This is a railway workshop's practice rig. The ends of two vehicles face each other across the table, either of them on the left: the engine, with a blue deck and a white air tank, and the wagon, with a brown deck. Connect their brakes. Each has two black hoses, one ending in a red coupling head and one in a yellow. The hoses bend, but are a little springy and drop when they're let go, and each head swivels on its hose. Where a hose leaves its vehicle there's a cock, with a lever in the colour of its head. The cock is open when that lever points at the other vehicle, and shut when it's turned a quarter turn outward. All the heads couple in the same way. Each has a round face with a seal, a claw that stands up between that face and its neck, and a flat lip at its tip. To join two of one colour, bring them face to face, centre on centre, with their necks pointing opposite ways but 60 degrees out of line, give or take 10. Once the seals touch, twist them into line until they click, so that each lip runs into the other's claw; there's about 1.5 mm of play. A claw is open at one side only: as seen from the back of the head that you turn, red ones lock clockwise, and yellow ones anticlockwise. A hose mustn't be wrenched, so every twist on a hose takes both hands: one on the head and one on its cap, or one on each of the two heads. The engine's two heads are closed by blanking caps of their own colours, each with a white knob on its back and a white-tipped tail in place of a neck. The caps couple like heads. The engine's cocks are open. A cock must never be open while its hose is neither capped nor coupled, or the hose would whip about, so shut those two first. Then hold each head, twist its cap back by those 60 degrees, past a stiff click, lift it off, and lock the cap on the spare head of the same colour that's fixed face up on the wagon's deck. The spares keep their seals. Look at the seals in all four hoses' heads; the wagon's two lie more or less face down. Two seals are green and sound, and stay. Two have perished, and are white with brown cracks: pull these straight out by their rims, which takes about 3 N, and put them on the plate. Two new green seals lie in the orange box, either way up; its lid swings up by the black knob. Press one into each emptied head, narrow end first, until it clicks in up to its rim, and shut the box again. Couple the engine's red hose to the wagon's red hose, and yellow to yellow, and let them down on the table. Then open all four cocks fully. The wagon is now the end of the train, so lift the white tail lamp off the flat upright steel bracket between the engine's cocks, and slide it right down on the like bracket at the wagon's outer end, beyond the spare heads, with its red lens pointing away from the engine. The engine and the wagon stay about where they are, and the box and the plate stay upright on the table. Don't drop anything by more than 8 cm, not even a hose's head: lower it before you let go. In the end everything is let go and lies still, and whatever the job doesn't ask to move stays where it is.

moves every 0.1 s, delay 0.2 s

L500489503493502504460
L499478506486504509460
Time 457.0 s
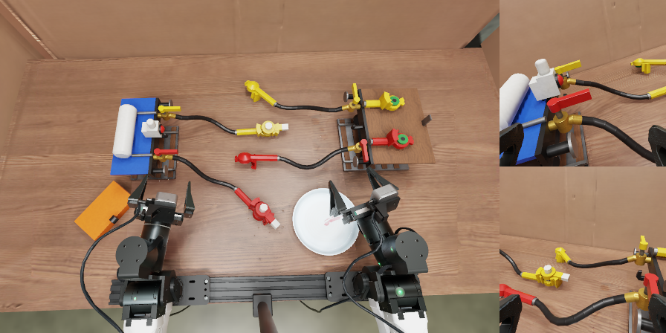C571 R556651297467499594594497533093 L452655294507508599595530491094

L499461509484507513460
L502448510488510515460
L503450514488512516460
L503454518488512516476
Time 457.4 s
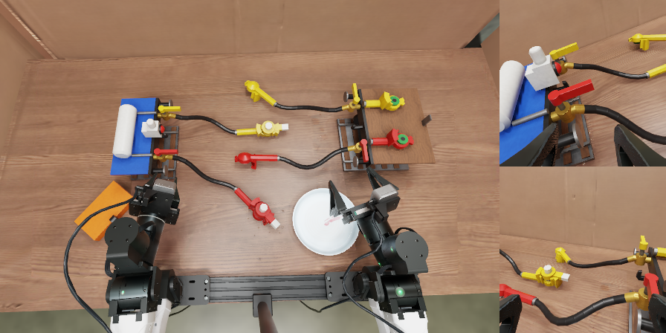C571 R556651297467499594594497533093 L450653295507531595593533482034

L502462525488511516495
L501468530488511516500
L500476533487510516500
L499480535487510517500
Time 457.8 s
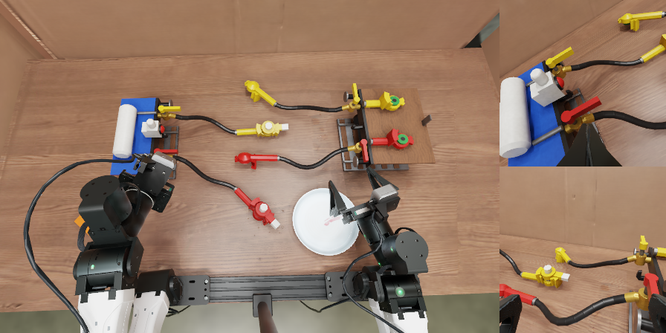C571 R556651297467499594594497533093 L450644301511552584585538465000

L498486536487510518500
L498486537487509518500
L497490538487509517500
L496492539487509517500
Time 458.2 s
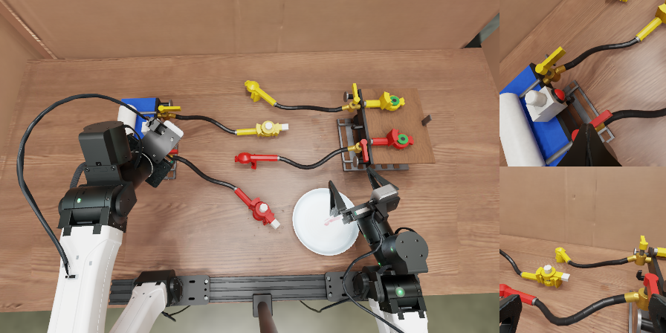C571 R556651297467499594594497533093 L451643311511573568575539447000

L496494538487509517500
L497494539486509517500
L497495539486509516500
L496496539487509516500
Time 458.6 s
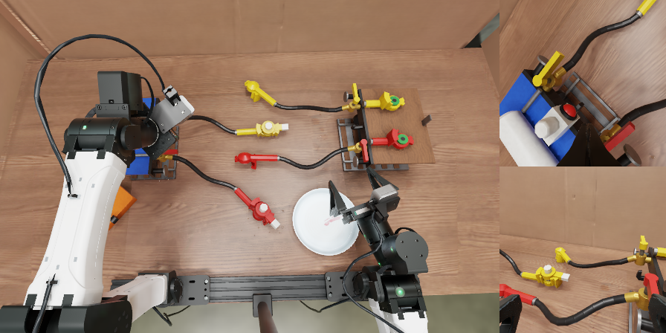C571 R556651297467499594594497533093 L450645321504588548564535431000

L496495529493507512500
L497498526495507511500
L498498521494506510500
L499501522494506509500
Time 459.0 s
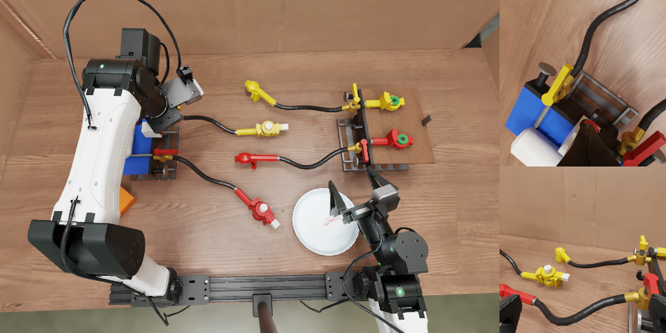C571 R556651297467499594594497533093 L449647331495595530553528420000

L499504519495505508500
L499503514498504506500
L500502510500503504500
L501502507501503503500
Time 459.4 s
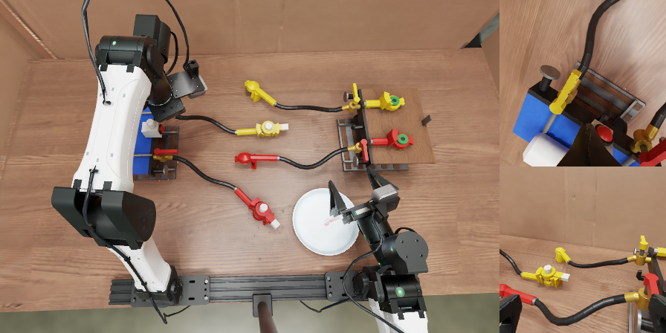C571 R556651297467499594594497533093 L449649336489597522548524416000

L501504506501502502500
L502506506
L502508505
L502508503
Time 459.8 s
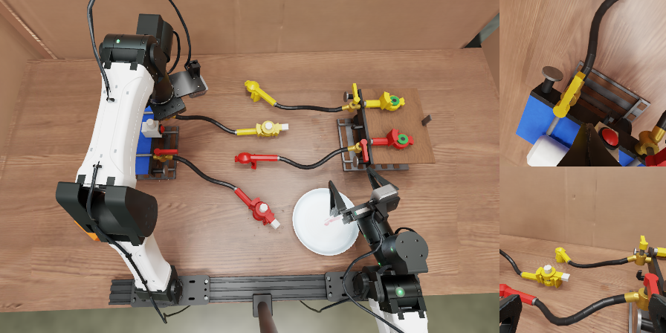C571 R556651297467499594594497533093 L449650336488597522547525416000

L502505502
L502503502
L502503502
L501503502
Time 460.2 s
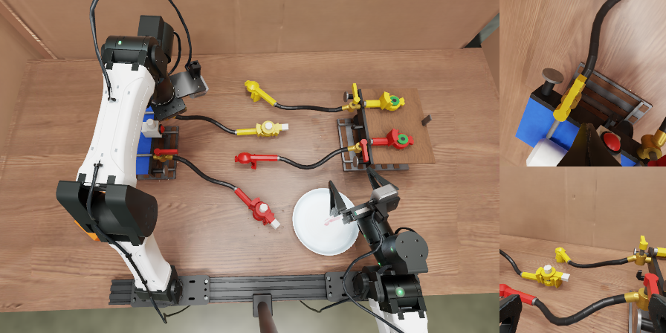C571 R556651297467499594594497533093 L449651337487597522547526416000

L500503501
L500503501
L500502500
hold
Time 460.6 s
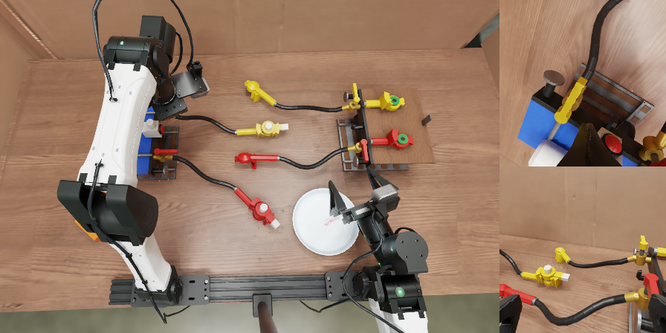C571 R556651297467499594594497533093 L449651337487596523546526415000

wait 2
L501506501
L501512501
L501514500
L500512499
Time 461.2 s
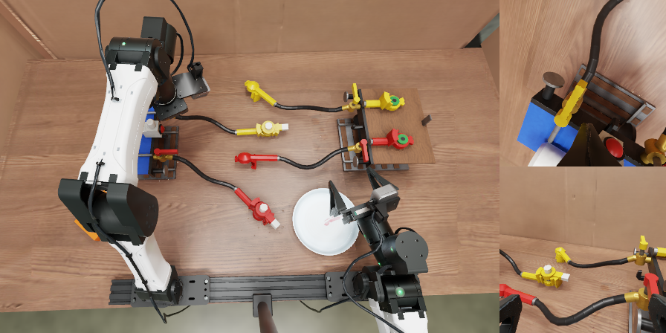C571 R556651297467499594594497533093 L449653338487596523545526415000

L500508499
L500506498
L500505498
L500503498
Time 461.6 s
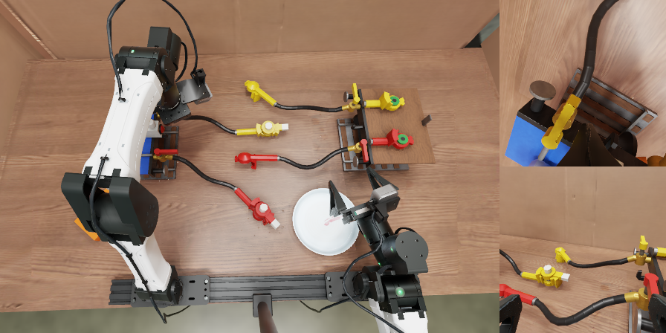C571 R556651297467499594594497533093 L449659338487597521545525414000

L500500498
L500497498
L500494505
L500492511
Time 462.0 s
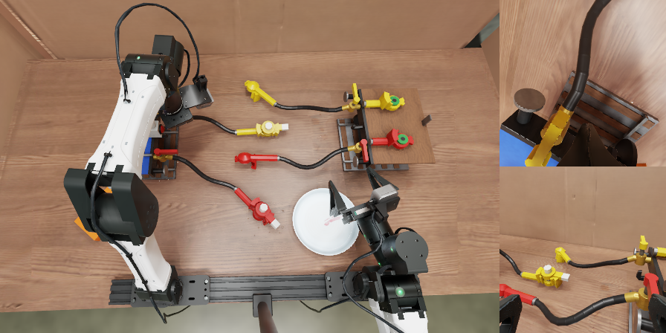C571 R556651297467499594594497533093 L449664338487597520545524414000

L499490521503500500500
L499491530
L496492531
L493491530504500500500
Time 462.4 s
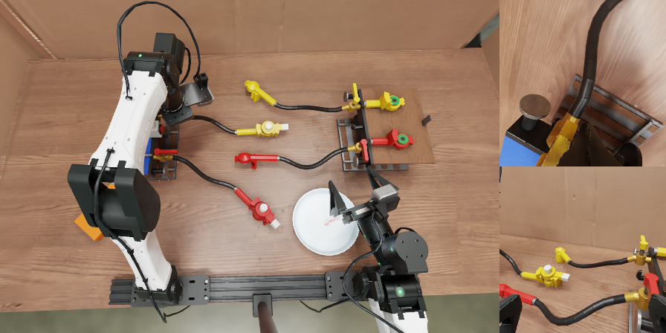C571 R556651297467499594594497533093 L450665341487597519545523414000

L492490524504500500500
L489489519504500500500
L486489516504499500500
L484489513504499499500
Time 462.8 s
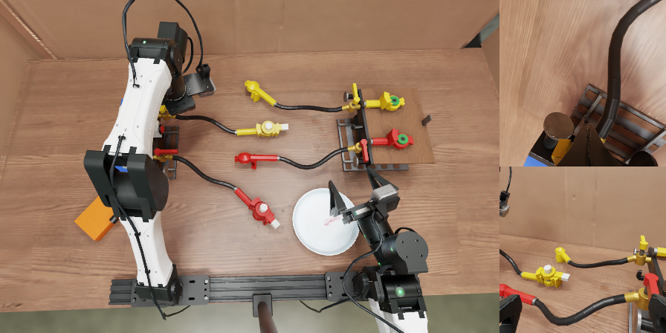C571 R556651297467499594594497533093 L450665348487597519544523413000

L483490512504499499500
L483490510504498499500
L484490509503498500500
L484491507503498500500
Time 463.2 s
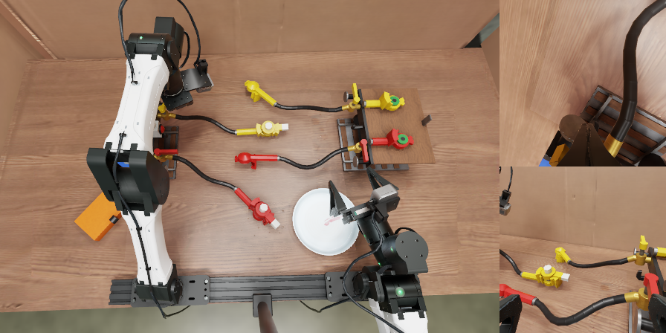C571 R556651297467499594594497533093 L448665351487597520543523413000

L483491507503498500500
L484492505503498500500
L485492505503498500500
L486492504503498500500
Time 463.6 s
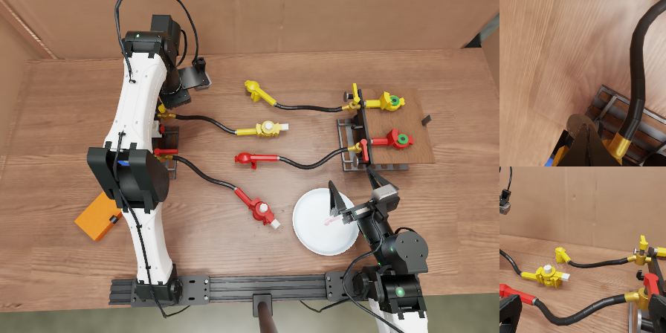C571 R556651297467499594594497533093 L447665352488597520543523413000

L487492504503497500500
L487492504503497500500
L487492504503497500500
L488492504502497501500
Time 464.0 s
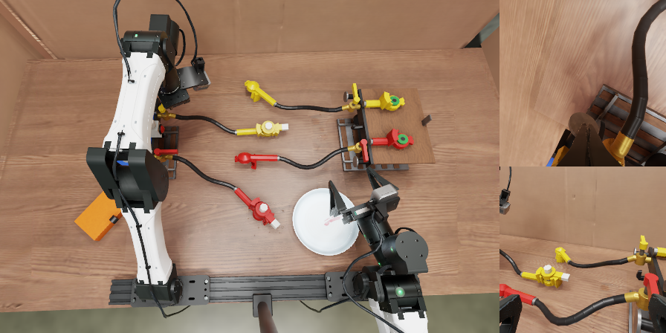C571 R556651297467499594594497533093 L447665352488597520542523412000

L492494503
L497498500
L500501498
L500502498
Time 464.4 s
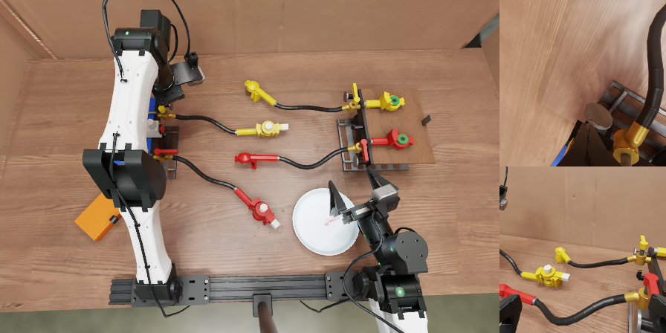C571 R556651297467499594594497533093 L443662354488597523545526414000

L500502498
L500502498
hold
hold
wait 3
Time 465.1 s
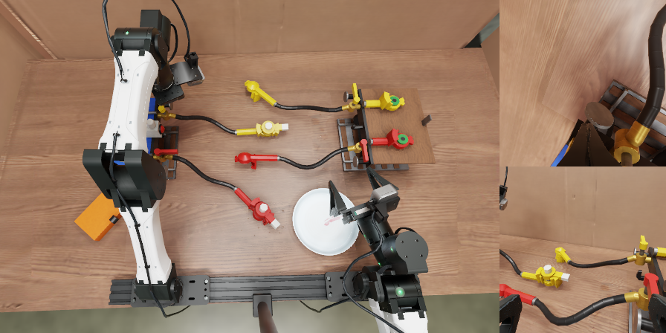C571 R556651297467499594594497533093 L443662354487596523545526414000

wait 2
L503501499
L507501500
L507477496504500499500
L507453494508500499500
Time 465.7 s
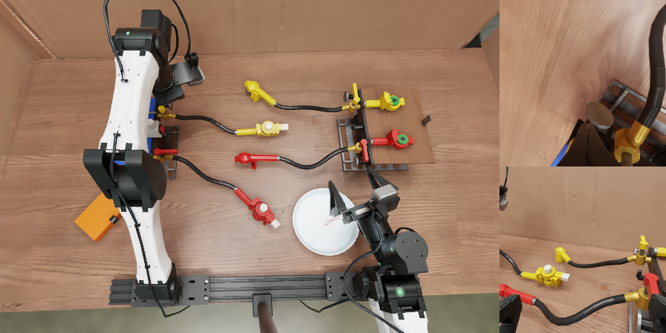C571 R556651297467499594594497533093 L443663354486596523544526414000

L510433484512500498500
L513419477516500497500
L514433479514500497500
L517447473511501496500
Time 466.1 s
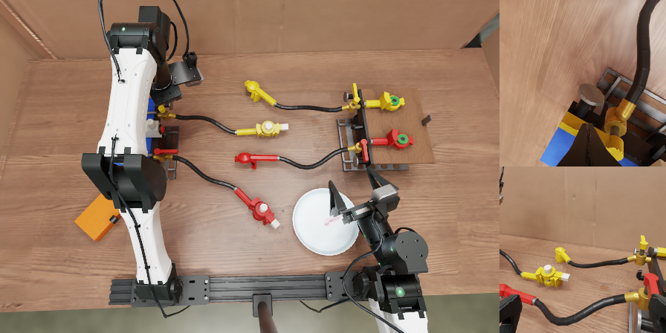C571 R556651297467499594594497533093 L443655349484596522544527414000

L518465467506501496500
L519471462504501496500
L517472473506501496500
L516482472503501495500
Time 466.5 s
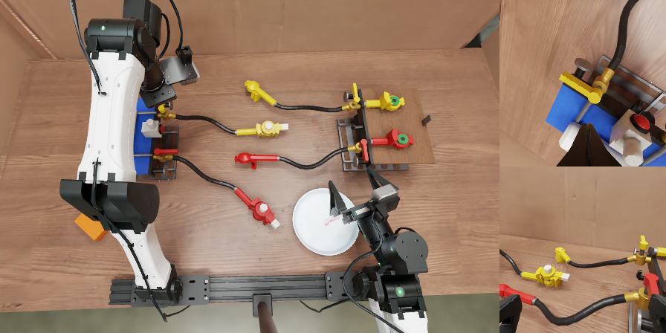C571 R556651297467499594594497533093 L444642340483595527544532416000

L514497467499501496500
L515506464496501496500
L515502471498501496500
L514501480502501495500
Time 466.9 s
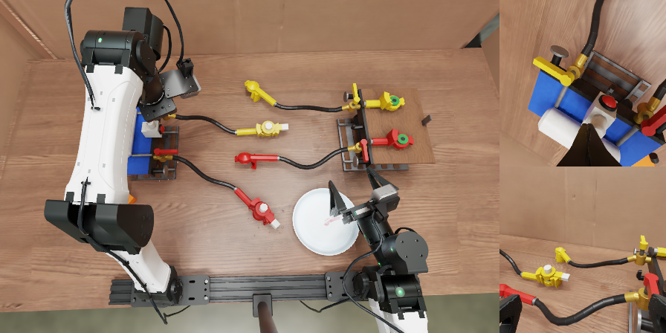C571 R556651297467499594594497533093 L446643328483596521544527414000

L512503485505500495500
L512505486505500495500
L512503487504501496500
L512500490504501496500
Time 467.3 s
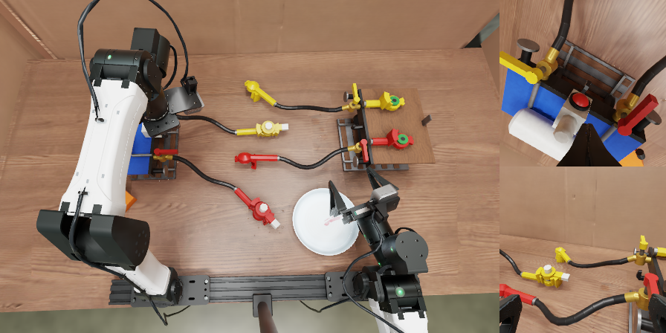C571 R556651297467499594594497533093 L446647324483597519544525414000

L512497492505501496500
L511496493505501495500
L511495493505501495500
L511495493505501495500
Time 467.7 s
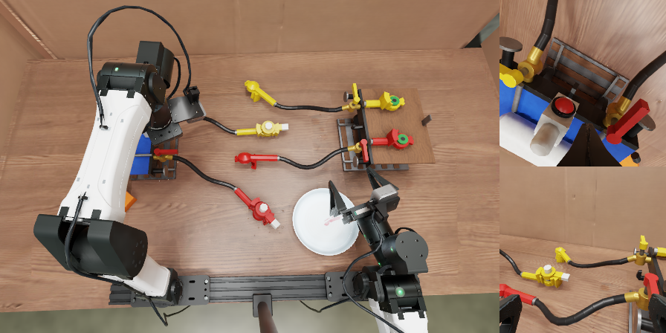C571 R556651297467499594594497533093 L447652321483597518544524414000

L512496494505501495500
L512494495505501495500
L512492497506501495500
L511490498506501495500
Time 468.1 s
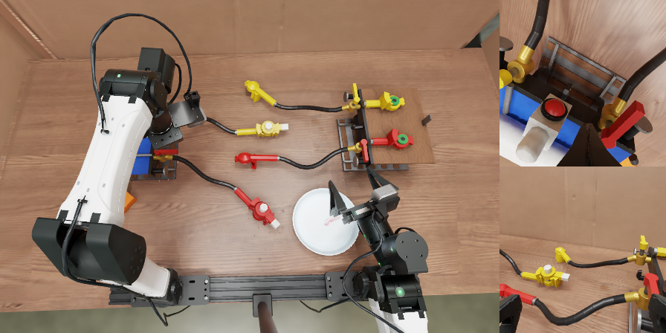C571 R556651297467499594594497533093 L447654319483597517545523414000

L511489498506501495500
L511488498505501496500
L511489498505501496500
L510490498504501496500
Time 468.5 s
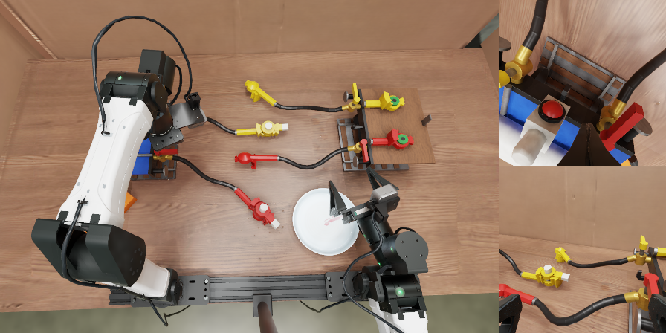C571 R556651297467499594594497533093 L447654319483597518545524414000

L507495499503501497500
L505500499501501497500
L504502499
L502501500
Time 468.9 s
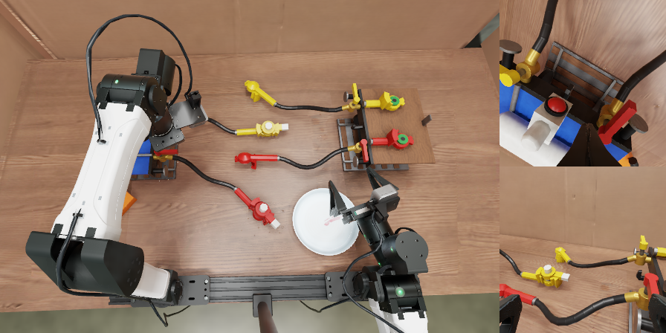C571 R556651297467499594594497533093 L449651319484596523545527415000

hold
hold
hold
hold
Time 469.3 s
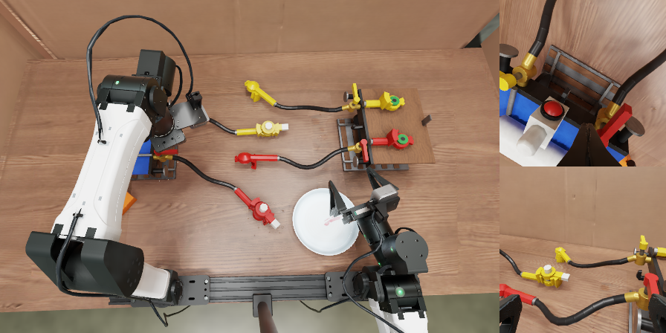C571 R556651297467499594594497533093 L450651319486597522545526414000

L500506501
L501513501
L501518498
L500517497
L500514497
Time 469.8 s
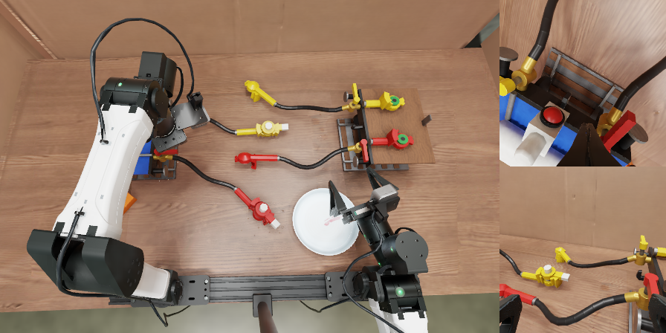C571 R556651297467499594594497533093 L450654319486596523545527415000

L500512498
L500511498
L500511498
L500509495
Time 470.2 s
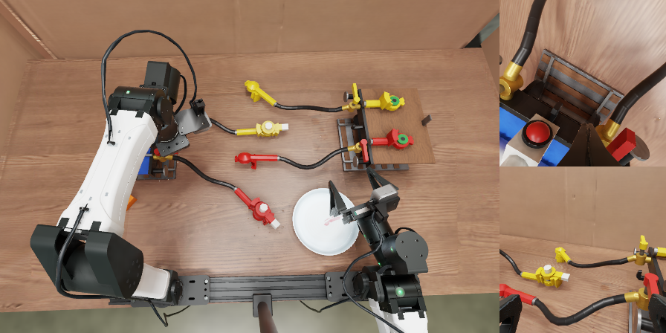C571 R556651297467499594594497533093 L450660319487597522545526414000

L501506492
L502502483
L503500477
L498499472
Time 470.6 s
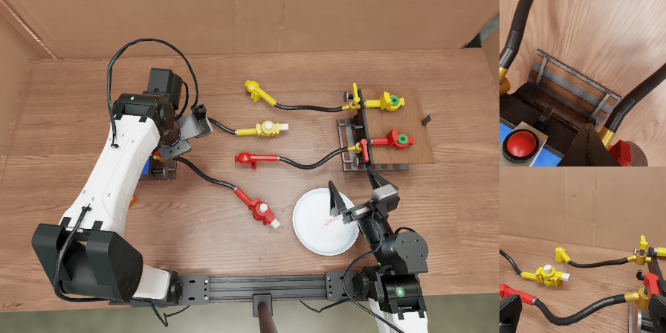C571 R556651297467499594594497533093 L450663317487597522544526414000

L493502470
L492505477497498501500
L490506481496499501500
L489507483496499501500
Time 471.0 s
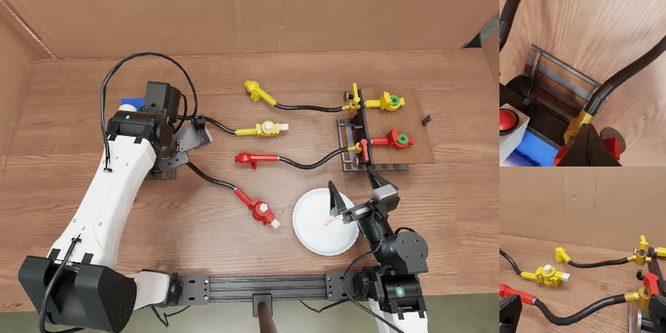C571 R556651297467499594594497533093 L450661311487596526544529415000

L487507484496499501500
L487506485496499501500
L487506486496500502500
L489506489496500502500
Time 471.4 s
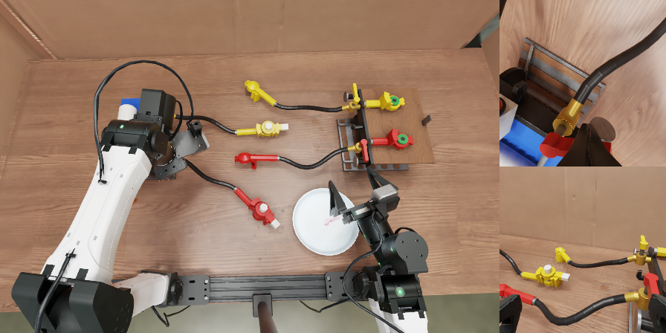C571 R556651297467499594594497533093 L449661307488596526545529415000

L488506489496500502500
L487505489496500502500
L486505489496500502500
L488505491496500503500
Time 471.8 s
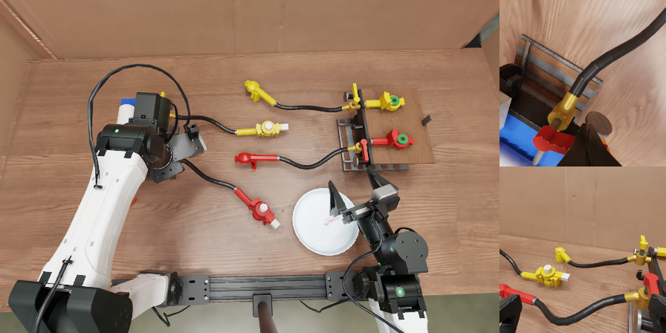C571 R556651297467499594594497533093 L448661306489596526545528415000

L490505492496500503500
L490505492497499503500
L490505492497499503500
L490505493497499503500
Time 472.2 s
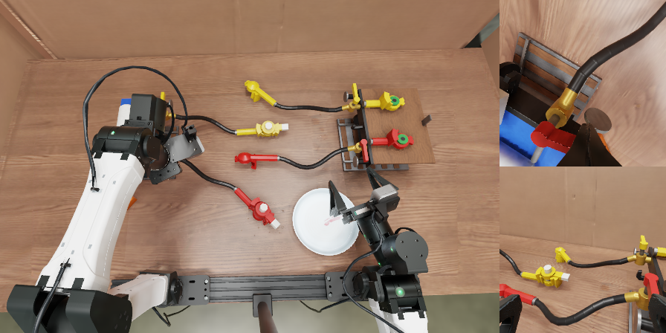C571 R556651297467499594594497533093 L447661305490596525545527415000

L491504494497499503500
L492504495497499503500
L493503496498499503500
L494502498498499503500
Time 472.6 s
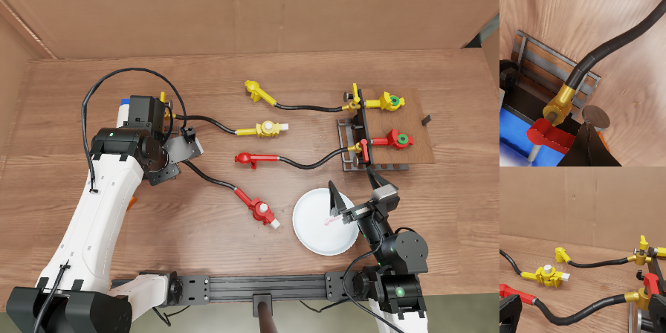C571 R556651297467499594594497533093 L446662304490596525545527415000

L496501498
L497501500
L498501501
hold
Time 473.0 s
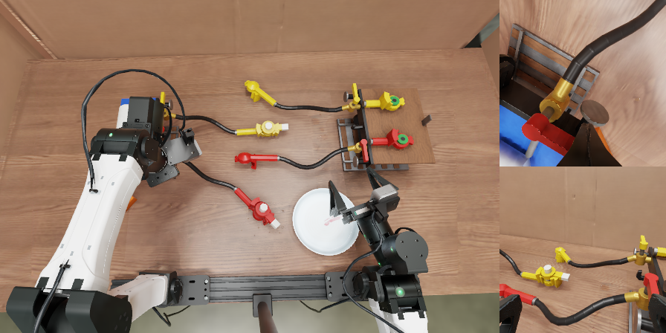C571 R556651297467499594594497533093 L445662303488596523545526414000

hold
R493502499493504502460 L502501501
R486505497485507503460 L505501501
R487499498482512505464 L509486501502503499500
R498488502485519506481 L512471500503506496500
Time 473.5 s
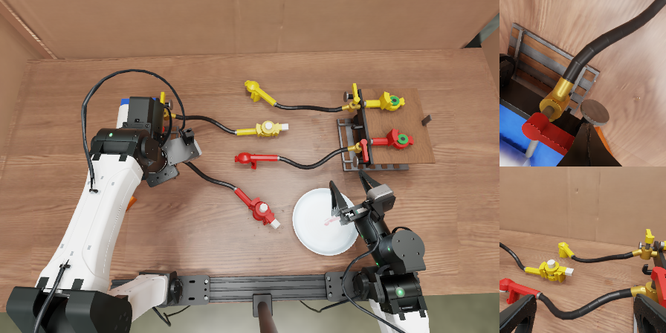C571 R552655296464506593593499536063 L445662303487596523544526414000

R507487505490520506491 L513467504505506495500
R506489505489521507500 L525472509512512491500
R500491503486521508500 L536481506515517486500
R493490501483520509500 L545489502516522483500
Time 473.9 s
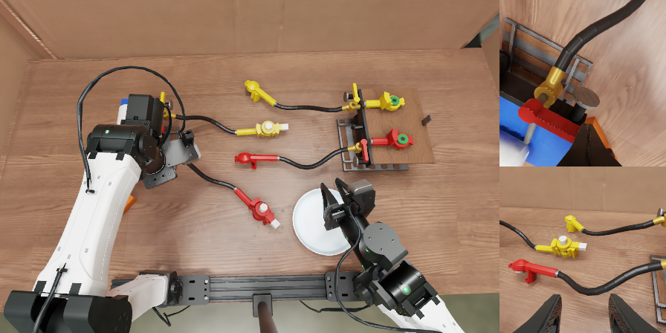C571 R546658294470526592595506529036 L445659300486597520542524412000

R492489502484522511500 L551498496514525481500
R489487502485522513500 L554503494512527480500
R486487502485521514500 L555503493512527479500
R483488501484520514500 L555502493512528479500
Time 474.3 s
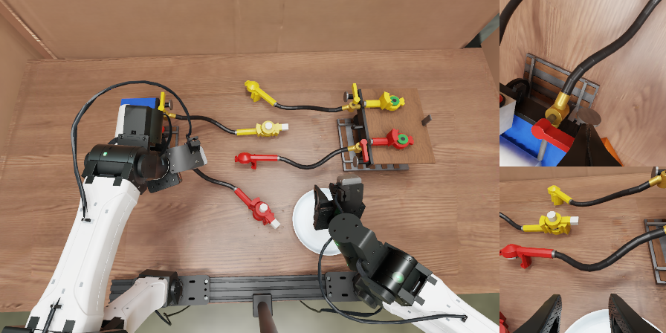C571 R543661292484549586599510513036 L452658301499594535531534411000

R479489501484519515500 L556501492512528479500
R476491500484518515500 L556500491512529479500
R474494498482517515500 L556499489512529479500
R472495497481516515500 L556498488512529479500
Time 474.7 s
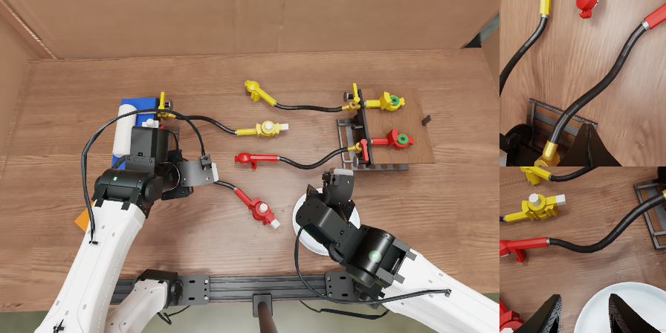C571 R539663291497567574599513491036 L463662300520588544516541410000

R471496496481515514500 L556498487512530479500
R471498495480515513500 L549495488510526482500
R472499495479515513500 L543493487508523484500
R471500496479515513500 L533489490506517487500
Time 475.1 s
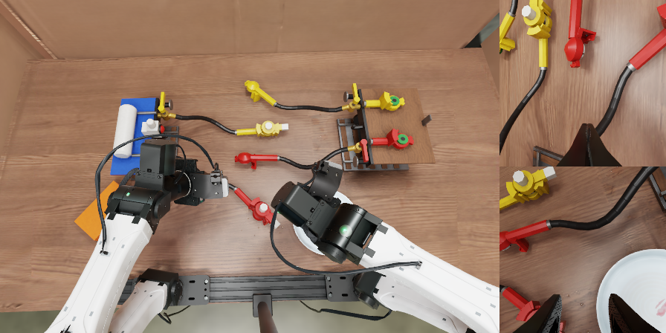C571 R532664289503582557595516473036 L474666299542578546503550413000

R472500496479515512500 L526487491504513489500
R472501495478515511500 L521486493504510491500
R472501494478515510500 L520486495504509491500
R473502494477514510500 L519487495504508492500
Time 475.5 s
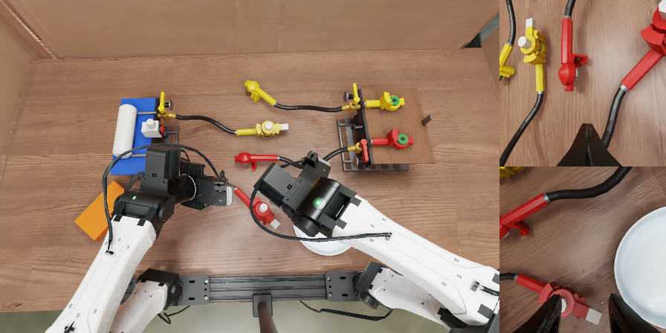C571 R523666286502594533588514454036 L479667297551574544497552415000

R472502494477514510500 L518488495503508492500
R473504494477514510500 L515490495502507493500
R474505494478514509500 L511493496501505495500
R481503495484510507500 L507495497500503496500
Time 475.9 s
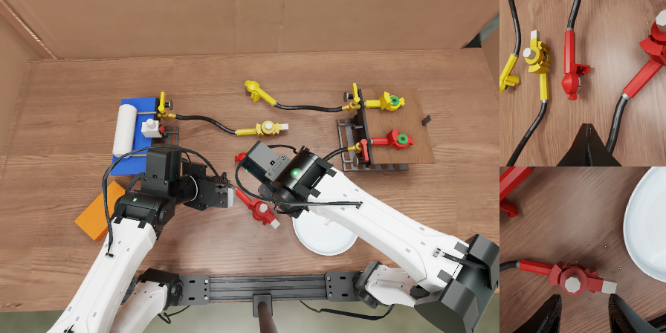C571 R517668284500599512581507441036 L482665297555571543496554416000

R485504497489507506500 L503497499
R489504498493505505500
R491505500495505504500
R493506500496504503500
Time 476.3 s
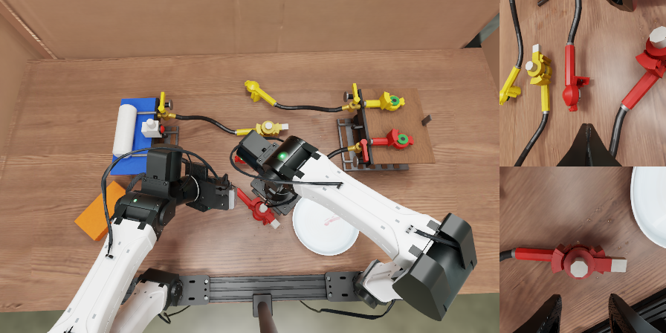C571 R512671282495600494574500433036 L484664295560569541495555416000

R494508501497504502500 L499500501
R496510500496503501500
R497512499496503500500 L499500501
R499511499496503500500 L499500501
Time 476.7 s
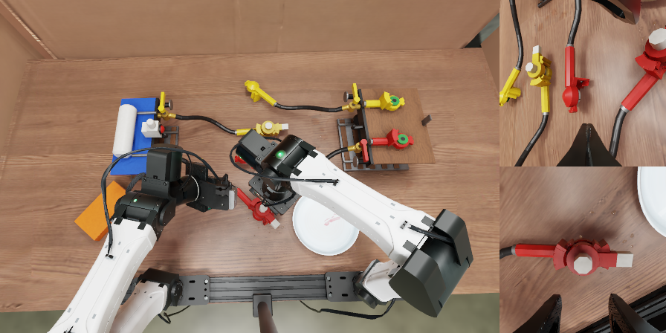C571 R510672282492599492573501432036 L485663295560569541495555416000

R500508499497503500500
R501506499497502500500
R502506499498502499500
R502506500
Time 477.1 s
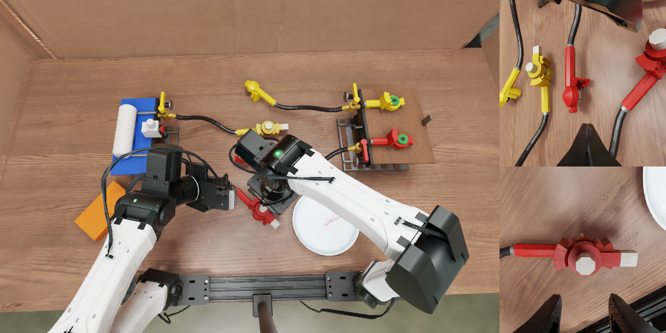C571 R509673282491599490572500431036 L485663295560569541495555416000

R502506500
R502505500
R501503500
hold
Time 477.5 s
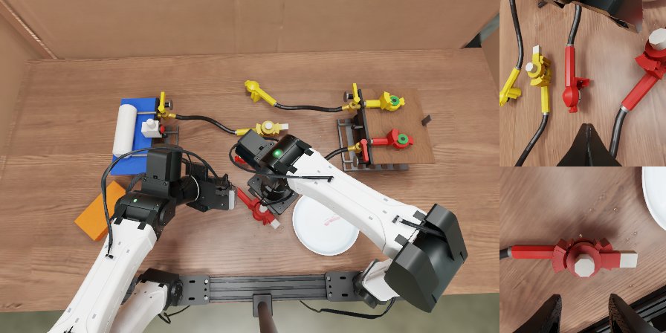C571 R510674282492599489572499430036 L484663295560569541495555416000

hold
hold
R499507499501501500500
R497514498503501500500
R497519496503501499500
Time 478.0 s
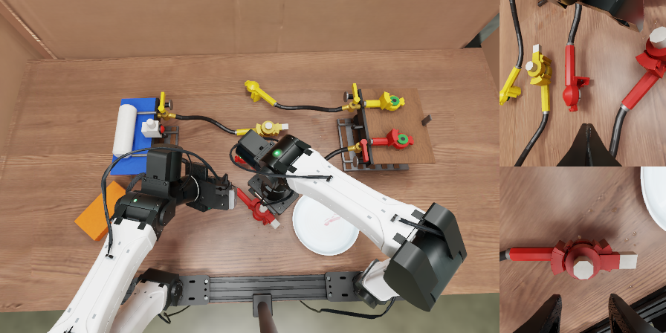C571 R510675282491599489571499430036 L484664296559569541495555416000

R498519495503501499500
R497519495503500498500
R498519495502499498500
R499516496502499498500
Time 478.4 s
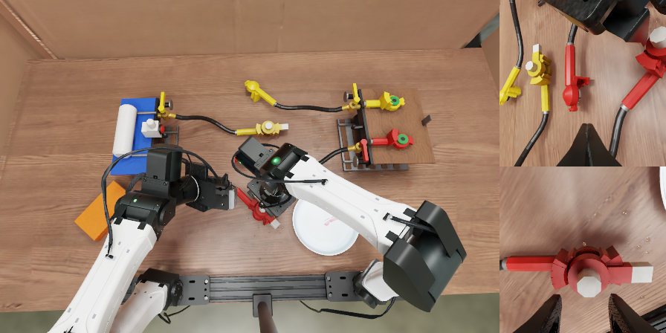C571 R508682282489599492569501428036 L484664296559569541495555416000

R500512497501498498500
R500506498502498498500
R499502498502498498500
R499501498502498498500
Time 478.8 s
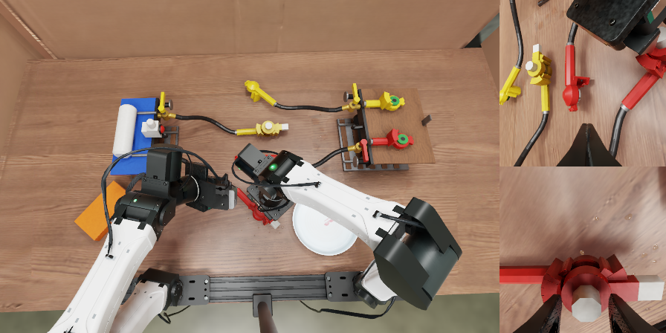C571 R508687281490599492569501427036 L484664296559569541495555416000

R499500499502498498500
hold
hold
R499499499502499499464
R499499500501499500464
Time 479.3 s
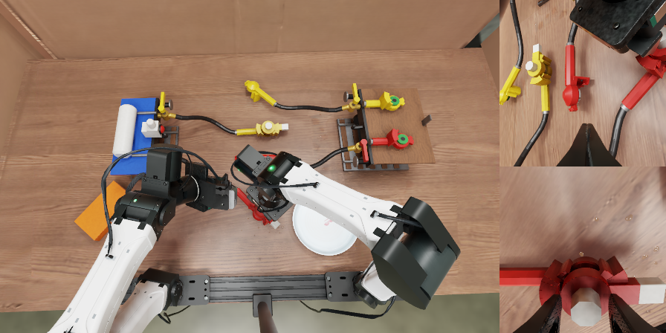C571 R508687280491599492569501428036 L484664296559569541495555416000

R500499500501500500480
R500499500500500500480
R500499500500500500480
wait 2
R499483501
R499467501
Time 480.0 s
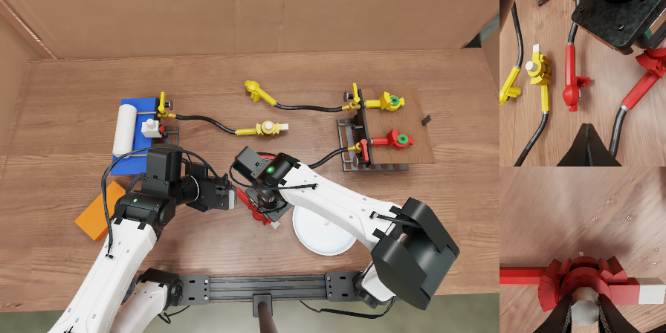C571 R508687280491599493570501428020 L484664296559569541495555416000

R497465503
R494469505503500504490
R493476505504500505490
R493479505504500505490
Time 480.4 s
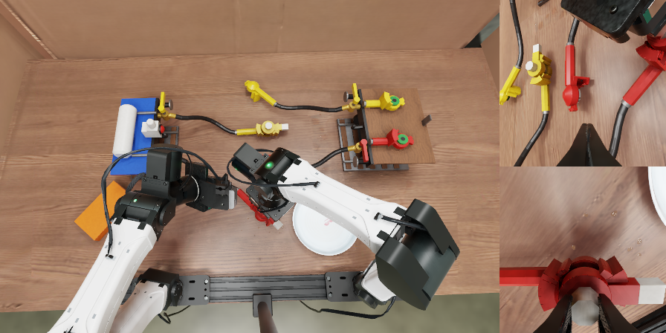C571 R510682279496599490569496428020 L484664296559569541495555416000

R493481505504500505490
R493481505503500506490
R493482505503500506490
R493482505503500506490
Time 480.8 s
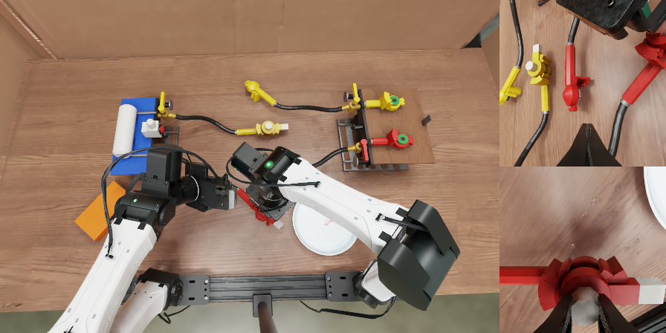C571 R510682279496599491570496428020 L484664296559569541495555416000

R492484505503500506490
R493488505502500505490
R492491505502500504490
R494494503501500504490
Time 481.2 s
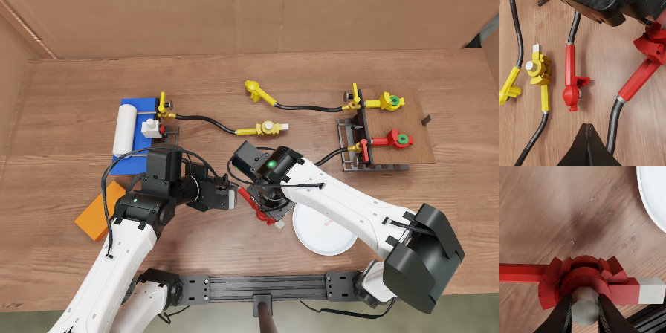C571 R510679279496600492570497428020 L484664296559569541495555416000

R496496502
R497498501
R497500500
R497500500
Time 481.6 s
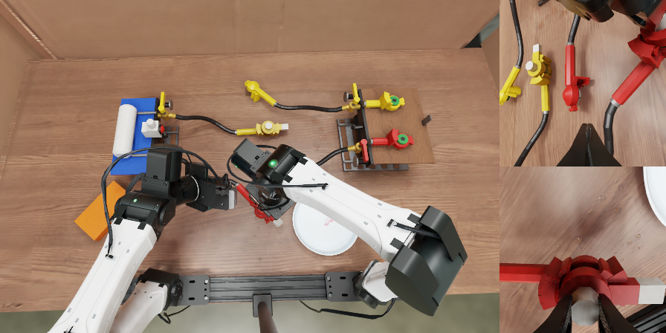C571 R509677280494600493570500428020 L484664296559569541495555416000

R497500500
hold
hold
hold
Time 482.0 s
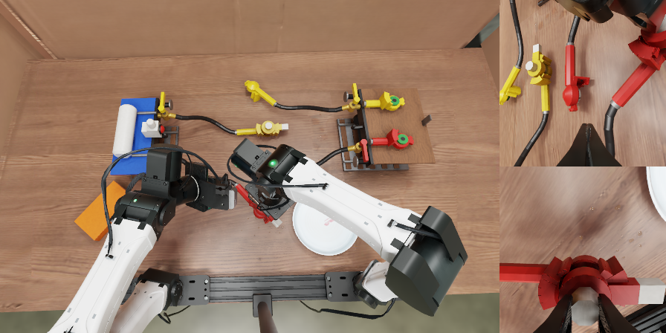C571 R508677280492599493570500428020 L484664296559569541495555416000

hold
hold
R506493509503492498490 L500500501501500500540
R512484517506484496490 L500500501501500500540
R518480525508478494490 L500500500500500501524
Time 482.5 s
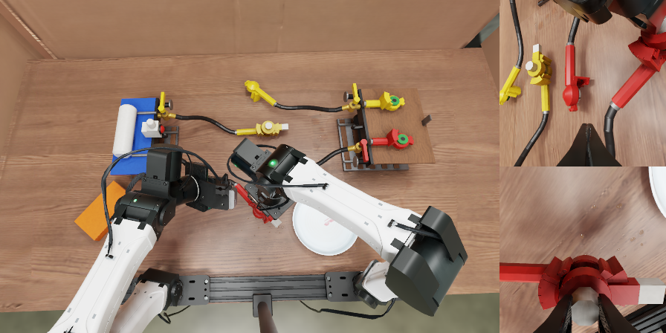C571 R508677280492599493570501429020 L484664296559569542495555416009

R521481528509474492490
R523489528509473491490 L510492506504504499500
R523496527508473491490 L521484513508507498500
R521503519505478491490 L522482514508507497500
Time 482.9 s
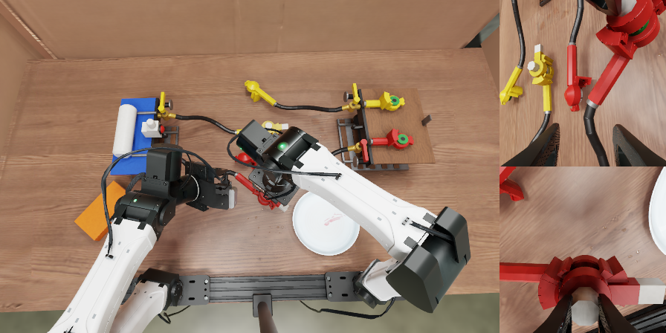C571 R512668289493600500581506442020 L485663296560568542495556417041

R521509515503480490490 L519505510506507497500
R521514513502481489490 L515525507505507497500
R520516513502483489490 L513540501502508498500
R519517513502485490490 L510548492498508500500
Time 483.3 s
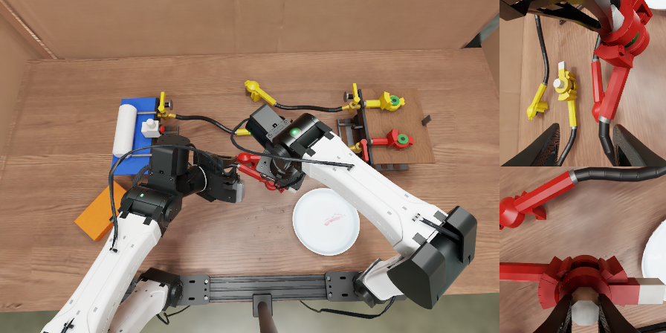C571 R516665297494600507592508461020 L491657303565559548493567426041

R517517507500490490490 L508535490498507500500
R516518504499492490490 L509528491498506500500
R516519501498493490490 L510524493498505500500
R516520501498494490490 L510526493497505500500
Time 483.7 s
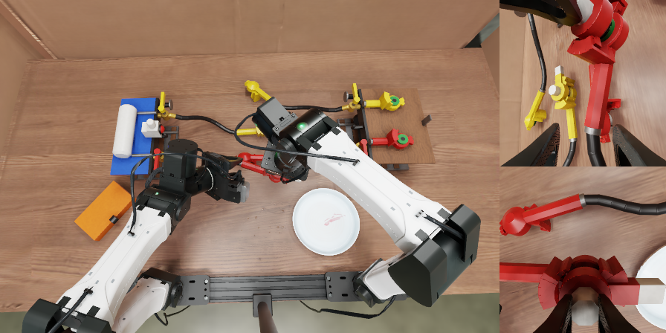C571 R518665302494599512596509474020 L494666305568556547491571430041

R516521500497496490490 L508525492496504500500
R516521498497497490490 L507524492496504501500
R516522498496497490490 L507522492496503501500
R516522498496497490490 L506522492496503500500
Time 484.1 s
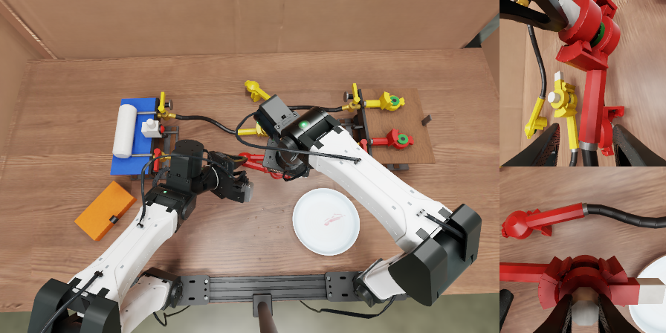C571 R519665304494599515597509479020 L497669307570554547489572432041

R517523497496497490490 L505522493496502500500
R516523497496498490490 L503522492495502501500
R516523495495499490490 L502520490495502501500
R516523493495500490490 L501517490495502501500
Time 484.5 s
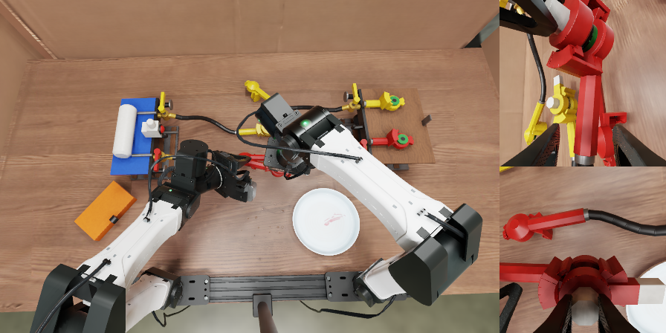C571 R519665305494599516598509482020 L499671308571553546488573433041

R516523493494500490490 L501516490496501501500
R516523493494500490490 L501515490496501501500
R515524493494500490490 L500515490495501501500
R514521493495501491490 L499516490495501501500
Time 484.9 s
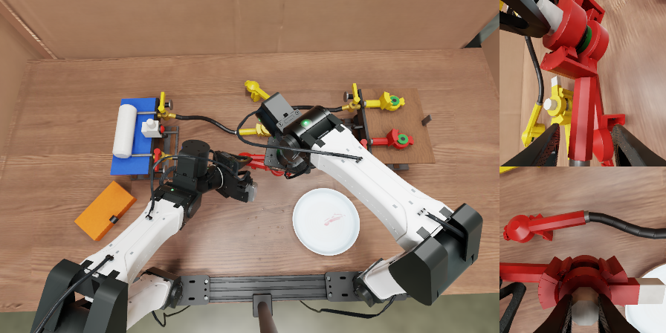C571 R519665305494598516598508483019 L499672308571553546488573433041

R511514494496501493490 L499513492496501501500
R507506497499501496490 L500508494
R506503499500501497490 L501503497
R504502499 L501501498
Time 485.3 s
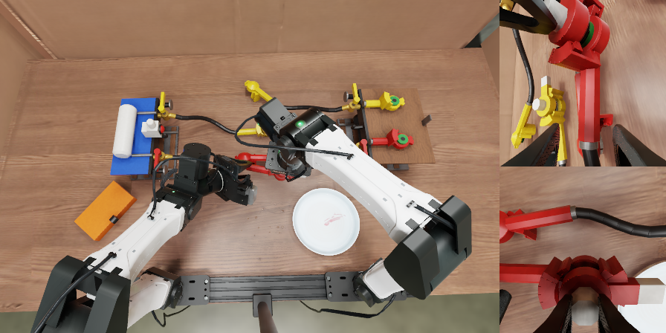C571 R522670304500599512599502483019 L499675306570556544487571431041

R503501500
R503501500
R502500500
hold
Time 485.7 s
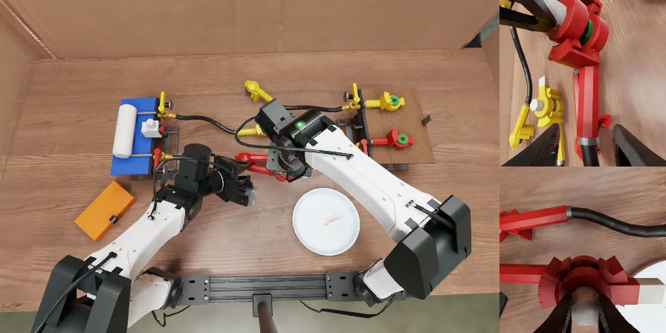C571 R522671304501599512599501483019 L499676305571556544487571430041

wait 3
L505504502500501501500
L511507504500502502500
L510505505
L508500510
L507496515504498500500
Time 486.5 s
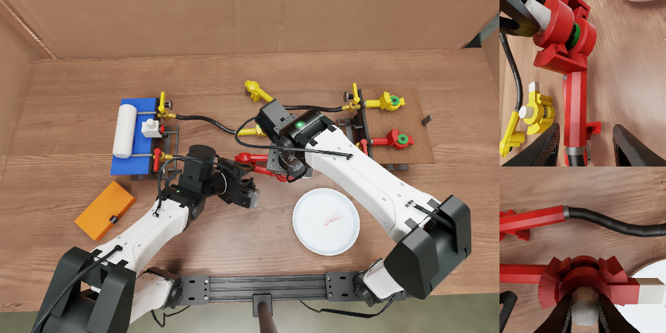C571 R523671304502599512598500483019 L501679303571558539484568428041

L505496515504498500500
L505496515503497501500
R498499499 L505497515503497501500
R498499499 L506498516503497501500
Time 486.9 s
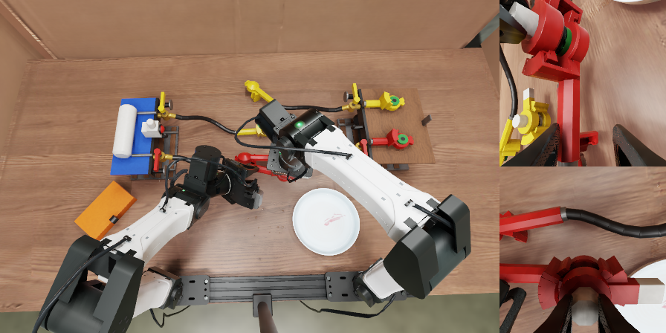C571 R524671304503599512598499482019 L504681304572558538483568429041

R498499499 L504498514503497501500
R498499499 L504499514502496501500
R498499499 L504498514502496501500
R498499499 L503497513502497500500
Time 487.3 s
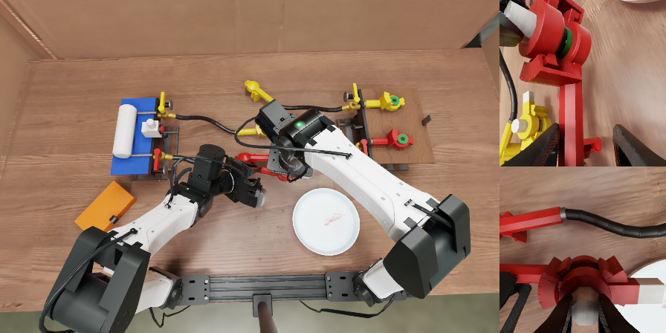C571 R524671304503599512598499482019 L506682305572558538482569430041

R498499500 L502495512502497500500
R498499500 L501494512503497500500
L501493512503497500500
L501494511503497500500
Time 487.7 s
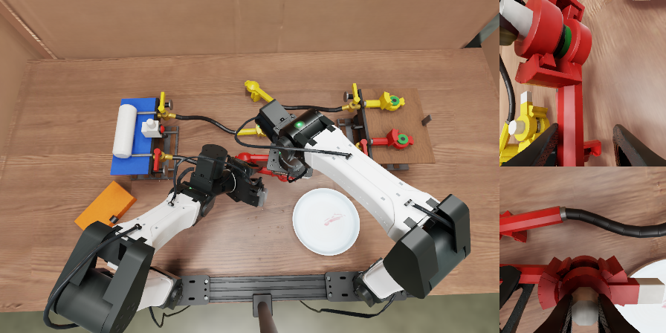C571 R524671304503599512598499482019 L506683306572558538483568429041

L501493511503497501500
L501493510503498500500
L501493509503498500500
L500496505501499500460
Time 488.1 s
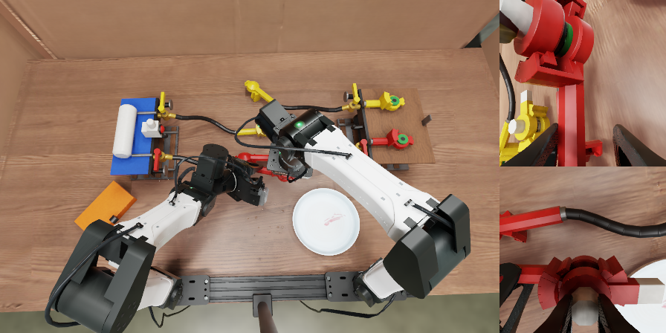C571 R524671304503599512598499482019 L506683307571558540483569429041

L500497503501499500460
L500499501500500500482
L499500500500500500483
L499500500500500500483
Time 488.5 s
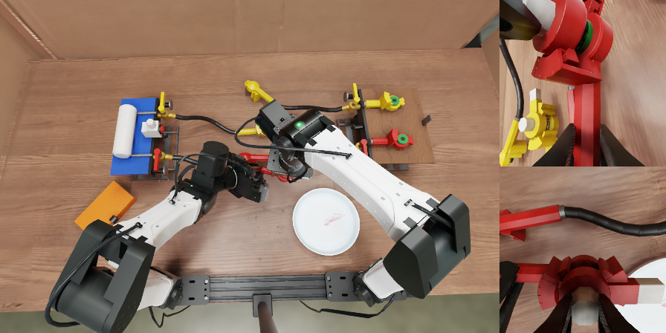C571 R524671303503599512598499482019 L507681309571557542484570431018

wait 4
R499499500500499501517
R499499500500499501517
R500499500500499500514
hold
hold
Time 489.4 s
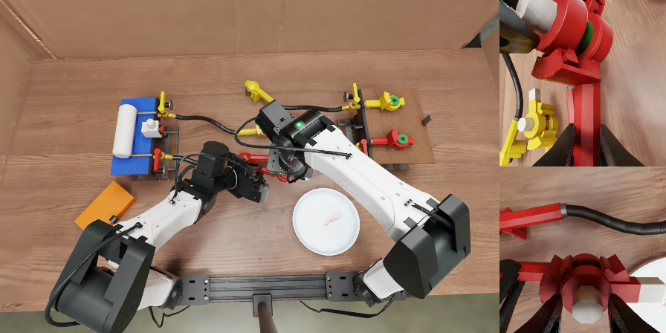C571 R523671303503599511598499483035 L507681308571557542484570430018

hold
R501493500
R501487500
R499483500502506500500
R498481501503512500500
R499486502503520499500
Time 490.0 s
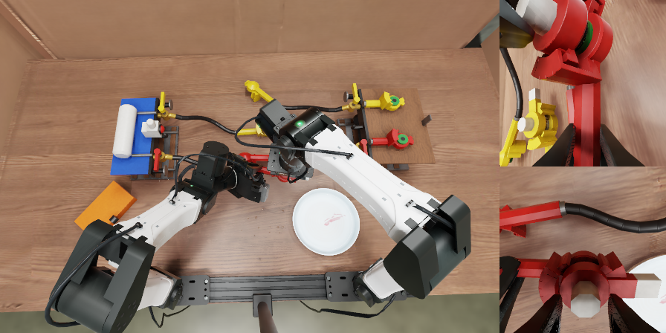C571 R523669303503599511599499483035 L507681308571557542484570430018

R498490502504525498500
R497495502504528497500
R498498501503530496500
R499500502503531495500
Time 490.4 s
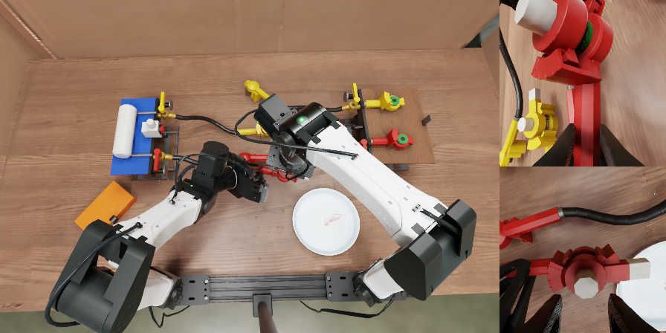C571 R523664303504599512594500467035 L507681308571557542484570430018

R498504503503531495500
R498506503502532494500
R499506503502532494500
R498506503503531495500
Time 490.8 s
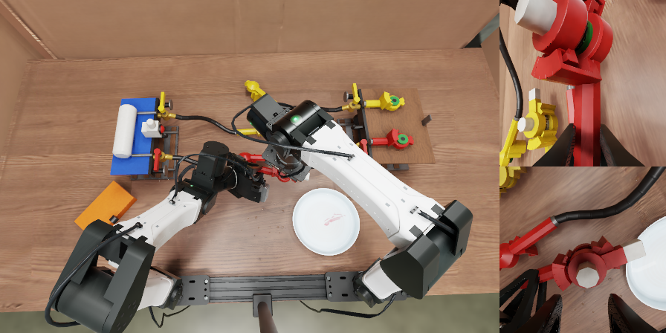C571 R522662302510599513582500442035 L507681308571557542484570430018

R498506503503530495500
R499506502502522495500
R499507503501514496500
R500508502501508496500
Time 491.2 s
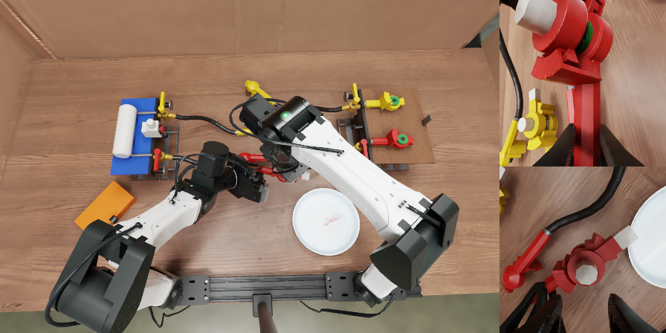C571 R522661302516598511560499420035 L507681308571557542484570430018

R500508502500504496500
R500509502500503495500
R500509502499502495500
R500507501499501496500
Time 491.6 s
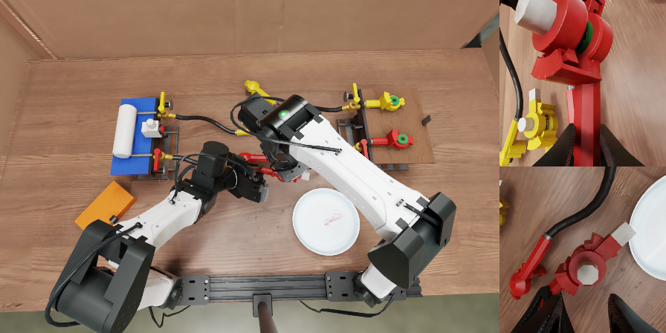C571 R522661302517598511556500417035 L507681308571557542484570430018

R500504501
hold
hold
hold
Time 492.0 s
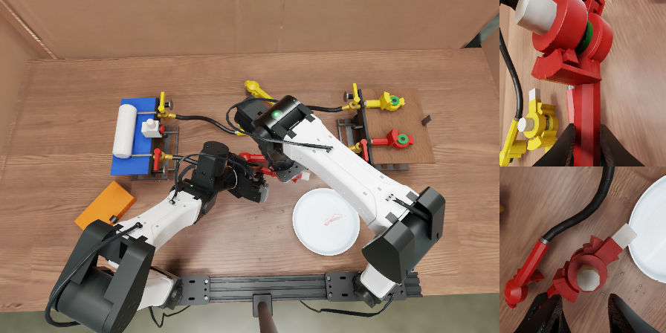C571 R522663303520597510555497416035 L507681308571557542484570430018

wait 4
R501504500500500501500
R502507500
R503511499501501502500
R506514497
R508512495500501502500
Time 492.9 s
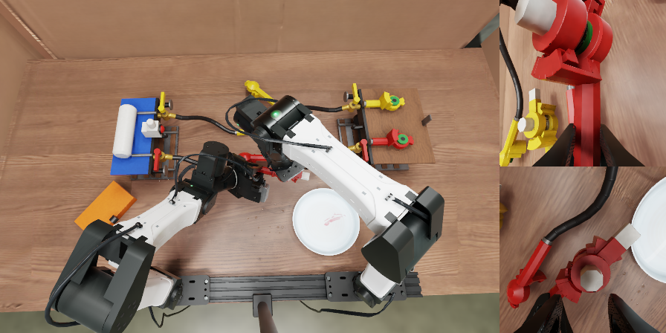C571 R521664303520597511555498416035 L507681308571557542484570430018

R508508496
R508503496501501503500
R507501497501501503500
R506502497501501503500
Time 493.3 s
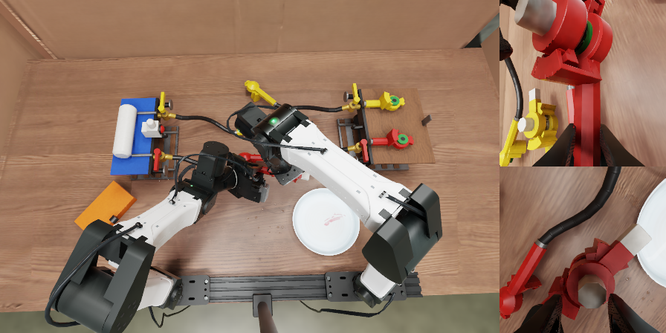C571 R522669303520597511555498416035 L507681308571557542484570430018

R506502497501501503500
R507502497
R507501498
R507499498
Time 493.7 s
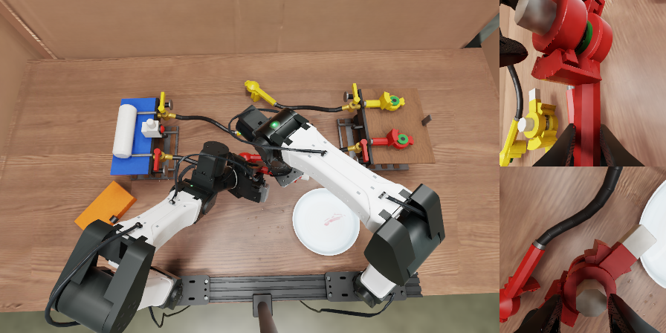C571 R522671303520597512555499416035 L507681308571557542484570430018

R507497498
R507497498
R506497498
R506497498
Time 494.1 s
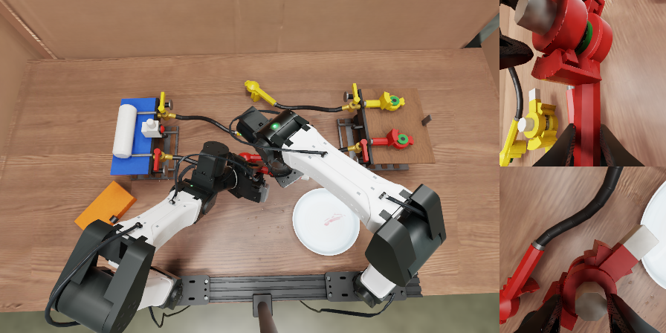C571 R522672303519597512555499416035 L507681308571557542484570430018

R506497498
R505498499
R502499499
R501500499499500501464
R500500499499500500464
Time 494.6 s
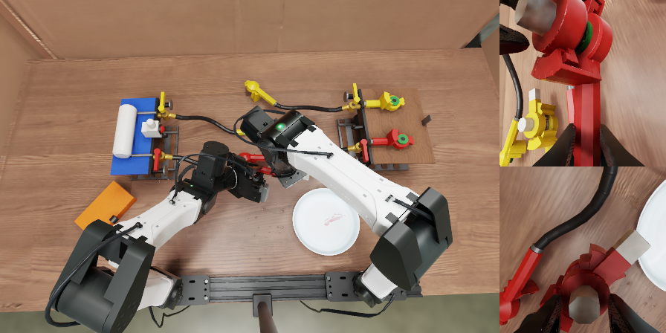C571 R523671303518598512554501416035 L507681308571557542484570430018

R500500499499500500481
R500500500500500500481
R500500500500500500481
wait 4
R500500500500491500490
R500500500500483500490
R500500499500476499490
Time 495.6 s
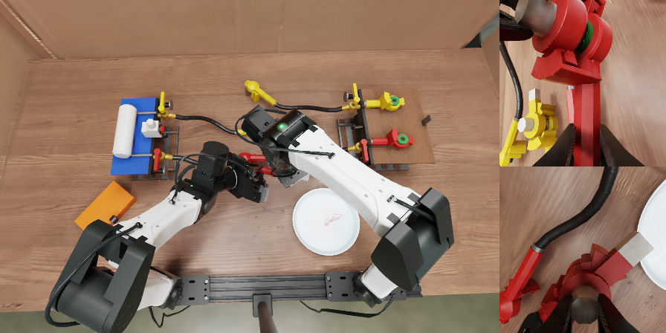C571 R523671303517598512554501416019 L507681308571557541484570431018

R500500499500472498490
R500500499500469498490
R500500499500469498490
R500500499500469498490
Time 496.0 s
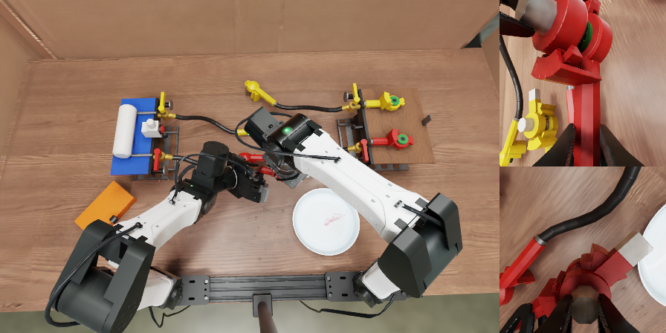C571 R524671303514598516570502428019 L507681308571557541484570431018

R500500499500469498490
R500500500500470498490
R500500500500470498490
R499500499500469499490
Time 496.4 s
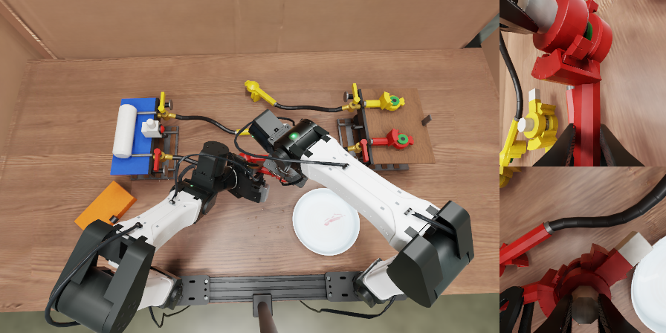C571 R524671303509598520588502452019 L507681308571557541484570430018

R499500499500469499490
R499500499500469499490
R498500499500469499490
R498500499500474499490
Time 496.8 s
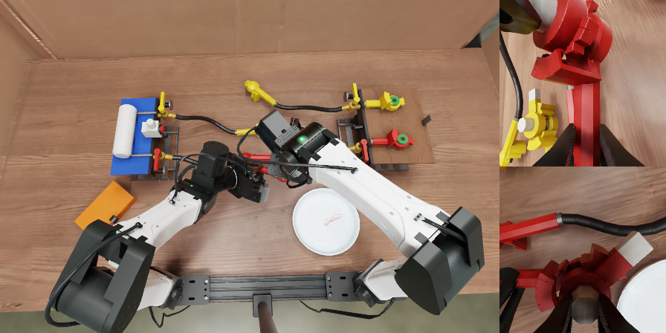C571 R524671303503598522598501479019 L507681308571557541484570430018

R497500499500478500490
R497500499500486500490
R497500499500491500490
R497500499500495501490
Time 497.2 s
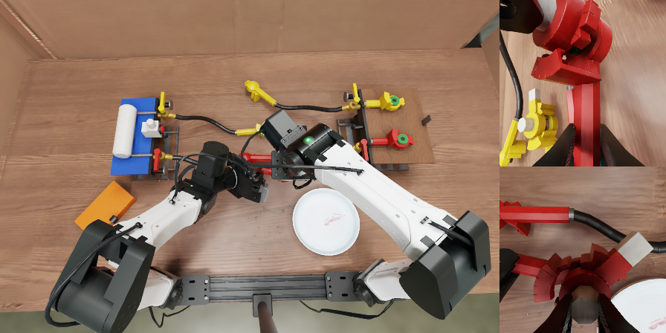C571 R525671304499598522600500503019 L507681308571557541484570430018

R498500499
R498500499
R497500499
R498500499
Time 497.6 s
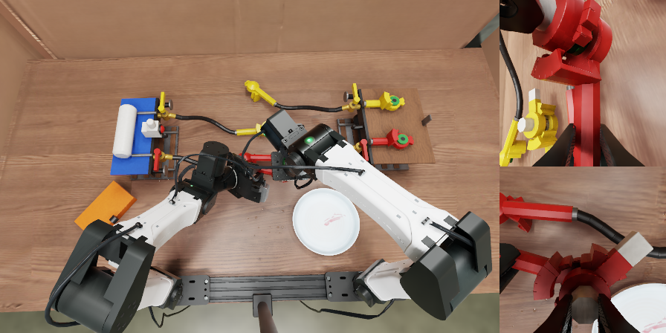C571 R525671304498597522600500509019 L507681308571557541484570430018

R498500499
hold
hold
hold
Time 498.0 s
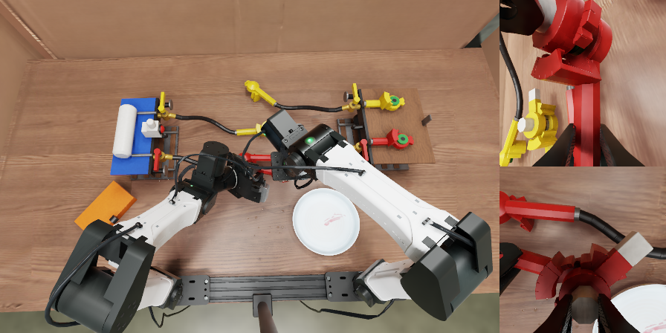C571 R524671304497597522600500509019 L507681308571557541484570430018

R500494499
R500488499
R505465501
R510442503500498500490
R520431511502496502490 L499501502
R528431520505494503490 L499501502
R534447521506494502490 L499501502
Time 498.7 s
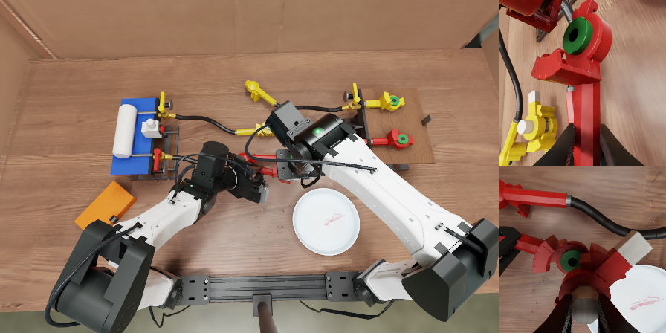C571 R528659302498599517599500510020 L507681308572557541484570430018

R534461519505493501490 L498501502
R533470516504492500490 L499501502
R524477513503493500490 L499501502
R525479513505493500490 L498501502
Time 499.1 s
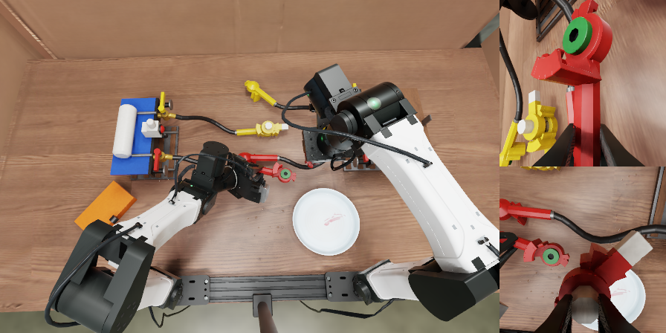C571 R540646306496598519599501512020 L507681308572557541484570430018

R530479513506494500490 L499501501
R537477514507494500490
R528479512506494500490
R528480512507493499490
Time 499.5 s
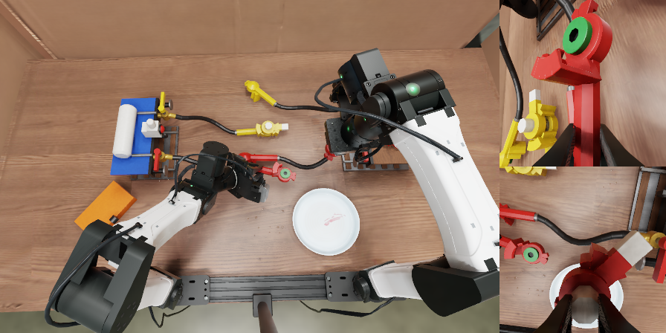C571 R550642309495598520599502516020 L507681308571557541484570430018

R531481512507493499490
R539479514508494499490
R529481511507494499490
R529482511507493498490
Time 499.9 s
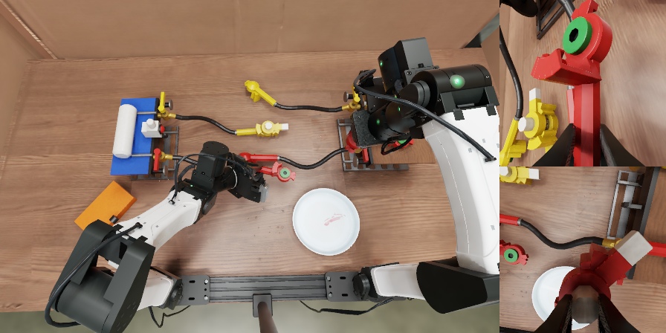C571 R561638313494597524598502519020 L507681308571557542484570430018

R531483511506493497490
R539482514507494496490
R530487512505494497490
R530496513502494497490
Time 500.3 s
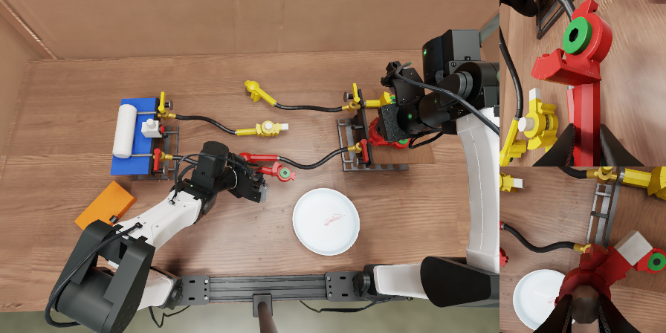C571 R572634315494595530598499522020 L507681309571557542484570430018

R533503515500494497490
R540506518499494496490
R530505515499494497490
R524512513497494498490
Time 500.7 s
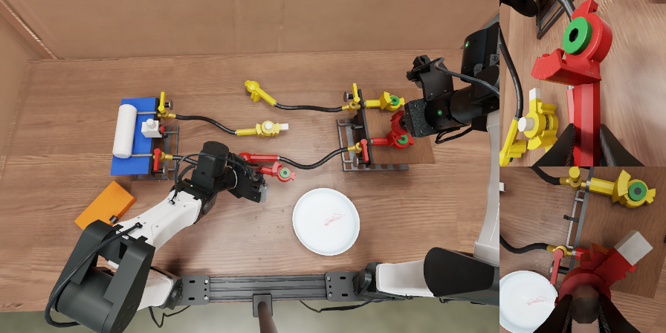C571 R584632318495594533597496525020 L507681309571557542484570430018

R519518511496494499490
R519521511495495500490
R517522511495496500490
R515521509495497500490
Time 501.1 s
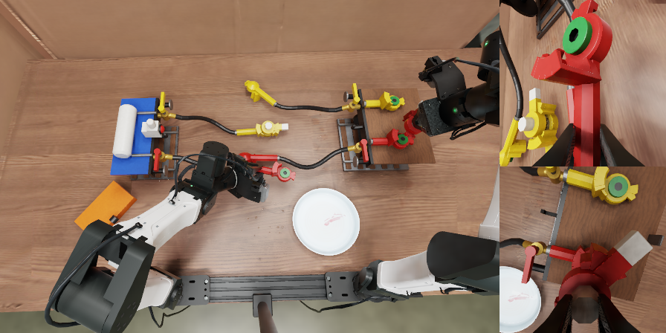C571 R592636320495595530596495529020 L507681309571557542484570430018

R511519508495498500490
R508519506494498501490
R505519505494499501490
R505519504494500502490
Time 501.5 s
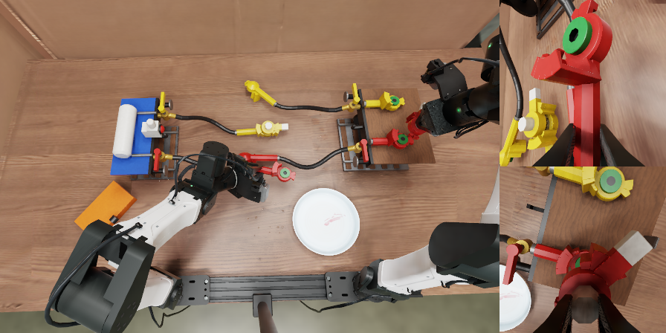C571 R595639321495596527595496532020 L507681309571557542484570430018

R504518503494500502490
R504519503493500502490
R503520503493500502490
R503517503494500501490
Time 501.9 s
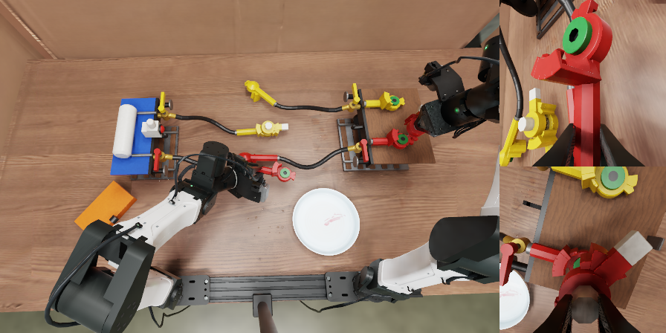C571 R596642321494597524594498533020 L507681309571557542484570430018

R503514502495501501490
R503512502496501501490
R503511502496501501490
R503511502496501501490
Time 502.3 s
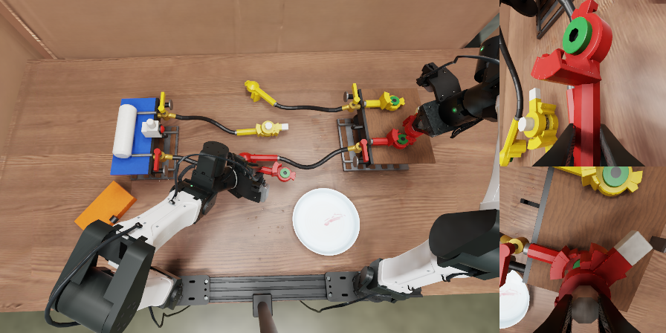C571 R596644322493597522594499533020 L507681309571557542484570430018

R503511502496501501490
R503509502497500501490
R502504501
hold
hold
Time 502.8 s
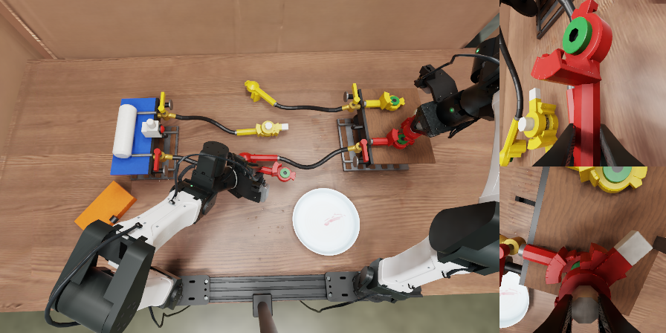C571 R597647322492598519594501533020 L507681309571557542484570430018

hold
R500505501501500499490
R500509502502500499490
R499511500
R497507497
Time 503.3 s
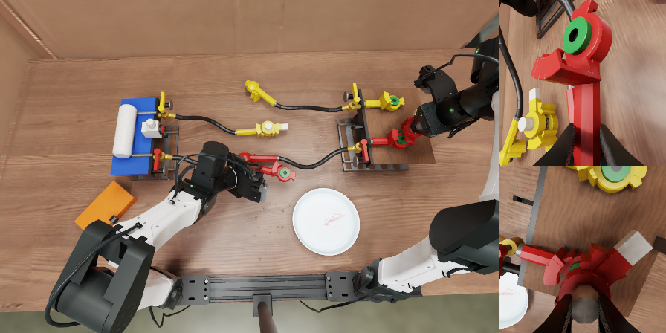C571 R597648323492598519594501533020 L507681309571557542484570430018

R496503497503500499490
R495501496504500499490
R495495496504500499490
R495498496
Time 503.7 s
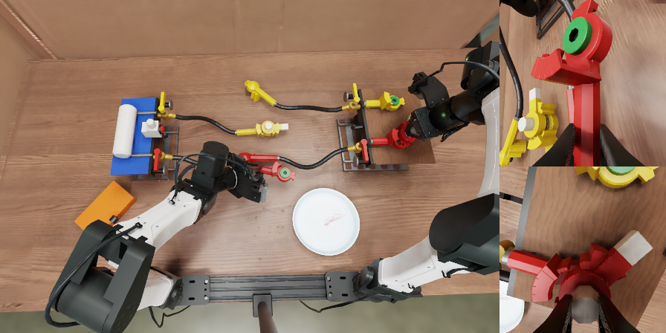C571 R597653323492598518594502533020 L507681309571557542484570430018

R496501497
R496501497
R496501497
R496501497
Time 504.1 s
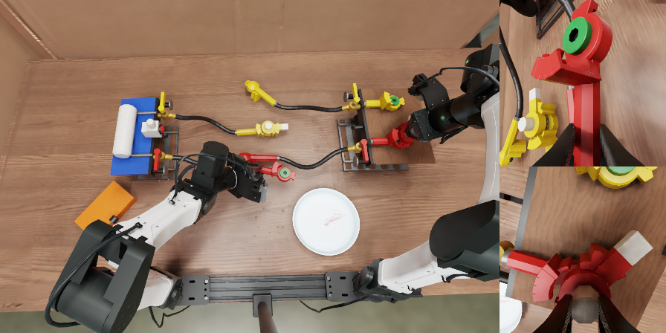C571 R597653322493598521594500533020 L507681309571557542484570430018

R496501497
R496501497
R496501497
R496501497
R497501498
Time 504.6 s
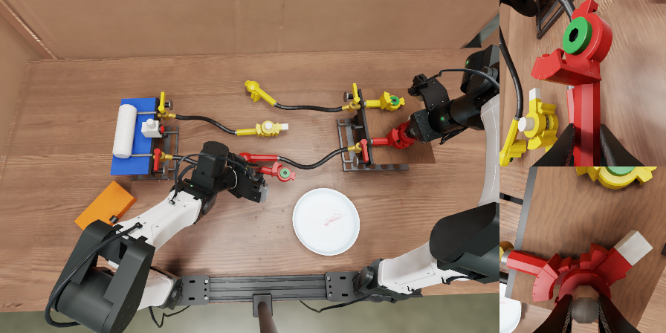C571 R597653322493597522594500533020 L507681309571557542484570430018

R497501498
R497501498
R497500499
hold
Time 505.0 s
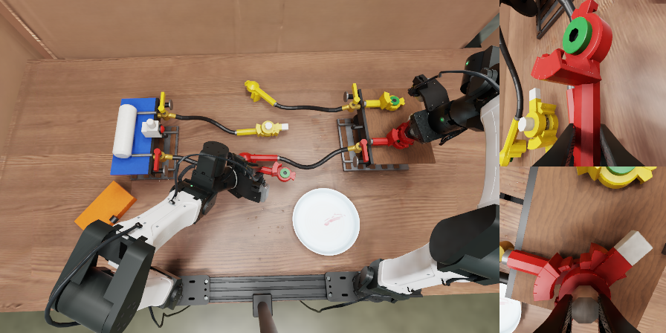C571 R597653322493597522595499533020 L507681309571557542484570430018

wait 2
R499501500
R498502499499500500490
R498502499499509500490
R499502499499517500490
R500502498499524501490
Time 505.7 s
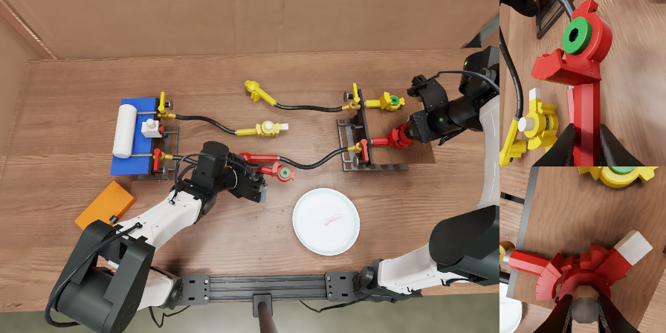C571 R596653322494597522595499532020 L507681309571557542484570430018

R501502499499527501490
R502502499499529501490
R502502499499530501490
R502502499500531501490
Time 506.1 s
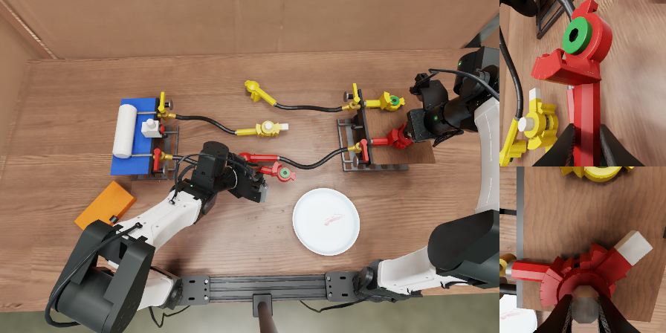C571 R596653321498598522599499512020 L507681309571557542484570430018

R502502499500531501490
R502502499500531501490
R502502499500531502490
R502502499500531502490
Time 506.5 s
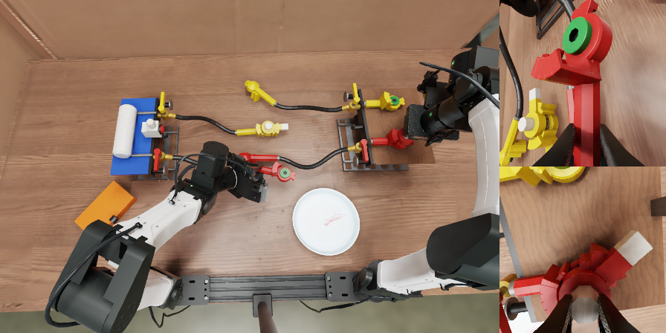C571 R596653321505598521599499483020 L507681309571557542484570430018

R502502499500531501490
R502502499499531501490
R502502500500531501490
R501501501500527502490
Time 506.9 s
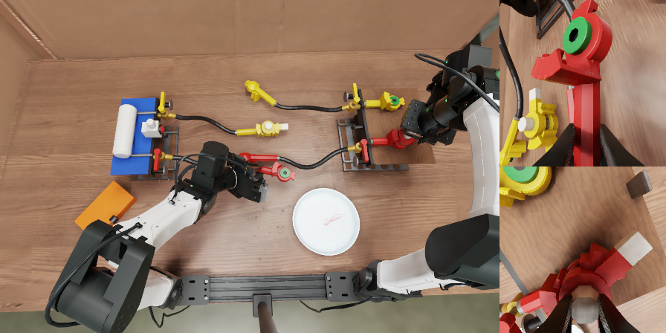C571 R596653321511598519589499455019 L507681309571557542484570430018

R501501501499523502490
R501501501499516502490
R501501502499509501490
R501501502499505500490
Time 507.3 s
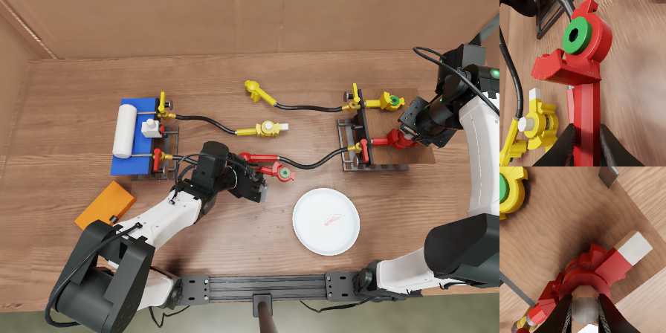C571 R596653320515597517576500434020 L507681309571557542484570430018

R501502501499503500490
R501502501
R501502501
R501502501
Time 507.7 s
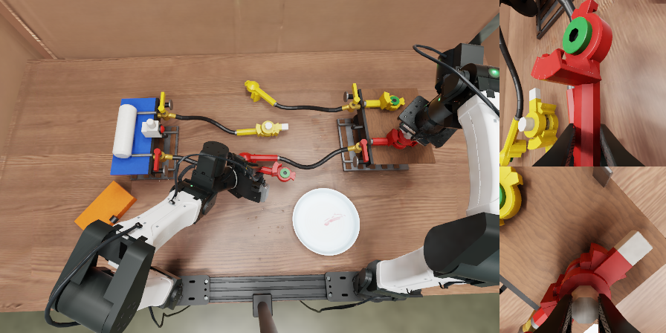C571 R596653320515597517572500431020 L507681309571557542484570430018

R501502501
hold
hold
hold
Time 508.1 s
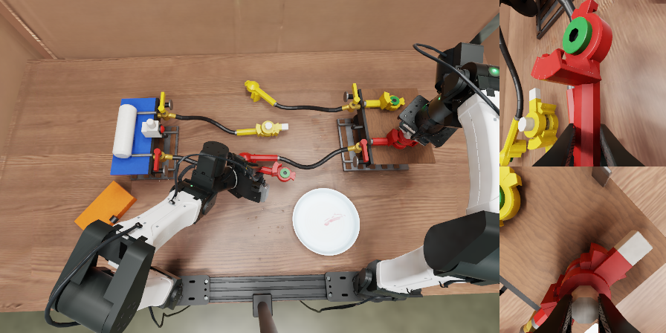C571 R596653320515598516571500430020 L507681309571557542484570430018

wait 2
R500501501499500500520 L487506494498500501490
R500501501499500500520 L474511488497501502490
R501500501500500500517 L465516481496501502490
R501498502 L468512487
R500494500 L476515490500500502490
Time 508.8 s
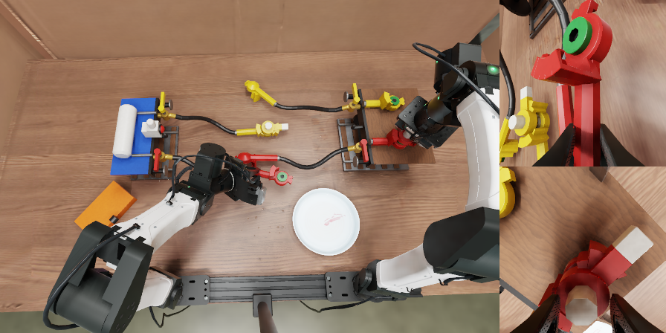C571 R596654320515598514570499429038 L503684306571559539483567428018

R500490499 L481518493500500502490
R500487500 L481521494
R500485501 L483522495499500502490
R501483503504499498500 L485522494497499503490
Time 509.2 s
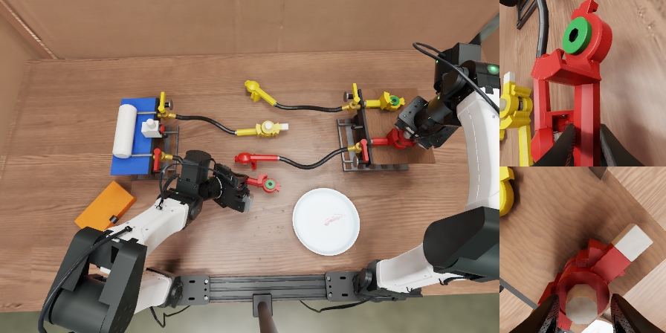C571 R595654319514598512570499429039 L496688302570560538482567428018

R501483504505499498500 L489516495498499502490
R501481503505499498500 L492511496
R501479503505499498500 L493509497
R501478503505499498500 L494508497
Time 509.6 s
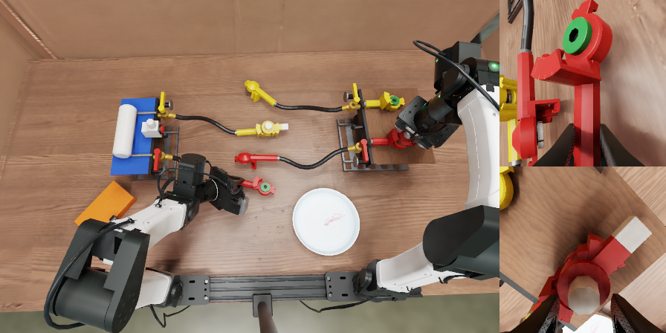C571 R595653319513599511571499429039 L494692302570561538480567428018

R501478503505499498500 L494508497
R501479503505499498500 L494508497497499501490
R501479503505499498500 L495506498
R501481503505499498500 L498503498
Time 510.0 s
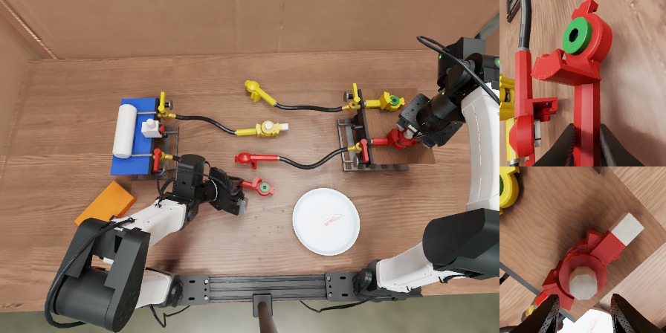C571 R594650318513599511571499429039 L493693301569562538480566428018

R502484503505499498500 L499502499
R502487503504499498500
R502488503504499498500
R502487503504499498500
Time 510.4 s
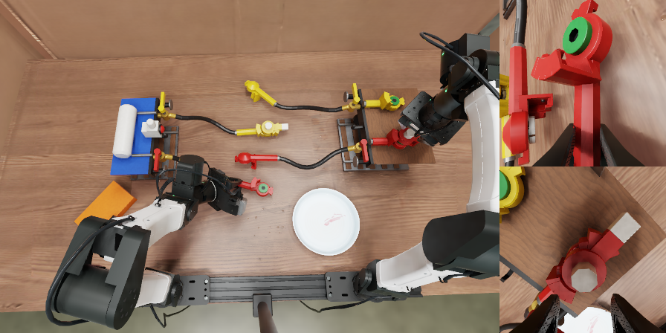C571 R594648318513598511571499430039 L492694301569562537480565427018

R502487503505499498500
R502489502504499498500
R501492500
R501492499
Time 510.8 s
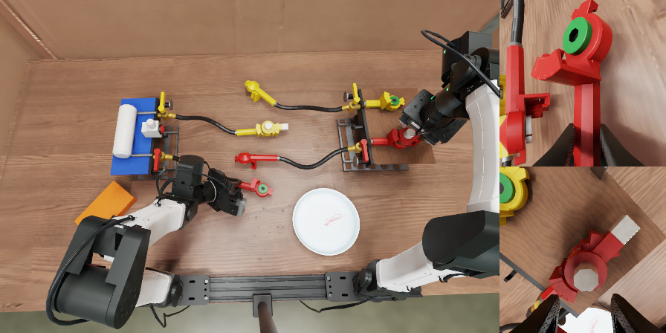C571 R594647319513598513571499430039 L492694301569563537480565426018

R501493499
R502494499
R502495499
R501496499
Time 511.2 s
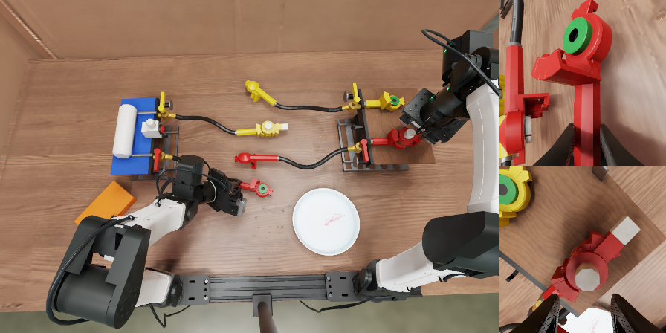C571 R594647319514598514571500430039 L492694301569563537480565426018

R501498499
hold
hold
hold
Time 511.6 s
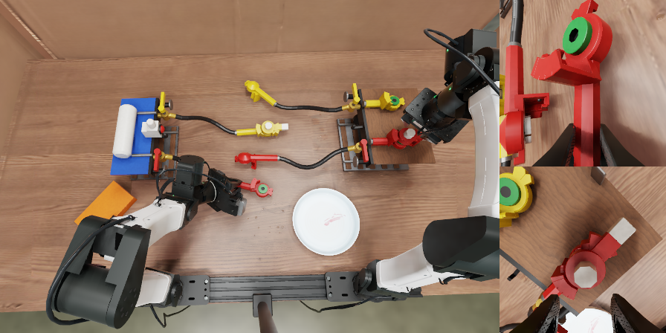C571 R595645319515598515571500430039 L492694301569563537480565426018

L500499501501500500523
L500499501501500500523
L500499501500500500518
hold
hold
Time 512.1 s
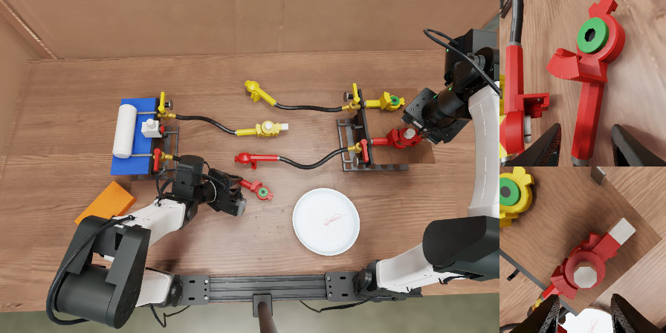C571 R595645319515598515572500430039 L492694301569563537480565426039

hold
L496491495500499499500
L492484489500498499500
L488478488501491496500
L484481486500484494500
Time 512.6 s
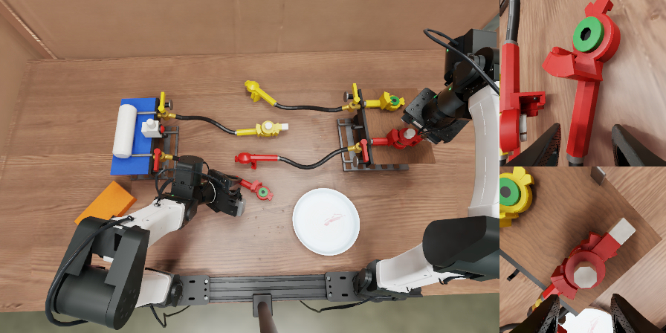C571 R595645319515598515572500430039 L491693300568564536481563425040

L479492482494478492500
L476497486492474492500
L473500490492472492500
L472502491492471492500
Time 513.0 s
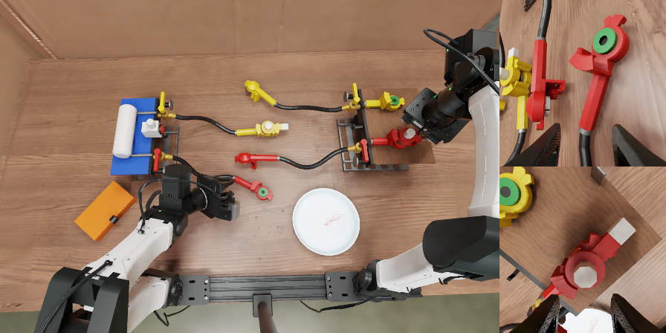C571 R595645319515598515572500430039 L486686296567558546495565425040

L471503492492471492500
L470503492492470491500
L469505492491470491500
L469506491490470491500
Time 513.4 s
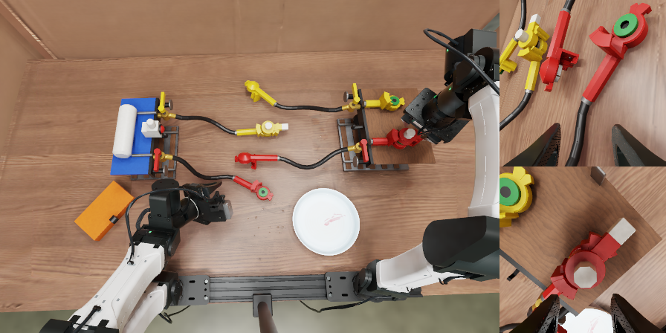C571 R595645319515598515572500430039 L479683294558555561521562424040

L469506491491470491500
L469506492492470491500
L468507492492470492500
L467507492492470492500
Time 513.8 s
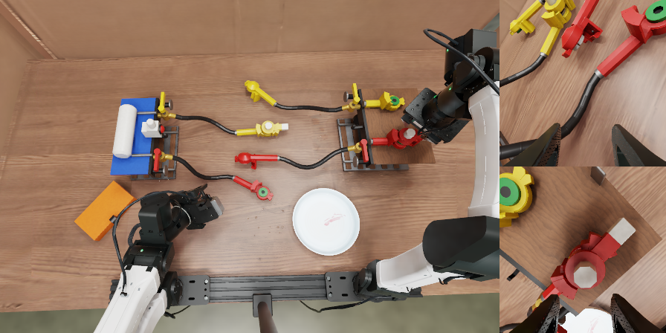C571 R595645319515598515572500430039 L471682292545554571547553429040

L467507493493470492500
L467506493494469491500
L467507492493469491500
L466507492493469491500
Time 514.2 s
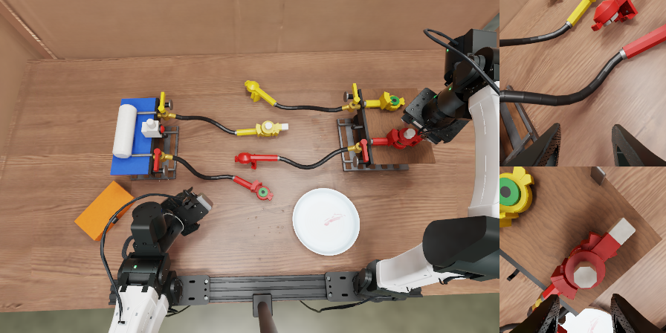C571 R595645319515598515572500430039 L463680290530555578568545442040

L466505493494469492500
L466500494495469492500
L466496495496469492500
L465491496498469493500
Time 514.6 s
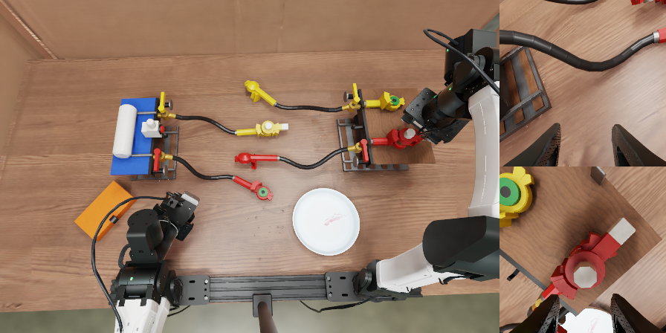C571 R595645319515598515572500430039 L455682287514560579585533460040

L465487496499469493500
L466487495499469493500
L466487494499469494500
L467488493499469494500
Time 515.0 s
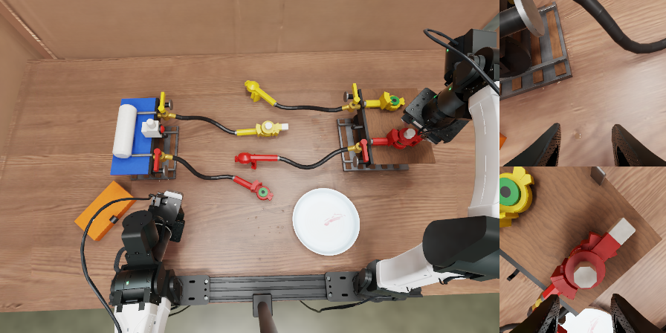C571 R595645319515598515572500430039 L446682284498565576596523483040

L467489492498469494500
L467490491498469494500
L467489490498469494500
L468489489498469494500
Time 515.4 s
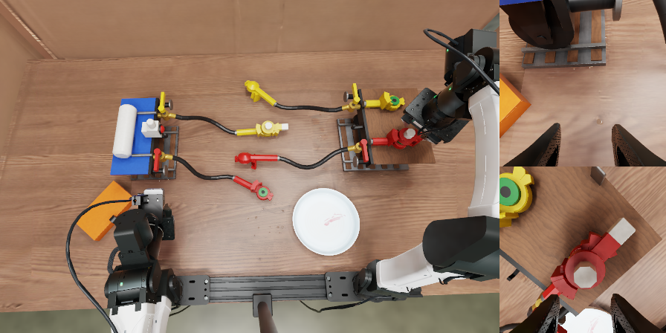C571 R595645319515598515572500430039 L438680282483569570599515509040

L469488488497470494500
L470487487497470494500
L471486486498470495500
L472486485498470495500
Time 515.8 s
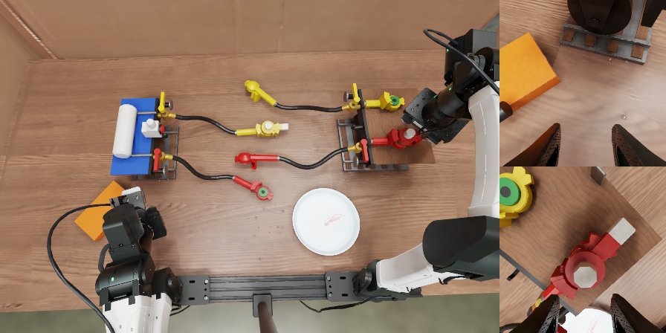C571 R595645319515598515572500430039 L430678278472576559593507536040

L472486484498470496500
L472486484498471496500
L473489485498472496500
L475493487498474497500
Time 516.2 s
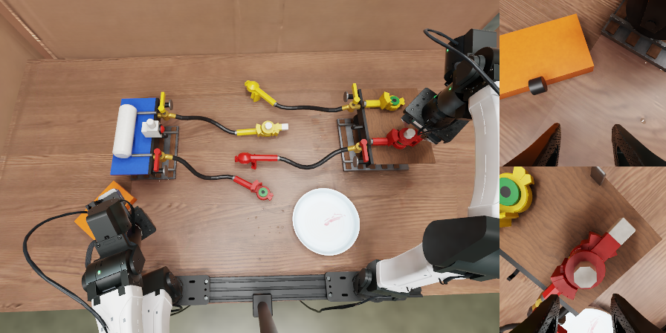C571 R595645319515598515572500430039 L423675273464582545580502560040

L479495490498479499500
L483499494498485501500
L485500497499490503500
L486502499500493503500
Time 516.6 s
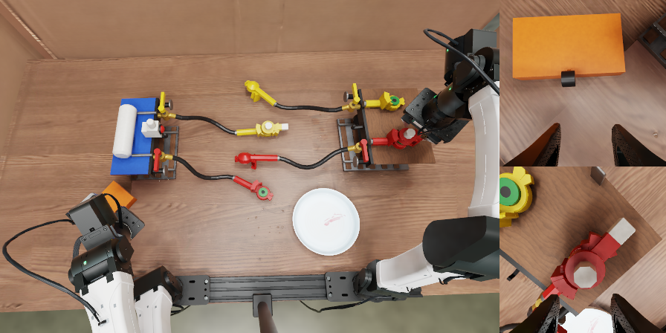C571 R595645319515598515572500430039 L418674270461586533564499576040

L487502499500494504500
L489505498499495503500
L490508498498496503500
L491508496498496502500
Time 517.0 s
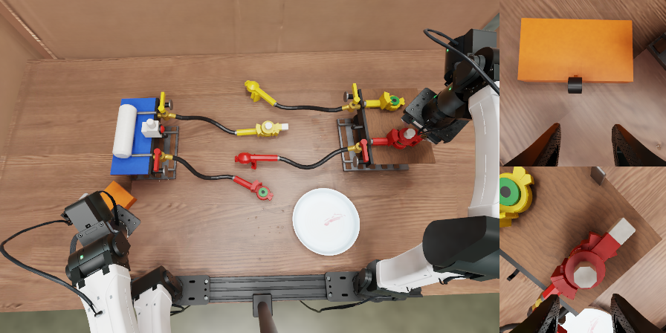C571 R595645319515598515572500430039 L415675271460586532560499580040

L494508494497497502500
L496508494497498502500
L497507495497498502500
L498507494497498502500
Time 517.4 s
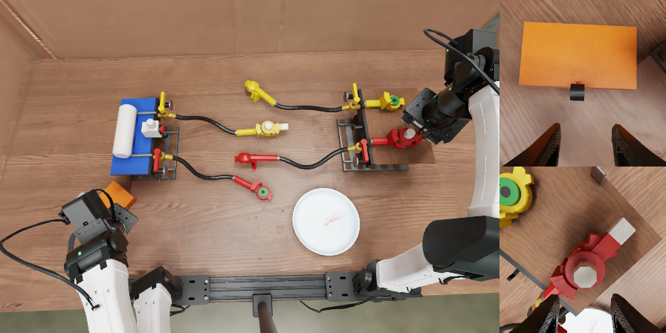C571 R595645319515598515572500430039 L413676272459586531558499581040

L498507494497498502500
L498505494498498502500
L497503496
L498501498
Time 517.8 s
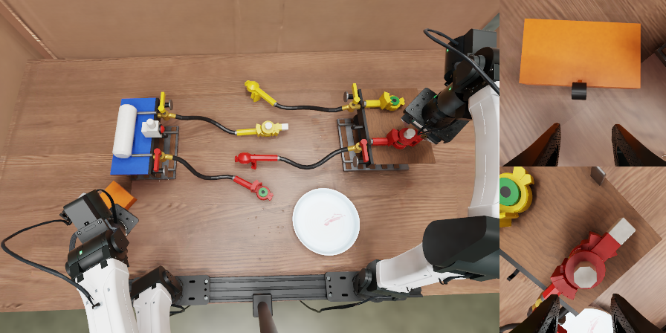C571 R595645319515598515572500430039 L413677271459586529558500582040

hold
hold
hold
hold
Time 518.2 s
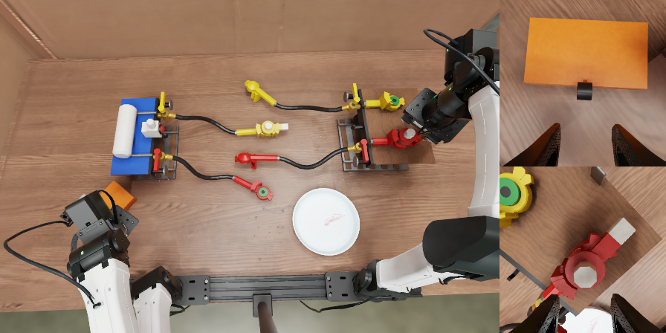C571 R595645319515598515572500430039 L412678270457586528557502582040

hold
L495508503500502500500
L491515506500503500500
L490522506498505499500
L493525506497507497500
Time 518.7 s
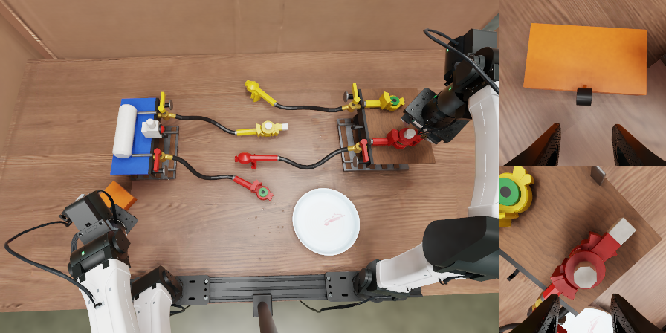C571 R595645319515598515572500430039 L410678271455584530556501583040

L496521505497507497500
L499517505498506497500
L500515505499505497500
L499515505499504497500
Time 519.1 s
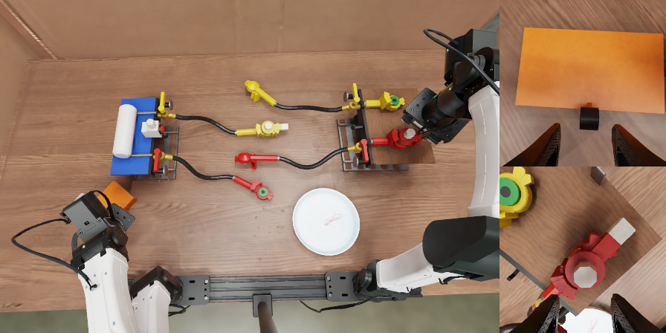C571 R595645319515598515572500430039 L406684273455585529557502582040

L500513504498504497500
L501511503498504497500
L501509502499503498500
L501508502500503498500
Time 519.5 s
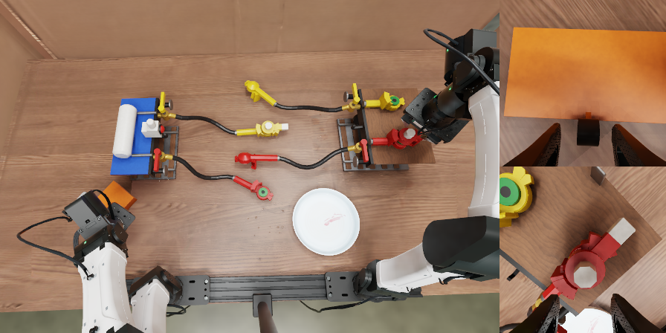C571 R595645319515598515572500430039 L405688274456585529558502581040

L502506501499503498500
L503504501499503498500
L503503501499503498500
L503503502500503498500
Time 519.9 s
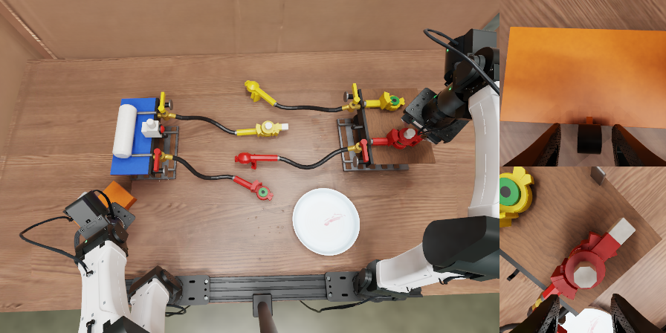C571 R595645319515598515572500430039 L404689274456585529558502581040

L504503502500503498460
L503503501500502498460
L502502501500502499485
L502502500499501499485
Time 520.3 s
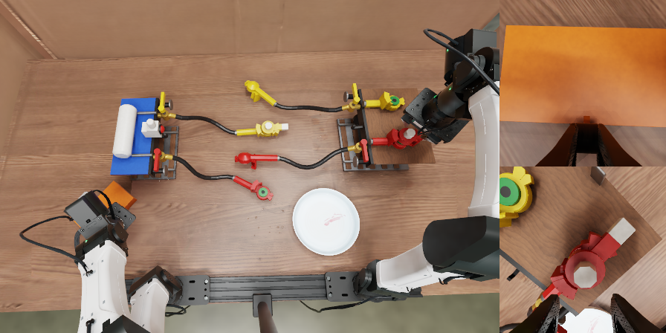C571 R595645319515598515572500430039 L405690275457585530559502581016

L502502500499501499485
L500487502
L498472503
L489459510
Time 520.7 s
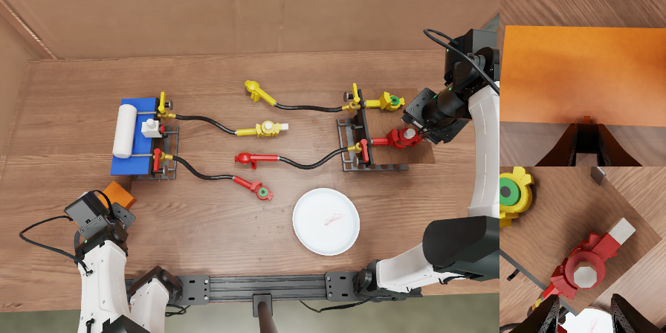C571 R595645319515598515572500430039 L405690275457586529559502580016

L477448519504500504490
L467448526506500506490
L463454529505500506490
L471467523504500505490
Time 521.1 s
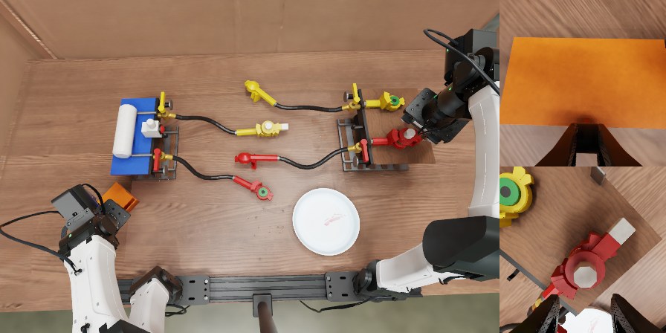C571 R595645319515598515572500430039 L404683275463589526561502579016

L479476516503499504490
L484480511503499504490
L486481510503499504490
L488482508503499504490
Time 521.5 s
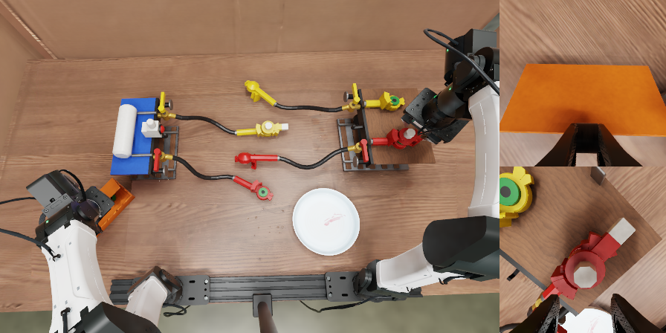C571 R595645319515598515572500430039 L398677281462588528561502579016

L490483507503499504490
L490483506503498504490
L490483506503498504490
L490483506503498504490
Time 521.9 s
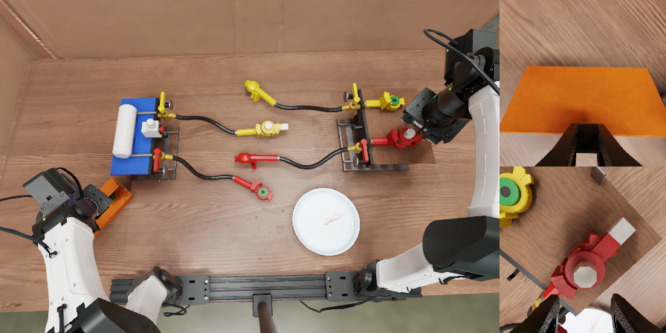C571 R595645319515598515572500430039 L397676282462588528561502579016

L493486505503499503490
L495490502502498502490
L497494501
L498496500
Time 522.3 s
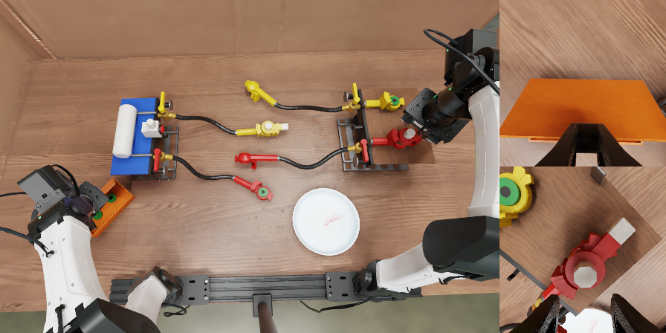C571 R595645319515598515572500430039 L395673283460587529562501579016

L498497500
L499497500
L499497500
L499498500
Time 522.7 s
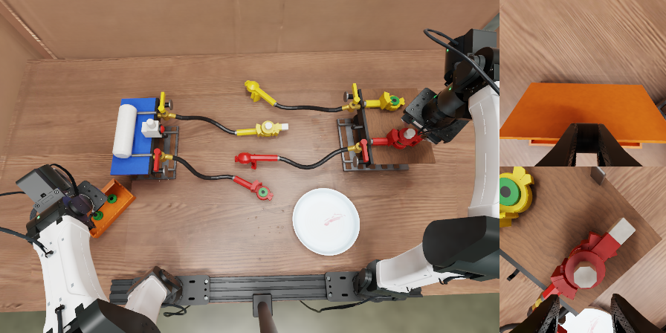C571 R595645319515598515572500430039 L395673283460587530561501579016

hold
hold
hold
L500499500501501501519
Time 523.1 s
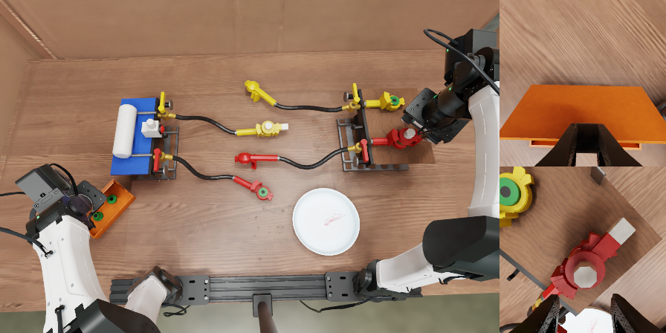C571 R595645319515598515572500430039 L395672283459587529560501580016

L500499500501501501519
L500499500500501501514
L501504499
L501505499
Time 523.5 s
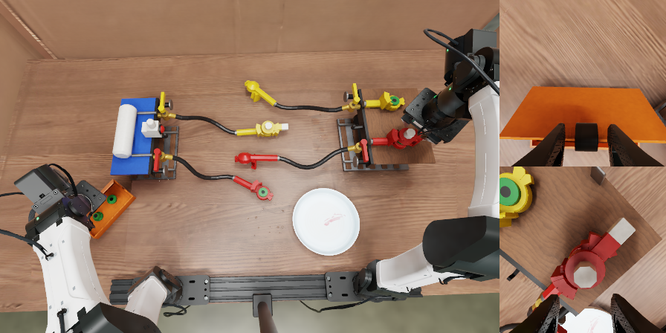C571 R595645319515598515572500430039 L394671283458586531560501580033

L501505499
L513501490
L525498482
L525497480
L529509478
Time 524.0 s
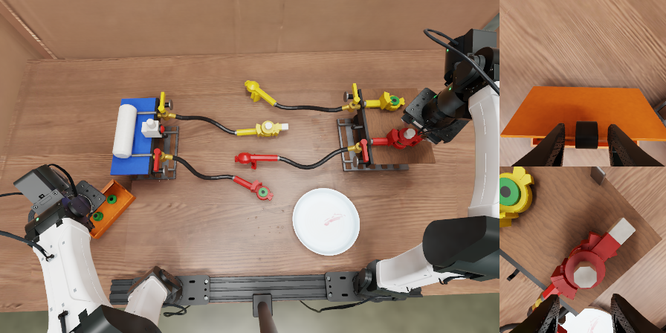C571 R595645319515598515572500430039 L395670282458585531560501580033

L533522475497499497500
L528524479496499496500
L511531490497499497500
L500542498497499498500
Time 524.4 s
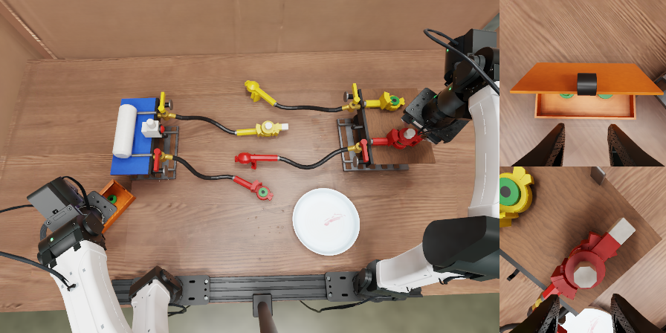C571 R595645319515598515572500430039 L404669276457584532561501579033

L502540496496500497500
L495528500494500495500
L482514511496500497500
L482509512497501497500
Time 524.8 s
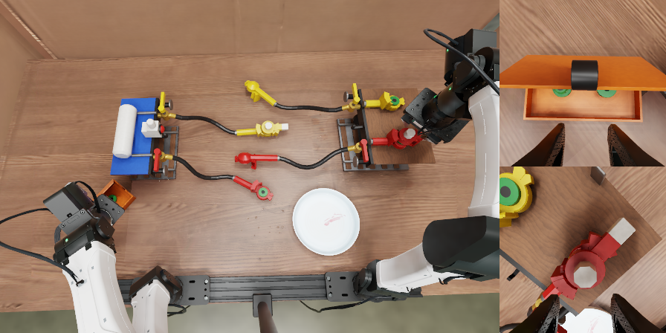C571 R595645319515598515572500430039 L403676277456584533560500580033

L478499518
L474494522
L478495521
L477495522
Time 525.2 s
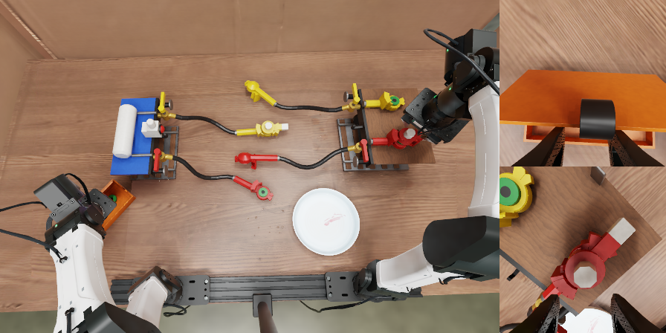C571 R595645319515598515572500430039 L396679281457586528558502581033

L474495524
L477497521
L485498515
L492499510
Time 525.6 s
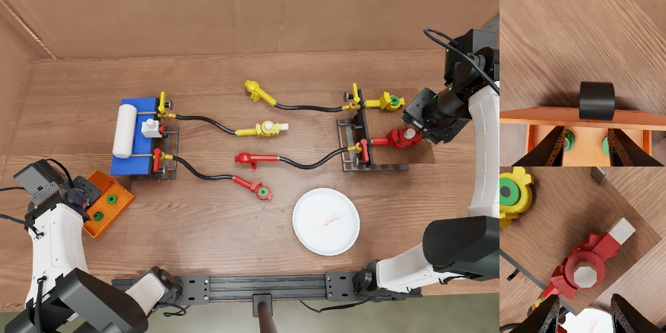C571 R595645319515598515572500430039 L387677288458586528558502581033

L507503499
L522507488
L529510482
L535513476
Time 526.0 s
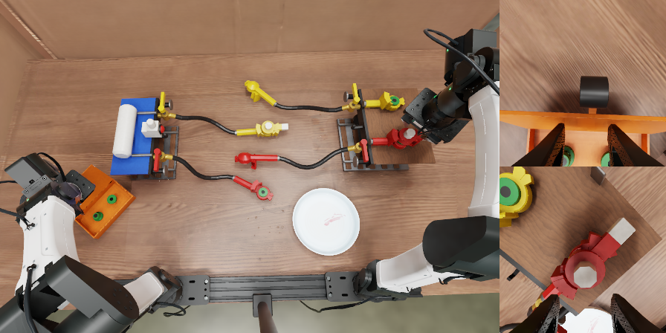C571 R595645319515598515572500430039 L384676290457586529559502581033

L539515476
L540517476499502497500
L534516479498501497500
L529516480498500497500
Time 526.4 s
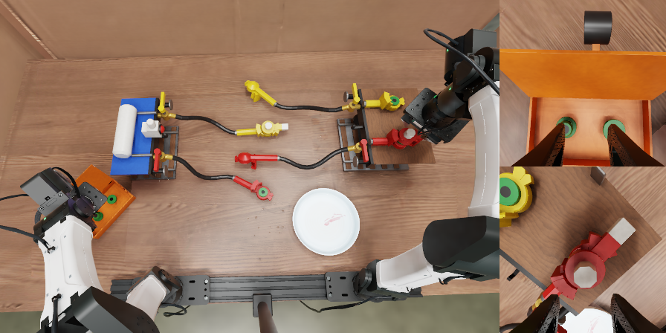C571 R595645319515598515572500430039 L393677283456584531560501580033

L525516481497499497500
L523515482497499498500
L520515484497500498500
L518515485497500497500
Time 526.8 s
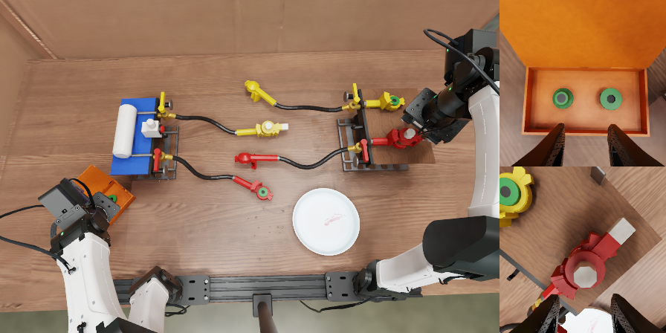C571 R595645319515598515572500430039 L400678279457584532560500580033

L516515486496500497500
L515514488496500497500
L515514488497500497500
L515514487497500498500
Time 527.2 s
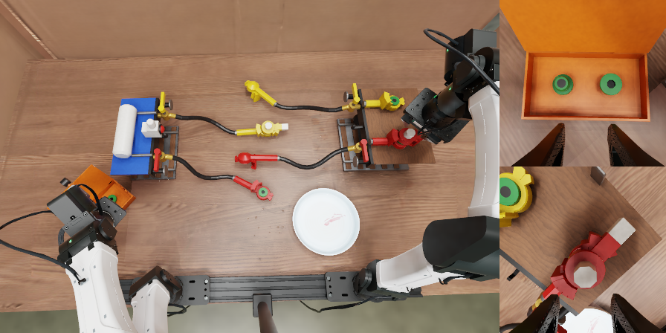C571 R595645319515598515572500430039 L404679276457584532560500580033

L514514488497500498500
L511514490496500497500
L509514491496500497500
L509514492496500497500
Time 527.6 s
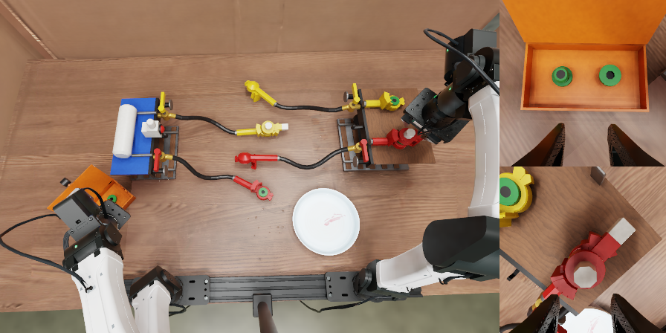C571 R595645319515598515572500430039 L406679275456584533560500580033

L508514492496500497500
L508514492496500497500
L506510493497500498500
L504505496
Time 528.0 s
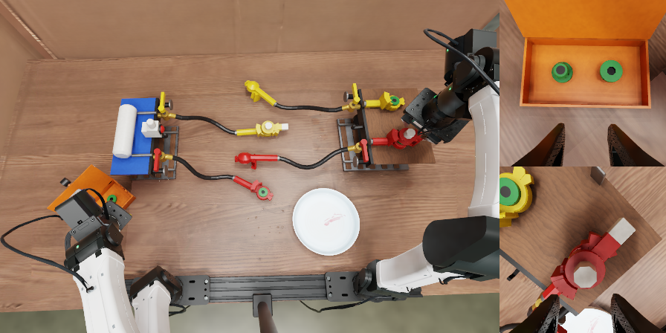C571 R595645319515598515572500430039 L407681274457585532560500580033

L502502498
hold
hold
hold
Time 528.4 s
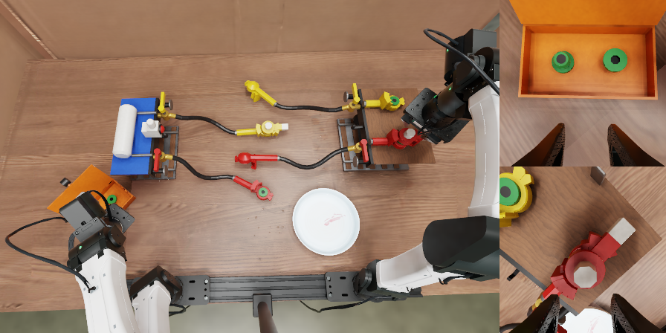C571 R595645319515598515572500430039 L408683273458586530560501580033

R495495499501495500500 L508489494503502497500
R490491499503491500500 L516477489505505493500
R485486499505486499500 L519465490510507492500
R485485498505487499500 L512464502512508495500
R483483497506485499500 L516462511514510495500
R482483497507484499500 L525462512513512493500
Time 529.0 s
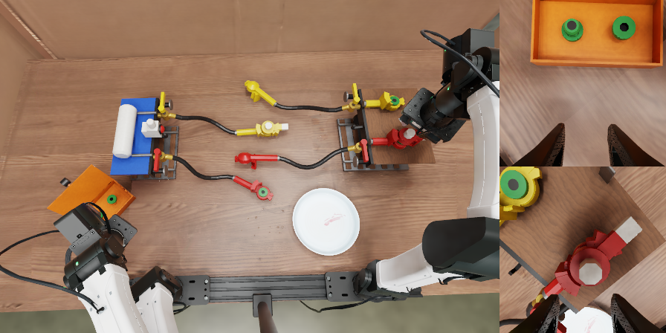C571 R593645319514598516576500435039 L414679265465589530560497580033

R479483498507482499500 L530459512515512492500
R483487497506486500500 L520464514514509495500
R482493496505486500500 L523468519514509494500
R480497496505484500500 L530471522513509492500
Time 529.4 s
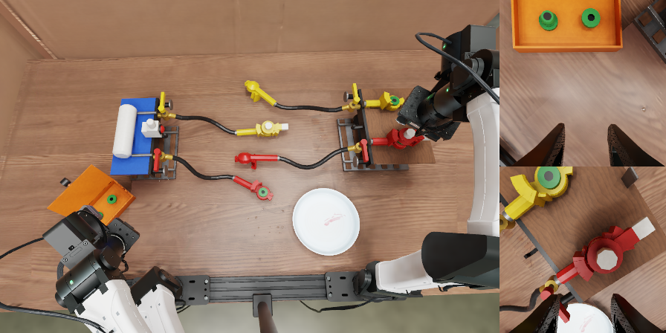C571 R588640320512596523584502447039 L422671265476588540565485574033

R476499495505482499500 L537469524514509490500
R481498495504485500500 L528472520512505491500
R481500494504485500500 L528474521512504490500
R480502495505485500500 L532475523512504489500
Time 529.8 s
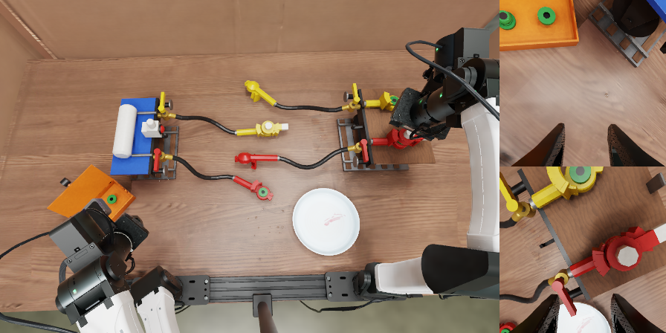C571 R583639320509595529591504459039 L431665269486585550571473565033

R476504494505483499500 L537473527513505488500
R480502494504486499500 L526475523511502490500
R481503494504485500500 L525476522510500490500
R480505495505484500500 L528476525511502489500
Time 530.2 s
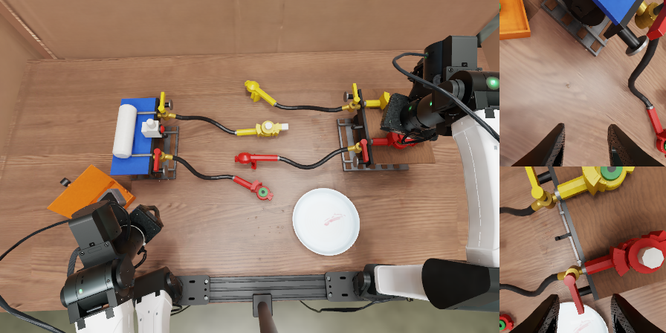C571 R578640320505594534596505472039 L443661275500582557573461556033

R477506494505482500500 L533476527511503488500
R481504493504485500500 L524481520508501490500
R481505493504485500500 L524484521507500490500
R480506494505484499500 L527484524508502490500
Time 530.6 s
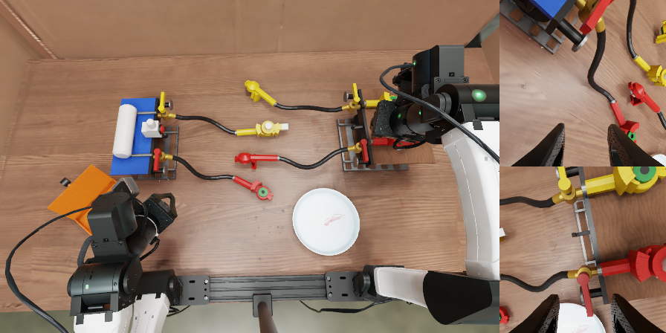C571 R573642320501592539599505486039 L453656282512575565572448546033

R477508493505483499500 L533486526507503489500
R482506493504486500500 L524493518504502491500
R482506493504486500500 L523497519503502491500
R481506494505484500500 L526498524505503491500
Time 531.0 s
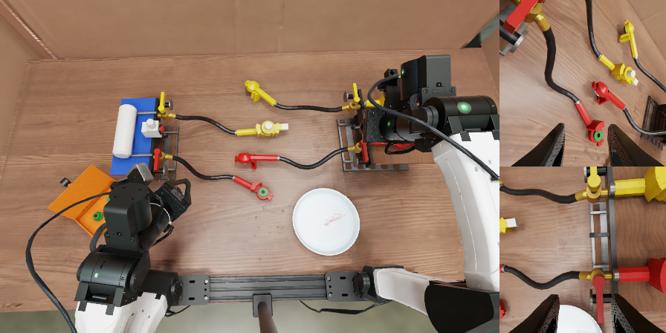C571 R567644320496590543600505500039 L463651289523566571569437536033

R477508493505482500500 L532499527505505490500
R481506493504485500500 L524502519502504492500
R481507492504485500500 L522505520502504492500
R480507493505484500500 L525505526505506491500
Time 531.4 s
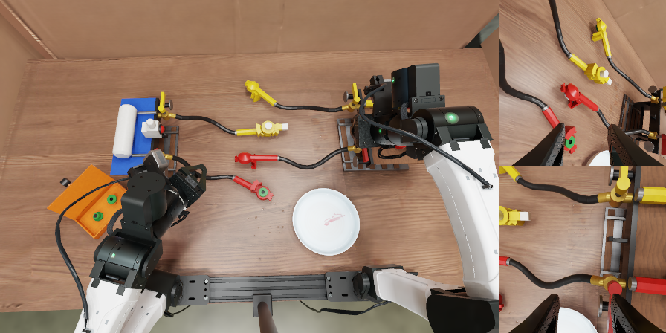C571 R563646320490589546599504514039 L472649298533558575564428528033

R477508492505482500500 L529507530506508490500
R481507493504485500500 L523510519502508492500
R482507492504485500500 L522514519501509492500
R480508493505484500500 L523513525504510491500
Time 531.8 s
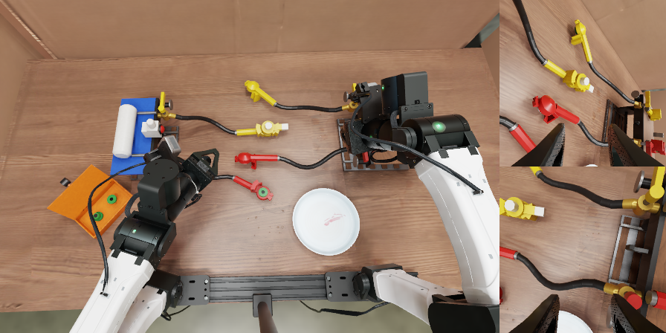C571 R557649320484587547596502527039 L479650308539549578558421520033

R478509492505482500500 L524518530505511490500
R481507492504485500500 L518519519501510492500
R478509491505481500500 L515519517501509493500
R473512491507477500500 L515513520503509492500
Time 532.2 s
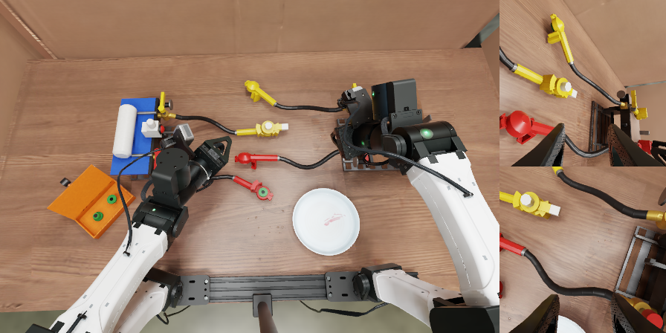C571 R552651320479585548591500540039 L486653317549539578552415510033

R468516490508473499500 L511512514501507495500
R467518489507472499500 L506510505498505497500
R467518488508471499500 L503499502501504498500
R468520489508471499500 L502497502501503498500
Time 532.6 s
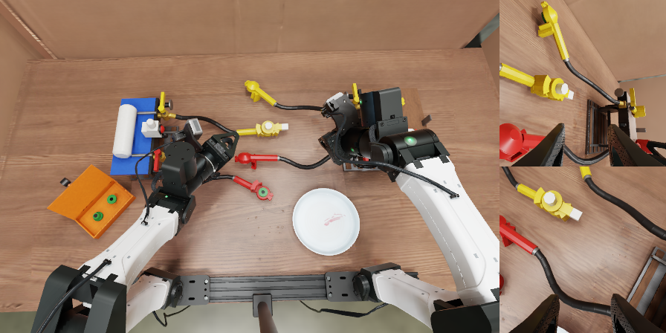C571 R545655320469582549581496558039 L490658323556534576547412505033

R469525488507470499500 L501499502
R470528488506470498500 L500499502
R473533487505470498500 L501499502
R474534487506469498500 L501497501
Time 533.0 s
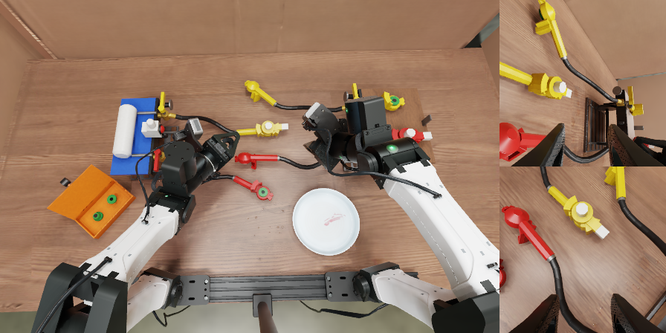C571 R535659320457577548563487577039 L491658323557534575546411505033

R476534487506469498500 L501497501
R477535487506469499500 L500497502
R478534487506470499500 L500497502
R479531487506472499500 L500497502
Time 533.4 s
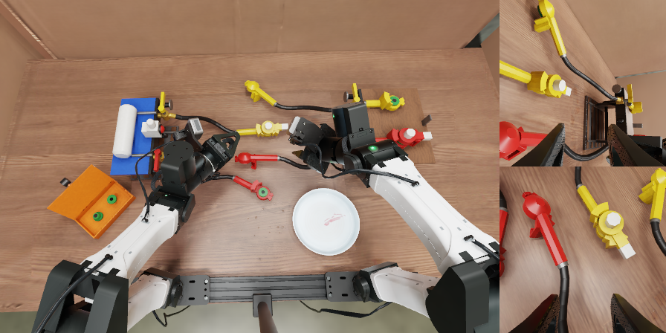C571 R528668320448575540539480590039 L491659322559533574545411504033

R482525487505476500500 L500497502
R484520489503482501500 L500497502
R486517490501487501500 L500497502
R487516490500490501500 L500497502
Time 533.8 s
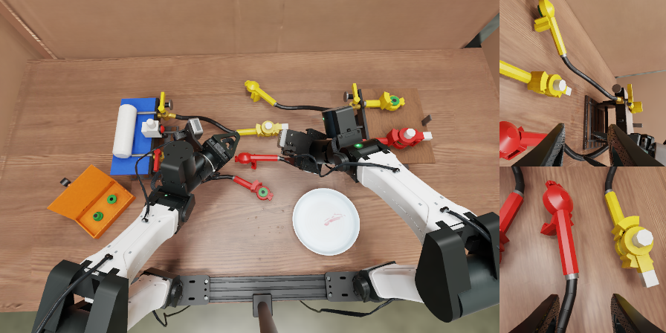C571 R523677320440574531515473595039 L491659322559533574545411504033

R488514491500492501500 L500497502
R489513492500494501500 L500498501
R490513492499494501500
R491514491498494501500
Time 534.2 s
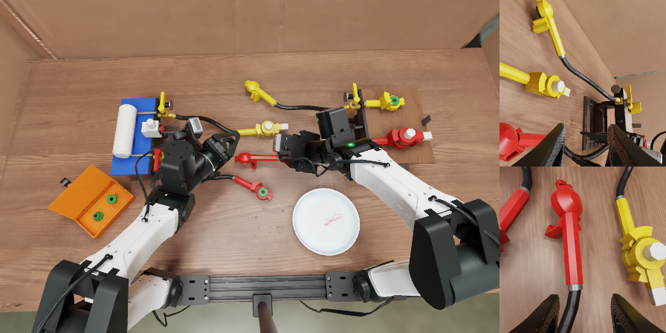C571 R520679320439574529510471595039 L491658323559533574545411504033

R492513492499495501500
R492509492499495502500
R494506491499496502500
R495506491498497501500
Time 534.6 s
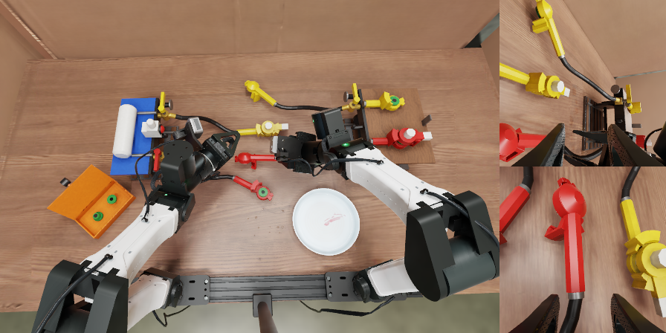C571 R519682321438574527507470595039 L491658323559533574545411504033

R495506491498497501500
R495506491498497501500
R496506491498497501500
R497506492498498501500
R498504494
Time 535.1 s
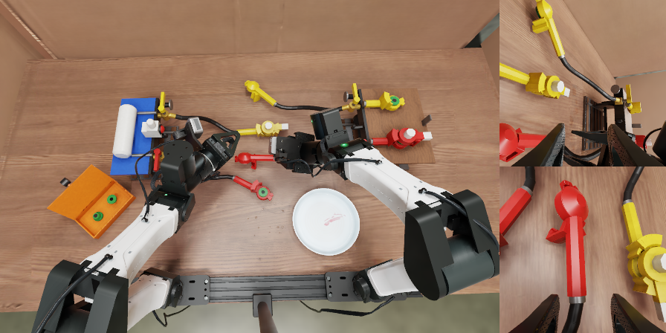C571 R518682320437573526505471595039 L491658323559533574545411504033

R499502496
hold
hold
hold
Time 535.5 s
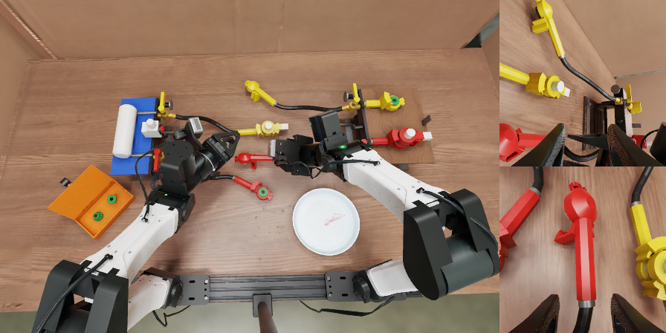C571 R517683318437573524505472596039 L491658323559533574545411504033

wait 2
R493505503501498501500
R485509506501497502500
R482514506500497501500
R482513506499497501500
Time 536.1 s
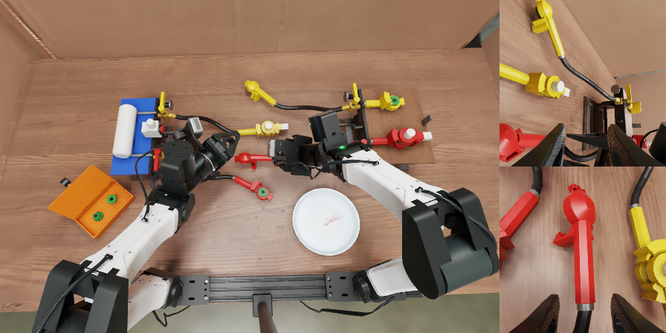C571 R516684319436573525504471596039 L491658323559533574545411504033

R483509509
R483506513
R485502513
R488500513502502501500
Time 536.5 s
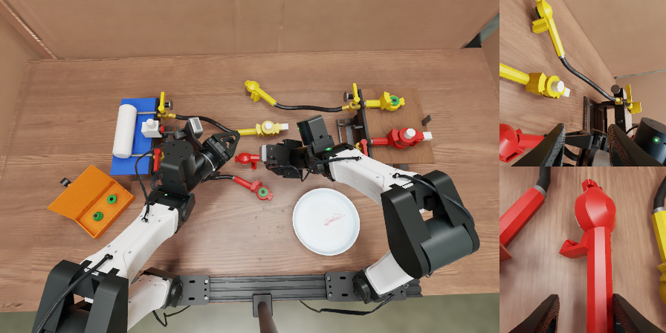C571 R511692318435573520499473596039 L491658323559533574545411504033

R492496512502503501500
R495494512502503501500
R497493512502503500500
R498493512502503500500
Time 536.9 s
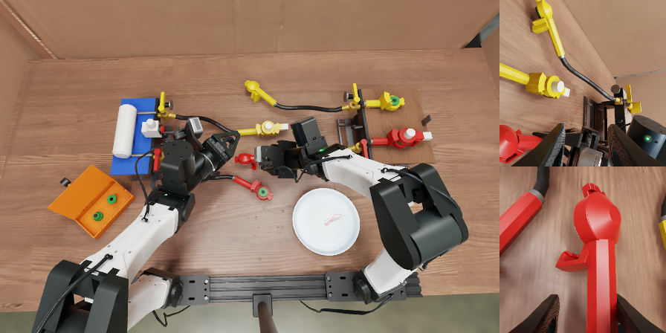C571 R508694319434572520499473596039 L491658323559533574545411504033

R498493512502503500500
R498493512502503500500
R498494510
R499497506
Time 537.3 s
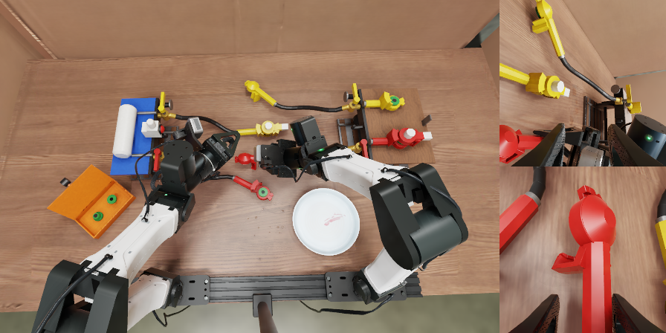C571 R507693320434572521500472596039 L491658323559533574545411504033

R500499502500501500460
R500501500500500500460
R500500500500500500483
R500500500500500500482
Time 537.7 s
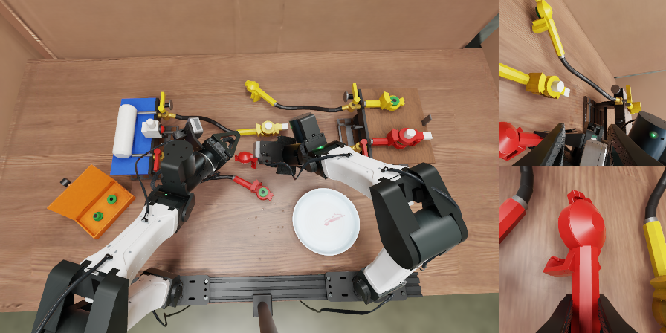C571 R507692322434572523501471596018 L491658323559533574545411504033

R500500500500500500482
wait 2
R500484500
R500468500
R500464501
R498461505505500503490
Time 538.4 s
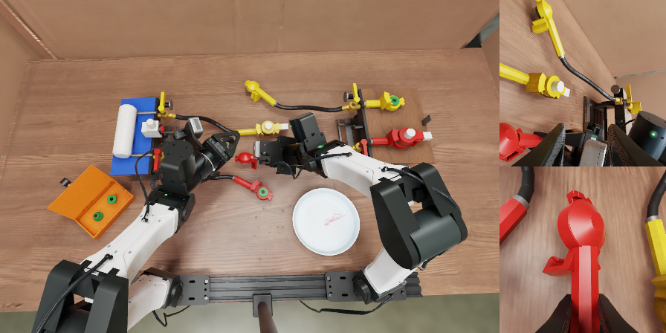C571 R508692320436574519501476597018 L491658323559533574545411504033

R497467508506500503490
R498475506505500503490
R499480504505500503490
R499481504505500503490
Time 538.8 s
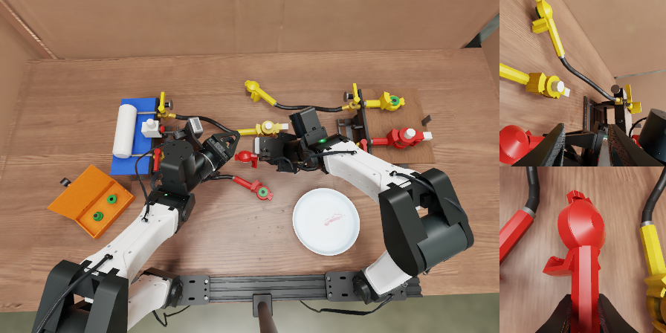C571 R507687321436574519501475597018 L491658323559533574545411504033

R499481503505500502490
R499481503505500502490
R499484503504499502490
R500490502
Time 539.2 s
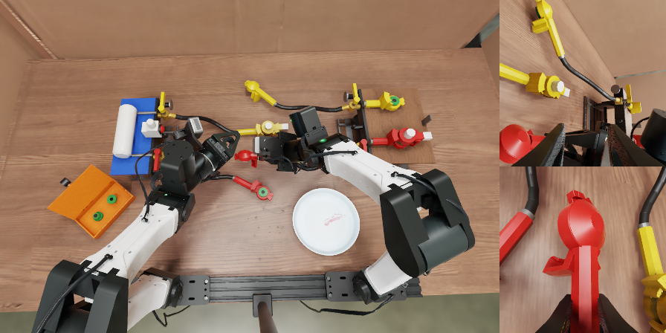C571 R507686321435574520501474597018 L491658323559533574545411504033

R500496501
R500498501
R500498501
R500498501
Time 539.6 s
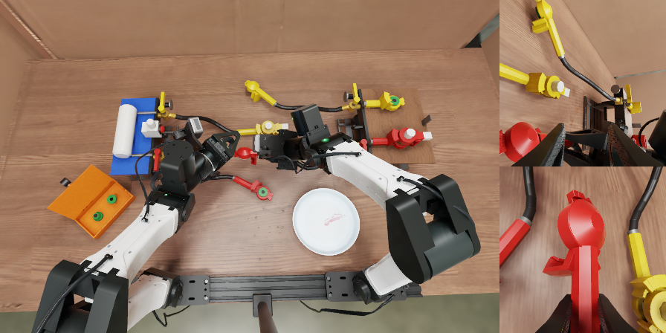C571 R507683322435573522501472596018 L491658323559533574545411504033

hold
hold
hold
hold
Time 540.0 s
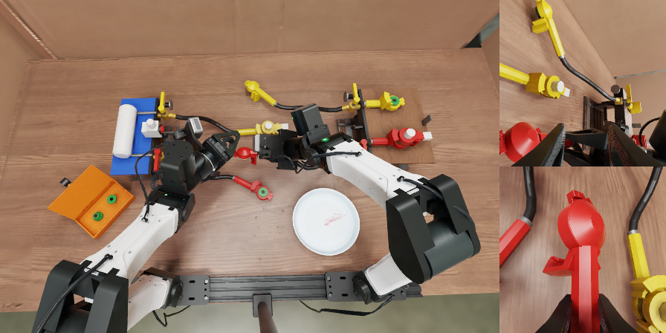C571 R507683322435573522501472596018 L491658323559533574545411504033

hold
hold
R499497501492503503490
R499495503485506506490
R498494506479508508490
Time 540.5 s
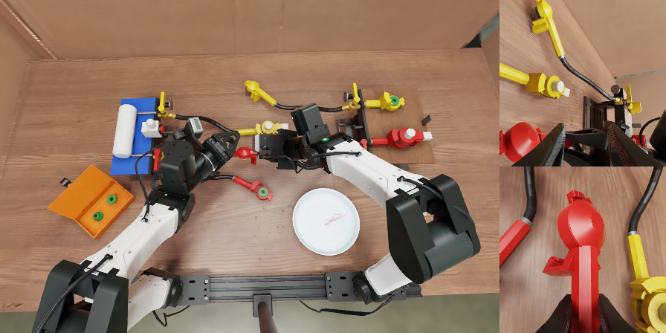C571 R507682321434572521500472596018 L491658323559533574545411504033

R499499506475510509490
R500507505472510509490
R499509503470510509490
R499509503469510509490
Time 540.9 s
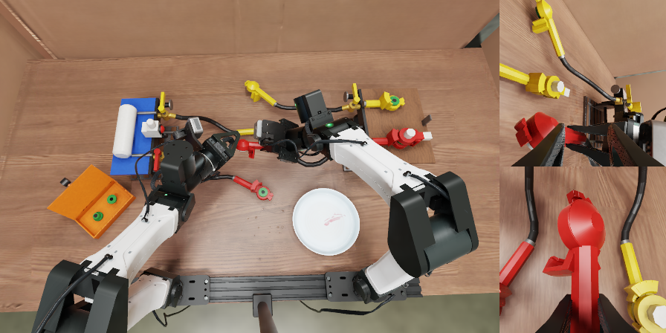C571 R506676323429569514507487599018 L491658323559533574545411504033

R498507503469510509490
R497506503469510510490
R496506503469510510490
R496506503469510510490
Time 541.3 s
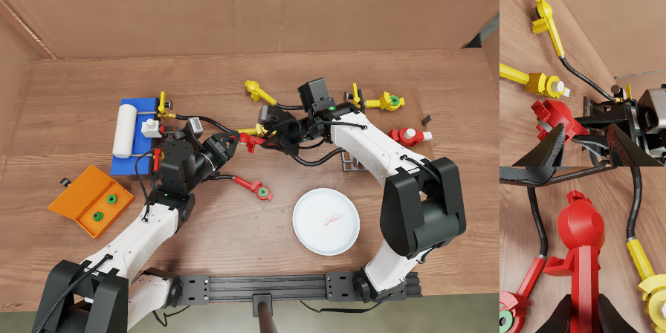C571 R506674325424565503516514598018 L491658323559533574545411504033

R497506502468510510490
R497505502468510510490 L498488501500502500500
R496505502467510511490 L497476501500503501500
R496505503467510511490 L493483504502507501500
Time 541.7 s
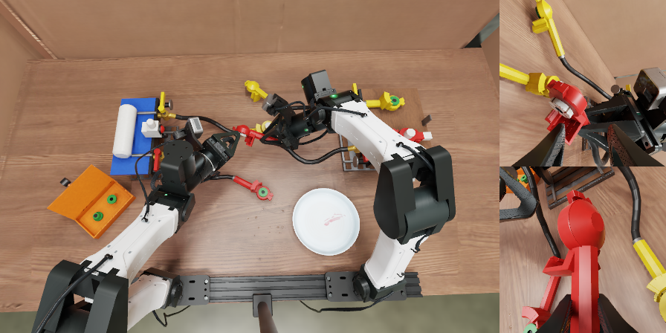C571 R505671327418558495522539589018 L491658323559533574545411504033

R496505502467510511490 L491495506504510500500
R497507500474507508490 L495509502501509500500
R496507499477505506490 L504517503499509500500
R496508499480504505490 L509515505499507500500
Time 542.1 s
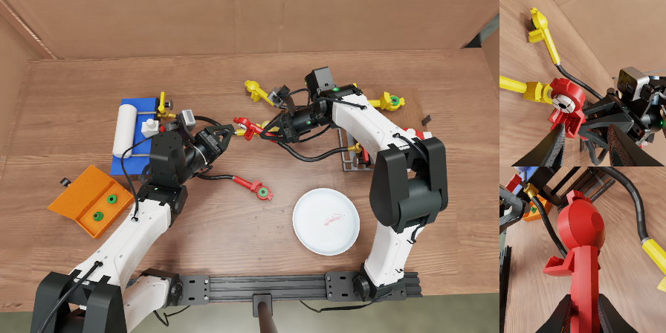C571 R504669328412548491525561575018 L487654325560533573546411502033

R497510500482504505490 L508517507498506500500
R498511499483504505490 L507514507499504500500
R498512499484503504490 L506510506499504500500
R498512499485502504490 L506510505499503500500
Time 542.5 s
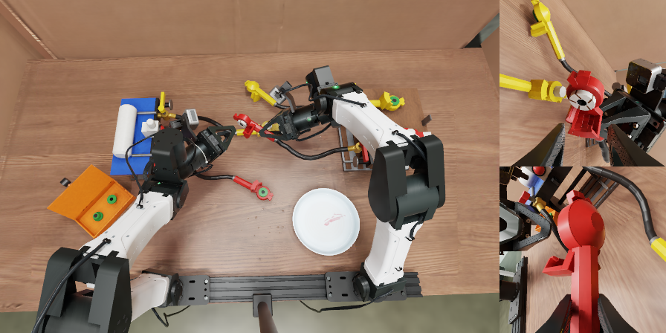C571 R504667328410543489525570567018 L488658327564533569546411500033

R498513500486502504490 L506509505499503500500
R498512499486502503490 L506510505499503500500
R497511500484503504490 L505508503499503500500
R497510500482504505490 L504506501499503500500
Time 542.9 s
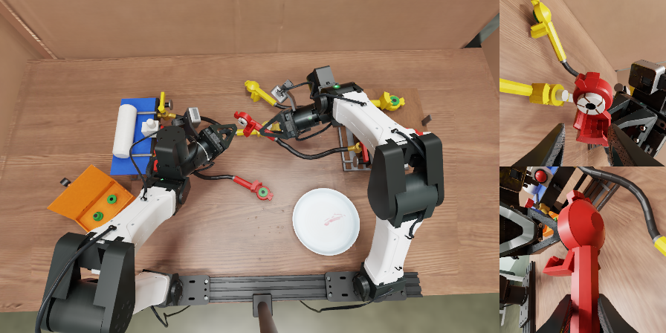C571 R504667329409540488525575562018 L489660329565533569546411499033

R497511500484503505490 L504504500
R497512499486502504490 L504504500
R498515498488501502490 L504504500
R498515498490501502490 L503505500
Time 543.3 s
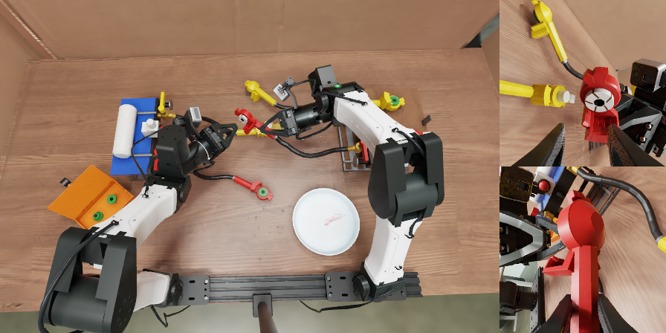C571 R504665330407536489524579556018 L489661330565533569547412499033

R498515498491500502490 L503504500
R498515498491500502490 L502502500
R498513498492500501490
R499507498495500500490
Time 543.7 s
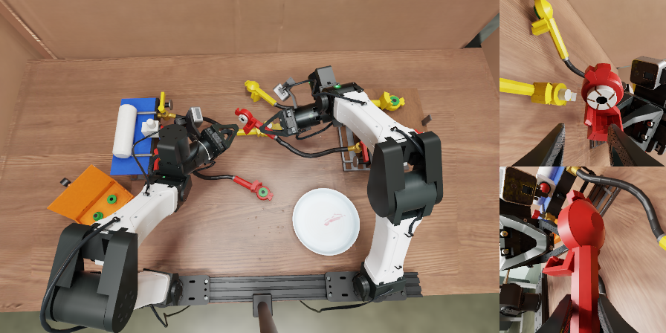C571 R504667330407534488523582553018 L490662330566534567547411499033

R499501498
hold
hold
hold
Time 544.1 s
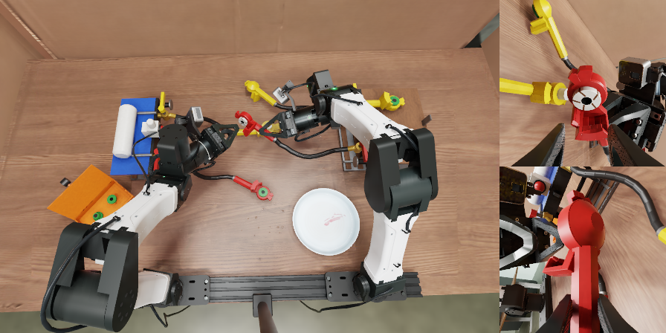C571 R504669329407533487523584548018 L490662330566534567546411498033

L506502507
L512504515502501499500
L511505514
L507507509
L502503504
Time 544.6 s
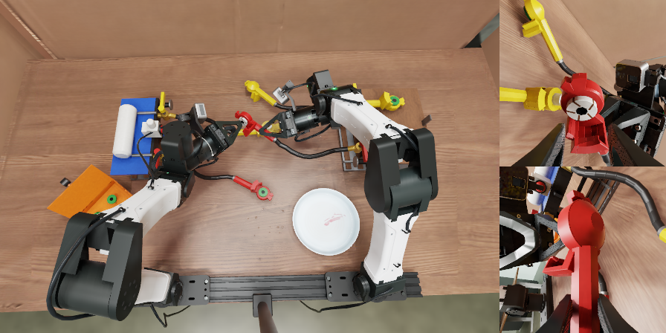C571 R504669329407533486523585548018 L493663333568531566546411495033

L501500503
L501501505
L503503508
L505504510
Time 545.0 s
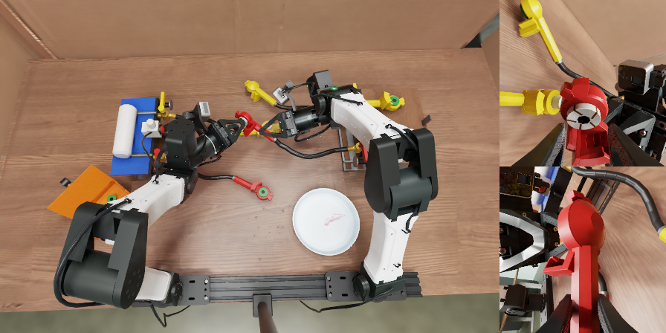C571 R504669329407533486523585548018 L494663334569531566546411495033

L505504510498497500500
L503503508498497500500
L501502507499497499500
L500501505499497499500
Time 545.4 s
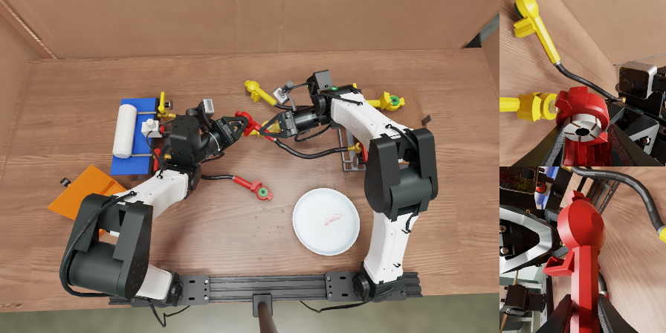C571 R504669329407533487523585548018 L496664336569531565546411494033

L500501505499497500500
R499499498 L500499504
R499499498 L500499504
R499499498 L500499504499497500467
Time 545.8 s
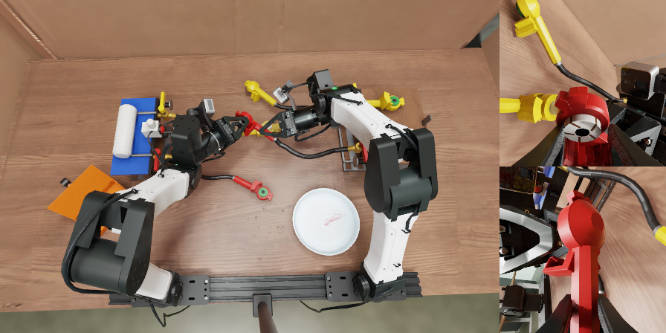C571 R504669330407535487525584548018 L496665337569532565546411495033

R499499498 L500499504499497500467
R499498498 L499499504499497500470
R499499498 L499499504500498500470
R498499497 L499499503500498499475
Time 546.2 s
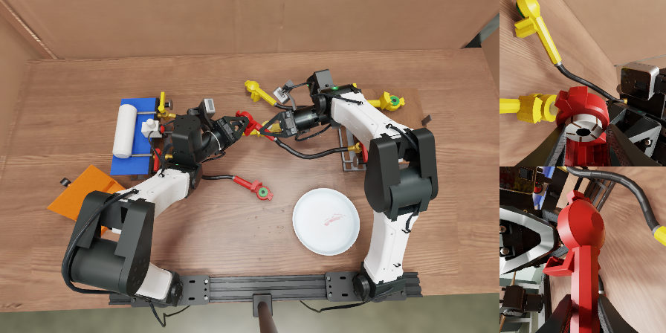C571 R504669330407534487525584548018 L497665337569532565546411495028

R498500497 L499499502500499499475
R498500497 L499499502500499500475
R498500497 L499499502
R498500497 L499499502
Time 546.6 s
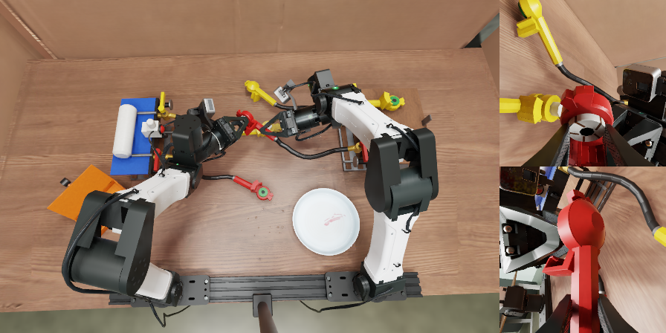C571 R504669330407534487524584548018 L497665337568532566545411497026

R498500497 L497497498
R498500497 L494497494
R498500497 L492495489
R498500497 L489495486
R498500498 L488495483
R499503499 L489498481
R501505500 L490499480
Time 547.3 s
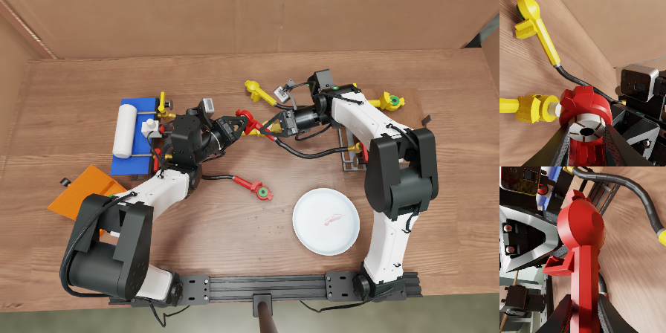C571 R504668330406532487522585549018 L496663336568532566545411496026

R503505502499502497490 L490499480
R504505503499502497490 L490499480
R506505504499502497490 L490499480
R506504505500503497490 L492498482
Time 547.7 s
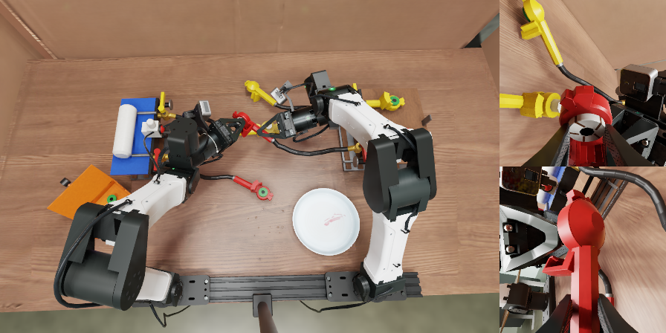C571 R502668328406531485520585549018 L494663335566532567546411497026

R506504505500503497490 L493499484501503499490
R506504504499502497490 L494499486501503499490
R505502503 L495499486501503499490
R504500503 L496499486501503500490
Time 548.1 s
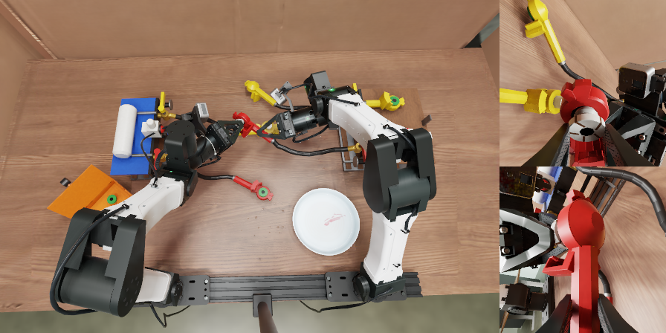C571 R502669328406532485521585548018 L493663333566533568546411498026

R502497503 L497501485500504500490
R502496503 L498503488499503500490
R501496503 L500504492499503500490
R501496503 L500504495
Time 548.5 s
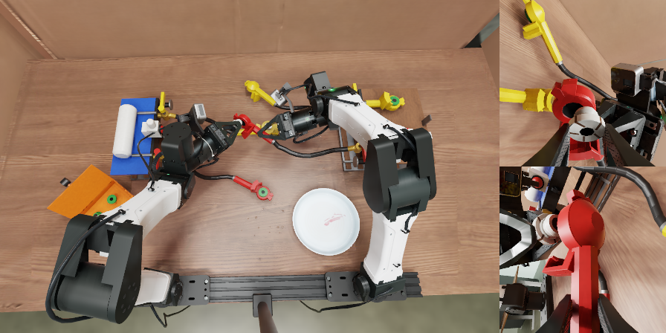C571 R503670328407534485524585547018 L492661332567531568545411496026

R500496503 L500503497
R500496502 L500502498
R499496502
R499497502
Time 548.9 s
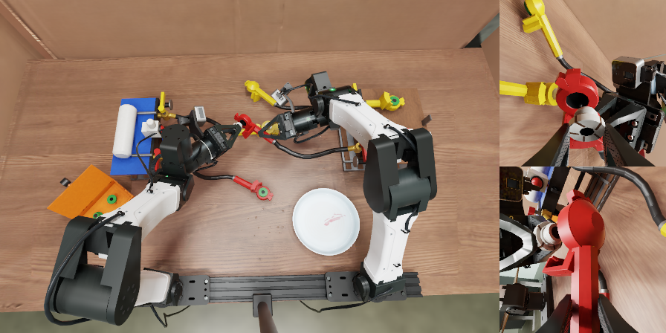C571 R503670328407534485524585547018 L492662330568531566545411496026

R499498501
hold
hold
hold
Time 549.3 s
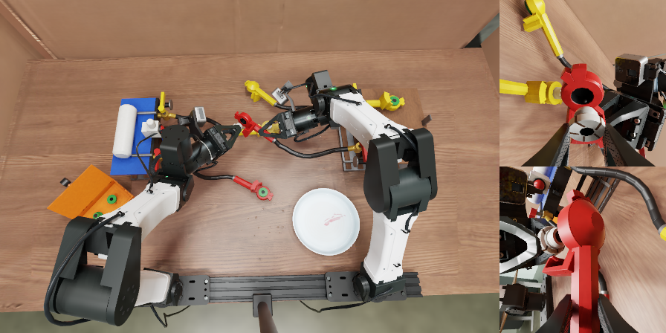C571 R503669329407534486523585548018 L492662330568531566545411496026

R504492500500502498490 L505497487496501503490
R509483501500505494490 L510495473493502507490
R513478502501506492490 L512488471496502508490
R511478502502505493490 L520486474497503509490
R508482502503504495490 L526493477494502511490
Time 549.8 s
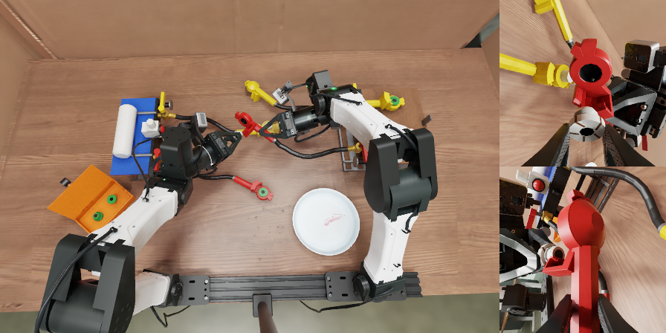C571 R504669329407535486525585546018 L493662323568540561549413503026

R505488502503503497490 L530492480493502512490
R505491501502502497490 L521483496500500508490
R504491500502502497490 L521480499502498507490
R504490501503502497490 L525486493498499509490
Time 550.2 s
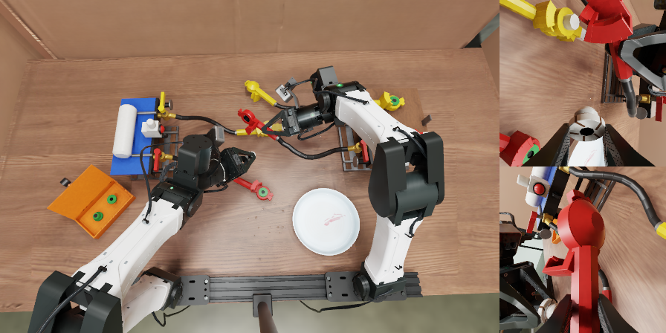C571 R505666329408537488528584546018 L502664310567555549559420509026

R504491501502502498490 L532488486494500510490
R503495500 L522485497498498506490
L522489498498497506490
R500503498 L525499492494497508490
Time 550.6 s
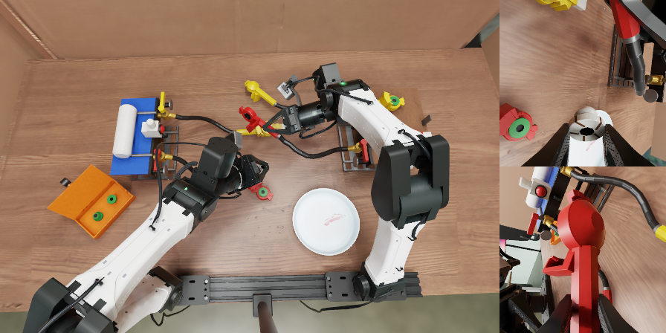C571 R506663329408539490530583547018 L510663303563565542568428511026

R500503498 L533504486492499510490
R500503498 L524502495495497507490
R500503498 L523505496495497507490
R500503498 L526509493493497509490
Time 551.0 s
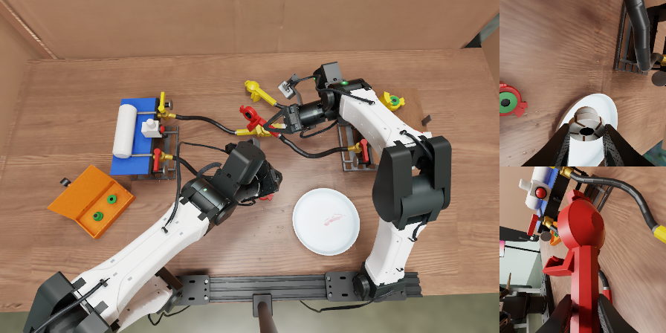C571 R506663330409539491531583547018 L518663296557574534575436513026

R500502498 L533514487491499510490
L525509494495498507490
L524510494495497507490
L526514492493498508490
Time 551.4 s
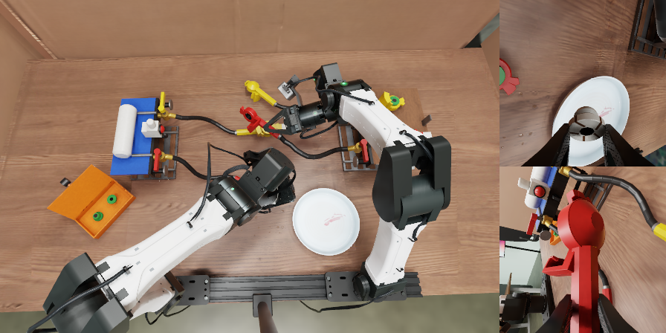C571 R507664329409540491531583546018 L525668289550583525582446516026

L532519487491499510490
L524515492494498507490
L525515492495498507490
L527517490494499508490
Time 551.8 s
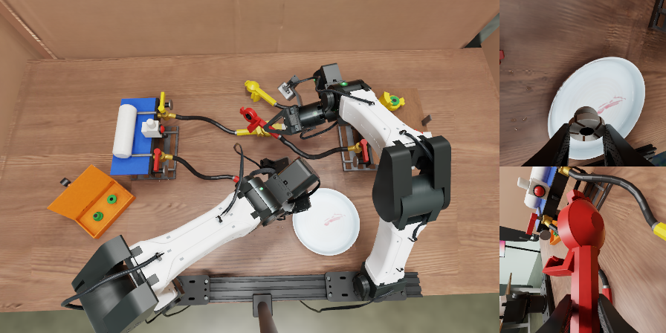C571 R507664329409540491531583546018 L532674283542590515588456519026

L532522487492500510490
L525519491494499508490
L520519496496498505490
L515519499497498503490
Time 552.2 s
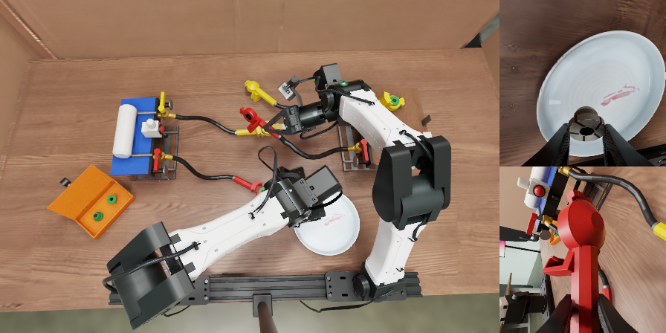C571 R507664329409540491531583546018 L538680277532594506592467519026

L514521498497498504490
L513520498497499503490
L514515498498499502490
L514512499
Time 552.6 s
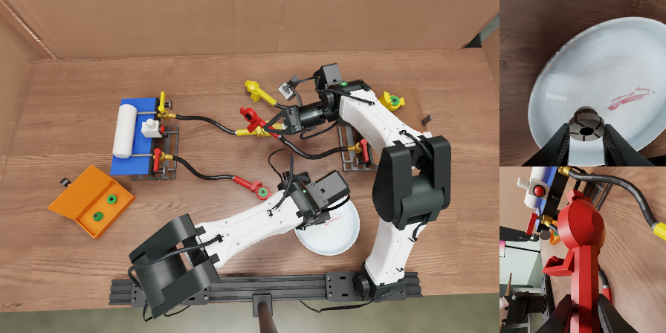C571 R507664329409540491531583546018 L540686276527596502594473520026

L514511500499499501490
L514511500
L513512501499499501490
L513510501
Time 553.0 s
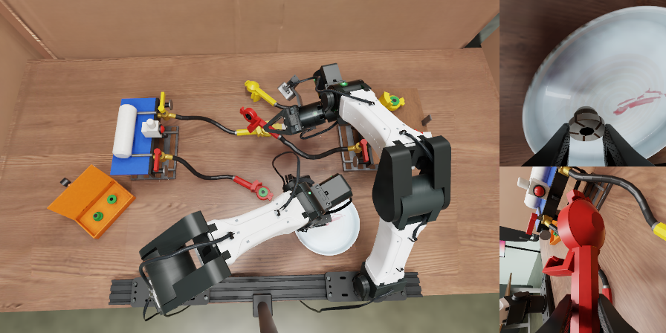C571 R507664329409540491531583546018 L541689275525597500595475520026

L512508502
L512507501
L512506502
L510506501
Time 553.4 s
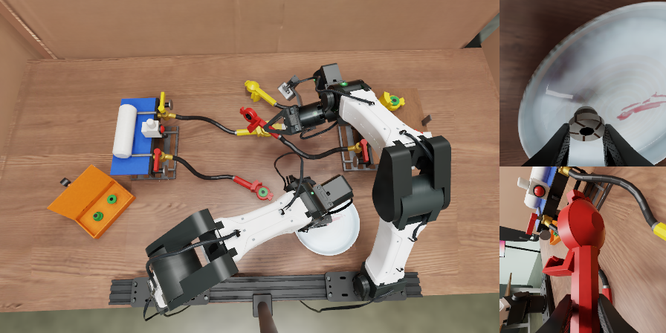C571 R507664329409540491531583546018 L541691274524597500595477520026

L510506501
L510506501
L510506501
L510506501
L507504501
L505501501
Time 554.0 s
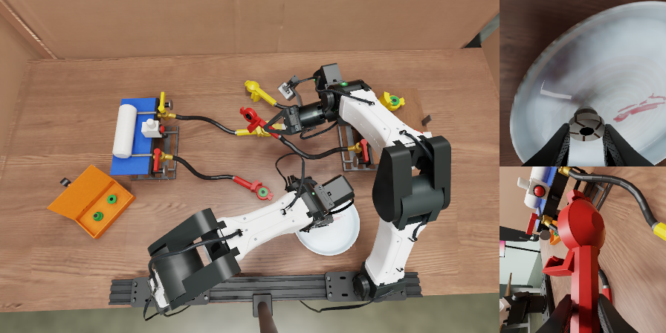C571 R507664329409540491531583546018 L543692274524597500595476520026

L503499502
L502500501
hold
hold
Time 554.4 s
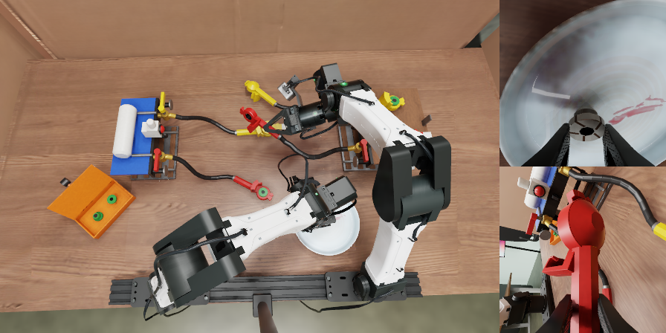C571 R507664329409540491531583546018 L544692275524597500595476521026

hold
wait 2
L500500500499500500515
L500500500499500500515
L500500500500500500513
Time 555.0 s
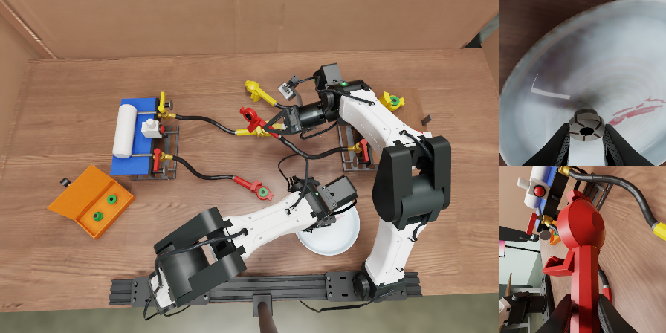C571 R507664329409540491531583546018 L544692275524597500595476522027

hold
hold
hold
L497488499
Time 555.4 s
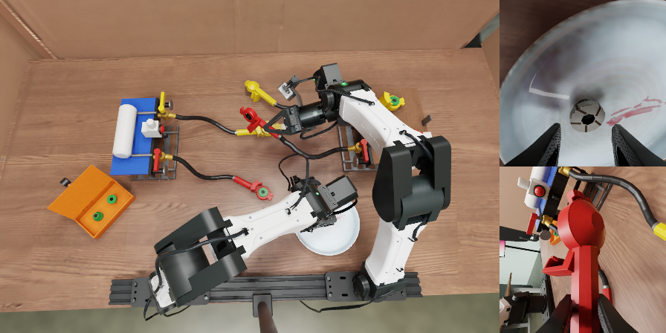C571 R507664329409540491531583546018 L545692275525597500595476521040

L497476499499498500500
L486461493499490499500
L478449490499483495500
L469448486499479494500
L463460482498478495500
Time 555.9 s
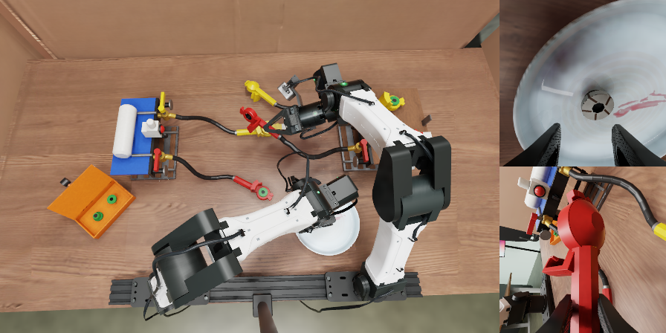C571 R507664329409539491531583546018 L542688273522598498594479526040

L461477481496479499500
L458486483496480500500
L456486485496479500500
L456485487497480500500
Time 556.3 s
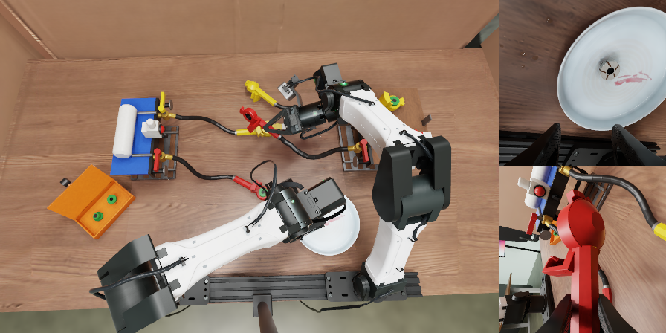C571 R507664329409539491531583546018 L532674268528596501586474545040

L455486491498479499500
L453490494498479499500
L451493496497479500500
L451495498497479501500
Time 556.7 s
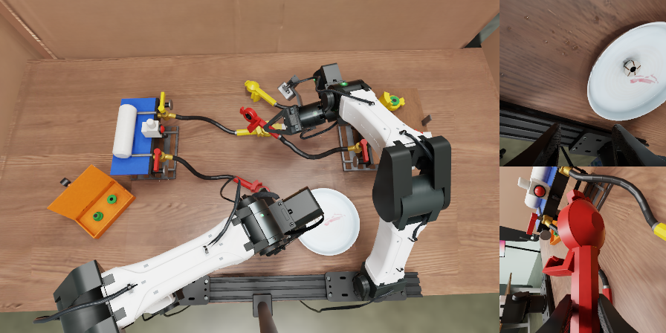C571 R507664329409539491531583546018 L521669264530595503576475560040

L451497499497479500500
L452498499498480500500
L452499499497481500500
L451500499497481500500
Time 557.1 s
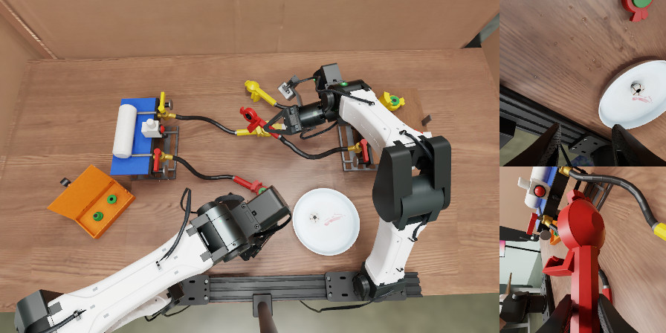C571 R507664329409539491531583546018 L507665263530595506561476575040

L454502499496482500500
L455503498496482499500
L455504498495483499500
L457505497495484499500
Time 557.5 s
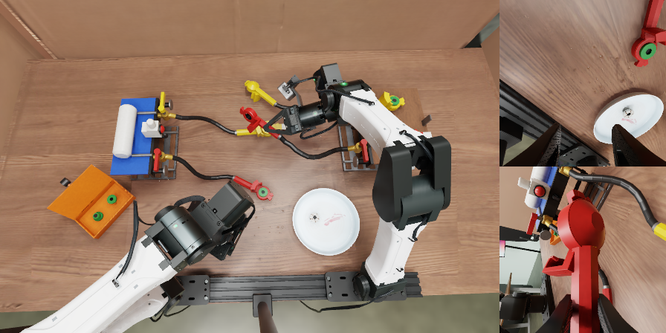C571 R507664329409539491531583546018 L492663265529595511544477587040

L458504497496486498500
L457505496496487498500
L460505495496488498500
L462505495497489498500
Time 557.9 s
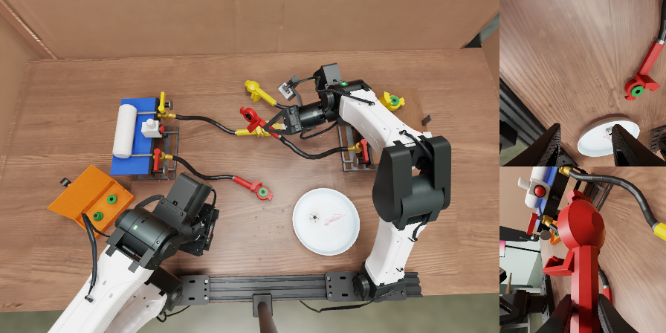C571 R507664329409539491531583546018 L477662268527595514521480596040

L461505495497490498500
L463504495497491497500
L464503496497491497500
L464502498498491497500
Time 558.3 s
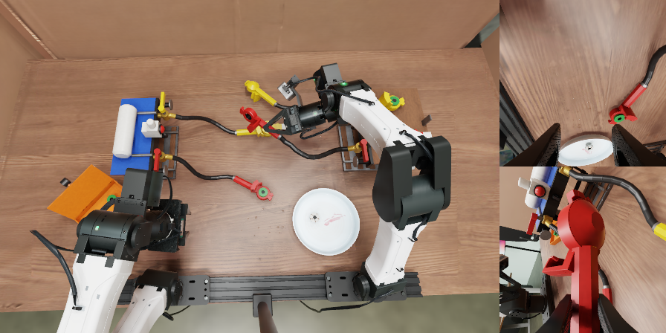C571 R507664329409539491531583546018 L462662269526595516500484599040

L466499500499492497500
L465497502500492498500
L463495503501491498500
L464496503500490499500
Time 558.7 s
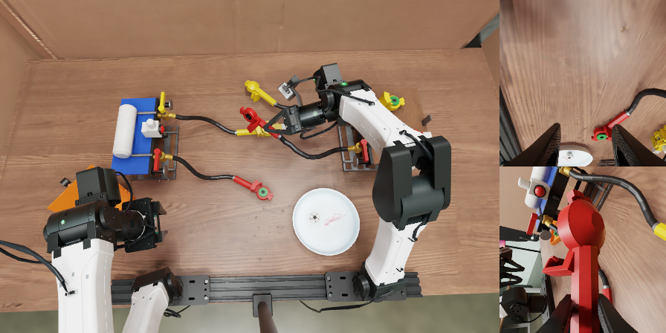C571 R507664329409539491531583546018 L448663269526595516481489598040

L463497504500490499500
L462498505500488499500
L463498504499488499500
L463500507499487499500
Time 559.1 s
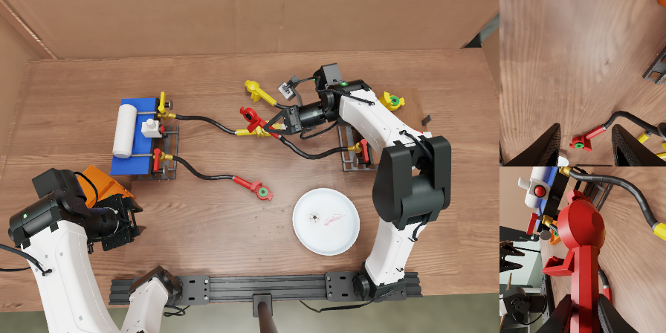C571 R507664329409539491531583546018 L435663271525595517465492593040

L461501510500486499500
L462503510499486499500
L464506513498484499500
L465508516498482499500
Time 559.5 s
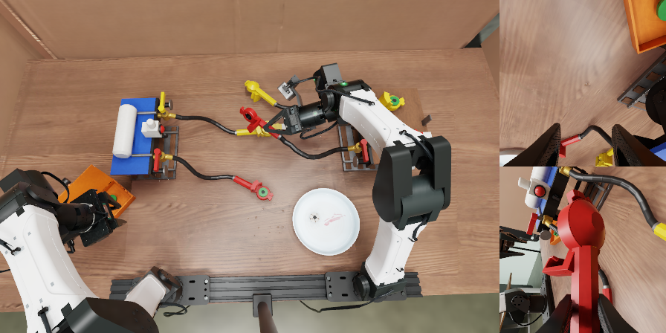C571 R507664329409539491531583546018 L422664274524595518451496587040

L467509516497481499500
L470513517497480499500
L473517520496480499500
L476518519496480498500
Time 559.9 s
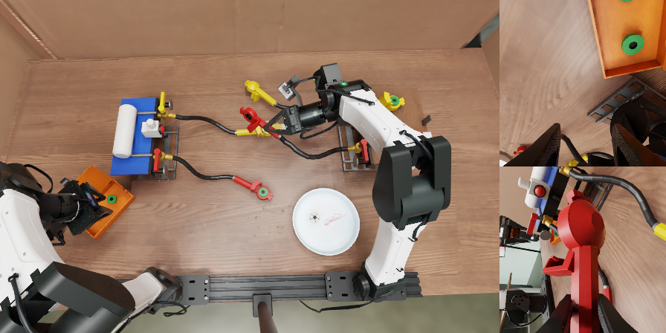C571 R507664329409539491531583546018 L411668281523595521438498578040

L485511511496485498500
L490512507497488499500
L492513506498490501500
L493516505497491500500
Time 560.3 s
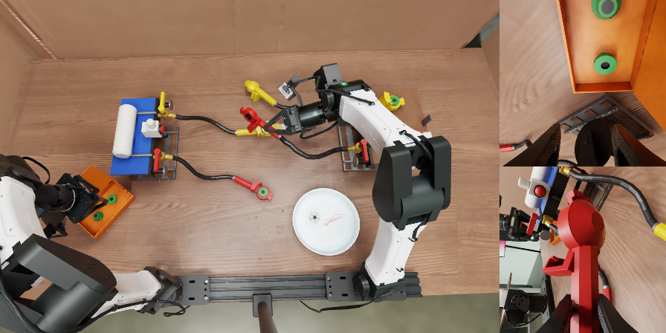C571 R507664329409539491531583546018 L403674287521595522426501567040

L498517501496493499500
L499517498496494498500
L501515497496495499500
L503516495496496498500
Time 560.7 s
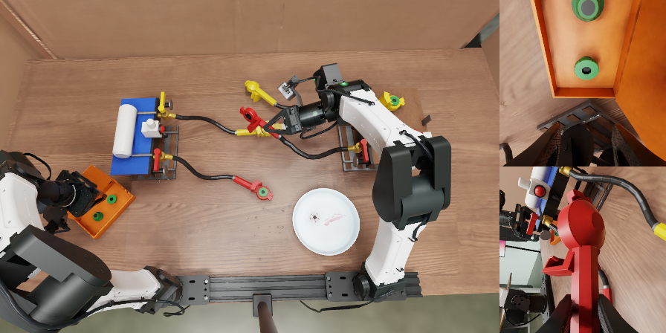C571 R507664329409539491531583546018 L400677291518595524421500561040

L503516495495496498500
L504515494495496498500
L504514494496497498500
L505513493496498499500
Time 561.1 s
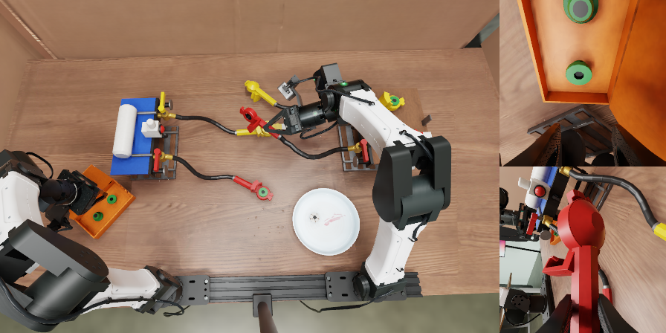C571 R507664329409539491531583546018 L399679292518595525418500558040

L505512492496499498500
L506510491496499498500
L506509492497499499500
L506508492497499499500
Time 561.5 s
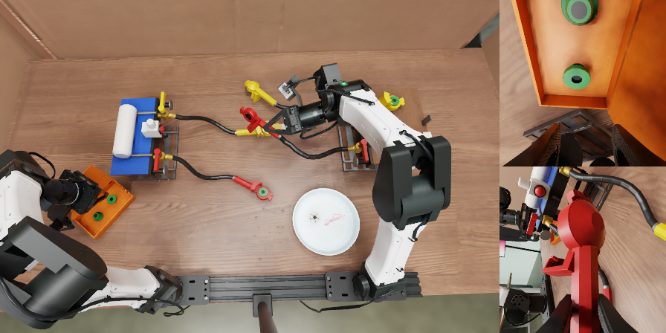C571 R507664329409539491531583546018 L398681292518595524418501557040

L506507492497499499500
L505506492497500499500
L504504494
L502502496
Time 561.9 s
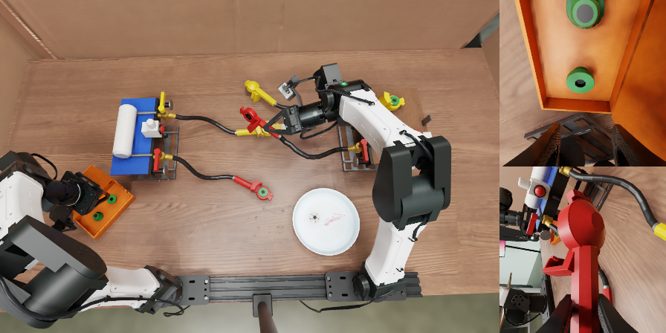C571 R507664329409539491531583546018 L399682291518596523417502556040

L501500497
hold
hold
hold
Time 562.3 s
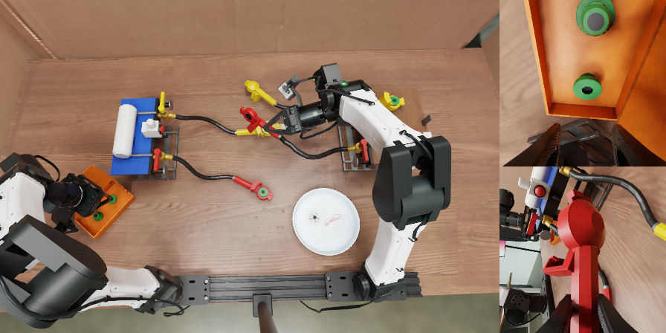C571 R507664329409539491531583546018 L400684290519596522417504556040

hold
hold
hold
hold
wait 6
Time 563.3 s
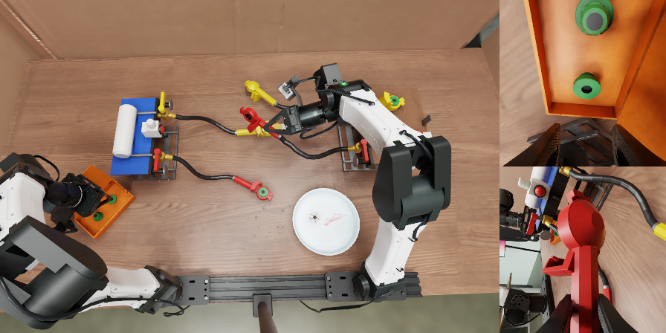C571 R507664329409539491531583546018 L400683290518596522417503556040

L499508500
L498514499
L498518498
L499515499
L500515499
L500517499
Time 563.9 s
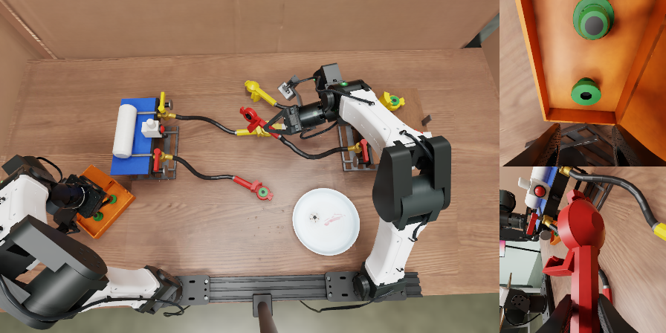C571 R507664329409539491531583546018 L400685290517596523417501556040

L500518498
L501519498498499497500
L500518498498499498500
L500517498498499498500
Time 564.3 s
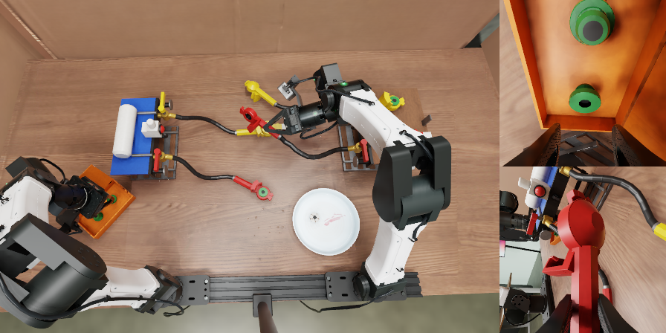C571 R507664329409539491531583546018 L400688290517596523417501557040

L501516498498499497500
L500514498497499497500
L500512498498499497500
L500510499
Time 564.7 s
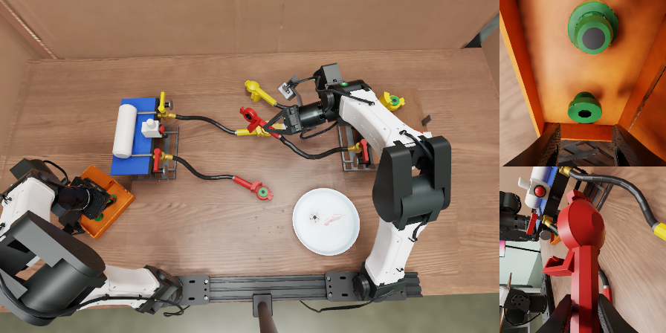C571 R507664329409539491531583546018 L400690290517596523417501557040

L500509499
L500509498
L500509499
L500507498
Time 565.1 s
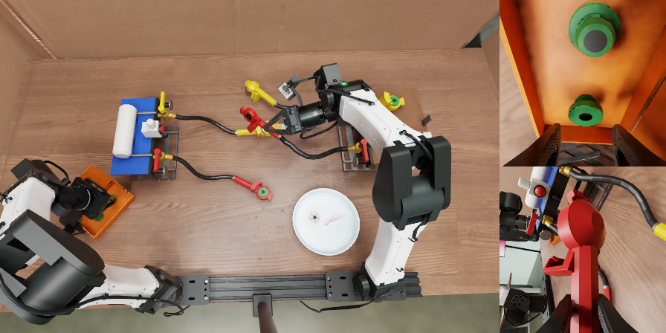C571 R507664329409539491531583546018 L400691290517596523417501556040

L500504499
hold
hold
hold
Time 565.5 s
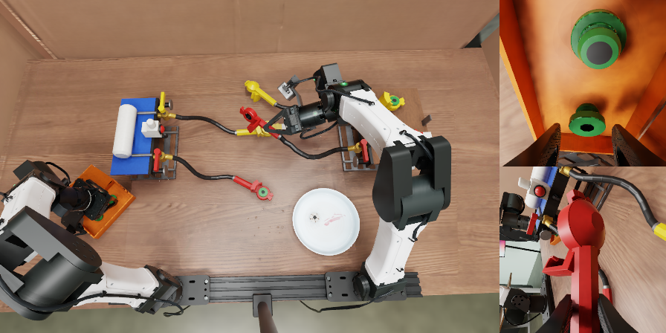C571 R507664329409539491531583546018 L400693290518596522417503556040

hold
hold
L500501500
L500502500
L500502500
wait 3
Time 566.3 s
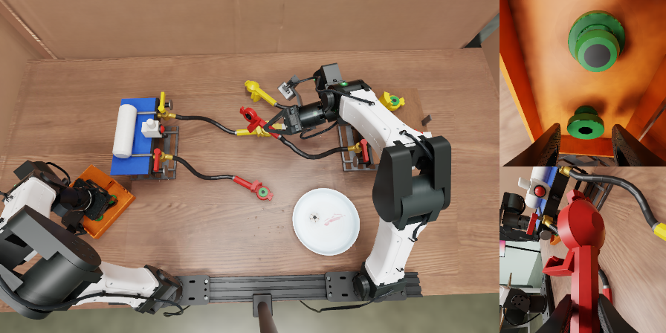C571 R507664329409539491531583546018 L399693290518596522417503556040

L501500500500500500460
L500500500500500500460
L500500499499500500475
L500500500500500500475
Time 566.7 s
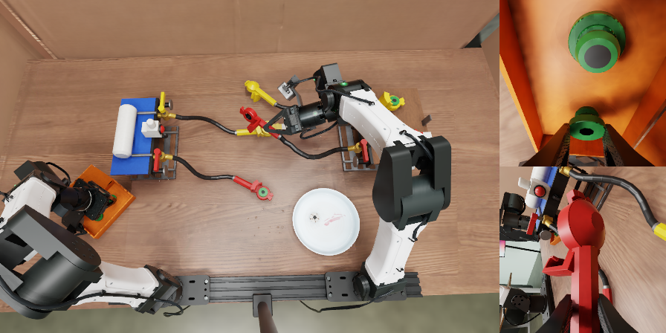C571 R507664329409539491531583546018 L400693290518596522417503556026

L500500500500500500475
L501492500
L500484500
L499472501
L495461505502500503490
L489463510504500506490
L488472510505500507490
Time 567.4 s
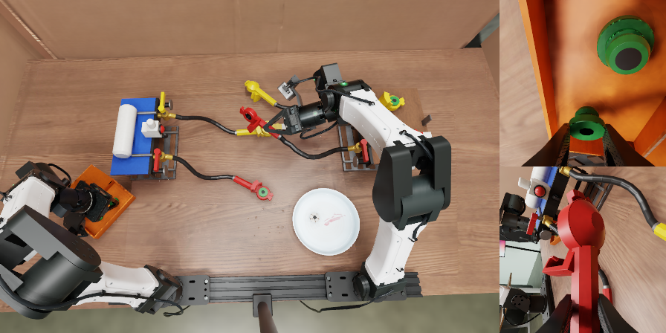C571 R507664329409539491531583546018 L402692288523596518418509556026

L492482508504500505490
L495485506503500504490
L495485506503500504490
L494485506503500504490
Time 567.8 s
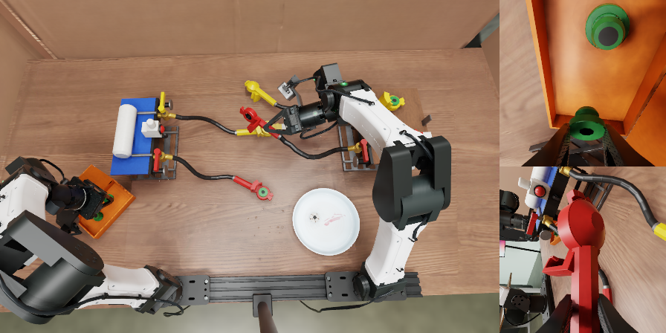C571 R507664329409539491531583546018 L401687289521596519417507556026

L494487505503500504490
L496491504502500502490
L499496501
hold
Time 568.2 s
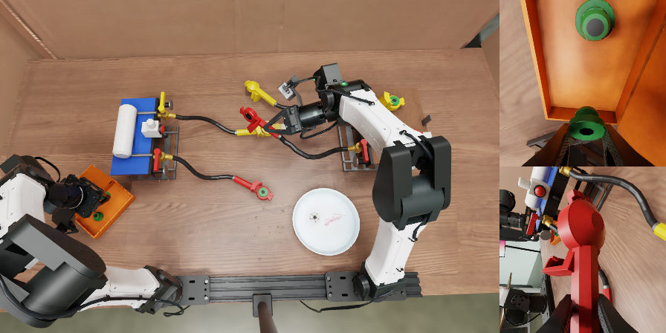C571 R507664329409539491531583546018 L399684290518596522417503556026

hold
hold
L505487497504505502490
L510473493509510504490
L510470493510512505490
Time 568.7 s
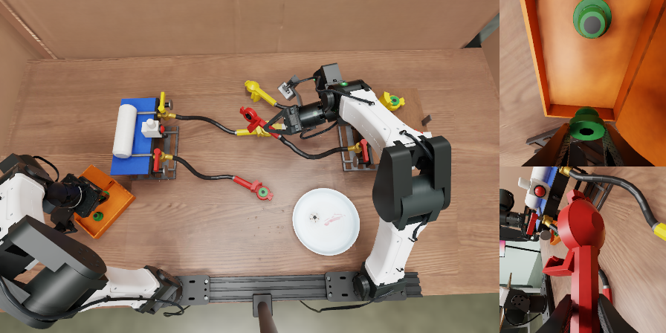C571 R507664329409539491531583546018 L399683290518596522417503556026

L513470491511515505490
L517473490511517503490
L516477491511516502490
L517475493512517503490
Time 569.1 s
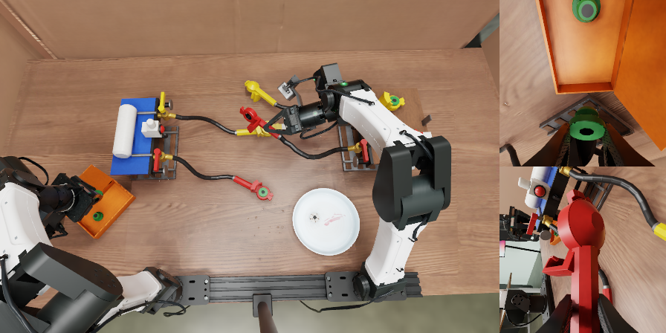C571 R507664329409539491531583546018 L401671288513595529423491563026

L519472493513518503490
L517475495512517503490
L517471498514517505490
L520468501515519506490
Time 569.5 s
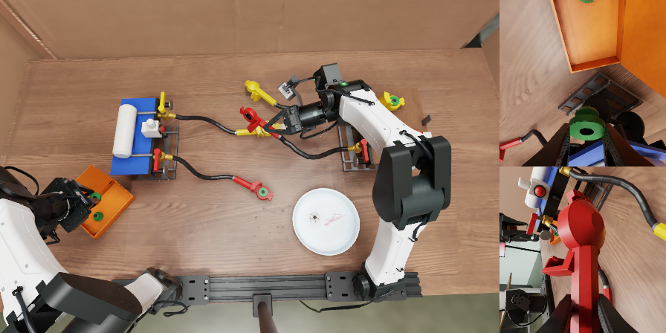C571 R507664329409539491531583546018 L407662283514592537433482572026

L517470502514517505490
L520470505515517506490
L524471507515518506490
L524475507513516505490
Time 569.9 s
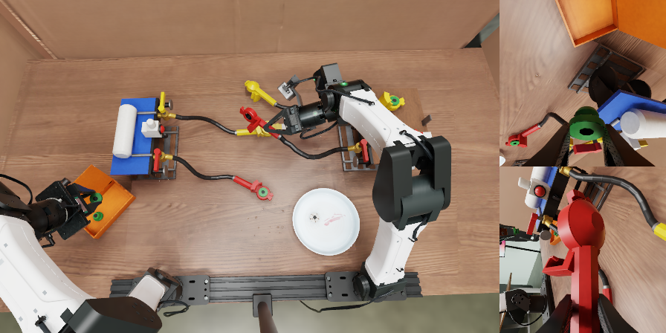C571 R507664329409539491531583546018 L413652282516588545446470578026

L527475510514517505490
L533476513515518505490
L530480513513516503490
L533481514514516503490
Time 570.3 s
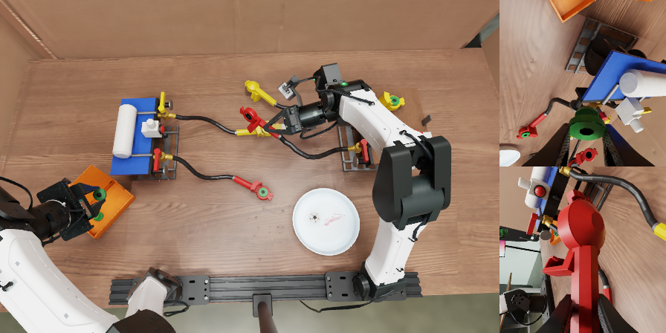C571 R507664329409539491531583546018 L420644282517583553459457581026

L536484516513517503490
L532486514512516503490
L534491514511515502490
L536494517511515501490
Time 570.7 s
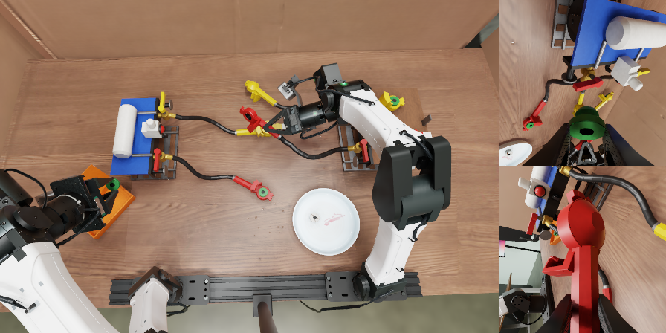C571 R507664329409539491531583546018 L431636286520577561477443579026

L534498514508513499490
L536500512507512499490
L537501515508513500490
L532503512506511500490
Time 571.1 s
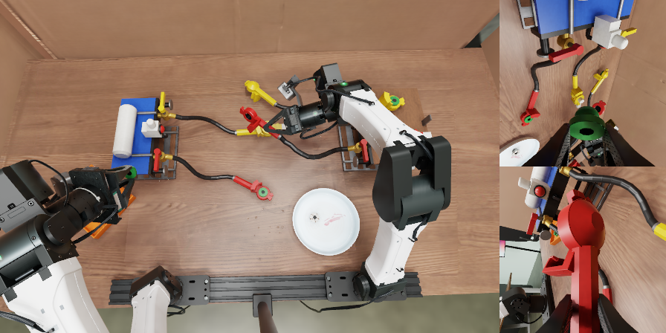C571 R507664329409539491531583546018 L442630290526569568494431572026

L530506512504510501490
L532507516505511502490
L528509514504510502490
L528512515504510503490
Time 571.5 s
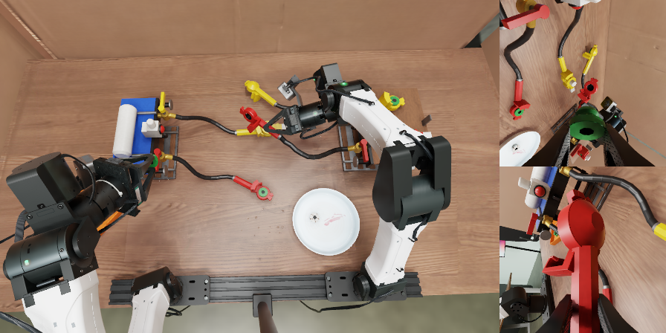C571 R507664329409539491531583546018 L454626295535560572507422562026

L531513518506511505490
L527514516504509505490
L526520517503509505490
L527523523505511506490
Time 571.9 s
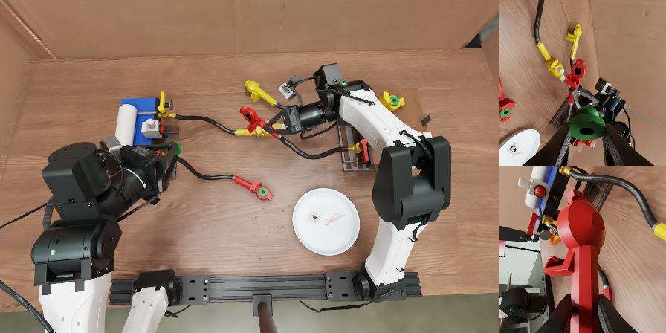C571 R507664329409539491531583546018 L465624300544552573519415549026

L524526520503510506490
L524533520504511507490
L525535523507513509490
L522535520505512509490
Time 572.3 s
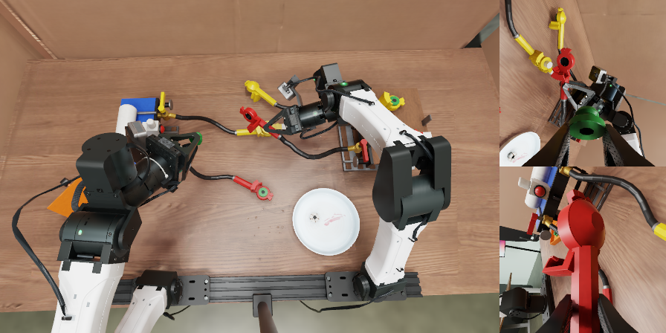C571 R507664329409539491531583546018 L475625306550546573527411538026

L519543519505513510490
L518544520508515510490
L515544515506514509490
L517549513505517509490
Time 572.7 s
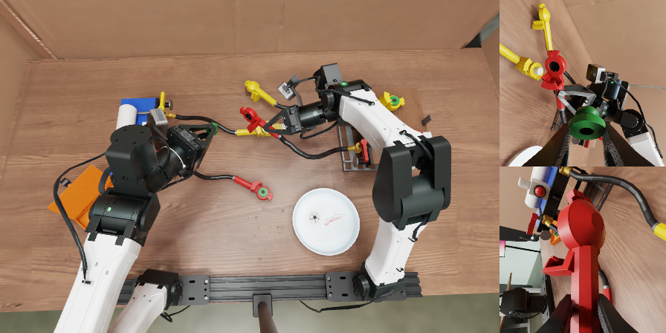C571 R507664329409539491531583546018 L481632315555540573537409521026

L518547514508519509490
L516545511507517508490
L516547508506517508490
L515542508507517507490
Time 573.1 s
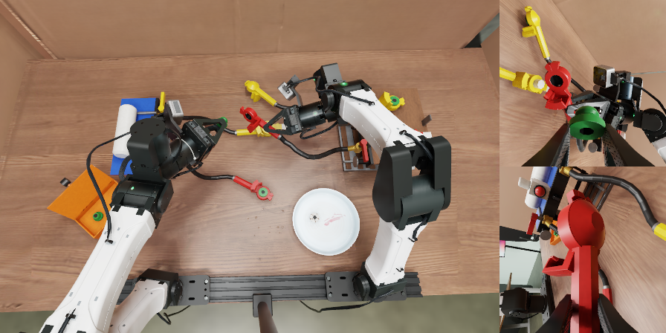C571 R507664329409539491531583546018 L485640322561537570544411509026

L514541508506516507490
L511537503504513506490
L510530502503511505490
L510524502502509504490
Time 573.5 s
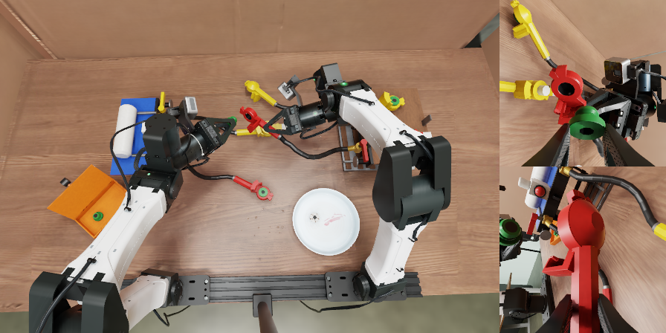C571 R507664329409539491531583546018 L490649327568535565549413495026

L510522503501507503490
L509516504502506503490
L509512505502506502490
L510509506503506502490
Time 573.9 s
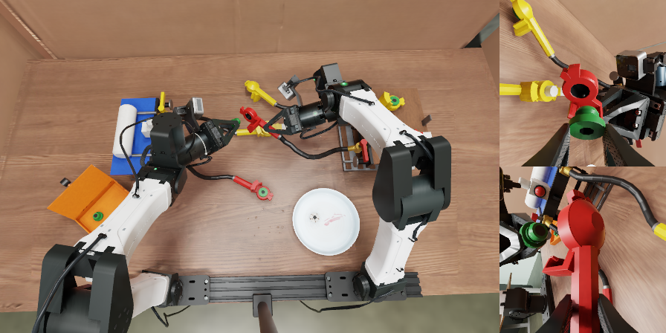C571 R507664329409539491531583546018 L491655329570536562552415491026

L511506506503506501490
L511506506503506501490
L510506504503506501490
L508505502502505501490
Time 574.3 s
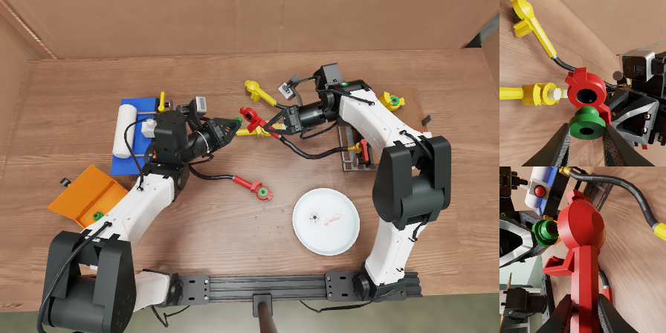C571 R507664329409539491531583546018 L492656331571536561552416489026

L507504500502505501490
L507504500502505501490
L507504499502504501490
L507505499501504501490
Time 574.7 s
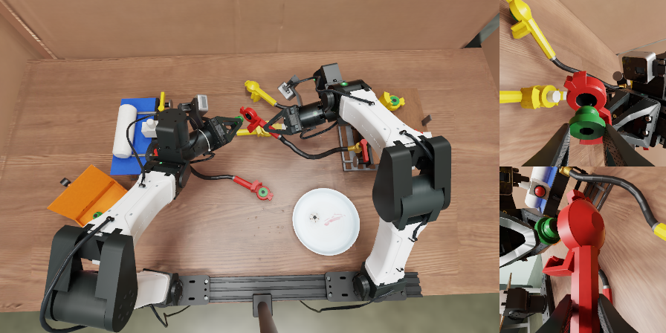C571 R507664329409539491531583546018 L493657332571536561553416488026

L505504499501503501490
L503502500
L502500500
hold
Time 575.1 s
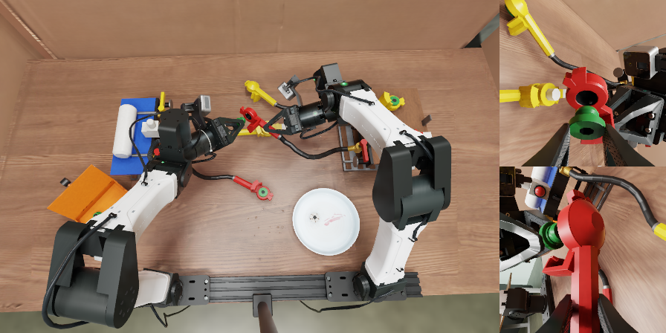C571 R507664329409539491531583546018 L494658331572536559553416486026

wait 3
L500501501500501500490
L501503501499503501490
L503504503499503501490
L503504504
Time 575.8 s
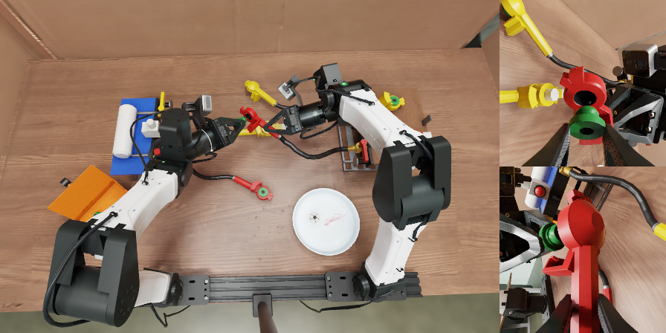C571 R507664329409539491531583546018 L495658332573536558553417484026

L502504503
L503504502
L503503502
L502503501
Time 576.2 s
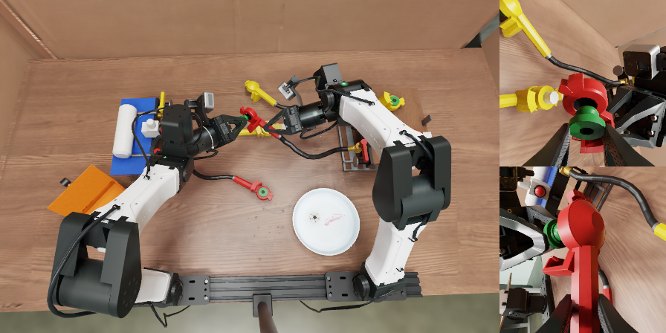C571 R507664329409539491531583546018 L496658333574536557553417483026

L500503501
L500502500
L500502500
L499502500
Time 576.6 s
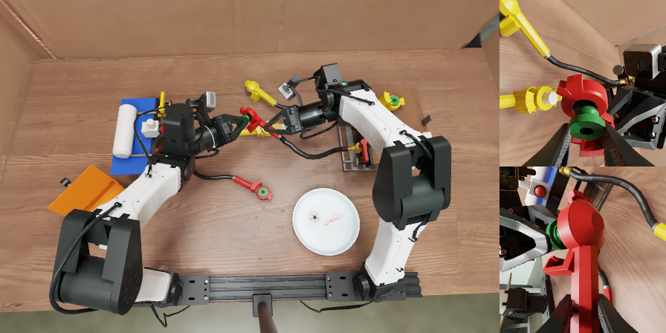C571 R507664329409539491531583546018 L496659333574536556553417483026

L499502500
L499502500
L499502500
L499502500
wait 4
L500501501
L500502502
L502502504
L504501506
L505500508
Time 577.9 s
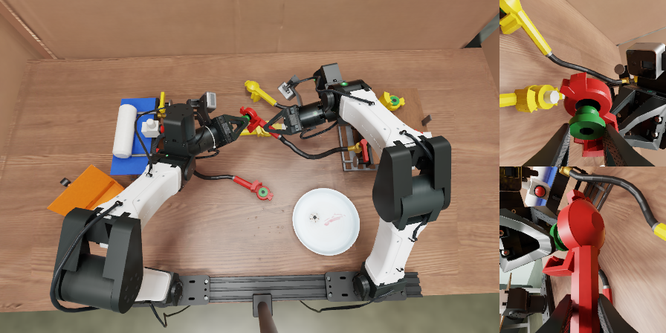C571 R507664329409539491531583546018 L497660333574537556553417484026

L506500508
L505501507
L505501507
L506501508
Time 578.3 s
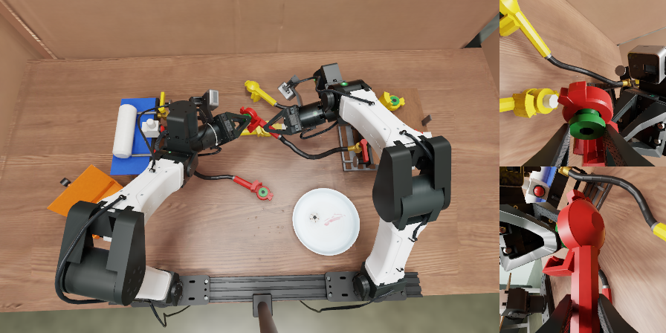C571 R507664329409540491532583546018 L498660335575537555553417484026

L506501508
L504500507
R498499499 L503500505
R498499499 L502500504
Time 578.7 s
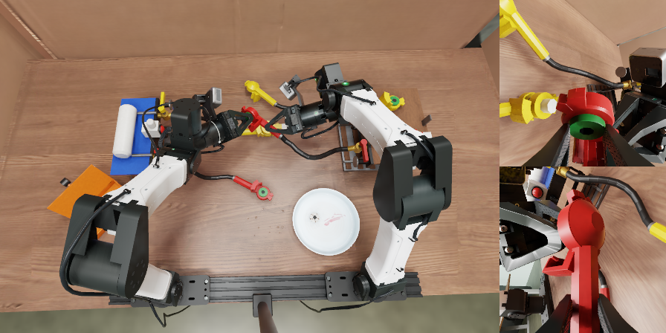C571 R508664330409540492532583546018 L500661337575537555553417483026

R498499498 L502500503
R497499498 L502500503
R497499498 L501500503
R497499498 L501500503
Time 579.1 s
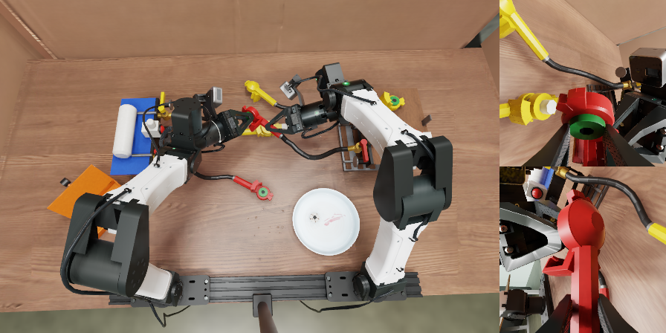C571 R508664330409540492532583546018 L500661337575537555553417483026

R497499498 L501500503
R497499498 L501500502
R497499498 L500500502
R497499498
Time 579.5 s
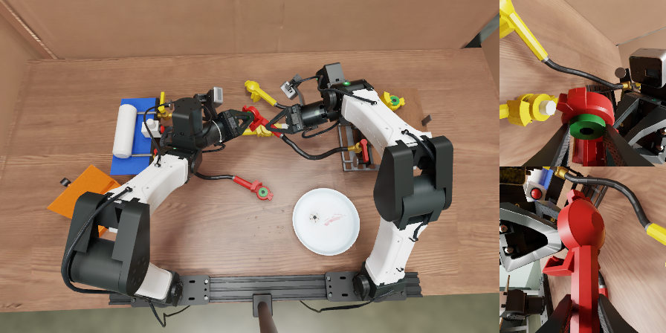C571 R508664330409540492533583546018 L500661338575537555553417484026

R496499497
R497499498
R497499498
R497499498
R497499498
R497499498
R497499498 L499499502500499501521
R497499498 L499500502500499501521
R497499498 L500499502500499501517
R496500497 L502495500
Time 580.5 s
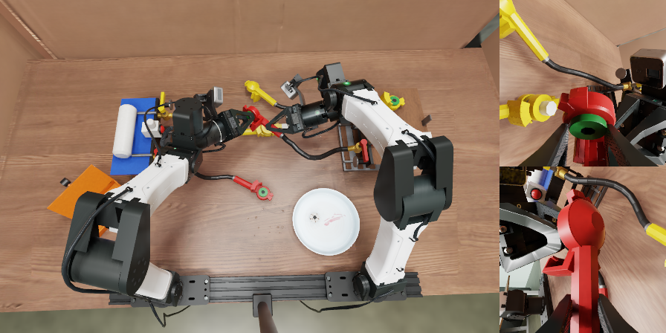C571 R508664330409540492533583546018 L500661338574538555553417485037

R496500497 L502495500
R496500497 L502495500
R496500497 L497493494
R496500497 L494492489
R496500497 L493492487
R496500497 L490492484
R497501498 L489493482
R498502499 L489494482
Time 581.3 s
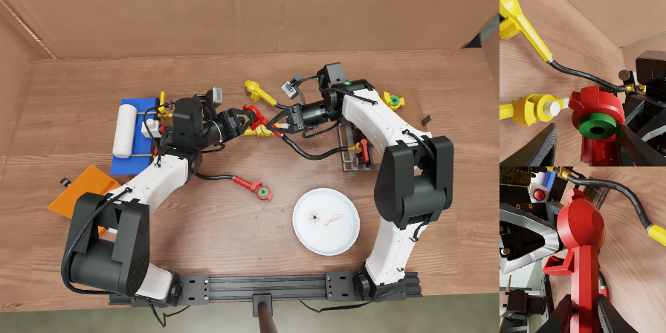C571 R508663330408539492531583546018 L499661338573538556554417486045

R501502501 L490494482
R503503502 L490495481
R504503503 L490497480
R507503505499503498490 L489499480
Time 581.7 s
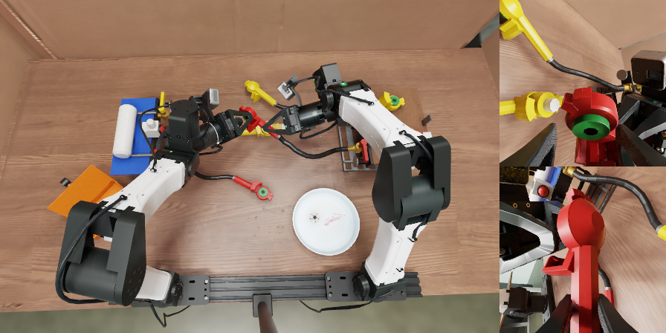C571 R506663329408538490529583548018 L498659336573538557554417486045

R507503505499503498490 L491500482500503500500
R507503505499503498490 L493501483500504500500
R506503504499502498490 L494501484500504500500
R505502503 L495501484500504500500
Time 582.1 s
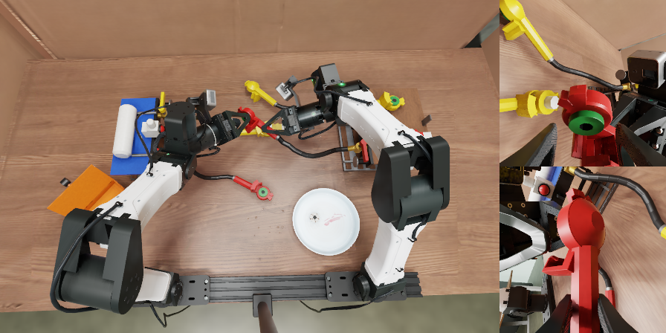C571 R505663328408538489529583548018 L496658335572538558554417486045

R505502503 L495501484500504499500
R504502504 L495501484500504499500
R503502504 L497500487500503499500
R502501503 L500499492
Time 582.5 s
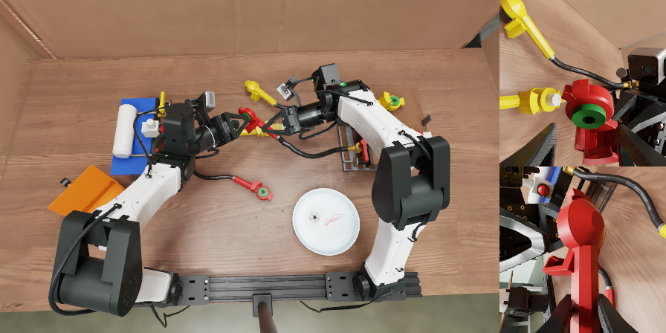C571 R506663329408539490530583547018 L495659333573538557554417485045

R501501502 L500499496
R500500502 L500501498
L499501499
hold
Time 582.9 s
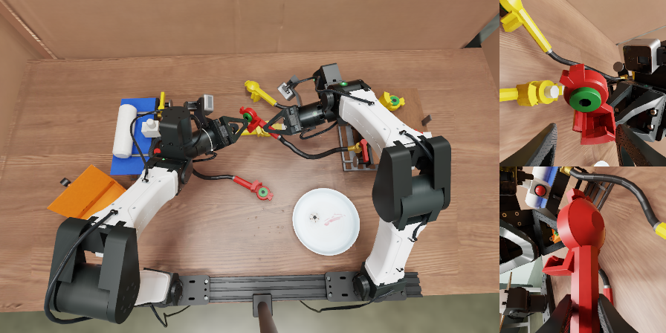C571 R506664329409539490531583546018 L495658331574537556553417484045

hold
hold
hold
hold
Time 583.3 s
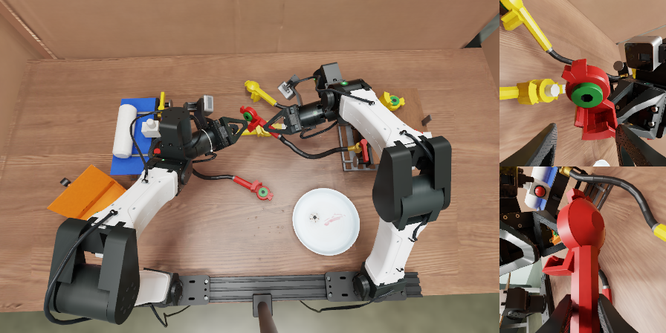C571 R507663329409540491531583547018 L495659331575537555553417484045

R502501493508497500490 L497501495502504507508
R503501487515493500490 L494502488505508514508
R506502480522490499490 L493496487511512518500
R507500475526488499490 L494487490517515520500
R507495473529487499490 L495483492519518520490
R507494474531487499490 L495483493520520520490
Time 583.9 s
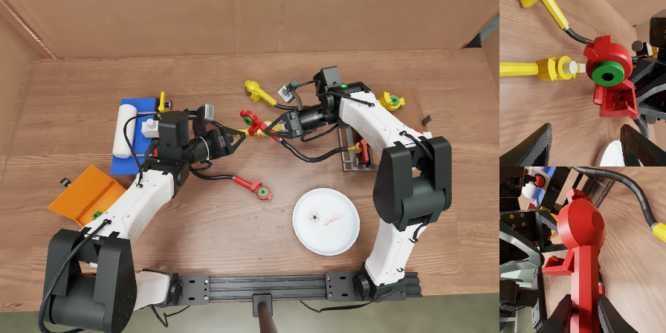C571 R507665327409541490529577557018 L492664324572549548563424484052

R506496473531487499490 L495484494520521519494
R506498473530487499490 L495486493520522518500
R506500473530486498490 L495486493519523516500
R507500473530486498490 L495486493519524516500
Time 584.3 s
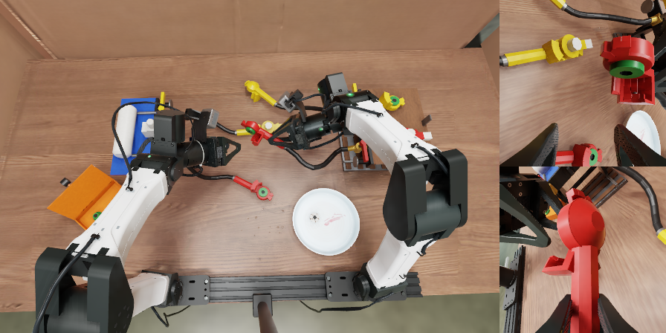C571 R510664321411544491522559578018 L490664317570560539571440465043

R506500473530486498490 L496487493519525514500
R506501473530486498490 L496489493519526513500
R505501473530486498490 L496492493518527512500
R506502472530486498490 L497494494517527511500
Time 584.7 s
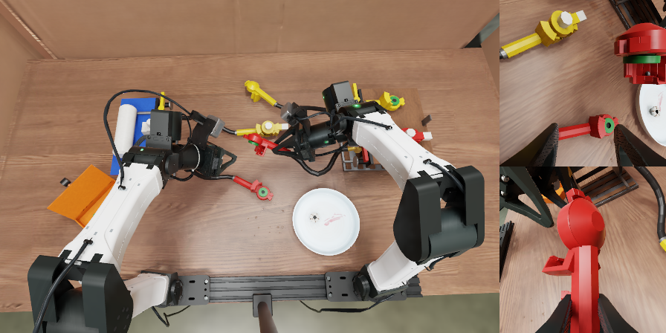C571 R512663315412547493512536593018 L487664310568568529569455444043

R506502472529486498490 L498499496517528510500
R506503472529486497490 L499505497515528509500
R505503473529486497490 L500512499513528509500
R506504473529486497490 L501515500512528508500
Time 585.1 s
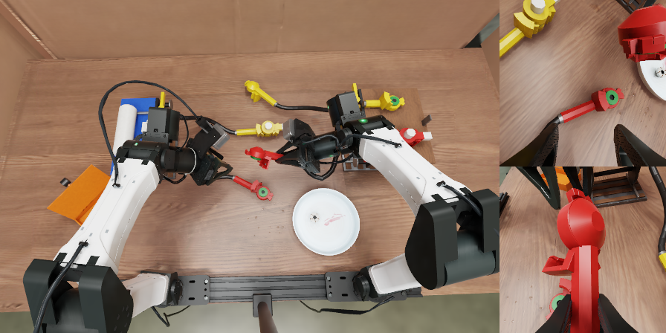C571 R514663308413549496501509600018 L485664304566572519556469423043

R506504473529487497490 L502517503512529507500
R507505474528487497490 L503518504512529506500
R506505473528487497490 L504519506512530505500
R506506474528486497490 L505519505511530504500
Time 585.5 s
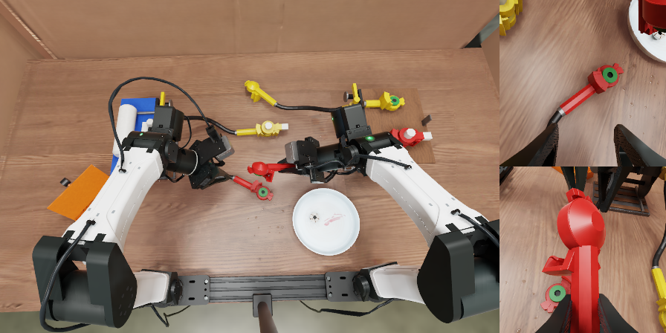C571 R515662302414551500489482598018 L484669301565576507534478409043

R506507474527487497490 L507520505510531502500
R506506476525488497490 L507520504510531501500
R504506482518491497490 L507522504510530499500
R502507488511494497490 L507521504509529498500
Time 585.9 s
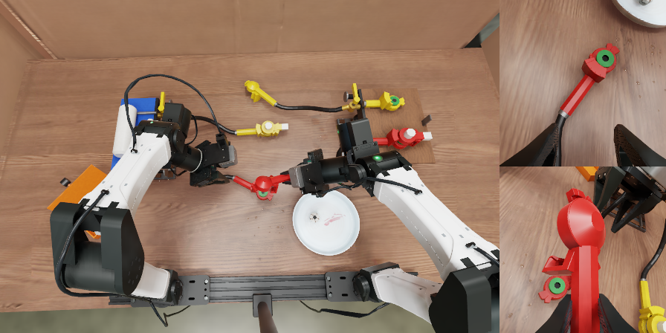C571 R517661296415552503477457587018 L485675301563577494508486401043

R501508491506496498490 L506516504507522498500
R501508492504498498490 L506514505506515499500
R501508492503498498490 L506512505504509500500
R501507492502499498490 L506513505502505500500
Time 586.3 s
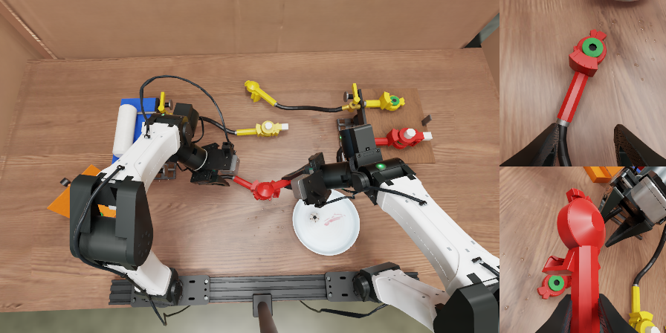C571 R517661294415552504473449581018 L485681300562577484484492402043

R500505494 L506515504500503500500
R500503496 L506516503
R500502498 L506517499498502501500
L505517497497502501500
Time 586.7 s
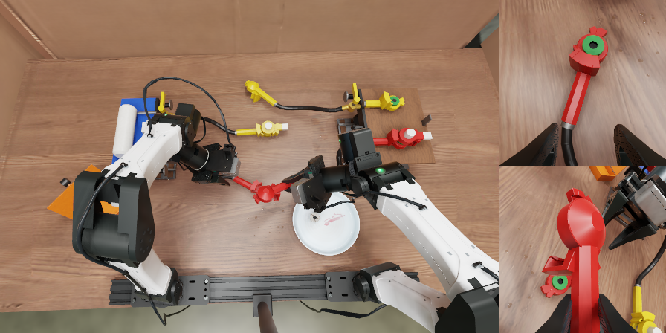C571 R518663292416554505471447580018 L486683301561577484479496402043

L504516496496502501500
L504514496496502501500
L504512497497502501500
L504511497497502501500
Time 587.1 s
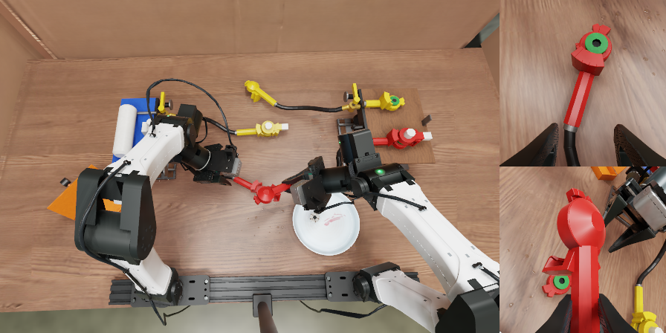C571 R518663292416554505471447580018 L487684302561577484479497402043

L503511497497501501500
L503511497497501501500
L502509497
L501506498
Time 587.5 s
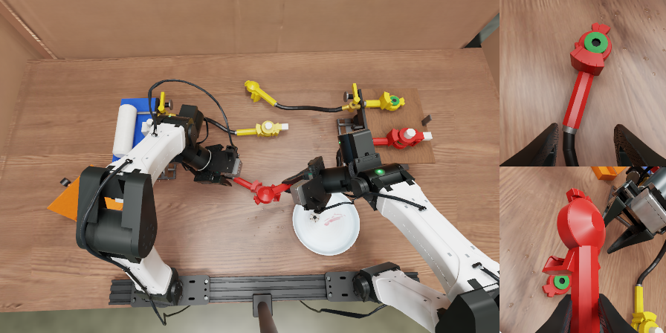C571 R518663292416554505471447580018 L487686302561577483478496403043

L501503499
hold
hold
hold
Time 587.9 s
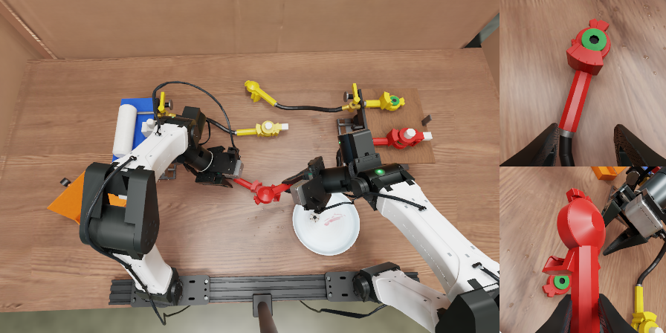C571 R518663292416554505471447580018 L487687301561577481477494403043

hold
L498493506503508501500
L496487511506516501500
L500488517511522501500
L504492519516525500500
L506498512512519500500
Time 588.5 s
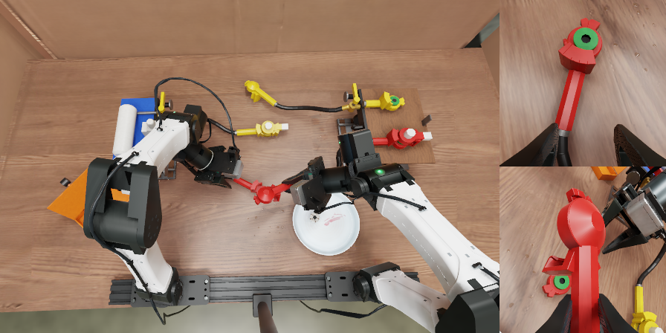C571 R518663292416554505471447580018 L487686301558578476470492405043

L504501507508512500500
L503502504505506500500
L504502504504503499500
L505503503503502499500
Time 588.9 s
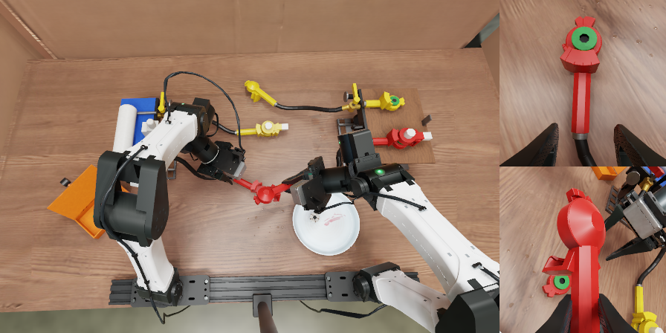C571 R518663292416554505471447580018 L488687303553580473454500411043

L503502501
L501501499
hold
hold
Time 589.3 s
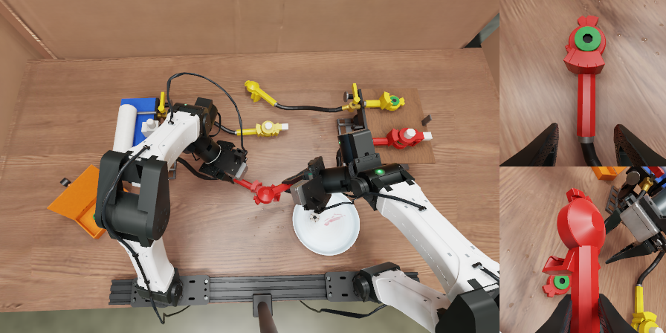C571 R518663292416554505471447580018 L489688304553581474453503412043

L507509497
L513518494
L516522490
L515521489497499499500
L512515492497498499500
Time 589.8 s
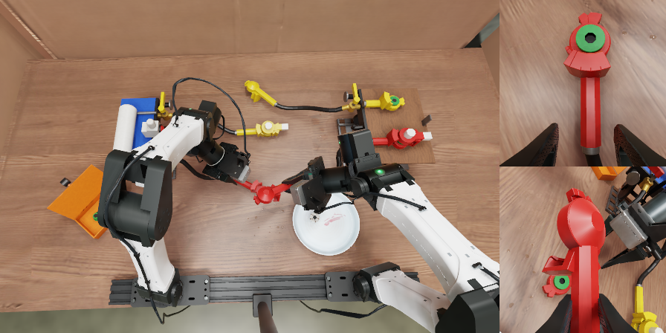C571 R518663292416554505471447580018 L492692303553581475451505413043

L510511493497498499500
L507505496498498499500
L505501498498498499500
L503499499498498499500
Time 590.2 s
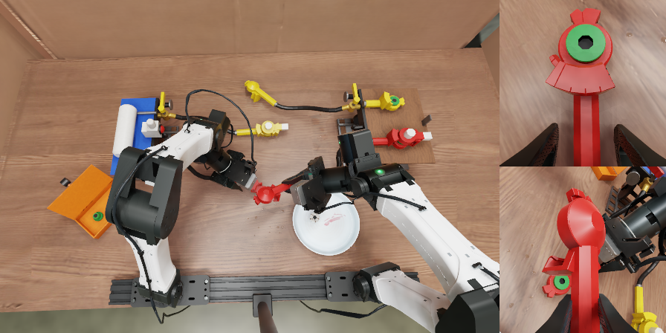C571 R518663292416554505471447580018 L495698301552581474450504413043

L502499499
L502499499
L502499499
L502499499499499498460
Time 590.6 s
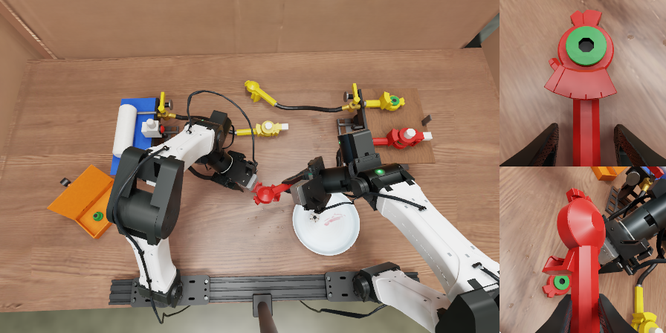C571 R518663292416554505471447580018 L496698301552581474451504413043

L502499500499499498460
L501499500500499499483
L501499500500500499483
L501499500500500499483
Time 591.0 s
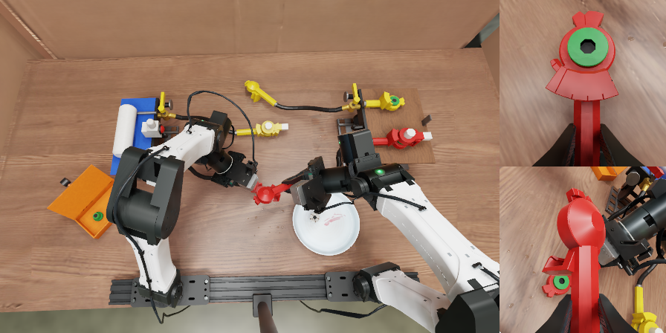C571 R518663292416554505471447580018 L496698300553581474452503412018

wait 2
L501483500
L501467500
L501464503
L502464513507500499490
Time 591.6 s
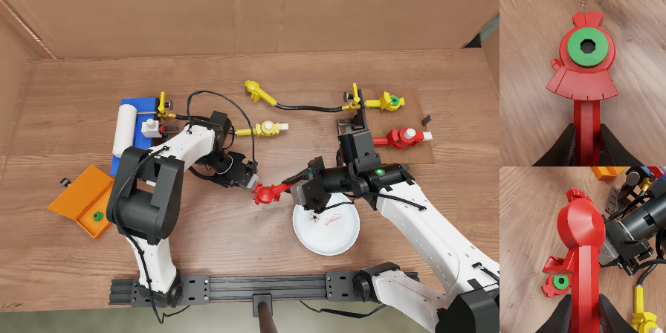C571 R518663292416554504471447580018 L496697299553580471452500412018

L502469517509500499490
L501475515509500500490
L500480513508500500490
L500481513508500500490
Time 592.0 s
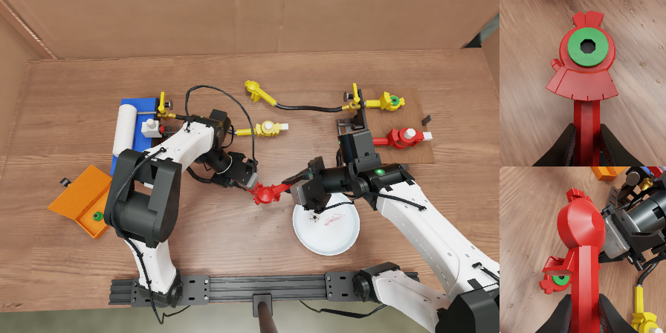C571 R518663292416554504471447580018 L497693297554578469452498412018

L500481513508500500490
L500481513508500500490
L499483511507500501490
L498490507504500501490
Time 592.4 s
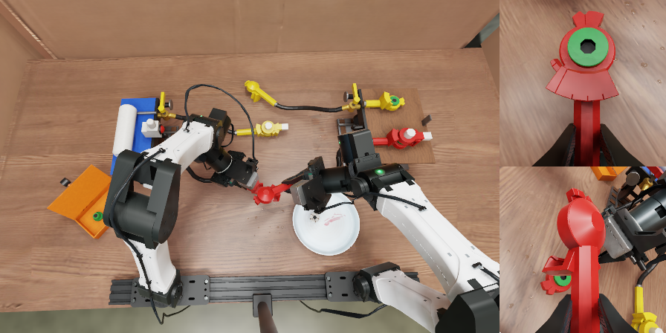C571 R518663292416554504471447580018 L497691298554579471452500412018

L497498502
L497503500
L497503500
L498502500
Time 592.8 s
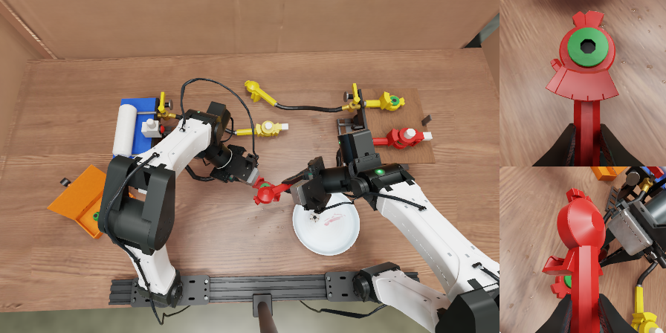C571 R518663292416554504471447580018 L497687301555579474452505412018

L499502500
hold
hold
hold
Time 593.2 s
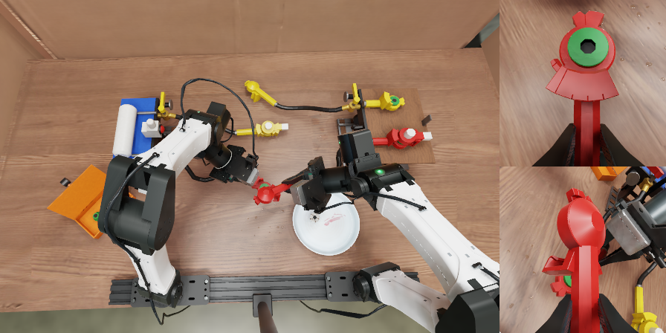C571 R518663292416554504471447580018 L497687301554580474452504412018

R513497494503499500490 L494503493493501503490
R526495487505498499490 L489504485485503507490
R524494489506497500490 L491507489487503505490
R505503508509496500490 L494512495492503504490
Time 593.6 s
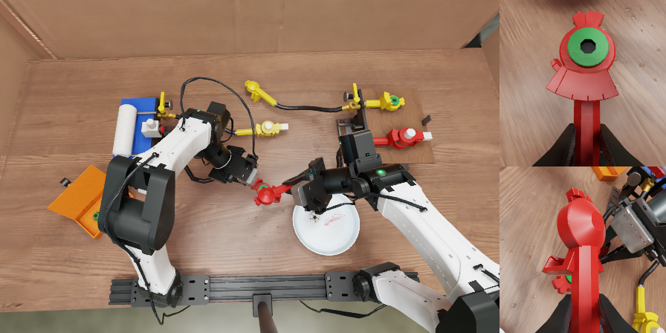C571 R519663290416554504471449581018 L496686299552580470452499412018

R491514523508496500490 L495511495494503502490
R486521527505497499490 L495510495494502502490
R487521523501498498490 L495510495495502502490
R491520517501499497490 L496510497496502501490
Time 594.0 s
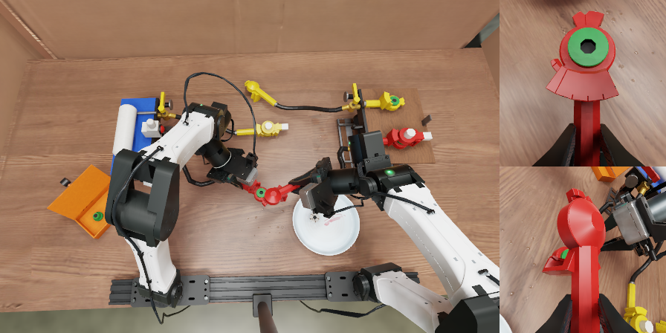C571 R521663293415552506469442575018 L494686296548579462451488414018

R494519514501501497490 L496509497497501501490
R496518512501501497490 L497509498
R498519507499501497490 L497508498
R500521504497501496490 L497508498
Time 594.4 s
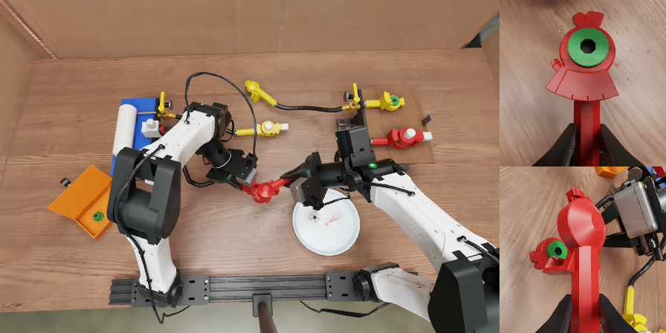C571 R517667297415552505467438572018 L494687296546579460450486414018

R500520503497501496490 L497508498
R500519503498501497490 L498507498
R500519503498501497490 L499505499
R501520503497501497490 L500503499
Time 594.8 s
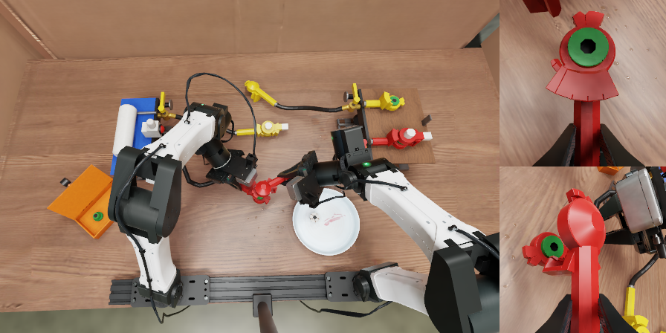C571 R516670299415552506467438571018 L493688296545579459450485415018

R501517502497501497490
R502514501497501497490
R502511500497501497490
R502511500497501497490
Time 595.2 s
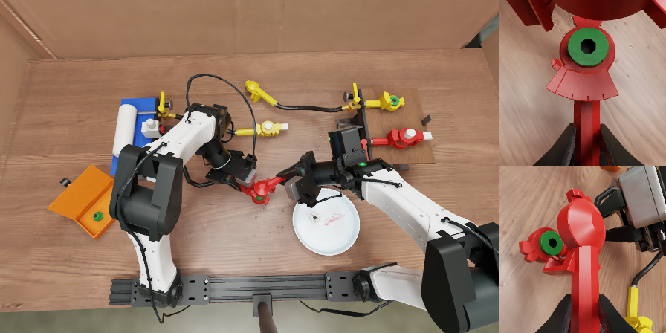C571 R515673300415552506467438571018 L493689295545579458450484415018

R502511500497501497490
R502511500498501497490
R502508500498501498490
R501505500
R501503500
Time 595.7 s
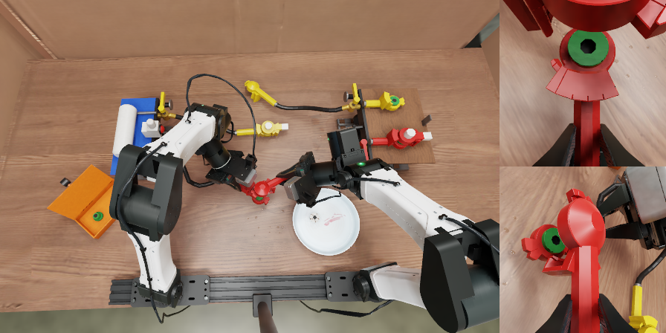C571 R515675300416553505466439572018 L493689295545579458450484415018

hold
hold
hold
hold
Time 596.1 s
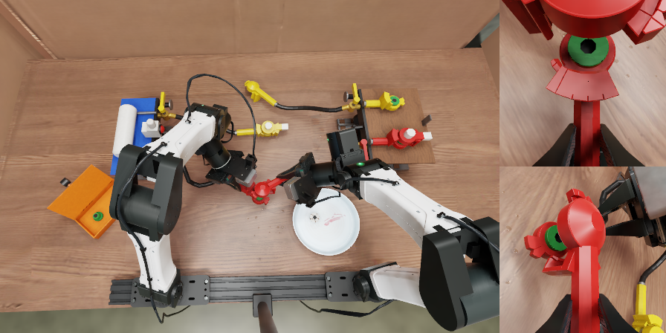C571 R516676300416554505466440573018 L493689295545579458450484415018

R500506501501499500490
R499511502
R499512501501498501490
R498510500
R497507498
R496506497
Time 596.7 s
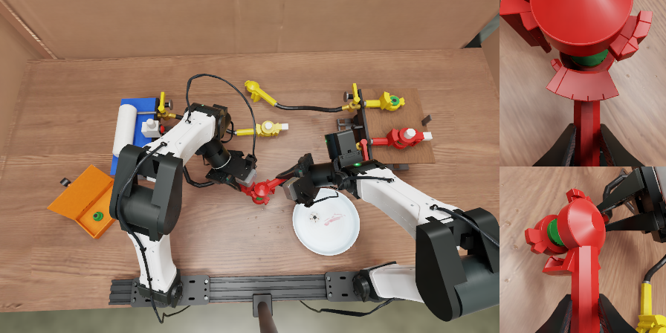C571 R515679300416554505466440573018 L493689295545579458450484415018

R496504497
R497505497
R497505497
R497505497
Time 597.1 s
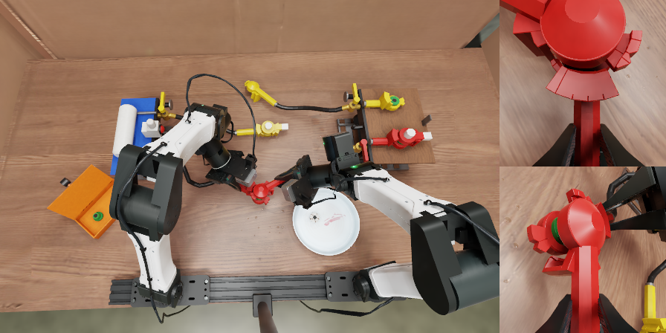C571 R515681300416554505465439571018 L493689295546579458450484415018

R498504497
R499502498
R499501499
hold
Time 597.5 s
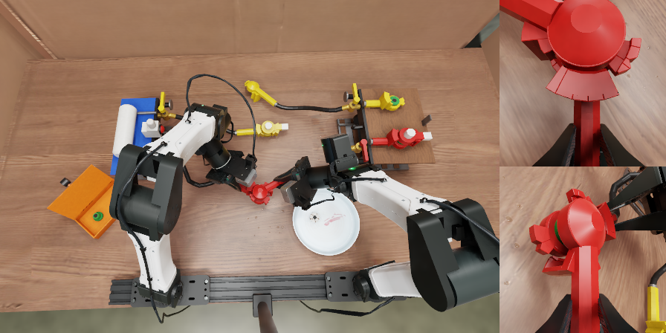C571 R514683300416554505465439571018 L493689295546579458450484415018

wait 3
R499501499
R499502499501500499490
R501501497501506498490 L498499497500495500490
R504501494500512497490 L497498495500489502490
R506498494499517496490 L497494493501484502490
R506492496499519497490 L498487496503481503490
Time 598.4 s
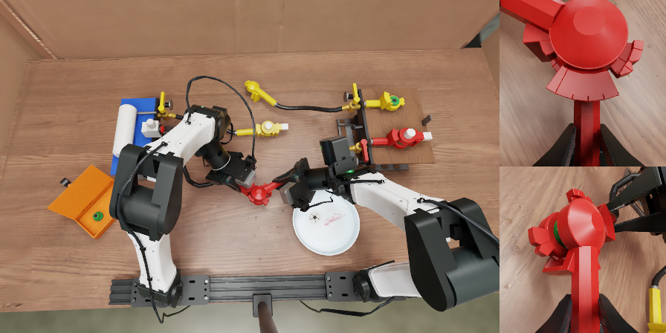C571 R514684299416554507466439572018 L492691294546578458451483415018

R505491498499521497490 L498484497503479503490
R506493498499522497490 L498487497501478504490
R506494498498522497490 L498488496500478504490
R507495499498522497490 L498489496500478504490
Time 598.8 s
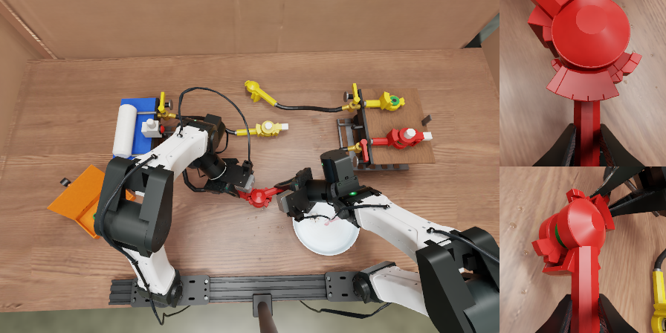C571 R515684296420557520476440576018 L491691291550580467466483408018

R506494502499517498490 L499489499501483503490
R505495502500517498490 L499489500501483503490
R505495501500518498490 L500490499501482503490
R505495501501515498490 L500490499501486502490
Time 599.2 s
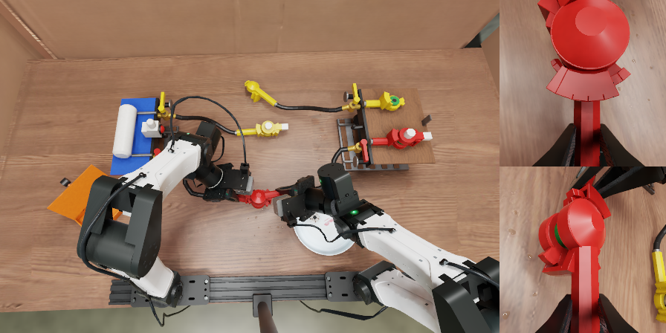C571 R516684294427560532487442580018 L491690288552582475484481403018

R505495502500514499490 L501489501502488502490
R505496502500513499490 L502491502502489502490
R505497501500510500490 L501492503502491501490
R505498502499508500490 L501492503502494501490
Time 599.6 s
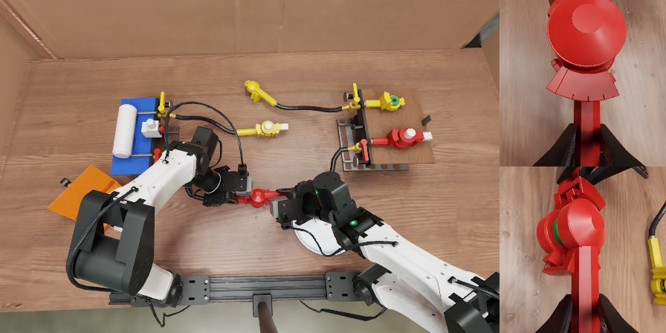C571 R516683293433562541495441581018 L490689287553583482496481402018

R505499502499505500490 L501493504503496501490
R504499501500504500490 L501493503503497501490
R504499501500504500490 L501493503503498501490
R504499501 L501494503503499501490
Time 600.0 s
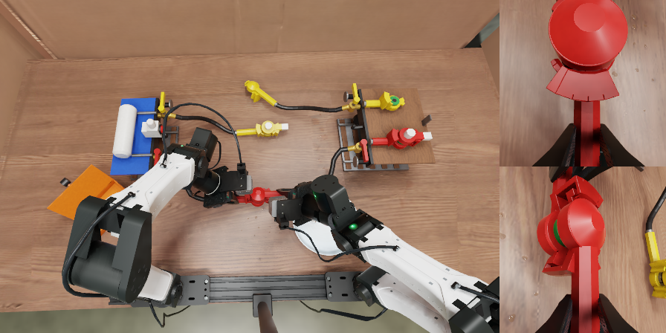C571 R517683293435562544499442581018 L490689287553583484502480402018

R503500501 L501495503503499501490
R502501501 L500496503
R502501501 L500497502
R502502501 L500498502
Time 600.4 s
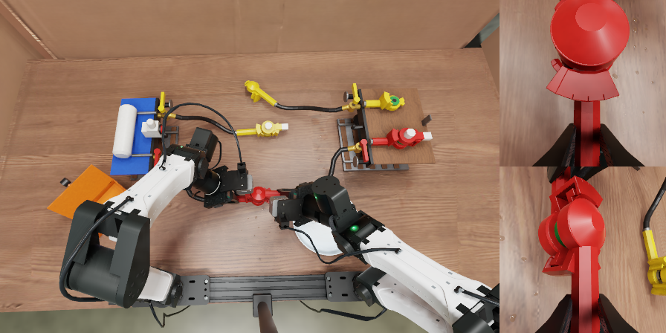C571 R517682293435561545502442581018 L490688287553584486504481402018

R502502501 L500498502
R502502501 L500499502
R502502501 L500499502
R502502501 L500499502
R502502501
R502502501
R502502501
R502502501
R502502501
R500504515500499498490 L499503515501500499490
R498507527501499497490 L498506527501499498490
R497503528502498498490 L498506527
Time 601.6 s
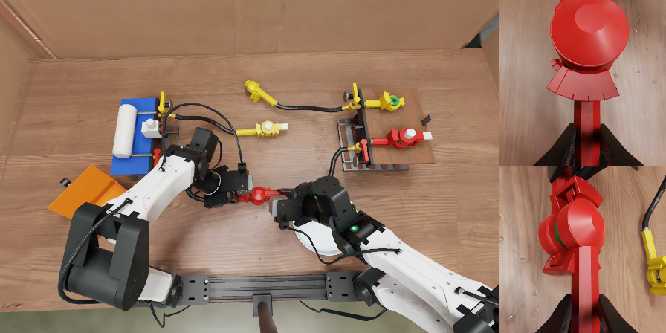C571 R517682293435561545502442581018 L490688287552584487504482402018

R498503529503498498490 L500505529501499496490
R498501529503498498490 L500503530501499495490
R498501530503498497490 L500503531501500495490
R499500527504498498490 L501502528501500495490
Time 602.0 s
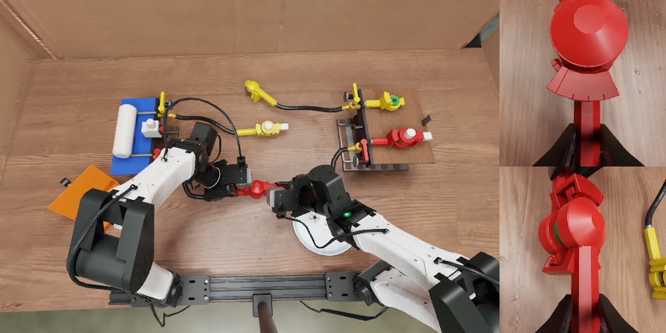C571 R516685300436563543500443582018 L489690293551585488505483402018

R499498519504498499490 L501500520501500495490
R499501513503498499490 L501503514501500495490
R500504510503498499490 L502505511501500495490
R500506510503498499490 L502508510500500495490
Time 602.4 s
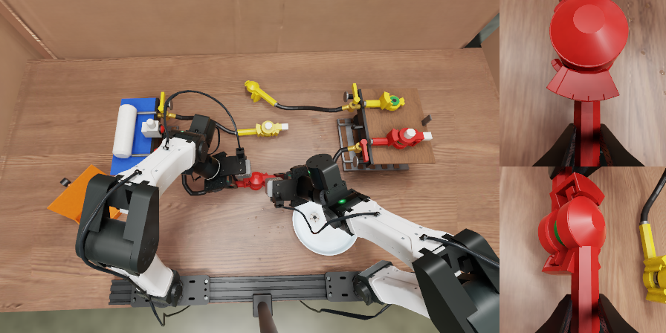C571 R515686305436564544499443582018 L489692299552585489506484402018

R501508508 L502509508499500496490
R501508506 L502509506499500496490
R501508504 L502509505498500496490
R501509503 L502510503498500496490
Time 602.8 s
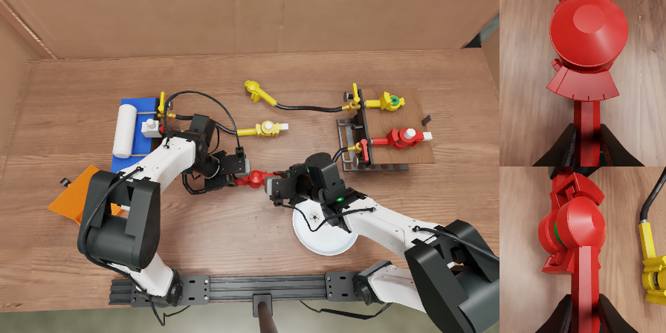C571 R515688307437563545498441581018 L489693301553585491506485401018

R501508501 L503509502498500496490
R501507500 L503507501497500496490
R501506499 L503506499497500496490
R501506499 L503506499497500496490
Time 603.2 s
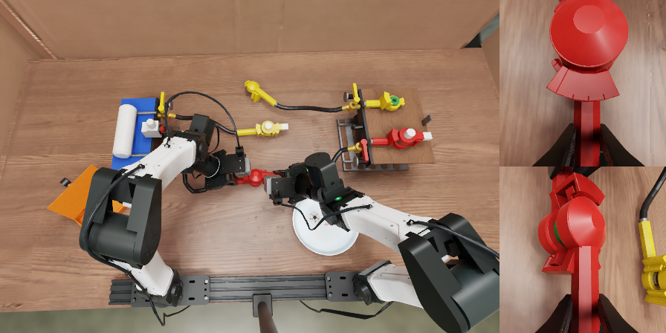C571 R515689308437563546498440580018 L489695302553585492506487401018

R501505498 L503506499497500496490
R501505498 L503506499497500496490
R501504498 L502504499497500496490
R500502499 L501502499498500497490
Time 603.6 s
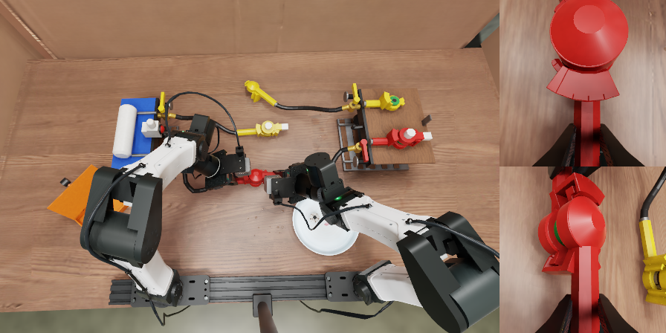C571 R515690309437563545498440580018 L489695302553584491506486401018

hold
hold
hold
hold
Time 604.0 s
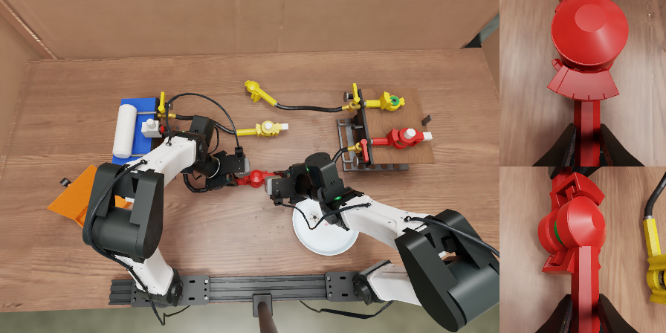C571 R516691308437563545497441581018 L489696302555583490506484401018

hold
R499500499500500500518 L501499500500500500519
R499500499500500500518 L501499501500500500519
R499499500500500501515 L500500501500500501515
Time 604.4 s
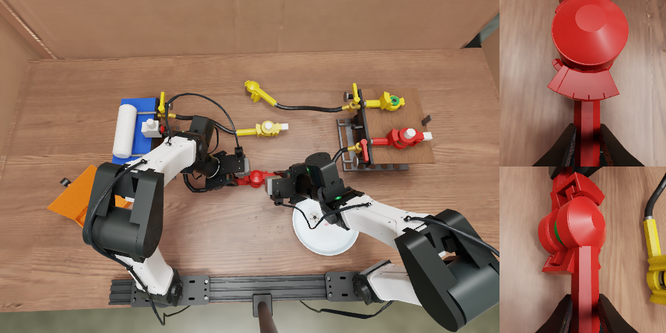C571 R516691308437564544497441581019 L489696302556582490505484401019

R496492503 L498502500500501503500
R495492503501500503500 L497503499500501504500
R495492503501499503500 L497504499500501504500
R498482496 L494492501500500504500
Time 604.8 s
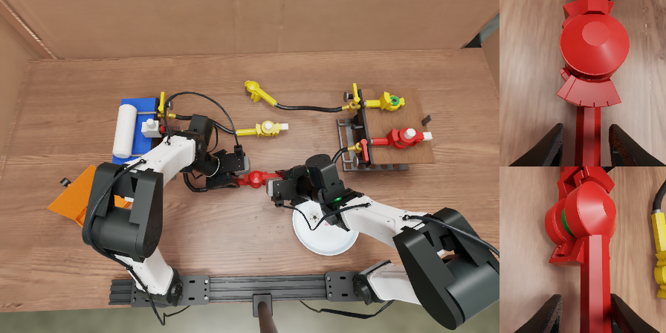C571 R517693307439565544496442581035 L490695302559580490505484401035

R501473489501501503500 L492480503
R510455481498508505500 L490458506505498499500
R518447474493515507500 L487439509510496496500
R523442479490520509500 L487427515512494494500
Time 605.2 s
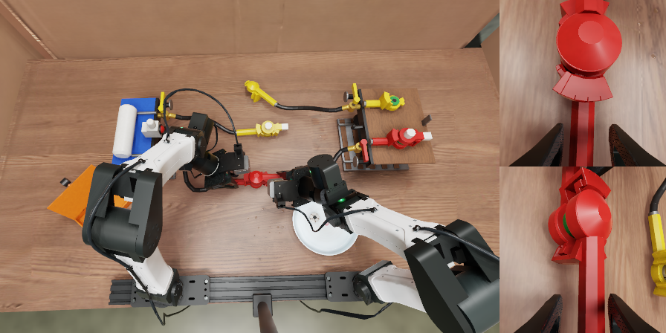C571 R518689305439566544497443582035 L489693302556582487506480402035

R523439489489522510500 L491424521512494492500
R514445514492521510500 L499447530510495492500
R506449535495520510500 L505467536508496493500
R503461540494518508500 L508482537505496494500
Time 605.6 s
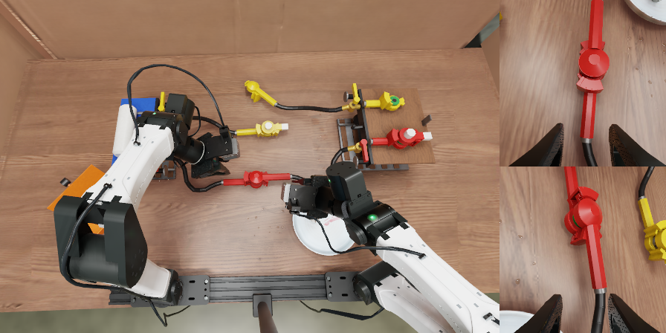C571 R527674296444570544514455588035 L485671307560580499512490401035

R502476528494513505500 L506494526500497495500
R498483530495512505500 L507502528499496495500
R495488535494513505500 L509504534501496494500
R494491543492515505500 L511505541502495494500
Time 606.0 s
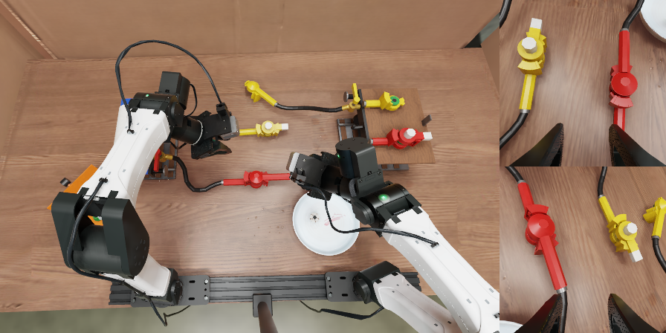C571 R528664306447569549531462587035 L486664318564576507514498401035

R495490535495513505500 L509505530500496495500
R493496535495514505500 L507504519498497496500
R489502537495515506500 L506502514498497496500
R485508542494516506500 L506502514499498497500
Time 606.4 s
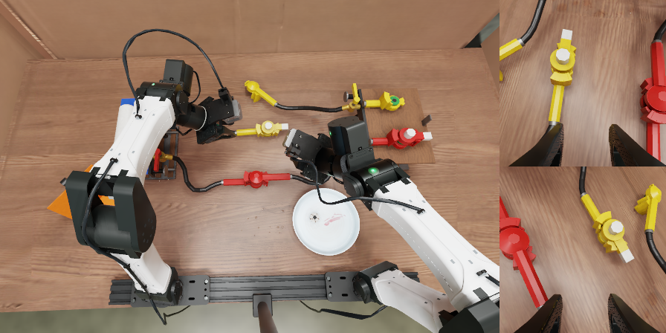C571 R527664316450572548542471586035 L488665330567574512517501401035

R489505530495513504500 L505503510499498497500
R489504526496512504500 L504503505498499498500
R486503525497511504500 L503503502498499498500
R484506525497510504500 L503503502498499498500
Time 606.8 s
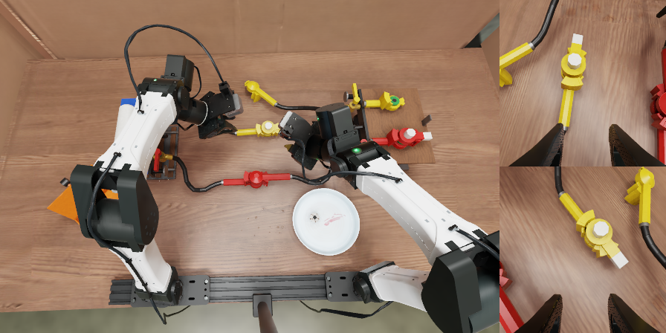C571 R525670326455574549554479581035 L489665333567573514519502402035

R485506521497509504500 L503504501497499498500
R487502519498508504500 L503504501497499498500
R488499517500507503500 L502503501
R489496514501505503500
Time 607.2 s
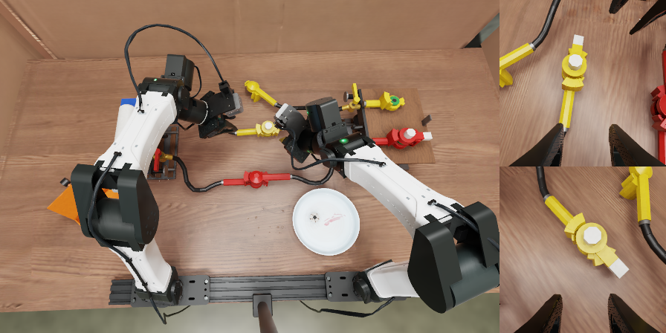C571 R522674331457576549562485577035 L489665334568572514519501402035

R489497511501503502500
R489497511
R489498511
R489498511
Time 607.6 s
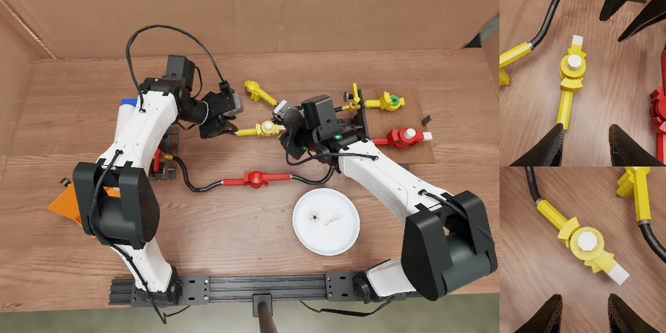C571 R521676334458576549565487575035 L490666334569572513520499402035

R489498511
R489496510
R491494508
R491493507503501501500
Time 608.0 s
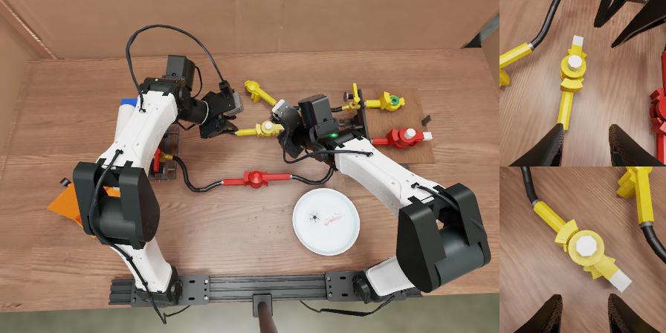C571 R520678336458576549566488575035 L490666334569571513520499402035

R492492507503500501500
R492493506
R492493506
R494494505
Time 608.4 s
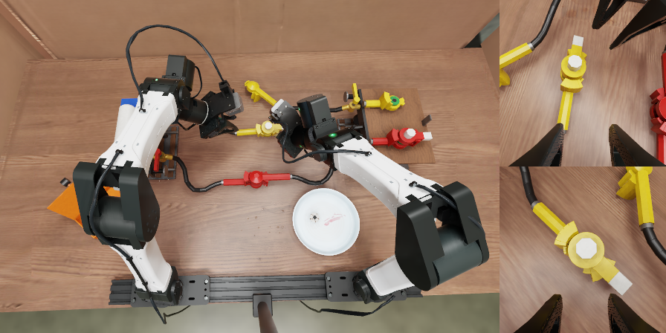C571 R520678336458576550566487574035 L490666334569571513520499402035

R497496503
R499499502
hold
hold
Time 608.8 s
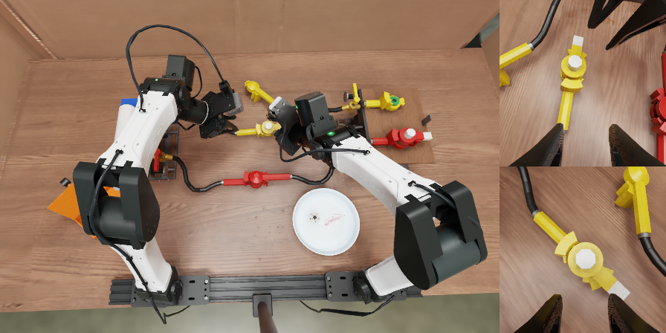C571 R518677337458575551566486574035 L490666334569571513520499402035

hold
hold
R495504505
R490508509500499501500
R487513511499498501500
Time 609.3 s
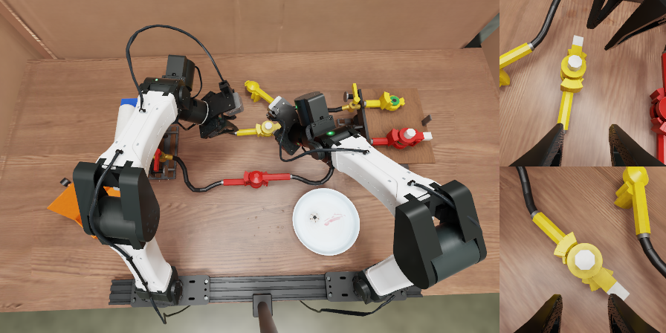C571 R518677338458575551566486574035 L490666334569571513520499402035

R488515510
R489514509
R490513507
R492511506
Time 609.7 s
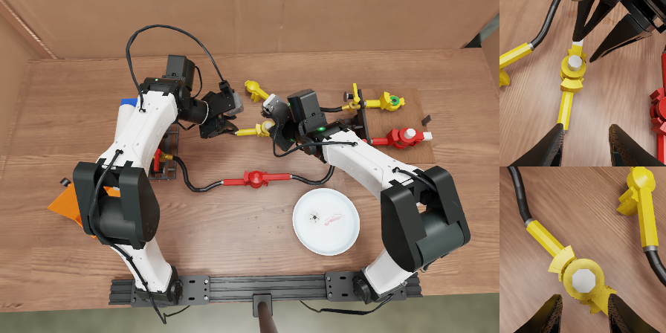C571 R514681342457575551565486575035 L490666334569571513520499402035

R494511505
R496507503
R497505502
R499502500
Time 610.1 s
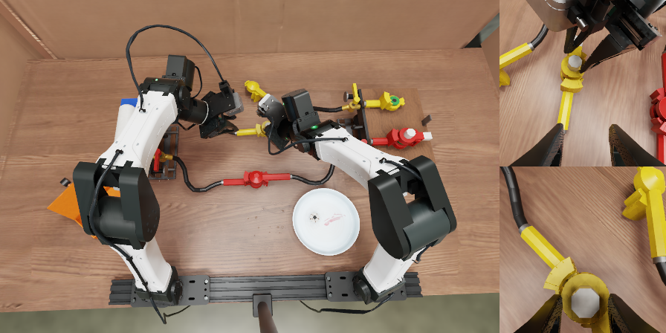C571 R512685345456575550565487575035 L490666334569571513520499402035

hold
hold
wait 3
R500501499499500500464
R500501499499500500464
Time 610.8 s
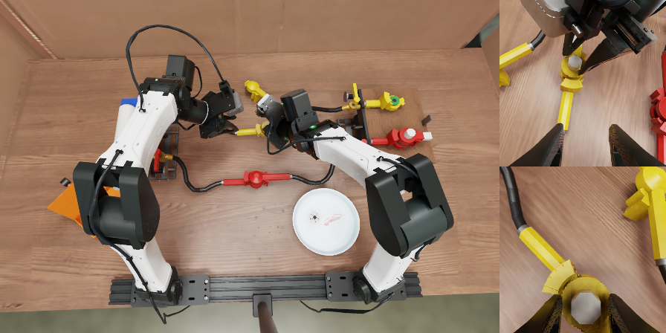C571 R511685345456575550565487575035 L490666334569571513520499402035

R500501500499500500481
R500501500499499500480
R500501500500499500480
hold
hold
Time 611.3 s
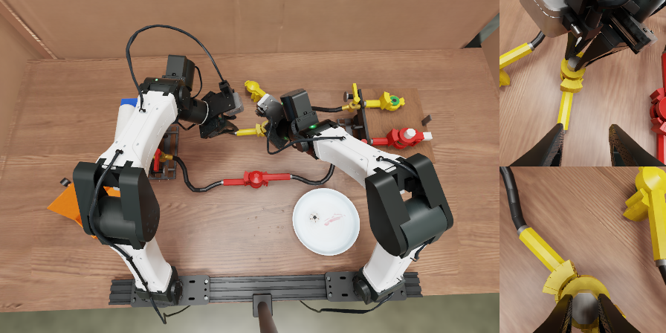C571 R511685345456575550565487575020 L490666334569571513520499402035

R500485499
R500469499
R500465501
R499462504505500502490
R498465506506500503490
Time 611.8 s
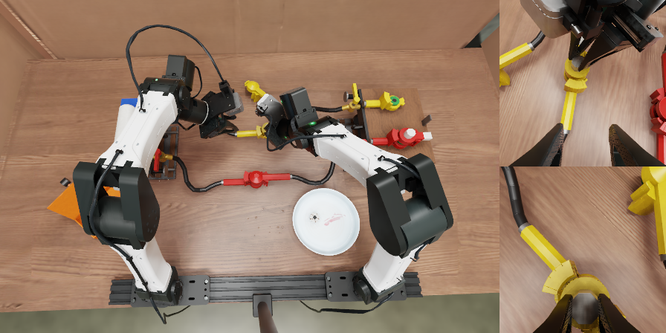C571 R511685343458578546564490576020 L490666334569571513520499402035

R498466506507500503490
R498469506507500503490
R498470506507500503490
R498470506507500503490
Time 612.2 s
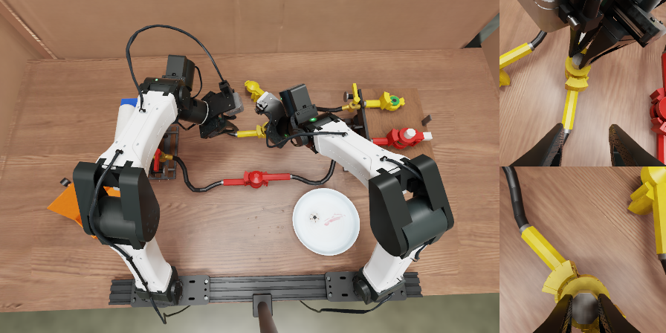C571 R512684343458579545564491576020 L490666334569571513520499402035

R498470506507500503490
R498472505507500503490
R497478505505500503490
R497486503503499502490
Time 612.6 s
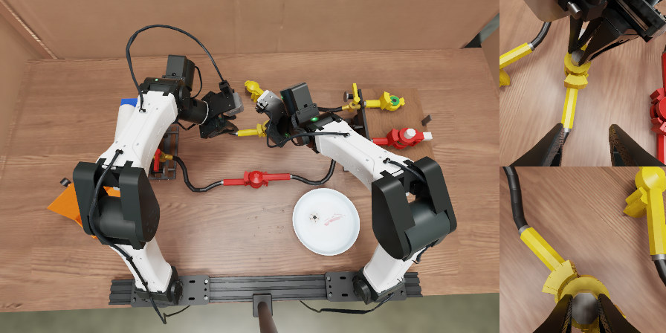C571 R512681344458578547565489576020 L490666334569571513520499402035

R497495501
R499499499
hold
hold
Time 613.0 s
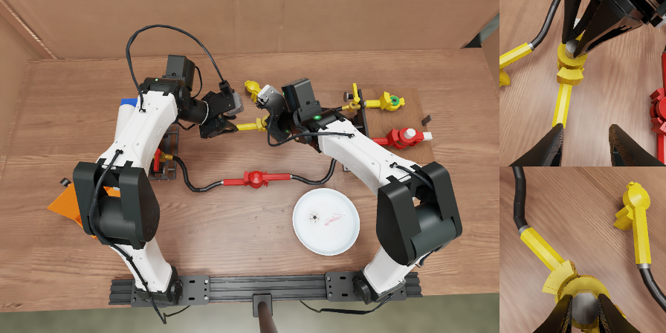C571 R511676345457576550565487575020 L490666334569571513520499402035

R507490502495500500490 L505502514501502497514
R516480505490500500490 L509505528501504495514
R520473510488500500490 L512507533500505493506
R519479513491501500490 L511507524500505493500
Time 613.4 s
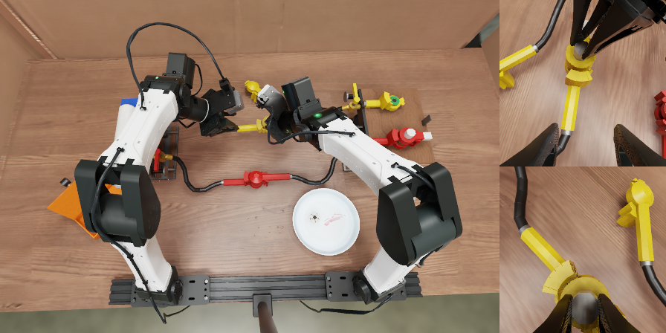C571 R512675344457578546564490576020 L490666338569571514520500402046

R518501511492501499490 L507509509501506491500
R518523506490501498490 L503510498501506489500
R518535503488501498490 L502512493502507489500
R516536502489501497490 L499513491500505491500
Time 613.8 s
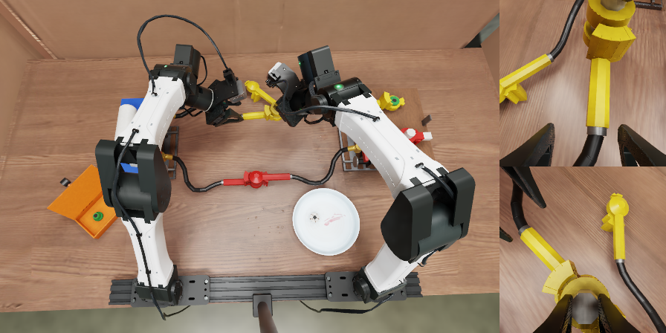C571 R517661347456579542564496577020 L493670346574567511516499401049

R512532502491501496490 L502515490498504494493
R510528502493502496490 L506514491498503495493
R510527501493502496490 L508513490497502496500
R510528501493502496490 L508514489496502497500
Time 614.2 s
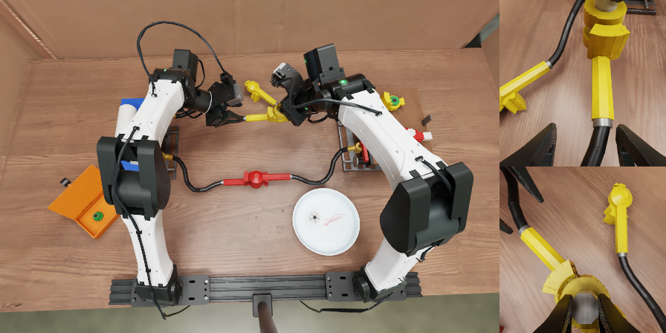C571 R519664347454580538564500577020 L494672346579561510512502401044

R510528501493502496490 L508514489496501498500
R510527501493502496490 L510514489496501498500
R509524500494502496490 L510513488494501498500
R507515501497502496490 L508509488494501498500
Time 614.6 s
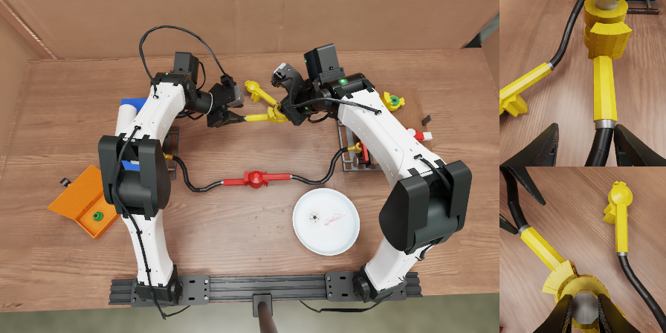C571 R519666347454581536564502577020 L495674347580559511511504401042

R506508501499502497490 L505508489495501498500
R506505501500502497490 L504508490495501498500
R506505501500501497490 L504508490495501498500
R505505501 L504508490495501498500
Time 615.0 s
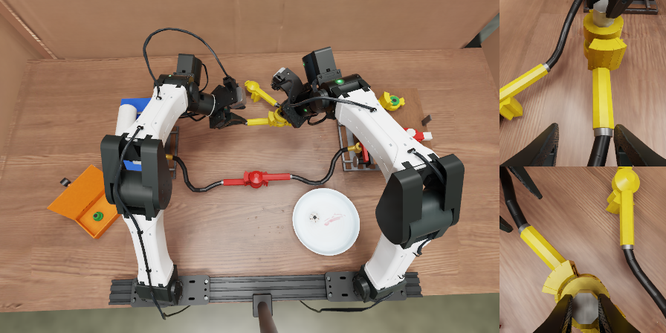C571 R520669347455583533564504577020 L496674346580559511511503401042

R504504500 L504507491496501499500
R503504500 L503504494497501499500
R503503500 L502502497
R503503500
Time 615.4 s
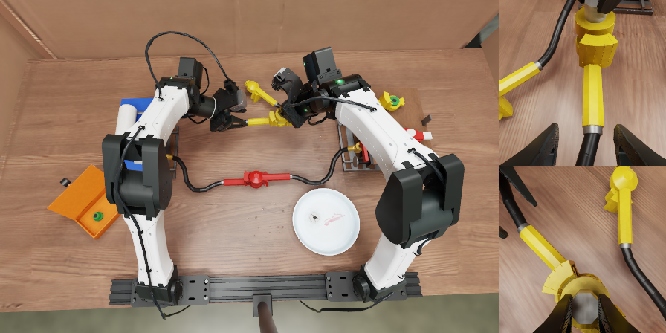C571 R521670347456583533564503577020 L497676344581559508510500401042

R502503499
R502502499
R502502499
R502502499
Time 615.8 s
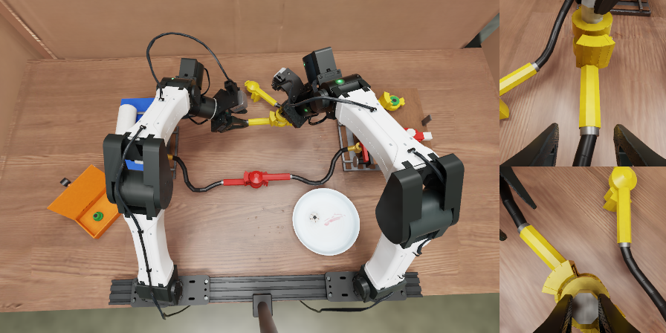C571 R521670347456584533564503577020 L497676344581558508510499400042

R501502499
R501502499
R501502499
R501502499
R501502499
R501502499
R501502499
R501502499 L505504501501500501500
L509508501502500501500
L511509500
L510510499501500501500
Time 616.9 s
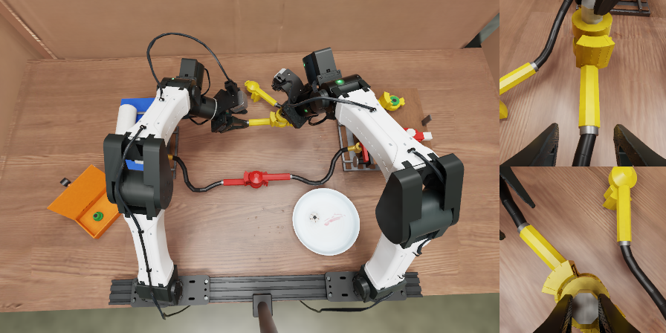C571 R521670347457584533564503576020 L498677344581558508510500400042

L507508501502500502500
L505508502
L505508502502499502500
L504508502502499502500
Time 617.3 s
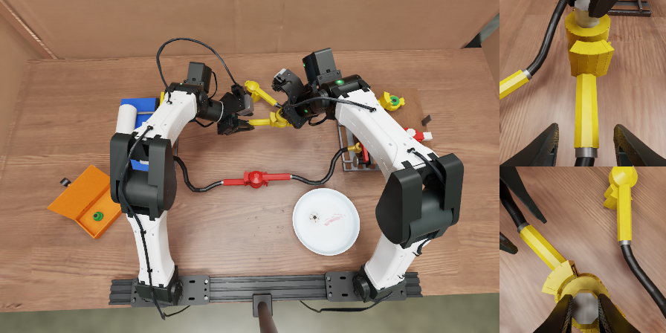C571 R521670347457584533564503576020 L501679343582557507508501400042

L503508502
L503507503
L502506503
L500505502
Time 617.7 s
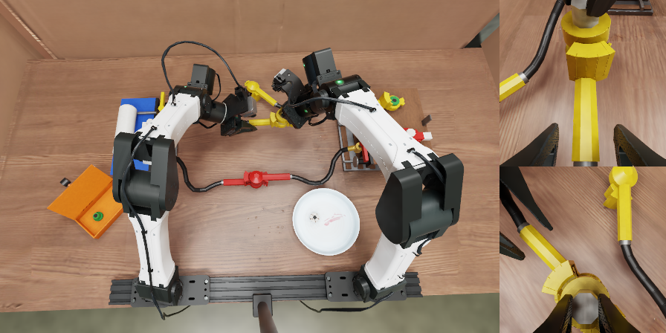C571 R521671347457584533564503576020 L503680343582557508508502400042

L499504502
L498504502
L498503503501499503460
L498503503501499503460
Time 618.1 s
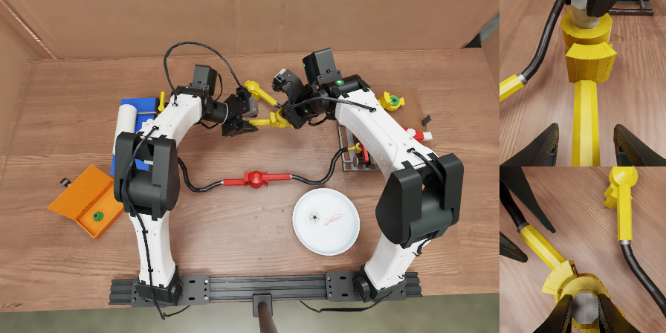C571 R521671347457584533564503576020 L504681343582557508508502400042

L498503503501499502483
L498503503501499502483
L498502503501499502483
L498502502
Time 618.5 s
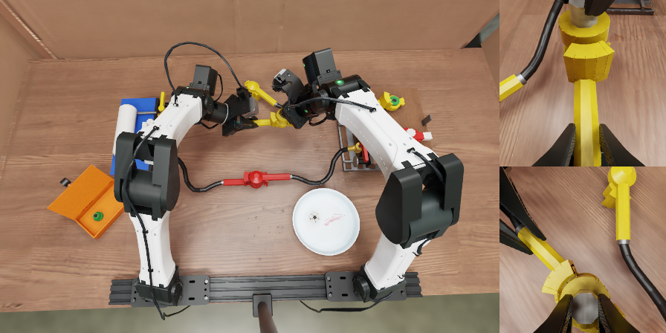C571 R522671347458584534564502577019 L504681343581558508508502400018

R498499500 L498502502
R499499500 L498502502
R499499500 L498502502
R499498500 L498501501
R498498500 L498501501
R498498500 L498501501
R498498500 L498501501
R498498500
R498498500
R499497500
R499498500
R499497500
R499497501500509501490
R499498501499518501490
R499498499499524501490
R500496498500528500490 L501500498
R500492498501529500490 L501497498
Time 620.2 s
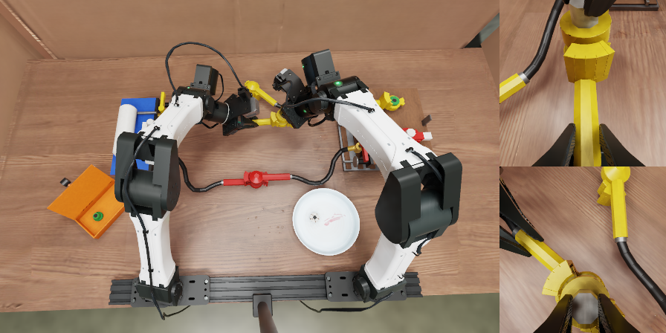C571 R522672348460585535571504571019 L504682344580559509508504400018

R501490498502529499490 L501496498
R502491497502529498490 L501496498
R502491497503528498490 L501496498
R502491498503528498490 L501496499
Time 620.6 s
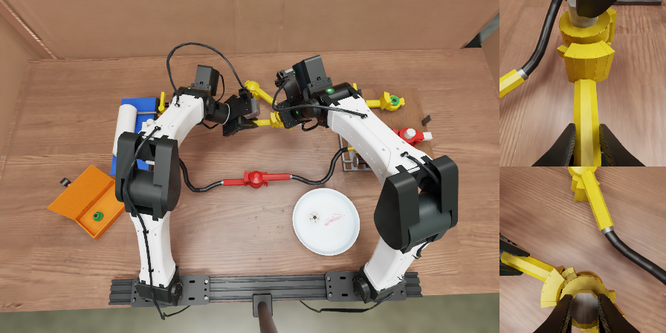C571 R522673348471586543588506547019 L504683344579561509508504400018

R501491498503528498490 L501496499
R501490498503528497490 L501496499
R501489500503528497490 L502495500
R500490503504528497490 L502496501
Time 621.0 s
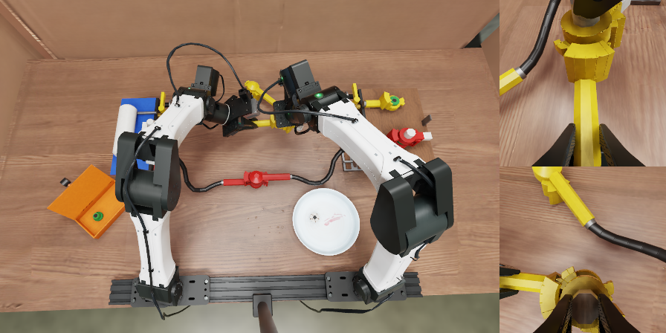C571 R523673347486587547598506519019 L504683343579560509508503400018

R500494504503529497490 L501499501
R499496504504522497490
R495496505505515498490
R490497503504507499490
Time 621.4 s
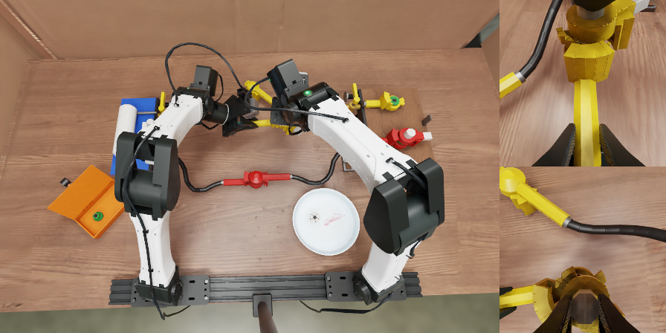C571 R526671346503588548599503489020 L504682343581558508508502400018

R487497502504501499490
R486498501503498499490
R485499500502496499490
R485499500502496499490
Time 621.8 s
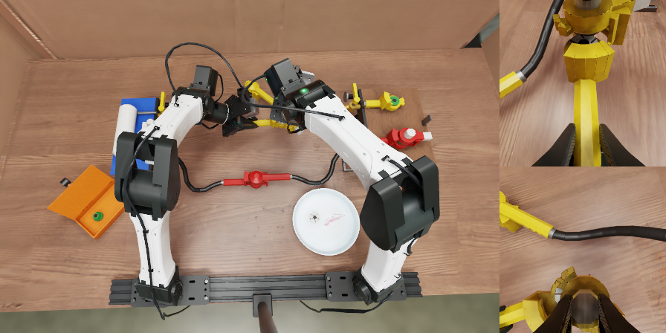C571 R528671347509587549597503476020 L504682343581559508508502400018

R487499500502496499490
R493498501502497499490
R497498503
R499499502
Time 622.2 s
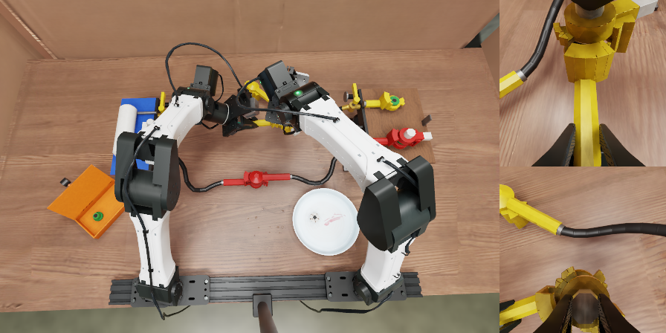C571 R524671346509586550598502478020 L504682343580559508509503400018

hold
hold
hold
hold
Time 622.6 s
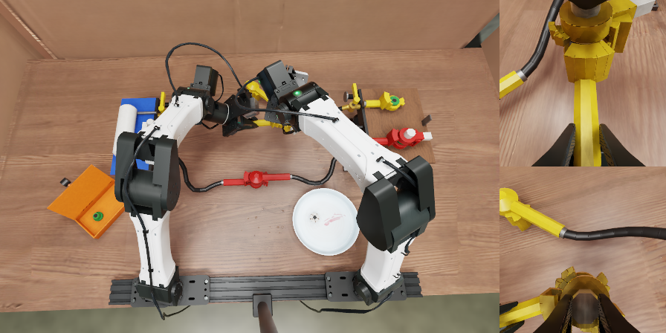C571 R524671347509586551598502479020 L504682343580559508509503400018

R500494500
R500488499
R510468497499501500490
R519451494
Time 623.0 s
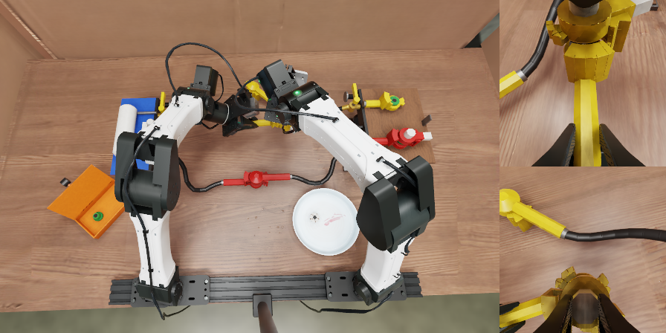C571 R524670347509585551598502480020 L504682343580559508509503400018

R534442493500502501490
R546438492502502502490
R556435490503503503490
R556433488504502504490
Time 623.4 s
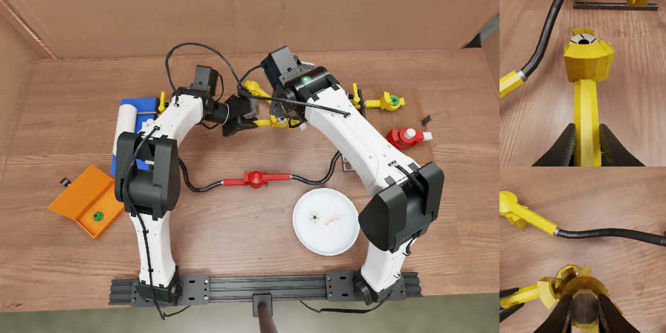C571 R530660345512588547598497479020 L504682343580559508509503400018

R556437487503500504490
R557443487502499503490
R552457491502499503490
R546468493503498502490
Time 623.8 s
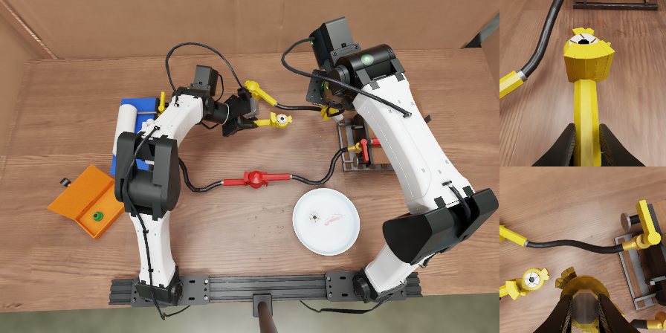C571 R549642342514587547597498475020 L504682343580559508508503400018

R541475493502498502490
R529480492501497502490
R530484495502498503490
R533489498502498503490
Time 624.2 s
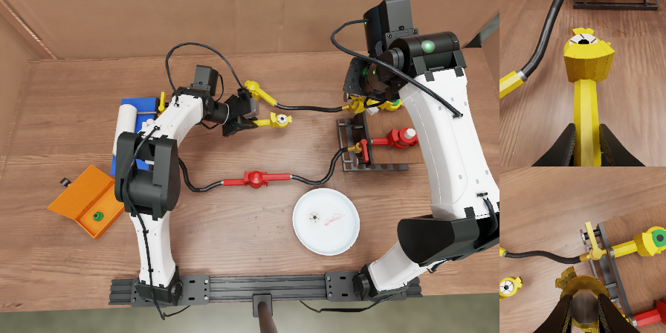C571 R565635342515587547596498474020 L504682343580559508508503400018

R540492500502499503490
R530492499503498502490
R527499501502498502490
R528506503501498502490
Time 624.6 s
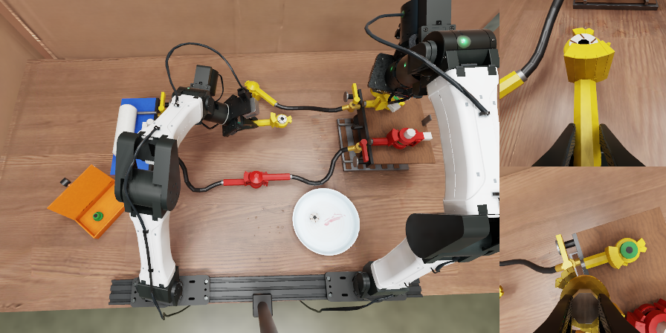C571 R577634344516587548596498473020 L504682343580559508508503400018

R533512503
R528515500498499502490
R520522500497498503490
R514528500497498503490
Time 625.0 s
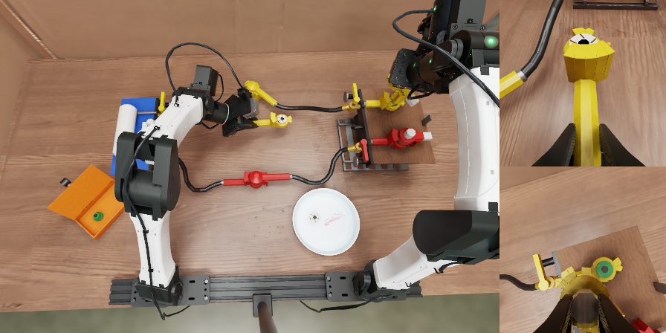C571 R588633347517584552596498472020 L504682343580559508508503400018

R512529498496498503490
R510526496496499503490
R509521496497499503490
R507519496497499503490
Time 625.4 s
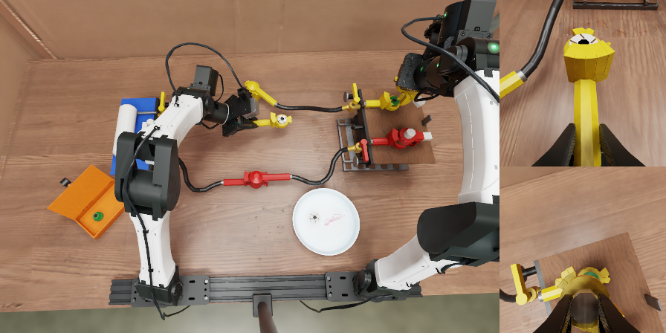C571 R593638349517584552596497473019 L504682343580559508508503400018

R507518495497500504490
R506517495497500504490
R506517495497500504490
R503518495497500504490
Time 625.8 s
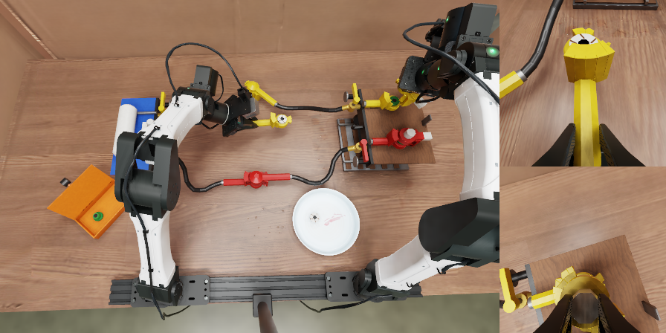C571 R596641350517583553596497473019 L504682343580559508508503400018

R502519494496500504490
R500517493496500504490
R500514494497500504490
R501513494497500504490
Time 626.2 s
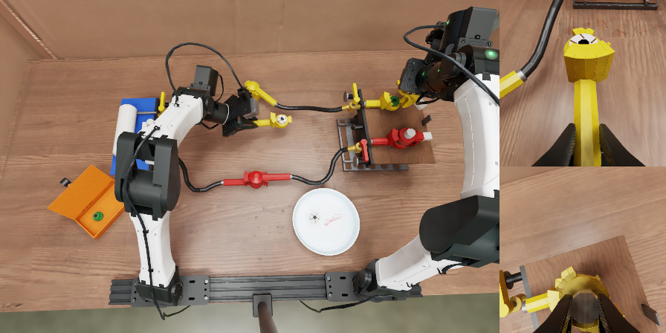C571 R597642350517583552596497473019 L504682343580559508508503400018

R501513493497500504490
R501512493497500503490
R501512493497500503490
R500507495498500503490
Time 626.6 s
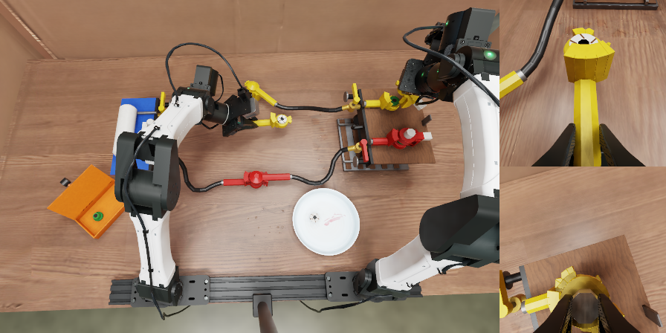C571 R597644350517584552596497473019 L504682343580559508508503400018

R499502497
R499500498
R499500498
R500499498
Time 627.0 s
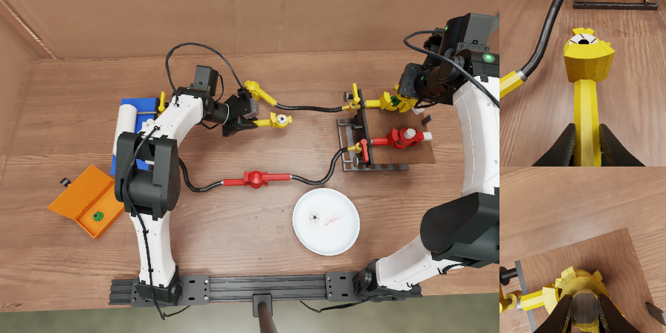C571 R597646349515585550596499474019 L504682343580559508508503400018

R500498499
R501498499
R500497499
R500498499
R500498499
R500498499
R500497499
R500503500
R499507502501501499490
R499508503
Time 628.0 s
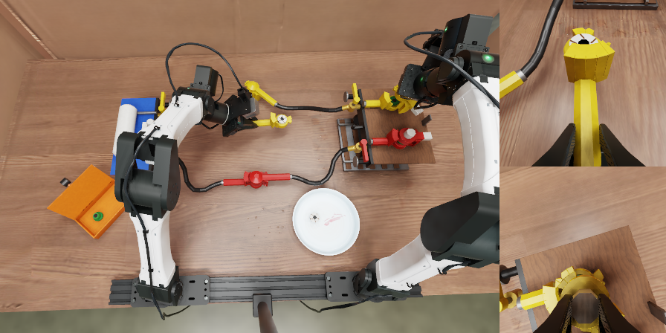C571 R597647349514586550596500474020 L504682343580559508508503400018

R498505503
R497503503
R496504504
R497501503
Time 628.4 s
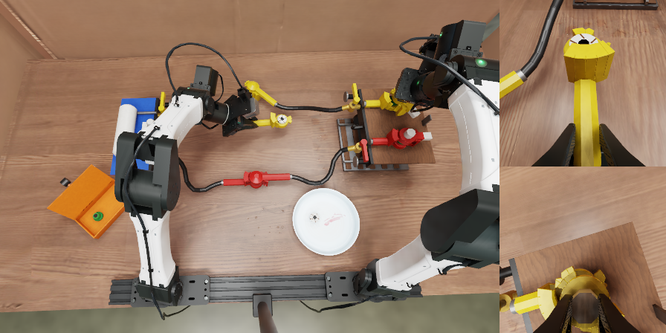C571 R597650349514586549596500474020 L504682343580559508508503400018

R496502503
R496503504
R496502503
R495501502
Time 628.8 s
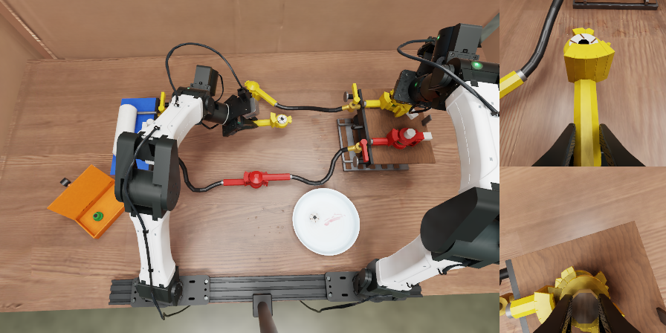C571 R597652349514586550596500473020 L504682343580559508508503400018

R495501501
R495500501
R495500502
R496500502
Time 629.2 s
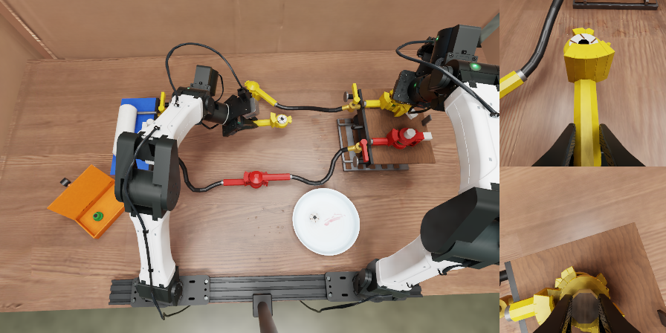C571 R597652350514585550596500473020 L504682343580559508508503400018

R496500501
R498501501
hold
hold
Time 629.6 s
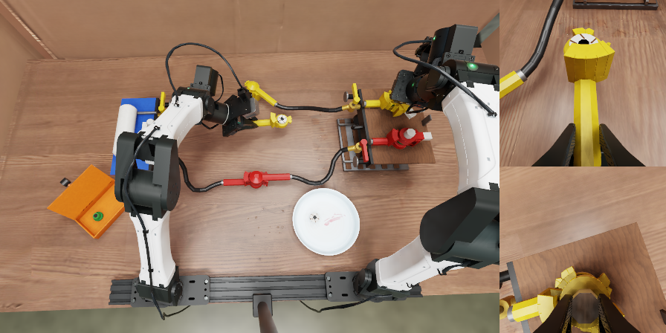C571 R596652350515585550596499473020 L504682343580559508508503400018

hold
R499501500
R498502501
R498502501500492499490
R498502500500484499490
R499502500500476499490
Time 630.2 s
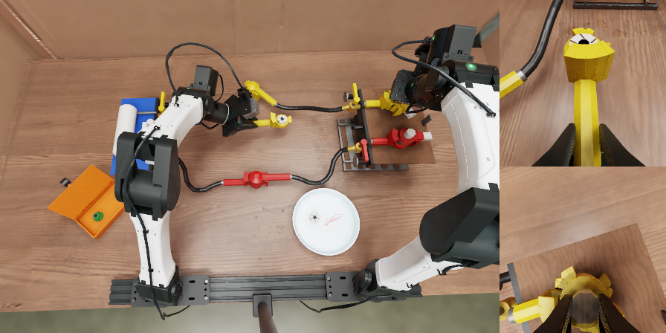C571 R596652350515585551596499473020 L504682343580559508508503400018

R498502500499471500490
R499502500499469500490
R498501500500468500490
R499501501500468500490
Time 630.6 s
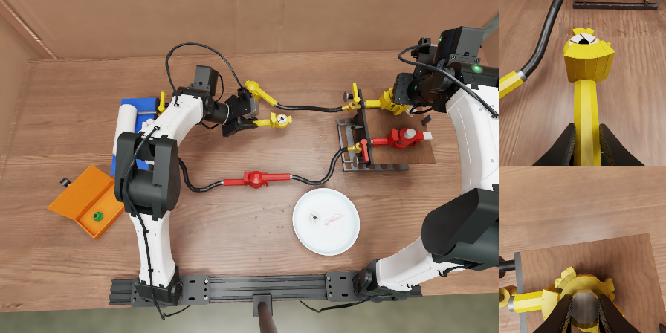C571 R595652351506584553600498492020 L504682343580559508508503400018

R497501503500467500490
R497501504500467500490
R497501504500467500490
R498501503501467501490
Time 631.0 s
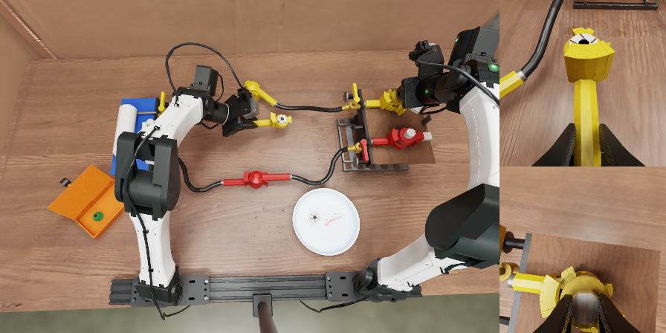C571 R595652350492585553598497520020 L504682343580559508508503400018

R498501503502467501490
R498501503502467501490
R499501502502467501490
R499501502503471501490
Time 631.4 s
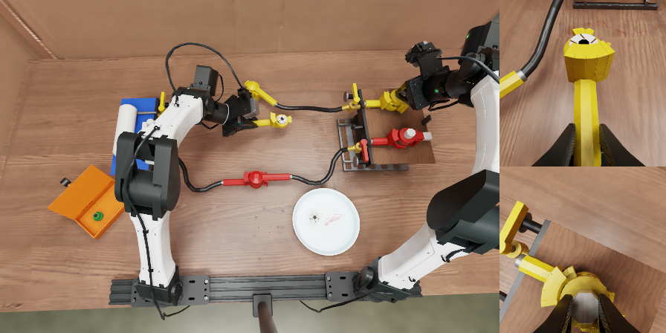C571 R594652351478586547588497548020 L504682343580559508508503400018

R499501503503474502490
R499501503503481502490
R500501503503487502490
R500501502503492502490
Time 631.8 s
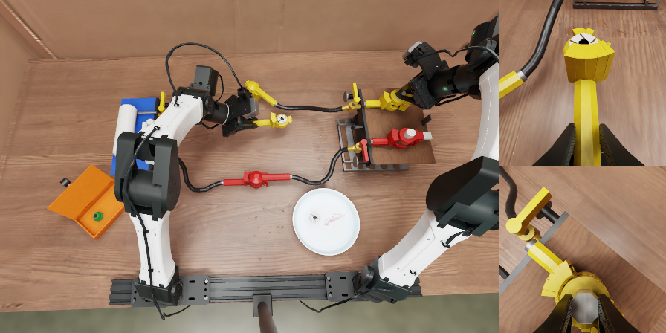C571 R594652351467586539573498568020 L504682343580559508508503400018

R500501502502495503490
R500501502501497503490
R500501502501497503490
R500501502501498503490
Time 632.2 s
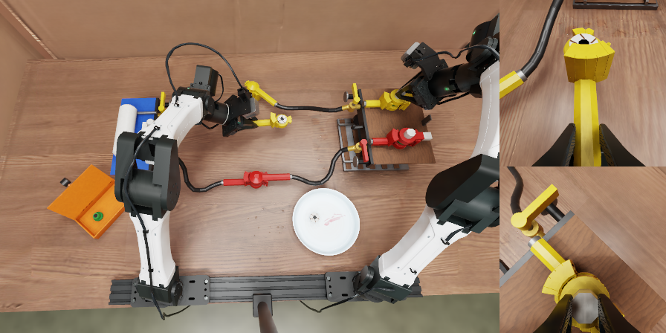C571 R594652351465586538569496572020 L504682343580559508508503400018

R500501502500498503490
R500501502
R499501502
hold
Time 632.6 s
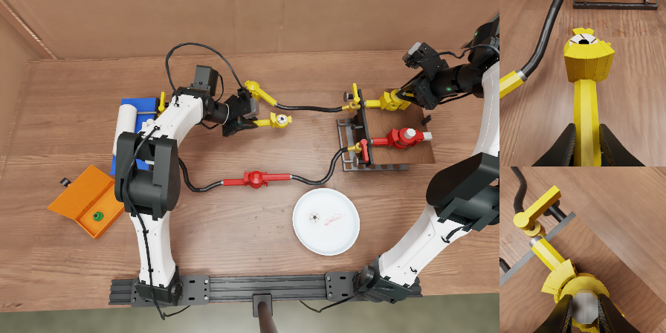C571 R594652351462585537568498574020 L504682343580559508508503400018

hold
R500501500500500500514 L495505488505498503490
R500501500500500500514 L490511475511496506490
R500501500500500500512 L487512470511495508490
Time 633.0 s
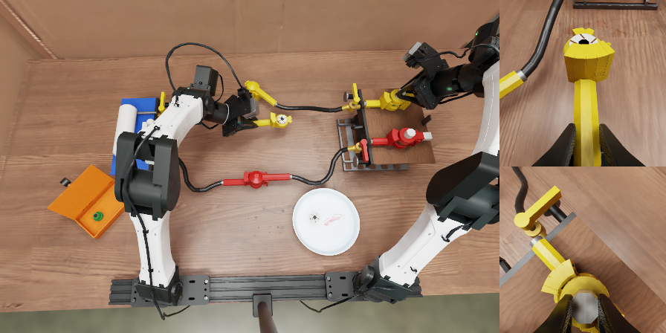C571 R594652351462585537567498574020 L504683343580559509508504400018

R505492496 L488506477509495508490
R509483491498503499500 L490504485508496508490
R499475489496510500500 L493504491504497506490
R491472490494518501500 L495503497502497505490
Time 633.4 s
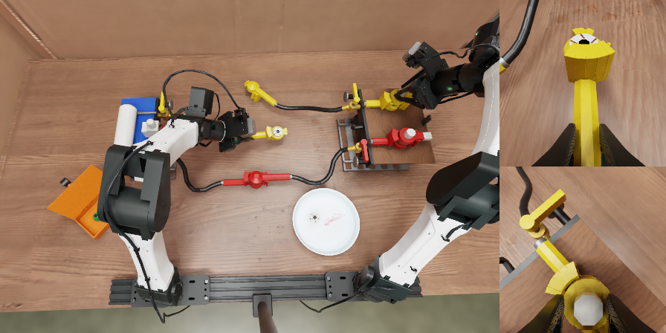C571 R593651350460584536566499575032 L501686334577560519511517402018

R478475489491524503500 L497501501501498503490
R468470489490527502500 L498500501501498502490
R461469486490529502500 L499499501
R462474485488531503500 L498499501
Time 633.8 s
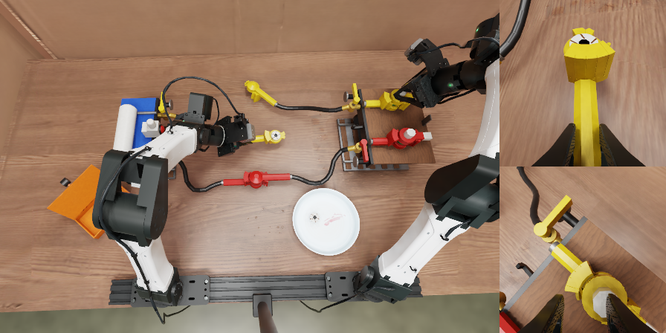C571 R589648348461586534574508566032 L500687333576562521512519403018

R466482484486533503500 L499499502
R467487485486533503500 L499498502
R467491484486533503500 L499499502
R467493483486534503500 L499498501
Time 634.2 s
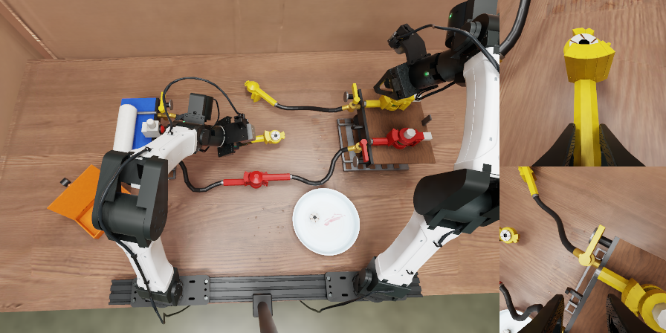C571 R575641346465588533587517547032 L500687333575563522513519403018

R468496484487534503500
R469499486488534502500
R471504487488534502500
R472507488489534502500
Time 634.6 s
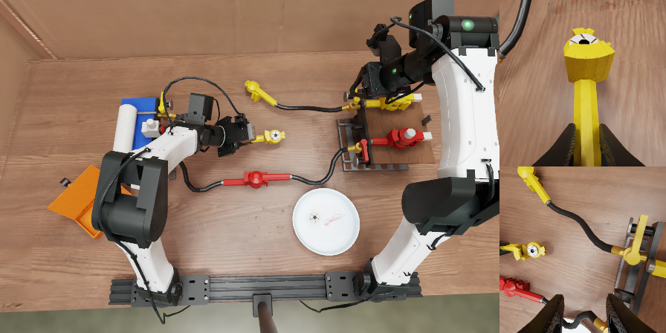C571 R560642343468591527594527520032 L500687333574563522513519403018

R474510488489534502500
R475511488489534502500
R476513489490534502500
R478515490490533501500
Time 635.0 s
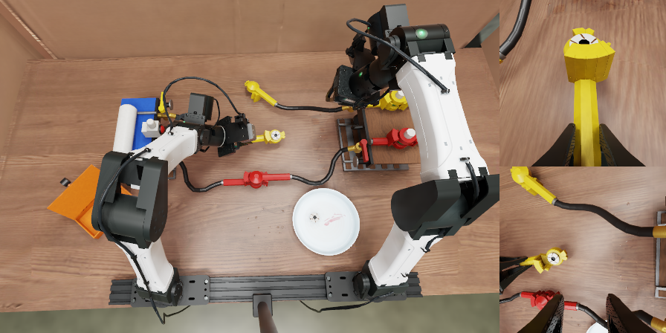C571 R548648340471593522594532491032 L500687333574563522513519403018

R479516489490533501500
R480518490490533501500
R480521491489533501500
R480523491489533502500
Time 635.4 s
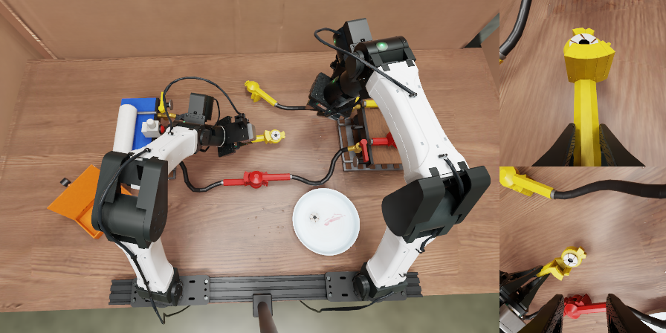C571 R537656337472594517587533463032 L500687333574563522513519403018

R479526492488533501500
R479531491487532501500
R481532493487531501500
R485533493487528500500
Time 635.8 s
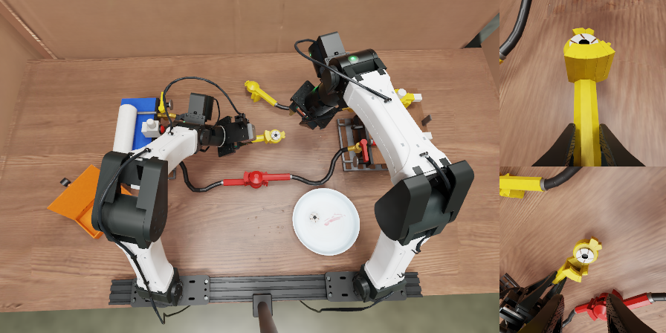C571 R527662335471595515572532438032 L500687333574563522513519403018

R489529494489525499500
R493524497492520499500
R497521498494515498500
R500520498495512498500
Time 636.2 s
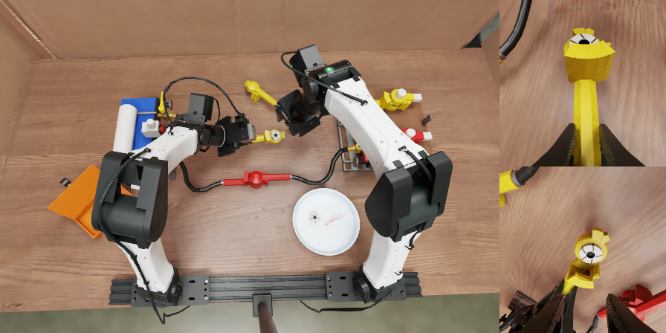C571 R520670334471595511555526421032 L500687333574563523513519403018

R501519497496509497500
R501518497497508497500
R500516497497507497500
R500516497497507497500
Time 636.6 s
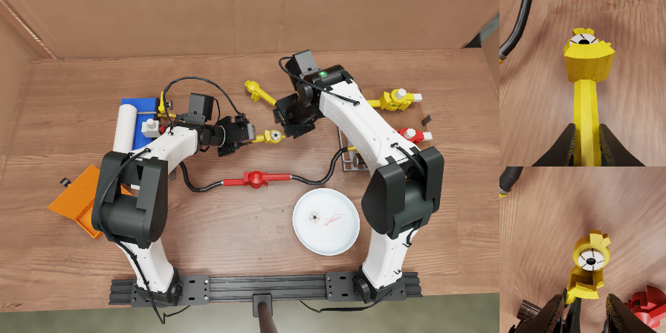C571 R519674334470595510548524416032 L500687333574563523513519403018

R500516497497507497500
R502514497498506497500
R503511496498505497500
R503509496498504497500
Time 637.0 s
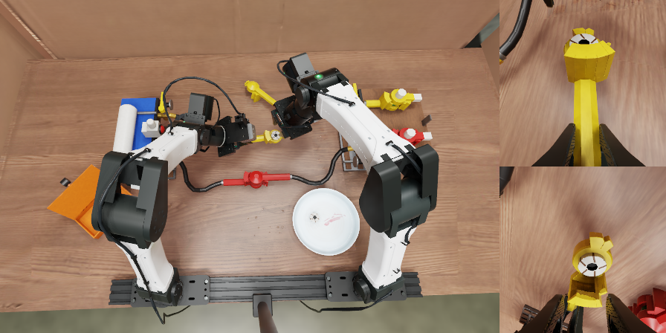C571 R517677335470595510544523413032 L500687333574563523513519403018

R503508497499504497500
R503508497499503496500
R504508497499503496500
R504506497499503496500
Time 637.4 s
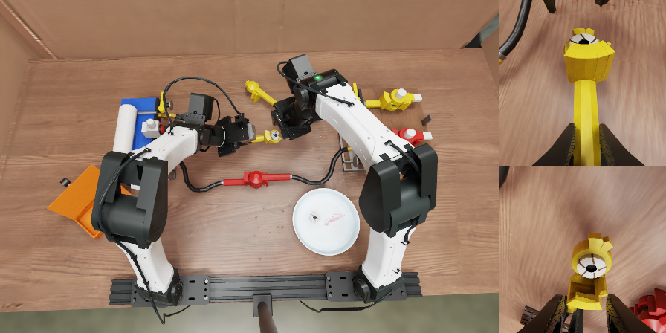C571 R517678334470595509544522413032 L500687333574563523513519403018

R504504499500502497500
R503502500
R502500501
hold
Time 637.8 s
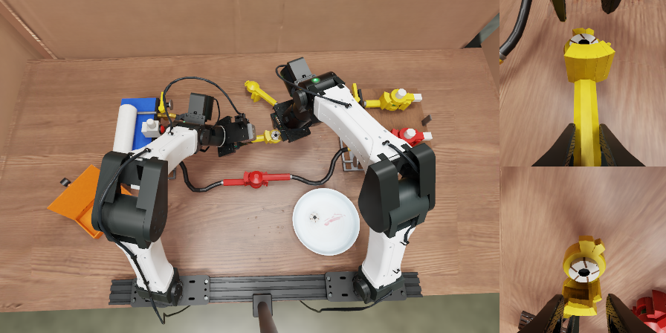C571 R518680333472596508542520412032 L500687333574563523513519403018

R500498501
R500498501
R500498500
R499498500
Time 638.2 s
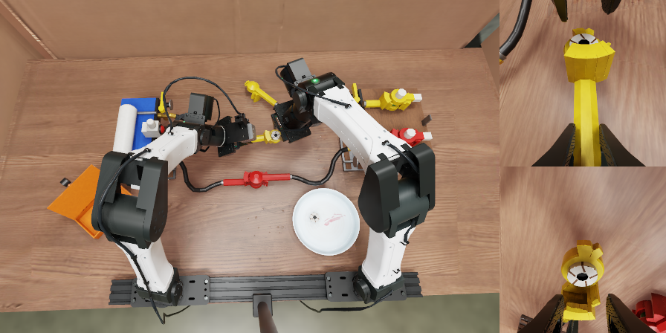C571 R518680333473596509542520412032 L500687333574563523513519403018

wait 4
R498505501500499501500
R496512502500498502500
R496513501
R497513499498498501500
R498511498498498501500
R498509498497498500500
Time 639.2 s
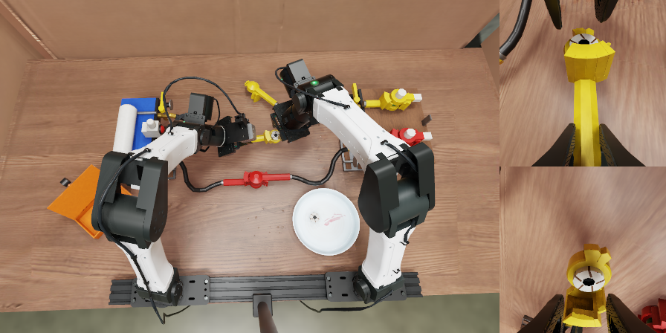C571 R517681335472595511542522412032 L500687333574563523513519403018

R498512498497498500500
R497515499498498501500
R497516500
R497518499497498500500
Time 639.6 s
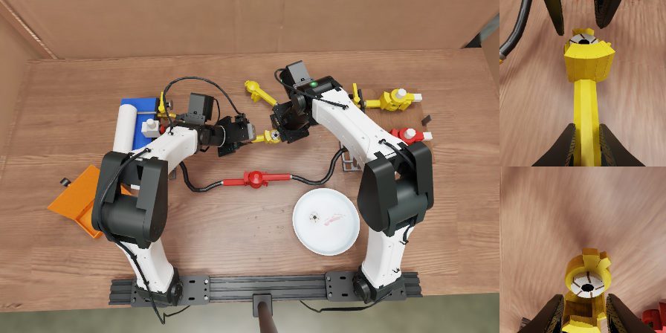C571 R517683335472595511542522412032 L500687333574563523513519403018

R498516498497498500500
R498514499497498500500
R498509499
R498508498
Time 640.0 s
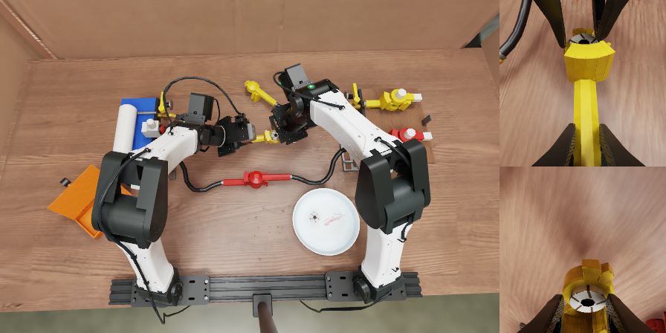C571 R517686335472596511542522412032 L500687333574563523513520403018

R498507499
R498506499
R498506499498498501467
R498506499499498501467
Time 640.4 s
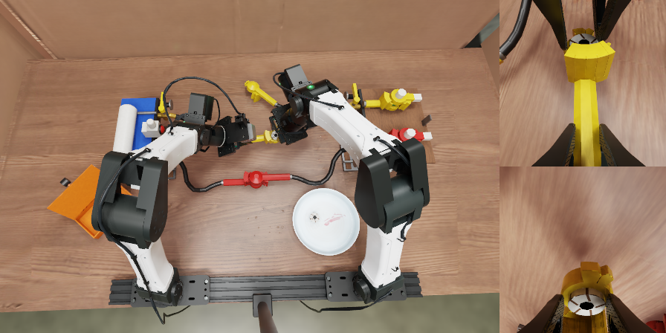C571 R517687335472596510543522412032 L500687333574563523513520403018

R498504500499499501474
R499503500499500500474 L502498500
R499502500499500500474 L502498500
L502497500
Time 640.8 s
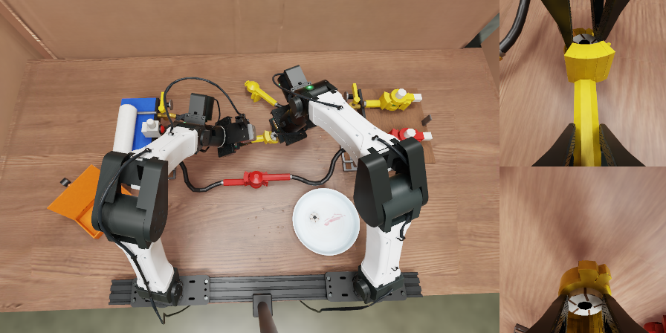C571 R517688335472596509544521413026 L499688333573564523513520403018

L502497500
R501496499 L503497500
R502491498 L503497500
R502482498 L502497500
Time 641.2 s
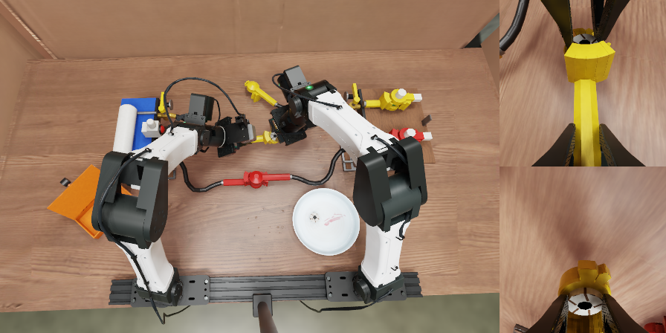C571 R516688335472595509544521413026 L499688333573565523513520403018

R503475496 L503497500
R503472496 L502498501
R502469496
R502471497503500502490 L498501503
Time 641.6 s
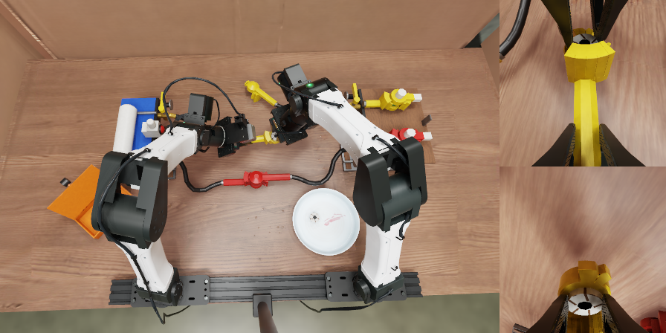C571 R517687334473596507544519412026 L500687332575562522513519403018

R501473498503500503490 L498502503501499503490
R500475498503500503490 L497503504501499503490
R500475498503500503490 L497503504501499503490
R500475498503500503490 L497503504501499503490
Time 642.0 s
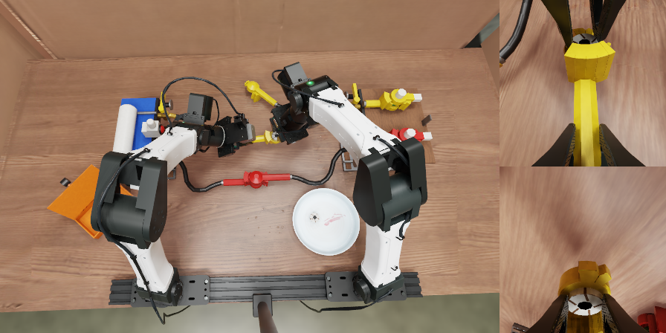C571 R517686334474596506544518412026 L500686332576561522512519403018

R500475498503500503490 L497503504500499503490
R500476499504500503490 L497503503500498503490
R499479499503500503490 L497505503500498503490
R497486499502500503490 L496507501499497503490
R498497504 L497505499
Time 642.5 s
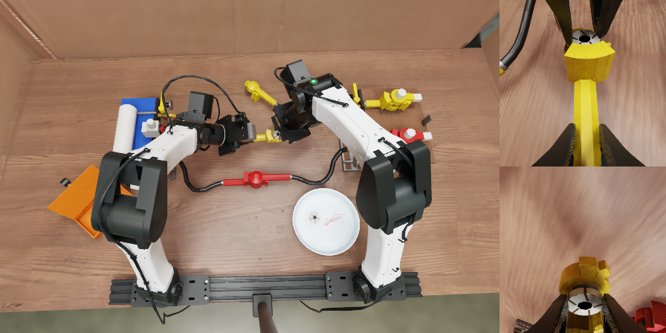C571 R518681333473596507544519412026 L501685333576561522511521403018

R500505504 L497504498
R501506504 L497504497
R501506504 L498504497
R501506503 L498504497
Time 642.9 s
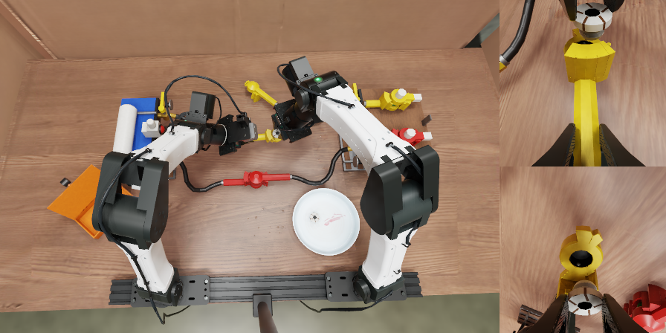C571 R517678332470595508544521412026 L501686333574563523512521403018

R501506502 L498504497
R501506501 L498504497
R501506501 L498504497
R501506500 L499503497
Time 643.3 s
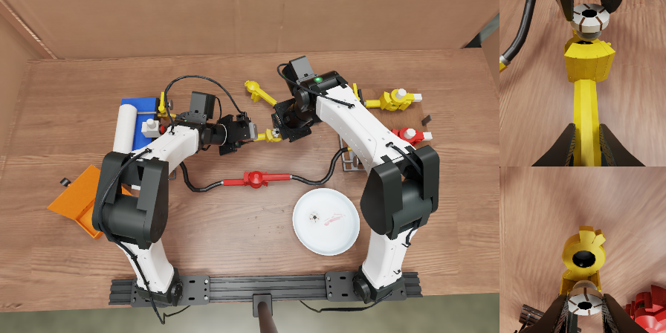C571 R517678333470595509544522413026 L501686333574563523512521403018

R501505500 L499502498
R501504500
R500503500
hold
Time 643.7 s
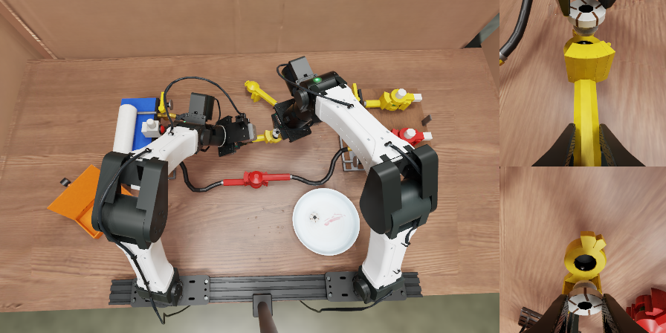C571 R517679333471595508544521413026 L500687333574563523513520403018

hold
hold
hold
R506488491500499499490 L500502511495502498490
R511477482500498497490 L499503522490503496490
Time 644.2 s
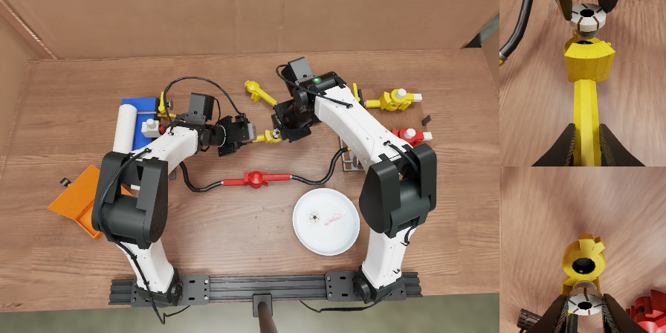C571 R518679333471595508544521413026 L500687333574563523513520403018

R515467476501497496490 L500502535489503494490
R512465482504497498490 L502494530496503495490
R515466478505496498490 L505496520501503495490
R520473468502495497490 L507502511501504495490
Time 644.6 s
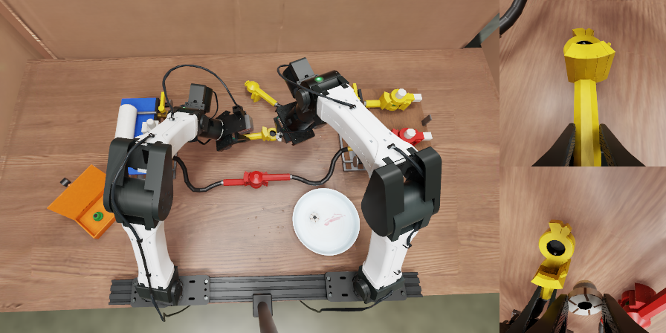C571 R520676329474596506544517412026 L498691338575565513514504401018

R524475461501494495490 L507511509499504495490
R519478470502495497490 L507511506499503496490
R520481470502494496490 L509504502499503497490
R524485464501494495490 L511497501501504497490
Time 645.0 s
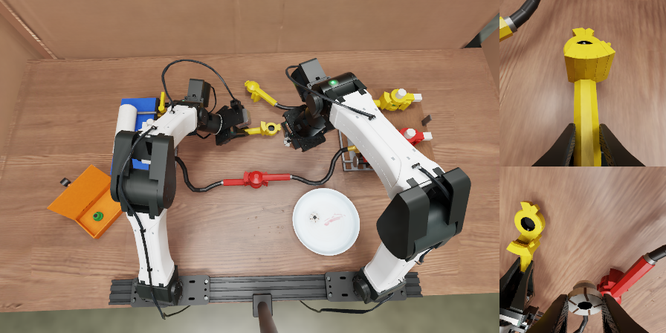C571 R525668321477597506548517414026 L497694342577563512514502401018

R528486459501494495490 L511497501501504497490
R522486468502495496490 L511496501501504497490
R523489468502494496490 L511497500501503497490
R526496465501494495490 L511496500501503498490
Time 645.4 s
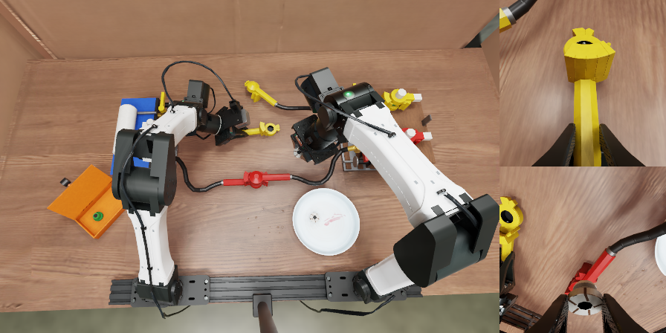C571 R530664311480598505552515416026 L497695342577562511513502401018

R530498458500494495490 L510497500501503498490
R525496468501495496490 L507497500501502498490
R525498468501495496490 L506498499
R528503465500495495490 L505499498
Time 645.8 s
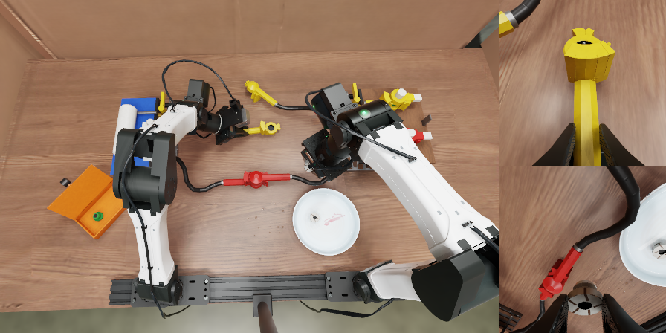C571 R537662301484599505556513418026 L497695343578561511513502401018

R532505460499494495490 L505499498
R527503470500495496490 L504499499
R526506470500495496490 L503499499
R528511466499495495490 L502499499
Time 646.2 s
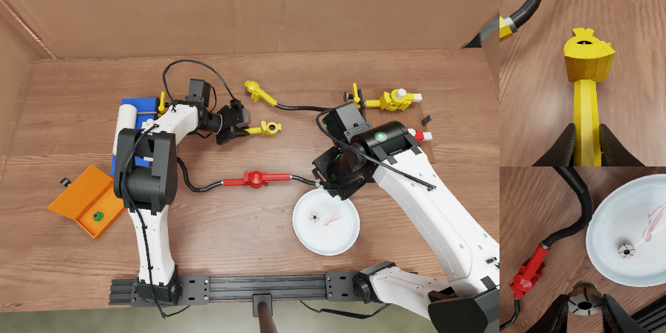C571 R543663291488599504561511421026 L498694343579561511512502401018

R532513461499495494490
R526509470500495496490
R523518476500495495490
R522529478499494495490
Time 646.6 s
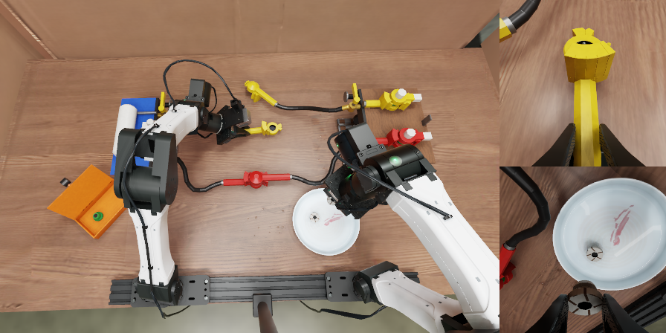C571 R550665281491600503564508424026 L498694343579561511512502401018

R523537476498494494490
R517539486498494494490
R511538495499494495490
R507535499498495495490
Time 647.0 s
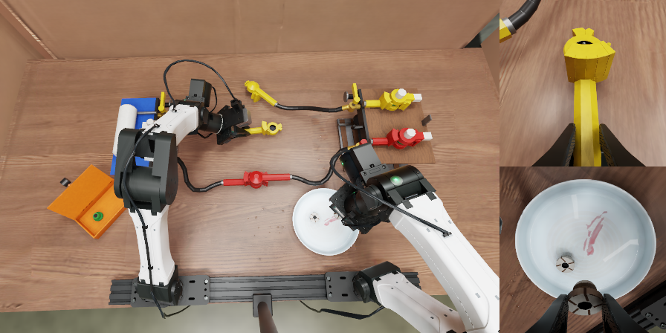C571 R556674274496600501568504427026 L498694343579561511512502401018

R507532496497495495490
R507524495497496496490
R506520494497497497490
R505518494498497497490
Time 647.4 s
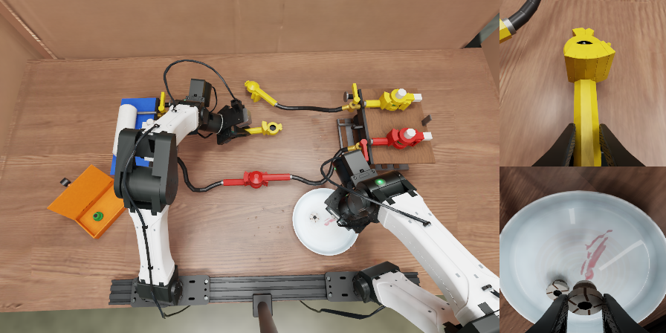C571 R557685276499600501571501429026 L498694343579561511512502401018

R505517492498498498490
R505515491498498498490
R505514492498498498490
R504514492498498498490
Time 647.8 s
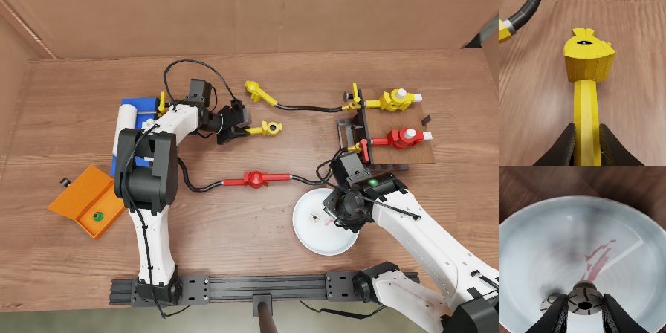C571 R557689277500600501572500430026 L498694343579561511512502401018

R504514491498498498490
R505512491498498498490
R505509491498498498490
R505506492498499499490
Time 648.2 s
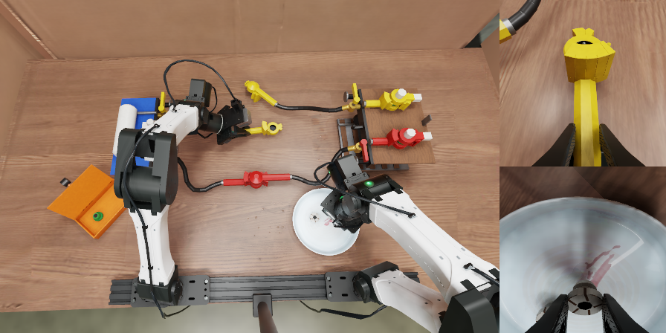C571 R557692277501600501572500431026 L498694343579561511512502401018

R504505492
R504505493
R504505493
R503504494
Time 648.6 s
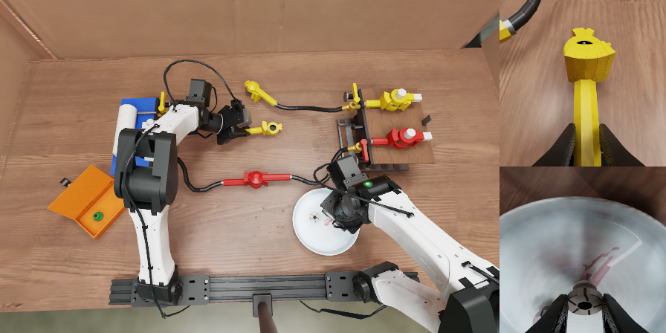C571 R557693276501600500572499431026 L498694343579561511512502401018

R502502497
hold
hold
hold
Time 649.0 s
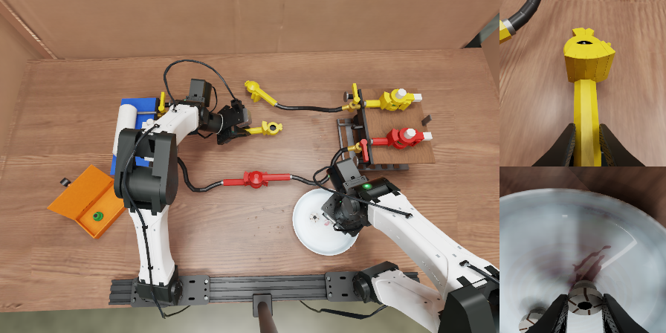C571 R558695274502600498573498431026 L498694343579561511512502401018

R500499500500500500514 L500500500499500500519
R500499500500500500514 L500500500500500500519
R500499501500500500512 L500500500500500500514
L494502503
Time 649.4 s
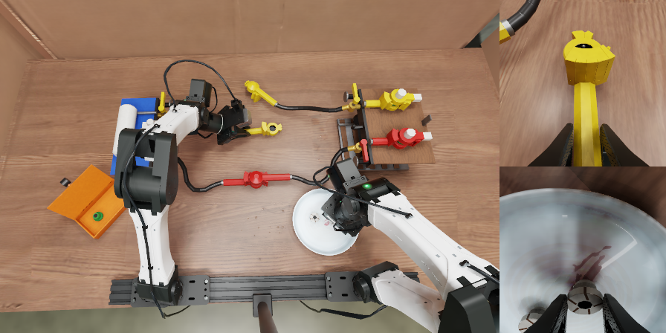C571 R558695274502600498573498432033 L499694342579560510511502401028

L491503504500498502500
L492503504500498502500
R500487501 L492490503
R500475500501499500500 L490479503500498502500
R496470506507496503500 L487464504501495503500
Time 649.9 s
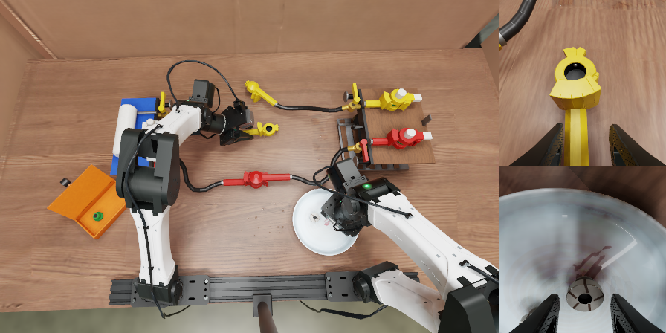C571 R558694274502600498573497432039 L501694341580559508509501400036

R492471512512494507500 L486450506503492503500
R492475509512492508500 L485443507504490503500
R492481506508493507500 L488456504502491503500
R490483504508492507500 L485465498498489503500
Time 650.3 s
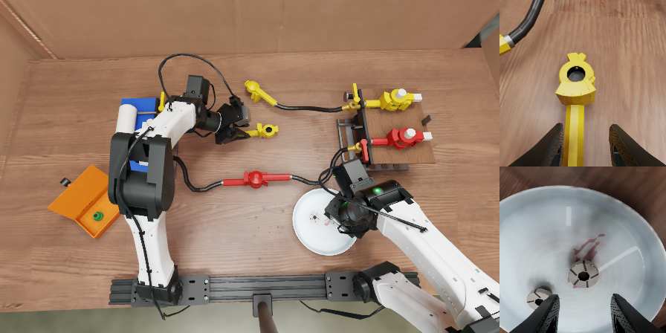C571 R558687274500600504576503435039 L498685340579561510513499401036

R489483503508491508500 L483470494495487504500
R487480502510490509500 L479465492495485504500
R488485500507492508500 L483468496497488504500
R487487500506492507500 L481468494497488504500
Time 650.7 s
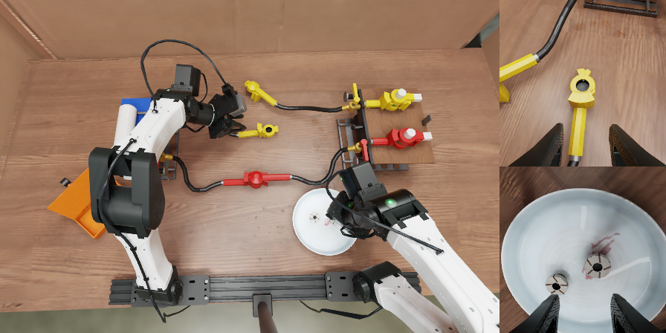C571 R556682276493599515580514442039 L494672339577562517522499403036

R486488500506491508500 L479470492496487504500
R484486500508489509500 L475465492497485504500
R485489500507490508500 L479470494498487503500
R484491502507490508500 L476475491497487503500
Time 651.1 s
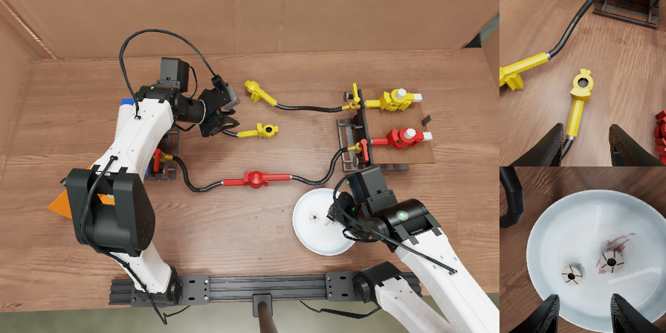C571 R554678277486596523583524449039 L489661336573564523533496406036

R483493503507489508500 L472480486495487504500
R482493504508488508500 L467478484495485504500
R485495501505490507500 L473480489498488504500
R485496502505490507500 L472483487498488504500
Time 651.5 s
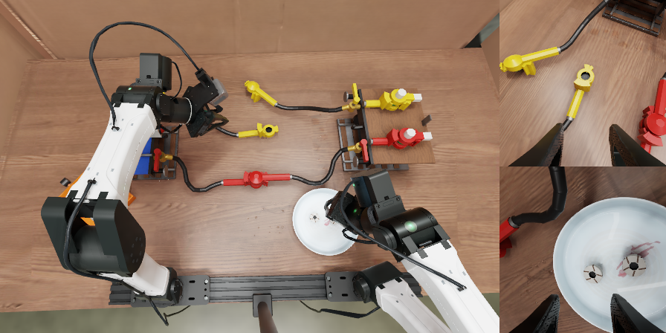C571 R550674279477592532584535459039 L482652333569567529544494411036

R483496504507489508500 L468489483496488504500
R483494506508488509500 L461489479496486504500
R486496502505490507500 L469490485498489504500
R486497503505490507500 L469493484498489504500
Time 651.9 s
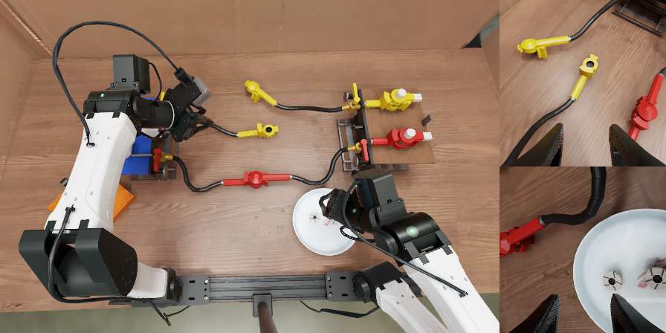C571 R546672282468587539585544471039 L473646327563569535555492417036

R485497506507490508500 L467497481497489504500
R485496507508489509500 L460498478496487504500
R488497503505490507500 L469497484498490504500
R487497503505490507500 L470498483498490504500
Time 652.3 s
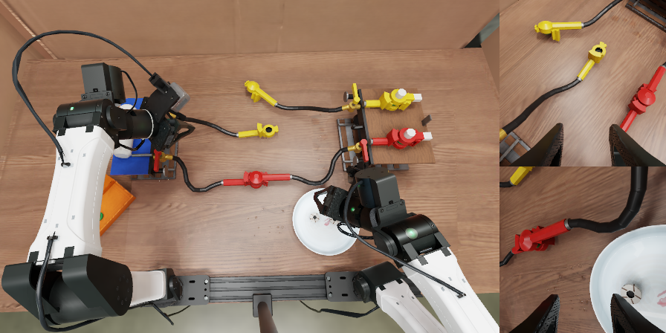C571 R542670286459580544584551483039 L463643322557571540564491424036

R485496506507489508500 L467500480497490504500
R484496507508488509500 L461501476496488505500
R487500503505490507500 L469500483498491505500
R487500503504489507500 L470500482498492506500
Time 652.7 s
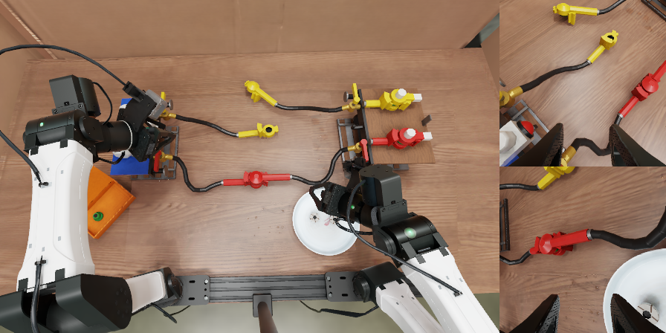C571 R539667290451572548581558496039 L452642316551573545574489433036

R486500505505489507500 L467502479497491505500
R485498507507488508500 L461501476497489506500
R487500502504489507500 L470501482498492505500
R487500502504489507500 L470502481498493505500
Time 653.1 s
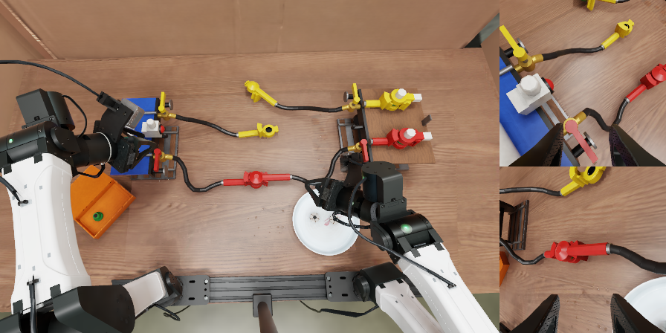C571 R535666294442564550578563509039 L442641309544576548581489443036

R486499504506488508500 L467503479497492505500
R485498506507488509500 L461502476497490506500
R487501501504489507500 L471501481498493505500
R487500501504489507500 L471503481498493506500
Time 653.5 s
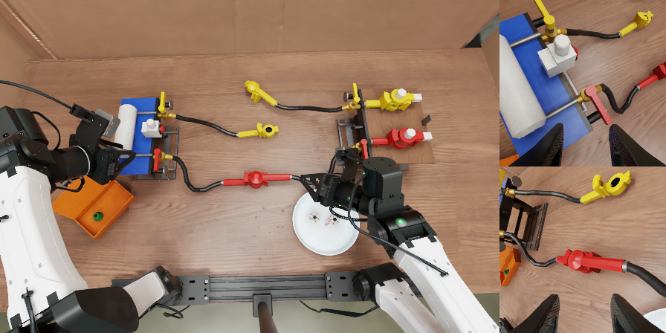C571 R532664298434555551572566522039 L431641303537578551588489453036

R486499503506488508500 L468505479497492505500
R486499505507488509500 L462507475496490505500
R489502500503489507500 L471507480496493505500
R488501500503489507500 L472512481496494505500
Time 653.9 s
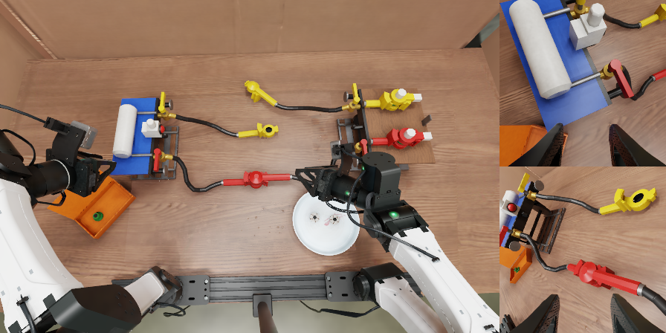C571 R528662302426545550565567535039 L421641297529580553593490464036

R487498502505488507500 L471518480495493504500
R486498504506487508500 L466523476494490504500
R489500501504489507500 L473520482495493504500
R490500500503490506500 L475525484495493503500
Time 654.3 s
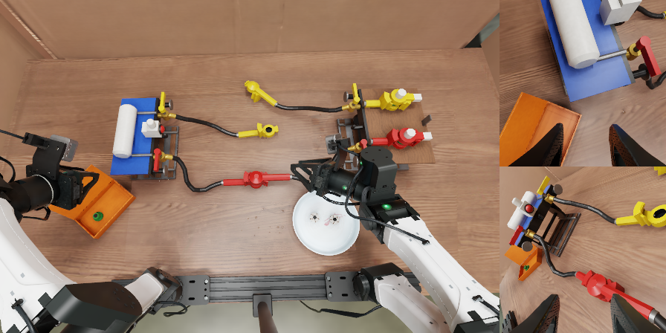C571 R525661305420536547558567547039 L411644291521582554596492474036

R491499500503491506500 L475532484495491503500
R491500501504491506500 L474538482494489502500
R493500500502492505500 L481531484494491501500
R496503497499494503500 L483532486494491501500
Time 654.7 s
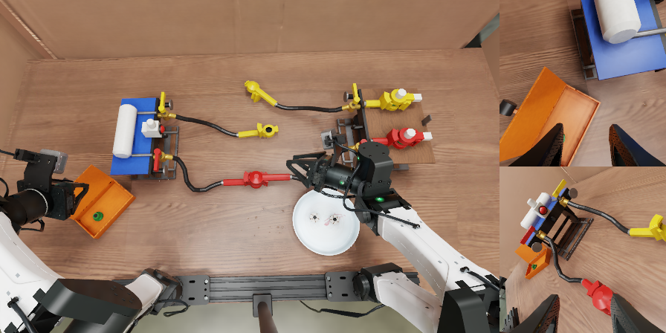C571 R521660308414528543550566556039 L403652287513583554599496483036

R498501496499495502500 L482537486494489501500
R498499497500496502500 L482543484493487500500
R498500498500497502500 L486534486493489499500
R499500498499497502500 L489533487493489499500
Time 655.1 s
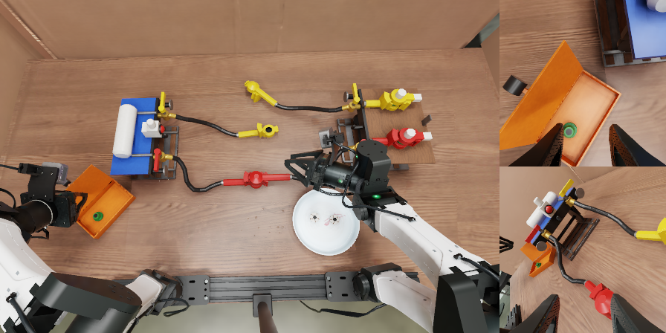C571 R520660308412526541547566559039 L397662284505585553600499492036

R499501498 L488534489494489499500
L490535488494489499500
L492532488494490498500
L493527489494491498500
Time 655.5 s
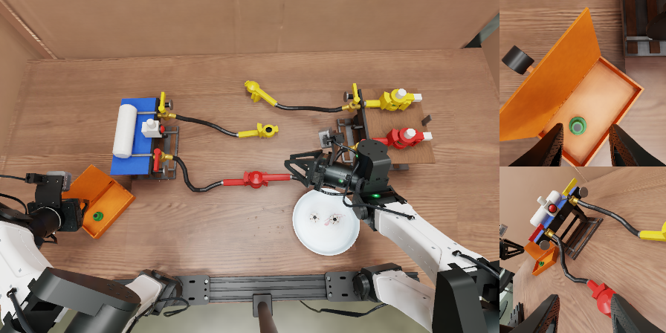C571 R520660307411524539544567560039 L393671281498586551600501502036

L494523491494492498500
L495518492495494498500
L496516493496495498500
L497516494496496499500
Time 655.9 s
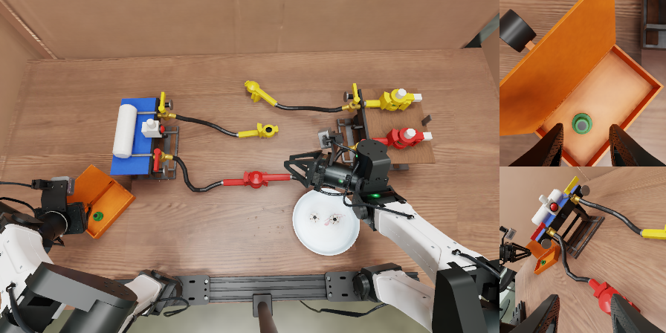C571 R520660307411524538544567560039 L391677280495587549600501508036

L498517494496497499500
L498517494496498498500
L498517495497498498500
L498515495497498499500
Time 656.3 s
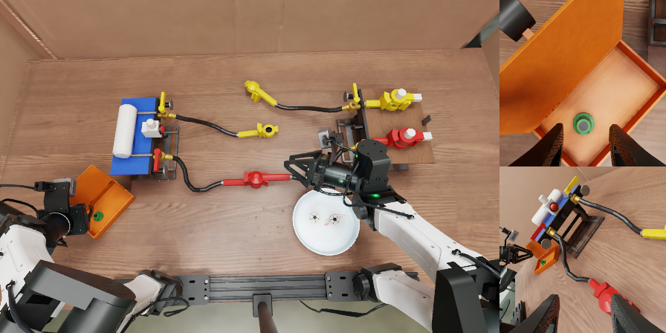C571 R520660307411524538544567560039 L391680279494587548600501510036

L499512495497498499500
L499509495497498499500
L498508496497498499500
L498508496497498499500
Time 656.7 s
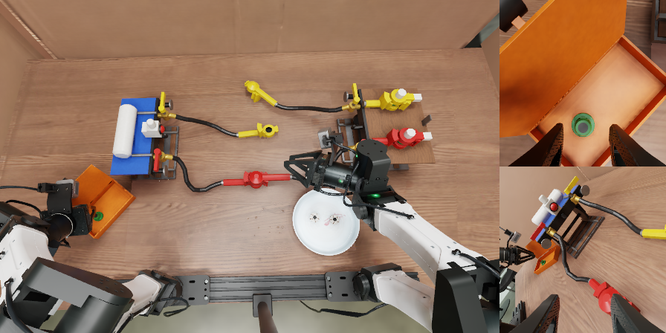C571 R520660307411524538544567560039 L391682279495587548600501510036

L498508496497498499500
L499507496497498499500
L499504497
L499502498
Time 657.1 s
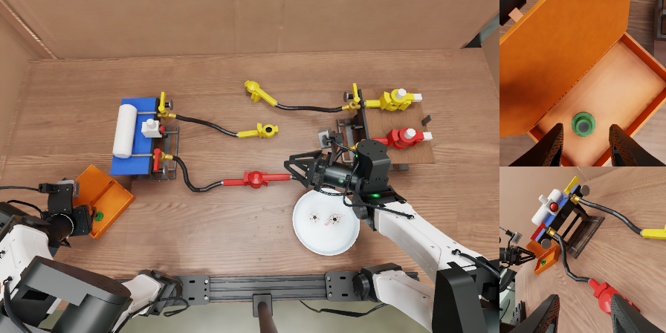C571 R520660307411524538544567560039 L391683279495588547599500511036

hold
hold
hold
hold
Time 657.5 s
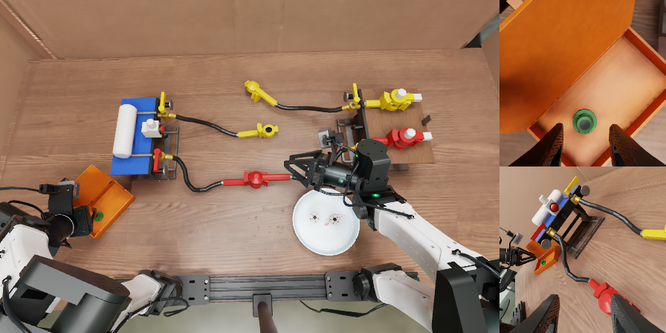C571 R520660307411524538544567560039 L391684278494589545599500512036

L500510500
L499520499
L502525498
L503524498
L502516500
L502511500
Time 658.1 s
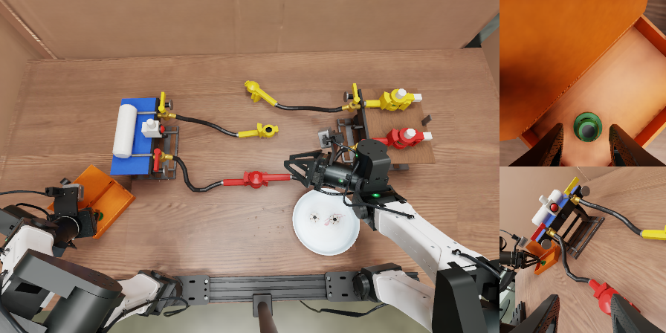C571 R520660307411524538544567560039 L390691278494589546599501512036

L501504500
hold
hold
hold
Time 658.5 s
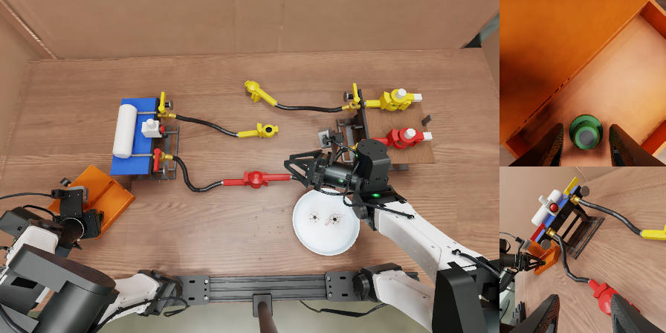C571 R520660307411524538544567560039 L391694278494589545599500513036

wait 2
L500500501501501500464
L500500501501501500464
L500500501501501500483
L500500501501501500483
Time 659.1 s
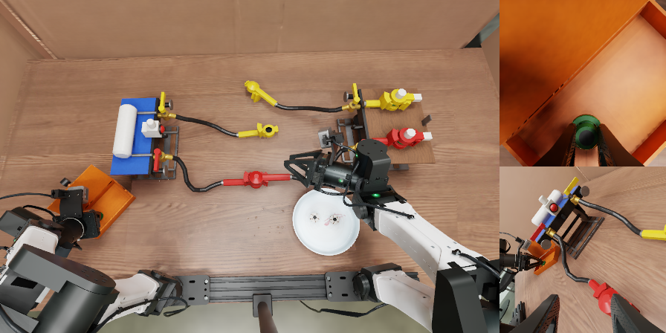C571 R520660307411524538544567560039 L390694278494589545599500513018

L500500501501501500483
hold
hold
L501484501
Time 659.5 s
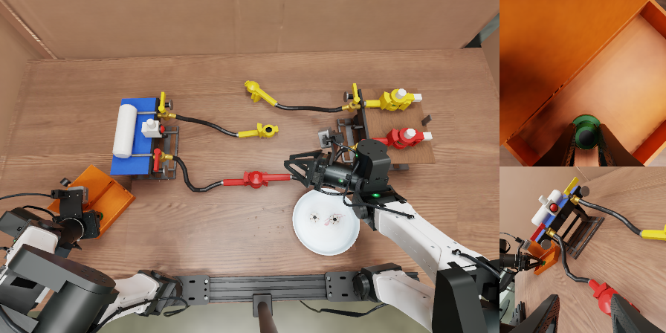C571 R520660307411524538544567560039 L390694278494589546599500512018

L501468501
L498464502
L487462507503500506490
L487472507503500506490
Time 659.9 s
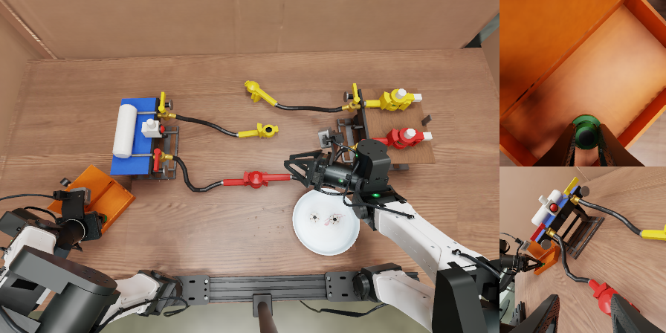C571 R520660307411524538544567560039 L394692276500590543599495512018

L491481505503500505490
L493484505503500505490
L493484504503500504490
L493484504503500504490
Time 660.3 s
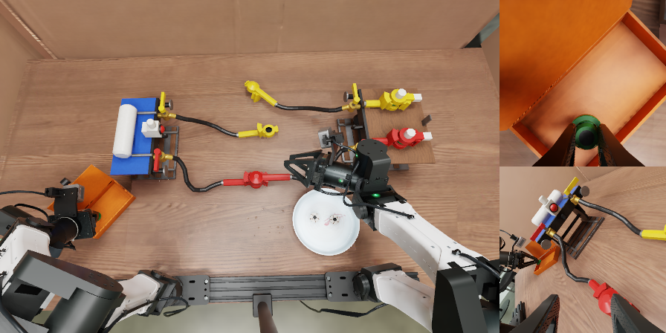C571 R520660307411524538544567560039 L392688277498590544599496512018

L493484504502500504490
L493486505502500504490
L495491504502500503490
L499497502
hold
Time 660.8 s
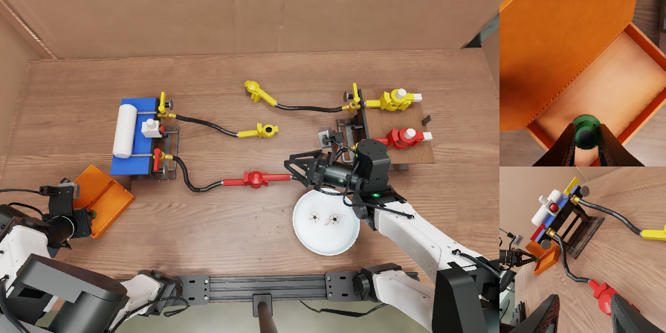C571 R520660307411524538544567560039 L391685278495589546599499512018

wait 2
R499500501 L513492501497500496490
R497499501 L526484501494500492490
R495499502 L533478502493499490490
R496499502 L521482502494498494490
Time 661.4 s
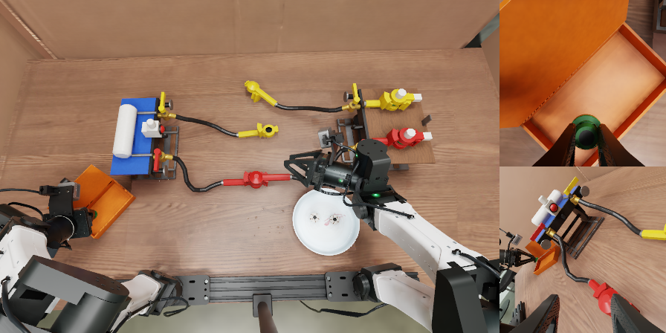C571 R520660307411524538544567559039 L394683277499590544599496511018

R496499500 L521485500493497493490
R496498499 L527485498491497491490
R496498499 L532481499490497490490
R496498499 L522485500492497494490
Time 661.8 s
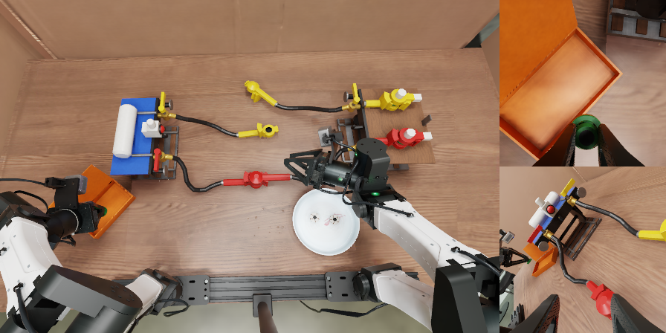C571 R520660308411525539545568558039 L404676278509592539598485510018

R496498498 L521485500492497493490
R497498499 L527485498490497491490
R498499499 L532482499489497490490
L522486500492497493490
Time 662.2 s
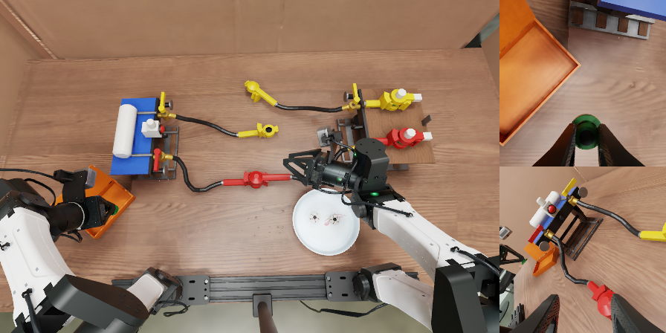C571 R519660308411525539544568559039 L416668278522593530596474512018

L523486500492496493490
L529485500491497491490
L535481502491497490490
L526485503494497492490
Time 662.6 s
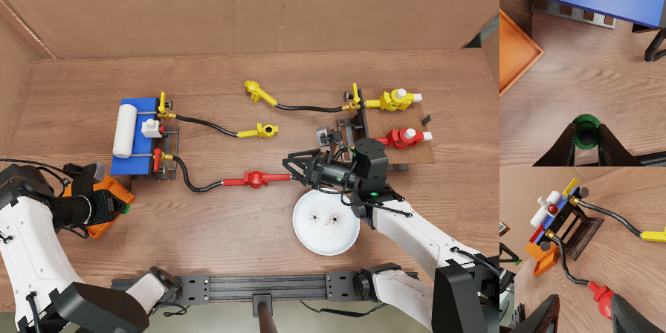C571 R519660308411524538544567559039 L424663278529593523593467514018

L528487505495496492490
L533487506495497491490
L540485507495497489490
L530488506496496491490
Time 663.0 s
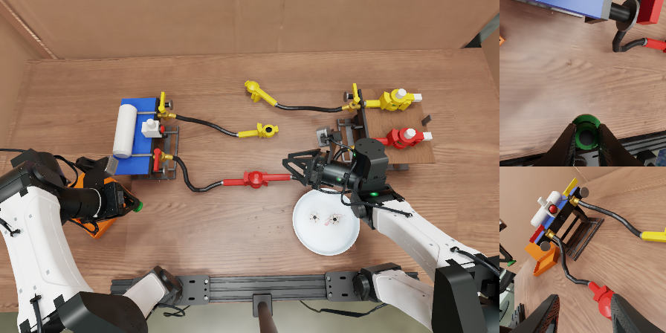C571 R519660308411524538544567559039 L435658279537591517590460516018

L531490508494496490490
L535492510492496488490
L542491512491497486490
L532495509491496488490
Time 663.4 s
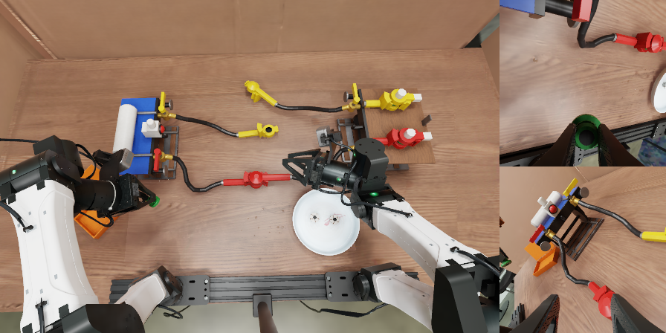C571 R519660308411524538544567559039 L446653281545588514587453517018

L532498510488496487490
L535500513486496486490
L538501515485497484490
L540503517484496484490
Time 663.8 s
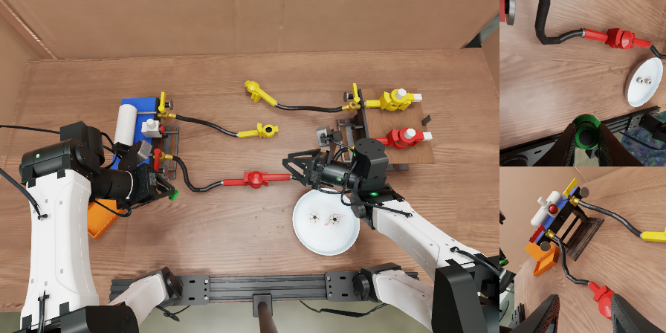C571 R519660308411524538544567559039 L457650284555583509581445520018

L540504520483496484490
L536504519484496486490
L536506520485496486490
L537507521486497486490
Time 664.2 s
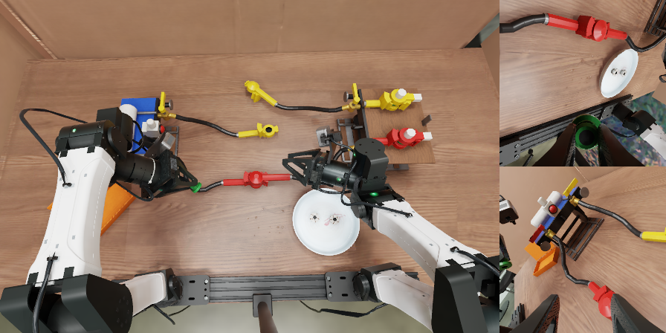C571 R519660308411524538544567559039 L470651289567575498572437528018

L540508522485497485490
L530507516487497488490
L530507516487497488490
L533507520488497488490
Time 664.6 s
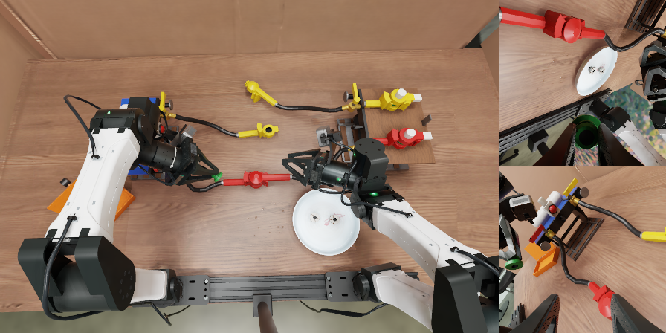C571 R519660308411524538544567559039 L482652295576565491563431536018

L539510523487498486490
L531509515487498489490
L531508515486498489490
L532508518487498488490
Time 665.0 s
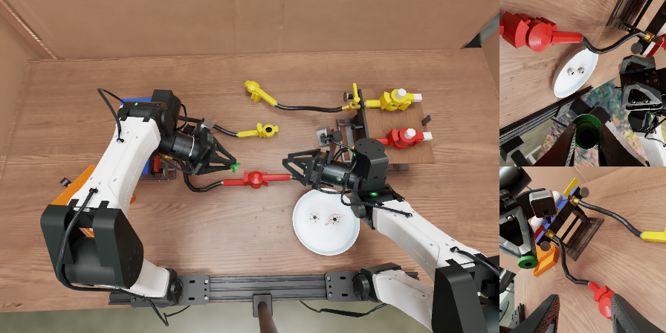C571 R519660308411524538544567559039 L492654302583555487554427541018

L534510518486499488490
L530511514485499489490
L520508509488499493490
L516506507490499494490
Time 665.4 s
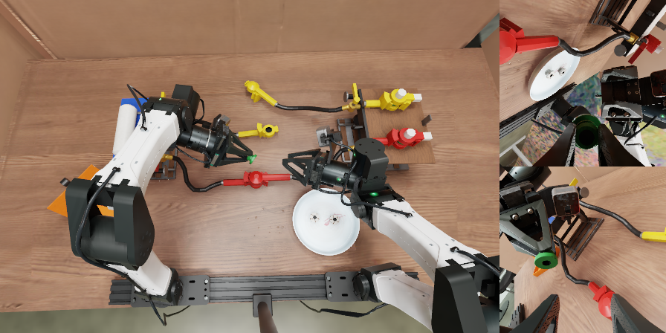C571 R519660308411524538544567559039 L502656308588544484546425547018

L515507507491499494490
L516509508491499495490
L514510506490500496490
L512510505491500497490
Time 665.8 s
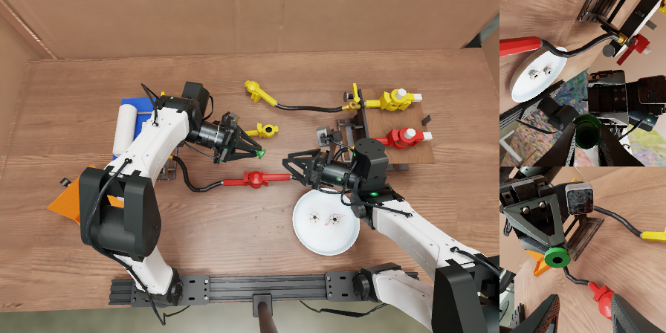C571 R519660308411524538544567559039 L507656311591537483540424551018

L511510505492500497490
L511510504493500497490
L511510504493500497490
L510510503493500497490
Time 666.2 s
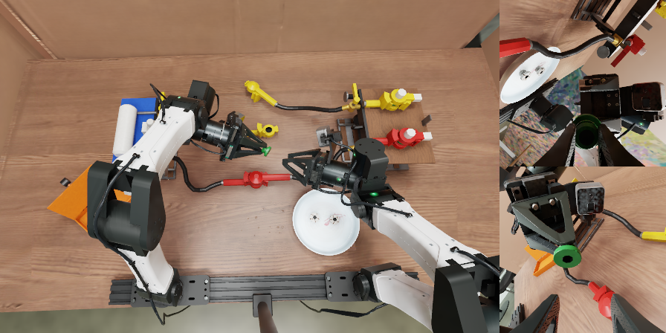C571 R519660308411524538544567559039 L510656313593533482538425554018

L507511501492500498490
L504511500493500499490
L503512499494501500490
L503512499495501500490
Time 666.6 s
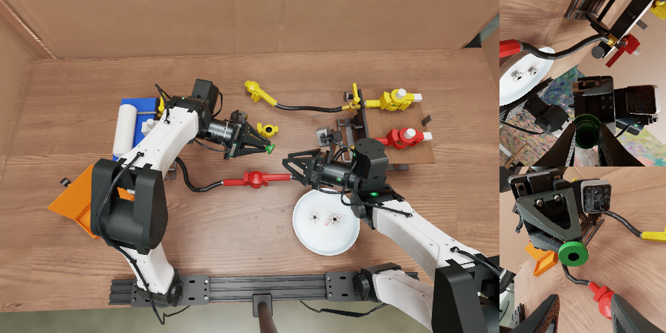C571 R519660308411524538544567559039 L512656314593531482535424555018

L503511499495501500490
L503509498496501500490
L502505499
L501502499
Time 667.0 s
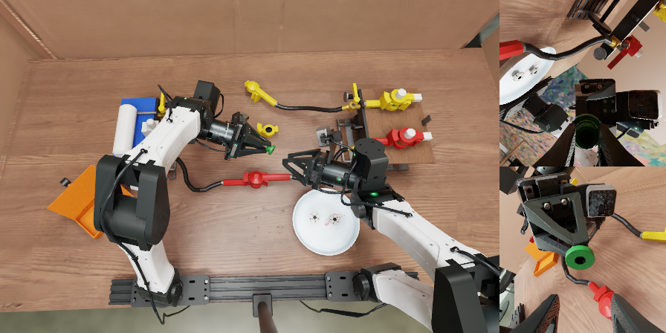C571 R519660308411524538544567559039 L512658314593530481536426557018

hold
hold
hold
R495501502501500501500
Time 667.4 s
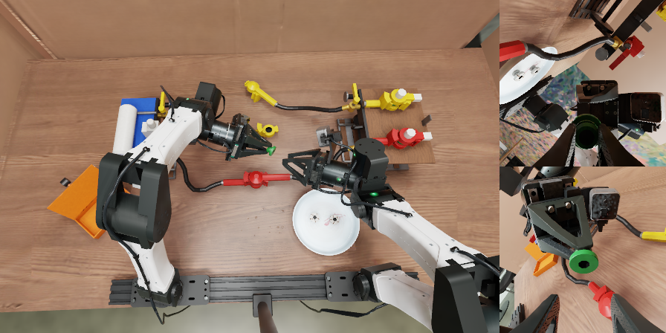C571 R519660308411524538544567559039 L513659314593529480536427558018

R490501505502499502500
R488506507
R489509507496500500500
R491504508497501500500
R492499510
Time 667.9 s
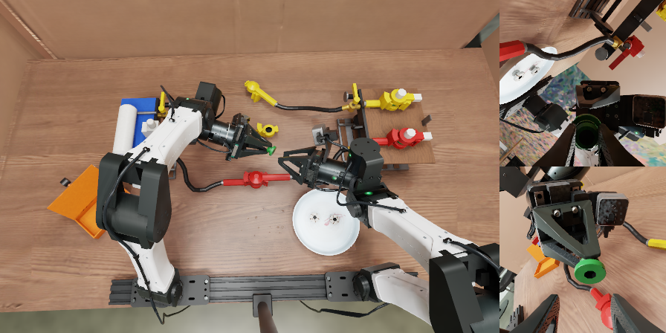C571 R516660309410522538542566562039 L513659314593529480536427558018

R492497512
R491496512
R492497511
R494497510
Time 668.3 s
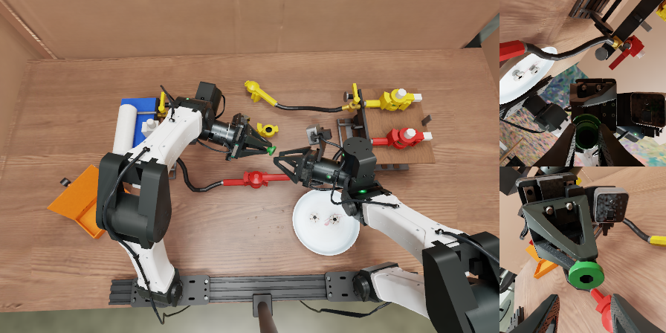C571 R513661310410523537542567561039 L513659314593529480536427558018

R494497510
R496496509
R497496508
R498496507
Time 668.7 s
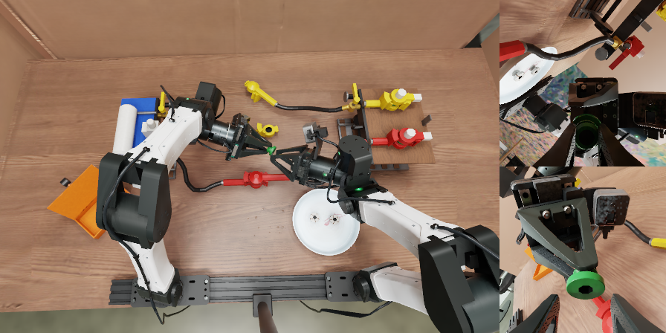C571 R511661311410523537542568560039 L513659314593529480536427558018

R498496506
R498496506501501500460
R498496506501500500460
R498497505501500500474
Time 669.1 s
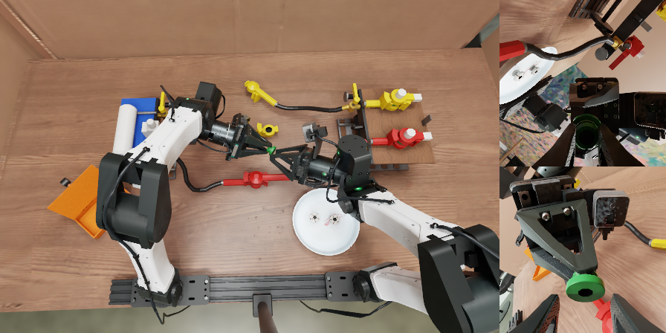C571 R511661312410523538543567560032 L513659314593529480536427558018

R498497505501500500475
R499497503501500500474
R500497503 L501501498
R500497502 L501501498
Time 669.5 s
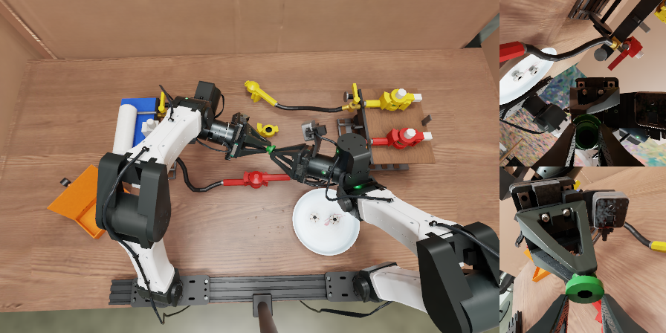C571 R511661312410523538542567561026 L512658314594529480535427558018

R500497502 L501501498
R500498502 L501501498
R500498502 L501501498
R500498502 L501501498
R500498501 L501501498
R500498501 L501501498
R500498501 L501501498
R500498501 L501501498
R500498501 L501501498
R500498501 L501501498
R500498501 L501501498
R500498501501501500517 L501501498
R500498501501501500516 L501501498
R500499501500501500514 L501501498
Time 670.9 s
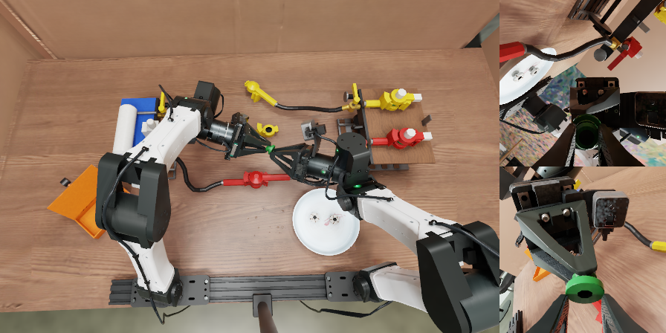C571 R511661312410523537542567561026 L512658315594529481535427558018

R502508494497500500500 L496501503
R502509492496499500500 L493501505499497500490
R501510492496499499500 L495501504499497501490
R506510489496499499500 L495501503
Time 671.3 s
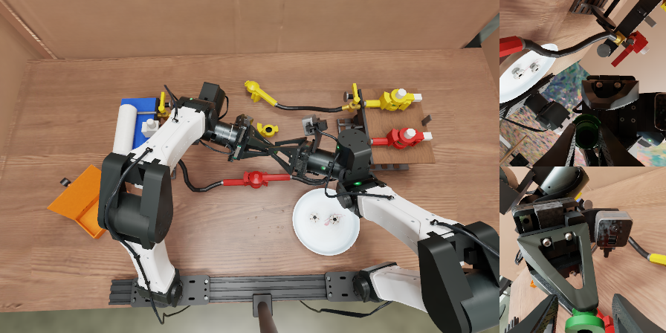C571 R511658315411521540543565562041 L514658312593529478537426557018

R510509487497499499500 L496500502
R513504487 L498499501
R513498489
R513499491
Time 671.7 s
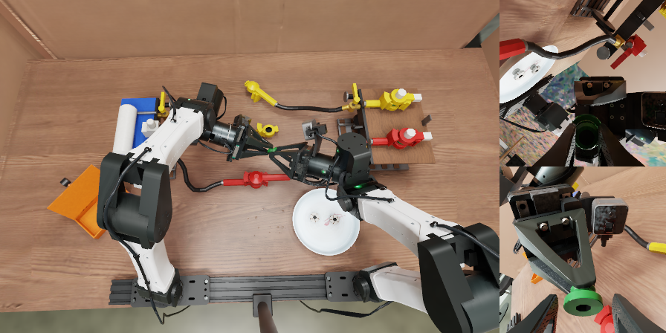C571 R511660313411523539543567560041 L513659313593529479536427558018

R512500491 L499498500
R511501492 L499497500
R510500492 L500497500
R509500492 L500497500
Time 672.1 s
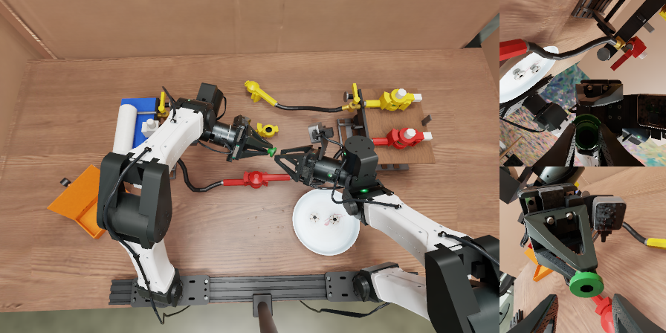C571 R515660311411523539543568559041 L513659313593530479536428560018

R509500492 L500497500
R507500494 L500497500
R506500495 L500497499
R504501496
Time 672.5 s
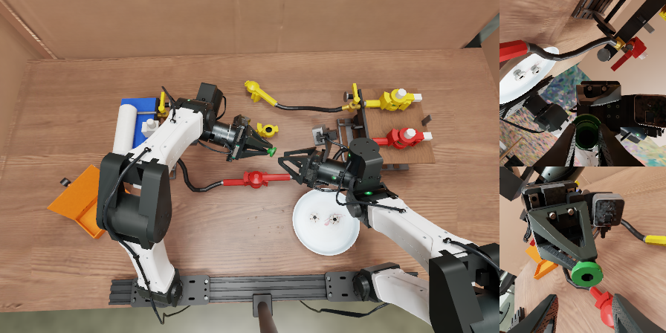C571 R517660309411523539543568560041 L513659313593530480536428559018

R504501496
R504501496
R504501497
R503500497
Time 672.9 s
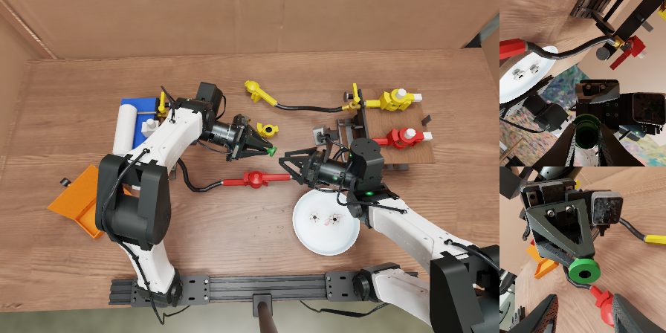C571 R517660309411523538543568560041 L513659313593530480536427558018

R502500498
hold
hold
hold
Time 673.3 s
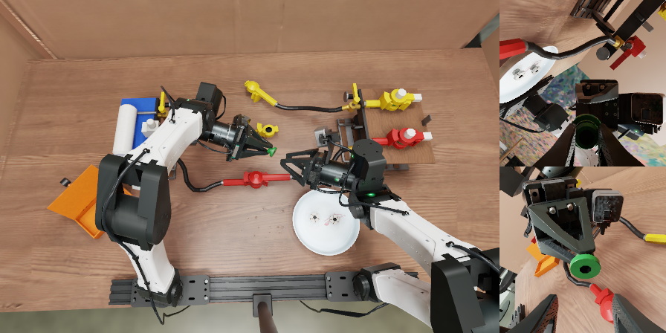C571 R518660308410522538542567561041 L513659313593530480536427559018

hold
R495500504
R490500507
R490501507
R488501510
R487499512
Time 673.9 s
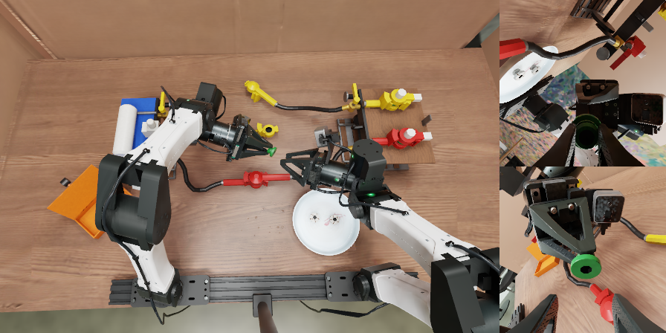C571 R517660308410522538542567562041 L513659313593530480536427559018

R487497513
R488494514
R488493515
R488494515
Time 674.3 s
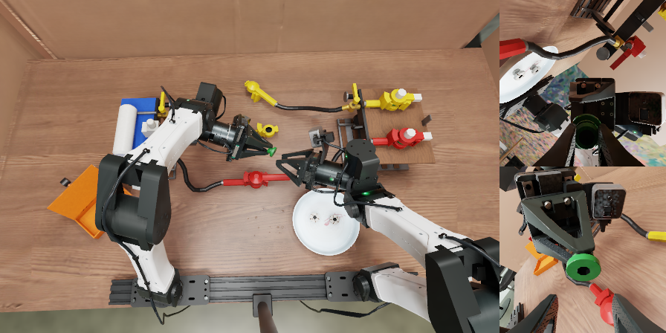C571 R515662309410523537542567561041 L513659313593530480536427559018

R487495514
R489495513
R491494512
R493494511
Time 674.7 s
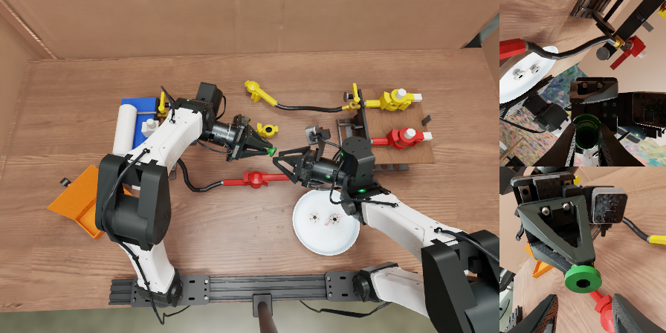C571 R513662310410523537542567561041 L513659313593530480536427558018

R493494510
R493494510
R493494510
R495496507
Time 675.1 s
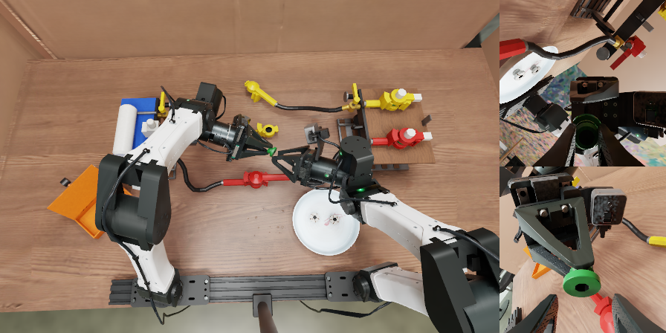C571 R512661311410523537543567561041 L513659313593530480536427558018

R497498504
R499499502500501501460
R499499501500501501460
R500500501499500500474
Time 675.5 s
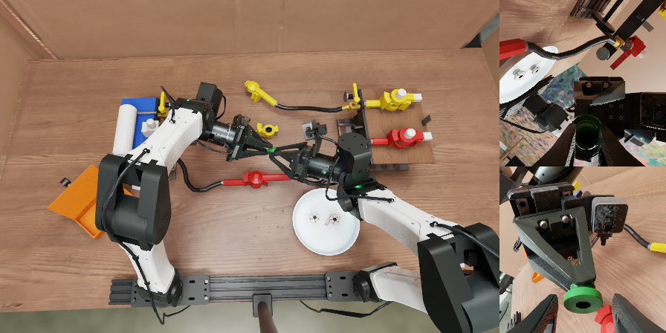C571 R511660313410522538543567561033 L513659313593530480536427558018

R500500500499500500474
R500500500500500500474
R500500501
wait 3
L500500500499500499525
L500500500499500499525
L500500500500500499519
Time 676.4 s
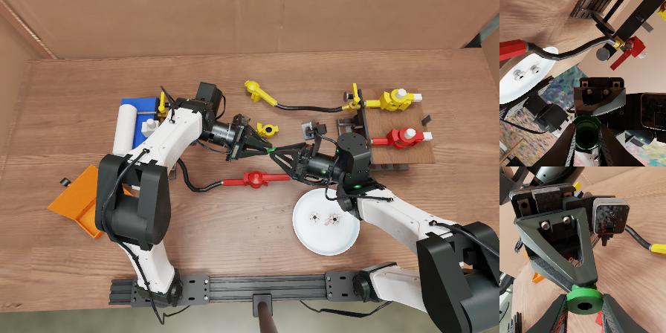C571 R511660313410522538542567561026 L513659313593530480536427558020

hold
R501501498
R501501498
L492500506501501500500
L484501511502502501500
L482500519513505501500
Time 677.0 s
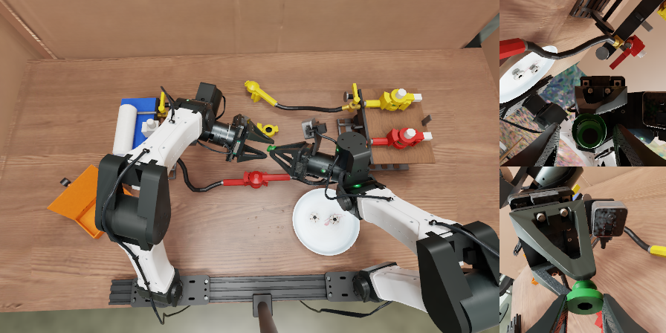C571 R511660314410522539543567561026 L513658313593530479536428559041

L483503524524509501500
R508502496495504499490 L486503521529512502500
R516504494489507498490 L487505521532514503500
R515503498485511498490 L486507519533514504500
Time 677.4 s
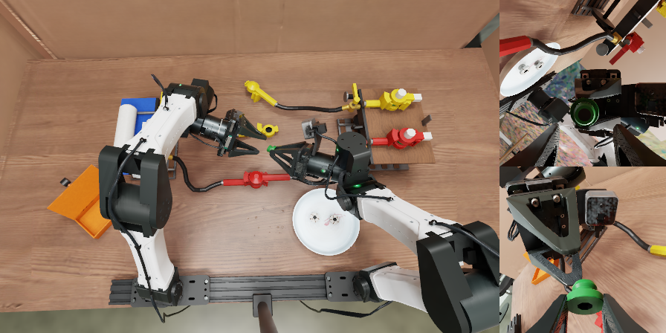C571 R511661313411523538543568560026 L508656316592531477539426554041

R512503504483515498490 L487508518533513505500
R508507508481517497490 L487509517531512506500
R506503513481518496490 L487508516529512506500
R503496516483518497490 L486510516527512507500
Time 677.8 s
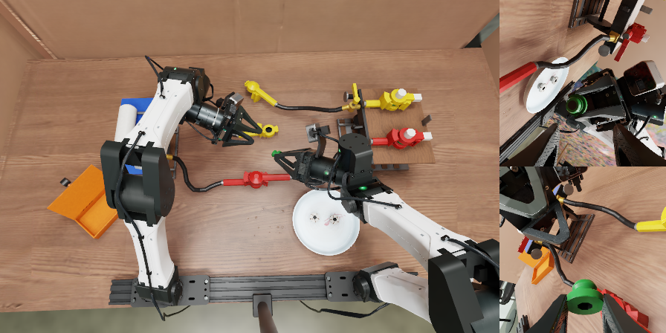C571 R515664311415534541551575541026 L505654320589539476544414524041

R501492518485518498490 L485512517527512507500
R501493517484518498490 L484515518527513508500
R501495516483518497490 L484517518526513508500
R501497517483518497490 L484521518525514509500
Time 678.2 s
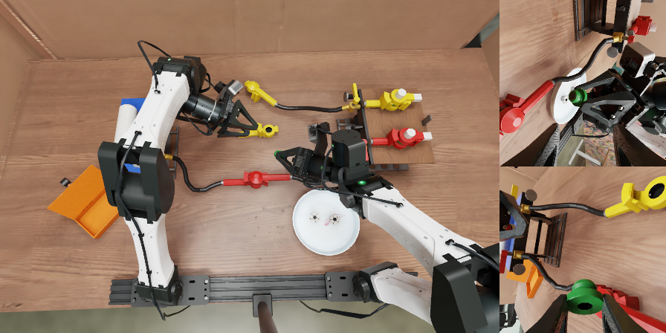C571 R516668313425550544560579513026 L502654324585548479548412494041

R501500517483518497490 L484523517525514509500
R501504516481518496490 L484526517524515510500
R501504516481519496490 L484527517524515510500
R500503516481519497490 L484529518524516510500
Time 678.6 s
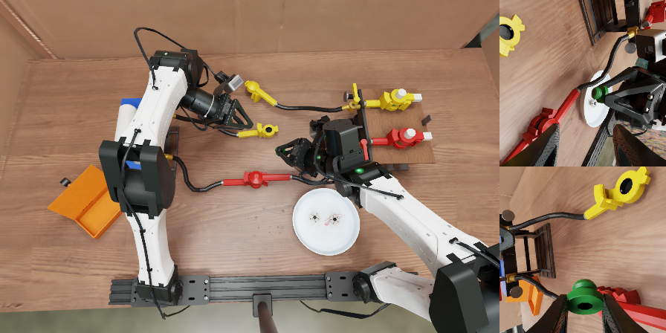C571 R517669316435563543564576487026 L498657328580557481549420467041

R500503516482518497490 L484531518523517510500
R500504515481518497490 L484531518524517510500
R499504515481518496490 L485531517525517509500
R499504515482518496490 L485529514524516509500
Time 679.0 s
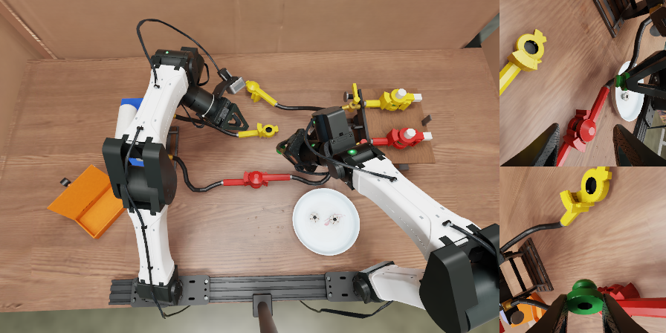C571 R518672318445576536563566459026 L495663331574566484547433442042

R499504515482518496490 L485530509522515509500
R499505514482518496490 L486528508522515509500
R499505514482518496490 L486521507523514508500
R499506514482518496490 L487514508525514507500
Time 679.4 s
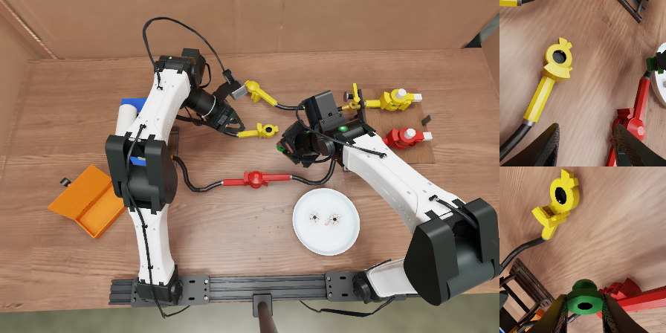C571 R519674321455586525558549435026 L493673336568572490538453421042

R499506514482518496490 L488510508526514507500
R499505512487514497490 L489509508526514507500
R500503511491511498490 L491511507525514508500
R501501508496507499490 L495511506519511507500
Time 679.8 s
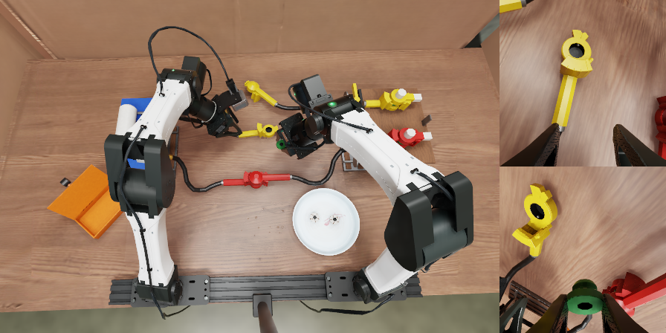C571 R518676323462592511547529416026 L491681339565576501526479406042

R500501506498505499490 L498509504513507506500
R501502504499503499490 L499506504509504505500
R501502504 L501504503507503504500
R501502504 L503502503506503504500
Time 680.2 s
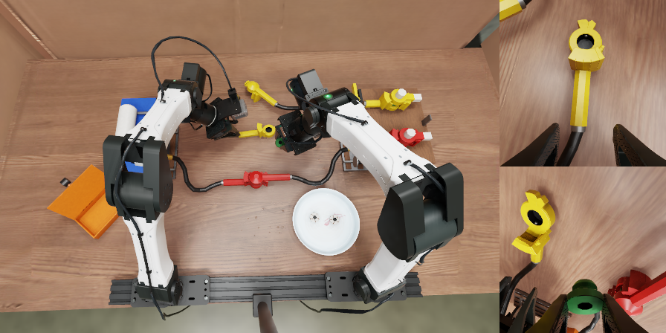C571 R518676324463593509543526414026 L490685340563577507518494402042

R501502504 L504502503506503504500
R501502503 L504503503506502504500
R501501502 L503502503505501503500
L501500502503501503500
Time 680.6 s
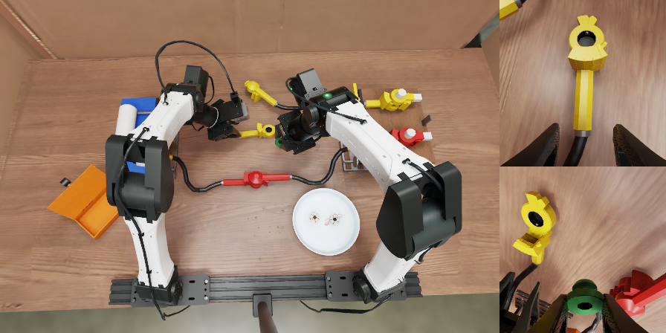C571 R518676324463593509542525413026 L491688341562578509515499401042

L500497502503501503500
L500496502503500503500
L500496503503500503500
L500496502502500503500
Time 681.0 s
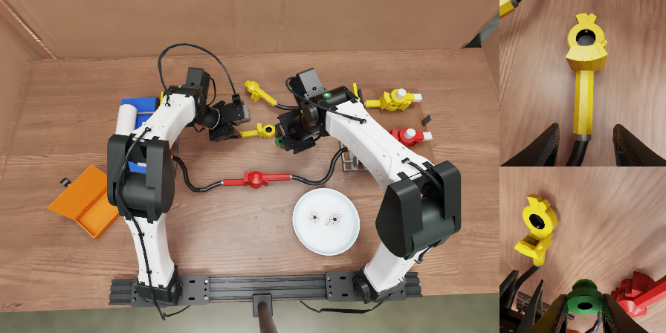C571 R518676325464593509542525413026 L491689341562578509514500401042

L500495502502500502500
L500495503
L500496502
L500498502
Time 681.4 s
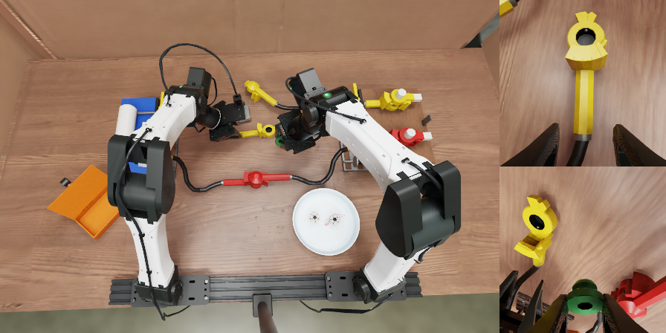C571 R518676325464593509542525413026 L491689341561579510514502401042

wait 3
L500499502
L500499501
L501499501
L500499501
hold
hold
L502504502499500498500
L502509502498501496500
L503515502497501495500
L504522501495501493500
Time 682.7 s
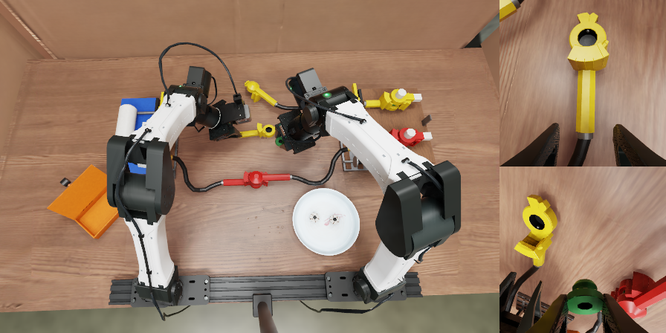C571 R518676325464593509542525413026 L491688341560579511514503401042

L503529500493502493500
L503533498491502493500
L504529497493502494500
L505525497494501496500
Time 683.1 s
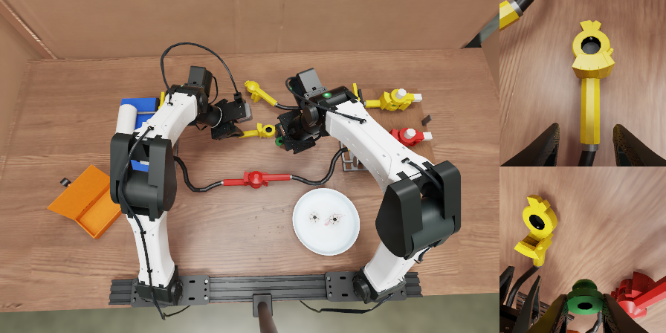C571 R518676325464593509542525413026 L493690343564576509513501401042

L503520497496500497500
L501518498496500497500
L499518496495500498500
L499518495494500498500
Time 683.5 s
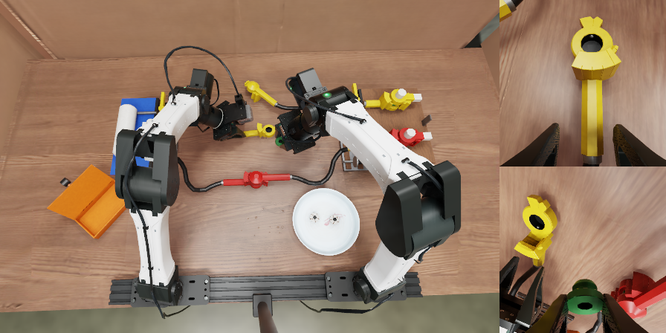C571 R518676325464593509542525413026 L494692343566575508512500401042

L499518495494500498500
L499518495494500498500
L499516494495500499500
L499508496
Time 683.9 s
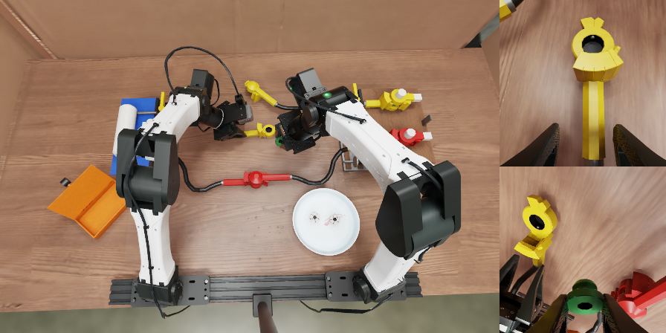C571 R518676325464593509542525413026 L495694343567574507512499401042

L499502498499500499460
L499501499500500500460
L498502499500500500483
L498502499500500500483
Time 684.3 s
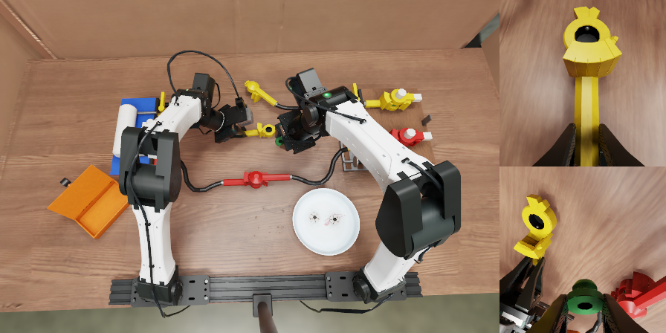C571 R518676325464593509542525413026 L495696342567574505511496401018

L499502499500500500483
L499502499
L499502499
L499486499
L499470499
L499466501
L501463508505500500490
L502465513508500500490
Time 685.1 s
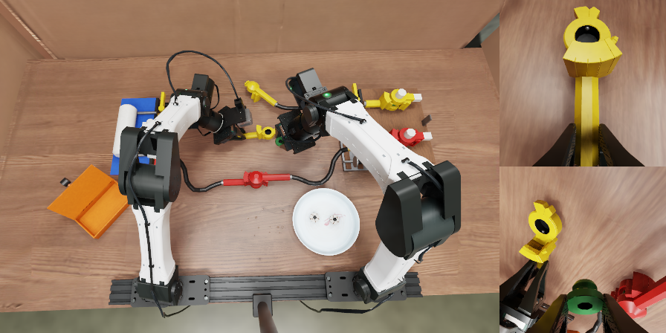C571 R518676325464593509542525413026 L494696339567574500511490401018

L502466514509500500490
L502468512509500500490
L501470511508500500490
L501470511508500500490
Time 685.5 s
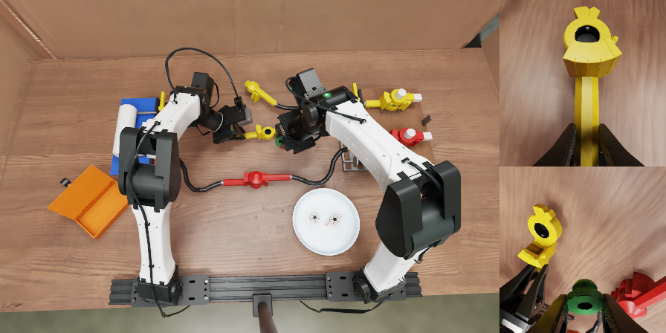C571 R518676325464593509542525413026 L494695339567574499511489401018

L501470511508500500490
L501473510508500500490
L501480507506500500490
L501492503
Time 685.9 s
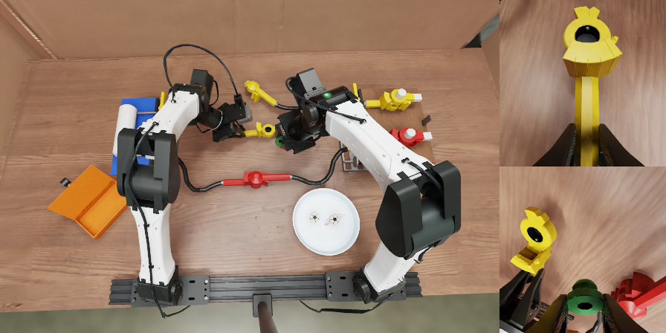C571 R518676325464593509542525413026 L494689341568574503511493401018

hold
L500504499
L500504499
L500504500
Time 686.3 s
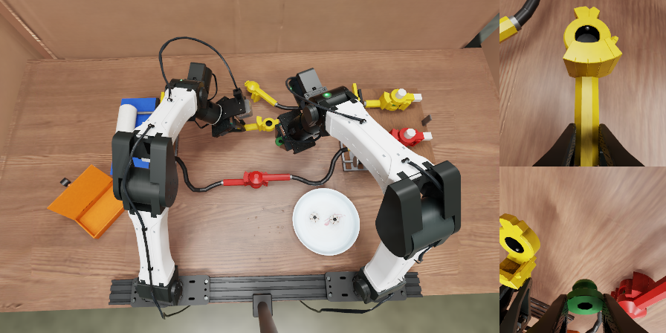C571 R518676325464593509542525413026 L494686342568574505511496401018

L500504499
L500504500
L500504500
L500503500
L500503500
L500503500
R497508506496502499490 L502506490503500504490
R494515511493503497490 L504508482506500507490
R492519514492503497490 L504508473505500508490
R493518511493503497490 L506503473504500508490
R494510508496502499490 L504501480503500505490
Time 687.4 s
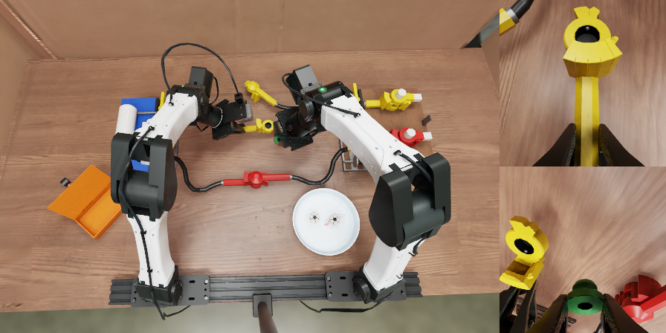C571 R517679327466594505541520411026 L494689341564576509511503401018

R496504505 L503502482502499505490
R498502502 L503503483502499504490
R499502500 L503503482501499504490
R499504499 L503502482501500503490
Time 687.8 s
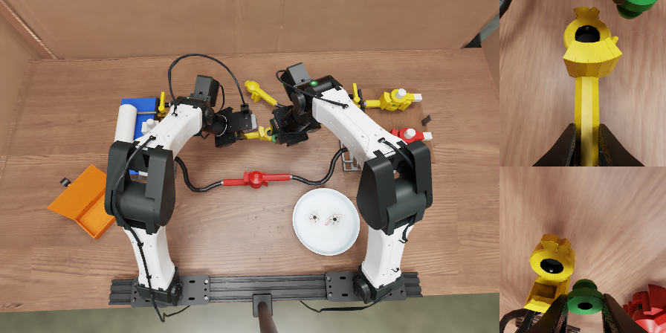C571 R516683330467594501540515410026 L495689336559579514510510401018

R499504499 L503502483501500503490
R499505498 L504502483501500503490
R499506499 L504502484501500503490
R499505498 L503502487
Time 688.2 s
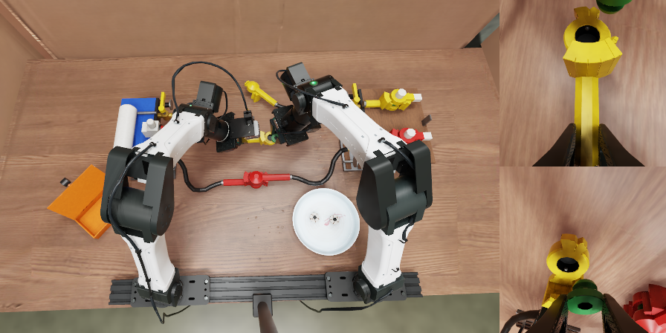C571 R516683330467594501540515410026 L496690333556581517509514401018

R499505499 L502501489
R499504499 L502501490
R499504499 L502501490
R500503499 L503501490
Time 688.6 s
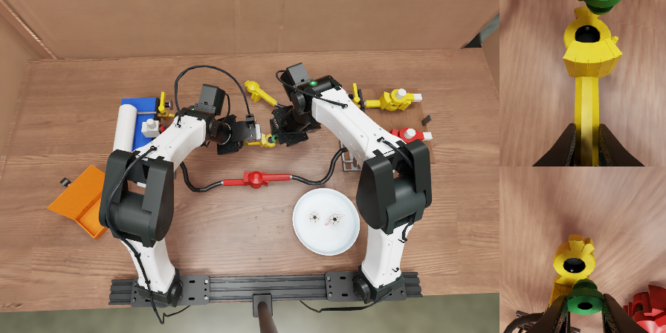C571 R516683330467595501540515409026 L496690332554582518509516402018

R500503499 L503500493
R500502499 L503501495
R500503498 L502501497
R501503498 L502501497
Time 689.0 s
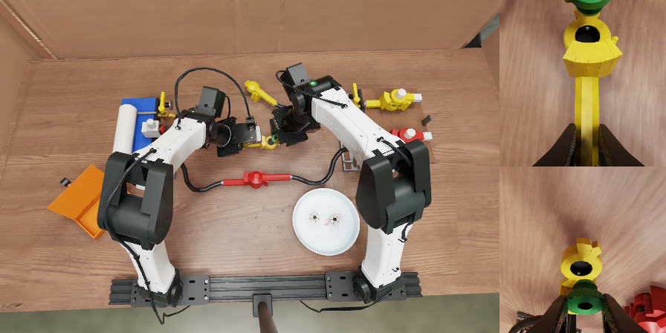C571 R516683330467595501539515409026 L496690331554582518509516402018

R501502498 L502500498
R501502497 L502500499
R501502498
R500502498
hold
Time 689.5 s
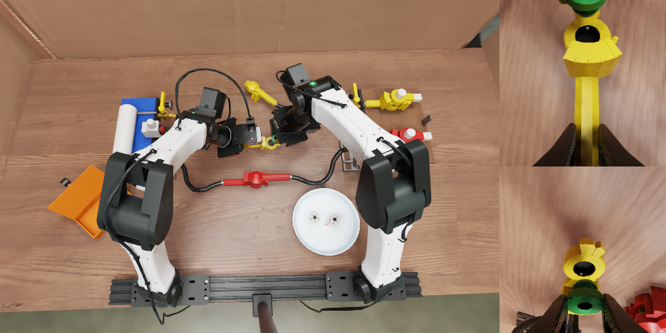C571 R516684330467595501539515409026 L496691330554582518509515402018

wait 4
R496501499500499501490
R493501498500498502490
R493501498
R493501497
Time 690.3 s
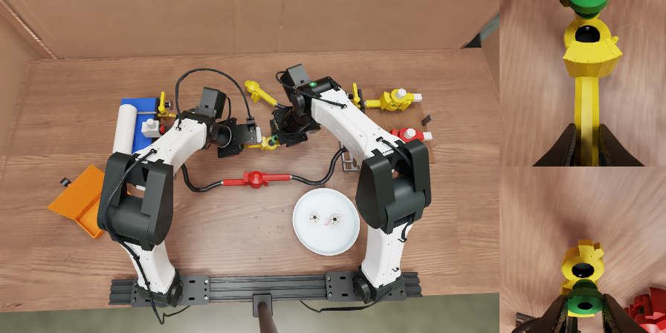C571 R516684330467595501539515409026 L496691330554582518509515402018

R493501497
R494500498
R495499498
R496499498
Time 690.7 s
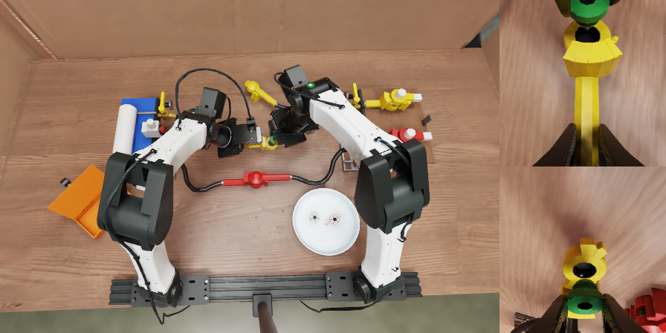C571 R515685330467594501540515410026 L496691330554582517509515402018

R496499498
R496502499
R496505499
R497505500
R498506499
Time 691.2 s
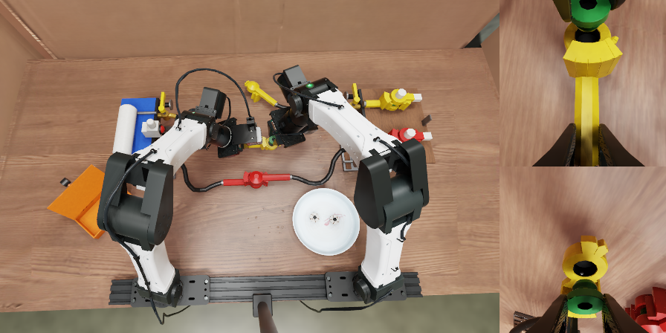C571 R514685330467594501540515410026 L496691330554582517509515402018

R498507500
R498506499
R499504498
R499501499
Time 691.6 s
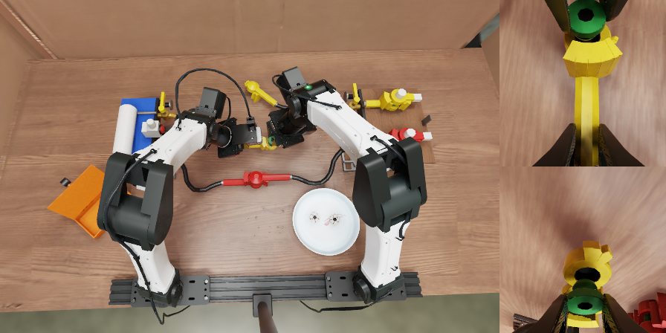C571 R514687330466594501540515410026 L497690330554582517509515402018

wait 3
R500500500
R502500501
R503500501
R503500501
R503501502
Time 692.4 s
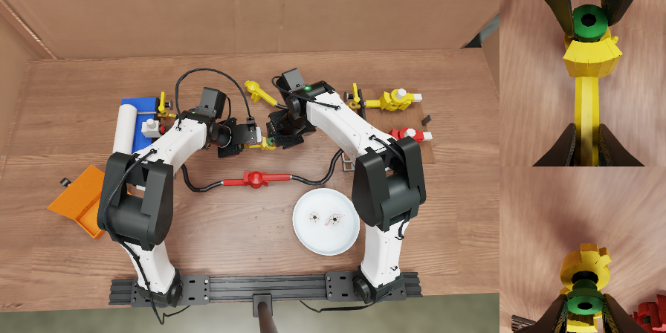C571 R513688330466594500541515410026 L497690330554582517509515402018

R503501502
R503501501
R502500501
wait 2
R501499500
R501497500
R503497501
R504497501
R504497501
R503497501
R503499501
R502501501
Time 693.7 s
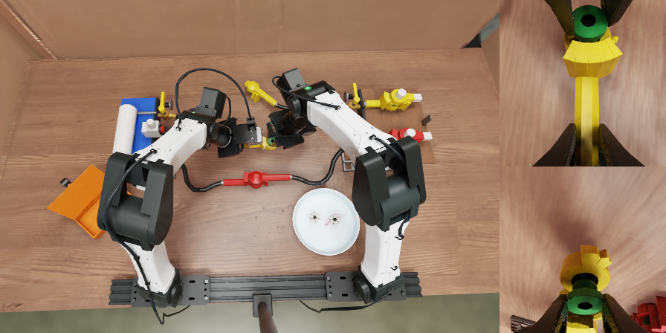C571 R514688330466594500541515410026 L497690330554582517509515402018

R502501501
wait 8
R499501500
R499502500
R499506501
R499509501
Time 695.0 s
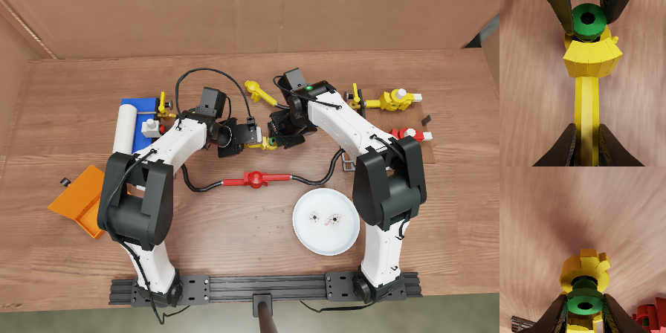C571 R514688330466594500541515410026 L497690330554582517509515402018

R499508500
R499508500
R500510501
R500511501
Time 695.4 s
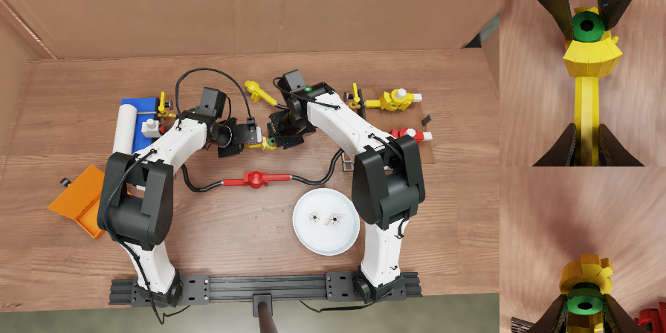C571 R514690331465594500541515410026 L497690330554582518509515402018

R500512501
R500511501
R500510501
R501509500 L501498499
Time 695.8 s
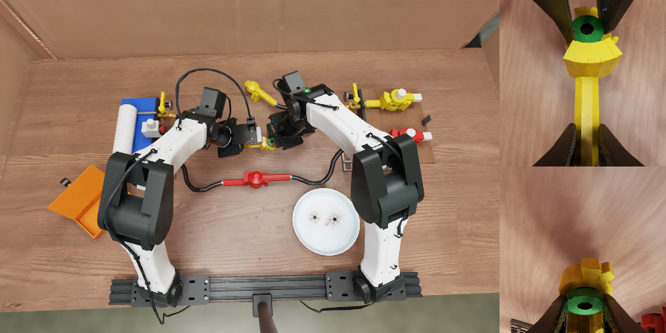C571 R513691331465593500541516410026 L496691330554583518509515402018

R501508500 L501498499
R501507500 L502498499
R501507500 L502497499
R501507500 L502498499
R501507500 L502498499
R501507500 L502498499
R502506500 L502497499
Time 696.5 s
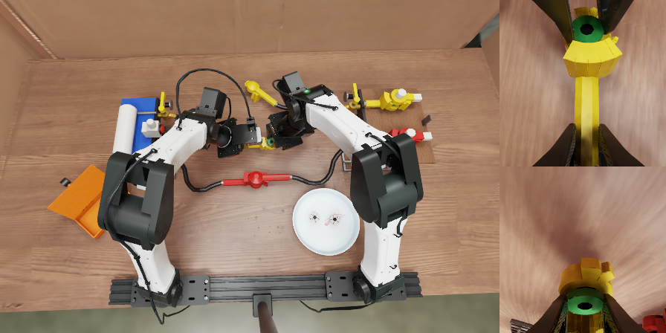C571 R513692331464593500541516410026 L496691330553583518510515402018

R502505500 L502497499
R503504500 L502497499
R503503500 L502497499
R503502500 L502497499
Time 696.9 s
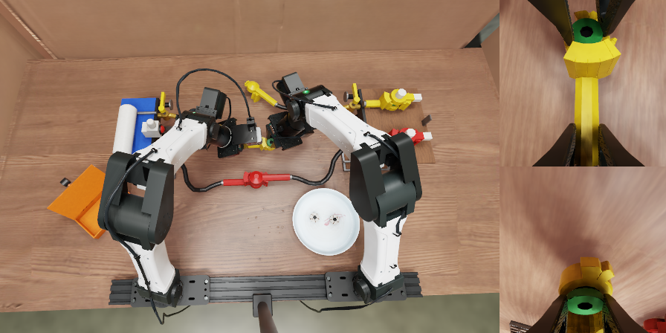C571 R513693331464593500541516410026 L496691330553583518510515402018

R503502499 L502497499
R503501500 L501497499
R503501500 L501498499
R502501500 L501498499
R502501500 L501498500
R502501500 L501498500
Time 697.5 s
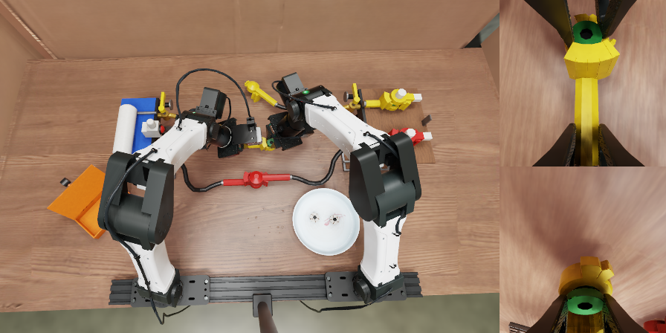C571 R513693331464593500541515410026 L496691330553583517510515402018

hold
hold
hold
hold
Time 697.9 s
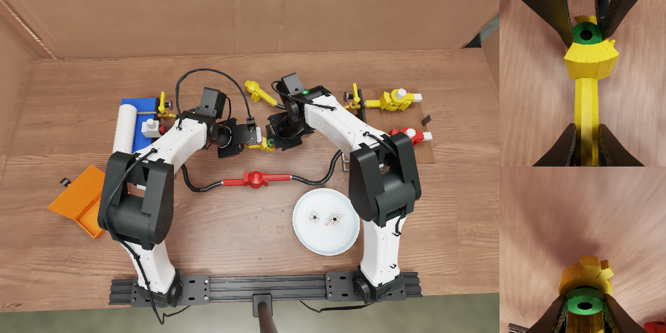C571 R513693331465594500541515410026 L496691330554583517510514402018

R500500499500500500520
R500500499500500500520
R500500500500500501517
R495493500500500504500 L497502501
R492487501501500506500 L494506503500498505490
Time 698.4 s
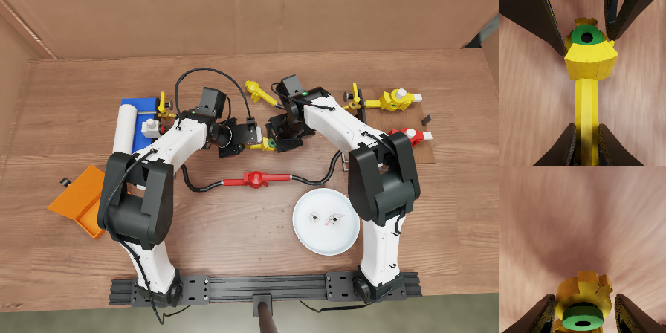C571 R515696331469595500541513410045 L498690329557581516509514401018

R492487501501500506500 L493507503500497505490
R494480500501500505500 L493507503500497505490
R497472500501500505500 L493507502500498505490
R500462500502500504500 L493507502500498505490
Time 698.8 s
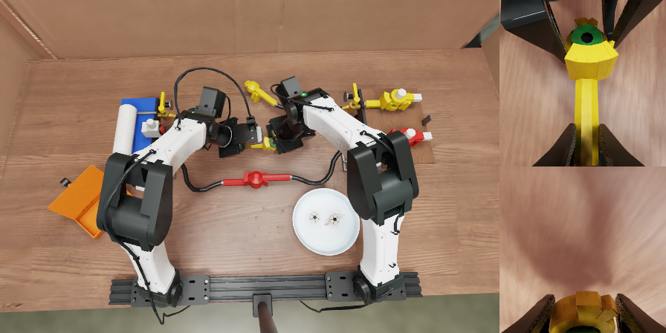C571 R515697330469595499541512410045 L498689329558580516508514401018

R501452500503500504500 L494506503500498504490
R499455503504499504500 L493506504500497504490
R497464505505499504500 L493505504500497503490
R496475506505499504500 L495504503500497502490
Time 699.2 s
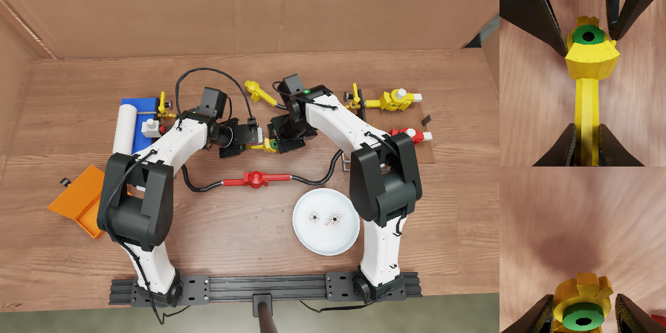C571 R516692329469595497540510409045 L498689329557580516507514401018

R496479507505499504500 L499502501
R496479506505499504500
R497479506505499504500 L501502498
R497481506505499503500 L501502498
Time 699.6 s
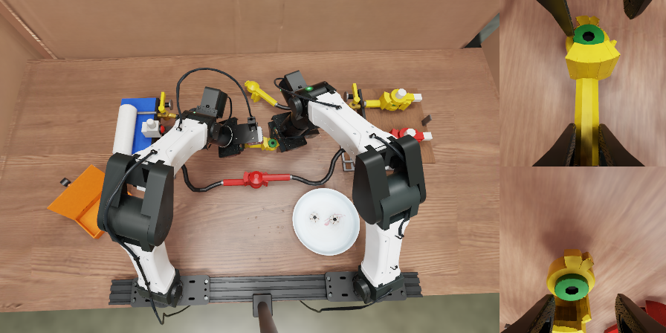C571 R516690328468595497540510409045 L497690330554582518509515402018

R498486506504499502500 L501502498
R498493503 L501502498
L500502498
L501502497
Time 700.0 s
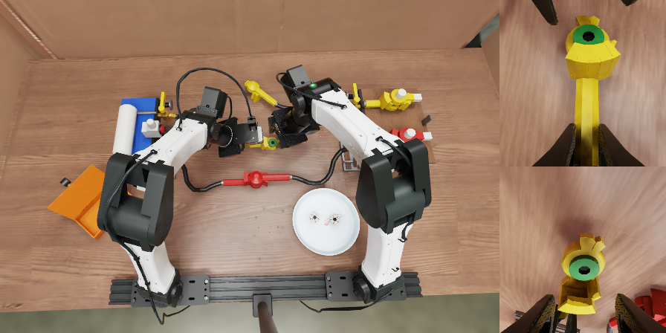C571 R515685330466594501540516410045 L497690330554582518509516402018

L501502497
L500502497
R501496504504493499507 L500502497
R501491509509486499507 L501502497
R502487514513480499500 L500502498
R503487515515478498500 L501502498
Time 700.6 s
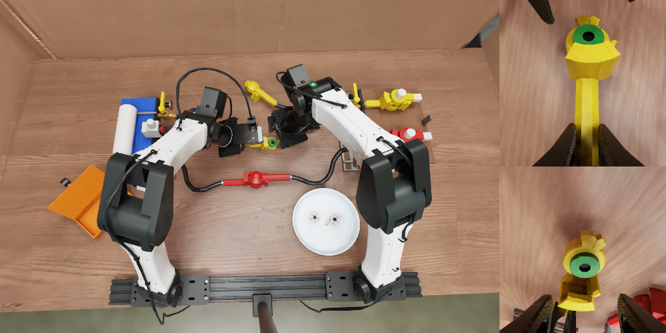C571 R515684330465594501543517412050 L497690330554582518510516402018

R504487516516477497490 L498490488500504495490
R504487515516476497490 L495479479500507491490
R504491511512483497494 L497476482502507491490
R505492512512483497500 L502473493505506493490
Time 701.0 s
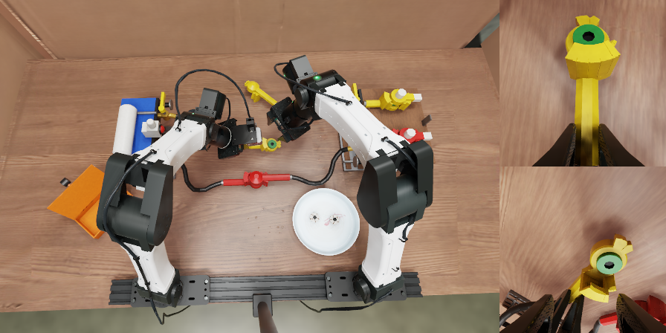C571 R515679335464593507560529426045 L496691328556582516509513401018

R505490513513481496500 L504477500506504496490
R505487516516478496500 L502483501505502498490
R505488518517477496500 L501484501504502499490
R505491518516476496500 L501485501504501499490
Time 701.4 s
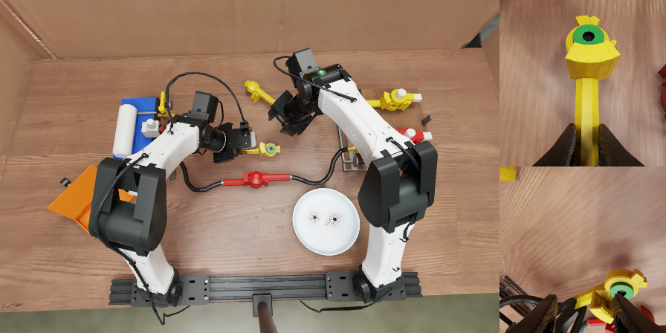C571 R516675338463592511573536442042 L496688325561578513506511401018

R505491519517476496500 L501487502504501499490
R504496520516475496500 L500491502
R504501520515475496500 L499497502
R503506522515475496500
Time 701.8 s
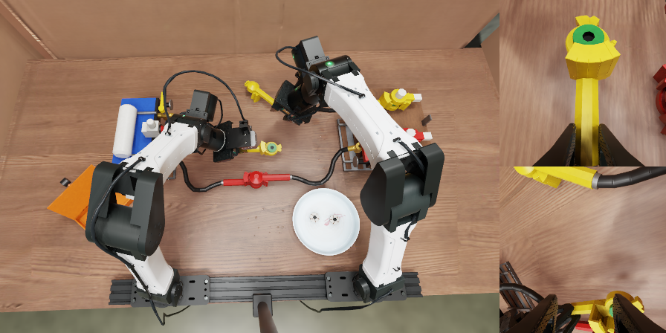C571 R517669344461590519584543468042 L496685324563577514505514401018

R502516521513475496500
R501524521512475496500
R500526521512475496500
R500526520513475497500
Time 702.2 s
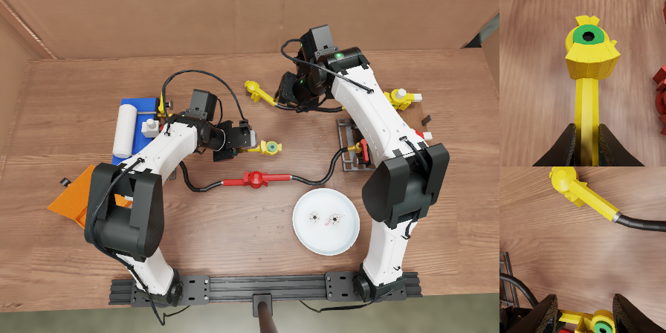C571 R519665351458587526590544497042 L496684324563576514505514401018

R499527520513474497500
R498529518513474497500
R498531518513474497500
R497531516512474497500
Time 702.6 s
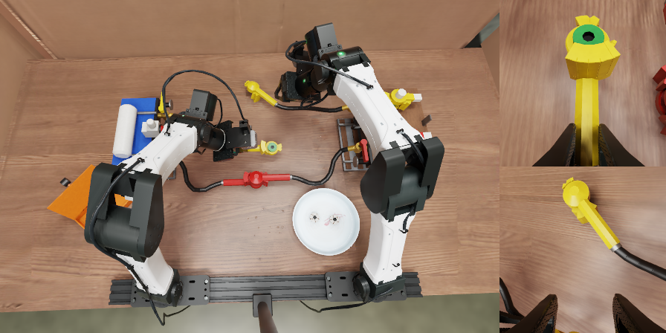C571 R520668358454584529588540525042 L496684324563576514505515401018

R497531516513474498500
R495531516513474498500
R493532513512476498500
R493529509508481499500
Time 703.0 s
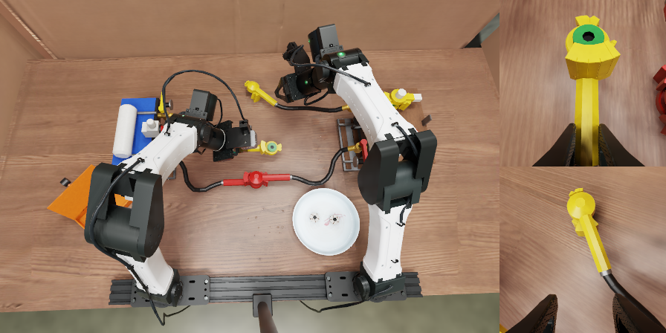C571 R521672363449581530580531551042 L496684325563576514505515401018

R492527505504487499500
R492525505501492500500
R492526505500495500500
R491528504499497501500
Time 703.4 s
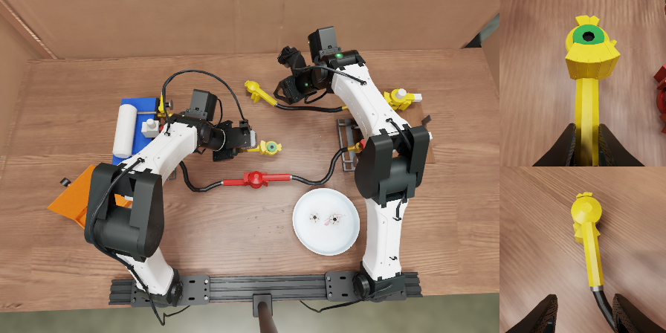C571 R519675366446579529570523567042 L496685325563577515505515401018

R491529503498498501500
R491530501496498500500
R492532499495498500500
R492530498495498500500
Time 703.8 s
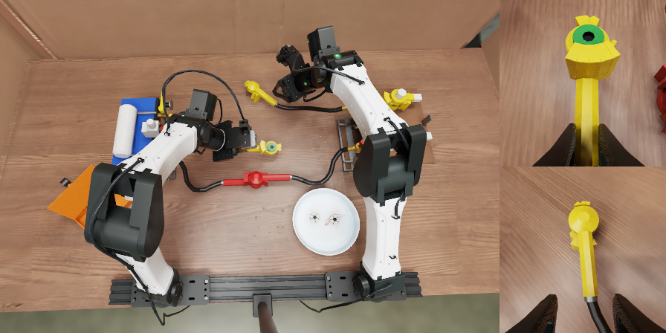C571 R519676369445577531569521570042 L496685325562577515505515401018

R493525498496498500500
R493522498496498500500
R493522498496498500500
R493522498496498500500
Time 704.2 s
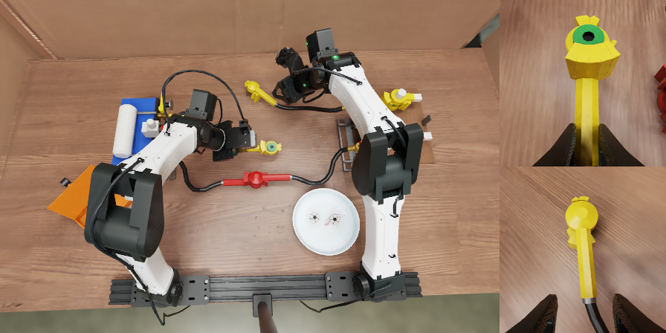C571 R519678369445578530568521570042 L496685325562577515505515401018

R493524497496499500500
R494521496496499500500
R494512496
R496506496
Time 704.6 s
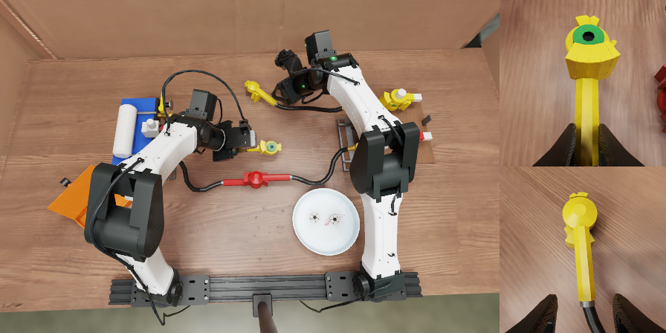C571 R518681369445578529568522570042 L496685325562577515505515401018

R498504498
R500504498
R501504498
R501505498
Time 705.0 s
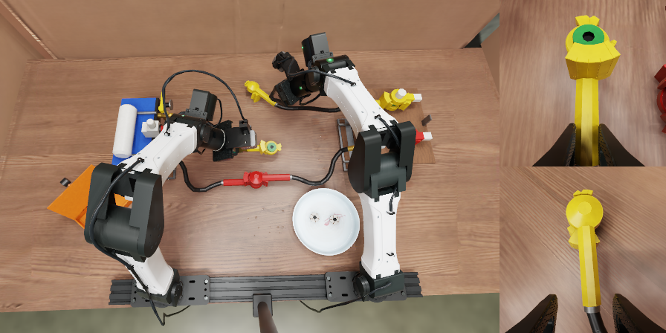C571 R517682369444578528567523571042 L496685325562577515505515401018

R501503498
R501502499
hold
hold
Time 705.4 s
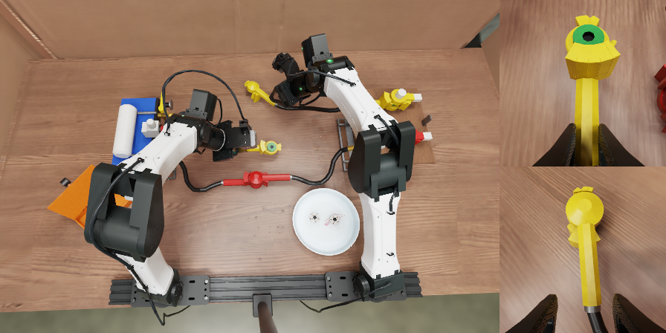C571 R517683368444578527567523571042 L496685325562577515505515401018

hold
R496507505501498502500
R491514509503495503500
R487520510503494503500
R485516511504494502500
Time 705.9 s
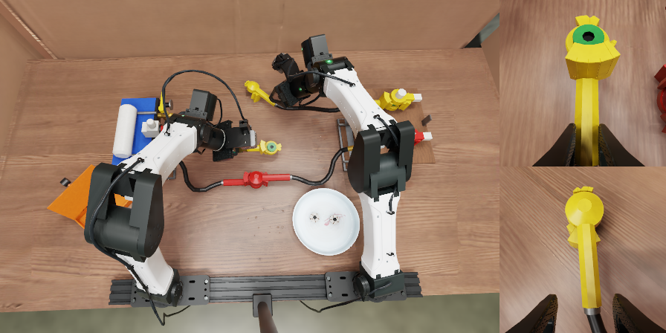C571 R516686369443578527566524571042 L496685325562577515505515401018

R483505513506495502500
R482497514507496502500
R486493512506497502500
R490493510505498501500
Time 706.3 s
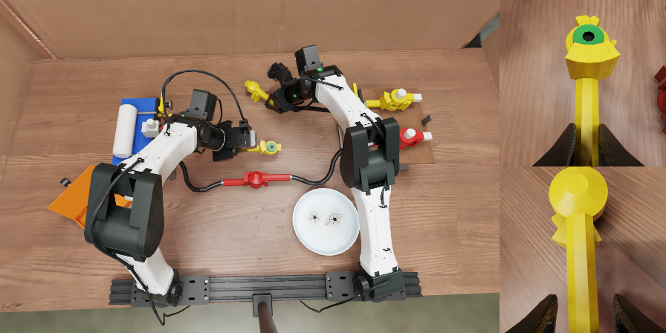C571 R513695370441578524564526573042 L496685325562577515505515401018

R494491509505499501500
R496489509505499501500
R497488508504499501500
R497489507504499501500
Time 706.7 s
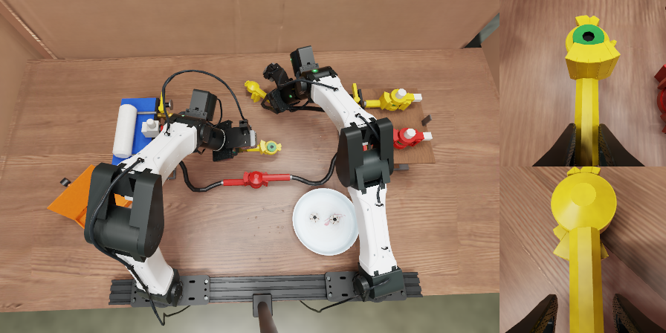C571 R510697371441577524563525574042 L496685325562577515505515401018

R497488507504499501500
R498489506504499501500
R498490505503499501460
R498493503502500500460
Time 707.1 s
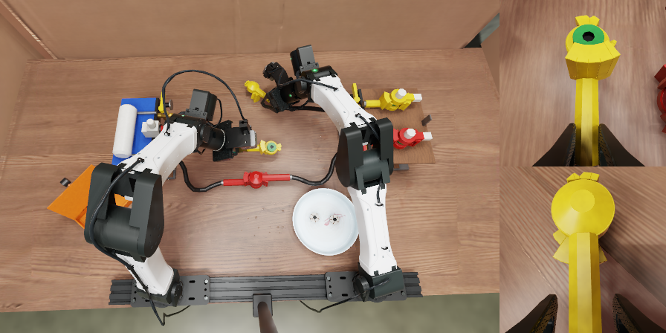C571 R510696372440576525562525574042 L496685325562577515505515401018

R499495502502500500482
R499497501501500500482
R500497501501500500482
R500497501
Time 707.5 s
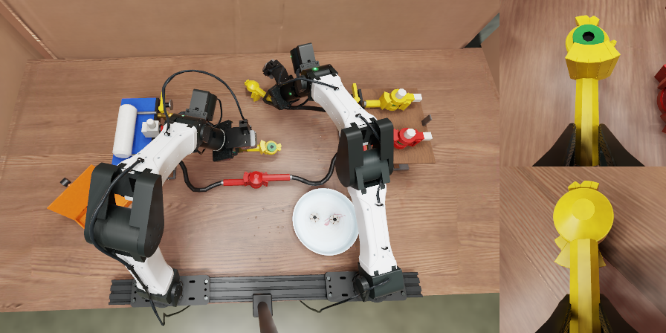C571 R510694373440576526562524575018 L496685325562577515505515401018

R499497501
R500481501
R500466501
R500464502
R503469505
R506480504
R507486503
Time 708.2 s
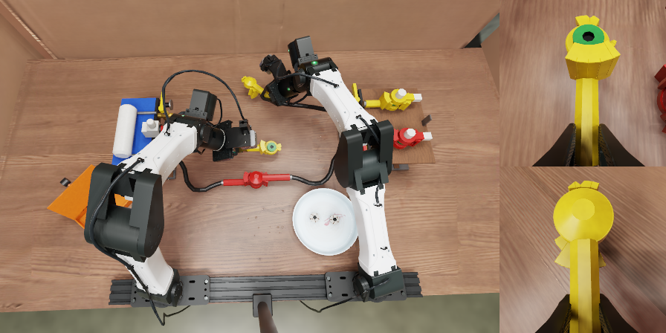C571 R508688372440576525561524575018 L496685325562577515505515401018

R507490502
R506491502
R506491502
R506490502
R505491502
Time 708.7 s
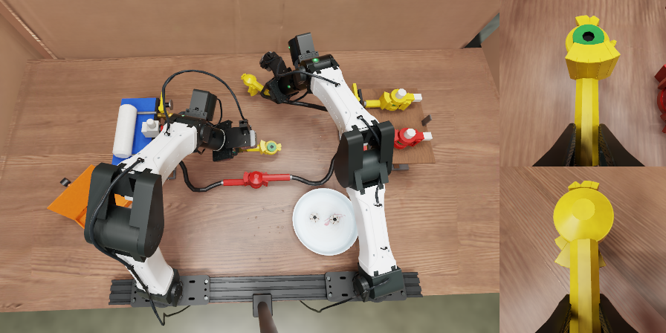C571 R508686373440576525561524576018 L496685325562577515505515401018

R505492502
R505492502
R505492502
R504493502
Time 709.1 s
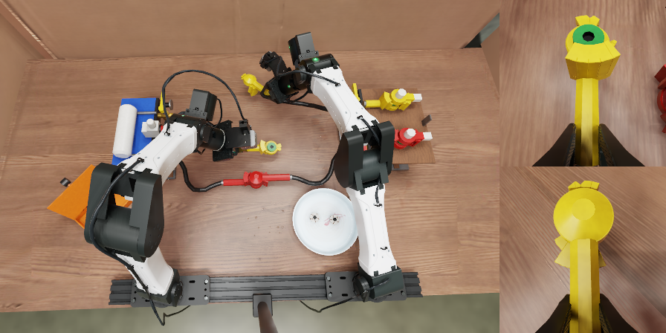C571 R508686372440576525561524575018 L496685325562577515505515401018

R504493502
R504493502
R504494502
R502495501
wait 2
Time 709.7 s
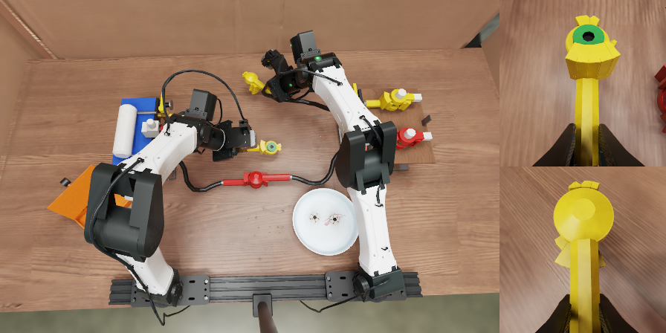C571 R509684373440575526562524575018 L496685325562577515505515401018

R499502499
R499502499
R499502499
R499502499
R499502499
R499502499
R499502499
R499502499
R503492489505498497490
R507481479510497495490
R510472473514496494490
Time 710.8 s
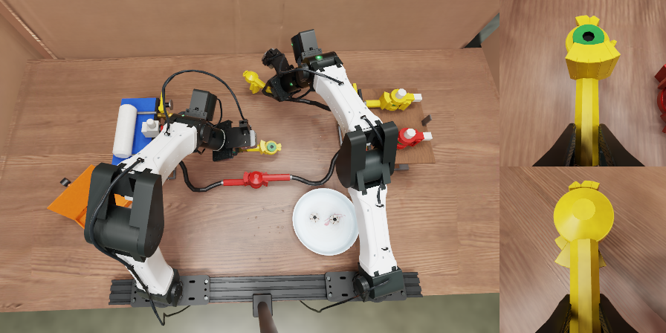C571 R509684373440575526562523575018 L496685325562577515505515401018

R509466473516495493490
R509471472516495492490
R510479472515496491490
R512479466517495489490 L500487506504493499490
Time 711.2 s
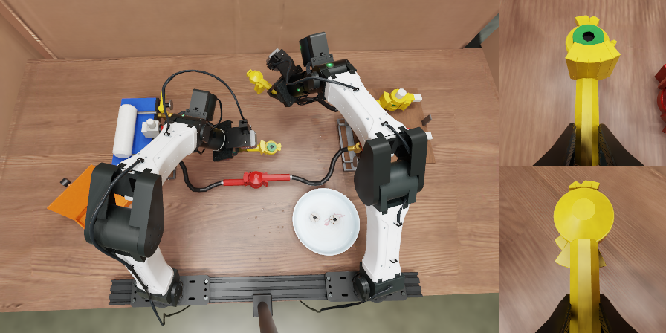C571 R513672365442573536560509579018 L496685325562577515505515401018

R514474462520494488490 L499475512509486497490
R515468460522494487490 L497466512511481495490
R514464460523494487490 L495462509509478494490
R512472466520494488490 L495465509508477492490
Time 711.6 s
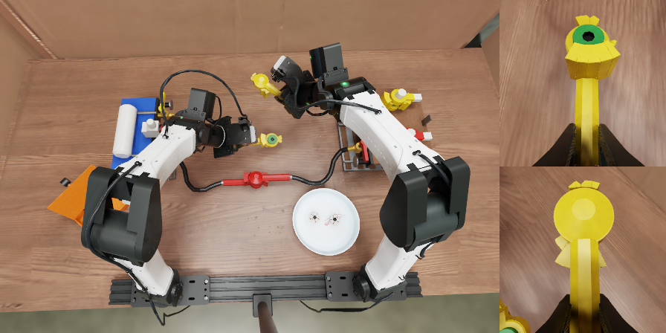C571 R518660353446569548556488582018 L496680329564573526512524404018

R510480471517495488490 L493470509506477491490
R504496484510496491490 L493477507504479491490
R498505493505497494490 L493483505502482492490
R494510500502497497490 L494488503501486493490
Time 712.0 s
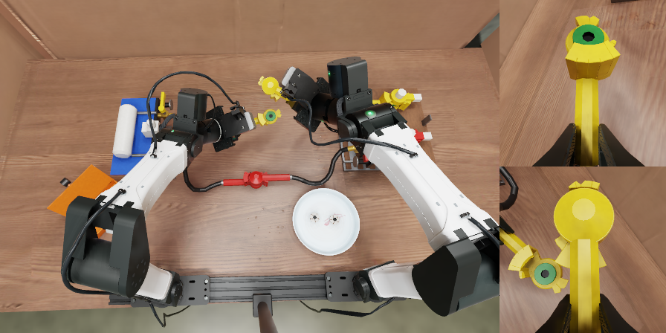C571 R523645342450563560550464579018 L495667336563560550535536413018

R492512500500497498490 L495491501501488494490
R493511500500498498490 L496495499500491496490
R493511500 L496496499500493497490
R494510499 L497495499501493497490
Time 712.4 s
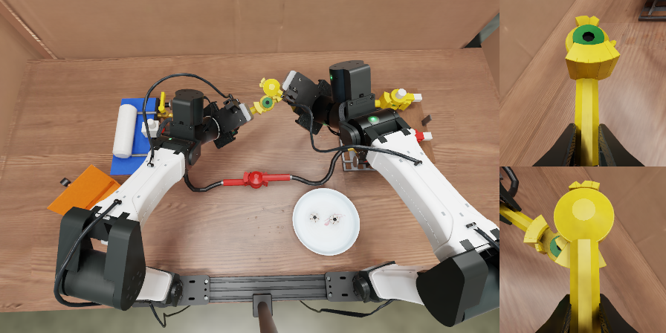C571 R524645341451562562548460578018 L494661339561552560548536420018

R495509500 L497493500502493497490
R496507500 L496493500502493497490
R497507500 L496493500503494497490
R498506500 L497495498502495498490
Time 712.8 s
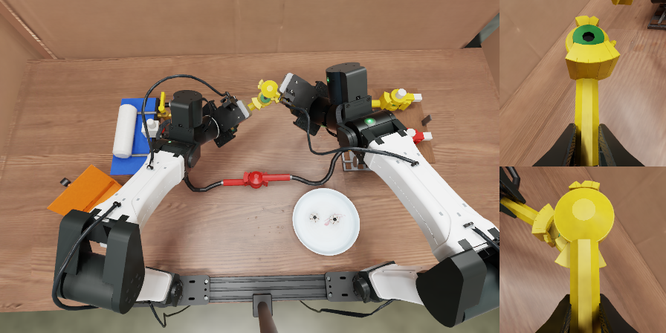C571 R523645341452562562547458578018 L493659340560548564554536423018

R499505500 L498498497500496499490
R499504500 L498499496500497500490
R500503500 L498500496
R501502500 L498500496
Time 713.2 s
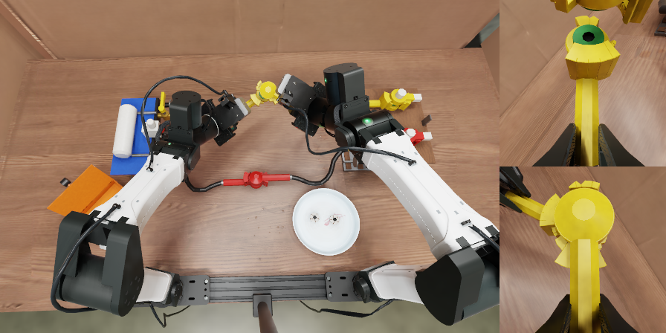C571 R522646341451562561546459578018 L493658341559546567557536426018

L498500496
L499500497
L500501498
hold
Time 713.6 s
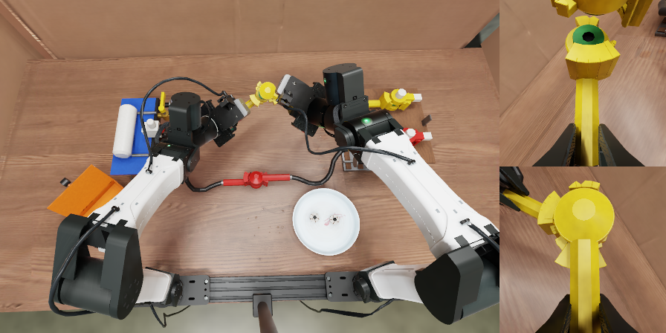C571 R522647341451562561546459579018 L493657340558545568558536427018

hold
hold
hold
hold
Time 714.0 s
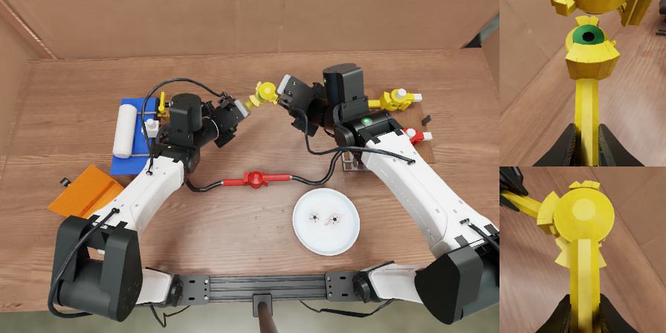C571 R522647341451562561546459579018 L493658340557546568558536427018

R498506503499499501490
R497510504499499502490
R496512504499498502490
R497511503
R498508504
R498507505
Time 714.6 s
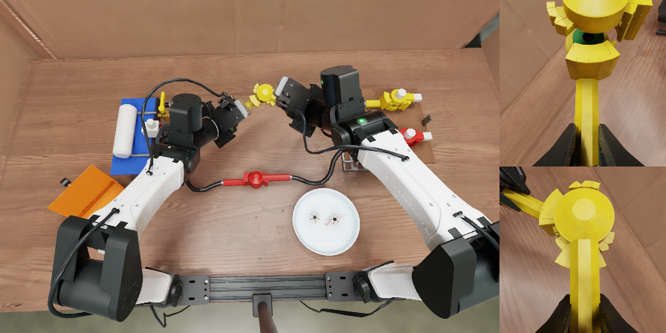C571 R520650342449562559545461580018 L493658340557546568558536427018

R499505504
R499505503
R499507504
R500507504
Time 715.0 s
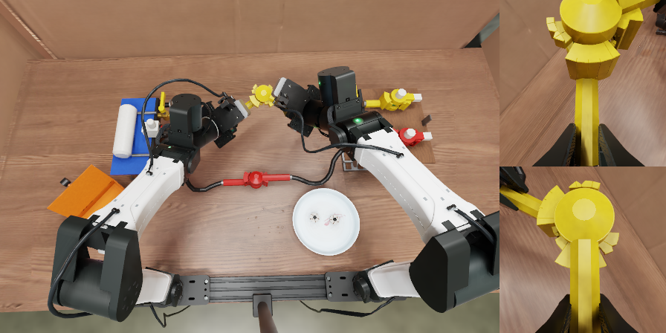C571 R519652343448562559545461580018 L493658340557546568558536427018

R501505502
R501503501
R501502501
R501502501
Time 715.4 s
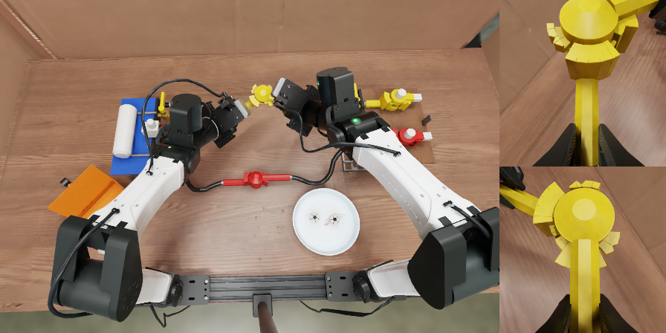C571 R519653344448562559545461580018 L493658340557546568558536427018

R501502501
R501502501
R501502501
R501502501
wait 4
R501501501
R502502502
R502501504500495497490 L498498503500505502490
R503499506500489495490 L496496506500510505490
R504495509501485492490 L497492510501516507490
R504486514505483492490 L498484517505519506490
R504483516507481492490 L499482519507521506490
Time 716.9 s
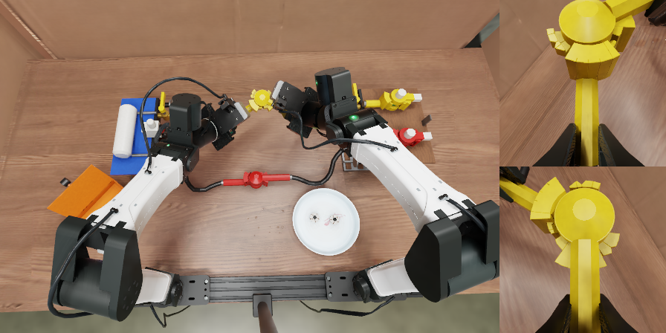C571 R519657343447566553540464584018 L491660338557552563554534423018

R503483515508480492490 L501482517507522506490
R502483515508479492490 L502481518508523506490
R501483515509480492490 L502482517508522505490
R501484514509484494490 L502483516509518502490
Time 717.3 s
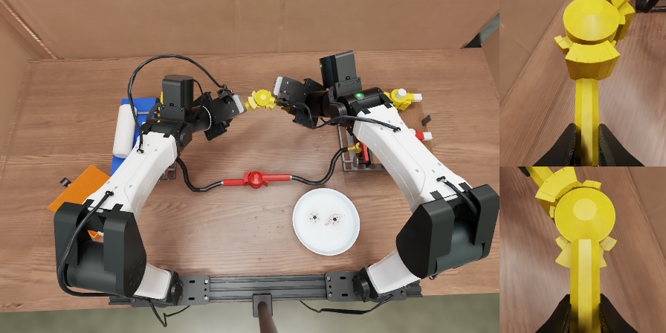C571 R520656345444571543523464590018 L490659341562559552538535414018

R501485513509485494490 L502485514508517502490
R501486511508485494490 L503486513507517502490
R501486513508485494490 L503485515507516501490
R500486512508486495490 L503486515507515500490
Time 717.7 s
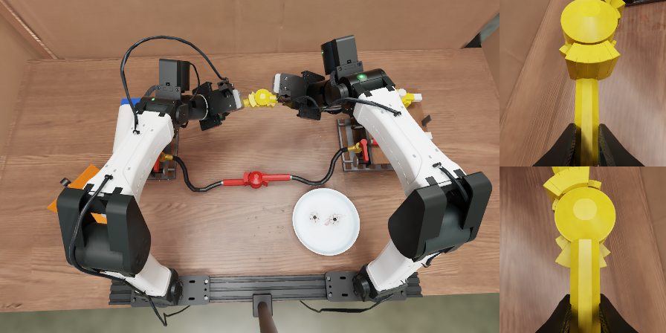C571 R520655347443575535507462592018 L489657344565563542521538410018

R500487511508486496490 L503487513507514500490
R500488509508489497490 L504489510507512499490
R500489508508491498490 L505490508506509497490
R501489506507494498490 L505491506505507496490
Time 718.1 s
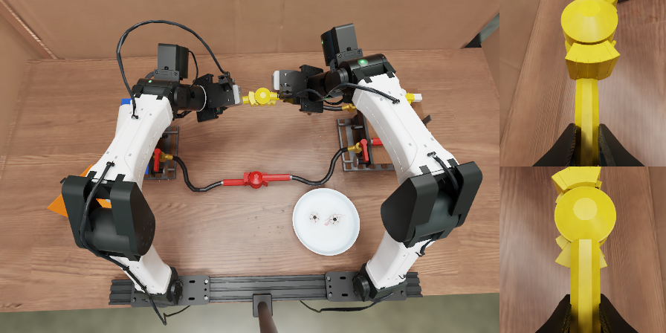C571 R520654349443576530498462593018 L489656346566566537512539409018

R501490506506495499490 L505492506504506495490
R501490506506496499490 L505492506503506495490
R501490506506496499490 L505492506503505495490
R500492504504497500490 L504493504502504496490
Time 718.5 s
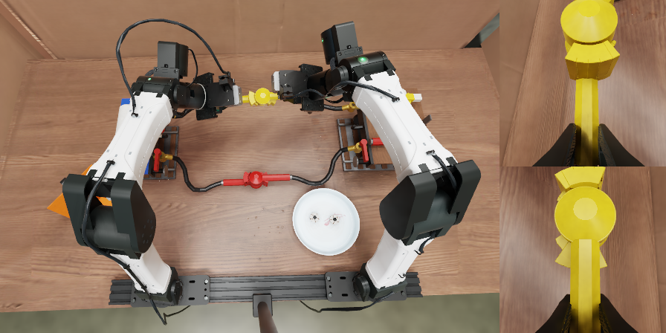C571 R520653349442576530494460592018 L489655347566565537509542410018

R500494502503498500490 L504495501501503496490
R500496501 L504496500501502497490
L503498500
L503498499
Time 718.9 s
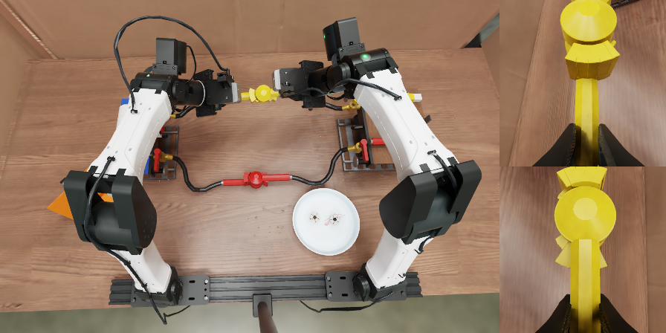C571 R520651351442576531491456589018 L489654348569563536507543410018

L503498499
L503498499
L502498499
L501499499
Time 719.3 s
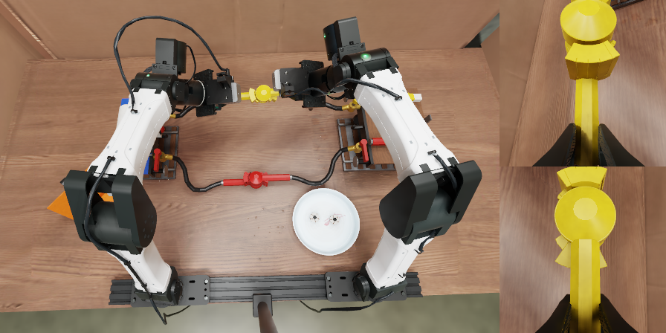C571 R520651351442575531491456589018 L489654348570562536507543410018

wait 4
R497515498500495501490 L499513494500496500490
R494528498501490501490 L497527488500491501490
R494529495499491501490 L494526484497490502490
R490538491497488502490 L492532478494487504490
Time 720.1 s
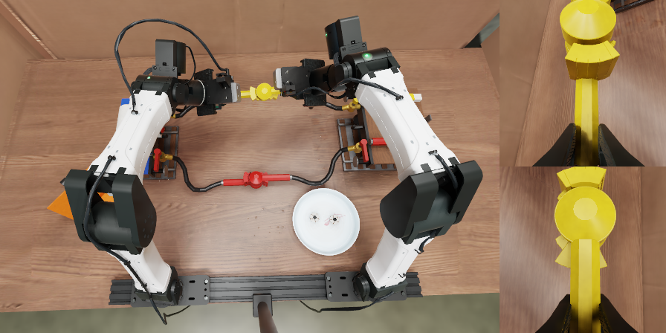C571 R521651352442575533490454588018 L490655349571559539508548412018

R490542492498486502490 L492535478496485505490
R491535492497489502490 L492529480495487505490
R491540491497488503490 L493533478494486505490
R490541493499486503490 L494535478497484505490
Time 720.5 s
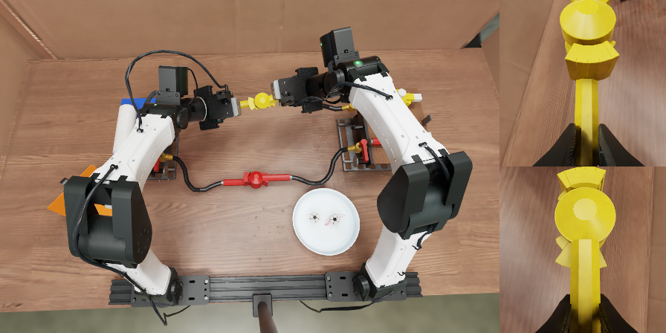C571 R519660352439574527481453586018 L488664346568557546517548414018

R492535492498488502490 L494529480496486505490
R491540490498488503490 L494534478494485505490
R490540492499486503490 L494535478497484505490
R492534491498488502490 L495529480496486504490
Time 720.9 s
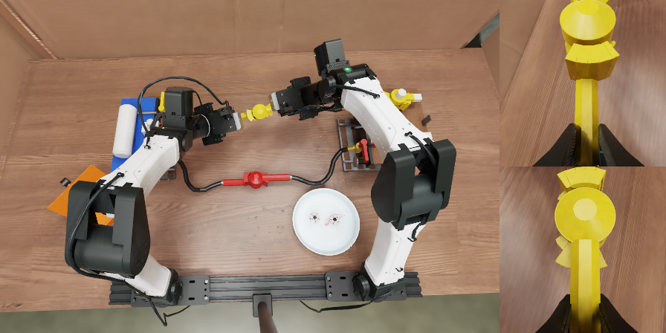C571 R517669351436574520472453583018 L487673342562558553526549417018

R491536491498489502490 L494530479494486504490
R492531492500490502490 L495526482497487504490
R492531492500489502490 L495527483497487504490
R493529491498491502490 L495524483496489504490
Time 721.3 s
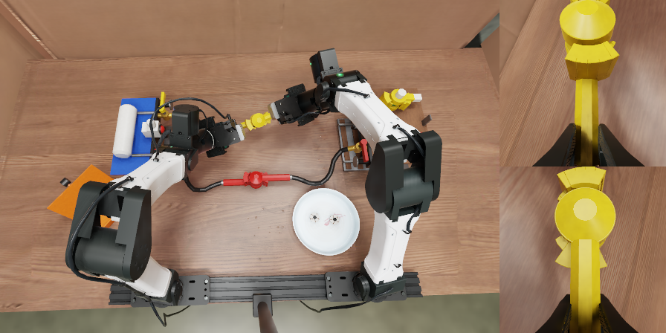C571 R515678350433573514464452580018 L486681338555558560533550420018

R494527492498494502490 L495523486495491503490
R495524494499495501490 L495520489496492503490
R497524493499496500490 L496521490496493502490
R499526492497497499490 L498523489495494502490
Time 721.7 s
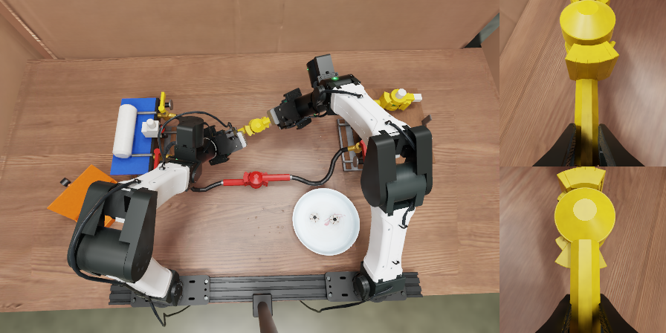C571 R513683350430570510460449576018 L486686336549559564539551423018

R499527491496498498490 L498525489495495502490
R500528490496498498490 L498525489494495502490
R500527490496499498490 L498525489494496502490
R500526489496499498490 L498523489494496502490
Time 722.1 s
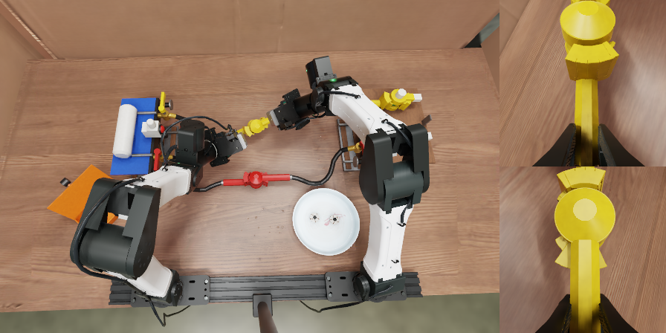C571 R513685351429570510459448575018 L485688336548558566540552425018

R500524489496499498490 L498520488494496502490
R500521489495499498490 L498518488494496502490
R500520489495499498490 L498517488494496502490
R500520489495499498490 L498517488494496502490
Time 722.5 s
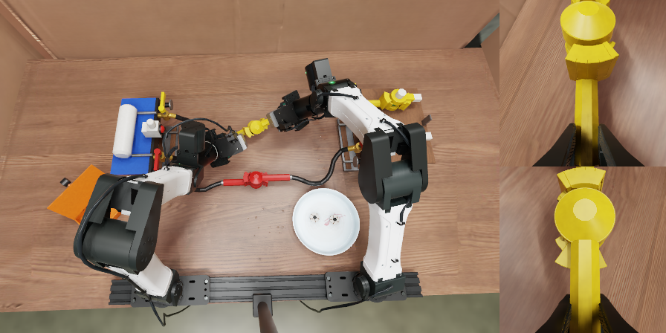C571 R513687351429570510459447574018 L485690336548558566540552425018

R500520489496499498490 L498517489494496502490
R500517490496499498490 L498515491495497502490
R500510494 L497509495497497502490
R499505497 L497504498498497501490
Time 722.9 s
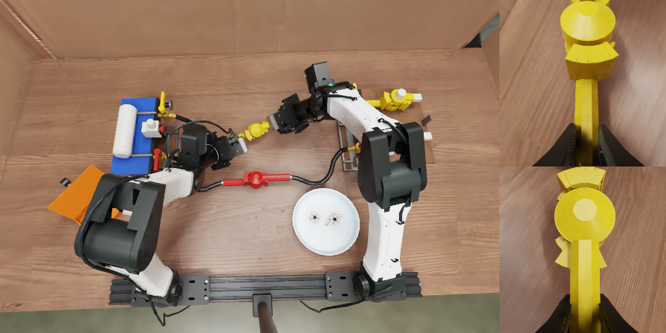C571 R513690349429570508458449575018 L486692334547560565540550424018

R499502498 L497502499
R500501498 L497502500
R500501498 L497501500
R500501498 L497501500
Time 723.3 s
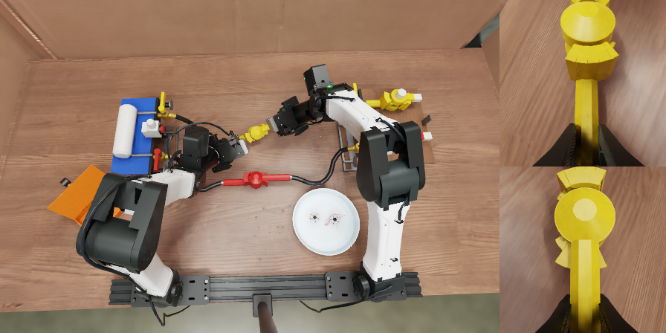C571 R513692349430571507457450575018 L486694333546561564541549423018

L497501501
L497500501
L497500501
L497500501
L497500501
L498500501
L498500501
R500499500500500500518 L498500501501499501519
R500499500500500500518 L498500501501499501519
R500499500500500501515 L498500501501500501515
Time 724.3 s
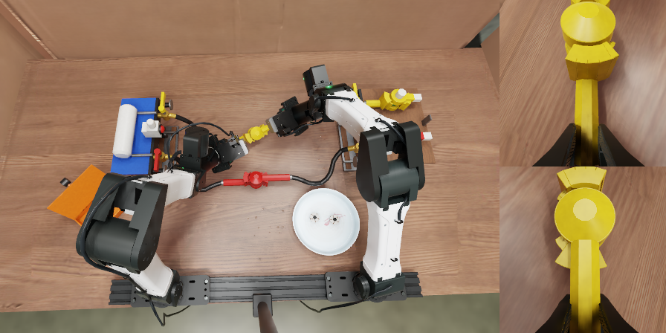C571 R513692348430571507457451575019 L486694333546562564541549423019

R499497501
R499497501
R499496501
R505486497500501501500 L498490494
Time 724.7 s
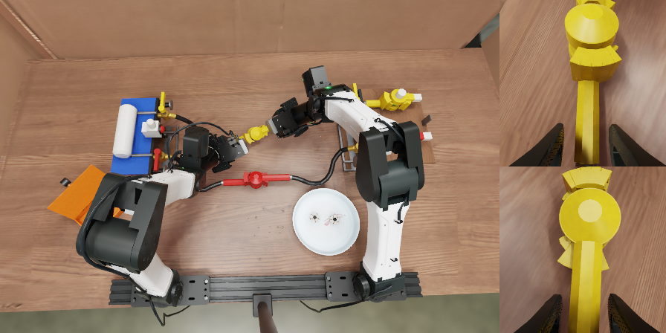C571 R513693348431572507456451575035 L485694333546562564542549424035

R510476493500502501500 L498480487500500502500
R521464483500509496500 L492459482497499505500
R529447478502515492500 L486442483496497508500
R533445481503519490500 L484437492499497508500
R533452486503520490500 L483436504504498508500
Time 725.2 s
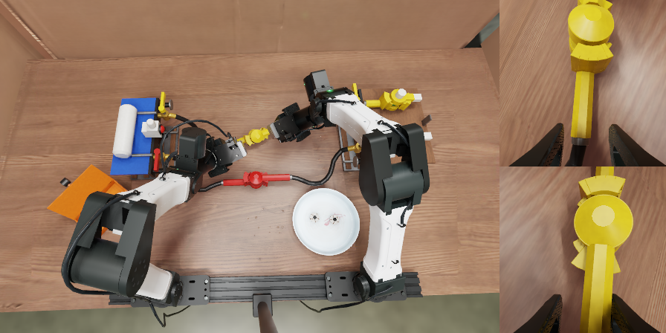C571 R516691341433574504456456579035 L483689326542569559541544420035

R533466486501519490500 L481447504502498508500
R527478490500516491500 L484463504502499506500
R526476491501516492464 L480464503502498506465
R527473489502517492464 L476464498500498506465
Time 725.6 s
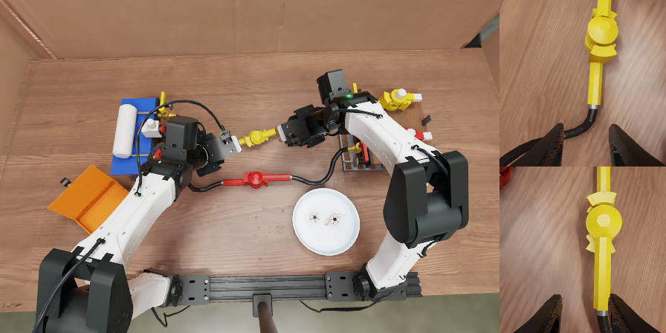C571 R524679334442580513464460584035 L478672322535575557539543419035

R530468485503518491489 L472458496501498507488
R525471491504515493500 L479462501503499506500
R525473491504516493500 L478463499503500506500
R528475487503517493500 L474467495500500507500
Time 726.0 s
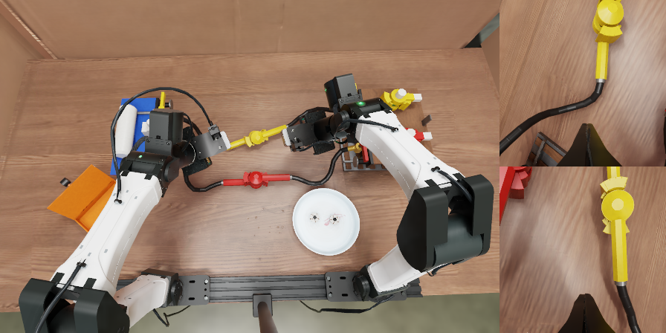C571 R530674328451585518472465589000 L470664319528579554539542418000

R531472483503518492500 L469463493500499507500
R525473490504515494500 L477466498502500506500
R526474491504516493500 L476466497502500506500
R529477487503517492500 L473468493500500507500
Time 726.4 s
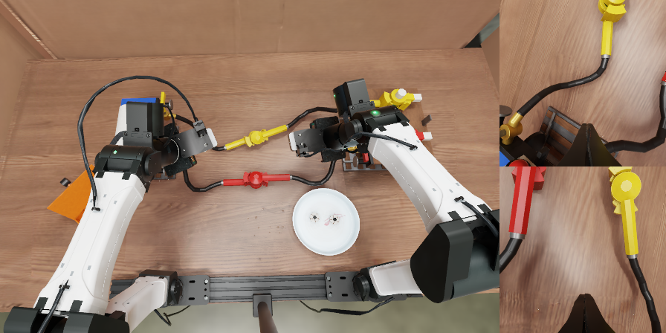C571 R537669321460589523480467592000 L462656315522583551539540417000

R532474484504519492500 L468465491500499508500
R526475490505516494500 L476469495502501507500
R528476491505517494500 L474473494501501507500
R532478489504518493500 L469477489499500507500
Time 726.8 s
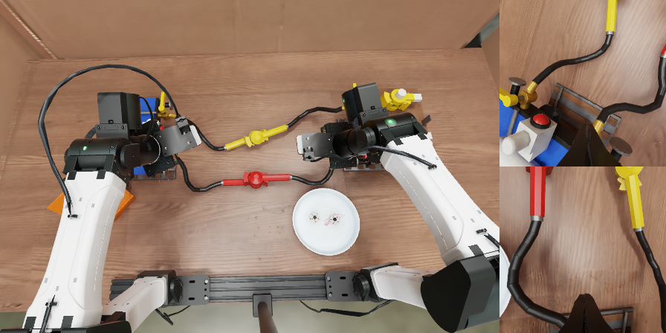C571 R543664316470592527489469594000 L453648311516586548538539416000

R536475486505519492500 L463476487498500508500
R529477491506516493500 L473480492500501507500
R532479494506516493500 L477498495500502507500
R537481495505517493500 L478517493497501507500
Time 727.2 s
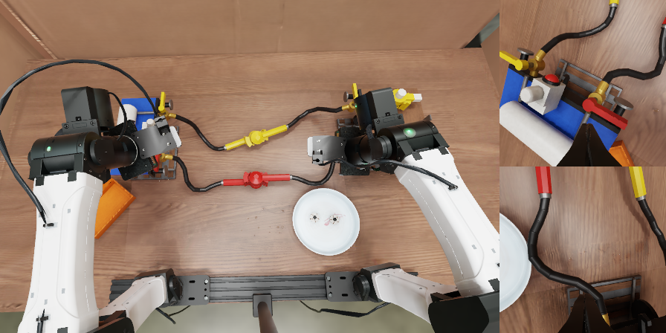C571 R552658310481593531501469595000 L442641307508589545538539416000

R543479494506519492500 L475530489495500507500
R532480498507515494500 L483525490495500505500
R533483505507515493500 L491516493497501504500
R534487509507515493500 L497509497
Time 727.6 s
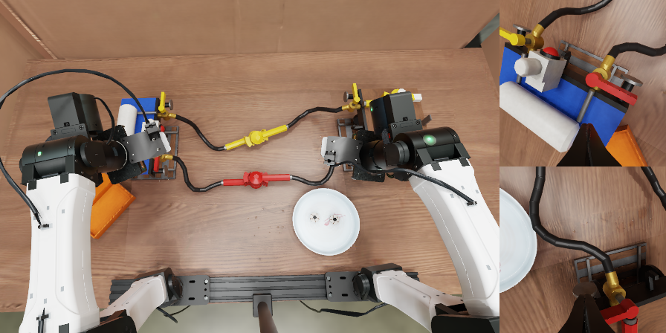C571 R560656307491594532511469594000 L436647305503590543537539415000

R536487511507515493500 L498509497
R532487511506514493500 L499508497
R524487510506511495500 L499506498
R521488511506510495500 L499503498
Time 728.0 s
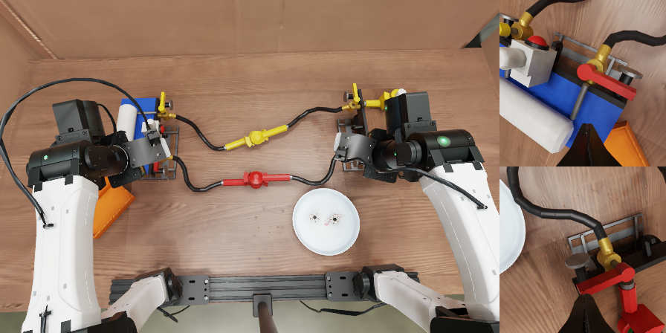C571 R570655308501594534521466592000 L434651304501591542535539415000

R519487512507509496500 L500502498
R519487513507508496500 L500502498
R518486513507508496500 L500502498
R517487512507508496500
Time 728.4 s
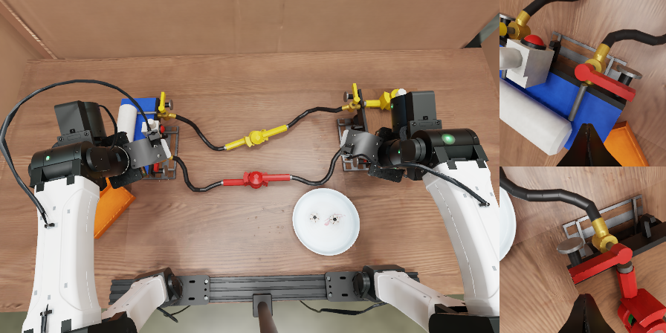C571 R574655309505594534525466591000 L434651304501591542535539415000

R516486513507508496500
R516485513507508496500
R514485512507506497500
R512484511508505498500
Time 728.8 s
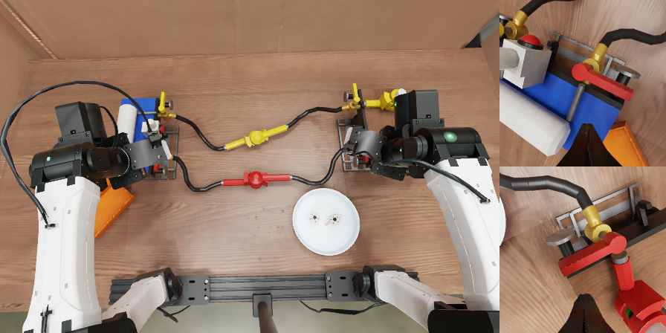C571 R577656310509594534528465589000 L434651304501591542534539414000

R510483510508504498500
R508483509507504498500
R508484509507504498500
R508484509507504498500
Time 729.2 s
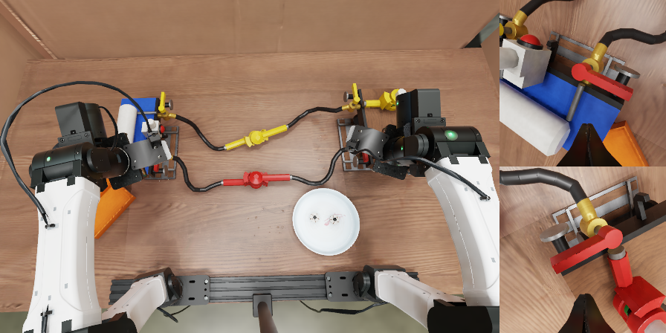C571 R578656310510593534530465589000 L434651304501591542534539414000

R506486507506503498500
R504490504504502499500
R502493502503501499500
R501494501
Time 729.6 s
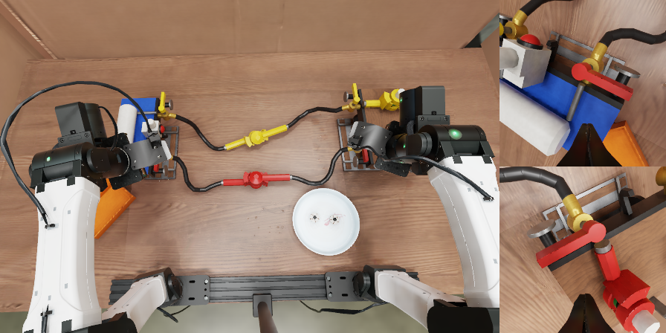C571 R580654312513592537531461587000 L434651304501591542534539414000

R500496500
R500497500
hold
hold
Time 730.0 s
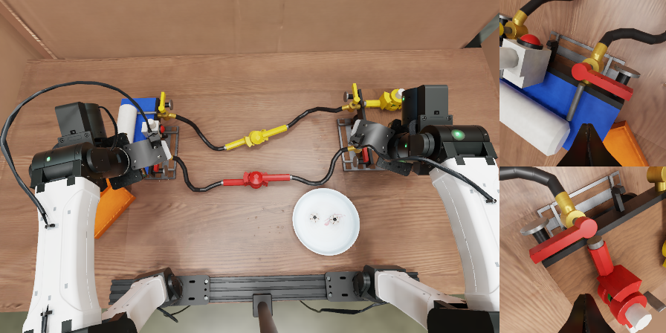C571 R580652313514591539531459585000 L434651304501591542534539414000

hold
R500507500 L499507500
R500515500500500501500 L498514500
R500521497 L499518499
R500529491495500501500 L500517498499501499500
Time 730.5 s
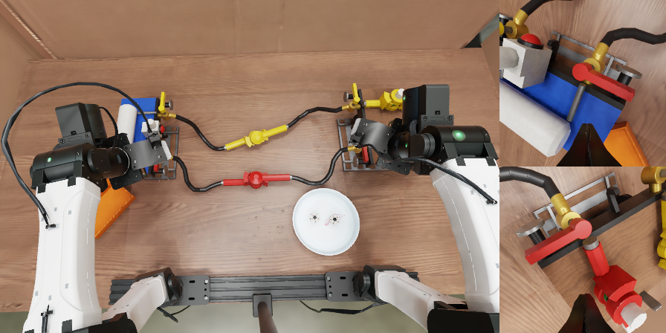C571 R580651314514590542531456584000 L434653304501591542535539415000

R500530491494499501500 L501515499
R500528491495499501500 L501514499
R500526491495499501500 L502512500
R499525491495499501500 L503511500
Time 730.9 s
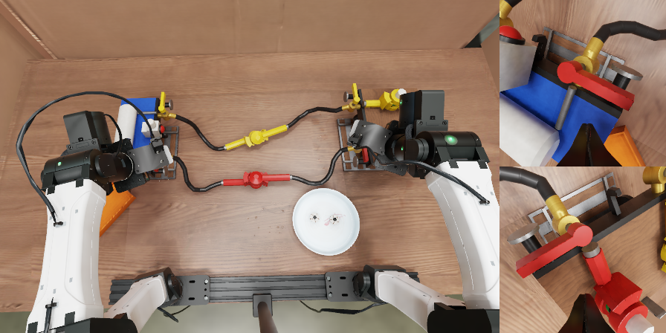C571 R581656315514589543532455583000 L433659304500591542535539415000

R491521490495499500500 L509507500
R483518489495499500500 L515505499
R475515490495499500500 L523502500
R471514490496500500500 L529500501
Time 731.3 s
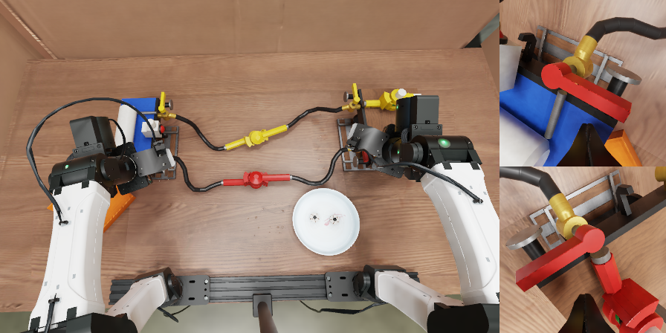C571 R580659315514590542532456584000 L434662303501591541534539414000

R471514491495501500500 L530500503
R474514493495502500500 L531501504500497498500
R476515493494501502500 L524502503499497497500
R482515498494501501500 L520502506499498497500
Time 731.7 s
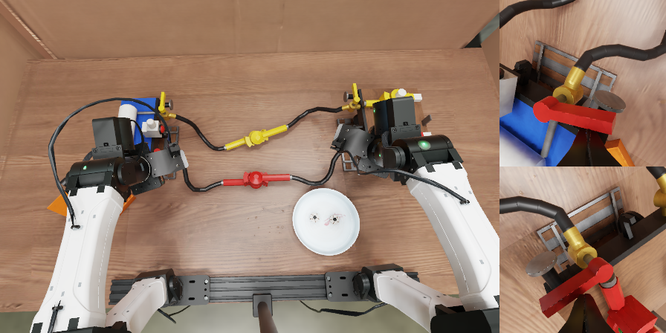C571 R573659315515589544531454583000 L441662304499591542532540414000

R484515501493500501500 L519501509500499497500
R485512504494500500500 L519501511499500496500
R486508505496500500500 L518501513499500496500
R489508503496500500500 L515499513500500497500
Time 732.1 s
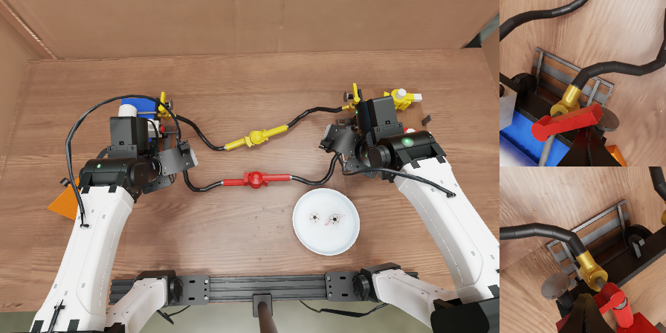C571 R567661315514590542532456584000 L445662304498591542533540415000

R492509502496500499500 L513495515502500497500
R494509503496499499500 L510493518502500497500
R494509504496499499500 L510492519502500498500
R494508504496499499500 L509492519502500498500
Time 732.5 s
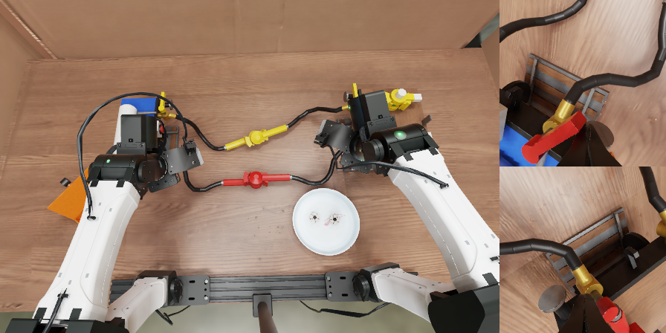C571 R565661318514590542533456584000 L448664305499592540534538414000

R494508502496499499500 L508492515503500498500
R495509500496499499500 L507492513503500498500
R496509498496499499500 L507492512503500498500
R496509497496499499500 L507492512503500498500
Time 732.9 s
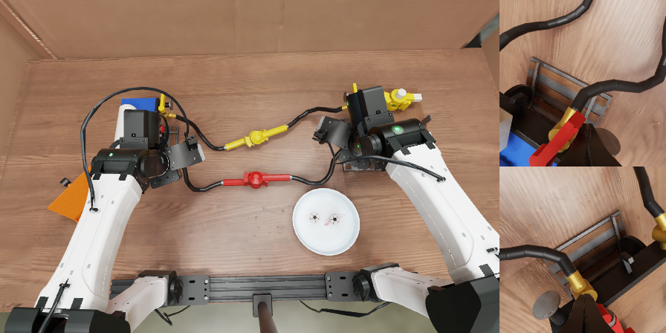C571 R564661320514590542533456584000 L449665307499592539534537414000

R496509497496498499500 L507492512503500498500
R496509497496498499500 L506493510503500498500
R497508497497499499500 L504494507
R498505498 L502496504
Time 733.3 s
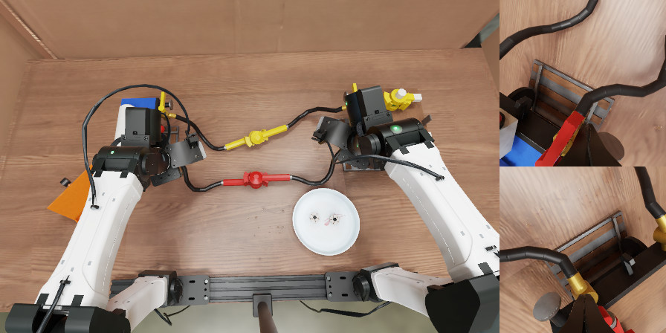C571 R564661319514590541533457584000 L449664309499592540535538414000

R499503498 L502498502
R500502498 L501498502
R501502499 L501498502
R501502499 L501498502
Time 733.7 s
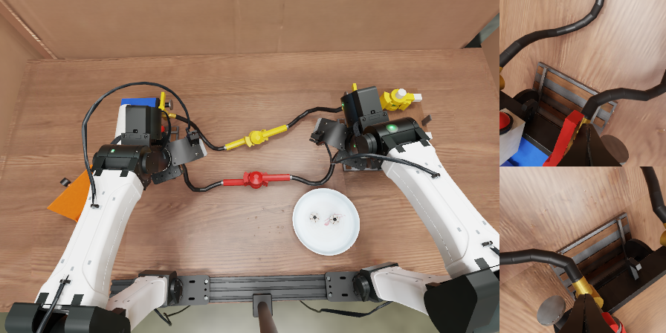C571 R563662319514591539532458585000 L450663310500591541535538415000

R501502499 L501498502
R501502499 L501498501
R501502499
hold
R500502499
hold
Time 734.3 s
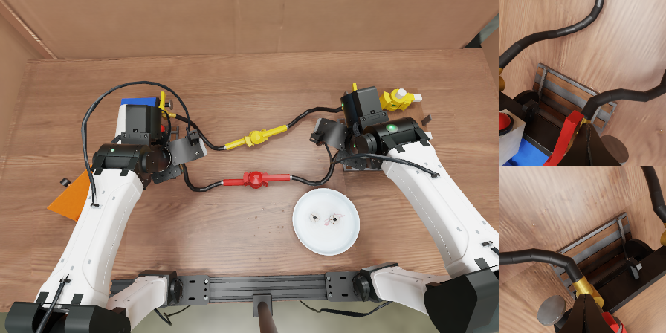C571 R563663319514591539532458585000 L450663310501591541535538415000

hold
R501502496 L500499497
R501502493 L500499494
R505478497 L499476496
R508453503 L497452498
R518435522504499501500 L491436505
R528434537507499502500 L485439509
R531451535503498501500 L481465515495500502500
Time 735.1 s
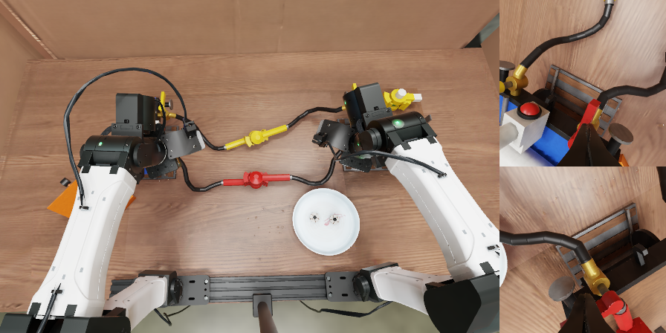C571 R565656317516592535532462587000 L451650311502590544535541416000

R527462530502496501500 L479485521494501503500
R522467527502495502500 L479497522493501503500
R516474520502495502500 L483503513493501502500
R515475522502495502500 L484510516493501502500
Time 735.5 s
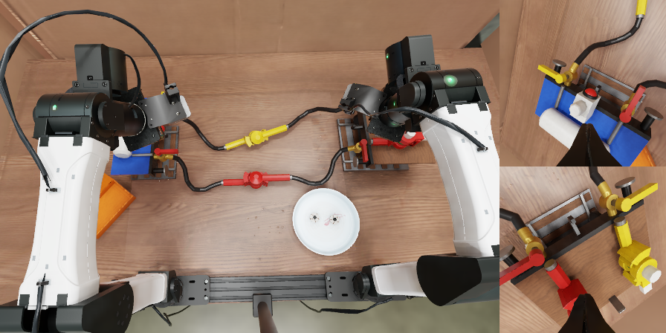C571 R576641327517591537535460585000 L447632320502588547536543417000

R517474525502495501500 L484517521493501502500
R521471531503496501500 L481523528493501502500
R516478524503496501500 L484525518492501502500
R510486528505496502500 L484525519493501502500
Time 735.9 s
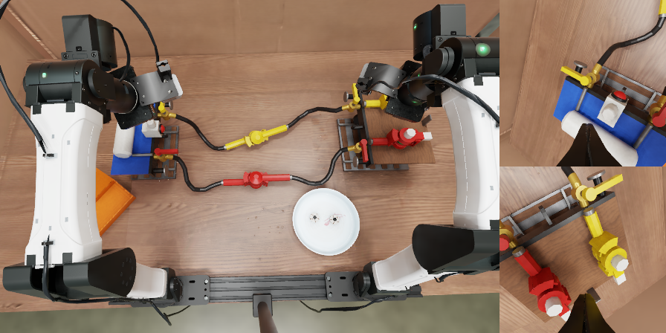C571 R582634334516592537534460585000 L443631330502588547536544417000

R505493532506496502500 L484524523494501502500
R504496539506497502500 L481528528494501501500
R504498530504498501500 L484528520493501501500
R498506527504498501500 L484530519494501501500
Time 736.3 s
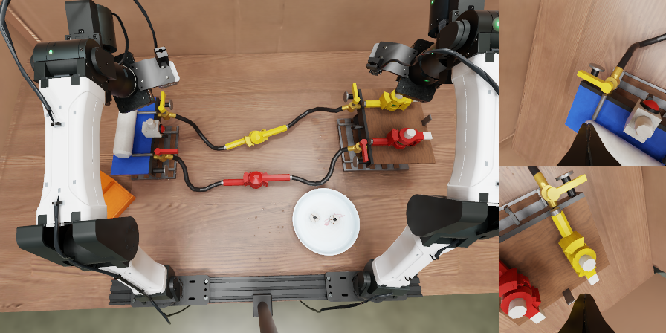C571 R586630345515590540533457584000 L439634341502589546535543417000

R492512526504498501500 L485530521495500502500
R488517530504499501500 L483534525494500502500
R488520522 L485534516493500501500
R488525517498499501500 L488532505493500501500
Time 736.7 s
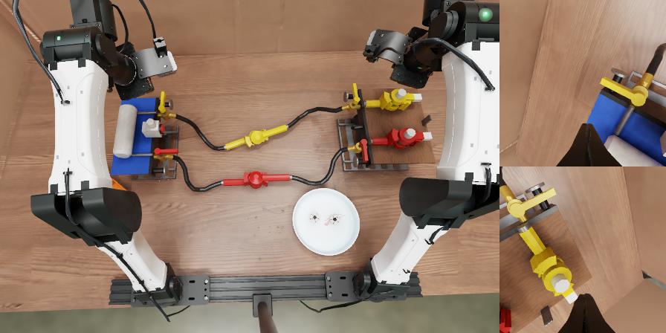C571 R586633355515588545532453582000 L436639351502588547535544417000

R492522515498500501500 L491526496494500501500
R494521512497500501500 L493524492493500501500
R495522511497500501500 L494529488491500501500
R495515510499500500500 L493529488491500501500
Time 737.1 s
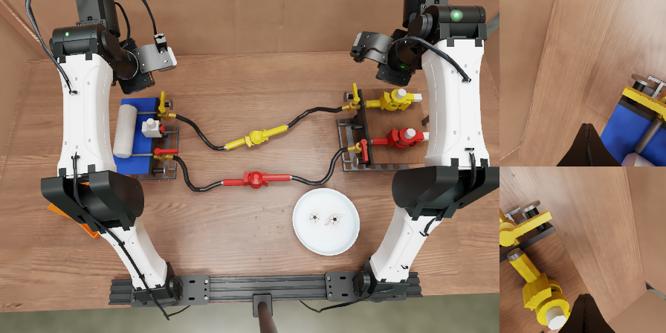C571 R582641360514590542532455584000 L434644357502588548535545418000

R495507509500500500500 L493529487491500501500
R495507507 L494525486492500501500
R497508506 L494523486492500501500
R498505503 L494519485492500501500
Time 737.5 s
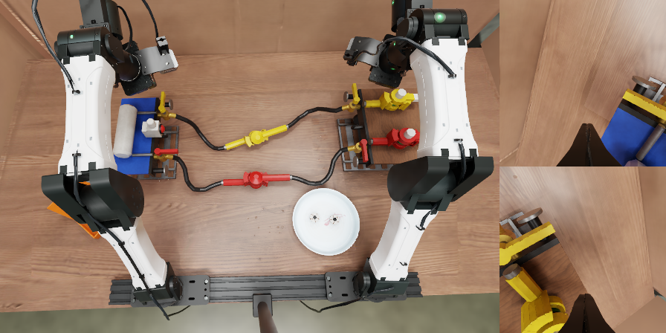C571 R581648362514591539532459585000 L434647358502588548535544417000

R499506502 L494516485493500501500
R499506499 L494516486493500501500
R499499499501500500500 L494516485493500501500
R499492498 L494511488494500501500
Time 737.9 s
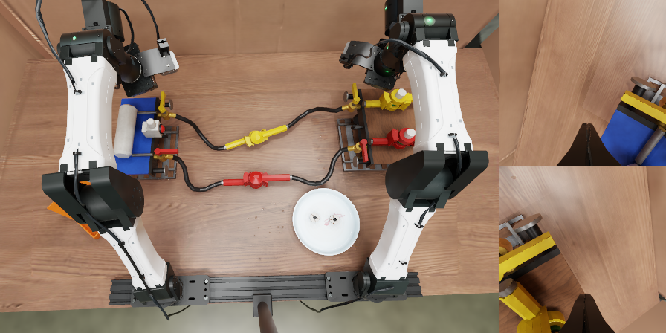C571 R581653363514592537532460586000 L434648358502588547535543417000

R499488499 L496506491496500501500
R499488499 L498501495
R499488499 L499500496
R498488499503499501500 L499498497
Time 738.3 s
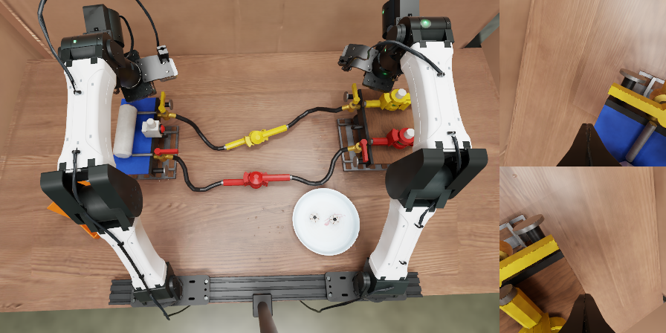C571 R581655363514592536532461586000 L433652355502591542535539415000

R498488499 L499497498
R498489499 L499497499
R499490499 L499498500
R499493499
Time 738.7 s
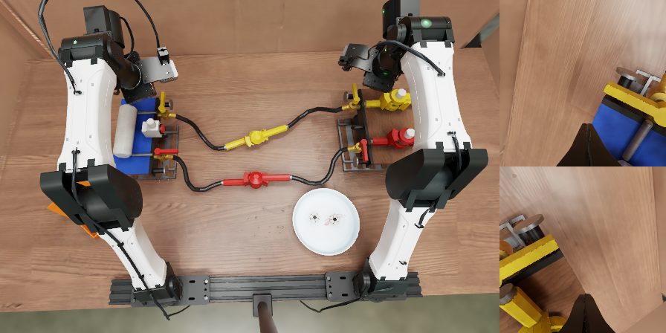C571 R581654363514592537532461586000 L433652354502591541535538414000

hold
hold
R499503501
R499503501
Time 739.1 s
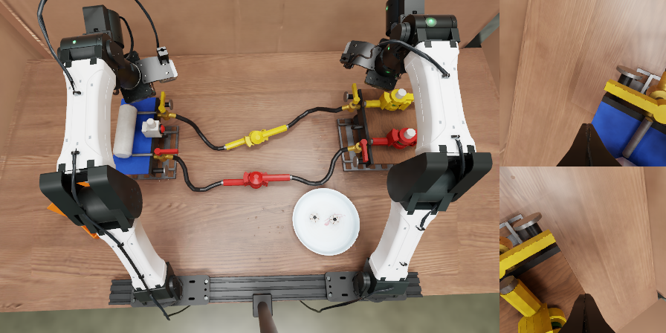C571 R581651363514591539532459585000 L432652354501591541535538414000

R499502501
R500502500
R500502500
R500502500
R500502500
R500502500
R499506500 L499505501
R498510500 L498510501
R497512499 L498515500
R496508498 L498517498
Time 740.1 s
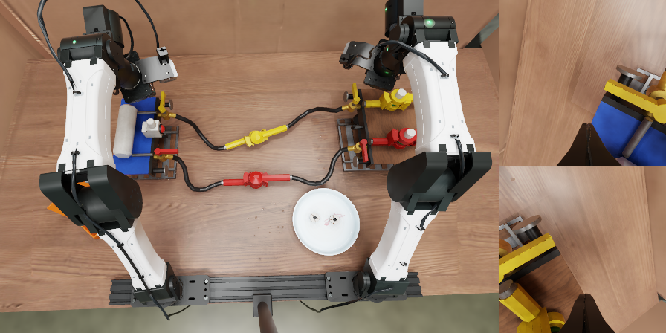C571 R580653364514591539532459585000 L432652354501591542535539414000

R497504498 L498514497
R499502498 L499510498
R499502498 L499508497
R500503498 L499508498
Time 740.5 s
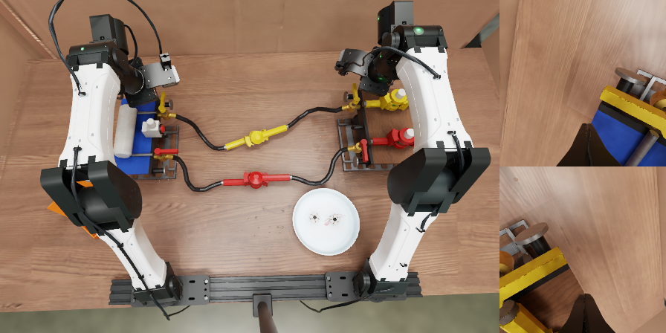C571 R580659363513592538531460586000 L432658355502591541535538414000

R500504498 L499508498
R500504499 L499508498
R500503499 L503507498
R500502499 L507505499
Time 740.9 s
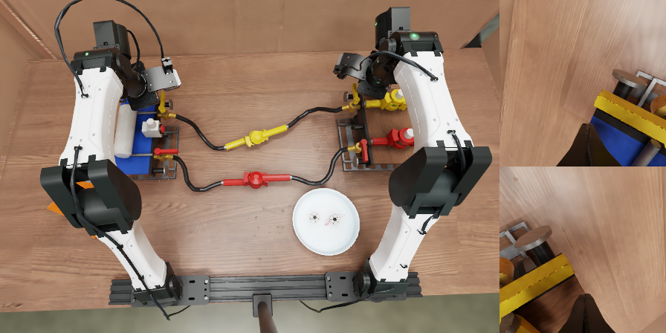C571 R580662363513592538531460586000 L432661355502591541535538414000

R497500499 L517502501
R495498499 L524500503
R486496500 L532499502
R478495502 L534498499
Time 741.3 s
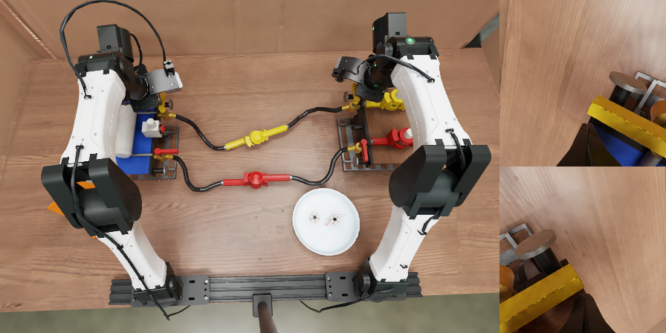C571 R579665363513592537531460586000 L433663355501591541534538414000

R473494501 L536500492
R467494500 L537501486
R465495496 L532503481
R469496493 L525504480
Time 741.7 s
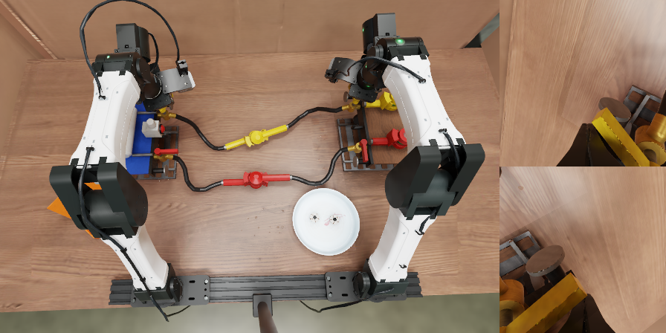C571 R575664363515591538530459586000 L441662354498591542534540415000

R476497490500502502500 L519505482
R483498487499503502500 L514506487
R489500486499503501500 L511506492
R492501487 L510507494
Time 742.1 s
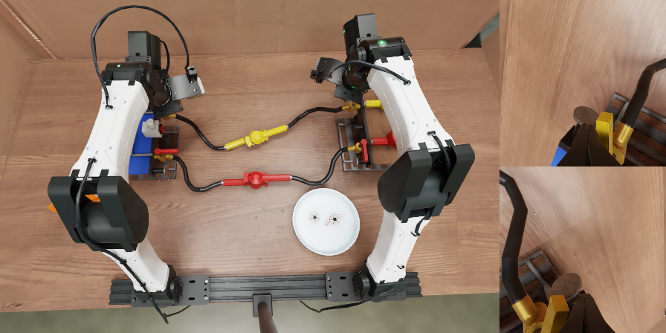C571 R566663362514591539529458586000 L446661350499590543534541415000

R494501488 L510507494
R494501489 L510507494
R494501489 L510507494
R495501489 L509507494497501498500
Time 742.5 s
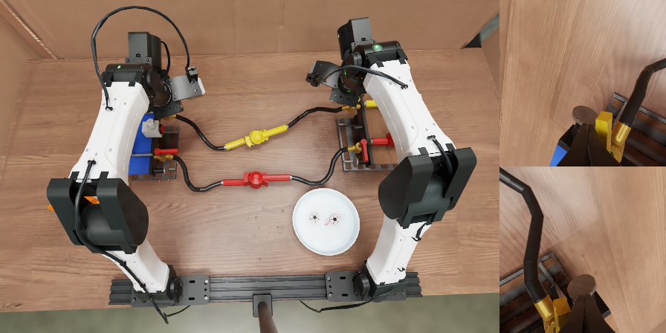C571 R563663359514591539530458586000 L446661349499590544534541416000

R495502489 L509507495497501498500
R496503491 L507507496498501498500
R496504492 L505506497
R497504493 L503507497
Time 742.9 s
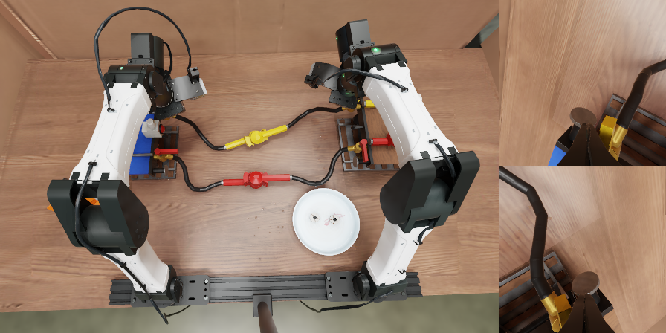C571 R563662358515590540530457585000 L448661349499590544535541416000

R497504493 L502506499
R497504493 L501506499
R497504494 L500505500
R497504495 L499505500
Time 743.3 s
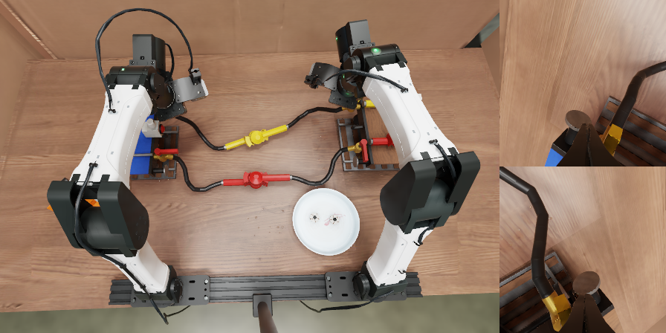C571 R562662358515590540531457585000 L449661348500590543535541415000

R497504496 L499505500
R497504496 L498505500
R498504497 L498505500
R498504498 L498504500
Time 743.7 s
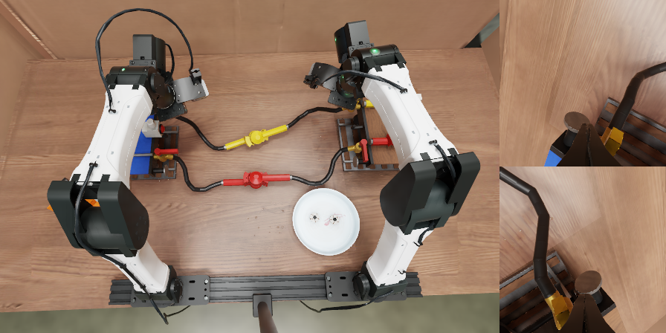C571 R562662357515590540532457584000 L449661348501590543535540415000

R499504498 L498504500
R499504498 L498504500
R499504499 L498504500
R499503499 L498504500
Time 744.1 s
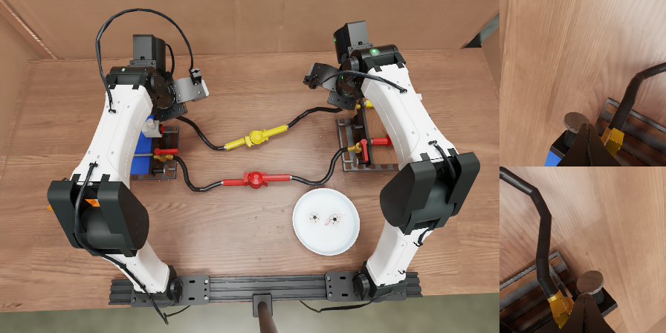C571 R562662357515590540532457585000 L449661348501590543535540415000

R499503500 L499504500
R499503500 L499504500
R499503500 L498503500
R500503500 L498502500
R500502501 L499502500
R500502501 L499502500
R501502501 L499502500
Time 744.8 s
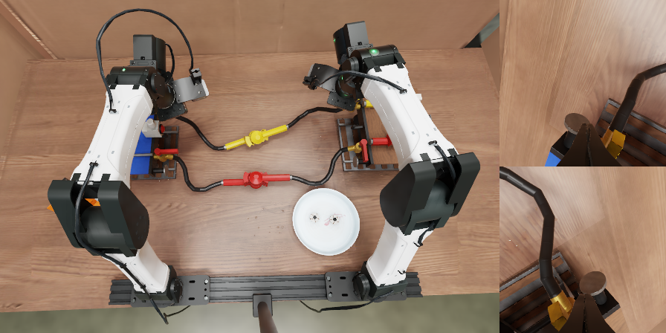C571 R561662356514591539532458585000 L449661349501590544535541415000

R501502501 L498502500
R501502501 L499502500
R501502501 L499502500
R501502501 L499502500
R501502501 L498502500
R500502501 L498502500
R500502504 L499502503
R500502507 L498502506
R503480500499500500500 L496481504499495499500
R507456492499500500500 L493459501499490498500
R512450482500500501500 L488452500502486497500
R517454479502500501500 L484451503507483497500
R521454479506500501500 L481453507509481498500
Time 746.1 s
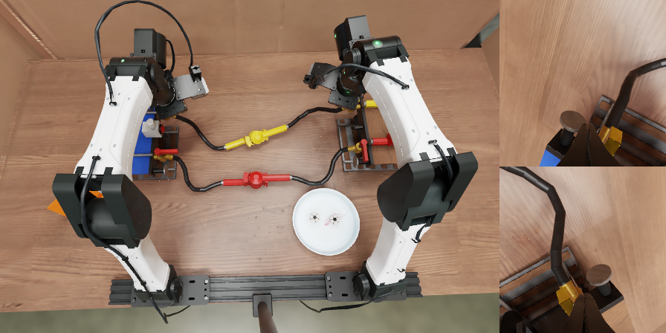C571 R561659352513594531532466589000 L449660347501593536538533414000

R522451485510501500500 L481456509510484499500
R524454479509501500500 L478455510512483500500
R525462473507501499500 L475455507512483500500
R528466467505501499500 L471453505512481500500
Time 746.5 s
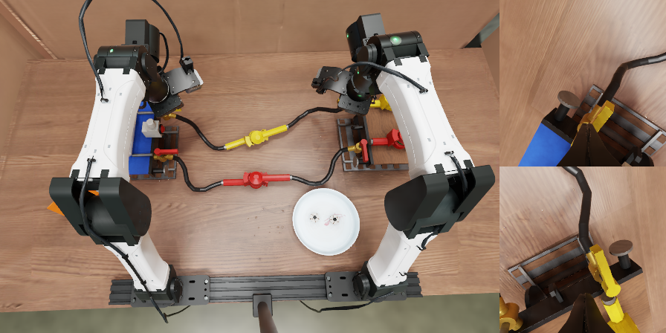C571 R563653344510596526533472590000 L447655344500595532551527418000

R525468476506500498500 L475454506512484501500
R524471475507500499500 L474456504513484501500
R525478471506500499500 L473458501513483501500
R528480466505500499500 L469457496512481501500
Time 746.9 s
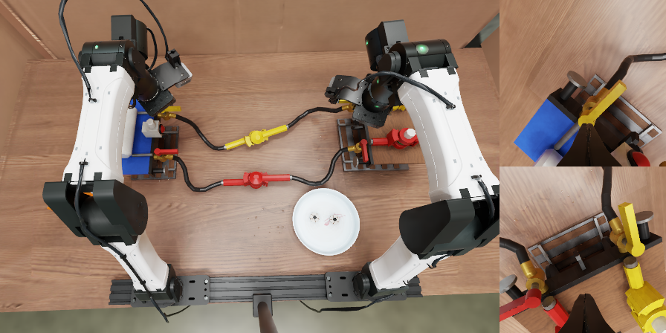C571 R568649333509597523534476591000 L443652343498595531563525427000

R523479476507500498500 L473457496512484502500
R522485477507499498500 L474456493513484502500
R523493473505499498500 L473455490514482502500
R526498470505500498500 L469455487514480502500
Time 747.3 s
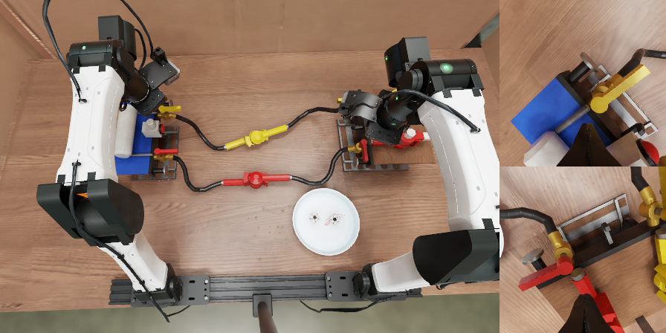C571 R573649321507598520534479592000 L437652342496596529574522437000

R521492482507499497500 L474457492514484503500
R515493494508499497500 L470460490514481503500
R511497504509499497500 L466462485513478502500
R510496504508500496500 L459464479513473501500
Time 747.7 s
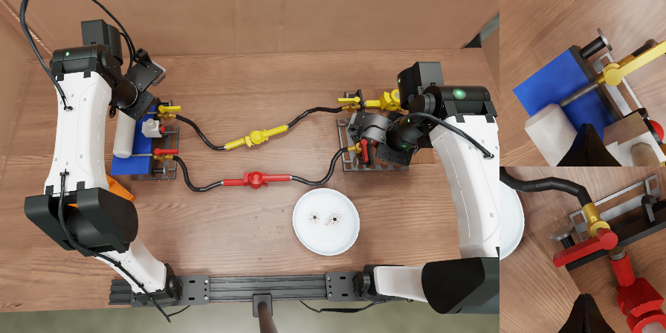C571 R577653311505599516535483592000 L431651337494595529583521449000

R510490504508500496500 L457463478514471502500
R511484506509500496500 L458465477515470502500
R511482506510500496500 L459467477514470502500
R510482506510501496500 L459469476514470502500
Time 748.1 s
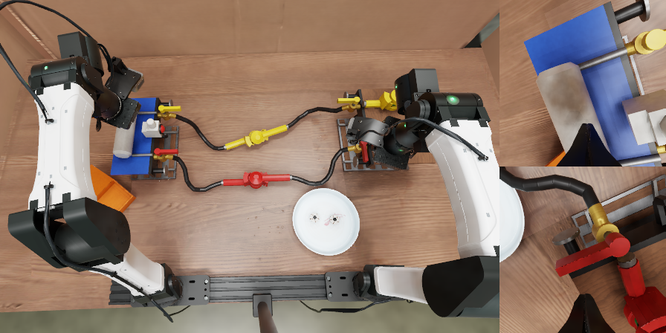C571 R577657310504599515534484593000 L422652330490596527594518471000

R510482506510501496500 L460470477514470503500
R510486504507501496500 L460471477514470503500
R508492503504501497500 L460472477514470504500
R506496503502500497500 L460474476513470504500
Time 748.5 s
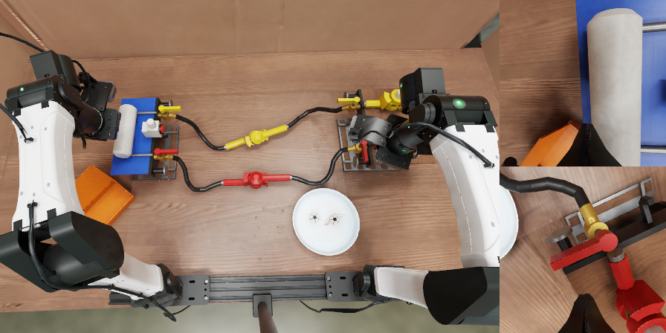C571 R578654311505598521534479592000 L412653322487596526599514500000

R503497502 L461476475513470504500
R502497502 L462478476513470505500
R500497502 L463480476513470505500
R500498501 L466485476512470506500
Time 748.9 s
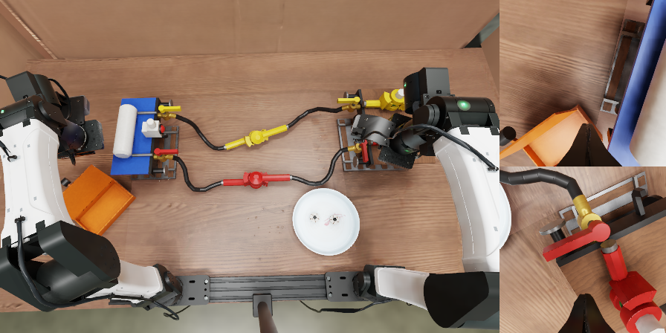C571 R579653312507597522533476591000 L402657313483596524595509529000

R499498501 L469487478512471506500
R499498501 L476482485511479507500
R499498501 L478481489511481508500
R499498501 L479480491511482509500
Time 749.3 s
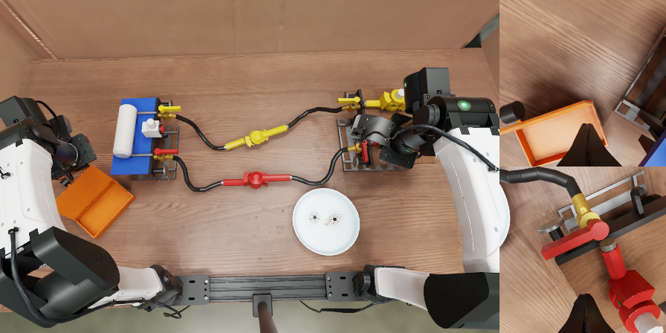C571 R580653312508597523533476591000 L395663305480596521584505554000

R499498501 L480481490510482509500
L480479492509484509500
L481474496508488510500
L481472498509490511500
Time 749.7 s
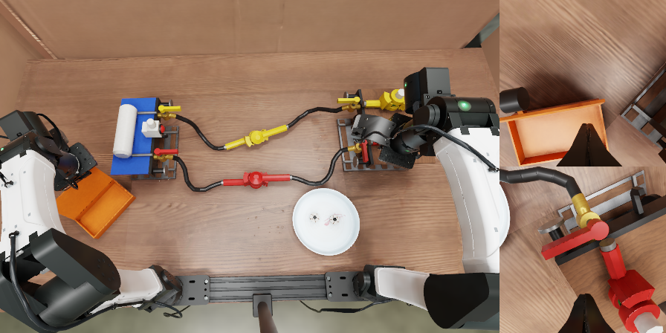C571 R580653312508597523533476591000 L393669301479596520574502568000

L481472498509490511500
L481474496508490511500
L480473497508490511500
L480473498508491511500
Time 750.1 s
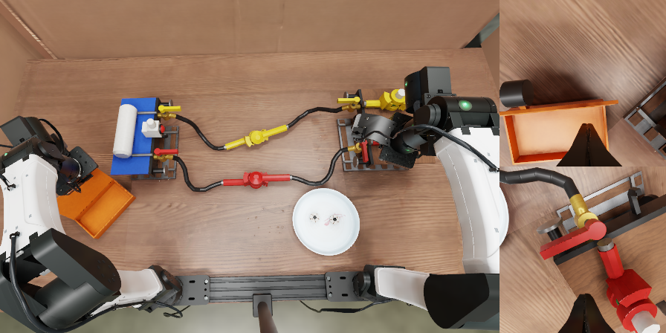C571 R580652312508597524533475591000 L392671300478596519569501572000

L480473498508491511500
L481471499508493511500
L482469501508494511500
L482467502508495512500
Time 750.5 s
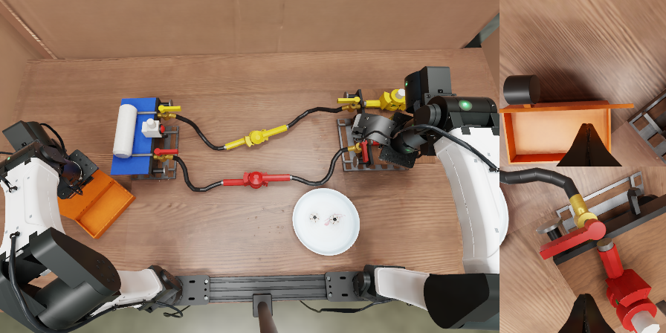C571 R580652312508597524533475591000 L392673298478596518565501576000

L483466503508496512500
L483466503507496512500
L483466503507497512500
L485470503506497510500
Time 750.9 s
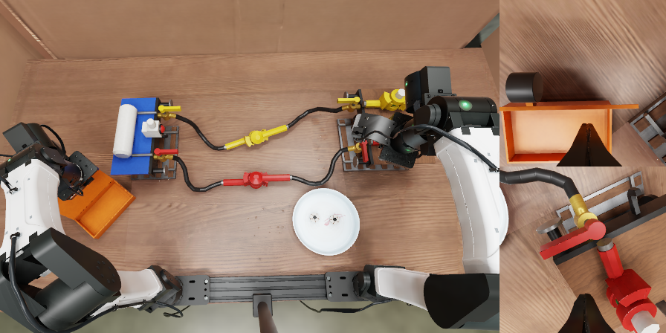C571 R580652312508597524533475591000 L391673298477596518563500578000

L488478503505498507500
L492485504503499504500
L495491503502500502500
L498495503
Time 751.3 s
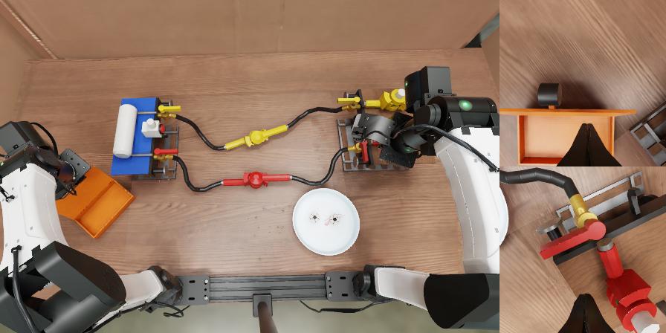C571 R580652312508597524533475591000 L388667298469593522561502579000

L500498501
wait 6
R501507500
R501514500
R501519499
R501524494
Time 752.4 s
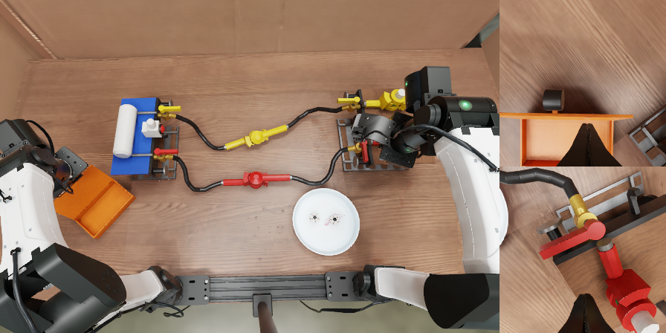C571 R580652313508597525533474591000 L387665299467592523561502579000

R501519493
R501518494
R501517495
R501517494
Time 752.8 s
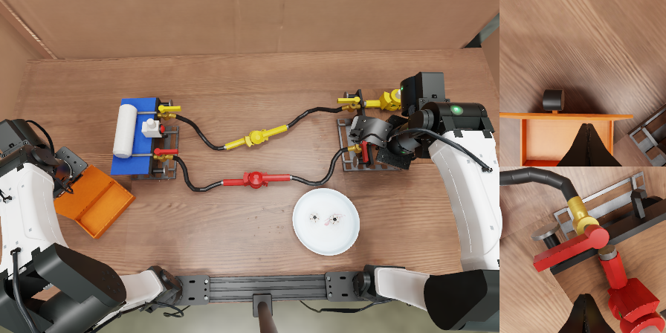C571 R580656313508597525533474591000 L387665299467592523561502579000

R501517494
R501517495
R501516494
R501515494
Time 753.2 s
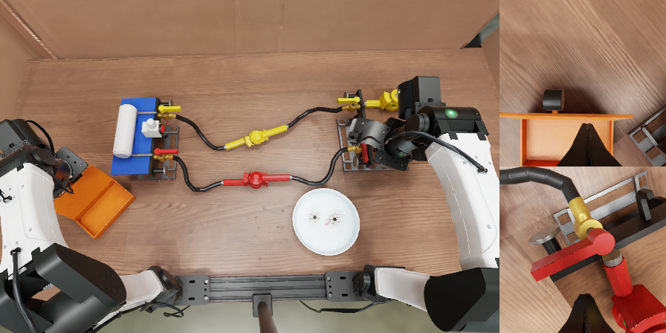C571 R580659313508596525533474591000 L387665299467592523561502579000

R501514494
R501512494
R501511494
R501509495
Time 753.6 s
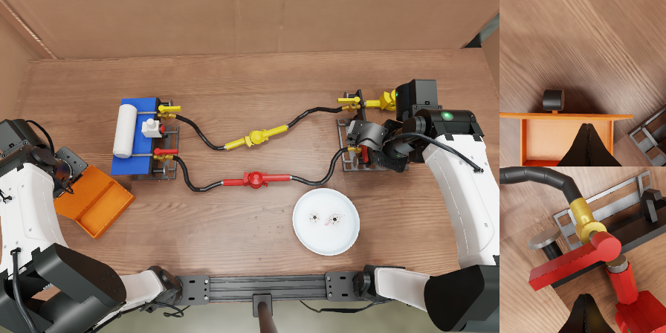C571 R580661313508597525533474591000 L387665299467592523561502579000

R501509495
R501509495
R501509494
R501507495
R501504497
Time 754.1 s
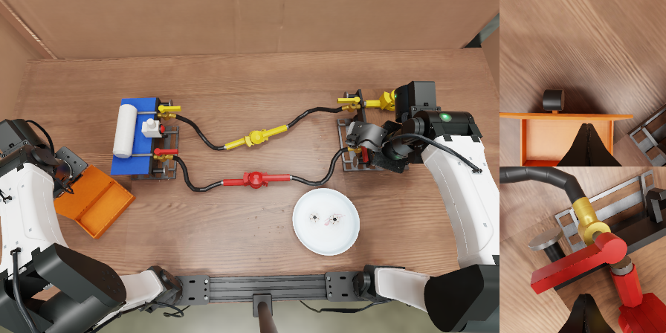C571 R580663312508597524533475591000 L387665299467592523561502579000

hold
hold
hold
hold
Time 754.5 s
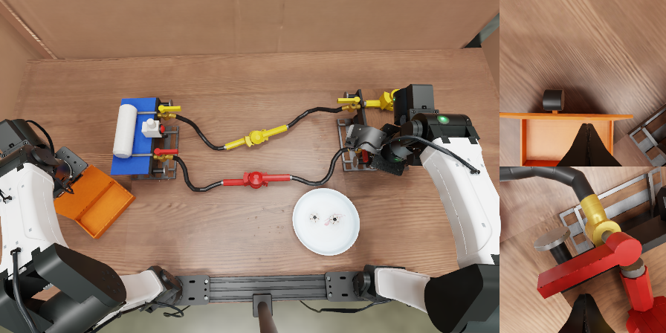C571 R580663312508597523533475591000 L387665299467592523561502579000

R493500500
R486499499
R481499499
R477499499
R477499499
R474500498
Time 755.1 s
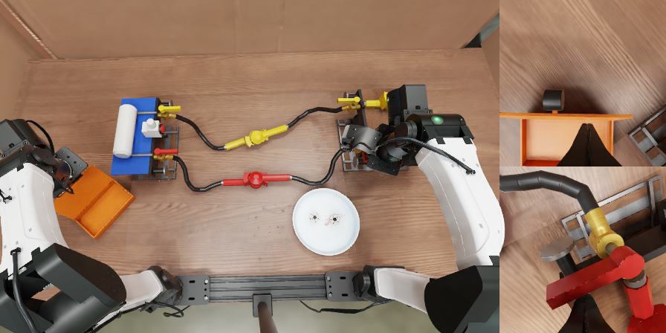C571 R577663312508597524532475591000 L387665299467592523561502579000

R470500500499502503500
R469500502499502504500
R472500507499501504500
R473500511499501504500
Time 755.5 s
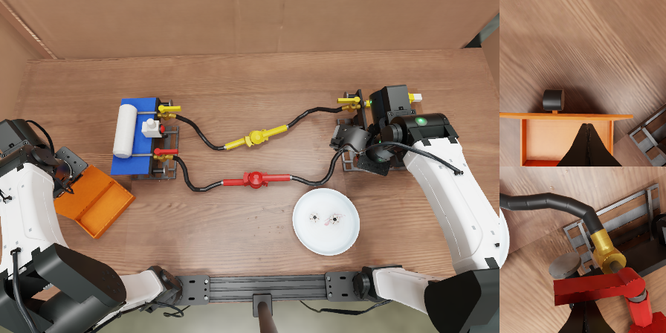C571 R572663312512596525532473591000 L387665299467592523561502579000

R475500513499500505500
R480500510499500504500
R482500510499500504500
R483499512499500504500
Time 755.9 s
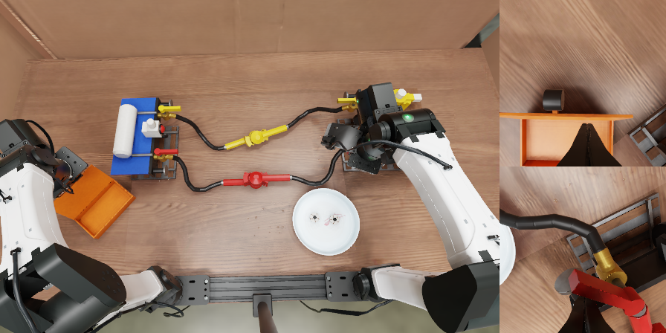C571 R568663313512596524533473591000 L387665299467592523561502579000

R482499514500499504500
R483499515500499504500
R483499514500499504500
R484499512500500504500
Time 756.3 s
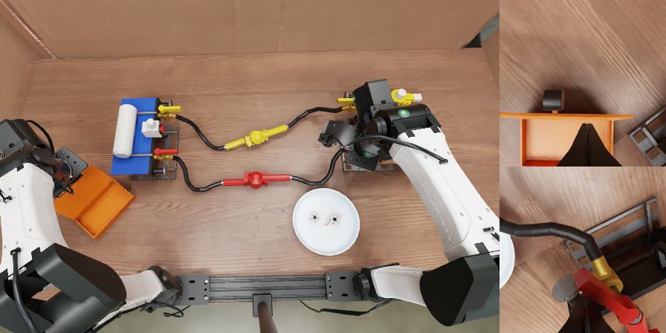C571 R567663314512597523533474591000 L387665299467592523561502579000

R486499510500500504500
R486499509500500504500
R487499508500499503500
R487499508500499503500
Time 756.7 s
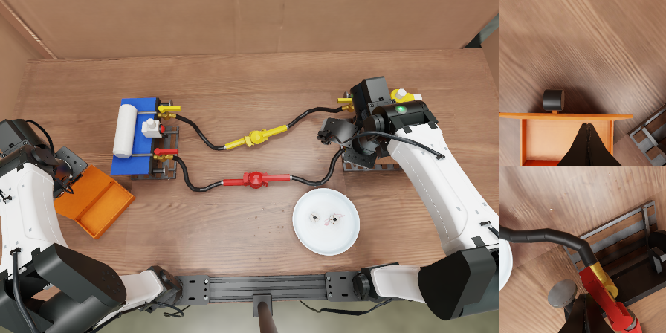C571 R566664316512597523533474591000 L387665299467592523561502579000

R487499508500499503500
R489499506500500503500
R494499504
R496498504
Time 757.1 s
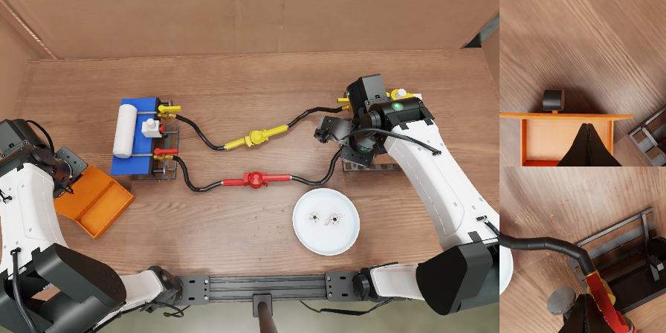C571 R564664317510597522533475591000 L387665299467592523561502579000

R497498504
R498498504
R498499504
R499499503
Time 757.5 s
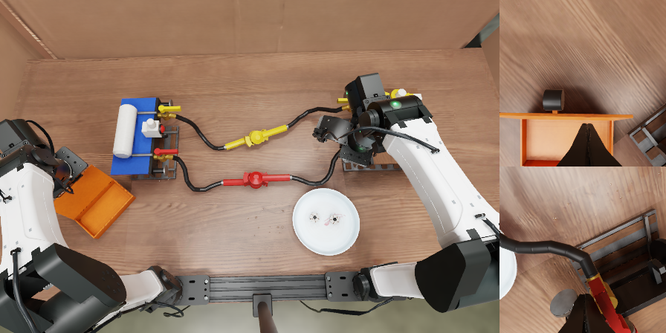C571 R563664317509597521534477591000 L387665299467592523561502579000

R499499503
R499499503
R499499503
R500499502
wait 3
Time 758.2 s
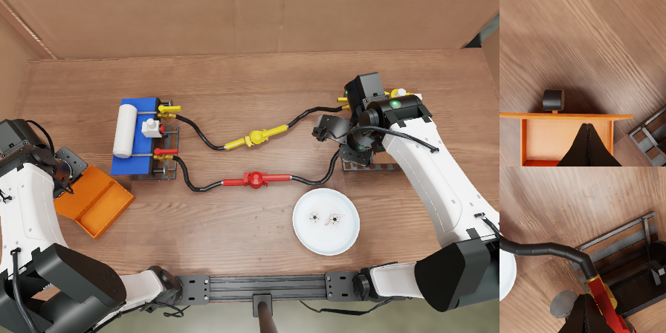C571 R563664317509597522534476591000 L387665299467592523561502579000

R501499498
R501500494 L500500500
R495486494501500502500
R489472494502501504500
R484461495503501506500
R476469494503503508500
R470484486500504509500
R464495482498504510500
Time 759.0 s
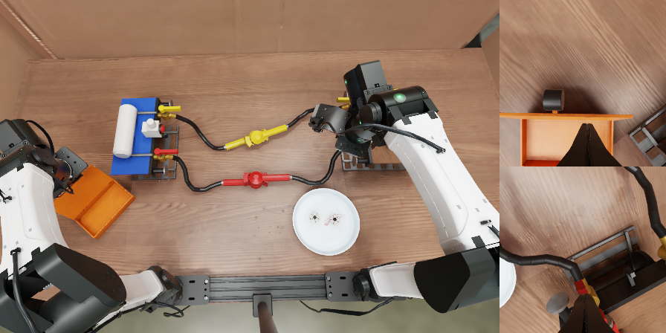C571 R557655321503596529535471589000 L387665299467592523561502579000

R475497482497504507500
R475497486499505508500
R472497488500506509500
R466497486499505510500
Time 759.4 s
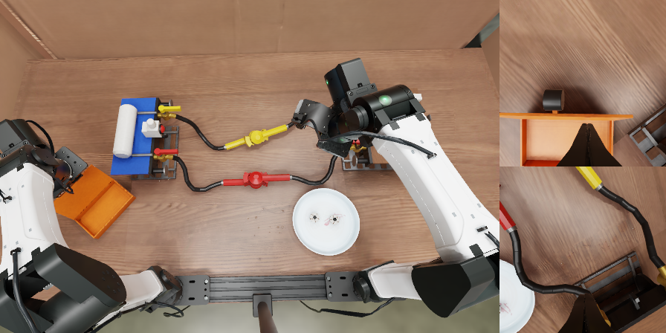C571 R544652320493594532538473588000 L387665299467592523561502579000

R477500485497505507500
R477500486498506507540
R474500489499506508540
R468501488499505509522
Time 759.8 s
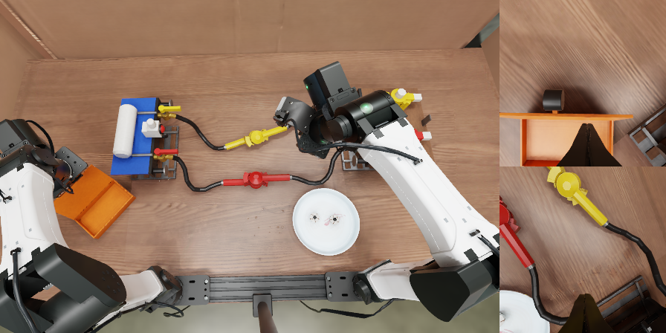C571 R531650320483592536543474586008 L387665299467592523561502579000

R479504487497505506500
R479507488496505506500
R476508489497506506500
R470510489497505507500
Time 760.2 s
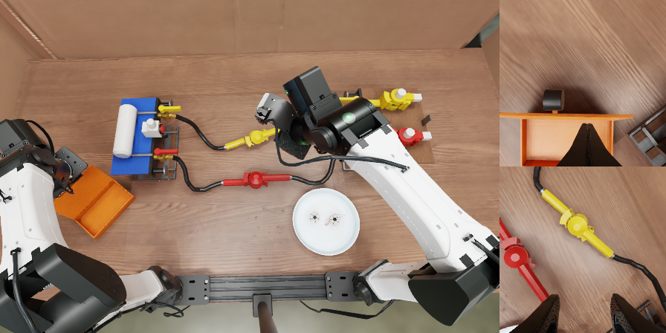C571 R518647320473587542548475584039 L387665299467592523561502579000

R480513489495505504500
R482515490495506504500
R478513492496506505500
R471513490497505506500
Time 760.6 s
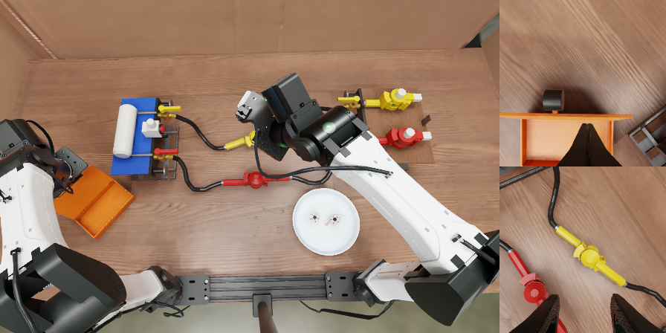C571 R505645320463581546553478582039 L387665299467592523561502579000

R483516491496505502500
R484516493496506502500
R480514495498507503500
R473514495499506504500
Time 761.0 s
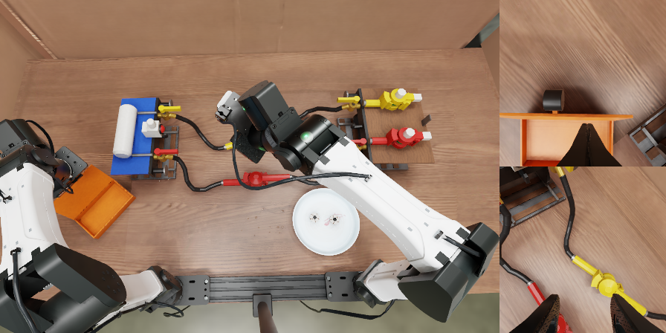C571 R492643320454575548556483581039 L387665299467592523561502579000

R484515496498506501500
R485514498498507502500
R480509501500508504500
R473508500500507505500
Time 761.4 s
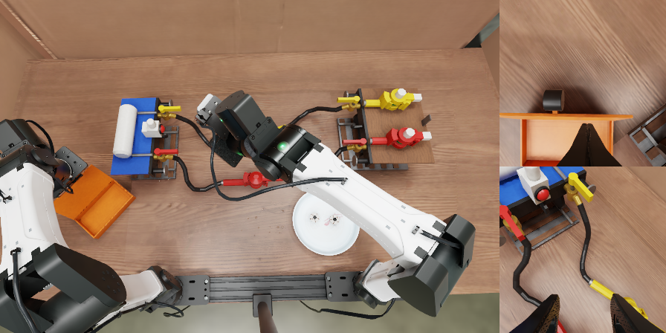C571 R479644318447569550559487580039 L387665299467592523561502579000

R483511499499507502500
R484511501500507502500
R479508503501508503500
R472508502501507505500
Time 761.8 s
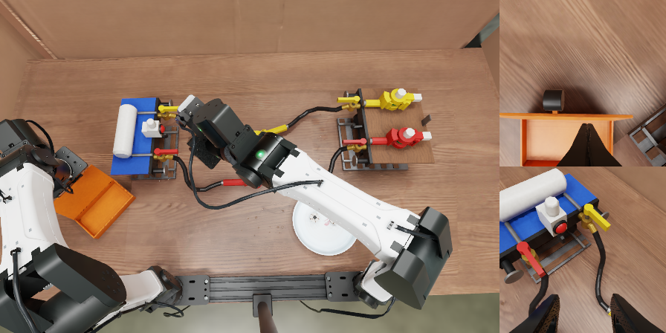C571 R467643318441561553562492578039 L387665299467592523561502579000

R482512502500507502500
R487515506500507501500
R488514510500508501500
R487515510500507500500
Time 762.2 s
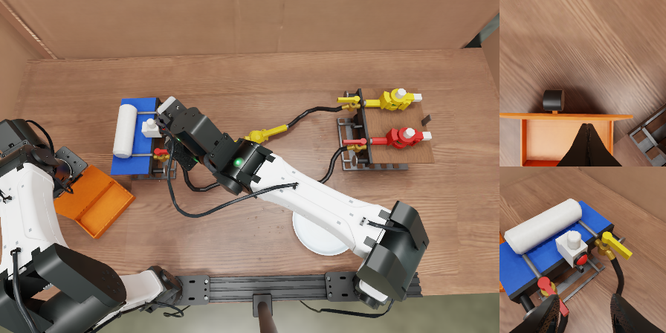C571 R454642318436552556564497577039 L387665299467592523561502579000

R490517508500506499500
R494516507500506498500
R498514507500506498500
R501513506500505497500
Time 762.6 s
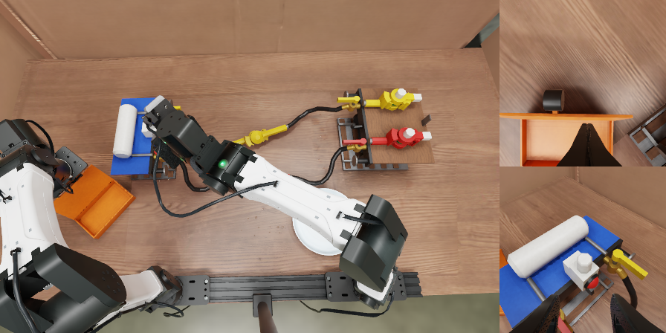C571 R447642320434547558566499575039 L387665299467592523561502579000

R504515507499505496500
R505517508499504495500
R504517509499504495500
R504518510499504494500
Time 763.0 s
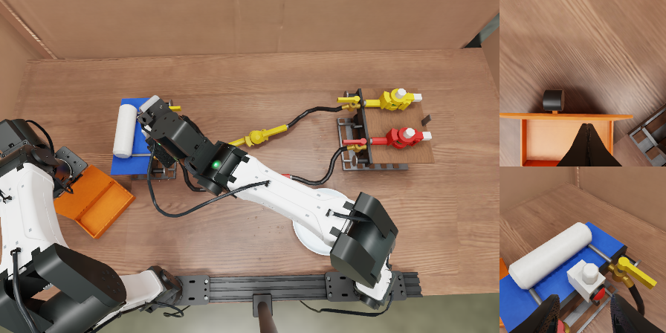C571 R444643321433545560567501574039 L387665299467592523561502579000

R505517509499504494500
R508516508499504494500
R510515506499504494500
R511515506499504494500
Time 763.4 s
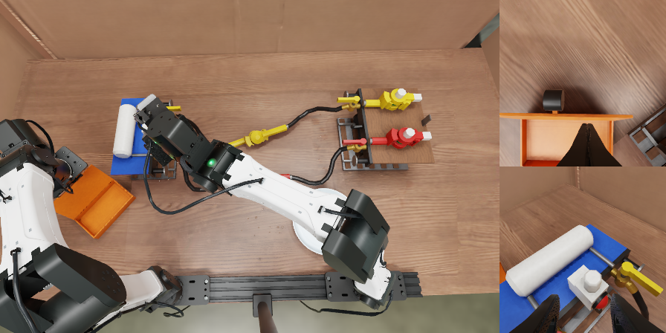C571 R441644323433544560567501574039 L387665299467592523561502579000

R511514506499504494500
R511514506499504494500
R510514505499504494500
R508511505499503496500
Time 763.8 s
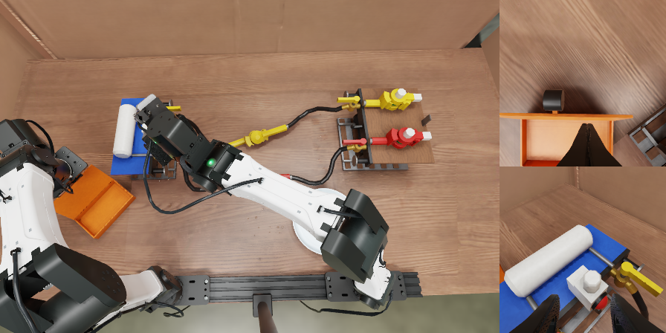C571 R442645323434546560568500574039 L387665299467592523561502579000

R506508503500502497500
R504506501
R503505500
R502505499
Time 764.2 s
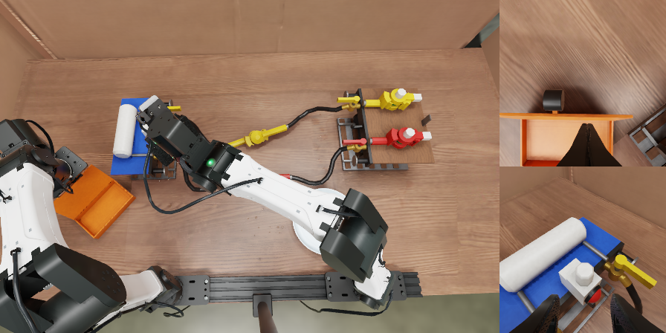C571 R443646324437547562569498572039 L387665299467592523561502579000

R501505499
R501504499
R501504499
R501504499
R501503499
hold
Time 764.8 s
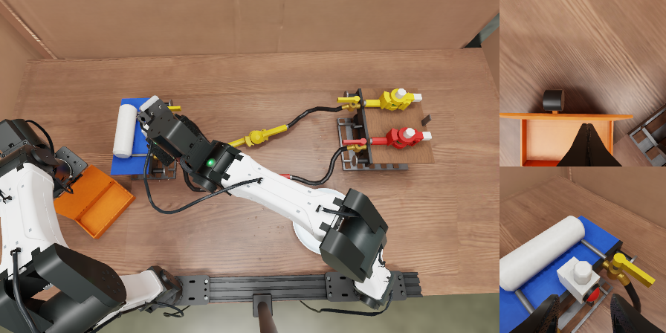C571 R444647324438548562570498572039 L387665299467592523561502579000

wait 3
R497502503
R493503506500499501500
R490505509
R487502512500499503500
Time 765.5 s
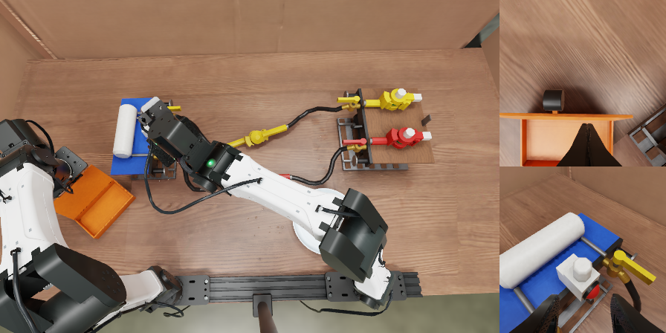C571 R444648324438549562569498572039 L387665299467592523561502579000

R485493514501499505500
R484486514502499506500
R484484513502498507500
R484486513502498507500
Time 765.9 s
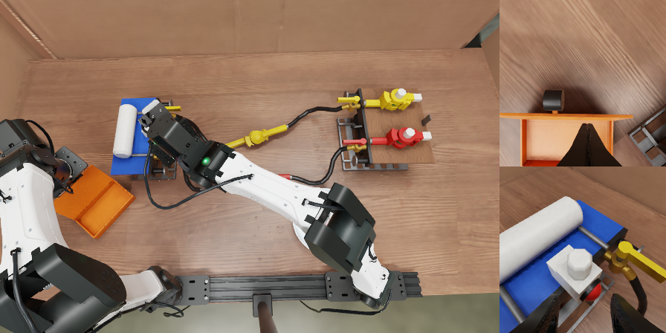C571 R441655327439551561570497571039 L387665299467592523561502579000

R484488513502498506500
R484489512502498506500
R488487509502499505500
R493488508502500504500
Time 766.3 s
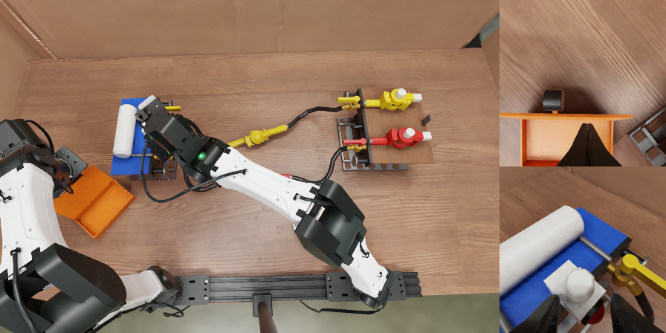C571 R438655329438550560569499572039 L387665299467592523561502579000

R495489508502500504500
R495489507502500503500
R495489507502500503500
R495490507502500503500
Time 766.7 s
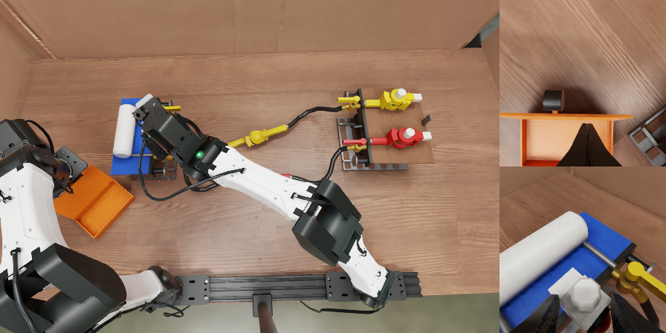C571 R437655329437549560569500573039 L387665299467592523561502579000

R497491505502500503500
R498492504501500503500
R498492504
R498492504
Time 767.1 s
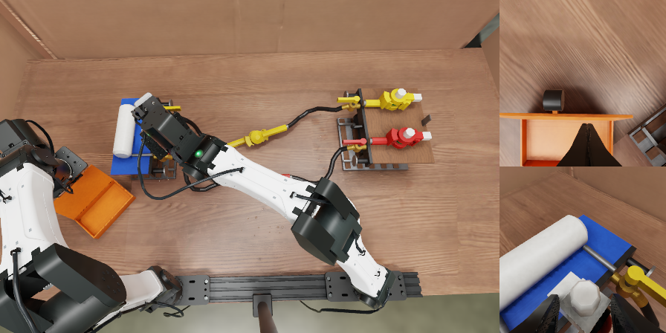C571 R436654330436548560569500573039 L387665299467592523561502579000

R499493503501500502460
R501495500501500500460
R501496500501500500462
R501496500501500500462
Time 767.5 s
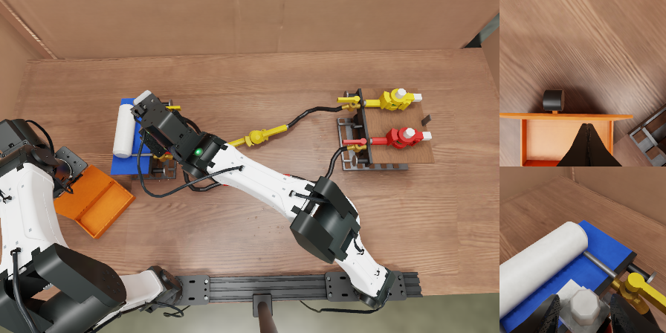C571 R435653331435547560568501573038 L387665299467592523561502579000

R502496500501500500462
R501496500
R501497500
R501489500
R501481500
R501472500
R501465500
R501457500502500503490
R500450501503501504490
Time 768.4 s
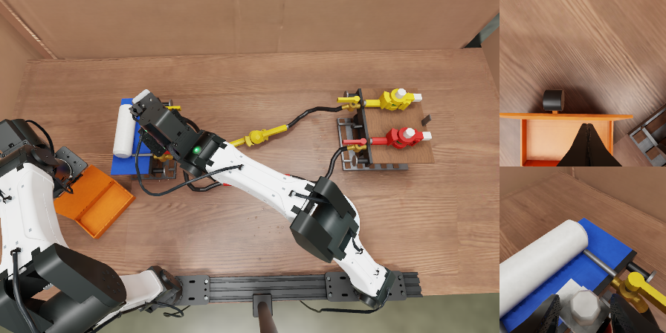C571 R436653331437550559568500573038 L387665299467592523561502579000

R500451501504501506490
R500458502505501507490
R500468501504501506490
R500468501503501506490
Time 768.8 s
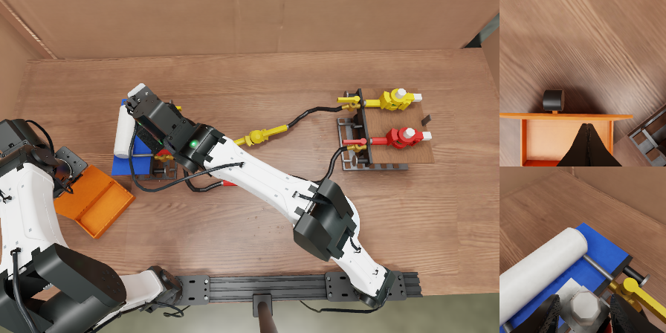C571 R436649331437552558568499573038 L387665299467592523561502579000

R500468501503501506490
R500468501504501506490
R500469501503501506490
R500470501503501506490
R500472501503501506490
R500473501503501505490
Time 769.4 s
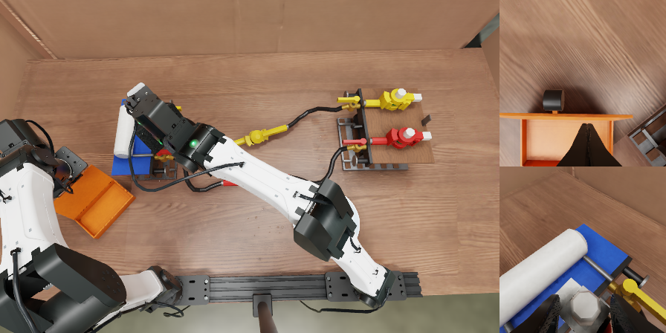C571 R436648331437552558568499574038 L387665299467592523561502579000

R500476500503501505490
R503496497
R501532495495499494490
R496555497492499490490
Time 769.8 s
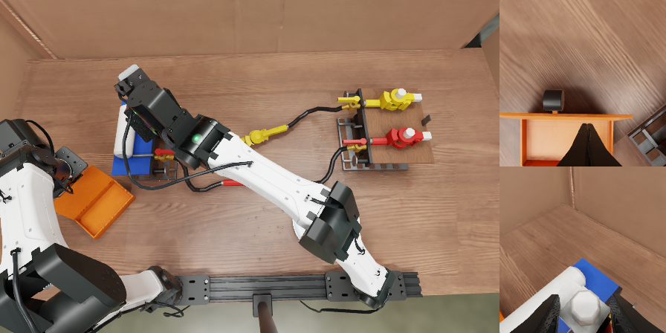C571 R436630332433538564569501572038 L387665299467592523561502579000

R495556497492498490490
R495550498494498491490
R495538498495498493490
R497520497497499496490
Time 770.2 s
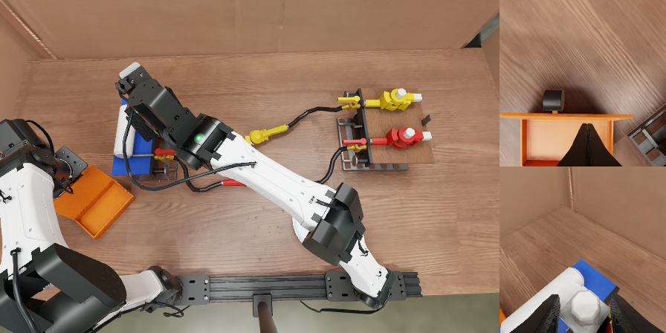C571 R436633332434541563569501572038 L387665299467592523561502579000

R498503498
R499494498
R499494499
R500506499
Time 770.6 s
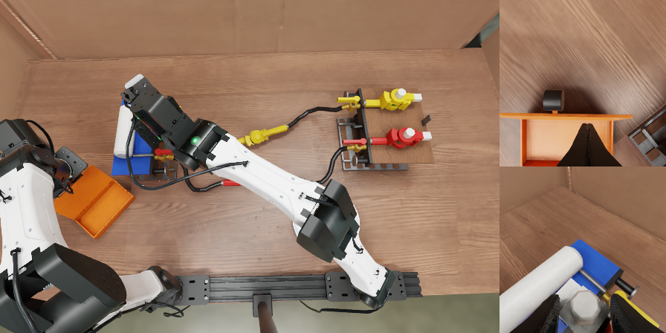C571 R436642332437547561569500572038 L387665299467592523561502579000

R500518500
R501529499
R502527498
R504522497
R505521496498499496490
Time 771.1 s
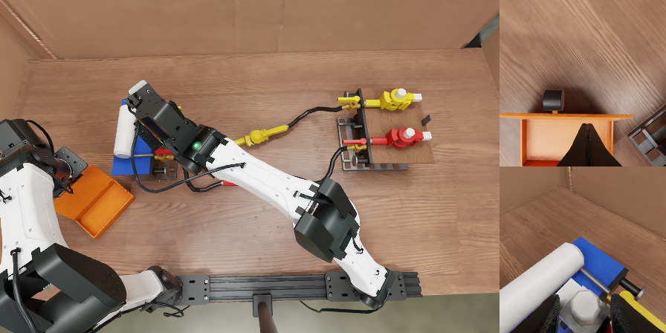C571 R435646333435544562569501572038 L387665299467592523561502579000

R505521497498500495490
R504521497497499495490
R504521497497499495514
R504521497497499495500
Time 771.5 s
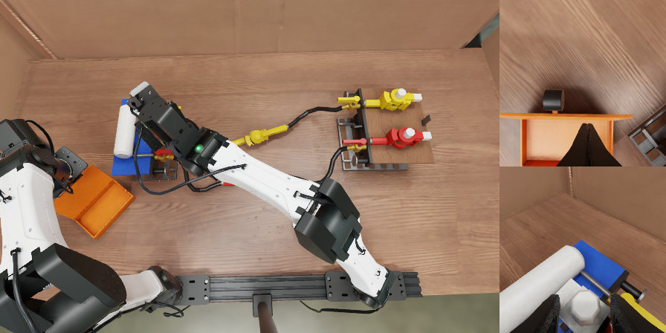C571 R435646333434541563569501572038 L387665299467592523561502579000

R504520496497499495500
R499501499500499500489
R497492501502500502488
R498492502502500502494
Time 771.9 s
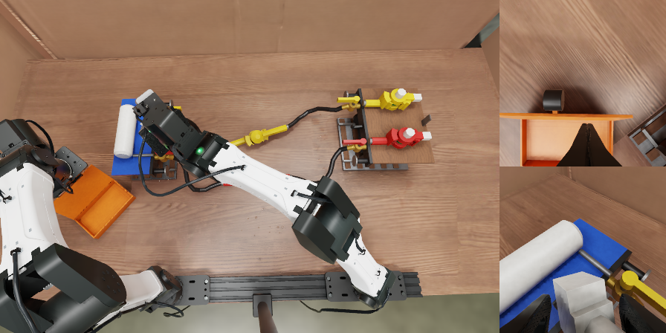C571 R437654331436548560569500572048 L387665299467592523561502579000

R498493503
R498493502
R499494501
R504491497
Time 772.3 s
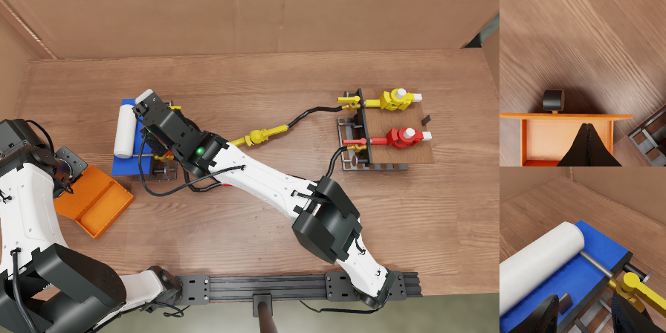C571 R436653331436547560569501573040 L387665299467592523561502579000

R510488492
R515487488
R516479485
R514468486502500503500
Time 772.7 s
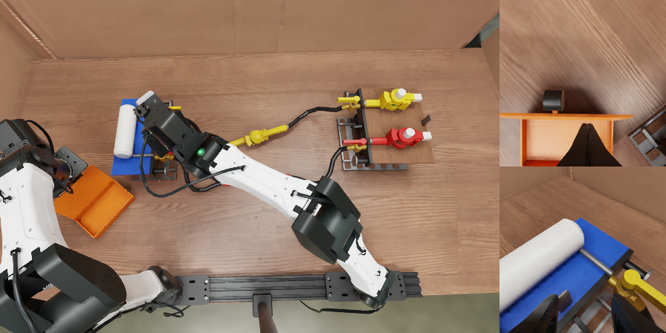C571 R437655331436548560569500573040 L387665299467592523561502579000

R511466487503500504500
R510471488502500503500
R509478488
R509481488
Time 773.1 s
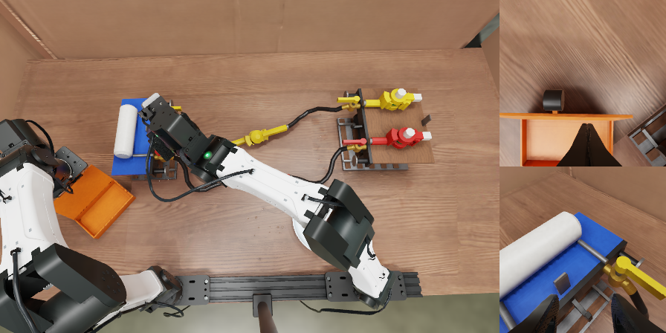C571 R441652328436548560569500573040 L387665299467592523561502579000

R509481487
R507480488
R506480489502501502500
R506481491
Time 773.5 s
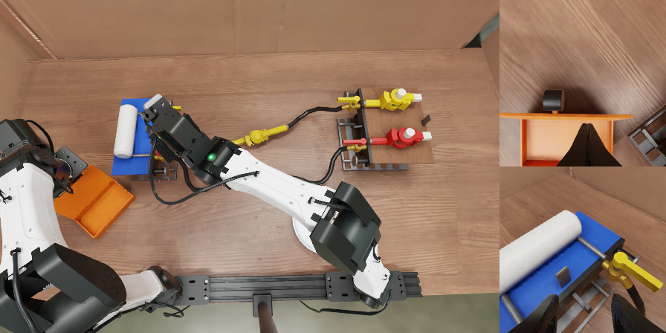C571 R443651327436548560568500573040 L387665299467592523561502579000

R505483492
R505483494
R505483494
R505483494
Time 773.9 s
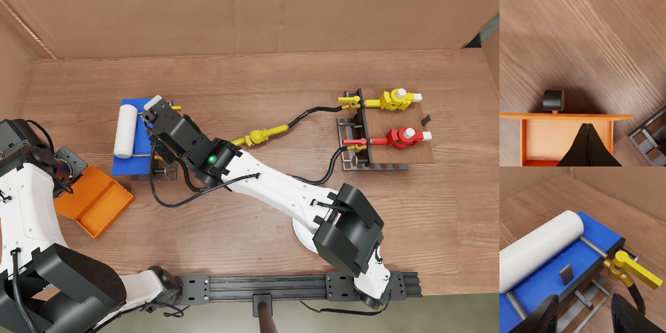C571 R443650326436548560568500573040 L387665299467592523561502579000

R503484495
R502490497
R502499499
R501504500
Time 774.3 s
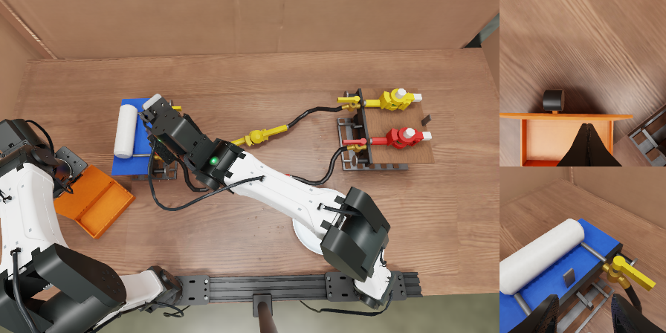C571 R444646324435546561569500573040 L387665299467592523561502579000

R500504500
hold
hold
hold
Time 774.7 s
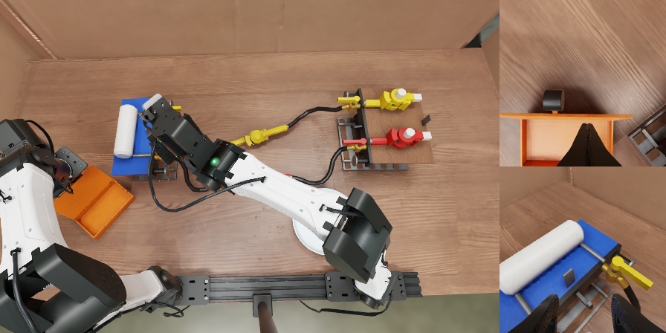C571 R444646324436546561569500572040 L387665299467592523561502579000

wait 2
R509500496492503502507 L489502509
R519499492485507504507 L479504518
R526493489481510508500 L478518519
R528485490479512511500 L484534513
R528485490478512512489 L493543505
R528489491477513511489 L500551498497501498500
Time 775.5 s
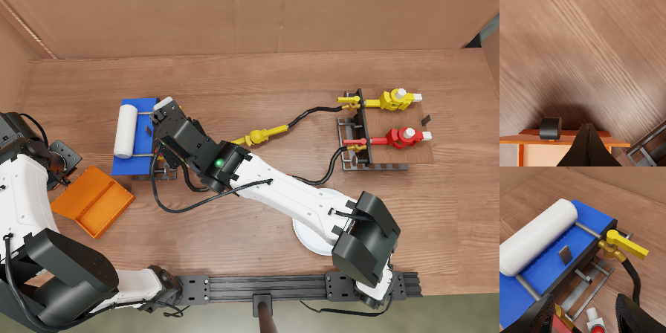C571 R450648320440555559574510566046 L381666304466591525560501580000

R529494492476513510495 L516541485495501496500
R529494492475513511500 L527525476494501496500
R528494491475513511500 L534507472497501497500
R528493490475514511500 L537496470
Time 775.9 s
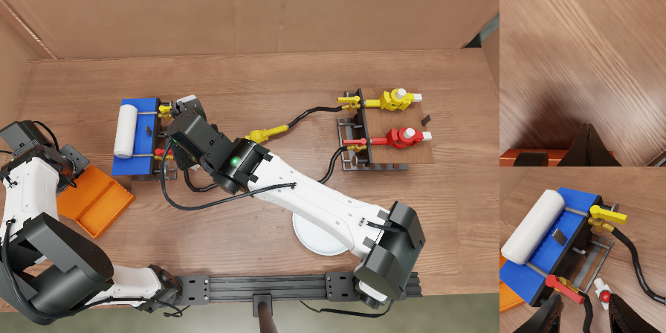C571 R460645315444563553581529551036 L381676304466591525560501580000

R527493489476513511500 L540502470
R527494489476513511500 L541509471
R528494489475513510500 L539522472497500498500
R528495489475513510500 L536529473497499498500
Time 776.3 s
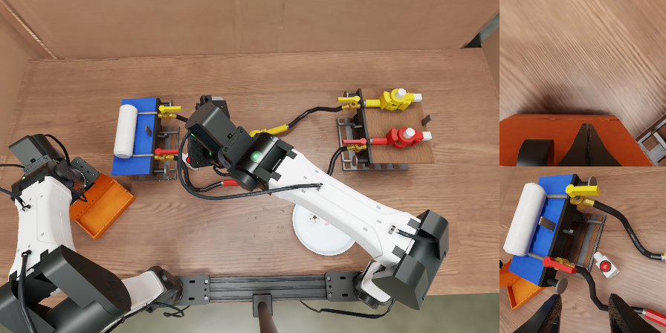C571 R469644311446571545584546530036 L391674296466590526561500579000

R527494488475513511500 L527533477497499499500
R526495487475513510500 L521533480497498499500
R526495487475512510500 L514529485497498500500
R526495487475512510500 L511527487497498500500
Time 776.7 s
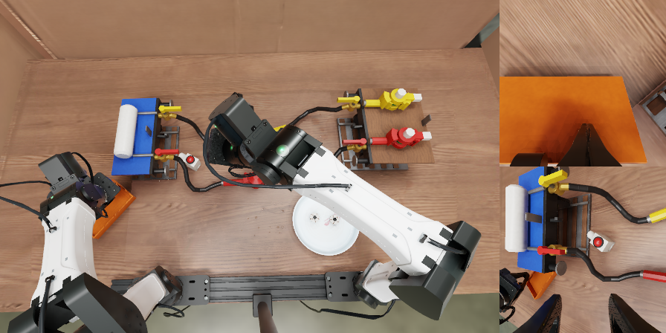C571 R479642306446576535583556504036 L401681289468591526562499578000

R526496487475512510500 L508523490497499500500
R525495486475512510500 L506521490497499500500
R525496486475512510500 L506520491497499500500
R525496486475511510500 L506520491496499499500
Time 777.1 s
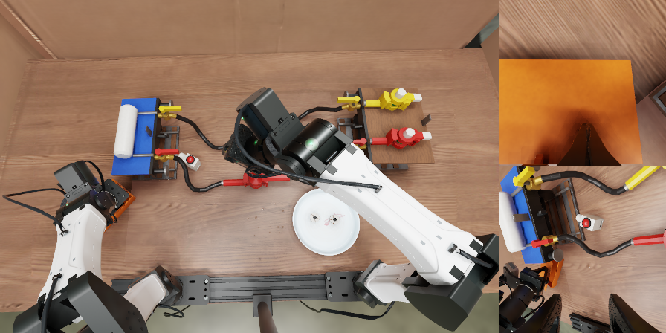C571 R489641302444579524577560478036 L403687287467591527562499579000

R526497487475511510500 L506520491495499499500
R526497488475511510500 L505521491495499499500
R525498489475511511500 L505520490495499499500
R525498490475511511500 L505518490495499499500
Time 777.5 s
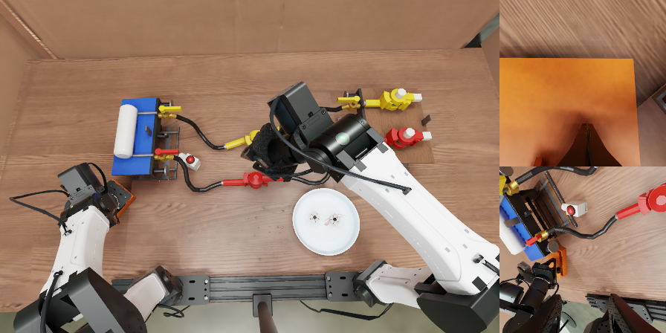C571 R498640298441580513567557453036 L403689287467590528562499579000

R525499491475510511500 L505516490495499499500
R525499492475510511500 L505514490496499499500
R524501495476510511500 L505513490496499499500
R523502497477510512500 L505513490495499499500
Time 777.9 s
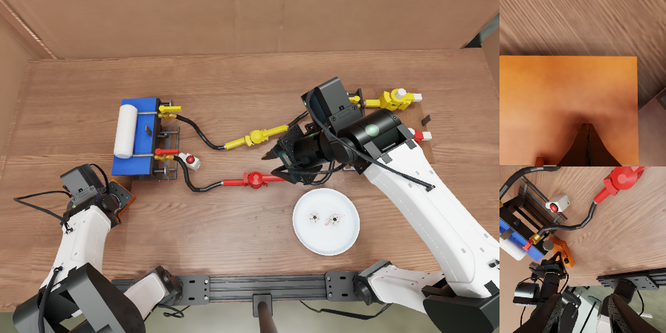C571 R509640295437577502554547430036 L403691287467590527562499579000

R522504501477510512500 L505503491496499499500
R521506503477510512500 L504492492496499499500
R518510509477510512500 L503476494497499499500
R516516512477510512500 L500461500
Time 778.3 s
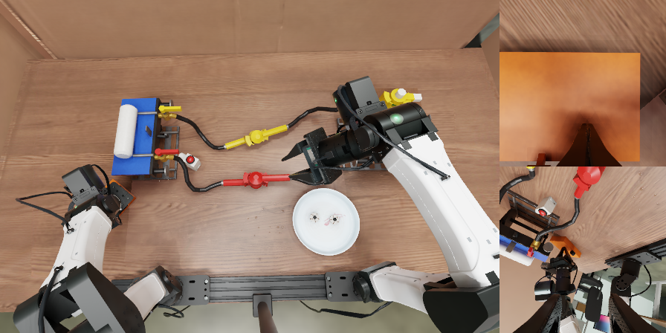C571 R518641293430572494540531414036 L404691286467591526561500579000

R509512511484506510500 L494462509504500504500
R508512512484506510500 L491470512506500505500
R510513514482508510500 L495484507503500503500
R514517519480510511500 L497489505
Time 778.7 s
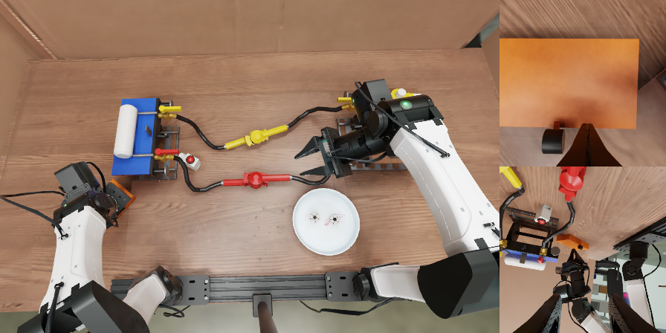C571 R524645296425564487527513405036 L406685284469593521561502579000

R514516520481510511500 L496489506503500503500
R509511517487508510500 L495489506503500503500
R507507516490507509500 L496490505502500502500
R506505514491506508500 L497493504
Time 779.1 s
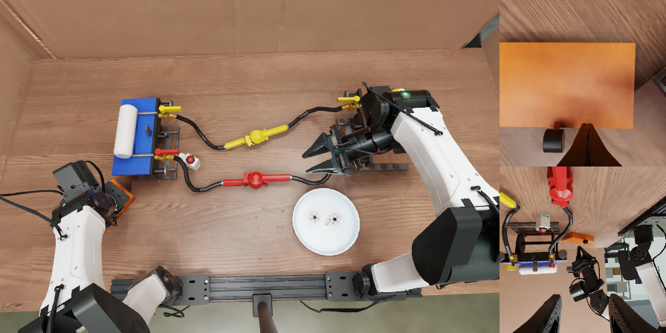C571 R529650299419556482517493402036 L406684284469593522561502579000

R507506515491506508500 L499496501
R506505516494506507500
R505502516496506507500
R503500514497505506500
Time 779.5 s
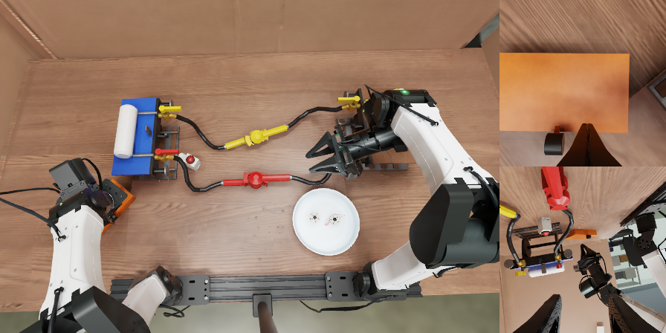C571 R531653301416551480512482402036 L405681285467592523561502579000

R504501514496505506500
R505502515495505506500
R505502515496505506500
R504501514499504505500
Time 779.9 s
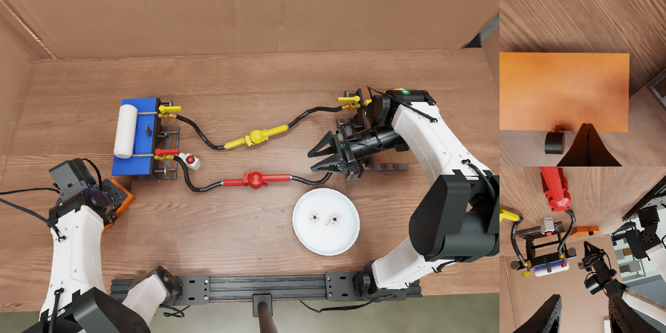C571 R532654302414548480509476403036 L405681285467592523561502579000

R502499513500503504500
R501498512501503504500
R501499511501503504500
R501499511501503504500
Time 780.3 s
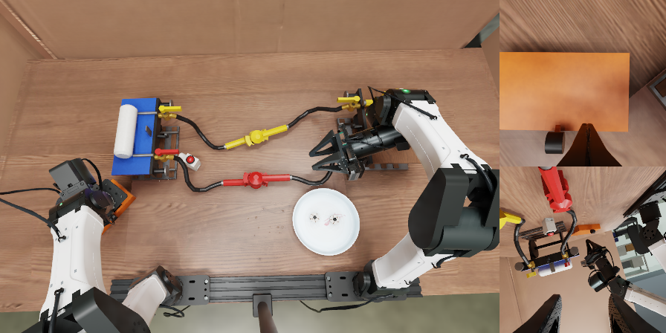C571 R533654303413546480508473404036 L405681285467592523561502579000

R501499511501502504500
R501499509501502503500
R501499506
R500499502
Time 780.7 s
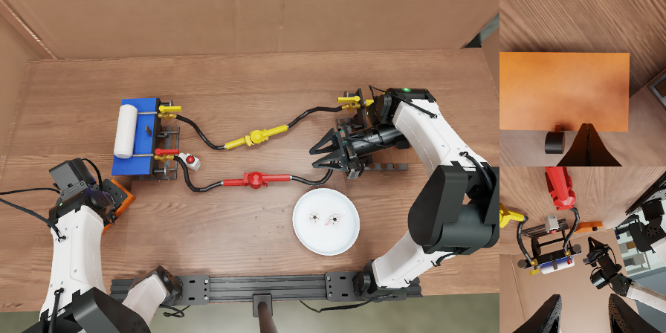C571 R533654305412545482507474404036 L405681285467592523561502579000

hold
hold
hold
L509489491502499503540
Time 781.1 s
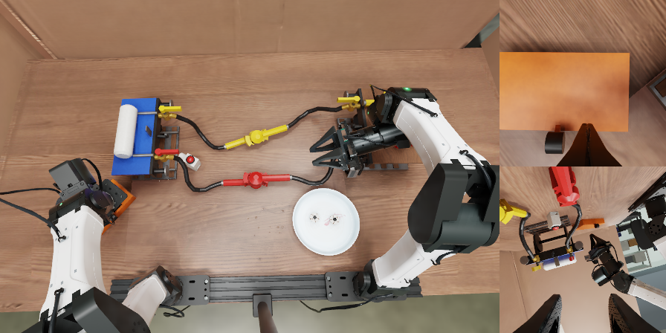C571 R533654305411543483506474404036 L405681285467592523561502579000

L518478481504498506540
L525470476506497509529
L529477472505496508507
L532487478503495507500
L533493485503494506500
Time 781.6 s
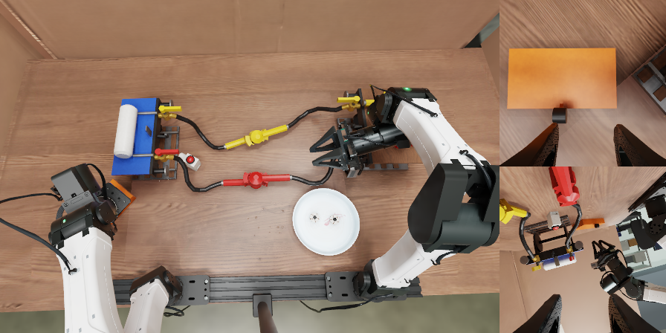C571 R533654305411543483506474404036 L411670281461587530562501578044

L523500490502492505500
L522502494502490506500
L526502498503489507500
L520501500504489506500
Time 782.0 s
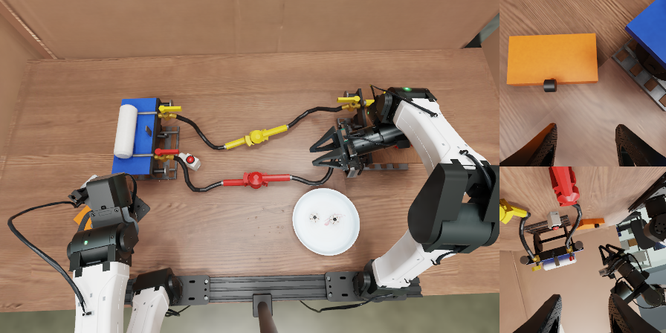C571 R533654305411543483506474404036 L424665278457583535565501576045

L518496506507487507500
L523494510508488508500
L520493511509489507500
L520494514511488507500
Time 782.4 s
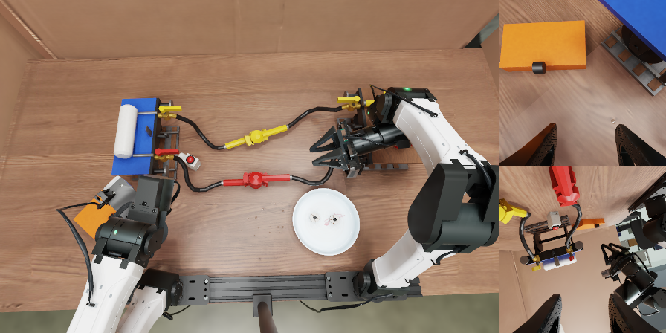C571 R533654305411543483506474404036 L434665278452580535564505577045

L524494516511489508500
L522496515510491507500
L522498517511491506500
L525499520511492507500
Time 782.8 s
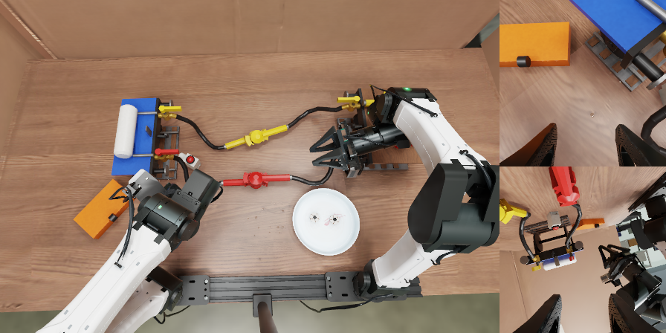C571 R533654305411543483506474404036 L444664282444575536561507579045

L522500518509494506500
L521504520509494507500
L523505523509494508500
L520506521507496507500
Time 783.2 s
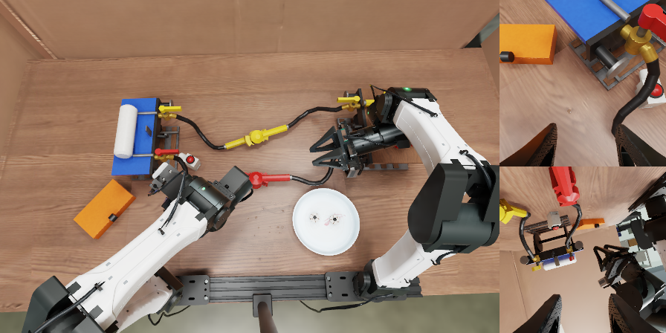C571 R533654305411543483506474404036 L454664288439569539557504582045

L515511523507496507500
L513513528508497508500
L511514525506498508500
L508518527506498509500
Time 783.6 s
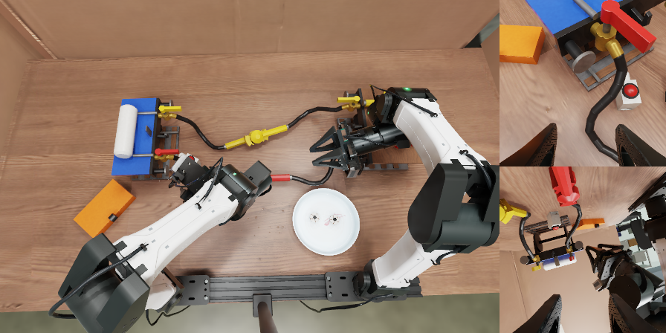C571 R533654305411543483506474404036 L461666295433563540553503584045

L506519529507498508500
L504519527505498508500
L498520520504499508500
L494519517504498507500
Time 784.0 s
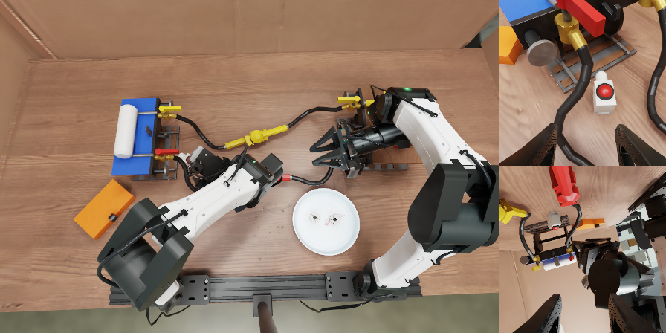C571 R533654305411543483506474404036 L466672304429556542552502585045

L492519513503499507500
L492517511501499507500
L492515508501499506500
L492514506500499506500
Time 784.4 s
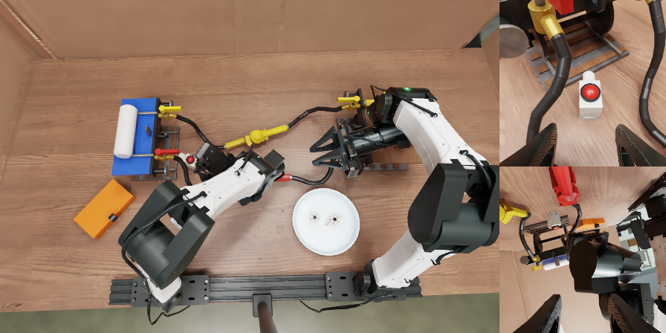C571 R533654305411543483506474404036 L466677309427552544551500586045

L492513505500499505500
L492513504499500504500
L491513503499500504500
L489514500497500505500
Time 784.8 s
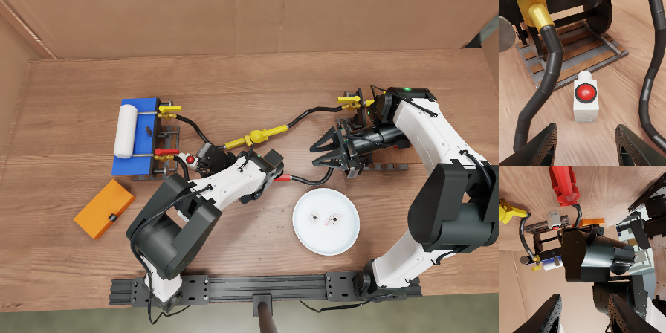C571 R533654305411543483506474404036 L466680312426550545551499586045

L488513497496500506500
L489512496496500506500
L489511495496500506500
L489511494496500506500
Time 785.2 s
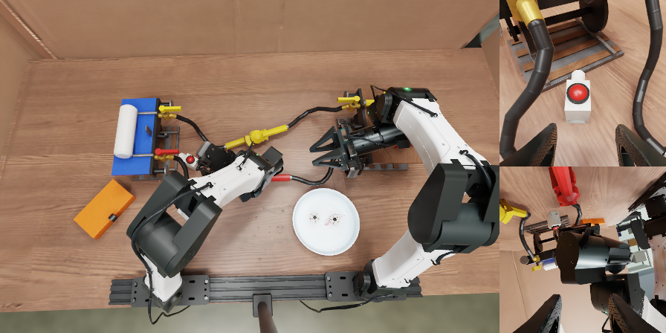C571 R533654305411543483506474404036 L466681313426550545551496586045

L489511494496500506500
L489511494496500506500
L491509495496500505500
L495505497498500503500
L498502499
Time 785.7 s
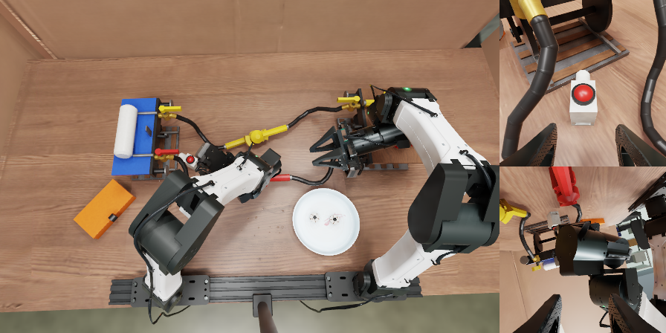C571 R533654305411543483506474404036 L464683312425549544551500586045

hold
hold
hold
hold
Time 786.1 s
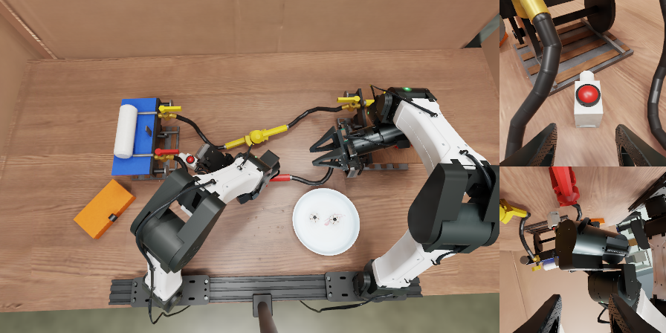C571 R533654305411543483506474404036 L463683312424547544551502586045

L494505503
L489510507
L485512508
L485512508497501502500
L490507504496502503500
L492506503496502503500
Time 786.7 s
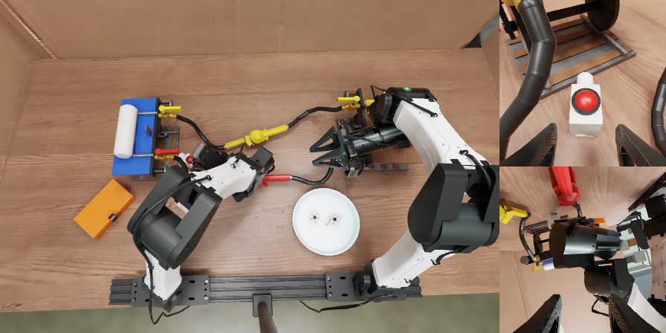C571 R533654305411543483506474404036 L460687315424548544549497587045

L493506504497502502500
L495504503498501502500
L494504502497501502500
L495504503
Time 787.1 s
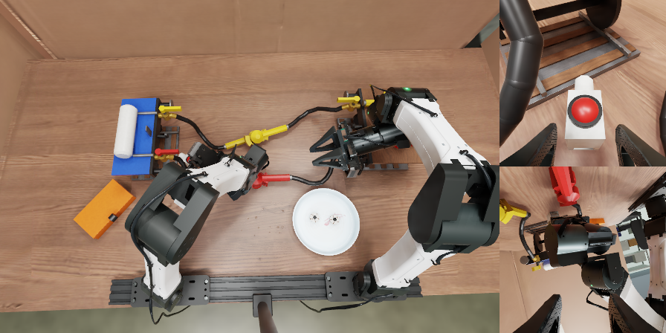C571 R533654305411543483506474404036 L457690317424548544550499587045

L494505503
L496503502
L496503502
L496504503
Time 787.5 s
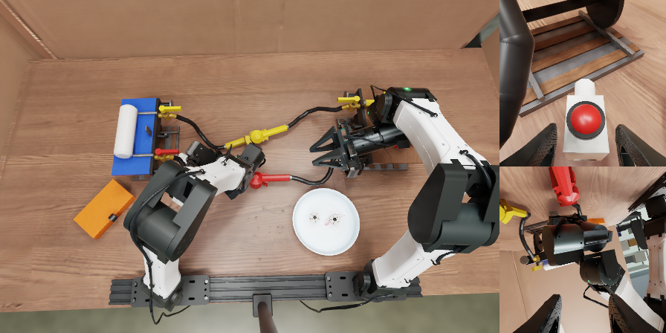C571 R533654305411543483506474404036 L455691318424548544550500587045

L496504502
L497503501
hold
hold
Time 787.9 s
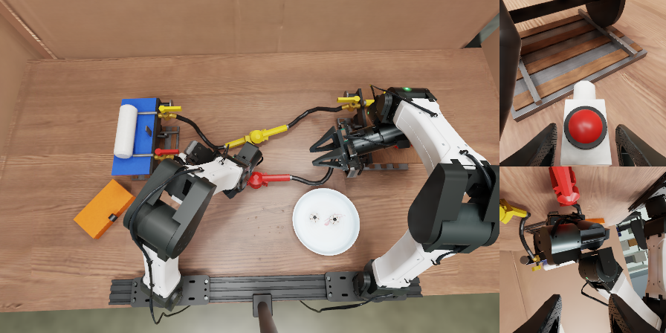C571 R533654305411543483506474404036 L454693319424548544550501586045

hold
hold
hold
hold
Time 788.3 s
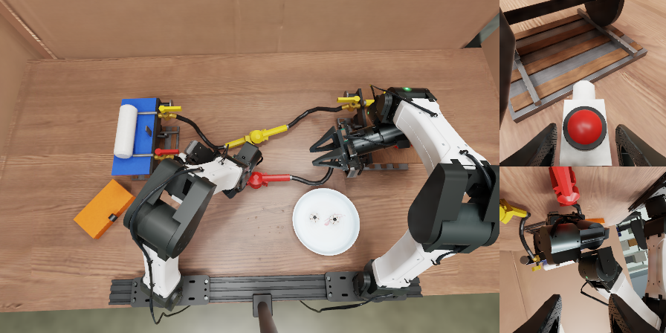C571 R533654305411543483506474404036 L454693319424548544551502586045

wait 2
L499500500500500500460
L499500500500500500460
L500500500500500500473
L501500500500500500473
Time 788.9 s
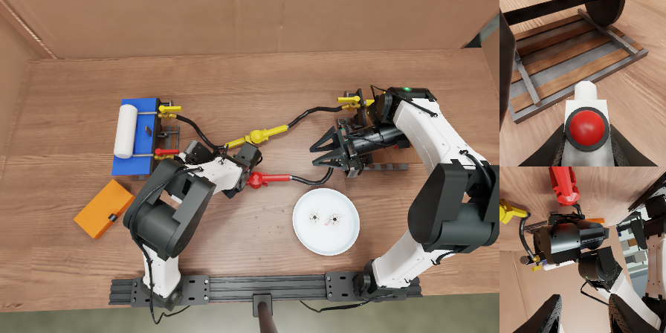C571 R533654305411543483506474404036 L454693319424548544551502586028

L501500500500500500473
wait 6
L507492497
L512484494
L518477495503500498490
L524472500507500495490
L524462501509499494490
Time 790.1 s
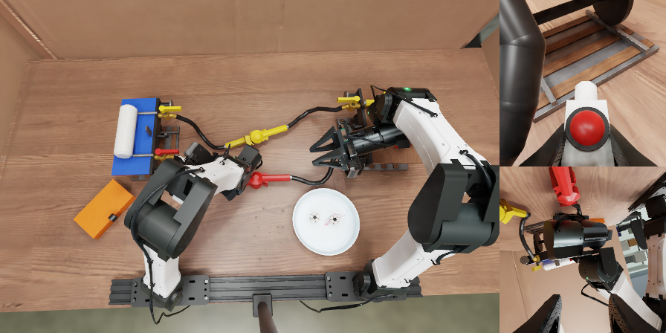C571 R533654305411543483506474404036 L453692315422547541551510586028

L524454501510499493490
L522456503512498492490
L519460504512505496490
L515465503511512501490
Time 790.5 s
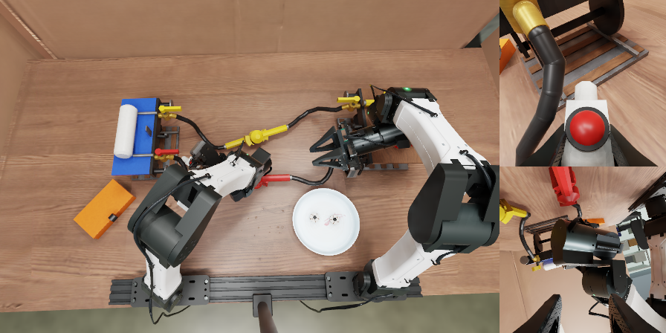C571 R533654305411543483506474404036 L459683312421546541551513585028

L511465501509518508490
L506464498505521515490
L503466497502521518490
L501467496500520520490
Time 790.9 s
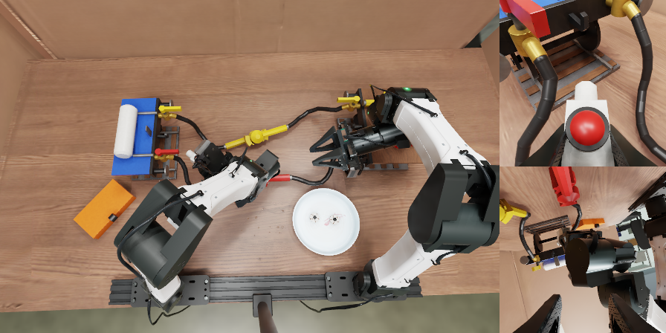C571 R533654305411543483506474404036 L464676313427541554561503580028

L500469495498518521490
L499472493496516522490
L499476492495514522490
L499478492494513522490
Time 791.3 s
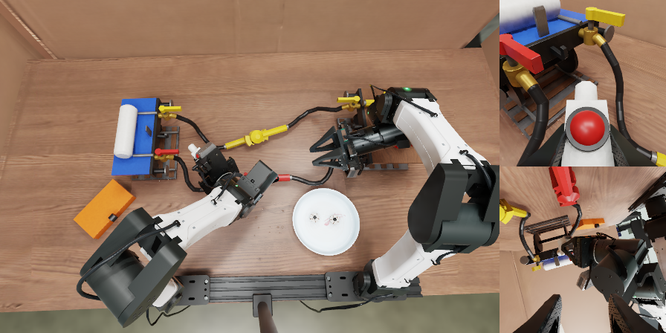C571 R533654305411543483506474404036 L465669313436529571574503567028

L499480493494512521490
L499482493494512520490
L501483493494513520490
L503484493494514520490
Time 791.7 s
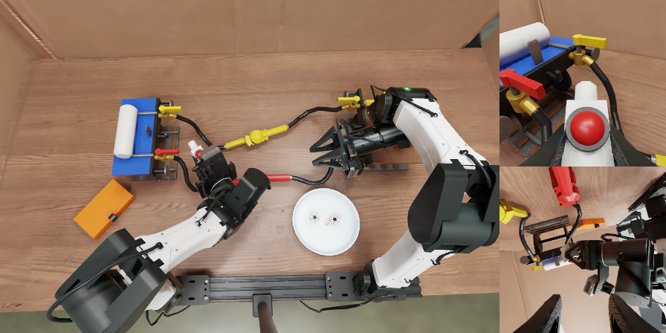C571 R533654305411543483506474404036 L466663313442519579581510557028

L507485494494517522490
L511485495494520522490
L517487496494523525490
L523486497496525524490
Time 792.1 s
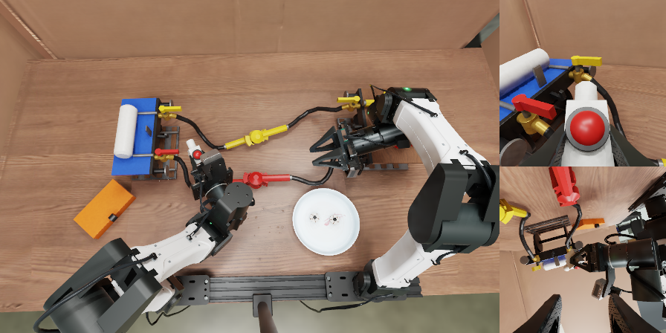C571 R533654305411543483506474404036 L465658311448510585585520549028

L528489498497526525490
L531490498498527524490
L533492499500528523490
L534494499501529522490
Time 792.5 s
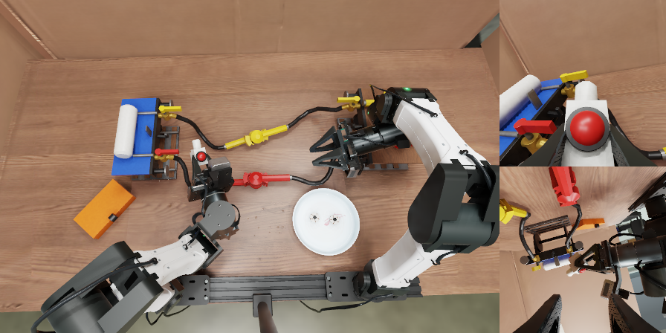C571 R533654305411543483506474404036 L469655309464502593587538533028

L535496499502529522490
L536498498502529522490
L536499498502529521490
L535498498503529520490
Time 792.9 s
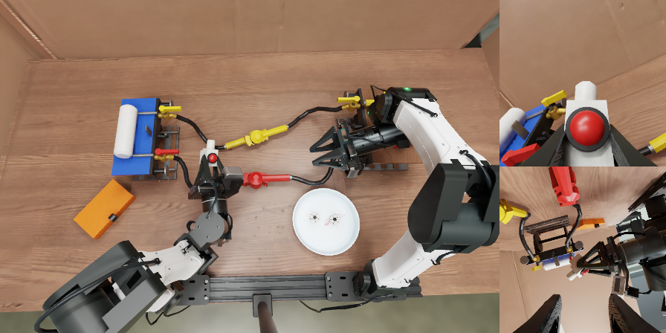C571 R533654305411543483506474404036 L476654308486497599583555513028

L535497497505529518490
L535496496505529517490
L536498495505530518490
L536498494505530518490
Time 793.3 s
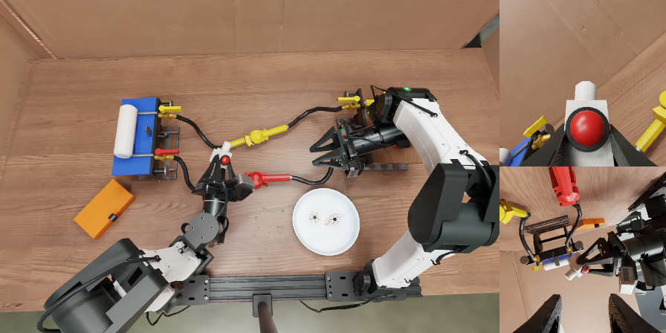C571 R533654305411543483506474404036 L483656308510497599571570495028

R499501500 L536497492505530517490
R498501500 L536496491506531516490
R494502499499498499500 L535490491508531514490
R491504498 L536487491509531514490
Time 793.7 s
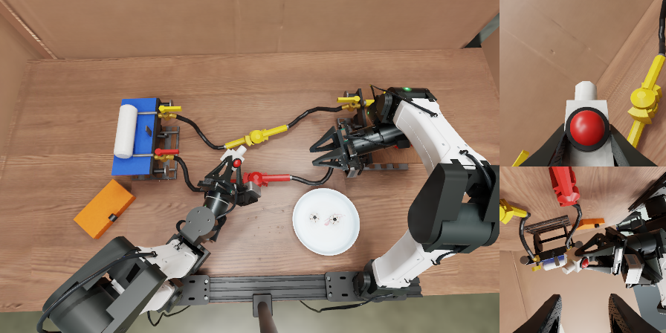C571 R533654305411543483506474404036 L490660308533503594553582479028

R488505498499497498500 L538483492510531513490
R486505497499497499500 L538478493511531512490
R485504495499497499500 L537477493511531512490
R485503495497498500500 L535477492512530511490
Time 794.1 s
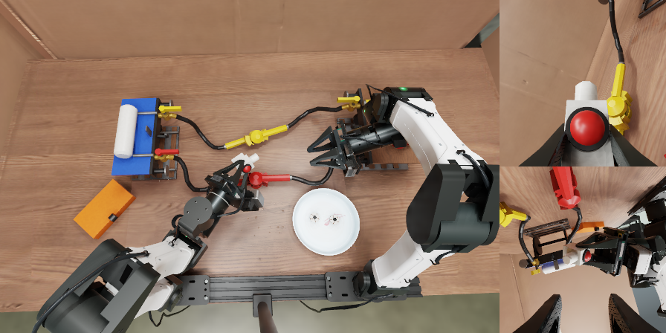C571 R532655306413546482507475403036 L497665307553513584531589466028

R487501494496499500500 L528473493512524506490
R489500494495499501500 L525474493512522505490
R491499494495500501500 L522476494510520504490
R491499495496500502500 L521475495510519504490
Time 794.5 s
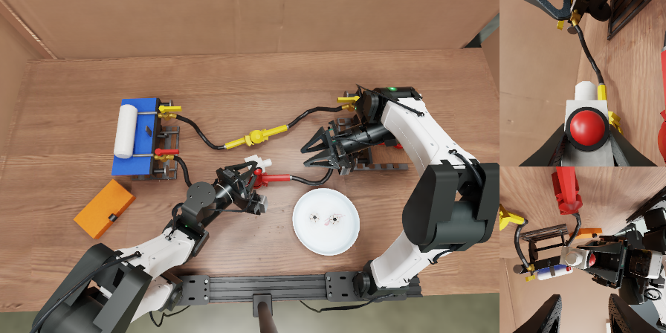C571 R529657306415549479510477403036 L504666306568521570511592462028

R491499495496500502500 L519474496510517502490
R492498495496500502500 L518474496511516501490
R494497495497501502500 L517475497510516502490
R494496496497501502500 L517478496509516503490
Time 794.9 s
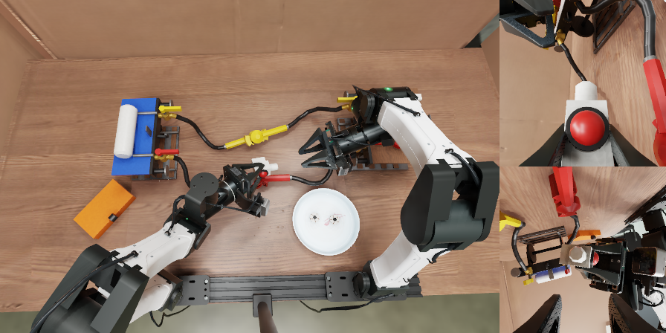C571 R527658305416549477511475404036 L509667305576525560497593463028

R495496496497501502500 L515477497509514501490
R495495495497501503500 L512475498509511498490
R496495496498501503500 L510477498507509497490
R496495497498501503500 L508479498506507497490
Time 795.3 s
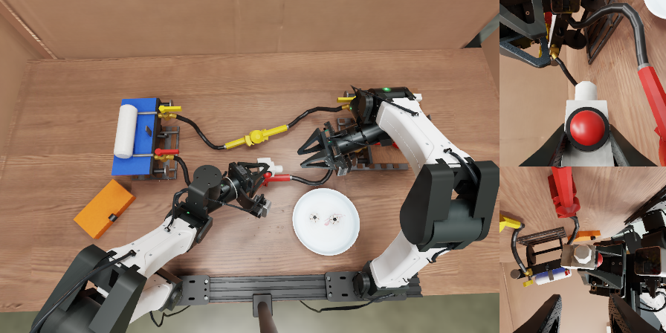C571 R527658305416549477511475404036 L511667304579529554489593466028

R497494499 L507479499506506496490
R498495499 L507478500505506496490
R499496500 L506481499505505496490
R500497500 L504485499504503497490
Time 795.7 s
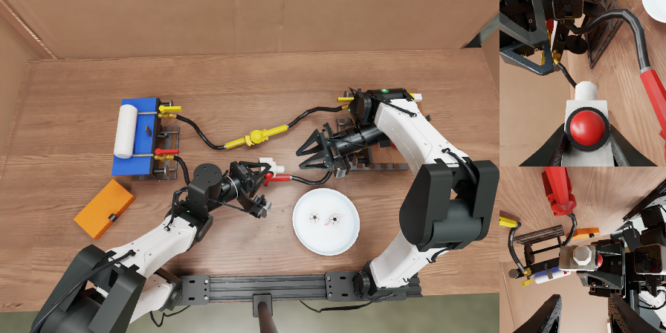C571 R526658304415547477511473404036 L512666304581528551488594468028

R500498500 L502492498502502498490
L501495500
L500497501
L500498501
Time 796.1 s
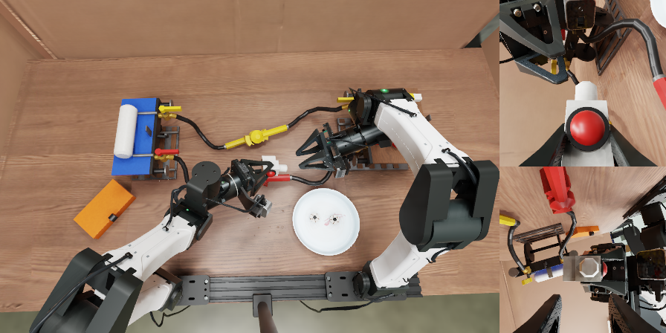C571 R526657304414546477511472405036 L513662303584524549490595471028

hold
hold
hold
hold
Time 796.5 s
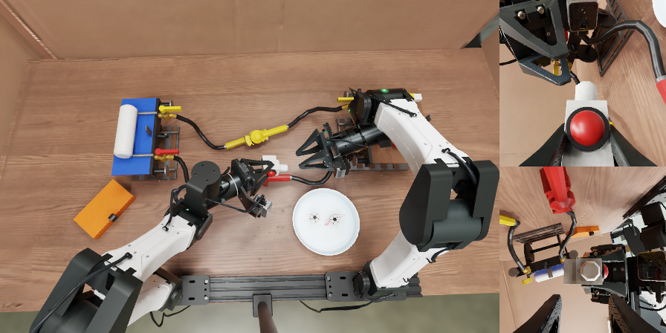C571 R526657304414546477511472405036 L513661303584523549490595471028

R496502497
R492505494501499500500
R489508492
R488508492
R489507493
R490505494
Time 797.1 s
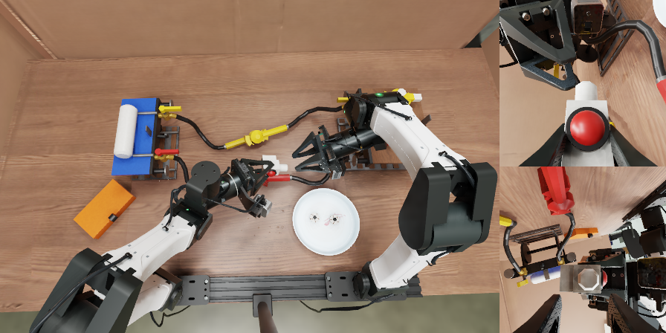C571 R523659303415547476513475404036 L513661303584523549490595472028

R493503496
R494503497
R494503498
R494503497
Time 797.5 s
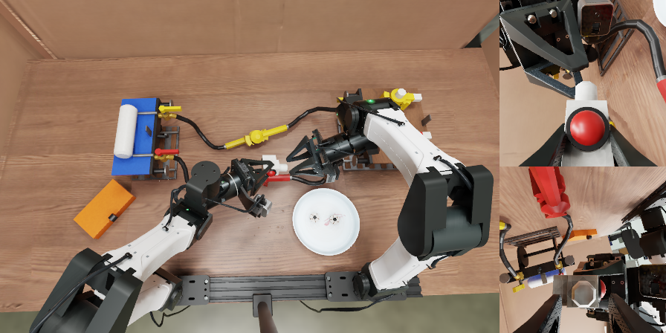C571 R520661301415547476513474404036 L513661304584523549490595472028

R494503497
R494503497
R495503498
R496502498
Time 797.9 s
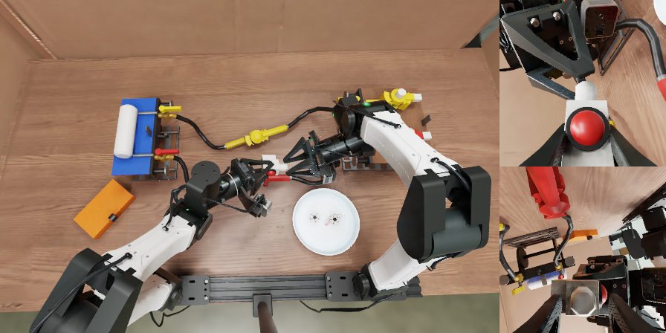C571 R518662301415547476512474404036 L513661304584523549490595472028

R498501498
R499501498
hold
hold
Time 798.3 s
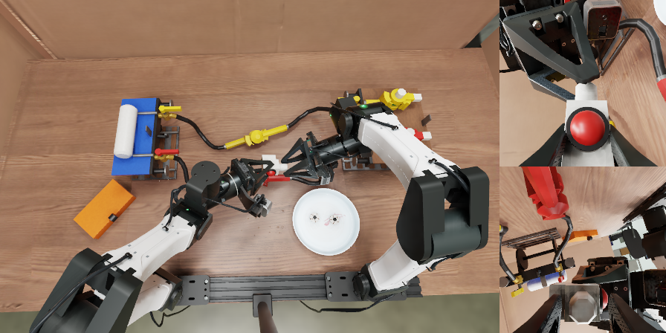C571 R517662300415547476512473405036 L513661304584523549490595471028

hold
hold
hold
hold
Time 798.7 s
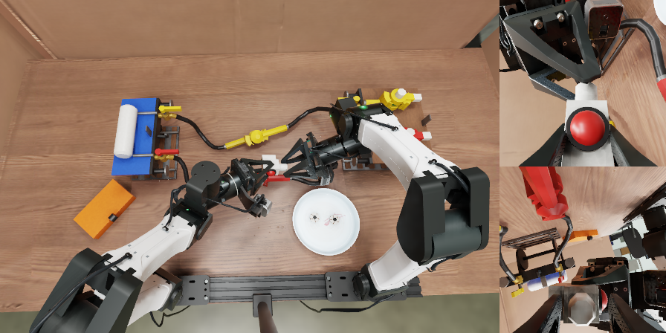C571 R517662300415547476512472405036 L513661304584523549490595471028

R499500500500499501464
R500500500500499501464
R499500500500499501483
R499500500500499500482
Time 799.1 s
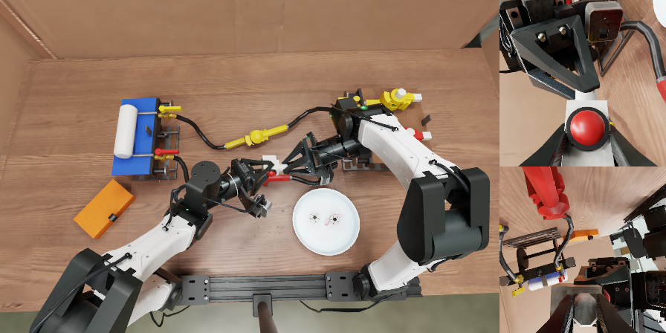C571 R517662301415547477512473404017 L513661303584523549490595471028

R499500500500499500482
hold
hold
hold
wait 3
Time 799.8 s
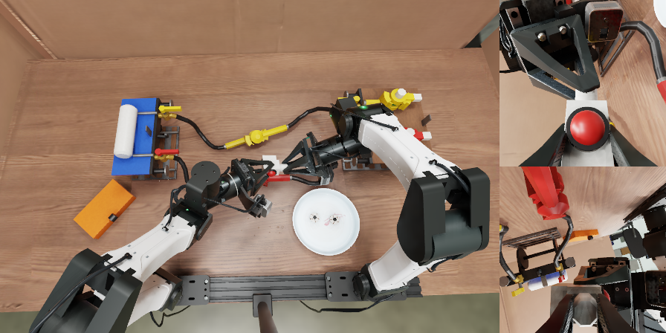C571 R517662301415547476512473404018 L513661303584523549491595471028

L499501501500500501525
L500501500500500501525
L500501500500500501520
R502501504
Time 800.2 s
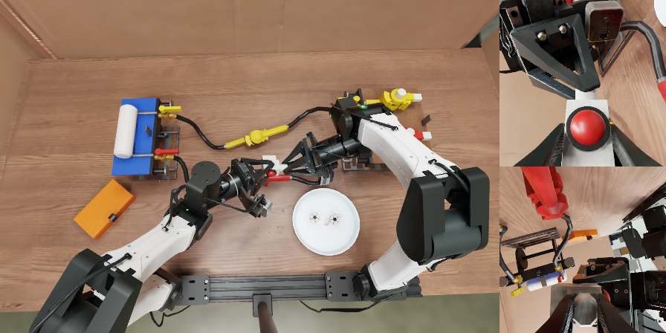C571 R517662300415547475513473405018 L513661304584523549491595471041

R502501504
R502501504
R502500504
R502500503
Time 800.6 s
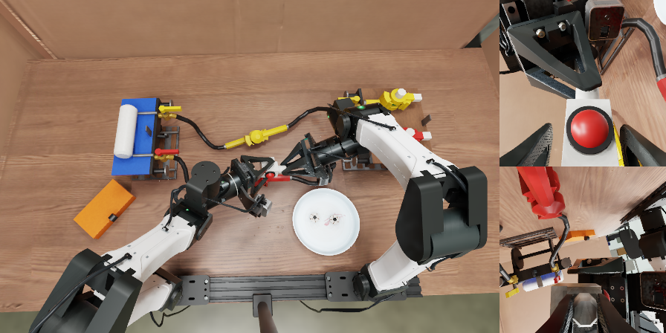C571 R516662299415546474514474405018 L513661304584524549490595471051

R501500502 L495497497
R501500502 L490495494
R501500502 L481493489
L475496483
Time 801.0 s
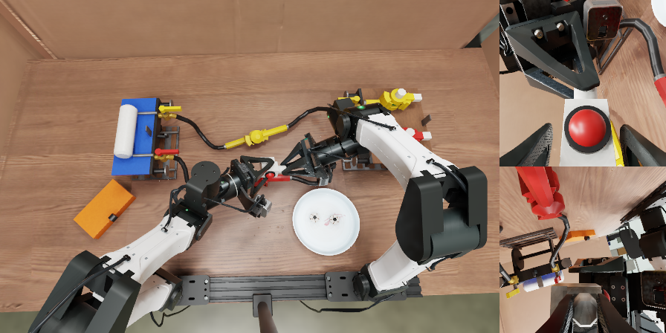C571 R516662299415546474514473405018 L512661304583524550490595471051

R507490503501500500490 L472501476
R514480504503500499490 L473501474499503500500
R517472502513498499490 L484505479498504500500
R518469499523495499490 L494509485498505500500
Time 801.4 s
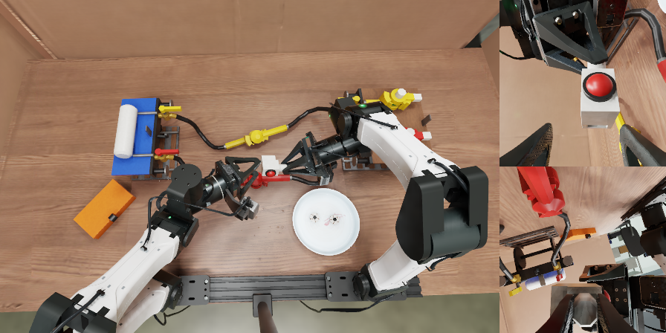C571 R517660300415546475512471405018 L503656301582523553491596473052

R518463493529493498490 L500514489496505500500
R518458491533493497490 L500515490496504500500
R518459490533492496490 L500516491495503500500
R519462489532492495490 L500516491495502500500
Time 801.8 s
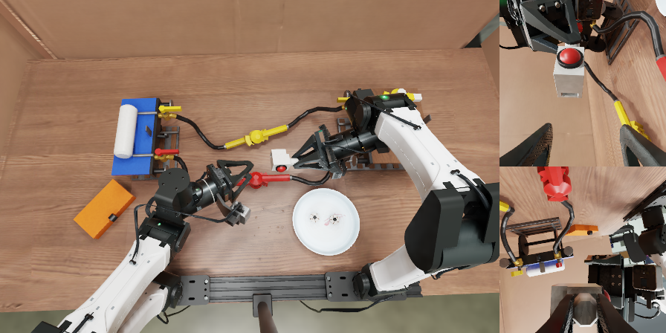C571 R523651301415550481513486402018 L501653299583521552491597475052

R522467491531492494490 L500512494496502500500
R525470493531492492490 L500507497
R527474496532492492490 L500504499
R527477498533491491490 L500502499
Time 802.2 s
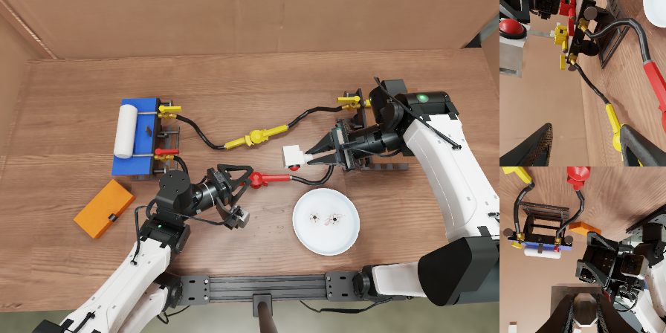C571 R529640299418557493518513402018 L501657297584523550491596472052

R528481499532491490490
R528482499532491489490
R529484500531491488490
R530484500530490487490
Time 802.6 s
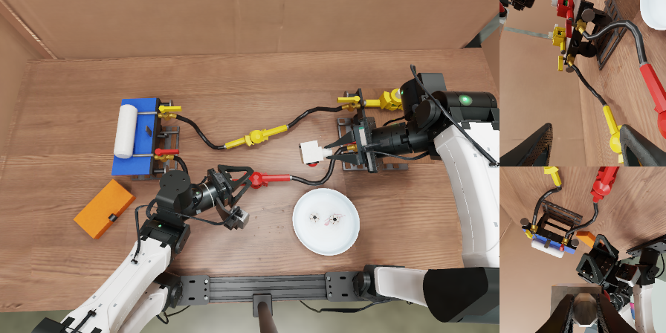C571 R538634300422563506523538410018 L501657296584523549490595471052

R531485501530490486490
R532486502530490484490
R533487503529490483490
R534487503528489481490
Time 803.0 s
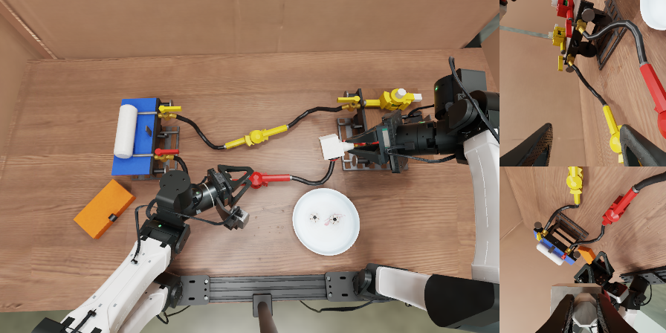C571 R548630303429567520532557424018 L501657296584523549490595471052

R536488504527489480490
R537488505526489479490
R538489506524488478490
R538490507522488477490
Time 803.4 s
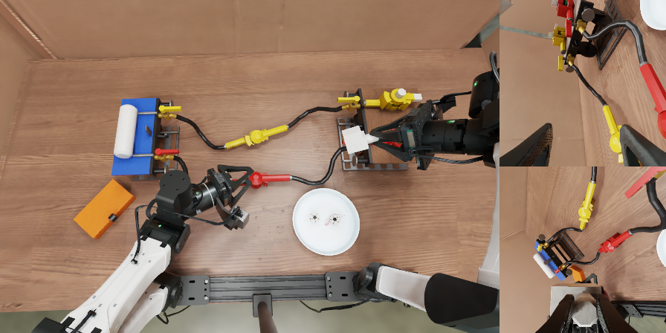C571 R560627307438571534545568442018 L501657296584523549490595471052

R540494509520488476490
R542497510518488475490
R543498512516488474490
R543498513515488474490
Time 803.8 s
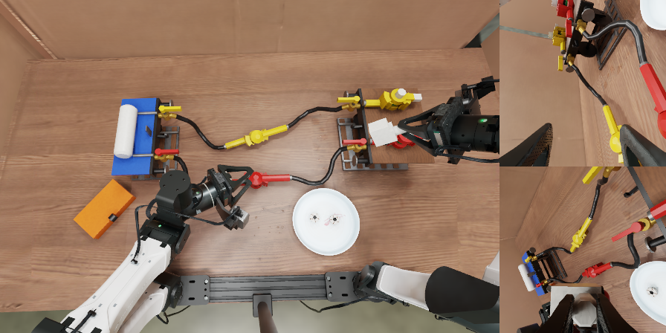C571 R574623311449573546562568461018 L501657296584523549490595471052

R532499510511490479490
R532502510509490479490
R535502512508490478490
R534503512507491480490
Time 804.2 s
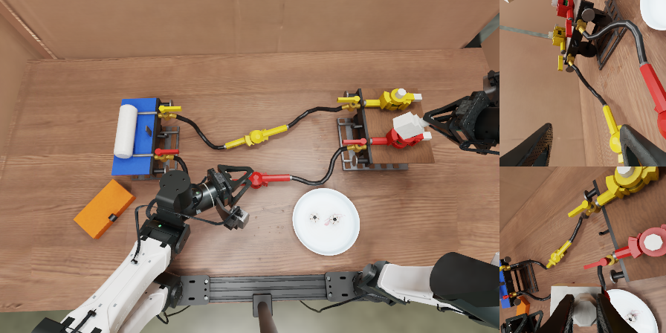C571 R586623315461576552578558474018 L501657296584523549490595471052

R535508513505490479490
R536511515505490478490
R533510514504491479490
R531516513504491478490
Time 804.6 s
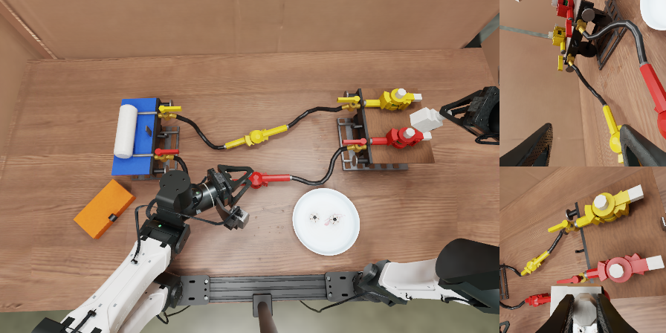C571 R598624320470578555588545484018 L501657296584523549491595471052

R528517514505491477490
R522519509502492481490
R517525503498494484490
R515523503498495485490
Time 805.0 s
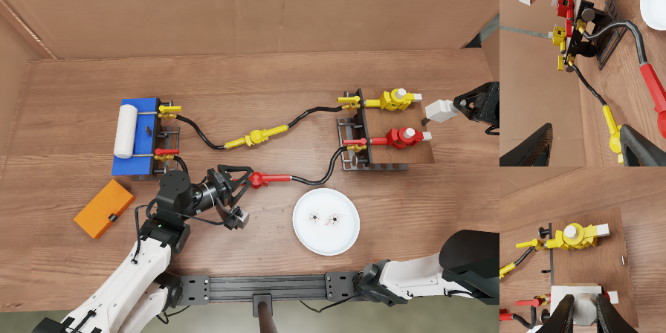C571 R608627327482578560596527494018 L501657296584523549491595471052

R513523502498495486490
R510520501498496488490
R507517499498496489490
R506514498498497491490
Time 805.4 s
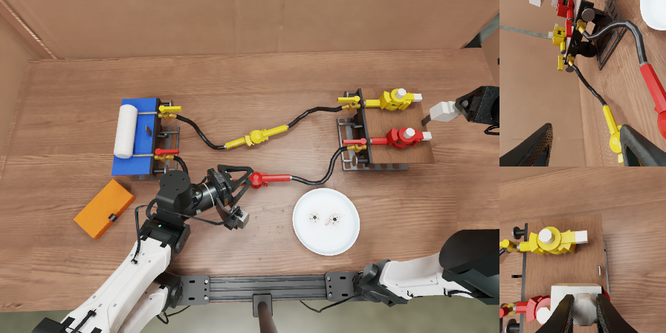C571 R614632330490579561599514498018 L501657296584523549491595471052

R503510497498497493490
R502508497498497493490
R503509498498497492490
R504511499498497492490
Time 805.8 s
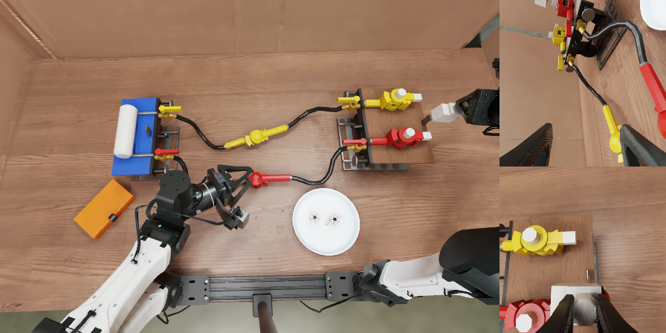C571 R616635331494579561600508499018 L501657296584523549491595471052

R502511498498497493490
R500510497498498495490
R498508496497498496490
R497506496497498496490
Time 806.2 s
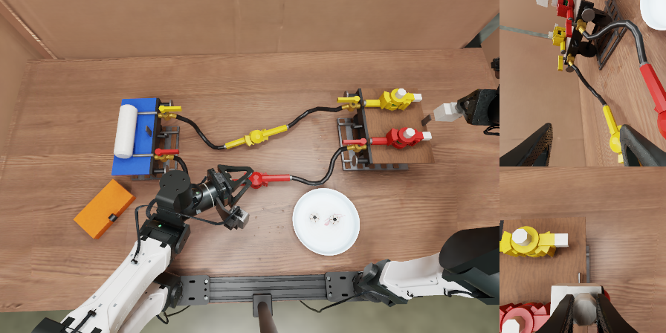C571 R618636332497579562600504500018 L501657296584523549491595471052

R497505496498498496490
R497505496498498497490
R497504496498498497490
R497499497
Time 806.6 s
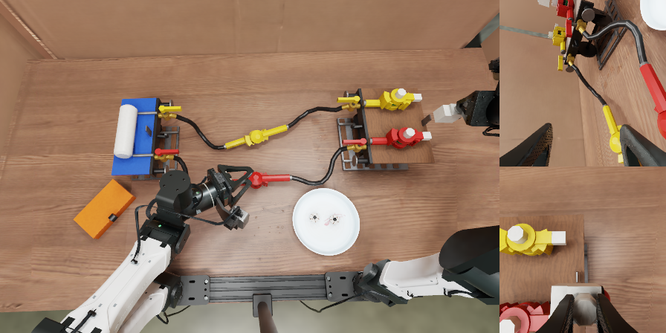C571 R618637332498580560600502501018 L501657296584523549491595471052

R498498498
R498497498
R499497498
R499497499
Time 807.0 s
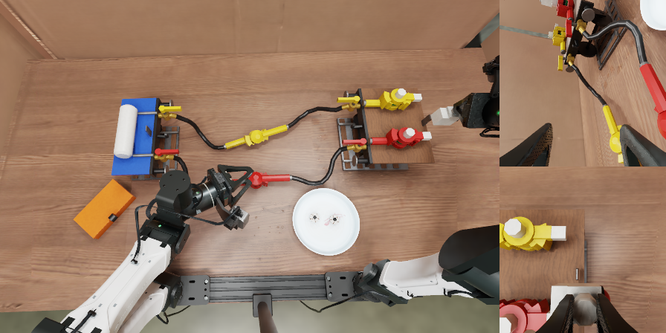C571 R618639332498581559600500502018 L501657296584523549491595471052

hold
hold
hold
R504504510
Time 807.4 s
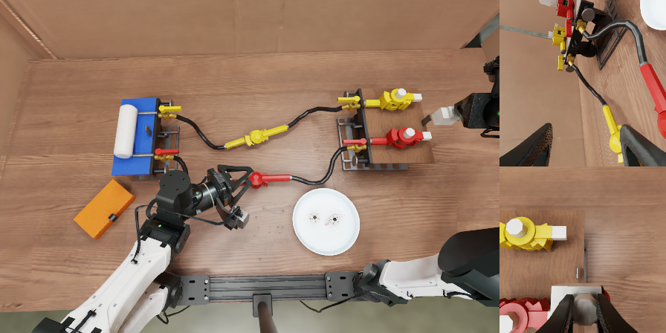C571 R618638331499580560600500502018 L501657296584523549491595471052

R507507518500500502490
R510510524
R510508521
R507509516
R505508513
R504507512
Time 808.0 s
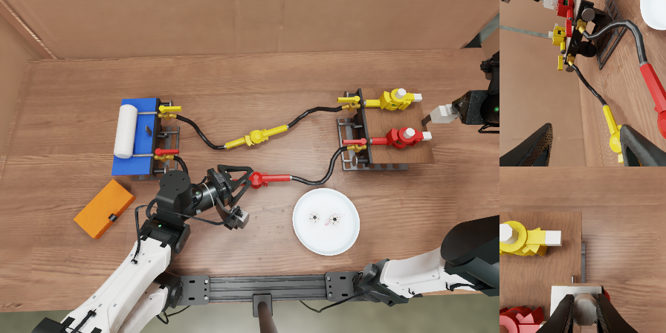C571 R619641335498581558600501503018 L501657296584523549491595471052

R502510508
R502511506498501503490
R502511505498501503490
R502511505498501503490
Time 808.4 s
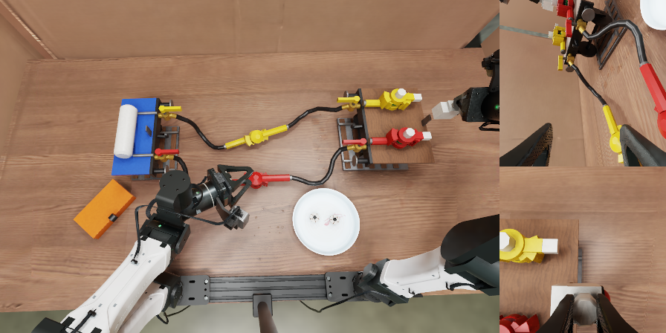C571 R620640337499580561600499503018 L501657296584523549491595471052

R502511506498501503490
R502509505498501502490
R501507504
R500504503
R500503501
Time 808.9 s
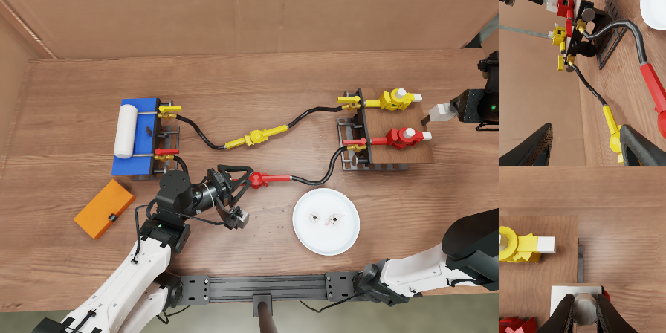C571 R620644337498581558600501503018 L501657296584523549491595471052

R500507499
R499510498
R499509498
R499510497
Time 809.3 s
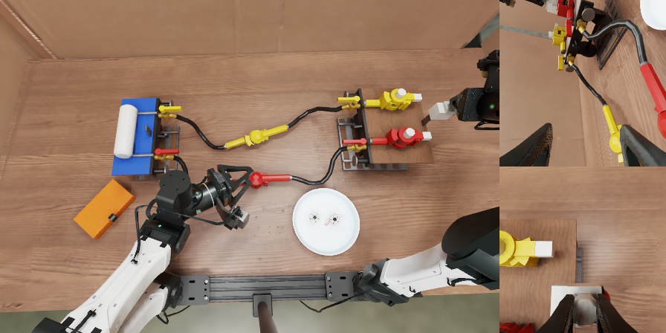C571 R621644339498580559600500502018 L501657296584523549491595471052

R499509498
R499509498
R499509498
R499509498
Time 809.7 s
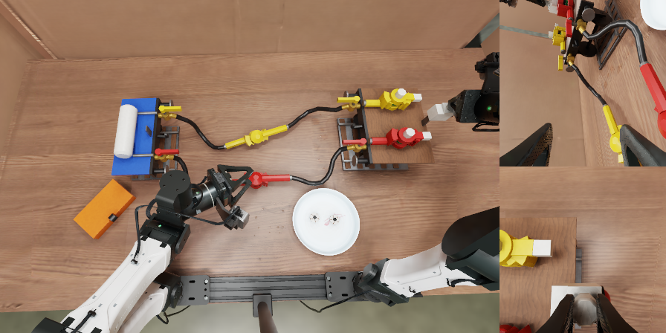C571 R621645339498580560600500502018 L501657296584523549491595471052

R499509498
R499509498
R499509498
R499509498
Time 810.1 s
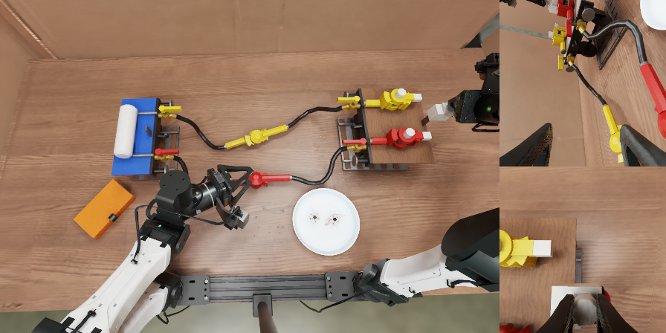C571 R621645338499580560600500502018 L501657296584523549491595471052

R499509498
R499509498
R499509498
R499509498
R499509498
R499509498
R499501498
R499493498
R500490498
R501484501
R501485501
R501488502
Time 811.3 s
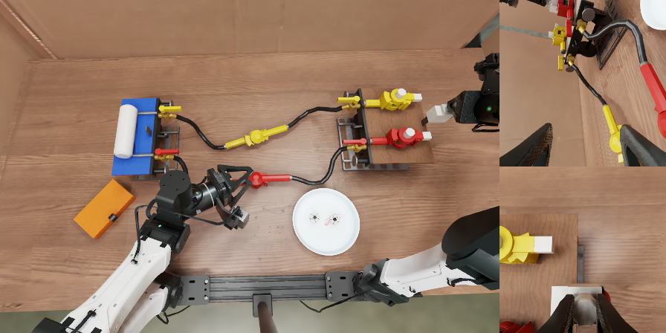C571 R620646338497581558600502502018 L501657296584523549491595471052

R501492502
R501494501
R501494501
R501494501
R501494501
R501494501
R501494501
R501494501
R501497501
R501501500
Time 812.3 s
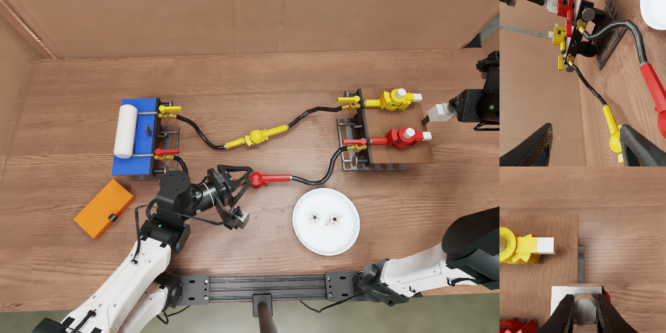C571 R620644338498581558600502502018 L501657296584523549491595471052

R500505500
R500508500
R500510499
R498514497
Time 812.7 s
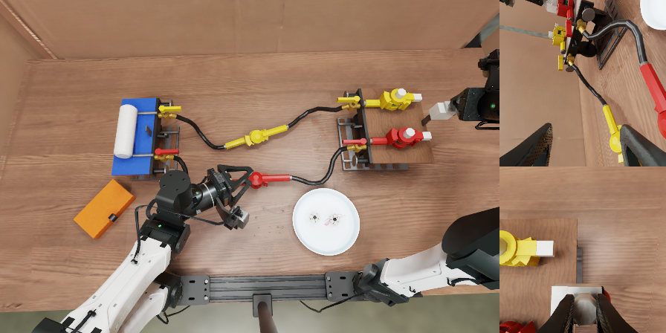C571 R621643339498580560600501502018 L501657296584523549491595471052

R498516496
R498515496
R497512495
R497510496
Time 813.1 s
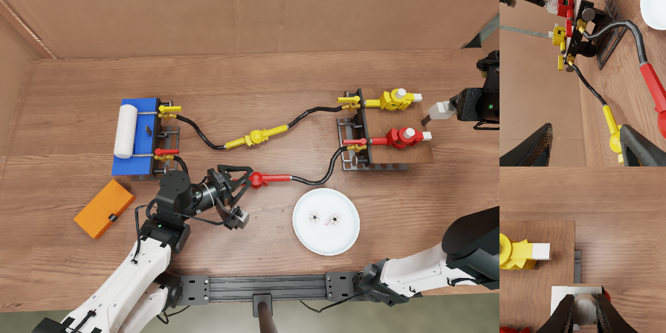C571 R621645339499580560600500502018 L501657296584523549491595471052

R497510495
R497510494
R497510494
R497510494
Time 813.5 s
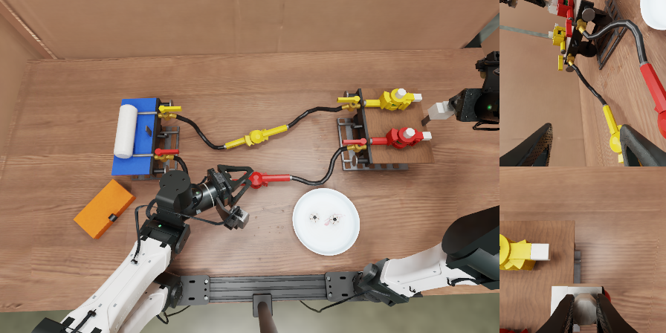C571 R621645339499580560600500502018 L501657296584523549491595471052

R497510494
R498510495497500502490
R498509495497500502490
R498509496497500502490
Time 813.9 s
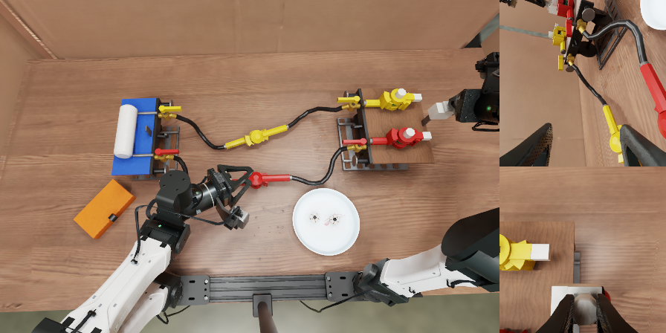C571 R621645339499579561600499502018 L501657296584523549491595471052

R499508497497500502490
R500508497497500501490
R500508497
R500508498
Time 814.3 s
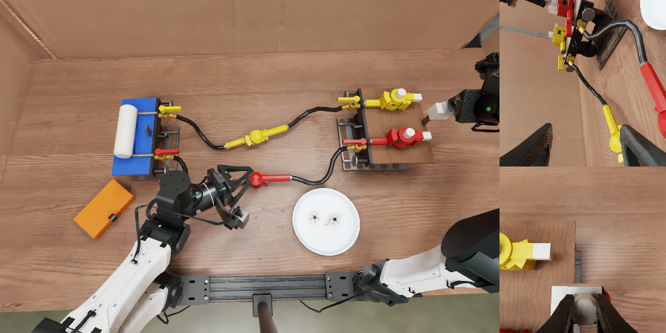C571 R621645339499579562600500502018 L501657296584523549491595471052

R500508498
R500508498
R500508498
R500508498
R500508498
R500508498
R500500498
R500492498
R501489499
R502484504
R502484504
R502485503503500499490
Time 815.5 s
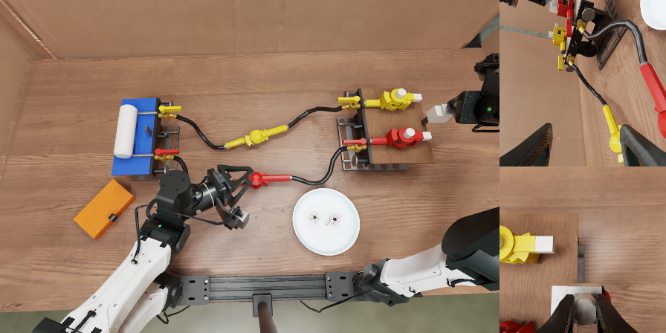C571 R620646338497581558600502502018 L501657296584523549491595471052

R500486503503500498490
R498487502503500498490
R499487502503500498490
R499488502503500498490
R499488502503500498490
R499488502503500498490
R499488502503500498490
R499488502503500498490
R499490502503500498490
R499492502503500499490
R498496501
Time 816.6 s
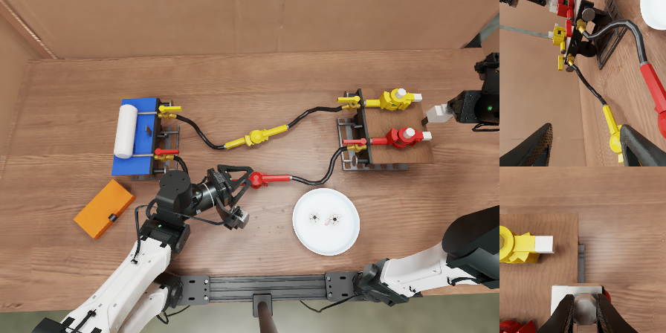C571 R620646338497582558600502502018 L501657296584523549491595471052

R498499501
R498500501
R498503501
R498504501
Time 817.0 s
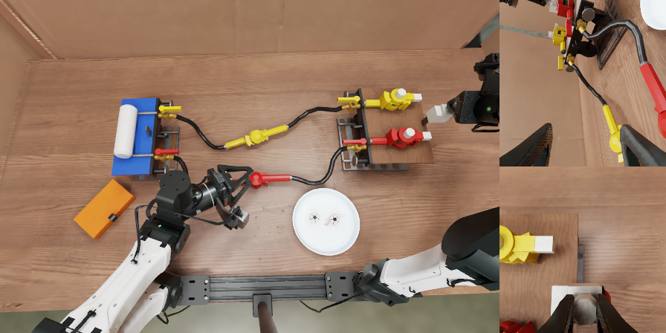C571 R620646338498581558600501502018 L501657296584523549491595471052

R498503501
R498500501
R498497501
R498496501
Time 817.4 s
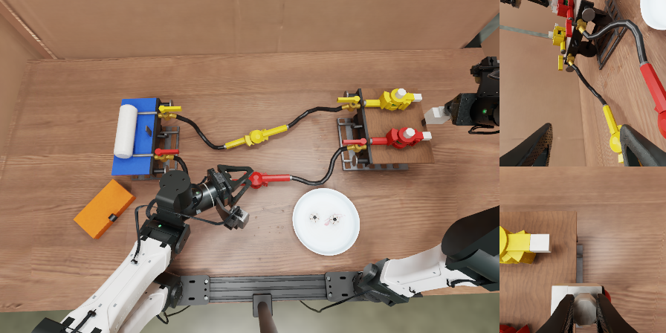C571 R620648338498581558600501502018 L501657296584523549491595471052

R498496501
R498496501
R498496501
R498496501
R498496501
R498496501
R498496501
R498496501
R498496501
R498496501
R498496501
R498497501
R498501501
R498506501
R498506501
R498509501
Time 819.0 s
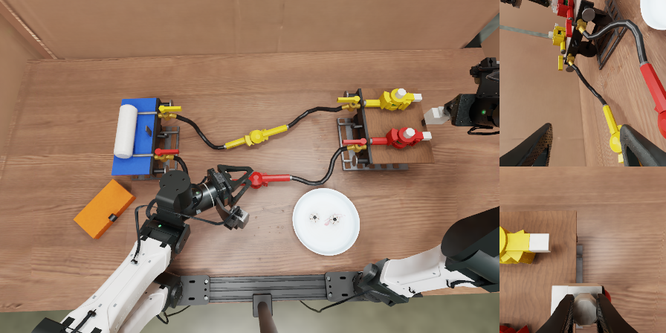C571 R620649338498581559600501502018 L501657296584523549491595471052

R498512501
R499514501
R499516501
R499516501
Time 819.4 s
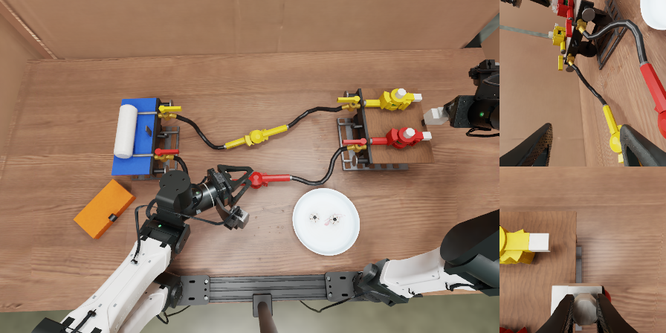C571 R620649338499580560600500501018 L501657296584523549491595471052

R498515501
R499512501
R499509501
R498508501
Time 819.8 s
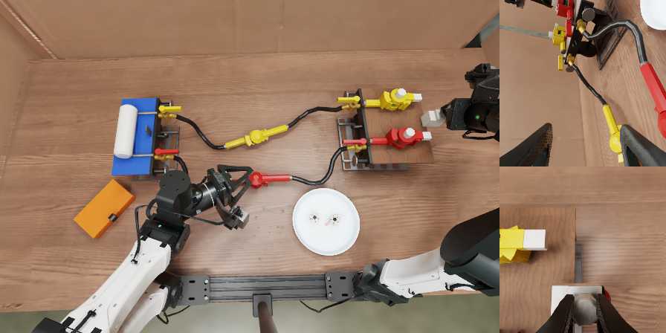C571 R620652338499580560600500501018 L501657296584523549491595471052

R498508501
R499508501
R499508501
R499508501
R499507501
R499507501
R499507501
R499506501
R499506501
R499506501
R499506501
R499506501
R499506501
R499505501
R499505501
R499505501
R499505501
R499505501
R499506501499499501526
R499506501499499501526
R500505500499500500520
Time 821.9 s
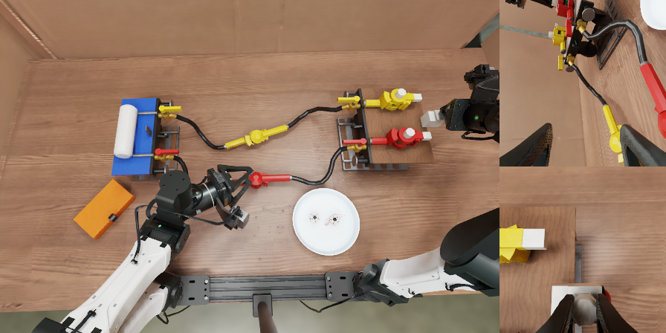C571 R620653338499580560600501502020 L501657296584523549491595471052

R508499497499502496500
R509500497498503496500
R508499497499502496500
R508492495499502496500
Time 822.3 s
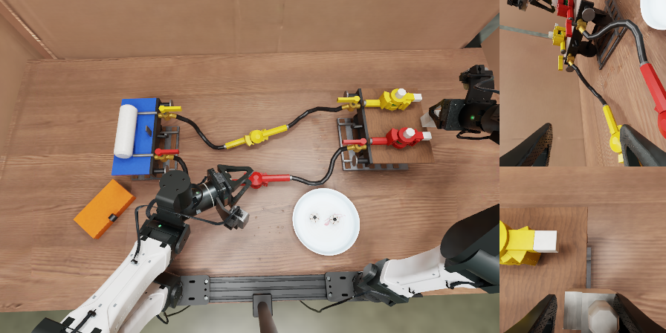C571 R618654339494580560600505504043 L501657296584523549491595471052

R508484493499502496500
R508468490499502496500
R509453488501502496500
R510454495505501495500
R510460501508500495500
R509469502507500495500
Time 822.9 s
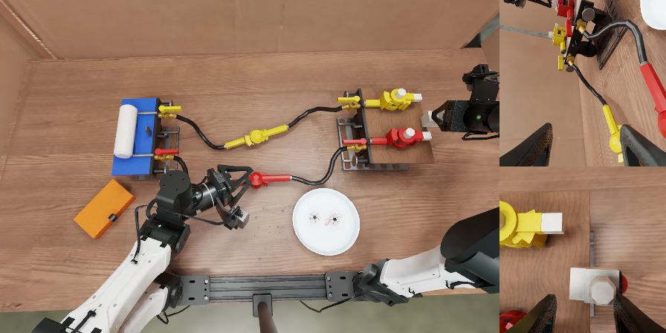C571 R617650334493584554600506502043 L501657296584523549491595471052

R508472502507500495500
R508474503508500495500
R508475503507500496500
R508475503507500496500
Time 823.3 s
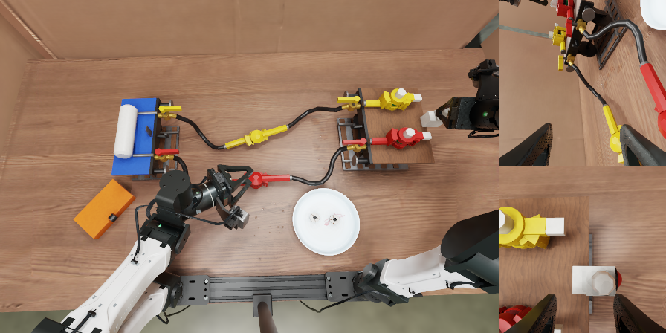C571 R617648334494584554600506503043 L501657296584523549491595471052

R508475503507500496500
R506480502506500496500
R503485501505500497500
R501488500504500498500
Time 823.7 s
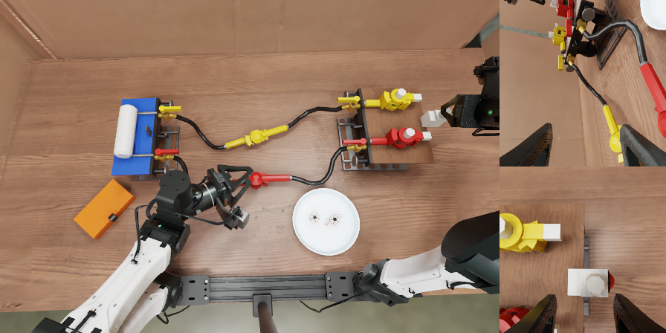C571 R619645334496583556600504503043 L501657296584523549491595471052

R500490500503500499500
R500494500
R500498501
hold
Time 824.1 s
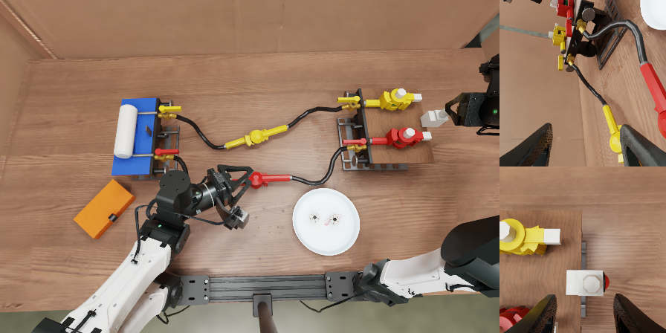C571 R619642334497581559600502503043 L501657296584523549491595471052

hold
hold
hold
hold
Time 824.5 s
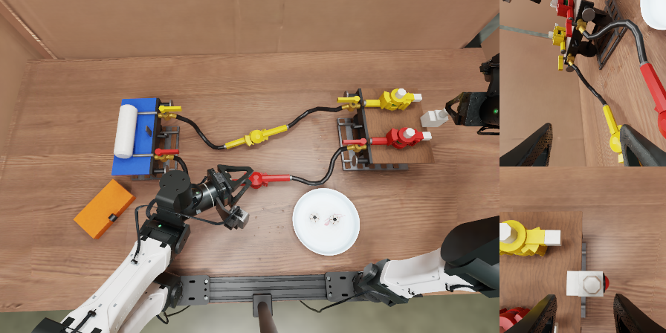C571 R619642334497581559600502503043 L501657296584523549491595471052

hold
hold
hold
hold
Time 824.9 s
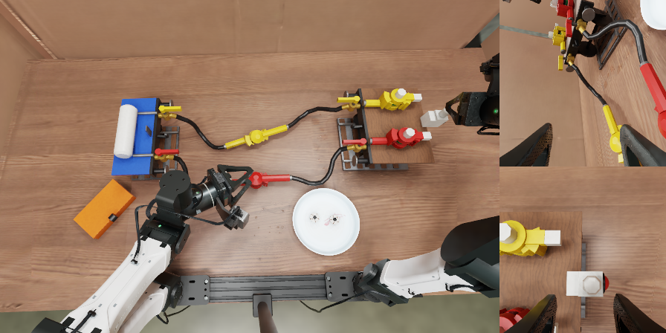C571 R619642335497581559600502503043 L501657296584523549491595471052

hold
hold
hold
hold
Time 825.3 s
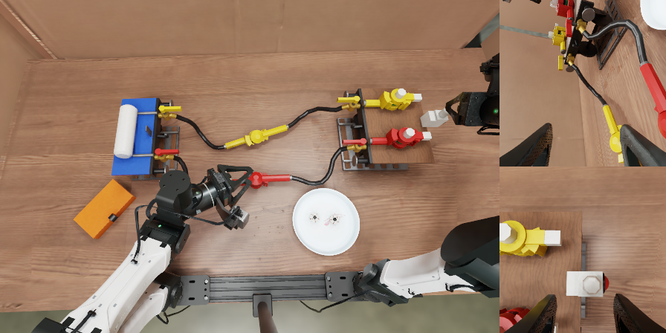C571 R619642335497581559600502503043 L501657296584523549491595471052

done
